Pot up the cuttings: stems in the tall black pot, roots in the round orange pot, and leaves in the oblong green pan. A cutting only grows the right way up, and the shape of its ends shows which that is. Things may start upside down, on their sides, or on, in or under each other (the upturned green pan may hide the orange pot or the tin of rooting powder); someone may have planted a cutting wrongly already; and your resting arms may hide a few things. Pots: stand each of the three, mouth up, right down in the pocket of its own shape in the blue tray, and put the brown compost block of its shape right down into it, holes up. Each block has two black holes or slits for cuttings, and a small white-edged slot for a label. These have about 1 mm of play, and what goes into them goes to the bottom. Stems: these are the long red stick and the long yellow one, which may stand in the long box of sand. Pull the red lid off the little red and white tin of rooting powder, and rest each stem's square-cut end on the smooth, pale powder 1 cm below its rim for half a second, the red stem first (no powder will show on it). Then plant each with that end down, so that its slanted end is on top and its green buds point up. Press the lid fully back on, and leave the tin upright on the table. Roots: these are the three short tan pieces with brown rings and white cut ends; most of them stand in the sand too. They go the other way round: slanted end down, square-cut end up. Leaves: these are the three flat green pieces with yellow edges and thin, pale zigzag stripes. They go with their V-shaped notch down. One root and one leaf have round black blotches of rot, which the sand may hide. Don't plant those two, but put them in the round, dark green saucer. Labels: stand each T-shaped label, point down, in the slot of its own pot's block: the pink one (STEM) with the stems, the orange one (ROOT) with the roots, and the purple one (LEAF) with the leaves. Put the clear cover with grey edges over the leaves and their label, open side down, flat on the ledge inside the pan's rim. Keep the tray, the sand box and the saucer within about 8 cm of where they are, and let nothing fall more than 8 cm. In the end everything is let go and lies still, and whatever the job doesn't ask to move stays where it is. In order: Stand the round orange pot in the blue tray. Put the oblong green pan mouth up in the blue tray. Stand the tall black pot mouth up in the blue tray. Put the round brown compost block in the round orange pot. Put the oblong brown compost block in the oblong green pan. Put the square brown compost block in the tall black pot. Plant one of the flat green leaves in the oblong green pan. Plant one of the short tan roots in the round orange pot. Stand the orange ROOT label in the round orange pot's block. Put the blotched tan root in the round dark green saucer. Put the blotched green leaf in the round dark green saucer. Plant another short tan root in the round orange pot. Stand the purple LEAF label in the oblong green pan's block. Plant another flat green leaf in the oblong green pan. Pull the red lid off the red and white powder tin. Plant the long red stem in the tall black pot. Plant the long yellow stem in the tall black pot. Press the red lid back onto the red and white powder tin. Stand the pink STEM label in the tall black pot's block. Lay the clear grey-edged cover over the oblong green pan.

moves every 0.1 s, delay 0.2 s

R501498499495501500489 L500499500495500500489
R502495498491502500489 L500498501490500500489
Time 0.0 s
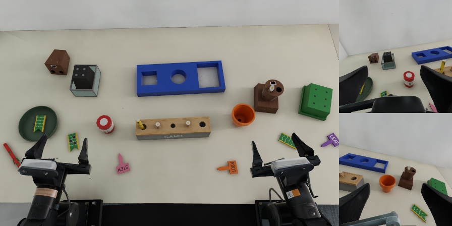C568 R566664298489527596598485515100 L428660298506519598599513492099

R503491497485504501483 L500495501483500499484
R504489497482504502488 L500493500480500499489
R503489498479504503483 L499494499478499498484
R504489498478505503488 L498495499477499499488
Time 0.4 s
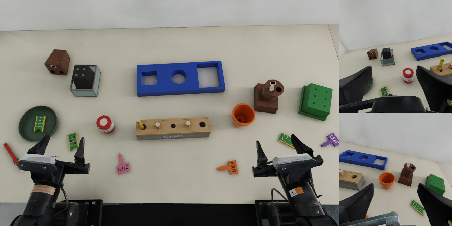C568 R567663297491537593598488514082 L428659298506530595599512490081

R505489498478506502484 L497496499476498499483
R506489498479506502489 L496495499476497499489
R506490499479507503483 L495495500476496500484
R506490499479507503488 L493494500476495500489
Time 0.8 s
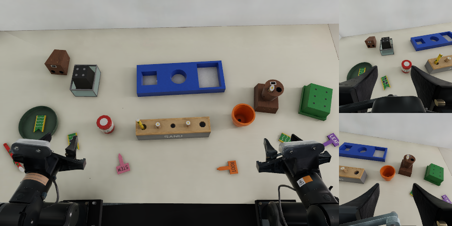C568 R568658296494557582599493511061 L427656297505553584599508490060

R507489499478508503483 L492494500477493501484
R508489499478508502488 L491493500477492502488
R508490499479508501484 L490493500478491502484
R507491500480507501489 L489493500479492503489
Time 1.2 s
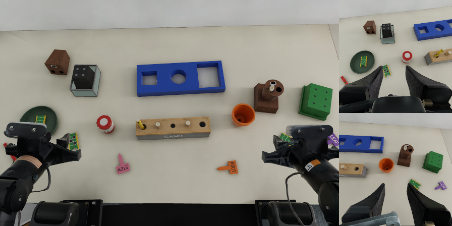C568 R570654296498574567600499504039 L425654297501574568600506493039

R505494500487505501494 L493496499486495502494
R503497500493502500500 L496499499493497501500
R502500500497501500500 L498500499497498500500
hold
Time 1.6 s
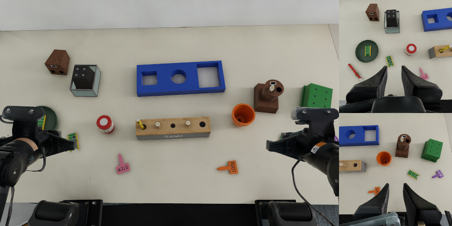C568 R572651296500585552600501498026 L423651297495585552600508498025

hold
hold
hold
hold
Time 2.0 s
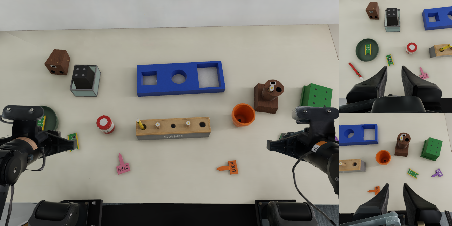C568 R572651295501586551600501497026 L423651297494586551600508498025

hold
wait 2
R497502513498497500507
R493504525496494500507
R490511534495492499526
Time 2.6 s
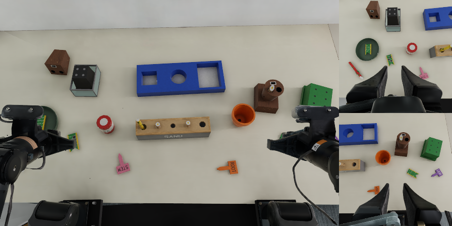C568 R572651296501587550600501497027 L423651297494586550600507499025

R487516538496492500522
R486520539496492500511
R490513527498494500500
R489516525498494500518
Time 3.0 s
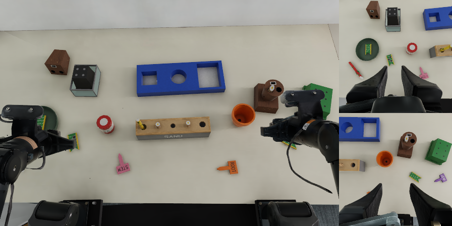C568 R570656305498591542600500504053 L423651297494586550600507499025

R487522525497494500518
R484527529497493500510
R488519522499495500500
R487520520499495500519
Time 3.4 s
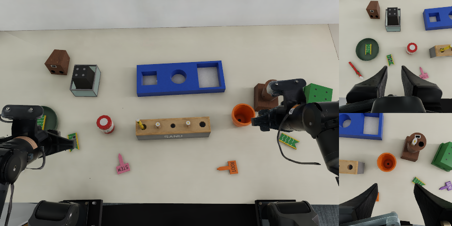C568 R567664313497594535599500510070 L423651297494586550600507499025

R486524519498495500518
R485528520498494500510
R488522517499495500500
R490519513500496500507
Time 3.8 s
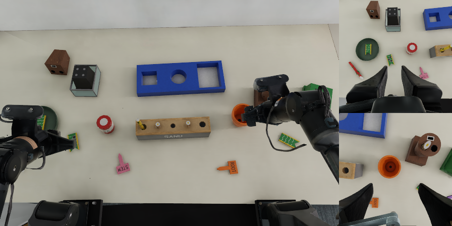C568 R564673319496596529599500516088 L423651297494586550600507499025

R491517510500497500507
R491516508
R492514506500498500500
R494512504
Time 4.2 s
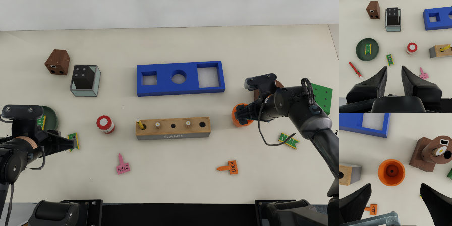C568 R561679323495596527598500519095 L423651297494586550600507499025

R495511503
R495510502500499501500
R495511502
R495511501499499500500
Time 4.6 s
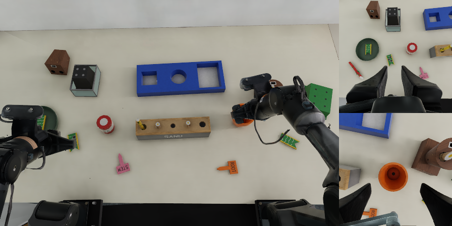C568 R560683325495596526598500521095 L423651297494586550600507499025

R495509501
R496506500
R497503500
R498501500
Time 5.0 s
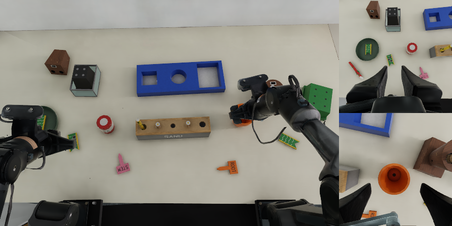C568 R559686326495597524598500522095 L423651297494586550600507499025

R498501499
R497501499
R498501499
hold
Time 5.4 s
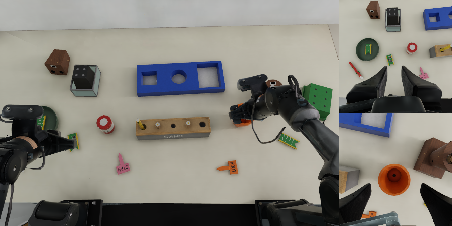C568 R559686326495597525598500522095 L423651297494586550600507499025

hold
hold
hold
hold
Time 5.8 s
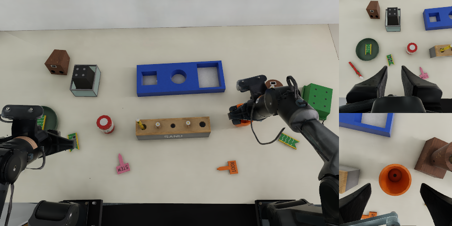C568 R558686326495597525598500522095 L423651297494586550600507499025

hold
R499509503
R498519505501499500500
R498518505
R499519504
R499519505
R499515504
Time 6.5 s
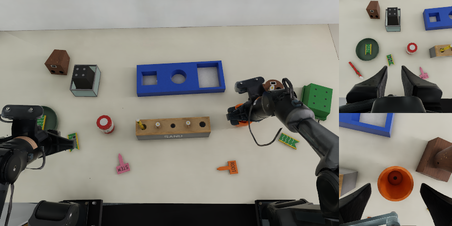C568 R558690327494596526598500522095 L423651297494586550600507499025

R499512502
R499510501
R500508500
R500506500
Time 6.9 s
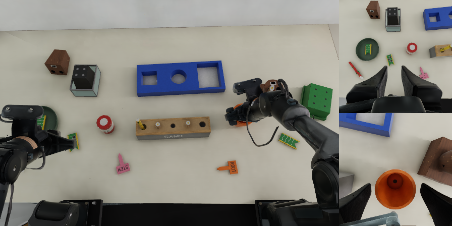C568 R558694328494596527598500522095 L423651297494586550600507499025

R500504500
R500503499
R500503499
R500503499
R500503499499500500470
R500502500500500500470
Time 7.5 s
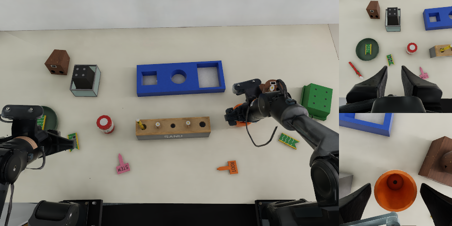C568 R558695328494596526597500522095 L423651297494586550600507499025

R500501500500500500483
R500501500500500500491
R500501500500500500491
R500500500500500500491
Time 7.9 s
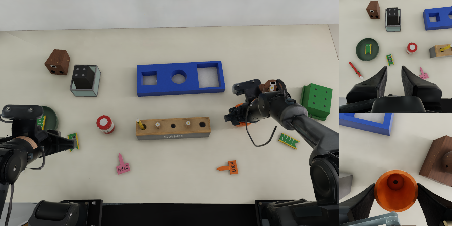C568 R558696328494596526597500523076 L423651297494586550600507499025

R500490500
R499481500
R499482499
R499484501
R500488502
R500490503
R500490503
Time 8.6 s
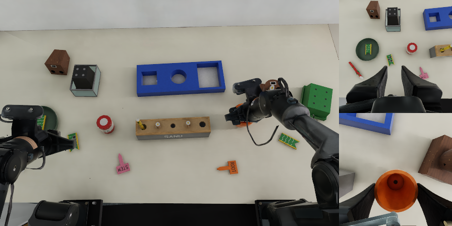C568 R558694327494597524597500523076 L423651297494586550600507499025

R500492503
R500495501
R500498500
hold
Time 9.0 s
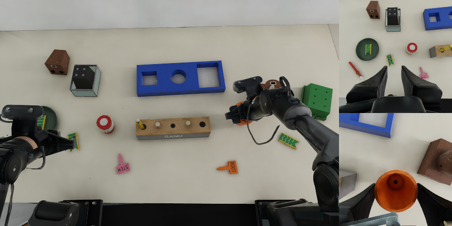C568 R557691328494597525597500523076 L423651297494586550600507499025

hold
hold
R493492512501498500490
R487484523501497500490
R480482531501496500490
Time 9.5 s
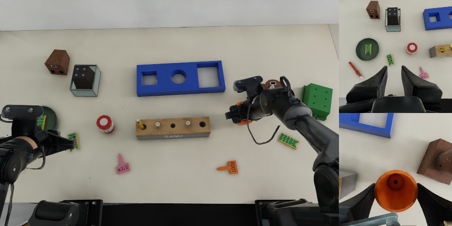C568 R557691328494596526597500523076 L423651297494586550600507499025

R478487532499495500490
R478491531499495499490
R485497520498496499490
R483497519499496499490
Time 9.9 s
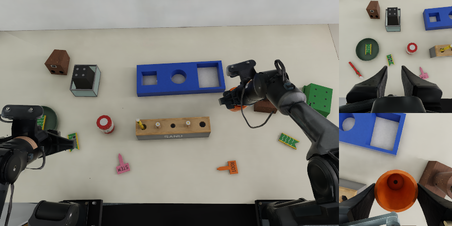C568 R551683339492596528596500527076 L423651297494586550600507499025

R480497522498495499490
R475495528499495499490
R482498520499496499490
R480500519499496499490
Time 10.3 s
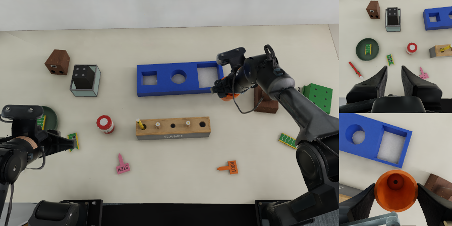C568 R544680347490595528595500531076 L423651297494586550600507499025

R477500521499495499490
R472499526499495499490
R480501518499496499490
R477502516499496499490
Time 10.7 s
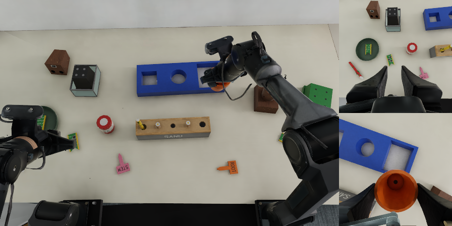C568 R536678355489595528593500536076 L423651297494586550600507499025

R473503517499495499490
R467503522499494499490
R476504515499496499490
R475507512499496499490
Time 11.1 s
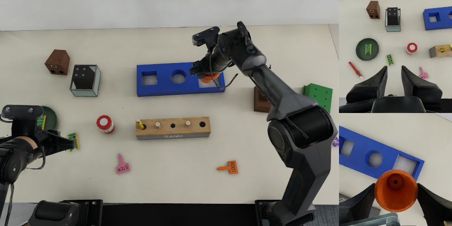C568 R527677362487595528591500541076 L423651297494586550600507499025

R472509511498495499490
R469509513499495499490
R474509510499495499490
R478511505498496498490
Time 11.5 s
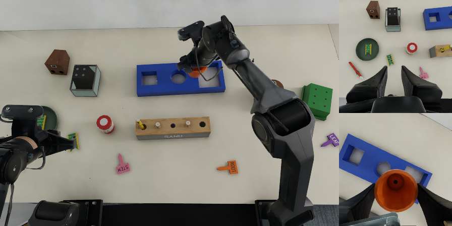C568 R517677367485595528589500546076 L423651297494586550600507499025

R484513502497497498490
R487514500497497498490
R491514500498498498490
R492512501498498498490
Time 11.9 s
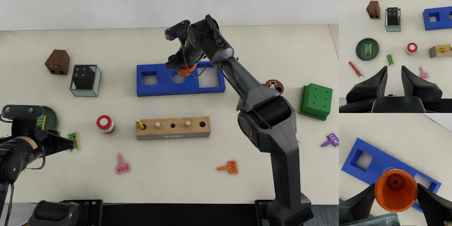C568 R509679368485595526586500550076 L423651297494586550600507499025

R493511501
R493510501
R493510500498499498490
R493510500
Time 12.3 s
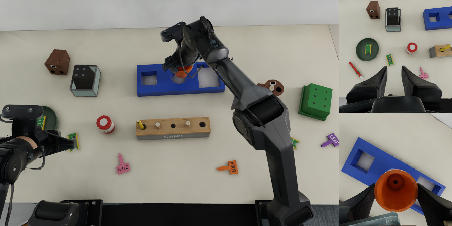C568 R507681369485596524586500551076 L423651297494586550600507499025

R496509500
R499508500
R500507500
R501506500
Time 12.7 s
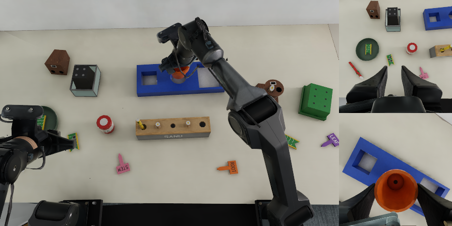C568 R504682369486596523585500552076 L423651297494586550600507499025

R501505501
R501506501
R501505500
R501503500
hold
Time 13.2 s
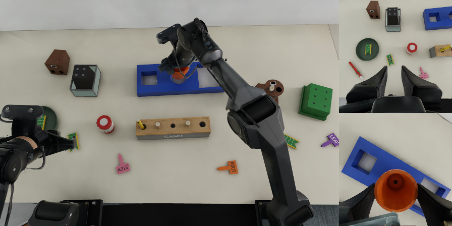C568 R504683369486596523585500552076 L423651297494586550600507499025

hold
R500504500
R501506500
R501509500
R500510500
R499507501
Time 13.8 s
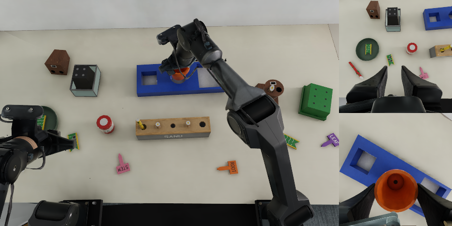C568 R505685368487597522585500552076 L423651297494586550600507499025

R499506501
R499507502
R499507502
R499506503
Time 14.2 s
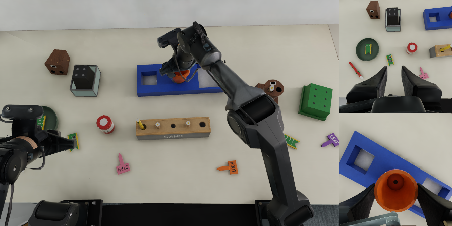C568 R505688368487597521585500552076 L423651297494586550600507499025

R499507502
R499508502
R498509502
R498509502
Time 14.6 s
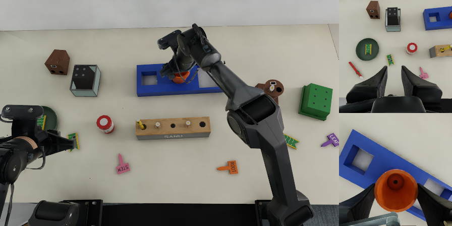C568 R505690368487597521585500552076 L423651297494586550600507499025

R498509502
R498509502
R499510502
R499509502
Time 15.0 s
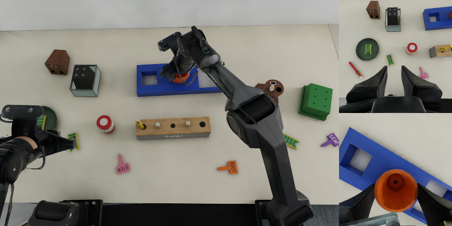C568 R505692368487597522585500552076 L423651297494586550600507499025

R499507502
R499504501
R499503501
R499502501
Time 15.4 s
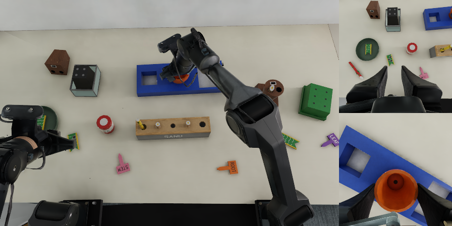C568 R505694369487597522585500552076 L423651297494586550600507499025

hold
hold
hold
hold
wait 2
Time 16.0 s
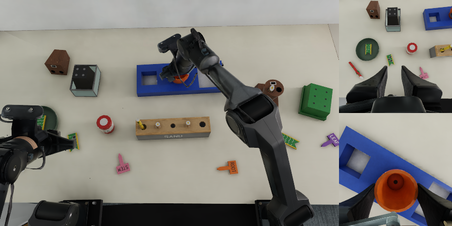C568 R504695369487597522585500552076 L423651297494586550600507499025

R500501499499500500514
R500501499499500500508
hold
hold
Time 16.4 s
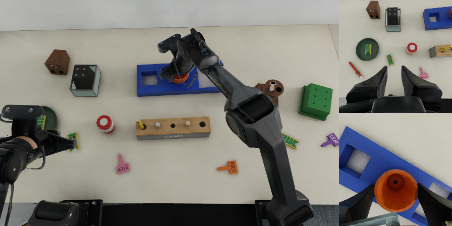C568 R504695369487597522585500552082 L423651297494586550600507499025

hold
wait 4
R502487497
R504474494
R508465495501501500500
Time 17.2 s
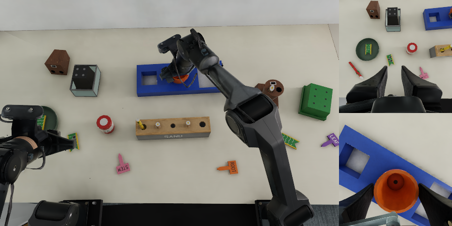C568 R505695369487597522585500552084 L423651297494586550600508499025

R510457498503501501500
R520460504504503502500
R532467508504506502500
R535475510503506501500
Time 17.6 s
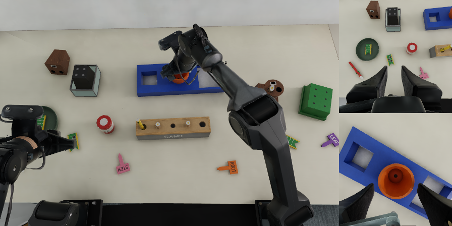C568 R506687367487597521586500552084 L423651297494586550600508499025

R540483509502507501500
R541487508501507500500
R545488507501507500500
R532489506502505501500
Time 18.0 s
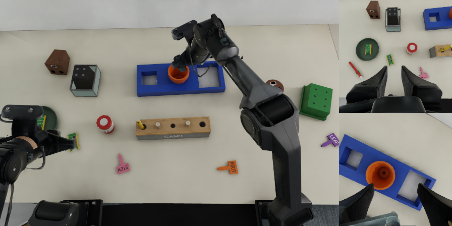C568 R517680370488596525589499545084 L423651297494586550600508499025

R532490505502505501500
R535491505502506501500
R541490506502508501500
R532491506502506501500
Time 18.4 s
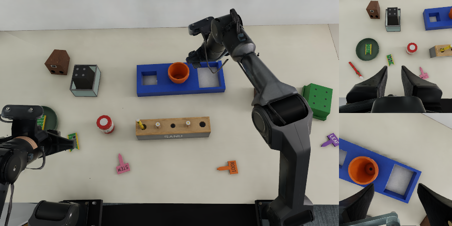C568 R529679371491596525592499539084 L423651297494586550600508499025

R533492505503506501504
R535493503503506501500
R542493502502507501500
R532493502502506501500
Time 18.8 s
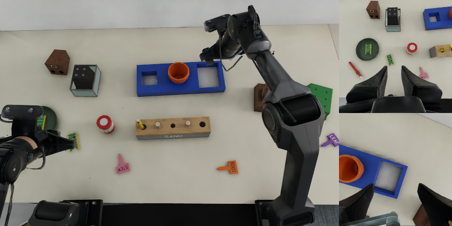C568 R540678372493596525595499532086 L423651297494586550600508499025

R533493501502506501500
R535494499503507501500
R543494498503508501500
R533494499503506501500
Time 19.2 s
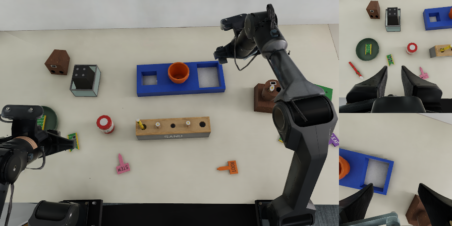C568 R551678372494597525597499525087 L423651297494586550600508499025

R533494498502506501500
R535495496502506501500
R541496494502508500500
R532496496503506500500
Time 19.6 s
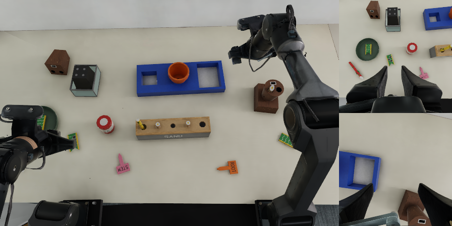C568 R563678371496597526599500517087 L423651297494586550600508499025

R532496494503506500505
R535497492502507500505
R541498490502508500500
R531497493502507500500
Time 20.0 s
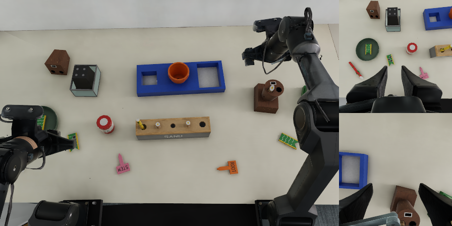C568 R574678369498597526600500509090 L423651297494586550600508499025

R531497491503507500500
R533498488503507500500
R540499485502508500500
R530498490502506500500
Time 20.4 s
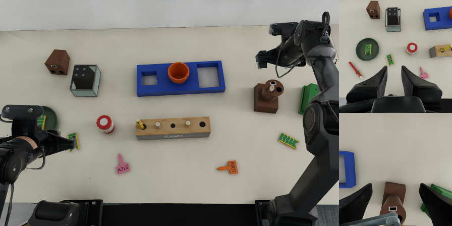C568 R585679365500597525600500501091 L423651297494586550600508499025

R529499488502507500500
R531500485502508500500
R538501481502509500500
R529499487503507500500
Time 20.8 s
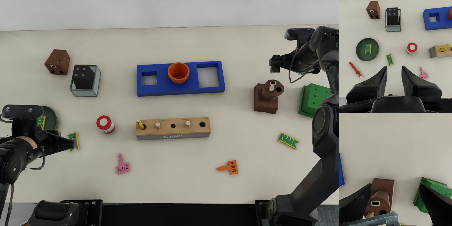C568 R595680361502597525600500493091 L423651297494586550600508499025

R528500485503507500506
R529501482503507500506
R535503478502509500500
R527501484502507499500
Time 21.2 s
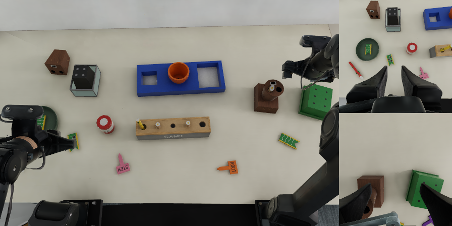C568 R605682355504597524599500484095 L423651297494586550600508499025

R525502484502507499500
R523502484502506499500
R524503482502506499500
R522503484502506499500
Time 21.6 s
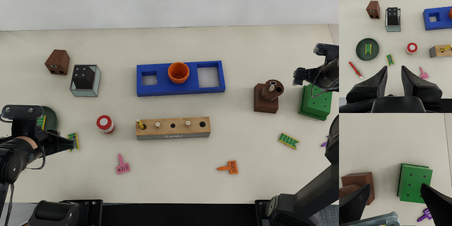C568 R613684349505597524597501476097 L423651297494586550600508499025

R515500490502504499500
R512501493502503499500
R510501494502503499500
R509502494502503499500
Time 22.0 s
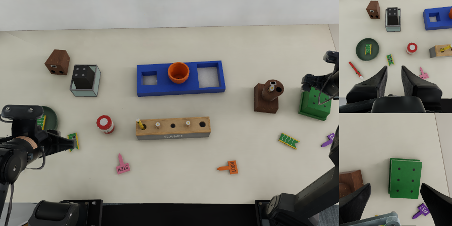C568 R619686344507597523595500470097 L423651297494586550600508499025

R509502495502503500500
R508502495502503500500
R509503496502502499500
R508504495502502499500
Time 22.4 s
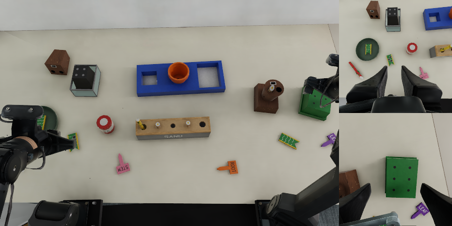C568 R621688342507597523595500468097 L423651297494586550600508499025

R507503496
R505502497
R504500499
R503499500
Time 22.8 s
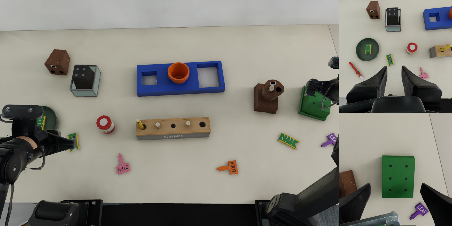C568 R623689341508597523594500466097 L423651297494586550600508499025

R502499500
R503499500
R502499499
hold
hold
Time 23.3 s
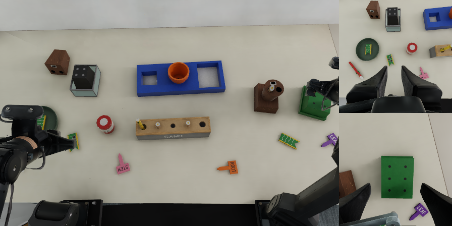C568 R624689341508597524594500466097 L423651297494586550600508499025

hold
R500498501
hold
hold
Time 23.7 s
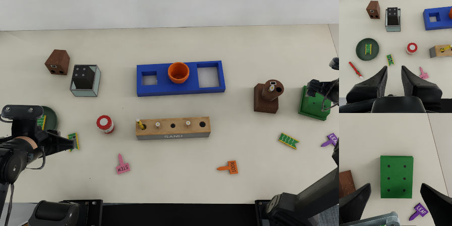C568 R624689340508597524594501466097 L423651297494586550600508499025

hold
R500511504
R501522508
R500521507
R499526507
R498526506
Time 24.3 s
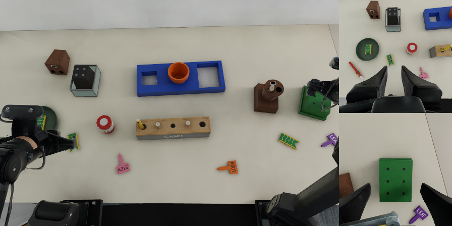C568 R625691342510596526594500465097 L423651297494586550600508499025

R498523505
R497519504
R497516503
R497512502
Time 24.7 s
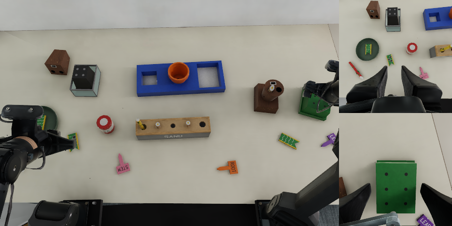C568 R625697343509596526594500465097 L423651297494586550600508499025

R497510501
R496508500
R496508500
R496508500
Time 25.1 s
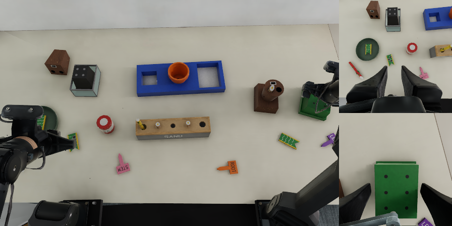C568 R625698344510596526594500465097 L423651297494586550600508499025

R496507500
R497506500499499501471
R498504500499499500471
R499502500500500500484
R500502499500500500491
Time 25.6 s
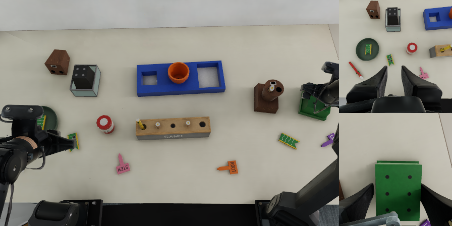C568 R625700344509596525594500466081 L423651297494586550600508499025

R500502499500500500491
R500501499500500500491
R501491498
R503481497
R502483497
R503484498
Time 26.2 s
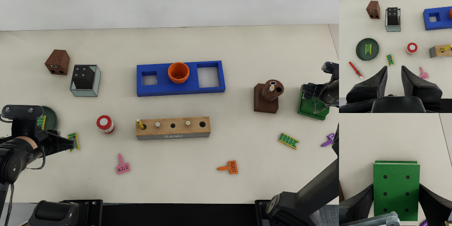C568 R625700344509596525594500466078 L423651297494586550600508499025

R504485501
R506485502
R506486502
R506486502
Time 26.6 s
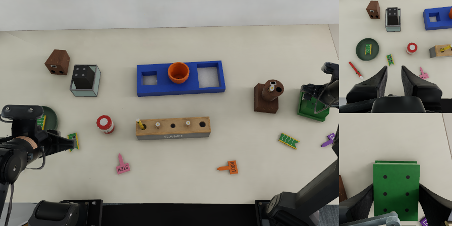C568 R624699343507597523594501466078 L423651297494586550600508499025

R505488502
R503493501
R501497500
hold
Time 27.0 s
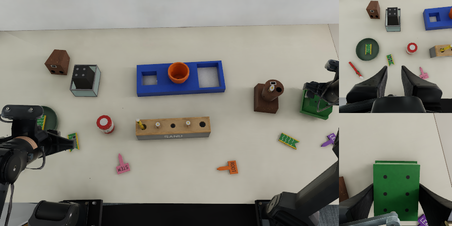C568 R625696343508597525594501466078 L423651297494586550600508499025

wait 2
R496486503502502501490 L508493507501498495500
R493472506503504502490 L516486513502497490500
R486463510505506505490 L523483517503495486508
R478462514507508508490 L527484519502495484508
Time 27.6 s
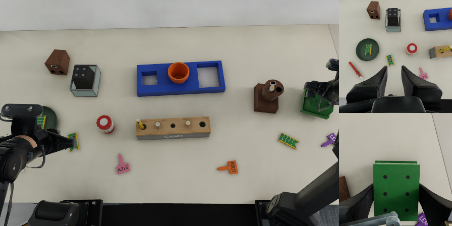C568 R625694344508596525594501465078 L423650298494586551600506501025

R473465515507508509490 L529486520502495483505
R468468515507508511490 L530486521502495483510
R465470515507507512490 L530486521503495483510
R463472515507507513490 L530486521503495482505
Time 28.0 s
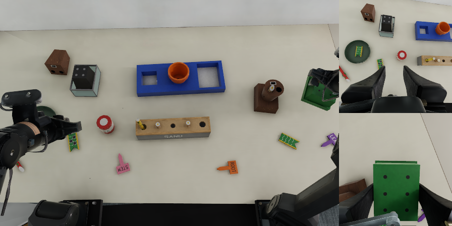C568 R620681347505595531590509458078 L430645304504585552599491507035

R461474515506507515490 L530486521502495482508
R459476514506506515490 L530486522501495482508
R458477514506505516490 L530486521501495483505
R456478513505504516490 L529486521501495483508
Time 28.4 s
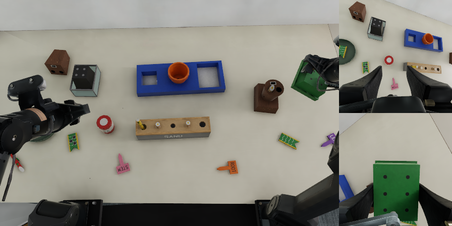C568 R609672352495592538585524453078 L438642311516583553595473513047

R455479512504504517490 L529486521500495483508
R455480511504503517490 L529486520500495483500
R455480510504503517490 L530485520500495482508
R454481509503502517490 L530486520499495482507
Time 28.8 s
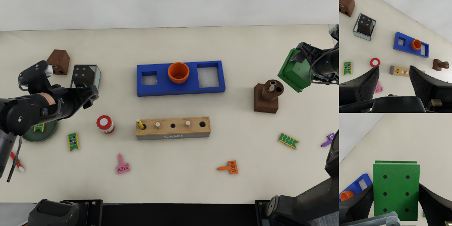C568 R596665355482588543577540451078 L446639318526581553589458520057

R455482508503501517490 L529486519499495483500
R454483507502501518490 L529486519499494483508
R453483506501500518490 L529486519498494482508
R455484505501500518490 L527487518498494483500
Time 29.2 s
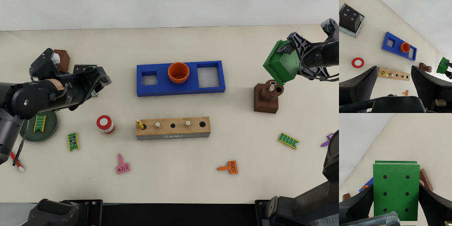C568 R583659358469583547568554450078 L455636324536576553578444527065

R455484504500500518490 L528487518498494483507
R453484504500499519490 L529486519497494483507
R456486502499499518490 L527487518497495483500
R455487501499499518490 L527487518497494483508
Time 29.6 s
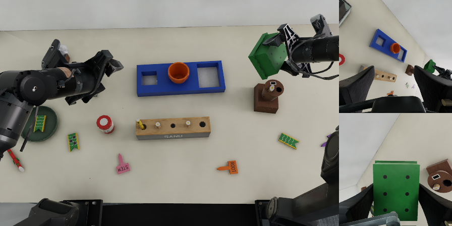C568 R570653359455575548557566451078 L462633330545572554566433535076

R454487500498499519490 L528487519496494482508
R458489499498499518490 L525488517496494484500
R457489499497498519490 L526488518496494483509
R455489499496498520490 L528488519495494483509
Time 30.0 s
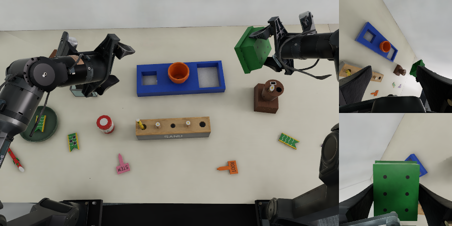C568 R558648361442565549545575452078 L470630337552566554550425543085

R460491498496498518490 L525489516496495485505
R458493498495498518490 L526490517495494484506
R455494499494498519490 L527490519494493483506
R462496499494499517490 L524491517495494485500
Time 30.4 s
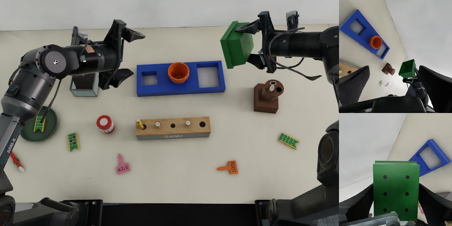C568 R545643361430554547532582452078 L477629343559561553535422551095

R461497501493499518490 L525493517495494485500
R458498502492499519490 L527494518495495485500
R464500504492500517490 L524494516496495487500
R463502505492501516490 L516495510498497491500
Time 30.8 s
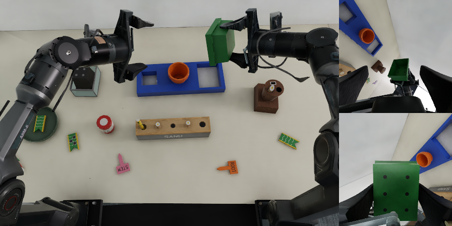C568 R533639360421543543518585450078 L485628349563556554519422559098

R461502506491502516490 L509494504500499495500
R462503507491502515490 L505493500501500497500
R472505506492502511490 L504493499
R476505505493502508490 L504494499
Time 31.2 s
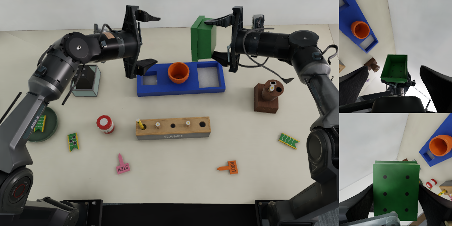C568 R521637361414532541505584445078 L489628353566553554511423563098

R479504505495502505490 L504494499
R481503506495502504490 L503495499
R483502506496501504490 L502496499
R485502505496501504490 L501497500
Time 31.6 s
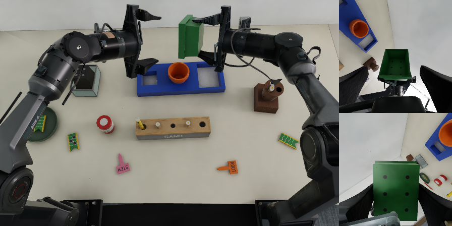C568 R513637362413527541498581442078 L489628353566552554510422562098

R487502505497501504490 L500498500
R488502505497501503490
R488502505497501503490
R488502505496501503490
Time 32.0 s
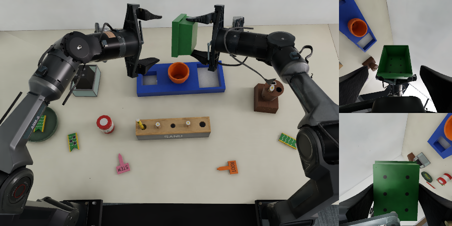C568 R509636362412526540496580441078 L490627353567551554509422562098

R490503504497501503490
R493504503497501502490
R495504503497501502490
R496505503497501501490
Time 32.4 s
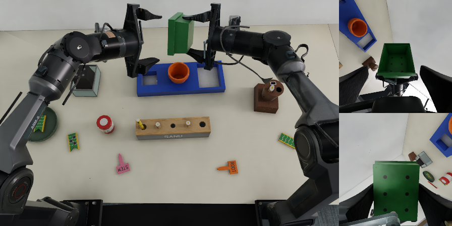C568 R507635363412525540495580440078 L490627353567551554509422562098

R496505503
R497504503
R498504503
R498502501
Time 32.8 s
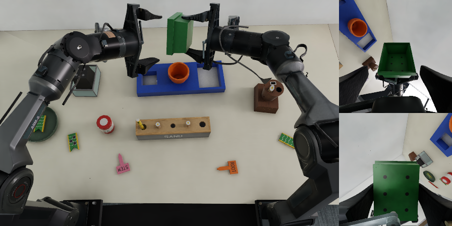C568 R506636363412525541494579439078 L490627353567551554509422562098

hold
hold
hold
hold
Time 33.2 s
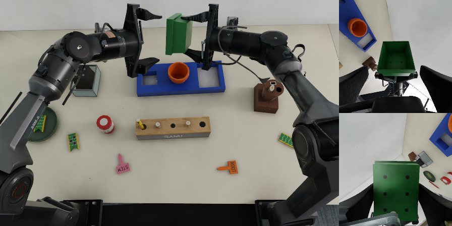C568 R506637364412525541494578438078 L490627353567551554509422562098

L507502505500499499500
L513504509501499497500
L516506512501499497500
L512508509
L510510508
L509509507
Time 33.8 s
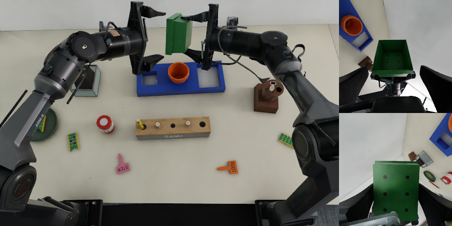C568 R506636364412525541494578438078 L493627355568548556507420560098

L510509507
L509510507
L509510506
L509509504
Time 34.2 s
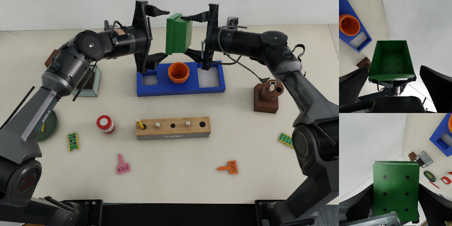C568 R506637364412525541494578438078 L495628357567548557506420560098

L510509503
L511509502
L510508501
R498500499 L509508499
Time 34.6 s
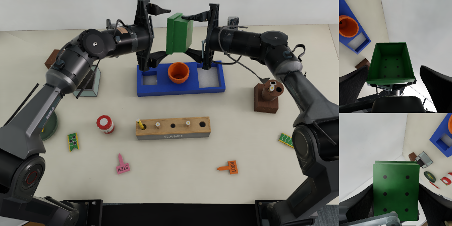C568 R506637364413525541493578438078 L496629359567547557506420559098

R498500498 L508507498
R498500498 L508507497
R498500499 L508507497
R498500499 L508507497
R498500499 L508506497497501499480
R498500498 L507505497498501499480
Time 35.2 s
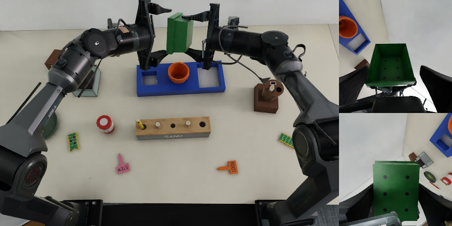C568 R506637364413525542493578438078 L496630360567547558506420559098

R498500498 L506503496498501499490
R498500498 L505501495
R498500498 L504501496
R498500498 L504502495
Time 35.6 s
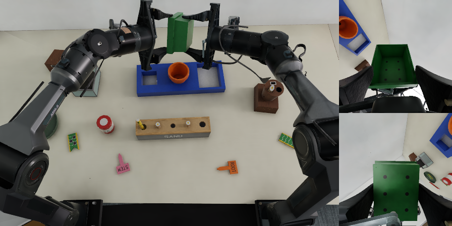C568 R506637364413525542493578438078 L497631361566548558506420559079

R498500498 L504501496
R498500498 L504501496
R498500498 L504501496
R498500498 L504501496
R498500498 L504501496
R498500498 L504501496
R498500498 L504501496
R498500498 L504501496
R498500498 L500501498
R498500498 L496501500499500500500
R498500498 L494500501
R498500498 L493501501500500500500
R498500498 L491501502
L489501502
L488502502
R502500501 L488503502
R503500502 L489503501
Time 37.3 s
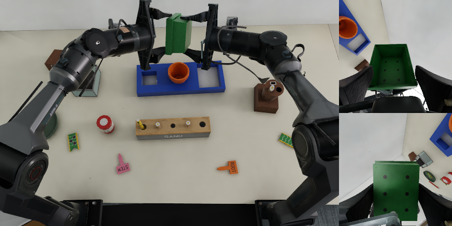C568 R505636364412525541494578438078 L496631361567547557506420559079

R503501502 L489503501500499501520
R503501502 L489503501500499501520
R504500503 L490504501500499502510
R504499504 L491506500
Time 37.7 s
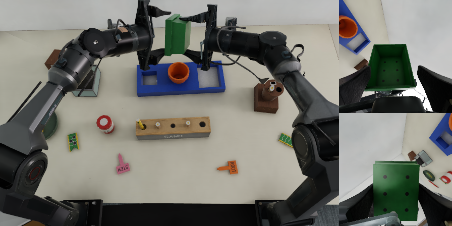C568 R505637363412525540495578438078 L496630361568546557505420559093

R504499504 L491505501
R502499503 L491505501
R502499503 L493504501
R501500502 L493502502
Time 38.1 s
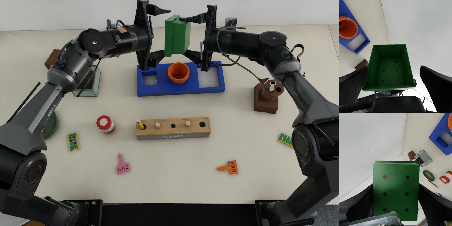C568 R505637363412525539494578438078 L495631361568547557505420560098

R501500502 L494497503
L495496503
L496497503
L497498502
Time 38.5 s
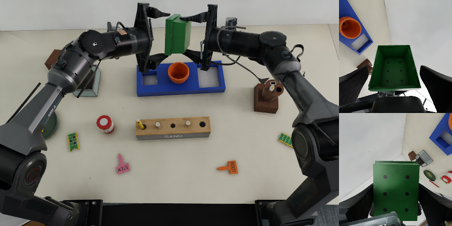C568 R505637363412525540494578437078 L495632360567548556506421561098

L499498502
L499498501
hold
hold
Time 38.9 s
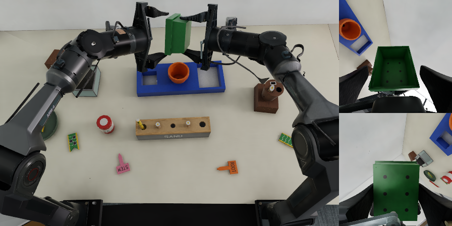C568 R505636363412525540494578438078 L494632360567548556507420560098

hold
L503499500
L506499498
L507499498
L509498498
L511498497
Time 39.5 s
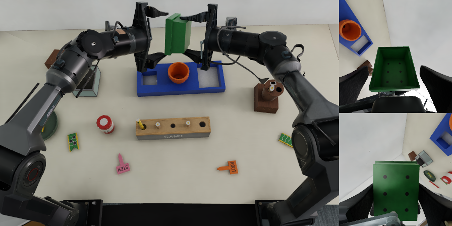C568 R505636363412525540494578438078 L494632360567548557507420560098

L511498498
L508498499
L505499500
L504500500
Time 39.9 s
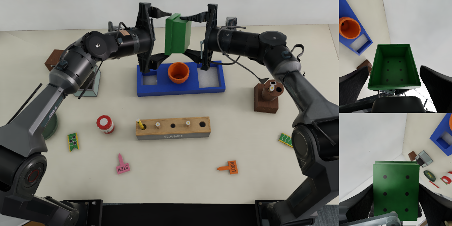C568 R505636363412525540494578438078 L496632359566548557507420560098

L504500500
L504500500500500499480
L503501500500500500480
L502500501500500500490
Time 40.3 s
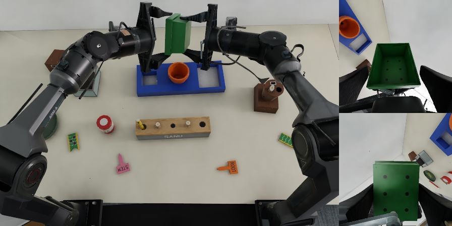C568 R505636363412525541494578438078 L497631359566548557507420560094

L502500500500500499490
L502500500500500499490
hold
hold
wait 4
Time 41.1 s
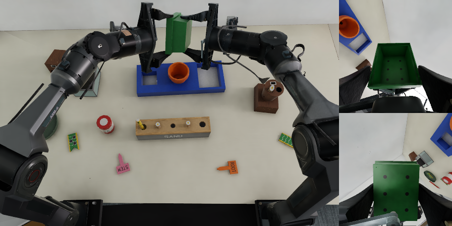C568 R505636364412525541493579438078 L497631360567548557507420560089

hold
R500501499500500501514
R500500499500499501508
hold
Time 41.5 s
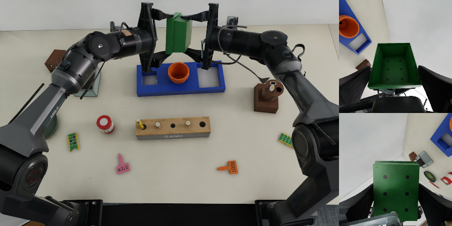C568 R506636364412525541494579439079 L497632360567548557506420559089

L498501500
L498501501
L498501501
L498500501
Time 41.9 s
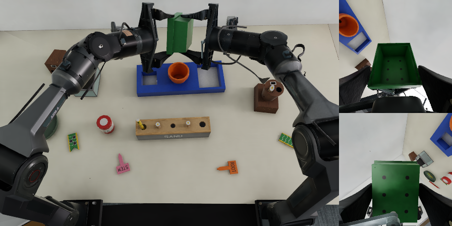C568 R505636364412525541494579439086 L498631359567547557506420560089

L498500501
hold
R511498496500501499500
R523495491
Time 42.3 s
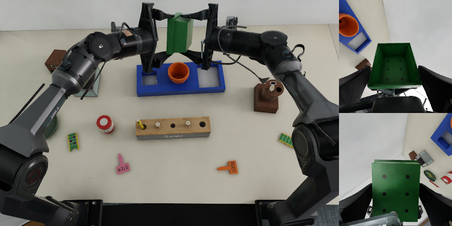C568 R505636363412524540494579439086 L498631359567547557506420560089

R535491487503501497500
R542488484507501495500
R533489486507501494500
R531492486512501491500 L504494498501503504490
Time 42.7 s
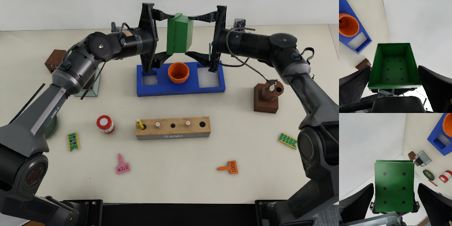C568 R512635361412525541493578438086 L498632359567548557506420560089

R532494486516501487500 L509489496502506507490
R535496485519501484500 L515494494503509513490
R536496485520501483500 L520503492503511516490
R535497484520501482500 L522514492503511520490
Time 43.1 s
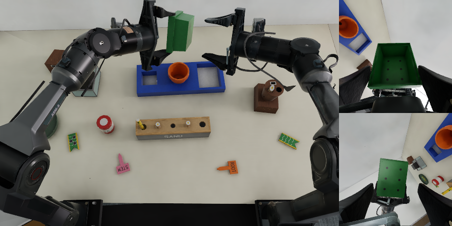C568 R522633357415527545500586449086 L499629360566550556511420558089

R534499483520501482500 L520520494503511521490
R533500482520500481495 L517524496503509522490
R532501481519500481495 L515525498504508522490
R531501481519500480500 L513525500505507523490
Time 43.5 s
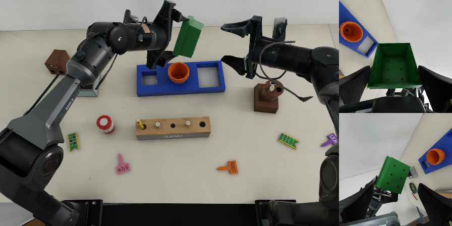C568 R533633352420531552516593468084 L505633358561562550535423553089

R530502480518500479500 L512526502505506523490
R528503480518499479500 L510526504506505523490
R528505479517499479500 L509527504507504522490
R527506478516499478500 L508526505508503522490
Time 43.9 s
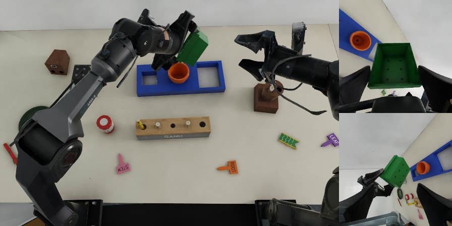C568 R543634346427535558535593487081 L509642359548573548557432546089

R526506478516499478500 L508525506508503522490
R525507478515499477495 L509524507509502522490
R524508477515499477495 L509523507510502522490
R523509477514498477500 L509522507511502521490
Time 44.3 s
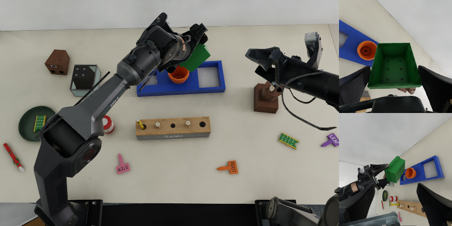C568 R551636340434540564554584504080 L512652361531579552574445538089

R522510477513498476500 L509521507512502521490
R521511476512498476500 L511519507513502520490
R521512476512498476500 L512518506514502520490
R520514476511497475495 L514517505514503520490
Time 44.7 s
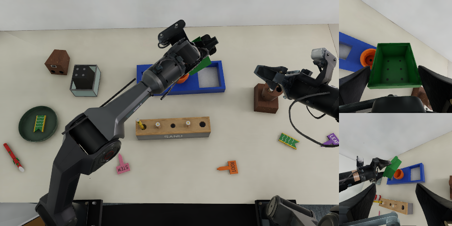C568 R558639333443544569572567517077 L515660363514579560587461531089

R519515476510497475495 L516517504515503519490
R518515476509497475500 L518517502516504518490
R517516475508497475500 L520516501516505517490
R516517476507496475500 L522517499516506516490
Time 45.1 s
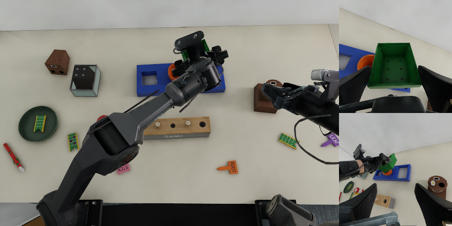C568 R564643325452548573586544526073 L520668365501571571595476522089

R514516478506496477500 L522515498515506514490
R512513482505497482500 L518511498513505511490
R510510486503498486500 L515509497510504508490
R508508488502499489500 L512506498508504505490
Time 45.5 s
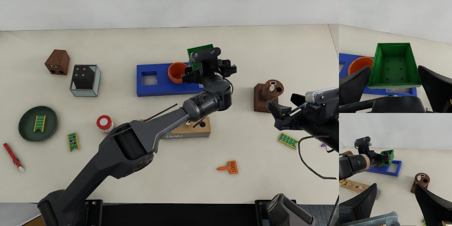C568 R569648318461553576592520533072 L526677365495559580599491513089

R507507490501499491500 L510504498506503504490
R506506491501500493500 L509504498505503503490
R505505492500500494500 L508504497504503503490
R505505493500500494500 L509504497504503502490
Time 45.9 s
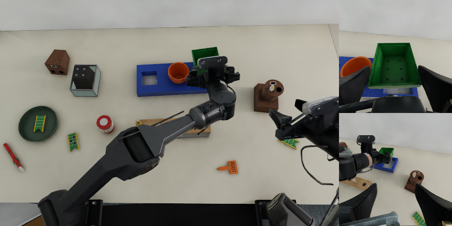C568 R571650315465554577593509536072 L529680365494553584599496509089

R505505493500500494500 L508504497504503503490
R505505493500500495500 L508505497504503503490
R504504494500500495500 L507504497504503503490
R503503495500500497500 L506501497503502502490
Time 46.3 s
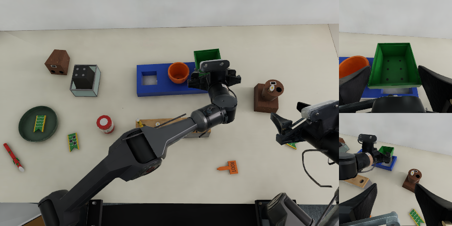C568 R572652313467555577593504536072 L531683364495551586600498507089

R502502497 L504499497502502501490
R502502497 L503498497
R502501498 L503497498
R502501498 L503495498
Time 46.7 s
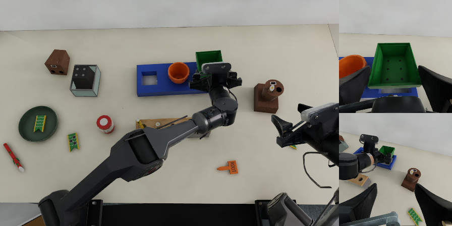C568 R573652312468555577593502537072 L532685364496550587600499505089

R501501499 L503494498
L502495498
L501496499
L501497499
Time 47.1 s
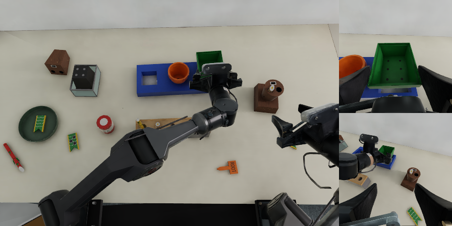C568 R573652312469556577593501537072 L532684364497549587600499504089

L500498500
hold
hold
hold
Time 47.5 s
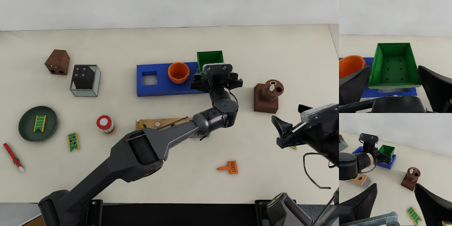C568 R573652312469556577593501537072 L533684364497549587600499504089

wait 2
L500503499
L500506498499500501490
L500506498
L500507498
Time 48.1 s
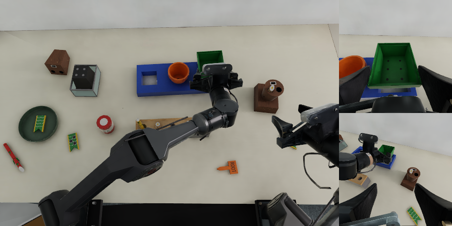C568 R573652312469556577593501537072 L532684364497549587600499504089

L500509498499500502490
L500511499
L501512499
L500513499
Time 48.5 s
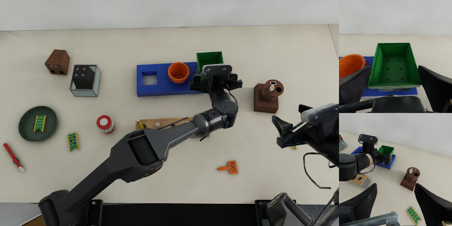C568 R573652312469556577593501537072 L532685363497549587600500504089

L501514500
L501514500
L501514500
L501514501
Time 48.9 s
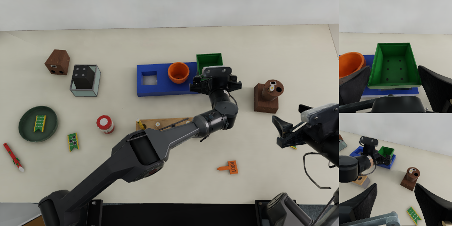C568 R573652312469556577593501537072 L532687363496549587600500504089

L501514501
L500513501
L500513501
L500513501
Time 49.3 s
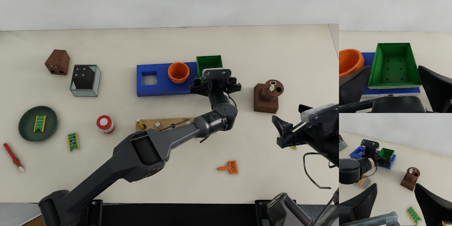C568 R573652312469556577593501537072 L533690363496549587600500504089

L499514501
L499512501
L499509501
L499507501
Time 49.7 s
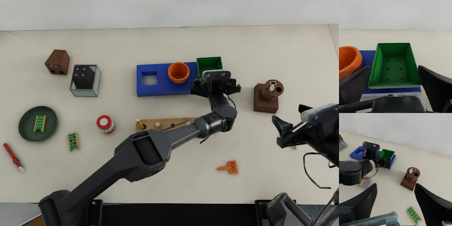C568 R573652312469556577593501537072 L533692363496549587600500504089

L499506501
L499506501
L499505501
L499502501
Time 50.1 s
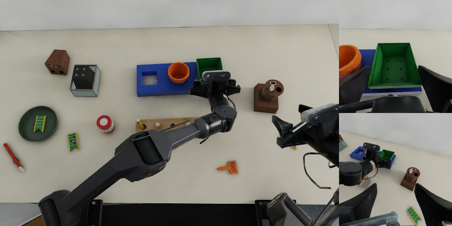C568 R573652312469556577593501537072 L533694363496549587600501504089

hold
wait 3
L499501500500500500514
L499501500500500500508
L499501500500500500505
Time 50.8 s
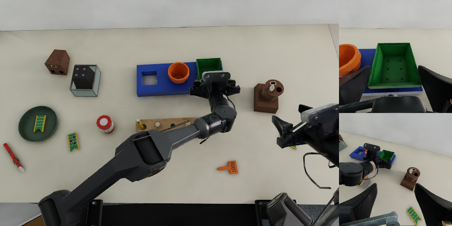C568 R573652312469556577593501537072 L533694363496549587600501504090

hold
hold
hold
hold
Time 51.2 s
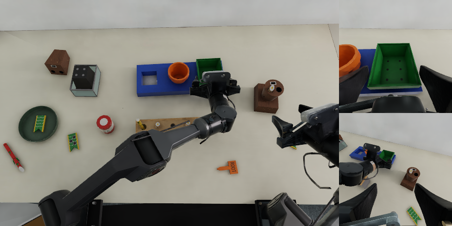C568 R573652312469556577593501537072 L533694363496549587600501504097

hold
L501493489
L502486477
L501480469
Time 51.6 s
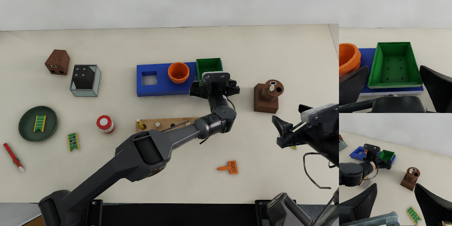C568 R573652312469556577593501537072 L533695363496549587600501504097

L502476465500500500500
L487477474495500503500
L471479484490500506500
L472486491490500505500
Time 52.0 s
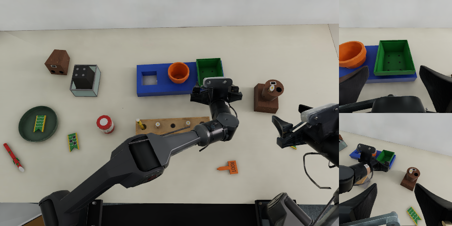C568 R573652312469556577593501537072 L533690354498550586600501502097

L466492499489501505500
L463497503487503505500
L458499505485505505500
L457499506486505503494
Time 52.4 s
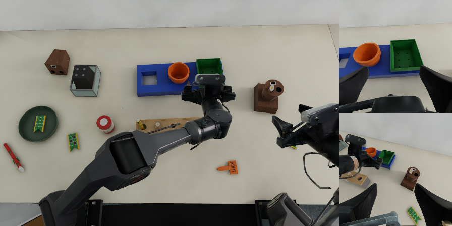C568 R573652312469556577593501537072 L524684351495559581600507501097

L457499506487506502494
L458500505487506501500
L472500503491505500500
L472500502492505498500
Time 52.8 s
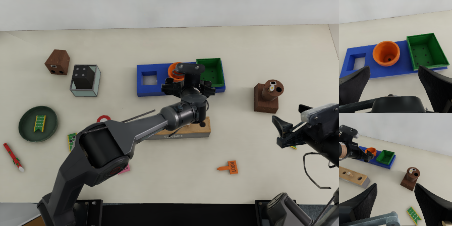C568 R573652312469556577593501537072 L508684354496570571599511495091

L468500501493506497500
L464500500492507497500
L472499501494505497500
L472498501496504496495
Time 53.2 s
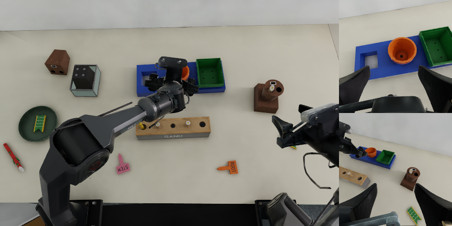C568 R573652312469556577593501537072 L496684355500577564599509489091

L469498500497504495495
L464498500498505494500
L472498501498504495500
L472498501500503495500
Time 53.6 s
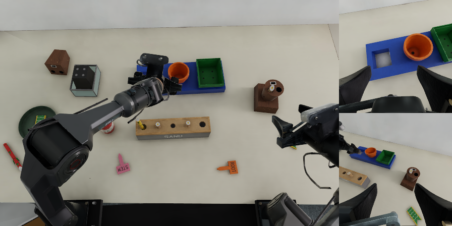C568 R573652312469556577593501537072 L485684355505580560599505485087

L470497500502503494500
L465496499503503493500
L473496501503502495500
L472495501504501495494
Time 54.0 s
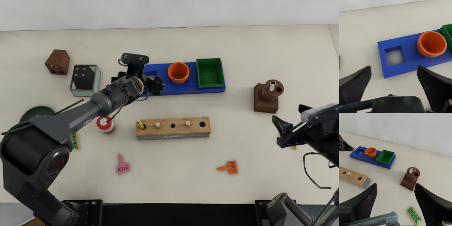C568 R573652312469556577593501537072 L473684355511580559598500482087

L469495500506501495494
L463495499507501494500
L472495500506500495500
L472494500507499496500
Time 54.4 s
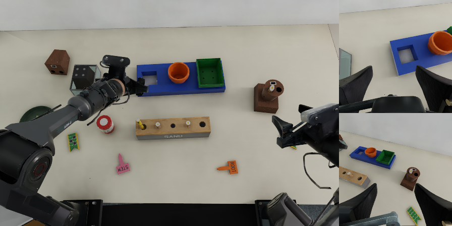C568 R573652312469556577593501537072 L461683354515577562598497481081

L469493500509498497500
L462493499511497497500
L471495500509498498500
L471494500510496499494
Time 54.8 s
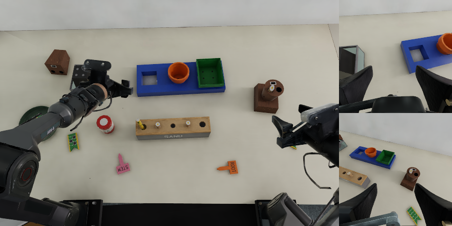C568 R573652312469556577593501537072 L450683353517572567598494482081

L467493499511495499494
L460493498513494500500
L469494499510495500500
L471494500510495501500
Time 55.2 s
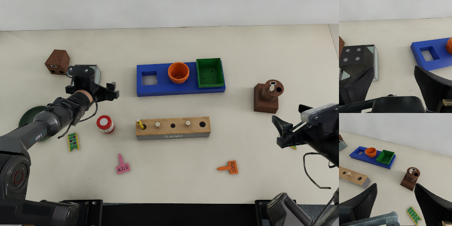C568 R573652312469556577593501537072 L439682351514566574599495486076

L470494501510494502500
L470495501510494502500
L473495502509494501500
L480496502507496501500
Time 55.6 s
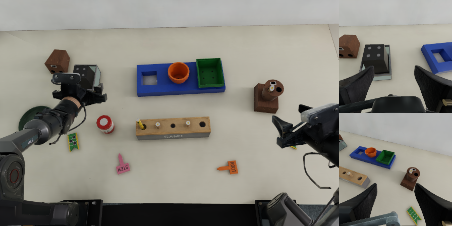C568 R573652312469556577593501537072 L429682350509559580600497490076

L485499505505496501500
L489503507504497501500
L490504508503497500500
L491503508503497500500
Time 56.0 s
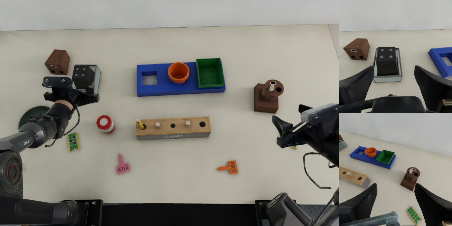C568 R573652312469556577593501537072 L423681351505553585600499494076

L491503509503497500500
L491502509503498501500
L490501510503498501500
L492498509503498500500
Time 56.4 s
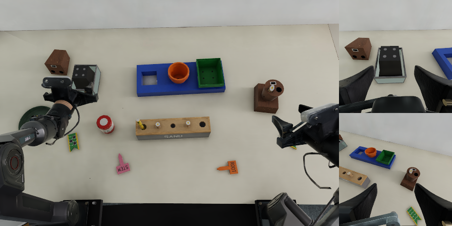C568 R573652312469556577593501537072 L421684352504552585600499496076

L495497507503498500500
L497496506
L498496505
L498497505
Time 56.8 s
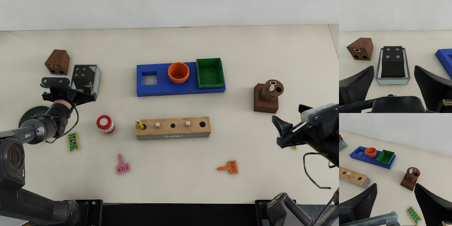C568 R573652312469556577593501537072 L420684353503551586600500497076

L498497505
L498497504
L499498503
hold
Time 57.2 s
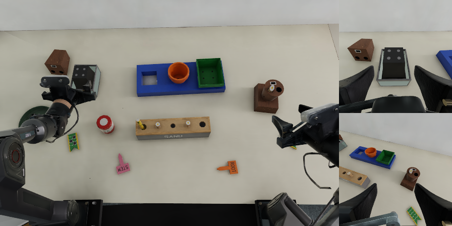C568 R573652312469556577593501537072 L419684354502550586600500498076

hold
hold
hold
L502505511
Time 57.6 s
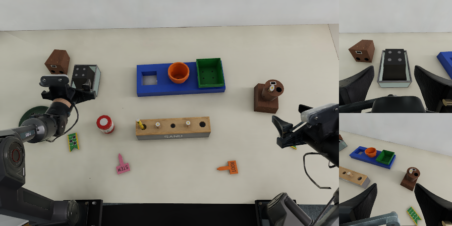C568 R573652312469556577593501537072 L419683355501550587600500498076

L504511523500501500500
L504514530
L505515530
L504511522
L503507515
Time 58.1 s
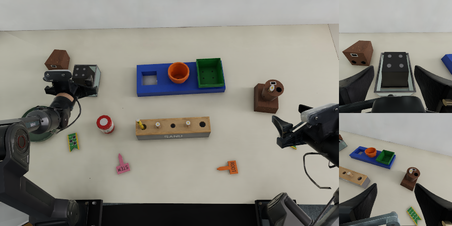C568 R573652312469556577593501537072 L419687362502550587600500498076

L503503507
L503501503
L503500500
L503500500
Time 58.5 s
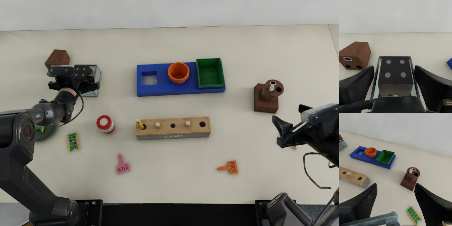C568 R573652312469556577593501537072 L419690367502550587600500498076

L503500500
L503500500
L502500500500501500469
L501500500500500500469
L500500500500500500482
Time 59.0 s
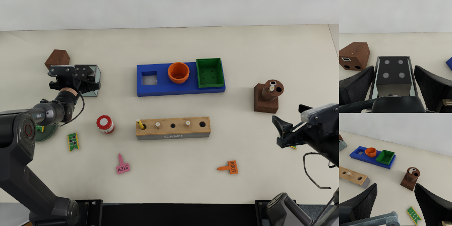C568 R573652312469556577593501537072 L419690367502550587600500498069

L500500500500500500492
L500500500500500500492
L500500500500500500492
L498491499
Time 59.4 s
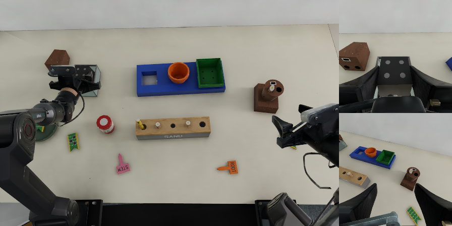C568 R573652312469556577593501537072 L420690367502550587600500498054

L497482499
L497473499
L497466500
L498464500
L498465499
L497475499
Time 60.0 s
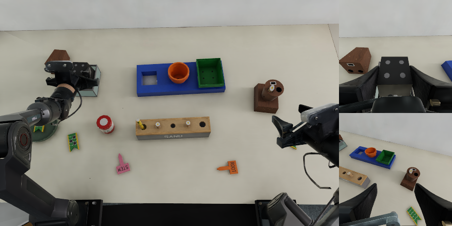C568 R573652312469556577593501537072 L420683367503550586600500497054

L497485500
L497494499
L497496499
L497496500
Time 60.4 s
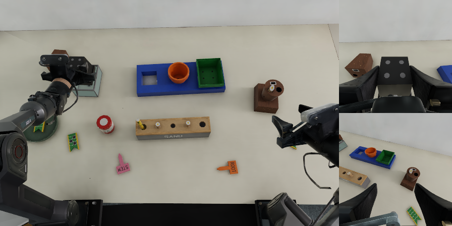C568 R573652312469556577593501537072 L420676367503550587600500497054

L497496499
L497496500
L498496500
L499498500
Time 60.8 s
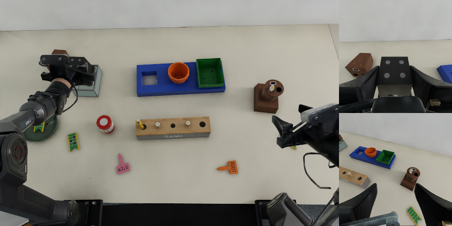C568 R573652312469556577593501537072 L420676366503550586600500497054

hold
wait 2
R493498507499504502500 L499491500499497497490
R486496514499508504500 L499482500497494494490
R477493518501512509500 L501480500495490489490
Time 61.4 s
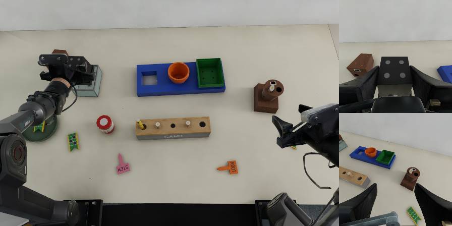C568 R573652312469556577593501537072 L419675366502550586600500498054

R472491519503513512500 L503483500494489487490
R475492515503511512500 L506491499494491488490
R473489512505510514506 L509495497493490485490
R470486509506509517506 L511496496492489483490
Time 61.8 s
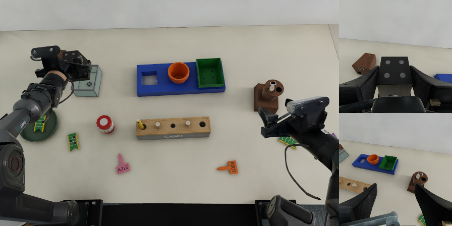C568 R563651317470553579595510529072 L418668367498554584599491508054

R478488506505507513500 L511497497494492486490
R479485504506505515500 L514498496493492485490
R476483502507504516500 L517499495492491483490
R471480499508503520505 L523499493491491480490
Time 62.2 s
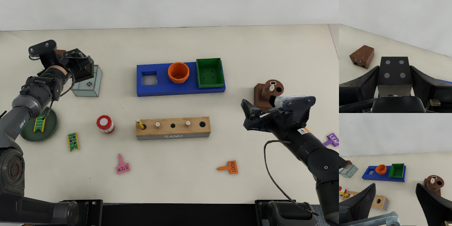C568 R553647319468544584594525522078 L420667366497560580595478520054

R470477497507503523505 L527499492490491479490
R473476495507502522500 L531500490489492478490
R475476493506502523500 L534500489488493477490
R477476491504501524500 L537500488488493477490
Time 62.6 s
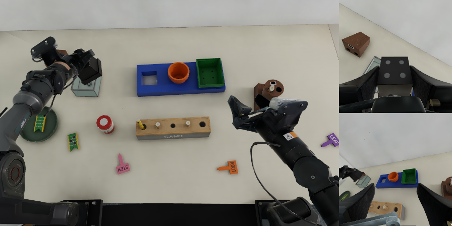C568 R543642318461531587587543524082 L426666364501567574586462533054

R479477491504501523500 L539500488488494477490
R479478493503500522500 L542500487488495477490
R479478495503499521500 L544499486487497478490
R487484498503499513500 L546498484487498478490
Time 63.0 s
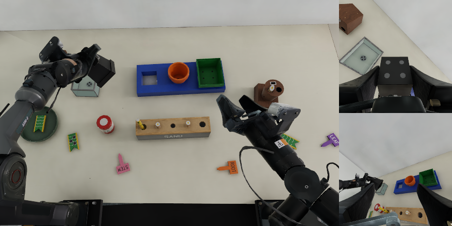C568 R533635315454516587572564527082 L436665361513574566572448546054

R494491500502500506500 L548497483486499478490
R497498502 L549497483486499478490
R498500502 L549496482486500478490
R498501502 L537499487489501484490
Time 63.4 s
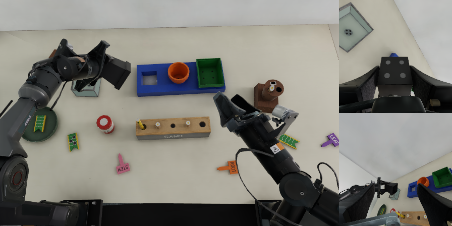C568 R530630313451506587560574529082 L450663357528577557557439555054

R499500502 L537499486489502485490
R499500502 L540497485488502484490
L534498487490502486490
L537496485489502485490
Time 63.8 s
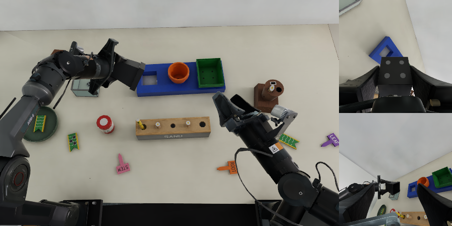C568 R529630313451507587561574528082 L461660353542576549545436562054

L540495483488503484490
R500498500 L536496485489503486490
L538493483488503485490
L540491482488504484490
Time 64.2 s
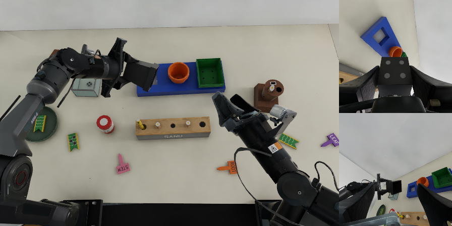C568 R529630314452507587561574528082 L471658349554573541535435568054

L535492484489504486490
L537491483489504485490
L540489481488504483490
L535490483489504485490
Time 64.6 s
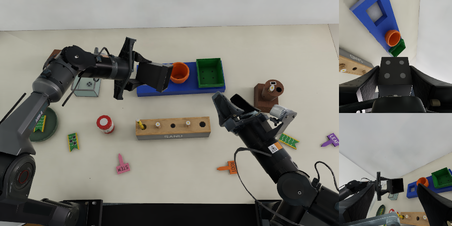C568 R529630314452507587562573529082 L481654345566567533527437573054

L536487482488505485490
L538485481487506484490
L534487482489505486490
L535485481488505485490
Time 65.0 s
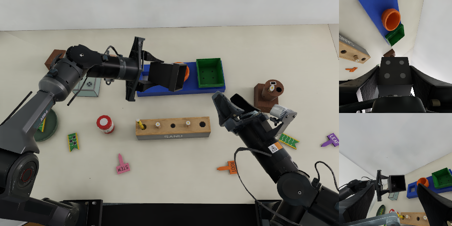C568 R529630314452506587562573529082 L491649342576559526519441578054

L535485482488505485490
L534485483489505485490
L525491486492504490490
L521492488493504492490
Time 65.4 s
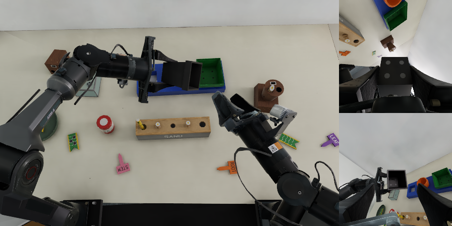C568 R529630314452506587562573529082 L501644338585549518513446583054

L519493489494503493490
L519493489494503494490
L518494489494503494490
L516496491495503495490
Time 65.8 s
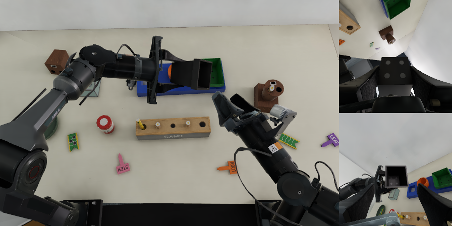C568 R529630314452506587562573529082 L507641335589543514510449586054

L515497492495503495490
L514497492495503496490
L514497492495503496490
L513497491495503496490
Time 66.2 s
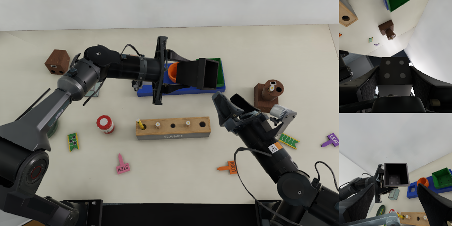C568 R529630314452506587562573529082 L510639334591540513509451587054

L511498492496502496490
L509499493497502497490
L507501494497502498490
L506502495497502498490
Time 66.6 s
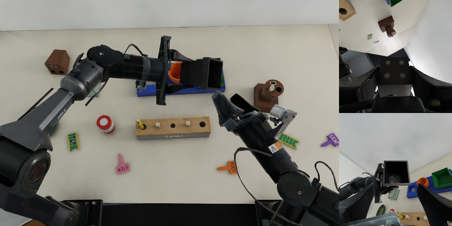C568 R529630314452506587562573529082 L512638333592538511509453588054

L505502496497502498490
L505502496498502498490
L504502495
L503501496
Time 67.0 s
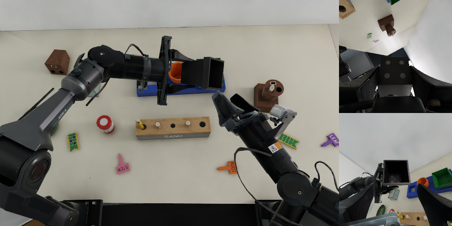C568 R529630314452506587562573529082 L513638333592537511508454588054

L502502497
L500502498
hold
hold
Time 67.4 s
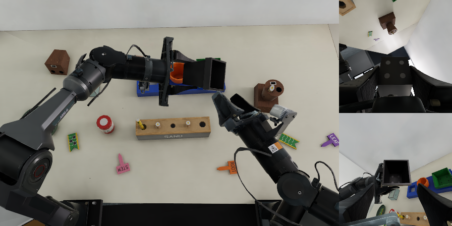C568 R529630314452506587562573529082 L514638332593536509509455589054

hold
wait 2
R495501508501500500510
R491502514502500500510
R489503516502499501505
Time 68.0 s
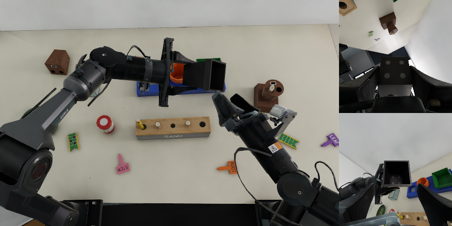C568 R529630314451506587562573529084 L514638332593536509509455589054

R493502511
R495501510
R496500510
R496500511
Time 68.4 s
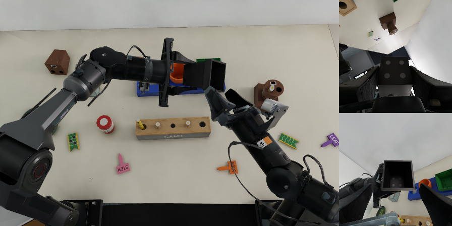C568 R526631318450505587561573531091 L514638332593536509509455589054

R496500510
R497501510
R499501507
R499501507
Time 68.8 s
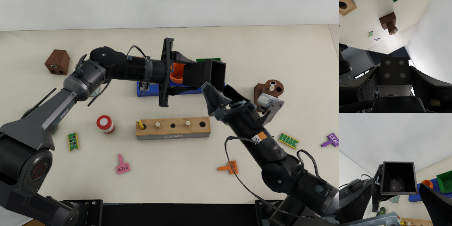C568 R524631320450505587561573531091 L514638332593536509509455589054

R498501507
R499501506
R500500504
R501500503
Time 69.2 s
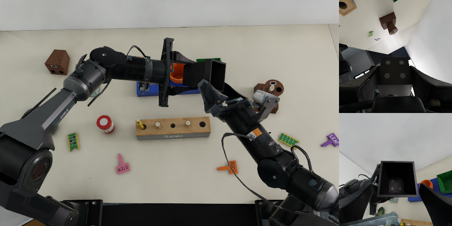C568 R523632322450506586562573530091 L514638332593536509509455589054

R502500502
R502501502
R502501502
R501501502500501500471
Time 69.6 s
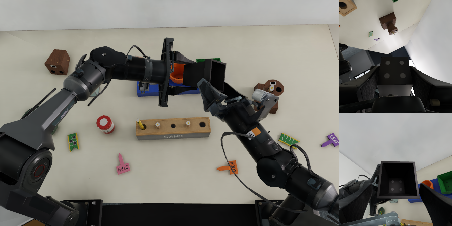C568 R523632323450506587562573531091 L514638332593536509509455589054

R501501501500501500471
R501501500500500500483
R500500500500500500491
R500500499500500500491
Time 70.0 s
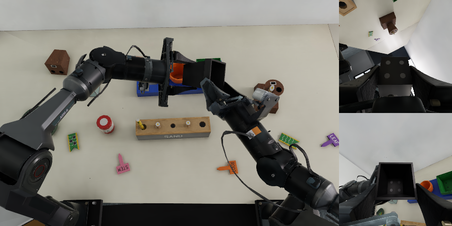C568 R523632324451506587562573530072 L514638332593536509509455589054

R500500499500500500491
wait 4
L501501500500500501514
L501500500499500501508
hold
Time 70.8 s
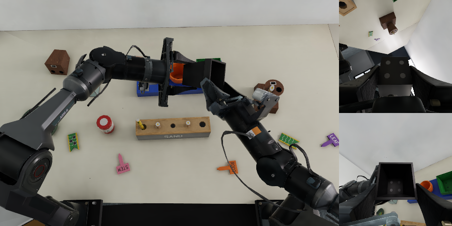C568 R523632324451506587562572530072 L514638332593536509509455589056

hold
hold
hold
hold
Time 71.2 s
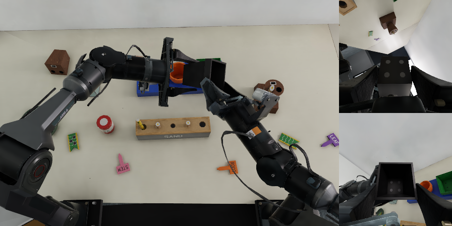C568 R523632324451506587562572530072 L514638332593536509509455589062

hold
hold
L488497499501500499500
L477493498
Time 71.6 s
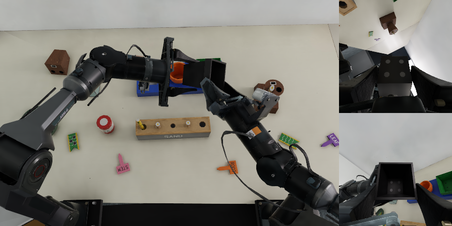C568 R523632324451506587562572530072 L514638332593536509510455589062

L465489496502500500500
L457486496503500500500
L468490496503501501500
L473496496509502503500
L475500496516502505500
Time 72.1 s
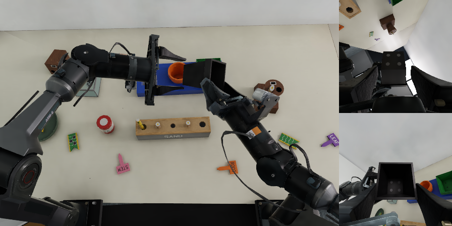C568 R523632324451506587562572530072 L504634331593536510508454588062

L474502495521502507500
L473503496523502508500
L474503497523501509500
L474504499523501509500
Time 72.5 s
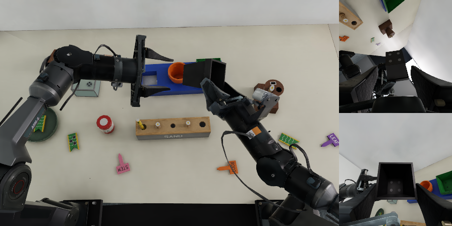C568 R523632324451506587562573530072 L496633330591539513514441579062

L474505500523501510500
L474505500523501510500
L474506499523501511500
L474506499523501511500
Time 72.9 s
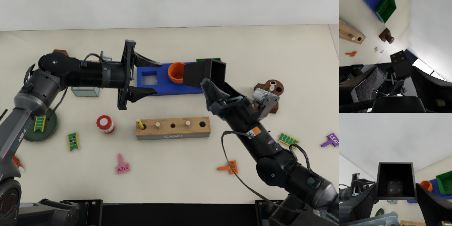C568 R523632324451506587562573530072 L489634328588543520523425562062

L474506498522501511500
L474506498522502512500
R486496504498496498490 L475507498522502513500
R472493507496492496490 L475507498522502513500
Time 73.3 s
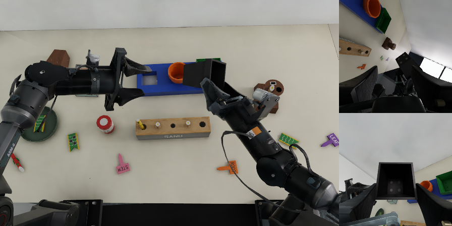C568 R523632324451506587562573530072 L482635326584547528534416542062

R459495510494488493490 L477507498520502512500
R454501512492487491490 L479506498517502511500
R456506512492488490490 L482506499515501510500
R457511513491489489490 L482506499515501510504
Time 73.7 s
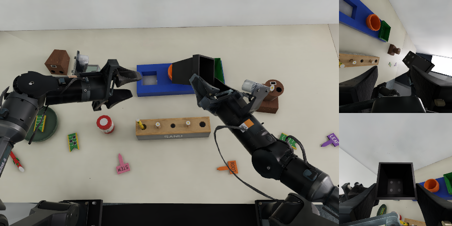C568 R515630325444511582562572533072 L475637324579551536546414521062

R458513513491490488490 L481507498515501511500
R461514512491491489490 L482506498514501510500
R463518514491492487490 L482506498514502511500
R463521515491491488490 L481507498514502511500
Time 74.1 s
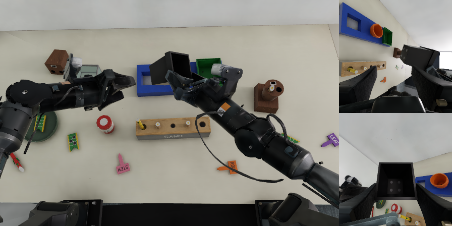C568 R502632329437525574566567534072 L470638323574553541555417506065

R474517511494493491490 L486505499510501508500
R486510505496496495490 L491504500506500505500
R494504502 L494502501503499502500
R496501502 L495502502
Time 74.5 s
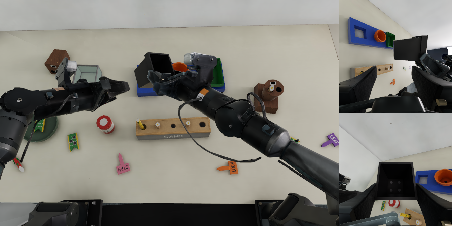C568 R492638333435538566570562535072 L467639322571554545563422494065

R497501502 L495502502
R497502502 L496502502
R498502501 L497501501
hold
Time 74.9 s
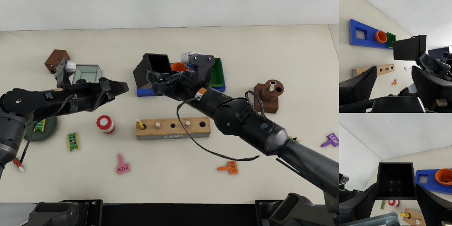C568 R491638333434539565571561535072 L466640322570554546564423493065

hold
hold
hold
hold
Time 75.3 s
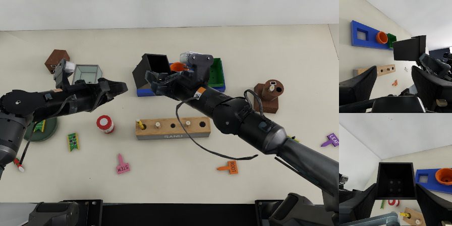C568 R491638333434539564571561535072 L465640322570554547564424493065

L496498498503501503500
L492495496507501506500
R488500500499496499490 L487498494511503510500
R475499500498491498490 L484502493513504514500
R466507500495488494490 L483507494514505515500
R462516500494487491490 L484508494513504516500
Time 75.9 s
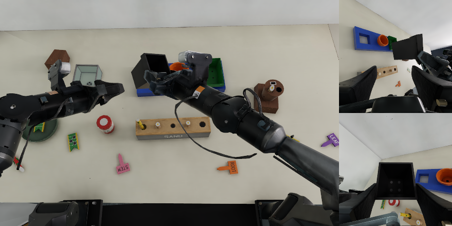C568 R489638334433540563571561536072 L462639321567554551568428486065

R470518499494490491490 L487507496510503512500
R476526501493492488490 L487507496510503513500
R479531505493494485490 L486508496511504514500
R484527505494496487490 L488507496509504512500
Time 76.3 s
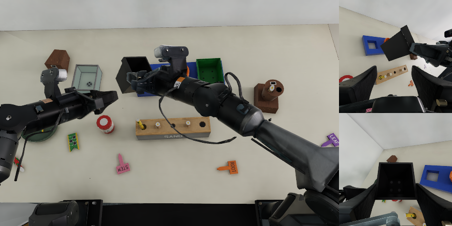C568 R478642335430549552571558541072 L458640319561556555577442474065

R490530509495499486490 L487508496509504512500
R493534513496502483490 L485509495510504514500
R495526511497502487490 L488508496508503512500
R500528515498505485490 L487509495508503513500
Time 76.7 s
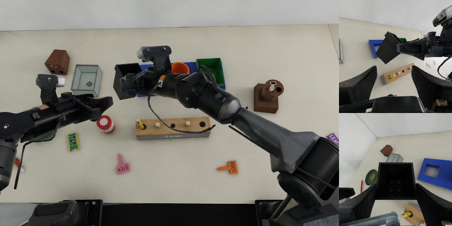C568 R472652337437563545577549540072 L454643317556558559582456464065

R502530520499507484490 L485510494509504515500
R503521516500507487490 L488508496507503512500
R507522520501509486490 L486510495508504513500
R508523524503511485490 L483512494509504515500
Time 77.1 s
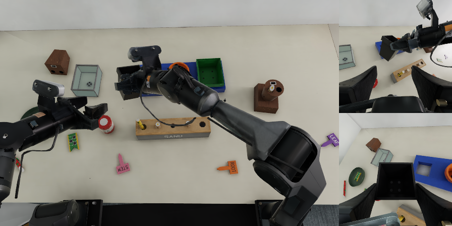C568 R471662342450574546586536535072 L450645316551559563586472457065

R510523530506514485490 L478515491509505518500
R513522531507515485490 L477516489508504517500
R511514522506511490490 L484512492505503512500
R510508520507511492490 L494508494501503506500
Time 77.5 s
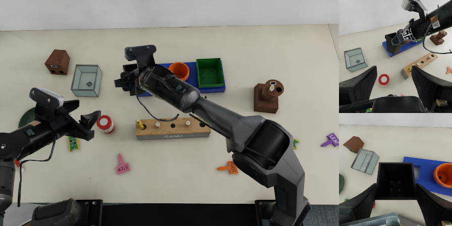C568 R473670350469579553595521525072 L443649314543560568587491452065

R509505519507510493490 L500503496499503502500
R508504519508511493490 L502502497
R508503514506508494490 L503502497
R508503511505507496490 L503501497
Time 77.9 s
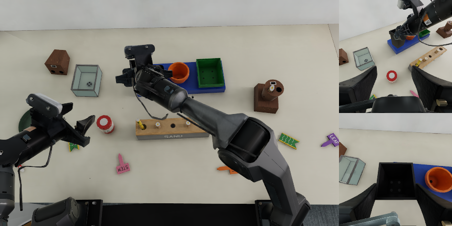C568 R475675357482577561598510515072 L440651312539561569587500451065

R507502510505506497490 L502501498
R506501509505506497490
R505501509505505497490
R505501508505505497490
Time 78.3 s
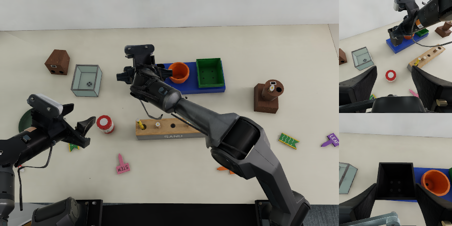C568 R477677361490575566599505509072 L441651312540561568586500449065

R505501509505505497490
R505500507505504497490
R505499504503503498490
R504497502502502498490
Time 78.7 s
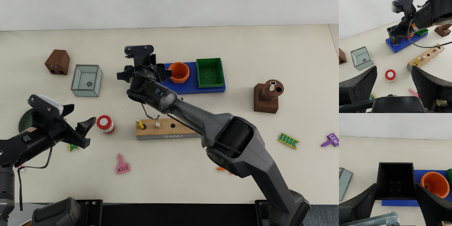C568 R477678363495572569600503505072 L441651311541561568586500449065

R503496502
R503496501
R503497501
R503498500
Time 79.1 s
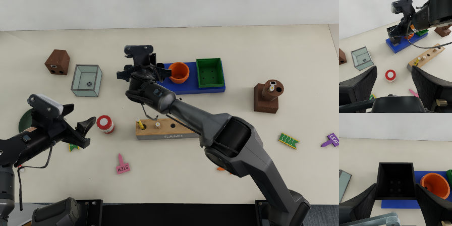C568 R477678364496571570600502504072 L441651312540561568586500449065

R502498501
hold
hold
hold
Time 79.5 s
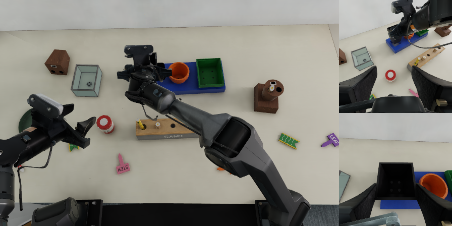C568 R478678364497571571600501504072 L441651312540561568586500449065

hold
R500502499
R501505498
R501507498
R502509497
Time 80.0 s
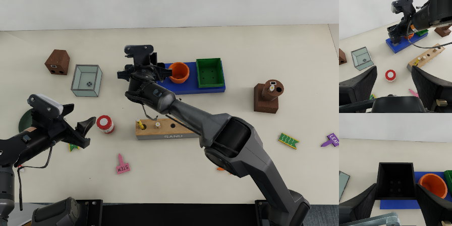C568 R478678364497571571600501503072 L441651312540561568586500449065

R500508498
R498509499
R497507499
R496509500
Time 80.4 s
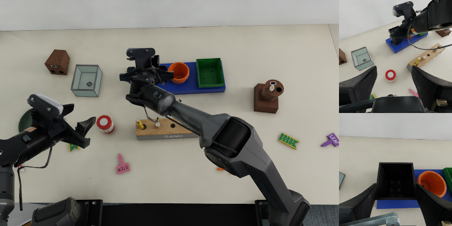C568 R479681364499571571600499502072 L441651312540561568586500449065

R497511500
R497512499
R497514499
R497515500
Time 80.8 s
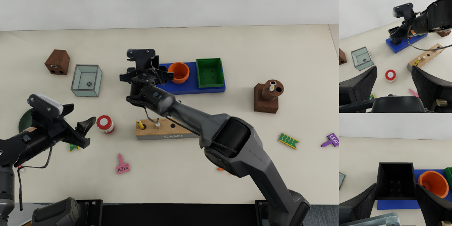C568 R479682364499570571600500502072 L441651312540561568586500449065

R498517499
R498520499
R499522498
R499523498497499500490
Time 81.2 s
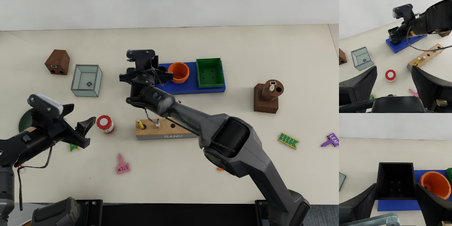C568 R478682364498569572600501502072 L441651312540561568586500449065

R499523497496499500490
R499523497496499500490
R499523496496499499490
R498523496496499499490
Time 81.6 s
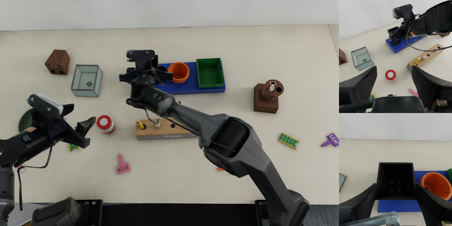C568 R478682365497568573600501502072 L441651312540561568586500449065

R498523496496499500490
R499522496496499500490
R500500500500500500490
R500500500
R500503500
R500502500
R500491497497499499490
R499479494495499499490
R499480494495499499490
R501484496
R502491499
R501495500
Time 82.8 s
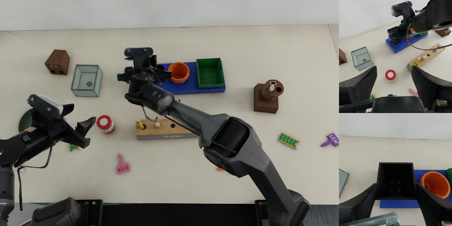C568 R477680363497572570600500504072 L441651312540561568586500449065

R500495500
R500496500
R501498500
R501498501
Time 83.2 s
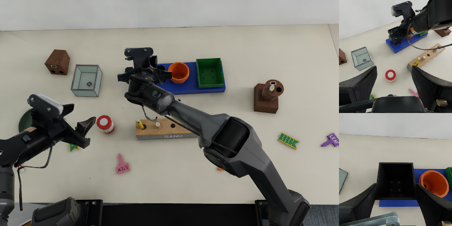C568 R478681363498572569600500503072 L441651312540561568586500449065

R500497501
R499494501
R499494501
R499495502
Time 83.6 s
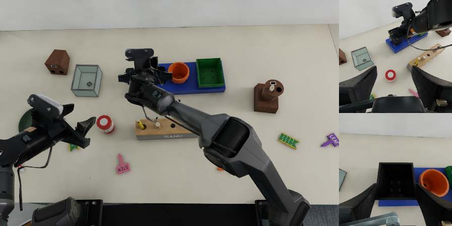C568 R478681363498573569600500503072 L441651312540561568586500449065

R499495502
R499495501
R500495501
R500496500
R500496500
R500496500
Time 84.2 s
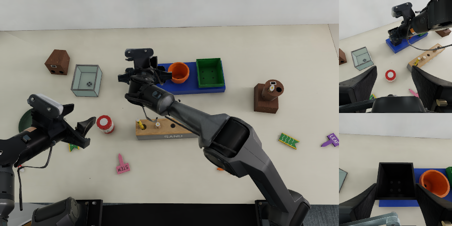C568 R478681363498572569600500503072 L441651312540561568586500449065

R500497500
hold
hold
hold
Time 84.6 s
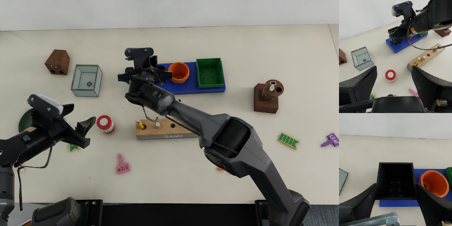C568 R478680363498572569600500503072 L441651312540561568586500449065

hold
R501501502
R503502504501500500490
R502505504
R503508503
R502508503
R502510503
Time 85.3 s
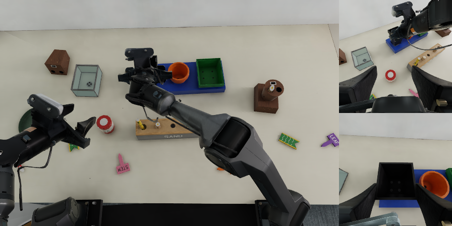C568 R478681363497571570600500504072 L441651312540561568586500449065

R502511503
R502513502
R502515502
R501517501
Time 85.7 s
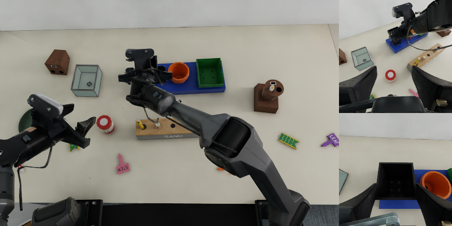C568 R478682364496571571600501504072 L441651312540561568586500449065

R500518501
R500518500
R501518500
R501517500
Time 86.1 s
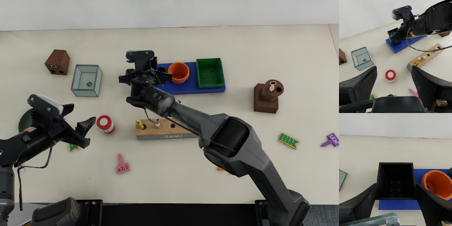C568 R478684364496571571600501504072 L441651312540561568586500449065

R501515500
R501512500
R501510500
R501510500
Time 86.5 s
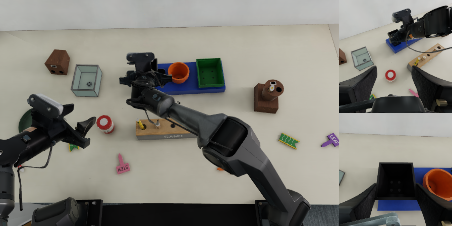C568 R478686364496571571600501504072 L441651312540561568586500449065

R501509500
R501509500
R501508500
R501505500
hold
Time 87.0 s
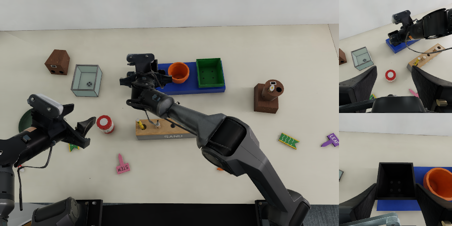C568 R478688364497571570600501504072 L441651312540561568586500449065

hold
hold
R500501500500500500514
R500501500500500500508
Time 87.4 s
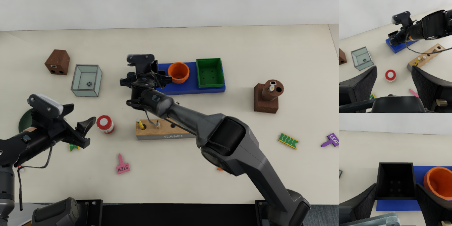C568 R478688364497571570600501503072 L441651312540561568586500449065

hold
hold
hold
hold
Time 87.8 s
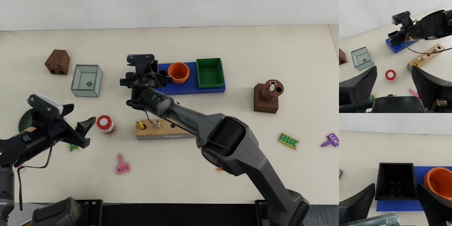C568 R478688364497571570600501504080 L441651312540561568586500449065

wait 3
R501492491
R501484483
R503474478
R503465478
R516461489503501501500
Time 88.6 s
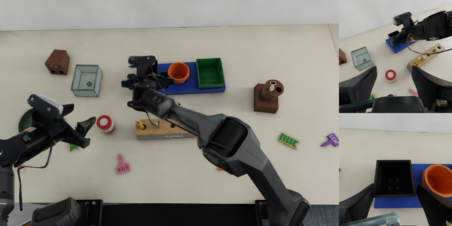C568 R479688362498572570600500504080 L441651312540561568586500449065

R529461500504501501500
R537467510505502500500
R541471518505502500500
R538474520505501501500
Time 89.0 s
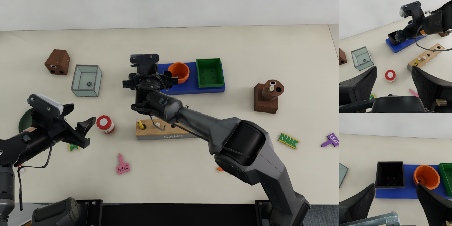C568 R484678358497570571600500504080 L441651312540561568586500449065

R537476519505500501500
R536477518506499500500
R537478518506498500500
R538479517506498500500
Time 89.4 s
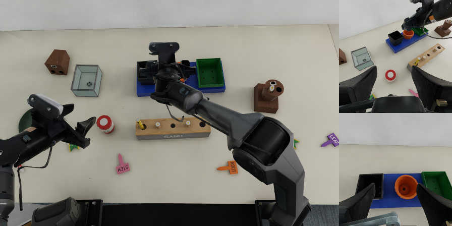C568 R497672364499567574600501501080 L441651312540561568586500449065

R539480516505499500500
R539481515505499499500
R539482513505498499500
R540483511505498499500
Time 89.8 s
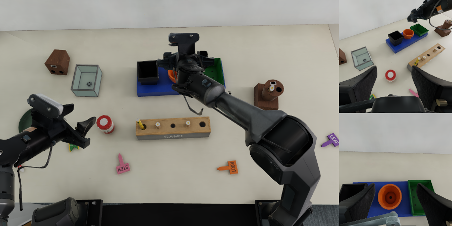C568 R510668370499564577600500501080 L441651312540561568586500449065

R540483510505498499500
R541484508505498498500
R542485506505498498500
R542486504505498498500
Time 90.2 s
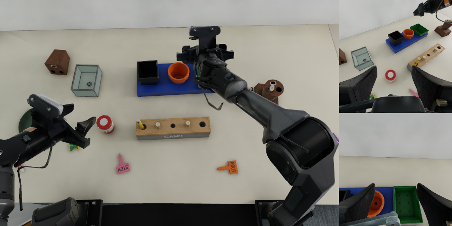C568 R524665374499561579600499502080 L441651312540561568586500449065

R542487502504498498500
R542488500504497498500
R542489498504497498500
R541490495504497498500
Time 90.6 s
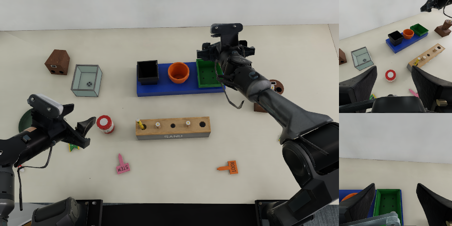C568 R539663376500559581600497503080 L441651312540561568586500449065

R541491493503497498500
R540492491503498499500
R540493488503497499500
R539495485503497498500
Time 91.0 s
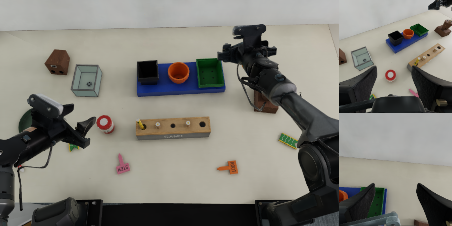C568 R554663374499557582600494505080 L441651312540561568586500449065

R538496483503497499500
R536497479503497499500
R534499477503496499500
R533499476504497499500
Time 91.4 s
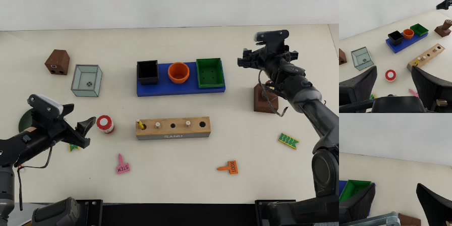C568 R568663369498558582599493508080 L441651312540561568586500449065

R529500473503497500500
R527501471503496500500
R524502469502496501500
R514499479502496500500
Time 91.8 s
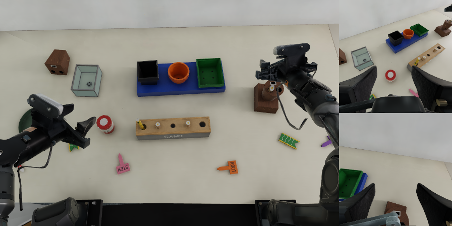C568 R580666360496557582599493510080 L441651312540561568586500449065

R510500477502495501500
R510502472503495502500
R512505465503495502500
R507501476503496501500
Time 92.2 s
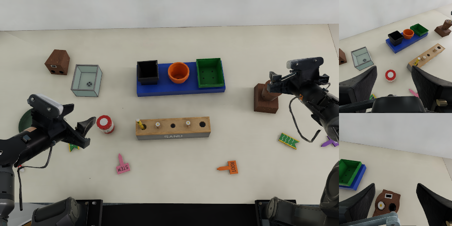C568 R586668351491557582599495514080 L441651312540561568586500449065

R501502478504495502500
R498502478505494502500
R497504476505494503500
R496502480505494502500
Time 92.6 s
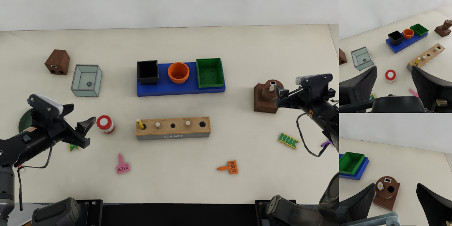C568 R589672342486556582598498518080 L441651312540561568586500449065

R496499487504495501500
R495500496503496500500
R495502502503497500500
R495503505502497500500
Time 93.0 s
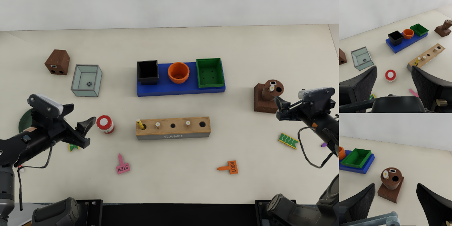C568 R588674335480553582597501523080 L441651312540561568586500449065

R495505506502497501500
R494504507502498501500
R494503508502498501500
R494503507
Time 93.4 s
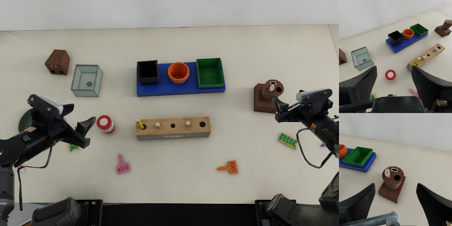C568 R587676335477553582596500526080 L441651312540561568586500449065

R496502505
R498499504
R498498503
R498498503
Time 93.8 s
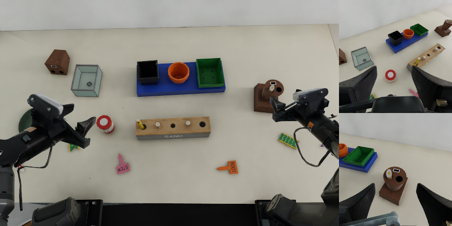C568 R586677337476552582596500528080 L441651312540561568586500449065

R498498503
R499498503
R499499502
hold
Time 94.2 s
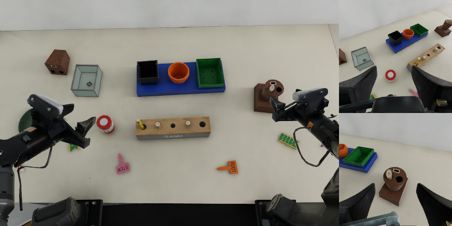C568 R586677337476552582596501528080 L441651312540561568586500449065

hold
hold
hold
R497505511500499500500
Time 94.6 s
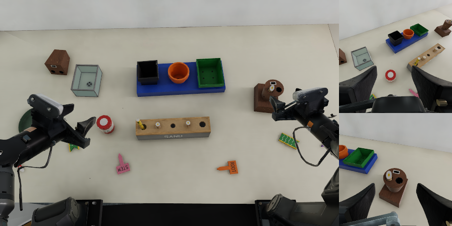C568 R586677337476551582596501528080 L441651312540561568586500449065

R493511521499498501500
R496508519
R499507521
R501508520
R502508519501502497500
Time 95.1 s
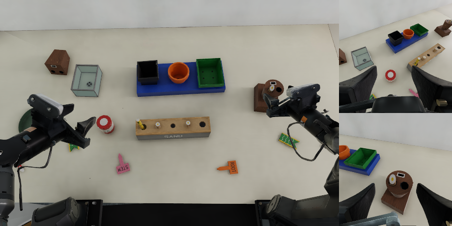C568 R582680342472551581595504531080 L441651312540561568586500449065

R502506515501502497500
R503504512
R504502509
R504500506
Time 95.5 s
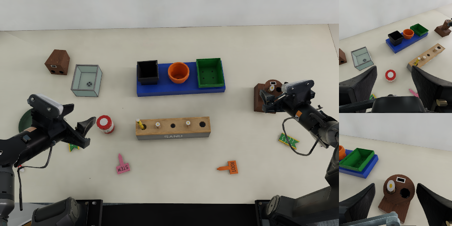C568 R581683347472551582595503530080 L441651312540561568586500449065

R504499504
R504499503
R505499503
R505499503
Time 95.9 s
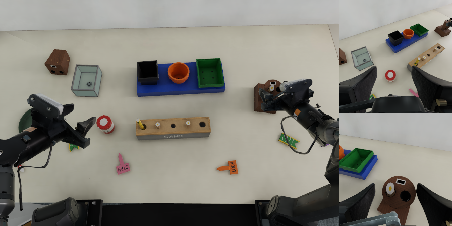C568 R581684348473551582595503530080 L441651312540561568586500449065

R504499502499500499472
R502500501499500499472
R500500500499500500485
R499500499500500500490
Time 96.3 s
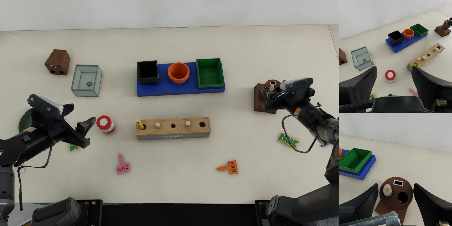C568 R582683349474551582596501529065 L441651312540561568586500449065

R500501499500500500490
R500501499500500500490
R499490499
R498480499
R499482500
R499484502
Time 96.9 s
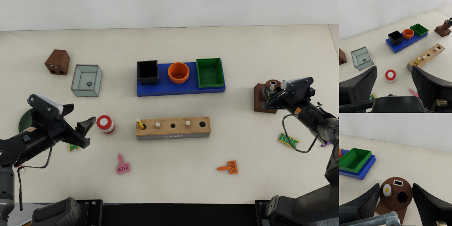C568 R582683348475552581596502529062 L441651312540561568586500449065

R499489502
R499491502
R499491502
R499491502
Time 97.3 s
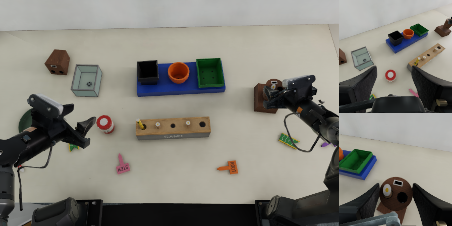C568 R582681348474553581596502529062 L441651312540561568586500449065

R499493502
R499495502
R499497501
R499498501
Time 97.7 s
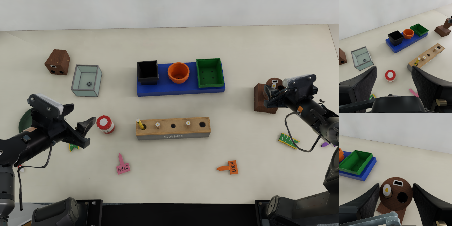C568 R582679348475552581596501529062 L441651312540561568586500449065

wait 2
R493492510502499499490
R488486520504498498490
R481484527505498497490
R478486530505500497490
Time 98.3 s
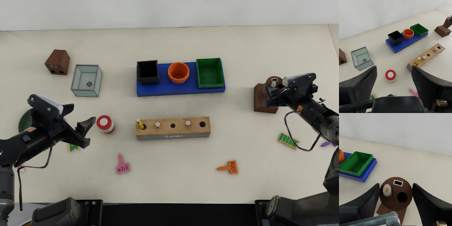C568 R581678350474551582595500531062 L441651312540561568586500449065

R479490528503501497490
R477494527502501498490
R474498525501500498490
R473501523501500498490
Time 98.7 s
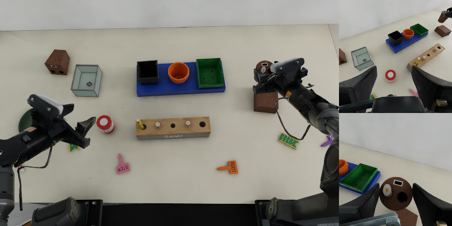C568 R571671360472545585594495534062 L441651312540561568586500449065

R471502521500500499490
R468503520499499500490
R468504518499499500490
R466505515499499500490
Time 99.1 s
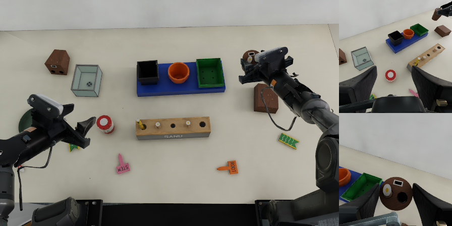C568 R561668367470542586593493536062 L441651312540561568586500449065

R464506512498499500490
R465507511498499500490
R464508508497498500490
R462509506497498500490
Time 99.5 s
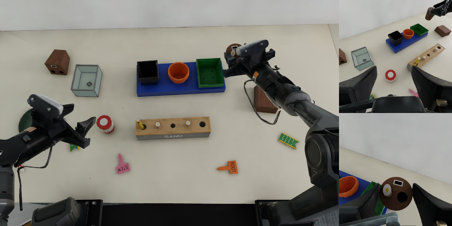C568 R547667372467541585592493539062 L441651312540561568586500449065

R463510505497498500490
R462511503496498500490
R461512501496497500490
R462512499496497500490
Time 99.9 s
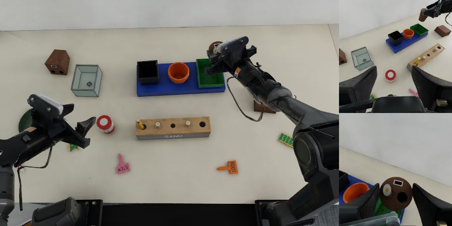C568 R534667374463541584590494543062 L441651312540561568586500449065

R462513497496497500490
R463514496495497500490
R467514495495497500490
R476513496496498500490
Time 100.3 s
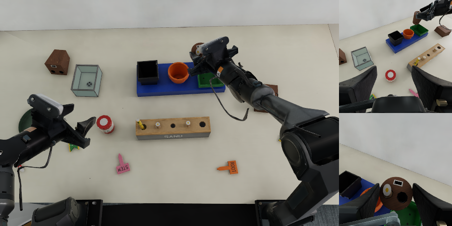C568 R520668374459542581588496547062 L441651312540561568586500449065

R481514496496498500490
R485515497497499499490
R487515497497499499490
R489514497497499499490
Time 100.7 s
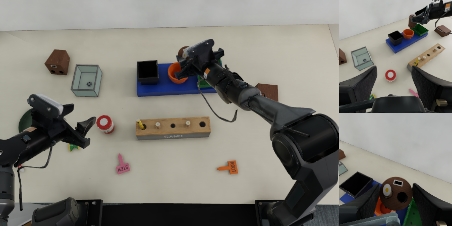C568 R510670372455543578586499550062 L441651312540561568586500449065

R490513498497499499490
R492511498497499499490
R493511498
R493512498
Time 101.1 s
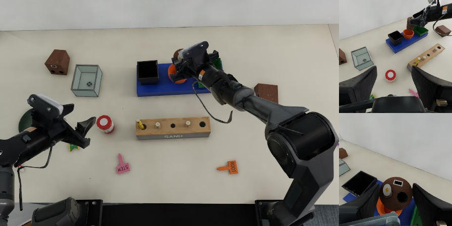C568 R507671371454544577586499552062 L441651312540561568586500449065

R493512498
R496511499
R499509500
R500509500
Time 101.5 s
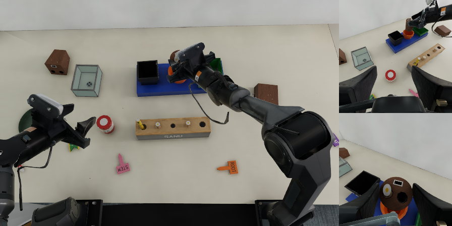C568 R504672370453544577585500552062 L441651312540561568586500449065

R501509500
R501509500
R501508500
R501507500
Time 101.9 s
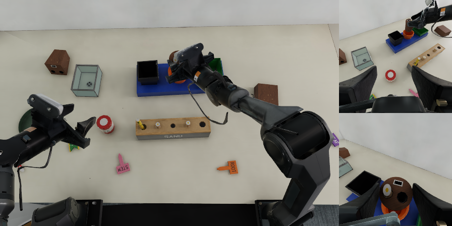C568 R503673370453544577585500552062 L441651312540561568586500449065

R501504500
hold
hold
hold
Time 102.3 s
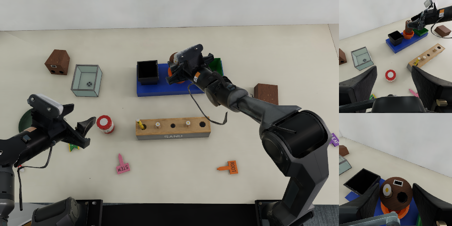C568 R504675370454546576585500552062 L441651312540561568586500449065

hold
R502502500
R504504501
R505505501500500501490
R504507501
R504508501
R503509500
R503510500
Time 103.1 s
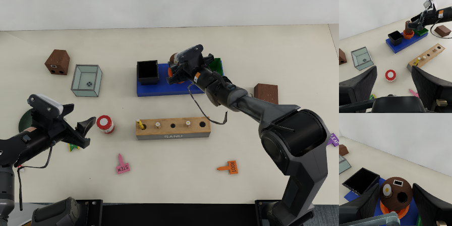C568 R504676371454546576585500552062 L441651312540561568586500449065

R503510500
R504510500
R502509500
R501509499
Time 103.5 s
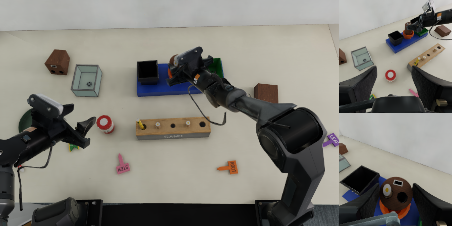C568 R504679371454546576585500552062 L441651312540561568586500449065

R499509498
R499507498
R499507498
R500509498
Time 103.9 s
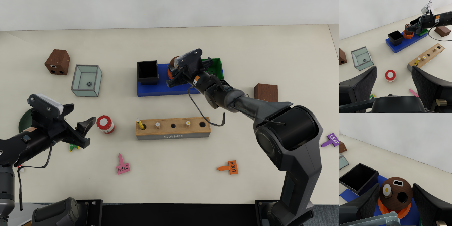C568 R504681371454546576586500552062 L441651312540561568586500449065

R500509498
R500510498
R501510498
R501509498
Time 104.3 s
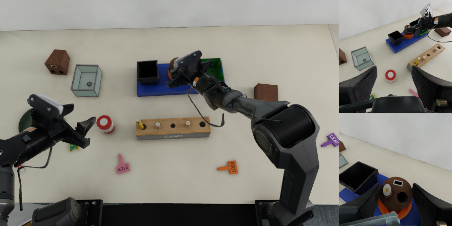C568 R504683371454546576586500552062 L441651312540561568586500449065

R501510499
R501511499
R500510499
R500508499
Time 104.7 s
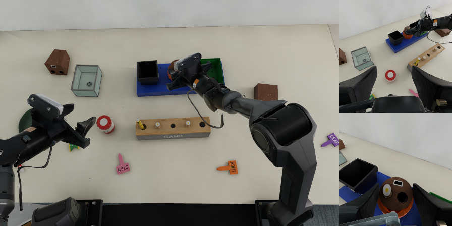C568 R504686371454546576586500552062 L441651312540561568586500449065

R500500500
R500500500500500500490
hold
hold
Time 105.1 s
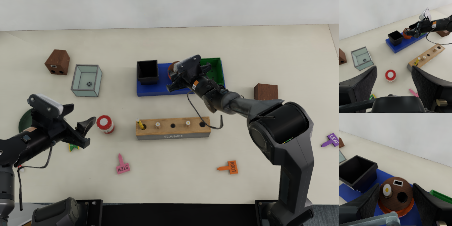C568 R504688370454547576586500552062 L441651312540561568586500449065

R500499500500500500514
R500499500500500500508
hold
hold
hold
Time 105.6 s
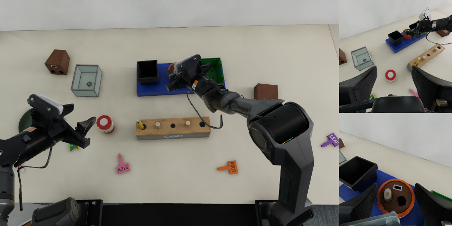C568 R503687371454546576586500552071 L441651312540561568586500449065

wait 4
R506495490
R511490481
R520486474499501499500
R526483473498502499500
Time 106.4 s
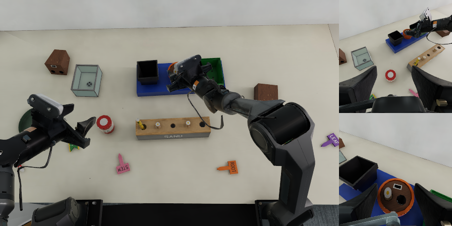C568 R504687369454547576586500552070 L441651312540561568586500449065

R523487479
R531495490495505497500
R539502498492508495500
R544506501490510494500
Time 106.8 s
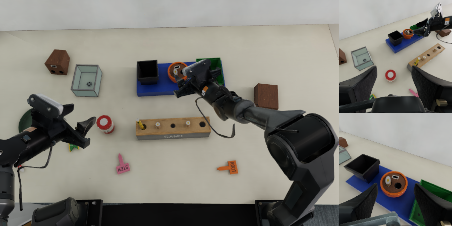C568 R511681362456548576586500550070 L441651312540561568586500449065

R547508501489511494505
R548509500488512495505
R544507500489511495500
R544506499489511495500
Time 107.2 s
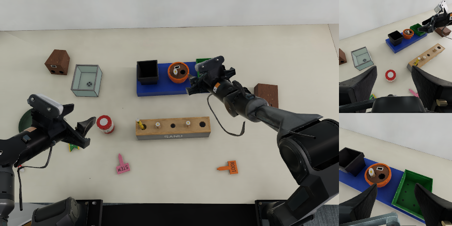C568 R524683362467558574591500541073 L441651312540561568586500449065

R545504499489511496500
R541502499490510497500
R541502497489511497507
R542502494488512497507
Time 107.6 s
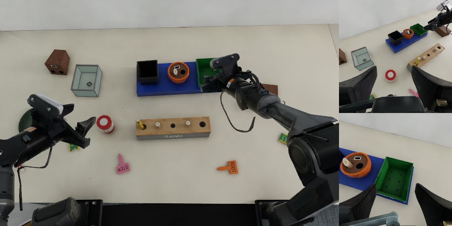C568 R538685361479569569596499530074 L441651312540561568586500449065

R538501494490511497500
R540501492489511497500
R542501490488511497500
R537500490489510498500
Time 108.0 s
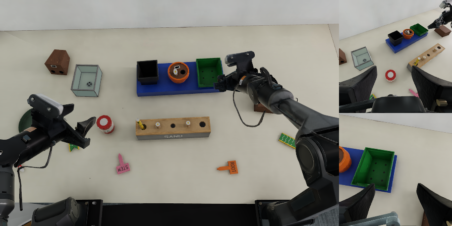C568 R551687359489578561598499518081 L441651312540561568586500449065

R537500487488511499506
R538501484487511500506
R533500486489510500500
R531500484489510500505
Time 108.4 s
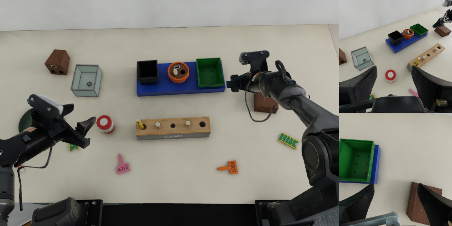C568 R563688355498586551600499507085 L441651312540561568586500449065

R528500484490509501505
R527500485490509501500
R521499488492507501500
R517501491494505501500
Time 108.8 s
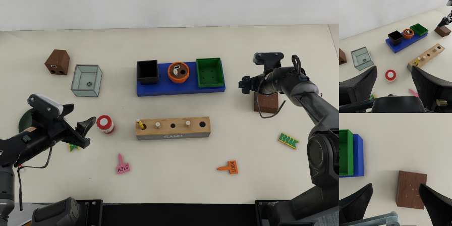C568 R572688350502592539600499496090 L441651312540561568586500449065

R514504492495505501500
R513505493495504501500
R511506494495504500500
R510507495495504500500
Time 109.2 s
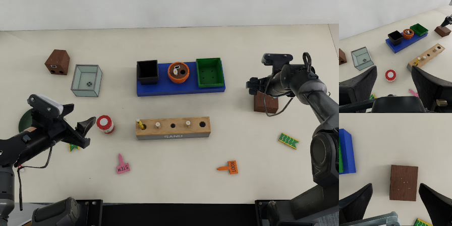C568 R577688347504594533600500490090 L441651312540561568586500449065

R510508495495504501500
R510508495495504501500
R510507495496503501500
R507506496497502500500
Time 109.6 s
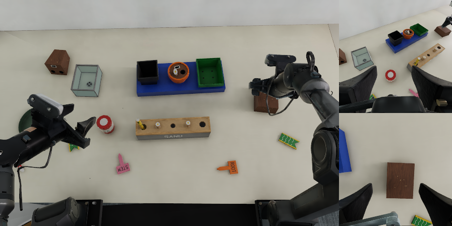C568 R580689346504596529599500487090 L441651312540561568586500449065

R505505498497502500500
R503505498
R503504498
R503504498
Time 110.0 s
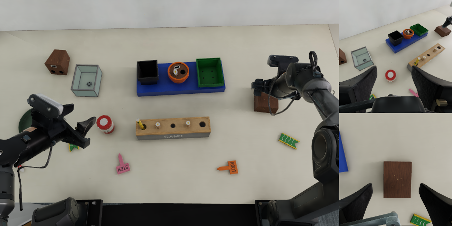C568 R581690345504596527599500486090 L441651312540561568586500449065

R503504499
R503503499
R502502499
hold
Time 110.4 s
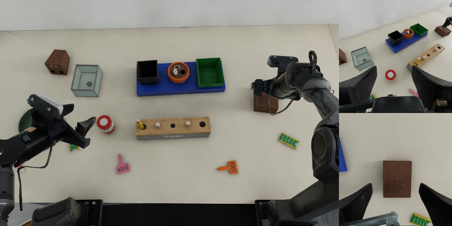C568 R581691345504596526599500485090 L441651312540561568586500449065

hold
hold
R502510503
R503519505499499500500
R503517505
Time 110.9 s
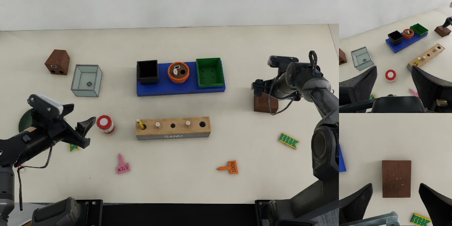C568 R582691345504597525599500484090 L441651312540561568586500449065

R502516507
R501515508
R500512507
R500509505
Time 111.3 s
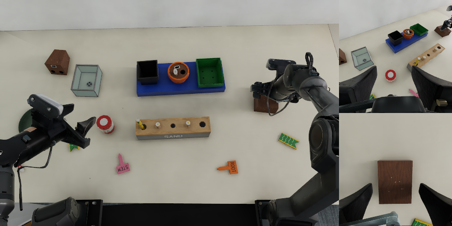C568 R583697346504597523599500484090 L441651312540561568586500449065

R500507504
R500505503
R499503502
R499501502
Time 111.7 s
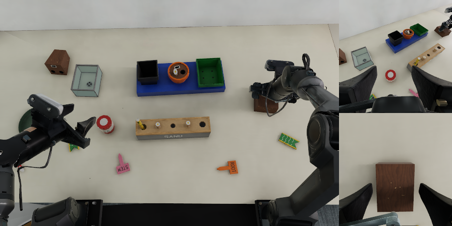C568 R583700347504597523599500484090 L441651312540561568586500449065

R499501501
hold
R499501501
R499501501501499500471
R499501500500499500471
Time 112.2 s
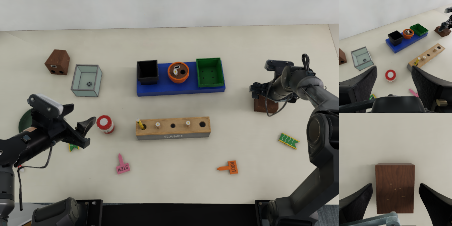C568 R583700347504597524599500484090 L441651312540561568586500449065

R499501499500500500483
R499501499500500500491
R499501499500500500491
R499501499500500500491
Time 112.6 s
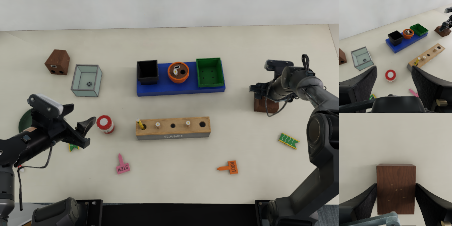C568 R583700348504597525599499485071 L441651312540561568586500449065

R499491499
R499481499
R499482499
R499483501
R500485505
R500486506
R500486507
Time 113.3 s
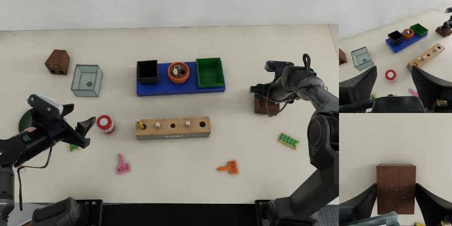C568 R583699345504597522599499485071 L441651312540561568586500449065

R500486507
R500489506
R500493503
R500497501
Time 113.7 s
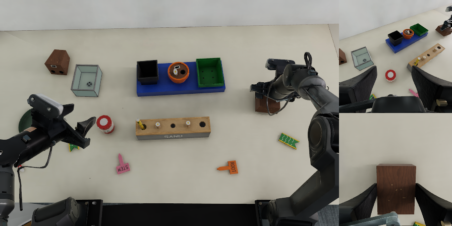C568 R583697347504597524599499485071 L441651312540561568586500449065

hold
hold
hold
R492495504504502502490 L505492502498499495500
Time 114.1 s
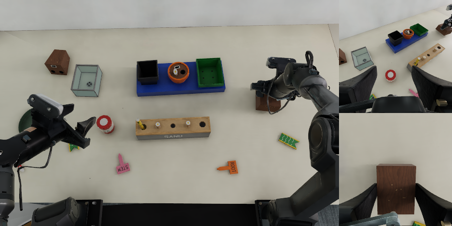C568 R583696347504597524599499485071 L441651312540561568586500449065

R483489507508505503490 L510484503496498491500
R472485510513508506490 L517477505492496485507
R463485512516511509490 L523477506489496481507
R472491509512508508490 L518487505490497486500
R471491508512509509490 L519489505489498486500
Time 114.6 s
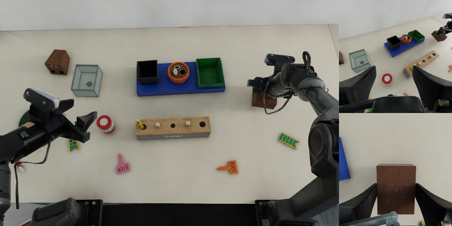C568 R577692349503595532598504480071 L444645313544559568587490452070

R468489508513510511490 L523487505487498484500
R476492506511508509490 L518490504490498487500
R473490506512508510490 L521489504488498486506
R469488506513509512490 L525488505486498485506
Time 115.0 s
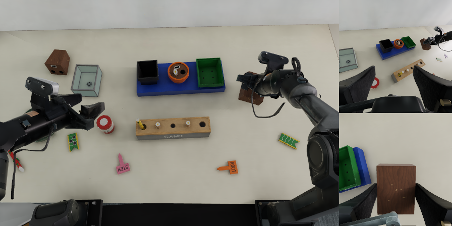C568 R567688352498590544595516472071 L450639315552558563585470457072

R464484505515511516490 L531485505483497482505
R461481504515511518490 L533484505482497482500
R462480502515510518490 L534486504481497482500
R463479500514510519490 L535486503480497483500
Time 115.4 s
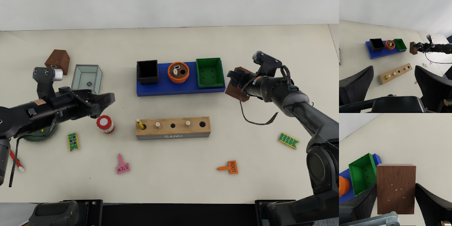C568 R557684353491582556588533466071 L458635317560557556580450466078

R464479498514508519490 L537487501479497484505
R465478496514508520490 L539488500479498484505
R466477494513507520490 L540489499479498485505
R469476494512508520490 L540490498478498486500
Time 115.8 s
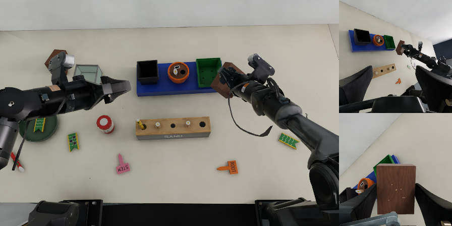C568 R545678352481571568575555463071 L469630319569556546569430482082

R473476492511508521490 L542491497477498487505
R475475491511507521490 L544491496477498487500
R476475489510506522490 L546495495478498488500
R477475488510505522490 L547497495479498490500
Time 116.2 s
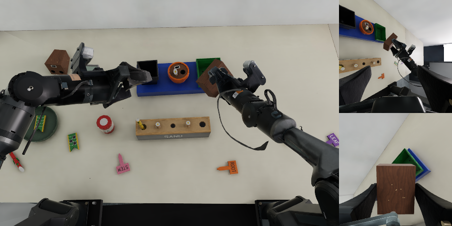C568 R533671349472558577557574465071 L482626319576555535558419502088

R486482493507504516490 L532498498486498493500
R488481492507504516490 L517498501493498496500
R486479489507504519490 L507499502498499498500
R485475485507504522490 L504498502
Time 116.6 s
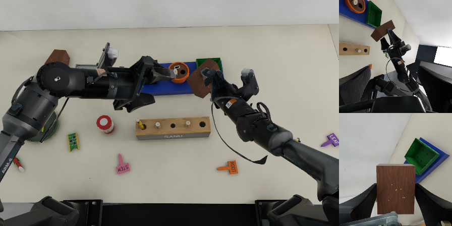C568 R526665345465546582539587468071 L494626317580554525551416520089

R484473483507503524490 L504499501
R486473482507502524490 L503499501
R488473481507502525490 L503499501
R490473481506502525490
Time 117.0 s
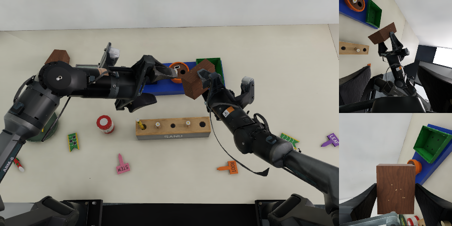C568 R520658339458533585517594471071 L495626317581554524550416521089

R492473480505501525490
R494473480505501525490
R495472479505500525490
R497474480505500523490
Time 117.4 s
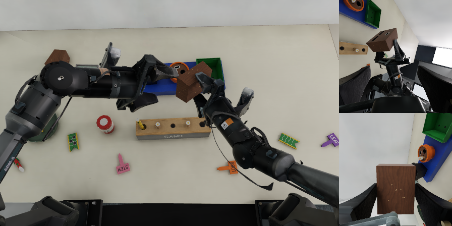C568 R515651332452518586491596475071 L495626317581554525549416521089

R499476482504500521490
R501480485503500517490
R502486491503501511490
R502489493503501509490
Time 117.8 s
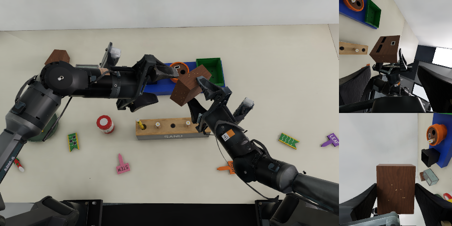C568 R513644326449504586469592476071 L495626317581554525549416521089

R502490493503500508490
R502490493503500508490
R502489494503500507490
R501490494503500507490
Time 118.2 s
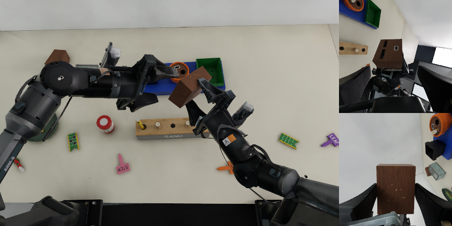C568 R512641323448499585460589476071 L495626317581554525549416521089

R502490494503501507490
R502491494503501506490
R503493496503501504490
R504495499502501502490
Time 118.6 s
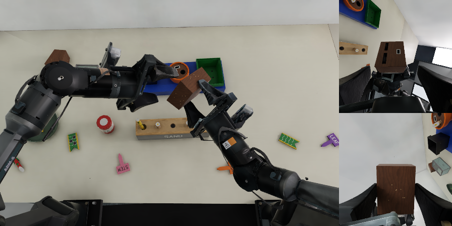C568 R512638321447495585454586476071 L495626317581554525549416521089

R504496500
R503497500
R502499500
R502499500
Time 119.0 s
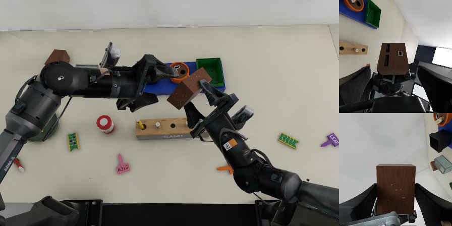C568 R512637320447493585452585477071 L495626317581554525549416521089

R502499500
R502499500
hold
hold
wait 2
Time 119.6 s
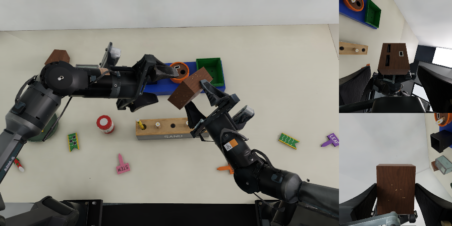C568 R512637320448492585452585478071 L495626317581553525549416521089

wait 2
L507505502500500499506
L513509504500500498506
L515512505
L510511504
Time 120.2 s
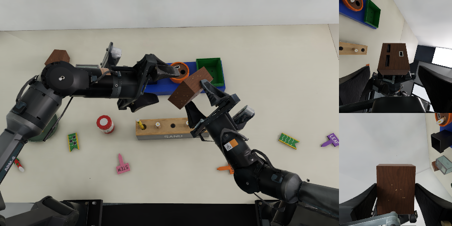C568 R512637320448492585452585478071 L496626318581553525549415521093

L508510503
L508509502
L508509502
L507509502
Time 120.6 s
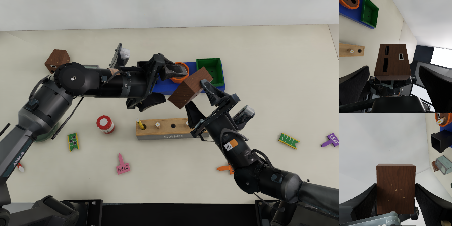C568 R512637320448492585452585478071 L500628319582552525547414521094

L507509502
L507508501
L507508501
L504506501
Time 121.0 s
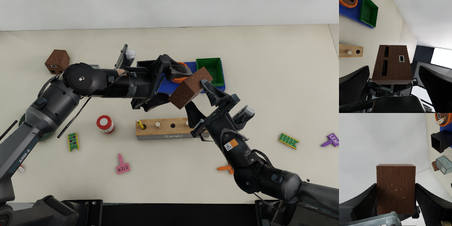C568 R512637320448492585452585478071 L503630320582552525547415521094

L502505500
L500504500
L500503500
L499503500
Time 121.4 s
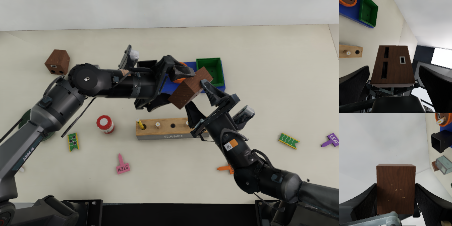C568 R512637320448492585452585478071 L505631320582552525547415521094

L499503499
L499503499500501500471
L499503500500500500471
L499502500500500500484
L500500500500500500490
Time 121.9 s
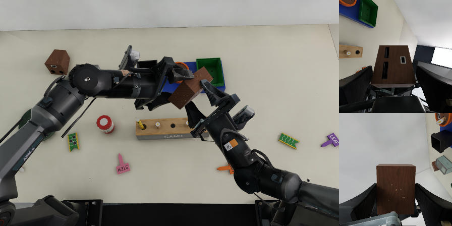C568 R512637320448492585452585479071 L505631320582552525548415521079

L500500500500500500490
L500500500500500500490
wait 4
R500500500500500500514
R500500500500500500508
hold
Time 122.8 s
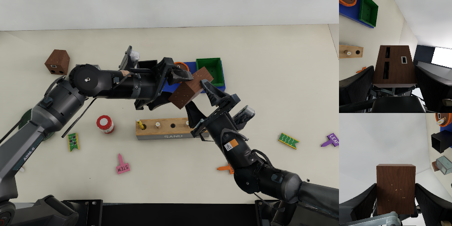C568 R513637320448492585452585479072 L505632320582552525548415521075

L500496500
L500496501
L500497501
L500497500
L500497500
R507502489 L500497500
R515503477 L500497500
R527506472501502496500 L500498500
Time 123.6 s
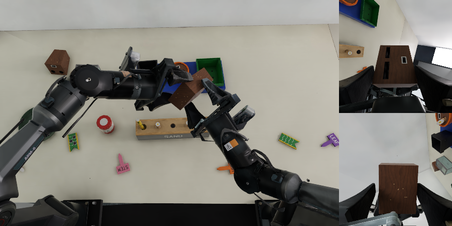C568 R513636320448492585452585479079 L505633320582552524548415522075

R535509474502505491500
R529509483501505491500
R527513493501506486500
R526516499500506482500
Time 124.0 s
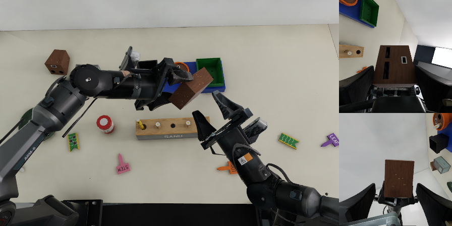C568 R519636311448491585455587481079 L505632320582552524548415521075

R524520501500505477500
R522524503498505475500
R520524504498504474500
R519524504498503474500
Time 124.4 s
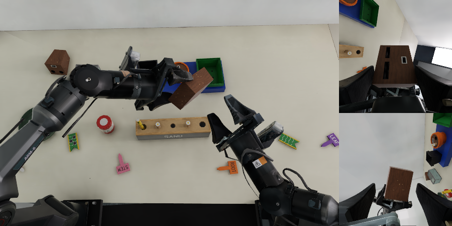C568 R527638311453497588470594487079 L505632320582552524548415521075

R517522503498501474500
R515521502498500474500
R514519501498498474500 L503493503501501504490
R513516501498498475500 L507487505503503508490
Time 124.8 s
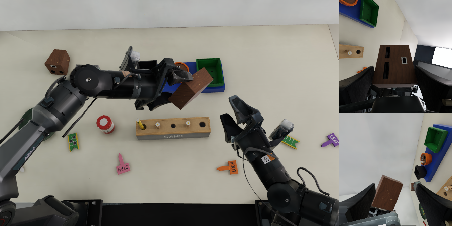C568 R534644313458509590497599488079 L505632320582552524548415521075

R511512500499496476500 L511494511504504514490
R510511500499495476500 L513508515503504519490
R509510499499494476495 L512521521503502522490
R508509498500493476495 L510528525503499523490
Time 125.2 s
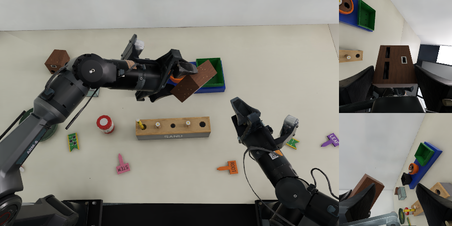C568 R539648314462521590525596488079 L507627323578558525556418514075

R508507498500493477500 L509531528505497523490
R508506498500492477500 L508532531506496523490
R507504498501491478500 L507532532507494522490
R506503497501490478500 L506532533508493521490
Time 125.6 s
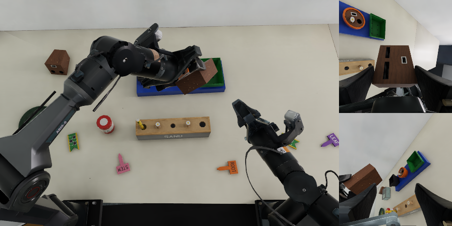C568 R544651314465530589551586491074 L511635332561574528575434509075

R506501496501489478500 L506532533510492521490
R506501495501489478500 L506531533511491520490
R507501495500489478500 L507530533512491519490
R508502495501489478500 L507529532513491518490
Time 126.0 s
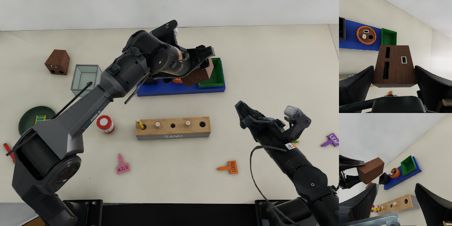C568 R548652315466537586571571498074 L513645342541583539588453508075

R509501495501488478500 L509528531515491518490
R508500495502487478500 L509527530516491517490
R509499495502486480500 L511526527517492516490
R509498495502486480500 L512526526518493515490
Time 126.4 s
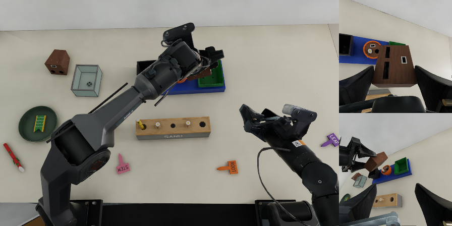C568 R553652314468544584587550507074 L517655352520582553595470510075

R511498496502486481500 L515526523519495515490
R512500496501486481500 L518526520520496514490
R516502496500486482500 L520526515521498513490
R516501496500487485500 L519524511519499511490
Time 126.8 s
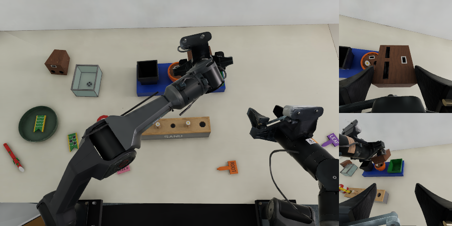C568 R558650313469548582594526520074 L522665360504573569598484511075

R513501496500488489500 L517519509516500508490
R511501496500491493500 L514514507513501505490
R510502496500493496500 L511511505510502503490
R510501497500495499500 L509509503508502502490
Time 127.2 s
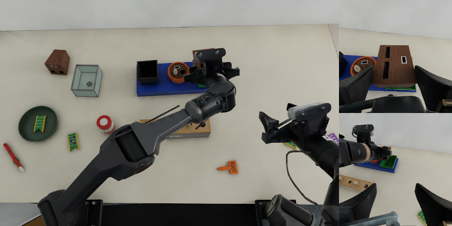C568 R566651313471554579595506530074 L527675363495560580599495510075

R508501498500496500500 L507509502507502502490
R505500498500496501500 L506509501506501503490
R503499499500496501500 L505509500505501503490
R503499499500497502500 L505509500504501503490
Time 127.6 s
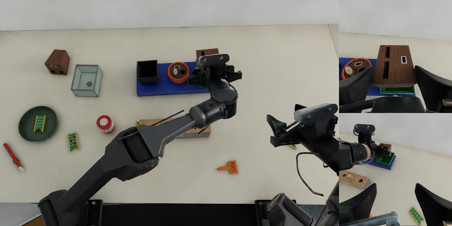C568 R571652312472556578594500534074 L530678364496554584600496508075

R503500499500497502500 L505506500504501502490
R504500498500497502500 L505505501505501502490
R500499499500497502500 L504502501504501502490
R497499499500497503500 L503499500504501501490
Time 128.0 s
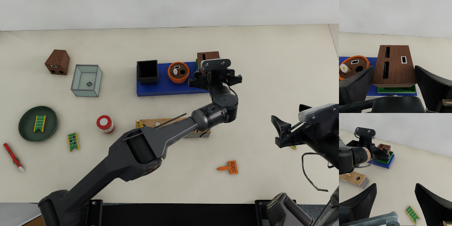C568 R574652312472557577594498535074 L531682364495552585600498507075

R495499500500498503500 L502497500503501501490
R495499499500498504500 L502497501503501501490
R495499499500498504500 L501497500
R495499499500498504500 L501497500
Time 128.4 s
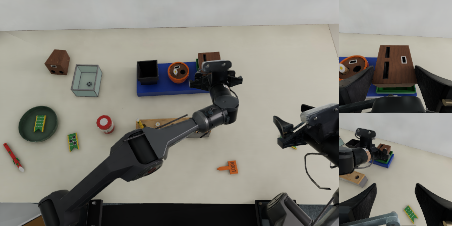C568 R575652312472557577593497536074 L532682364495551586600498507075

R496499500500499503500
R498499501
hold
hold
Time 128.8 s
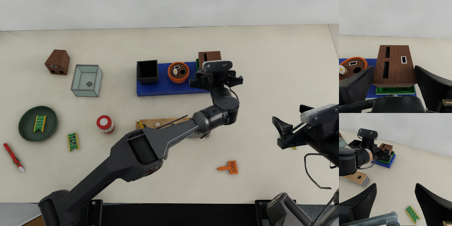C568 R574652311470557577593499537074 L532682364495550587600499506075

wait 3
L501502499
L501505499501501499490
L501507499
L501509499
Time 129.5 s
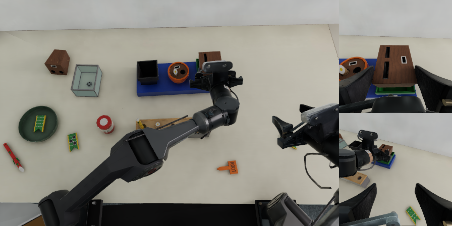C568 R574652311469556577593500537074 L532682364495549587600499506075

L501506500
L501506500
L500508501
L500510501
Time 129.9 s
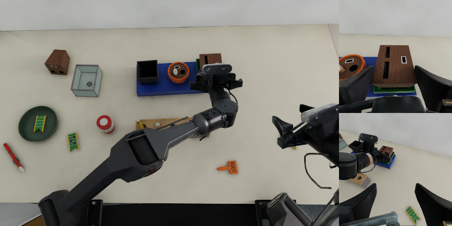C568 R574652311469556577593500537074 L533684364497549587600498504075

L500512500
L500513500
L500512501
L500512500
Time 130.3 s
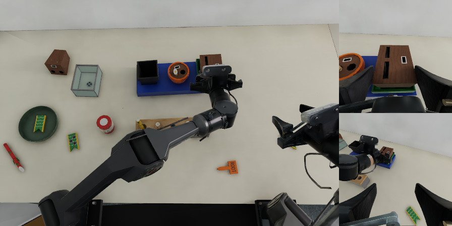C568 R574652311469556577593500537074 L533686364498548588600498504075

L500512501
L499511501
L499508500
L499506500
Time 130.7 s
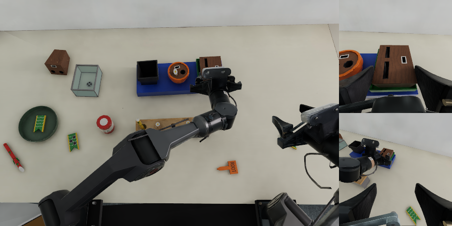C568 R574652311469556577593500537074 L533689364497548587600498504075

L499504500
L499504500
L499504501
L499503500
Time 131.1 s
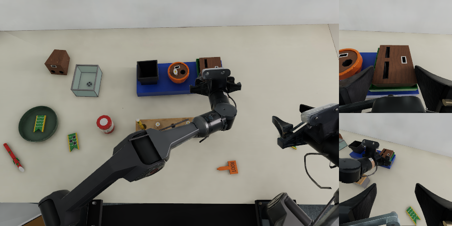C568 R574652311469556577593500537074 L533690364497548588600498504075

L499502500
hold
hold
hold
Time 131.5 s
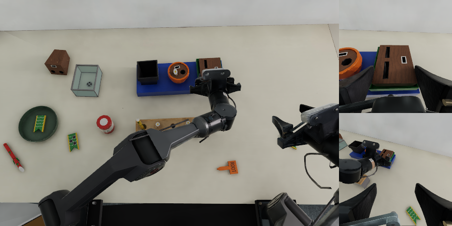C568 R574652311469556577593500537074 L533691364497548587600498504075

L500500501500499500514
L500500501500499500508
hold
L498503500
L497505499
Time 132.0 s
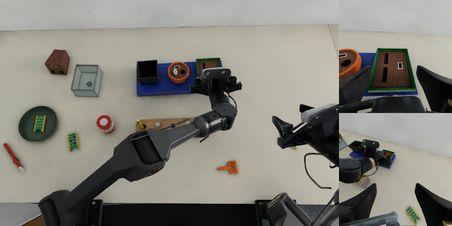C568 R574652311469556577593500537074 L534690364498548588600497504084

L498504499
L498504499
L499503499
L500502499
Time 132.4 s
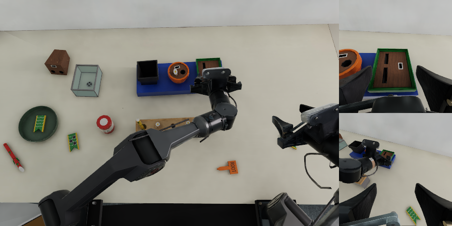C568 R574652311469556577593500537074 L533690364497548588600497505083

L500495487
L500489475
L488479473497499502500
L477468477495497503500
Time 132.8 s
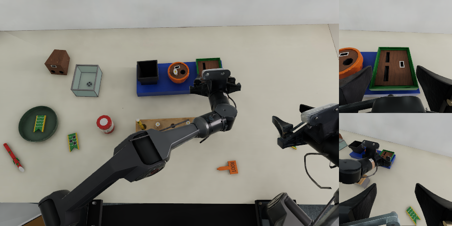C568 R574652311469556577593500537074 L533691362496549587600499505083

L466469493493495504500
L459476504491495506500
L456485511489495507500
L466493511492496505500
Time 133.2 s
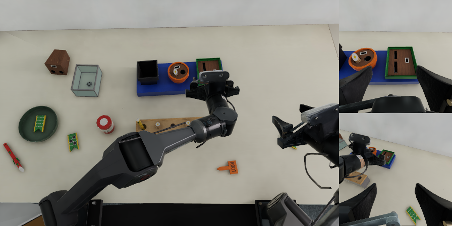C568 R574652311469556577593500537074 L527682356493553585600503507083

L466494510491497504500
L463494510490497504500
L459493510488498505500
L469493509491499503500
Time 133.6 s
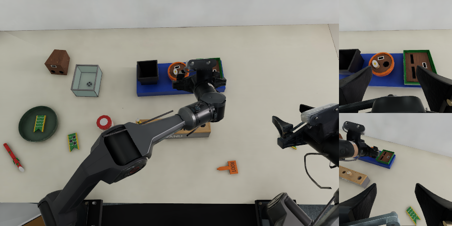C568 R574652311469556577593500537074 L515679359485560579599510511083

L466495508490499503500
L462496508489500503500
L458496507487500503500
L469496506491500501500
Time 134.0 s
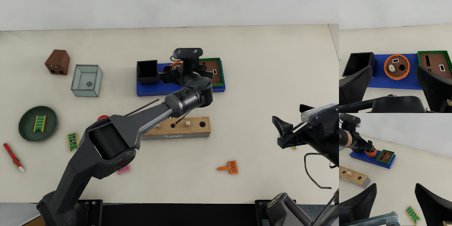C568 R574652311469556577593500537074 L504677362481568571598516511083

L468496505490501500500
L464497504489502500500
L460497504487504500500
L470497505491503499500
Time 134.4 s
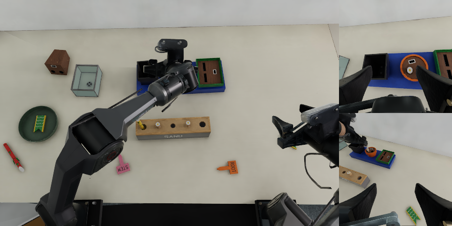C568 R574652311469556577593500537074 L492676364479575562598520509083

L470497504491504498500
L467497503491505496500
L462497502489507495500
L472497504493505496500
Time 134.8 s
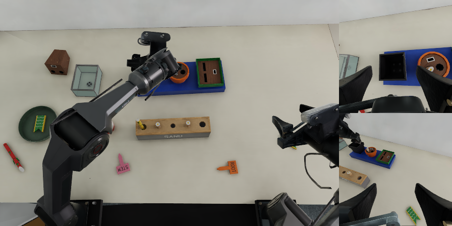C568 R574652311469556577593500537074 L480675364479583552597522504083

L472496504494505495500
L470497503494506493500
L465496502493509491500
L472496503496506493500
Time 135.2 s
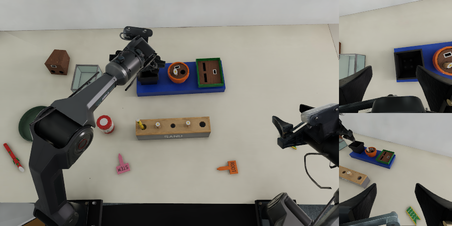C568 R574652311469556577593500537074 L469675365484589543598519497083

L472495504498506492500
L470495503500507490500
L465495504500509489500
L472494505501506492500
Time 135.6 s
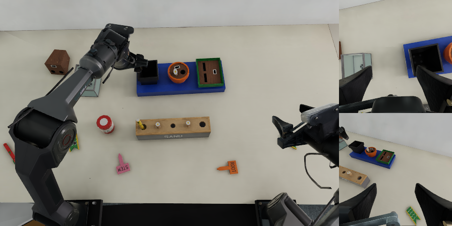C568 R574652311469556577593500537074 L457675364493593537599512489083

L472494506503505492500
L469494506505505491500
L464494506507506490500
L471494507507503492500
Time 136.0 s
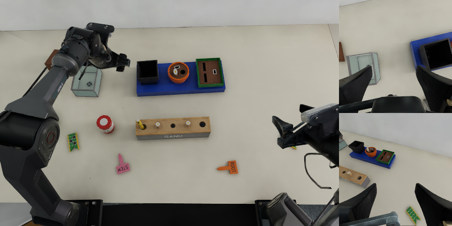C568 R574652311469556577593500537074 L446674364504594534598503481083

L471494508508502493500
L467495508510501494500
L461495509511501494500
L469495508509500496500
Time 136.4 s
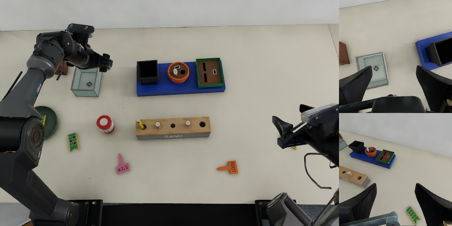C568 R574652311469556577593500537074 L436674365514592538597495477083

L469496508510498497500
L465497507511497497500
L459498508512497498500
L466497507510497499500
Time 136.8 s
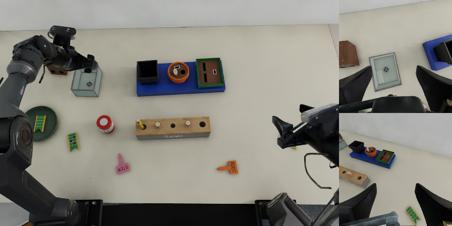C568 R574652311469556577593500537074 L425675366519588544597492475083

L466499507509496500500
L463502506509494501500
L458505506510493501500
L465504505508494501500
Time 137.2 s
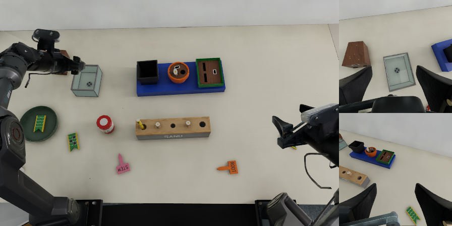C568 R574652311469556577593500537074 L414676367519584551597493476083

L465509505507493502500
L464513504506493502500
L463516504505492502500
L466514503504493502500
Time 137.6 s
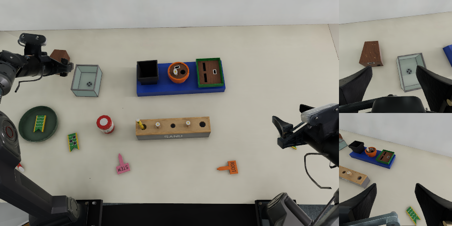C568 R574652311469556577593500537074 L404678368515580558598495480083

L473513505503493502500
L480513507503494502500
L484513508502495501500
L485511507502495501500
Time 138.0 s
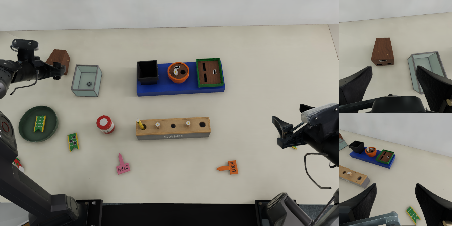C568 R574652311469556577593500537074 L395683369511578561599498485083

L486508506502495501500
L486505507503496502500
L486504507503496502500
L486503507503496501500
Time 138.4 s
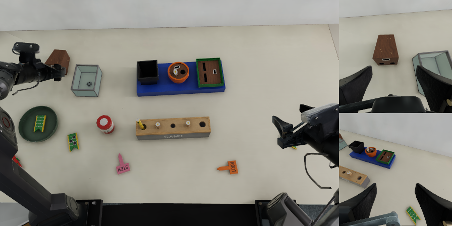C568 R574652311469556577593500537074 L393688370510579561599498487083

L486503506503495501500
L488501505502495501500
L490499505502496501500
L491498504502496501500
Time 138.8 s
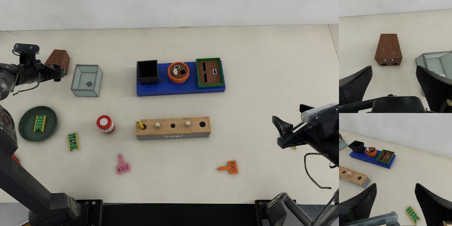C568 R574652311469556577593500537074 L392690371509578562599499487083

L491498503502497501500
L492498503502497501500
L492498502502497501500
L493498502502497501500
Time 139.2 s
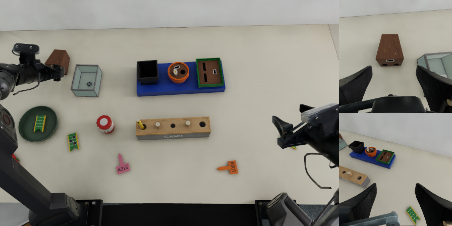C568 R574652311469556577593500537074 L391690371508578562599499488083

L495498502
L498499501
hold
hold
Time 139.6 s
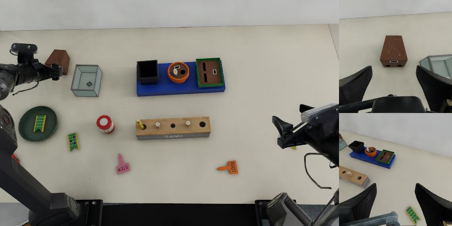C568 R574652311469556577593500537074 L389689372506577564600500491083

hold
L502508506
L503516511499501500500
L504515510
L505513511
L506512512
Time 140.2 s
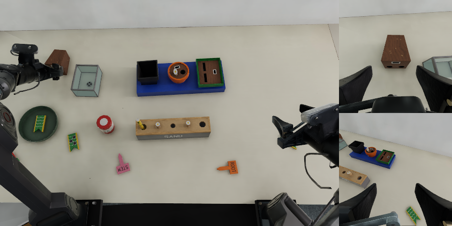C568 R574652311469556577593500537074 L388692373505577563600500492083

L505507510
L505506507
L505504506
L505502505
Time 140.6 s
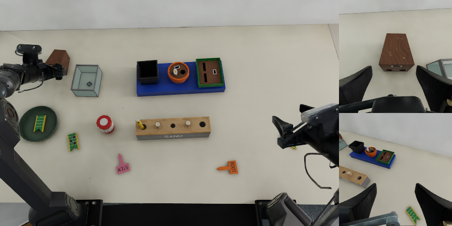C568 R574652311469556577593500537074 L388696376505578563600500491083

L505501504
L505500503
L505500502
L505499502
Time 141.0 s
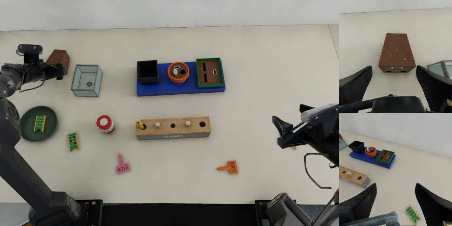C568 R574652311469556577593500537074 L388697377505578563600500491083

L505499502
L505500502500501500468
L503500501500500500468
L501500500500500500482
L500500500500500500491
L501500500500500500491
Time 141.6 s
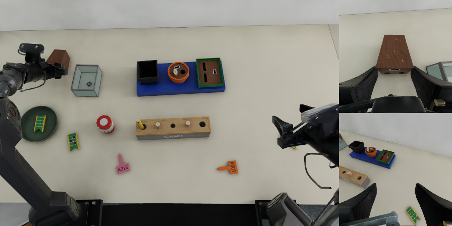C568 R574652311469556577593500537074 L390697378506577563600500491062

L501500500500500500491
L499490499
L497480498500499500490
L497482498
L498483500
L498487501
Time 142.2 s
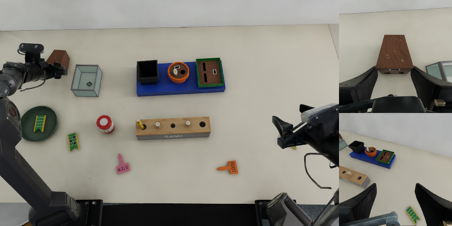C568 R574652311469556577593500537074 L389696377505578562600500491062

L498489501
L498490501
L498489501
L498491501
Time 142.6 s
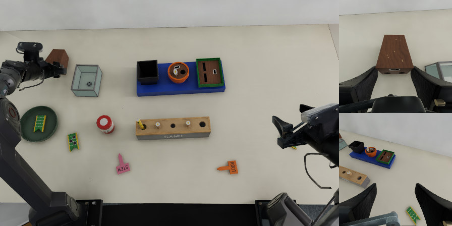C568 R574652311469556577593500537074 L389695377505578562600500491062

L498494501
L499497500
hold
hold
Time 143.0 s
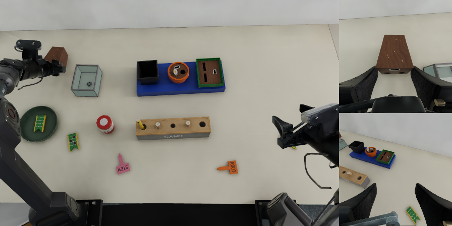C568 R574652311469556577593500537074 L390693377505578563600500491062

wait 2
L505487502501503502490
L512472505503507504490
L522460508504513507490
L530454511504518510490
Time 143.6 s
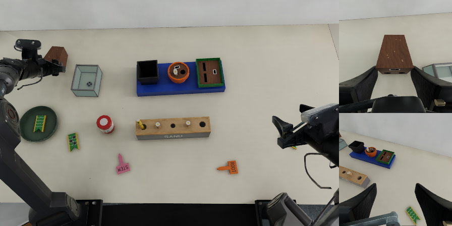C568 R574652311469556577593500537074 L390691377506577563599501490062

L537457510503521511490
L539462508502522512490
L538468505502521513490
L537470503502521514490
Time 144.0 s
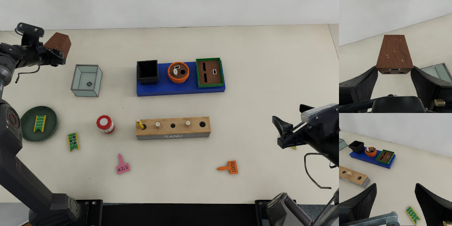C568 R574652311469556577593500537074 L398676381510575565595512472062

L536472502503521515490
L536473501503521516490
L535475500503521516490
L535476499502521516490
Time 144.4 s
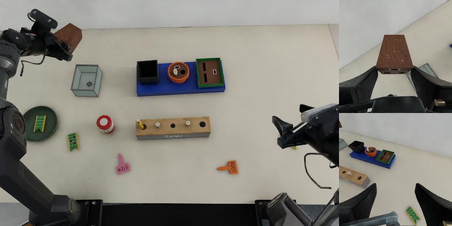C568 R574652311469556577593500537074 L409666382514576564584526451062

L533477498502521516490
L533478497503520517490
L532480495503520517490
L531481495503519517490
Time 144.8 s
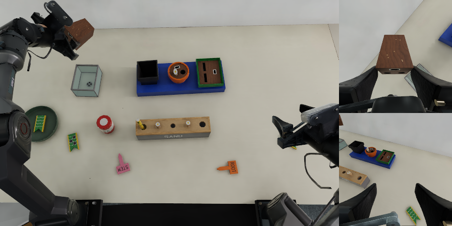C568 R574652311469556577593500537074 L419659381515577562564540434062

L530482495503519517490
L530483494503519517490
L529484494504519518490
L529485494504519518490
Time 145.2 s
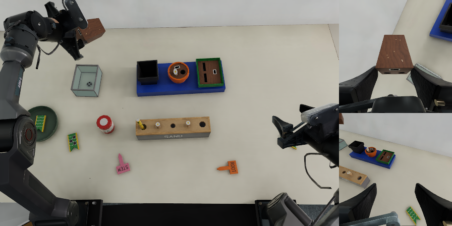C568 R574652311469556577593500537074 L428653379514579560541551424062

L527487493504519518490
L527487493504519518490
L526488493504518518490
L526489493504518519490
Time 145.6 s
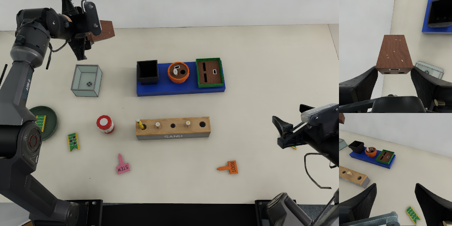C568 R574652311469556577593500537074 L437648377512580559514558420062

L525491493504518519490
L525492493504518519490
L524493494504518519490
L524493494504518519490
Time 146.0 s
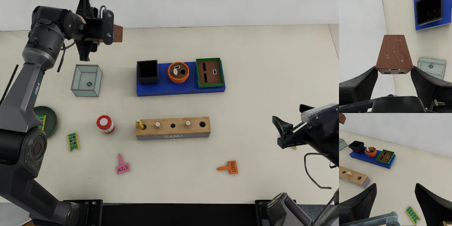C568 R574652311469556577593500537074 L445645374508580560486560421062

L523494494504518519490
L523496494504518519490
L523498494504518519490
L523500494504518519490
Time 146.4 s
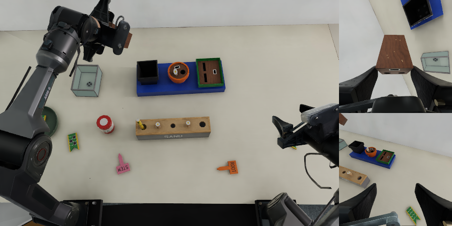C568 R574652311469556577593500537074 L452643371504579561459557428062

L523503493503518519490
L522506493503518520490
L522508494503518520490
L522510494503518520490
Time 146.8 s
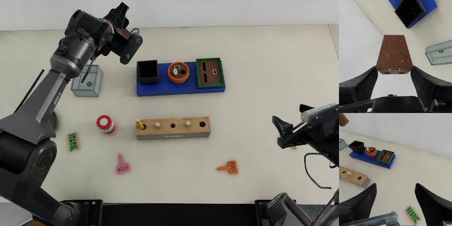C568 R574652311469556577593500537074 L459643369500577563436549441062

L523512495504519520490
L524514496504519519490
L525517497504520519490
L525519497504520519490
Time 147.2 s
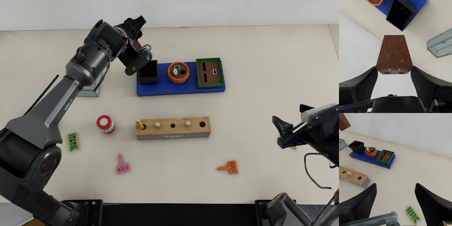C568 R574652311469556577593500537074 L465645367496576565418534455062

L524524498503520519490
L523528499503519518490
L519524500502515514490
L515523500501512511490
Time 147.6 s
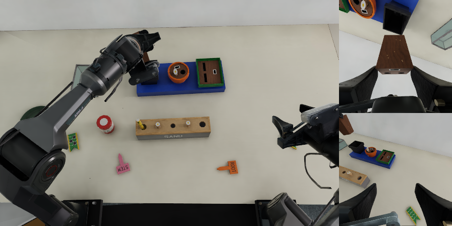C568 R574652311469556577593500537074 L471650365495573568406519473062

L511520500501510508490
L510520500500508507490
L509519501500507506490
L509517501500507506490
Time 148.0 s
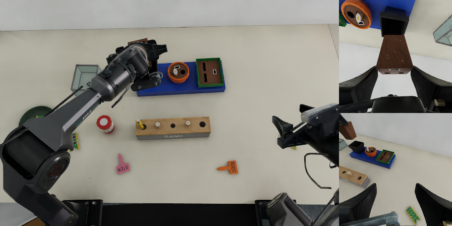C568 R574652311469556577593500537074 L474656364495572569402509483062

L508516500500507505490
L508515500500507505490
L509515500500507505490
L508514500500506505490
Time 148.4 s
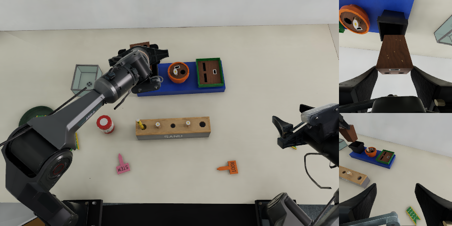C568 R574652311469556577593500537074 L474659365495572569401506486062

L508511500500505504490
L507509500500504503490
L506508500500504502490
L506507499500504502490
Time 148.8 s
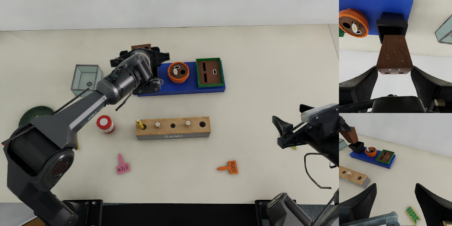C568 R574652311469556577593500537074 L475661365495572569401503489062

L506507499500504502490
L505506500500503502490
L503504500
L501502500
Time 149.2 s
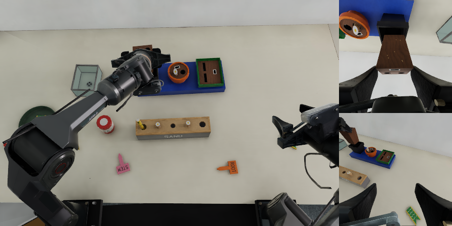C568 R574652311469556577593500537074 L476662364495572570400502491062

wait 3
L501502500
L503504501500501501490
L503507501
L502509501
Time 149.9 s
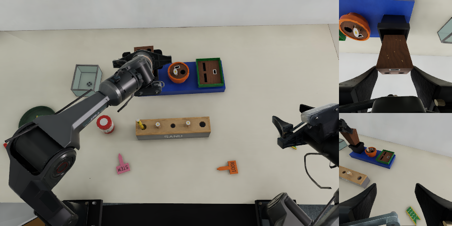C568 R574652311469556577593500537074 L477663365496572570400501493062

L500508500
L500508500
L500508501
L500508501
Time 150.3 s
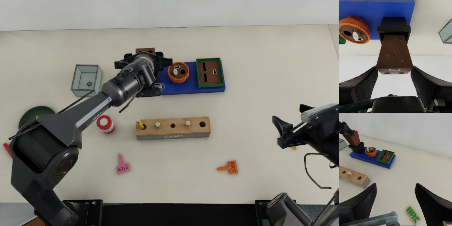C568 R574652311469556577593500537074 L477666365496572570400500494062

L500509501
L499509501
L498508502
L498508502
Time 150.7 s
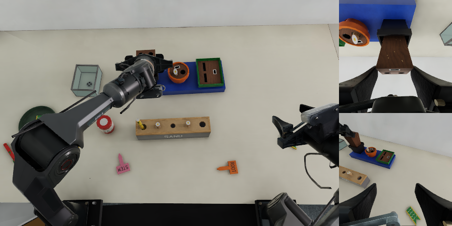C568 R574652311469556577593500537074 L477668365496571570400500495062

L498509501
L497508501
L497509501
L497509501
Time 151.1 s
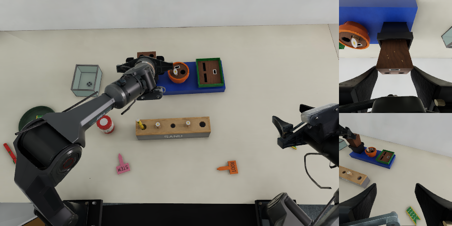C568 R574652311469556577593500537074 L478671365496571570400500495062

L497508502
L497508502
L497509501
L497508501
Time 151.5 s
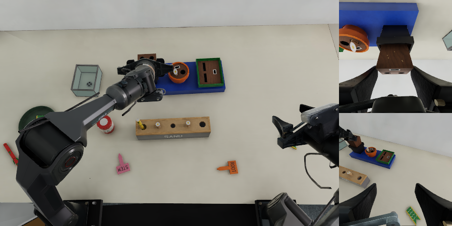C568 R574652311469556577593500537074 L478674365497571570400500495062

L497509501
L497509502
L497508501
L497509501
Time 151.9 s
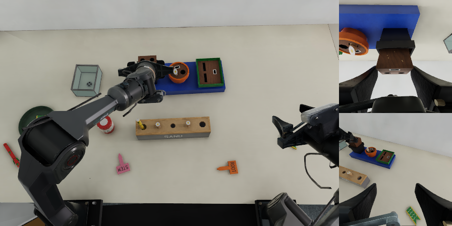C568 R574652311469556577593500537074 L478676365497571570400500495062

L496509501
L496509501
L496509501
L496509501
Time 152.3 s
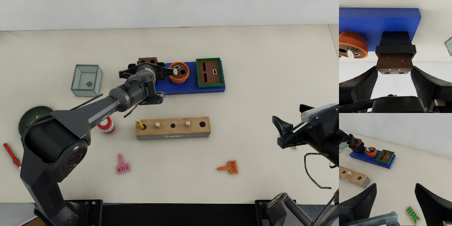C568 R574652311469556577593500537074 L478679365497571570400500495062

L496508502
L496505502
L496503501
L496502501
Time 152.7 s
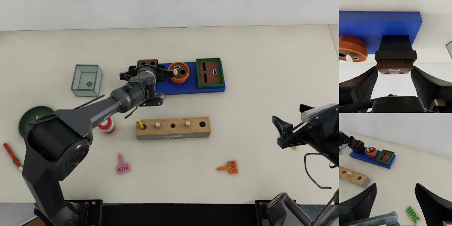C568 R574652311469556577593500537074 L478682365497571570400500496062

L496501501
L496501501
L496501501
L497501501
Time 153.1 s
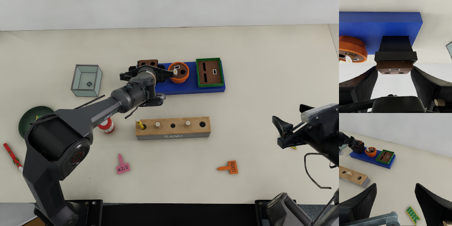C568 R574652311469556577593500537074 L478682365497571570400500495062

L498501501
hold
hold
hold
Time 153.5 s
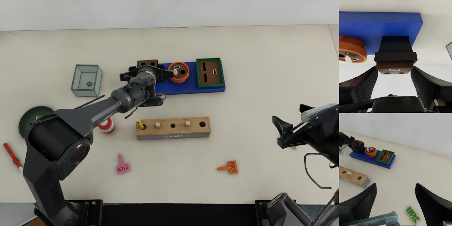C568 R574652311469556577593500537074 L478682365496571570400500495062

hold
hold
L499499500500499500514
L500499500500499500508
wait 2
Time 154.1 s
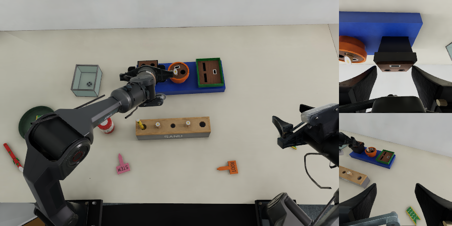C568 R574652311469556577593500537074 L478682365496571570400500495068

hold
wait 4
L500492490
L500483480499501500500
L487485481498495497500
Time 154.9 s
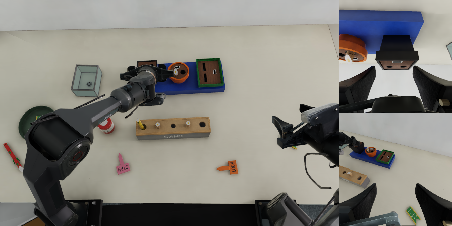C568 R574652311469556577593500537074 L478682365496571570400501494070

L475492487496489494500
L464501494495483493500
L457506498494480492500
L455508498495479491500
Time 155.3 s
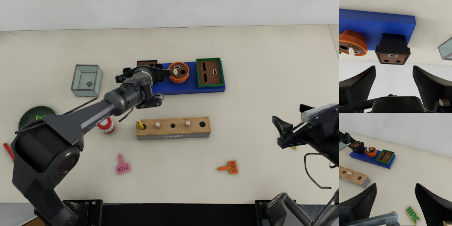C568 R574652311469556577593500537074 L474677361495572569401506487070

L456508497495478490500
L458508496495478490495
L460507495496478490495
L461507494496479490500
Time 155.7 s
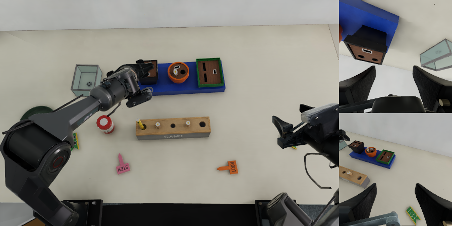C568 R574652311469556577593500537074 L460679361487577563408514463069

L461508493496479490500
L461508492496478490500
L462508490496478490500
L464508489497478490495
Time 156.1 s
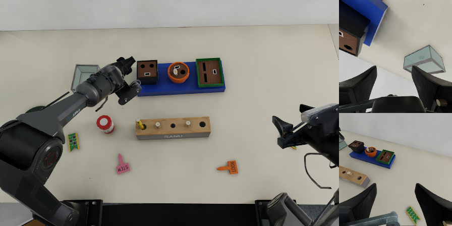C568 R574652311469556577593500537074 L447681360481581556422522442065

L465508488497478490495
L466508488497478490500
L466508487497478490500
L468507486498478490500
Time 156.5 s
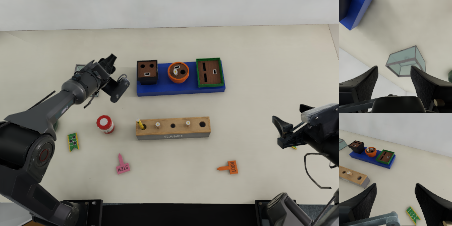C568 R574652311469556577593500537074 L436683358477584549442528424061

L469507486498478490500
L470507485498478490495
L470507484498478490495
L472507483498478490500
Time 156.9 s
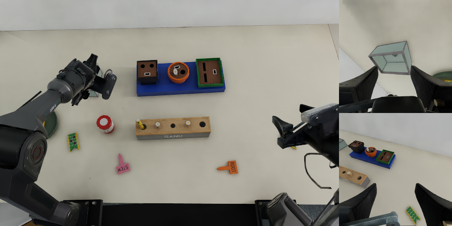C568 R574652311469556577593500537074 L425685354476588541466532412060

L473507483498478491500
L474507483499477491500
L475507483499477490500
L476507482499477490495
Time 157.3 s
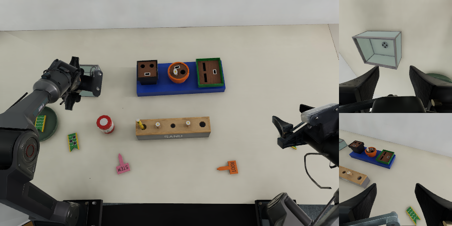C568 R574652311469556577593500537074 L416686350476591534492533406056

L477507482499478490495
L478506481500478490500
L478506481500477490500
L480506481500477491500
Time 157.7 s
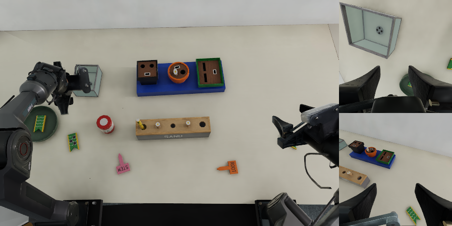C568 R574652311469556577593500537074 L407688345477593528520532407052

L481506482500477491500
L482505482500478491500
L482505481500477490500
L483505481500477490494
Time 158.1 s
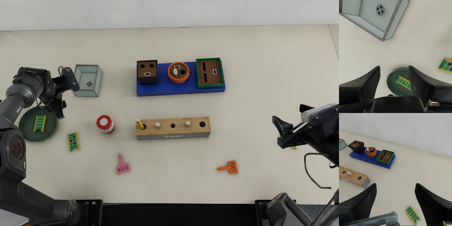C568 R574652311469556577593500537074 L400690340480595522546529416052

L484505481501477490494
L485505482501478491495
L486505482501478491500
L487505483501477491500
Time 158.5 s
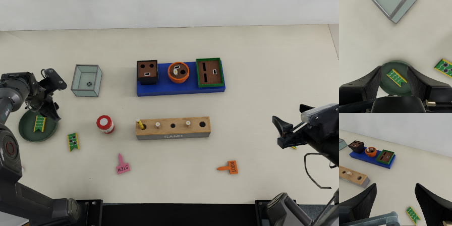C568 R574652311469556577593500537074 L394691334485597518568524431046

L487505482501477491500
L488505482501477491500
L488504482501477491500
L489504483502477491500
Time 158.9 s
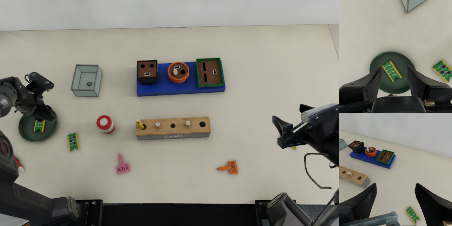C568 R574652311469556577593500537074 L389692330489598517585518451045

L489504484502477491500
L494504488501485493500
L495504489501486494500
L495504490501487494500
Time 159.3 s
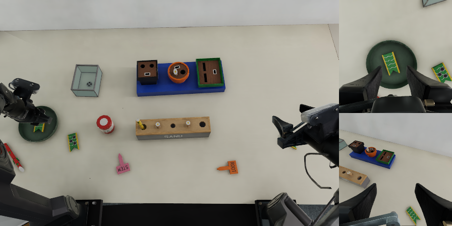C568 R574652311469556577593500537074 L385693325494598516596511474045

L495504489501486494500
L497503492501490496500
L498505493500491496500
L498506493500491496500
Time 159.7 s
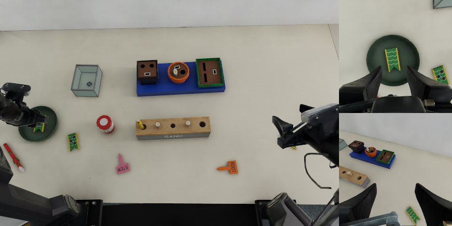C568 R574652311469556577593500537074 L383694323496598517599506488045

L497507493501490496500
L497508492501490496500
L498507494501493497500
L498505497500496499500
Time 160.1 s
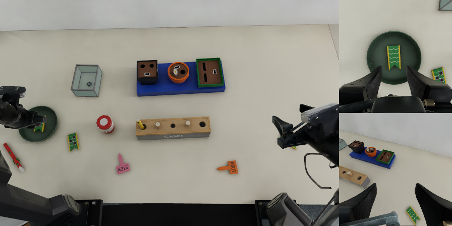C568 R574652311469556577593500537074 L382694321498598518600502498045

L499504499
L500504500
L500504500
L500504500
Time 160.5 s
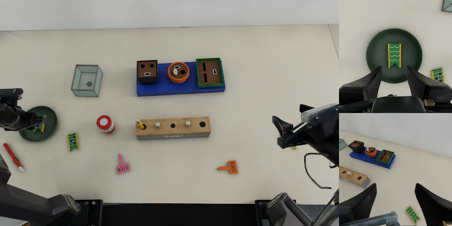C568 R574652311469556577593500537074 L382695320499598518600500502045

L500503500
L500502499
hold
hold
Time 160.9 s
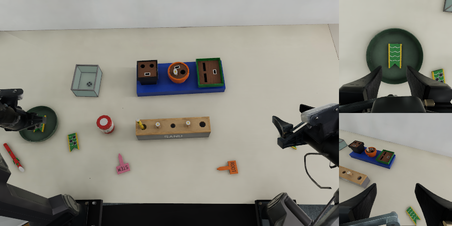C568 R574652311469556577593500537074 L381695320499598518600500503045

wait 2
L501510502
L502520504
L502524505
L502523505
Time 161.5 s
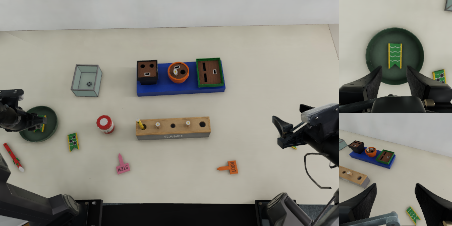C568 R574652311469556577593500537074 L381697320499598518600500503045

L502516505
L502510505
L502505504
L502502503
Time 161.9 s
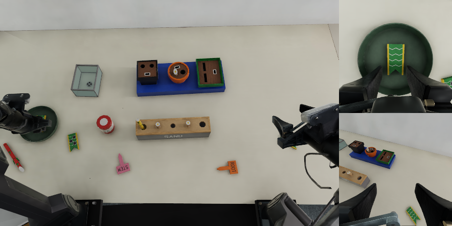C568 R574652311469556577593500537074 L381705320498599517600501503045

L503500502
L503500502
L503500502
L503500502
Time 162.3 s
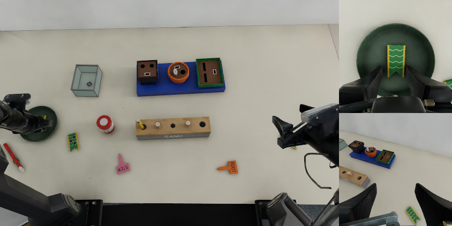C568 R574652311469556577593500537074 L381705321498598517600501504045

L502500502501501499478
L502500501501501500478
L501500500500501500489
L500500500500500500492
L500500500500500500492
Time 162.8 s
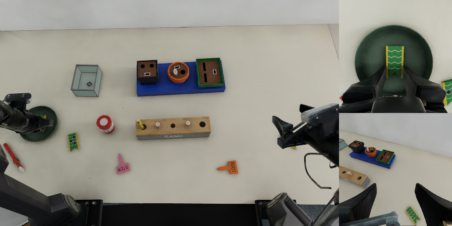C568 R574652311469556577593500537074 L382705321499598518600500503031

L500500500500500500492
L499495499
L498491498
L499484498
L499478499
L498481499
L497487500
L497492499
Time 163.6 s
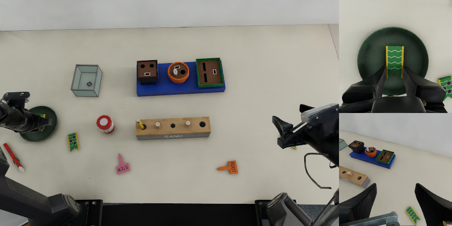C568 R574652311469556577593500537074 L382702321499598519600500503031

L497494499
L496494500
L496494500
L497495500
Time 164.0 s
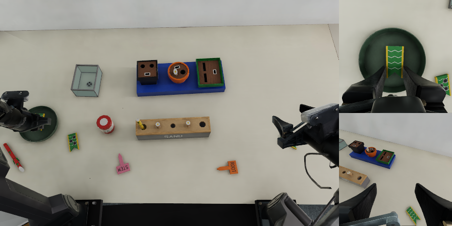C568 R574652311469556577593500537074 L382701321500598518600500502031

L498497500
hold
hold
hold
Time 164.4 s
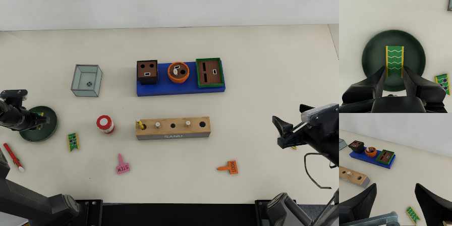C568 R574652311469556577593500537074 L382700322499598519600500502031

hold
R495498513499503503490 L498496508502500504490
R490496526497506506490 L496492517505502509490
R484496534497509509482 L497490525507503512490
R480496535498510510486 L498490532510504513490
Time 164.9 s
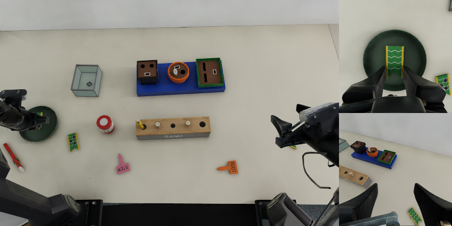C568 R571652313468557576593502538067 L381699322498598518600502503031

R475498534499509510493 L499490534511504512490
R482498525500507508500 L499492526509503509490
R480497521500507507489 L503491528509504508490
R474496520501506508489 L506490531511505508490
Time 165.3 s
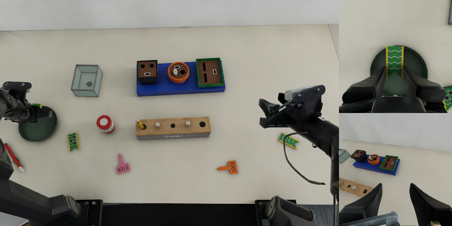C568 R563652323467556576594514531052 L380697329486596526599514500031

R467496521501507509494 L509488536513506509490
R476497516501506507500 L507490529511504507490
R475496513501506507490 L511490529511505505490
R470496511502504507490 L515489531511506505490
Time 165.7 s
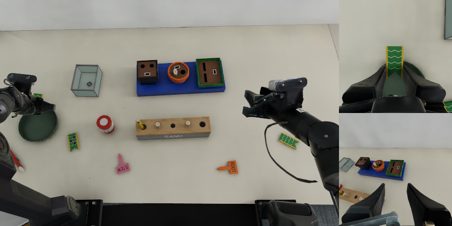C568 R553653328465555576594523526042 L381694338479591536597523497031

R463495511502504508494 L520488535513508505490
R474495509503504506500 L516490528511506504490
R473494507503504507489 L519490528511507502490
R468494504504503506489 L523489529512508501490
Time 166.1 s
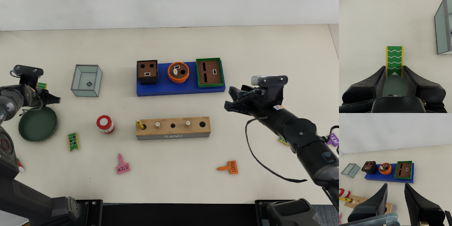C568 R542654331463552577592532523032 L385691346477585546596529495031

R461494503503503509494 L529488533513509501490
R472494503502503507500 L523491527511507501490
R474494503503503507500 L527491525511508500490
R470494502503503507500 L531489526511509499490
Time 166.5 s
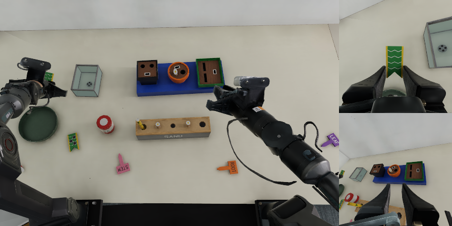C568 R530654331460549578590539522021 L391687354479579557594532491031

R464493502504502508500 L538488529513511498490
R476492503504501504500 L542488527513512497490
R489493503503502503500 L544487526513512496490
R498493504503501500500 L545488523512512496490
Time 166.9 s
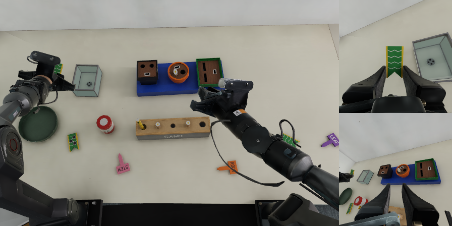C568 R519655331458545579587546520021 L400684362484572567593533486031

R500493504503501500500 L547489520510513495490
R501494503 L549490517510513494490
R501494503 L550489515510514494490
R500495502 L551489513509514493490
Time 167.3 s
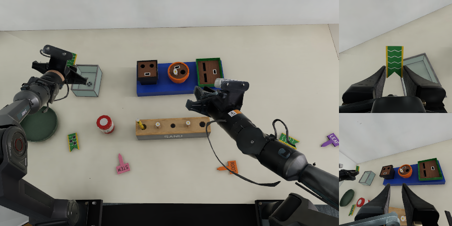C568 R518654331458544579586547519021 L412680369495564577593532479031

R500496502 L551490510508514492490
R500497501 L552490508508514492490
L553490505507514492490
L553490502506515492490
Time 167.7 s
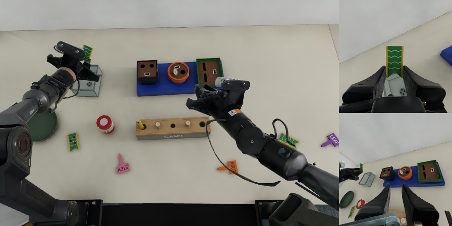C568 R518653332459543580586546520021 L426676372510557582591528470031

L553490500506515491490
L553491498505515491490
L553492495504515491490
L553492493504515491490
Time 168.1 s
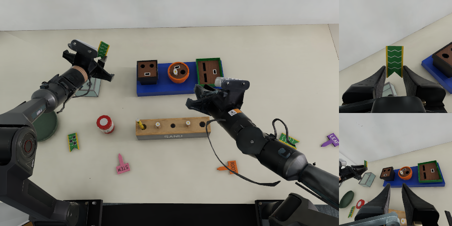C568 R518653332459543580587546520021 L441673373525551583588524458031

L553492491503516490490
L553492488502516490490
L552492486502516490490
L552493483501516491490
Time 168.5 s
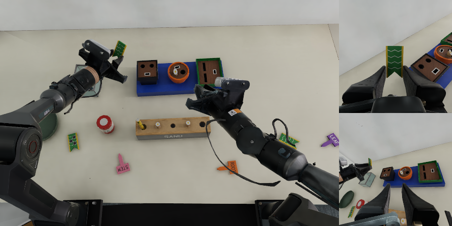C568 R518653332459543580587546520021 L456671371541545579583518447031

L551493481500516491490
L550494480500516491490
L548494477499517490490
L548494475498517490490
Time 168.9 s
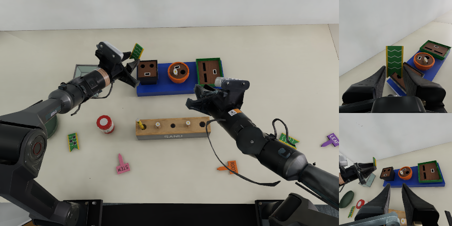C568 R518653332459543580587546520021 L470669367556541572575512435031

L546494474498517491490
L545494472497517492490
L544495470497517492490
L542495469496516492490
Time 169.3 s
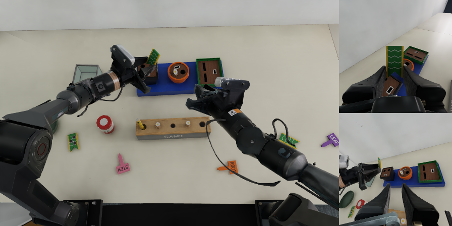C568 R518653332459543580587546520021 L483667360570536561564505423031

L541496467495516492490
L539496466495516492490
L535496468495515493490
L527497475496512494490
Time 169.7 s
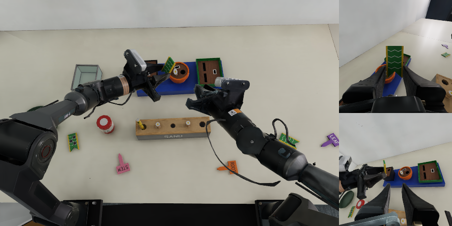C568 R518653332459543580587546520021 L495665351581534548551498414031

L523497478497510495490
L521498481497509496490
L519498482497509496490
L517498484497508497490
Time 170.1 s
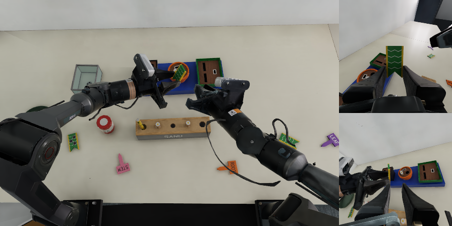C568 R518653332459543580587546520021 L502664345587531538542492409031

L515498486498507497490
L514499487498506497490
L513499487498505497490
L513499487498505497490
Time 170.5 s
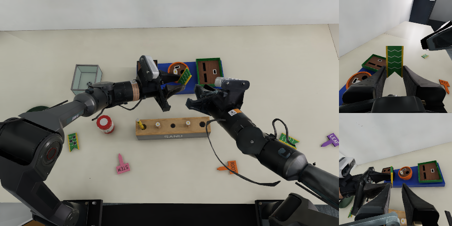C568 R518653332459543580587546520021 L506664341590531532536490407031

L513499487498506497490
L511499489498505497490
L508499491498504498490
L507499493499503498490
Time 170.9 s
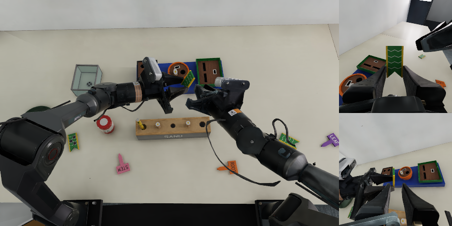C568 R518653332459543580587546520021 L508664339591530529534489406031

L506499494499503498490
L506499494499503498490
L506499494499503498490
L505499495
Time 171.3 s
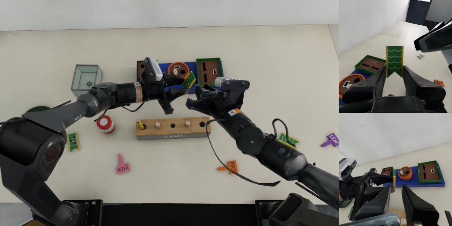C568 R518653332459543580587546520021 L509664339591530528533488406031

L503500497
hold
hold
hold
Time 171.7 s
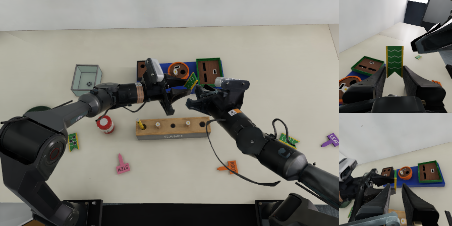C568 R518653332459543580587546520021 L510664337592529526530487406031

hold
R497502506
R494504512
R493506515
R496508512
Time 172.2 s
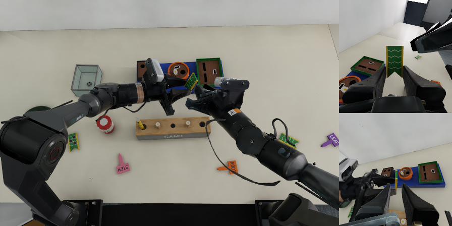C568 R517653332458542581586545521021 L510664337592529525530487406031

R497508510
R498508510
R498508511
R498508511
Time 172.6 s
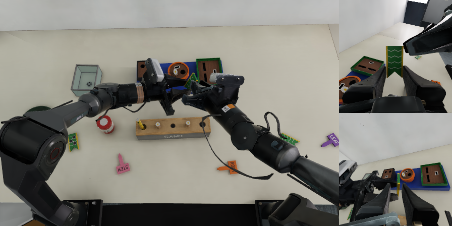C568 R515654335457542580586546522021 L510664337592529525530487406031

R499507509
R500506508
R500506509
R501505508
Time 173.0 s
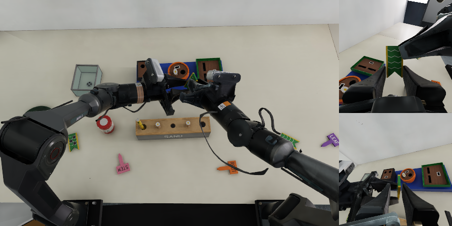C568 R514655337457543580586546522021 L510664337592529525530487406031

R502504506
R503502505
R503502505
R503502505
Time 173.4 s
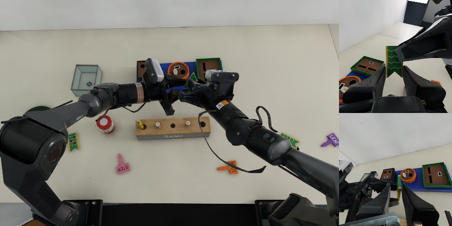C568 R513656338457543579586546522021 L510664337592529525530487406031

R503503505
R503502504500502500479
R502501503500502500479
R501500501500501500492
hold
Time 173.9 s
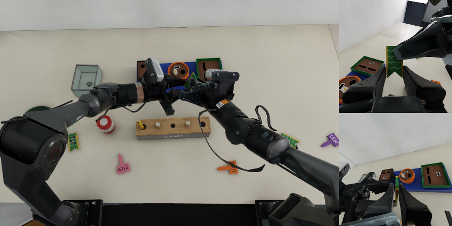C568 R514657339458543580587546520006 L510664337592529525530487406031

hold
hold
hold
hold
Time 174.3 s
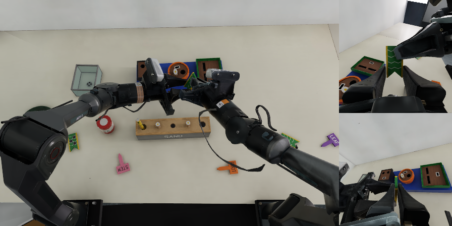C568 R514657339459543580587545520004 L510664337592529525530487406031

hold
hold
L500500500500500500514
L500500500500500500508
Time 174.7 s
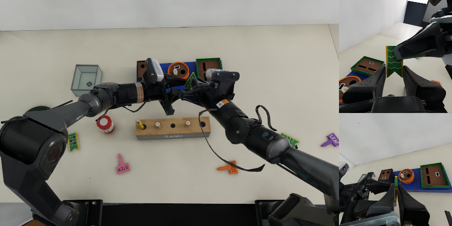C568 R514657339459543580587545520004 L510664337592529525530487406031

hold
R499502499
R499503498
R499503498
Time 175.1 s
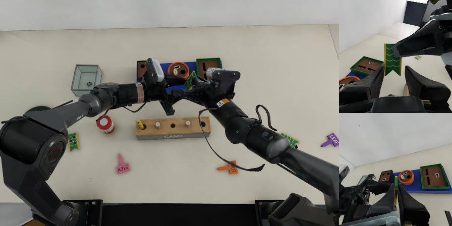C568 R514656340459542581587546520004 L510664337592529525530487406039

R499502499
R500502499
R500502499
R499502499 L486497497
R499502498 L473493494
R499502499 L467483497504496501500
L467473504508492501500
L473473508509492501500
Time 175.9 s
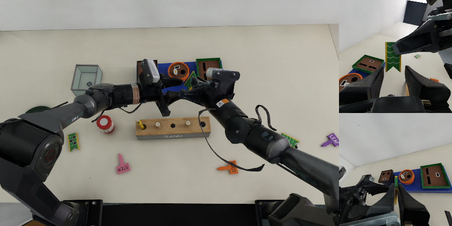C568 R514656340459543581587546519005 L506663336592529526530487406039

R503500511503501497496 L476471514510489502500
R505499523505503494496 L477470518511486502500
R506497526506504494496 L481474517510487503500
R511499534508506492496 L481474517510486502500
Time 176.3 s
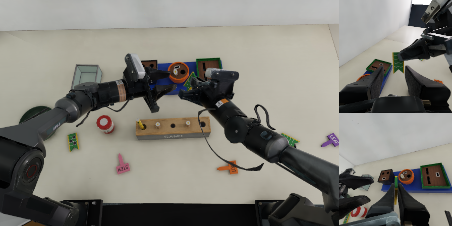C568 R514657341460544580587544520005 L498653338590526536538496408039

R514504539509508490496 L481473517509486501500
R517508544509509488496 L479470517510485501500
R513503531507506491496 L484479513507489501500
R515505530507507492496 L483478512507488500505
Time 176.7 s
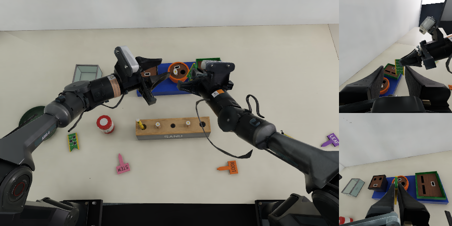C568 R516660351468543585592534518005 L493644343584523550550507413039

R516509532508508491496 L481475512507487500505
R519515537508509488496 L478470512508485500500
R516509528507506491496 L482478509506488500500
R516510526507506491496 L481479507505488500500
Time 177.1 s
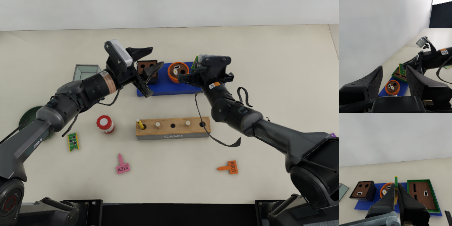C568 R519666360478541588596523514005 L488636346577519561560515421043

R518513527507507490496 L479476506505487500500
R520519531508507488496 L475472506505485500500
R516511523506505491496 L481480504504488500500
R513512516505504494496 L476481501503486500507
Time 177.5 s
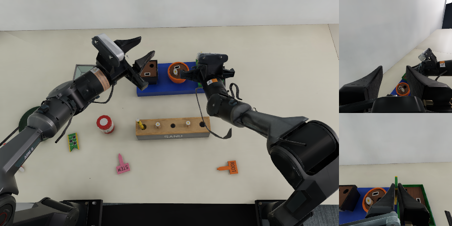C568 R523673369487539591599512509005 L482629349568515572569520431043

R509514513505503495496 L470478499502484500507
R508514511505503496496 L470480498502484500500
R507507508504502498496 L466487494498483500500
R505497506504502499496 L462493489495482501500
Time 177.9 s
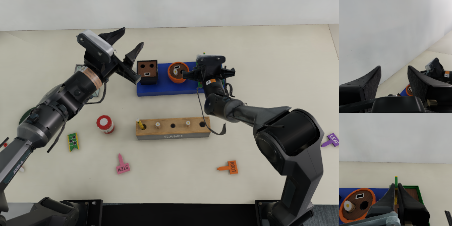C568 R527681373493538592600503506005 L474621349556511582579523443049

R504492505504502500496 L465498489494485501500
R504492505504502500496 L468508484491487502509
R504492504503502501496 L469518479488489502509
R504493504503502501496 L471522478486490502500
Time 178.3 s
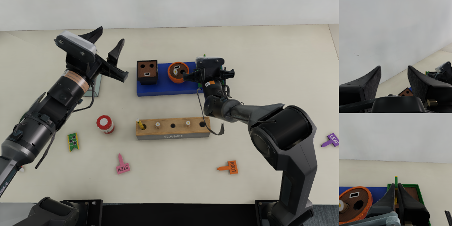C568 R527683374494537593600501505005 L463618346540514590588522458052

R503494503 L477528476485493502500
R503495502 L482532474484497503500
R502497501 L485536472483499503500
L489538471482502502509
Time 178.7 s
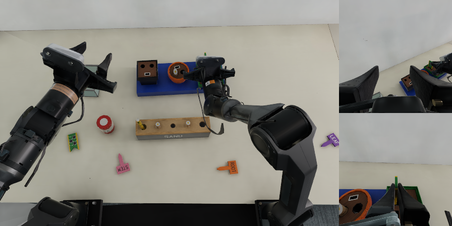C568 R528682375495535594600501505005 L454624339530527591592518464058

L491539471483503501509
L493539470483504501500
L496527478488503500500
L496526477489504500500
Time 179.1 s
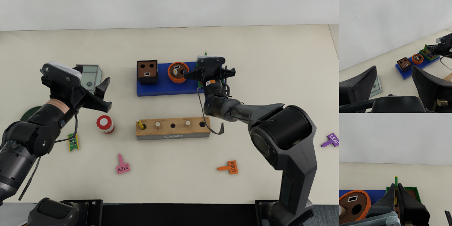C568 R528682375496534594600501504005 L451635329531544584591513460066

L494528475489506499500
L494530473488507499500
L498525476490507499500
L495516480493505498500
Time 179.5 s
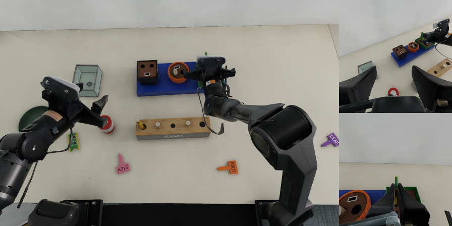C568 R528682375496534594600501504005 L448644322534555577589508455066

L490510484495503498500
L489506487497503499500
L491505489498503499500
L494504490498502499500
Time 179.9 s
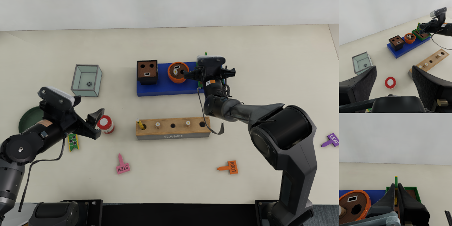C568 R528682375496534594600501504005 L445650316537560571588503452066

L496504491498502498500
L496503492498502498500
L496503492498502498500
L497503492498503499500
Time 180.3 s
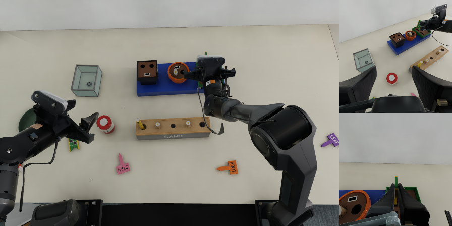C568 R528682375496534594600501504005 L442651314538561570587502451066

L499502493499502499500
L502501494
L503501496
L504501497
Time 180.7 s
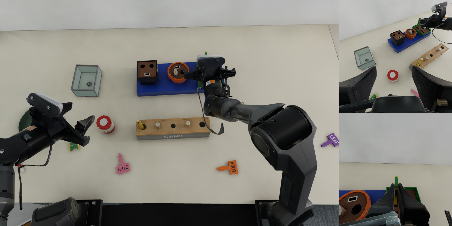C568 R528681375496534594600501504005 L439651313538562569587502451066

L504501497
L504500497
L503500498
L502500499
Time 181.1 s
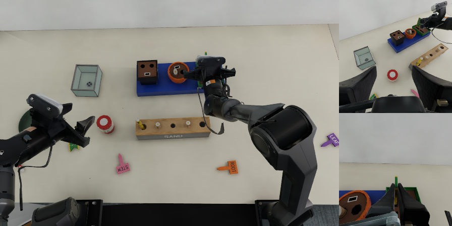C568 R528681375496534594600501504005 L440652312538562569587501450066

hold
hold
hold
R500502499
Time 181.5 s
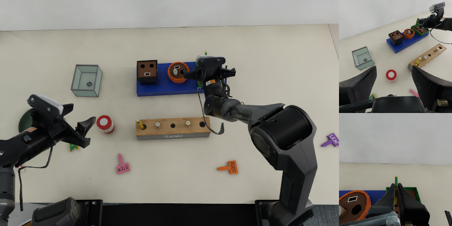C568 R528681375496534594600501504005 L440652312539561568586500450066

R501504498
R501504498
R501504498
R500506498
R500508498
R500509498
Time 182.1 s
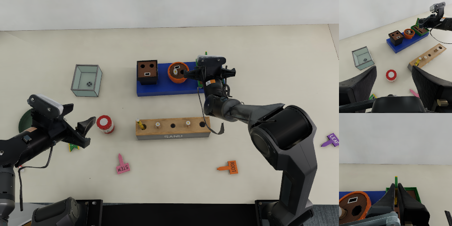C568 R528681375496534594600503503005 L440652312539561568586500450066

R500511498
R500513498
R500515498
R500515497
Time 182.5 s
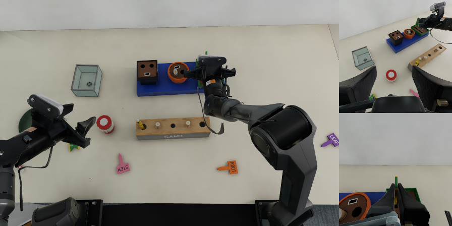C568 R528681375496533594600504503005 L440652312539561568586500450066

R500515497
R500516498
R500517498498499498496
R500518498498499498496
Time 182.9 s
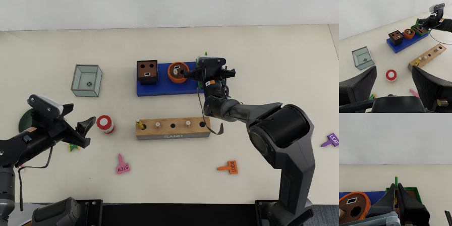C568 R528682376496533594600504503005 L440652312540561568586500450066

R500518499498499497496
R500517499498499497496
R500520499497499497496
R499523498497499498496
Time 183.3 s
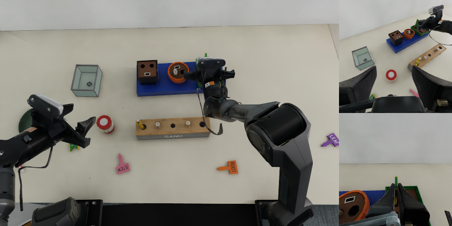C568 R528684376496532595600503503005 L440652312540561568586500450066

R499524498496499498496
R499524497495499498496
R499523496495498498496
R499523495494498498496
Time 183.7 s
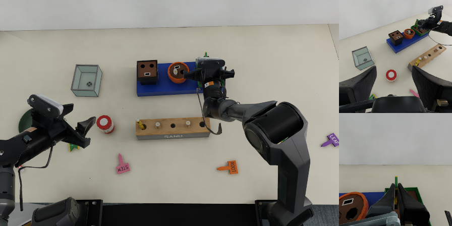C568 R528684377497530595600503502005 L440652312540561568586500450066

R499523495494498498496
R499523495494498497496
R499522495494499498496
R500500500500500500496
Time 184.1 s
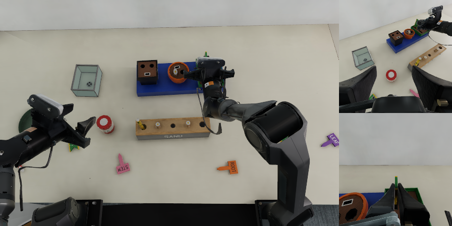C568 R528684377497529596600503502005 L440652312540561568586500450066

hold
R500502499
R500502499
R500492499
R500482499
R500482495496500499496
R500482493495500499496
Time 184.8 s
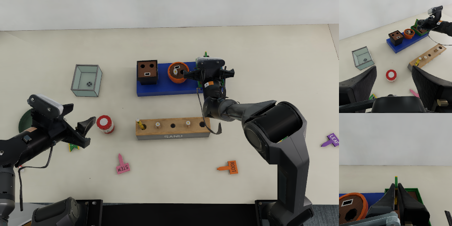C568 R528684377497530595600503503005 L440652312540561568586500450066

R500482494496499499496
R499485496
R499487498
R500491500
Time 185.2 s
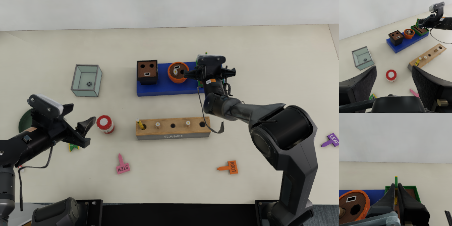C568 R528682375496537593600502503005 L440652312540561568586500450066

R501494500503501500496
R501495500503501500496
R501496500503501500496
R501498500503500500496
R500497500503500500496
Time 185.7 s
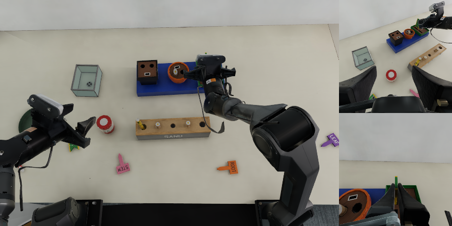C568 R528682375496538592600501504005 L440652312540561568586500450066

R500495501503500499496
R500493501504500499496
R500492501504500499496
R500491501504500499496
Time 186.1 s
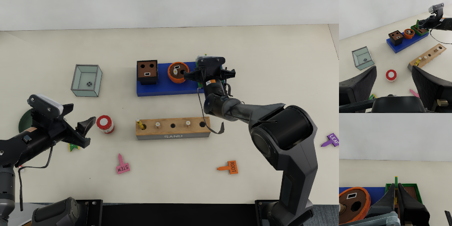C568 R528684374496539592600502504005 L440652312540561568586500450066

R500492501503500499496
R500493501
R499494500
R499495500
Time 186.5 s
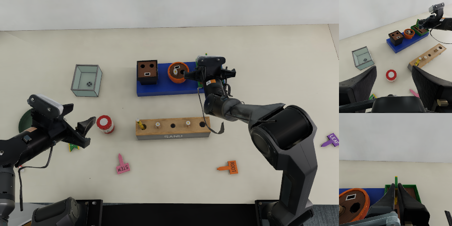C568 R529683375497537593600501503005 L440652312540561568586500450066

R500496500
R500497500
R500497500
R500497500
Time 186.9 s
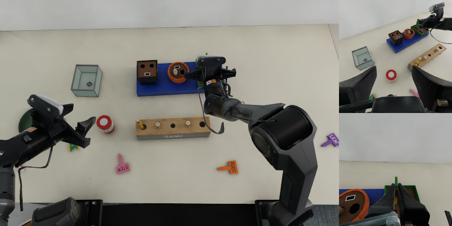C568 R529682375497536593600501503005 L440652312540561568586500450066

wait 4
R499502500
R498503501
R499505501
R500506501
R500507501
R500510501
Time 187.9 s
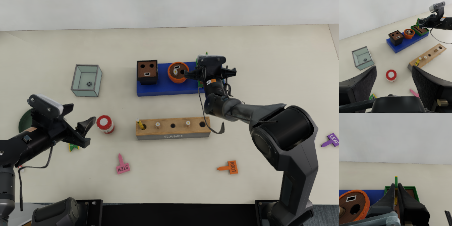C568 R529681375497536593600501503005 L440652312540561568586500450066

R500512500
R500512500
R500512500
R500512500
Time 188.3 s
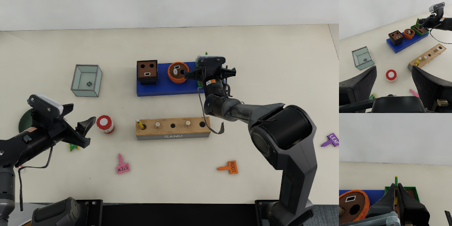C568 R529682375497535594600500504005 L440652312540561568586500450066

R500513500
R500514500
R500515500500501501496
R499516500
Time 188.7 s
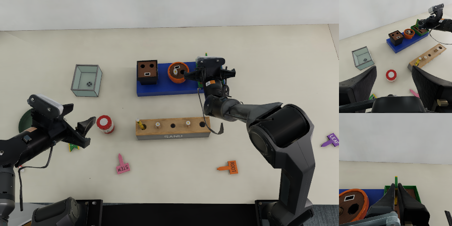C568 R528683375497535594600500504005 L440652312540561568586500450066

R500516500
R500519500
R500500500500500500496
R500500500
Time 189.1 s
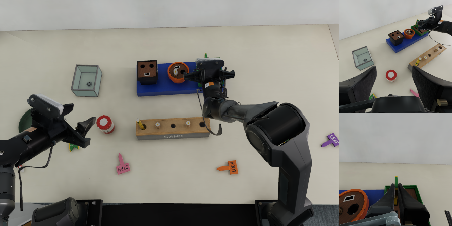C568 R528684376497532595600501503005 L440652312540561568586500450066

R500502500
R500503500
R500503500
R500492498497500500496
R500481496495499500496
R500484496496500501496
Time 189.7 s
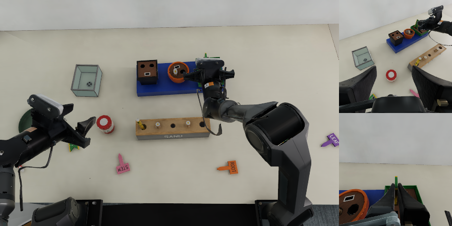C568 R528684376497532595600500503005 L440652312540561568586500450066

R501492498
R501503500
R501508500
R501509500
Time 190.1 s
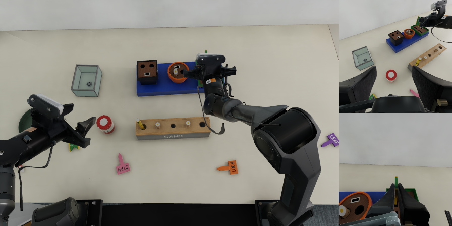C568 R528678375496534594600500504005 L440652312540561568586500450066

R501510500
R501512500
R501512501
R501510500
R501508500
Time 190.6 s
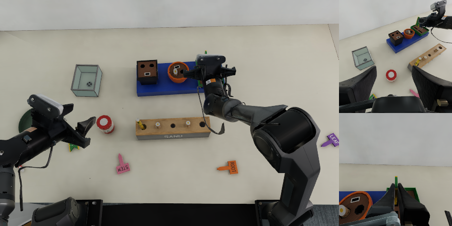C568 R528679375496534594600501504005 L440652312540561568586500450066

R501506501
R501506501
R501507500
R501505500
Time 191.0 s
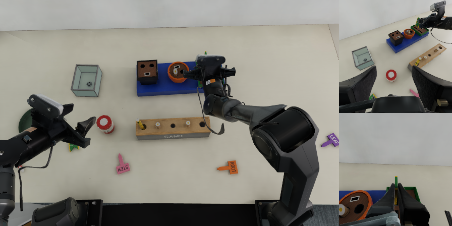C568 R528680375496534594600501504005 L440652312540561568586500450066

R501503500
hold
hold
hold
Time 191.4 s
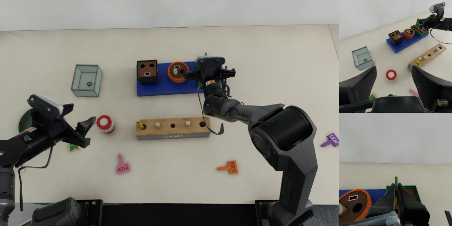C568 R528682375496535594600501503005 L440652312540561568586500450066

hold
R502501502
R503503505
R503503504
R503501504
R502498504
R502498503
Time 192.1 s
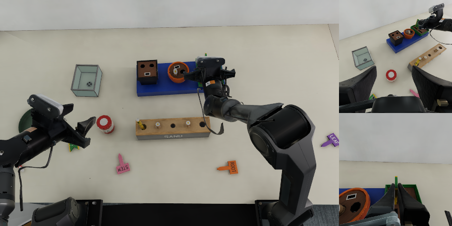C568 R528683375496536593600501504005 L440652312540561568586500450066

R502500503
R502501503
R502502503
R501502503
R501504502
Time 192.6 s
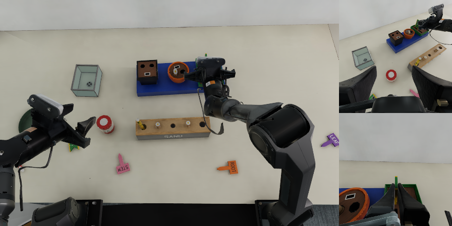C568 R528684375496535593600501504005 L440652312540561568586500450066

R501505502
R501506502
R501508501
R501509501
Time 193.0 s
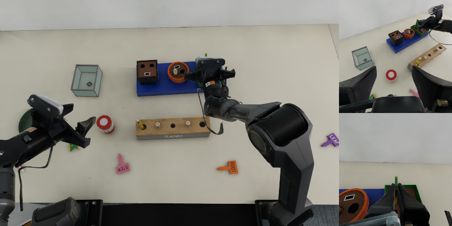C568 R528684376496534594600501504005 L440652312540561568586500450066

R501509501
R500508501500500499496
R499507501
R499507501501499500496
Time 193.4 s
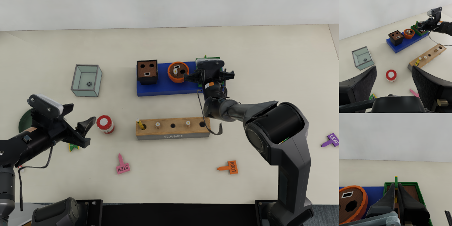C568 R528687375496535594600501504005 L440652312540561568586500450066

R499507501
R499507501
R500505500
R500503500
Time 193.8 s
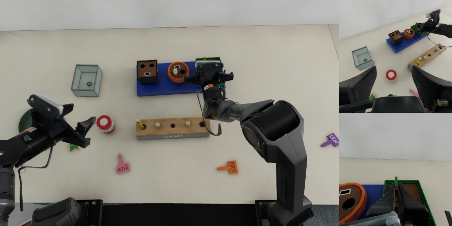C568 R528689376496534594600501504005 L440652312540561568586500450066

R500503499
R500503499
R500503499
R500503499
R500503499
R500502499
R500502500
R500502500
R500502500
R500502500
R500502500
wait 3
R500501500499500499514
R500501500499500499508
hold
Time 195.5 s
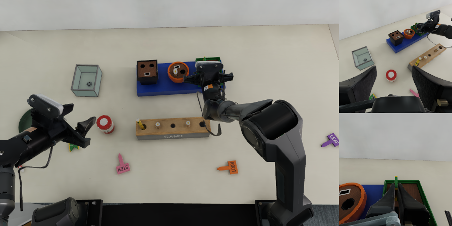C568 R528690376496534594600501504006 L440652312540561568586500450066

R500496500
R500494501
R500494501
R500494501
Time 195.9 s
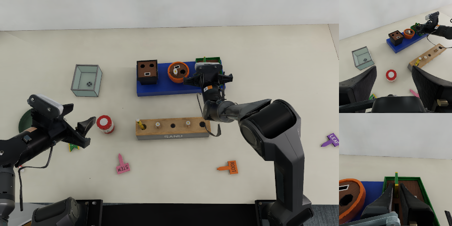C568 R528692375495536593600500505013 L440652312540561568586500450066

R500494501
R500490490
R501487479502500501500
R497488470501499501500
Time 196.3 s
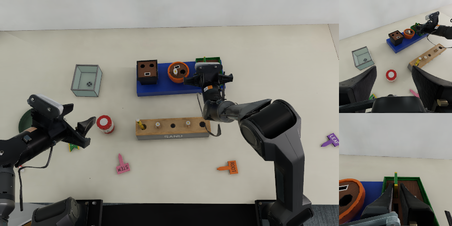C568 R528691375496536593600500504013 L440652312540561568586500450066

R491489467501498501500
R479490470501495501500
R471490473501493500500
R469491478501492500500
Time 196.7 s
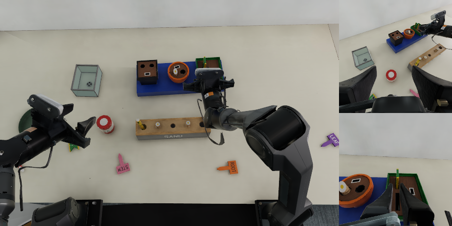C568 R527687367494535593600500506013 L440652312540561568586500450066

R470493482501492500509
R472496487500493499509
R475498490500493499505
R478499492500494499500
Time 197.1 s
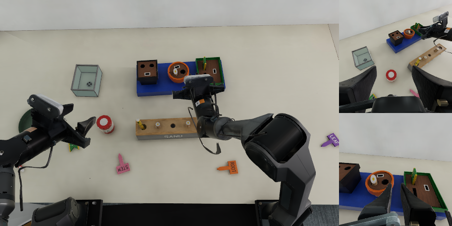C568 R516684360485534593599501516018 L440652312540561568586500450066

R483498495500496500500
R485499499500496500500
R487501502500497500500
R488502503
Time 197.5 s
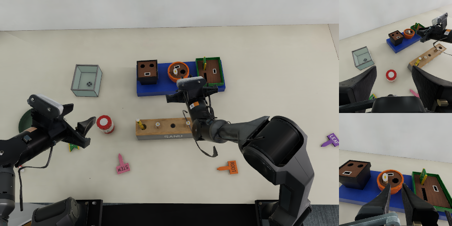C568 R510684358481534592598500521021 L440652312540561568586500450066

R488505503499497499500
R489507502499497499500
R490508502499497499500
R490508502499497499500
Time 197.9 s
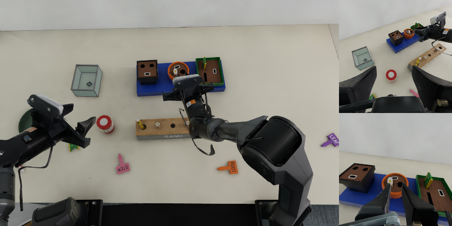C568 R507683359479533592597501522021 L440652312540561568586500450066

R491507501499497499500
R493506500
R495506499
R496506499
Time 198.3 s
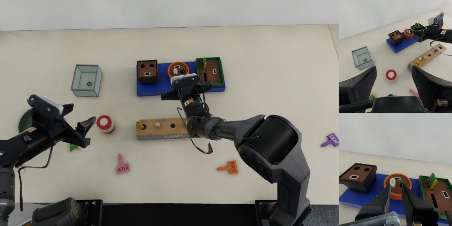C568 R505683360478533592597501523021 L440652312540561568586500450066

R496506499
R496506499
R497505499
R498503499
R498501499
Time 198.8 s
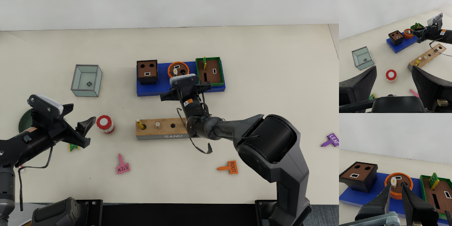C568 R505684360477534591597500525021 L440652312540561568586500450066

hold
hold
hold
hold
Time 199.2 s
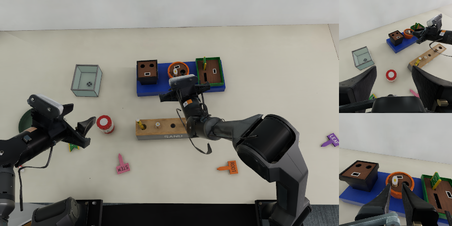C568 R504685360476534591597500525021 L440652312540561568586500450066

R499502510
R498505520499501500500
R496506522
R499507522
R501505516
R502503511
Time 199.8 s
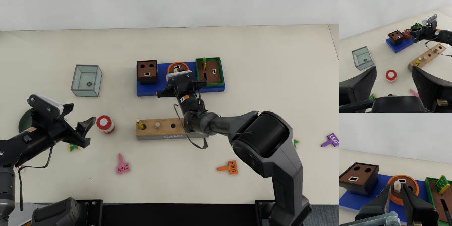C568 R501686364476535591597501525021 L440652312540561568586500450066

R503502507
R503500504
R503500503
R504500502
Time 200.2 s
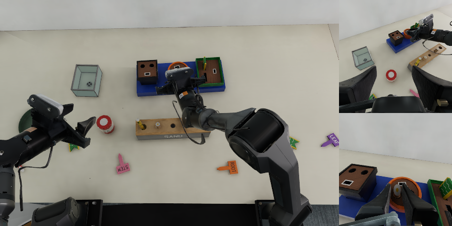C568 R501688367476535590597501525021 L440652312540561568586500450066

R504499502
R504500502
R503500502500501499486
R502500501500501500486
R501500501500500500494
R501500500500501500495
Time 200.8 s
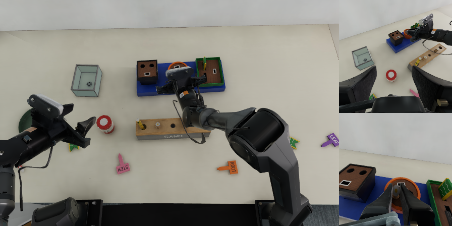C568 R501688368476535590597500525013 L440652312540561568586500450066

R501500500500501500495
R499492499
R497484498500500501490
R496476497
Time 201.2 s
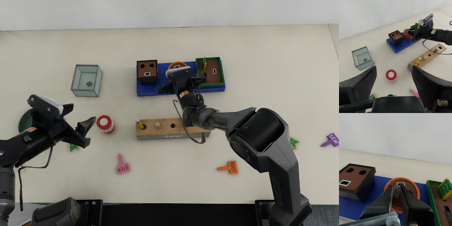C568 R502688368477535591597500525013 L440652312540561568586500450066

R496468498
R497464499
R497465498
R497475498
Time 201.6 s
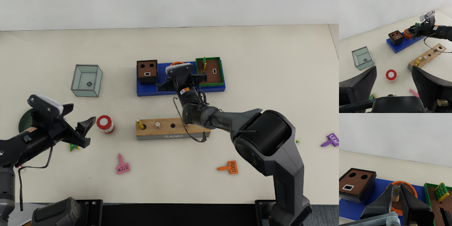C568 R502682368477536590597500525013 L440652312540561568586500450066

R497485498
R497491498
R497493498
R497493498
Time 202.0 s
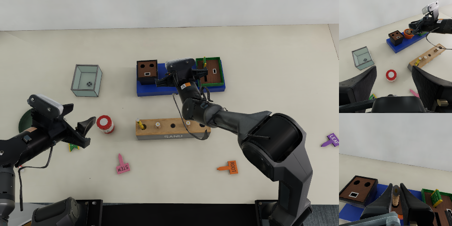C568 R502677368477536590597500525013 L440652312540561568586500450066

R497492498
R498493499
R499496499
R499498499
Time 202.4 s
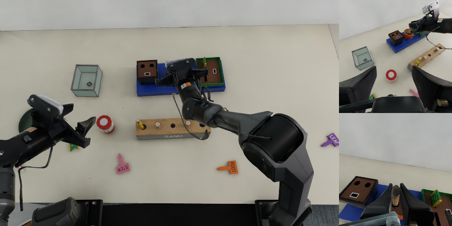C568 R502676368477536591597500524013 L440652312540561568586500450066

hold
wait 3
R502493501498501503490 L498487505501498498500
R503486502495502506490 L497473510503495497500
R504487502492502510490 L498465521505492494500
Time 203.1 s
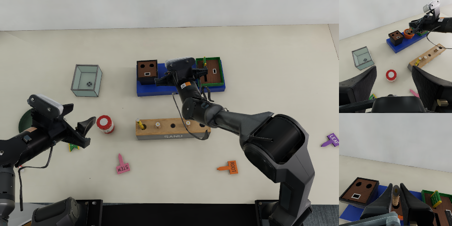C568 R501675368476535591597501525013 L440651312540561568586500450066

R504491503491503512490 L499465529506490492500
R506497504490503512490 L500469532506489492500
R506500504490504513490 L502473536506488491492
R505501504489504514490 L504475539507487489492
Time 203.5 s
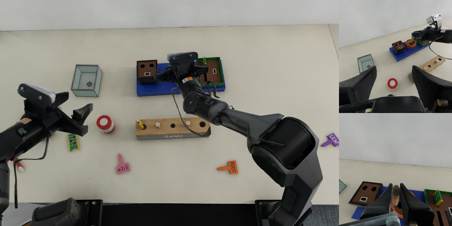C568 R501671367474540588597512523013 L441641318538554575590497456066

R505501504490504513490 L503479535506489490495
R504501504490504513490 L506480536507488489494
R503501503489504515490 L511480538507488487494
R503501503491504512490 L510482532507490489500
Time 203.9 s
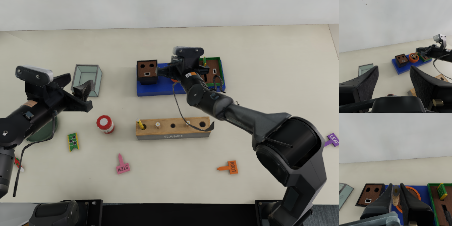C568 R501671368471546584594528517013 L443635329535546582594489467058

R503500503490504514490 L513483532507490488495
R502500503489504515490 L518484533508490487495
R502500503491503513490 L515486527507491488500
R502499502491504513490 L519487526508491487494
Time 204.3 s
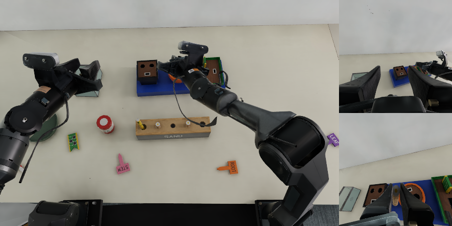C568 R501671368467551579590543510013 L448631339532537587594477475050

R501499502490504514490 L524487527508490485494
R501498502492503511490 L520488522507492487500
R501498502491504513490 L523490519508492486495
R501498502489504515490 L530491517509492484495
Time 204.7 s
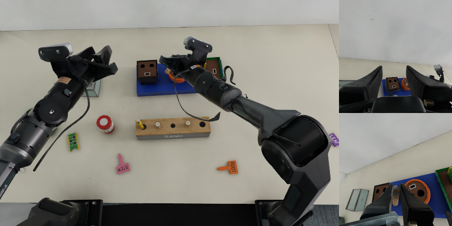C568 R501671368462554575583556501013 L455629347528528592592466482044

R501498502491503513490 L527491514509494488500
R501497502491503513490 L529491510510495488493
R501496501490503514490 L534491507512495487494
R501497501491503512490 L532491504511496488500
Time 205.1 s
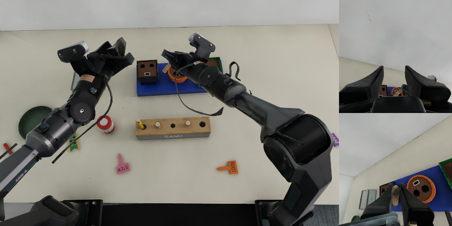C568 R500671368457557571574566492013 L464629352524518595587452487038

R500496501491503513490 L534492500512497488495
R500495501490504514490 L537492496513498487495
R500495501491503513490 L535492494513499488500
R500494501489504514490 L538492495513500488500
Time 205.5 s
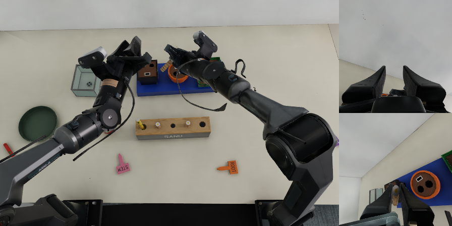C568 R500670368452557566565574483013 L475630353522507597581443486030

R499492501489503515490 L540491497514501488500
R500494501490503513490 L532490499512501490500
R500493500490502513490 L519490499509501494500
R499492500488503515490 L508490499506501497500
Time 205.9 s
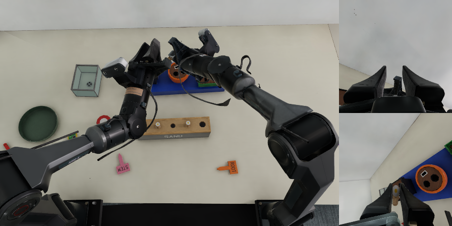C568 R499667368446557562552581471013 L487631352521493598573435480029

R499489499486503518490 L504490499504501499500
R499488499485503519490 L504491498504501500500
R499487499484503520490 L504492499504501500500
R499485499484503520490 L504492499503501500500
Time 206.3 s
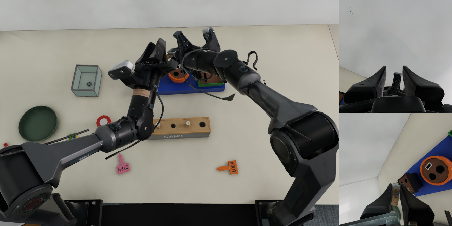C568 R499664368439555557537584460013 L490630352521490597571433478029

R500485498484502519490 L503493499
R500485498483502519490 L502496499
R501483498483501519490 L501498499
R501482498483501519490
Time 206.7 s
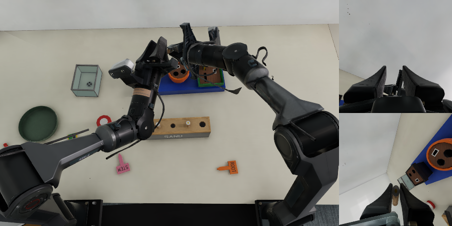C568 R498658367429549551518582446013 L491629352522487597570433476029

R502482497483500519490
R503481497482500519490
R504480496482499518490
R505482497483499516490
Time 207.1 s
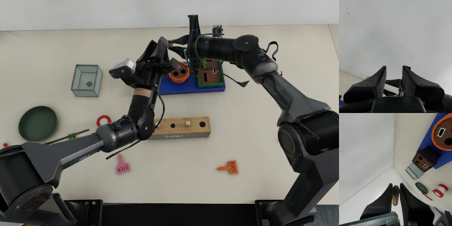C568 R498650366420542544502574433013 L491628352522487597570433475029

R504488498486499513490
R504491498489499510490
R503493499491499507490
R503494500492500506490
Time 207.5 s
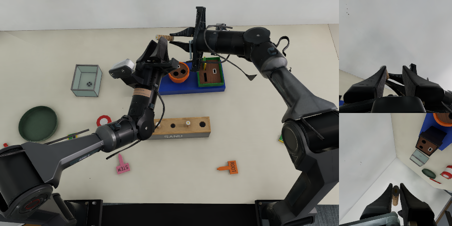C568 R499642365414534538491562422013 L491628352522487597570433475029

R503495500493500505490
R503497500494500504490
R503495500495499504490
R504494500495499504490
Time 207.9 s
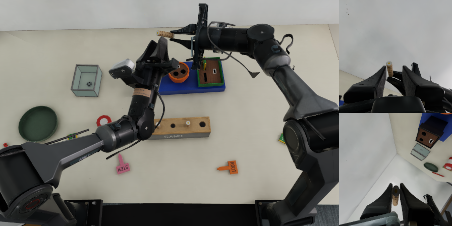C568 R499639364412532535488557419013 L491628352522487597570434475029

R504496500495500504490
R503500501496500502490
R502501501497500502490
R502501501
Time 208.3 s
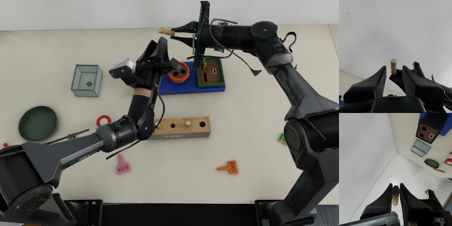C568 R500637364411530534487554417013 L491628352522487597570434475029

R502502501
R503502502
R502502502
R501503502
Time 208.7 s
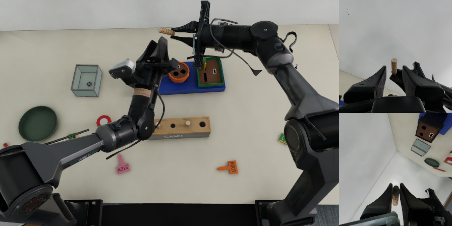C568 R500637364410530533486553416013 L491628352522487597570434475029

R500503501
R500502501
hold
hold
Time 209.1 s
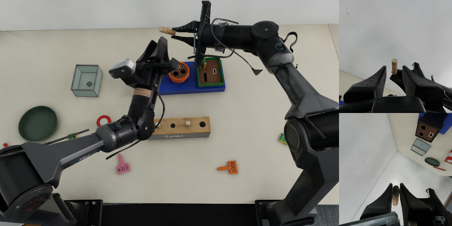C568 R500637364410529533486552416013 L491628352522487597570434475029

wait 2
L501499508500500500505
L503497514500500500505
L503498517
L502504515
L502507514
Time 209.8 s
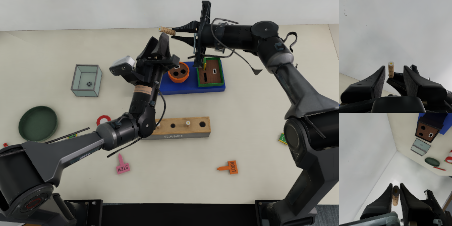C568 R500637364410529533486552416013 L492626354522485596569433474033

L503507513
L503507513
L503507512
L502507511
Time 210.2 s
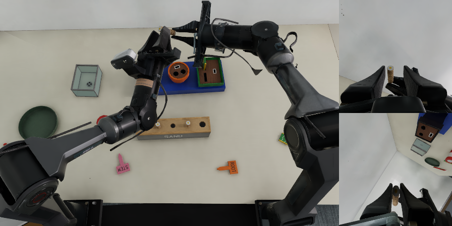C568 R500637364410529533486552416013 L492625357522485596569433474033

L502507510
L501507510
L501507508
L500508506
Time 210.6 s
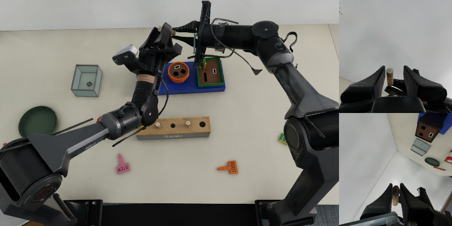C568 R500637364410529533486552416013 L493624360522485596569433474033

L500508505
L500508505
L500508504
L500508504
L500507503499500501473
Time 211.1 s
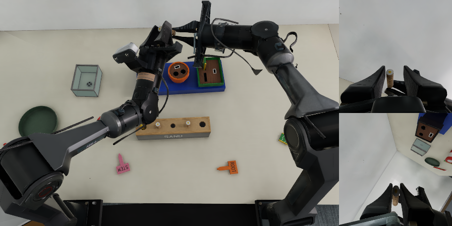C568 R500637364410529533486552416013 L493625361522485596569433474033

L500504502499500500473
L500502501500500500486
L501500500500501499495
L501500499500501499495
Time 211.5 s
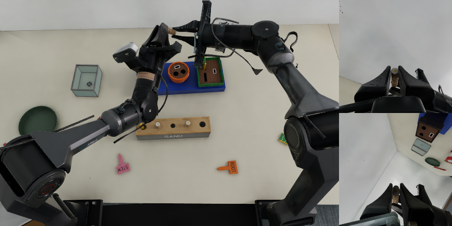C568 R501637365410529533485552416013 L493626362522487597570433475013

L501500499500501499495
hold
hold
hold
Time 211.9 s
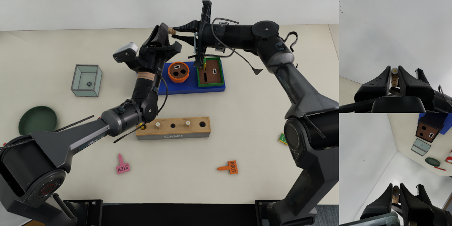C568 R501637365410529533485552416013 L493626362522487597570433475013

hold
hold
R500501499500500499514
R500501499500500499508
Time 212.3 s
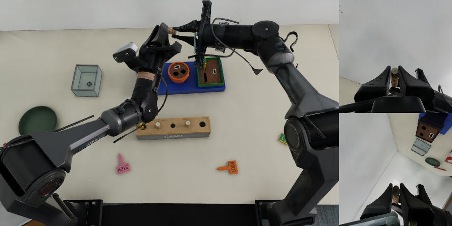C568 R501637365410529533485552416013 L493626362522487597570433475013

hold
hold
hold
hold
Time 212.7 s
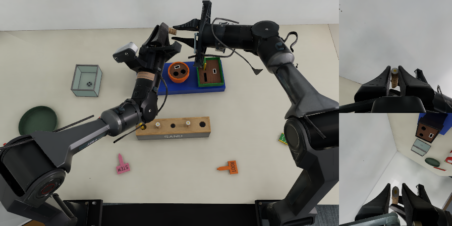C568 R501637365410529533485552416021 L493626362522486596569432474013

hold
hold
R513495496
R525492492
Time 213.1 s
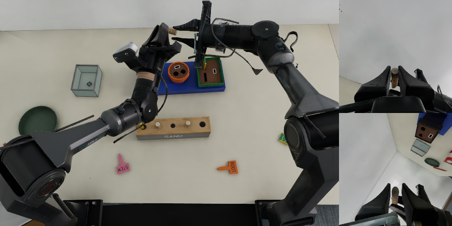C568 R501637365410530533486551415021 L493626362522486597569433474013

R531490487506499497500
R533489485513499493500
R529492483518498489500 L501501504499497504490
R525494483520497487500 L503502508498494508490
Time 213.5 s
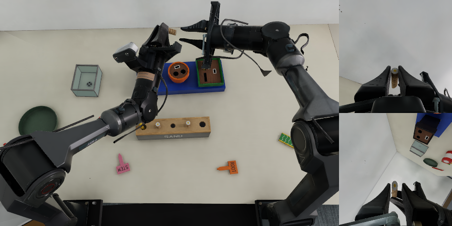C568 R507636362411531534486553417021 L493626362522486597570433474013

R523496483521497486507 L507510513496492512490
R522497484521497485507 L510518516494490515490
R522498485521497485508 L513528516492490518490
R523499486521497484505 L514532514490491519490
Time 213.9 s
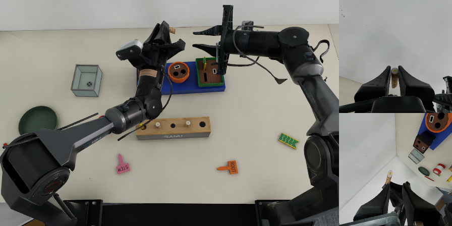C568 R515634356414535538497571429025 L494628364517490598577440481013

R523500487521498484506 L515536512489492519490
R523500487521498484500 L515537510489493519490
R523501487520498484506 L516540508488495518490
R523502487520497483500 L516542506488496518490
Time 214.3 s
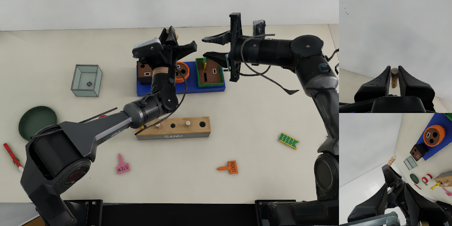C568 R521633350418540541513583446033 L498639369508504600590457495013

R516501492514498488500 L512528503492498512490
R516501492514498488500 L512528501492499512490
R517502491514498487500 L514531501491499512490
R515502493512499489500 L512526501492499510490
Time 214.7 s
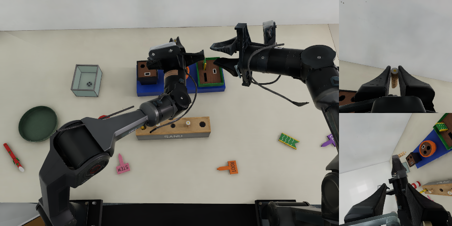C568 R526634345422543545528589463038 L502651370502516599597475503013

R515502493513499488507 L512531499491499511490
R516503491514498487507 L513535498491500511490
R515503492513498488500 L512531498492500510490
R517503490514497487500 L509533498494500508490
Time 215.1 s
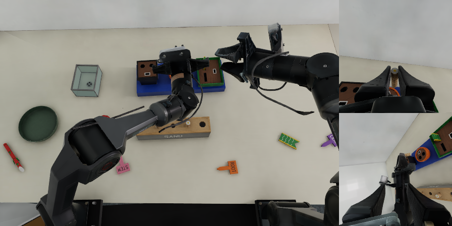C568 R530635341426546548540589476042 L505661370498526597599488505013

R519504488515497485500 L507533499495500506490
R521505486517496482507 L504522500498500503490
R521506485517496481507 L502511500
R520508485517495480507
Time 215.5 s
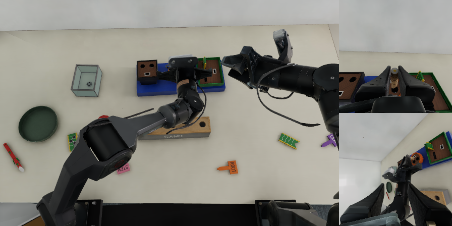C568 R534636337430549552552585491046 L508673369496533594600499505013

R520508485517495480500 L502498501
R520509485517495480506 L501498501
R520509485516495480500 L501498501
R520510485515495479506 L501498501
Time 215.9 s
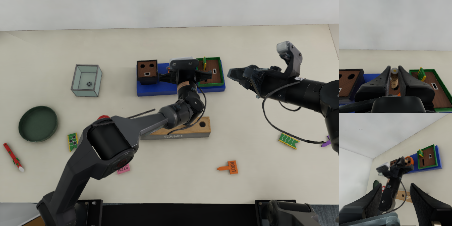C568 R540639330436553556568573509054 L508675369496534594600500505013

R520510484515494479500 L501498501
R520511484515494479506 L501498501
R519511484514494479505
R519512484513494478507
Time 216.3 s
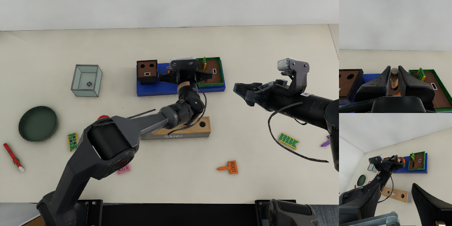C568 R545642324443556560580554525062 L508675369496534594600499505013

R519513484513494478505
R519513485512494479500
R517512486511495481500
R514510489509496484500
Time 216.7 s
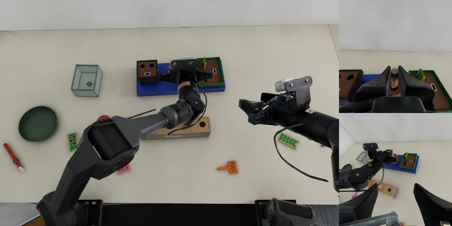C568 R550646318451559564587531538069 L508674369496533594600499505013

R512508491506497487500
R511506494505498490500
R510505495504499492500
R508504494503498493500
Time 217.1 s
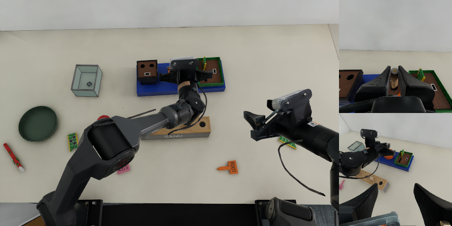C568 R554649313457561567588513545069 L508674369496533594600499505013

R506504494502498494500
R506505493502498494500
R505505493502498495500
R503504496501499497500
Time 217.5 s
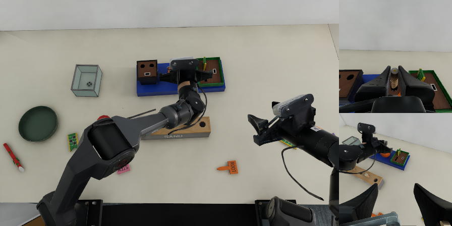C568 R556650312461561569589504546069 L508674369496533594600499505013

R501502498
hold
hold
hold
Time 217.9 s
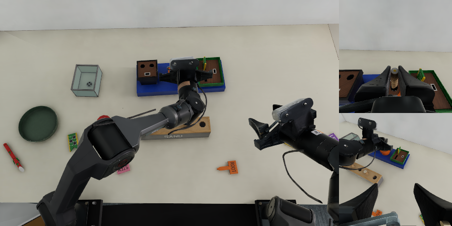C568 R557652311462562568588502548069 L508674369496533594600499505013

L500501500
L501502500
L501505500
L501507500
L500508500
L500508500
L498508501
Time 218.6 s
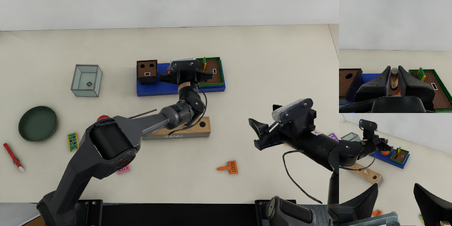C568 R557652310462562569588501548069 L509676369496533594600499505013

L496508502
L494509503500499500490
L493508503
L495509502
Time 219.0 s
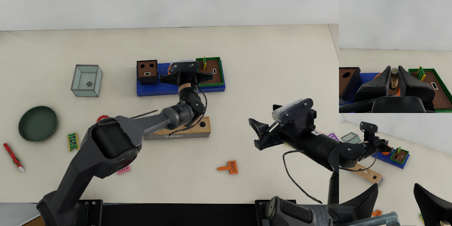C568 R557652310462562569588501548069 L509677370496533594600498505013

L497510500
L498511499
L497513500
L497514500
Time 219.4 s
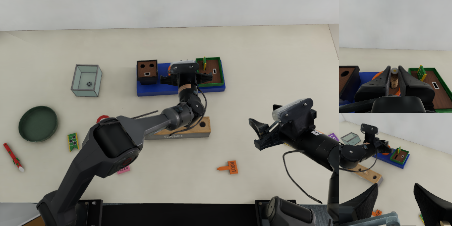C568 R557652310462562569588501548069 L509679370496532595600498505013

L498514500
L498513500
L498514500
L498512500
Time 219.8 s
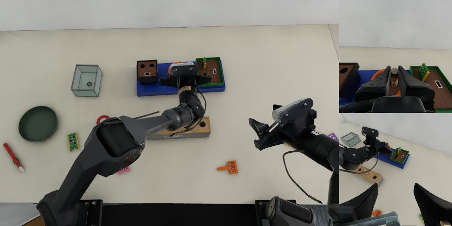C568 R557652310462562569588501548069 L509682370495532595600499506013

L498513500
L499514500
L498513500
L498510500
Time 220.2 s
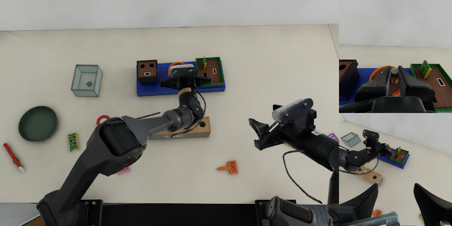C568 R557652310462562569588501548069 L508684370495532595600499506013

L498507500
L498505500
L498505500
L498505500
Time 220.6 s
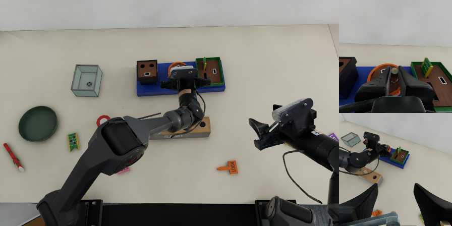C568 R557652310462562569588501548069 L508686370495532595600499506013

L499503500
L500502500
hold
hold
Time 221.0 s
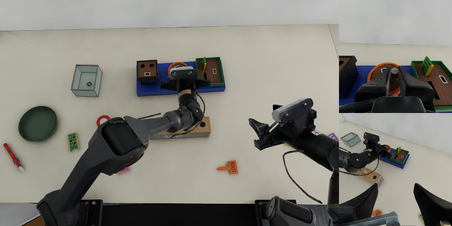C568 R557652310462562569588501548069 L508687370495532594600499506013

R501493498498502503500 L500501500499501501514
R502486495495505505500 L500501500499501501508
R502485494491509509500
R502486495488512512500
R502492496487514514500 L499493487501499500500
R502495497486515514500 L500489474
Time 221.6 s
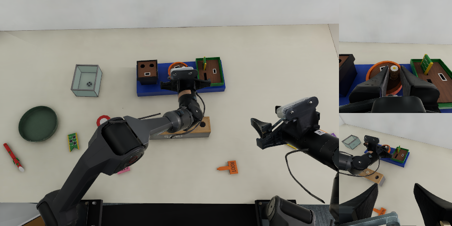C568 R558649309462564566590510542069 L509688369496534594600499504021

R502498498488514512500 L497479466501500498500
R501499499489513510500 L497471463501502497500
R501500500490511509500 L495468465501502496500
R500501501490510509500 L487464474500505496508
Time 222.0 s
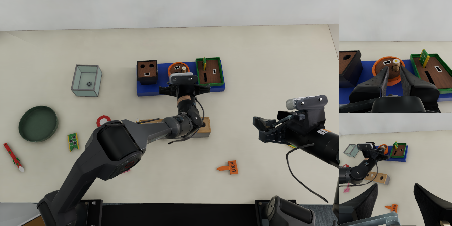C568 R558648307463568563593527524069 L508686362497535594600501503021

R500502501490510509500 L481462481498507496508
R500503501490510509500 L479461485497510496505
R500504501490510508500 L476463490497512496511
R500505501490510508500 L472466492497513497510
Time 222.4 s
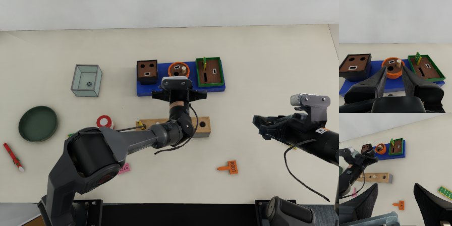C568 R558649306464571560592538509069 L504675353504537593600497496028

R500506502490510508500 L470469493497514498505
R501503503493507506500 L481479495498510499500
R500503503493507505500 L480482493498510500509
R500504502492508506500 L474483490497510501509
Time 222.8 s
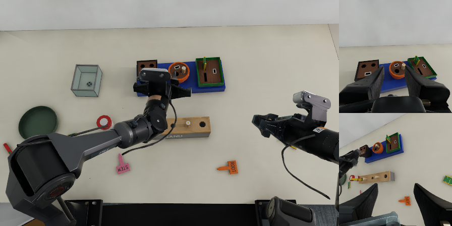C568 R558651305464575556588546495069 L494664350518540590598492484038

R500506502490510507500 L468481486497512501505
R501504502493507505500 L477484491499509501500
R500505502493507505500 L477488488499509502508
R499506502492508505500 L473490485498509502508
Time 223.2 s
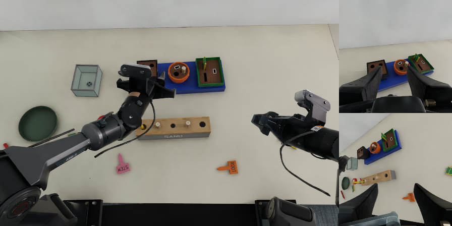C568 R558653305464577553584551483069 L485659347527544586596491474047

R499509501490510506500 L467489481497510503500
R500506502493507505500 L477491486498507502500
R501507503493507504500 L478493484498507503507
R500509502492508505500 L473496480497507502507
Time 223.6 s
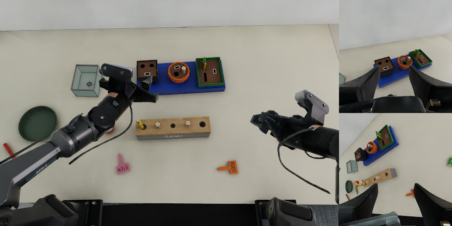C568 R558655304464579549579554471069 L475655342534547581593493465054

R499512501490511506500 L467496476497508503500
R500510501492508504500 L478496482498506502500
R500511501492508504496 L479497480497505503508
R500512502491509504500 L476499477496505503508
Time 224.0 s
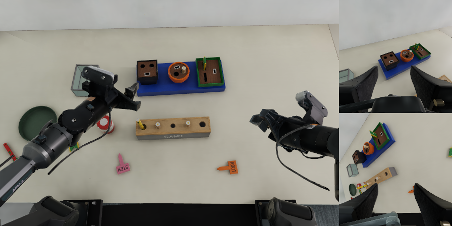C568 R557657304464581545573555460069 L466654336539550578590495458060

R499514501490511505500 L469500472495505504500
R500511502492508503500 L478500480497504503500
R500512502492508503500 L480500478497504503500
R500513502492509503500 L476500475498504504500
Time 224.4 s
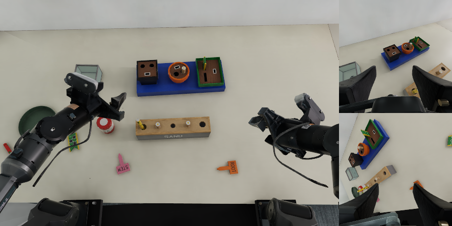C568 R557660303464584540566554448066 L457653329541554573588496453068

R499516501490511504500 L471500470497504504500
R500512501492508503500 L481500478498503503500
R499513500492509503500 L482497477498503503500
R499516499490510503500 L478494475498502503500
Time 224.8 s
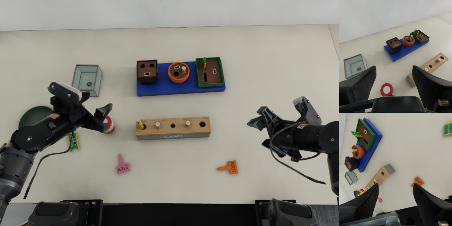C568 R556663302464586536559551437066 L449653321541558570587498451068

R498518499489511503500 L475493473497501503500
R498522497487513504500 L486495481498502502500
R497525495485515504500 L495495491
R495529492483516503500 L499495498
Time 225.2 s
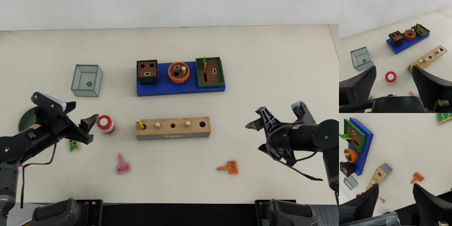C568 R555668301463588530550546426066 L441653313540562568587498451068

R495530491482517503500 L501494501
R494532489482517502500 L501494502
R494533487482516501500 L501494502
R494534484482515500500 L500495501
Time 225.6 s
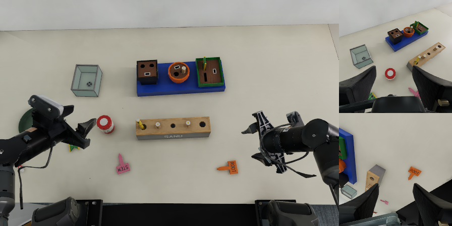C568 R554676297464591519534532412066 L440653311540563567586498449068

R494532484484514500500 L500497501
R496527487487511499500
R496523490490508499500
R496520493493506499500
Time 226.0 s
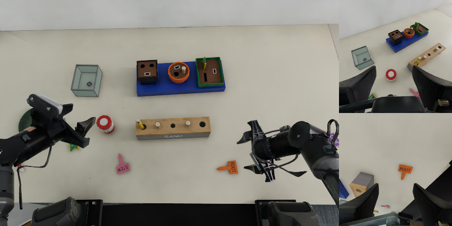C568 R551687291464593506519513403066 L440652312540562568586500449068

R496517494494505499500
R496514496495504499500
R496512497496504500500
R497511497496504500500
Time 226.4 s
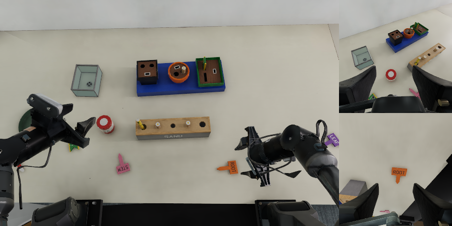C568 R551692288466594500515505401066 L440652312540562567586499449068

R497511496496504500500
R496511496496504500500
R496510497497503500500
R497507498498502500500
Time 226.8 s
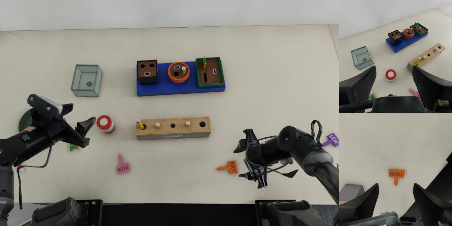C568 R550695287466594498512502401066 L440651312540562567586499449068

R498505500
R499504500
R499503500
R499503500
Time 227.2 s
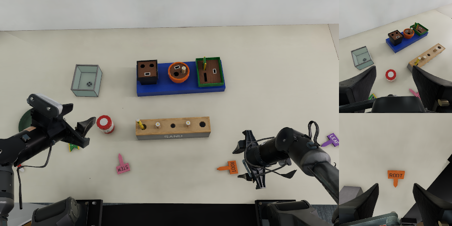C568 R550696287467594498511501401066 L440651312540562567586499449068

R499503500
R499503500
hold
hold
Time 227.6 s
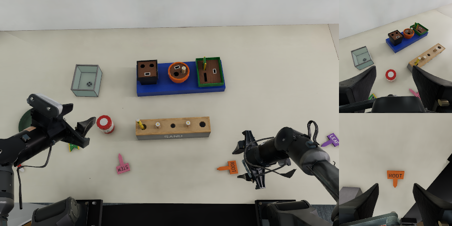C568 R549697287466594497511500401066 L440651312540562568586499449068

hold
hold
hold
hold
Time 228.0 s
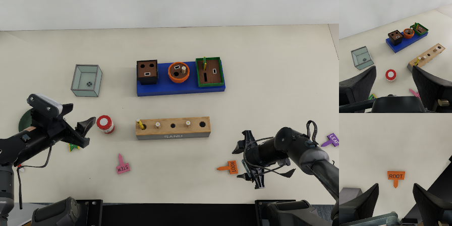C568 R549697287467594497510500400066 L440651312540562568586499449068

R495509499
R490517498
R492515499
R494514502
R495515501
R496511501
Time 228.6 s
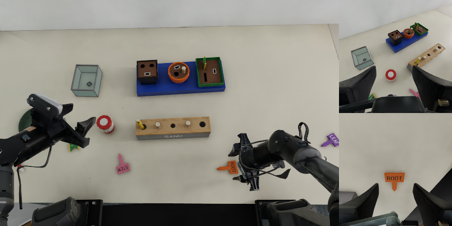C568 R547702286467594496509499400066 L440651312540562568586499449068

R497508501
R498506501
R499504500
R499502500
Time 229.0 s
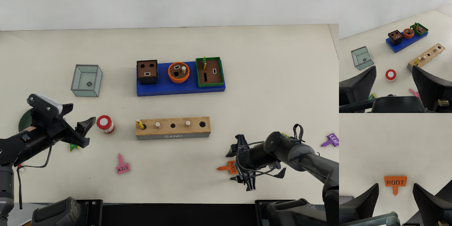C568 R546705286467594497508499400066 L440651312540562568586499449068

hold
hold
hold
hold
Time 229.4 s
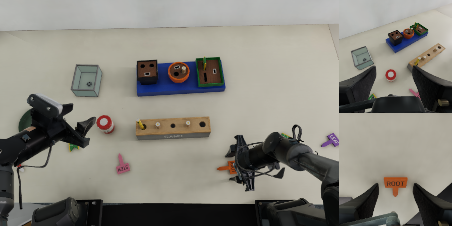C568 R545706286466594497509500400066 L440651312540562568586499449068

R500500500500499500466
R500500500500499500466
R500500501500500500480
R500500501500500500492
R500500501500500500492
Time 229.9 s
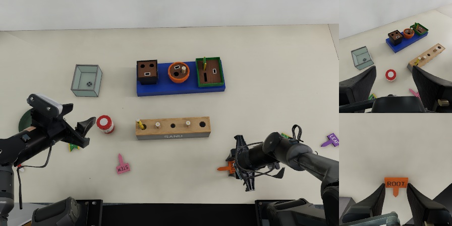C568 R545706286467594497509500400041 L440651312540562568586499449068

R500500500500500500492
R500490501
R501480501
R500481501
R500487500
R500493500
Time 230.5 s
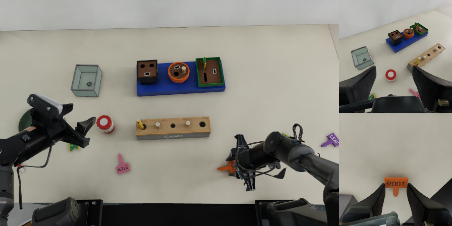C568 R545704286467594496509499400041 L440651312540562568586499449068

R499494502
R499495502
R499495502
R499496502
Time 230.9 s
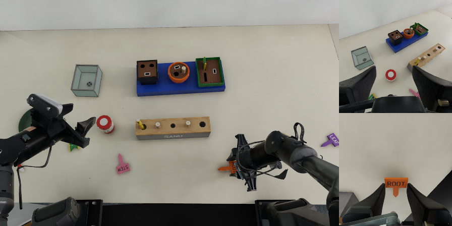C568 R545702286467594496509499400041 L440651312540562568586499449068

R500498501
hold
hold
hold
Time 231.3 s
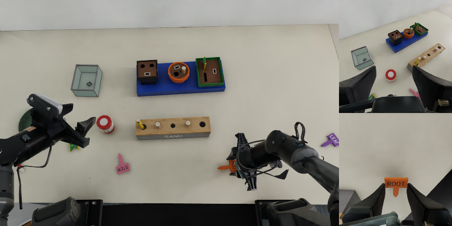C568 R545701286466594496510500400041 L440651312540562568586499449068

R501492507504497499490
R501483514507494499490
R501479524511490497490
R501479530514487496490
R500481534516485496490
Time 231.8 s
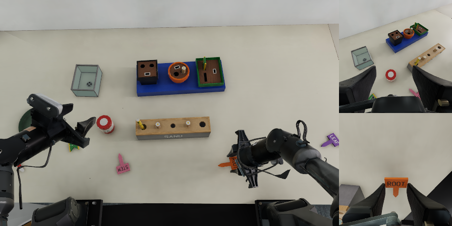C568 R545698289467594500514505401041 L440651312540562568586499449068

R498483536517484496490
R496484537518483495490
R495484538519484495490
R494485540519484495490
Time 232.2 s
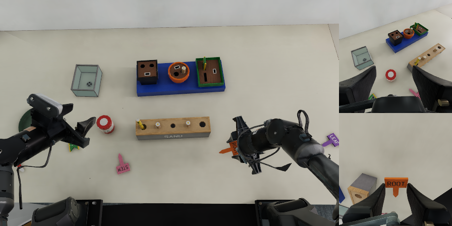C568 R545691299470595510529520406041 L440651312540562568586499449068

R493485541519484495490
R491486541519484494490
R490486541519484494490
R489487541519484494490
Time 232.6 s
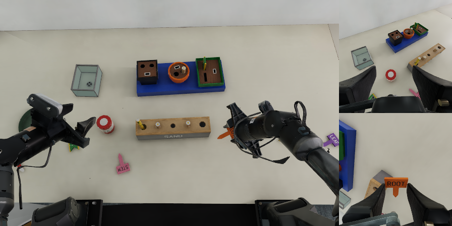C568 R543686311471593524546535419041 L440651312540562568586499449068

R487486540520484494490
R486486540520484493490
R485486540520484493490
R484486540520485493490
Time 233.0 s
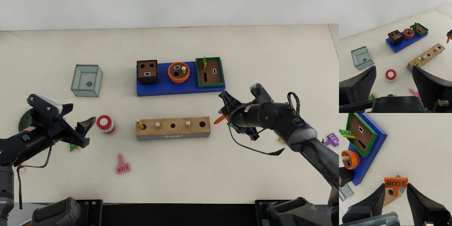C568 R539681323471588537561547436041 L440651312540562568586499449068

R483486540520485492490
R481486539521485492490
R480486539521486492490
R479486538521486492490
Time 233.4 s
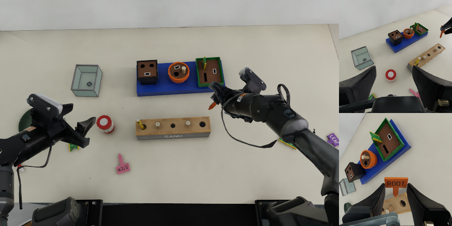C568 R534676334469582549574553458041 L440651312540562568586499449068

R479486537521486491490
R478486536521487490490
R478487535522487490490
R477488534522488490490
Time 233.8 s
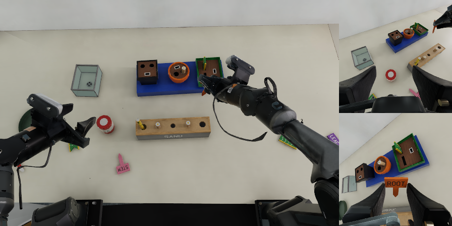C568 R528673345467573560583552481041 L440651312540562568586499449068

R476489534522488491490
R474490532522489490490
R474491531522490489490
R475493529522492488490
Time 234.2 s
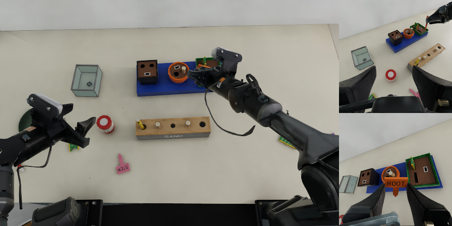C568 R521670355465563569590544505041 L440651312540562568586499449068

R477494529522494488490
R479498527522495487490
R479500526522495486490
R482505522521496486490
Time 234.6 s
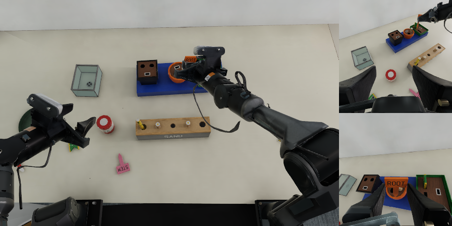C568 R512669363464552578593530524041 L440651312540562568586499449068

R485508519519498488490
R489507515515499491490
R493507511511500494490
R496506508508501496490
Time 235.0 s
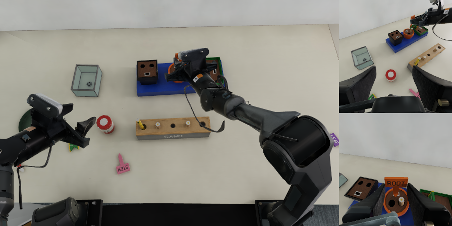C568 R506673369465541584594510534041 L440651312540562568586499449068

R498506506506501498490
R499506505505501498490
R499505505505501499490
R498506504505500499490
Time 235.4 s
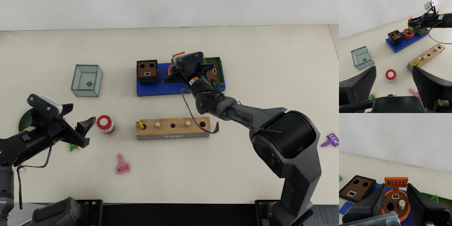C568 R505676371467538586594504534041 L440651312540562568586499449068

R498506504505500498490
R498504503504500499490
R499501502503501499490
R499499502
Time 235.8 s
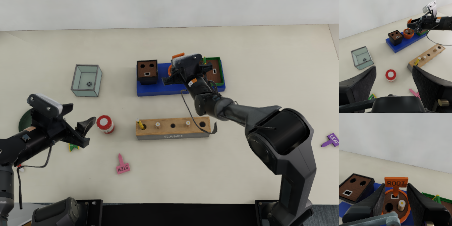C568 R504678371467537587594502535041 L440651312540562568586499449068

R499498502
R500498502
R501498503
R501498502
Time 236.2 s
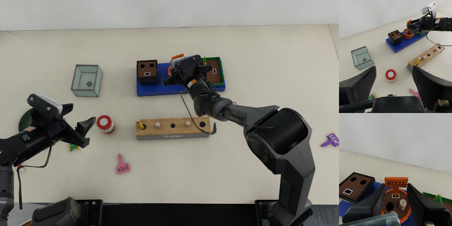C568 R504679371467537587594501535041 L440651312540562568586499449068

R501499502
hold
hold
hold
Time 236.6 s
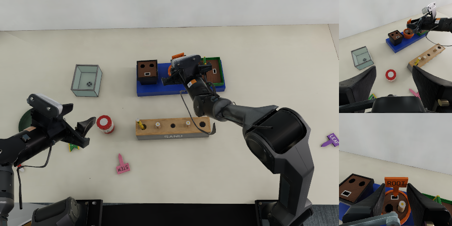C568 R504678372468535588594500534041 L440651312540562568586499449068

hold
R500502499
R500505498
R500504498
R501504498
R501505498
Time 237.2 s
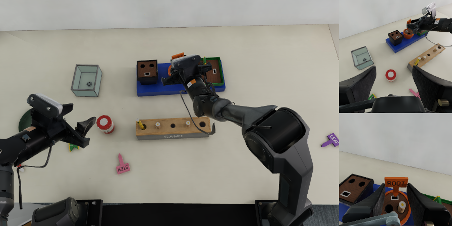C568 R504679372468534588594500534041 L440651312540562568586499449068

R501507498
R501508498
R501508498
R501508497
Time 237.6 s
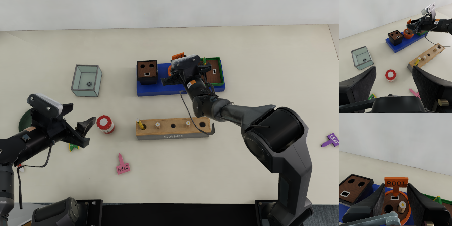C568 R504679372468534589594500534041 L440651312540562568586499449068

R500508497
R500509498
R500509498
R502508500
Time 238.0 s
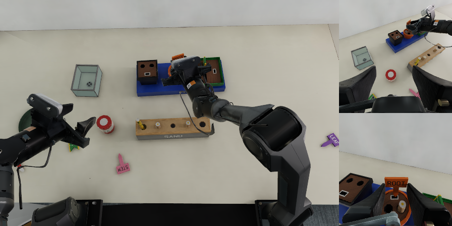C568 R504680372469533589594500533041 L440651312540562568586499449068

R504507502
R501508500
R499508500
R498508499
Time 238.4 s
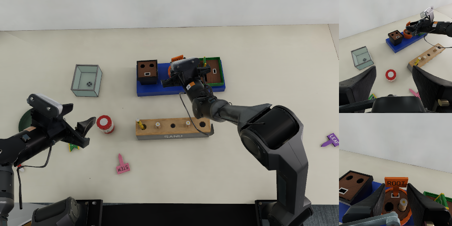C568 R504682372468534588594500534041 L440651312540562568586499449068

R498508498
R499508499
R500508499
R500509499
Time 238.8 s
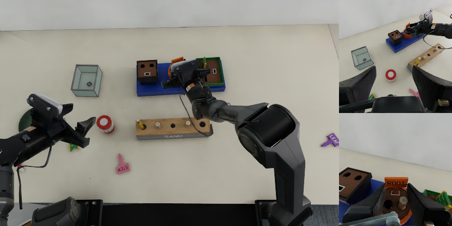C568 R504685372469535588594499534041 L440651312540562568586499449068

R500509499
R500509498
R500506498
R500504498
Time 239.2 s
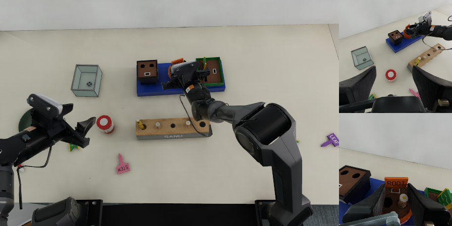C568 R504687373469534589594500533041 L440651312540562568586499449068

R500503498
R500503498
R500503498
R500503498
R500503498
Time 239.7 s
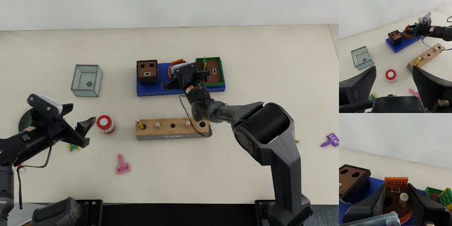C568 R504688373469534589594500533041 L440651312540562568586499449068

R500503498
R501502499
R501502499
R501502499
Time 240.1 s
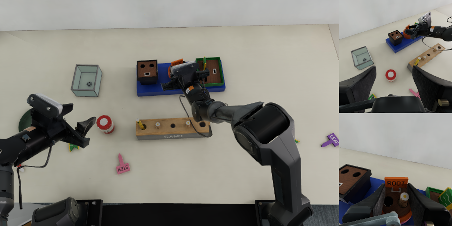C568 R504688372468534589594500534041 L440651312540562568586499449068

R500502499
R500502499
R500502499
R500502499
R500502499
R500502499
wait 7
R501501500499500500514 L502486499501499499500
R501501500499500500508 L503472498501499498500
L514468504502498493500
R499495502 L526473510502499489500
R498495502 L530479514502499487500
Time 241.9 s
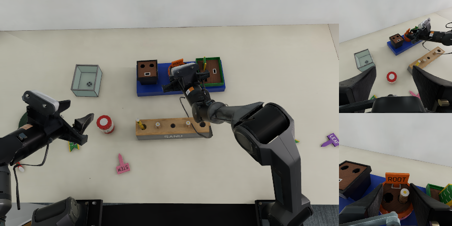C568 R504690371468536588594500534049 L441646312541560569587499450068

R501492494 L532485517502498487490
R504489486 L535491518502498486490
R507487481502500501500 L537495518501498485495
R512482475503501500500 L538502515499497485495
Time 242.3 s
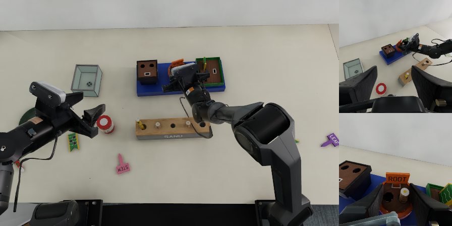C568 R504690370468536587594500534049 L452639315549552570585490448061

R517477472503502500500 L539509512497496486495
R519473471503502500500 L538512510496496487500
R523472474502502499500 L536518506495495490494
R527472476501503497500 L534523502494495492495
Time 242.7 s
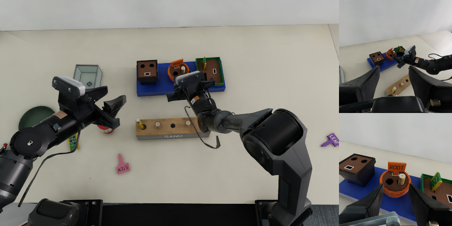C568 R508687361468539587594499535049 L466639319557544570582476448054

R528475477499503496500 L532524500494494493500
R531479476497503496506 L528529496495494496495
R534482476495502495506 L525532493495494499495
R535483478494502495500 L522534491496493501500
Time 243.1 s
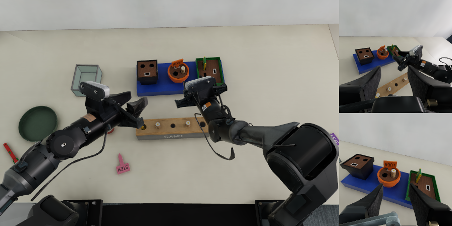C568 R516680352472541587594496533050 L478646319559543568581464453049

R536485479493502495505 L516536489497492505495
R537486477492502496505 L511539487498492508495
R536487477491501496500 L507540486499492509500
R534486475491499498505 L502539485502493511494
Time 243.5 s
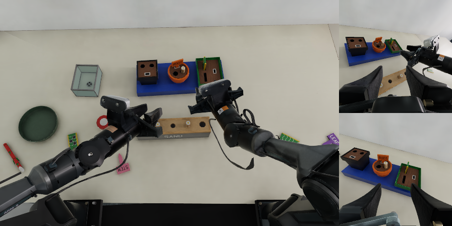C568 R527675344475549584594493533057 L487656316555547569583462460042

R532485473491497499505 L497538485503492512494
R530485472491496500500 L494535486505492513500
R527482470493494500506 L491530490507493513500
R524480469494494502505 L489525493508494513500
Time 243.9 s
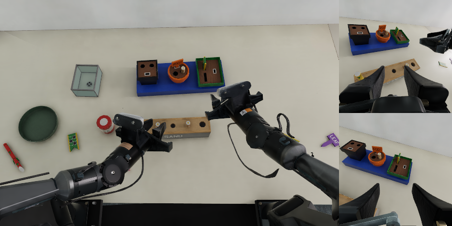C568 R538671335475558577594495534062 L489669310544553572590473465035

R522479469495493502500 L488521495509495512500
R520477469497492501500 L491519502509496511500
R518475470499492501500 L493517508509496510500
R515474474501493502500 L496515511509498509500
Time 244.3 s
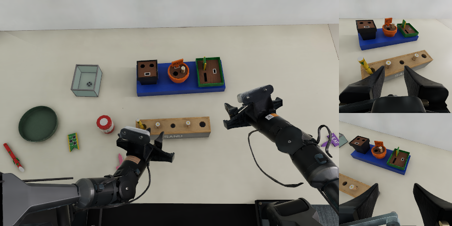C568 R547665325469563571592500540067 L486678307532553578594489469035

R510477482502495502500 L499509509508499506500
R508479486503496501500 L500502506506501503500
R508480488503498501500 L501498503504501501500
R508481490503498500500 L501497502503501500500
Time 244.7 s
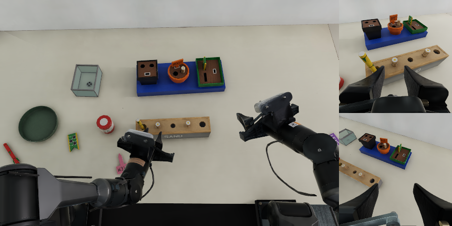C568 R552660317463564567589502546067 L485684309524551582596500472035

R506483491503499500500 L500497502
R505485493503499500500 L500497502
R504486495503499500500 L499498502
R504486496503499500500
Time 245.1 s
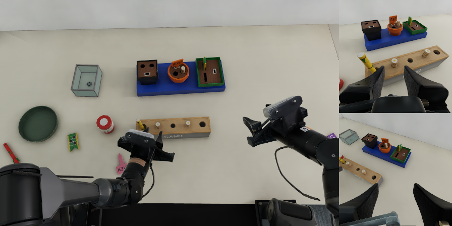C568 R555656313462564567588502547067 L485683310525550583596500471035

R504486496503499500500
R504486496503500500500
R502487497503500500500
R501489499503500500500
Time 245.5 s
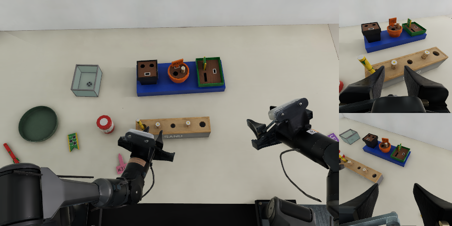C568 R557655311462564567588502548067 L485683310525549583596500471035

R500491501503500500500
R501491502504500500500
R500491502504500500500
R500492502503500500500
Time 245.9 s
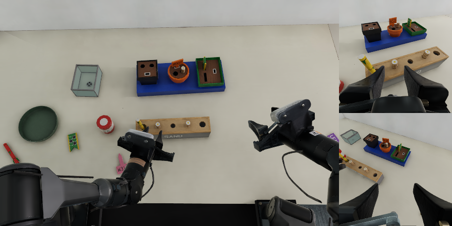C568 R557654310462564566588503548067 L485683310525549583596501471035

R500493502
R500495501
R500498501
hold
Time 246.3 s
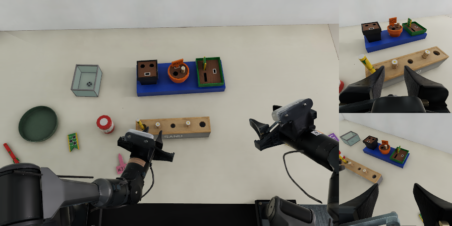C568 R558652310462563568588501548067 L485683310525549583596501471035

hold
hold
L504505508
L507509517498500501500
L509510521
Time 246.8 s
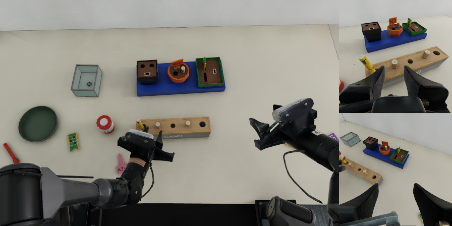C568 R557652311462562569588501548067 L485683310525549583596501471035

L511510520
L510508513
L508506509
L506503504
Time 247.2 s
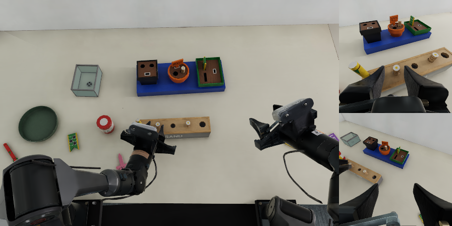C568 R557652311462562569588501548067 L486687317524550583596503471035

L505501502
L504500501
L504500501
L504500500
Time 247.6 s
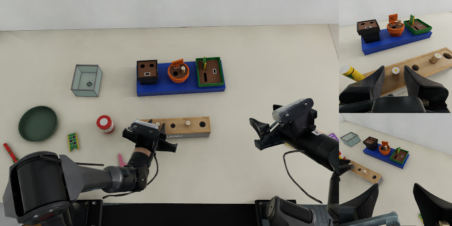C568 R557652311462562569588501548067 L487688318524550583596503471035

L504500500
L503500500499500499472
L502500500500500499472
L500500500500500499485
L500500500500500500494
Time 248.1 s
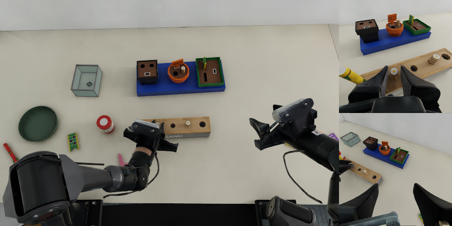C568 R557652311462562569588501548067 L488688318525551583596501471017

L500500500500501500495
L500500500500501500495
L500492500
L499484500
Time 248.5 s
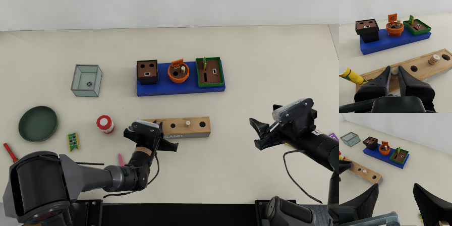C568 R557652311462562569588501548067 L488688318525551583596501471013

L499477500
L500472500
L499471500
L499470500
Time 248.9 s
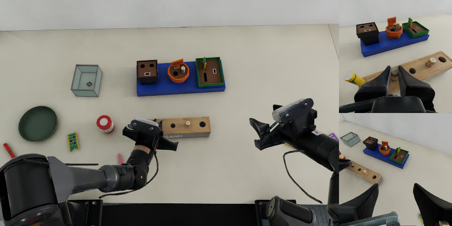C568 R557652311462562569588501548067 L488684318526551582595501470013

L499479500
L499488500
L499495499
L499497499
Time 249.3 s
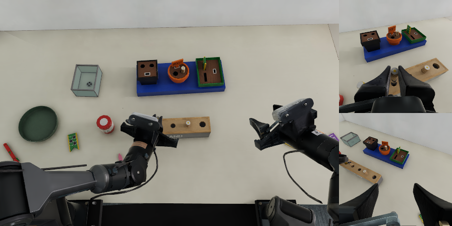C568 R557652311462562569588501548067 L488676318526550582595501470013

L500497499
L500498500
hold
hold
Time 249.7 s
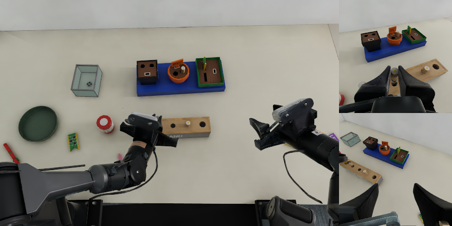C568 R557652311462562569588501548067 L488675318525551582595501470013

hold
L507491507499503498490
L513483515498507497490
L516480526497512497490
L517481533498517498490
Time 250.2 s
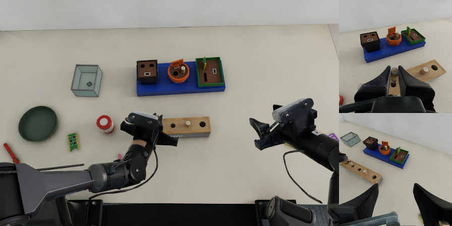C568 R557652310462562569588501548067 L489674319527551582595498469013

L514487528498516500490
L503494529497516504490
L492500532495516508490
L489505526495514508490
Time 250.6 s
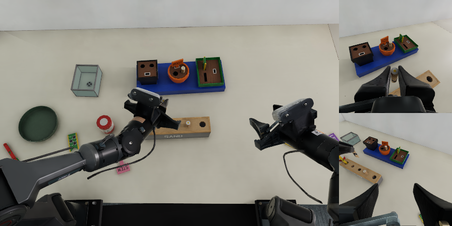C568 R557652311462562569588501548067 L493668330540552575590494456013

L481511521494511510490
L474516518492509512490
L469518517491508513490
L464519514490505513490
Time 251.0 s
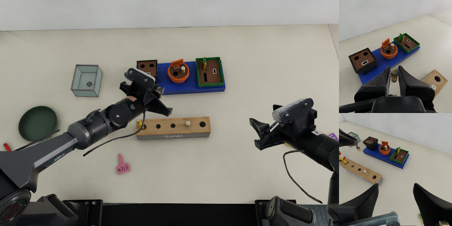C568 R557652311462562569588501548067 L488667339546559566583497444013

L461520511490503513490
L459521510490502513490
L458521507489501512490
L457520505489500512490
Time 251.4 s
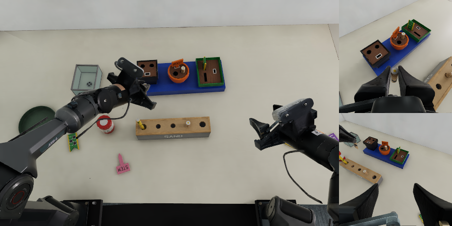C568 R557652311462562569588501548067 L477672344541571557579503439013

L457519503490499512490
L457518502490498511490
L456518500489497511490
L455518499489497510490
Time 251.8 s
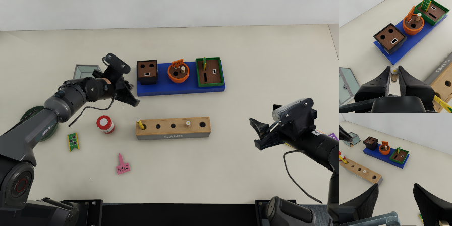C568 R557652310462562569588501548067 L463676346532581549578507438013

L455517497489497510490
L455516495489496510490
L455516494489496511490
L454515492489495510490
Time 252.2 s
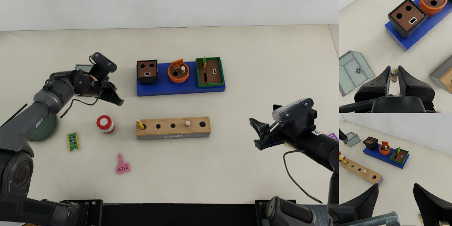C568 R557652311462562569588501548067 L448680345521589541579509440013

L454514491489495510490
L455513490489495510490
L455513488489494510490
L454512487488493509490
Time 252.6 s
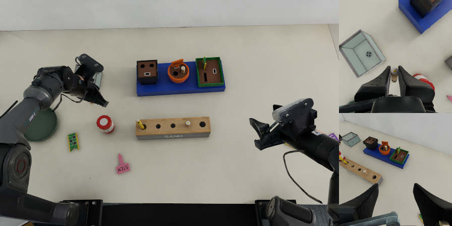C568 R557652310462562569588501548067 L434684343510594532581511442013

L454512486488493509490
L455511484488493509490
L455511483489493509490
L456510482489493509490
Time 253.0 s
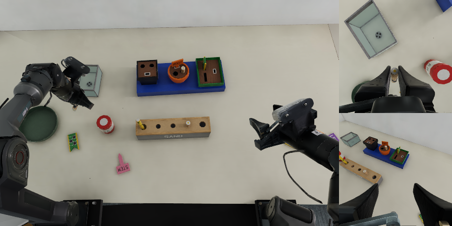C568 R557652310462562569588501548067 L420686340499598521583513446013

L456510481488492509490
L458510480488492509490
L462510481489493508490
L470508484491494506490
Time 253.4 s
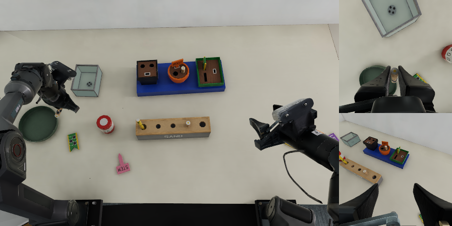C568 R557652310462562569588501548067 L406688335488599511586516451013

L476510487493495505490
L481511489494496504490
L483512490495497504490
L486511490495497503490
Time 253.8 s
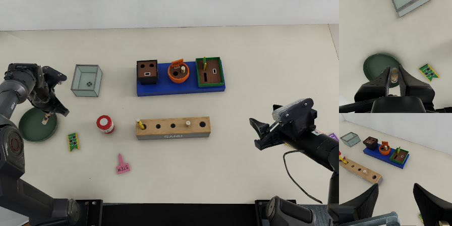C568 R557652310462562569588501548067 L397690331482598502587517454013

L488511491495497503490
L490511491495497502490
L491511490496497502490
L491510490496498502490
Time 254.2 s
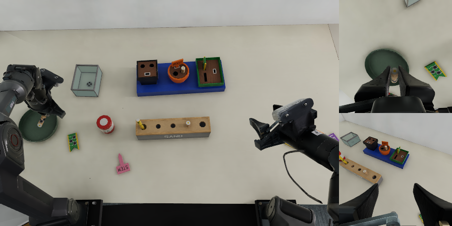C568 R557652310462562569588501548067 L393691329479598499588519455013

L491510491496498502490
L493509492496498502490
L495507494497498501490
L497506495
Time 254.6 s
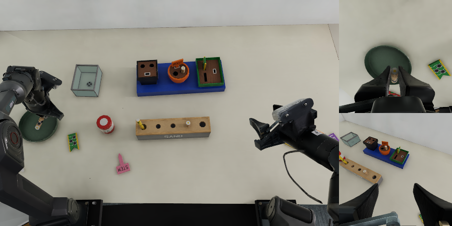C568 R557652310462562569588501548067 L391693328477597496588519456013

L498506495
L498506495
L498506495
L498505496
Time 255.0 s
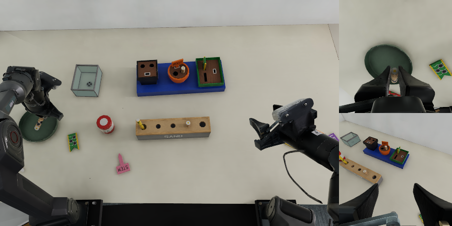C568 R557652310462562569588501548067 L391693328477597495588519457013

L499503497
hold
hold
hold
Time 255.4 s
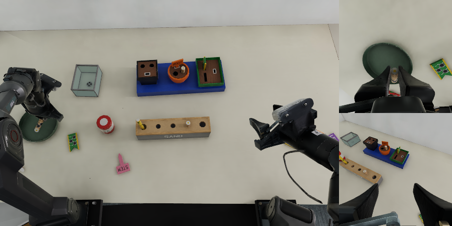C568 R557652310462562569588501548067 L390694326477597493588519457013

hold
L500503501
L499506501
L499507501
L499507502
L499507503
L499506503
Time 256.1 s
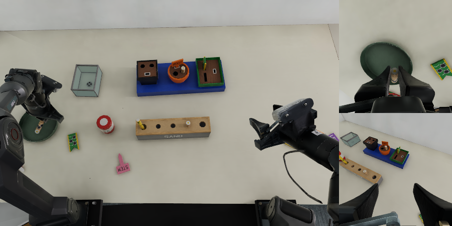C568 R557652310462562569588501548067 L390696326477597492589518457013

L499507503
L499508503
L499507503
L499507502
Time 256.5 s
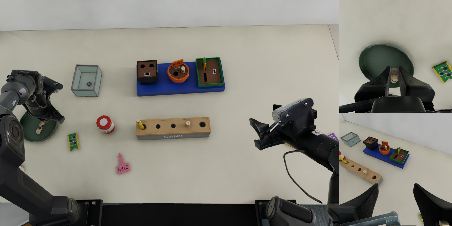C568 R557652310462562569588501548067 L390698326477597492589518457013

L500507502
L500505502
L500502502
hold
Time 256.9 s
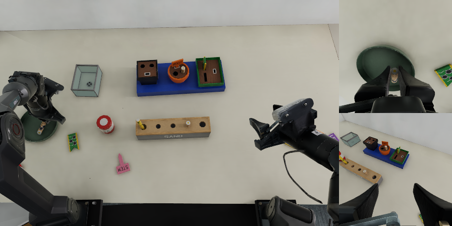C568 R557652310462562569588501548067 L389701326477597492589518457013

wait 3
L500500501501500500514
L500500501501500500512
L500500501501500500508
hold
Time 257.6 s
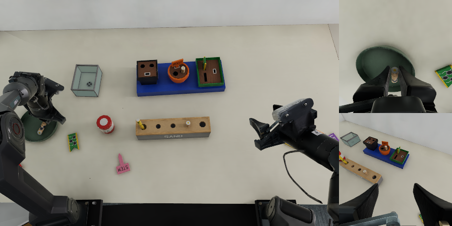C568 R557652310462562569588501548067 L389701327476597493589518457019

hold
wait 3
L503487500
L507474500
L515471495502493498500
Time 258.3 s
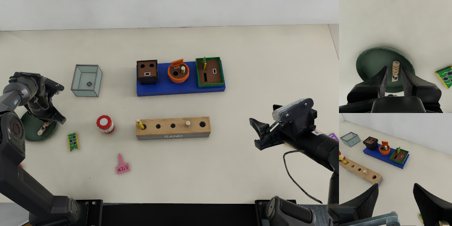C568 R557652310462562569588501548067 L389701327476597493589518457024

L523474489504487496500
L529483484505482493509
L531491480505480492509
L530497478504479491510
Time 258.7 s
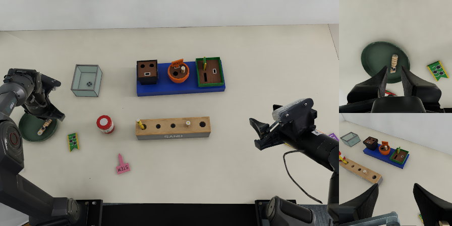C568 R557652310462562569588501548067 L392693325478597495592519466026

L529499479505479491506
L529500480505478492508
L528501481505478492506
L526503485505479493509
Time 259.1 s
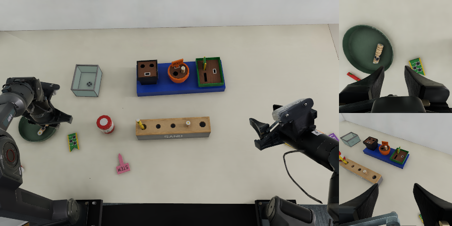C568 R557652310462562569588501548067 L401692317487599495599513490038

L523504487505482493507
L519504490504485494500
L515505494503489495500
L512505496503492496500
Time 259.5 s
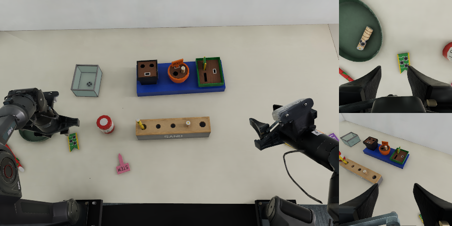C568 R557652310462562569588501548067 L408693311494600497599507513048

L511505498503494497500
L510505498502494498500
L509505498502494498500
L509505498502495498500
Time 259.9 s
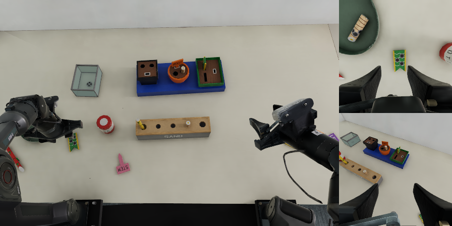C568 R557652310462562569588501548067 L410695308497600498597503523049

L509503499502496498500
L507501501502498498500
L506500502
L505499503
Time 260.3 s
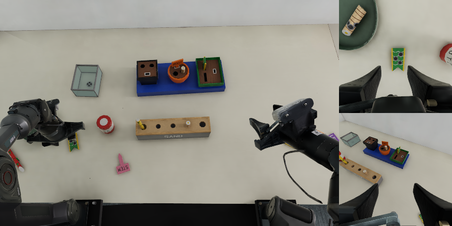C568 R557652310462562569588501548067 L412697307498600498596502528049

L504499503
L504499502
L504499502
L503499502
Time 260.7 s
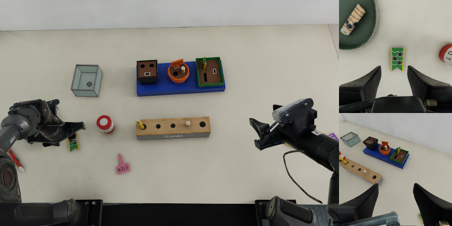C568 R557652310462562569588501548067 L412697307499600499596502529049

L502499502
hold
hold
hold
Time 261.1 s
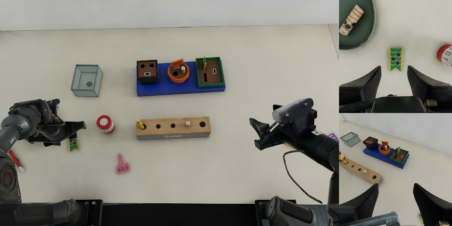C568 R557652310462562569588501548067 L413697307499600500596501529049

hold
L501510501
L501520501
L501519500
L500520498
L500519499
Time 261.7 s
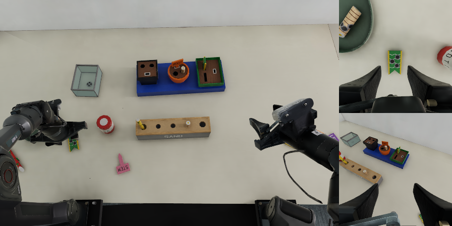C568 R557652310462562569588501548067 L413700308499600501596500529049

L500515498
L500512498
L500510497
L500508497
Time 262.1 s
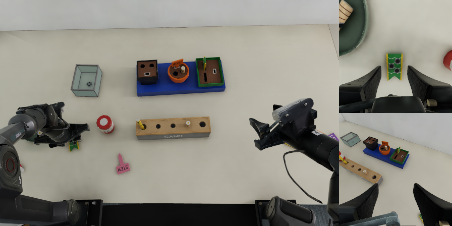C568 R557652310462562569588501548067 L413704309499600501596500529049

L500506497
L500505497
L500504496
L500504496
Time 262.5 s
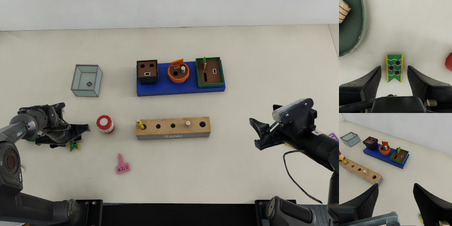C568 R557652310462562569588501548067 L413706309499600502596500529049

L500504496
L500503497499500500474
L500502498499500500474
L500501499500500500486
L499500500500500500492
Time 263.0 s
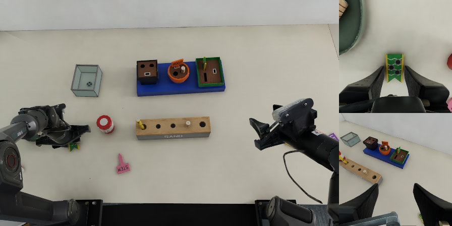C568 R557652310462562569588501548067 L414706308500600500596500529034

L499500500500500500492
L500500500500500500492
L500490500
L500480500
L500482500
L500487501
L500492501
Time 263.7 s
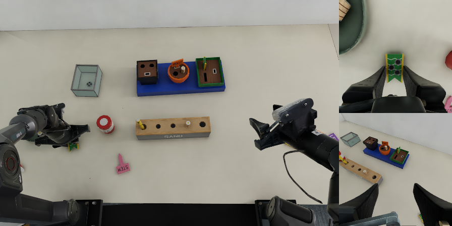C568 R557652310462562569588501548067 L414704308499600501596500529031

L500494502
L500494502
L500495502
L500497501
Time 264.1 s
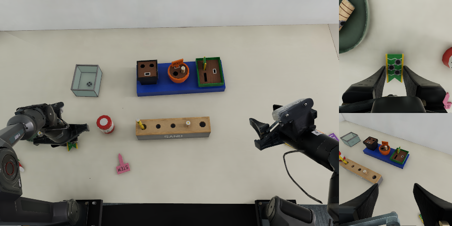C568 R557652310462562569588501548067 L414703308499600501596500529031

hold
hold
hold
L492493507500502500490
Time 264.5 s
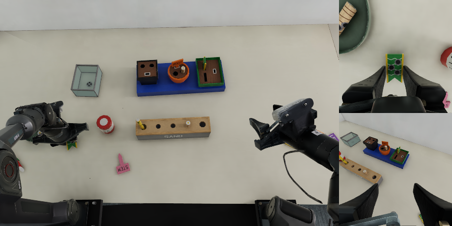C568 R557652310462562569588501548067 L413702308499600501596500529031

L484486513500505500490
L474485518500508500490
L467489519499509500490
L469494516498509500490
L467497514498509500490
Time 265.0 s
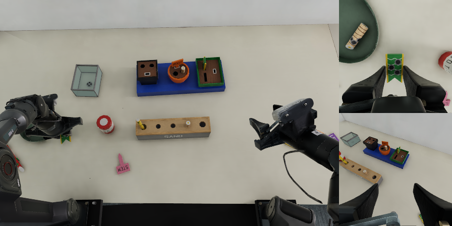C568 R557652310462562569588501548067 L408697313499600503597501523031

L464498513499510500490
L465499511499509500490
L464502510499509499490
L466504508498508499490
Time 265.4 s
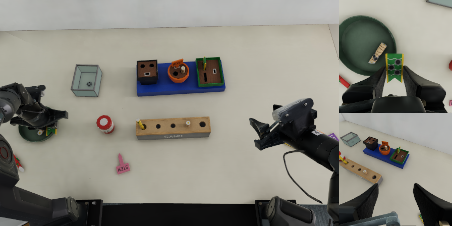C568 R557652310462562569588501548067 L397695319498600502599501512031

L468505506498508499490
L476504503499506499490
L481506501499505499490
L484508500499504499490
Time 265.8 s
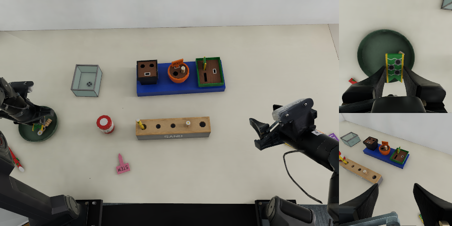C568 R557652310462562569588501548067 L385695322499600502600501503031

L486509500499503499490
L488509500
L490508500499501499490
L490508500500501500490
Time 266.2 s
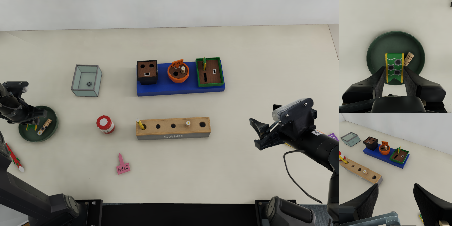C568 R557652310462562569588501548067 L380696323499600502600501498031

L490507500500502500490
L490507501
L491506501
L494505500
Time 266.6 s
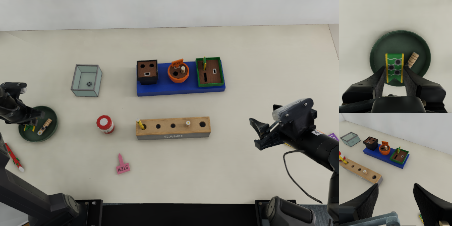C568 R557652310462562569588501548067 L378698323500600501600500496031

L496504499
L498504499
L498504500
L498504499
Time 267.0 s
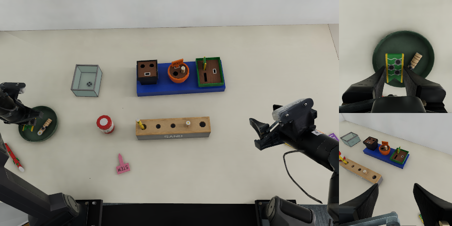C568 R557652310462562569588501548067 L377698323500600501600500495031

L498503500
L498502500
hold
hold
hold
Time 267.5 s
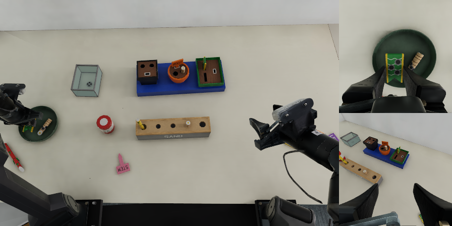C568 R557652310462562569588501548067 L376699323500600500600500496031

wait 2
L500503500
L500506501
L500506501
L501507501
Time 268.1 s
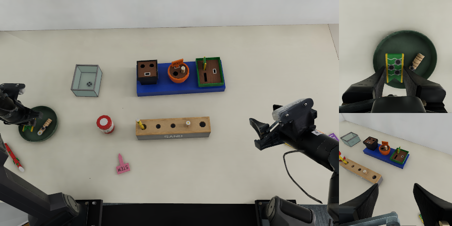C568 R557652310462562569588501548067 L376700323500600501600500496031

L501508501
L502506500
L502507500
L502508501
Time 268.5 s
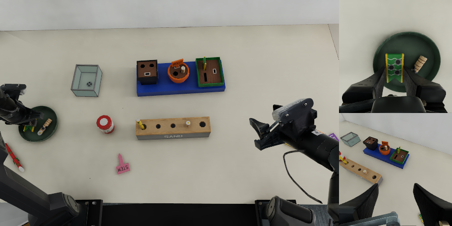C568 R557652310462562569588501548067 L375702324500600501600500496031

L503508500
L503508500
L503507499
L503505499
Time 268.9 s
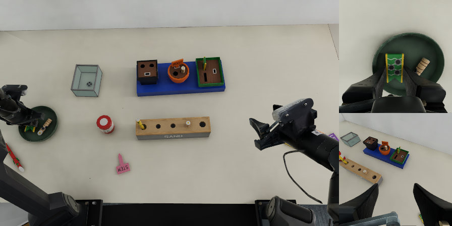C568 R557652310462562569588501548067 L375704324500600501600500496031

L503504499
L503502499
L503502499
L503502498
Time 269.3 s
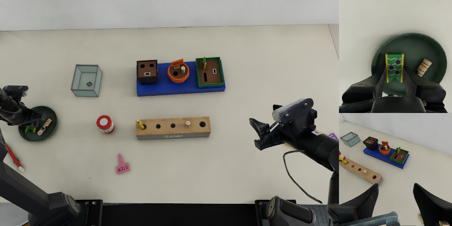C568 R557652310462562569588501548067 L375705324500600501600501496031

L503501498
L502501499
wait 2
R493506509498502503500 L501500500500500500514
R485513518496504506500 L501500500500500500512
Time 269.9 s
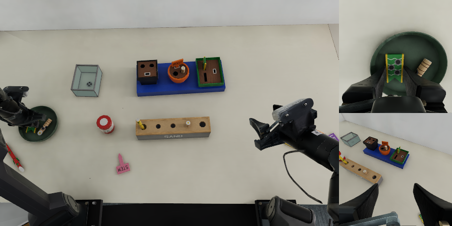C568 R557652310462562569588501548067 L375705324500600501600500496031

R480521523496507507493 L501500500500500500507
R481530524495509505493
R480532522495509504495
R479532518496508502492 L500491500
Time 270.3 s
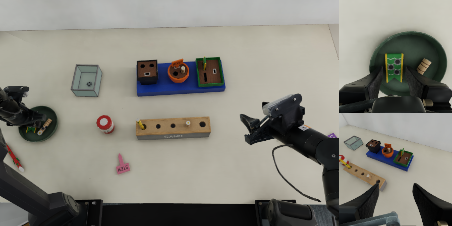C568 R551655314459561567588508547063 L376705324500600501600500496042

R477533514497507501493 L500481499
R476533511498507499500 L500474499
R474532506501506498492 L509467500504502498500
R472530502503505497492 L519465501507503497500
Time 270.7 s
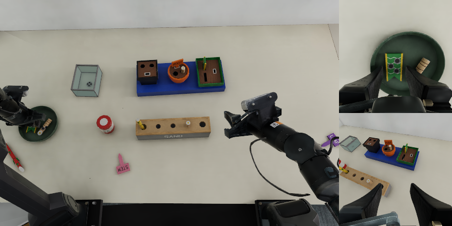C568 R541665319460564566590514541054 L376703324500600501600500496042

R471527500505504497495 L526464501509505495500
R471523495508503496490 L533467499509507494506
R473521491510502496491 L536469497510508494506
R472518489512500497495 L537470497511508494500
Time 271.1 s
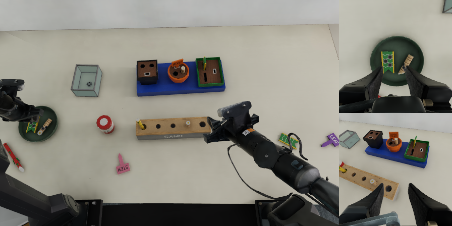C568 R530676318463564567591512539044 L381692325502600510600498494043

R472512490513498499500 L537470497511508494505
R472507491514496500500 L538471496512508494505
R472504492515495501500 L538471496512508495500
R482501495511497501500 L539472495513509495505
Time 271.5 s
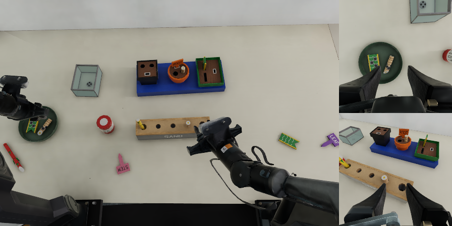C568 R520682314464558573591505542038 L392683324509597522599494486051

R492499499507499501500 L539472494513509495505
R499499501504500500500 L537474493513509495500
L537475492513509496500
R501500501 L538475492514509496500
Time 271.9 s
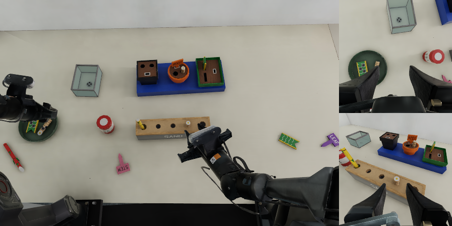C568 R514683312460550577589502545038 L404674323516592535597492477056

L535477492513508496500
L535477491514508496508
L537476489515509496508
L533479490514508497500
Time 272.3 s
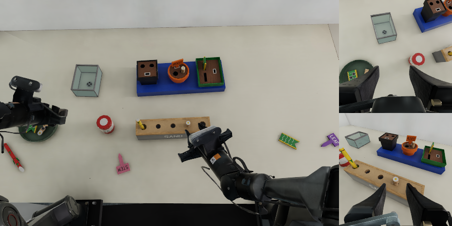C568 R514683312461550578590501544038 L416667321523585547594492468058

L533479489514508497506
L532480488514508497506
L530481488513507497500
L521486492509505498500
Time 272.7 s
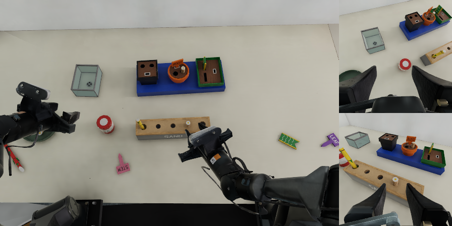C568 R514683312461549578590500544038 L426660317530576558591494459068

L517488494507504498500
L515489494507504499500
L514489494506504499500
L512490495506503499500
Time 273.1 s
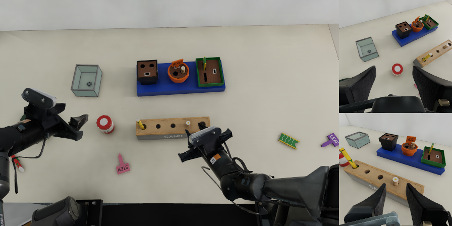C568 R514683312461549578590500545038 L433656315535569563589496454069

L510492496505503499500
L509493496504503499500
L509493496504502500500
L509493496504502499500
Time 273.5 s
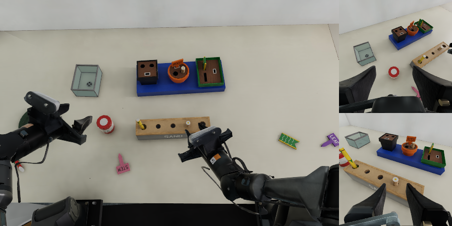C568 R514683312461549578590500545038 L437654313538565566588498452069

L508493497504502499500
L504495499
L503496500
L502497500
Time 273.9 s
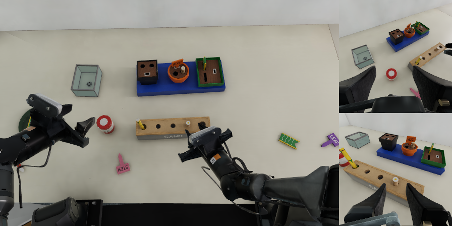C568 R514683312461549578590500545038 L439652312540562567587499450069

L501497500
L500497500
L500497500
L500498500
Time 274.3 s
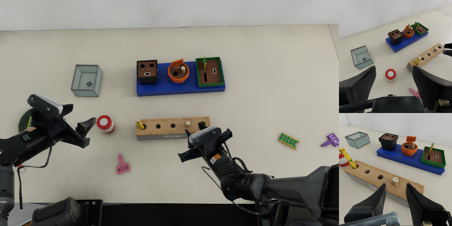C568 R514683312461549578590500545038 L440652312540562567586499449069

hold
hold
hold
hold
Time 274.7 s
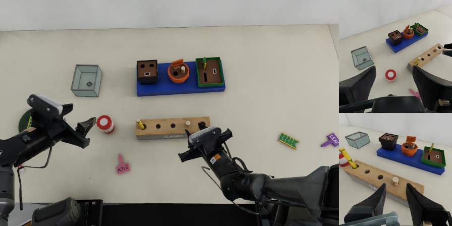C568 R514683312461549578590500545038 L440652312540561568586499449069

R498505509499500500500
R495510519
R492511522
R489508520
R491504515
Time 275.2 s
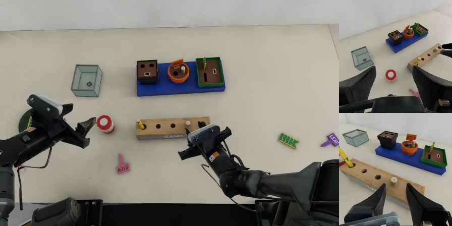C568 R514686315461550577589499545038 L440651312540561568586500449069

R493501512
R496498509
R497497507
R498496505
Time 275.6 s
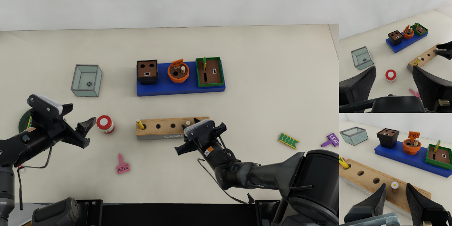C568 R512689318461551576589500546038 L440651312540561568586500449069

R498496505
R498495505
R498495505
R499496504500502501469
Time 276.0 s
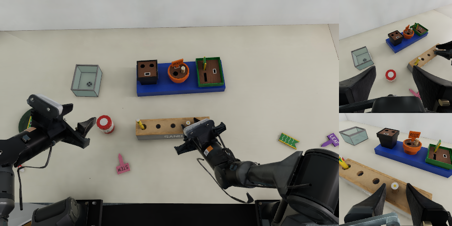C568 R512689319461551576589500546038 L440651312540561568586500449069

R500498503500501501469
R501499501500501500483
R501500500499501500495
R501500500499501500495
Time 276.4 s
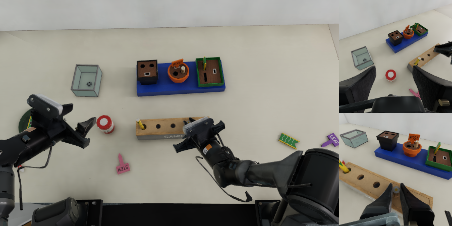C568 R511688320460550577589501545013 L440651312540561568586500449069

R501501500499501500495
R499492498500500500490
R498484496500499500490
R498477497
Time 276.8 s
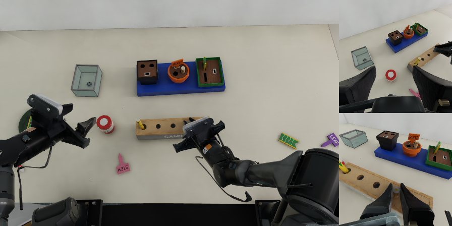C568 R511688320461550577589501545013 L440651312540561568586500449069

R498474497
R498473497
R498473497
R498482497
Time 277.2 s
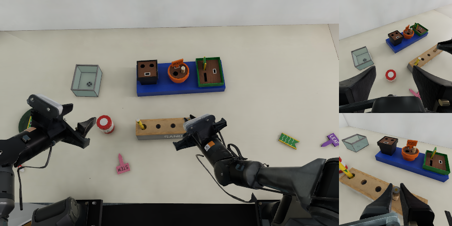C568 R511681320461550577590501544013 L440651312540561568586500449069

R497490497
R497496497
R496498497
R496497498
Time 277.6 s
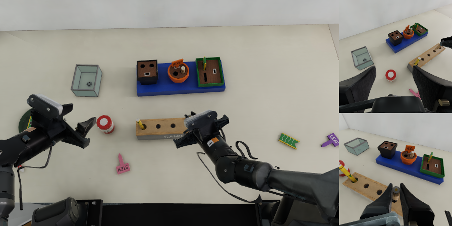C568 R511676320462550578590501544013 L440651312540561568586500449069

R496497498
R497498498
R498499499
R498499499
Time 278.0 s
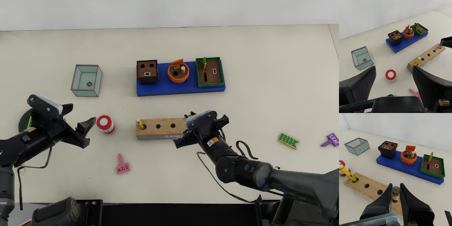C568 R511675320461550577590501544013 L440651312540561568586500449069

hold
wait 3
R497492511501502500490
R494484522502505500490
R491482532502508500490
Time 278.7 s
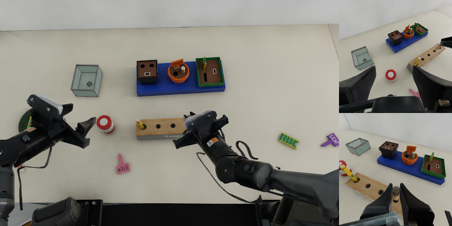C568 R510675319460550577589501545013 L440651312540561568586500449069

R493487539501511499490
R495493538500511498490
R496497539499510498490
R496499540498511498490
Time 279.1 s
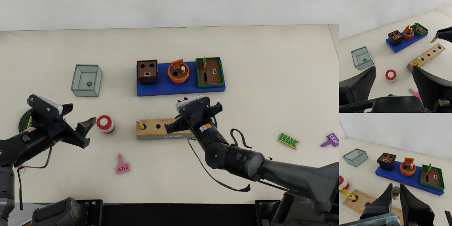C568 R506667329465546582592502538013 L440651312540561568586500449069

R496501539498510499490
R497504540498510499490
R498507542498511499490
R499508541498510498490
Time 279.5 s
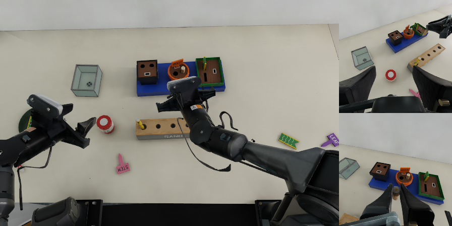C568 R503664342474546585596501528013 L440651312540561568586500449069

R501512539497510498490
R503514535497509498490
R504515531497508499490
R505514526497507499490
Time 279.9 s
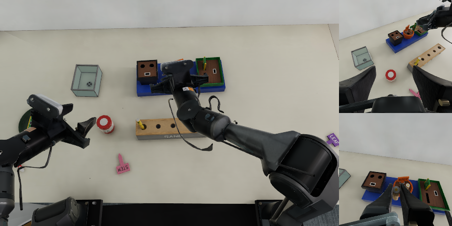C568 R500665355482547586598502519013 L440651312540561568586500449069

R505512519498506499490
R506514513498505499490
R506516509498504499490
R507516508499504498490
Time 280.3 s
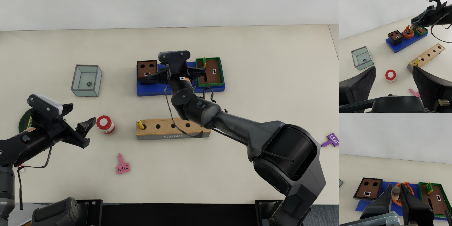C568 R499667362487549586599502514013 L440651312540561568586500449069

R508515508499504499490
R508513508500504499490
R508512508500503499490
R507512508500503499490
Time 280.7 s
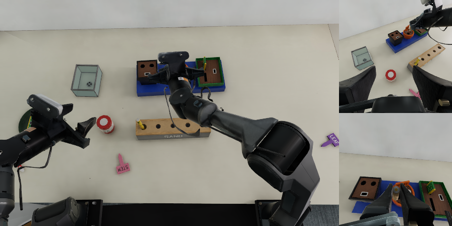C568 R500671364489550586599502512013 L440651312540561568586500449069

R506509507500503499490
R506507505
R506505504
R506505504
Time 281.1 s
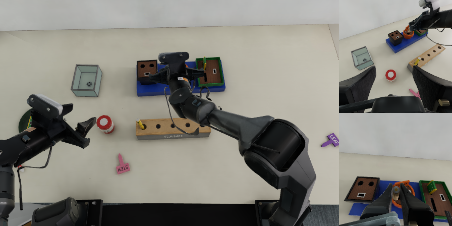C568 R500673365489550586599502511013 L440651312540561568586500449069

R506505504
R507505504
R506504503
R504502502
R502501501
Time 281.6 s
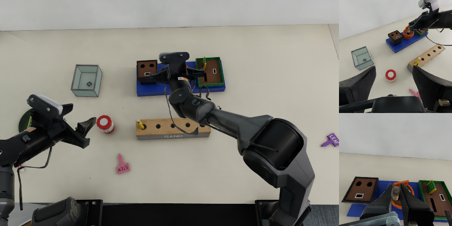C568 R501674366491550586600501510013 L440651312540561568586500449069

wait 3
R499502500
R499504500
R499506500
R500506500
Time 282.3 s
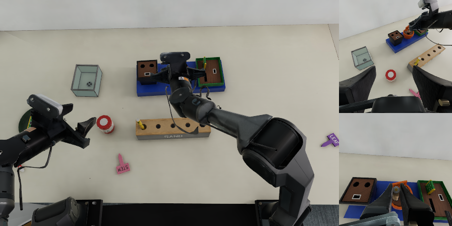C568 R501674366492550586600501509013 L440651312540561568586500449069

R500507499
R500509499
R501510499
R502511499
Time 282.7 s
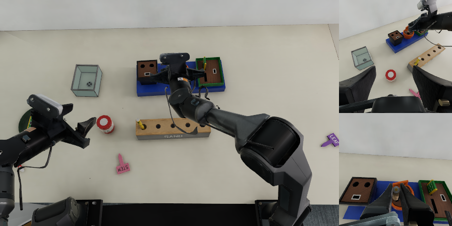C568 R501676367491549586600501509013 L440651312540561568586500449069

R503511500
R503511502
R503510502
R502511501
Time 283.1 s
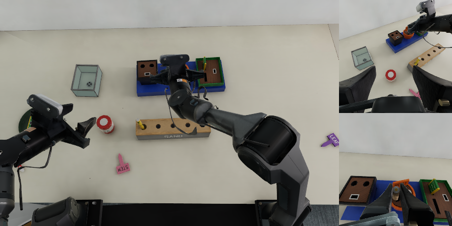C568 R501678367491549587600501509013 L440651312540561568586500449069

R501511500
R501509499
R501510499
R501511498
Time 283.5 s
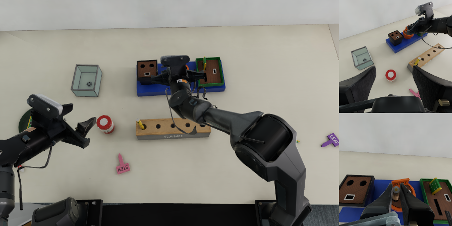C568 R501680368492549586600501509013 L440651312540561568586500449069

R502511498
R502511498
R502511498
R502510498
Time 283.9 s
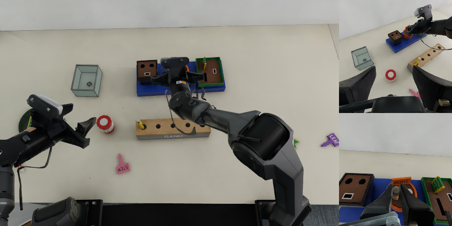C568 R501683368491550586600501509013 L440651312540561568586500449069

R502511498
R502512498
R502511498
R502508498
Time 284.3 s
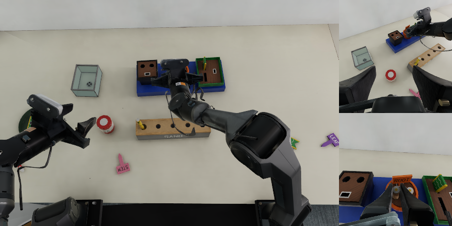C568 R501685368491550586600501509013 L440651312540561568586500449069

R502505498
R503504498
R503504498
R502503498
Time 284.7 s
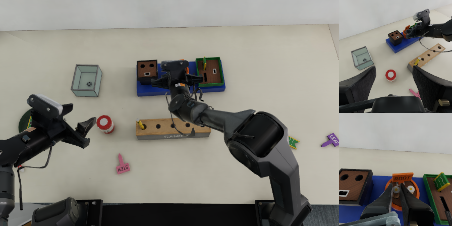C568 R501687368491550586600501509013 L440651312540561568586500449069

R501502499
hold
hold
hold
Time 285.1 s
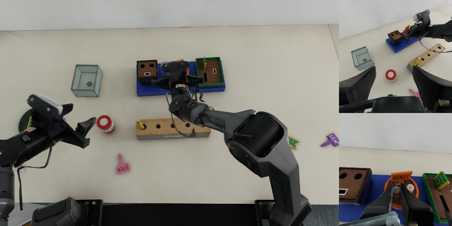C568 R501687368492550586600501509013 L440651312540561568586500449069

R501500499500500499514
R500500499500500499508
hold
hold
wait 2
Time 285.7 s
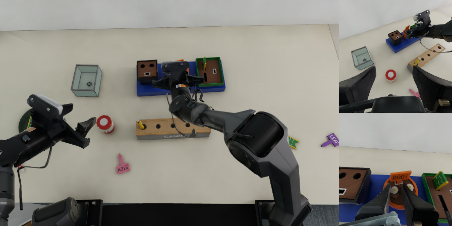C568 R502687368492550586600500509021 L440651312540561568586500449069

hold
hold
R500494491
R501488481
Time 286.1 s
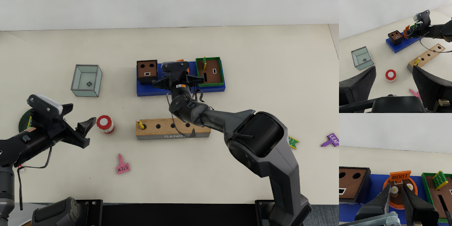C568 R502687368492550586600500509021 L440651312540561568586500449069

R509484476500501501500
R516479477500503502500
R529482484499506502500
R539485490499508502500
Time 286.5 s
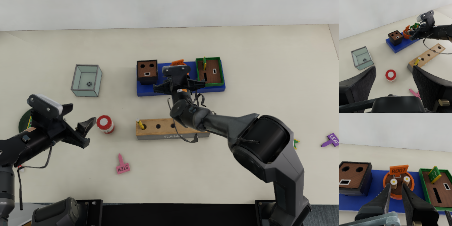C568 R504686362493551586600499509021 L440651312540561568586500449069

R540489495499508501500
R543491498498509501500
R544492498498509501500
R546493497498509501500
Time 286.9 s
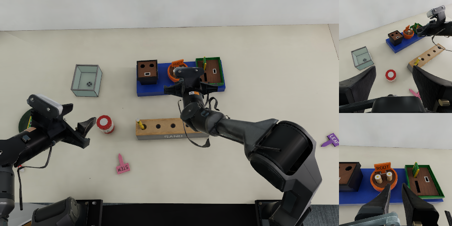C568 R514682358499553585600500501021 L440651312540561568586500449069

R546495496498509502500
R545496495498510502500
R543497495497510503500
R542498493497509503500
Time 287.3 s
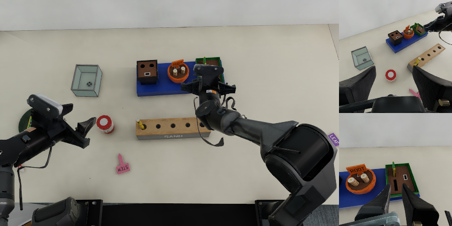C568 R530681357509555583600499490021 L440651312540561568586500449069

R543499492497509503500
R542499491497509503500
R542500489497509503504
R541501488497509503500
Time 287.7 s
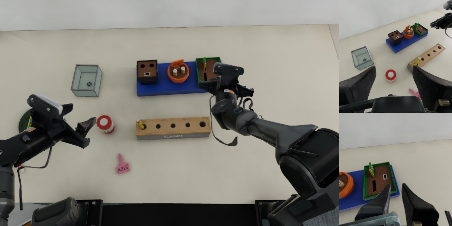C568 R545681355518557580598500478021 L440651312540561568586500449069

R541501487497509503500
R540502486497509503500
R540502484497510503500
R539503484498510503500
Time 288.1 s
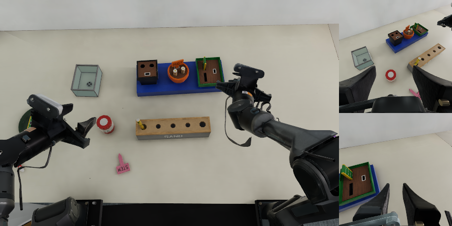C568 R559681352526560575594500467024 L440651312540561568586500449069

R539503482498510504500
R538503480498510504500
R537503480498510504500
R536504479498511504500
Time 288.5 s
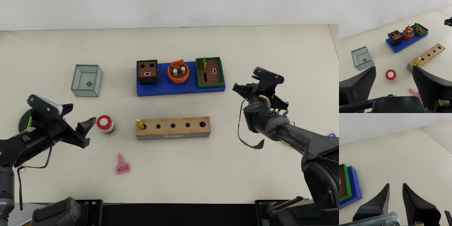C568 R573682346535563570590500455024 L440651312540561568586500449069

R535505477498511505500
R534506476498511504500
R533506474498511504505
R533506473499511504505
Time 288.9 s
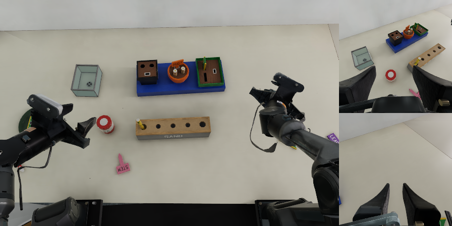C568 R586684339542566563583501444024 L440651312540561568586500449069

R532506472499511505500
R530507471499512505500
R528507471499511505500
R527508471499512504500
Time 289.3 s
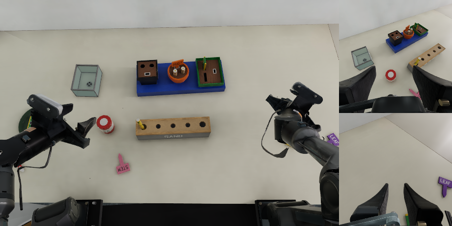C568 R598686330549568554574501433028 L440651312540561568586500449069

R527509469499512505500
R526510468500513505500
R525510468500512505500
R522510471500512504500
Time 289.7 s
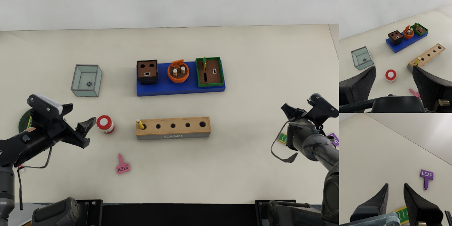C568 R609689320554571544563501422028 L440651312540561568586500449069

R519510475500510504500
R515509479500508504500
R512509483499507503500
R507508489499504503500
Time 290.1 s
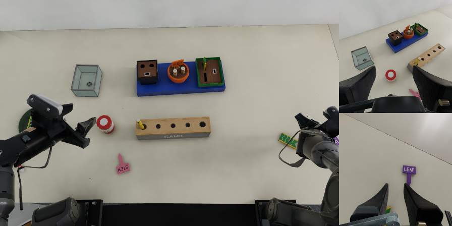C568 R617692310558574535551502414028 L440651312540561568586500449069

R506509492499503503500
R505510494499502503500
R505511495499502503500
R504511496499502503500
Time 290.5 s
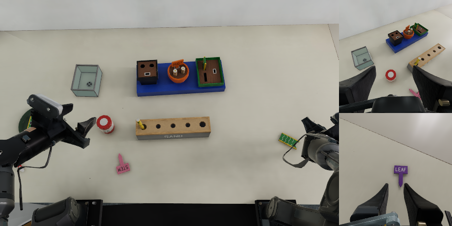C568 R621694306559575531545501411028 L440651312540561568586500449069

R503510497499502503500
R503509497
R504508498500501502500
R503506499
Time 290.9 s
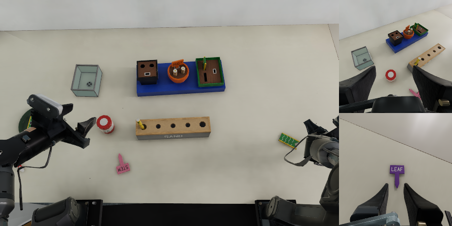C568 R623696304559576528542501409028 L440651312540561568586500449069

R500505500
R499504500
R498504500
R498503500
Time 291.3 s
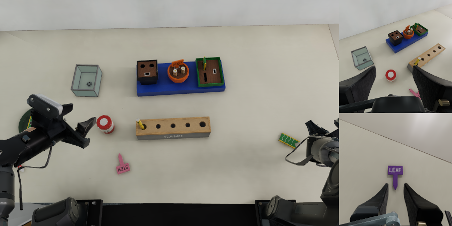C568 R624697304559576528542501409028 L440651312540561568586500449069

R498503500
R498503500
R499502500
hold
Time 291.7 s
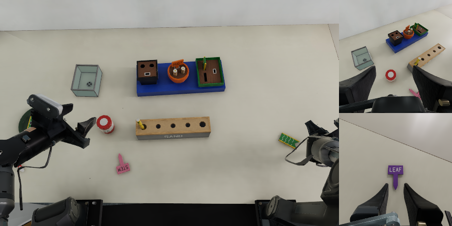C568 R624698304559576528542501409028 L440651312540561568586500449069

hold
hold
hold
R506507503
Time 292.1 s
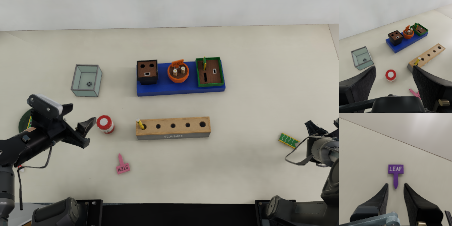C568 R624698304558577528542501409028 L440651312540561568586500449069

R512514506
R511511506
R512508509
R514506509
R513503508
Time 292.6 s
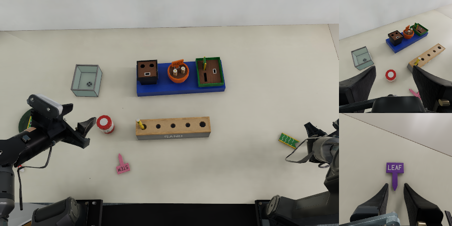C568 R625703304556579527542501409028 L440651312540561568586500449069

R511500507502501497500
R510499507502501497500
R509497506
R507496505
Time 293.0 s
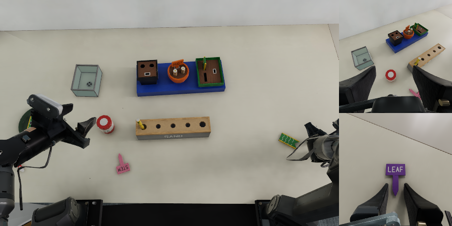C568 R627706305556579527542501409028 L440651312540561568586500449069

R505496503
R505496503
R505496503
R505496503
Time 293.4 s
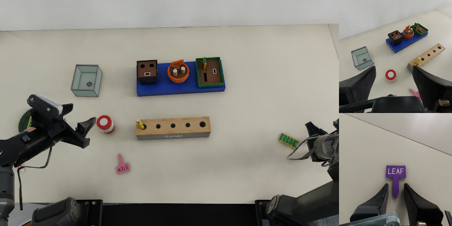C568 R628706306556578527542501409028 L440651312540561568586500449069

R505496503501500498477
R504497502501500499477
R502498501500500499489
hold
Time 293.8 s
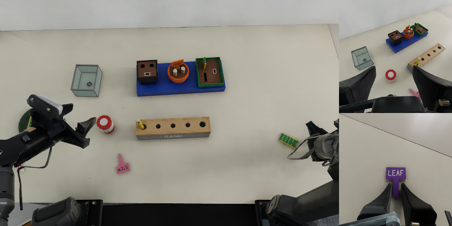C568 R629706306557578527542501409014 L440651312540561568586500449069

hold
hold
R500490500
R500480500
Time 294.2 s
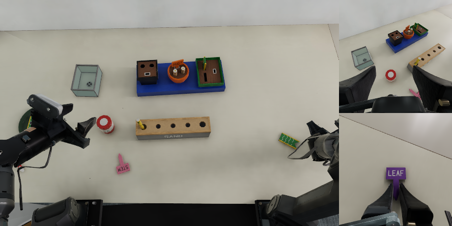C568 R629706306558577527542501409011 L440651312540561568586500449069

R498482501
R497490501
R496497501
R497498502
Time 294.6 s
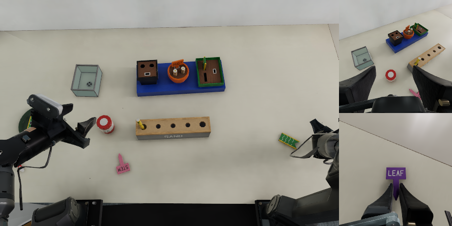C568 R630701306559576526541499409011 L440651312540561568586500449069

R497498502
R497498502
R498499501
hold
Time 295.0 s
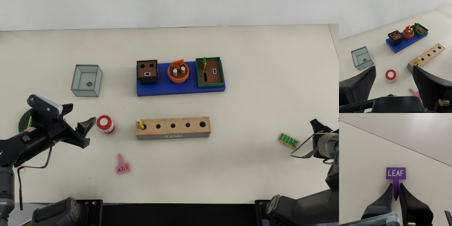C568 R630701306558577526542500409011 L440651312540561568586500449069

hold
hold
hold
R493490508502496498490 L508489506498502496500
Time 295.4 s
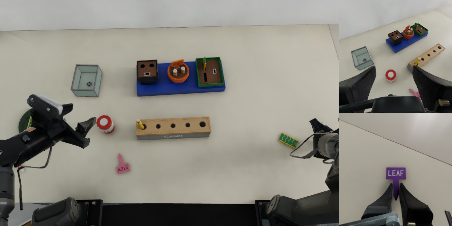C568 R629701307558577527542501409011 L440651312540561568586500449069

R485480517504492497490 L515479512496504492500
R476477524506488496490 L523474517494506490489
R470480526506487496490 L528478519492507488489
R468483526506486496490 L531481519490507488494
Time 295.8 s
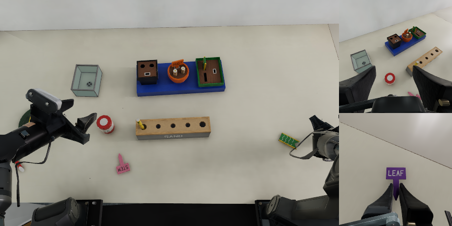C568 R627696310558574533546503411011 L443647314544560567585496447067

R477489516503491496490 L523487513492505491500
R477489515504491496490 L525489513492505491490
R474487516505490496490 L530490514491506491490
R469485518506489496490 L536488517490507490495
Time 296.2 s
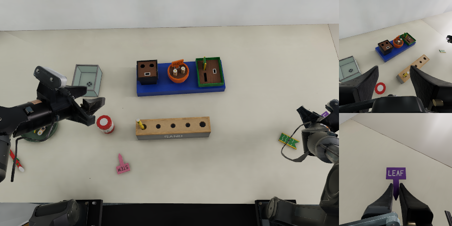C568 R617690319555570546558508419011 L450641320555560558580482443056

R476489514505491496490 L528491513492506492500
R475489512505491496490 L529493511492506492491
R472488513506490496490 L534494511491506492491
R466486516507488496490 L541494513489507491495
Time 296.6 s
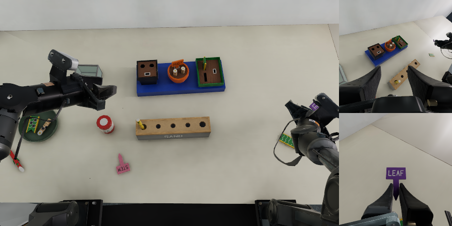C568 R608686325550565557567511427011 L459638326563559550575470441047

R475489511505491497490 L531495509491505493500
R473489509506491498490 L532497507491505494492
R469488509507490498490 L537499507490506494492
R463486511508488498490 L543499507489507493500
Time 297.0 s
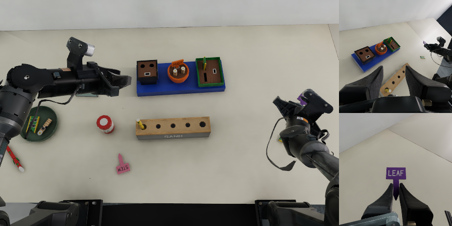C568 R598682330544560567575515436011 L470637330570558541569460440039

R473489508506490498490 L533500505491505495500
R473489507506490498490 L533501503491505495492
R468488506507489499490 L537502502491506496492
R462486506508488499490 L543503501490507495500
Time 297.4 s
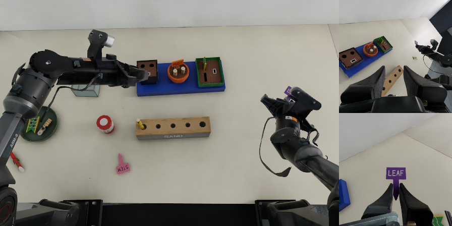C568 R588678333536555576582520447011 L481637333575557532563450441031

R472489504506491499490 L533502500492505496500
R471488502507491499490 L533503498492505496492
R467487501507490500490 L537505497491505497492
R461485501508488501490 L543506496490506497500
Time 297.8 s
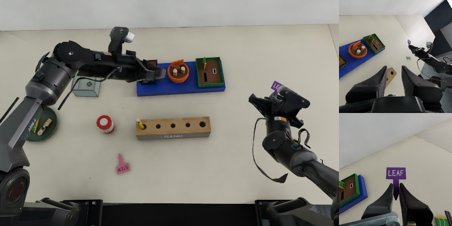C568 R577674335526549583588524458011 L492638335579556523558442443024

R472489501506491500490 L533505496492505497500
R471489499507491501490 L530506495493504498500
R467487497508489502490 L532507494494504498500
R461485496509488503490 L537508493493505498500
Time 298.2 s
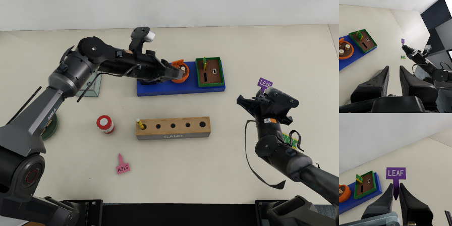C568 R566670336515544589591529471011 L504641334582556514553435446018

R471488497506491501490 L528506495494504498500
R471488495506491501490 L516503497497502499500
R467486494507489502490 L506500499
R462483492508488504490 L503498499
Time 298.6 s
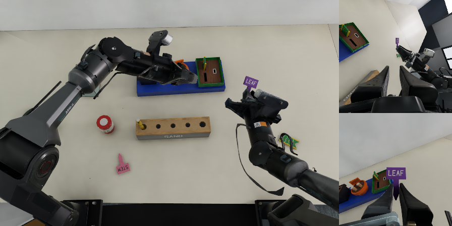C568 R554667335502538592593534484011 L513644333583555506550431448018

R472487494506491503490 L503498499
R471487492506491503490 L503498499
R468485490507490503490 L503499499
R465483489507489504490
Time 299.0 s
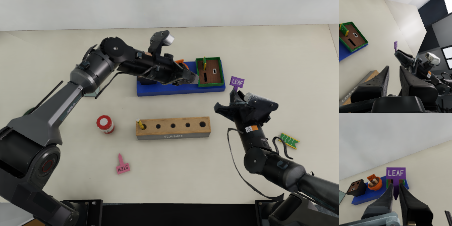C568 R544663332490533594592539496011 L514644332583555506550431448018

R471485491506491504490
R475486493506493503490
R478486495505494503490
R481486496505495503490
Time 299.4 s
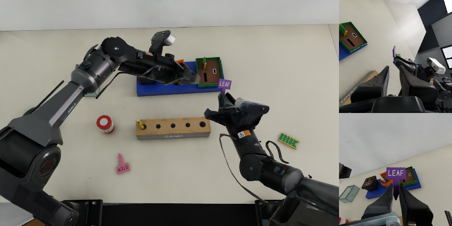C568 R534660329479528593590543507011 L514644332583555506550431448018

R483489497504496502490
R486490498504497502490
R488491498504497501490
R490492498503498501490
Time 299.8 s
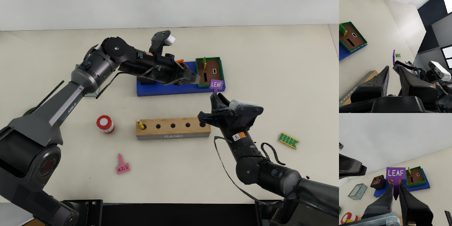C568 R528657327473525593588545514011 L514644332583555506550431448018

R490493498503498501490
R489493499503498501490
R492494500503498500490
R494496500
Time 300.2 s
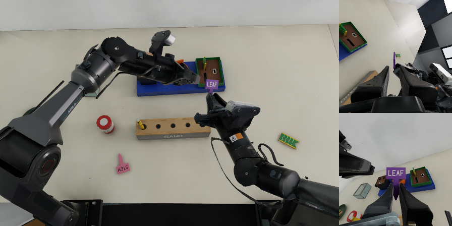C568 R525655326470523592587547517011 L514644332583555506550431448018

R496498500
R496498500
R497498501
R497498501
R497499501
R498500500
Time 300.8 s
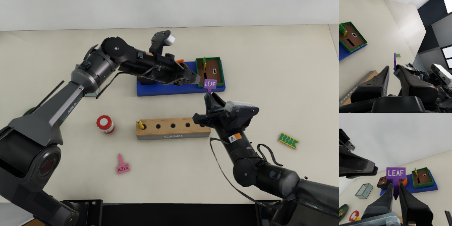C568 R524654326469522592586547518011 L514644332583555506550431448018

hold
hold
hold
hold
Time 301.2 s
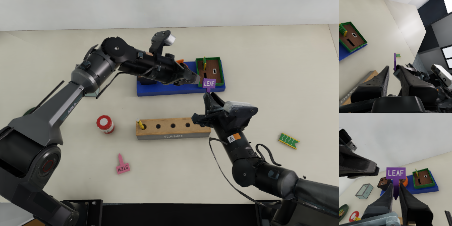C568 R524654326468521593587546519011 L514644332583555506550431448018

L507503500500500500505
L512506501501500500505
L515508501
L511506502
L509505502
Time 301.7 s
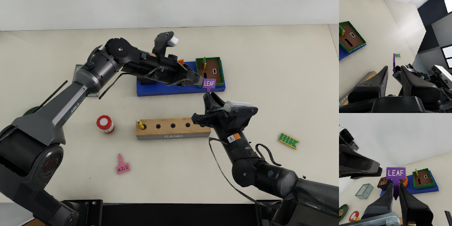C568 R524654326468521593587546519011 L517645332583555505549431448023

L508504502
L508504502
L507504502
L506503502
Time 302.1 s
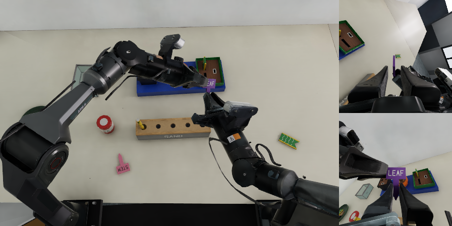C568 R524654326468521593587546519011 L520647332583555505549431448023

L505502502
L505502502
L504502502
L502501502
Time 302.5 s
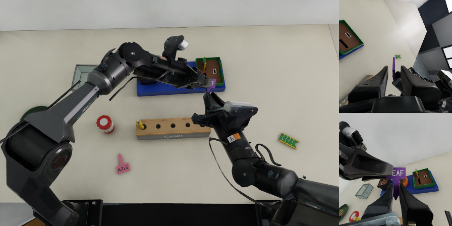C568 R524654326468521593587546519011 L522648332583555505549431447023

hold
hold
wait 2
L500500501501499501477
L500499501501500501477
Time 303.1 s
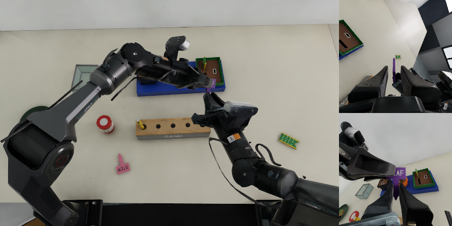C568 R524654326468521593587546519011 L523649332583555506550431447023

L500500500500500500490
hold
hold
hold
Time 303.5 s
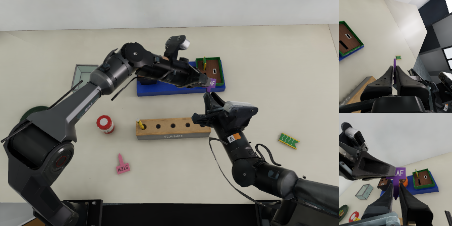C568 R524654326469520593587546519011 L523649333583555506550431448004

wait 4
R500501500499500500514
R500501500499500500508
R500500500500500500505
hold
hold
hold
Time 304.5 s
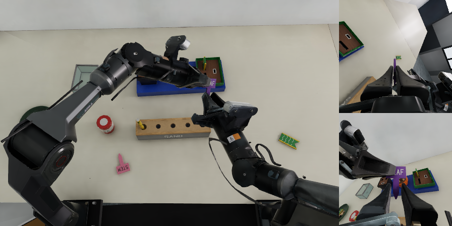C568 R523654326468521592587546519019 L523649333583555506550431447004

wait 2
R504497489
R508494477
R524495478496500497500
R538498486491501493500
R544500497489499489513 L506496508503498499497
R542502503489495486513 L512493516506495497497
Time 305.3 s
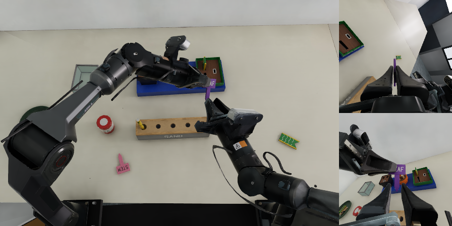C568 R527652321468522592587545519019 L523649333583555506550431447004

R530499504492494488507 L514492518507495497497
R526495501495491488512 L519491527511492496497
R528492499496490487511 L524491533514491495497
R524491497498491489506 L522492531513491495497
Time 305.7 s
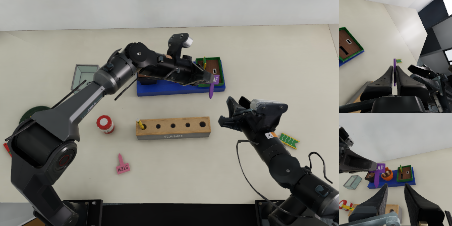C568 R542653322472537588593534515034 L526648336584553511550433446004

R524494491497490487511 L522493534514490495497
R529497488497490484511 L523493537516489495497
R523496489498492487506 L519493530513490496497
R522497485498490488515 L517493529513490497497
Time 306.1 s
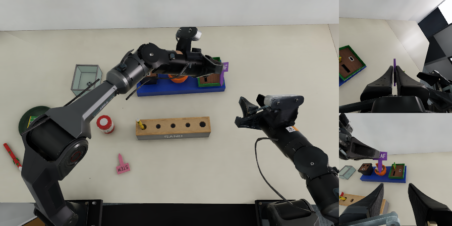C568 R552652322470545584595521522049 L533647345584547526553438442004

R525499482498490489514 L517494530513489497497
R525500482498490489507 L515494528513489497497
R523499481498490492505 L513496528513488498497
R527499481499492494505 L513497529513487498497
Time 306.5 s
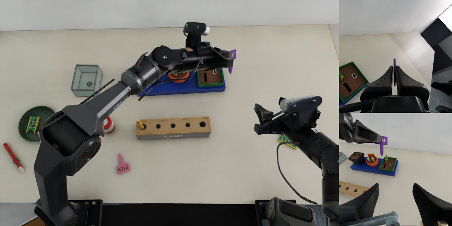C568 R564652318472553580596507528065 L539647354582540540557444440004

R526500484499493496500 L511496526512488498497
R513500489499494498500 L510498527513486499497
R503498495500496500500 L509500529515483500497
R498497498 L507503529515480502497
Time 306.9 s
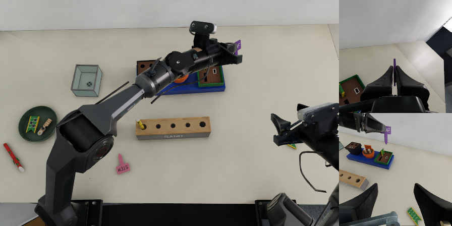C568 R573653312472556578594500534069 L544648362577533555564451441004

R497498499 L505506527515479503497
R498498500 L501509523513479505497
R498498500 L498511520512479506497
R498498500 L494514515511479507497
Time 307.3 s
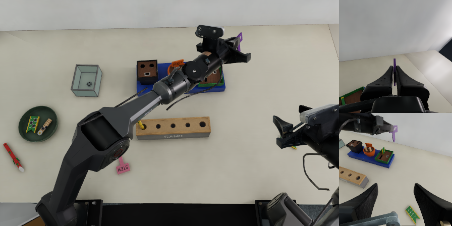C568 R574653311471557577593499536069 L547652370564526573576461448004

R498498500 L491515512511478507497
L489518507509478508497
L487519503508478509497
L485522499507479511497
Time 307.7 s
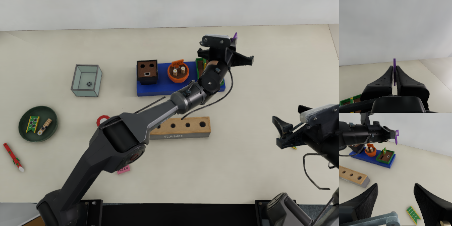C568 R573652311470556577593500537069 L546659375543521587589473463004

L483523495506479512497
L482522493505481511497
L484519492504484509497
L486514493504487507497
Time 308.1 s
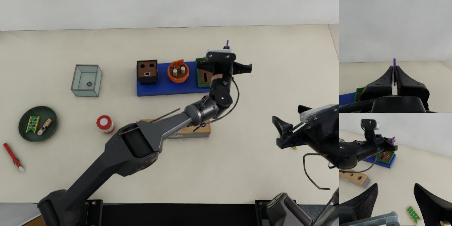C568 R573652311470556577593500537069 L542668374521520596597487482004

L489507495503490505497
L492505497503493504497
L495504498502495503497
L496503498502496502497
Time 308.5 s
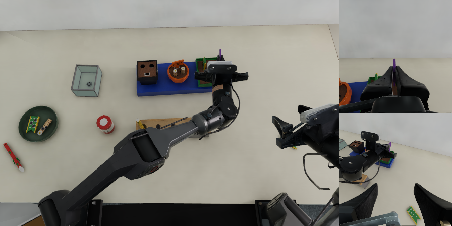C568 R573652311470556577593500537069 L538675371506519598600495494004

L497503498502497501497
L498503498502498501497
L498503499502498501497
L498504499503497501497
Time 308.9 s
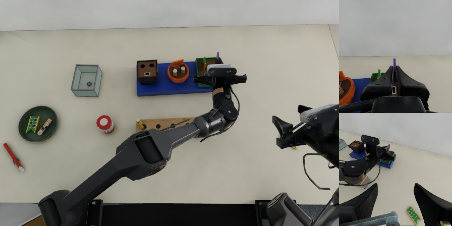C568 R573652311470556577593500537069 L537678371503519598600498498004

L498501499503498501497
L499497500503498500497
L500494500
L499493500
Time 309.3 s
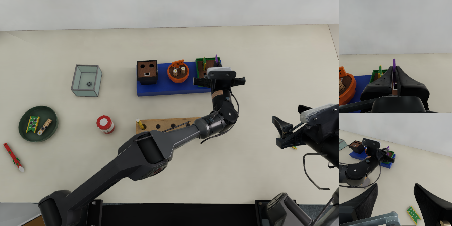C568 R573652311470556577593500537069 L537681370501519598600500499004

L499494500
L499494500
L500494500
L501495500
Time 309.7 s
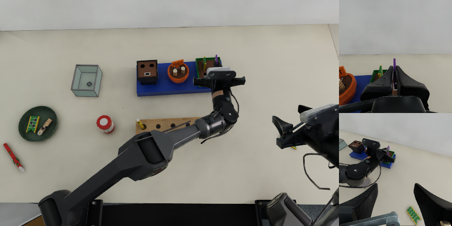C568 R573652311470556577593500537069 L536680370500519598600499500004

L501497500
hold
hold
hold
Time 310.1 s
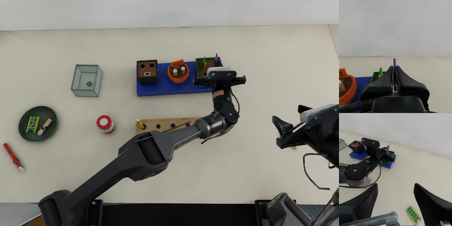C568 R573652311470556577593500537069 L536679370500517599600499500004

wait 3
L500502501
L499505501
L499506501
L499506501
L499506501
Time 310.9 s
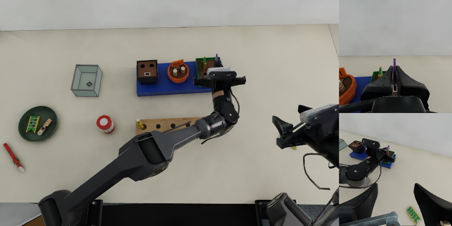C568 R573652311470556577593500537069 L537680370500517599600499500004

L499506501
L499506501
L499505501
L499505501
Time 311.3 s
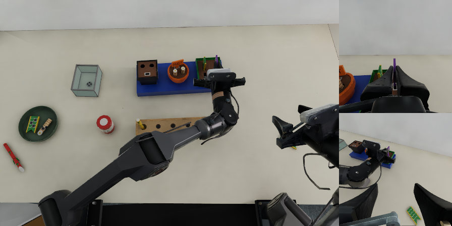C568 R573652311470556577593500537069 L537681370500517599600499500004

L499505501
L499506501
L499506501
L500508501
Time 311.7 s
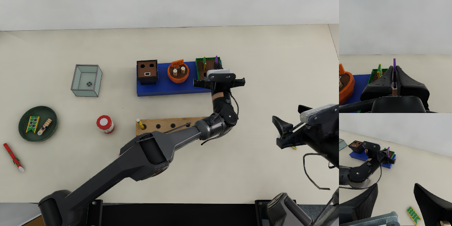C568 R573652311470556577593500537069 L537682370500516599600499500004

L500509501
L500508501
L500507501499500500497
L500507501
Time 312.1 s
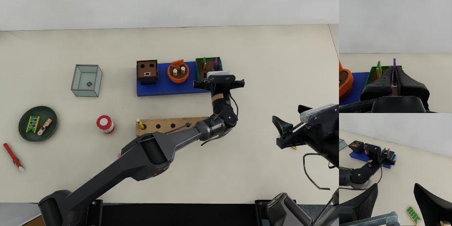C568 R573652311470556577593500537069 L537685370500517599600499500004

L500506501
L500507501
L500508501
L500507501
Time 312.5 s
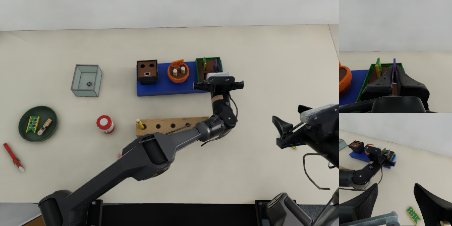C568 R573652311470556577593500537069 L537687370500517599600499500004

L500504501
L500502501
L499502501
L499502501
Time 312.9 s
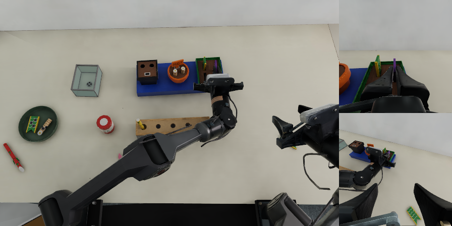C568 R573652311470556577593500537069 L537689370500517599600499500004

L499502501
L499502501
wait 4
R505505498495499498500 L500501501499500500514
R511510496491498495500 L500501500499500500508
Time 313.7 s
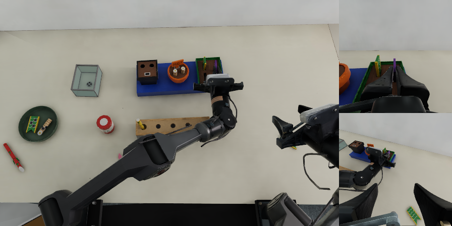C568 R573652311470556577593500537069 L537689370500517599600499500004

R515521494485496493500
R517531491480494491500
R519537490479492489495 L500498486
R521538490479491488495 L500496472
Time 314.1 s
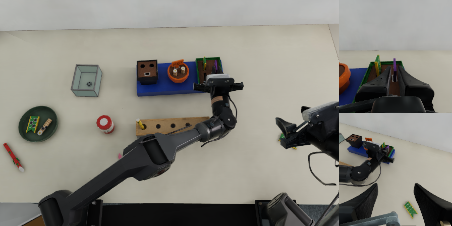C568 R576655310470564571592500539069 L537689370500517599600499500012

R520535492481491488494 L501485463500503499500
R518531493483492489500 L503472460500505497500
R516526494486493490500 L503466465501506497500
R516524494488493491500 L497459478500507496507
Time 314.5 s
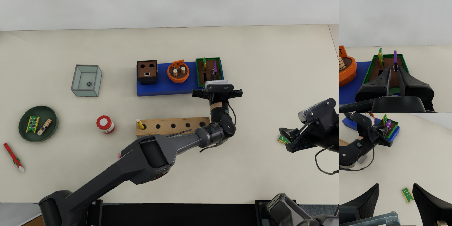C568 R582666308472581551588500548063 L536689362502521598600501498012

R516522495489492490500 L490456489500509497507
R516523496488491490500 L487454495499510497500
R512517497491493492500 L491466498500508497500
R512516497492493492495 L486469502499507497509
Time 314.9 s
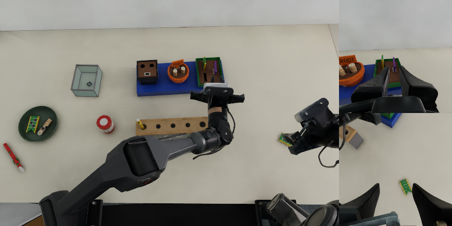C568 R586673306475589537583500555062 L535678355511522597599498490018

R513517498492492492495 L480469503498508498509
R515520498491491491500 L475466504497509499500
R512516498493493492500 L482471504499506498500
R512516499493492492500 L480473502499506499507
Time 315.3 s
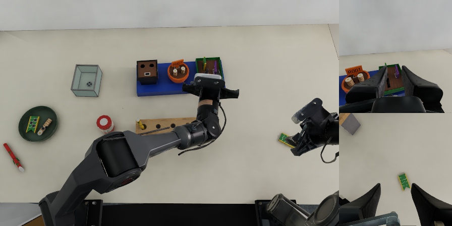C568 R589678305479594527579500562058 L529668355520525595598495481026

R513517500492491491500 L475475500499507500507
R516519500491490490500 L470473499498508500500
R513515500494492492500 L477478501499506499500
R512515501495491492494 L475480499499505500507
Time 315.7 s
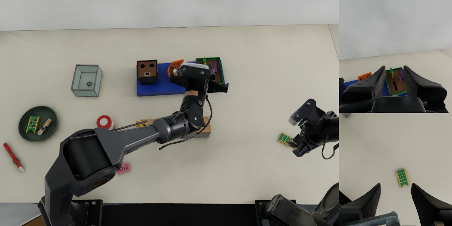C568 R592683305484597517573500568058 L521660355527528592596494474033

R512517502494490492494 L470481497498506501507
R514520503493488490500 L465480494497508501500
R512515502495490492500 L474483497499505501500
R511516502495491493500 L473486495499505502507
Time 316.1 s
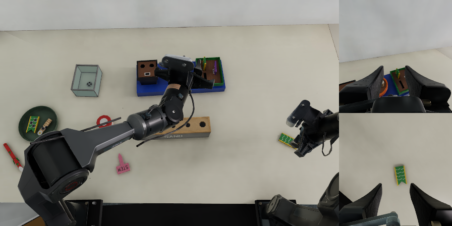C568 R595688305490599509566500575053 L512653354533531589594492468039

R510519503495490493500 L469488492498506503507
R511522505495489492500 L464489488497507503500
R509517504497491493500 L473490493499505502500
R506509503498494496500 L473492491499505503507
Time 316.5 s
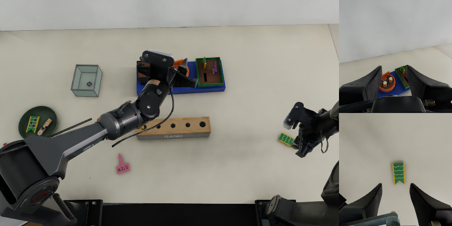C568 R598694306495600502559501581053 L501649352537535586593492463046

R504504501499497497500 L469494488499505503507
R503503500499498498500 L464494484498506504500
R502502500 L473495489499504503500
R502502500 L474497487498504503506
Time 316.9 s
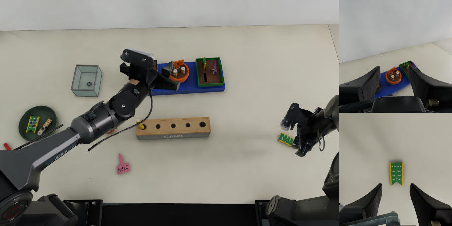C568 R599696307499600500555500583053 L490647349541538583591492458052

R502502500 L470499484498504504506
L465500479497505505500
L474499485498503503500
L475500484497503503507
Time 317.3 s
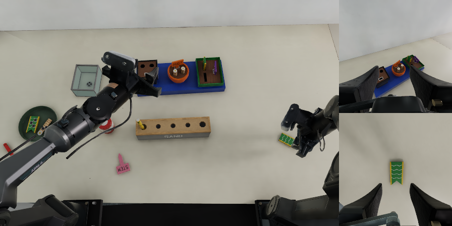C568 R600697307500600500554501584053 L480646344543542580589494454057

L472503481497503504507
L467505476496503505500
L476503482497502503500
L477504481497502503506
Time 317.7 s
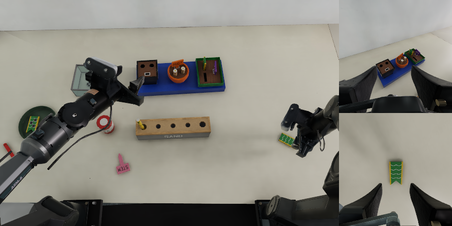C568 R600697307500600500554500584053 L470647338545546577587496451064

L474506478496502503506
L469508474496502505500
L478506481497502504500
L478506479497502504500
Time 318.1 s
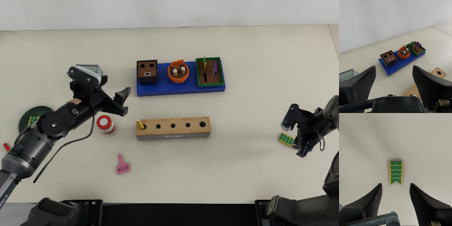C568 R600697307500600500554500584053 L461649330544551574587496451069

L475506477497502505500
L473506474497502505500
L480506478497502504500
L483503482498502503500
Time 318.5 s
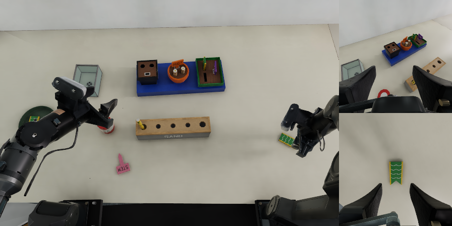C568 R600697307500600500554500584053 L452651323543556571587497450069

L485501485498501503500
L486499487
L489499489
L491499491499501502500
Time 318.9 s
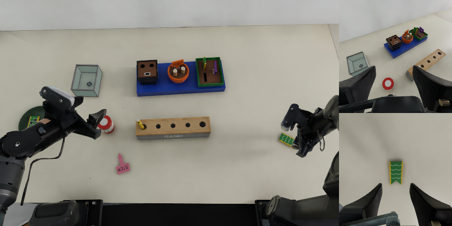C568 R600697307500600500554500584053 L446652317541559569586498449069

L494499492
L495498493
L494498494
L494498495500500501500
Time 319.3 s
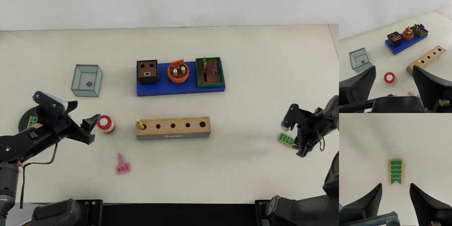C568 R600697307500600500554500584053 L442652314541561568586499449069

L496498496
L498497498
L499498499
L500497500
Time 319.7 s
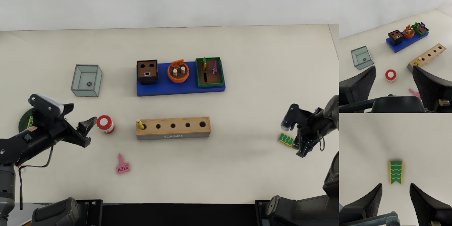C568 R600697307500600500554500584053 L440652312540562568587499450069

L501497501
L501497501
L501497501
L501497501
L501498501
L500498501
L500498501
L500498501
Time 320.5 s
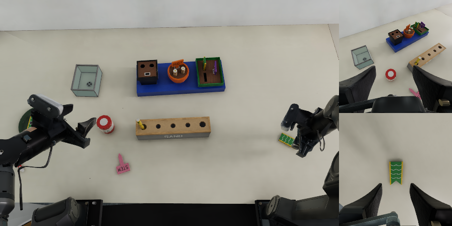C568 R600697307500600500554500584053 L440652312540562567586499450069

hold
hold
hold
hold
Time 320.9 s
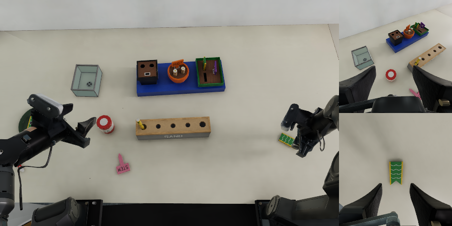C568 R600697307500600500554500584053 L440652312540562568586500450069

hold
R500510500500499500500
R501520500
R501518500
R501517501
R501516502
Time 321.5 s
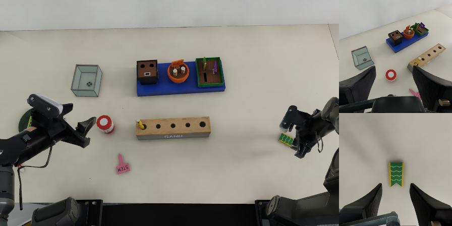C568 R600700307500600499554501584053 L440651312540562568586500450069

R500512501
R500509501
R500507501
R500505501
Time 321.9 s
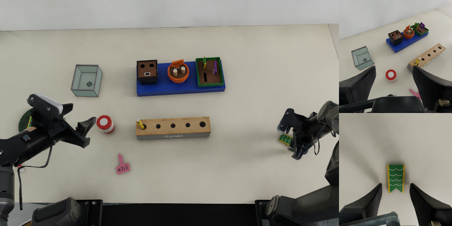C568 R600705307500600499554500584053 L440651312540562568586500450069

R499502500
hold
hold
hold
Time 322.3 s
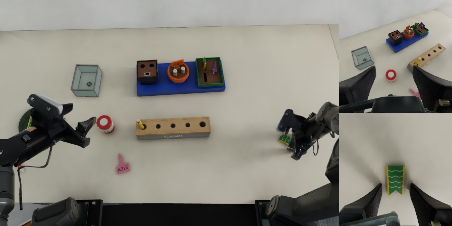C568 R600707307500600499554500584053 L440651312540562568586500450069

hold
R500500500500499500470
R500500500500499500470
R500500501500499500483
R500500501500500500492
R500500500500500500492
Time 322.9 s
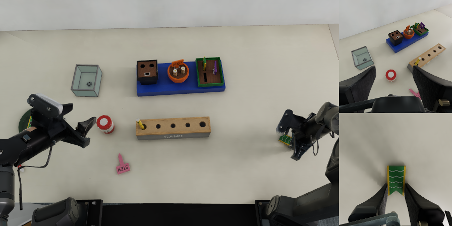C568 R600707307500600499553500585031 L440651312540562568586500450069

R500500500500500500492
R500490500
R500480500
R500481501
R500486502
R501492502
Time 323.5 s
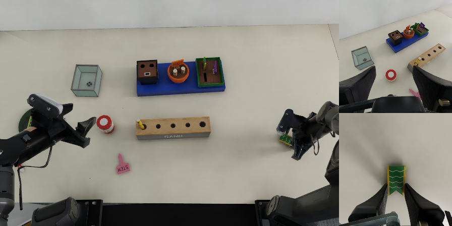C568 R600705307500600499553500585031 L440651312540562568586500450069

R501494502
R501494502
R501494502
R501495502
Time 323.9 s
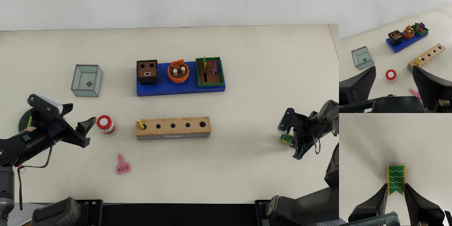C568 R600703307500600499553501585031 L440651312540562568586500450069

R501497501
hold
hold
hold
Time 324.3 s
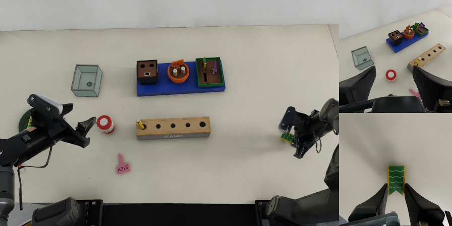C568 R600702307500600500553500585031 L440651312540562568586500450069

R490491506502501503490 L503491508496499499500
R481483512504501507490 L507481516492498497500
R471480518505502511490 L512478524491497496486
R465482522506502513490 L515483529490495497486
R463484523506502514490 L516486531490495497492
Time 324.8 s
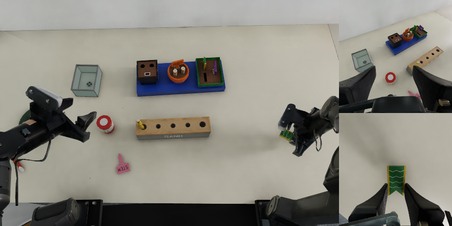C568 R597699309497600502554500584031 L442646315541563566586497449066

R462485523507502514490 L518487533493494497491
R462484523507501515490 L521488533495494497491
R462484524507501515490 L524488532496494498500
R474489516505500510490 L516492523498495499500
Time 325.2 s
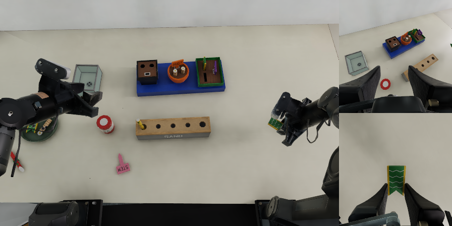C568 R586693317482598509555502583031 L449641324542568559587487453050

R474489516505500510490 L517493521499495498493
R471487517505500511490 L523493522500496498493
R465483521506501513490 L529491526500496497500
R462481522507500514490 L533490526501496496493
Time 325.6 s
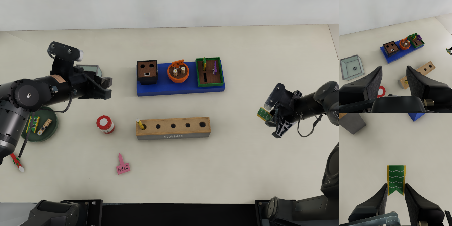C568 R576689323471594515555504583031 L456639331541570558589483457043

R462480522507500515490 L534490524501496496493
R463479522507500515490 L536490523502497496500
R464478522507500515490 L537491521502497496494
R464478521507500515490 L538491519502497495494
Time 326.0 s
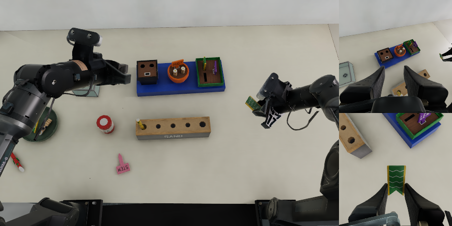C568 R565683330457588522555506583031 L467636338543569558589479460035

R464478520506500515490 L539491517502497495500
R475486513504500511490 L526493512503498496500
R476486513503500511490 L527493510503498496493
R473483514504500512490 L532493510503499496493
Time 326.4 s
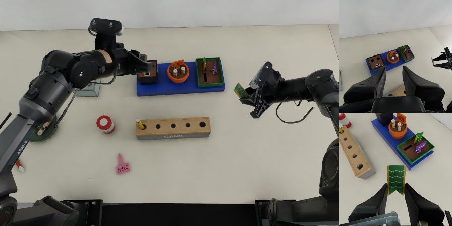C568 R553675336445578529554507584031 L479634343545568559589474462029

R469479517505500514490 L540492511503499494500
R477485513503500510490 L529494509503499496500
R477484512503499511490 L529494507503499496500
R474481513504499512490 L533494506503499495500
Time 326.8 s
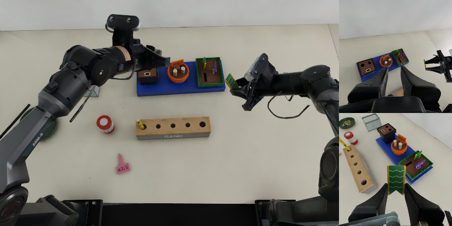C568 R545669341436569533553509584031 L490633346547565559588471462023

R470477516505500514490 L541493505503500494500
R478484512503500510490 L530494504503500495500
R478482512503500510490 L528496504503500495500
R476480512503500511490 L529496505503500495500
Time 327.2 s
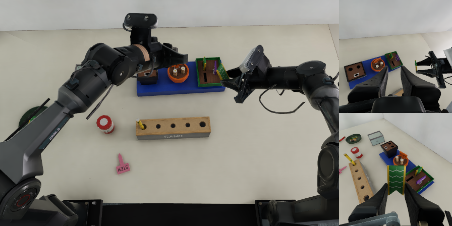C568 R537662345428559536552510585031 L500633347550563559587467463023

R475478513503500512490 L533496505503500495500
R479482511503500511490 L527497504503500496500
R482486509502500509490 L517496503503500497500
R484489508501500507490 L508495503504500498500
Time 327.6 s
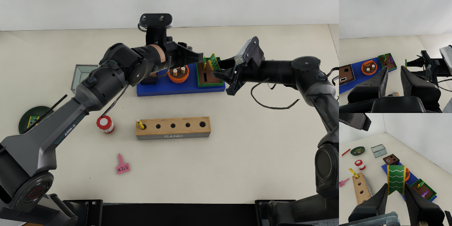C568 R529655348422550539550512585031 L509633347552561559585463463023

R486490508501500506490 L504495503504500499500
R489492508501500505490 L504495502503501499500
R491494507500500504490 L504495501503501499500
R493496507499500503490 L504496501503501499500
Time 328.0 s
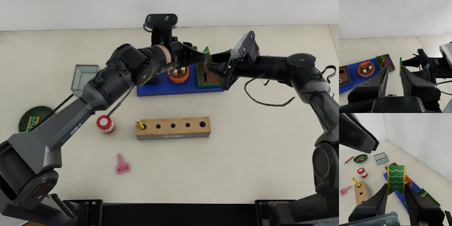C568 R524650350419543539549513586031 L511633348553560560585463463023

R494497506499501503490 L503497501
R494497506499501503490 L502498501
R493497506499501504490
R495499506499501503490
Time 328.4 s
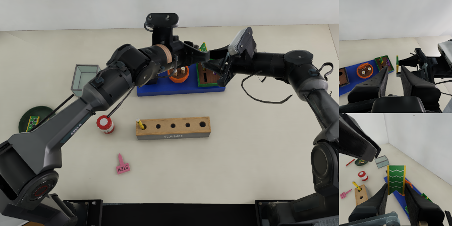C568 R522647351417540539548513587031 L512632348554559561584462462023

R498501505
R499503504
R500503504
R500503504
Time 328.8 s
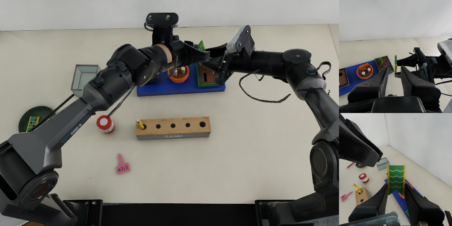C568 R520646351417539539547514587031 L512632348554558561584462461023

R500503504
R500503504
R501502503
R501501502
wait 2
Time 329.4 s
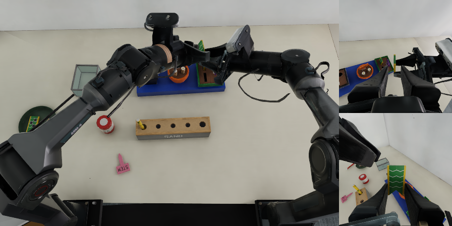C568 R520647352416538539548515587031 L512632348554558561584463461023

L505504505
L508508508
L510508510
L507504507500499499500
L506500507
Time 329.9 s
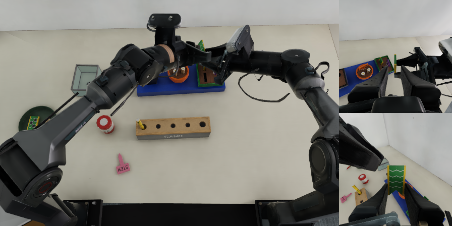C568 R520647352417538540548515586031 L513635350553559560585463461023

L506499506
L506499506
L506500506
L505500505
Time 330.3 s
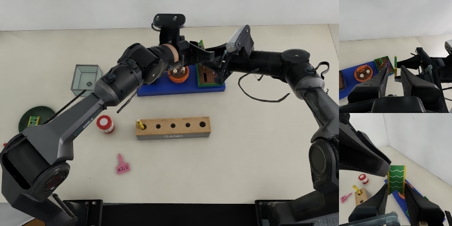C568 R520647352417538540548515586031 L515637352553559560585464461023

L504499505
L504499505
L503497504
L502496502
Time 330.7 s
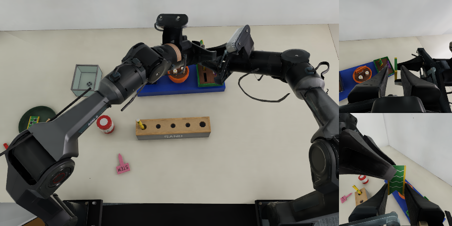C568 R520647352417538540548515586031 L517639353553560560585464461023

L501496501
L501495501
L500495501
L500495501
L500496500500500499477
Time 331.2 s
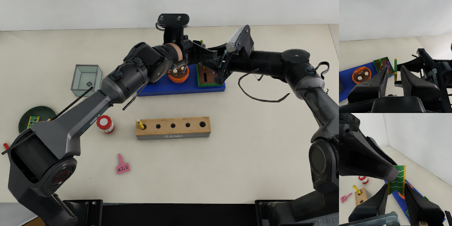C568 R520647352417538540548515586031 L517639354553559561585464461023

L500498500500500499477
L500499500500500499491
hold
hold
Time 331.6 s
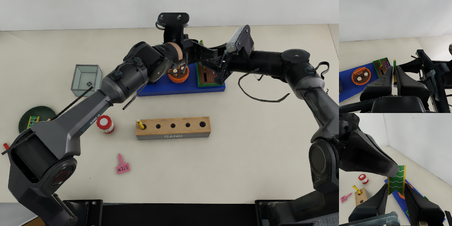C568 R520647352417538540548515586031 L517638354553559561585463461004

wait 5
R500500500500500500514
R500500500500500500508
hold
hold
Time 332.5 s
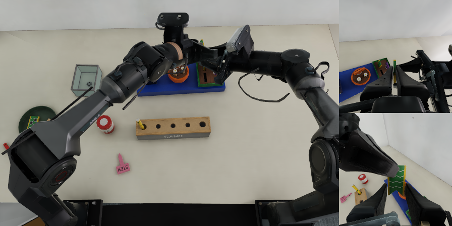C568 R520647352417538540548515586037 L518638354554558561584463461004

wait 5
R511495494
R522491489
R533489483500503499500
R539489478500505497500
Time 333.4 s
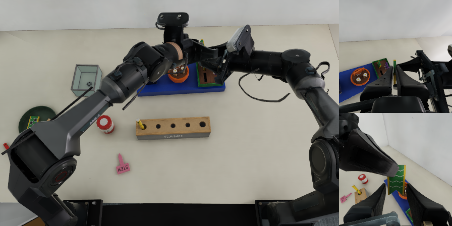C568 R522646352417538540549515586039 L518638354554558561584462461004

R538491477500506496500
R538495475499508496508 L502506501498498503496
R538498473499509495508 L505513503497497506496
R538500472499511495500 L508517504497496508496
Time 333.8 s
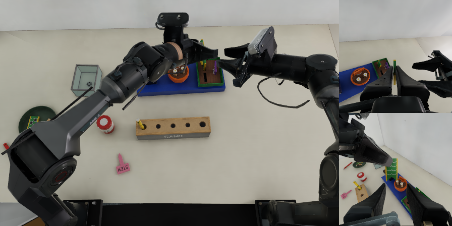C568 R534642348421540547555514582040 L518638354554558561584463462004

R525501479499507496500 L508514503498498506496
R524503477498508496507 L508521504499496507496
R527505474498509496507 L509527506499494509496
R533506469498512495500 L511533508498492511496
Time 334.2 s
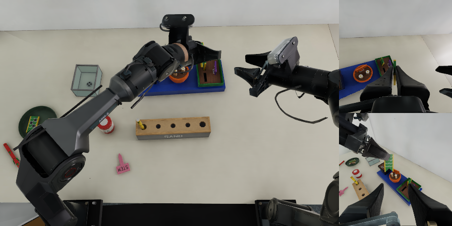C568 R545641342429543555565511575048 L518642355547564561588467466004

R523505477499508496500 L508525506499494508496
R521507475498509496507 L506524506500493508496
R523510471498511495507 L506525507502491508496
R526512468498512495500 L508527508502490509496
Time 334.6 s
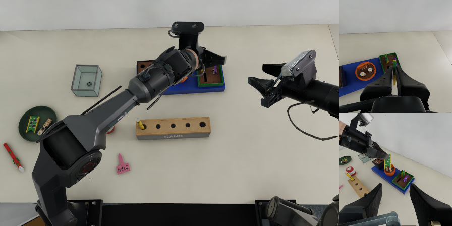C568 R554642335438546563574509566054 L520651357536569562593476473004

R527516466497513494508 L508530508504489510496
R526518465497514494508 L507530509506488510496
R522519466497513495505 L506526508506488508496
R521520466496513495500 L507523508509488507496
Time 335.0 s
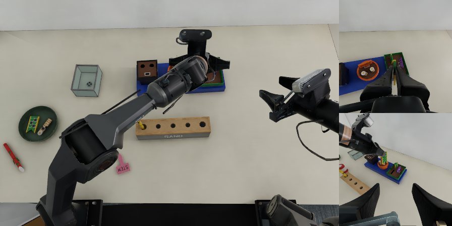C568 R564645326451550571584505554064 L522660359522571567598486484004

R520520467496512496500 L507520508510489506496
R518519469496510496500 L507518507510490505496
R510514479497505497500 L509518505512490505496
R502509488 L509517504513490504496
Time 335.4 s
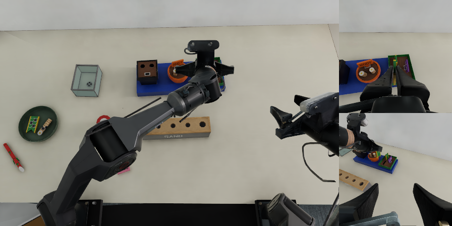C568 R572650316466554577592502539067 L524669362507566575600495495004

R498505494 L509515503513492503496
R497504495 L506512502510494502496
R497504495 L504509502507496501496
R497504495 L503507501505498501496
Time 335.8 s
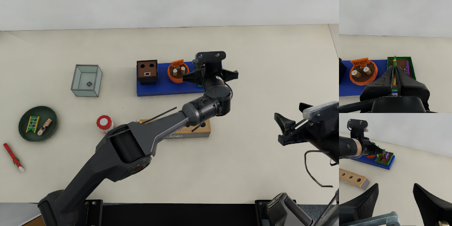C568 R574651313470556577593501536067 L527675363498556583600498504004

R498504496 L503507501504498501496
R499503498 L503508500503499501496
L503509499503499502496
L503508499503499502496
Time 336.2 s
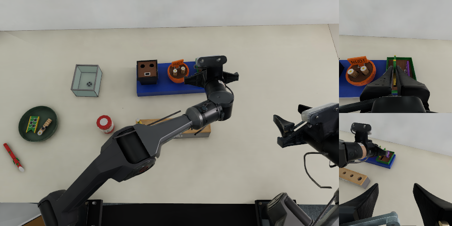C568 R574652312469556577593501537067 L528678364496552585600498506004

L502506499
L502503499
hold
hold
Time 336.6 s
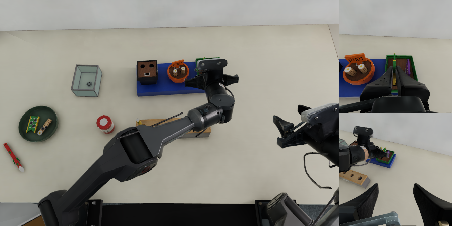C568 R573653312469556577593501537067 L528680364495551586600499507004

hold
hold
hold
hold
hold
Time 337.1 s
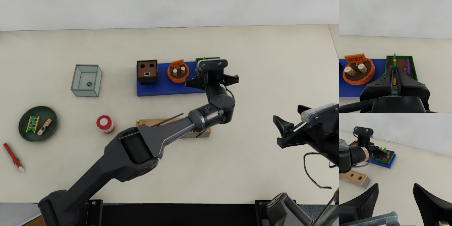C568 R573653312469556577593501537067 L528680364494550586600499507004

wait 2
L498501501
L496503503
L494505504500499500496
L495506503
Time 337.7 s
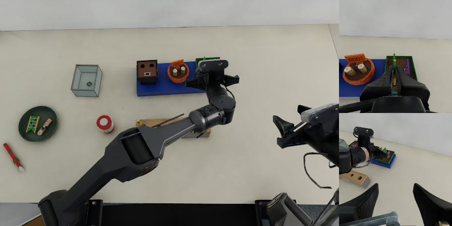C568 R573653312469556577593501537067 L528680364494550587600500507004

L496506503
L497507503
L498508502
L498508502
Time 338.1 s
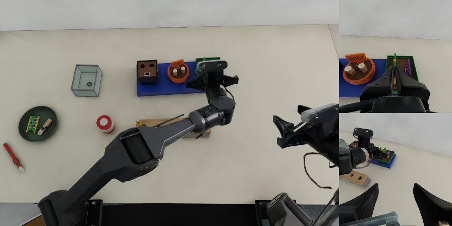C568 R573653312469556577593501537067 L528681364493549587600499508004

L498509502
L498509502
L499510503
L499510503
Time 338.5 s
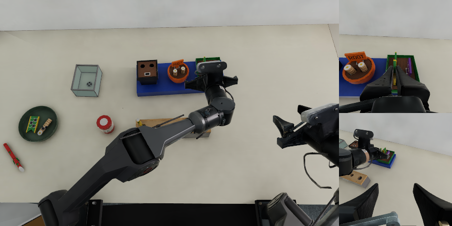C568 R573653312469556577593501537067 L528682364493549587600499508004

L499510503
L502513502
L503515501498502500496
L504517500497502500496
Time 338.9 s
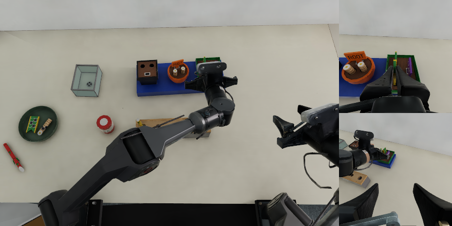C568 R573653312469556577593501537067 L528682364493548587600499509004

L503516500497502500496
L502519500497502500496
L501521500497501500496
L500522501497501501496
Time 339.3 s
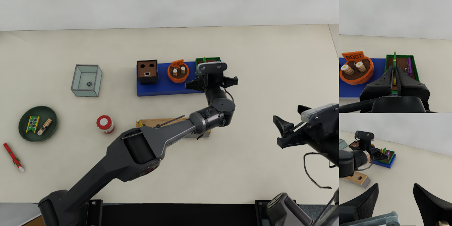C568 R573653312469556577593501537067 L528683364493548588600499508004

L500500500500500500496
hold
L500503500
L501503500
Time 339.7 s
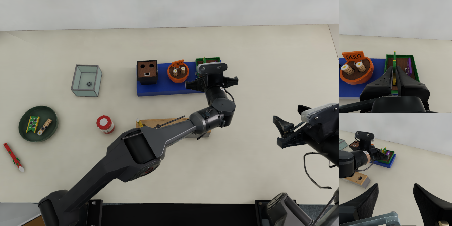C568 R573653312469556576593501537067 L528683364493547588600499508004

L500492499497502500496
L500480498495503500496
L500482498496502500496
L500485500
L498495501
L497504501
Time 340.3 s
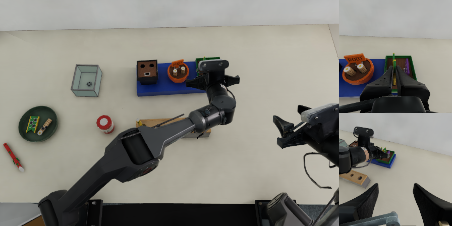C568 R573653312469556576593501537067 L529679364495550587600499506004

L497505501
L497507501
L497508501
L498508501
L498506501
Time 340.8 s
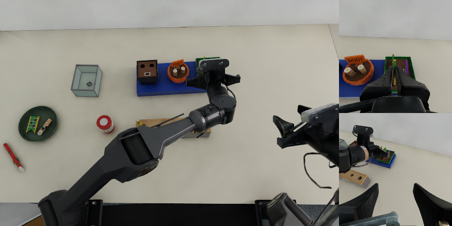C568 R573653312469556576593501537067 L529679364495550587600499507004

L498505502
L498504502
L499504502
L499504502
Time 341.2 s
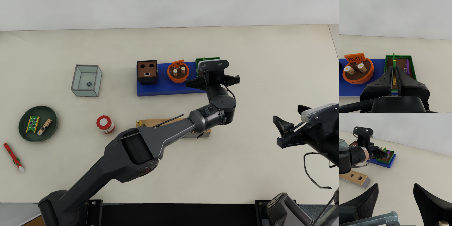C568 R573653312469556576593501537067 L529680363495550586600499507004

L499503501
L500502501
hold
hold
hold
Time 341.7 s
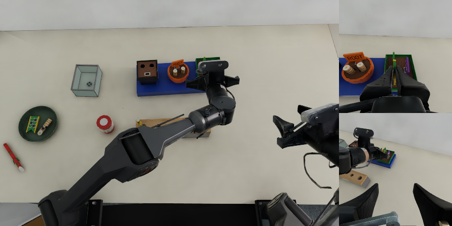C568 R573653312469556576593501537067 L529681363495551586600499506004

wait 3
L499500500
L498501501
L498502501
hold
L499501500
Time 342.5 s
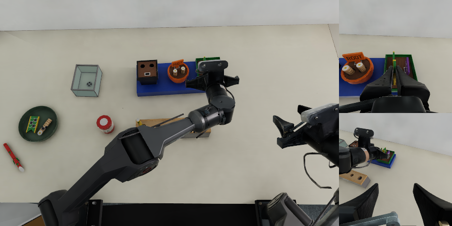C568 R573653312469556576593501537067 L529681364495551586600499506004

L500502500
L500503500
L500504500
L499506500
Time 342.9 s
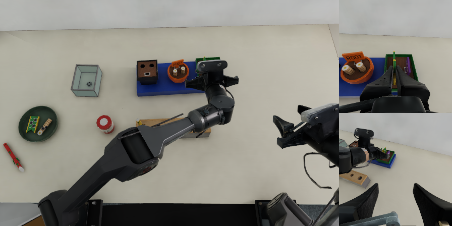C568 R573653312469556576593501537067 L528682364495551586600499506004

L499507500
L499507500
L499507500
L499508500
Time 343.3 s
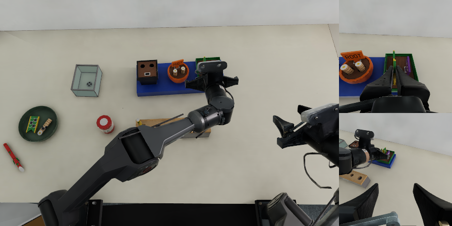C568 R573653312469556576593501537067 L529682364496551586600498506004

L499510501
L500513501
L500515501499499502496
L500516501
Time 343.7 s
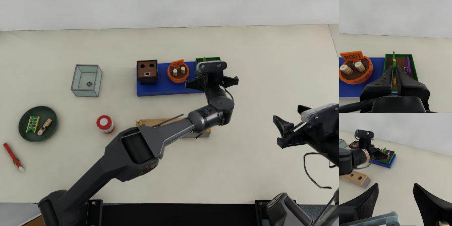C568 R573653312469556576593501537067 L529683364495550586600498506004

L501513500
L500509500
L500506500
L501503500
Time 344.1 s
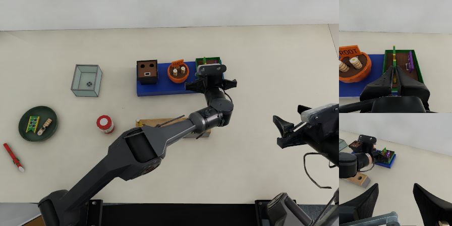C568 R573653312469556576593501537067 L528688365494551586600501506004

L501503500
L500502499
L500502499
L500503499
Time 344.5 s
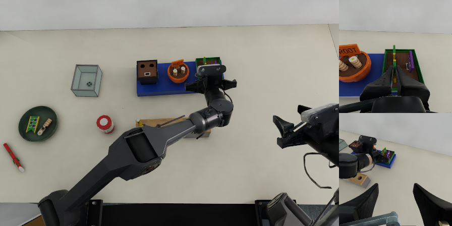C568 R573653312469556576593501537067 L528688365494551586600500507004

L500503499
L500503499
L500503499
L500502499
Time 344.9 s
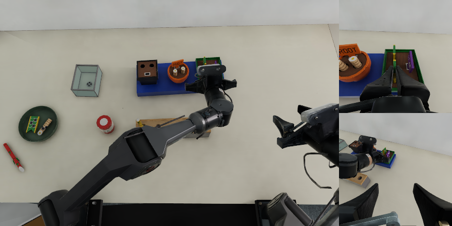C568 R573653312469556576593501537067 L528688365494551586600499507004

L500502500
L500502500
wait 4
R510489501501504497500 L500501500500499500514
R521478502502508494500 L500501500500499500508
R520478502502507494500
R520472504502506493500 L499496500
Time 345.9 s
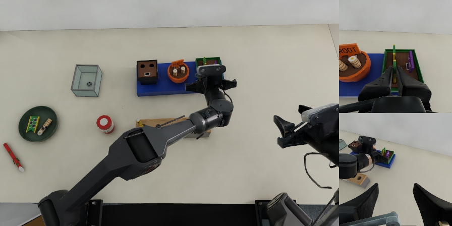C568 R575651312471557577594500535067 L529689365494551586600500507011

R519467505503505492500 L499493500
R521461507503505491500 L499493500
R515472505502504494500 L499493501
R512471508502502494500 L499490494
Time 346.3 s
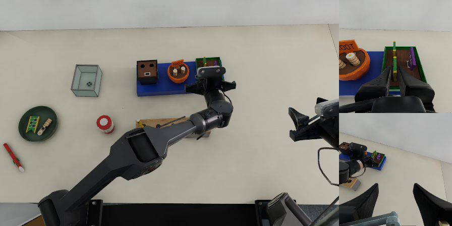C568 R582642313482556581595490529067 L528691365494551586600501507012

R510467511503500493500 L500488487
R510460514504499492500 L500487481500501500500
R508472511503499495500 L502493483
R505472514503498496500 L501493483
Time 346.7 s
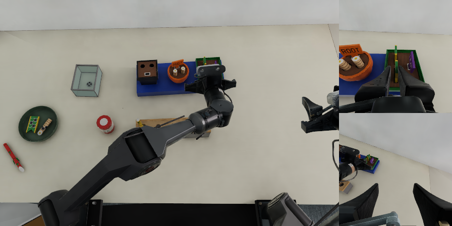C568 R585631316488554583594480527067 L528687363493551586600500508012

R503469518503496495500 L499490483
R502462522504495494500 L496487481499501501500
R502472517503497496500 L498490485
R499474519503496496500 L490488494499501502500
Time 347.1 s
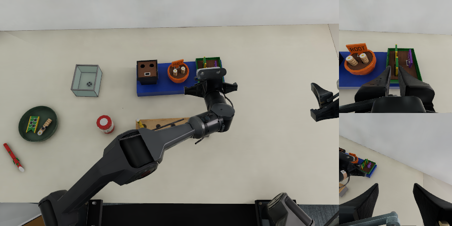C568 R586621320487551585592473530067 L527683359494551586600500507012

R495473523503494496500 L480487500499501503500
R493467527504492495500 L473484504498501504500
R495476521503495497500 L480489505499501503500
R491478522503494498500 L477491511499502503500
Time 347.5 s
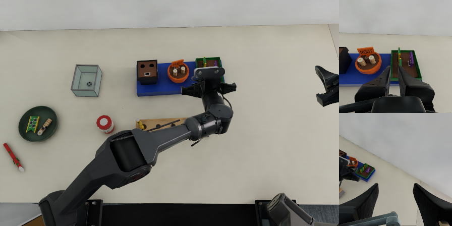C568 R584611326484549586587467536067 L524678356494552585600501507012

R487480526502492498500 L473493514498503503500
R482474530503490497500 L468492517498505504500
R488481523503493498500 L476493515499504503500
R484485523502493499500 L476494515499504503504
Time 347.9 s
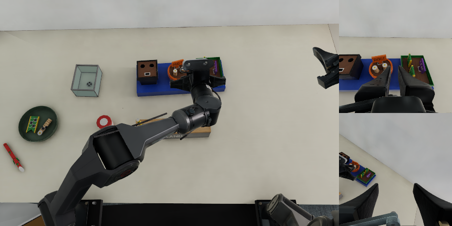C568 R580605334476548585582464544067 L514673360492553585600503507012

R479486526502491499500 L473495516499504504500
R473484530502489499500 L469495517498505505500
R481488523502493499500 L477496513499504504500
R479492521501493499500 L474497513499504504500
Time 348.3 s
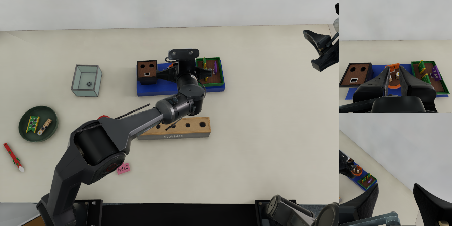C568 R573600341467546582576461552067 L505670365492554584600506506016

R473494523501491499500 L471499513499505504500
R468494526501489499500 L467499514499506504500
R477495520501493500500 L475499511499504503500
R475498519501493500500 L474500510499504503507
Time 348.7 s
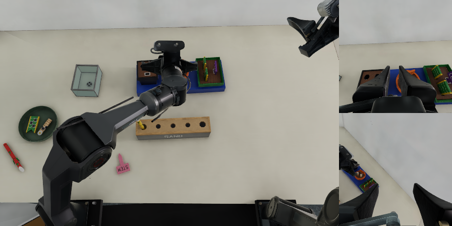C568 R564597348458546578569459560067 L494668369492555583600509504016

R470500519500492500500 L470500510499505504507
R464501522500490500500 L466501510498506505500
R474501517500493500500 L474501509499505504500
R473503515499494500500 L474502507499505504500
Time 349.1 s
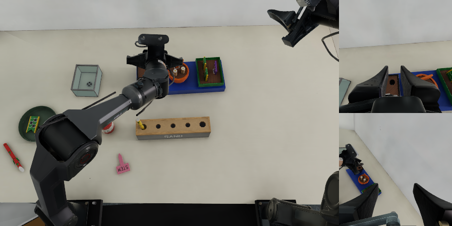C568 R554597353450547573561459568067 L483667373492556583599512502022

R469505515499493500500 L469503506498505504500
R462508516499491500500 L465504506498506504500
R472506512499494500500 L474504505498505503500
R472507511499494500500 L474505503498505503506
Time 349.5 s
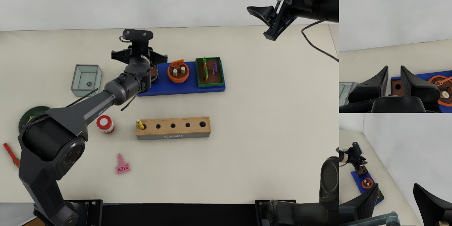C568 R543600358443548567554460575067 L471667376491557582599515500022

R469508511499494500500 L470506501498506504506
R463511512499492500500 L466507500498507504500
R472509510499494500500 L473506500498505503500
R472510508499494500500 L473506499498505503500
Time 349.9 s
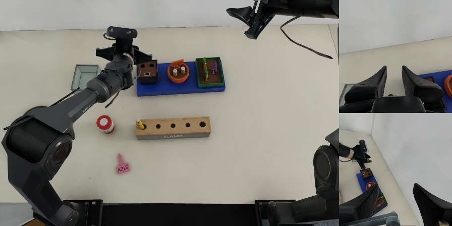C568 R533603360437550560546462580067 L460667377492558581598518497027

R468511507499494499500 L471508496497506503500
R463514507498493499500 L466509495497507503500
R471510506499495500500 L474508496498505503500
R472512504498495500496 L475509494498505503507
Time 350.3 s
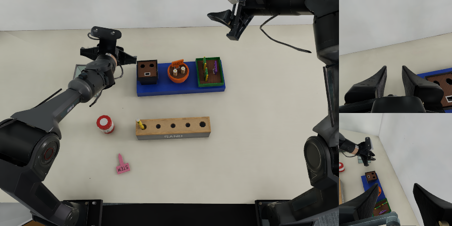C568 R522608362433553552538464585067 L448668377493560580598521493027

R469514503498494499500 L472510491497506503507
R464517503498493499500 L468512488496508503500
R472513502499495499500 L475510491497506502500
R473514501498495499500 L477511488497506501500
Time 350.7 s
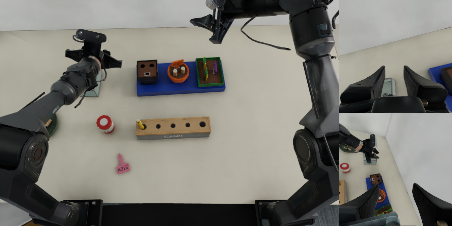C568 R512613362430555545531467589064 L437670375493561579596525489034

R470515500498495499500 L475513485497506500500
R465519499498494499500 L471515482497507500500
R473515499498495499500 L479512486497505500500
R473516498498495499500 L481513484497506500507
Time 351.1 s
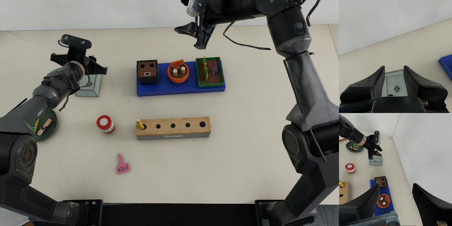C568 R503619361427558537523469592064 L426673371495564577595526484034

R471517496498495499500 L480514480497508500507
R467522495498494499500 L476517475496509500500
R474516497499496499500 L483513480497507500500
R474517495499495499500 L486515478497507499500
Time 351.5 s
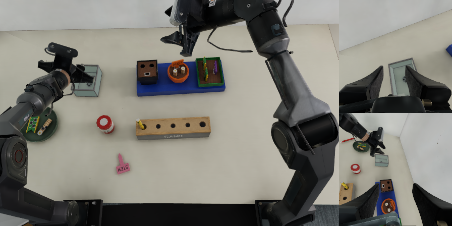C568 R494626359426561529516473595064 L417676365498566575594527480040

R472520493498495498500 L486516473497508498500
R469524492498494498500 L484519468497510497500
R476518495499496498500 L490515476498507497500
R476518493499495498500 L495515473498508497509
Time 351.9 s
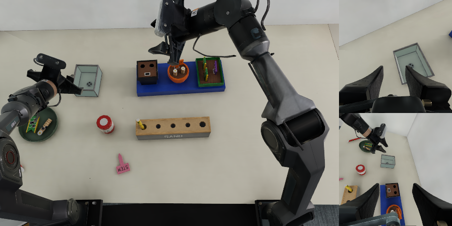C568 R485633356426563522509477597064 L409680358502568573593526474040

R474520491499495498500 L496516468498509495509
R471524489498494498500 L496518462498511494500
R478518493499496499500 L499514471499509495500
R477520491499495498500 L506513470500510494506
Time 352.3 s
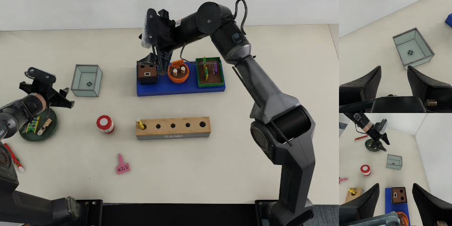C568 R477641352426566515502480598064 L404685348508570571592522467049

R476522489499495498500 L511514466501511492506
R473527487498494497500 L514516459502513490500
R479520490499496498500 L513512469502510492500
R479522488499496498500 L519509473502510491500
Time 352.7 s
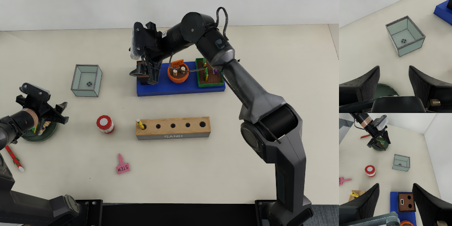C568 R470649348427568507495484599064 L403689338518569570590517460054

R479523486498495498500 L525509473503511489500
R477530484497494497500 L530511469504513486500
R483525488498496497500 L526508477503510489500
R482525486498496497500 L529505481503511490500
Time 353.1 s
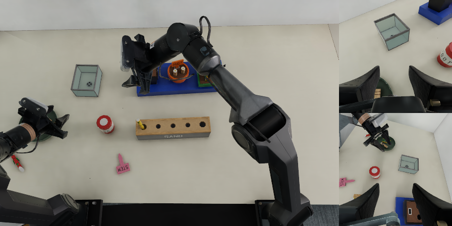C568 R464656343429570501489487599064 L406692328530565570587512452054

R481526484498495497500 L533504483504512489500
R479532481497494497500 L538505480504513487500
R484526485498496497500 L530503485503510490500
R485526485499496497500 L532503487503511491500
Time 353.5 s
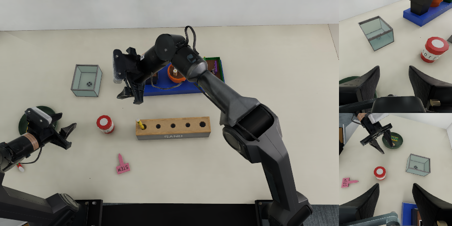C568 R458665337432573494483492598064 L413694323543560568582507443054

R484527483498496497500 L535505488502512492500
R484530482498496497500 L538506487502514491500
R487527484498496497500 L535504489502512492500
R488524487499497498500 L530502491501510493500
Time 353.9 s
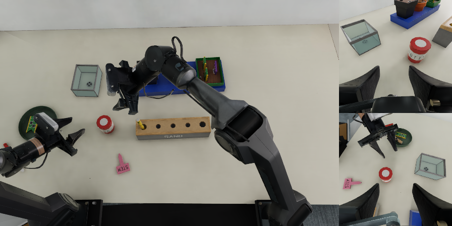C568 R454673332435575488478496597064 L421696319553555564576504435054

R490519490499498498500 L526502492500509494500
R490517492 L522502493500507495500
R492515493500499499500 L520501493500506495500
R492512494 L519501493500506495500
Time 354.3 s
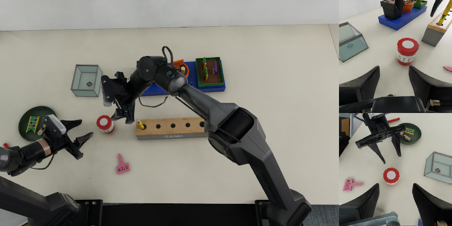C568 R451681327438576484474499597064 L427697318560553559569502428054

R493511495500499499500 L518500494500505495500
R494510495 L517500494500504495500
R494510495500499499500 L516500494499504495500
R493508496 L515500495499504494500
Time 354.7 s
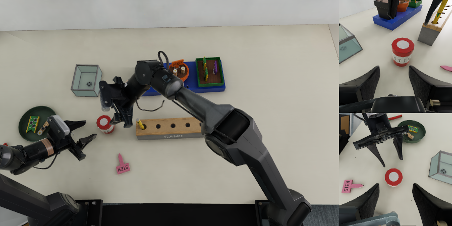C568 R449684325439577483473500596064 L430698317563553556565503424054

R494507497 L514499495499503494500
R495505499 L513499495499502495500
R496502500 L512498495500502495500
R497501500 L511498496500502495500
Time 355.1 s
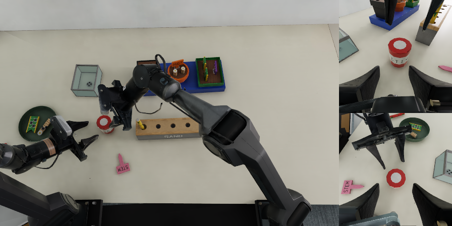C568 R448687324440578482472501596064 L431699317565553555563502423054

R497501500 L510498496500501495500
R497501500 L510497496500501495500
R498501500 L510497496500501495500
L508497497500501496500
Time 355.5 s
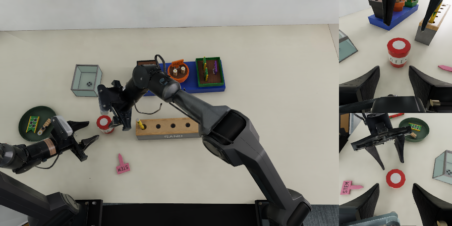C568 R448687324439577482473501596064 L432699316565553554563502422054

L504498499
hold
hold
hold
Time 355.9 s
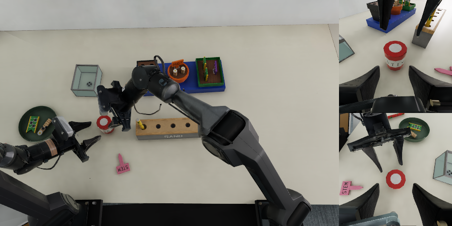C568 R447687323439578482472500596064 L434698316568550554562500422054

hold
R493506498499499501500 L509506506
R486513497 L517511512
R485516495 L520514516
R486515494 L518515516
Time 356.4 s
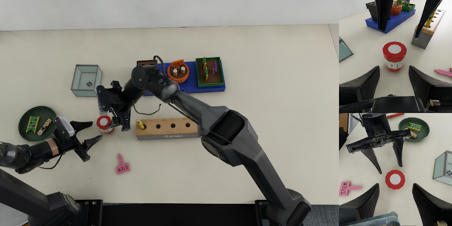C568 R447688324439578482472500596064 L436699317568550553562499421054

R489509496 L512512513500499501500
R492505498 L507508510
R495501499 L503504506
R497499500 L500502505
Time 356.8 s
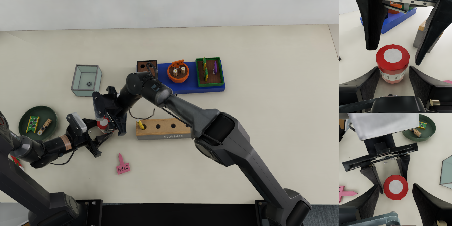C568 R443694322440578481470500596064 L442703320569550553562498421054

R498498500 L498501504
R499497500 L498500503
R499498500 L498500503
R499498500 L498500503
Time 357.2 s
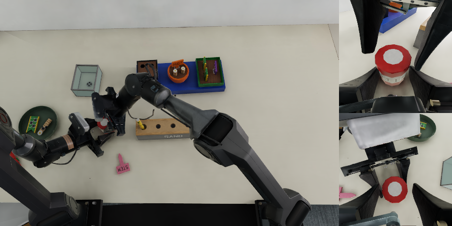C568 R442694322440578482471500596064 L443704321569550553562497422054

R499498499499501501473 L498500503501500501480
R499498500499501501473 L498500502501500500480
R500499500500501501485 L499500501500500500487
R500499500500501500489 L500500499500500500488
R500499500500500500489 L500500499500500500488
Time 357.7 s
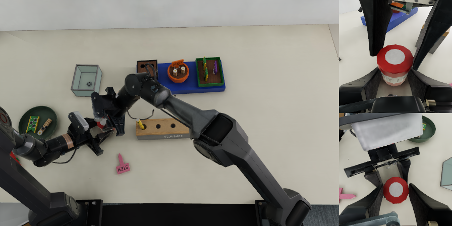C568 R442694322439577481471500596048 L443704322568550553562499422047

R500499500500500500489
R500497500 L500501499
R500496500 L500502499
R500493500 L500502499
R500490500 L500502499
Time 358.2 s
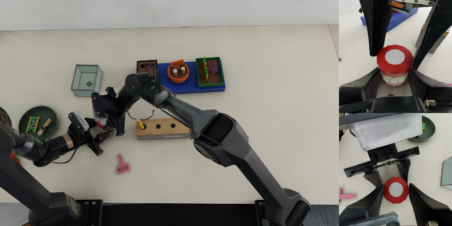C568 R442694322439577482472500596048 L443704322568550554562499422047

R501486500 L500502499
R501482499 L500502499
R500479499 L500502499
R500476500 L500502499
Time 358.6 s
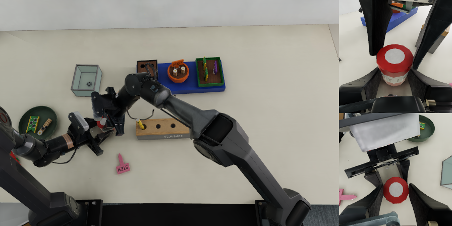C568 R442694322439577481473502596048 L443704322568550554562499422047

R500474500
R500478500
R501483500
R502487499
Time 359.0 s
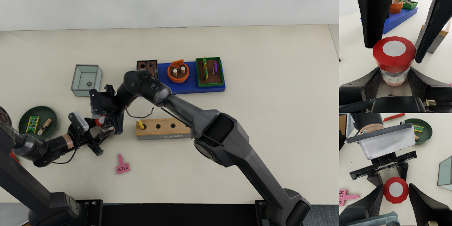C568 R441689322439577482473502596048 L443704322568549554562499421047

R502486499
R502485498
R502487499
R502490499
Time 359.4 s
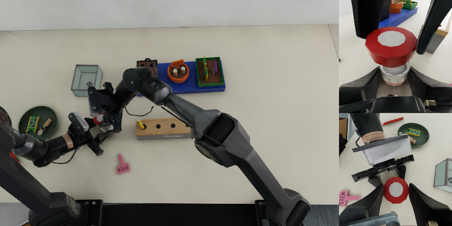C568 R441686322438576482473501596048 L443704322568549554562499421047

R503493499
R503493499
R503494499
R503495499
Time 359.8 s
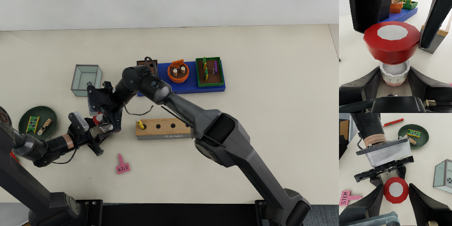C568 R441685322438576482473501596048 L443704322568549554562499422047

R502496500
R501497500
R500497500
hold
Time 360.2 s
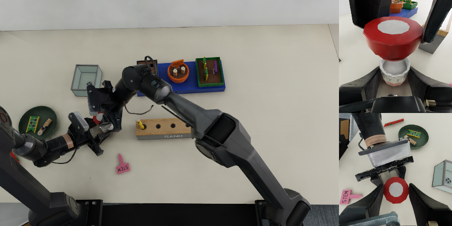C568 R441684322439577482472500596048 L443704322568549554562499422047

hold
hold
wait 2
L500501500500500500514
L500501500500500500512
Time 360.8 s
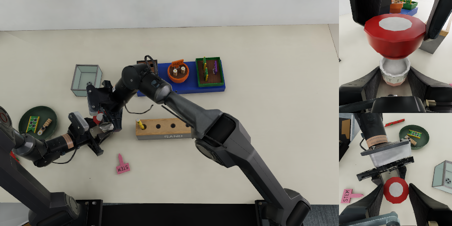C568 R442684322439577482472500596048 L443704322568549554562499422047

L500500500500500500508
L501495502
L502494502
L502494502
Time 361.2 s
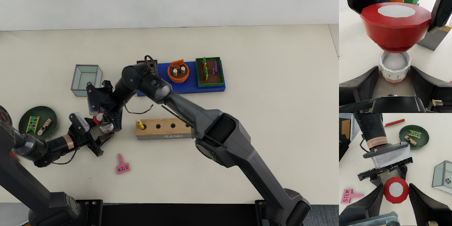C568 R442683322439577482472500596048 L442706321567552553563499422058

L502495501
L502495501
L492490495
L483486488
L472482484500498501500
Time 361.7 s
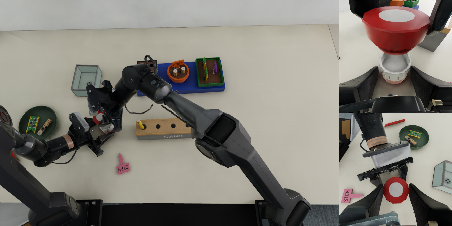C568 R442683322439577482472500596048 L442705322568551553562499422058

L468482481500497501500
L477488485499497501500
L474494496500493505500
L469497507501488509500
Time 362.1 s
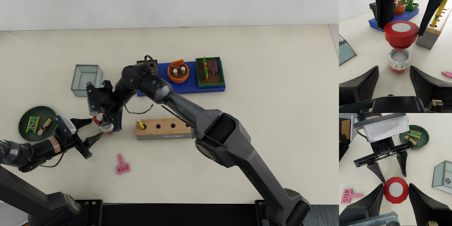C568 R442683322439577482472500596048 L434699318566550556564503423058

L474499507501489508500
L469501509501487511500
L463501511501485513500
R494496496500504499490 L455499512501482516500
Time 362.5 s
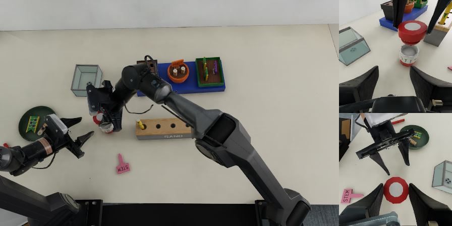C568 R442683322439577482472500596048 L426696320557553563570509429058

R488492492500508498490 L451498512501481517500
R488492493500507499490 L464499507501486512500
R479499488501511500490 L464498504500486512500
R473508486501515500490 L461496504500485513500
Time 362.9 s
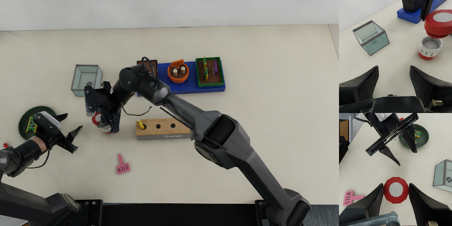C568 R440683320440578483476502597048 L415695323538558572578522442058

R477510489501514500490 L466497502500487511500
R476517484500513500490 L466496500499487510500
R475521482501513501490 L465495499499486510500
R475523484501514502490 L464495498499485510500
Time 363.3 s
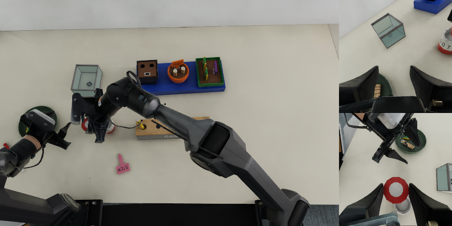C568 R432684315439579492488501599048 L405694325521560577581533452058

R477530484501512502490 L461493496499484511500
R479536484500510502490 L458490494498482512500
R485536488500507501490 L464492493498485510500
R492528495500504500490 L462491489498483509500
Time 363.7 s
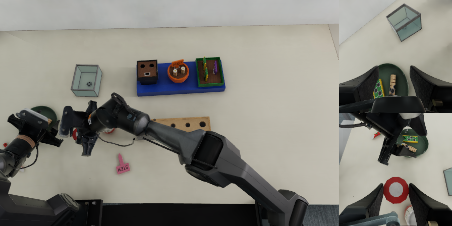C568 R425689309437577501502500600048 L395691325503561579583542464058

R498518499 L458488487498481509500
R500510502 L466491488498484507500
R500509503 L466490484497483507500
R501509503 L463486481497481507500
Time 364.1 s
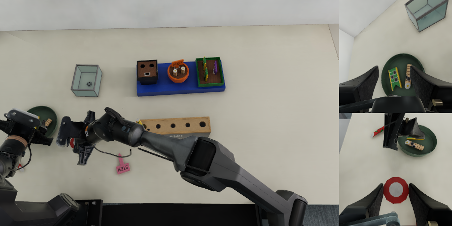C568 R422695305436577503505500600048 L385687323484561578583551477058

R501509503 L469489483497484506500
R501508502 L469488479497482505505
R501507501 L468486474496479504505
R501504501 L474489478497483503500
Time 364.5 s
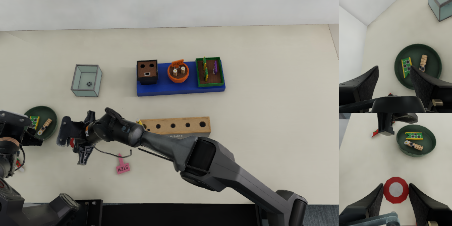C568 R421696306436577504506500600048 L376683318467561572582557489059

L476489473497481501500
L477487468497479499500
L481486461497476496500
L486488458497475493500
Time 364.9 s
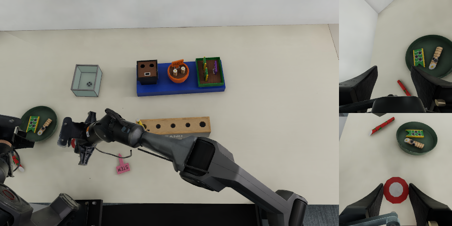C568 R422697306437577504506500600048 L369679311452561563580560503063

L497490461499477488500
L506492464501478484500
L518492473505484480505
L529492482507490478505
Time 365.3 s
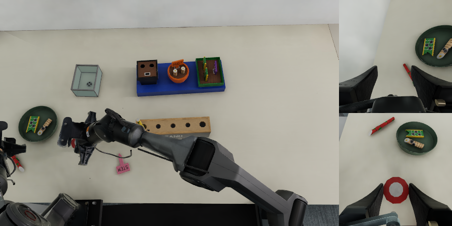C568 R422697306437577504506500600048 L366675299442566548581555522063

L538488496511497477500
L542485504513500477500
L542481511513504480500
L541477515514506483500
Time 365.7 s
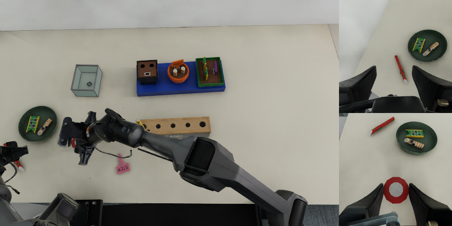C568 R422697306437577504506500600048 L374671294452574547587534536067

L531481512511506488500
L528477513511507490500
L525475513511508492500
L524474513512508492500
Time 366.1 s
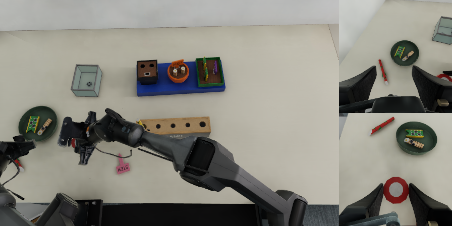C568 R422697306437577504506500600048 L386665297466573560592514536067

L518481510509507494500
L514481507507506496500
L510481506505505498500
L508481505505505498500
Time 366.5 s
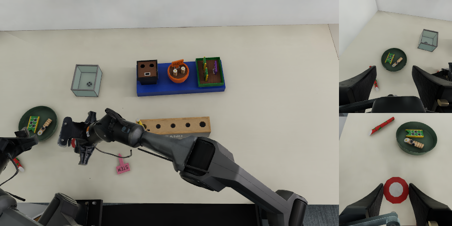C568 R422697306437577504506500600048 L392659301475568569595504530067

L507483504505504498500
L506485504504504498500
L506486504504504498500
L506487503504503498500
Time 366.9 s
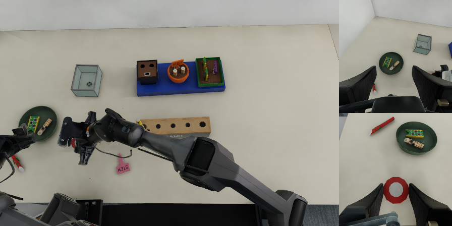C568 R422697306437577504506500600048 L393654302478565573596502527067

L506487503503503498500
L506488503503503498500
L505491503503503499500
L504494502502502499500
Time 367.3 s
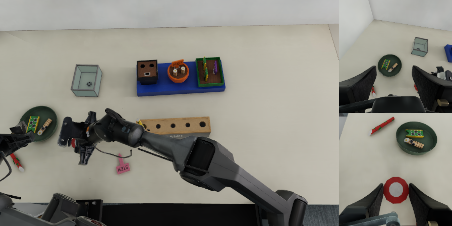C568 R422697306437577504506500600048 L394651302480563575597500525067

L504495502
L504496502
L504496502
L503496501
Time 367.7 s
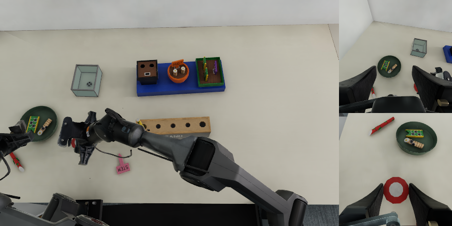C568 R422697306437577504506500600048 L394650303481562576597500525067

L503497501
L503498501
hold
hold
hold
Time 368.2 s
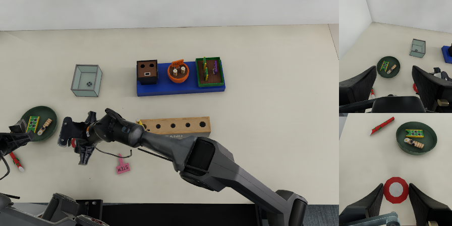C568 R422697306437577504506500600048 L395649303482562576597499523067

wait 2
R500503500
R500506501
R499508501
R499511501500500501490
R498510501
R498510502
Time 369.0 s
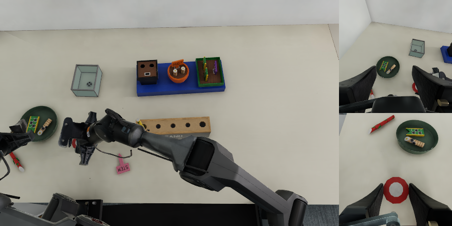C568 R422698306437578504506499600048 L395649303483562576597499523067

R500512501
R500513500
R501511499
R501508499
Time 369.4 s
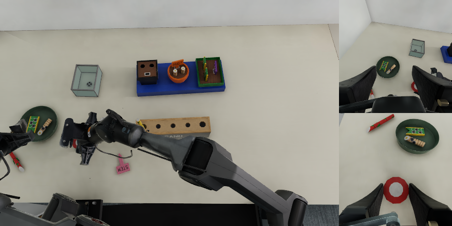C568 R421701307436577505505498600048 L395649303483562576597499523067

R501505499
R500504499
R501504499
R501504499
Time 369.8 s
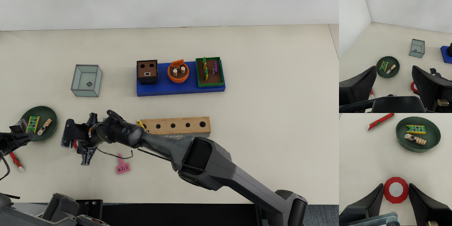C568 R421702307436577505505499600048 L395649303483562576597499523067

R500504499
R501503499
R501503499
R501503499
R501503499
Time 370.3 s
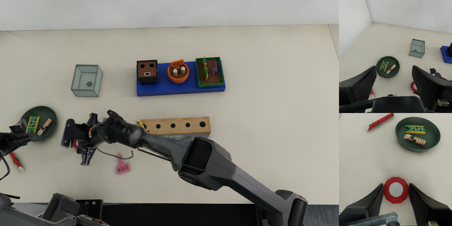C568 R421702307435576505506499600048 L395649303483562576597499523067

R501503499
R501503499
R501503499
R501502499
R501502499
R501502499
R501502499
R501502499
R501502499
R501502499
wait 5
R501502499500500500514 L494502498497498497500
R501501499500500500508 L488504497494495494500
L481511495490492491500
R495492502 L476521494487490487500
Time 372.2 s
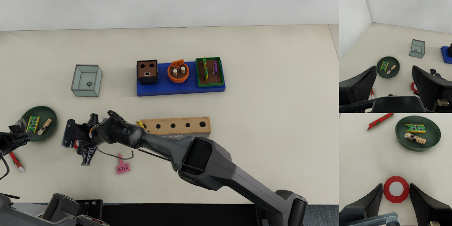C568 R422704306436577504506500600054 L394648303482562576597499524067

R503478502 L472528494485489486491
R512468502501500502500 L470530494484489487491
R521459503501501502500 L472529495485490490490
R525454506501502503500 L475528496486491492494
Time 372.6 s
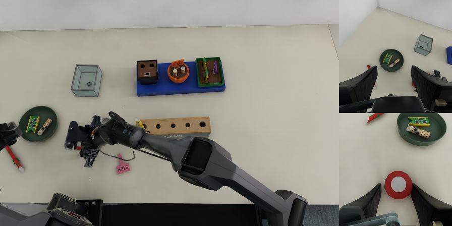C568 R424705305438578503506500600056 L387654301484574565593489535061

R526456507501503503500 L478527497488492493500
R527458509501504503500 L478526498488492495493
R528460511501505503500 L478527498488492495493
R529460513501506504500 L477528498488492496500
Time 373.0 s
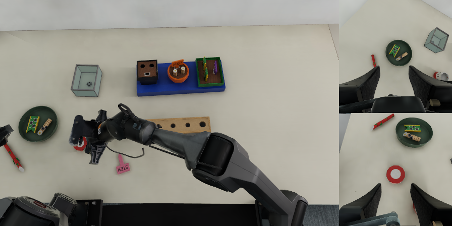C568 R432693306437578504507500600056 L379663300487584552587485547052

R519470510501505504500 L484520498491495497500
R520471511501505504500 L484522499491495498493
R524469511501506504500 L482526500489495498493
R530465512501507505500 L478531500488494498500
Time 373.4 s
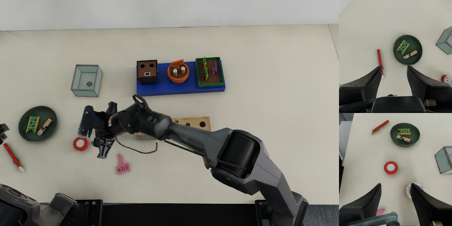C568 R441683308436577507512501599056 L373670299488590541582485555046

R521471511502506505500 L483523500491495499500
R522472511502506505500 L484525501491496500491
R527472511502507504500 L483530502490496500491
R533469512501508505500 L480536503489495500500
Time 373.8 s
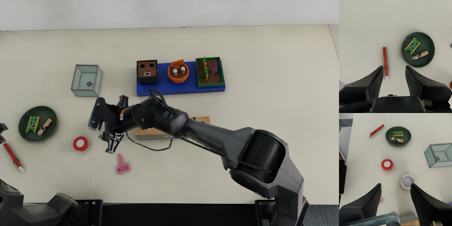C568 R449675311435575511517501599056 L368678299489595531578489562039

R524474511502506505500 L485526501491497500500
R525475511502507505500 L487525502493498501500
R529475510502507504500 L488527504493499501500
R536473510502509504500 L487533505493498501500
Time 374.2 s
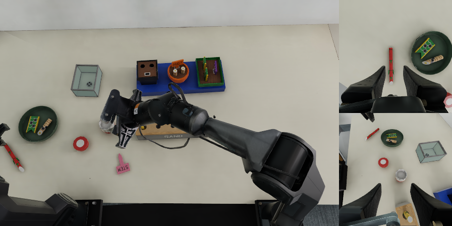C568 R458669313434573515523501597056 L363688300490597520574494567032

R526477509502507504500 L491525503495499501500
R528479508501507504505 L494513502497500502500
R532480508501509505505 L497504502
R539478508501510505500 L498502501
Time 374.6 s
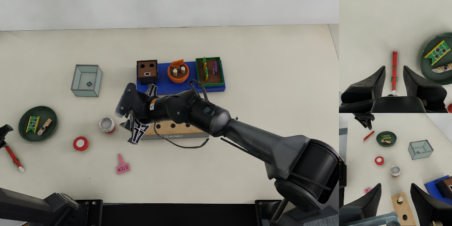C568 R468663315433572520530501596056 L360696300490598514572497569032

R528481507502507504500 L499502501
R529482506502507504500 L499502501
R534483505502508504500 L499502501
R541483505502510504500
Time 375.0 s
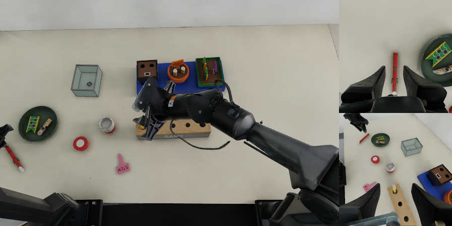C568 R478658317433570526537502593060 L360696301489598514572498569032

R530485505502508504500
R530487504502508504500
R535488503502509504500
R542487503503511504500
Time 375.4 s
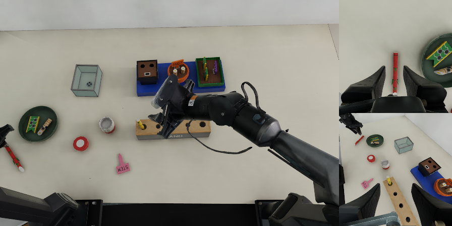C568 R489654317433568532545503589060 L359697301489598513573499569032

R531488503503508503500
R531490502503508503505
R535492500502510503505
R542493499502511503500
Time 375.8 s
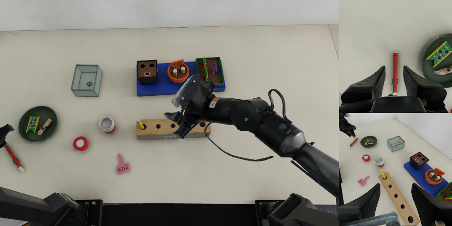C568 R500652317435566538553503585061 L359697301488598513573499569032

R531493499502509503500
R532495497502509502500
R536497495501509502500
R542499494501511502500
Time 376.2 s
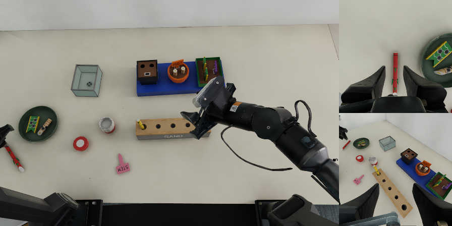C568 R512651317438563546562503579064 L359697301488598513573499569032

R531499495501508502500
R530501493501508501505
R534502492501509501505
R541503491501511501500
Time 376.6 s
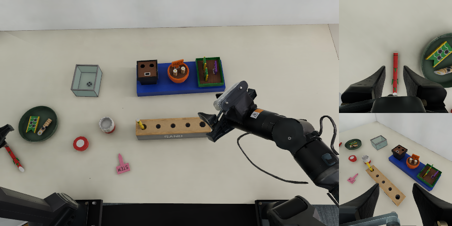C568 R524651316443562554570503571065 L359697301488598513573499569032

R530502492500508501500
R529502492500508501500
R533503491500509500500
R536504490500510500500
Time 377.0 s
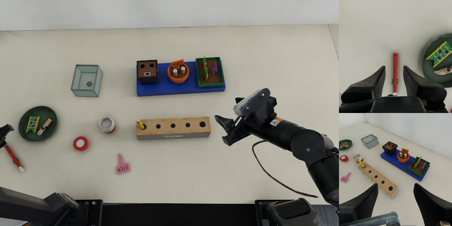C568 R536652314449561560578503563069 L359697301488598513573499569032

R529503491500508500500
R523500493500506500500
R520498495500504499500
R517497496
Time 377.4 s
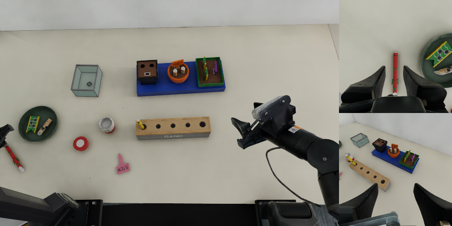C568 R547653312456561566584502554069 L359697301488598513573499569032

R514496496500502499500
R510495497
R508494498
R508493499502501500500
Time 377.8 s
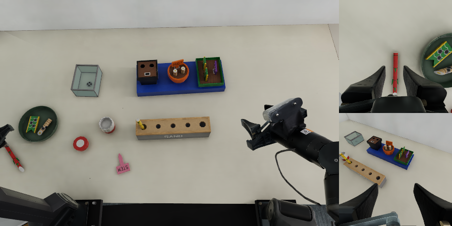C568 R553654311460563567586502550069 L359697301488598513573499569032

R507492499
R507492500501501500500
R505493500
R503493500
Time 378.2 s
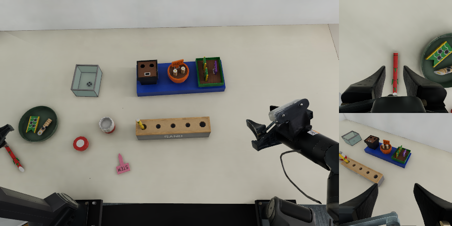C568 R556653310461563567588502548069 L359697301488598513573499569032

R501494500
R499494500
R499494501
R499494501
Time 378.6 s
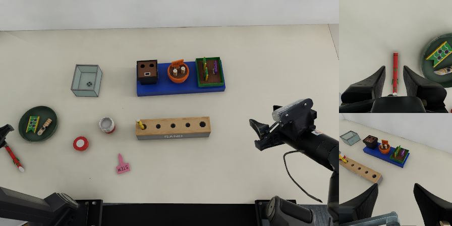C568 R558653310462563568588501548069 L359697301488598513573499569032

R499494501
R499496501
R499498500
hold
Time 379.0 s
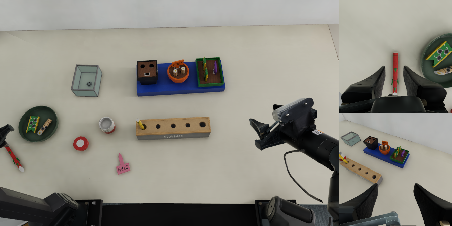C568 R558652311462562568588501548069 L359697301488598513573499569032

hold
L500510502
L501520503500502500500
L501518503
L502519501
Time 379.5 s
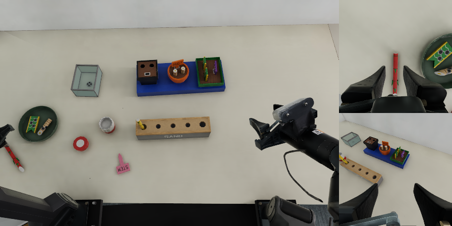C568 R557651311462562568588501548069 L359698301488598513573499568032

L501519501
L502515500
L503512500
L503509500
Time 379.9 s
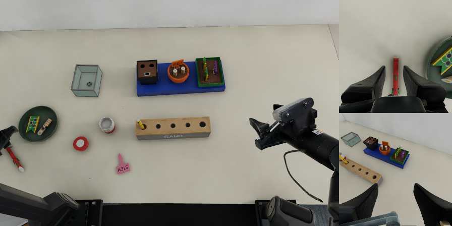C568 R557651311462562568588501548069 L358704302488598513574500568032

L503507499
L504504499
L504503498
L504503498
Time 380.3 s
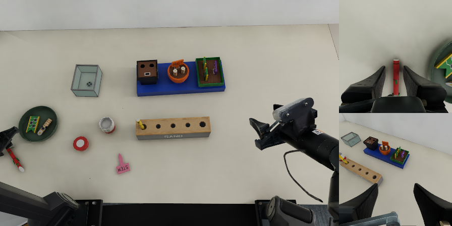C568 R557651311462562568588501548069 L358706303487598513574500567032

L504502498
L504502498
L504502498499499498473
L502501499500499499473
L502501499500500499487
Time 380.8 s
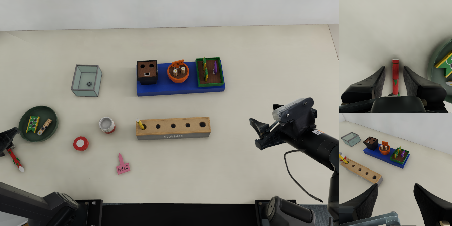C568 R557651311462562568588501548069 L358707302488598513574500567026

hold
hold
hold
L501490499
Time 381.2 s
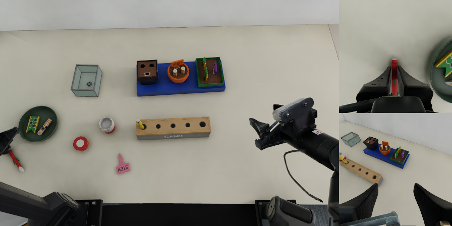C568 R557651311462562568588501548069 L359707303488598514574499567010

L501480499
L501482499
L498486501
L496492502
L495493502
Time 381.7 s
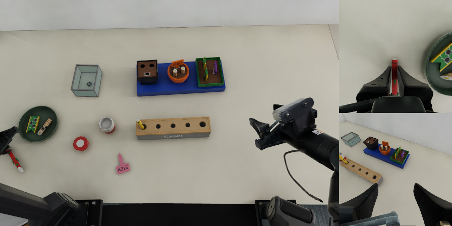C568 R557651311462562568588501548069 L360704302491599513574499567010

L495493502
L495493502
L496495502
L498497501
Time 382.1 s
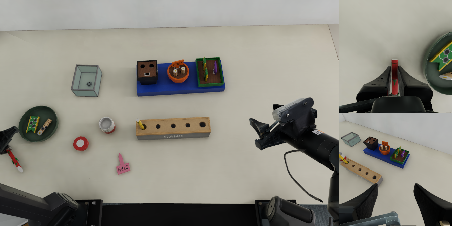C568 R557651311462562568588501548069 L360703302490599513574499567010

hold
hold
hold
hold
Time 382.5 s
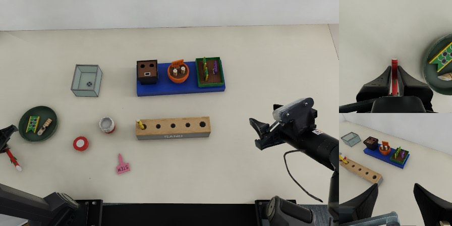C568 R557651311462562568588501548069 L359702303489599514574499567010

R506501508498504498500 L509493509502497497490
R512502516495508497500 L519487518504495493490
R514503529496511495489 L528486525505493490491
R515506540497513494489 L535489530506492487491
R514507545499513494494 L538492531507491486491
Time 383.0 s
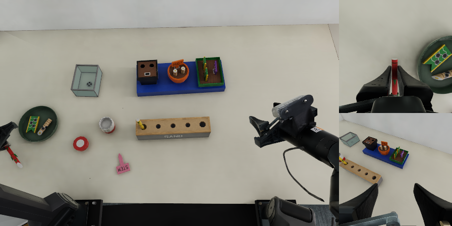C568 R558651313464564568589501546066 L361700305491598515572496569010

R511504533500510495500 L527496521505493490491
R502500532503507496492 L527496521504493490491
R494499535505505496491 L530495523504493489491
R488496541508504497495 L536493528505493487491
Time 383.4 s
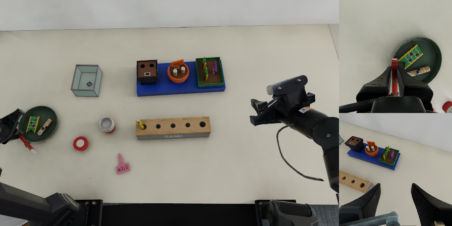C568 R560653324475568569593499536057 L371697314502598520565483574010

R493497532507504497500 L528495521504495489491
R488495529508502498494 L528495520504494489491
R480494529509500500494 L532494522504494488491
R474492533511499500500 L538493525504493486491
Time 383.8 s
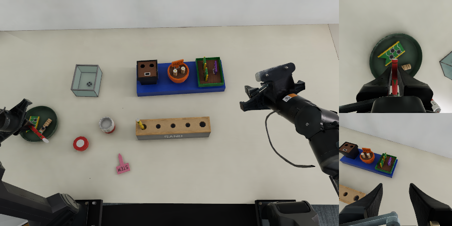C568 R556653334478565573595495532049 L380695321511596525557473578010

R481493525509499500500 L529495519503495489491
R478491522509498501494 L530494519502495488491
R472491521510497502495 L534493520502495487491
R465490523511496503500 L540492523502494485491
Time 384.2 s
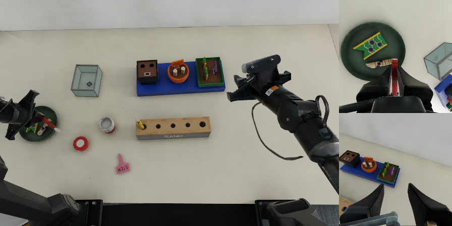C568 R548652341477559577594494533044 L389693327520593529548464580010

R474492518509497502500 L531496517501495488491
R472491515509496503495 L532495516501495488491
R466491513509495504495 L535494517500495486491
R460490514510493505500 L541492519500495484491
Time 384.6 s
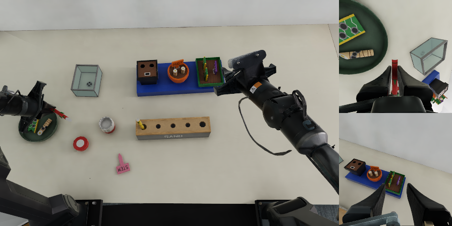C568 R539651347472552580593495536040 L399690333530590533539457581010

R469491511508495503500 L531495514500496487491
R469491508508495504495 L532494514500496487491
R464491506508494505495 L535492515499496486491
R459491506508493506500 L542490517499496484491
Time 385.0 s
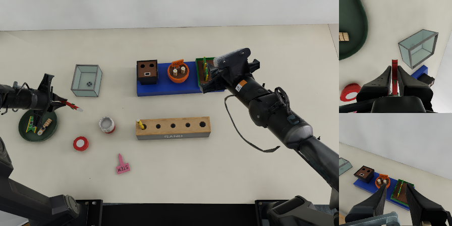C568 R528649349464546581591497542035 L409687339539585535529452583010

R469492505507494504500 L532493512499497487491
R468492503506494505494 L533492511498497487491
R464492500507492506494 L536491512498497486491
R458492499507491507500 L542488514498496484491
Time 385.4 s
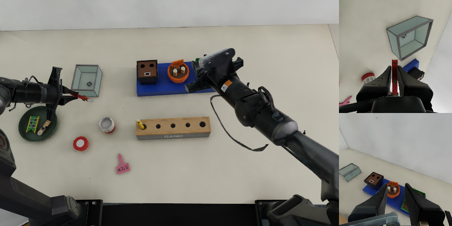C568 R517648350456539581588500548031 L420684343549579537519449584010

R468493499506493505500 L532492510498497487491
R467493497506492506500 L532490509497497487491
R463493494506491507500 L536489510497497485491
R456493492506490508500 L542486511496497483491
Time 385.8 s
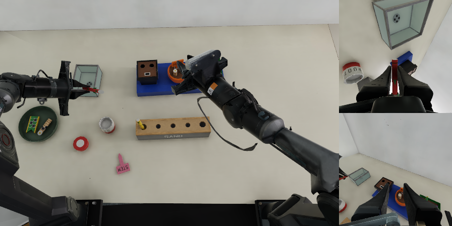C568 R506647349448533578584503555026 L430680347557573538509448585010

R467493493505492506500 L532490508497498487491
R469494494504492505500 L532489507497498487491
R467495494504492506500 L535487507496498486491
R461495493504491507500 L542485508495498484491
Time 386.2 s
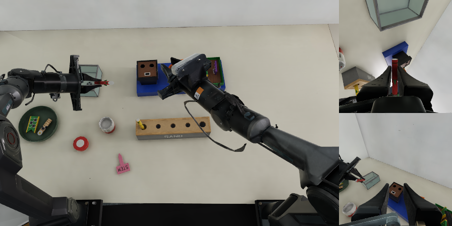C568 R495646347439527574578507562026 L441676350566565538500450587010

R471496493504493505500 L531489506496499487491
R483495496503495503500 L531488505496499487491
R493495499503497501500 L534486505495499486491
R496496500503498501500 L538485505494499485491
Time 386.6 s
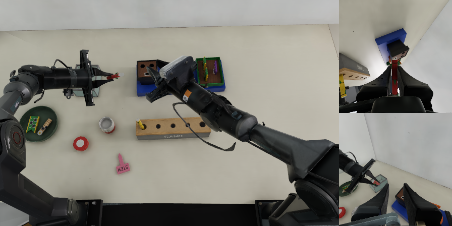C568 R485646345433523570573510567026 L451672352573557537492453588010

R497497501503499501500 L532487504495499487491
R498497501 L527490504496499490491
R498498501 L523492504497499492491
L521493504497499493491
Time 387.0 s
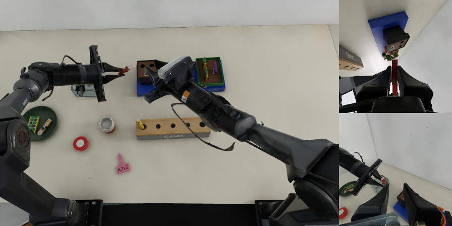C568 R484646344431522570572511568026 L461667354579549536485459590010

L517494503497499494491
L514496503497499495491
L512497504498499495491
L511498504498499496491
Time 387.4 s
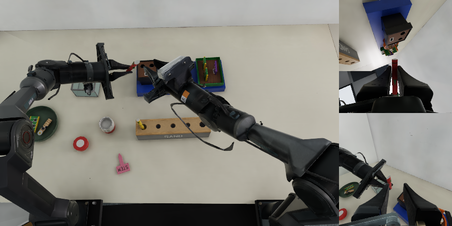C568 R484645345431520569572510569026 L467664354582546535483462591010

L510498503498499496491
L510498503498499496491
L509499503498499496491
L506500503499500497491
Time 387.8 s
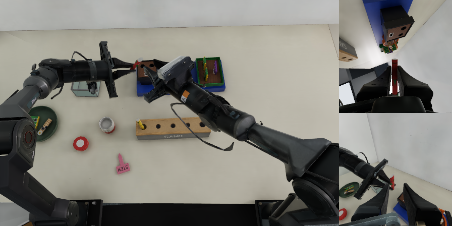C568 R484645345431520569572510569026 L470663355583543534481464591010

L504501503
L503502502
L503501501
L503501501
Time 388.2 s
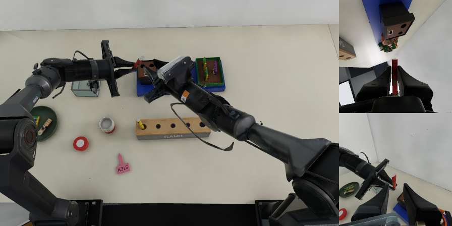C568 R484645345431520569572510569026 L471663355584542534480464591010

L503501501
L502501500
hold
hold
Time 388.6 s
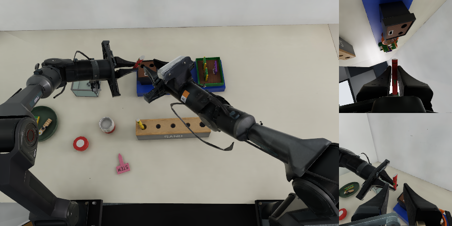C568 R484645345431520569572510569026 L471663356584542534480465592010

hold
R494502505500500499505
R489502510500500499505
R486503512
R490504508
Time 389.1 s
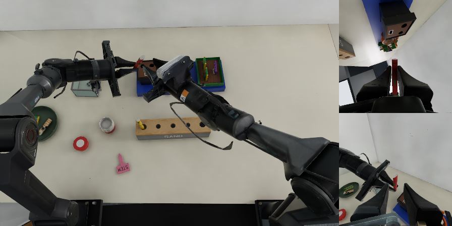C568 R483645346431520570572509569029 L471663356584541534479466592010

R492506506
R494506505
R494506506
R494506505
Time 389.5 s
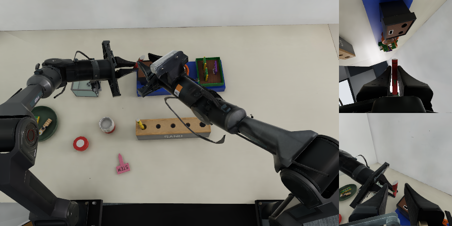C568 R479645349431519570572508569031 L471663356584541534480466592010

R494505505
R494505504
R494505504
R496505502
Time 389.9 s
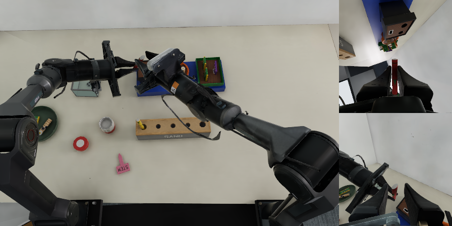C568 R477646352431519570572508569031 L471663356584541534480465592010

R498504500
R499504499
R499504498
R499503498
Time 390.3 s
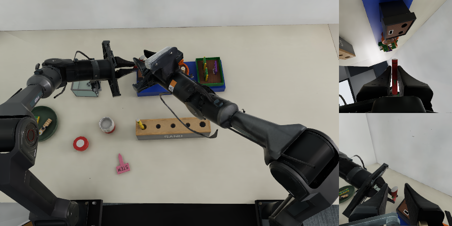C568 R476646353431519570572508569031 L471663356584541534480465592010

R499504498
R500503499498501499475
R500502499499501499475
R500500499500500499487
hold
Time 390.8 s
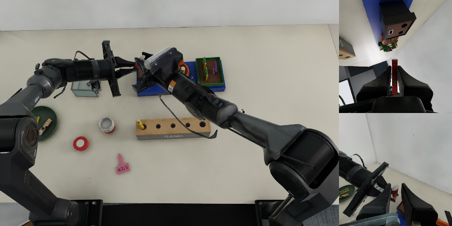C568 R476647352431521570572508569014 L471663356584541534480466592010

hold
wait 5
L500499500500500500514
L500499500500500500508
L500500500500500500505
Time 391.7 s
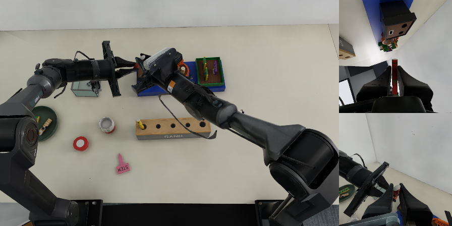C568 R476647352432521570572508568010 L471663356584541534479466592011

R500498500
R500497501
R500497501
R500497500
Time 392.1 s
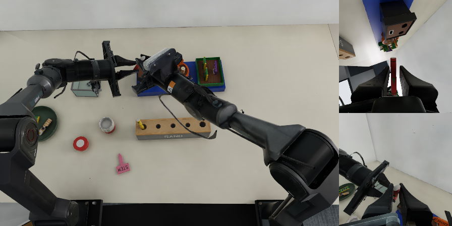C568 R476648352432522569572508569010 L471663356584541534480466592018

R500498500
R500498500
R500498500 L488495496
L476490491
L467487489506500503500
L462487489512500507500
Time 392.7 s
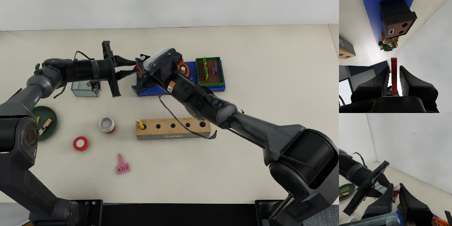C568 R476648352431522569572508569010 L471662355585541534480466592018

R487502492497497499490 L465490490517501510500
R475504484493494497490 L468492490519502512500
R477504486494494497491 L478496493513502509500
R474512482492494494491 L482498494511502508506
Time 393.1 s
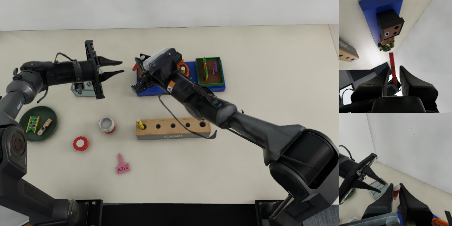C568 R475647351431522569571509569010 L460657352582541539483452586018

R472520480491493492491 L483498494511501508506
R468526478489493490491 L481497493513501509500
R477524483491495492491 L485498495509501507500
R478525482492496491491 L485499496509501507505
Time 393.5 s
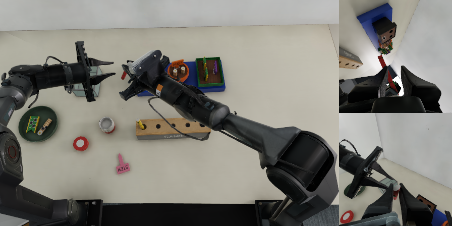C568 R466648345427529562566511574010 L454656350580542543490439579023

R476527480492496490491 L484499495510501508505
R472529477491496488491 L481498493512501509500
R479524482492497491491 L486499494509501507500
R481526481492496490491 L486499494509501508500
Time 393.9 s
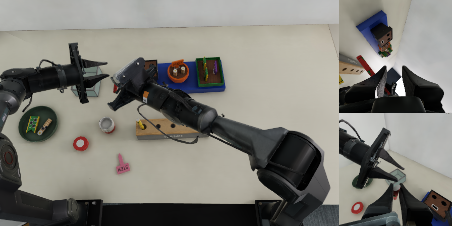C568 R458653338426539555563511577010 L450655348577543547496430571028

R488520488494498492491 L490500496506501505500
R493515494496501493491 L493501497503500504500
R498511497499503496491 L495501498
R490517490499504493491 L491500496504500504500
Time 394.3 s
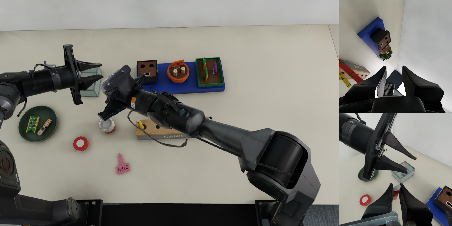C568 R452658333427548548560512579010 L447654347575543549501424565028

R481525482498504490491 L486499495508500507500
R483523485498504491491 L487500495507500507500
R483527485500506490491 L486499494509501509508
R483530485501508489491 L484499493511501510508
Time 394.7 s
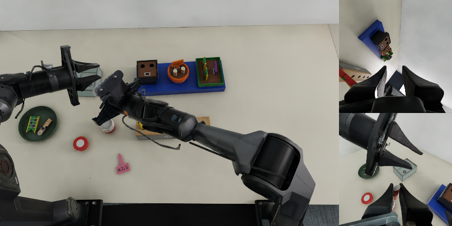C568 R448661329430552549562510578010 L445653346574544551505421561028

R485529489501509489491 L483500493511501511500
R491522493501506492491 L481500491513502513500
R498513500501504495491 L478499489515502515500
R503507504501503497491 L477499488517502517507
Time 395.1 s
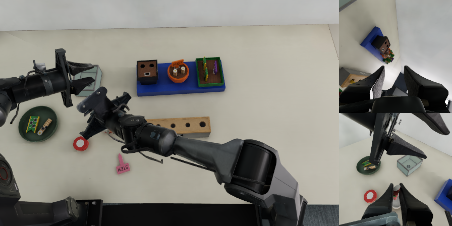C568 R441668322438558552566504575010 L441652344571544555514415551035

R504505507501503497491 L477499487517502518507
R504506506501503497491 L478500487516503519506
R504506506500503497491 L478500487516503520500
R504506504500502498491 L478501486515503520505
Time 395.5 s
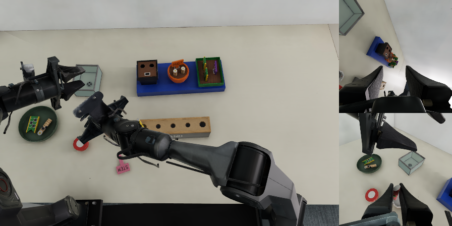C568 R440669321439559553567503574010 L435651340565545561530411534042

R502504503 L479501486515503520500
R501502502 L479502486514503520506
R501502501 L480502485514503521500
L481502485513503521505
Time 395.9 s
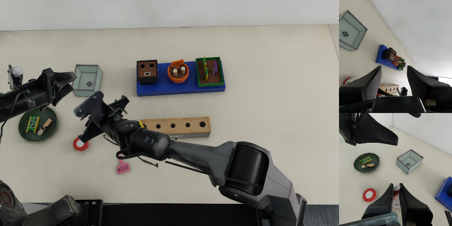C568 R441670322441560554568501573010 L429650336558547566550415516048

L482502485513503521500
L482503485512503521505
L483504484512503522500
L483504484511503522506
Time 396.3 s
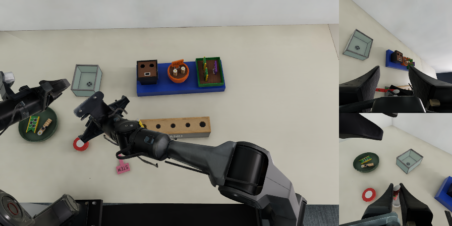C568 R441670322441560554568501573010 L424650331550548572568427501054

L484504484510504523505
L484505484509504523507
L485505484509504523505
L486506483509504522506
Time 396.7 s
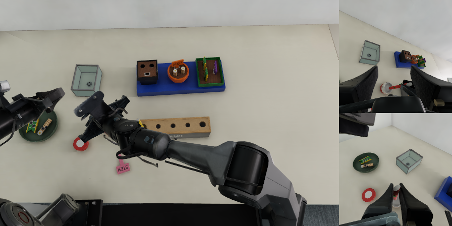C568 R441670322441560554568501573010 L419651326542550576584446489062

L486506483508504523500
L487506484507504522500
L488506485505503520500
L491505488504503516500
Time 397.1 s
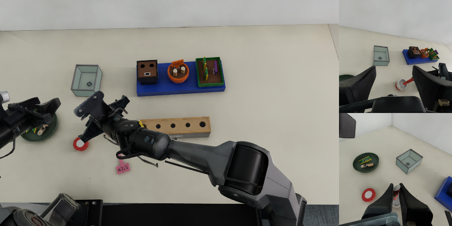C568 R441670322441560554568501573010 L415652321533551580593470480069

L492504489502502512500
L493504491502501509500
L493504491501501508500
L493504491501501507500
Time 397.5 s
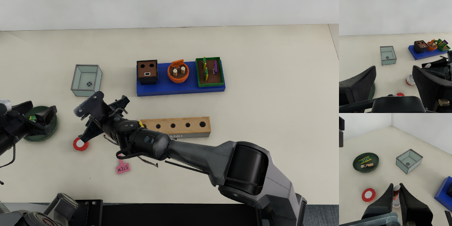C568 R441670322441560554568501573010 L412652317527552581596489475069

L493504491501501507500
L494504493500500505500
L496503495500500503500
L498503497
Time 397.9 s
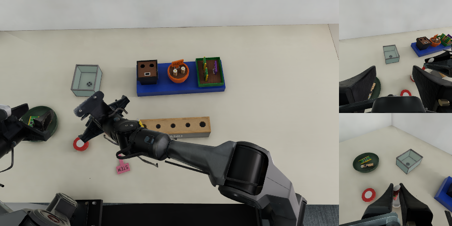C568 R441670322441560554568501573010 L410653315524552582596497473069

L499503498
L499503498
L499502498
L499502499
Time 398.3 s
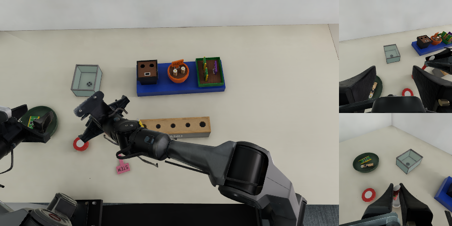C568 R441670322441560554568501573010 L410653314524552582596499473069

hold
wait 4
R501506502
R502511503500500499491
R502511502
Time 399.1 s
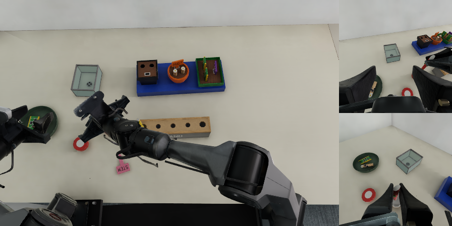C568 R441670322441560554568501573010 L409654314523553582596499473069

R500512501
R498511499
R498510499
R498509499
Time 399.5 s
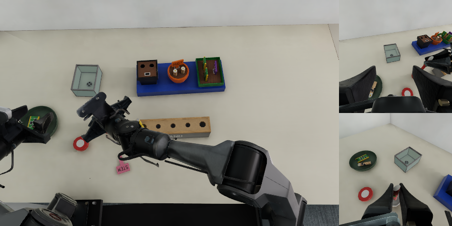C568 R442673323442560555569500572010 L409654314523553582596499473069

R498508499
R498508499
R499507499
R499507499
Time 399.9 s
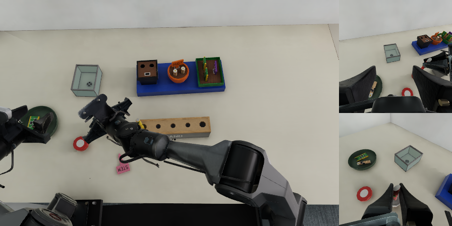C568 R442676323442560555569500572010 L409654314523553582596499473069

R499507499
R498505499
R499505499
R499505499
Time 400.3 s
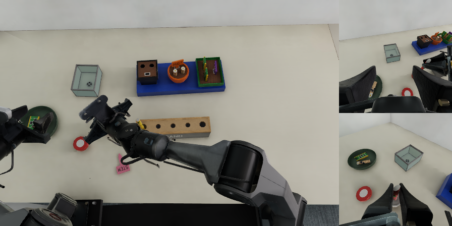C568 R442677323442559555569500573010 L409654314523553582596499473069

R499505499
R499505499
R499505499
R499505499
R500504499
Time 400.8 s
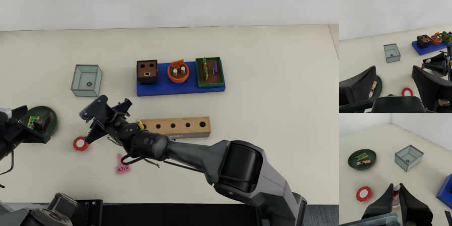C568 R442677323441559555569500573010 L409654314523553582596499473069

R500504499
R500504499
R500504499
R500504499
R500504499
R500503499
R500503499
R500503499
R500503499
R499491500501500501491
R499479501501500503491
R498470501502500505491
R498461501503500506491
R498455502503501506491
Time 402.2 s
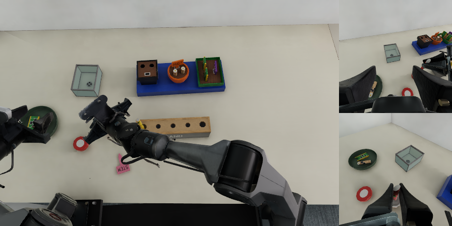C568 R442677323441559555568500573010 L409654314523553582596499473069

R498449502504501507491
R499446503504501506491
R500446505504501506491
R504446509505502504491
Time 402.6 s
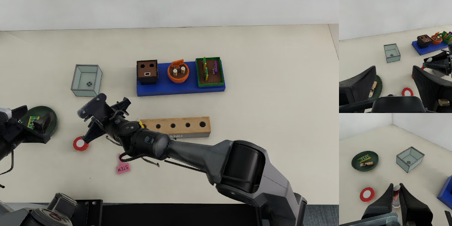C568 R441673323440559554568503573010 L409654314523553582596499473069

R507446512505504504491
R513445523506506501491
R519444533506508500491
R524449540505509497491
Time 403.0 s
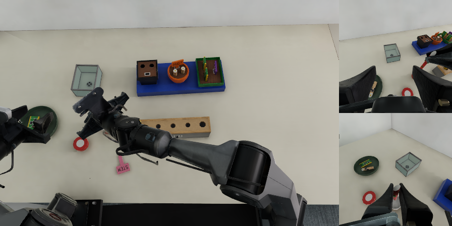C568 R441666324440558556569502572010 L409654314523553582596499473069

R527454542504509495491
R527460540503508494491
R527468538502506493491
R527473538501505492491
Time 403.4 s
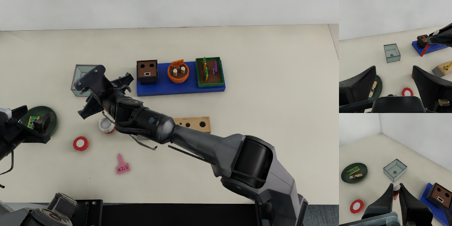C568 R446656336448559562575496566010 L409654314523553582596499473069

R528473537500504492491
R529472536500502492491
R530471535500500493491
R530471534500499493491
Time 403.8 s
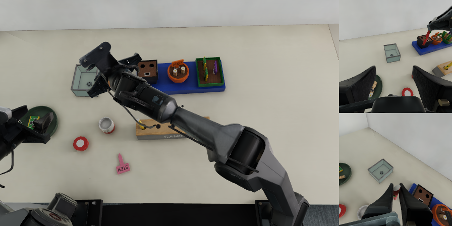C568 R454653349458565564578489562010 L409654314523553582596499473069

R532469531500498496491
R534468528499497497491
R534467526500497499491
R535468525498498504491
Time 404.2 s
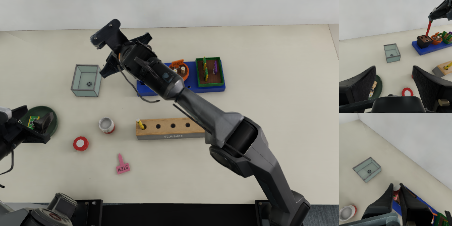C568 R462650361464570562576484563010 L409654314523553582596499473069

R537471523497500508491
R531474518497500509491
R522488511497501509491
R514499506497502509491
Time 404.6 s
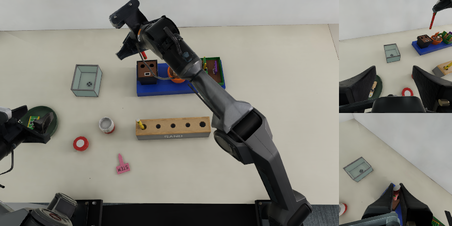C568 R473648371462572558576489564010 L409654314523553582596499473069

R507503502499501507491
R503498501501501506491
R502489500503500505491
R501483500504500505491
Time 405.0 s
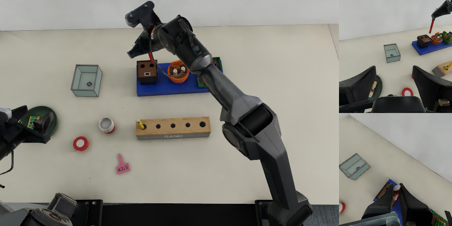C568 R478657374461576552578498562010 L409654314523553582596499473069

R501482500505500505491
R502482500505500504491
R502479500505500504491
R501478501505500504491
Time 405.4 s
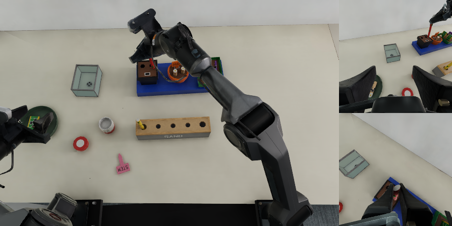C568 R478663373460576551579500562010 L409654314523553582596499473069

R501480501505500503491
R501483501504500503491
R501486500504500503491
R501489500503500503491
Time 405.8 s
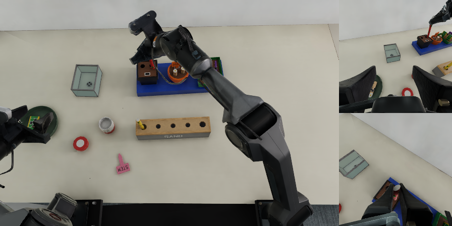C568 R478664374459575552579500562010 L409654314523553582596499473069

R502491500503499502491
R502490500
R502490499
R502490498
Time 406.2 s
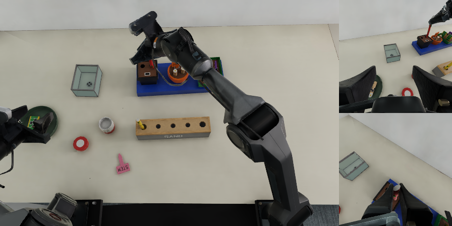C568 R478664374458573554579500562010 L409654314523553582596499473069

R502490498
R502490498
R502490498
R502491498
R502491499
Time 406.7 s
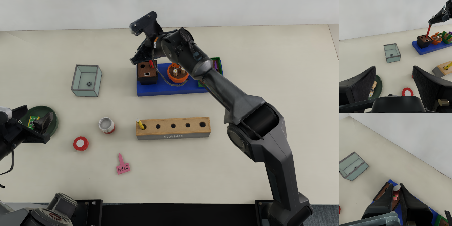C568 R478664374458573554579500562010 L409654314523553582596499473069

R502492499
R501492500
R501492500
R500493500
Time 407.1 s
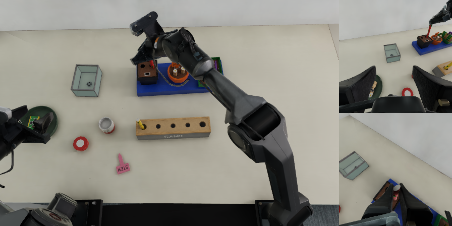C568 R479663374458573554578500562010 L409654314523553582596499473069

R499493501
R499494501
R499496501
R499497501
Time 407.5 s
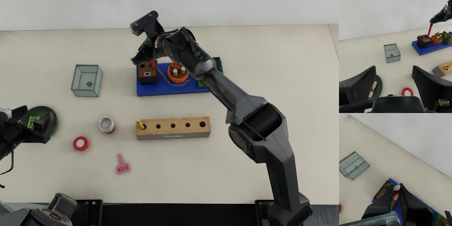C568 R479663373458573554578500562010 L409654314523553582596499473069

R499497501
R499498501
R499498501
hold
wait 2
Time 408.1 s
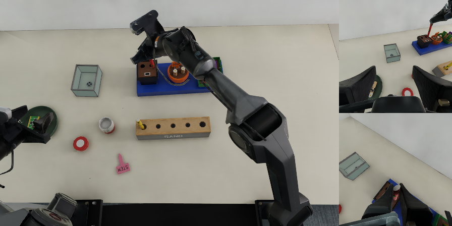C568 R479662374457573554578500562010 L409654314523553582596499473069

hold
R500502500
R500503500
R500504500
R499506500
R500508500
R500509500
R500509500
R500509500
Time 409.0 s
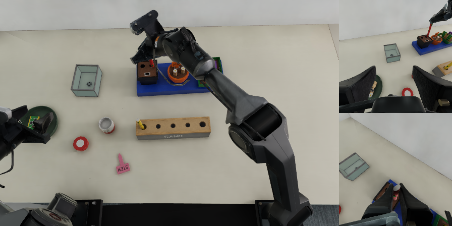C568 R479662374457572554578500562010 L409654314523553582596499473069

R499509500
R499509501
R499510501501500501491
R499512501502500502491
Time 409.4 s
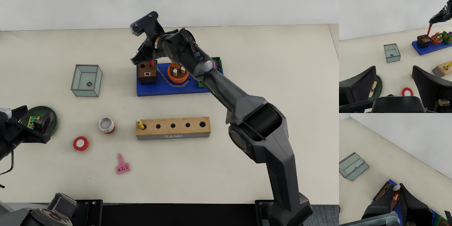C568 R479663374457572555578500562010 L409654314523553582596499473069

R501513500505500503491
R502514498506500505491
R502513497504500504491
R502509497505500504491
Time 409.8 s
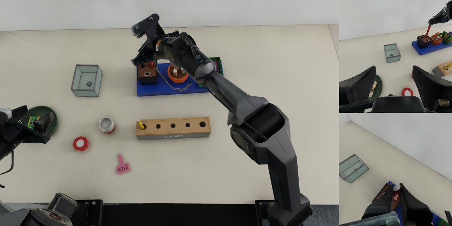C568 R478665374455568558579500562010 L409654314523553582596499473069

R503506496505500504491
R503505496505500504491
R502507498504500503491
R501509499
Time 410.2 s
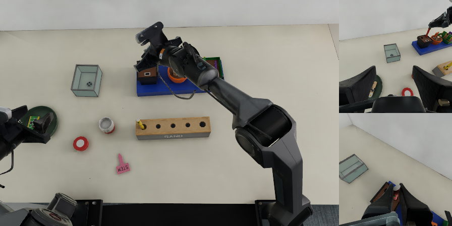C568 R479668373452563561579500562010 L409654314523553582596499473069

R500509499
R500510499
R500511499
R500512499
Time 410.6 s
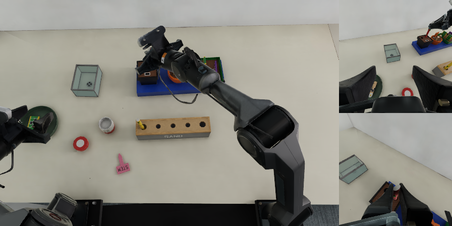C568 R480669373451560563579500562010 L409654314523553582596499473069

R500514499
R500515500
R500516500
R499518500
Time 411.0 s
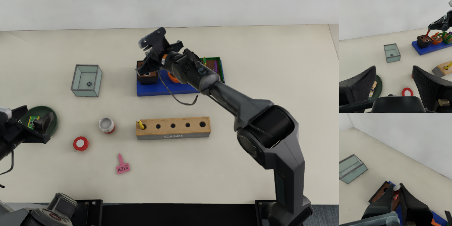C568 R480670373450560563579500562010 L409654314523553582596499473069

R500520500
R500520500
R499521500
R500521500
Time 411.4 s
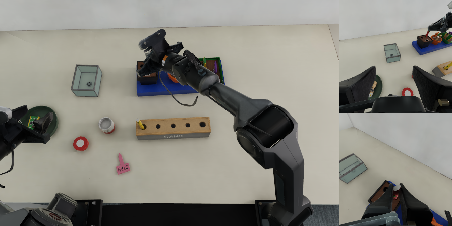C568 R480672373450559563578500562010 L409654314523553582596499473069

R500520500
R499520500
R500520500
R500520500
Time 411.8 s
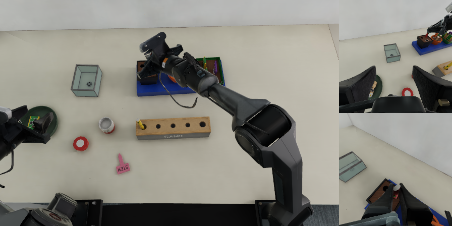C568 R480675373450559563578500562010 L409654314523553582596499473069

R500517500
R500514500
R500512500
R500511500
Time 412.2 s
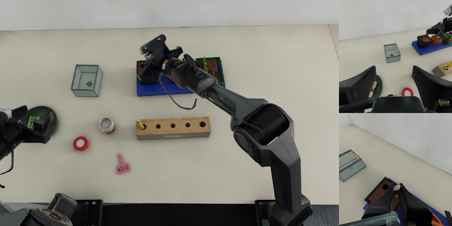C568 R480677373450560563578500562010 L409654314523553582596499473069

R500511500
R500510500
R500506499
R500503499
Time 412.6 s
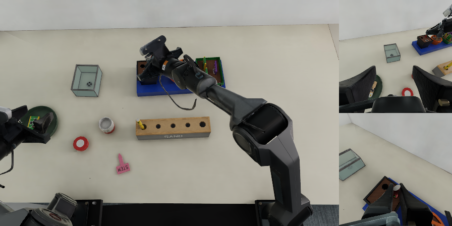C568 R480679373450560563578500562010 L409654314523553582596499473069

R500502499
R500502499
R500502499500499500514
R500502499500499500508
R500502499499500499505
hold
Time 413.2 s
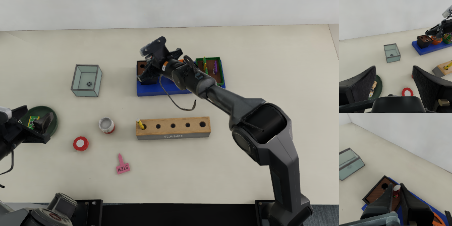C568 R480680373450560563578500562015 L409654314523553582596499473069

hold
hold
R499498499
R499497500
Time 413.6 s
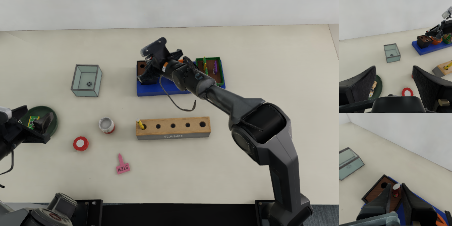C568 R480681373451560563579501561018 L409654314523553582596499473069

R505490493
R511483486501500501500
R516478475502500501500
R518474469503500501500
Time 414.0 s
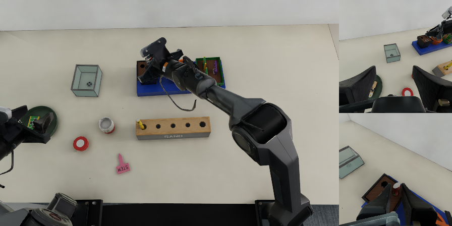C568 R481680372451561562579500562018 L409654314523553582596499473069

R515478475503500501500
R509484471506498501500
R504490464508496501500
R502493460509495501500
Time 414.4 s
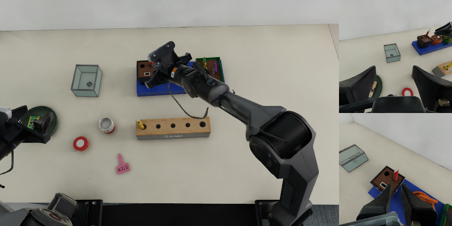C568 R487674363451561563578499562018 L409654314523553582596499473069

R499494459509494502506
R498494459508493504506
R497495460507492505500
R494496459507490505500
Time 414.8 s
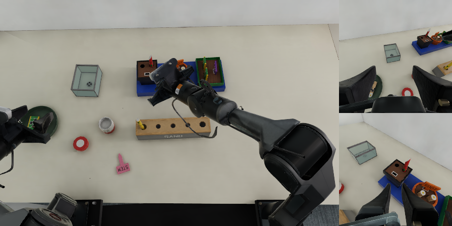C568 R488674350447556563574494567022 L409654314523553582596499473069

R493497458506489506500
R492497458505489506500
R492498457504489507507
R492498459503489507507
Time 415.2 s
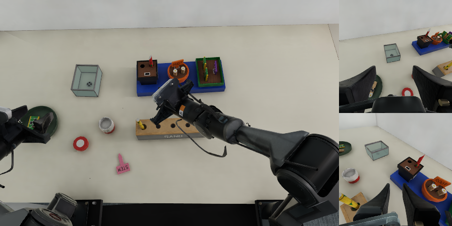C568 R486674336438551560566492575023 L409654314523553582596499473069

R492498463502490507500
R494497471501492506500
R493497477501493505500
R492498481501494505500
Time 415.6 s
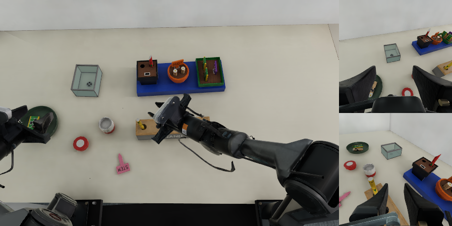C568 R484675324429546553557494582030 L409654314523553582596499473069

R492498483500494504500
R493499486500495504500
R495501488500496503500
R495502488500497503500
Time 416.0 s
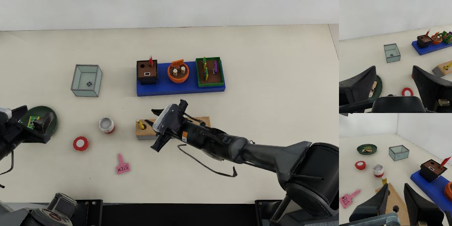C568 R482675319424543549552495585030 L409654314523553582596499473069

R496504489499497502500
R496505489499497502500
R497505491499497502500
R498505493
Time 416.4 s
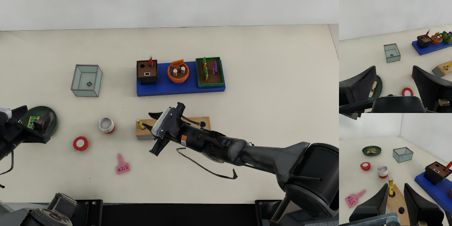C568 R480675316422541546549496587030 L409654314523553582596499473069

R499504495
R500504496
R501503496
R501503496
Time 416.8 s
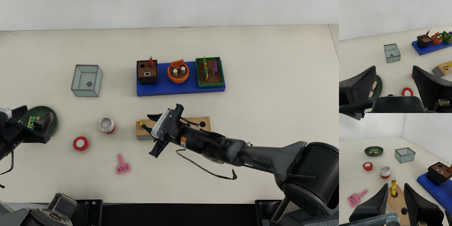C568 R479675315420541545548497588030 L409654314523553582596499473069

R501503497
R500502498
hold
hold
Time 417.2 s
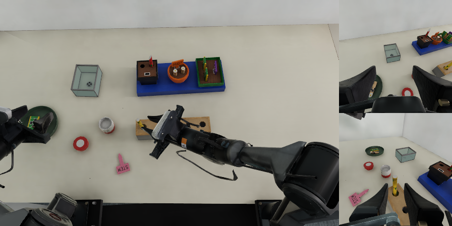C568 R479676314420541544547497588030 L409654314523553582596499473069

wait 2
R492503504
R483507508
R480506511
R480503512
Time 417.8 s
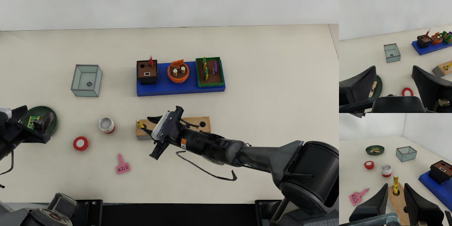C568 R478678314420541543547498588030 L409654314523553582596499473069

R485500511
R489499509
R494497507
R496495506
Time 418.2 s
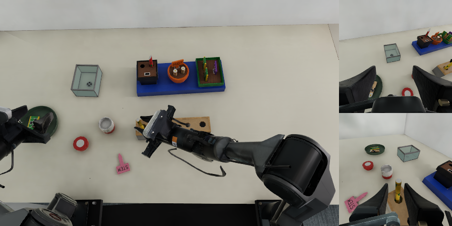C568 R473681316420542543546498589030 L409654314523553582596499473069

R497494505
R497494505
R498495504
R498495504
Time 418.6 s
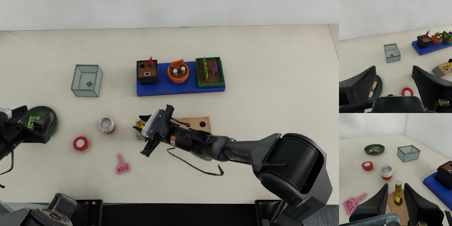C568 R472681316420542543546498589030 L409654314523553582596499473069

R498496503501501501476
R499497502501501500476
R500498501501500500488
hold
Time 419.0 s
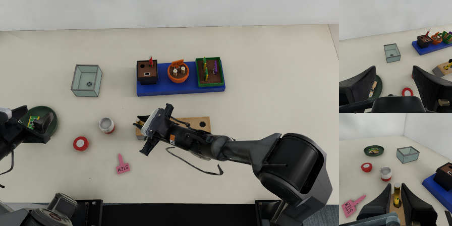C568 R472680317420541544547498588014 L409654314523553582596499473069

hold
hold
R500492500
R499484500
R499476500
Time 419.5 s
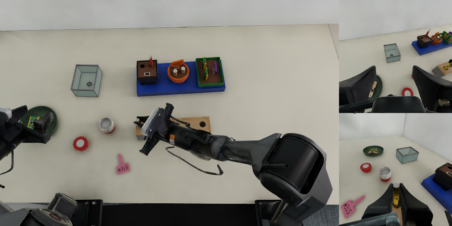C568 R472680317420541544547497588010 L409654314523553582596499473069

R500472499
R500471499
R500471499
R500472498
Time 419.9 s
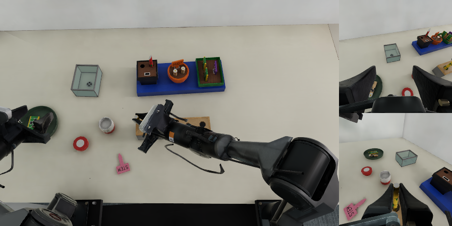C568 R471674318420541544547497588010 L409654314523553582596499473069

R500472498
R501481498
R501490498
R502497498
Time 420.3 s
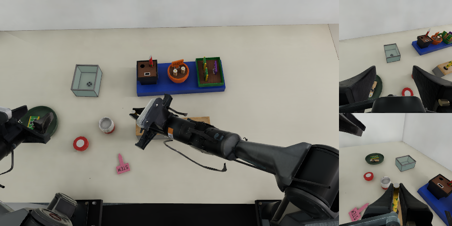C568 R471665318420540544547497588010 L409654314523553582596499473069

R502498499
R501497499
R501498499
R501498499
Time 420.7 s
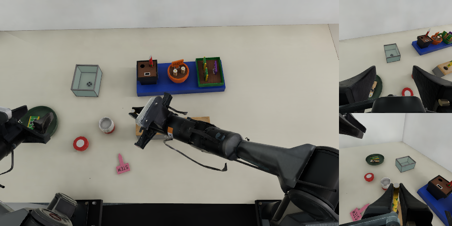C568 R471664318420540544547497588010 L409654314523553582596499473069

R501498499
hold
hold
hold
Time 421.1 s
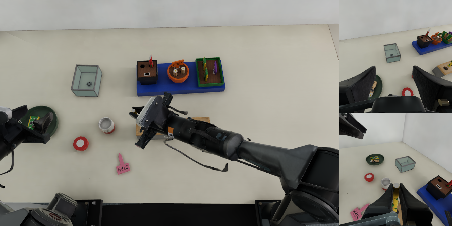C568 R471663318420540544547497588010 L409654314523553582596499473069

hold
R504493505497504500490 L506497507499496502500
R507485511495508500490 L512495514497493503500
R510485516492511501491 L524494518500491501486
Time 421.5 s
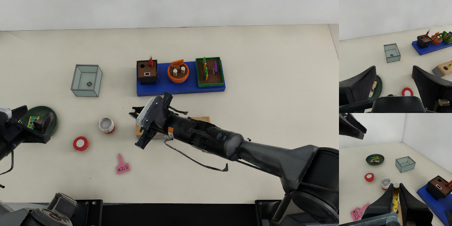C568 R471663318420541544547497588010 L410654314523553582596499473069

R511489518491512502491 L530494519503490499486
R512495518489513502491 L534494519506491498493
R514500519488514502491 L535490514509492495491
R514501519487514502491 L536485510512493493491
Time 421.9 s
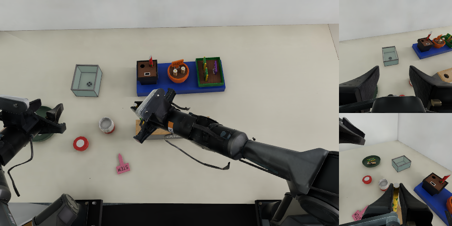C568 R473659321424544548555503583010 L419653320517553583598501479056

R513502518489513502491 L533483507513494492495
R514504517487514502491 L533480502515495489493
R515506517486515503491 L532477498516496487493
R511505513489511502491 L522481498512497489500
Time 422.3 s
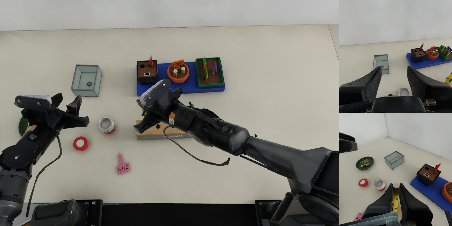C568 R477659325431550552566515573010 L432650323516543589599496484046

R511507512487512502491 L520479495512498487494
R511510512485513502491 L522476492514500484494
R512513512482515503491 L526472489515502481491
R512515511480516504491 L525470487516503480493
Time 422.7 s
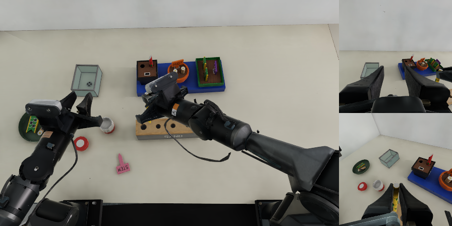C568 R480660329436555553574527562010 L442645322519528594598486484037

R510517509480515504491 L523468486515503480493
R509517507480514504491 L521468486514504480500
R506516505479513505491 L520469490513504480500
R505515504478512506491 L519470494511504480500
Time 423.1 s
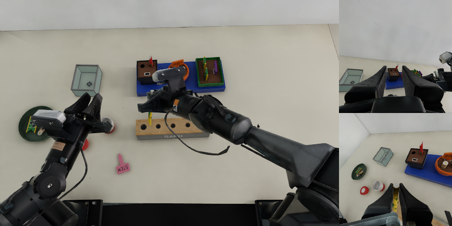C568 R484662331441563551581541542010 L451637318528509596592469476027

R503513502478512507491 L512476497509503487500
R501512501478511508491 L507486499505501494500
R498510500478510509491 L503492499503500498500
R497509500478509509491 L502494499
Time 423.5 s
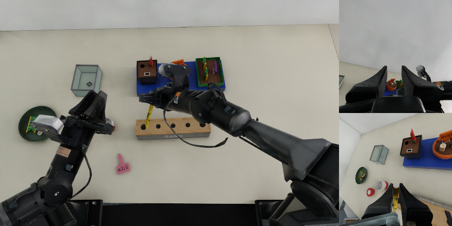C568 R485665331443569544581555520010 L456630316531494595583454469026

R495507499478509510491 L501495500
R494505499479508510491 L501495501
R492502499479507511491 L501496501
R490500499479507512491 L500496500
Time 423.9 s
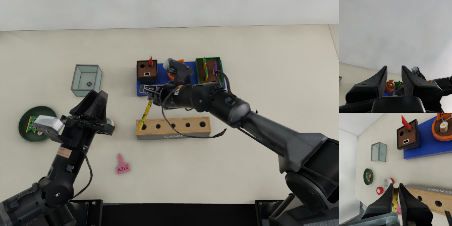C568 R483666331439572534576565498010 L457629316532493595583454469026

R489497500479507513491 L500497500
R488495500480506514491
R488492501480506515491
R487489502480505516491
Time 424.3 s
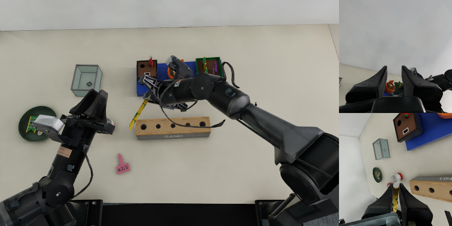C568 R480664330432570523566572477010 L457628316531492595583454469026

R487485504481504516491
R486483506481504517491
R487479508482504518491
R488477509482504519491
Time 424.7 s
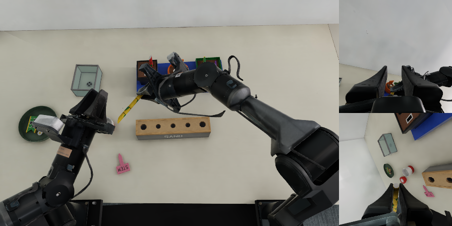C568 R476659331422561515551575458010 L457628316531492595583454469026

R489474511483503519491
R491475512485502517491
R494480511488502514491
R496484510491501511491
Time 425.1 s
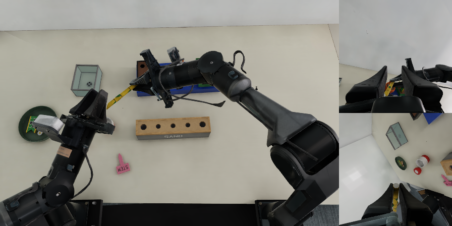C568 R472650333412546509534575443010 L457628316531492595583454469026

R498487509493501509491
R498489509494501507491
R499492508495501506491
R499494508495500505491
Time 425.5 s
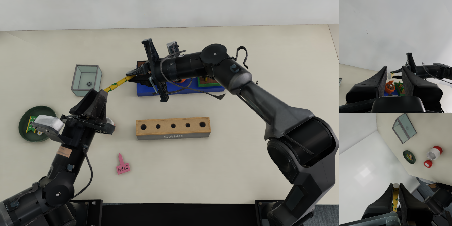C568 R470644336407537507524574437010 L457628316531492595583454469026

R499494508495500505491
R500494508495500505491
R500494507496501505491
R500497506496501504491
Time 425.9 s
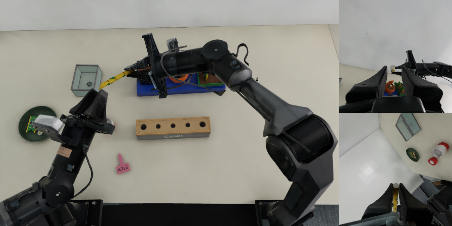C568 R470641338406533507521573435010 L457628316531492595583454469026

R500500505497500503491
R500501504498500502491
R501502504
R501502504
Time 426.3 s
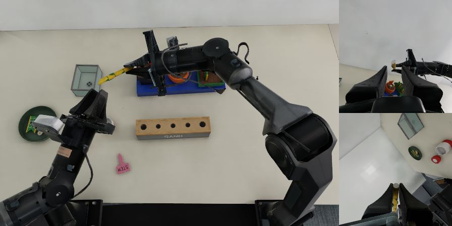C568 R470639339405531507519572434010 L457628316531492595583454469026

R501502503
R500502503
hold
hold
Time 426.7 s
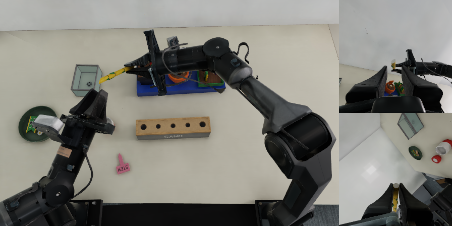C568 R470640339405530507518572432010 L457628316531492595583454469026

hold
hold
hold
L502500508501501500505
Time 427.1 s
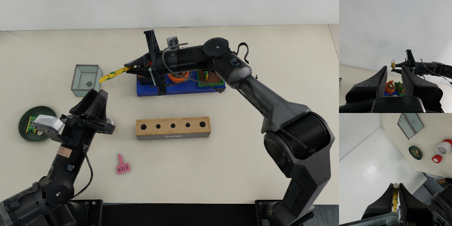C568 R470640339405530506518571432010 L457628316531492595583454469026

L503500515501502499505
L504502518
L506503512
L506503510
L505503510
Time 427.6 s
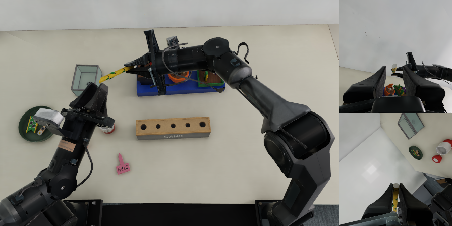C568 R470640339405530506518571432010 L457627320532489594582453467030

L504503510
L504503510
L504502509
L503502508
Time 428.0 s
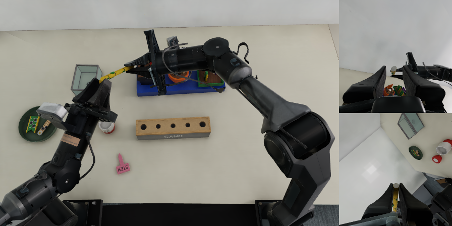C568 R470640339405530506518571432010 L458627323533489594582454466030

L503502508
L502504506
L501504504
L501504502
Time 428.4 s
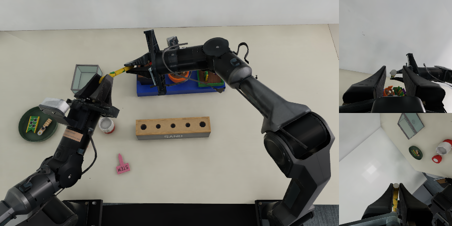C568 R470640339405530506518571432010 L459626325533490594582454466030

L500503501
L500503501
L500503501
L500503501499500500475
L500503501500500500475
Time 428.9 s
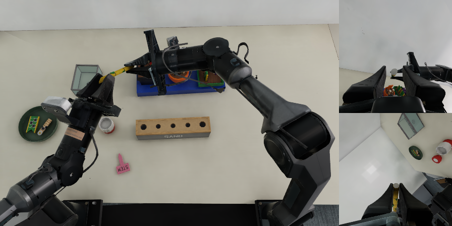C568 R470640339405530506518571432010 L460627326533491594582454466030

L500502501500500499488
hold
hold
hold
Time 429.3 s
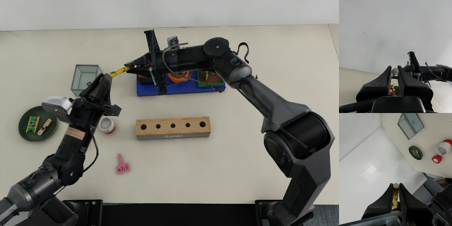C568 R470640340405530506518571432010 L460628326533491594582454467010

hold
hold
hold
hold
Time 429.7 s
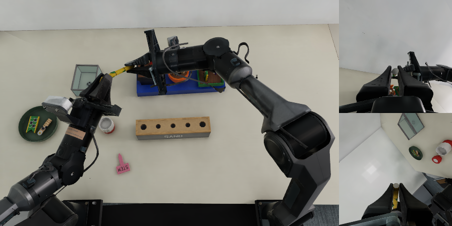C568 R470640340405530507518572432010 L460628326533491594582454467010

hold
R500500500499500500514
R500500500499500500508
R500500500499500500505
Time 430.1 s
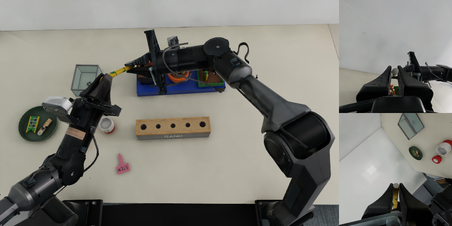C568 R470640340405530507518572432011 L460628326533491594582454467010

hold
hold
hold
hold
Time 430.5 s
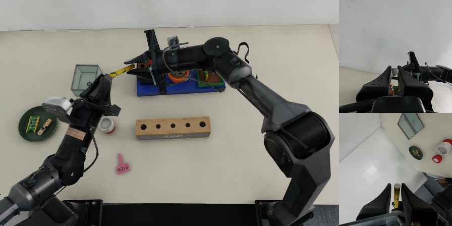C568 R470640340405530507517571432018 L460628326533491594581452467010

hold
R513497498
R526494498501500499500
R538492498508501497500
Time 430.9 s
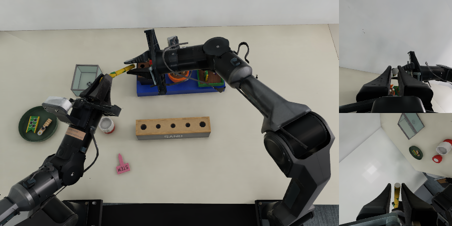C568 R470640340405529506517571432018 L460628326533491594582453467010

R545490499515501495500
R545491498520501493500 L501501502497501504490
R543493497523501491500 L503503505495502508490
R541496496523501490508 L504511507491503512490
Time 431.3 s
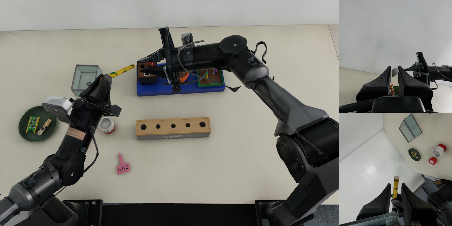C568 R481637340405531509519576438018 L460629326533491594582454467010

R540498495524501489508 L504516507489504515490
R540499495524501488510 L502522506487504516490
R540500496524502488506 L501525506486505517490
R540501496523502487507 L498528504486504517490
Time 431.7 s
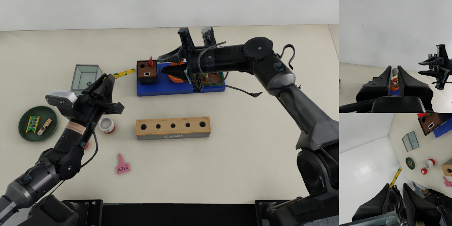C568 R493635338408536517527587458027 L461633328536506593587461469010

R540503496523502487505 L495530503486504518490
R539504495523502486507 L492532501485504518490
R539504494523502486505 L490532500484503517490
R538505493522502485506 L487532498484503516490
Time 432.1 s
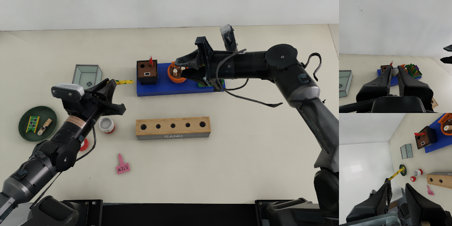C568 R505634335413542526537590479036 L459642329537527589592474470010

R538506493522501484500 L485532497484503516490
R537507492521501483506 L482532494483503516490
R537508491521501483505 L480532493483502516490
R537509490521501483507 L479532490482502515490
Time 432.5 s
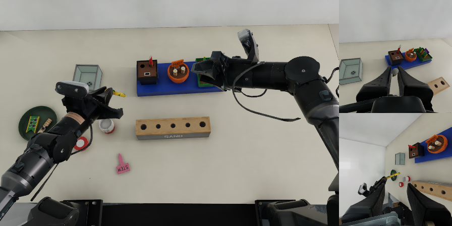C568 R516635332419547536550587500043 L455652329533548581594486470010

R537510489520500482505 L477532489482501514490
R536511489519500481506 L477533487482501512490
R535511488519500481505 L477535487483501511490
R534513487518500480507 L485524491489501508490
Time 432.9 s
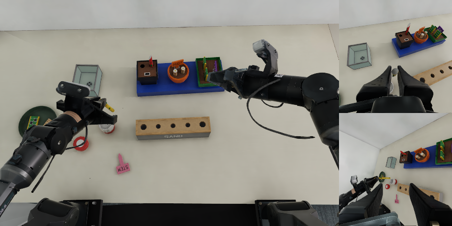C568 R527637328427551545564575519051 L448663325525568569595496470010

R534513487518499480505 L493512494494500504490
R533514486517499479507 L497505497497500501490
R533515486517499478505 L499503497
R532516484516499478508 L499503497
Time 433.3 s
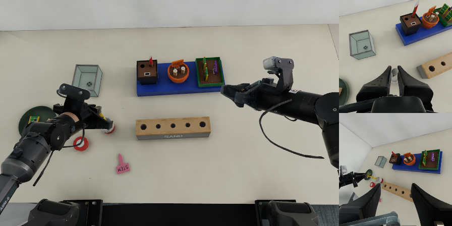C568 R537640323436555553576556533059 L443669323519576562595501468010

R532517485515499478506 L500503498
R530517485513499478505 L500502498
R527516487511499480500
R524514489509500483500
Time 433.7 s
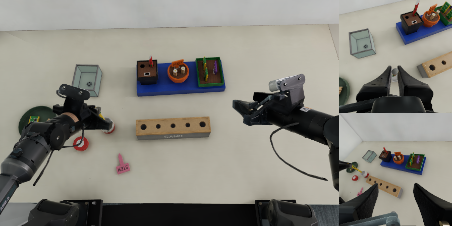C568 R545644317446558561584532544068 L443670322519577561595501469010

R516510494506501489500
R514508495504501491500
R513507495504501492500
R514508495503501492500
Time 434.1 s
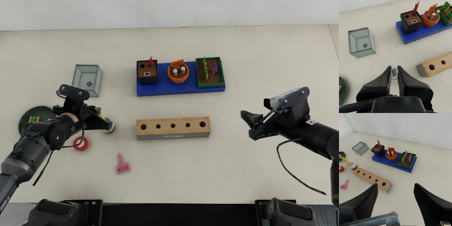C568 R551648313454560565587515547069 L443670322519578560595500469010

R512508494503500493500
R510508494502500494500
R509508494502500494500
R508508494502500494500
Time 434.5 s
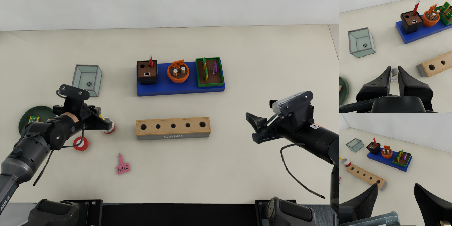C568 R555649313459561568588507547069 L443670322519578560595500469010

R507507494501500495500
R505506496500500497500
R503505497
R502504497
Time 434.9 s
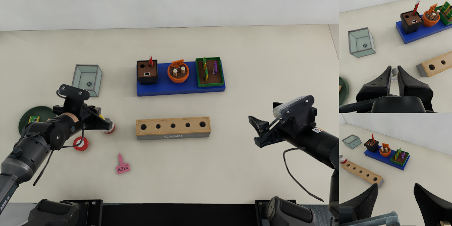C568 R557650311461561569588502548069 L443670322519578560595500469010

R502504498
R502504498
R502503499
R501502499
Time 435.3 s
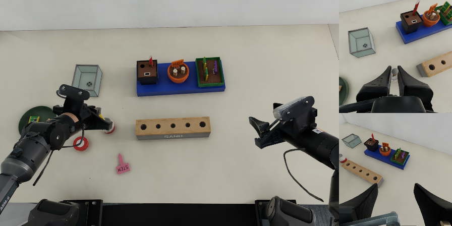C568 R557651311461562568588502548069 L443670322519578560595500469010

hold
hold
hold
hold
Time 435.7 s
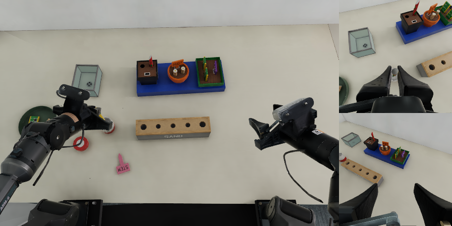C568 R557651310462562568588502548069 L443670322519578560595500469010

L500506500
L500511500
L499511501
L499509503
L500507504
L500505504
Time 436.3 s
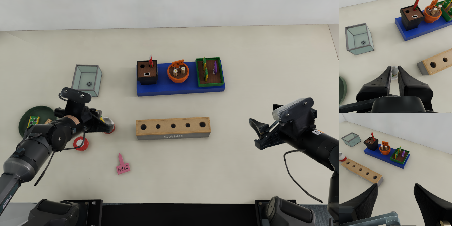C568 R557651310462562568588502548069 L443673321519579558595500469010

L500504504
L500503504
L500504504
L500504503
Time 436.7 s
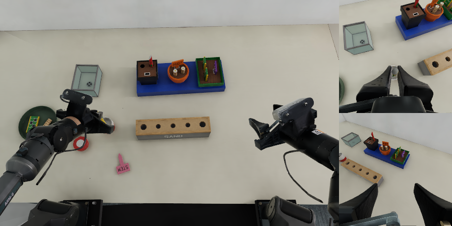C568 R557651310462562568588502548069 L443675321520578559595500469010

L500506502
L499507501
L499507500
L499507498
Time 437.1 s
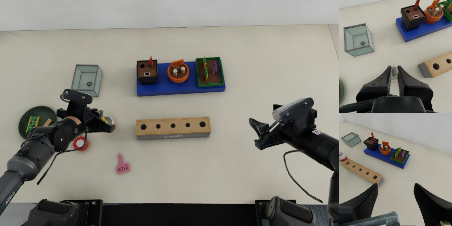C568 R557651310462562568588502548069 L443675323520577561595500469010

L499507498
L499507498
L499507498
L499507497
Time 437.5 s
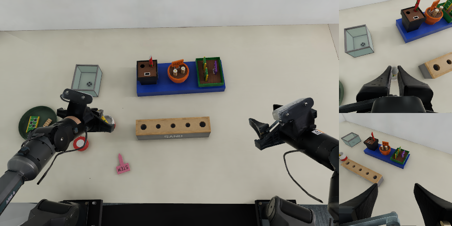C568 R557651310462562568588502548069 L443675323520576561595500469010

L499507497
L500506497
L500506497
L500505497
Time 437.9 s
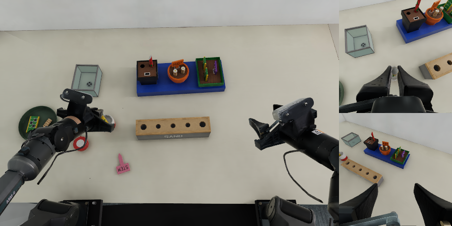C568 R557651310462562568588502548069 L443675323520576562595500469010

L500505497
L500505497
L500505497
L500504497
L500492498503500500491
L500479500507500499490
L500471500509500498490
L501462502512500498490
L503454506510501498490
L505449510507501498491
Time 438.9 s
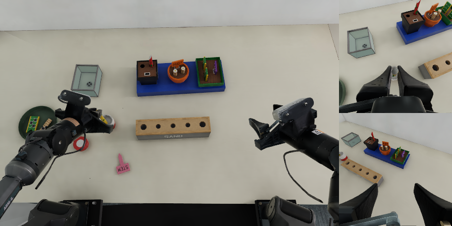C568 R557651310462562568588502548069 L443673322520574565595501469010

L513446525503502499490
L520446538500503499490
L522455542498503500490
L522464539497503500490
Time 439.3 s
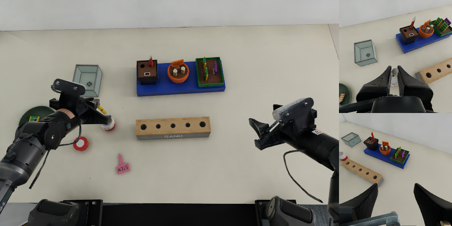C568 R557651310462562568588502548069 L444660327522571567595501468010

L522470535497503500490
L515477523
L516479523499502501491
L519479528498501501490
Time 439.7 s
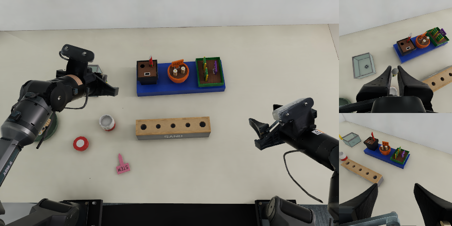C568 R557651310462562568588502548069 L451651340524575562594499466010

L522477534498502501490
L516480524
L517484524499501501490
L521486528498501501490
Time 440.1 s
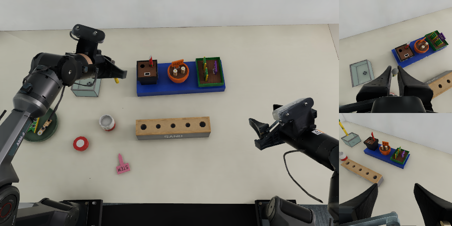C568 R557651310462562568588502548069 L456648350524578558593499464010

L525486534497500501490
L526491534497500502490
L527496532497500502490
L527498531497500502490
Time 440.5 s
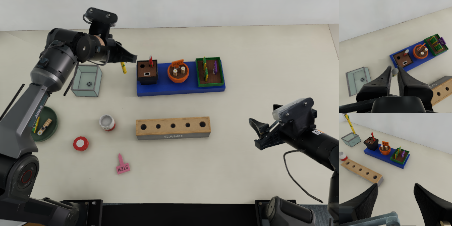C568 R557651310462562568588502548069 L462648360523582553593498463010

L518495520
L514498514500499501490
L513500511501499501490
L513501512501499501490
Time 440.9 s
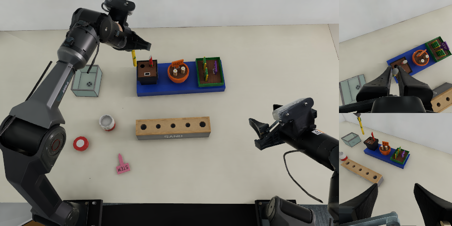C568 R557651310462562568588502548069 L470653369521586547593498463010

L512500511
L508498507
L505496503
L504494502504500499490
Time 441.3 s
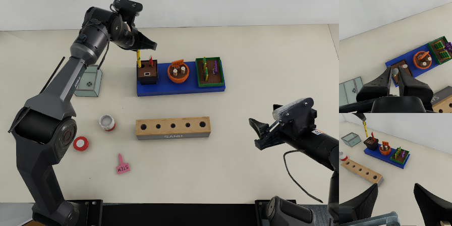C568 R557651310462562568588502548069 L472658373519587545593499464010

L504494503504500499490
L505492503505500499490
L505493503505500499490
L504494503505500499490
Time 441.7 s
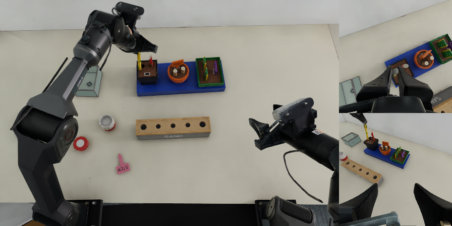C568 R557651310462562568588502548069 L472661372518588544593499464010

L504492503504500499490
L504491503504500499490
L504491503504500499490
L504491503504500499490
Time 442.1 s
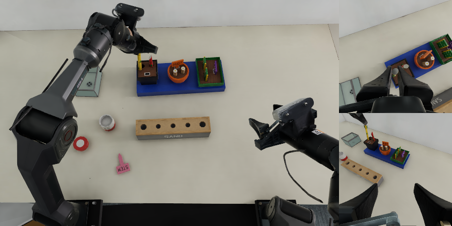C568 R557651310462562568588502548069 L473662372518588545593499464010

L504492503504500499490
L504492503503500499490
L504492502
L503493501
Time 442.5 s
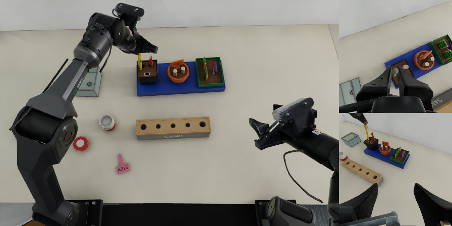C568 R557651310462562568588502548069 L473662373519587546593499464010

L502493501
L501493502
L500494502
L500495501
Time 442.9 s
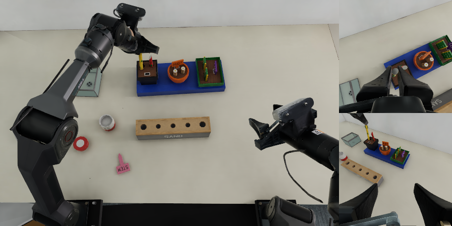C568 R557651310462562568588502548069 L474662373519587546593499464010

L499498500
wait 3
L497501501
L495503502500499500490
L495503502
L497505502
L497506501
L497507501
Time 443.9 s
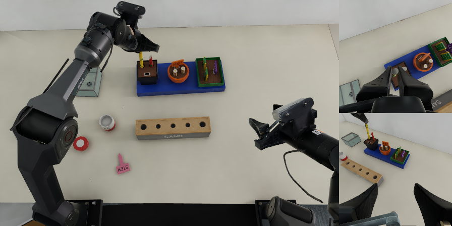C568 R557651310462562568588502548069 L474661374519586547593499464010

L497508501
L497508501
L497508501
L497508502
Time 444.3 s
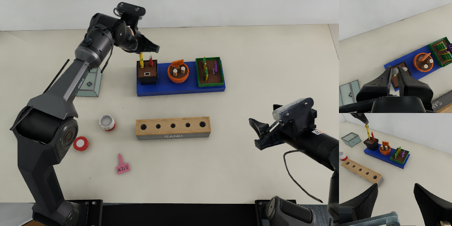C568 R557651310462562568588502548069 L474662374519586547593499464010

L497508502501499499490
L499510500503500499490
L501511498505500498490
L501510498504500499490
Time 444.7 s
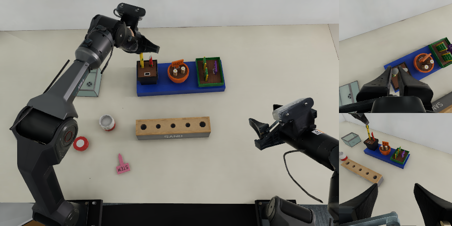C568 R557651310462562568588502548069 L474662374520585549593499464010

L499508497505500499490
L499506496506500498490
L499505496507500498490
L499506495507500498490
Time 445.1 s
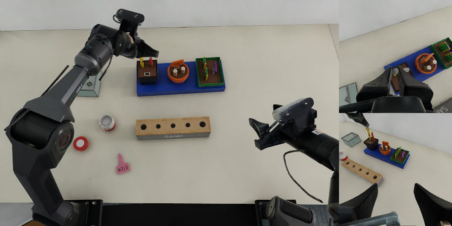C568 R557651310462562568588502548069 L473665373521582553593500464010

L499506495507500498490
L500504496505500499490
L500505498503500499490
L501507499
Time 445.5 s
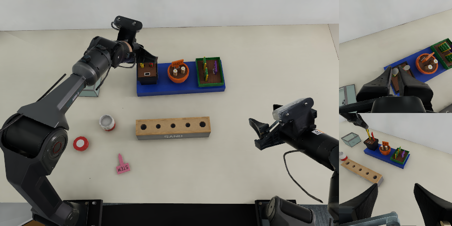C568 R557651310462562568588502548069 L473667372522578559593500464010

L500508499
L500509500
L500510500
L500510500
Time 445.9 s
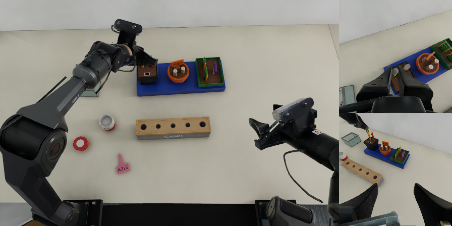C568 R557651310462562568588502548069 L473668371523576560593500464010

L500512500
L500514500
L500514500
L500514500
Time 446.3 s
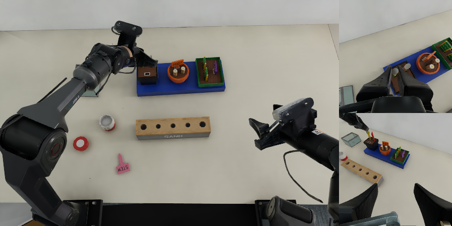C568 R557651310462562568588502548069 L473670371523576561593500464010

L500514500
L500514500
L500514501
L500515501
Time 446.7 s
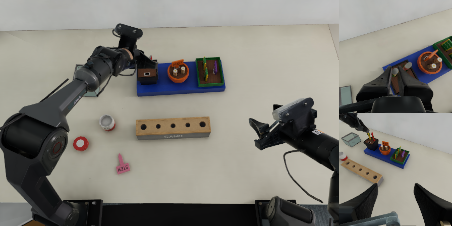C568 R557651310462562568588502548069 L473672371523576561593500464010

L500514500
L500514500
L500514500
L500513500
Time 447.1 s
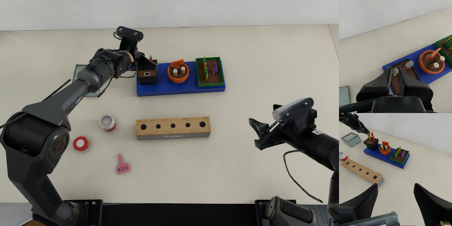C568 R557651310462562568588502548069 L473675371523576561593500464010

L500511500
L500509500
L500507500
L500506500
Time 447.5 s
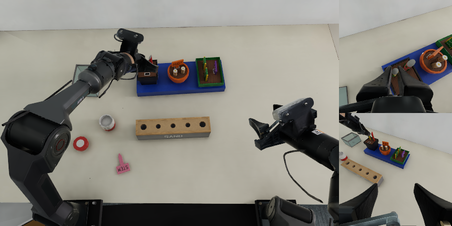C568 R557651310462562568588502548069 L473677371523576561593500464010

L500506500
L500506500
L500505500
L500503500
L500502500
L500502500
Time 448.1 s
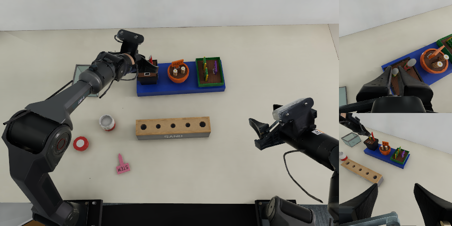C568 R557651310462562568588502548069 L473678371523576561593500464010

L500502500
L500502500
hold
L499502500500500500514
L499502500500500500508
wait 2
L499498499
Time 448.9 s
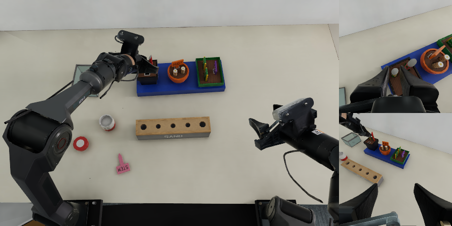C568 R557651310462562568588502548069 L473679372523576561593500464019

L499498499
L499498499
L499498499
hold
L497488492
L494479484
L488477480499499501500
L485480478498499501500
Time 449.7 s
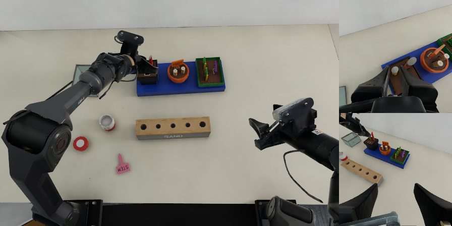C568 R557651310462562568588502548069 L473678370523576561593500464018

L476491477495497502500
L469500476493496503500
L470504480494496502500
L470507479493495502511
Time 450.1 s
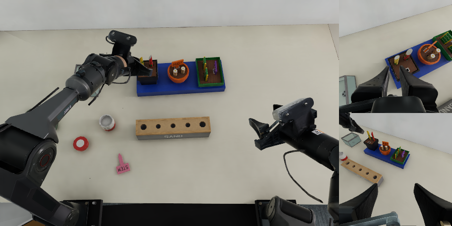C568 R557651310462562568588502548069 L467671363521578560594501466018

L469508477493495502511
L466509474492494503506
L476506482494496502500
L477507480494496501508
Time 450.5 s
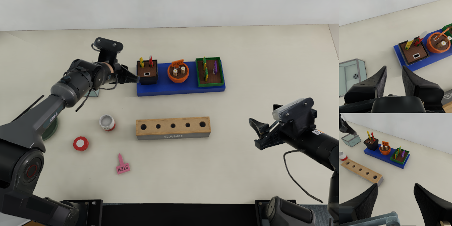C568 R557651310462562568588502548069 L457673356515582555596502471028

L475508477494496501508
L470511471492495502500
L479509479494496501500
L480509478493496501508
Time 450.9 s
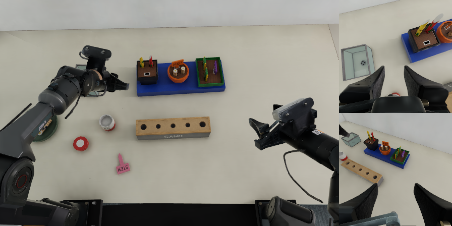C568 R557651310462562568588502548069 L448675349511586550597502475035

L478510474493496501508
L473512468491495501500
L481509476493496501500
L483510475493496500508
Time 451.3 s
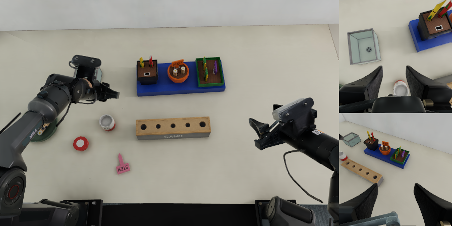C568 R557651310462562568588502548069 L441677341507589545598503480043

L482511471493495500508
L478514465491495500500
L485510474493496500500
L486511473493496500509
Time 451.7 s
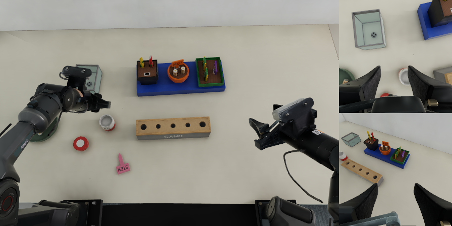C568 R557651310462562568588502548069 L434680332504592538599503484050

L485512470493496500509
L482515463491495500500
L488512472493496499500
L491512474493496499507
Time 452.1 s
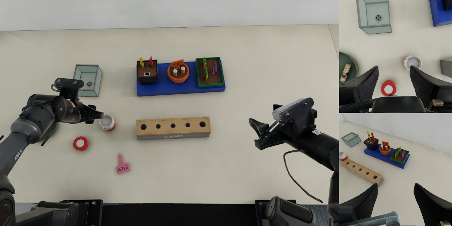C568 R557651310462562568588502548069 L428683323501595532599502489059

L492511475494496499507
L492512473493496499500
L493511475494497499500
L496508483495498499500
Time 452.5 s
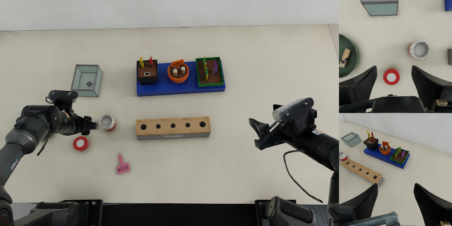C568 R557651310462562568588502548069 L425687314500597525600502493065

L497508487496498499500
L498508489497498499500
L498508489497498499500
L499508490497499499500
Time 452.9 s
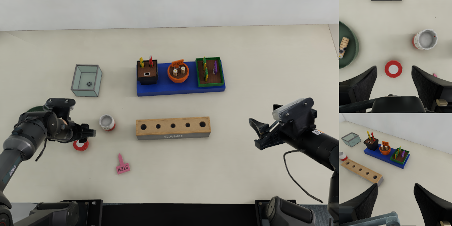C568 R557651310462562568588502548069 L423689309500598521600501495065

L499507492
L499507493498499499500
L499506494
L499504496
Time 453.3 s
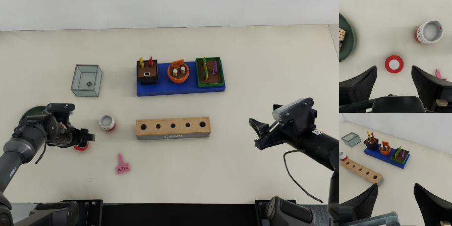C568 R557651310462562568588502548069 L422692305500598518600501496065

L500503498
hold
hold
hold
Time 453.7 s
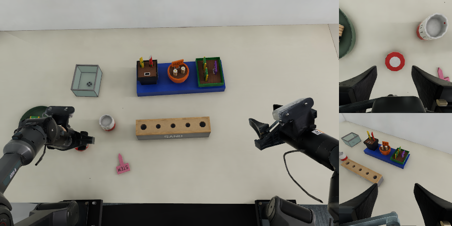C568 R557651310462562568588502548069 L422693304500599516600501496065

hold
L500508502499503499500
L500515504498507499500
L501522504498507500500
L502524503498505500500
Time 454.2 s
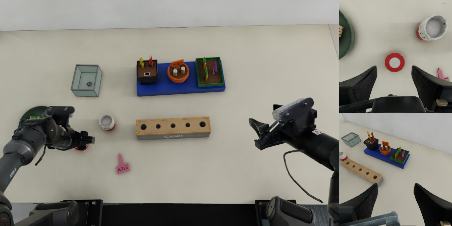C568 R557651310462562568588502548069 L422694304501599517600500495065

L502518502
L502513502
L502510501
L502507500
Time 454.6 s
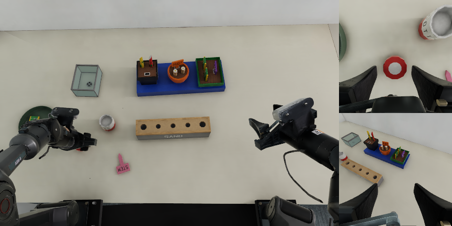C568 R557651310462562568588502548069 L422700306502599516600500490065

L502505499
L502503499
L502503499
L502503498
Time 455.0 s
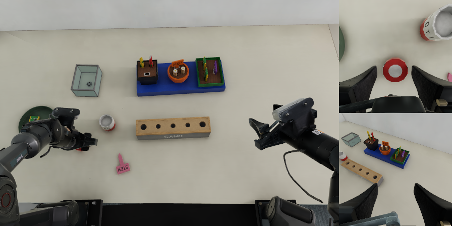C568 R557651310462562568588502548069 L422701306502599516600500490065

L502503498
L502502499499501500471
L501502499500501500471
L501501500500500500483
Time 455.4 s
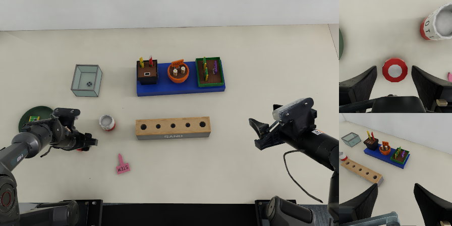C568 R557651310462562568588502548069 L422702306502599515600500490059

L500501500500500500489
L500500500500500500490
L500500500500500500490
L499490500
L499480500
L499482499
L499487500
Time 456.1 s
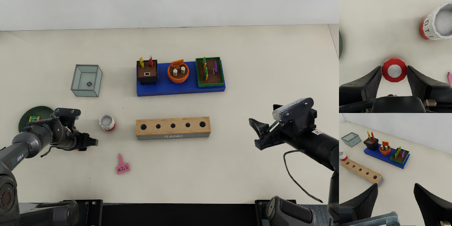C568 R557651310462562568588502548069 L422701306502599515599500490047

L498492500
L498493502
L498494502
L498494503
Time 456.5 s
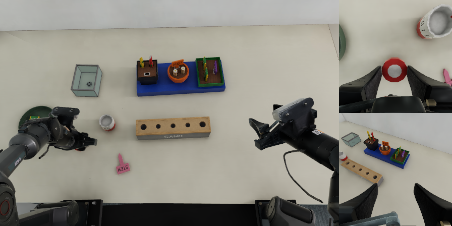C568 R557651310462562568588502548069 L422698305502599514599499489047

L498495502
L499497501
hold
hold
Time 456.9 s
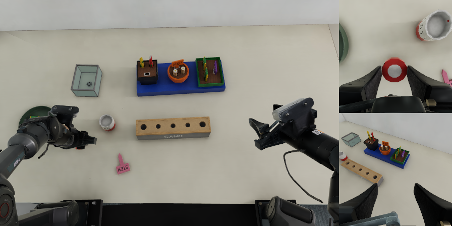C568 R557651310462562568588502548069 L422697306502599516599500489047

hold
hold
hold
L505488507
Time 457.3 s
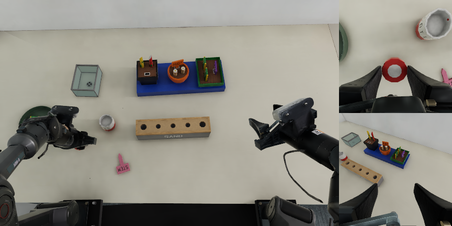C568 R557651310462562568588502548069 L422697305502599515599499489047

L511476513500501500490
L523468524500502500490
L534468529499503500490
L536478527498503501490
L532489521498502501490
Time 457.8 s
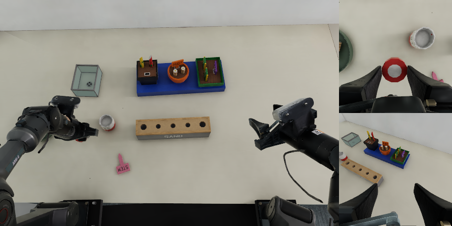C568 R557651310462562568588502548069 L426689312502599516599500488047

L526497514497501501490
L521499511
L516500508498501501490
L512506505
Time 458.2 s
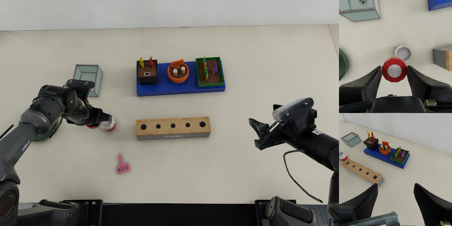C568 R557651310462562568588502548069 L436684320502599516599500485047

L508510503
L506512502
L506511503
L507511504
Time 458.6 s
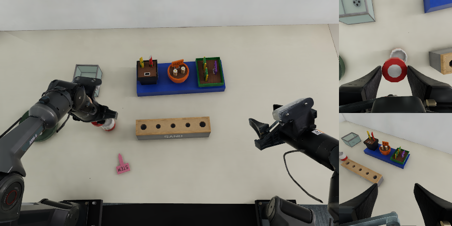C568 R557651310462562568588502548069 L439685321501599514599501485047

L507512504
L506512503
L504509501
L503507500
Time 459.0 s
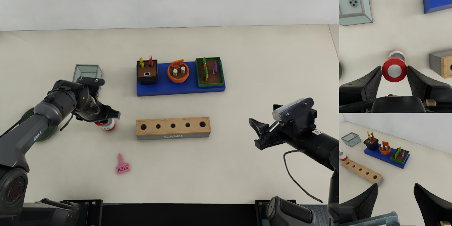C568 R557651310462562568588502548070 L441687323501599514599501485047

L502506499
L502506499
L502506499
L502506499
L502504499
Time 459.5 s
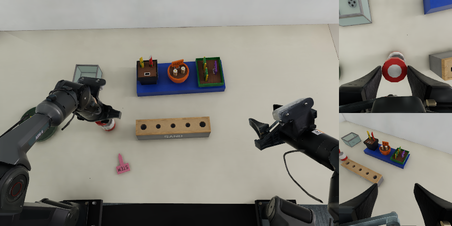C568 R557651310462562568588502548070 L441688323501599514599501485047

L501502500
hold
hold
hold
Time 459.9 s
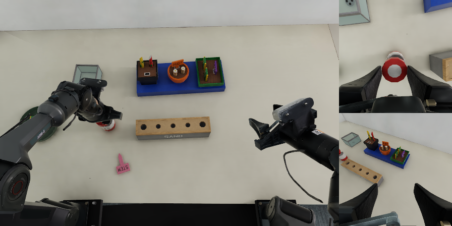C568 R557651310462562568588502548070 L442689323501599514599501484047

L502502501
L503504502
L502503502
L501501501
L500501501
L500503501
L500504501
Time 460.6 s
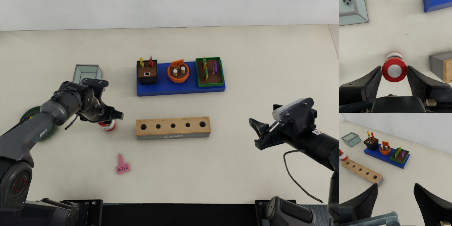C568 R557651310462562568588502548070 L442690323501599514599501484047

L500504500
L500504500
L500505499
L500505499
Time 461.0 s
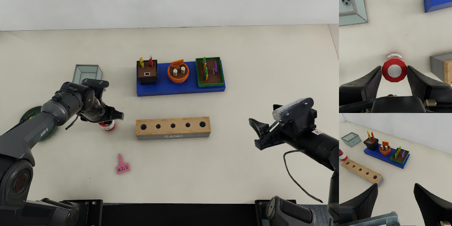C568 R557651310462562568588502548070 L442691324501599514599501484047

L500505499
L500506500
L500506500
L500509501
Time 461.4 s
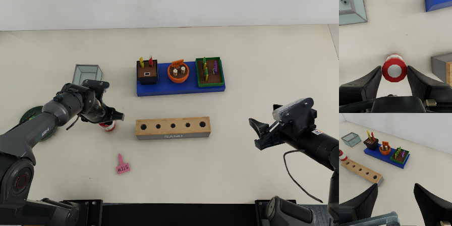C568 R557651310462562568588502548070 L442692324501599514599501484047

L500510501499501501490
L500508501
L499508500
L500500500500500500490
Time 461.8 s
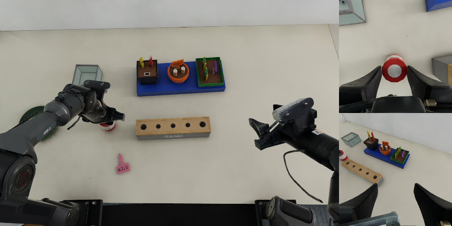C568 R557651310462562568588502548070 L443694324501599515599501484047

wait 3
L500503500
L500504500
L500506500
L500509500
L500508499
L499508498
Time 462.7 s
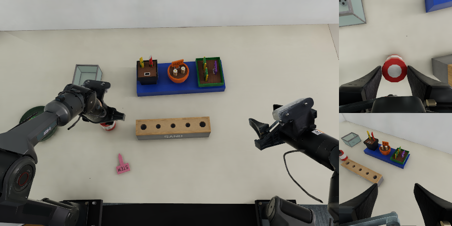C568 R557651310462562568588502548070 L443694324501599516599501484047

L499508498
L499508498
L499508497
L499508497
L499508498
L499508497
L499508497499500501514
L499508498499500501508
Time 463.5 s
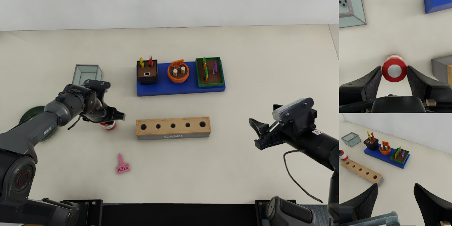C568 R557651310462562568588502548070 L443694325502599516599501484047

L499507497
hold
L500497501
L500497501
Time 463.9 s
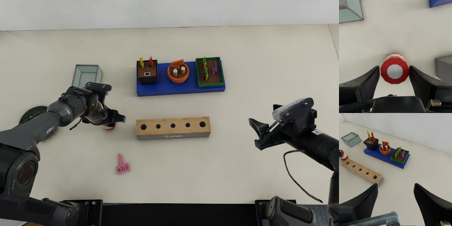C568 R557651310462562568588502548070 L443697324501599514599502484055

L500497501
L500497501
L500497501
L501480499
L501464498501501499500
L506468492500509501500
L510480486499516504500
L513493482498522505500
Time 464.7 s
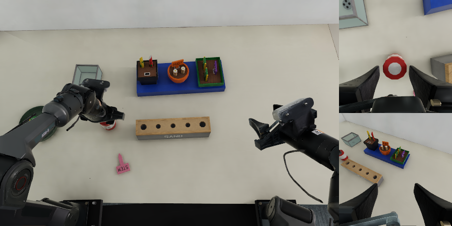C568 R557651310462562568588502548070 L443690324501599517598502483055

L513498482498524506500
L510501481498525507500
L509503480497525507500
L508503480498525507500
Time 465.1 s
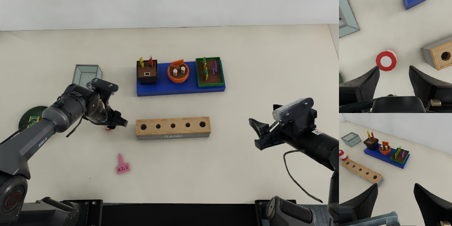C568 R557651310462562568588502548070 L447686320501599517592506462055

L507503480498525508500
L507503480498524508500
L506504481498524508500
L505504481498524507500
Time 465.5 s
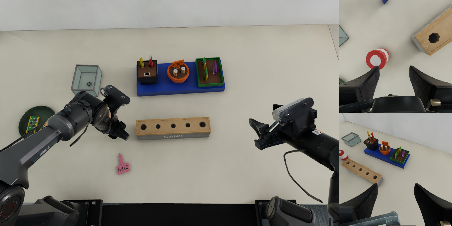C568 R557651310462562568588502548070 L451686315499599517578512438055

L505504481498525507500
L504504482498525508500
L504504482498525508500
L503504482498524508500
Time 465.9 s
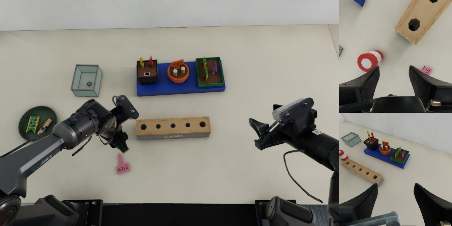C568 R557651310462562568588502548070 L454687310496598517557516420055

L502504482498524508500
L501504483498524508500
L501504483498525508500
L501504483499525508500
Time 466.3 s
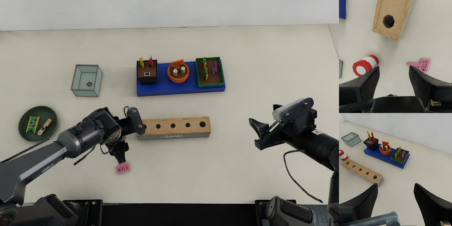C568 R557651310462562568588502548070 L456688305494598518532519407055

L500504483499525508500
L499505484499524508504
L499505485499524508500
L499505485499525508500
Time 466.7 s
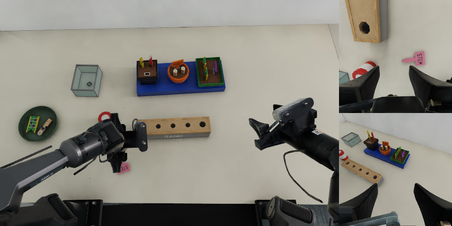C568 R557651310462562568588502548070 L457689300492598520504520402056

L499504485499525508500
L499504486499525508500
L499505487499524508500
L499505487500524509500
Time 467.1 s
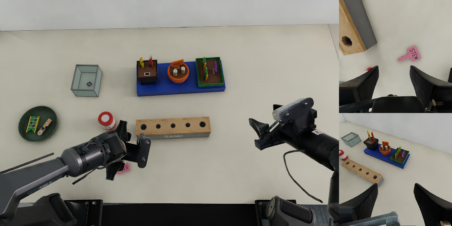C568 R557651310462562568588502548070 L458690296491597522476519405058

L498505487500524509500
L498505488500525508500
L498505489500525508500
L497505489500525508500
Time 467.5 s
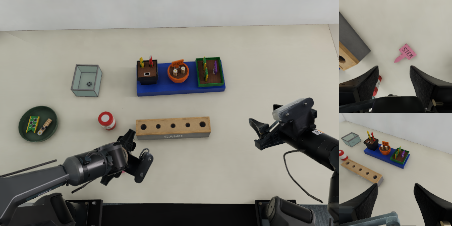C568 R557651310462562568588502548070 L459691292489596525451516415058

L497506489500524508500
L498506490500524508500
L498506490500525508500
L498506491500524508500
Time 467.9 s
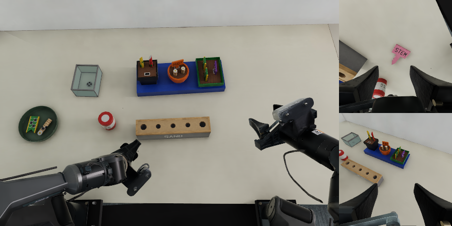C568 R557651310462562568588502548070 L458692289488595528429511431058

L498507492500523508500
L498506494500517506500
L498507496500515505500
L497508497500514505500
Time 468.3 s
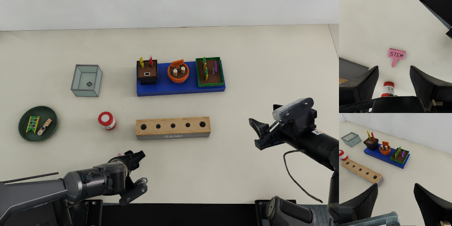C568 R557651310462562568588502548070 L458694286489594531413506451058

L497510497500514505500
L497508497500510504500
L497506498499506504500
L497504498499503503500
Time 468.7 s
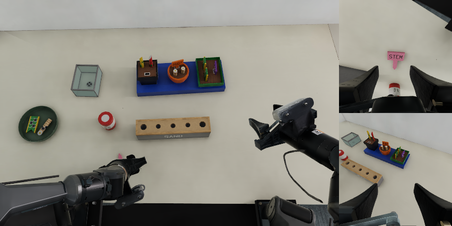C568 R557651310462562568588502548070 L458695285490594533407503464058

L496504499499502503500
L497503499
L497503499
L497503499
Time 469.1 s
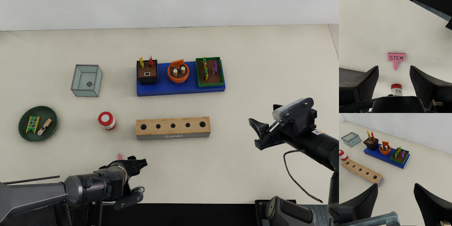C568 R557651310462562568588502548070 L459696285491594533406503467058

L497502499
L498501499
hold
hold
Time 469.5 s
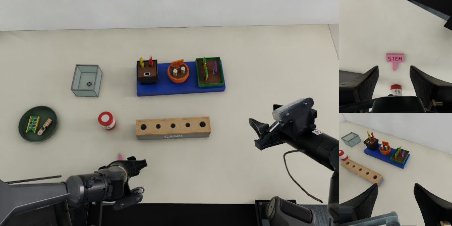C568 R557651310462562568588502548070 L458696285490594533405501468058

hold
L497509505
L495518509
L496516509
L499515508
L500514508501498498500
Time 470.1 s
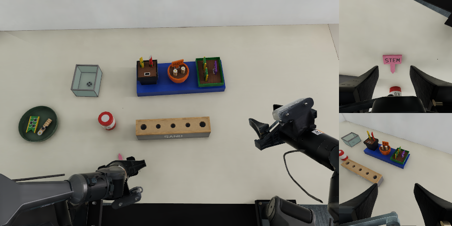C568 R557651310462562568588502548070 L456700286488594532405499469058

L499511506500497498500
L499508505
L500506504
L500504503
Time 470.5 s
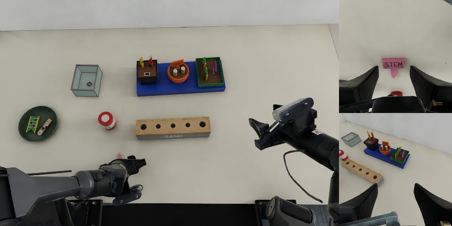C568 R557651310462562568588502548070 L456704288489594532405500469058

L500502502
hold
hold
hold
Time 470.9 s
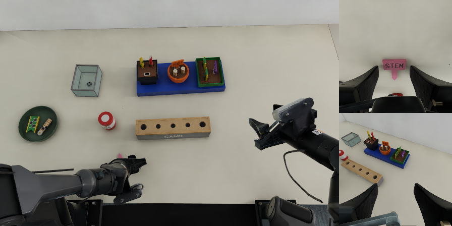C568 R557651310462562568588502548070 L457705288490594532405500469058

hold
L499500500501500500473
L500500500501500500473
L500500500500500500485
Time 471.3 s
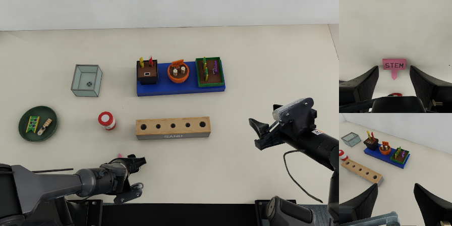C568 R557651310462562568588502548070 L456705289490594532405501468052

L500500500500500500492
L500500499500501500492
L501500499500501500492
L501490499
L502480498
L501481499
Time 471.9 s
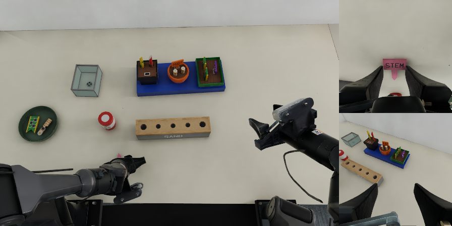C568 R557651310462562568588502548070 L456705289490594533406501467041

L501488499
L501494500
L502496500
L502496501
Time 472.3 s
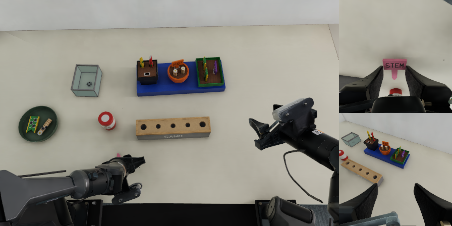C568 R557651310462562568588502548070 L456702288490594532405501468041

L502496501
L501497501
L501498500
hold
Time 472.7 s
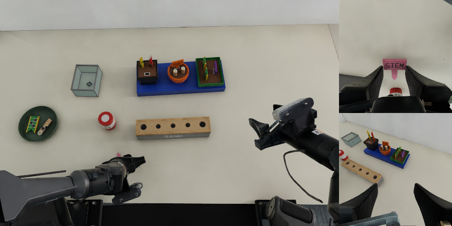C568 R557651310462562568588502548070 L456701288490594533405501468041

hold
hold
hold
L507496498499498496490
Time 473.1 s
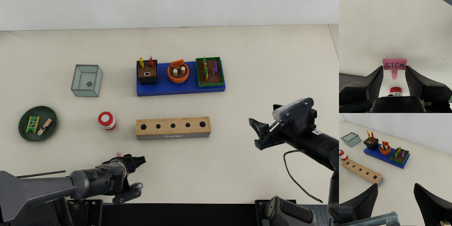C568 R557651310462562568588502548070 L457701288490594533405501468041

L513492496497495492490
L523491495495491487490
L529493494494488484490
L534493495493486482490
L537493498493486480490
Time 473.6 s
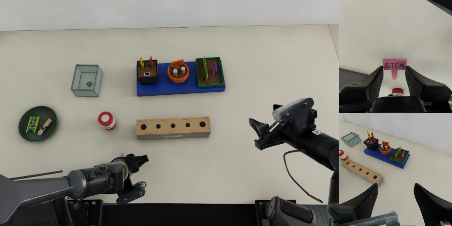C568 R557651310462562568588502548070 L461698287496595529408508462041

L540492501494485479490
L540491503494485479490
L539490506495485479490
L538490508495484480490
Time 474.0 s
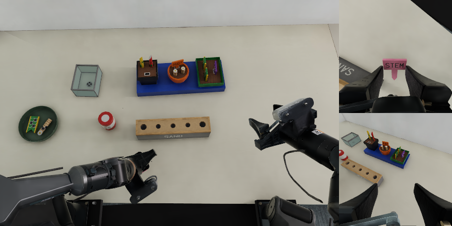C568 R557651310462562568588502548070 L472696286511597523418522448041

L537489511495483480490
L537487513495483480490
L536485516496482479490
L535484518496482479490
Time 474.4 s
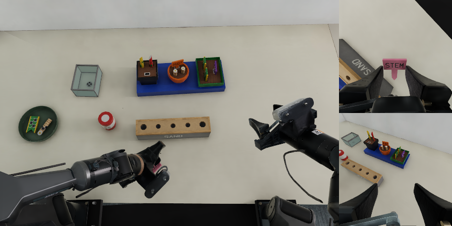C568 R557651310462562568588502548070 L484692287528594521433534434041

L533483522497481480490
L531482524497481480490
L529481526497481480490
L527480528497481480490
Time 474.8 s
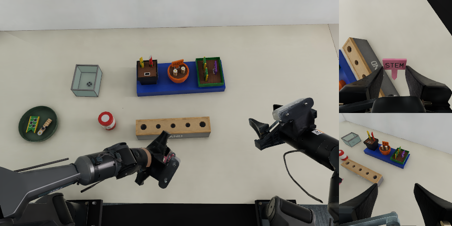C568 R557651310462562568588502548070 L494688292542587523454543423040

L524480531498480480490
L522479533498479480490
L519479534498479481490
L517478535498479481490
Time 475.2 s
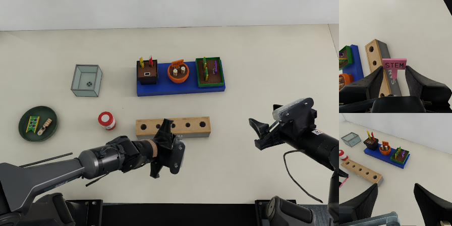C568 R557651310462562568588502548070 L502682299554579530478548415040

L514478537499479481490
L512478538499478482490
L508479539500478482490
L505479540500477483490
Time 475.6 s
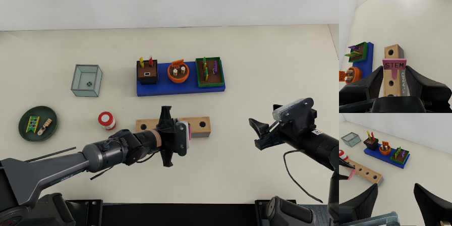C568 R557651310462562568588502548070 L508676308560569540505546412040

L501480541501477484490
L497481543501477485490
L493482543501477485490
L490483543501476485490
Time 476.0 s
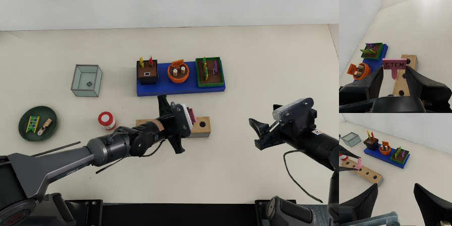C568 R557651310462562568588502548070 L510670318562559552533541415040

L487485543501475485490
L484486542501475485490
L480487541501475485490
L478488541501475485490
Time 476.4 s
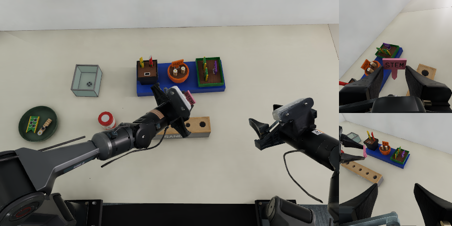C568 R557651310462562568588502548070 L509666330556550566557535425040

L475490540501475486490
L473492538501475486490
L471494536501475487490
L469495535501475487490
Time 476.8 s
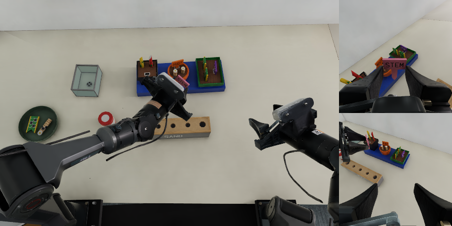C568 R557651310462562568588502548070 L504663341545543578578525442040

L466497533501474488490
L464499531502474489490
L461502528502474489490
L460504527502474490490
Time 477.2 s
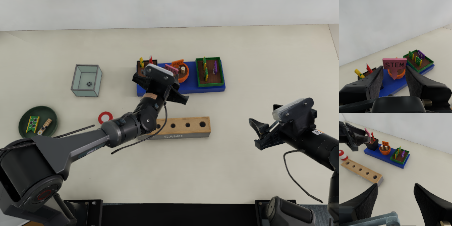C568 R557651310462562568588502548070 L496663350529539587592514463040

L461507523502475491490
L465509519503478493490
L470509515503481494490
L477505511503487496490
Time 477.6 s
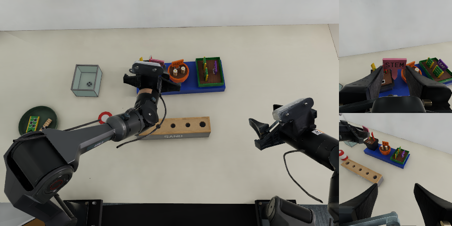C568 R557651310462562568588502548070 L486665357510537592599504487040

L483505508502491497490
L487506507502493498490
L488508506502494499490
L489508506503494500490
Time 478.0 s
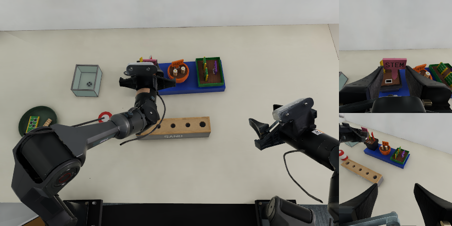C568 R557651310462562568588502548070 L481668359501536593600500499040

L489507505503495500490
L490506505503495500490
L490506505503496500490
L490504504503496501490
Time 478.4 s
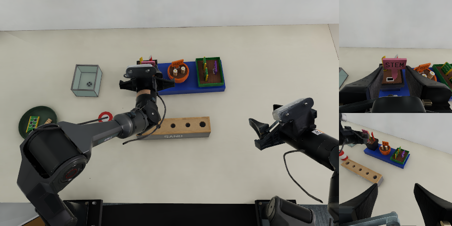C568 R557651310462562568588502548070 L480671360498536593600498503040

L491502504502497501490
L491500503502498502490
L492500503502498502490
L492500503502498501490
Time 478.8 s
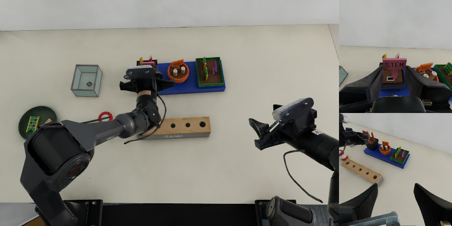C568 R557651310462562568588502548070 L479673360497536593600498504040

L492499503502498501490
L493499502502498501490
L496500501
L498500501
hold
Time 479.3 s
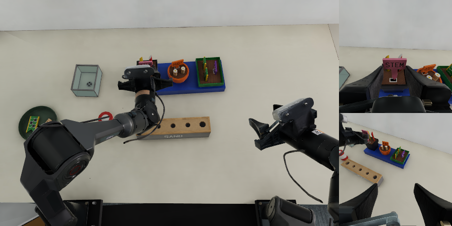C568 R557651310462562568588502548070 L478673361495535594600498506040

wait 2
L502502498
L503505497
L503505497500501500490
L503505497
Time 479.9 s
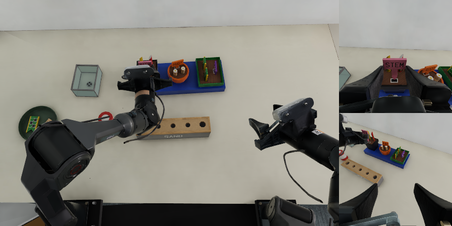C568 R557651310462562568588502548070 L477673361494534594600499507040

L503504498
L503504498
L503504498
L503504499
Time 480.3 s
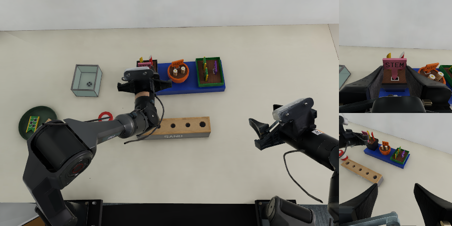C568 R557651310462562568588502548070 L477675361494534594600499507040

L503505499
L502505500
L500506502
L500507502
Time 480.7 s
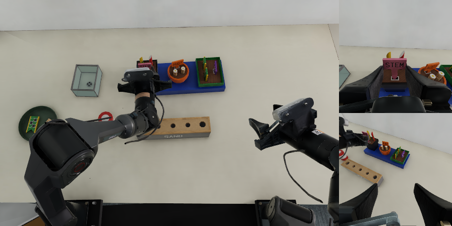C568 R557651310462562568588502548070 L477675361494533594600499507040

L501507502
L501508501
L501509501499500500490
L501507501
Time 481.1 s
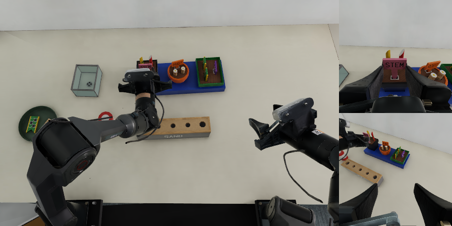C568 R557651310462562568588502548070 L477677362495534594600499506040

L500506500
L500506500
L500506500500499501490
L500507500
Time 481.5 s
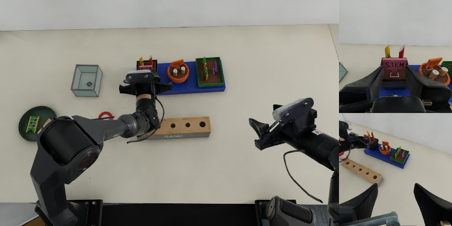C568 R557651310462562568588502548070 L477680362495535594600499506040

L501508500
L500507500
L500505500
L500503500
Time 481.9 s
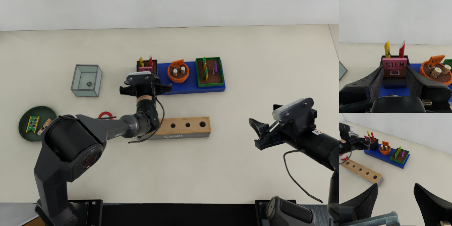C568 R557651310462562568588502548070 L477682362494534594600500506040

L501503499
L501503499
L501503499
L500502500
L500502500
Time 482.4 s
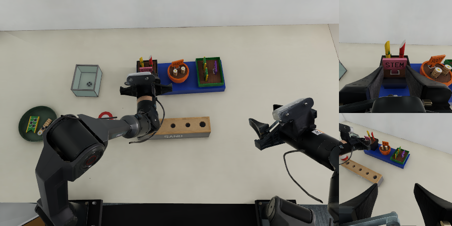C568 R557651310462562568588502548070 L477682362494534594600500506040

L500502500
L500502499
L500502499
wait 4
L500501500499500499514
L500501500499500500508
hold
L501496500
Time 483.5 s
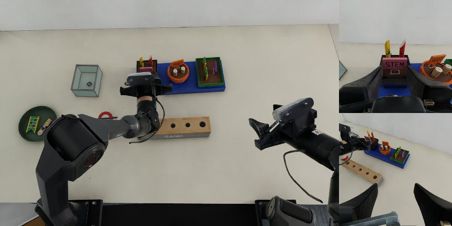C568 R557651310462562568588502548070 L477683362494535594600500507047

L501496501
L501496501
L501496501
L501496500
L501497500
L501492487
L501488474502500500500
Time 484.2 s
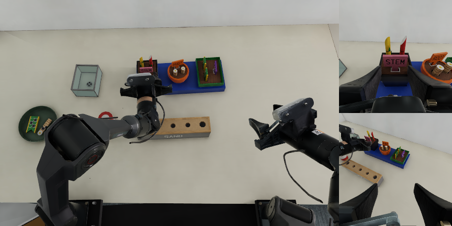C568 R557651310462562568588502548070 L477684361493535593600500507048

L487485474503501501500
L472483480504501502500
L467483488505500501500
L462486498505500501514
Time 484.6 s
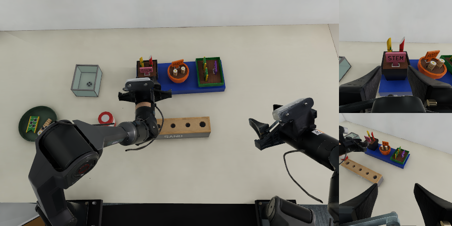C568 R557651310462562568588502548070 L476680355495535594600500505048

L460489505505501501514
L457492508504502502507
L471495506503502501500
L472499503501503501511
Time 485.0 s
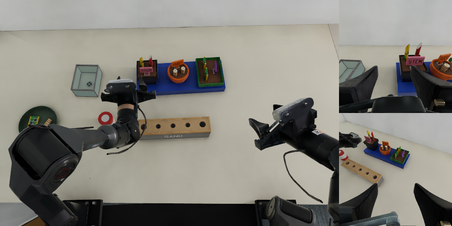C568 R557651310462562568588502548070 L463676354495531595600502505061

L468503502499503500510
L460505501498503501505
L472504500
L474507497498503500511
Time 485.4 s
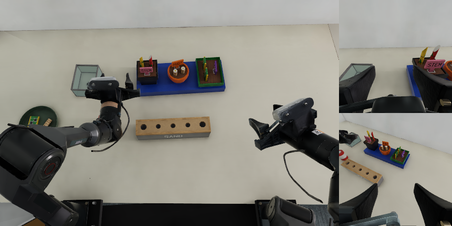C568 R557651310462562568588502548070 L451676356496531595600503503071

L471511494496504500511
L463514492495503500506
L474511493496503500500
L476513490495503499512
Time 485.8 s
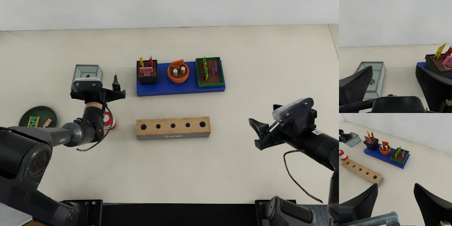C568 R557651310462562568588502548070 L440678355498534594600504501082

L475515488494502499512
L473518486493502498506
L477516488494502498500
L483515491494502498505
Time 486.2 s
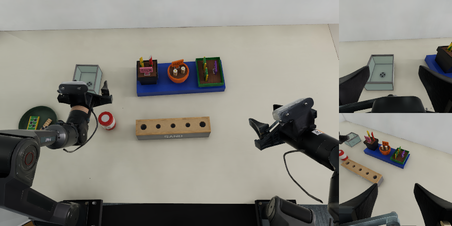C568 R557651310462562568588502548070 L430682352500539592600503499093

L487514494495501499505
L490514495495501499500
L491514495495501499500
L493514495496501498500
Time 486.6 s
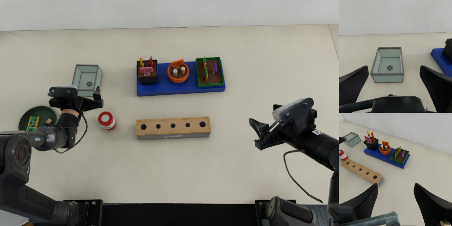C568 R557651310462562568588502548070 L424686350501544590600502498098

L494513496496501498500
L495512496496500498500
L495511497497500498500
L495511497497500499500
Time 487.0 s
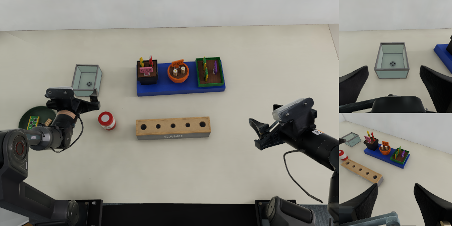C568 R557651310462562568588502548070 L421688349502547588600501497098

L497509498
L499506498
L500504499
L500504499
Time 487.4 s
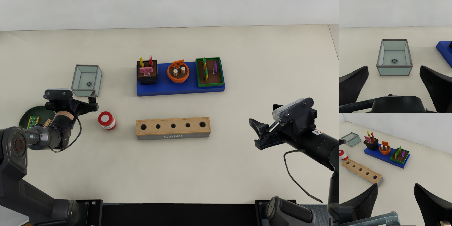C568 R557651310462562568588502548070 L419691348502549587600501497098

L500504499
L500504499
L501503499
L501501500
hold
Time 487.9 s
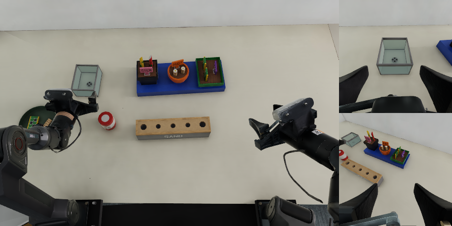C568 R557651310462562568588502548070 L419691348502550587600500497098

hold
hold
hold
hold
hold
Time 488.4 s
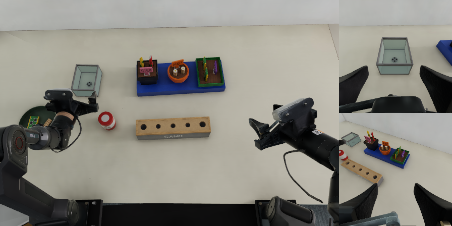C568 R557651310462562568588502548070 L419692348503550587600500497098

L502506511
L504511522500502499500
L504508521
L504506522
L504506521
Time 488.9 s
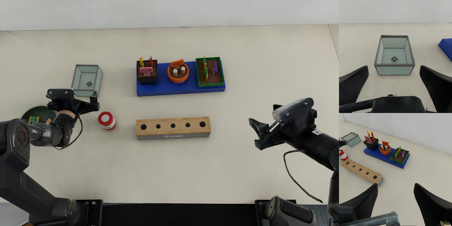C568 R557651310462562568588502548070 L419695351503551586600499497098

L504505520
L503503517
L502502514
L501500510
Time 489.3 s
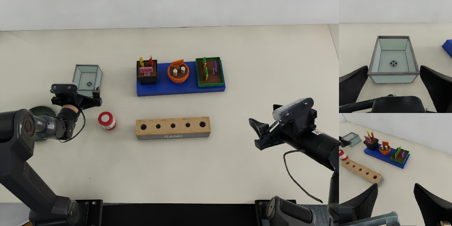C568 R557651310462562568588502548070 L420698356505551586600499495098

L501498506
L500497504
L500497504
L500497504
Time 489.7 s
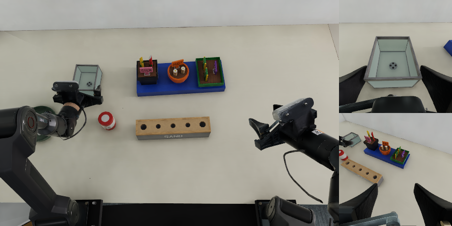C568 R557651310462562568588502548070 L421699358505551586600499495098

L500497504
L500497503501499501474
L500498502500499501474
L500499501500500500487
L500500500500500500490
L500500500500500500490
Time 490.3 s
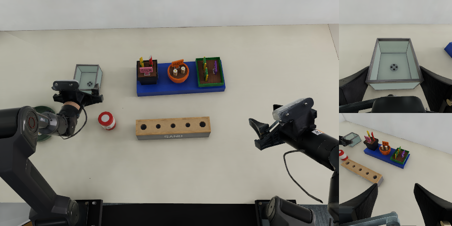C568 R557651310462562568588502548070 L421698359504550587600499496083

L500500500500501501490
L498489500
L497480500500499500490
L497482500
L498486501
L499491502
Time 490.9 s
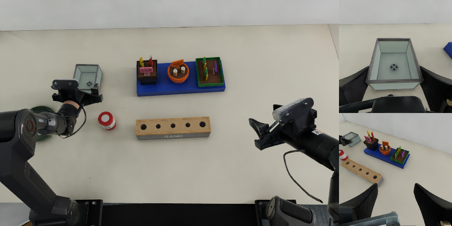C568 R557651310462562568588502548070 L420696359504551586600500496083

L499493502
L499493502
L499493502
L499494502
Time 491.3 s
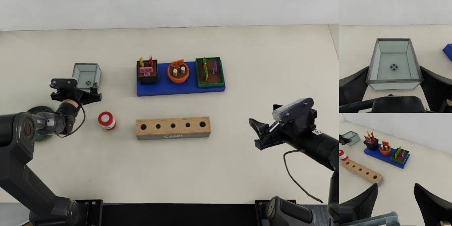C568 R557651310462562568588502548070 L420695358503552586600500496083

L499496501
L499498501
hold
hold
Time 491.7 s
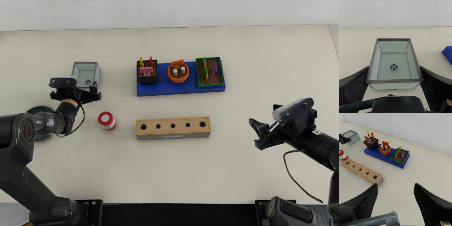C568 R557651310462562568588502548070 L420694359503551586600499497083

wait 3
R497490506499501505500 L507492502502499495490
R493480511497502510500 L513484504503497491490
R487470520495503516500 L521477507505496485490
R482468526493503521500 L529474508506496481490
R478470530491503523508 L531475507506495478490
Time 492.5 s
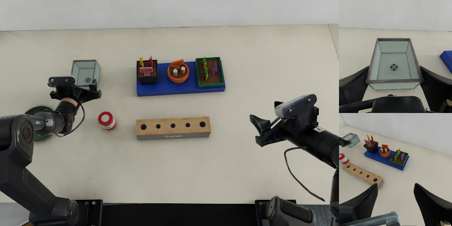C568 R557647312460561569589506546070 L422691360504548588600494499083

R476472531490503524508 L531475506506495476490
R474474532489502523508 L530474506506495476490
R474477532488502523500 L530474506505496476490
R481485522491501516500 L521482504504497483490
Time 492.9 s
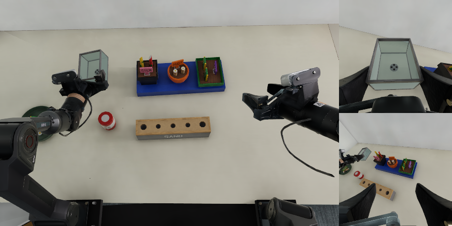C568 R550638322448556565586531541078 L431683362510541591596471503083

R480488522490501516500 L521482502503498483490
R475485524490501517500 L524481502504498482490
R480488520492501513500 L520484501503498485490
R477489521491501514506 L521482501503498484490
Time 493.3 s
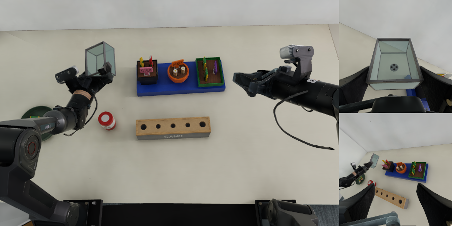C568 R543633330439553559579551534081 L439676364514534593587452504083

R474489525490501516506 L523480500503498482490
R480491522491501513500 L519484500503499485490
R477492523490502513500 L521482500503499484490
R472493524489502514500 L522481499503499482490
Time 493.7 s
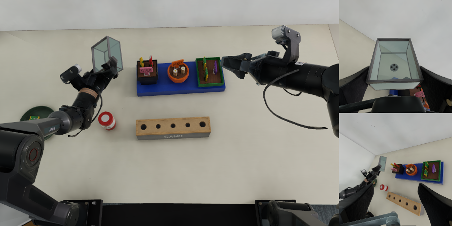C568 R535630337431549554569567527086 L446671364518528594577436505083

R477494521491502512500 L519484499502499485490
R474495521490501513508 L520482498502500484490
R469495523489501514508 L522481497502500482490
R474496520490501511500 L519484497502500485490
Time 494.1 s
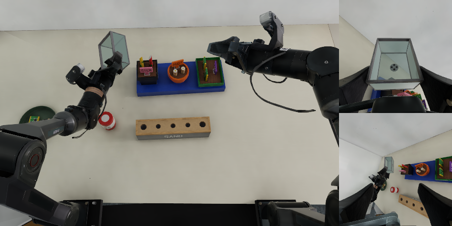C568 R527629343426546549560578518088 L452666364521523595564424504083

R471498519489501511500 L520483497502500484490
R467499520488501512500 L521482496501500483490
R471499519489501511500 L519483496501501484490
R468502518489501511500 L519482495501501484490
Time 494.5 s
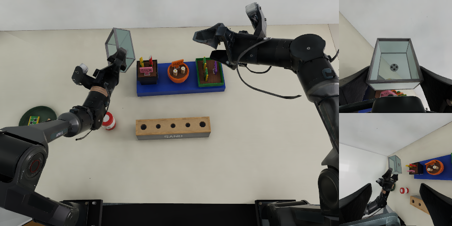C568 R518629348420542543550587507093 L458661363524517595550414503083

R464503518489501510500 L520482495501501483490
R468503517491501509500 L519484495501501484490
R480501511495501506500 L521481494501501482490
R492499506498501503500 L523479492501502479490
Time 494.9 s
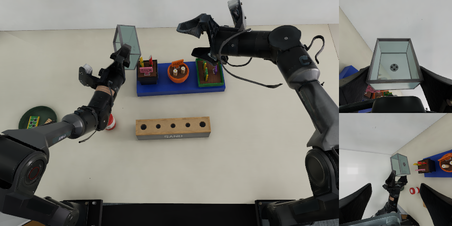C568 R507630353416539538540592494093 L464656362527512595534406502083

R498497505 L525477490500502477490
R499497504 L526475489500503476490
R499498504 L526476488499503476490
R499499504 L526476488499504476490
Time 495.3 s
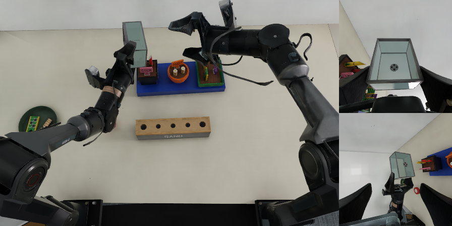C568 R503631354415537537537593491093 L471650360531505595511401502083

R500499503 L524478488498504477490
R500499502 L521480489498503480490
L518483490499503483490
L515485491499502487490
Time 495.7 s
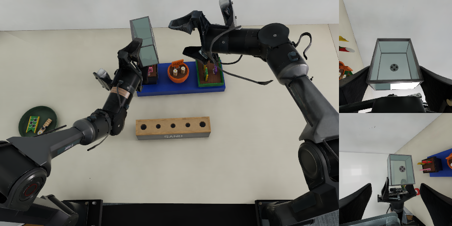C568 R503631355415537537536593491093 L479643357535499594485401504083

L512488493499502490490
L510490494500501493490
L509492495500501494490
L509492495500501495490
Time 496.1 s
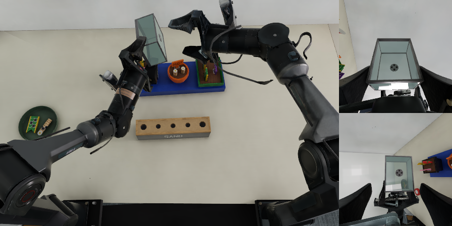C568 R503630355415537538536593491093 L484639354536495593471404506083

L509492495500501495490
L509492495500501495490
L507494496500501496490
L504495497
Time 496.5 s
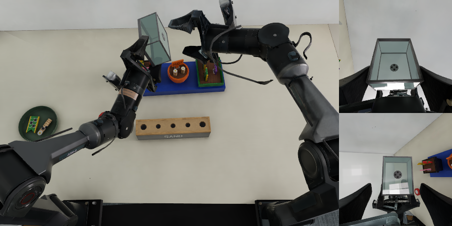C568 R503630355415537538536593491093 L486637353536493593466406506083

L503497498
L502497498
L502498498
L503498498
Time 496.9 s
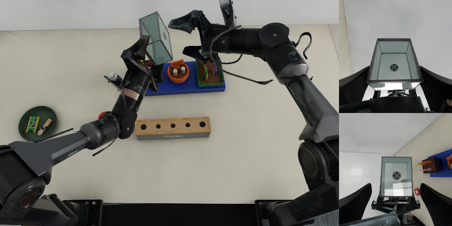C568 R503630355415537538536593491093 L487636353536492593464407507083

L502498498
L501498499
hold
hold
hold
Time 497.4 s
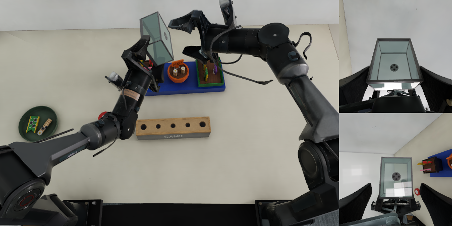C568 R503630355415537538536593491093 L487636352537492593463407507083

hold
R491504504500500500506
R485507507500500500506
R482508509
R483507507
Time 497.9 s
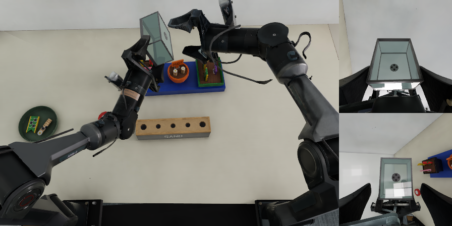C568 R502631356415537538536593491097 L487636353537492593463407506083

R487505506
R490503505
R491503505
R492502504
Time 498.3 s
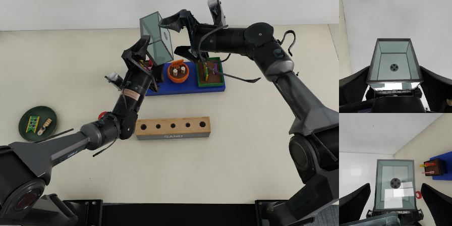C568 R496634359415537538537593491099 L487636353537492593463407506083

R493502503
R494502503
R493502503
R495501502
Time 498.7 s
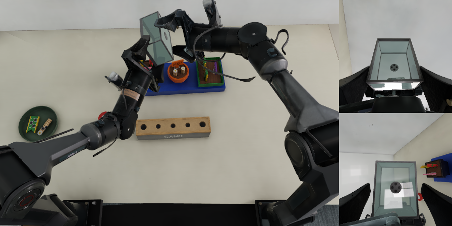C568 R494635360415537538537593491099 L487636353537492593463407506083

R497500501
hold
hold
hold
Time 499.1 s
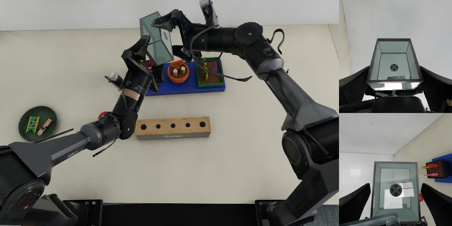C568 R492635360415537538537593491099 L487636353537492593463407506083

hold
hold
R500500500499500500474
R500500500499500500474
R500500500500499500486
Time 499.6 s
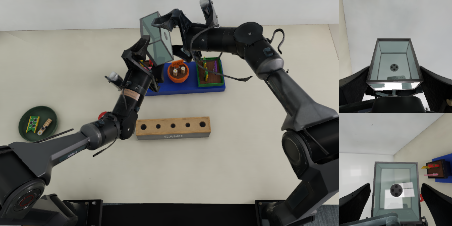C568 R492635361415537538536593491093 L487636353537492593463407506083

R500500499500499500491
R500500499500499500491
R500500499500499500491
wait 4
L501501500499501500514
L501501500499501500508
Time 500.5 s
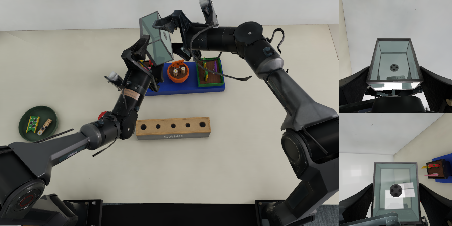C568 R492635361415537538536593491083 L487635353536492593463407506083

hold
L500504500
L500503500
L500503500
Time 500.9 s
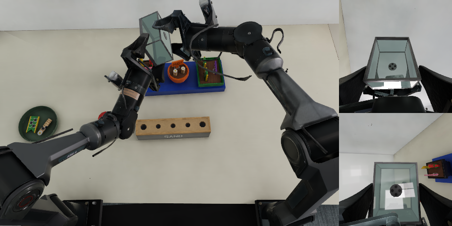C568 R492635361415537537536593490083 L487634352537491593463407506091

L500503500
L499503501
L499503501
L495504489500499500500
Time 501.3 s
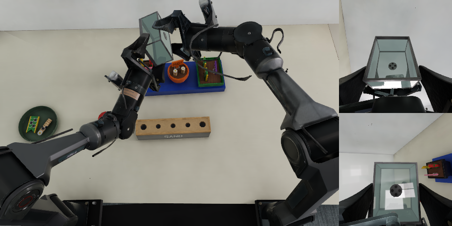C568 R492635361415537537536593491083 L487634352537491592463407506091

L490504478
L484505467
L482506462501498501500
L484505468
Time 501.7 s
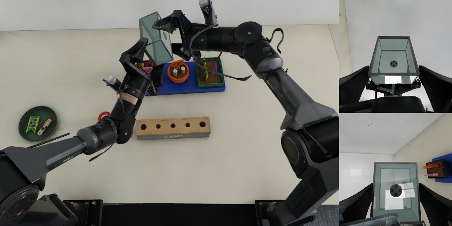C568 R492635361415537537536593491083 L486635348538492592463407507091

R502504498500499495490 L482507470501497509500
R504509497501498490490 L479510470501497516500
R507518496501496483490 L480512475501497522500
R510525497502496479490 L484515483500498524500
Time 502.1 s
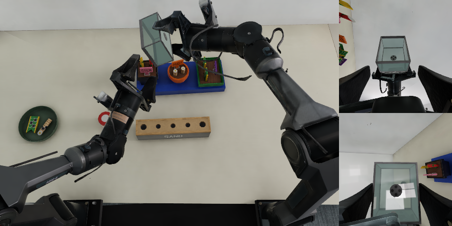C568 R492637361416539537539592491083 L481636337537493593467406506091

R514530498502496477490 L488516490499499525500
R516535500501496476490 L490516494499500526500
R519536503501497476490 L490515496499501526494
R522535505502498475490 L490515498499501526494
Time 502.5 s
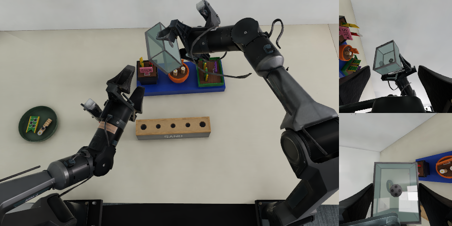C568 R497644359425557533559581496083 L476639331537500593491401504091

R526533507503499475490 L490515499499501526495
R527530509503500475490 L490514499499502526500
R530527511504501475490 L490513500500503525500
R531525513504501476490 L491511500500503525500
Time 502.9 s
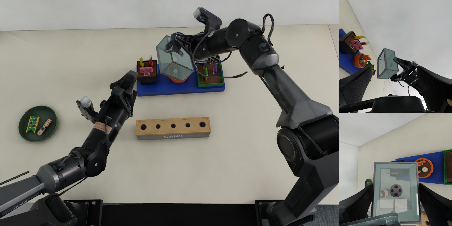C568 R504654359442575532579561501083 L474642330538511592519402504084

R533522514505501476490 L492508500500504524500
R534520515505501476490 L492507500500505525500
R535517517506502475490 L491506500500506524495
R535514518507502475490 L491506500501507524495
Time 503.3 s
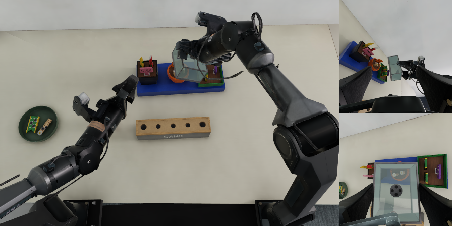C568 R515662362464586535593537503083 L471645329539521590545411502084

R535511519508502476490 L491506499501508523500
R536509520508502476490 L491505499501508523500
R528514518507502481490 L490505498501509523500
R520520515506501486490 L490504498501510523500
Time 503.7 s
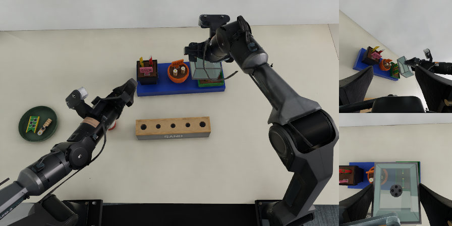C568 R527666366489591541599510505083 L468647329539530587566425496079

R510517510504501492490 L489504497501510521495
R503511507503500497490 L489503495501511522495
R499505506 L487503494501512522500
R497502506 L486503493502512522500
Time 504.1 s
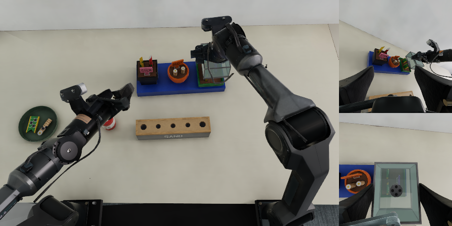C568 R534671369503590544600495504083 L464648328540539583581443487076

R497502505 L485502492502513522500
R498502505 L484502491502514521500
R498502504 L482501489502515520495
R499503502 L481501487502515519495
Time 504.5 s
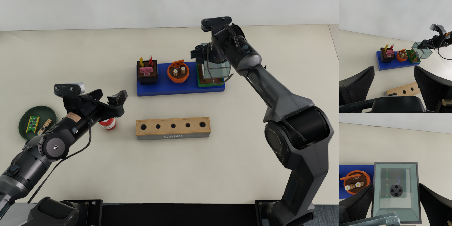C568 R533671370503589545600495504083 L459649325540548578590466474075

R500502501 L478502483501515518500
L478502481501514517500
L484501485501511512500
L488501486500508507500
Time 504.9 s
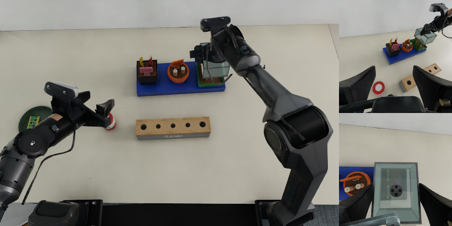C568 R533672371503589546600495504083 L450650321540556572591487460070

L489501488500505504500
L490501489500504502500
L492501490500503501500
L495502491
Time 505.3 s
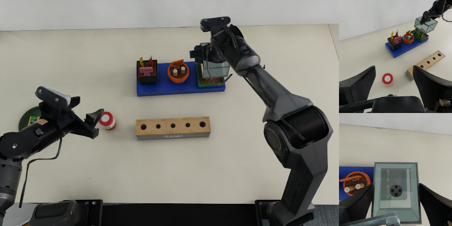C568 R533672371503589546600495504083 L444650316540560570588497452070

L497503492499502500500
L497504493
L497503494499502500500
L497503494
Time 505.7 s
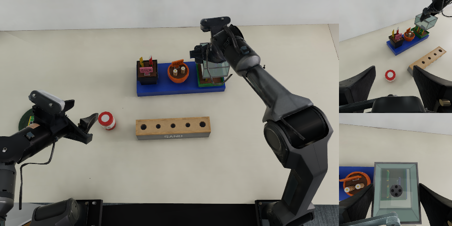C568 R533672371503589546600495504083 L441650314539561569587500451070

L499503495
L502502497
L503502498
L504501499
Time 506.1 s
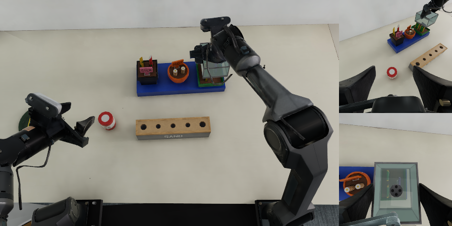C568 R533672371503589546600495504083 L439651312539562569586502450070

L504501499
L504501500
L504501500
L503501500
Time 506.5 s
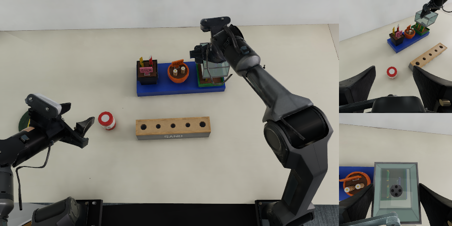C568 R533672371503589546600495504083 L439651312539562569586502449070

L502501500
hold
hold
hold
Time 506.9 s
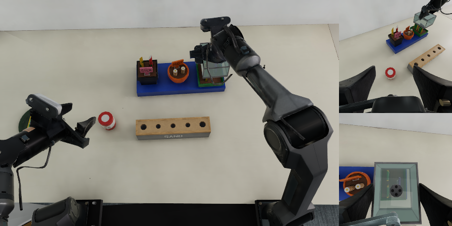C568 R533672371503589546600495504083 L440651312540561568586500449070

hold
R499504500
R499508500
R499511501
R499513501501500499490
R499514501
R499514501
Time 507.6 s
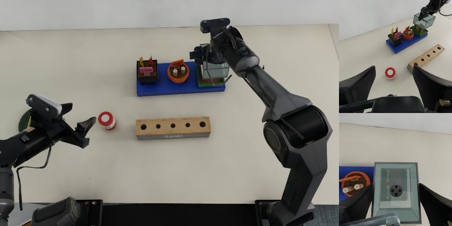C568 R533674371503588546600495504083 L440651312541561568586500449070

R500513501
R500513501
R500512500
R500511500
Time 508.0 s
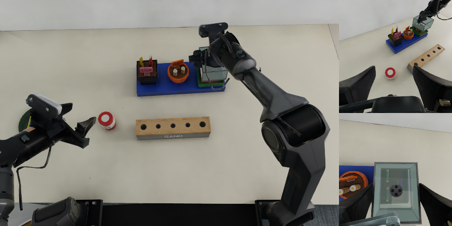C568 R533678371504588547600494504083 L440651312541561568586500449070

R500509500
R500508501
R500507501
R500507500
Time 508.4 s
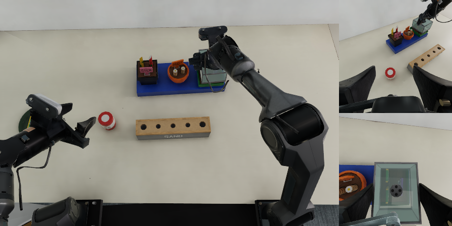C568 R533681371504588547600494504083 L440651312541561568586500449070

R500507500
R500506500
R500504500
R500503500
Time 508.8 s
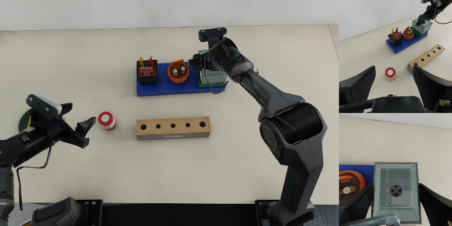C568 R533682371504588547600494504083 L440651312541561568586500449070

R500502499
R500502499
R500502499
R500502499
hold
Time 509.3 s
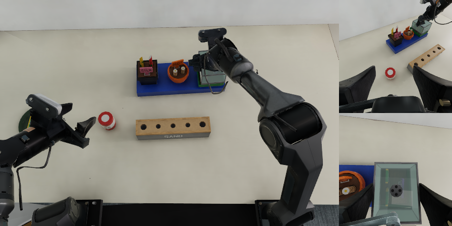C568 R533683371504588548600494504083 L440651312541561568586500449070

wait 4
R499501500499501500490
R498500501
R496500502
R494500503
R493500503
R494500503
R496501503
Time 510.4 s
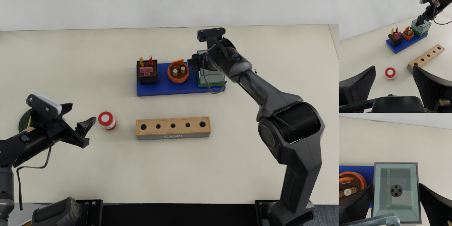C568 R532683372503588548600494504083 L440651312541561568586500449070

R496500504
R497499503
R496500502
R499501503501501502490
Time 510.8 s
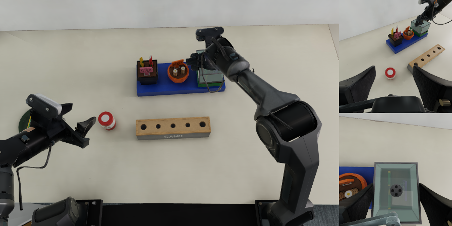C568 R531683372504588547600493504083 L440651312541561568586500449070

R502501503502501504490
R502502502502501505490
R501503502503501505490
R503503501503501505490
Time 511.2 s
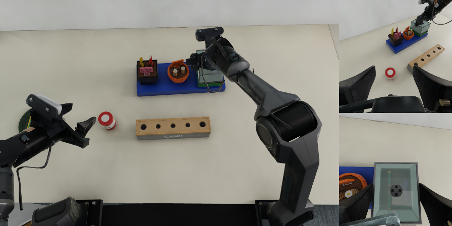C568 R531683372503588548600494504083 L440651312541561568586500449070

R505503500503501505490
R504502501502501504490
R503501501501501503490
R503500501
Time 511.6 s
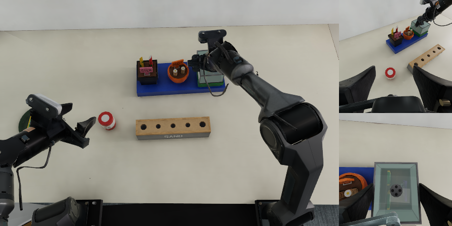C568 R532684372500586551600498504083 L440651312541561568586500449070

R503500501
R503500501
R502500501
R502500501
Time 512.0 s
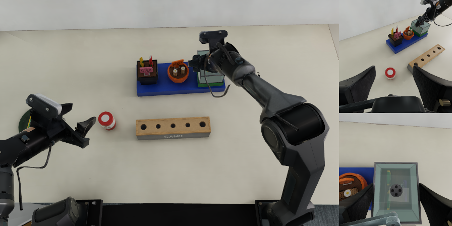C568 R532684372499586551600499504083 L440651312541561568586500449070

R502500501
R502500501
R502500501
R502500501500501500517
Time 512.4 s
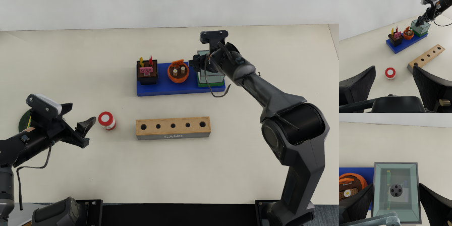C568 R532684372498586551600500503083 L440651312541561568586500449070

R501500501500501500517
R501500501500501500512
hold
hold
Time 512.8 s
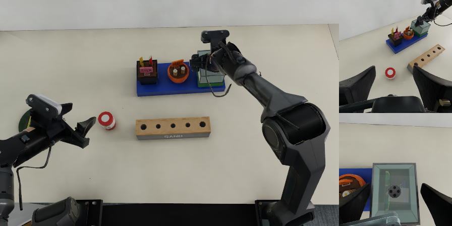C568 R533684372498586551600501502098 L440651312541561568586500449070

R498499500
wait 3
R498489493
R498479486500499499500
R502468474499497500500
R505460465499494501500
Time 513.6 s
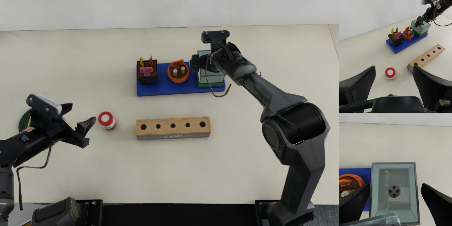C568 R533684372499586551600500502099 L440651312541561568586500449070

R509466460498490502500
R512474458497488504500
R515482460497488504500
R517485460499488504500
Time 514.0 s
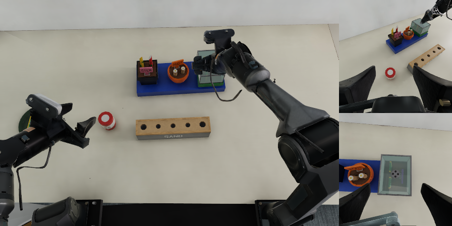C568 R534673362494586550600502510099 L440651312541561568586500449070

R517485460501487505500
R515485462502487505500
R515483464505488506500
R516483464507489506500
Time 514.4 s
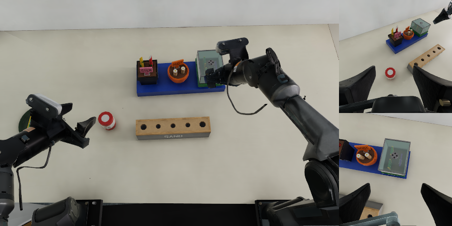C568 R539668348483587546597507523099 L440651312541561568586500449070

R516485465508490505500
R516485466511491505500
R517485465513492504500
R518485466513493504500
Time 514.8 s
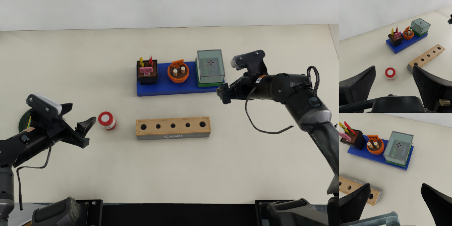C568 R545663336472583548593511536099 L440651312541561568586500449070

R518484466515494503500
R516486467515495502500
R513488468514496501500
R507492477509497501500
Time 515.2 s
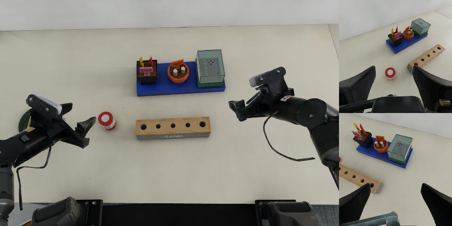C568 R551658325465574557590509544099 L440651312541561568586500449070

R505492481507498501500
R504492483505498501500
R504493483505499501500
R502494485504498501500
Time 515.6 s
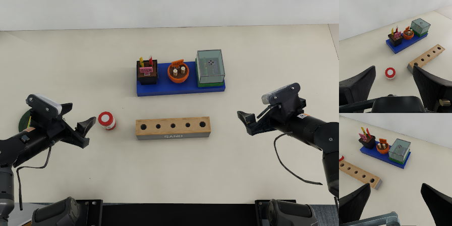C568 R555655318463567564588504546099 L440651312541561568586500449070

R501495487503499501500
R500496489
R500496489502499501500
R500496489503499501500
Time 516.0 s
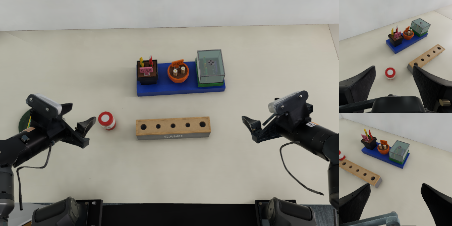C568 R557653314463565567588502547099 L440651312541561568586500449070

R500496490503499501500
R498498492
R497499495
R497500497
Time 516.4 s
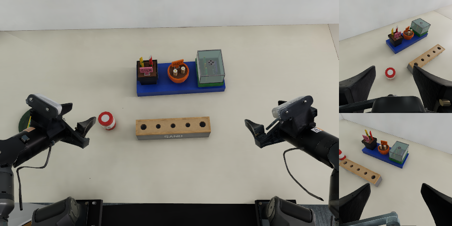C568 R558652311463563568588501547099 L440651312541561568586500449070

R497500498
R497500498
R497500498
R498500498
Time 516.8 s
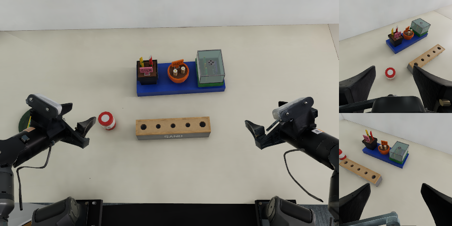C568 R558652311463563568588501548099 L440651312541561568586500449070

hold
hold
hold
hold
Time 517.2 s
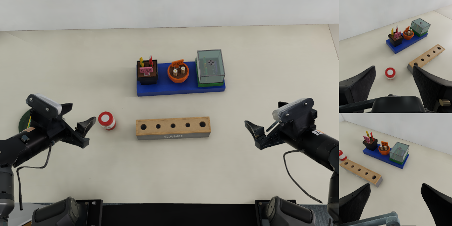C568 R558652311462562569588501547099 L440651312541561568586500449070

hold
hold
hold
hold
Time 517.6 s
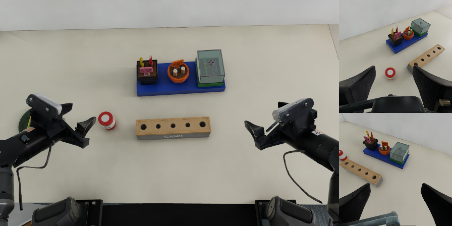C568 R557652311462562569588501547099 L440651312541561568586500449070

hold
hold
hold
hold
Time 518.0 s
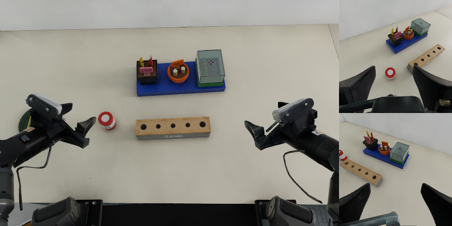C568 R557652311462562569588501547099 L440651312541561568586500449070

hold
hold
hold
hold
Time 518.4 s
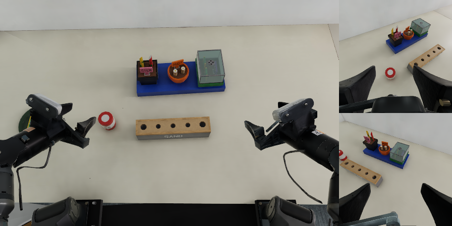C568 R557652311462562569588501547099 L440651312541561568586500449070

done
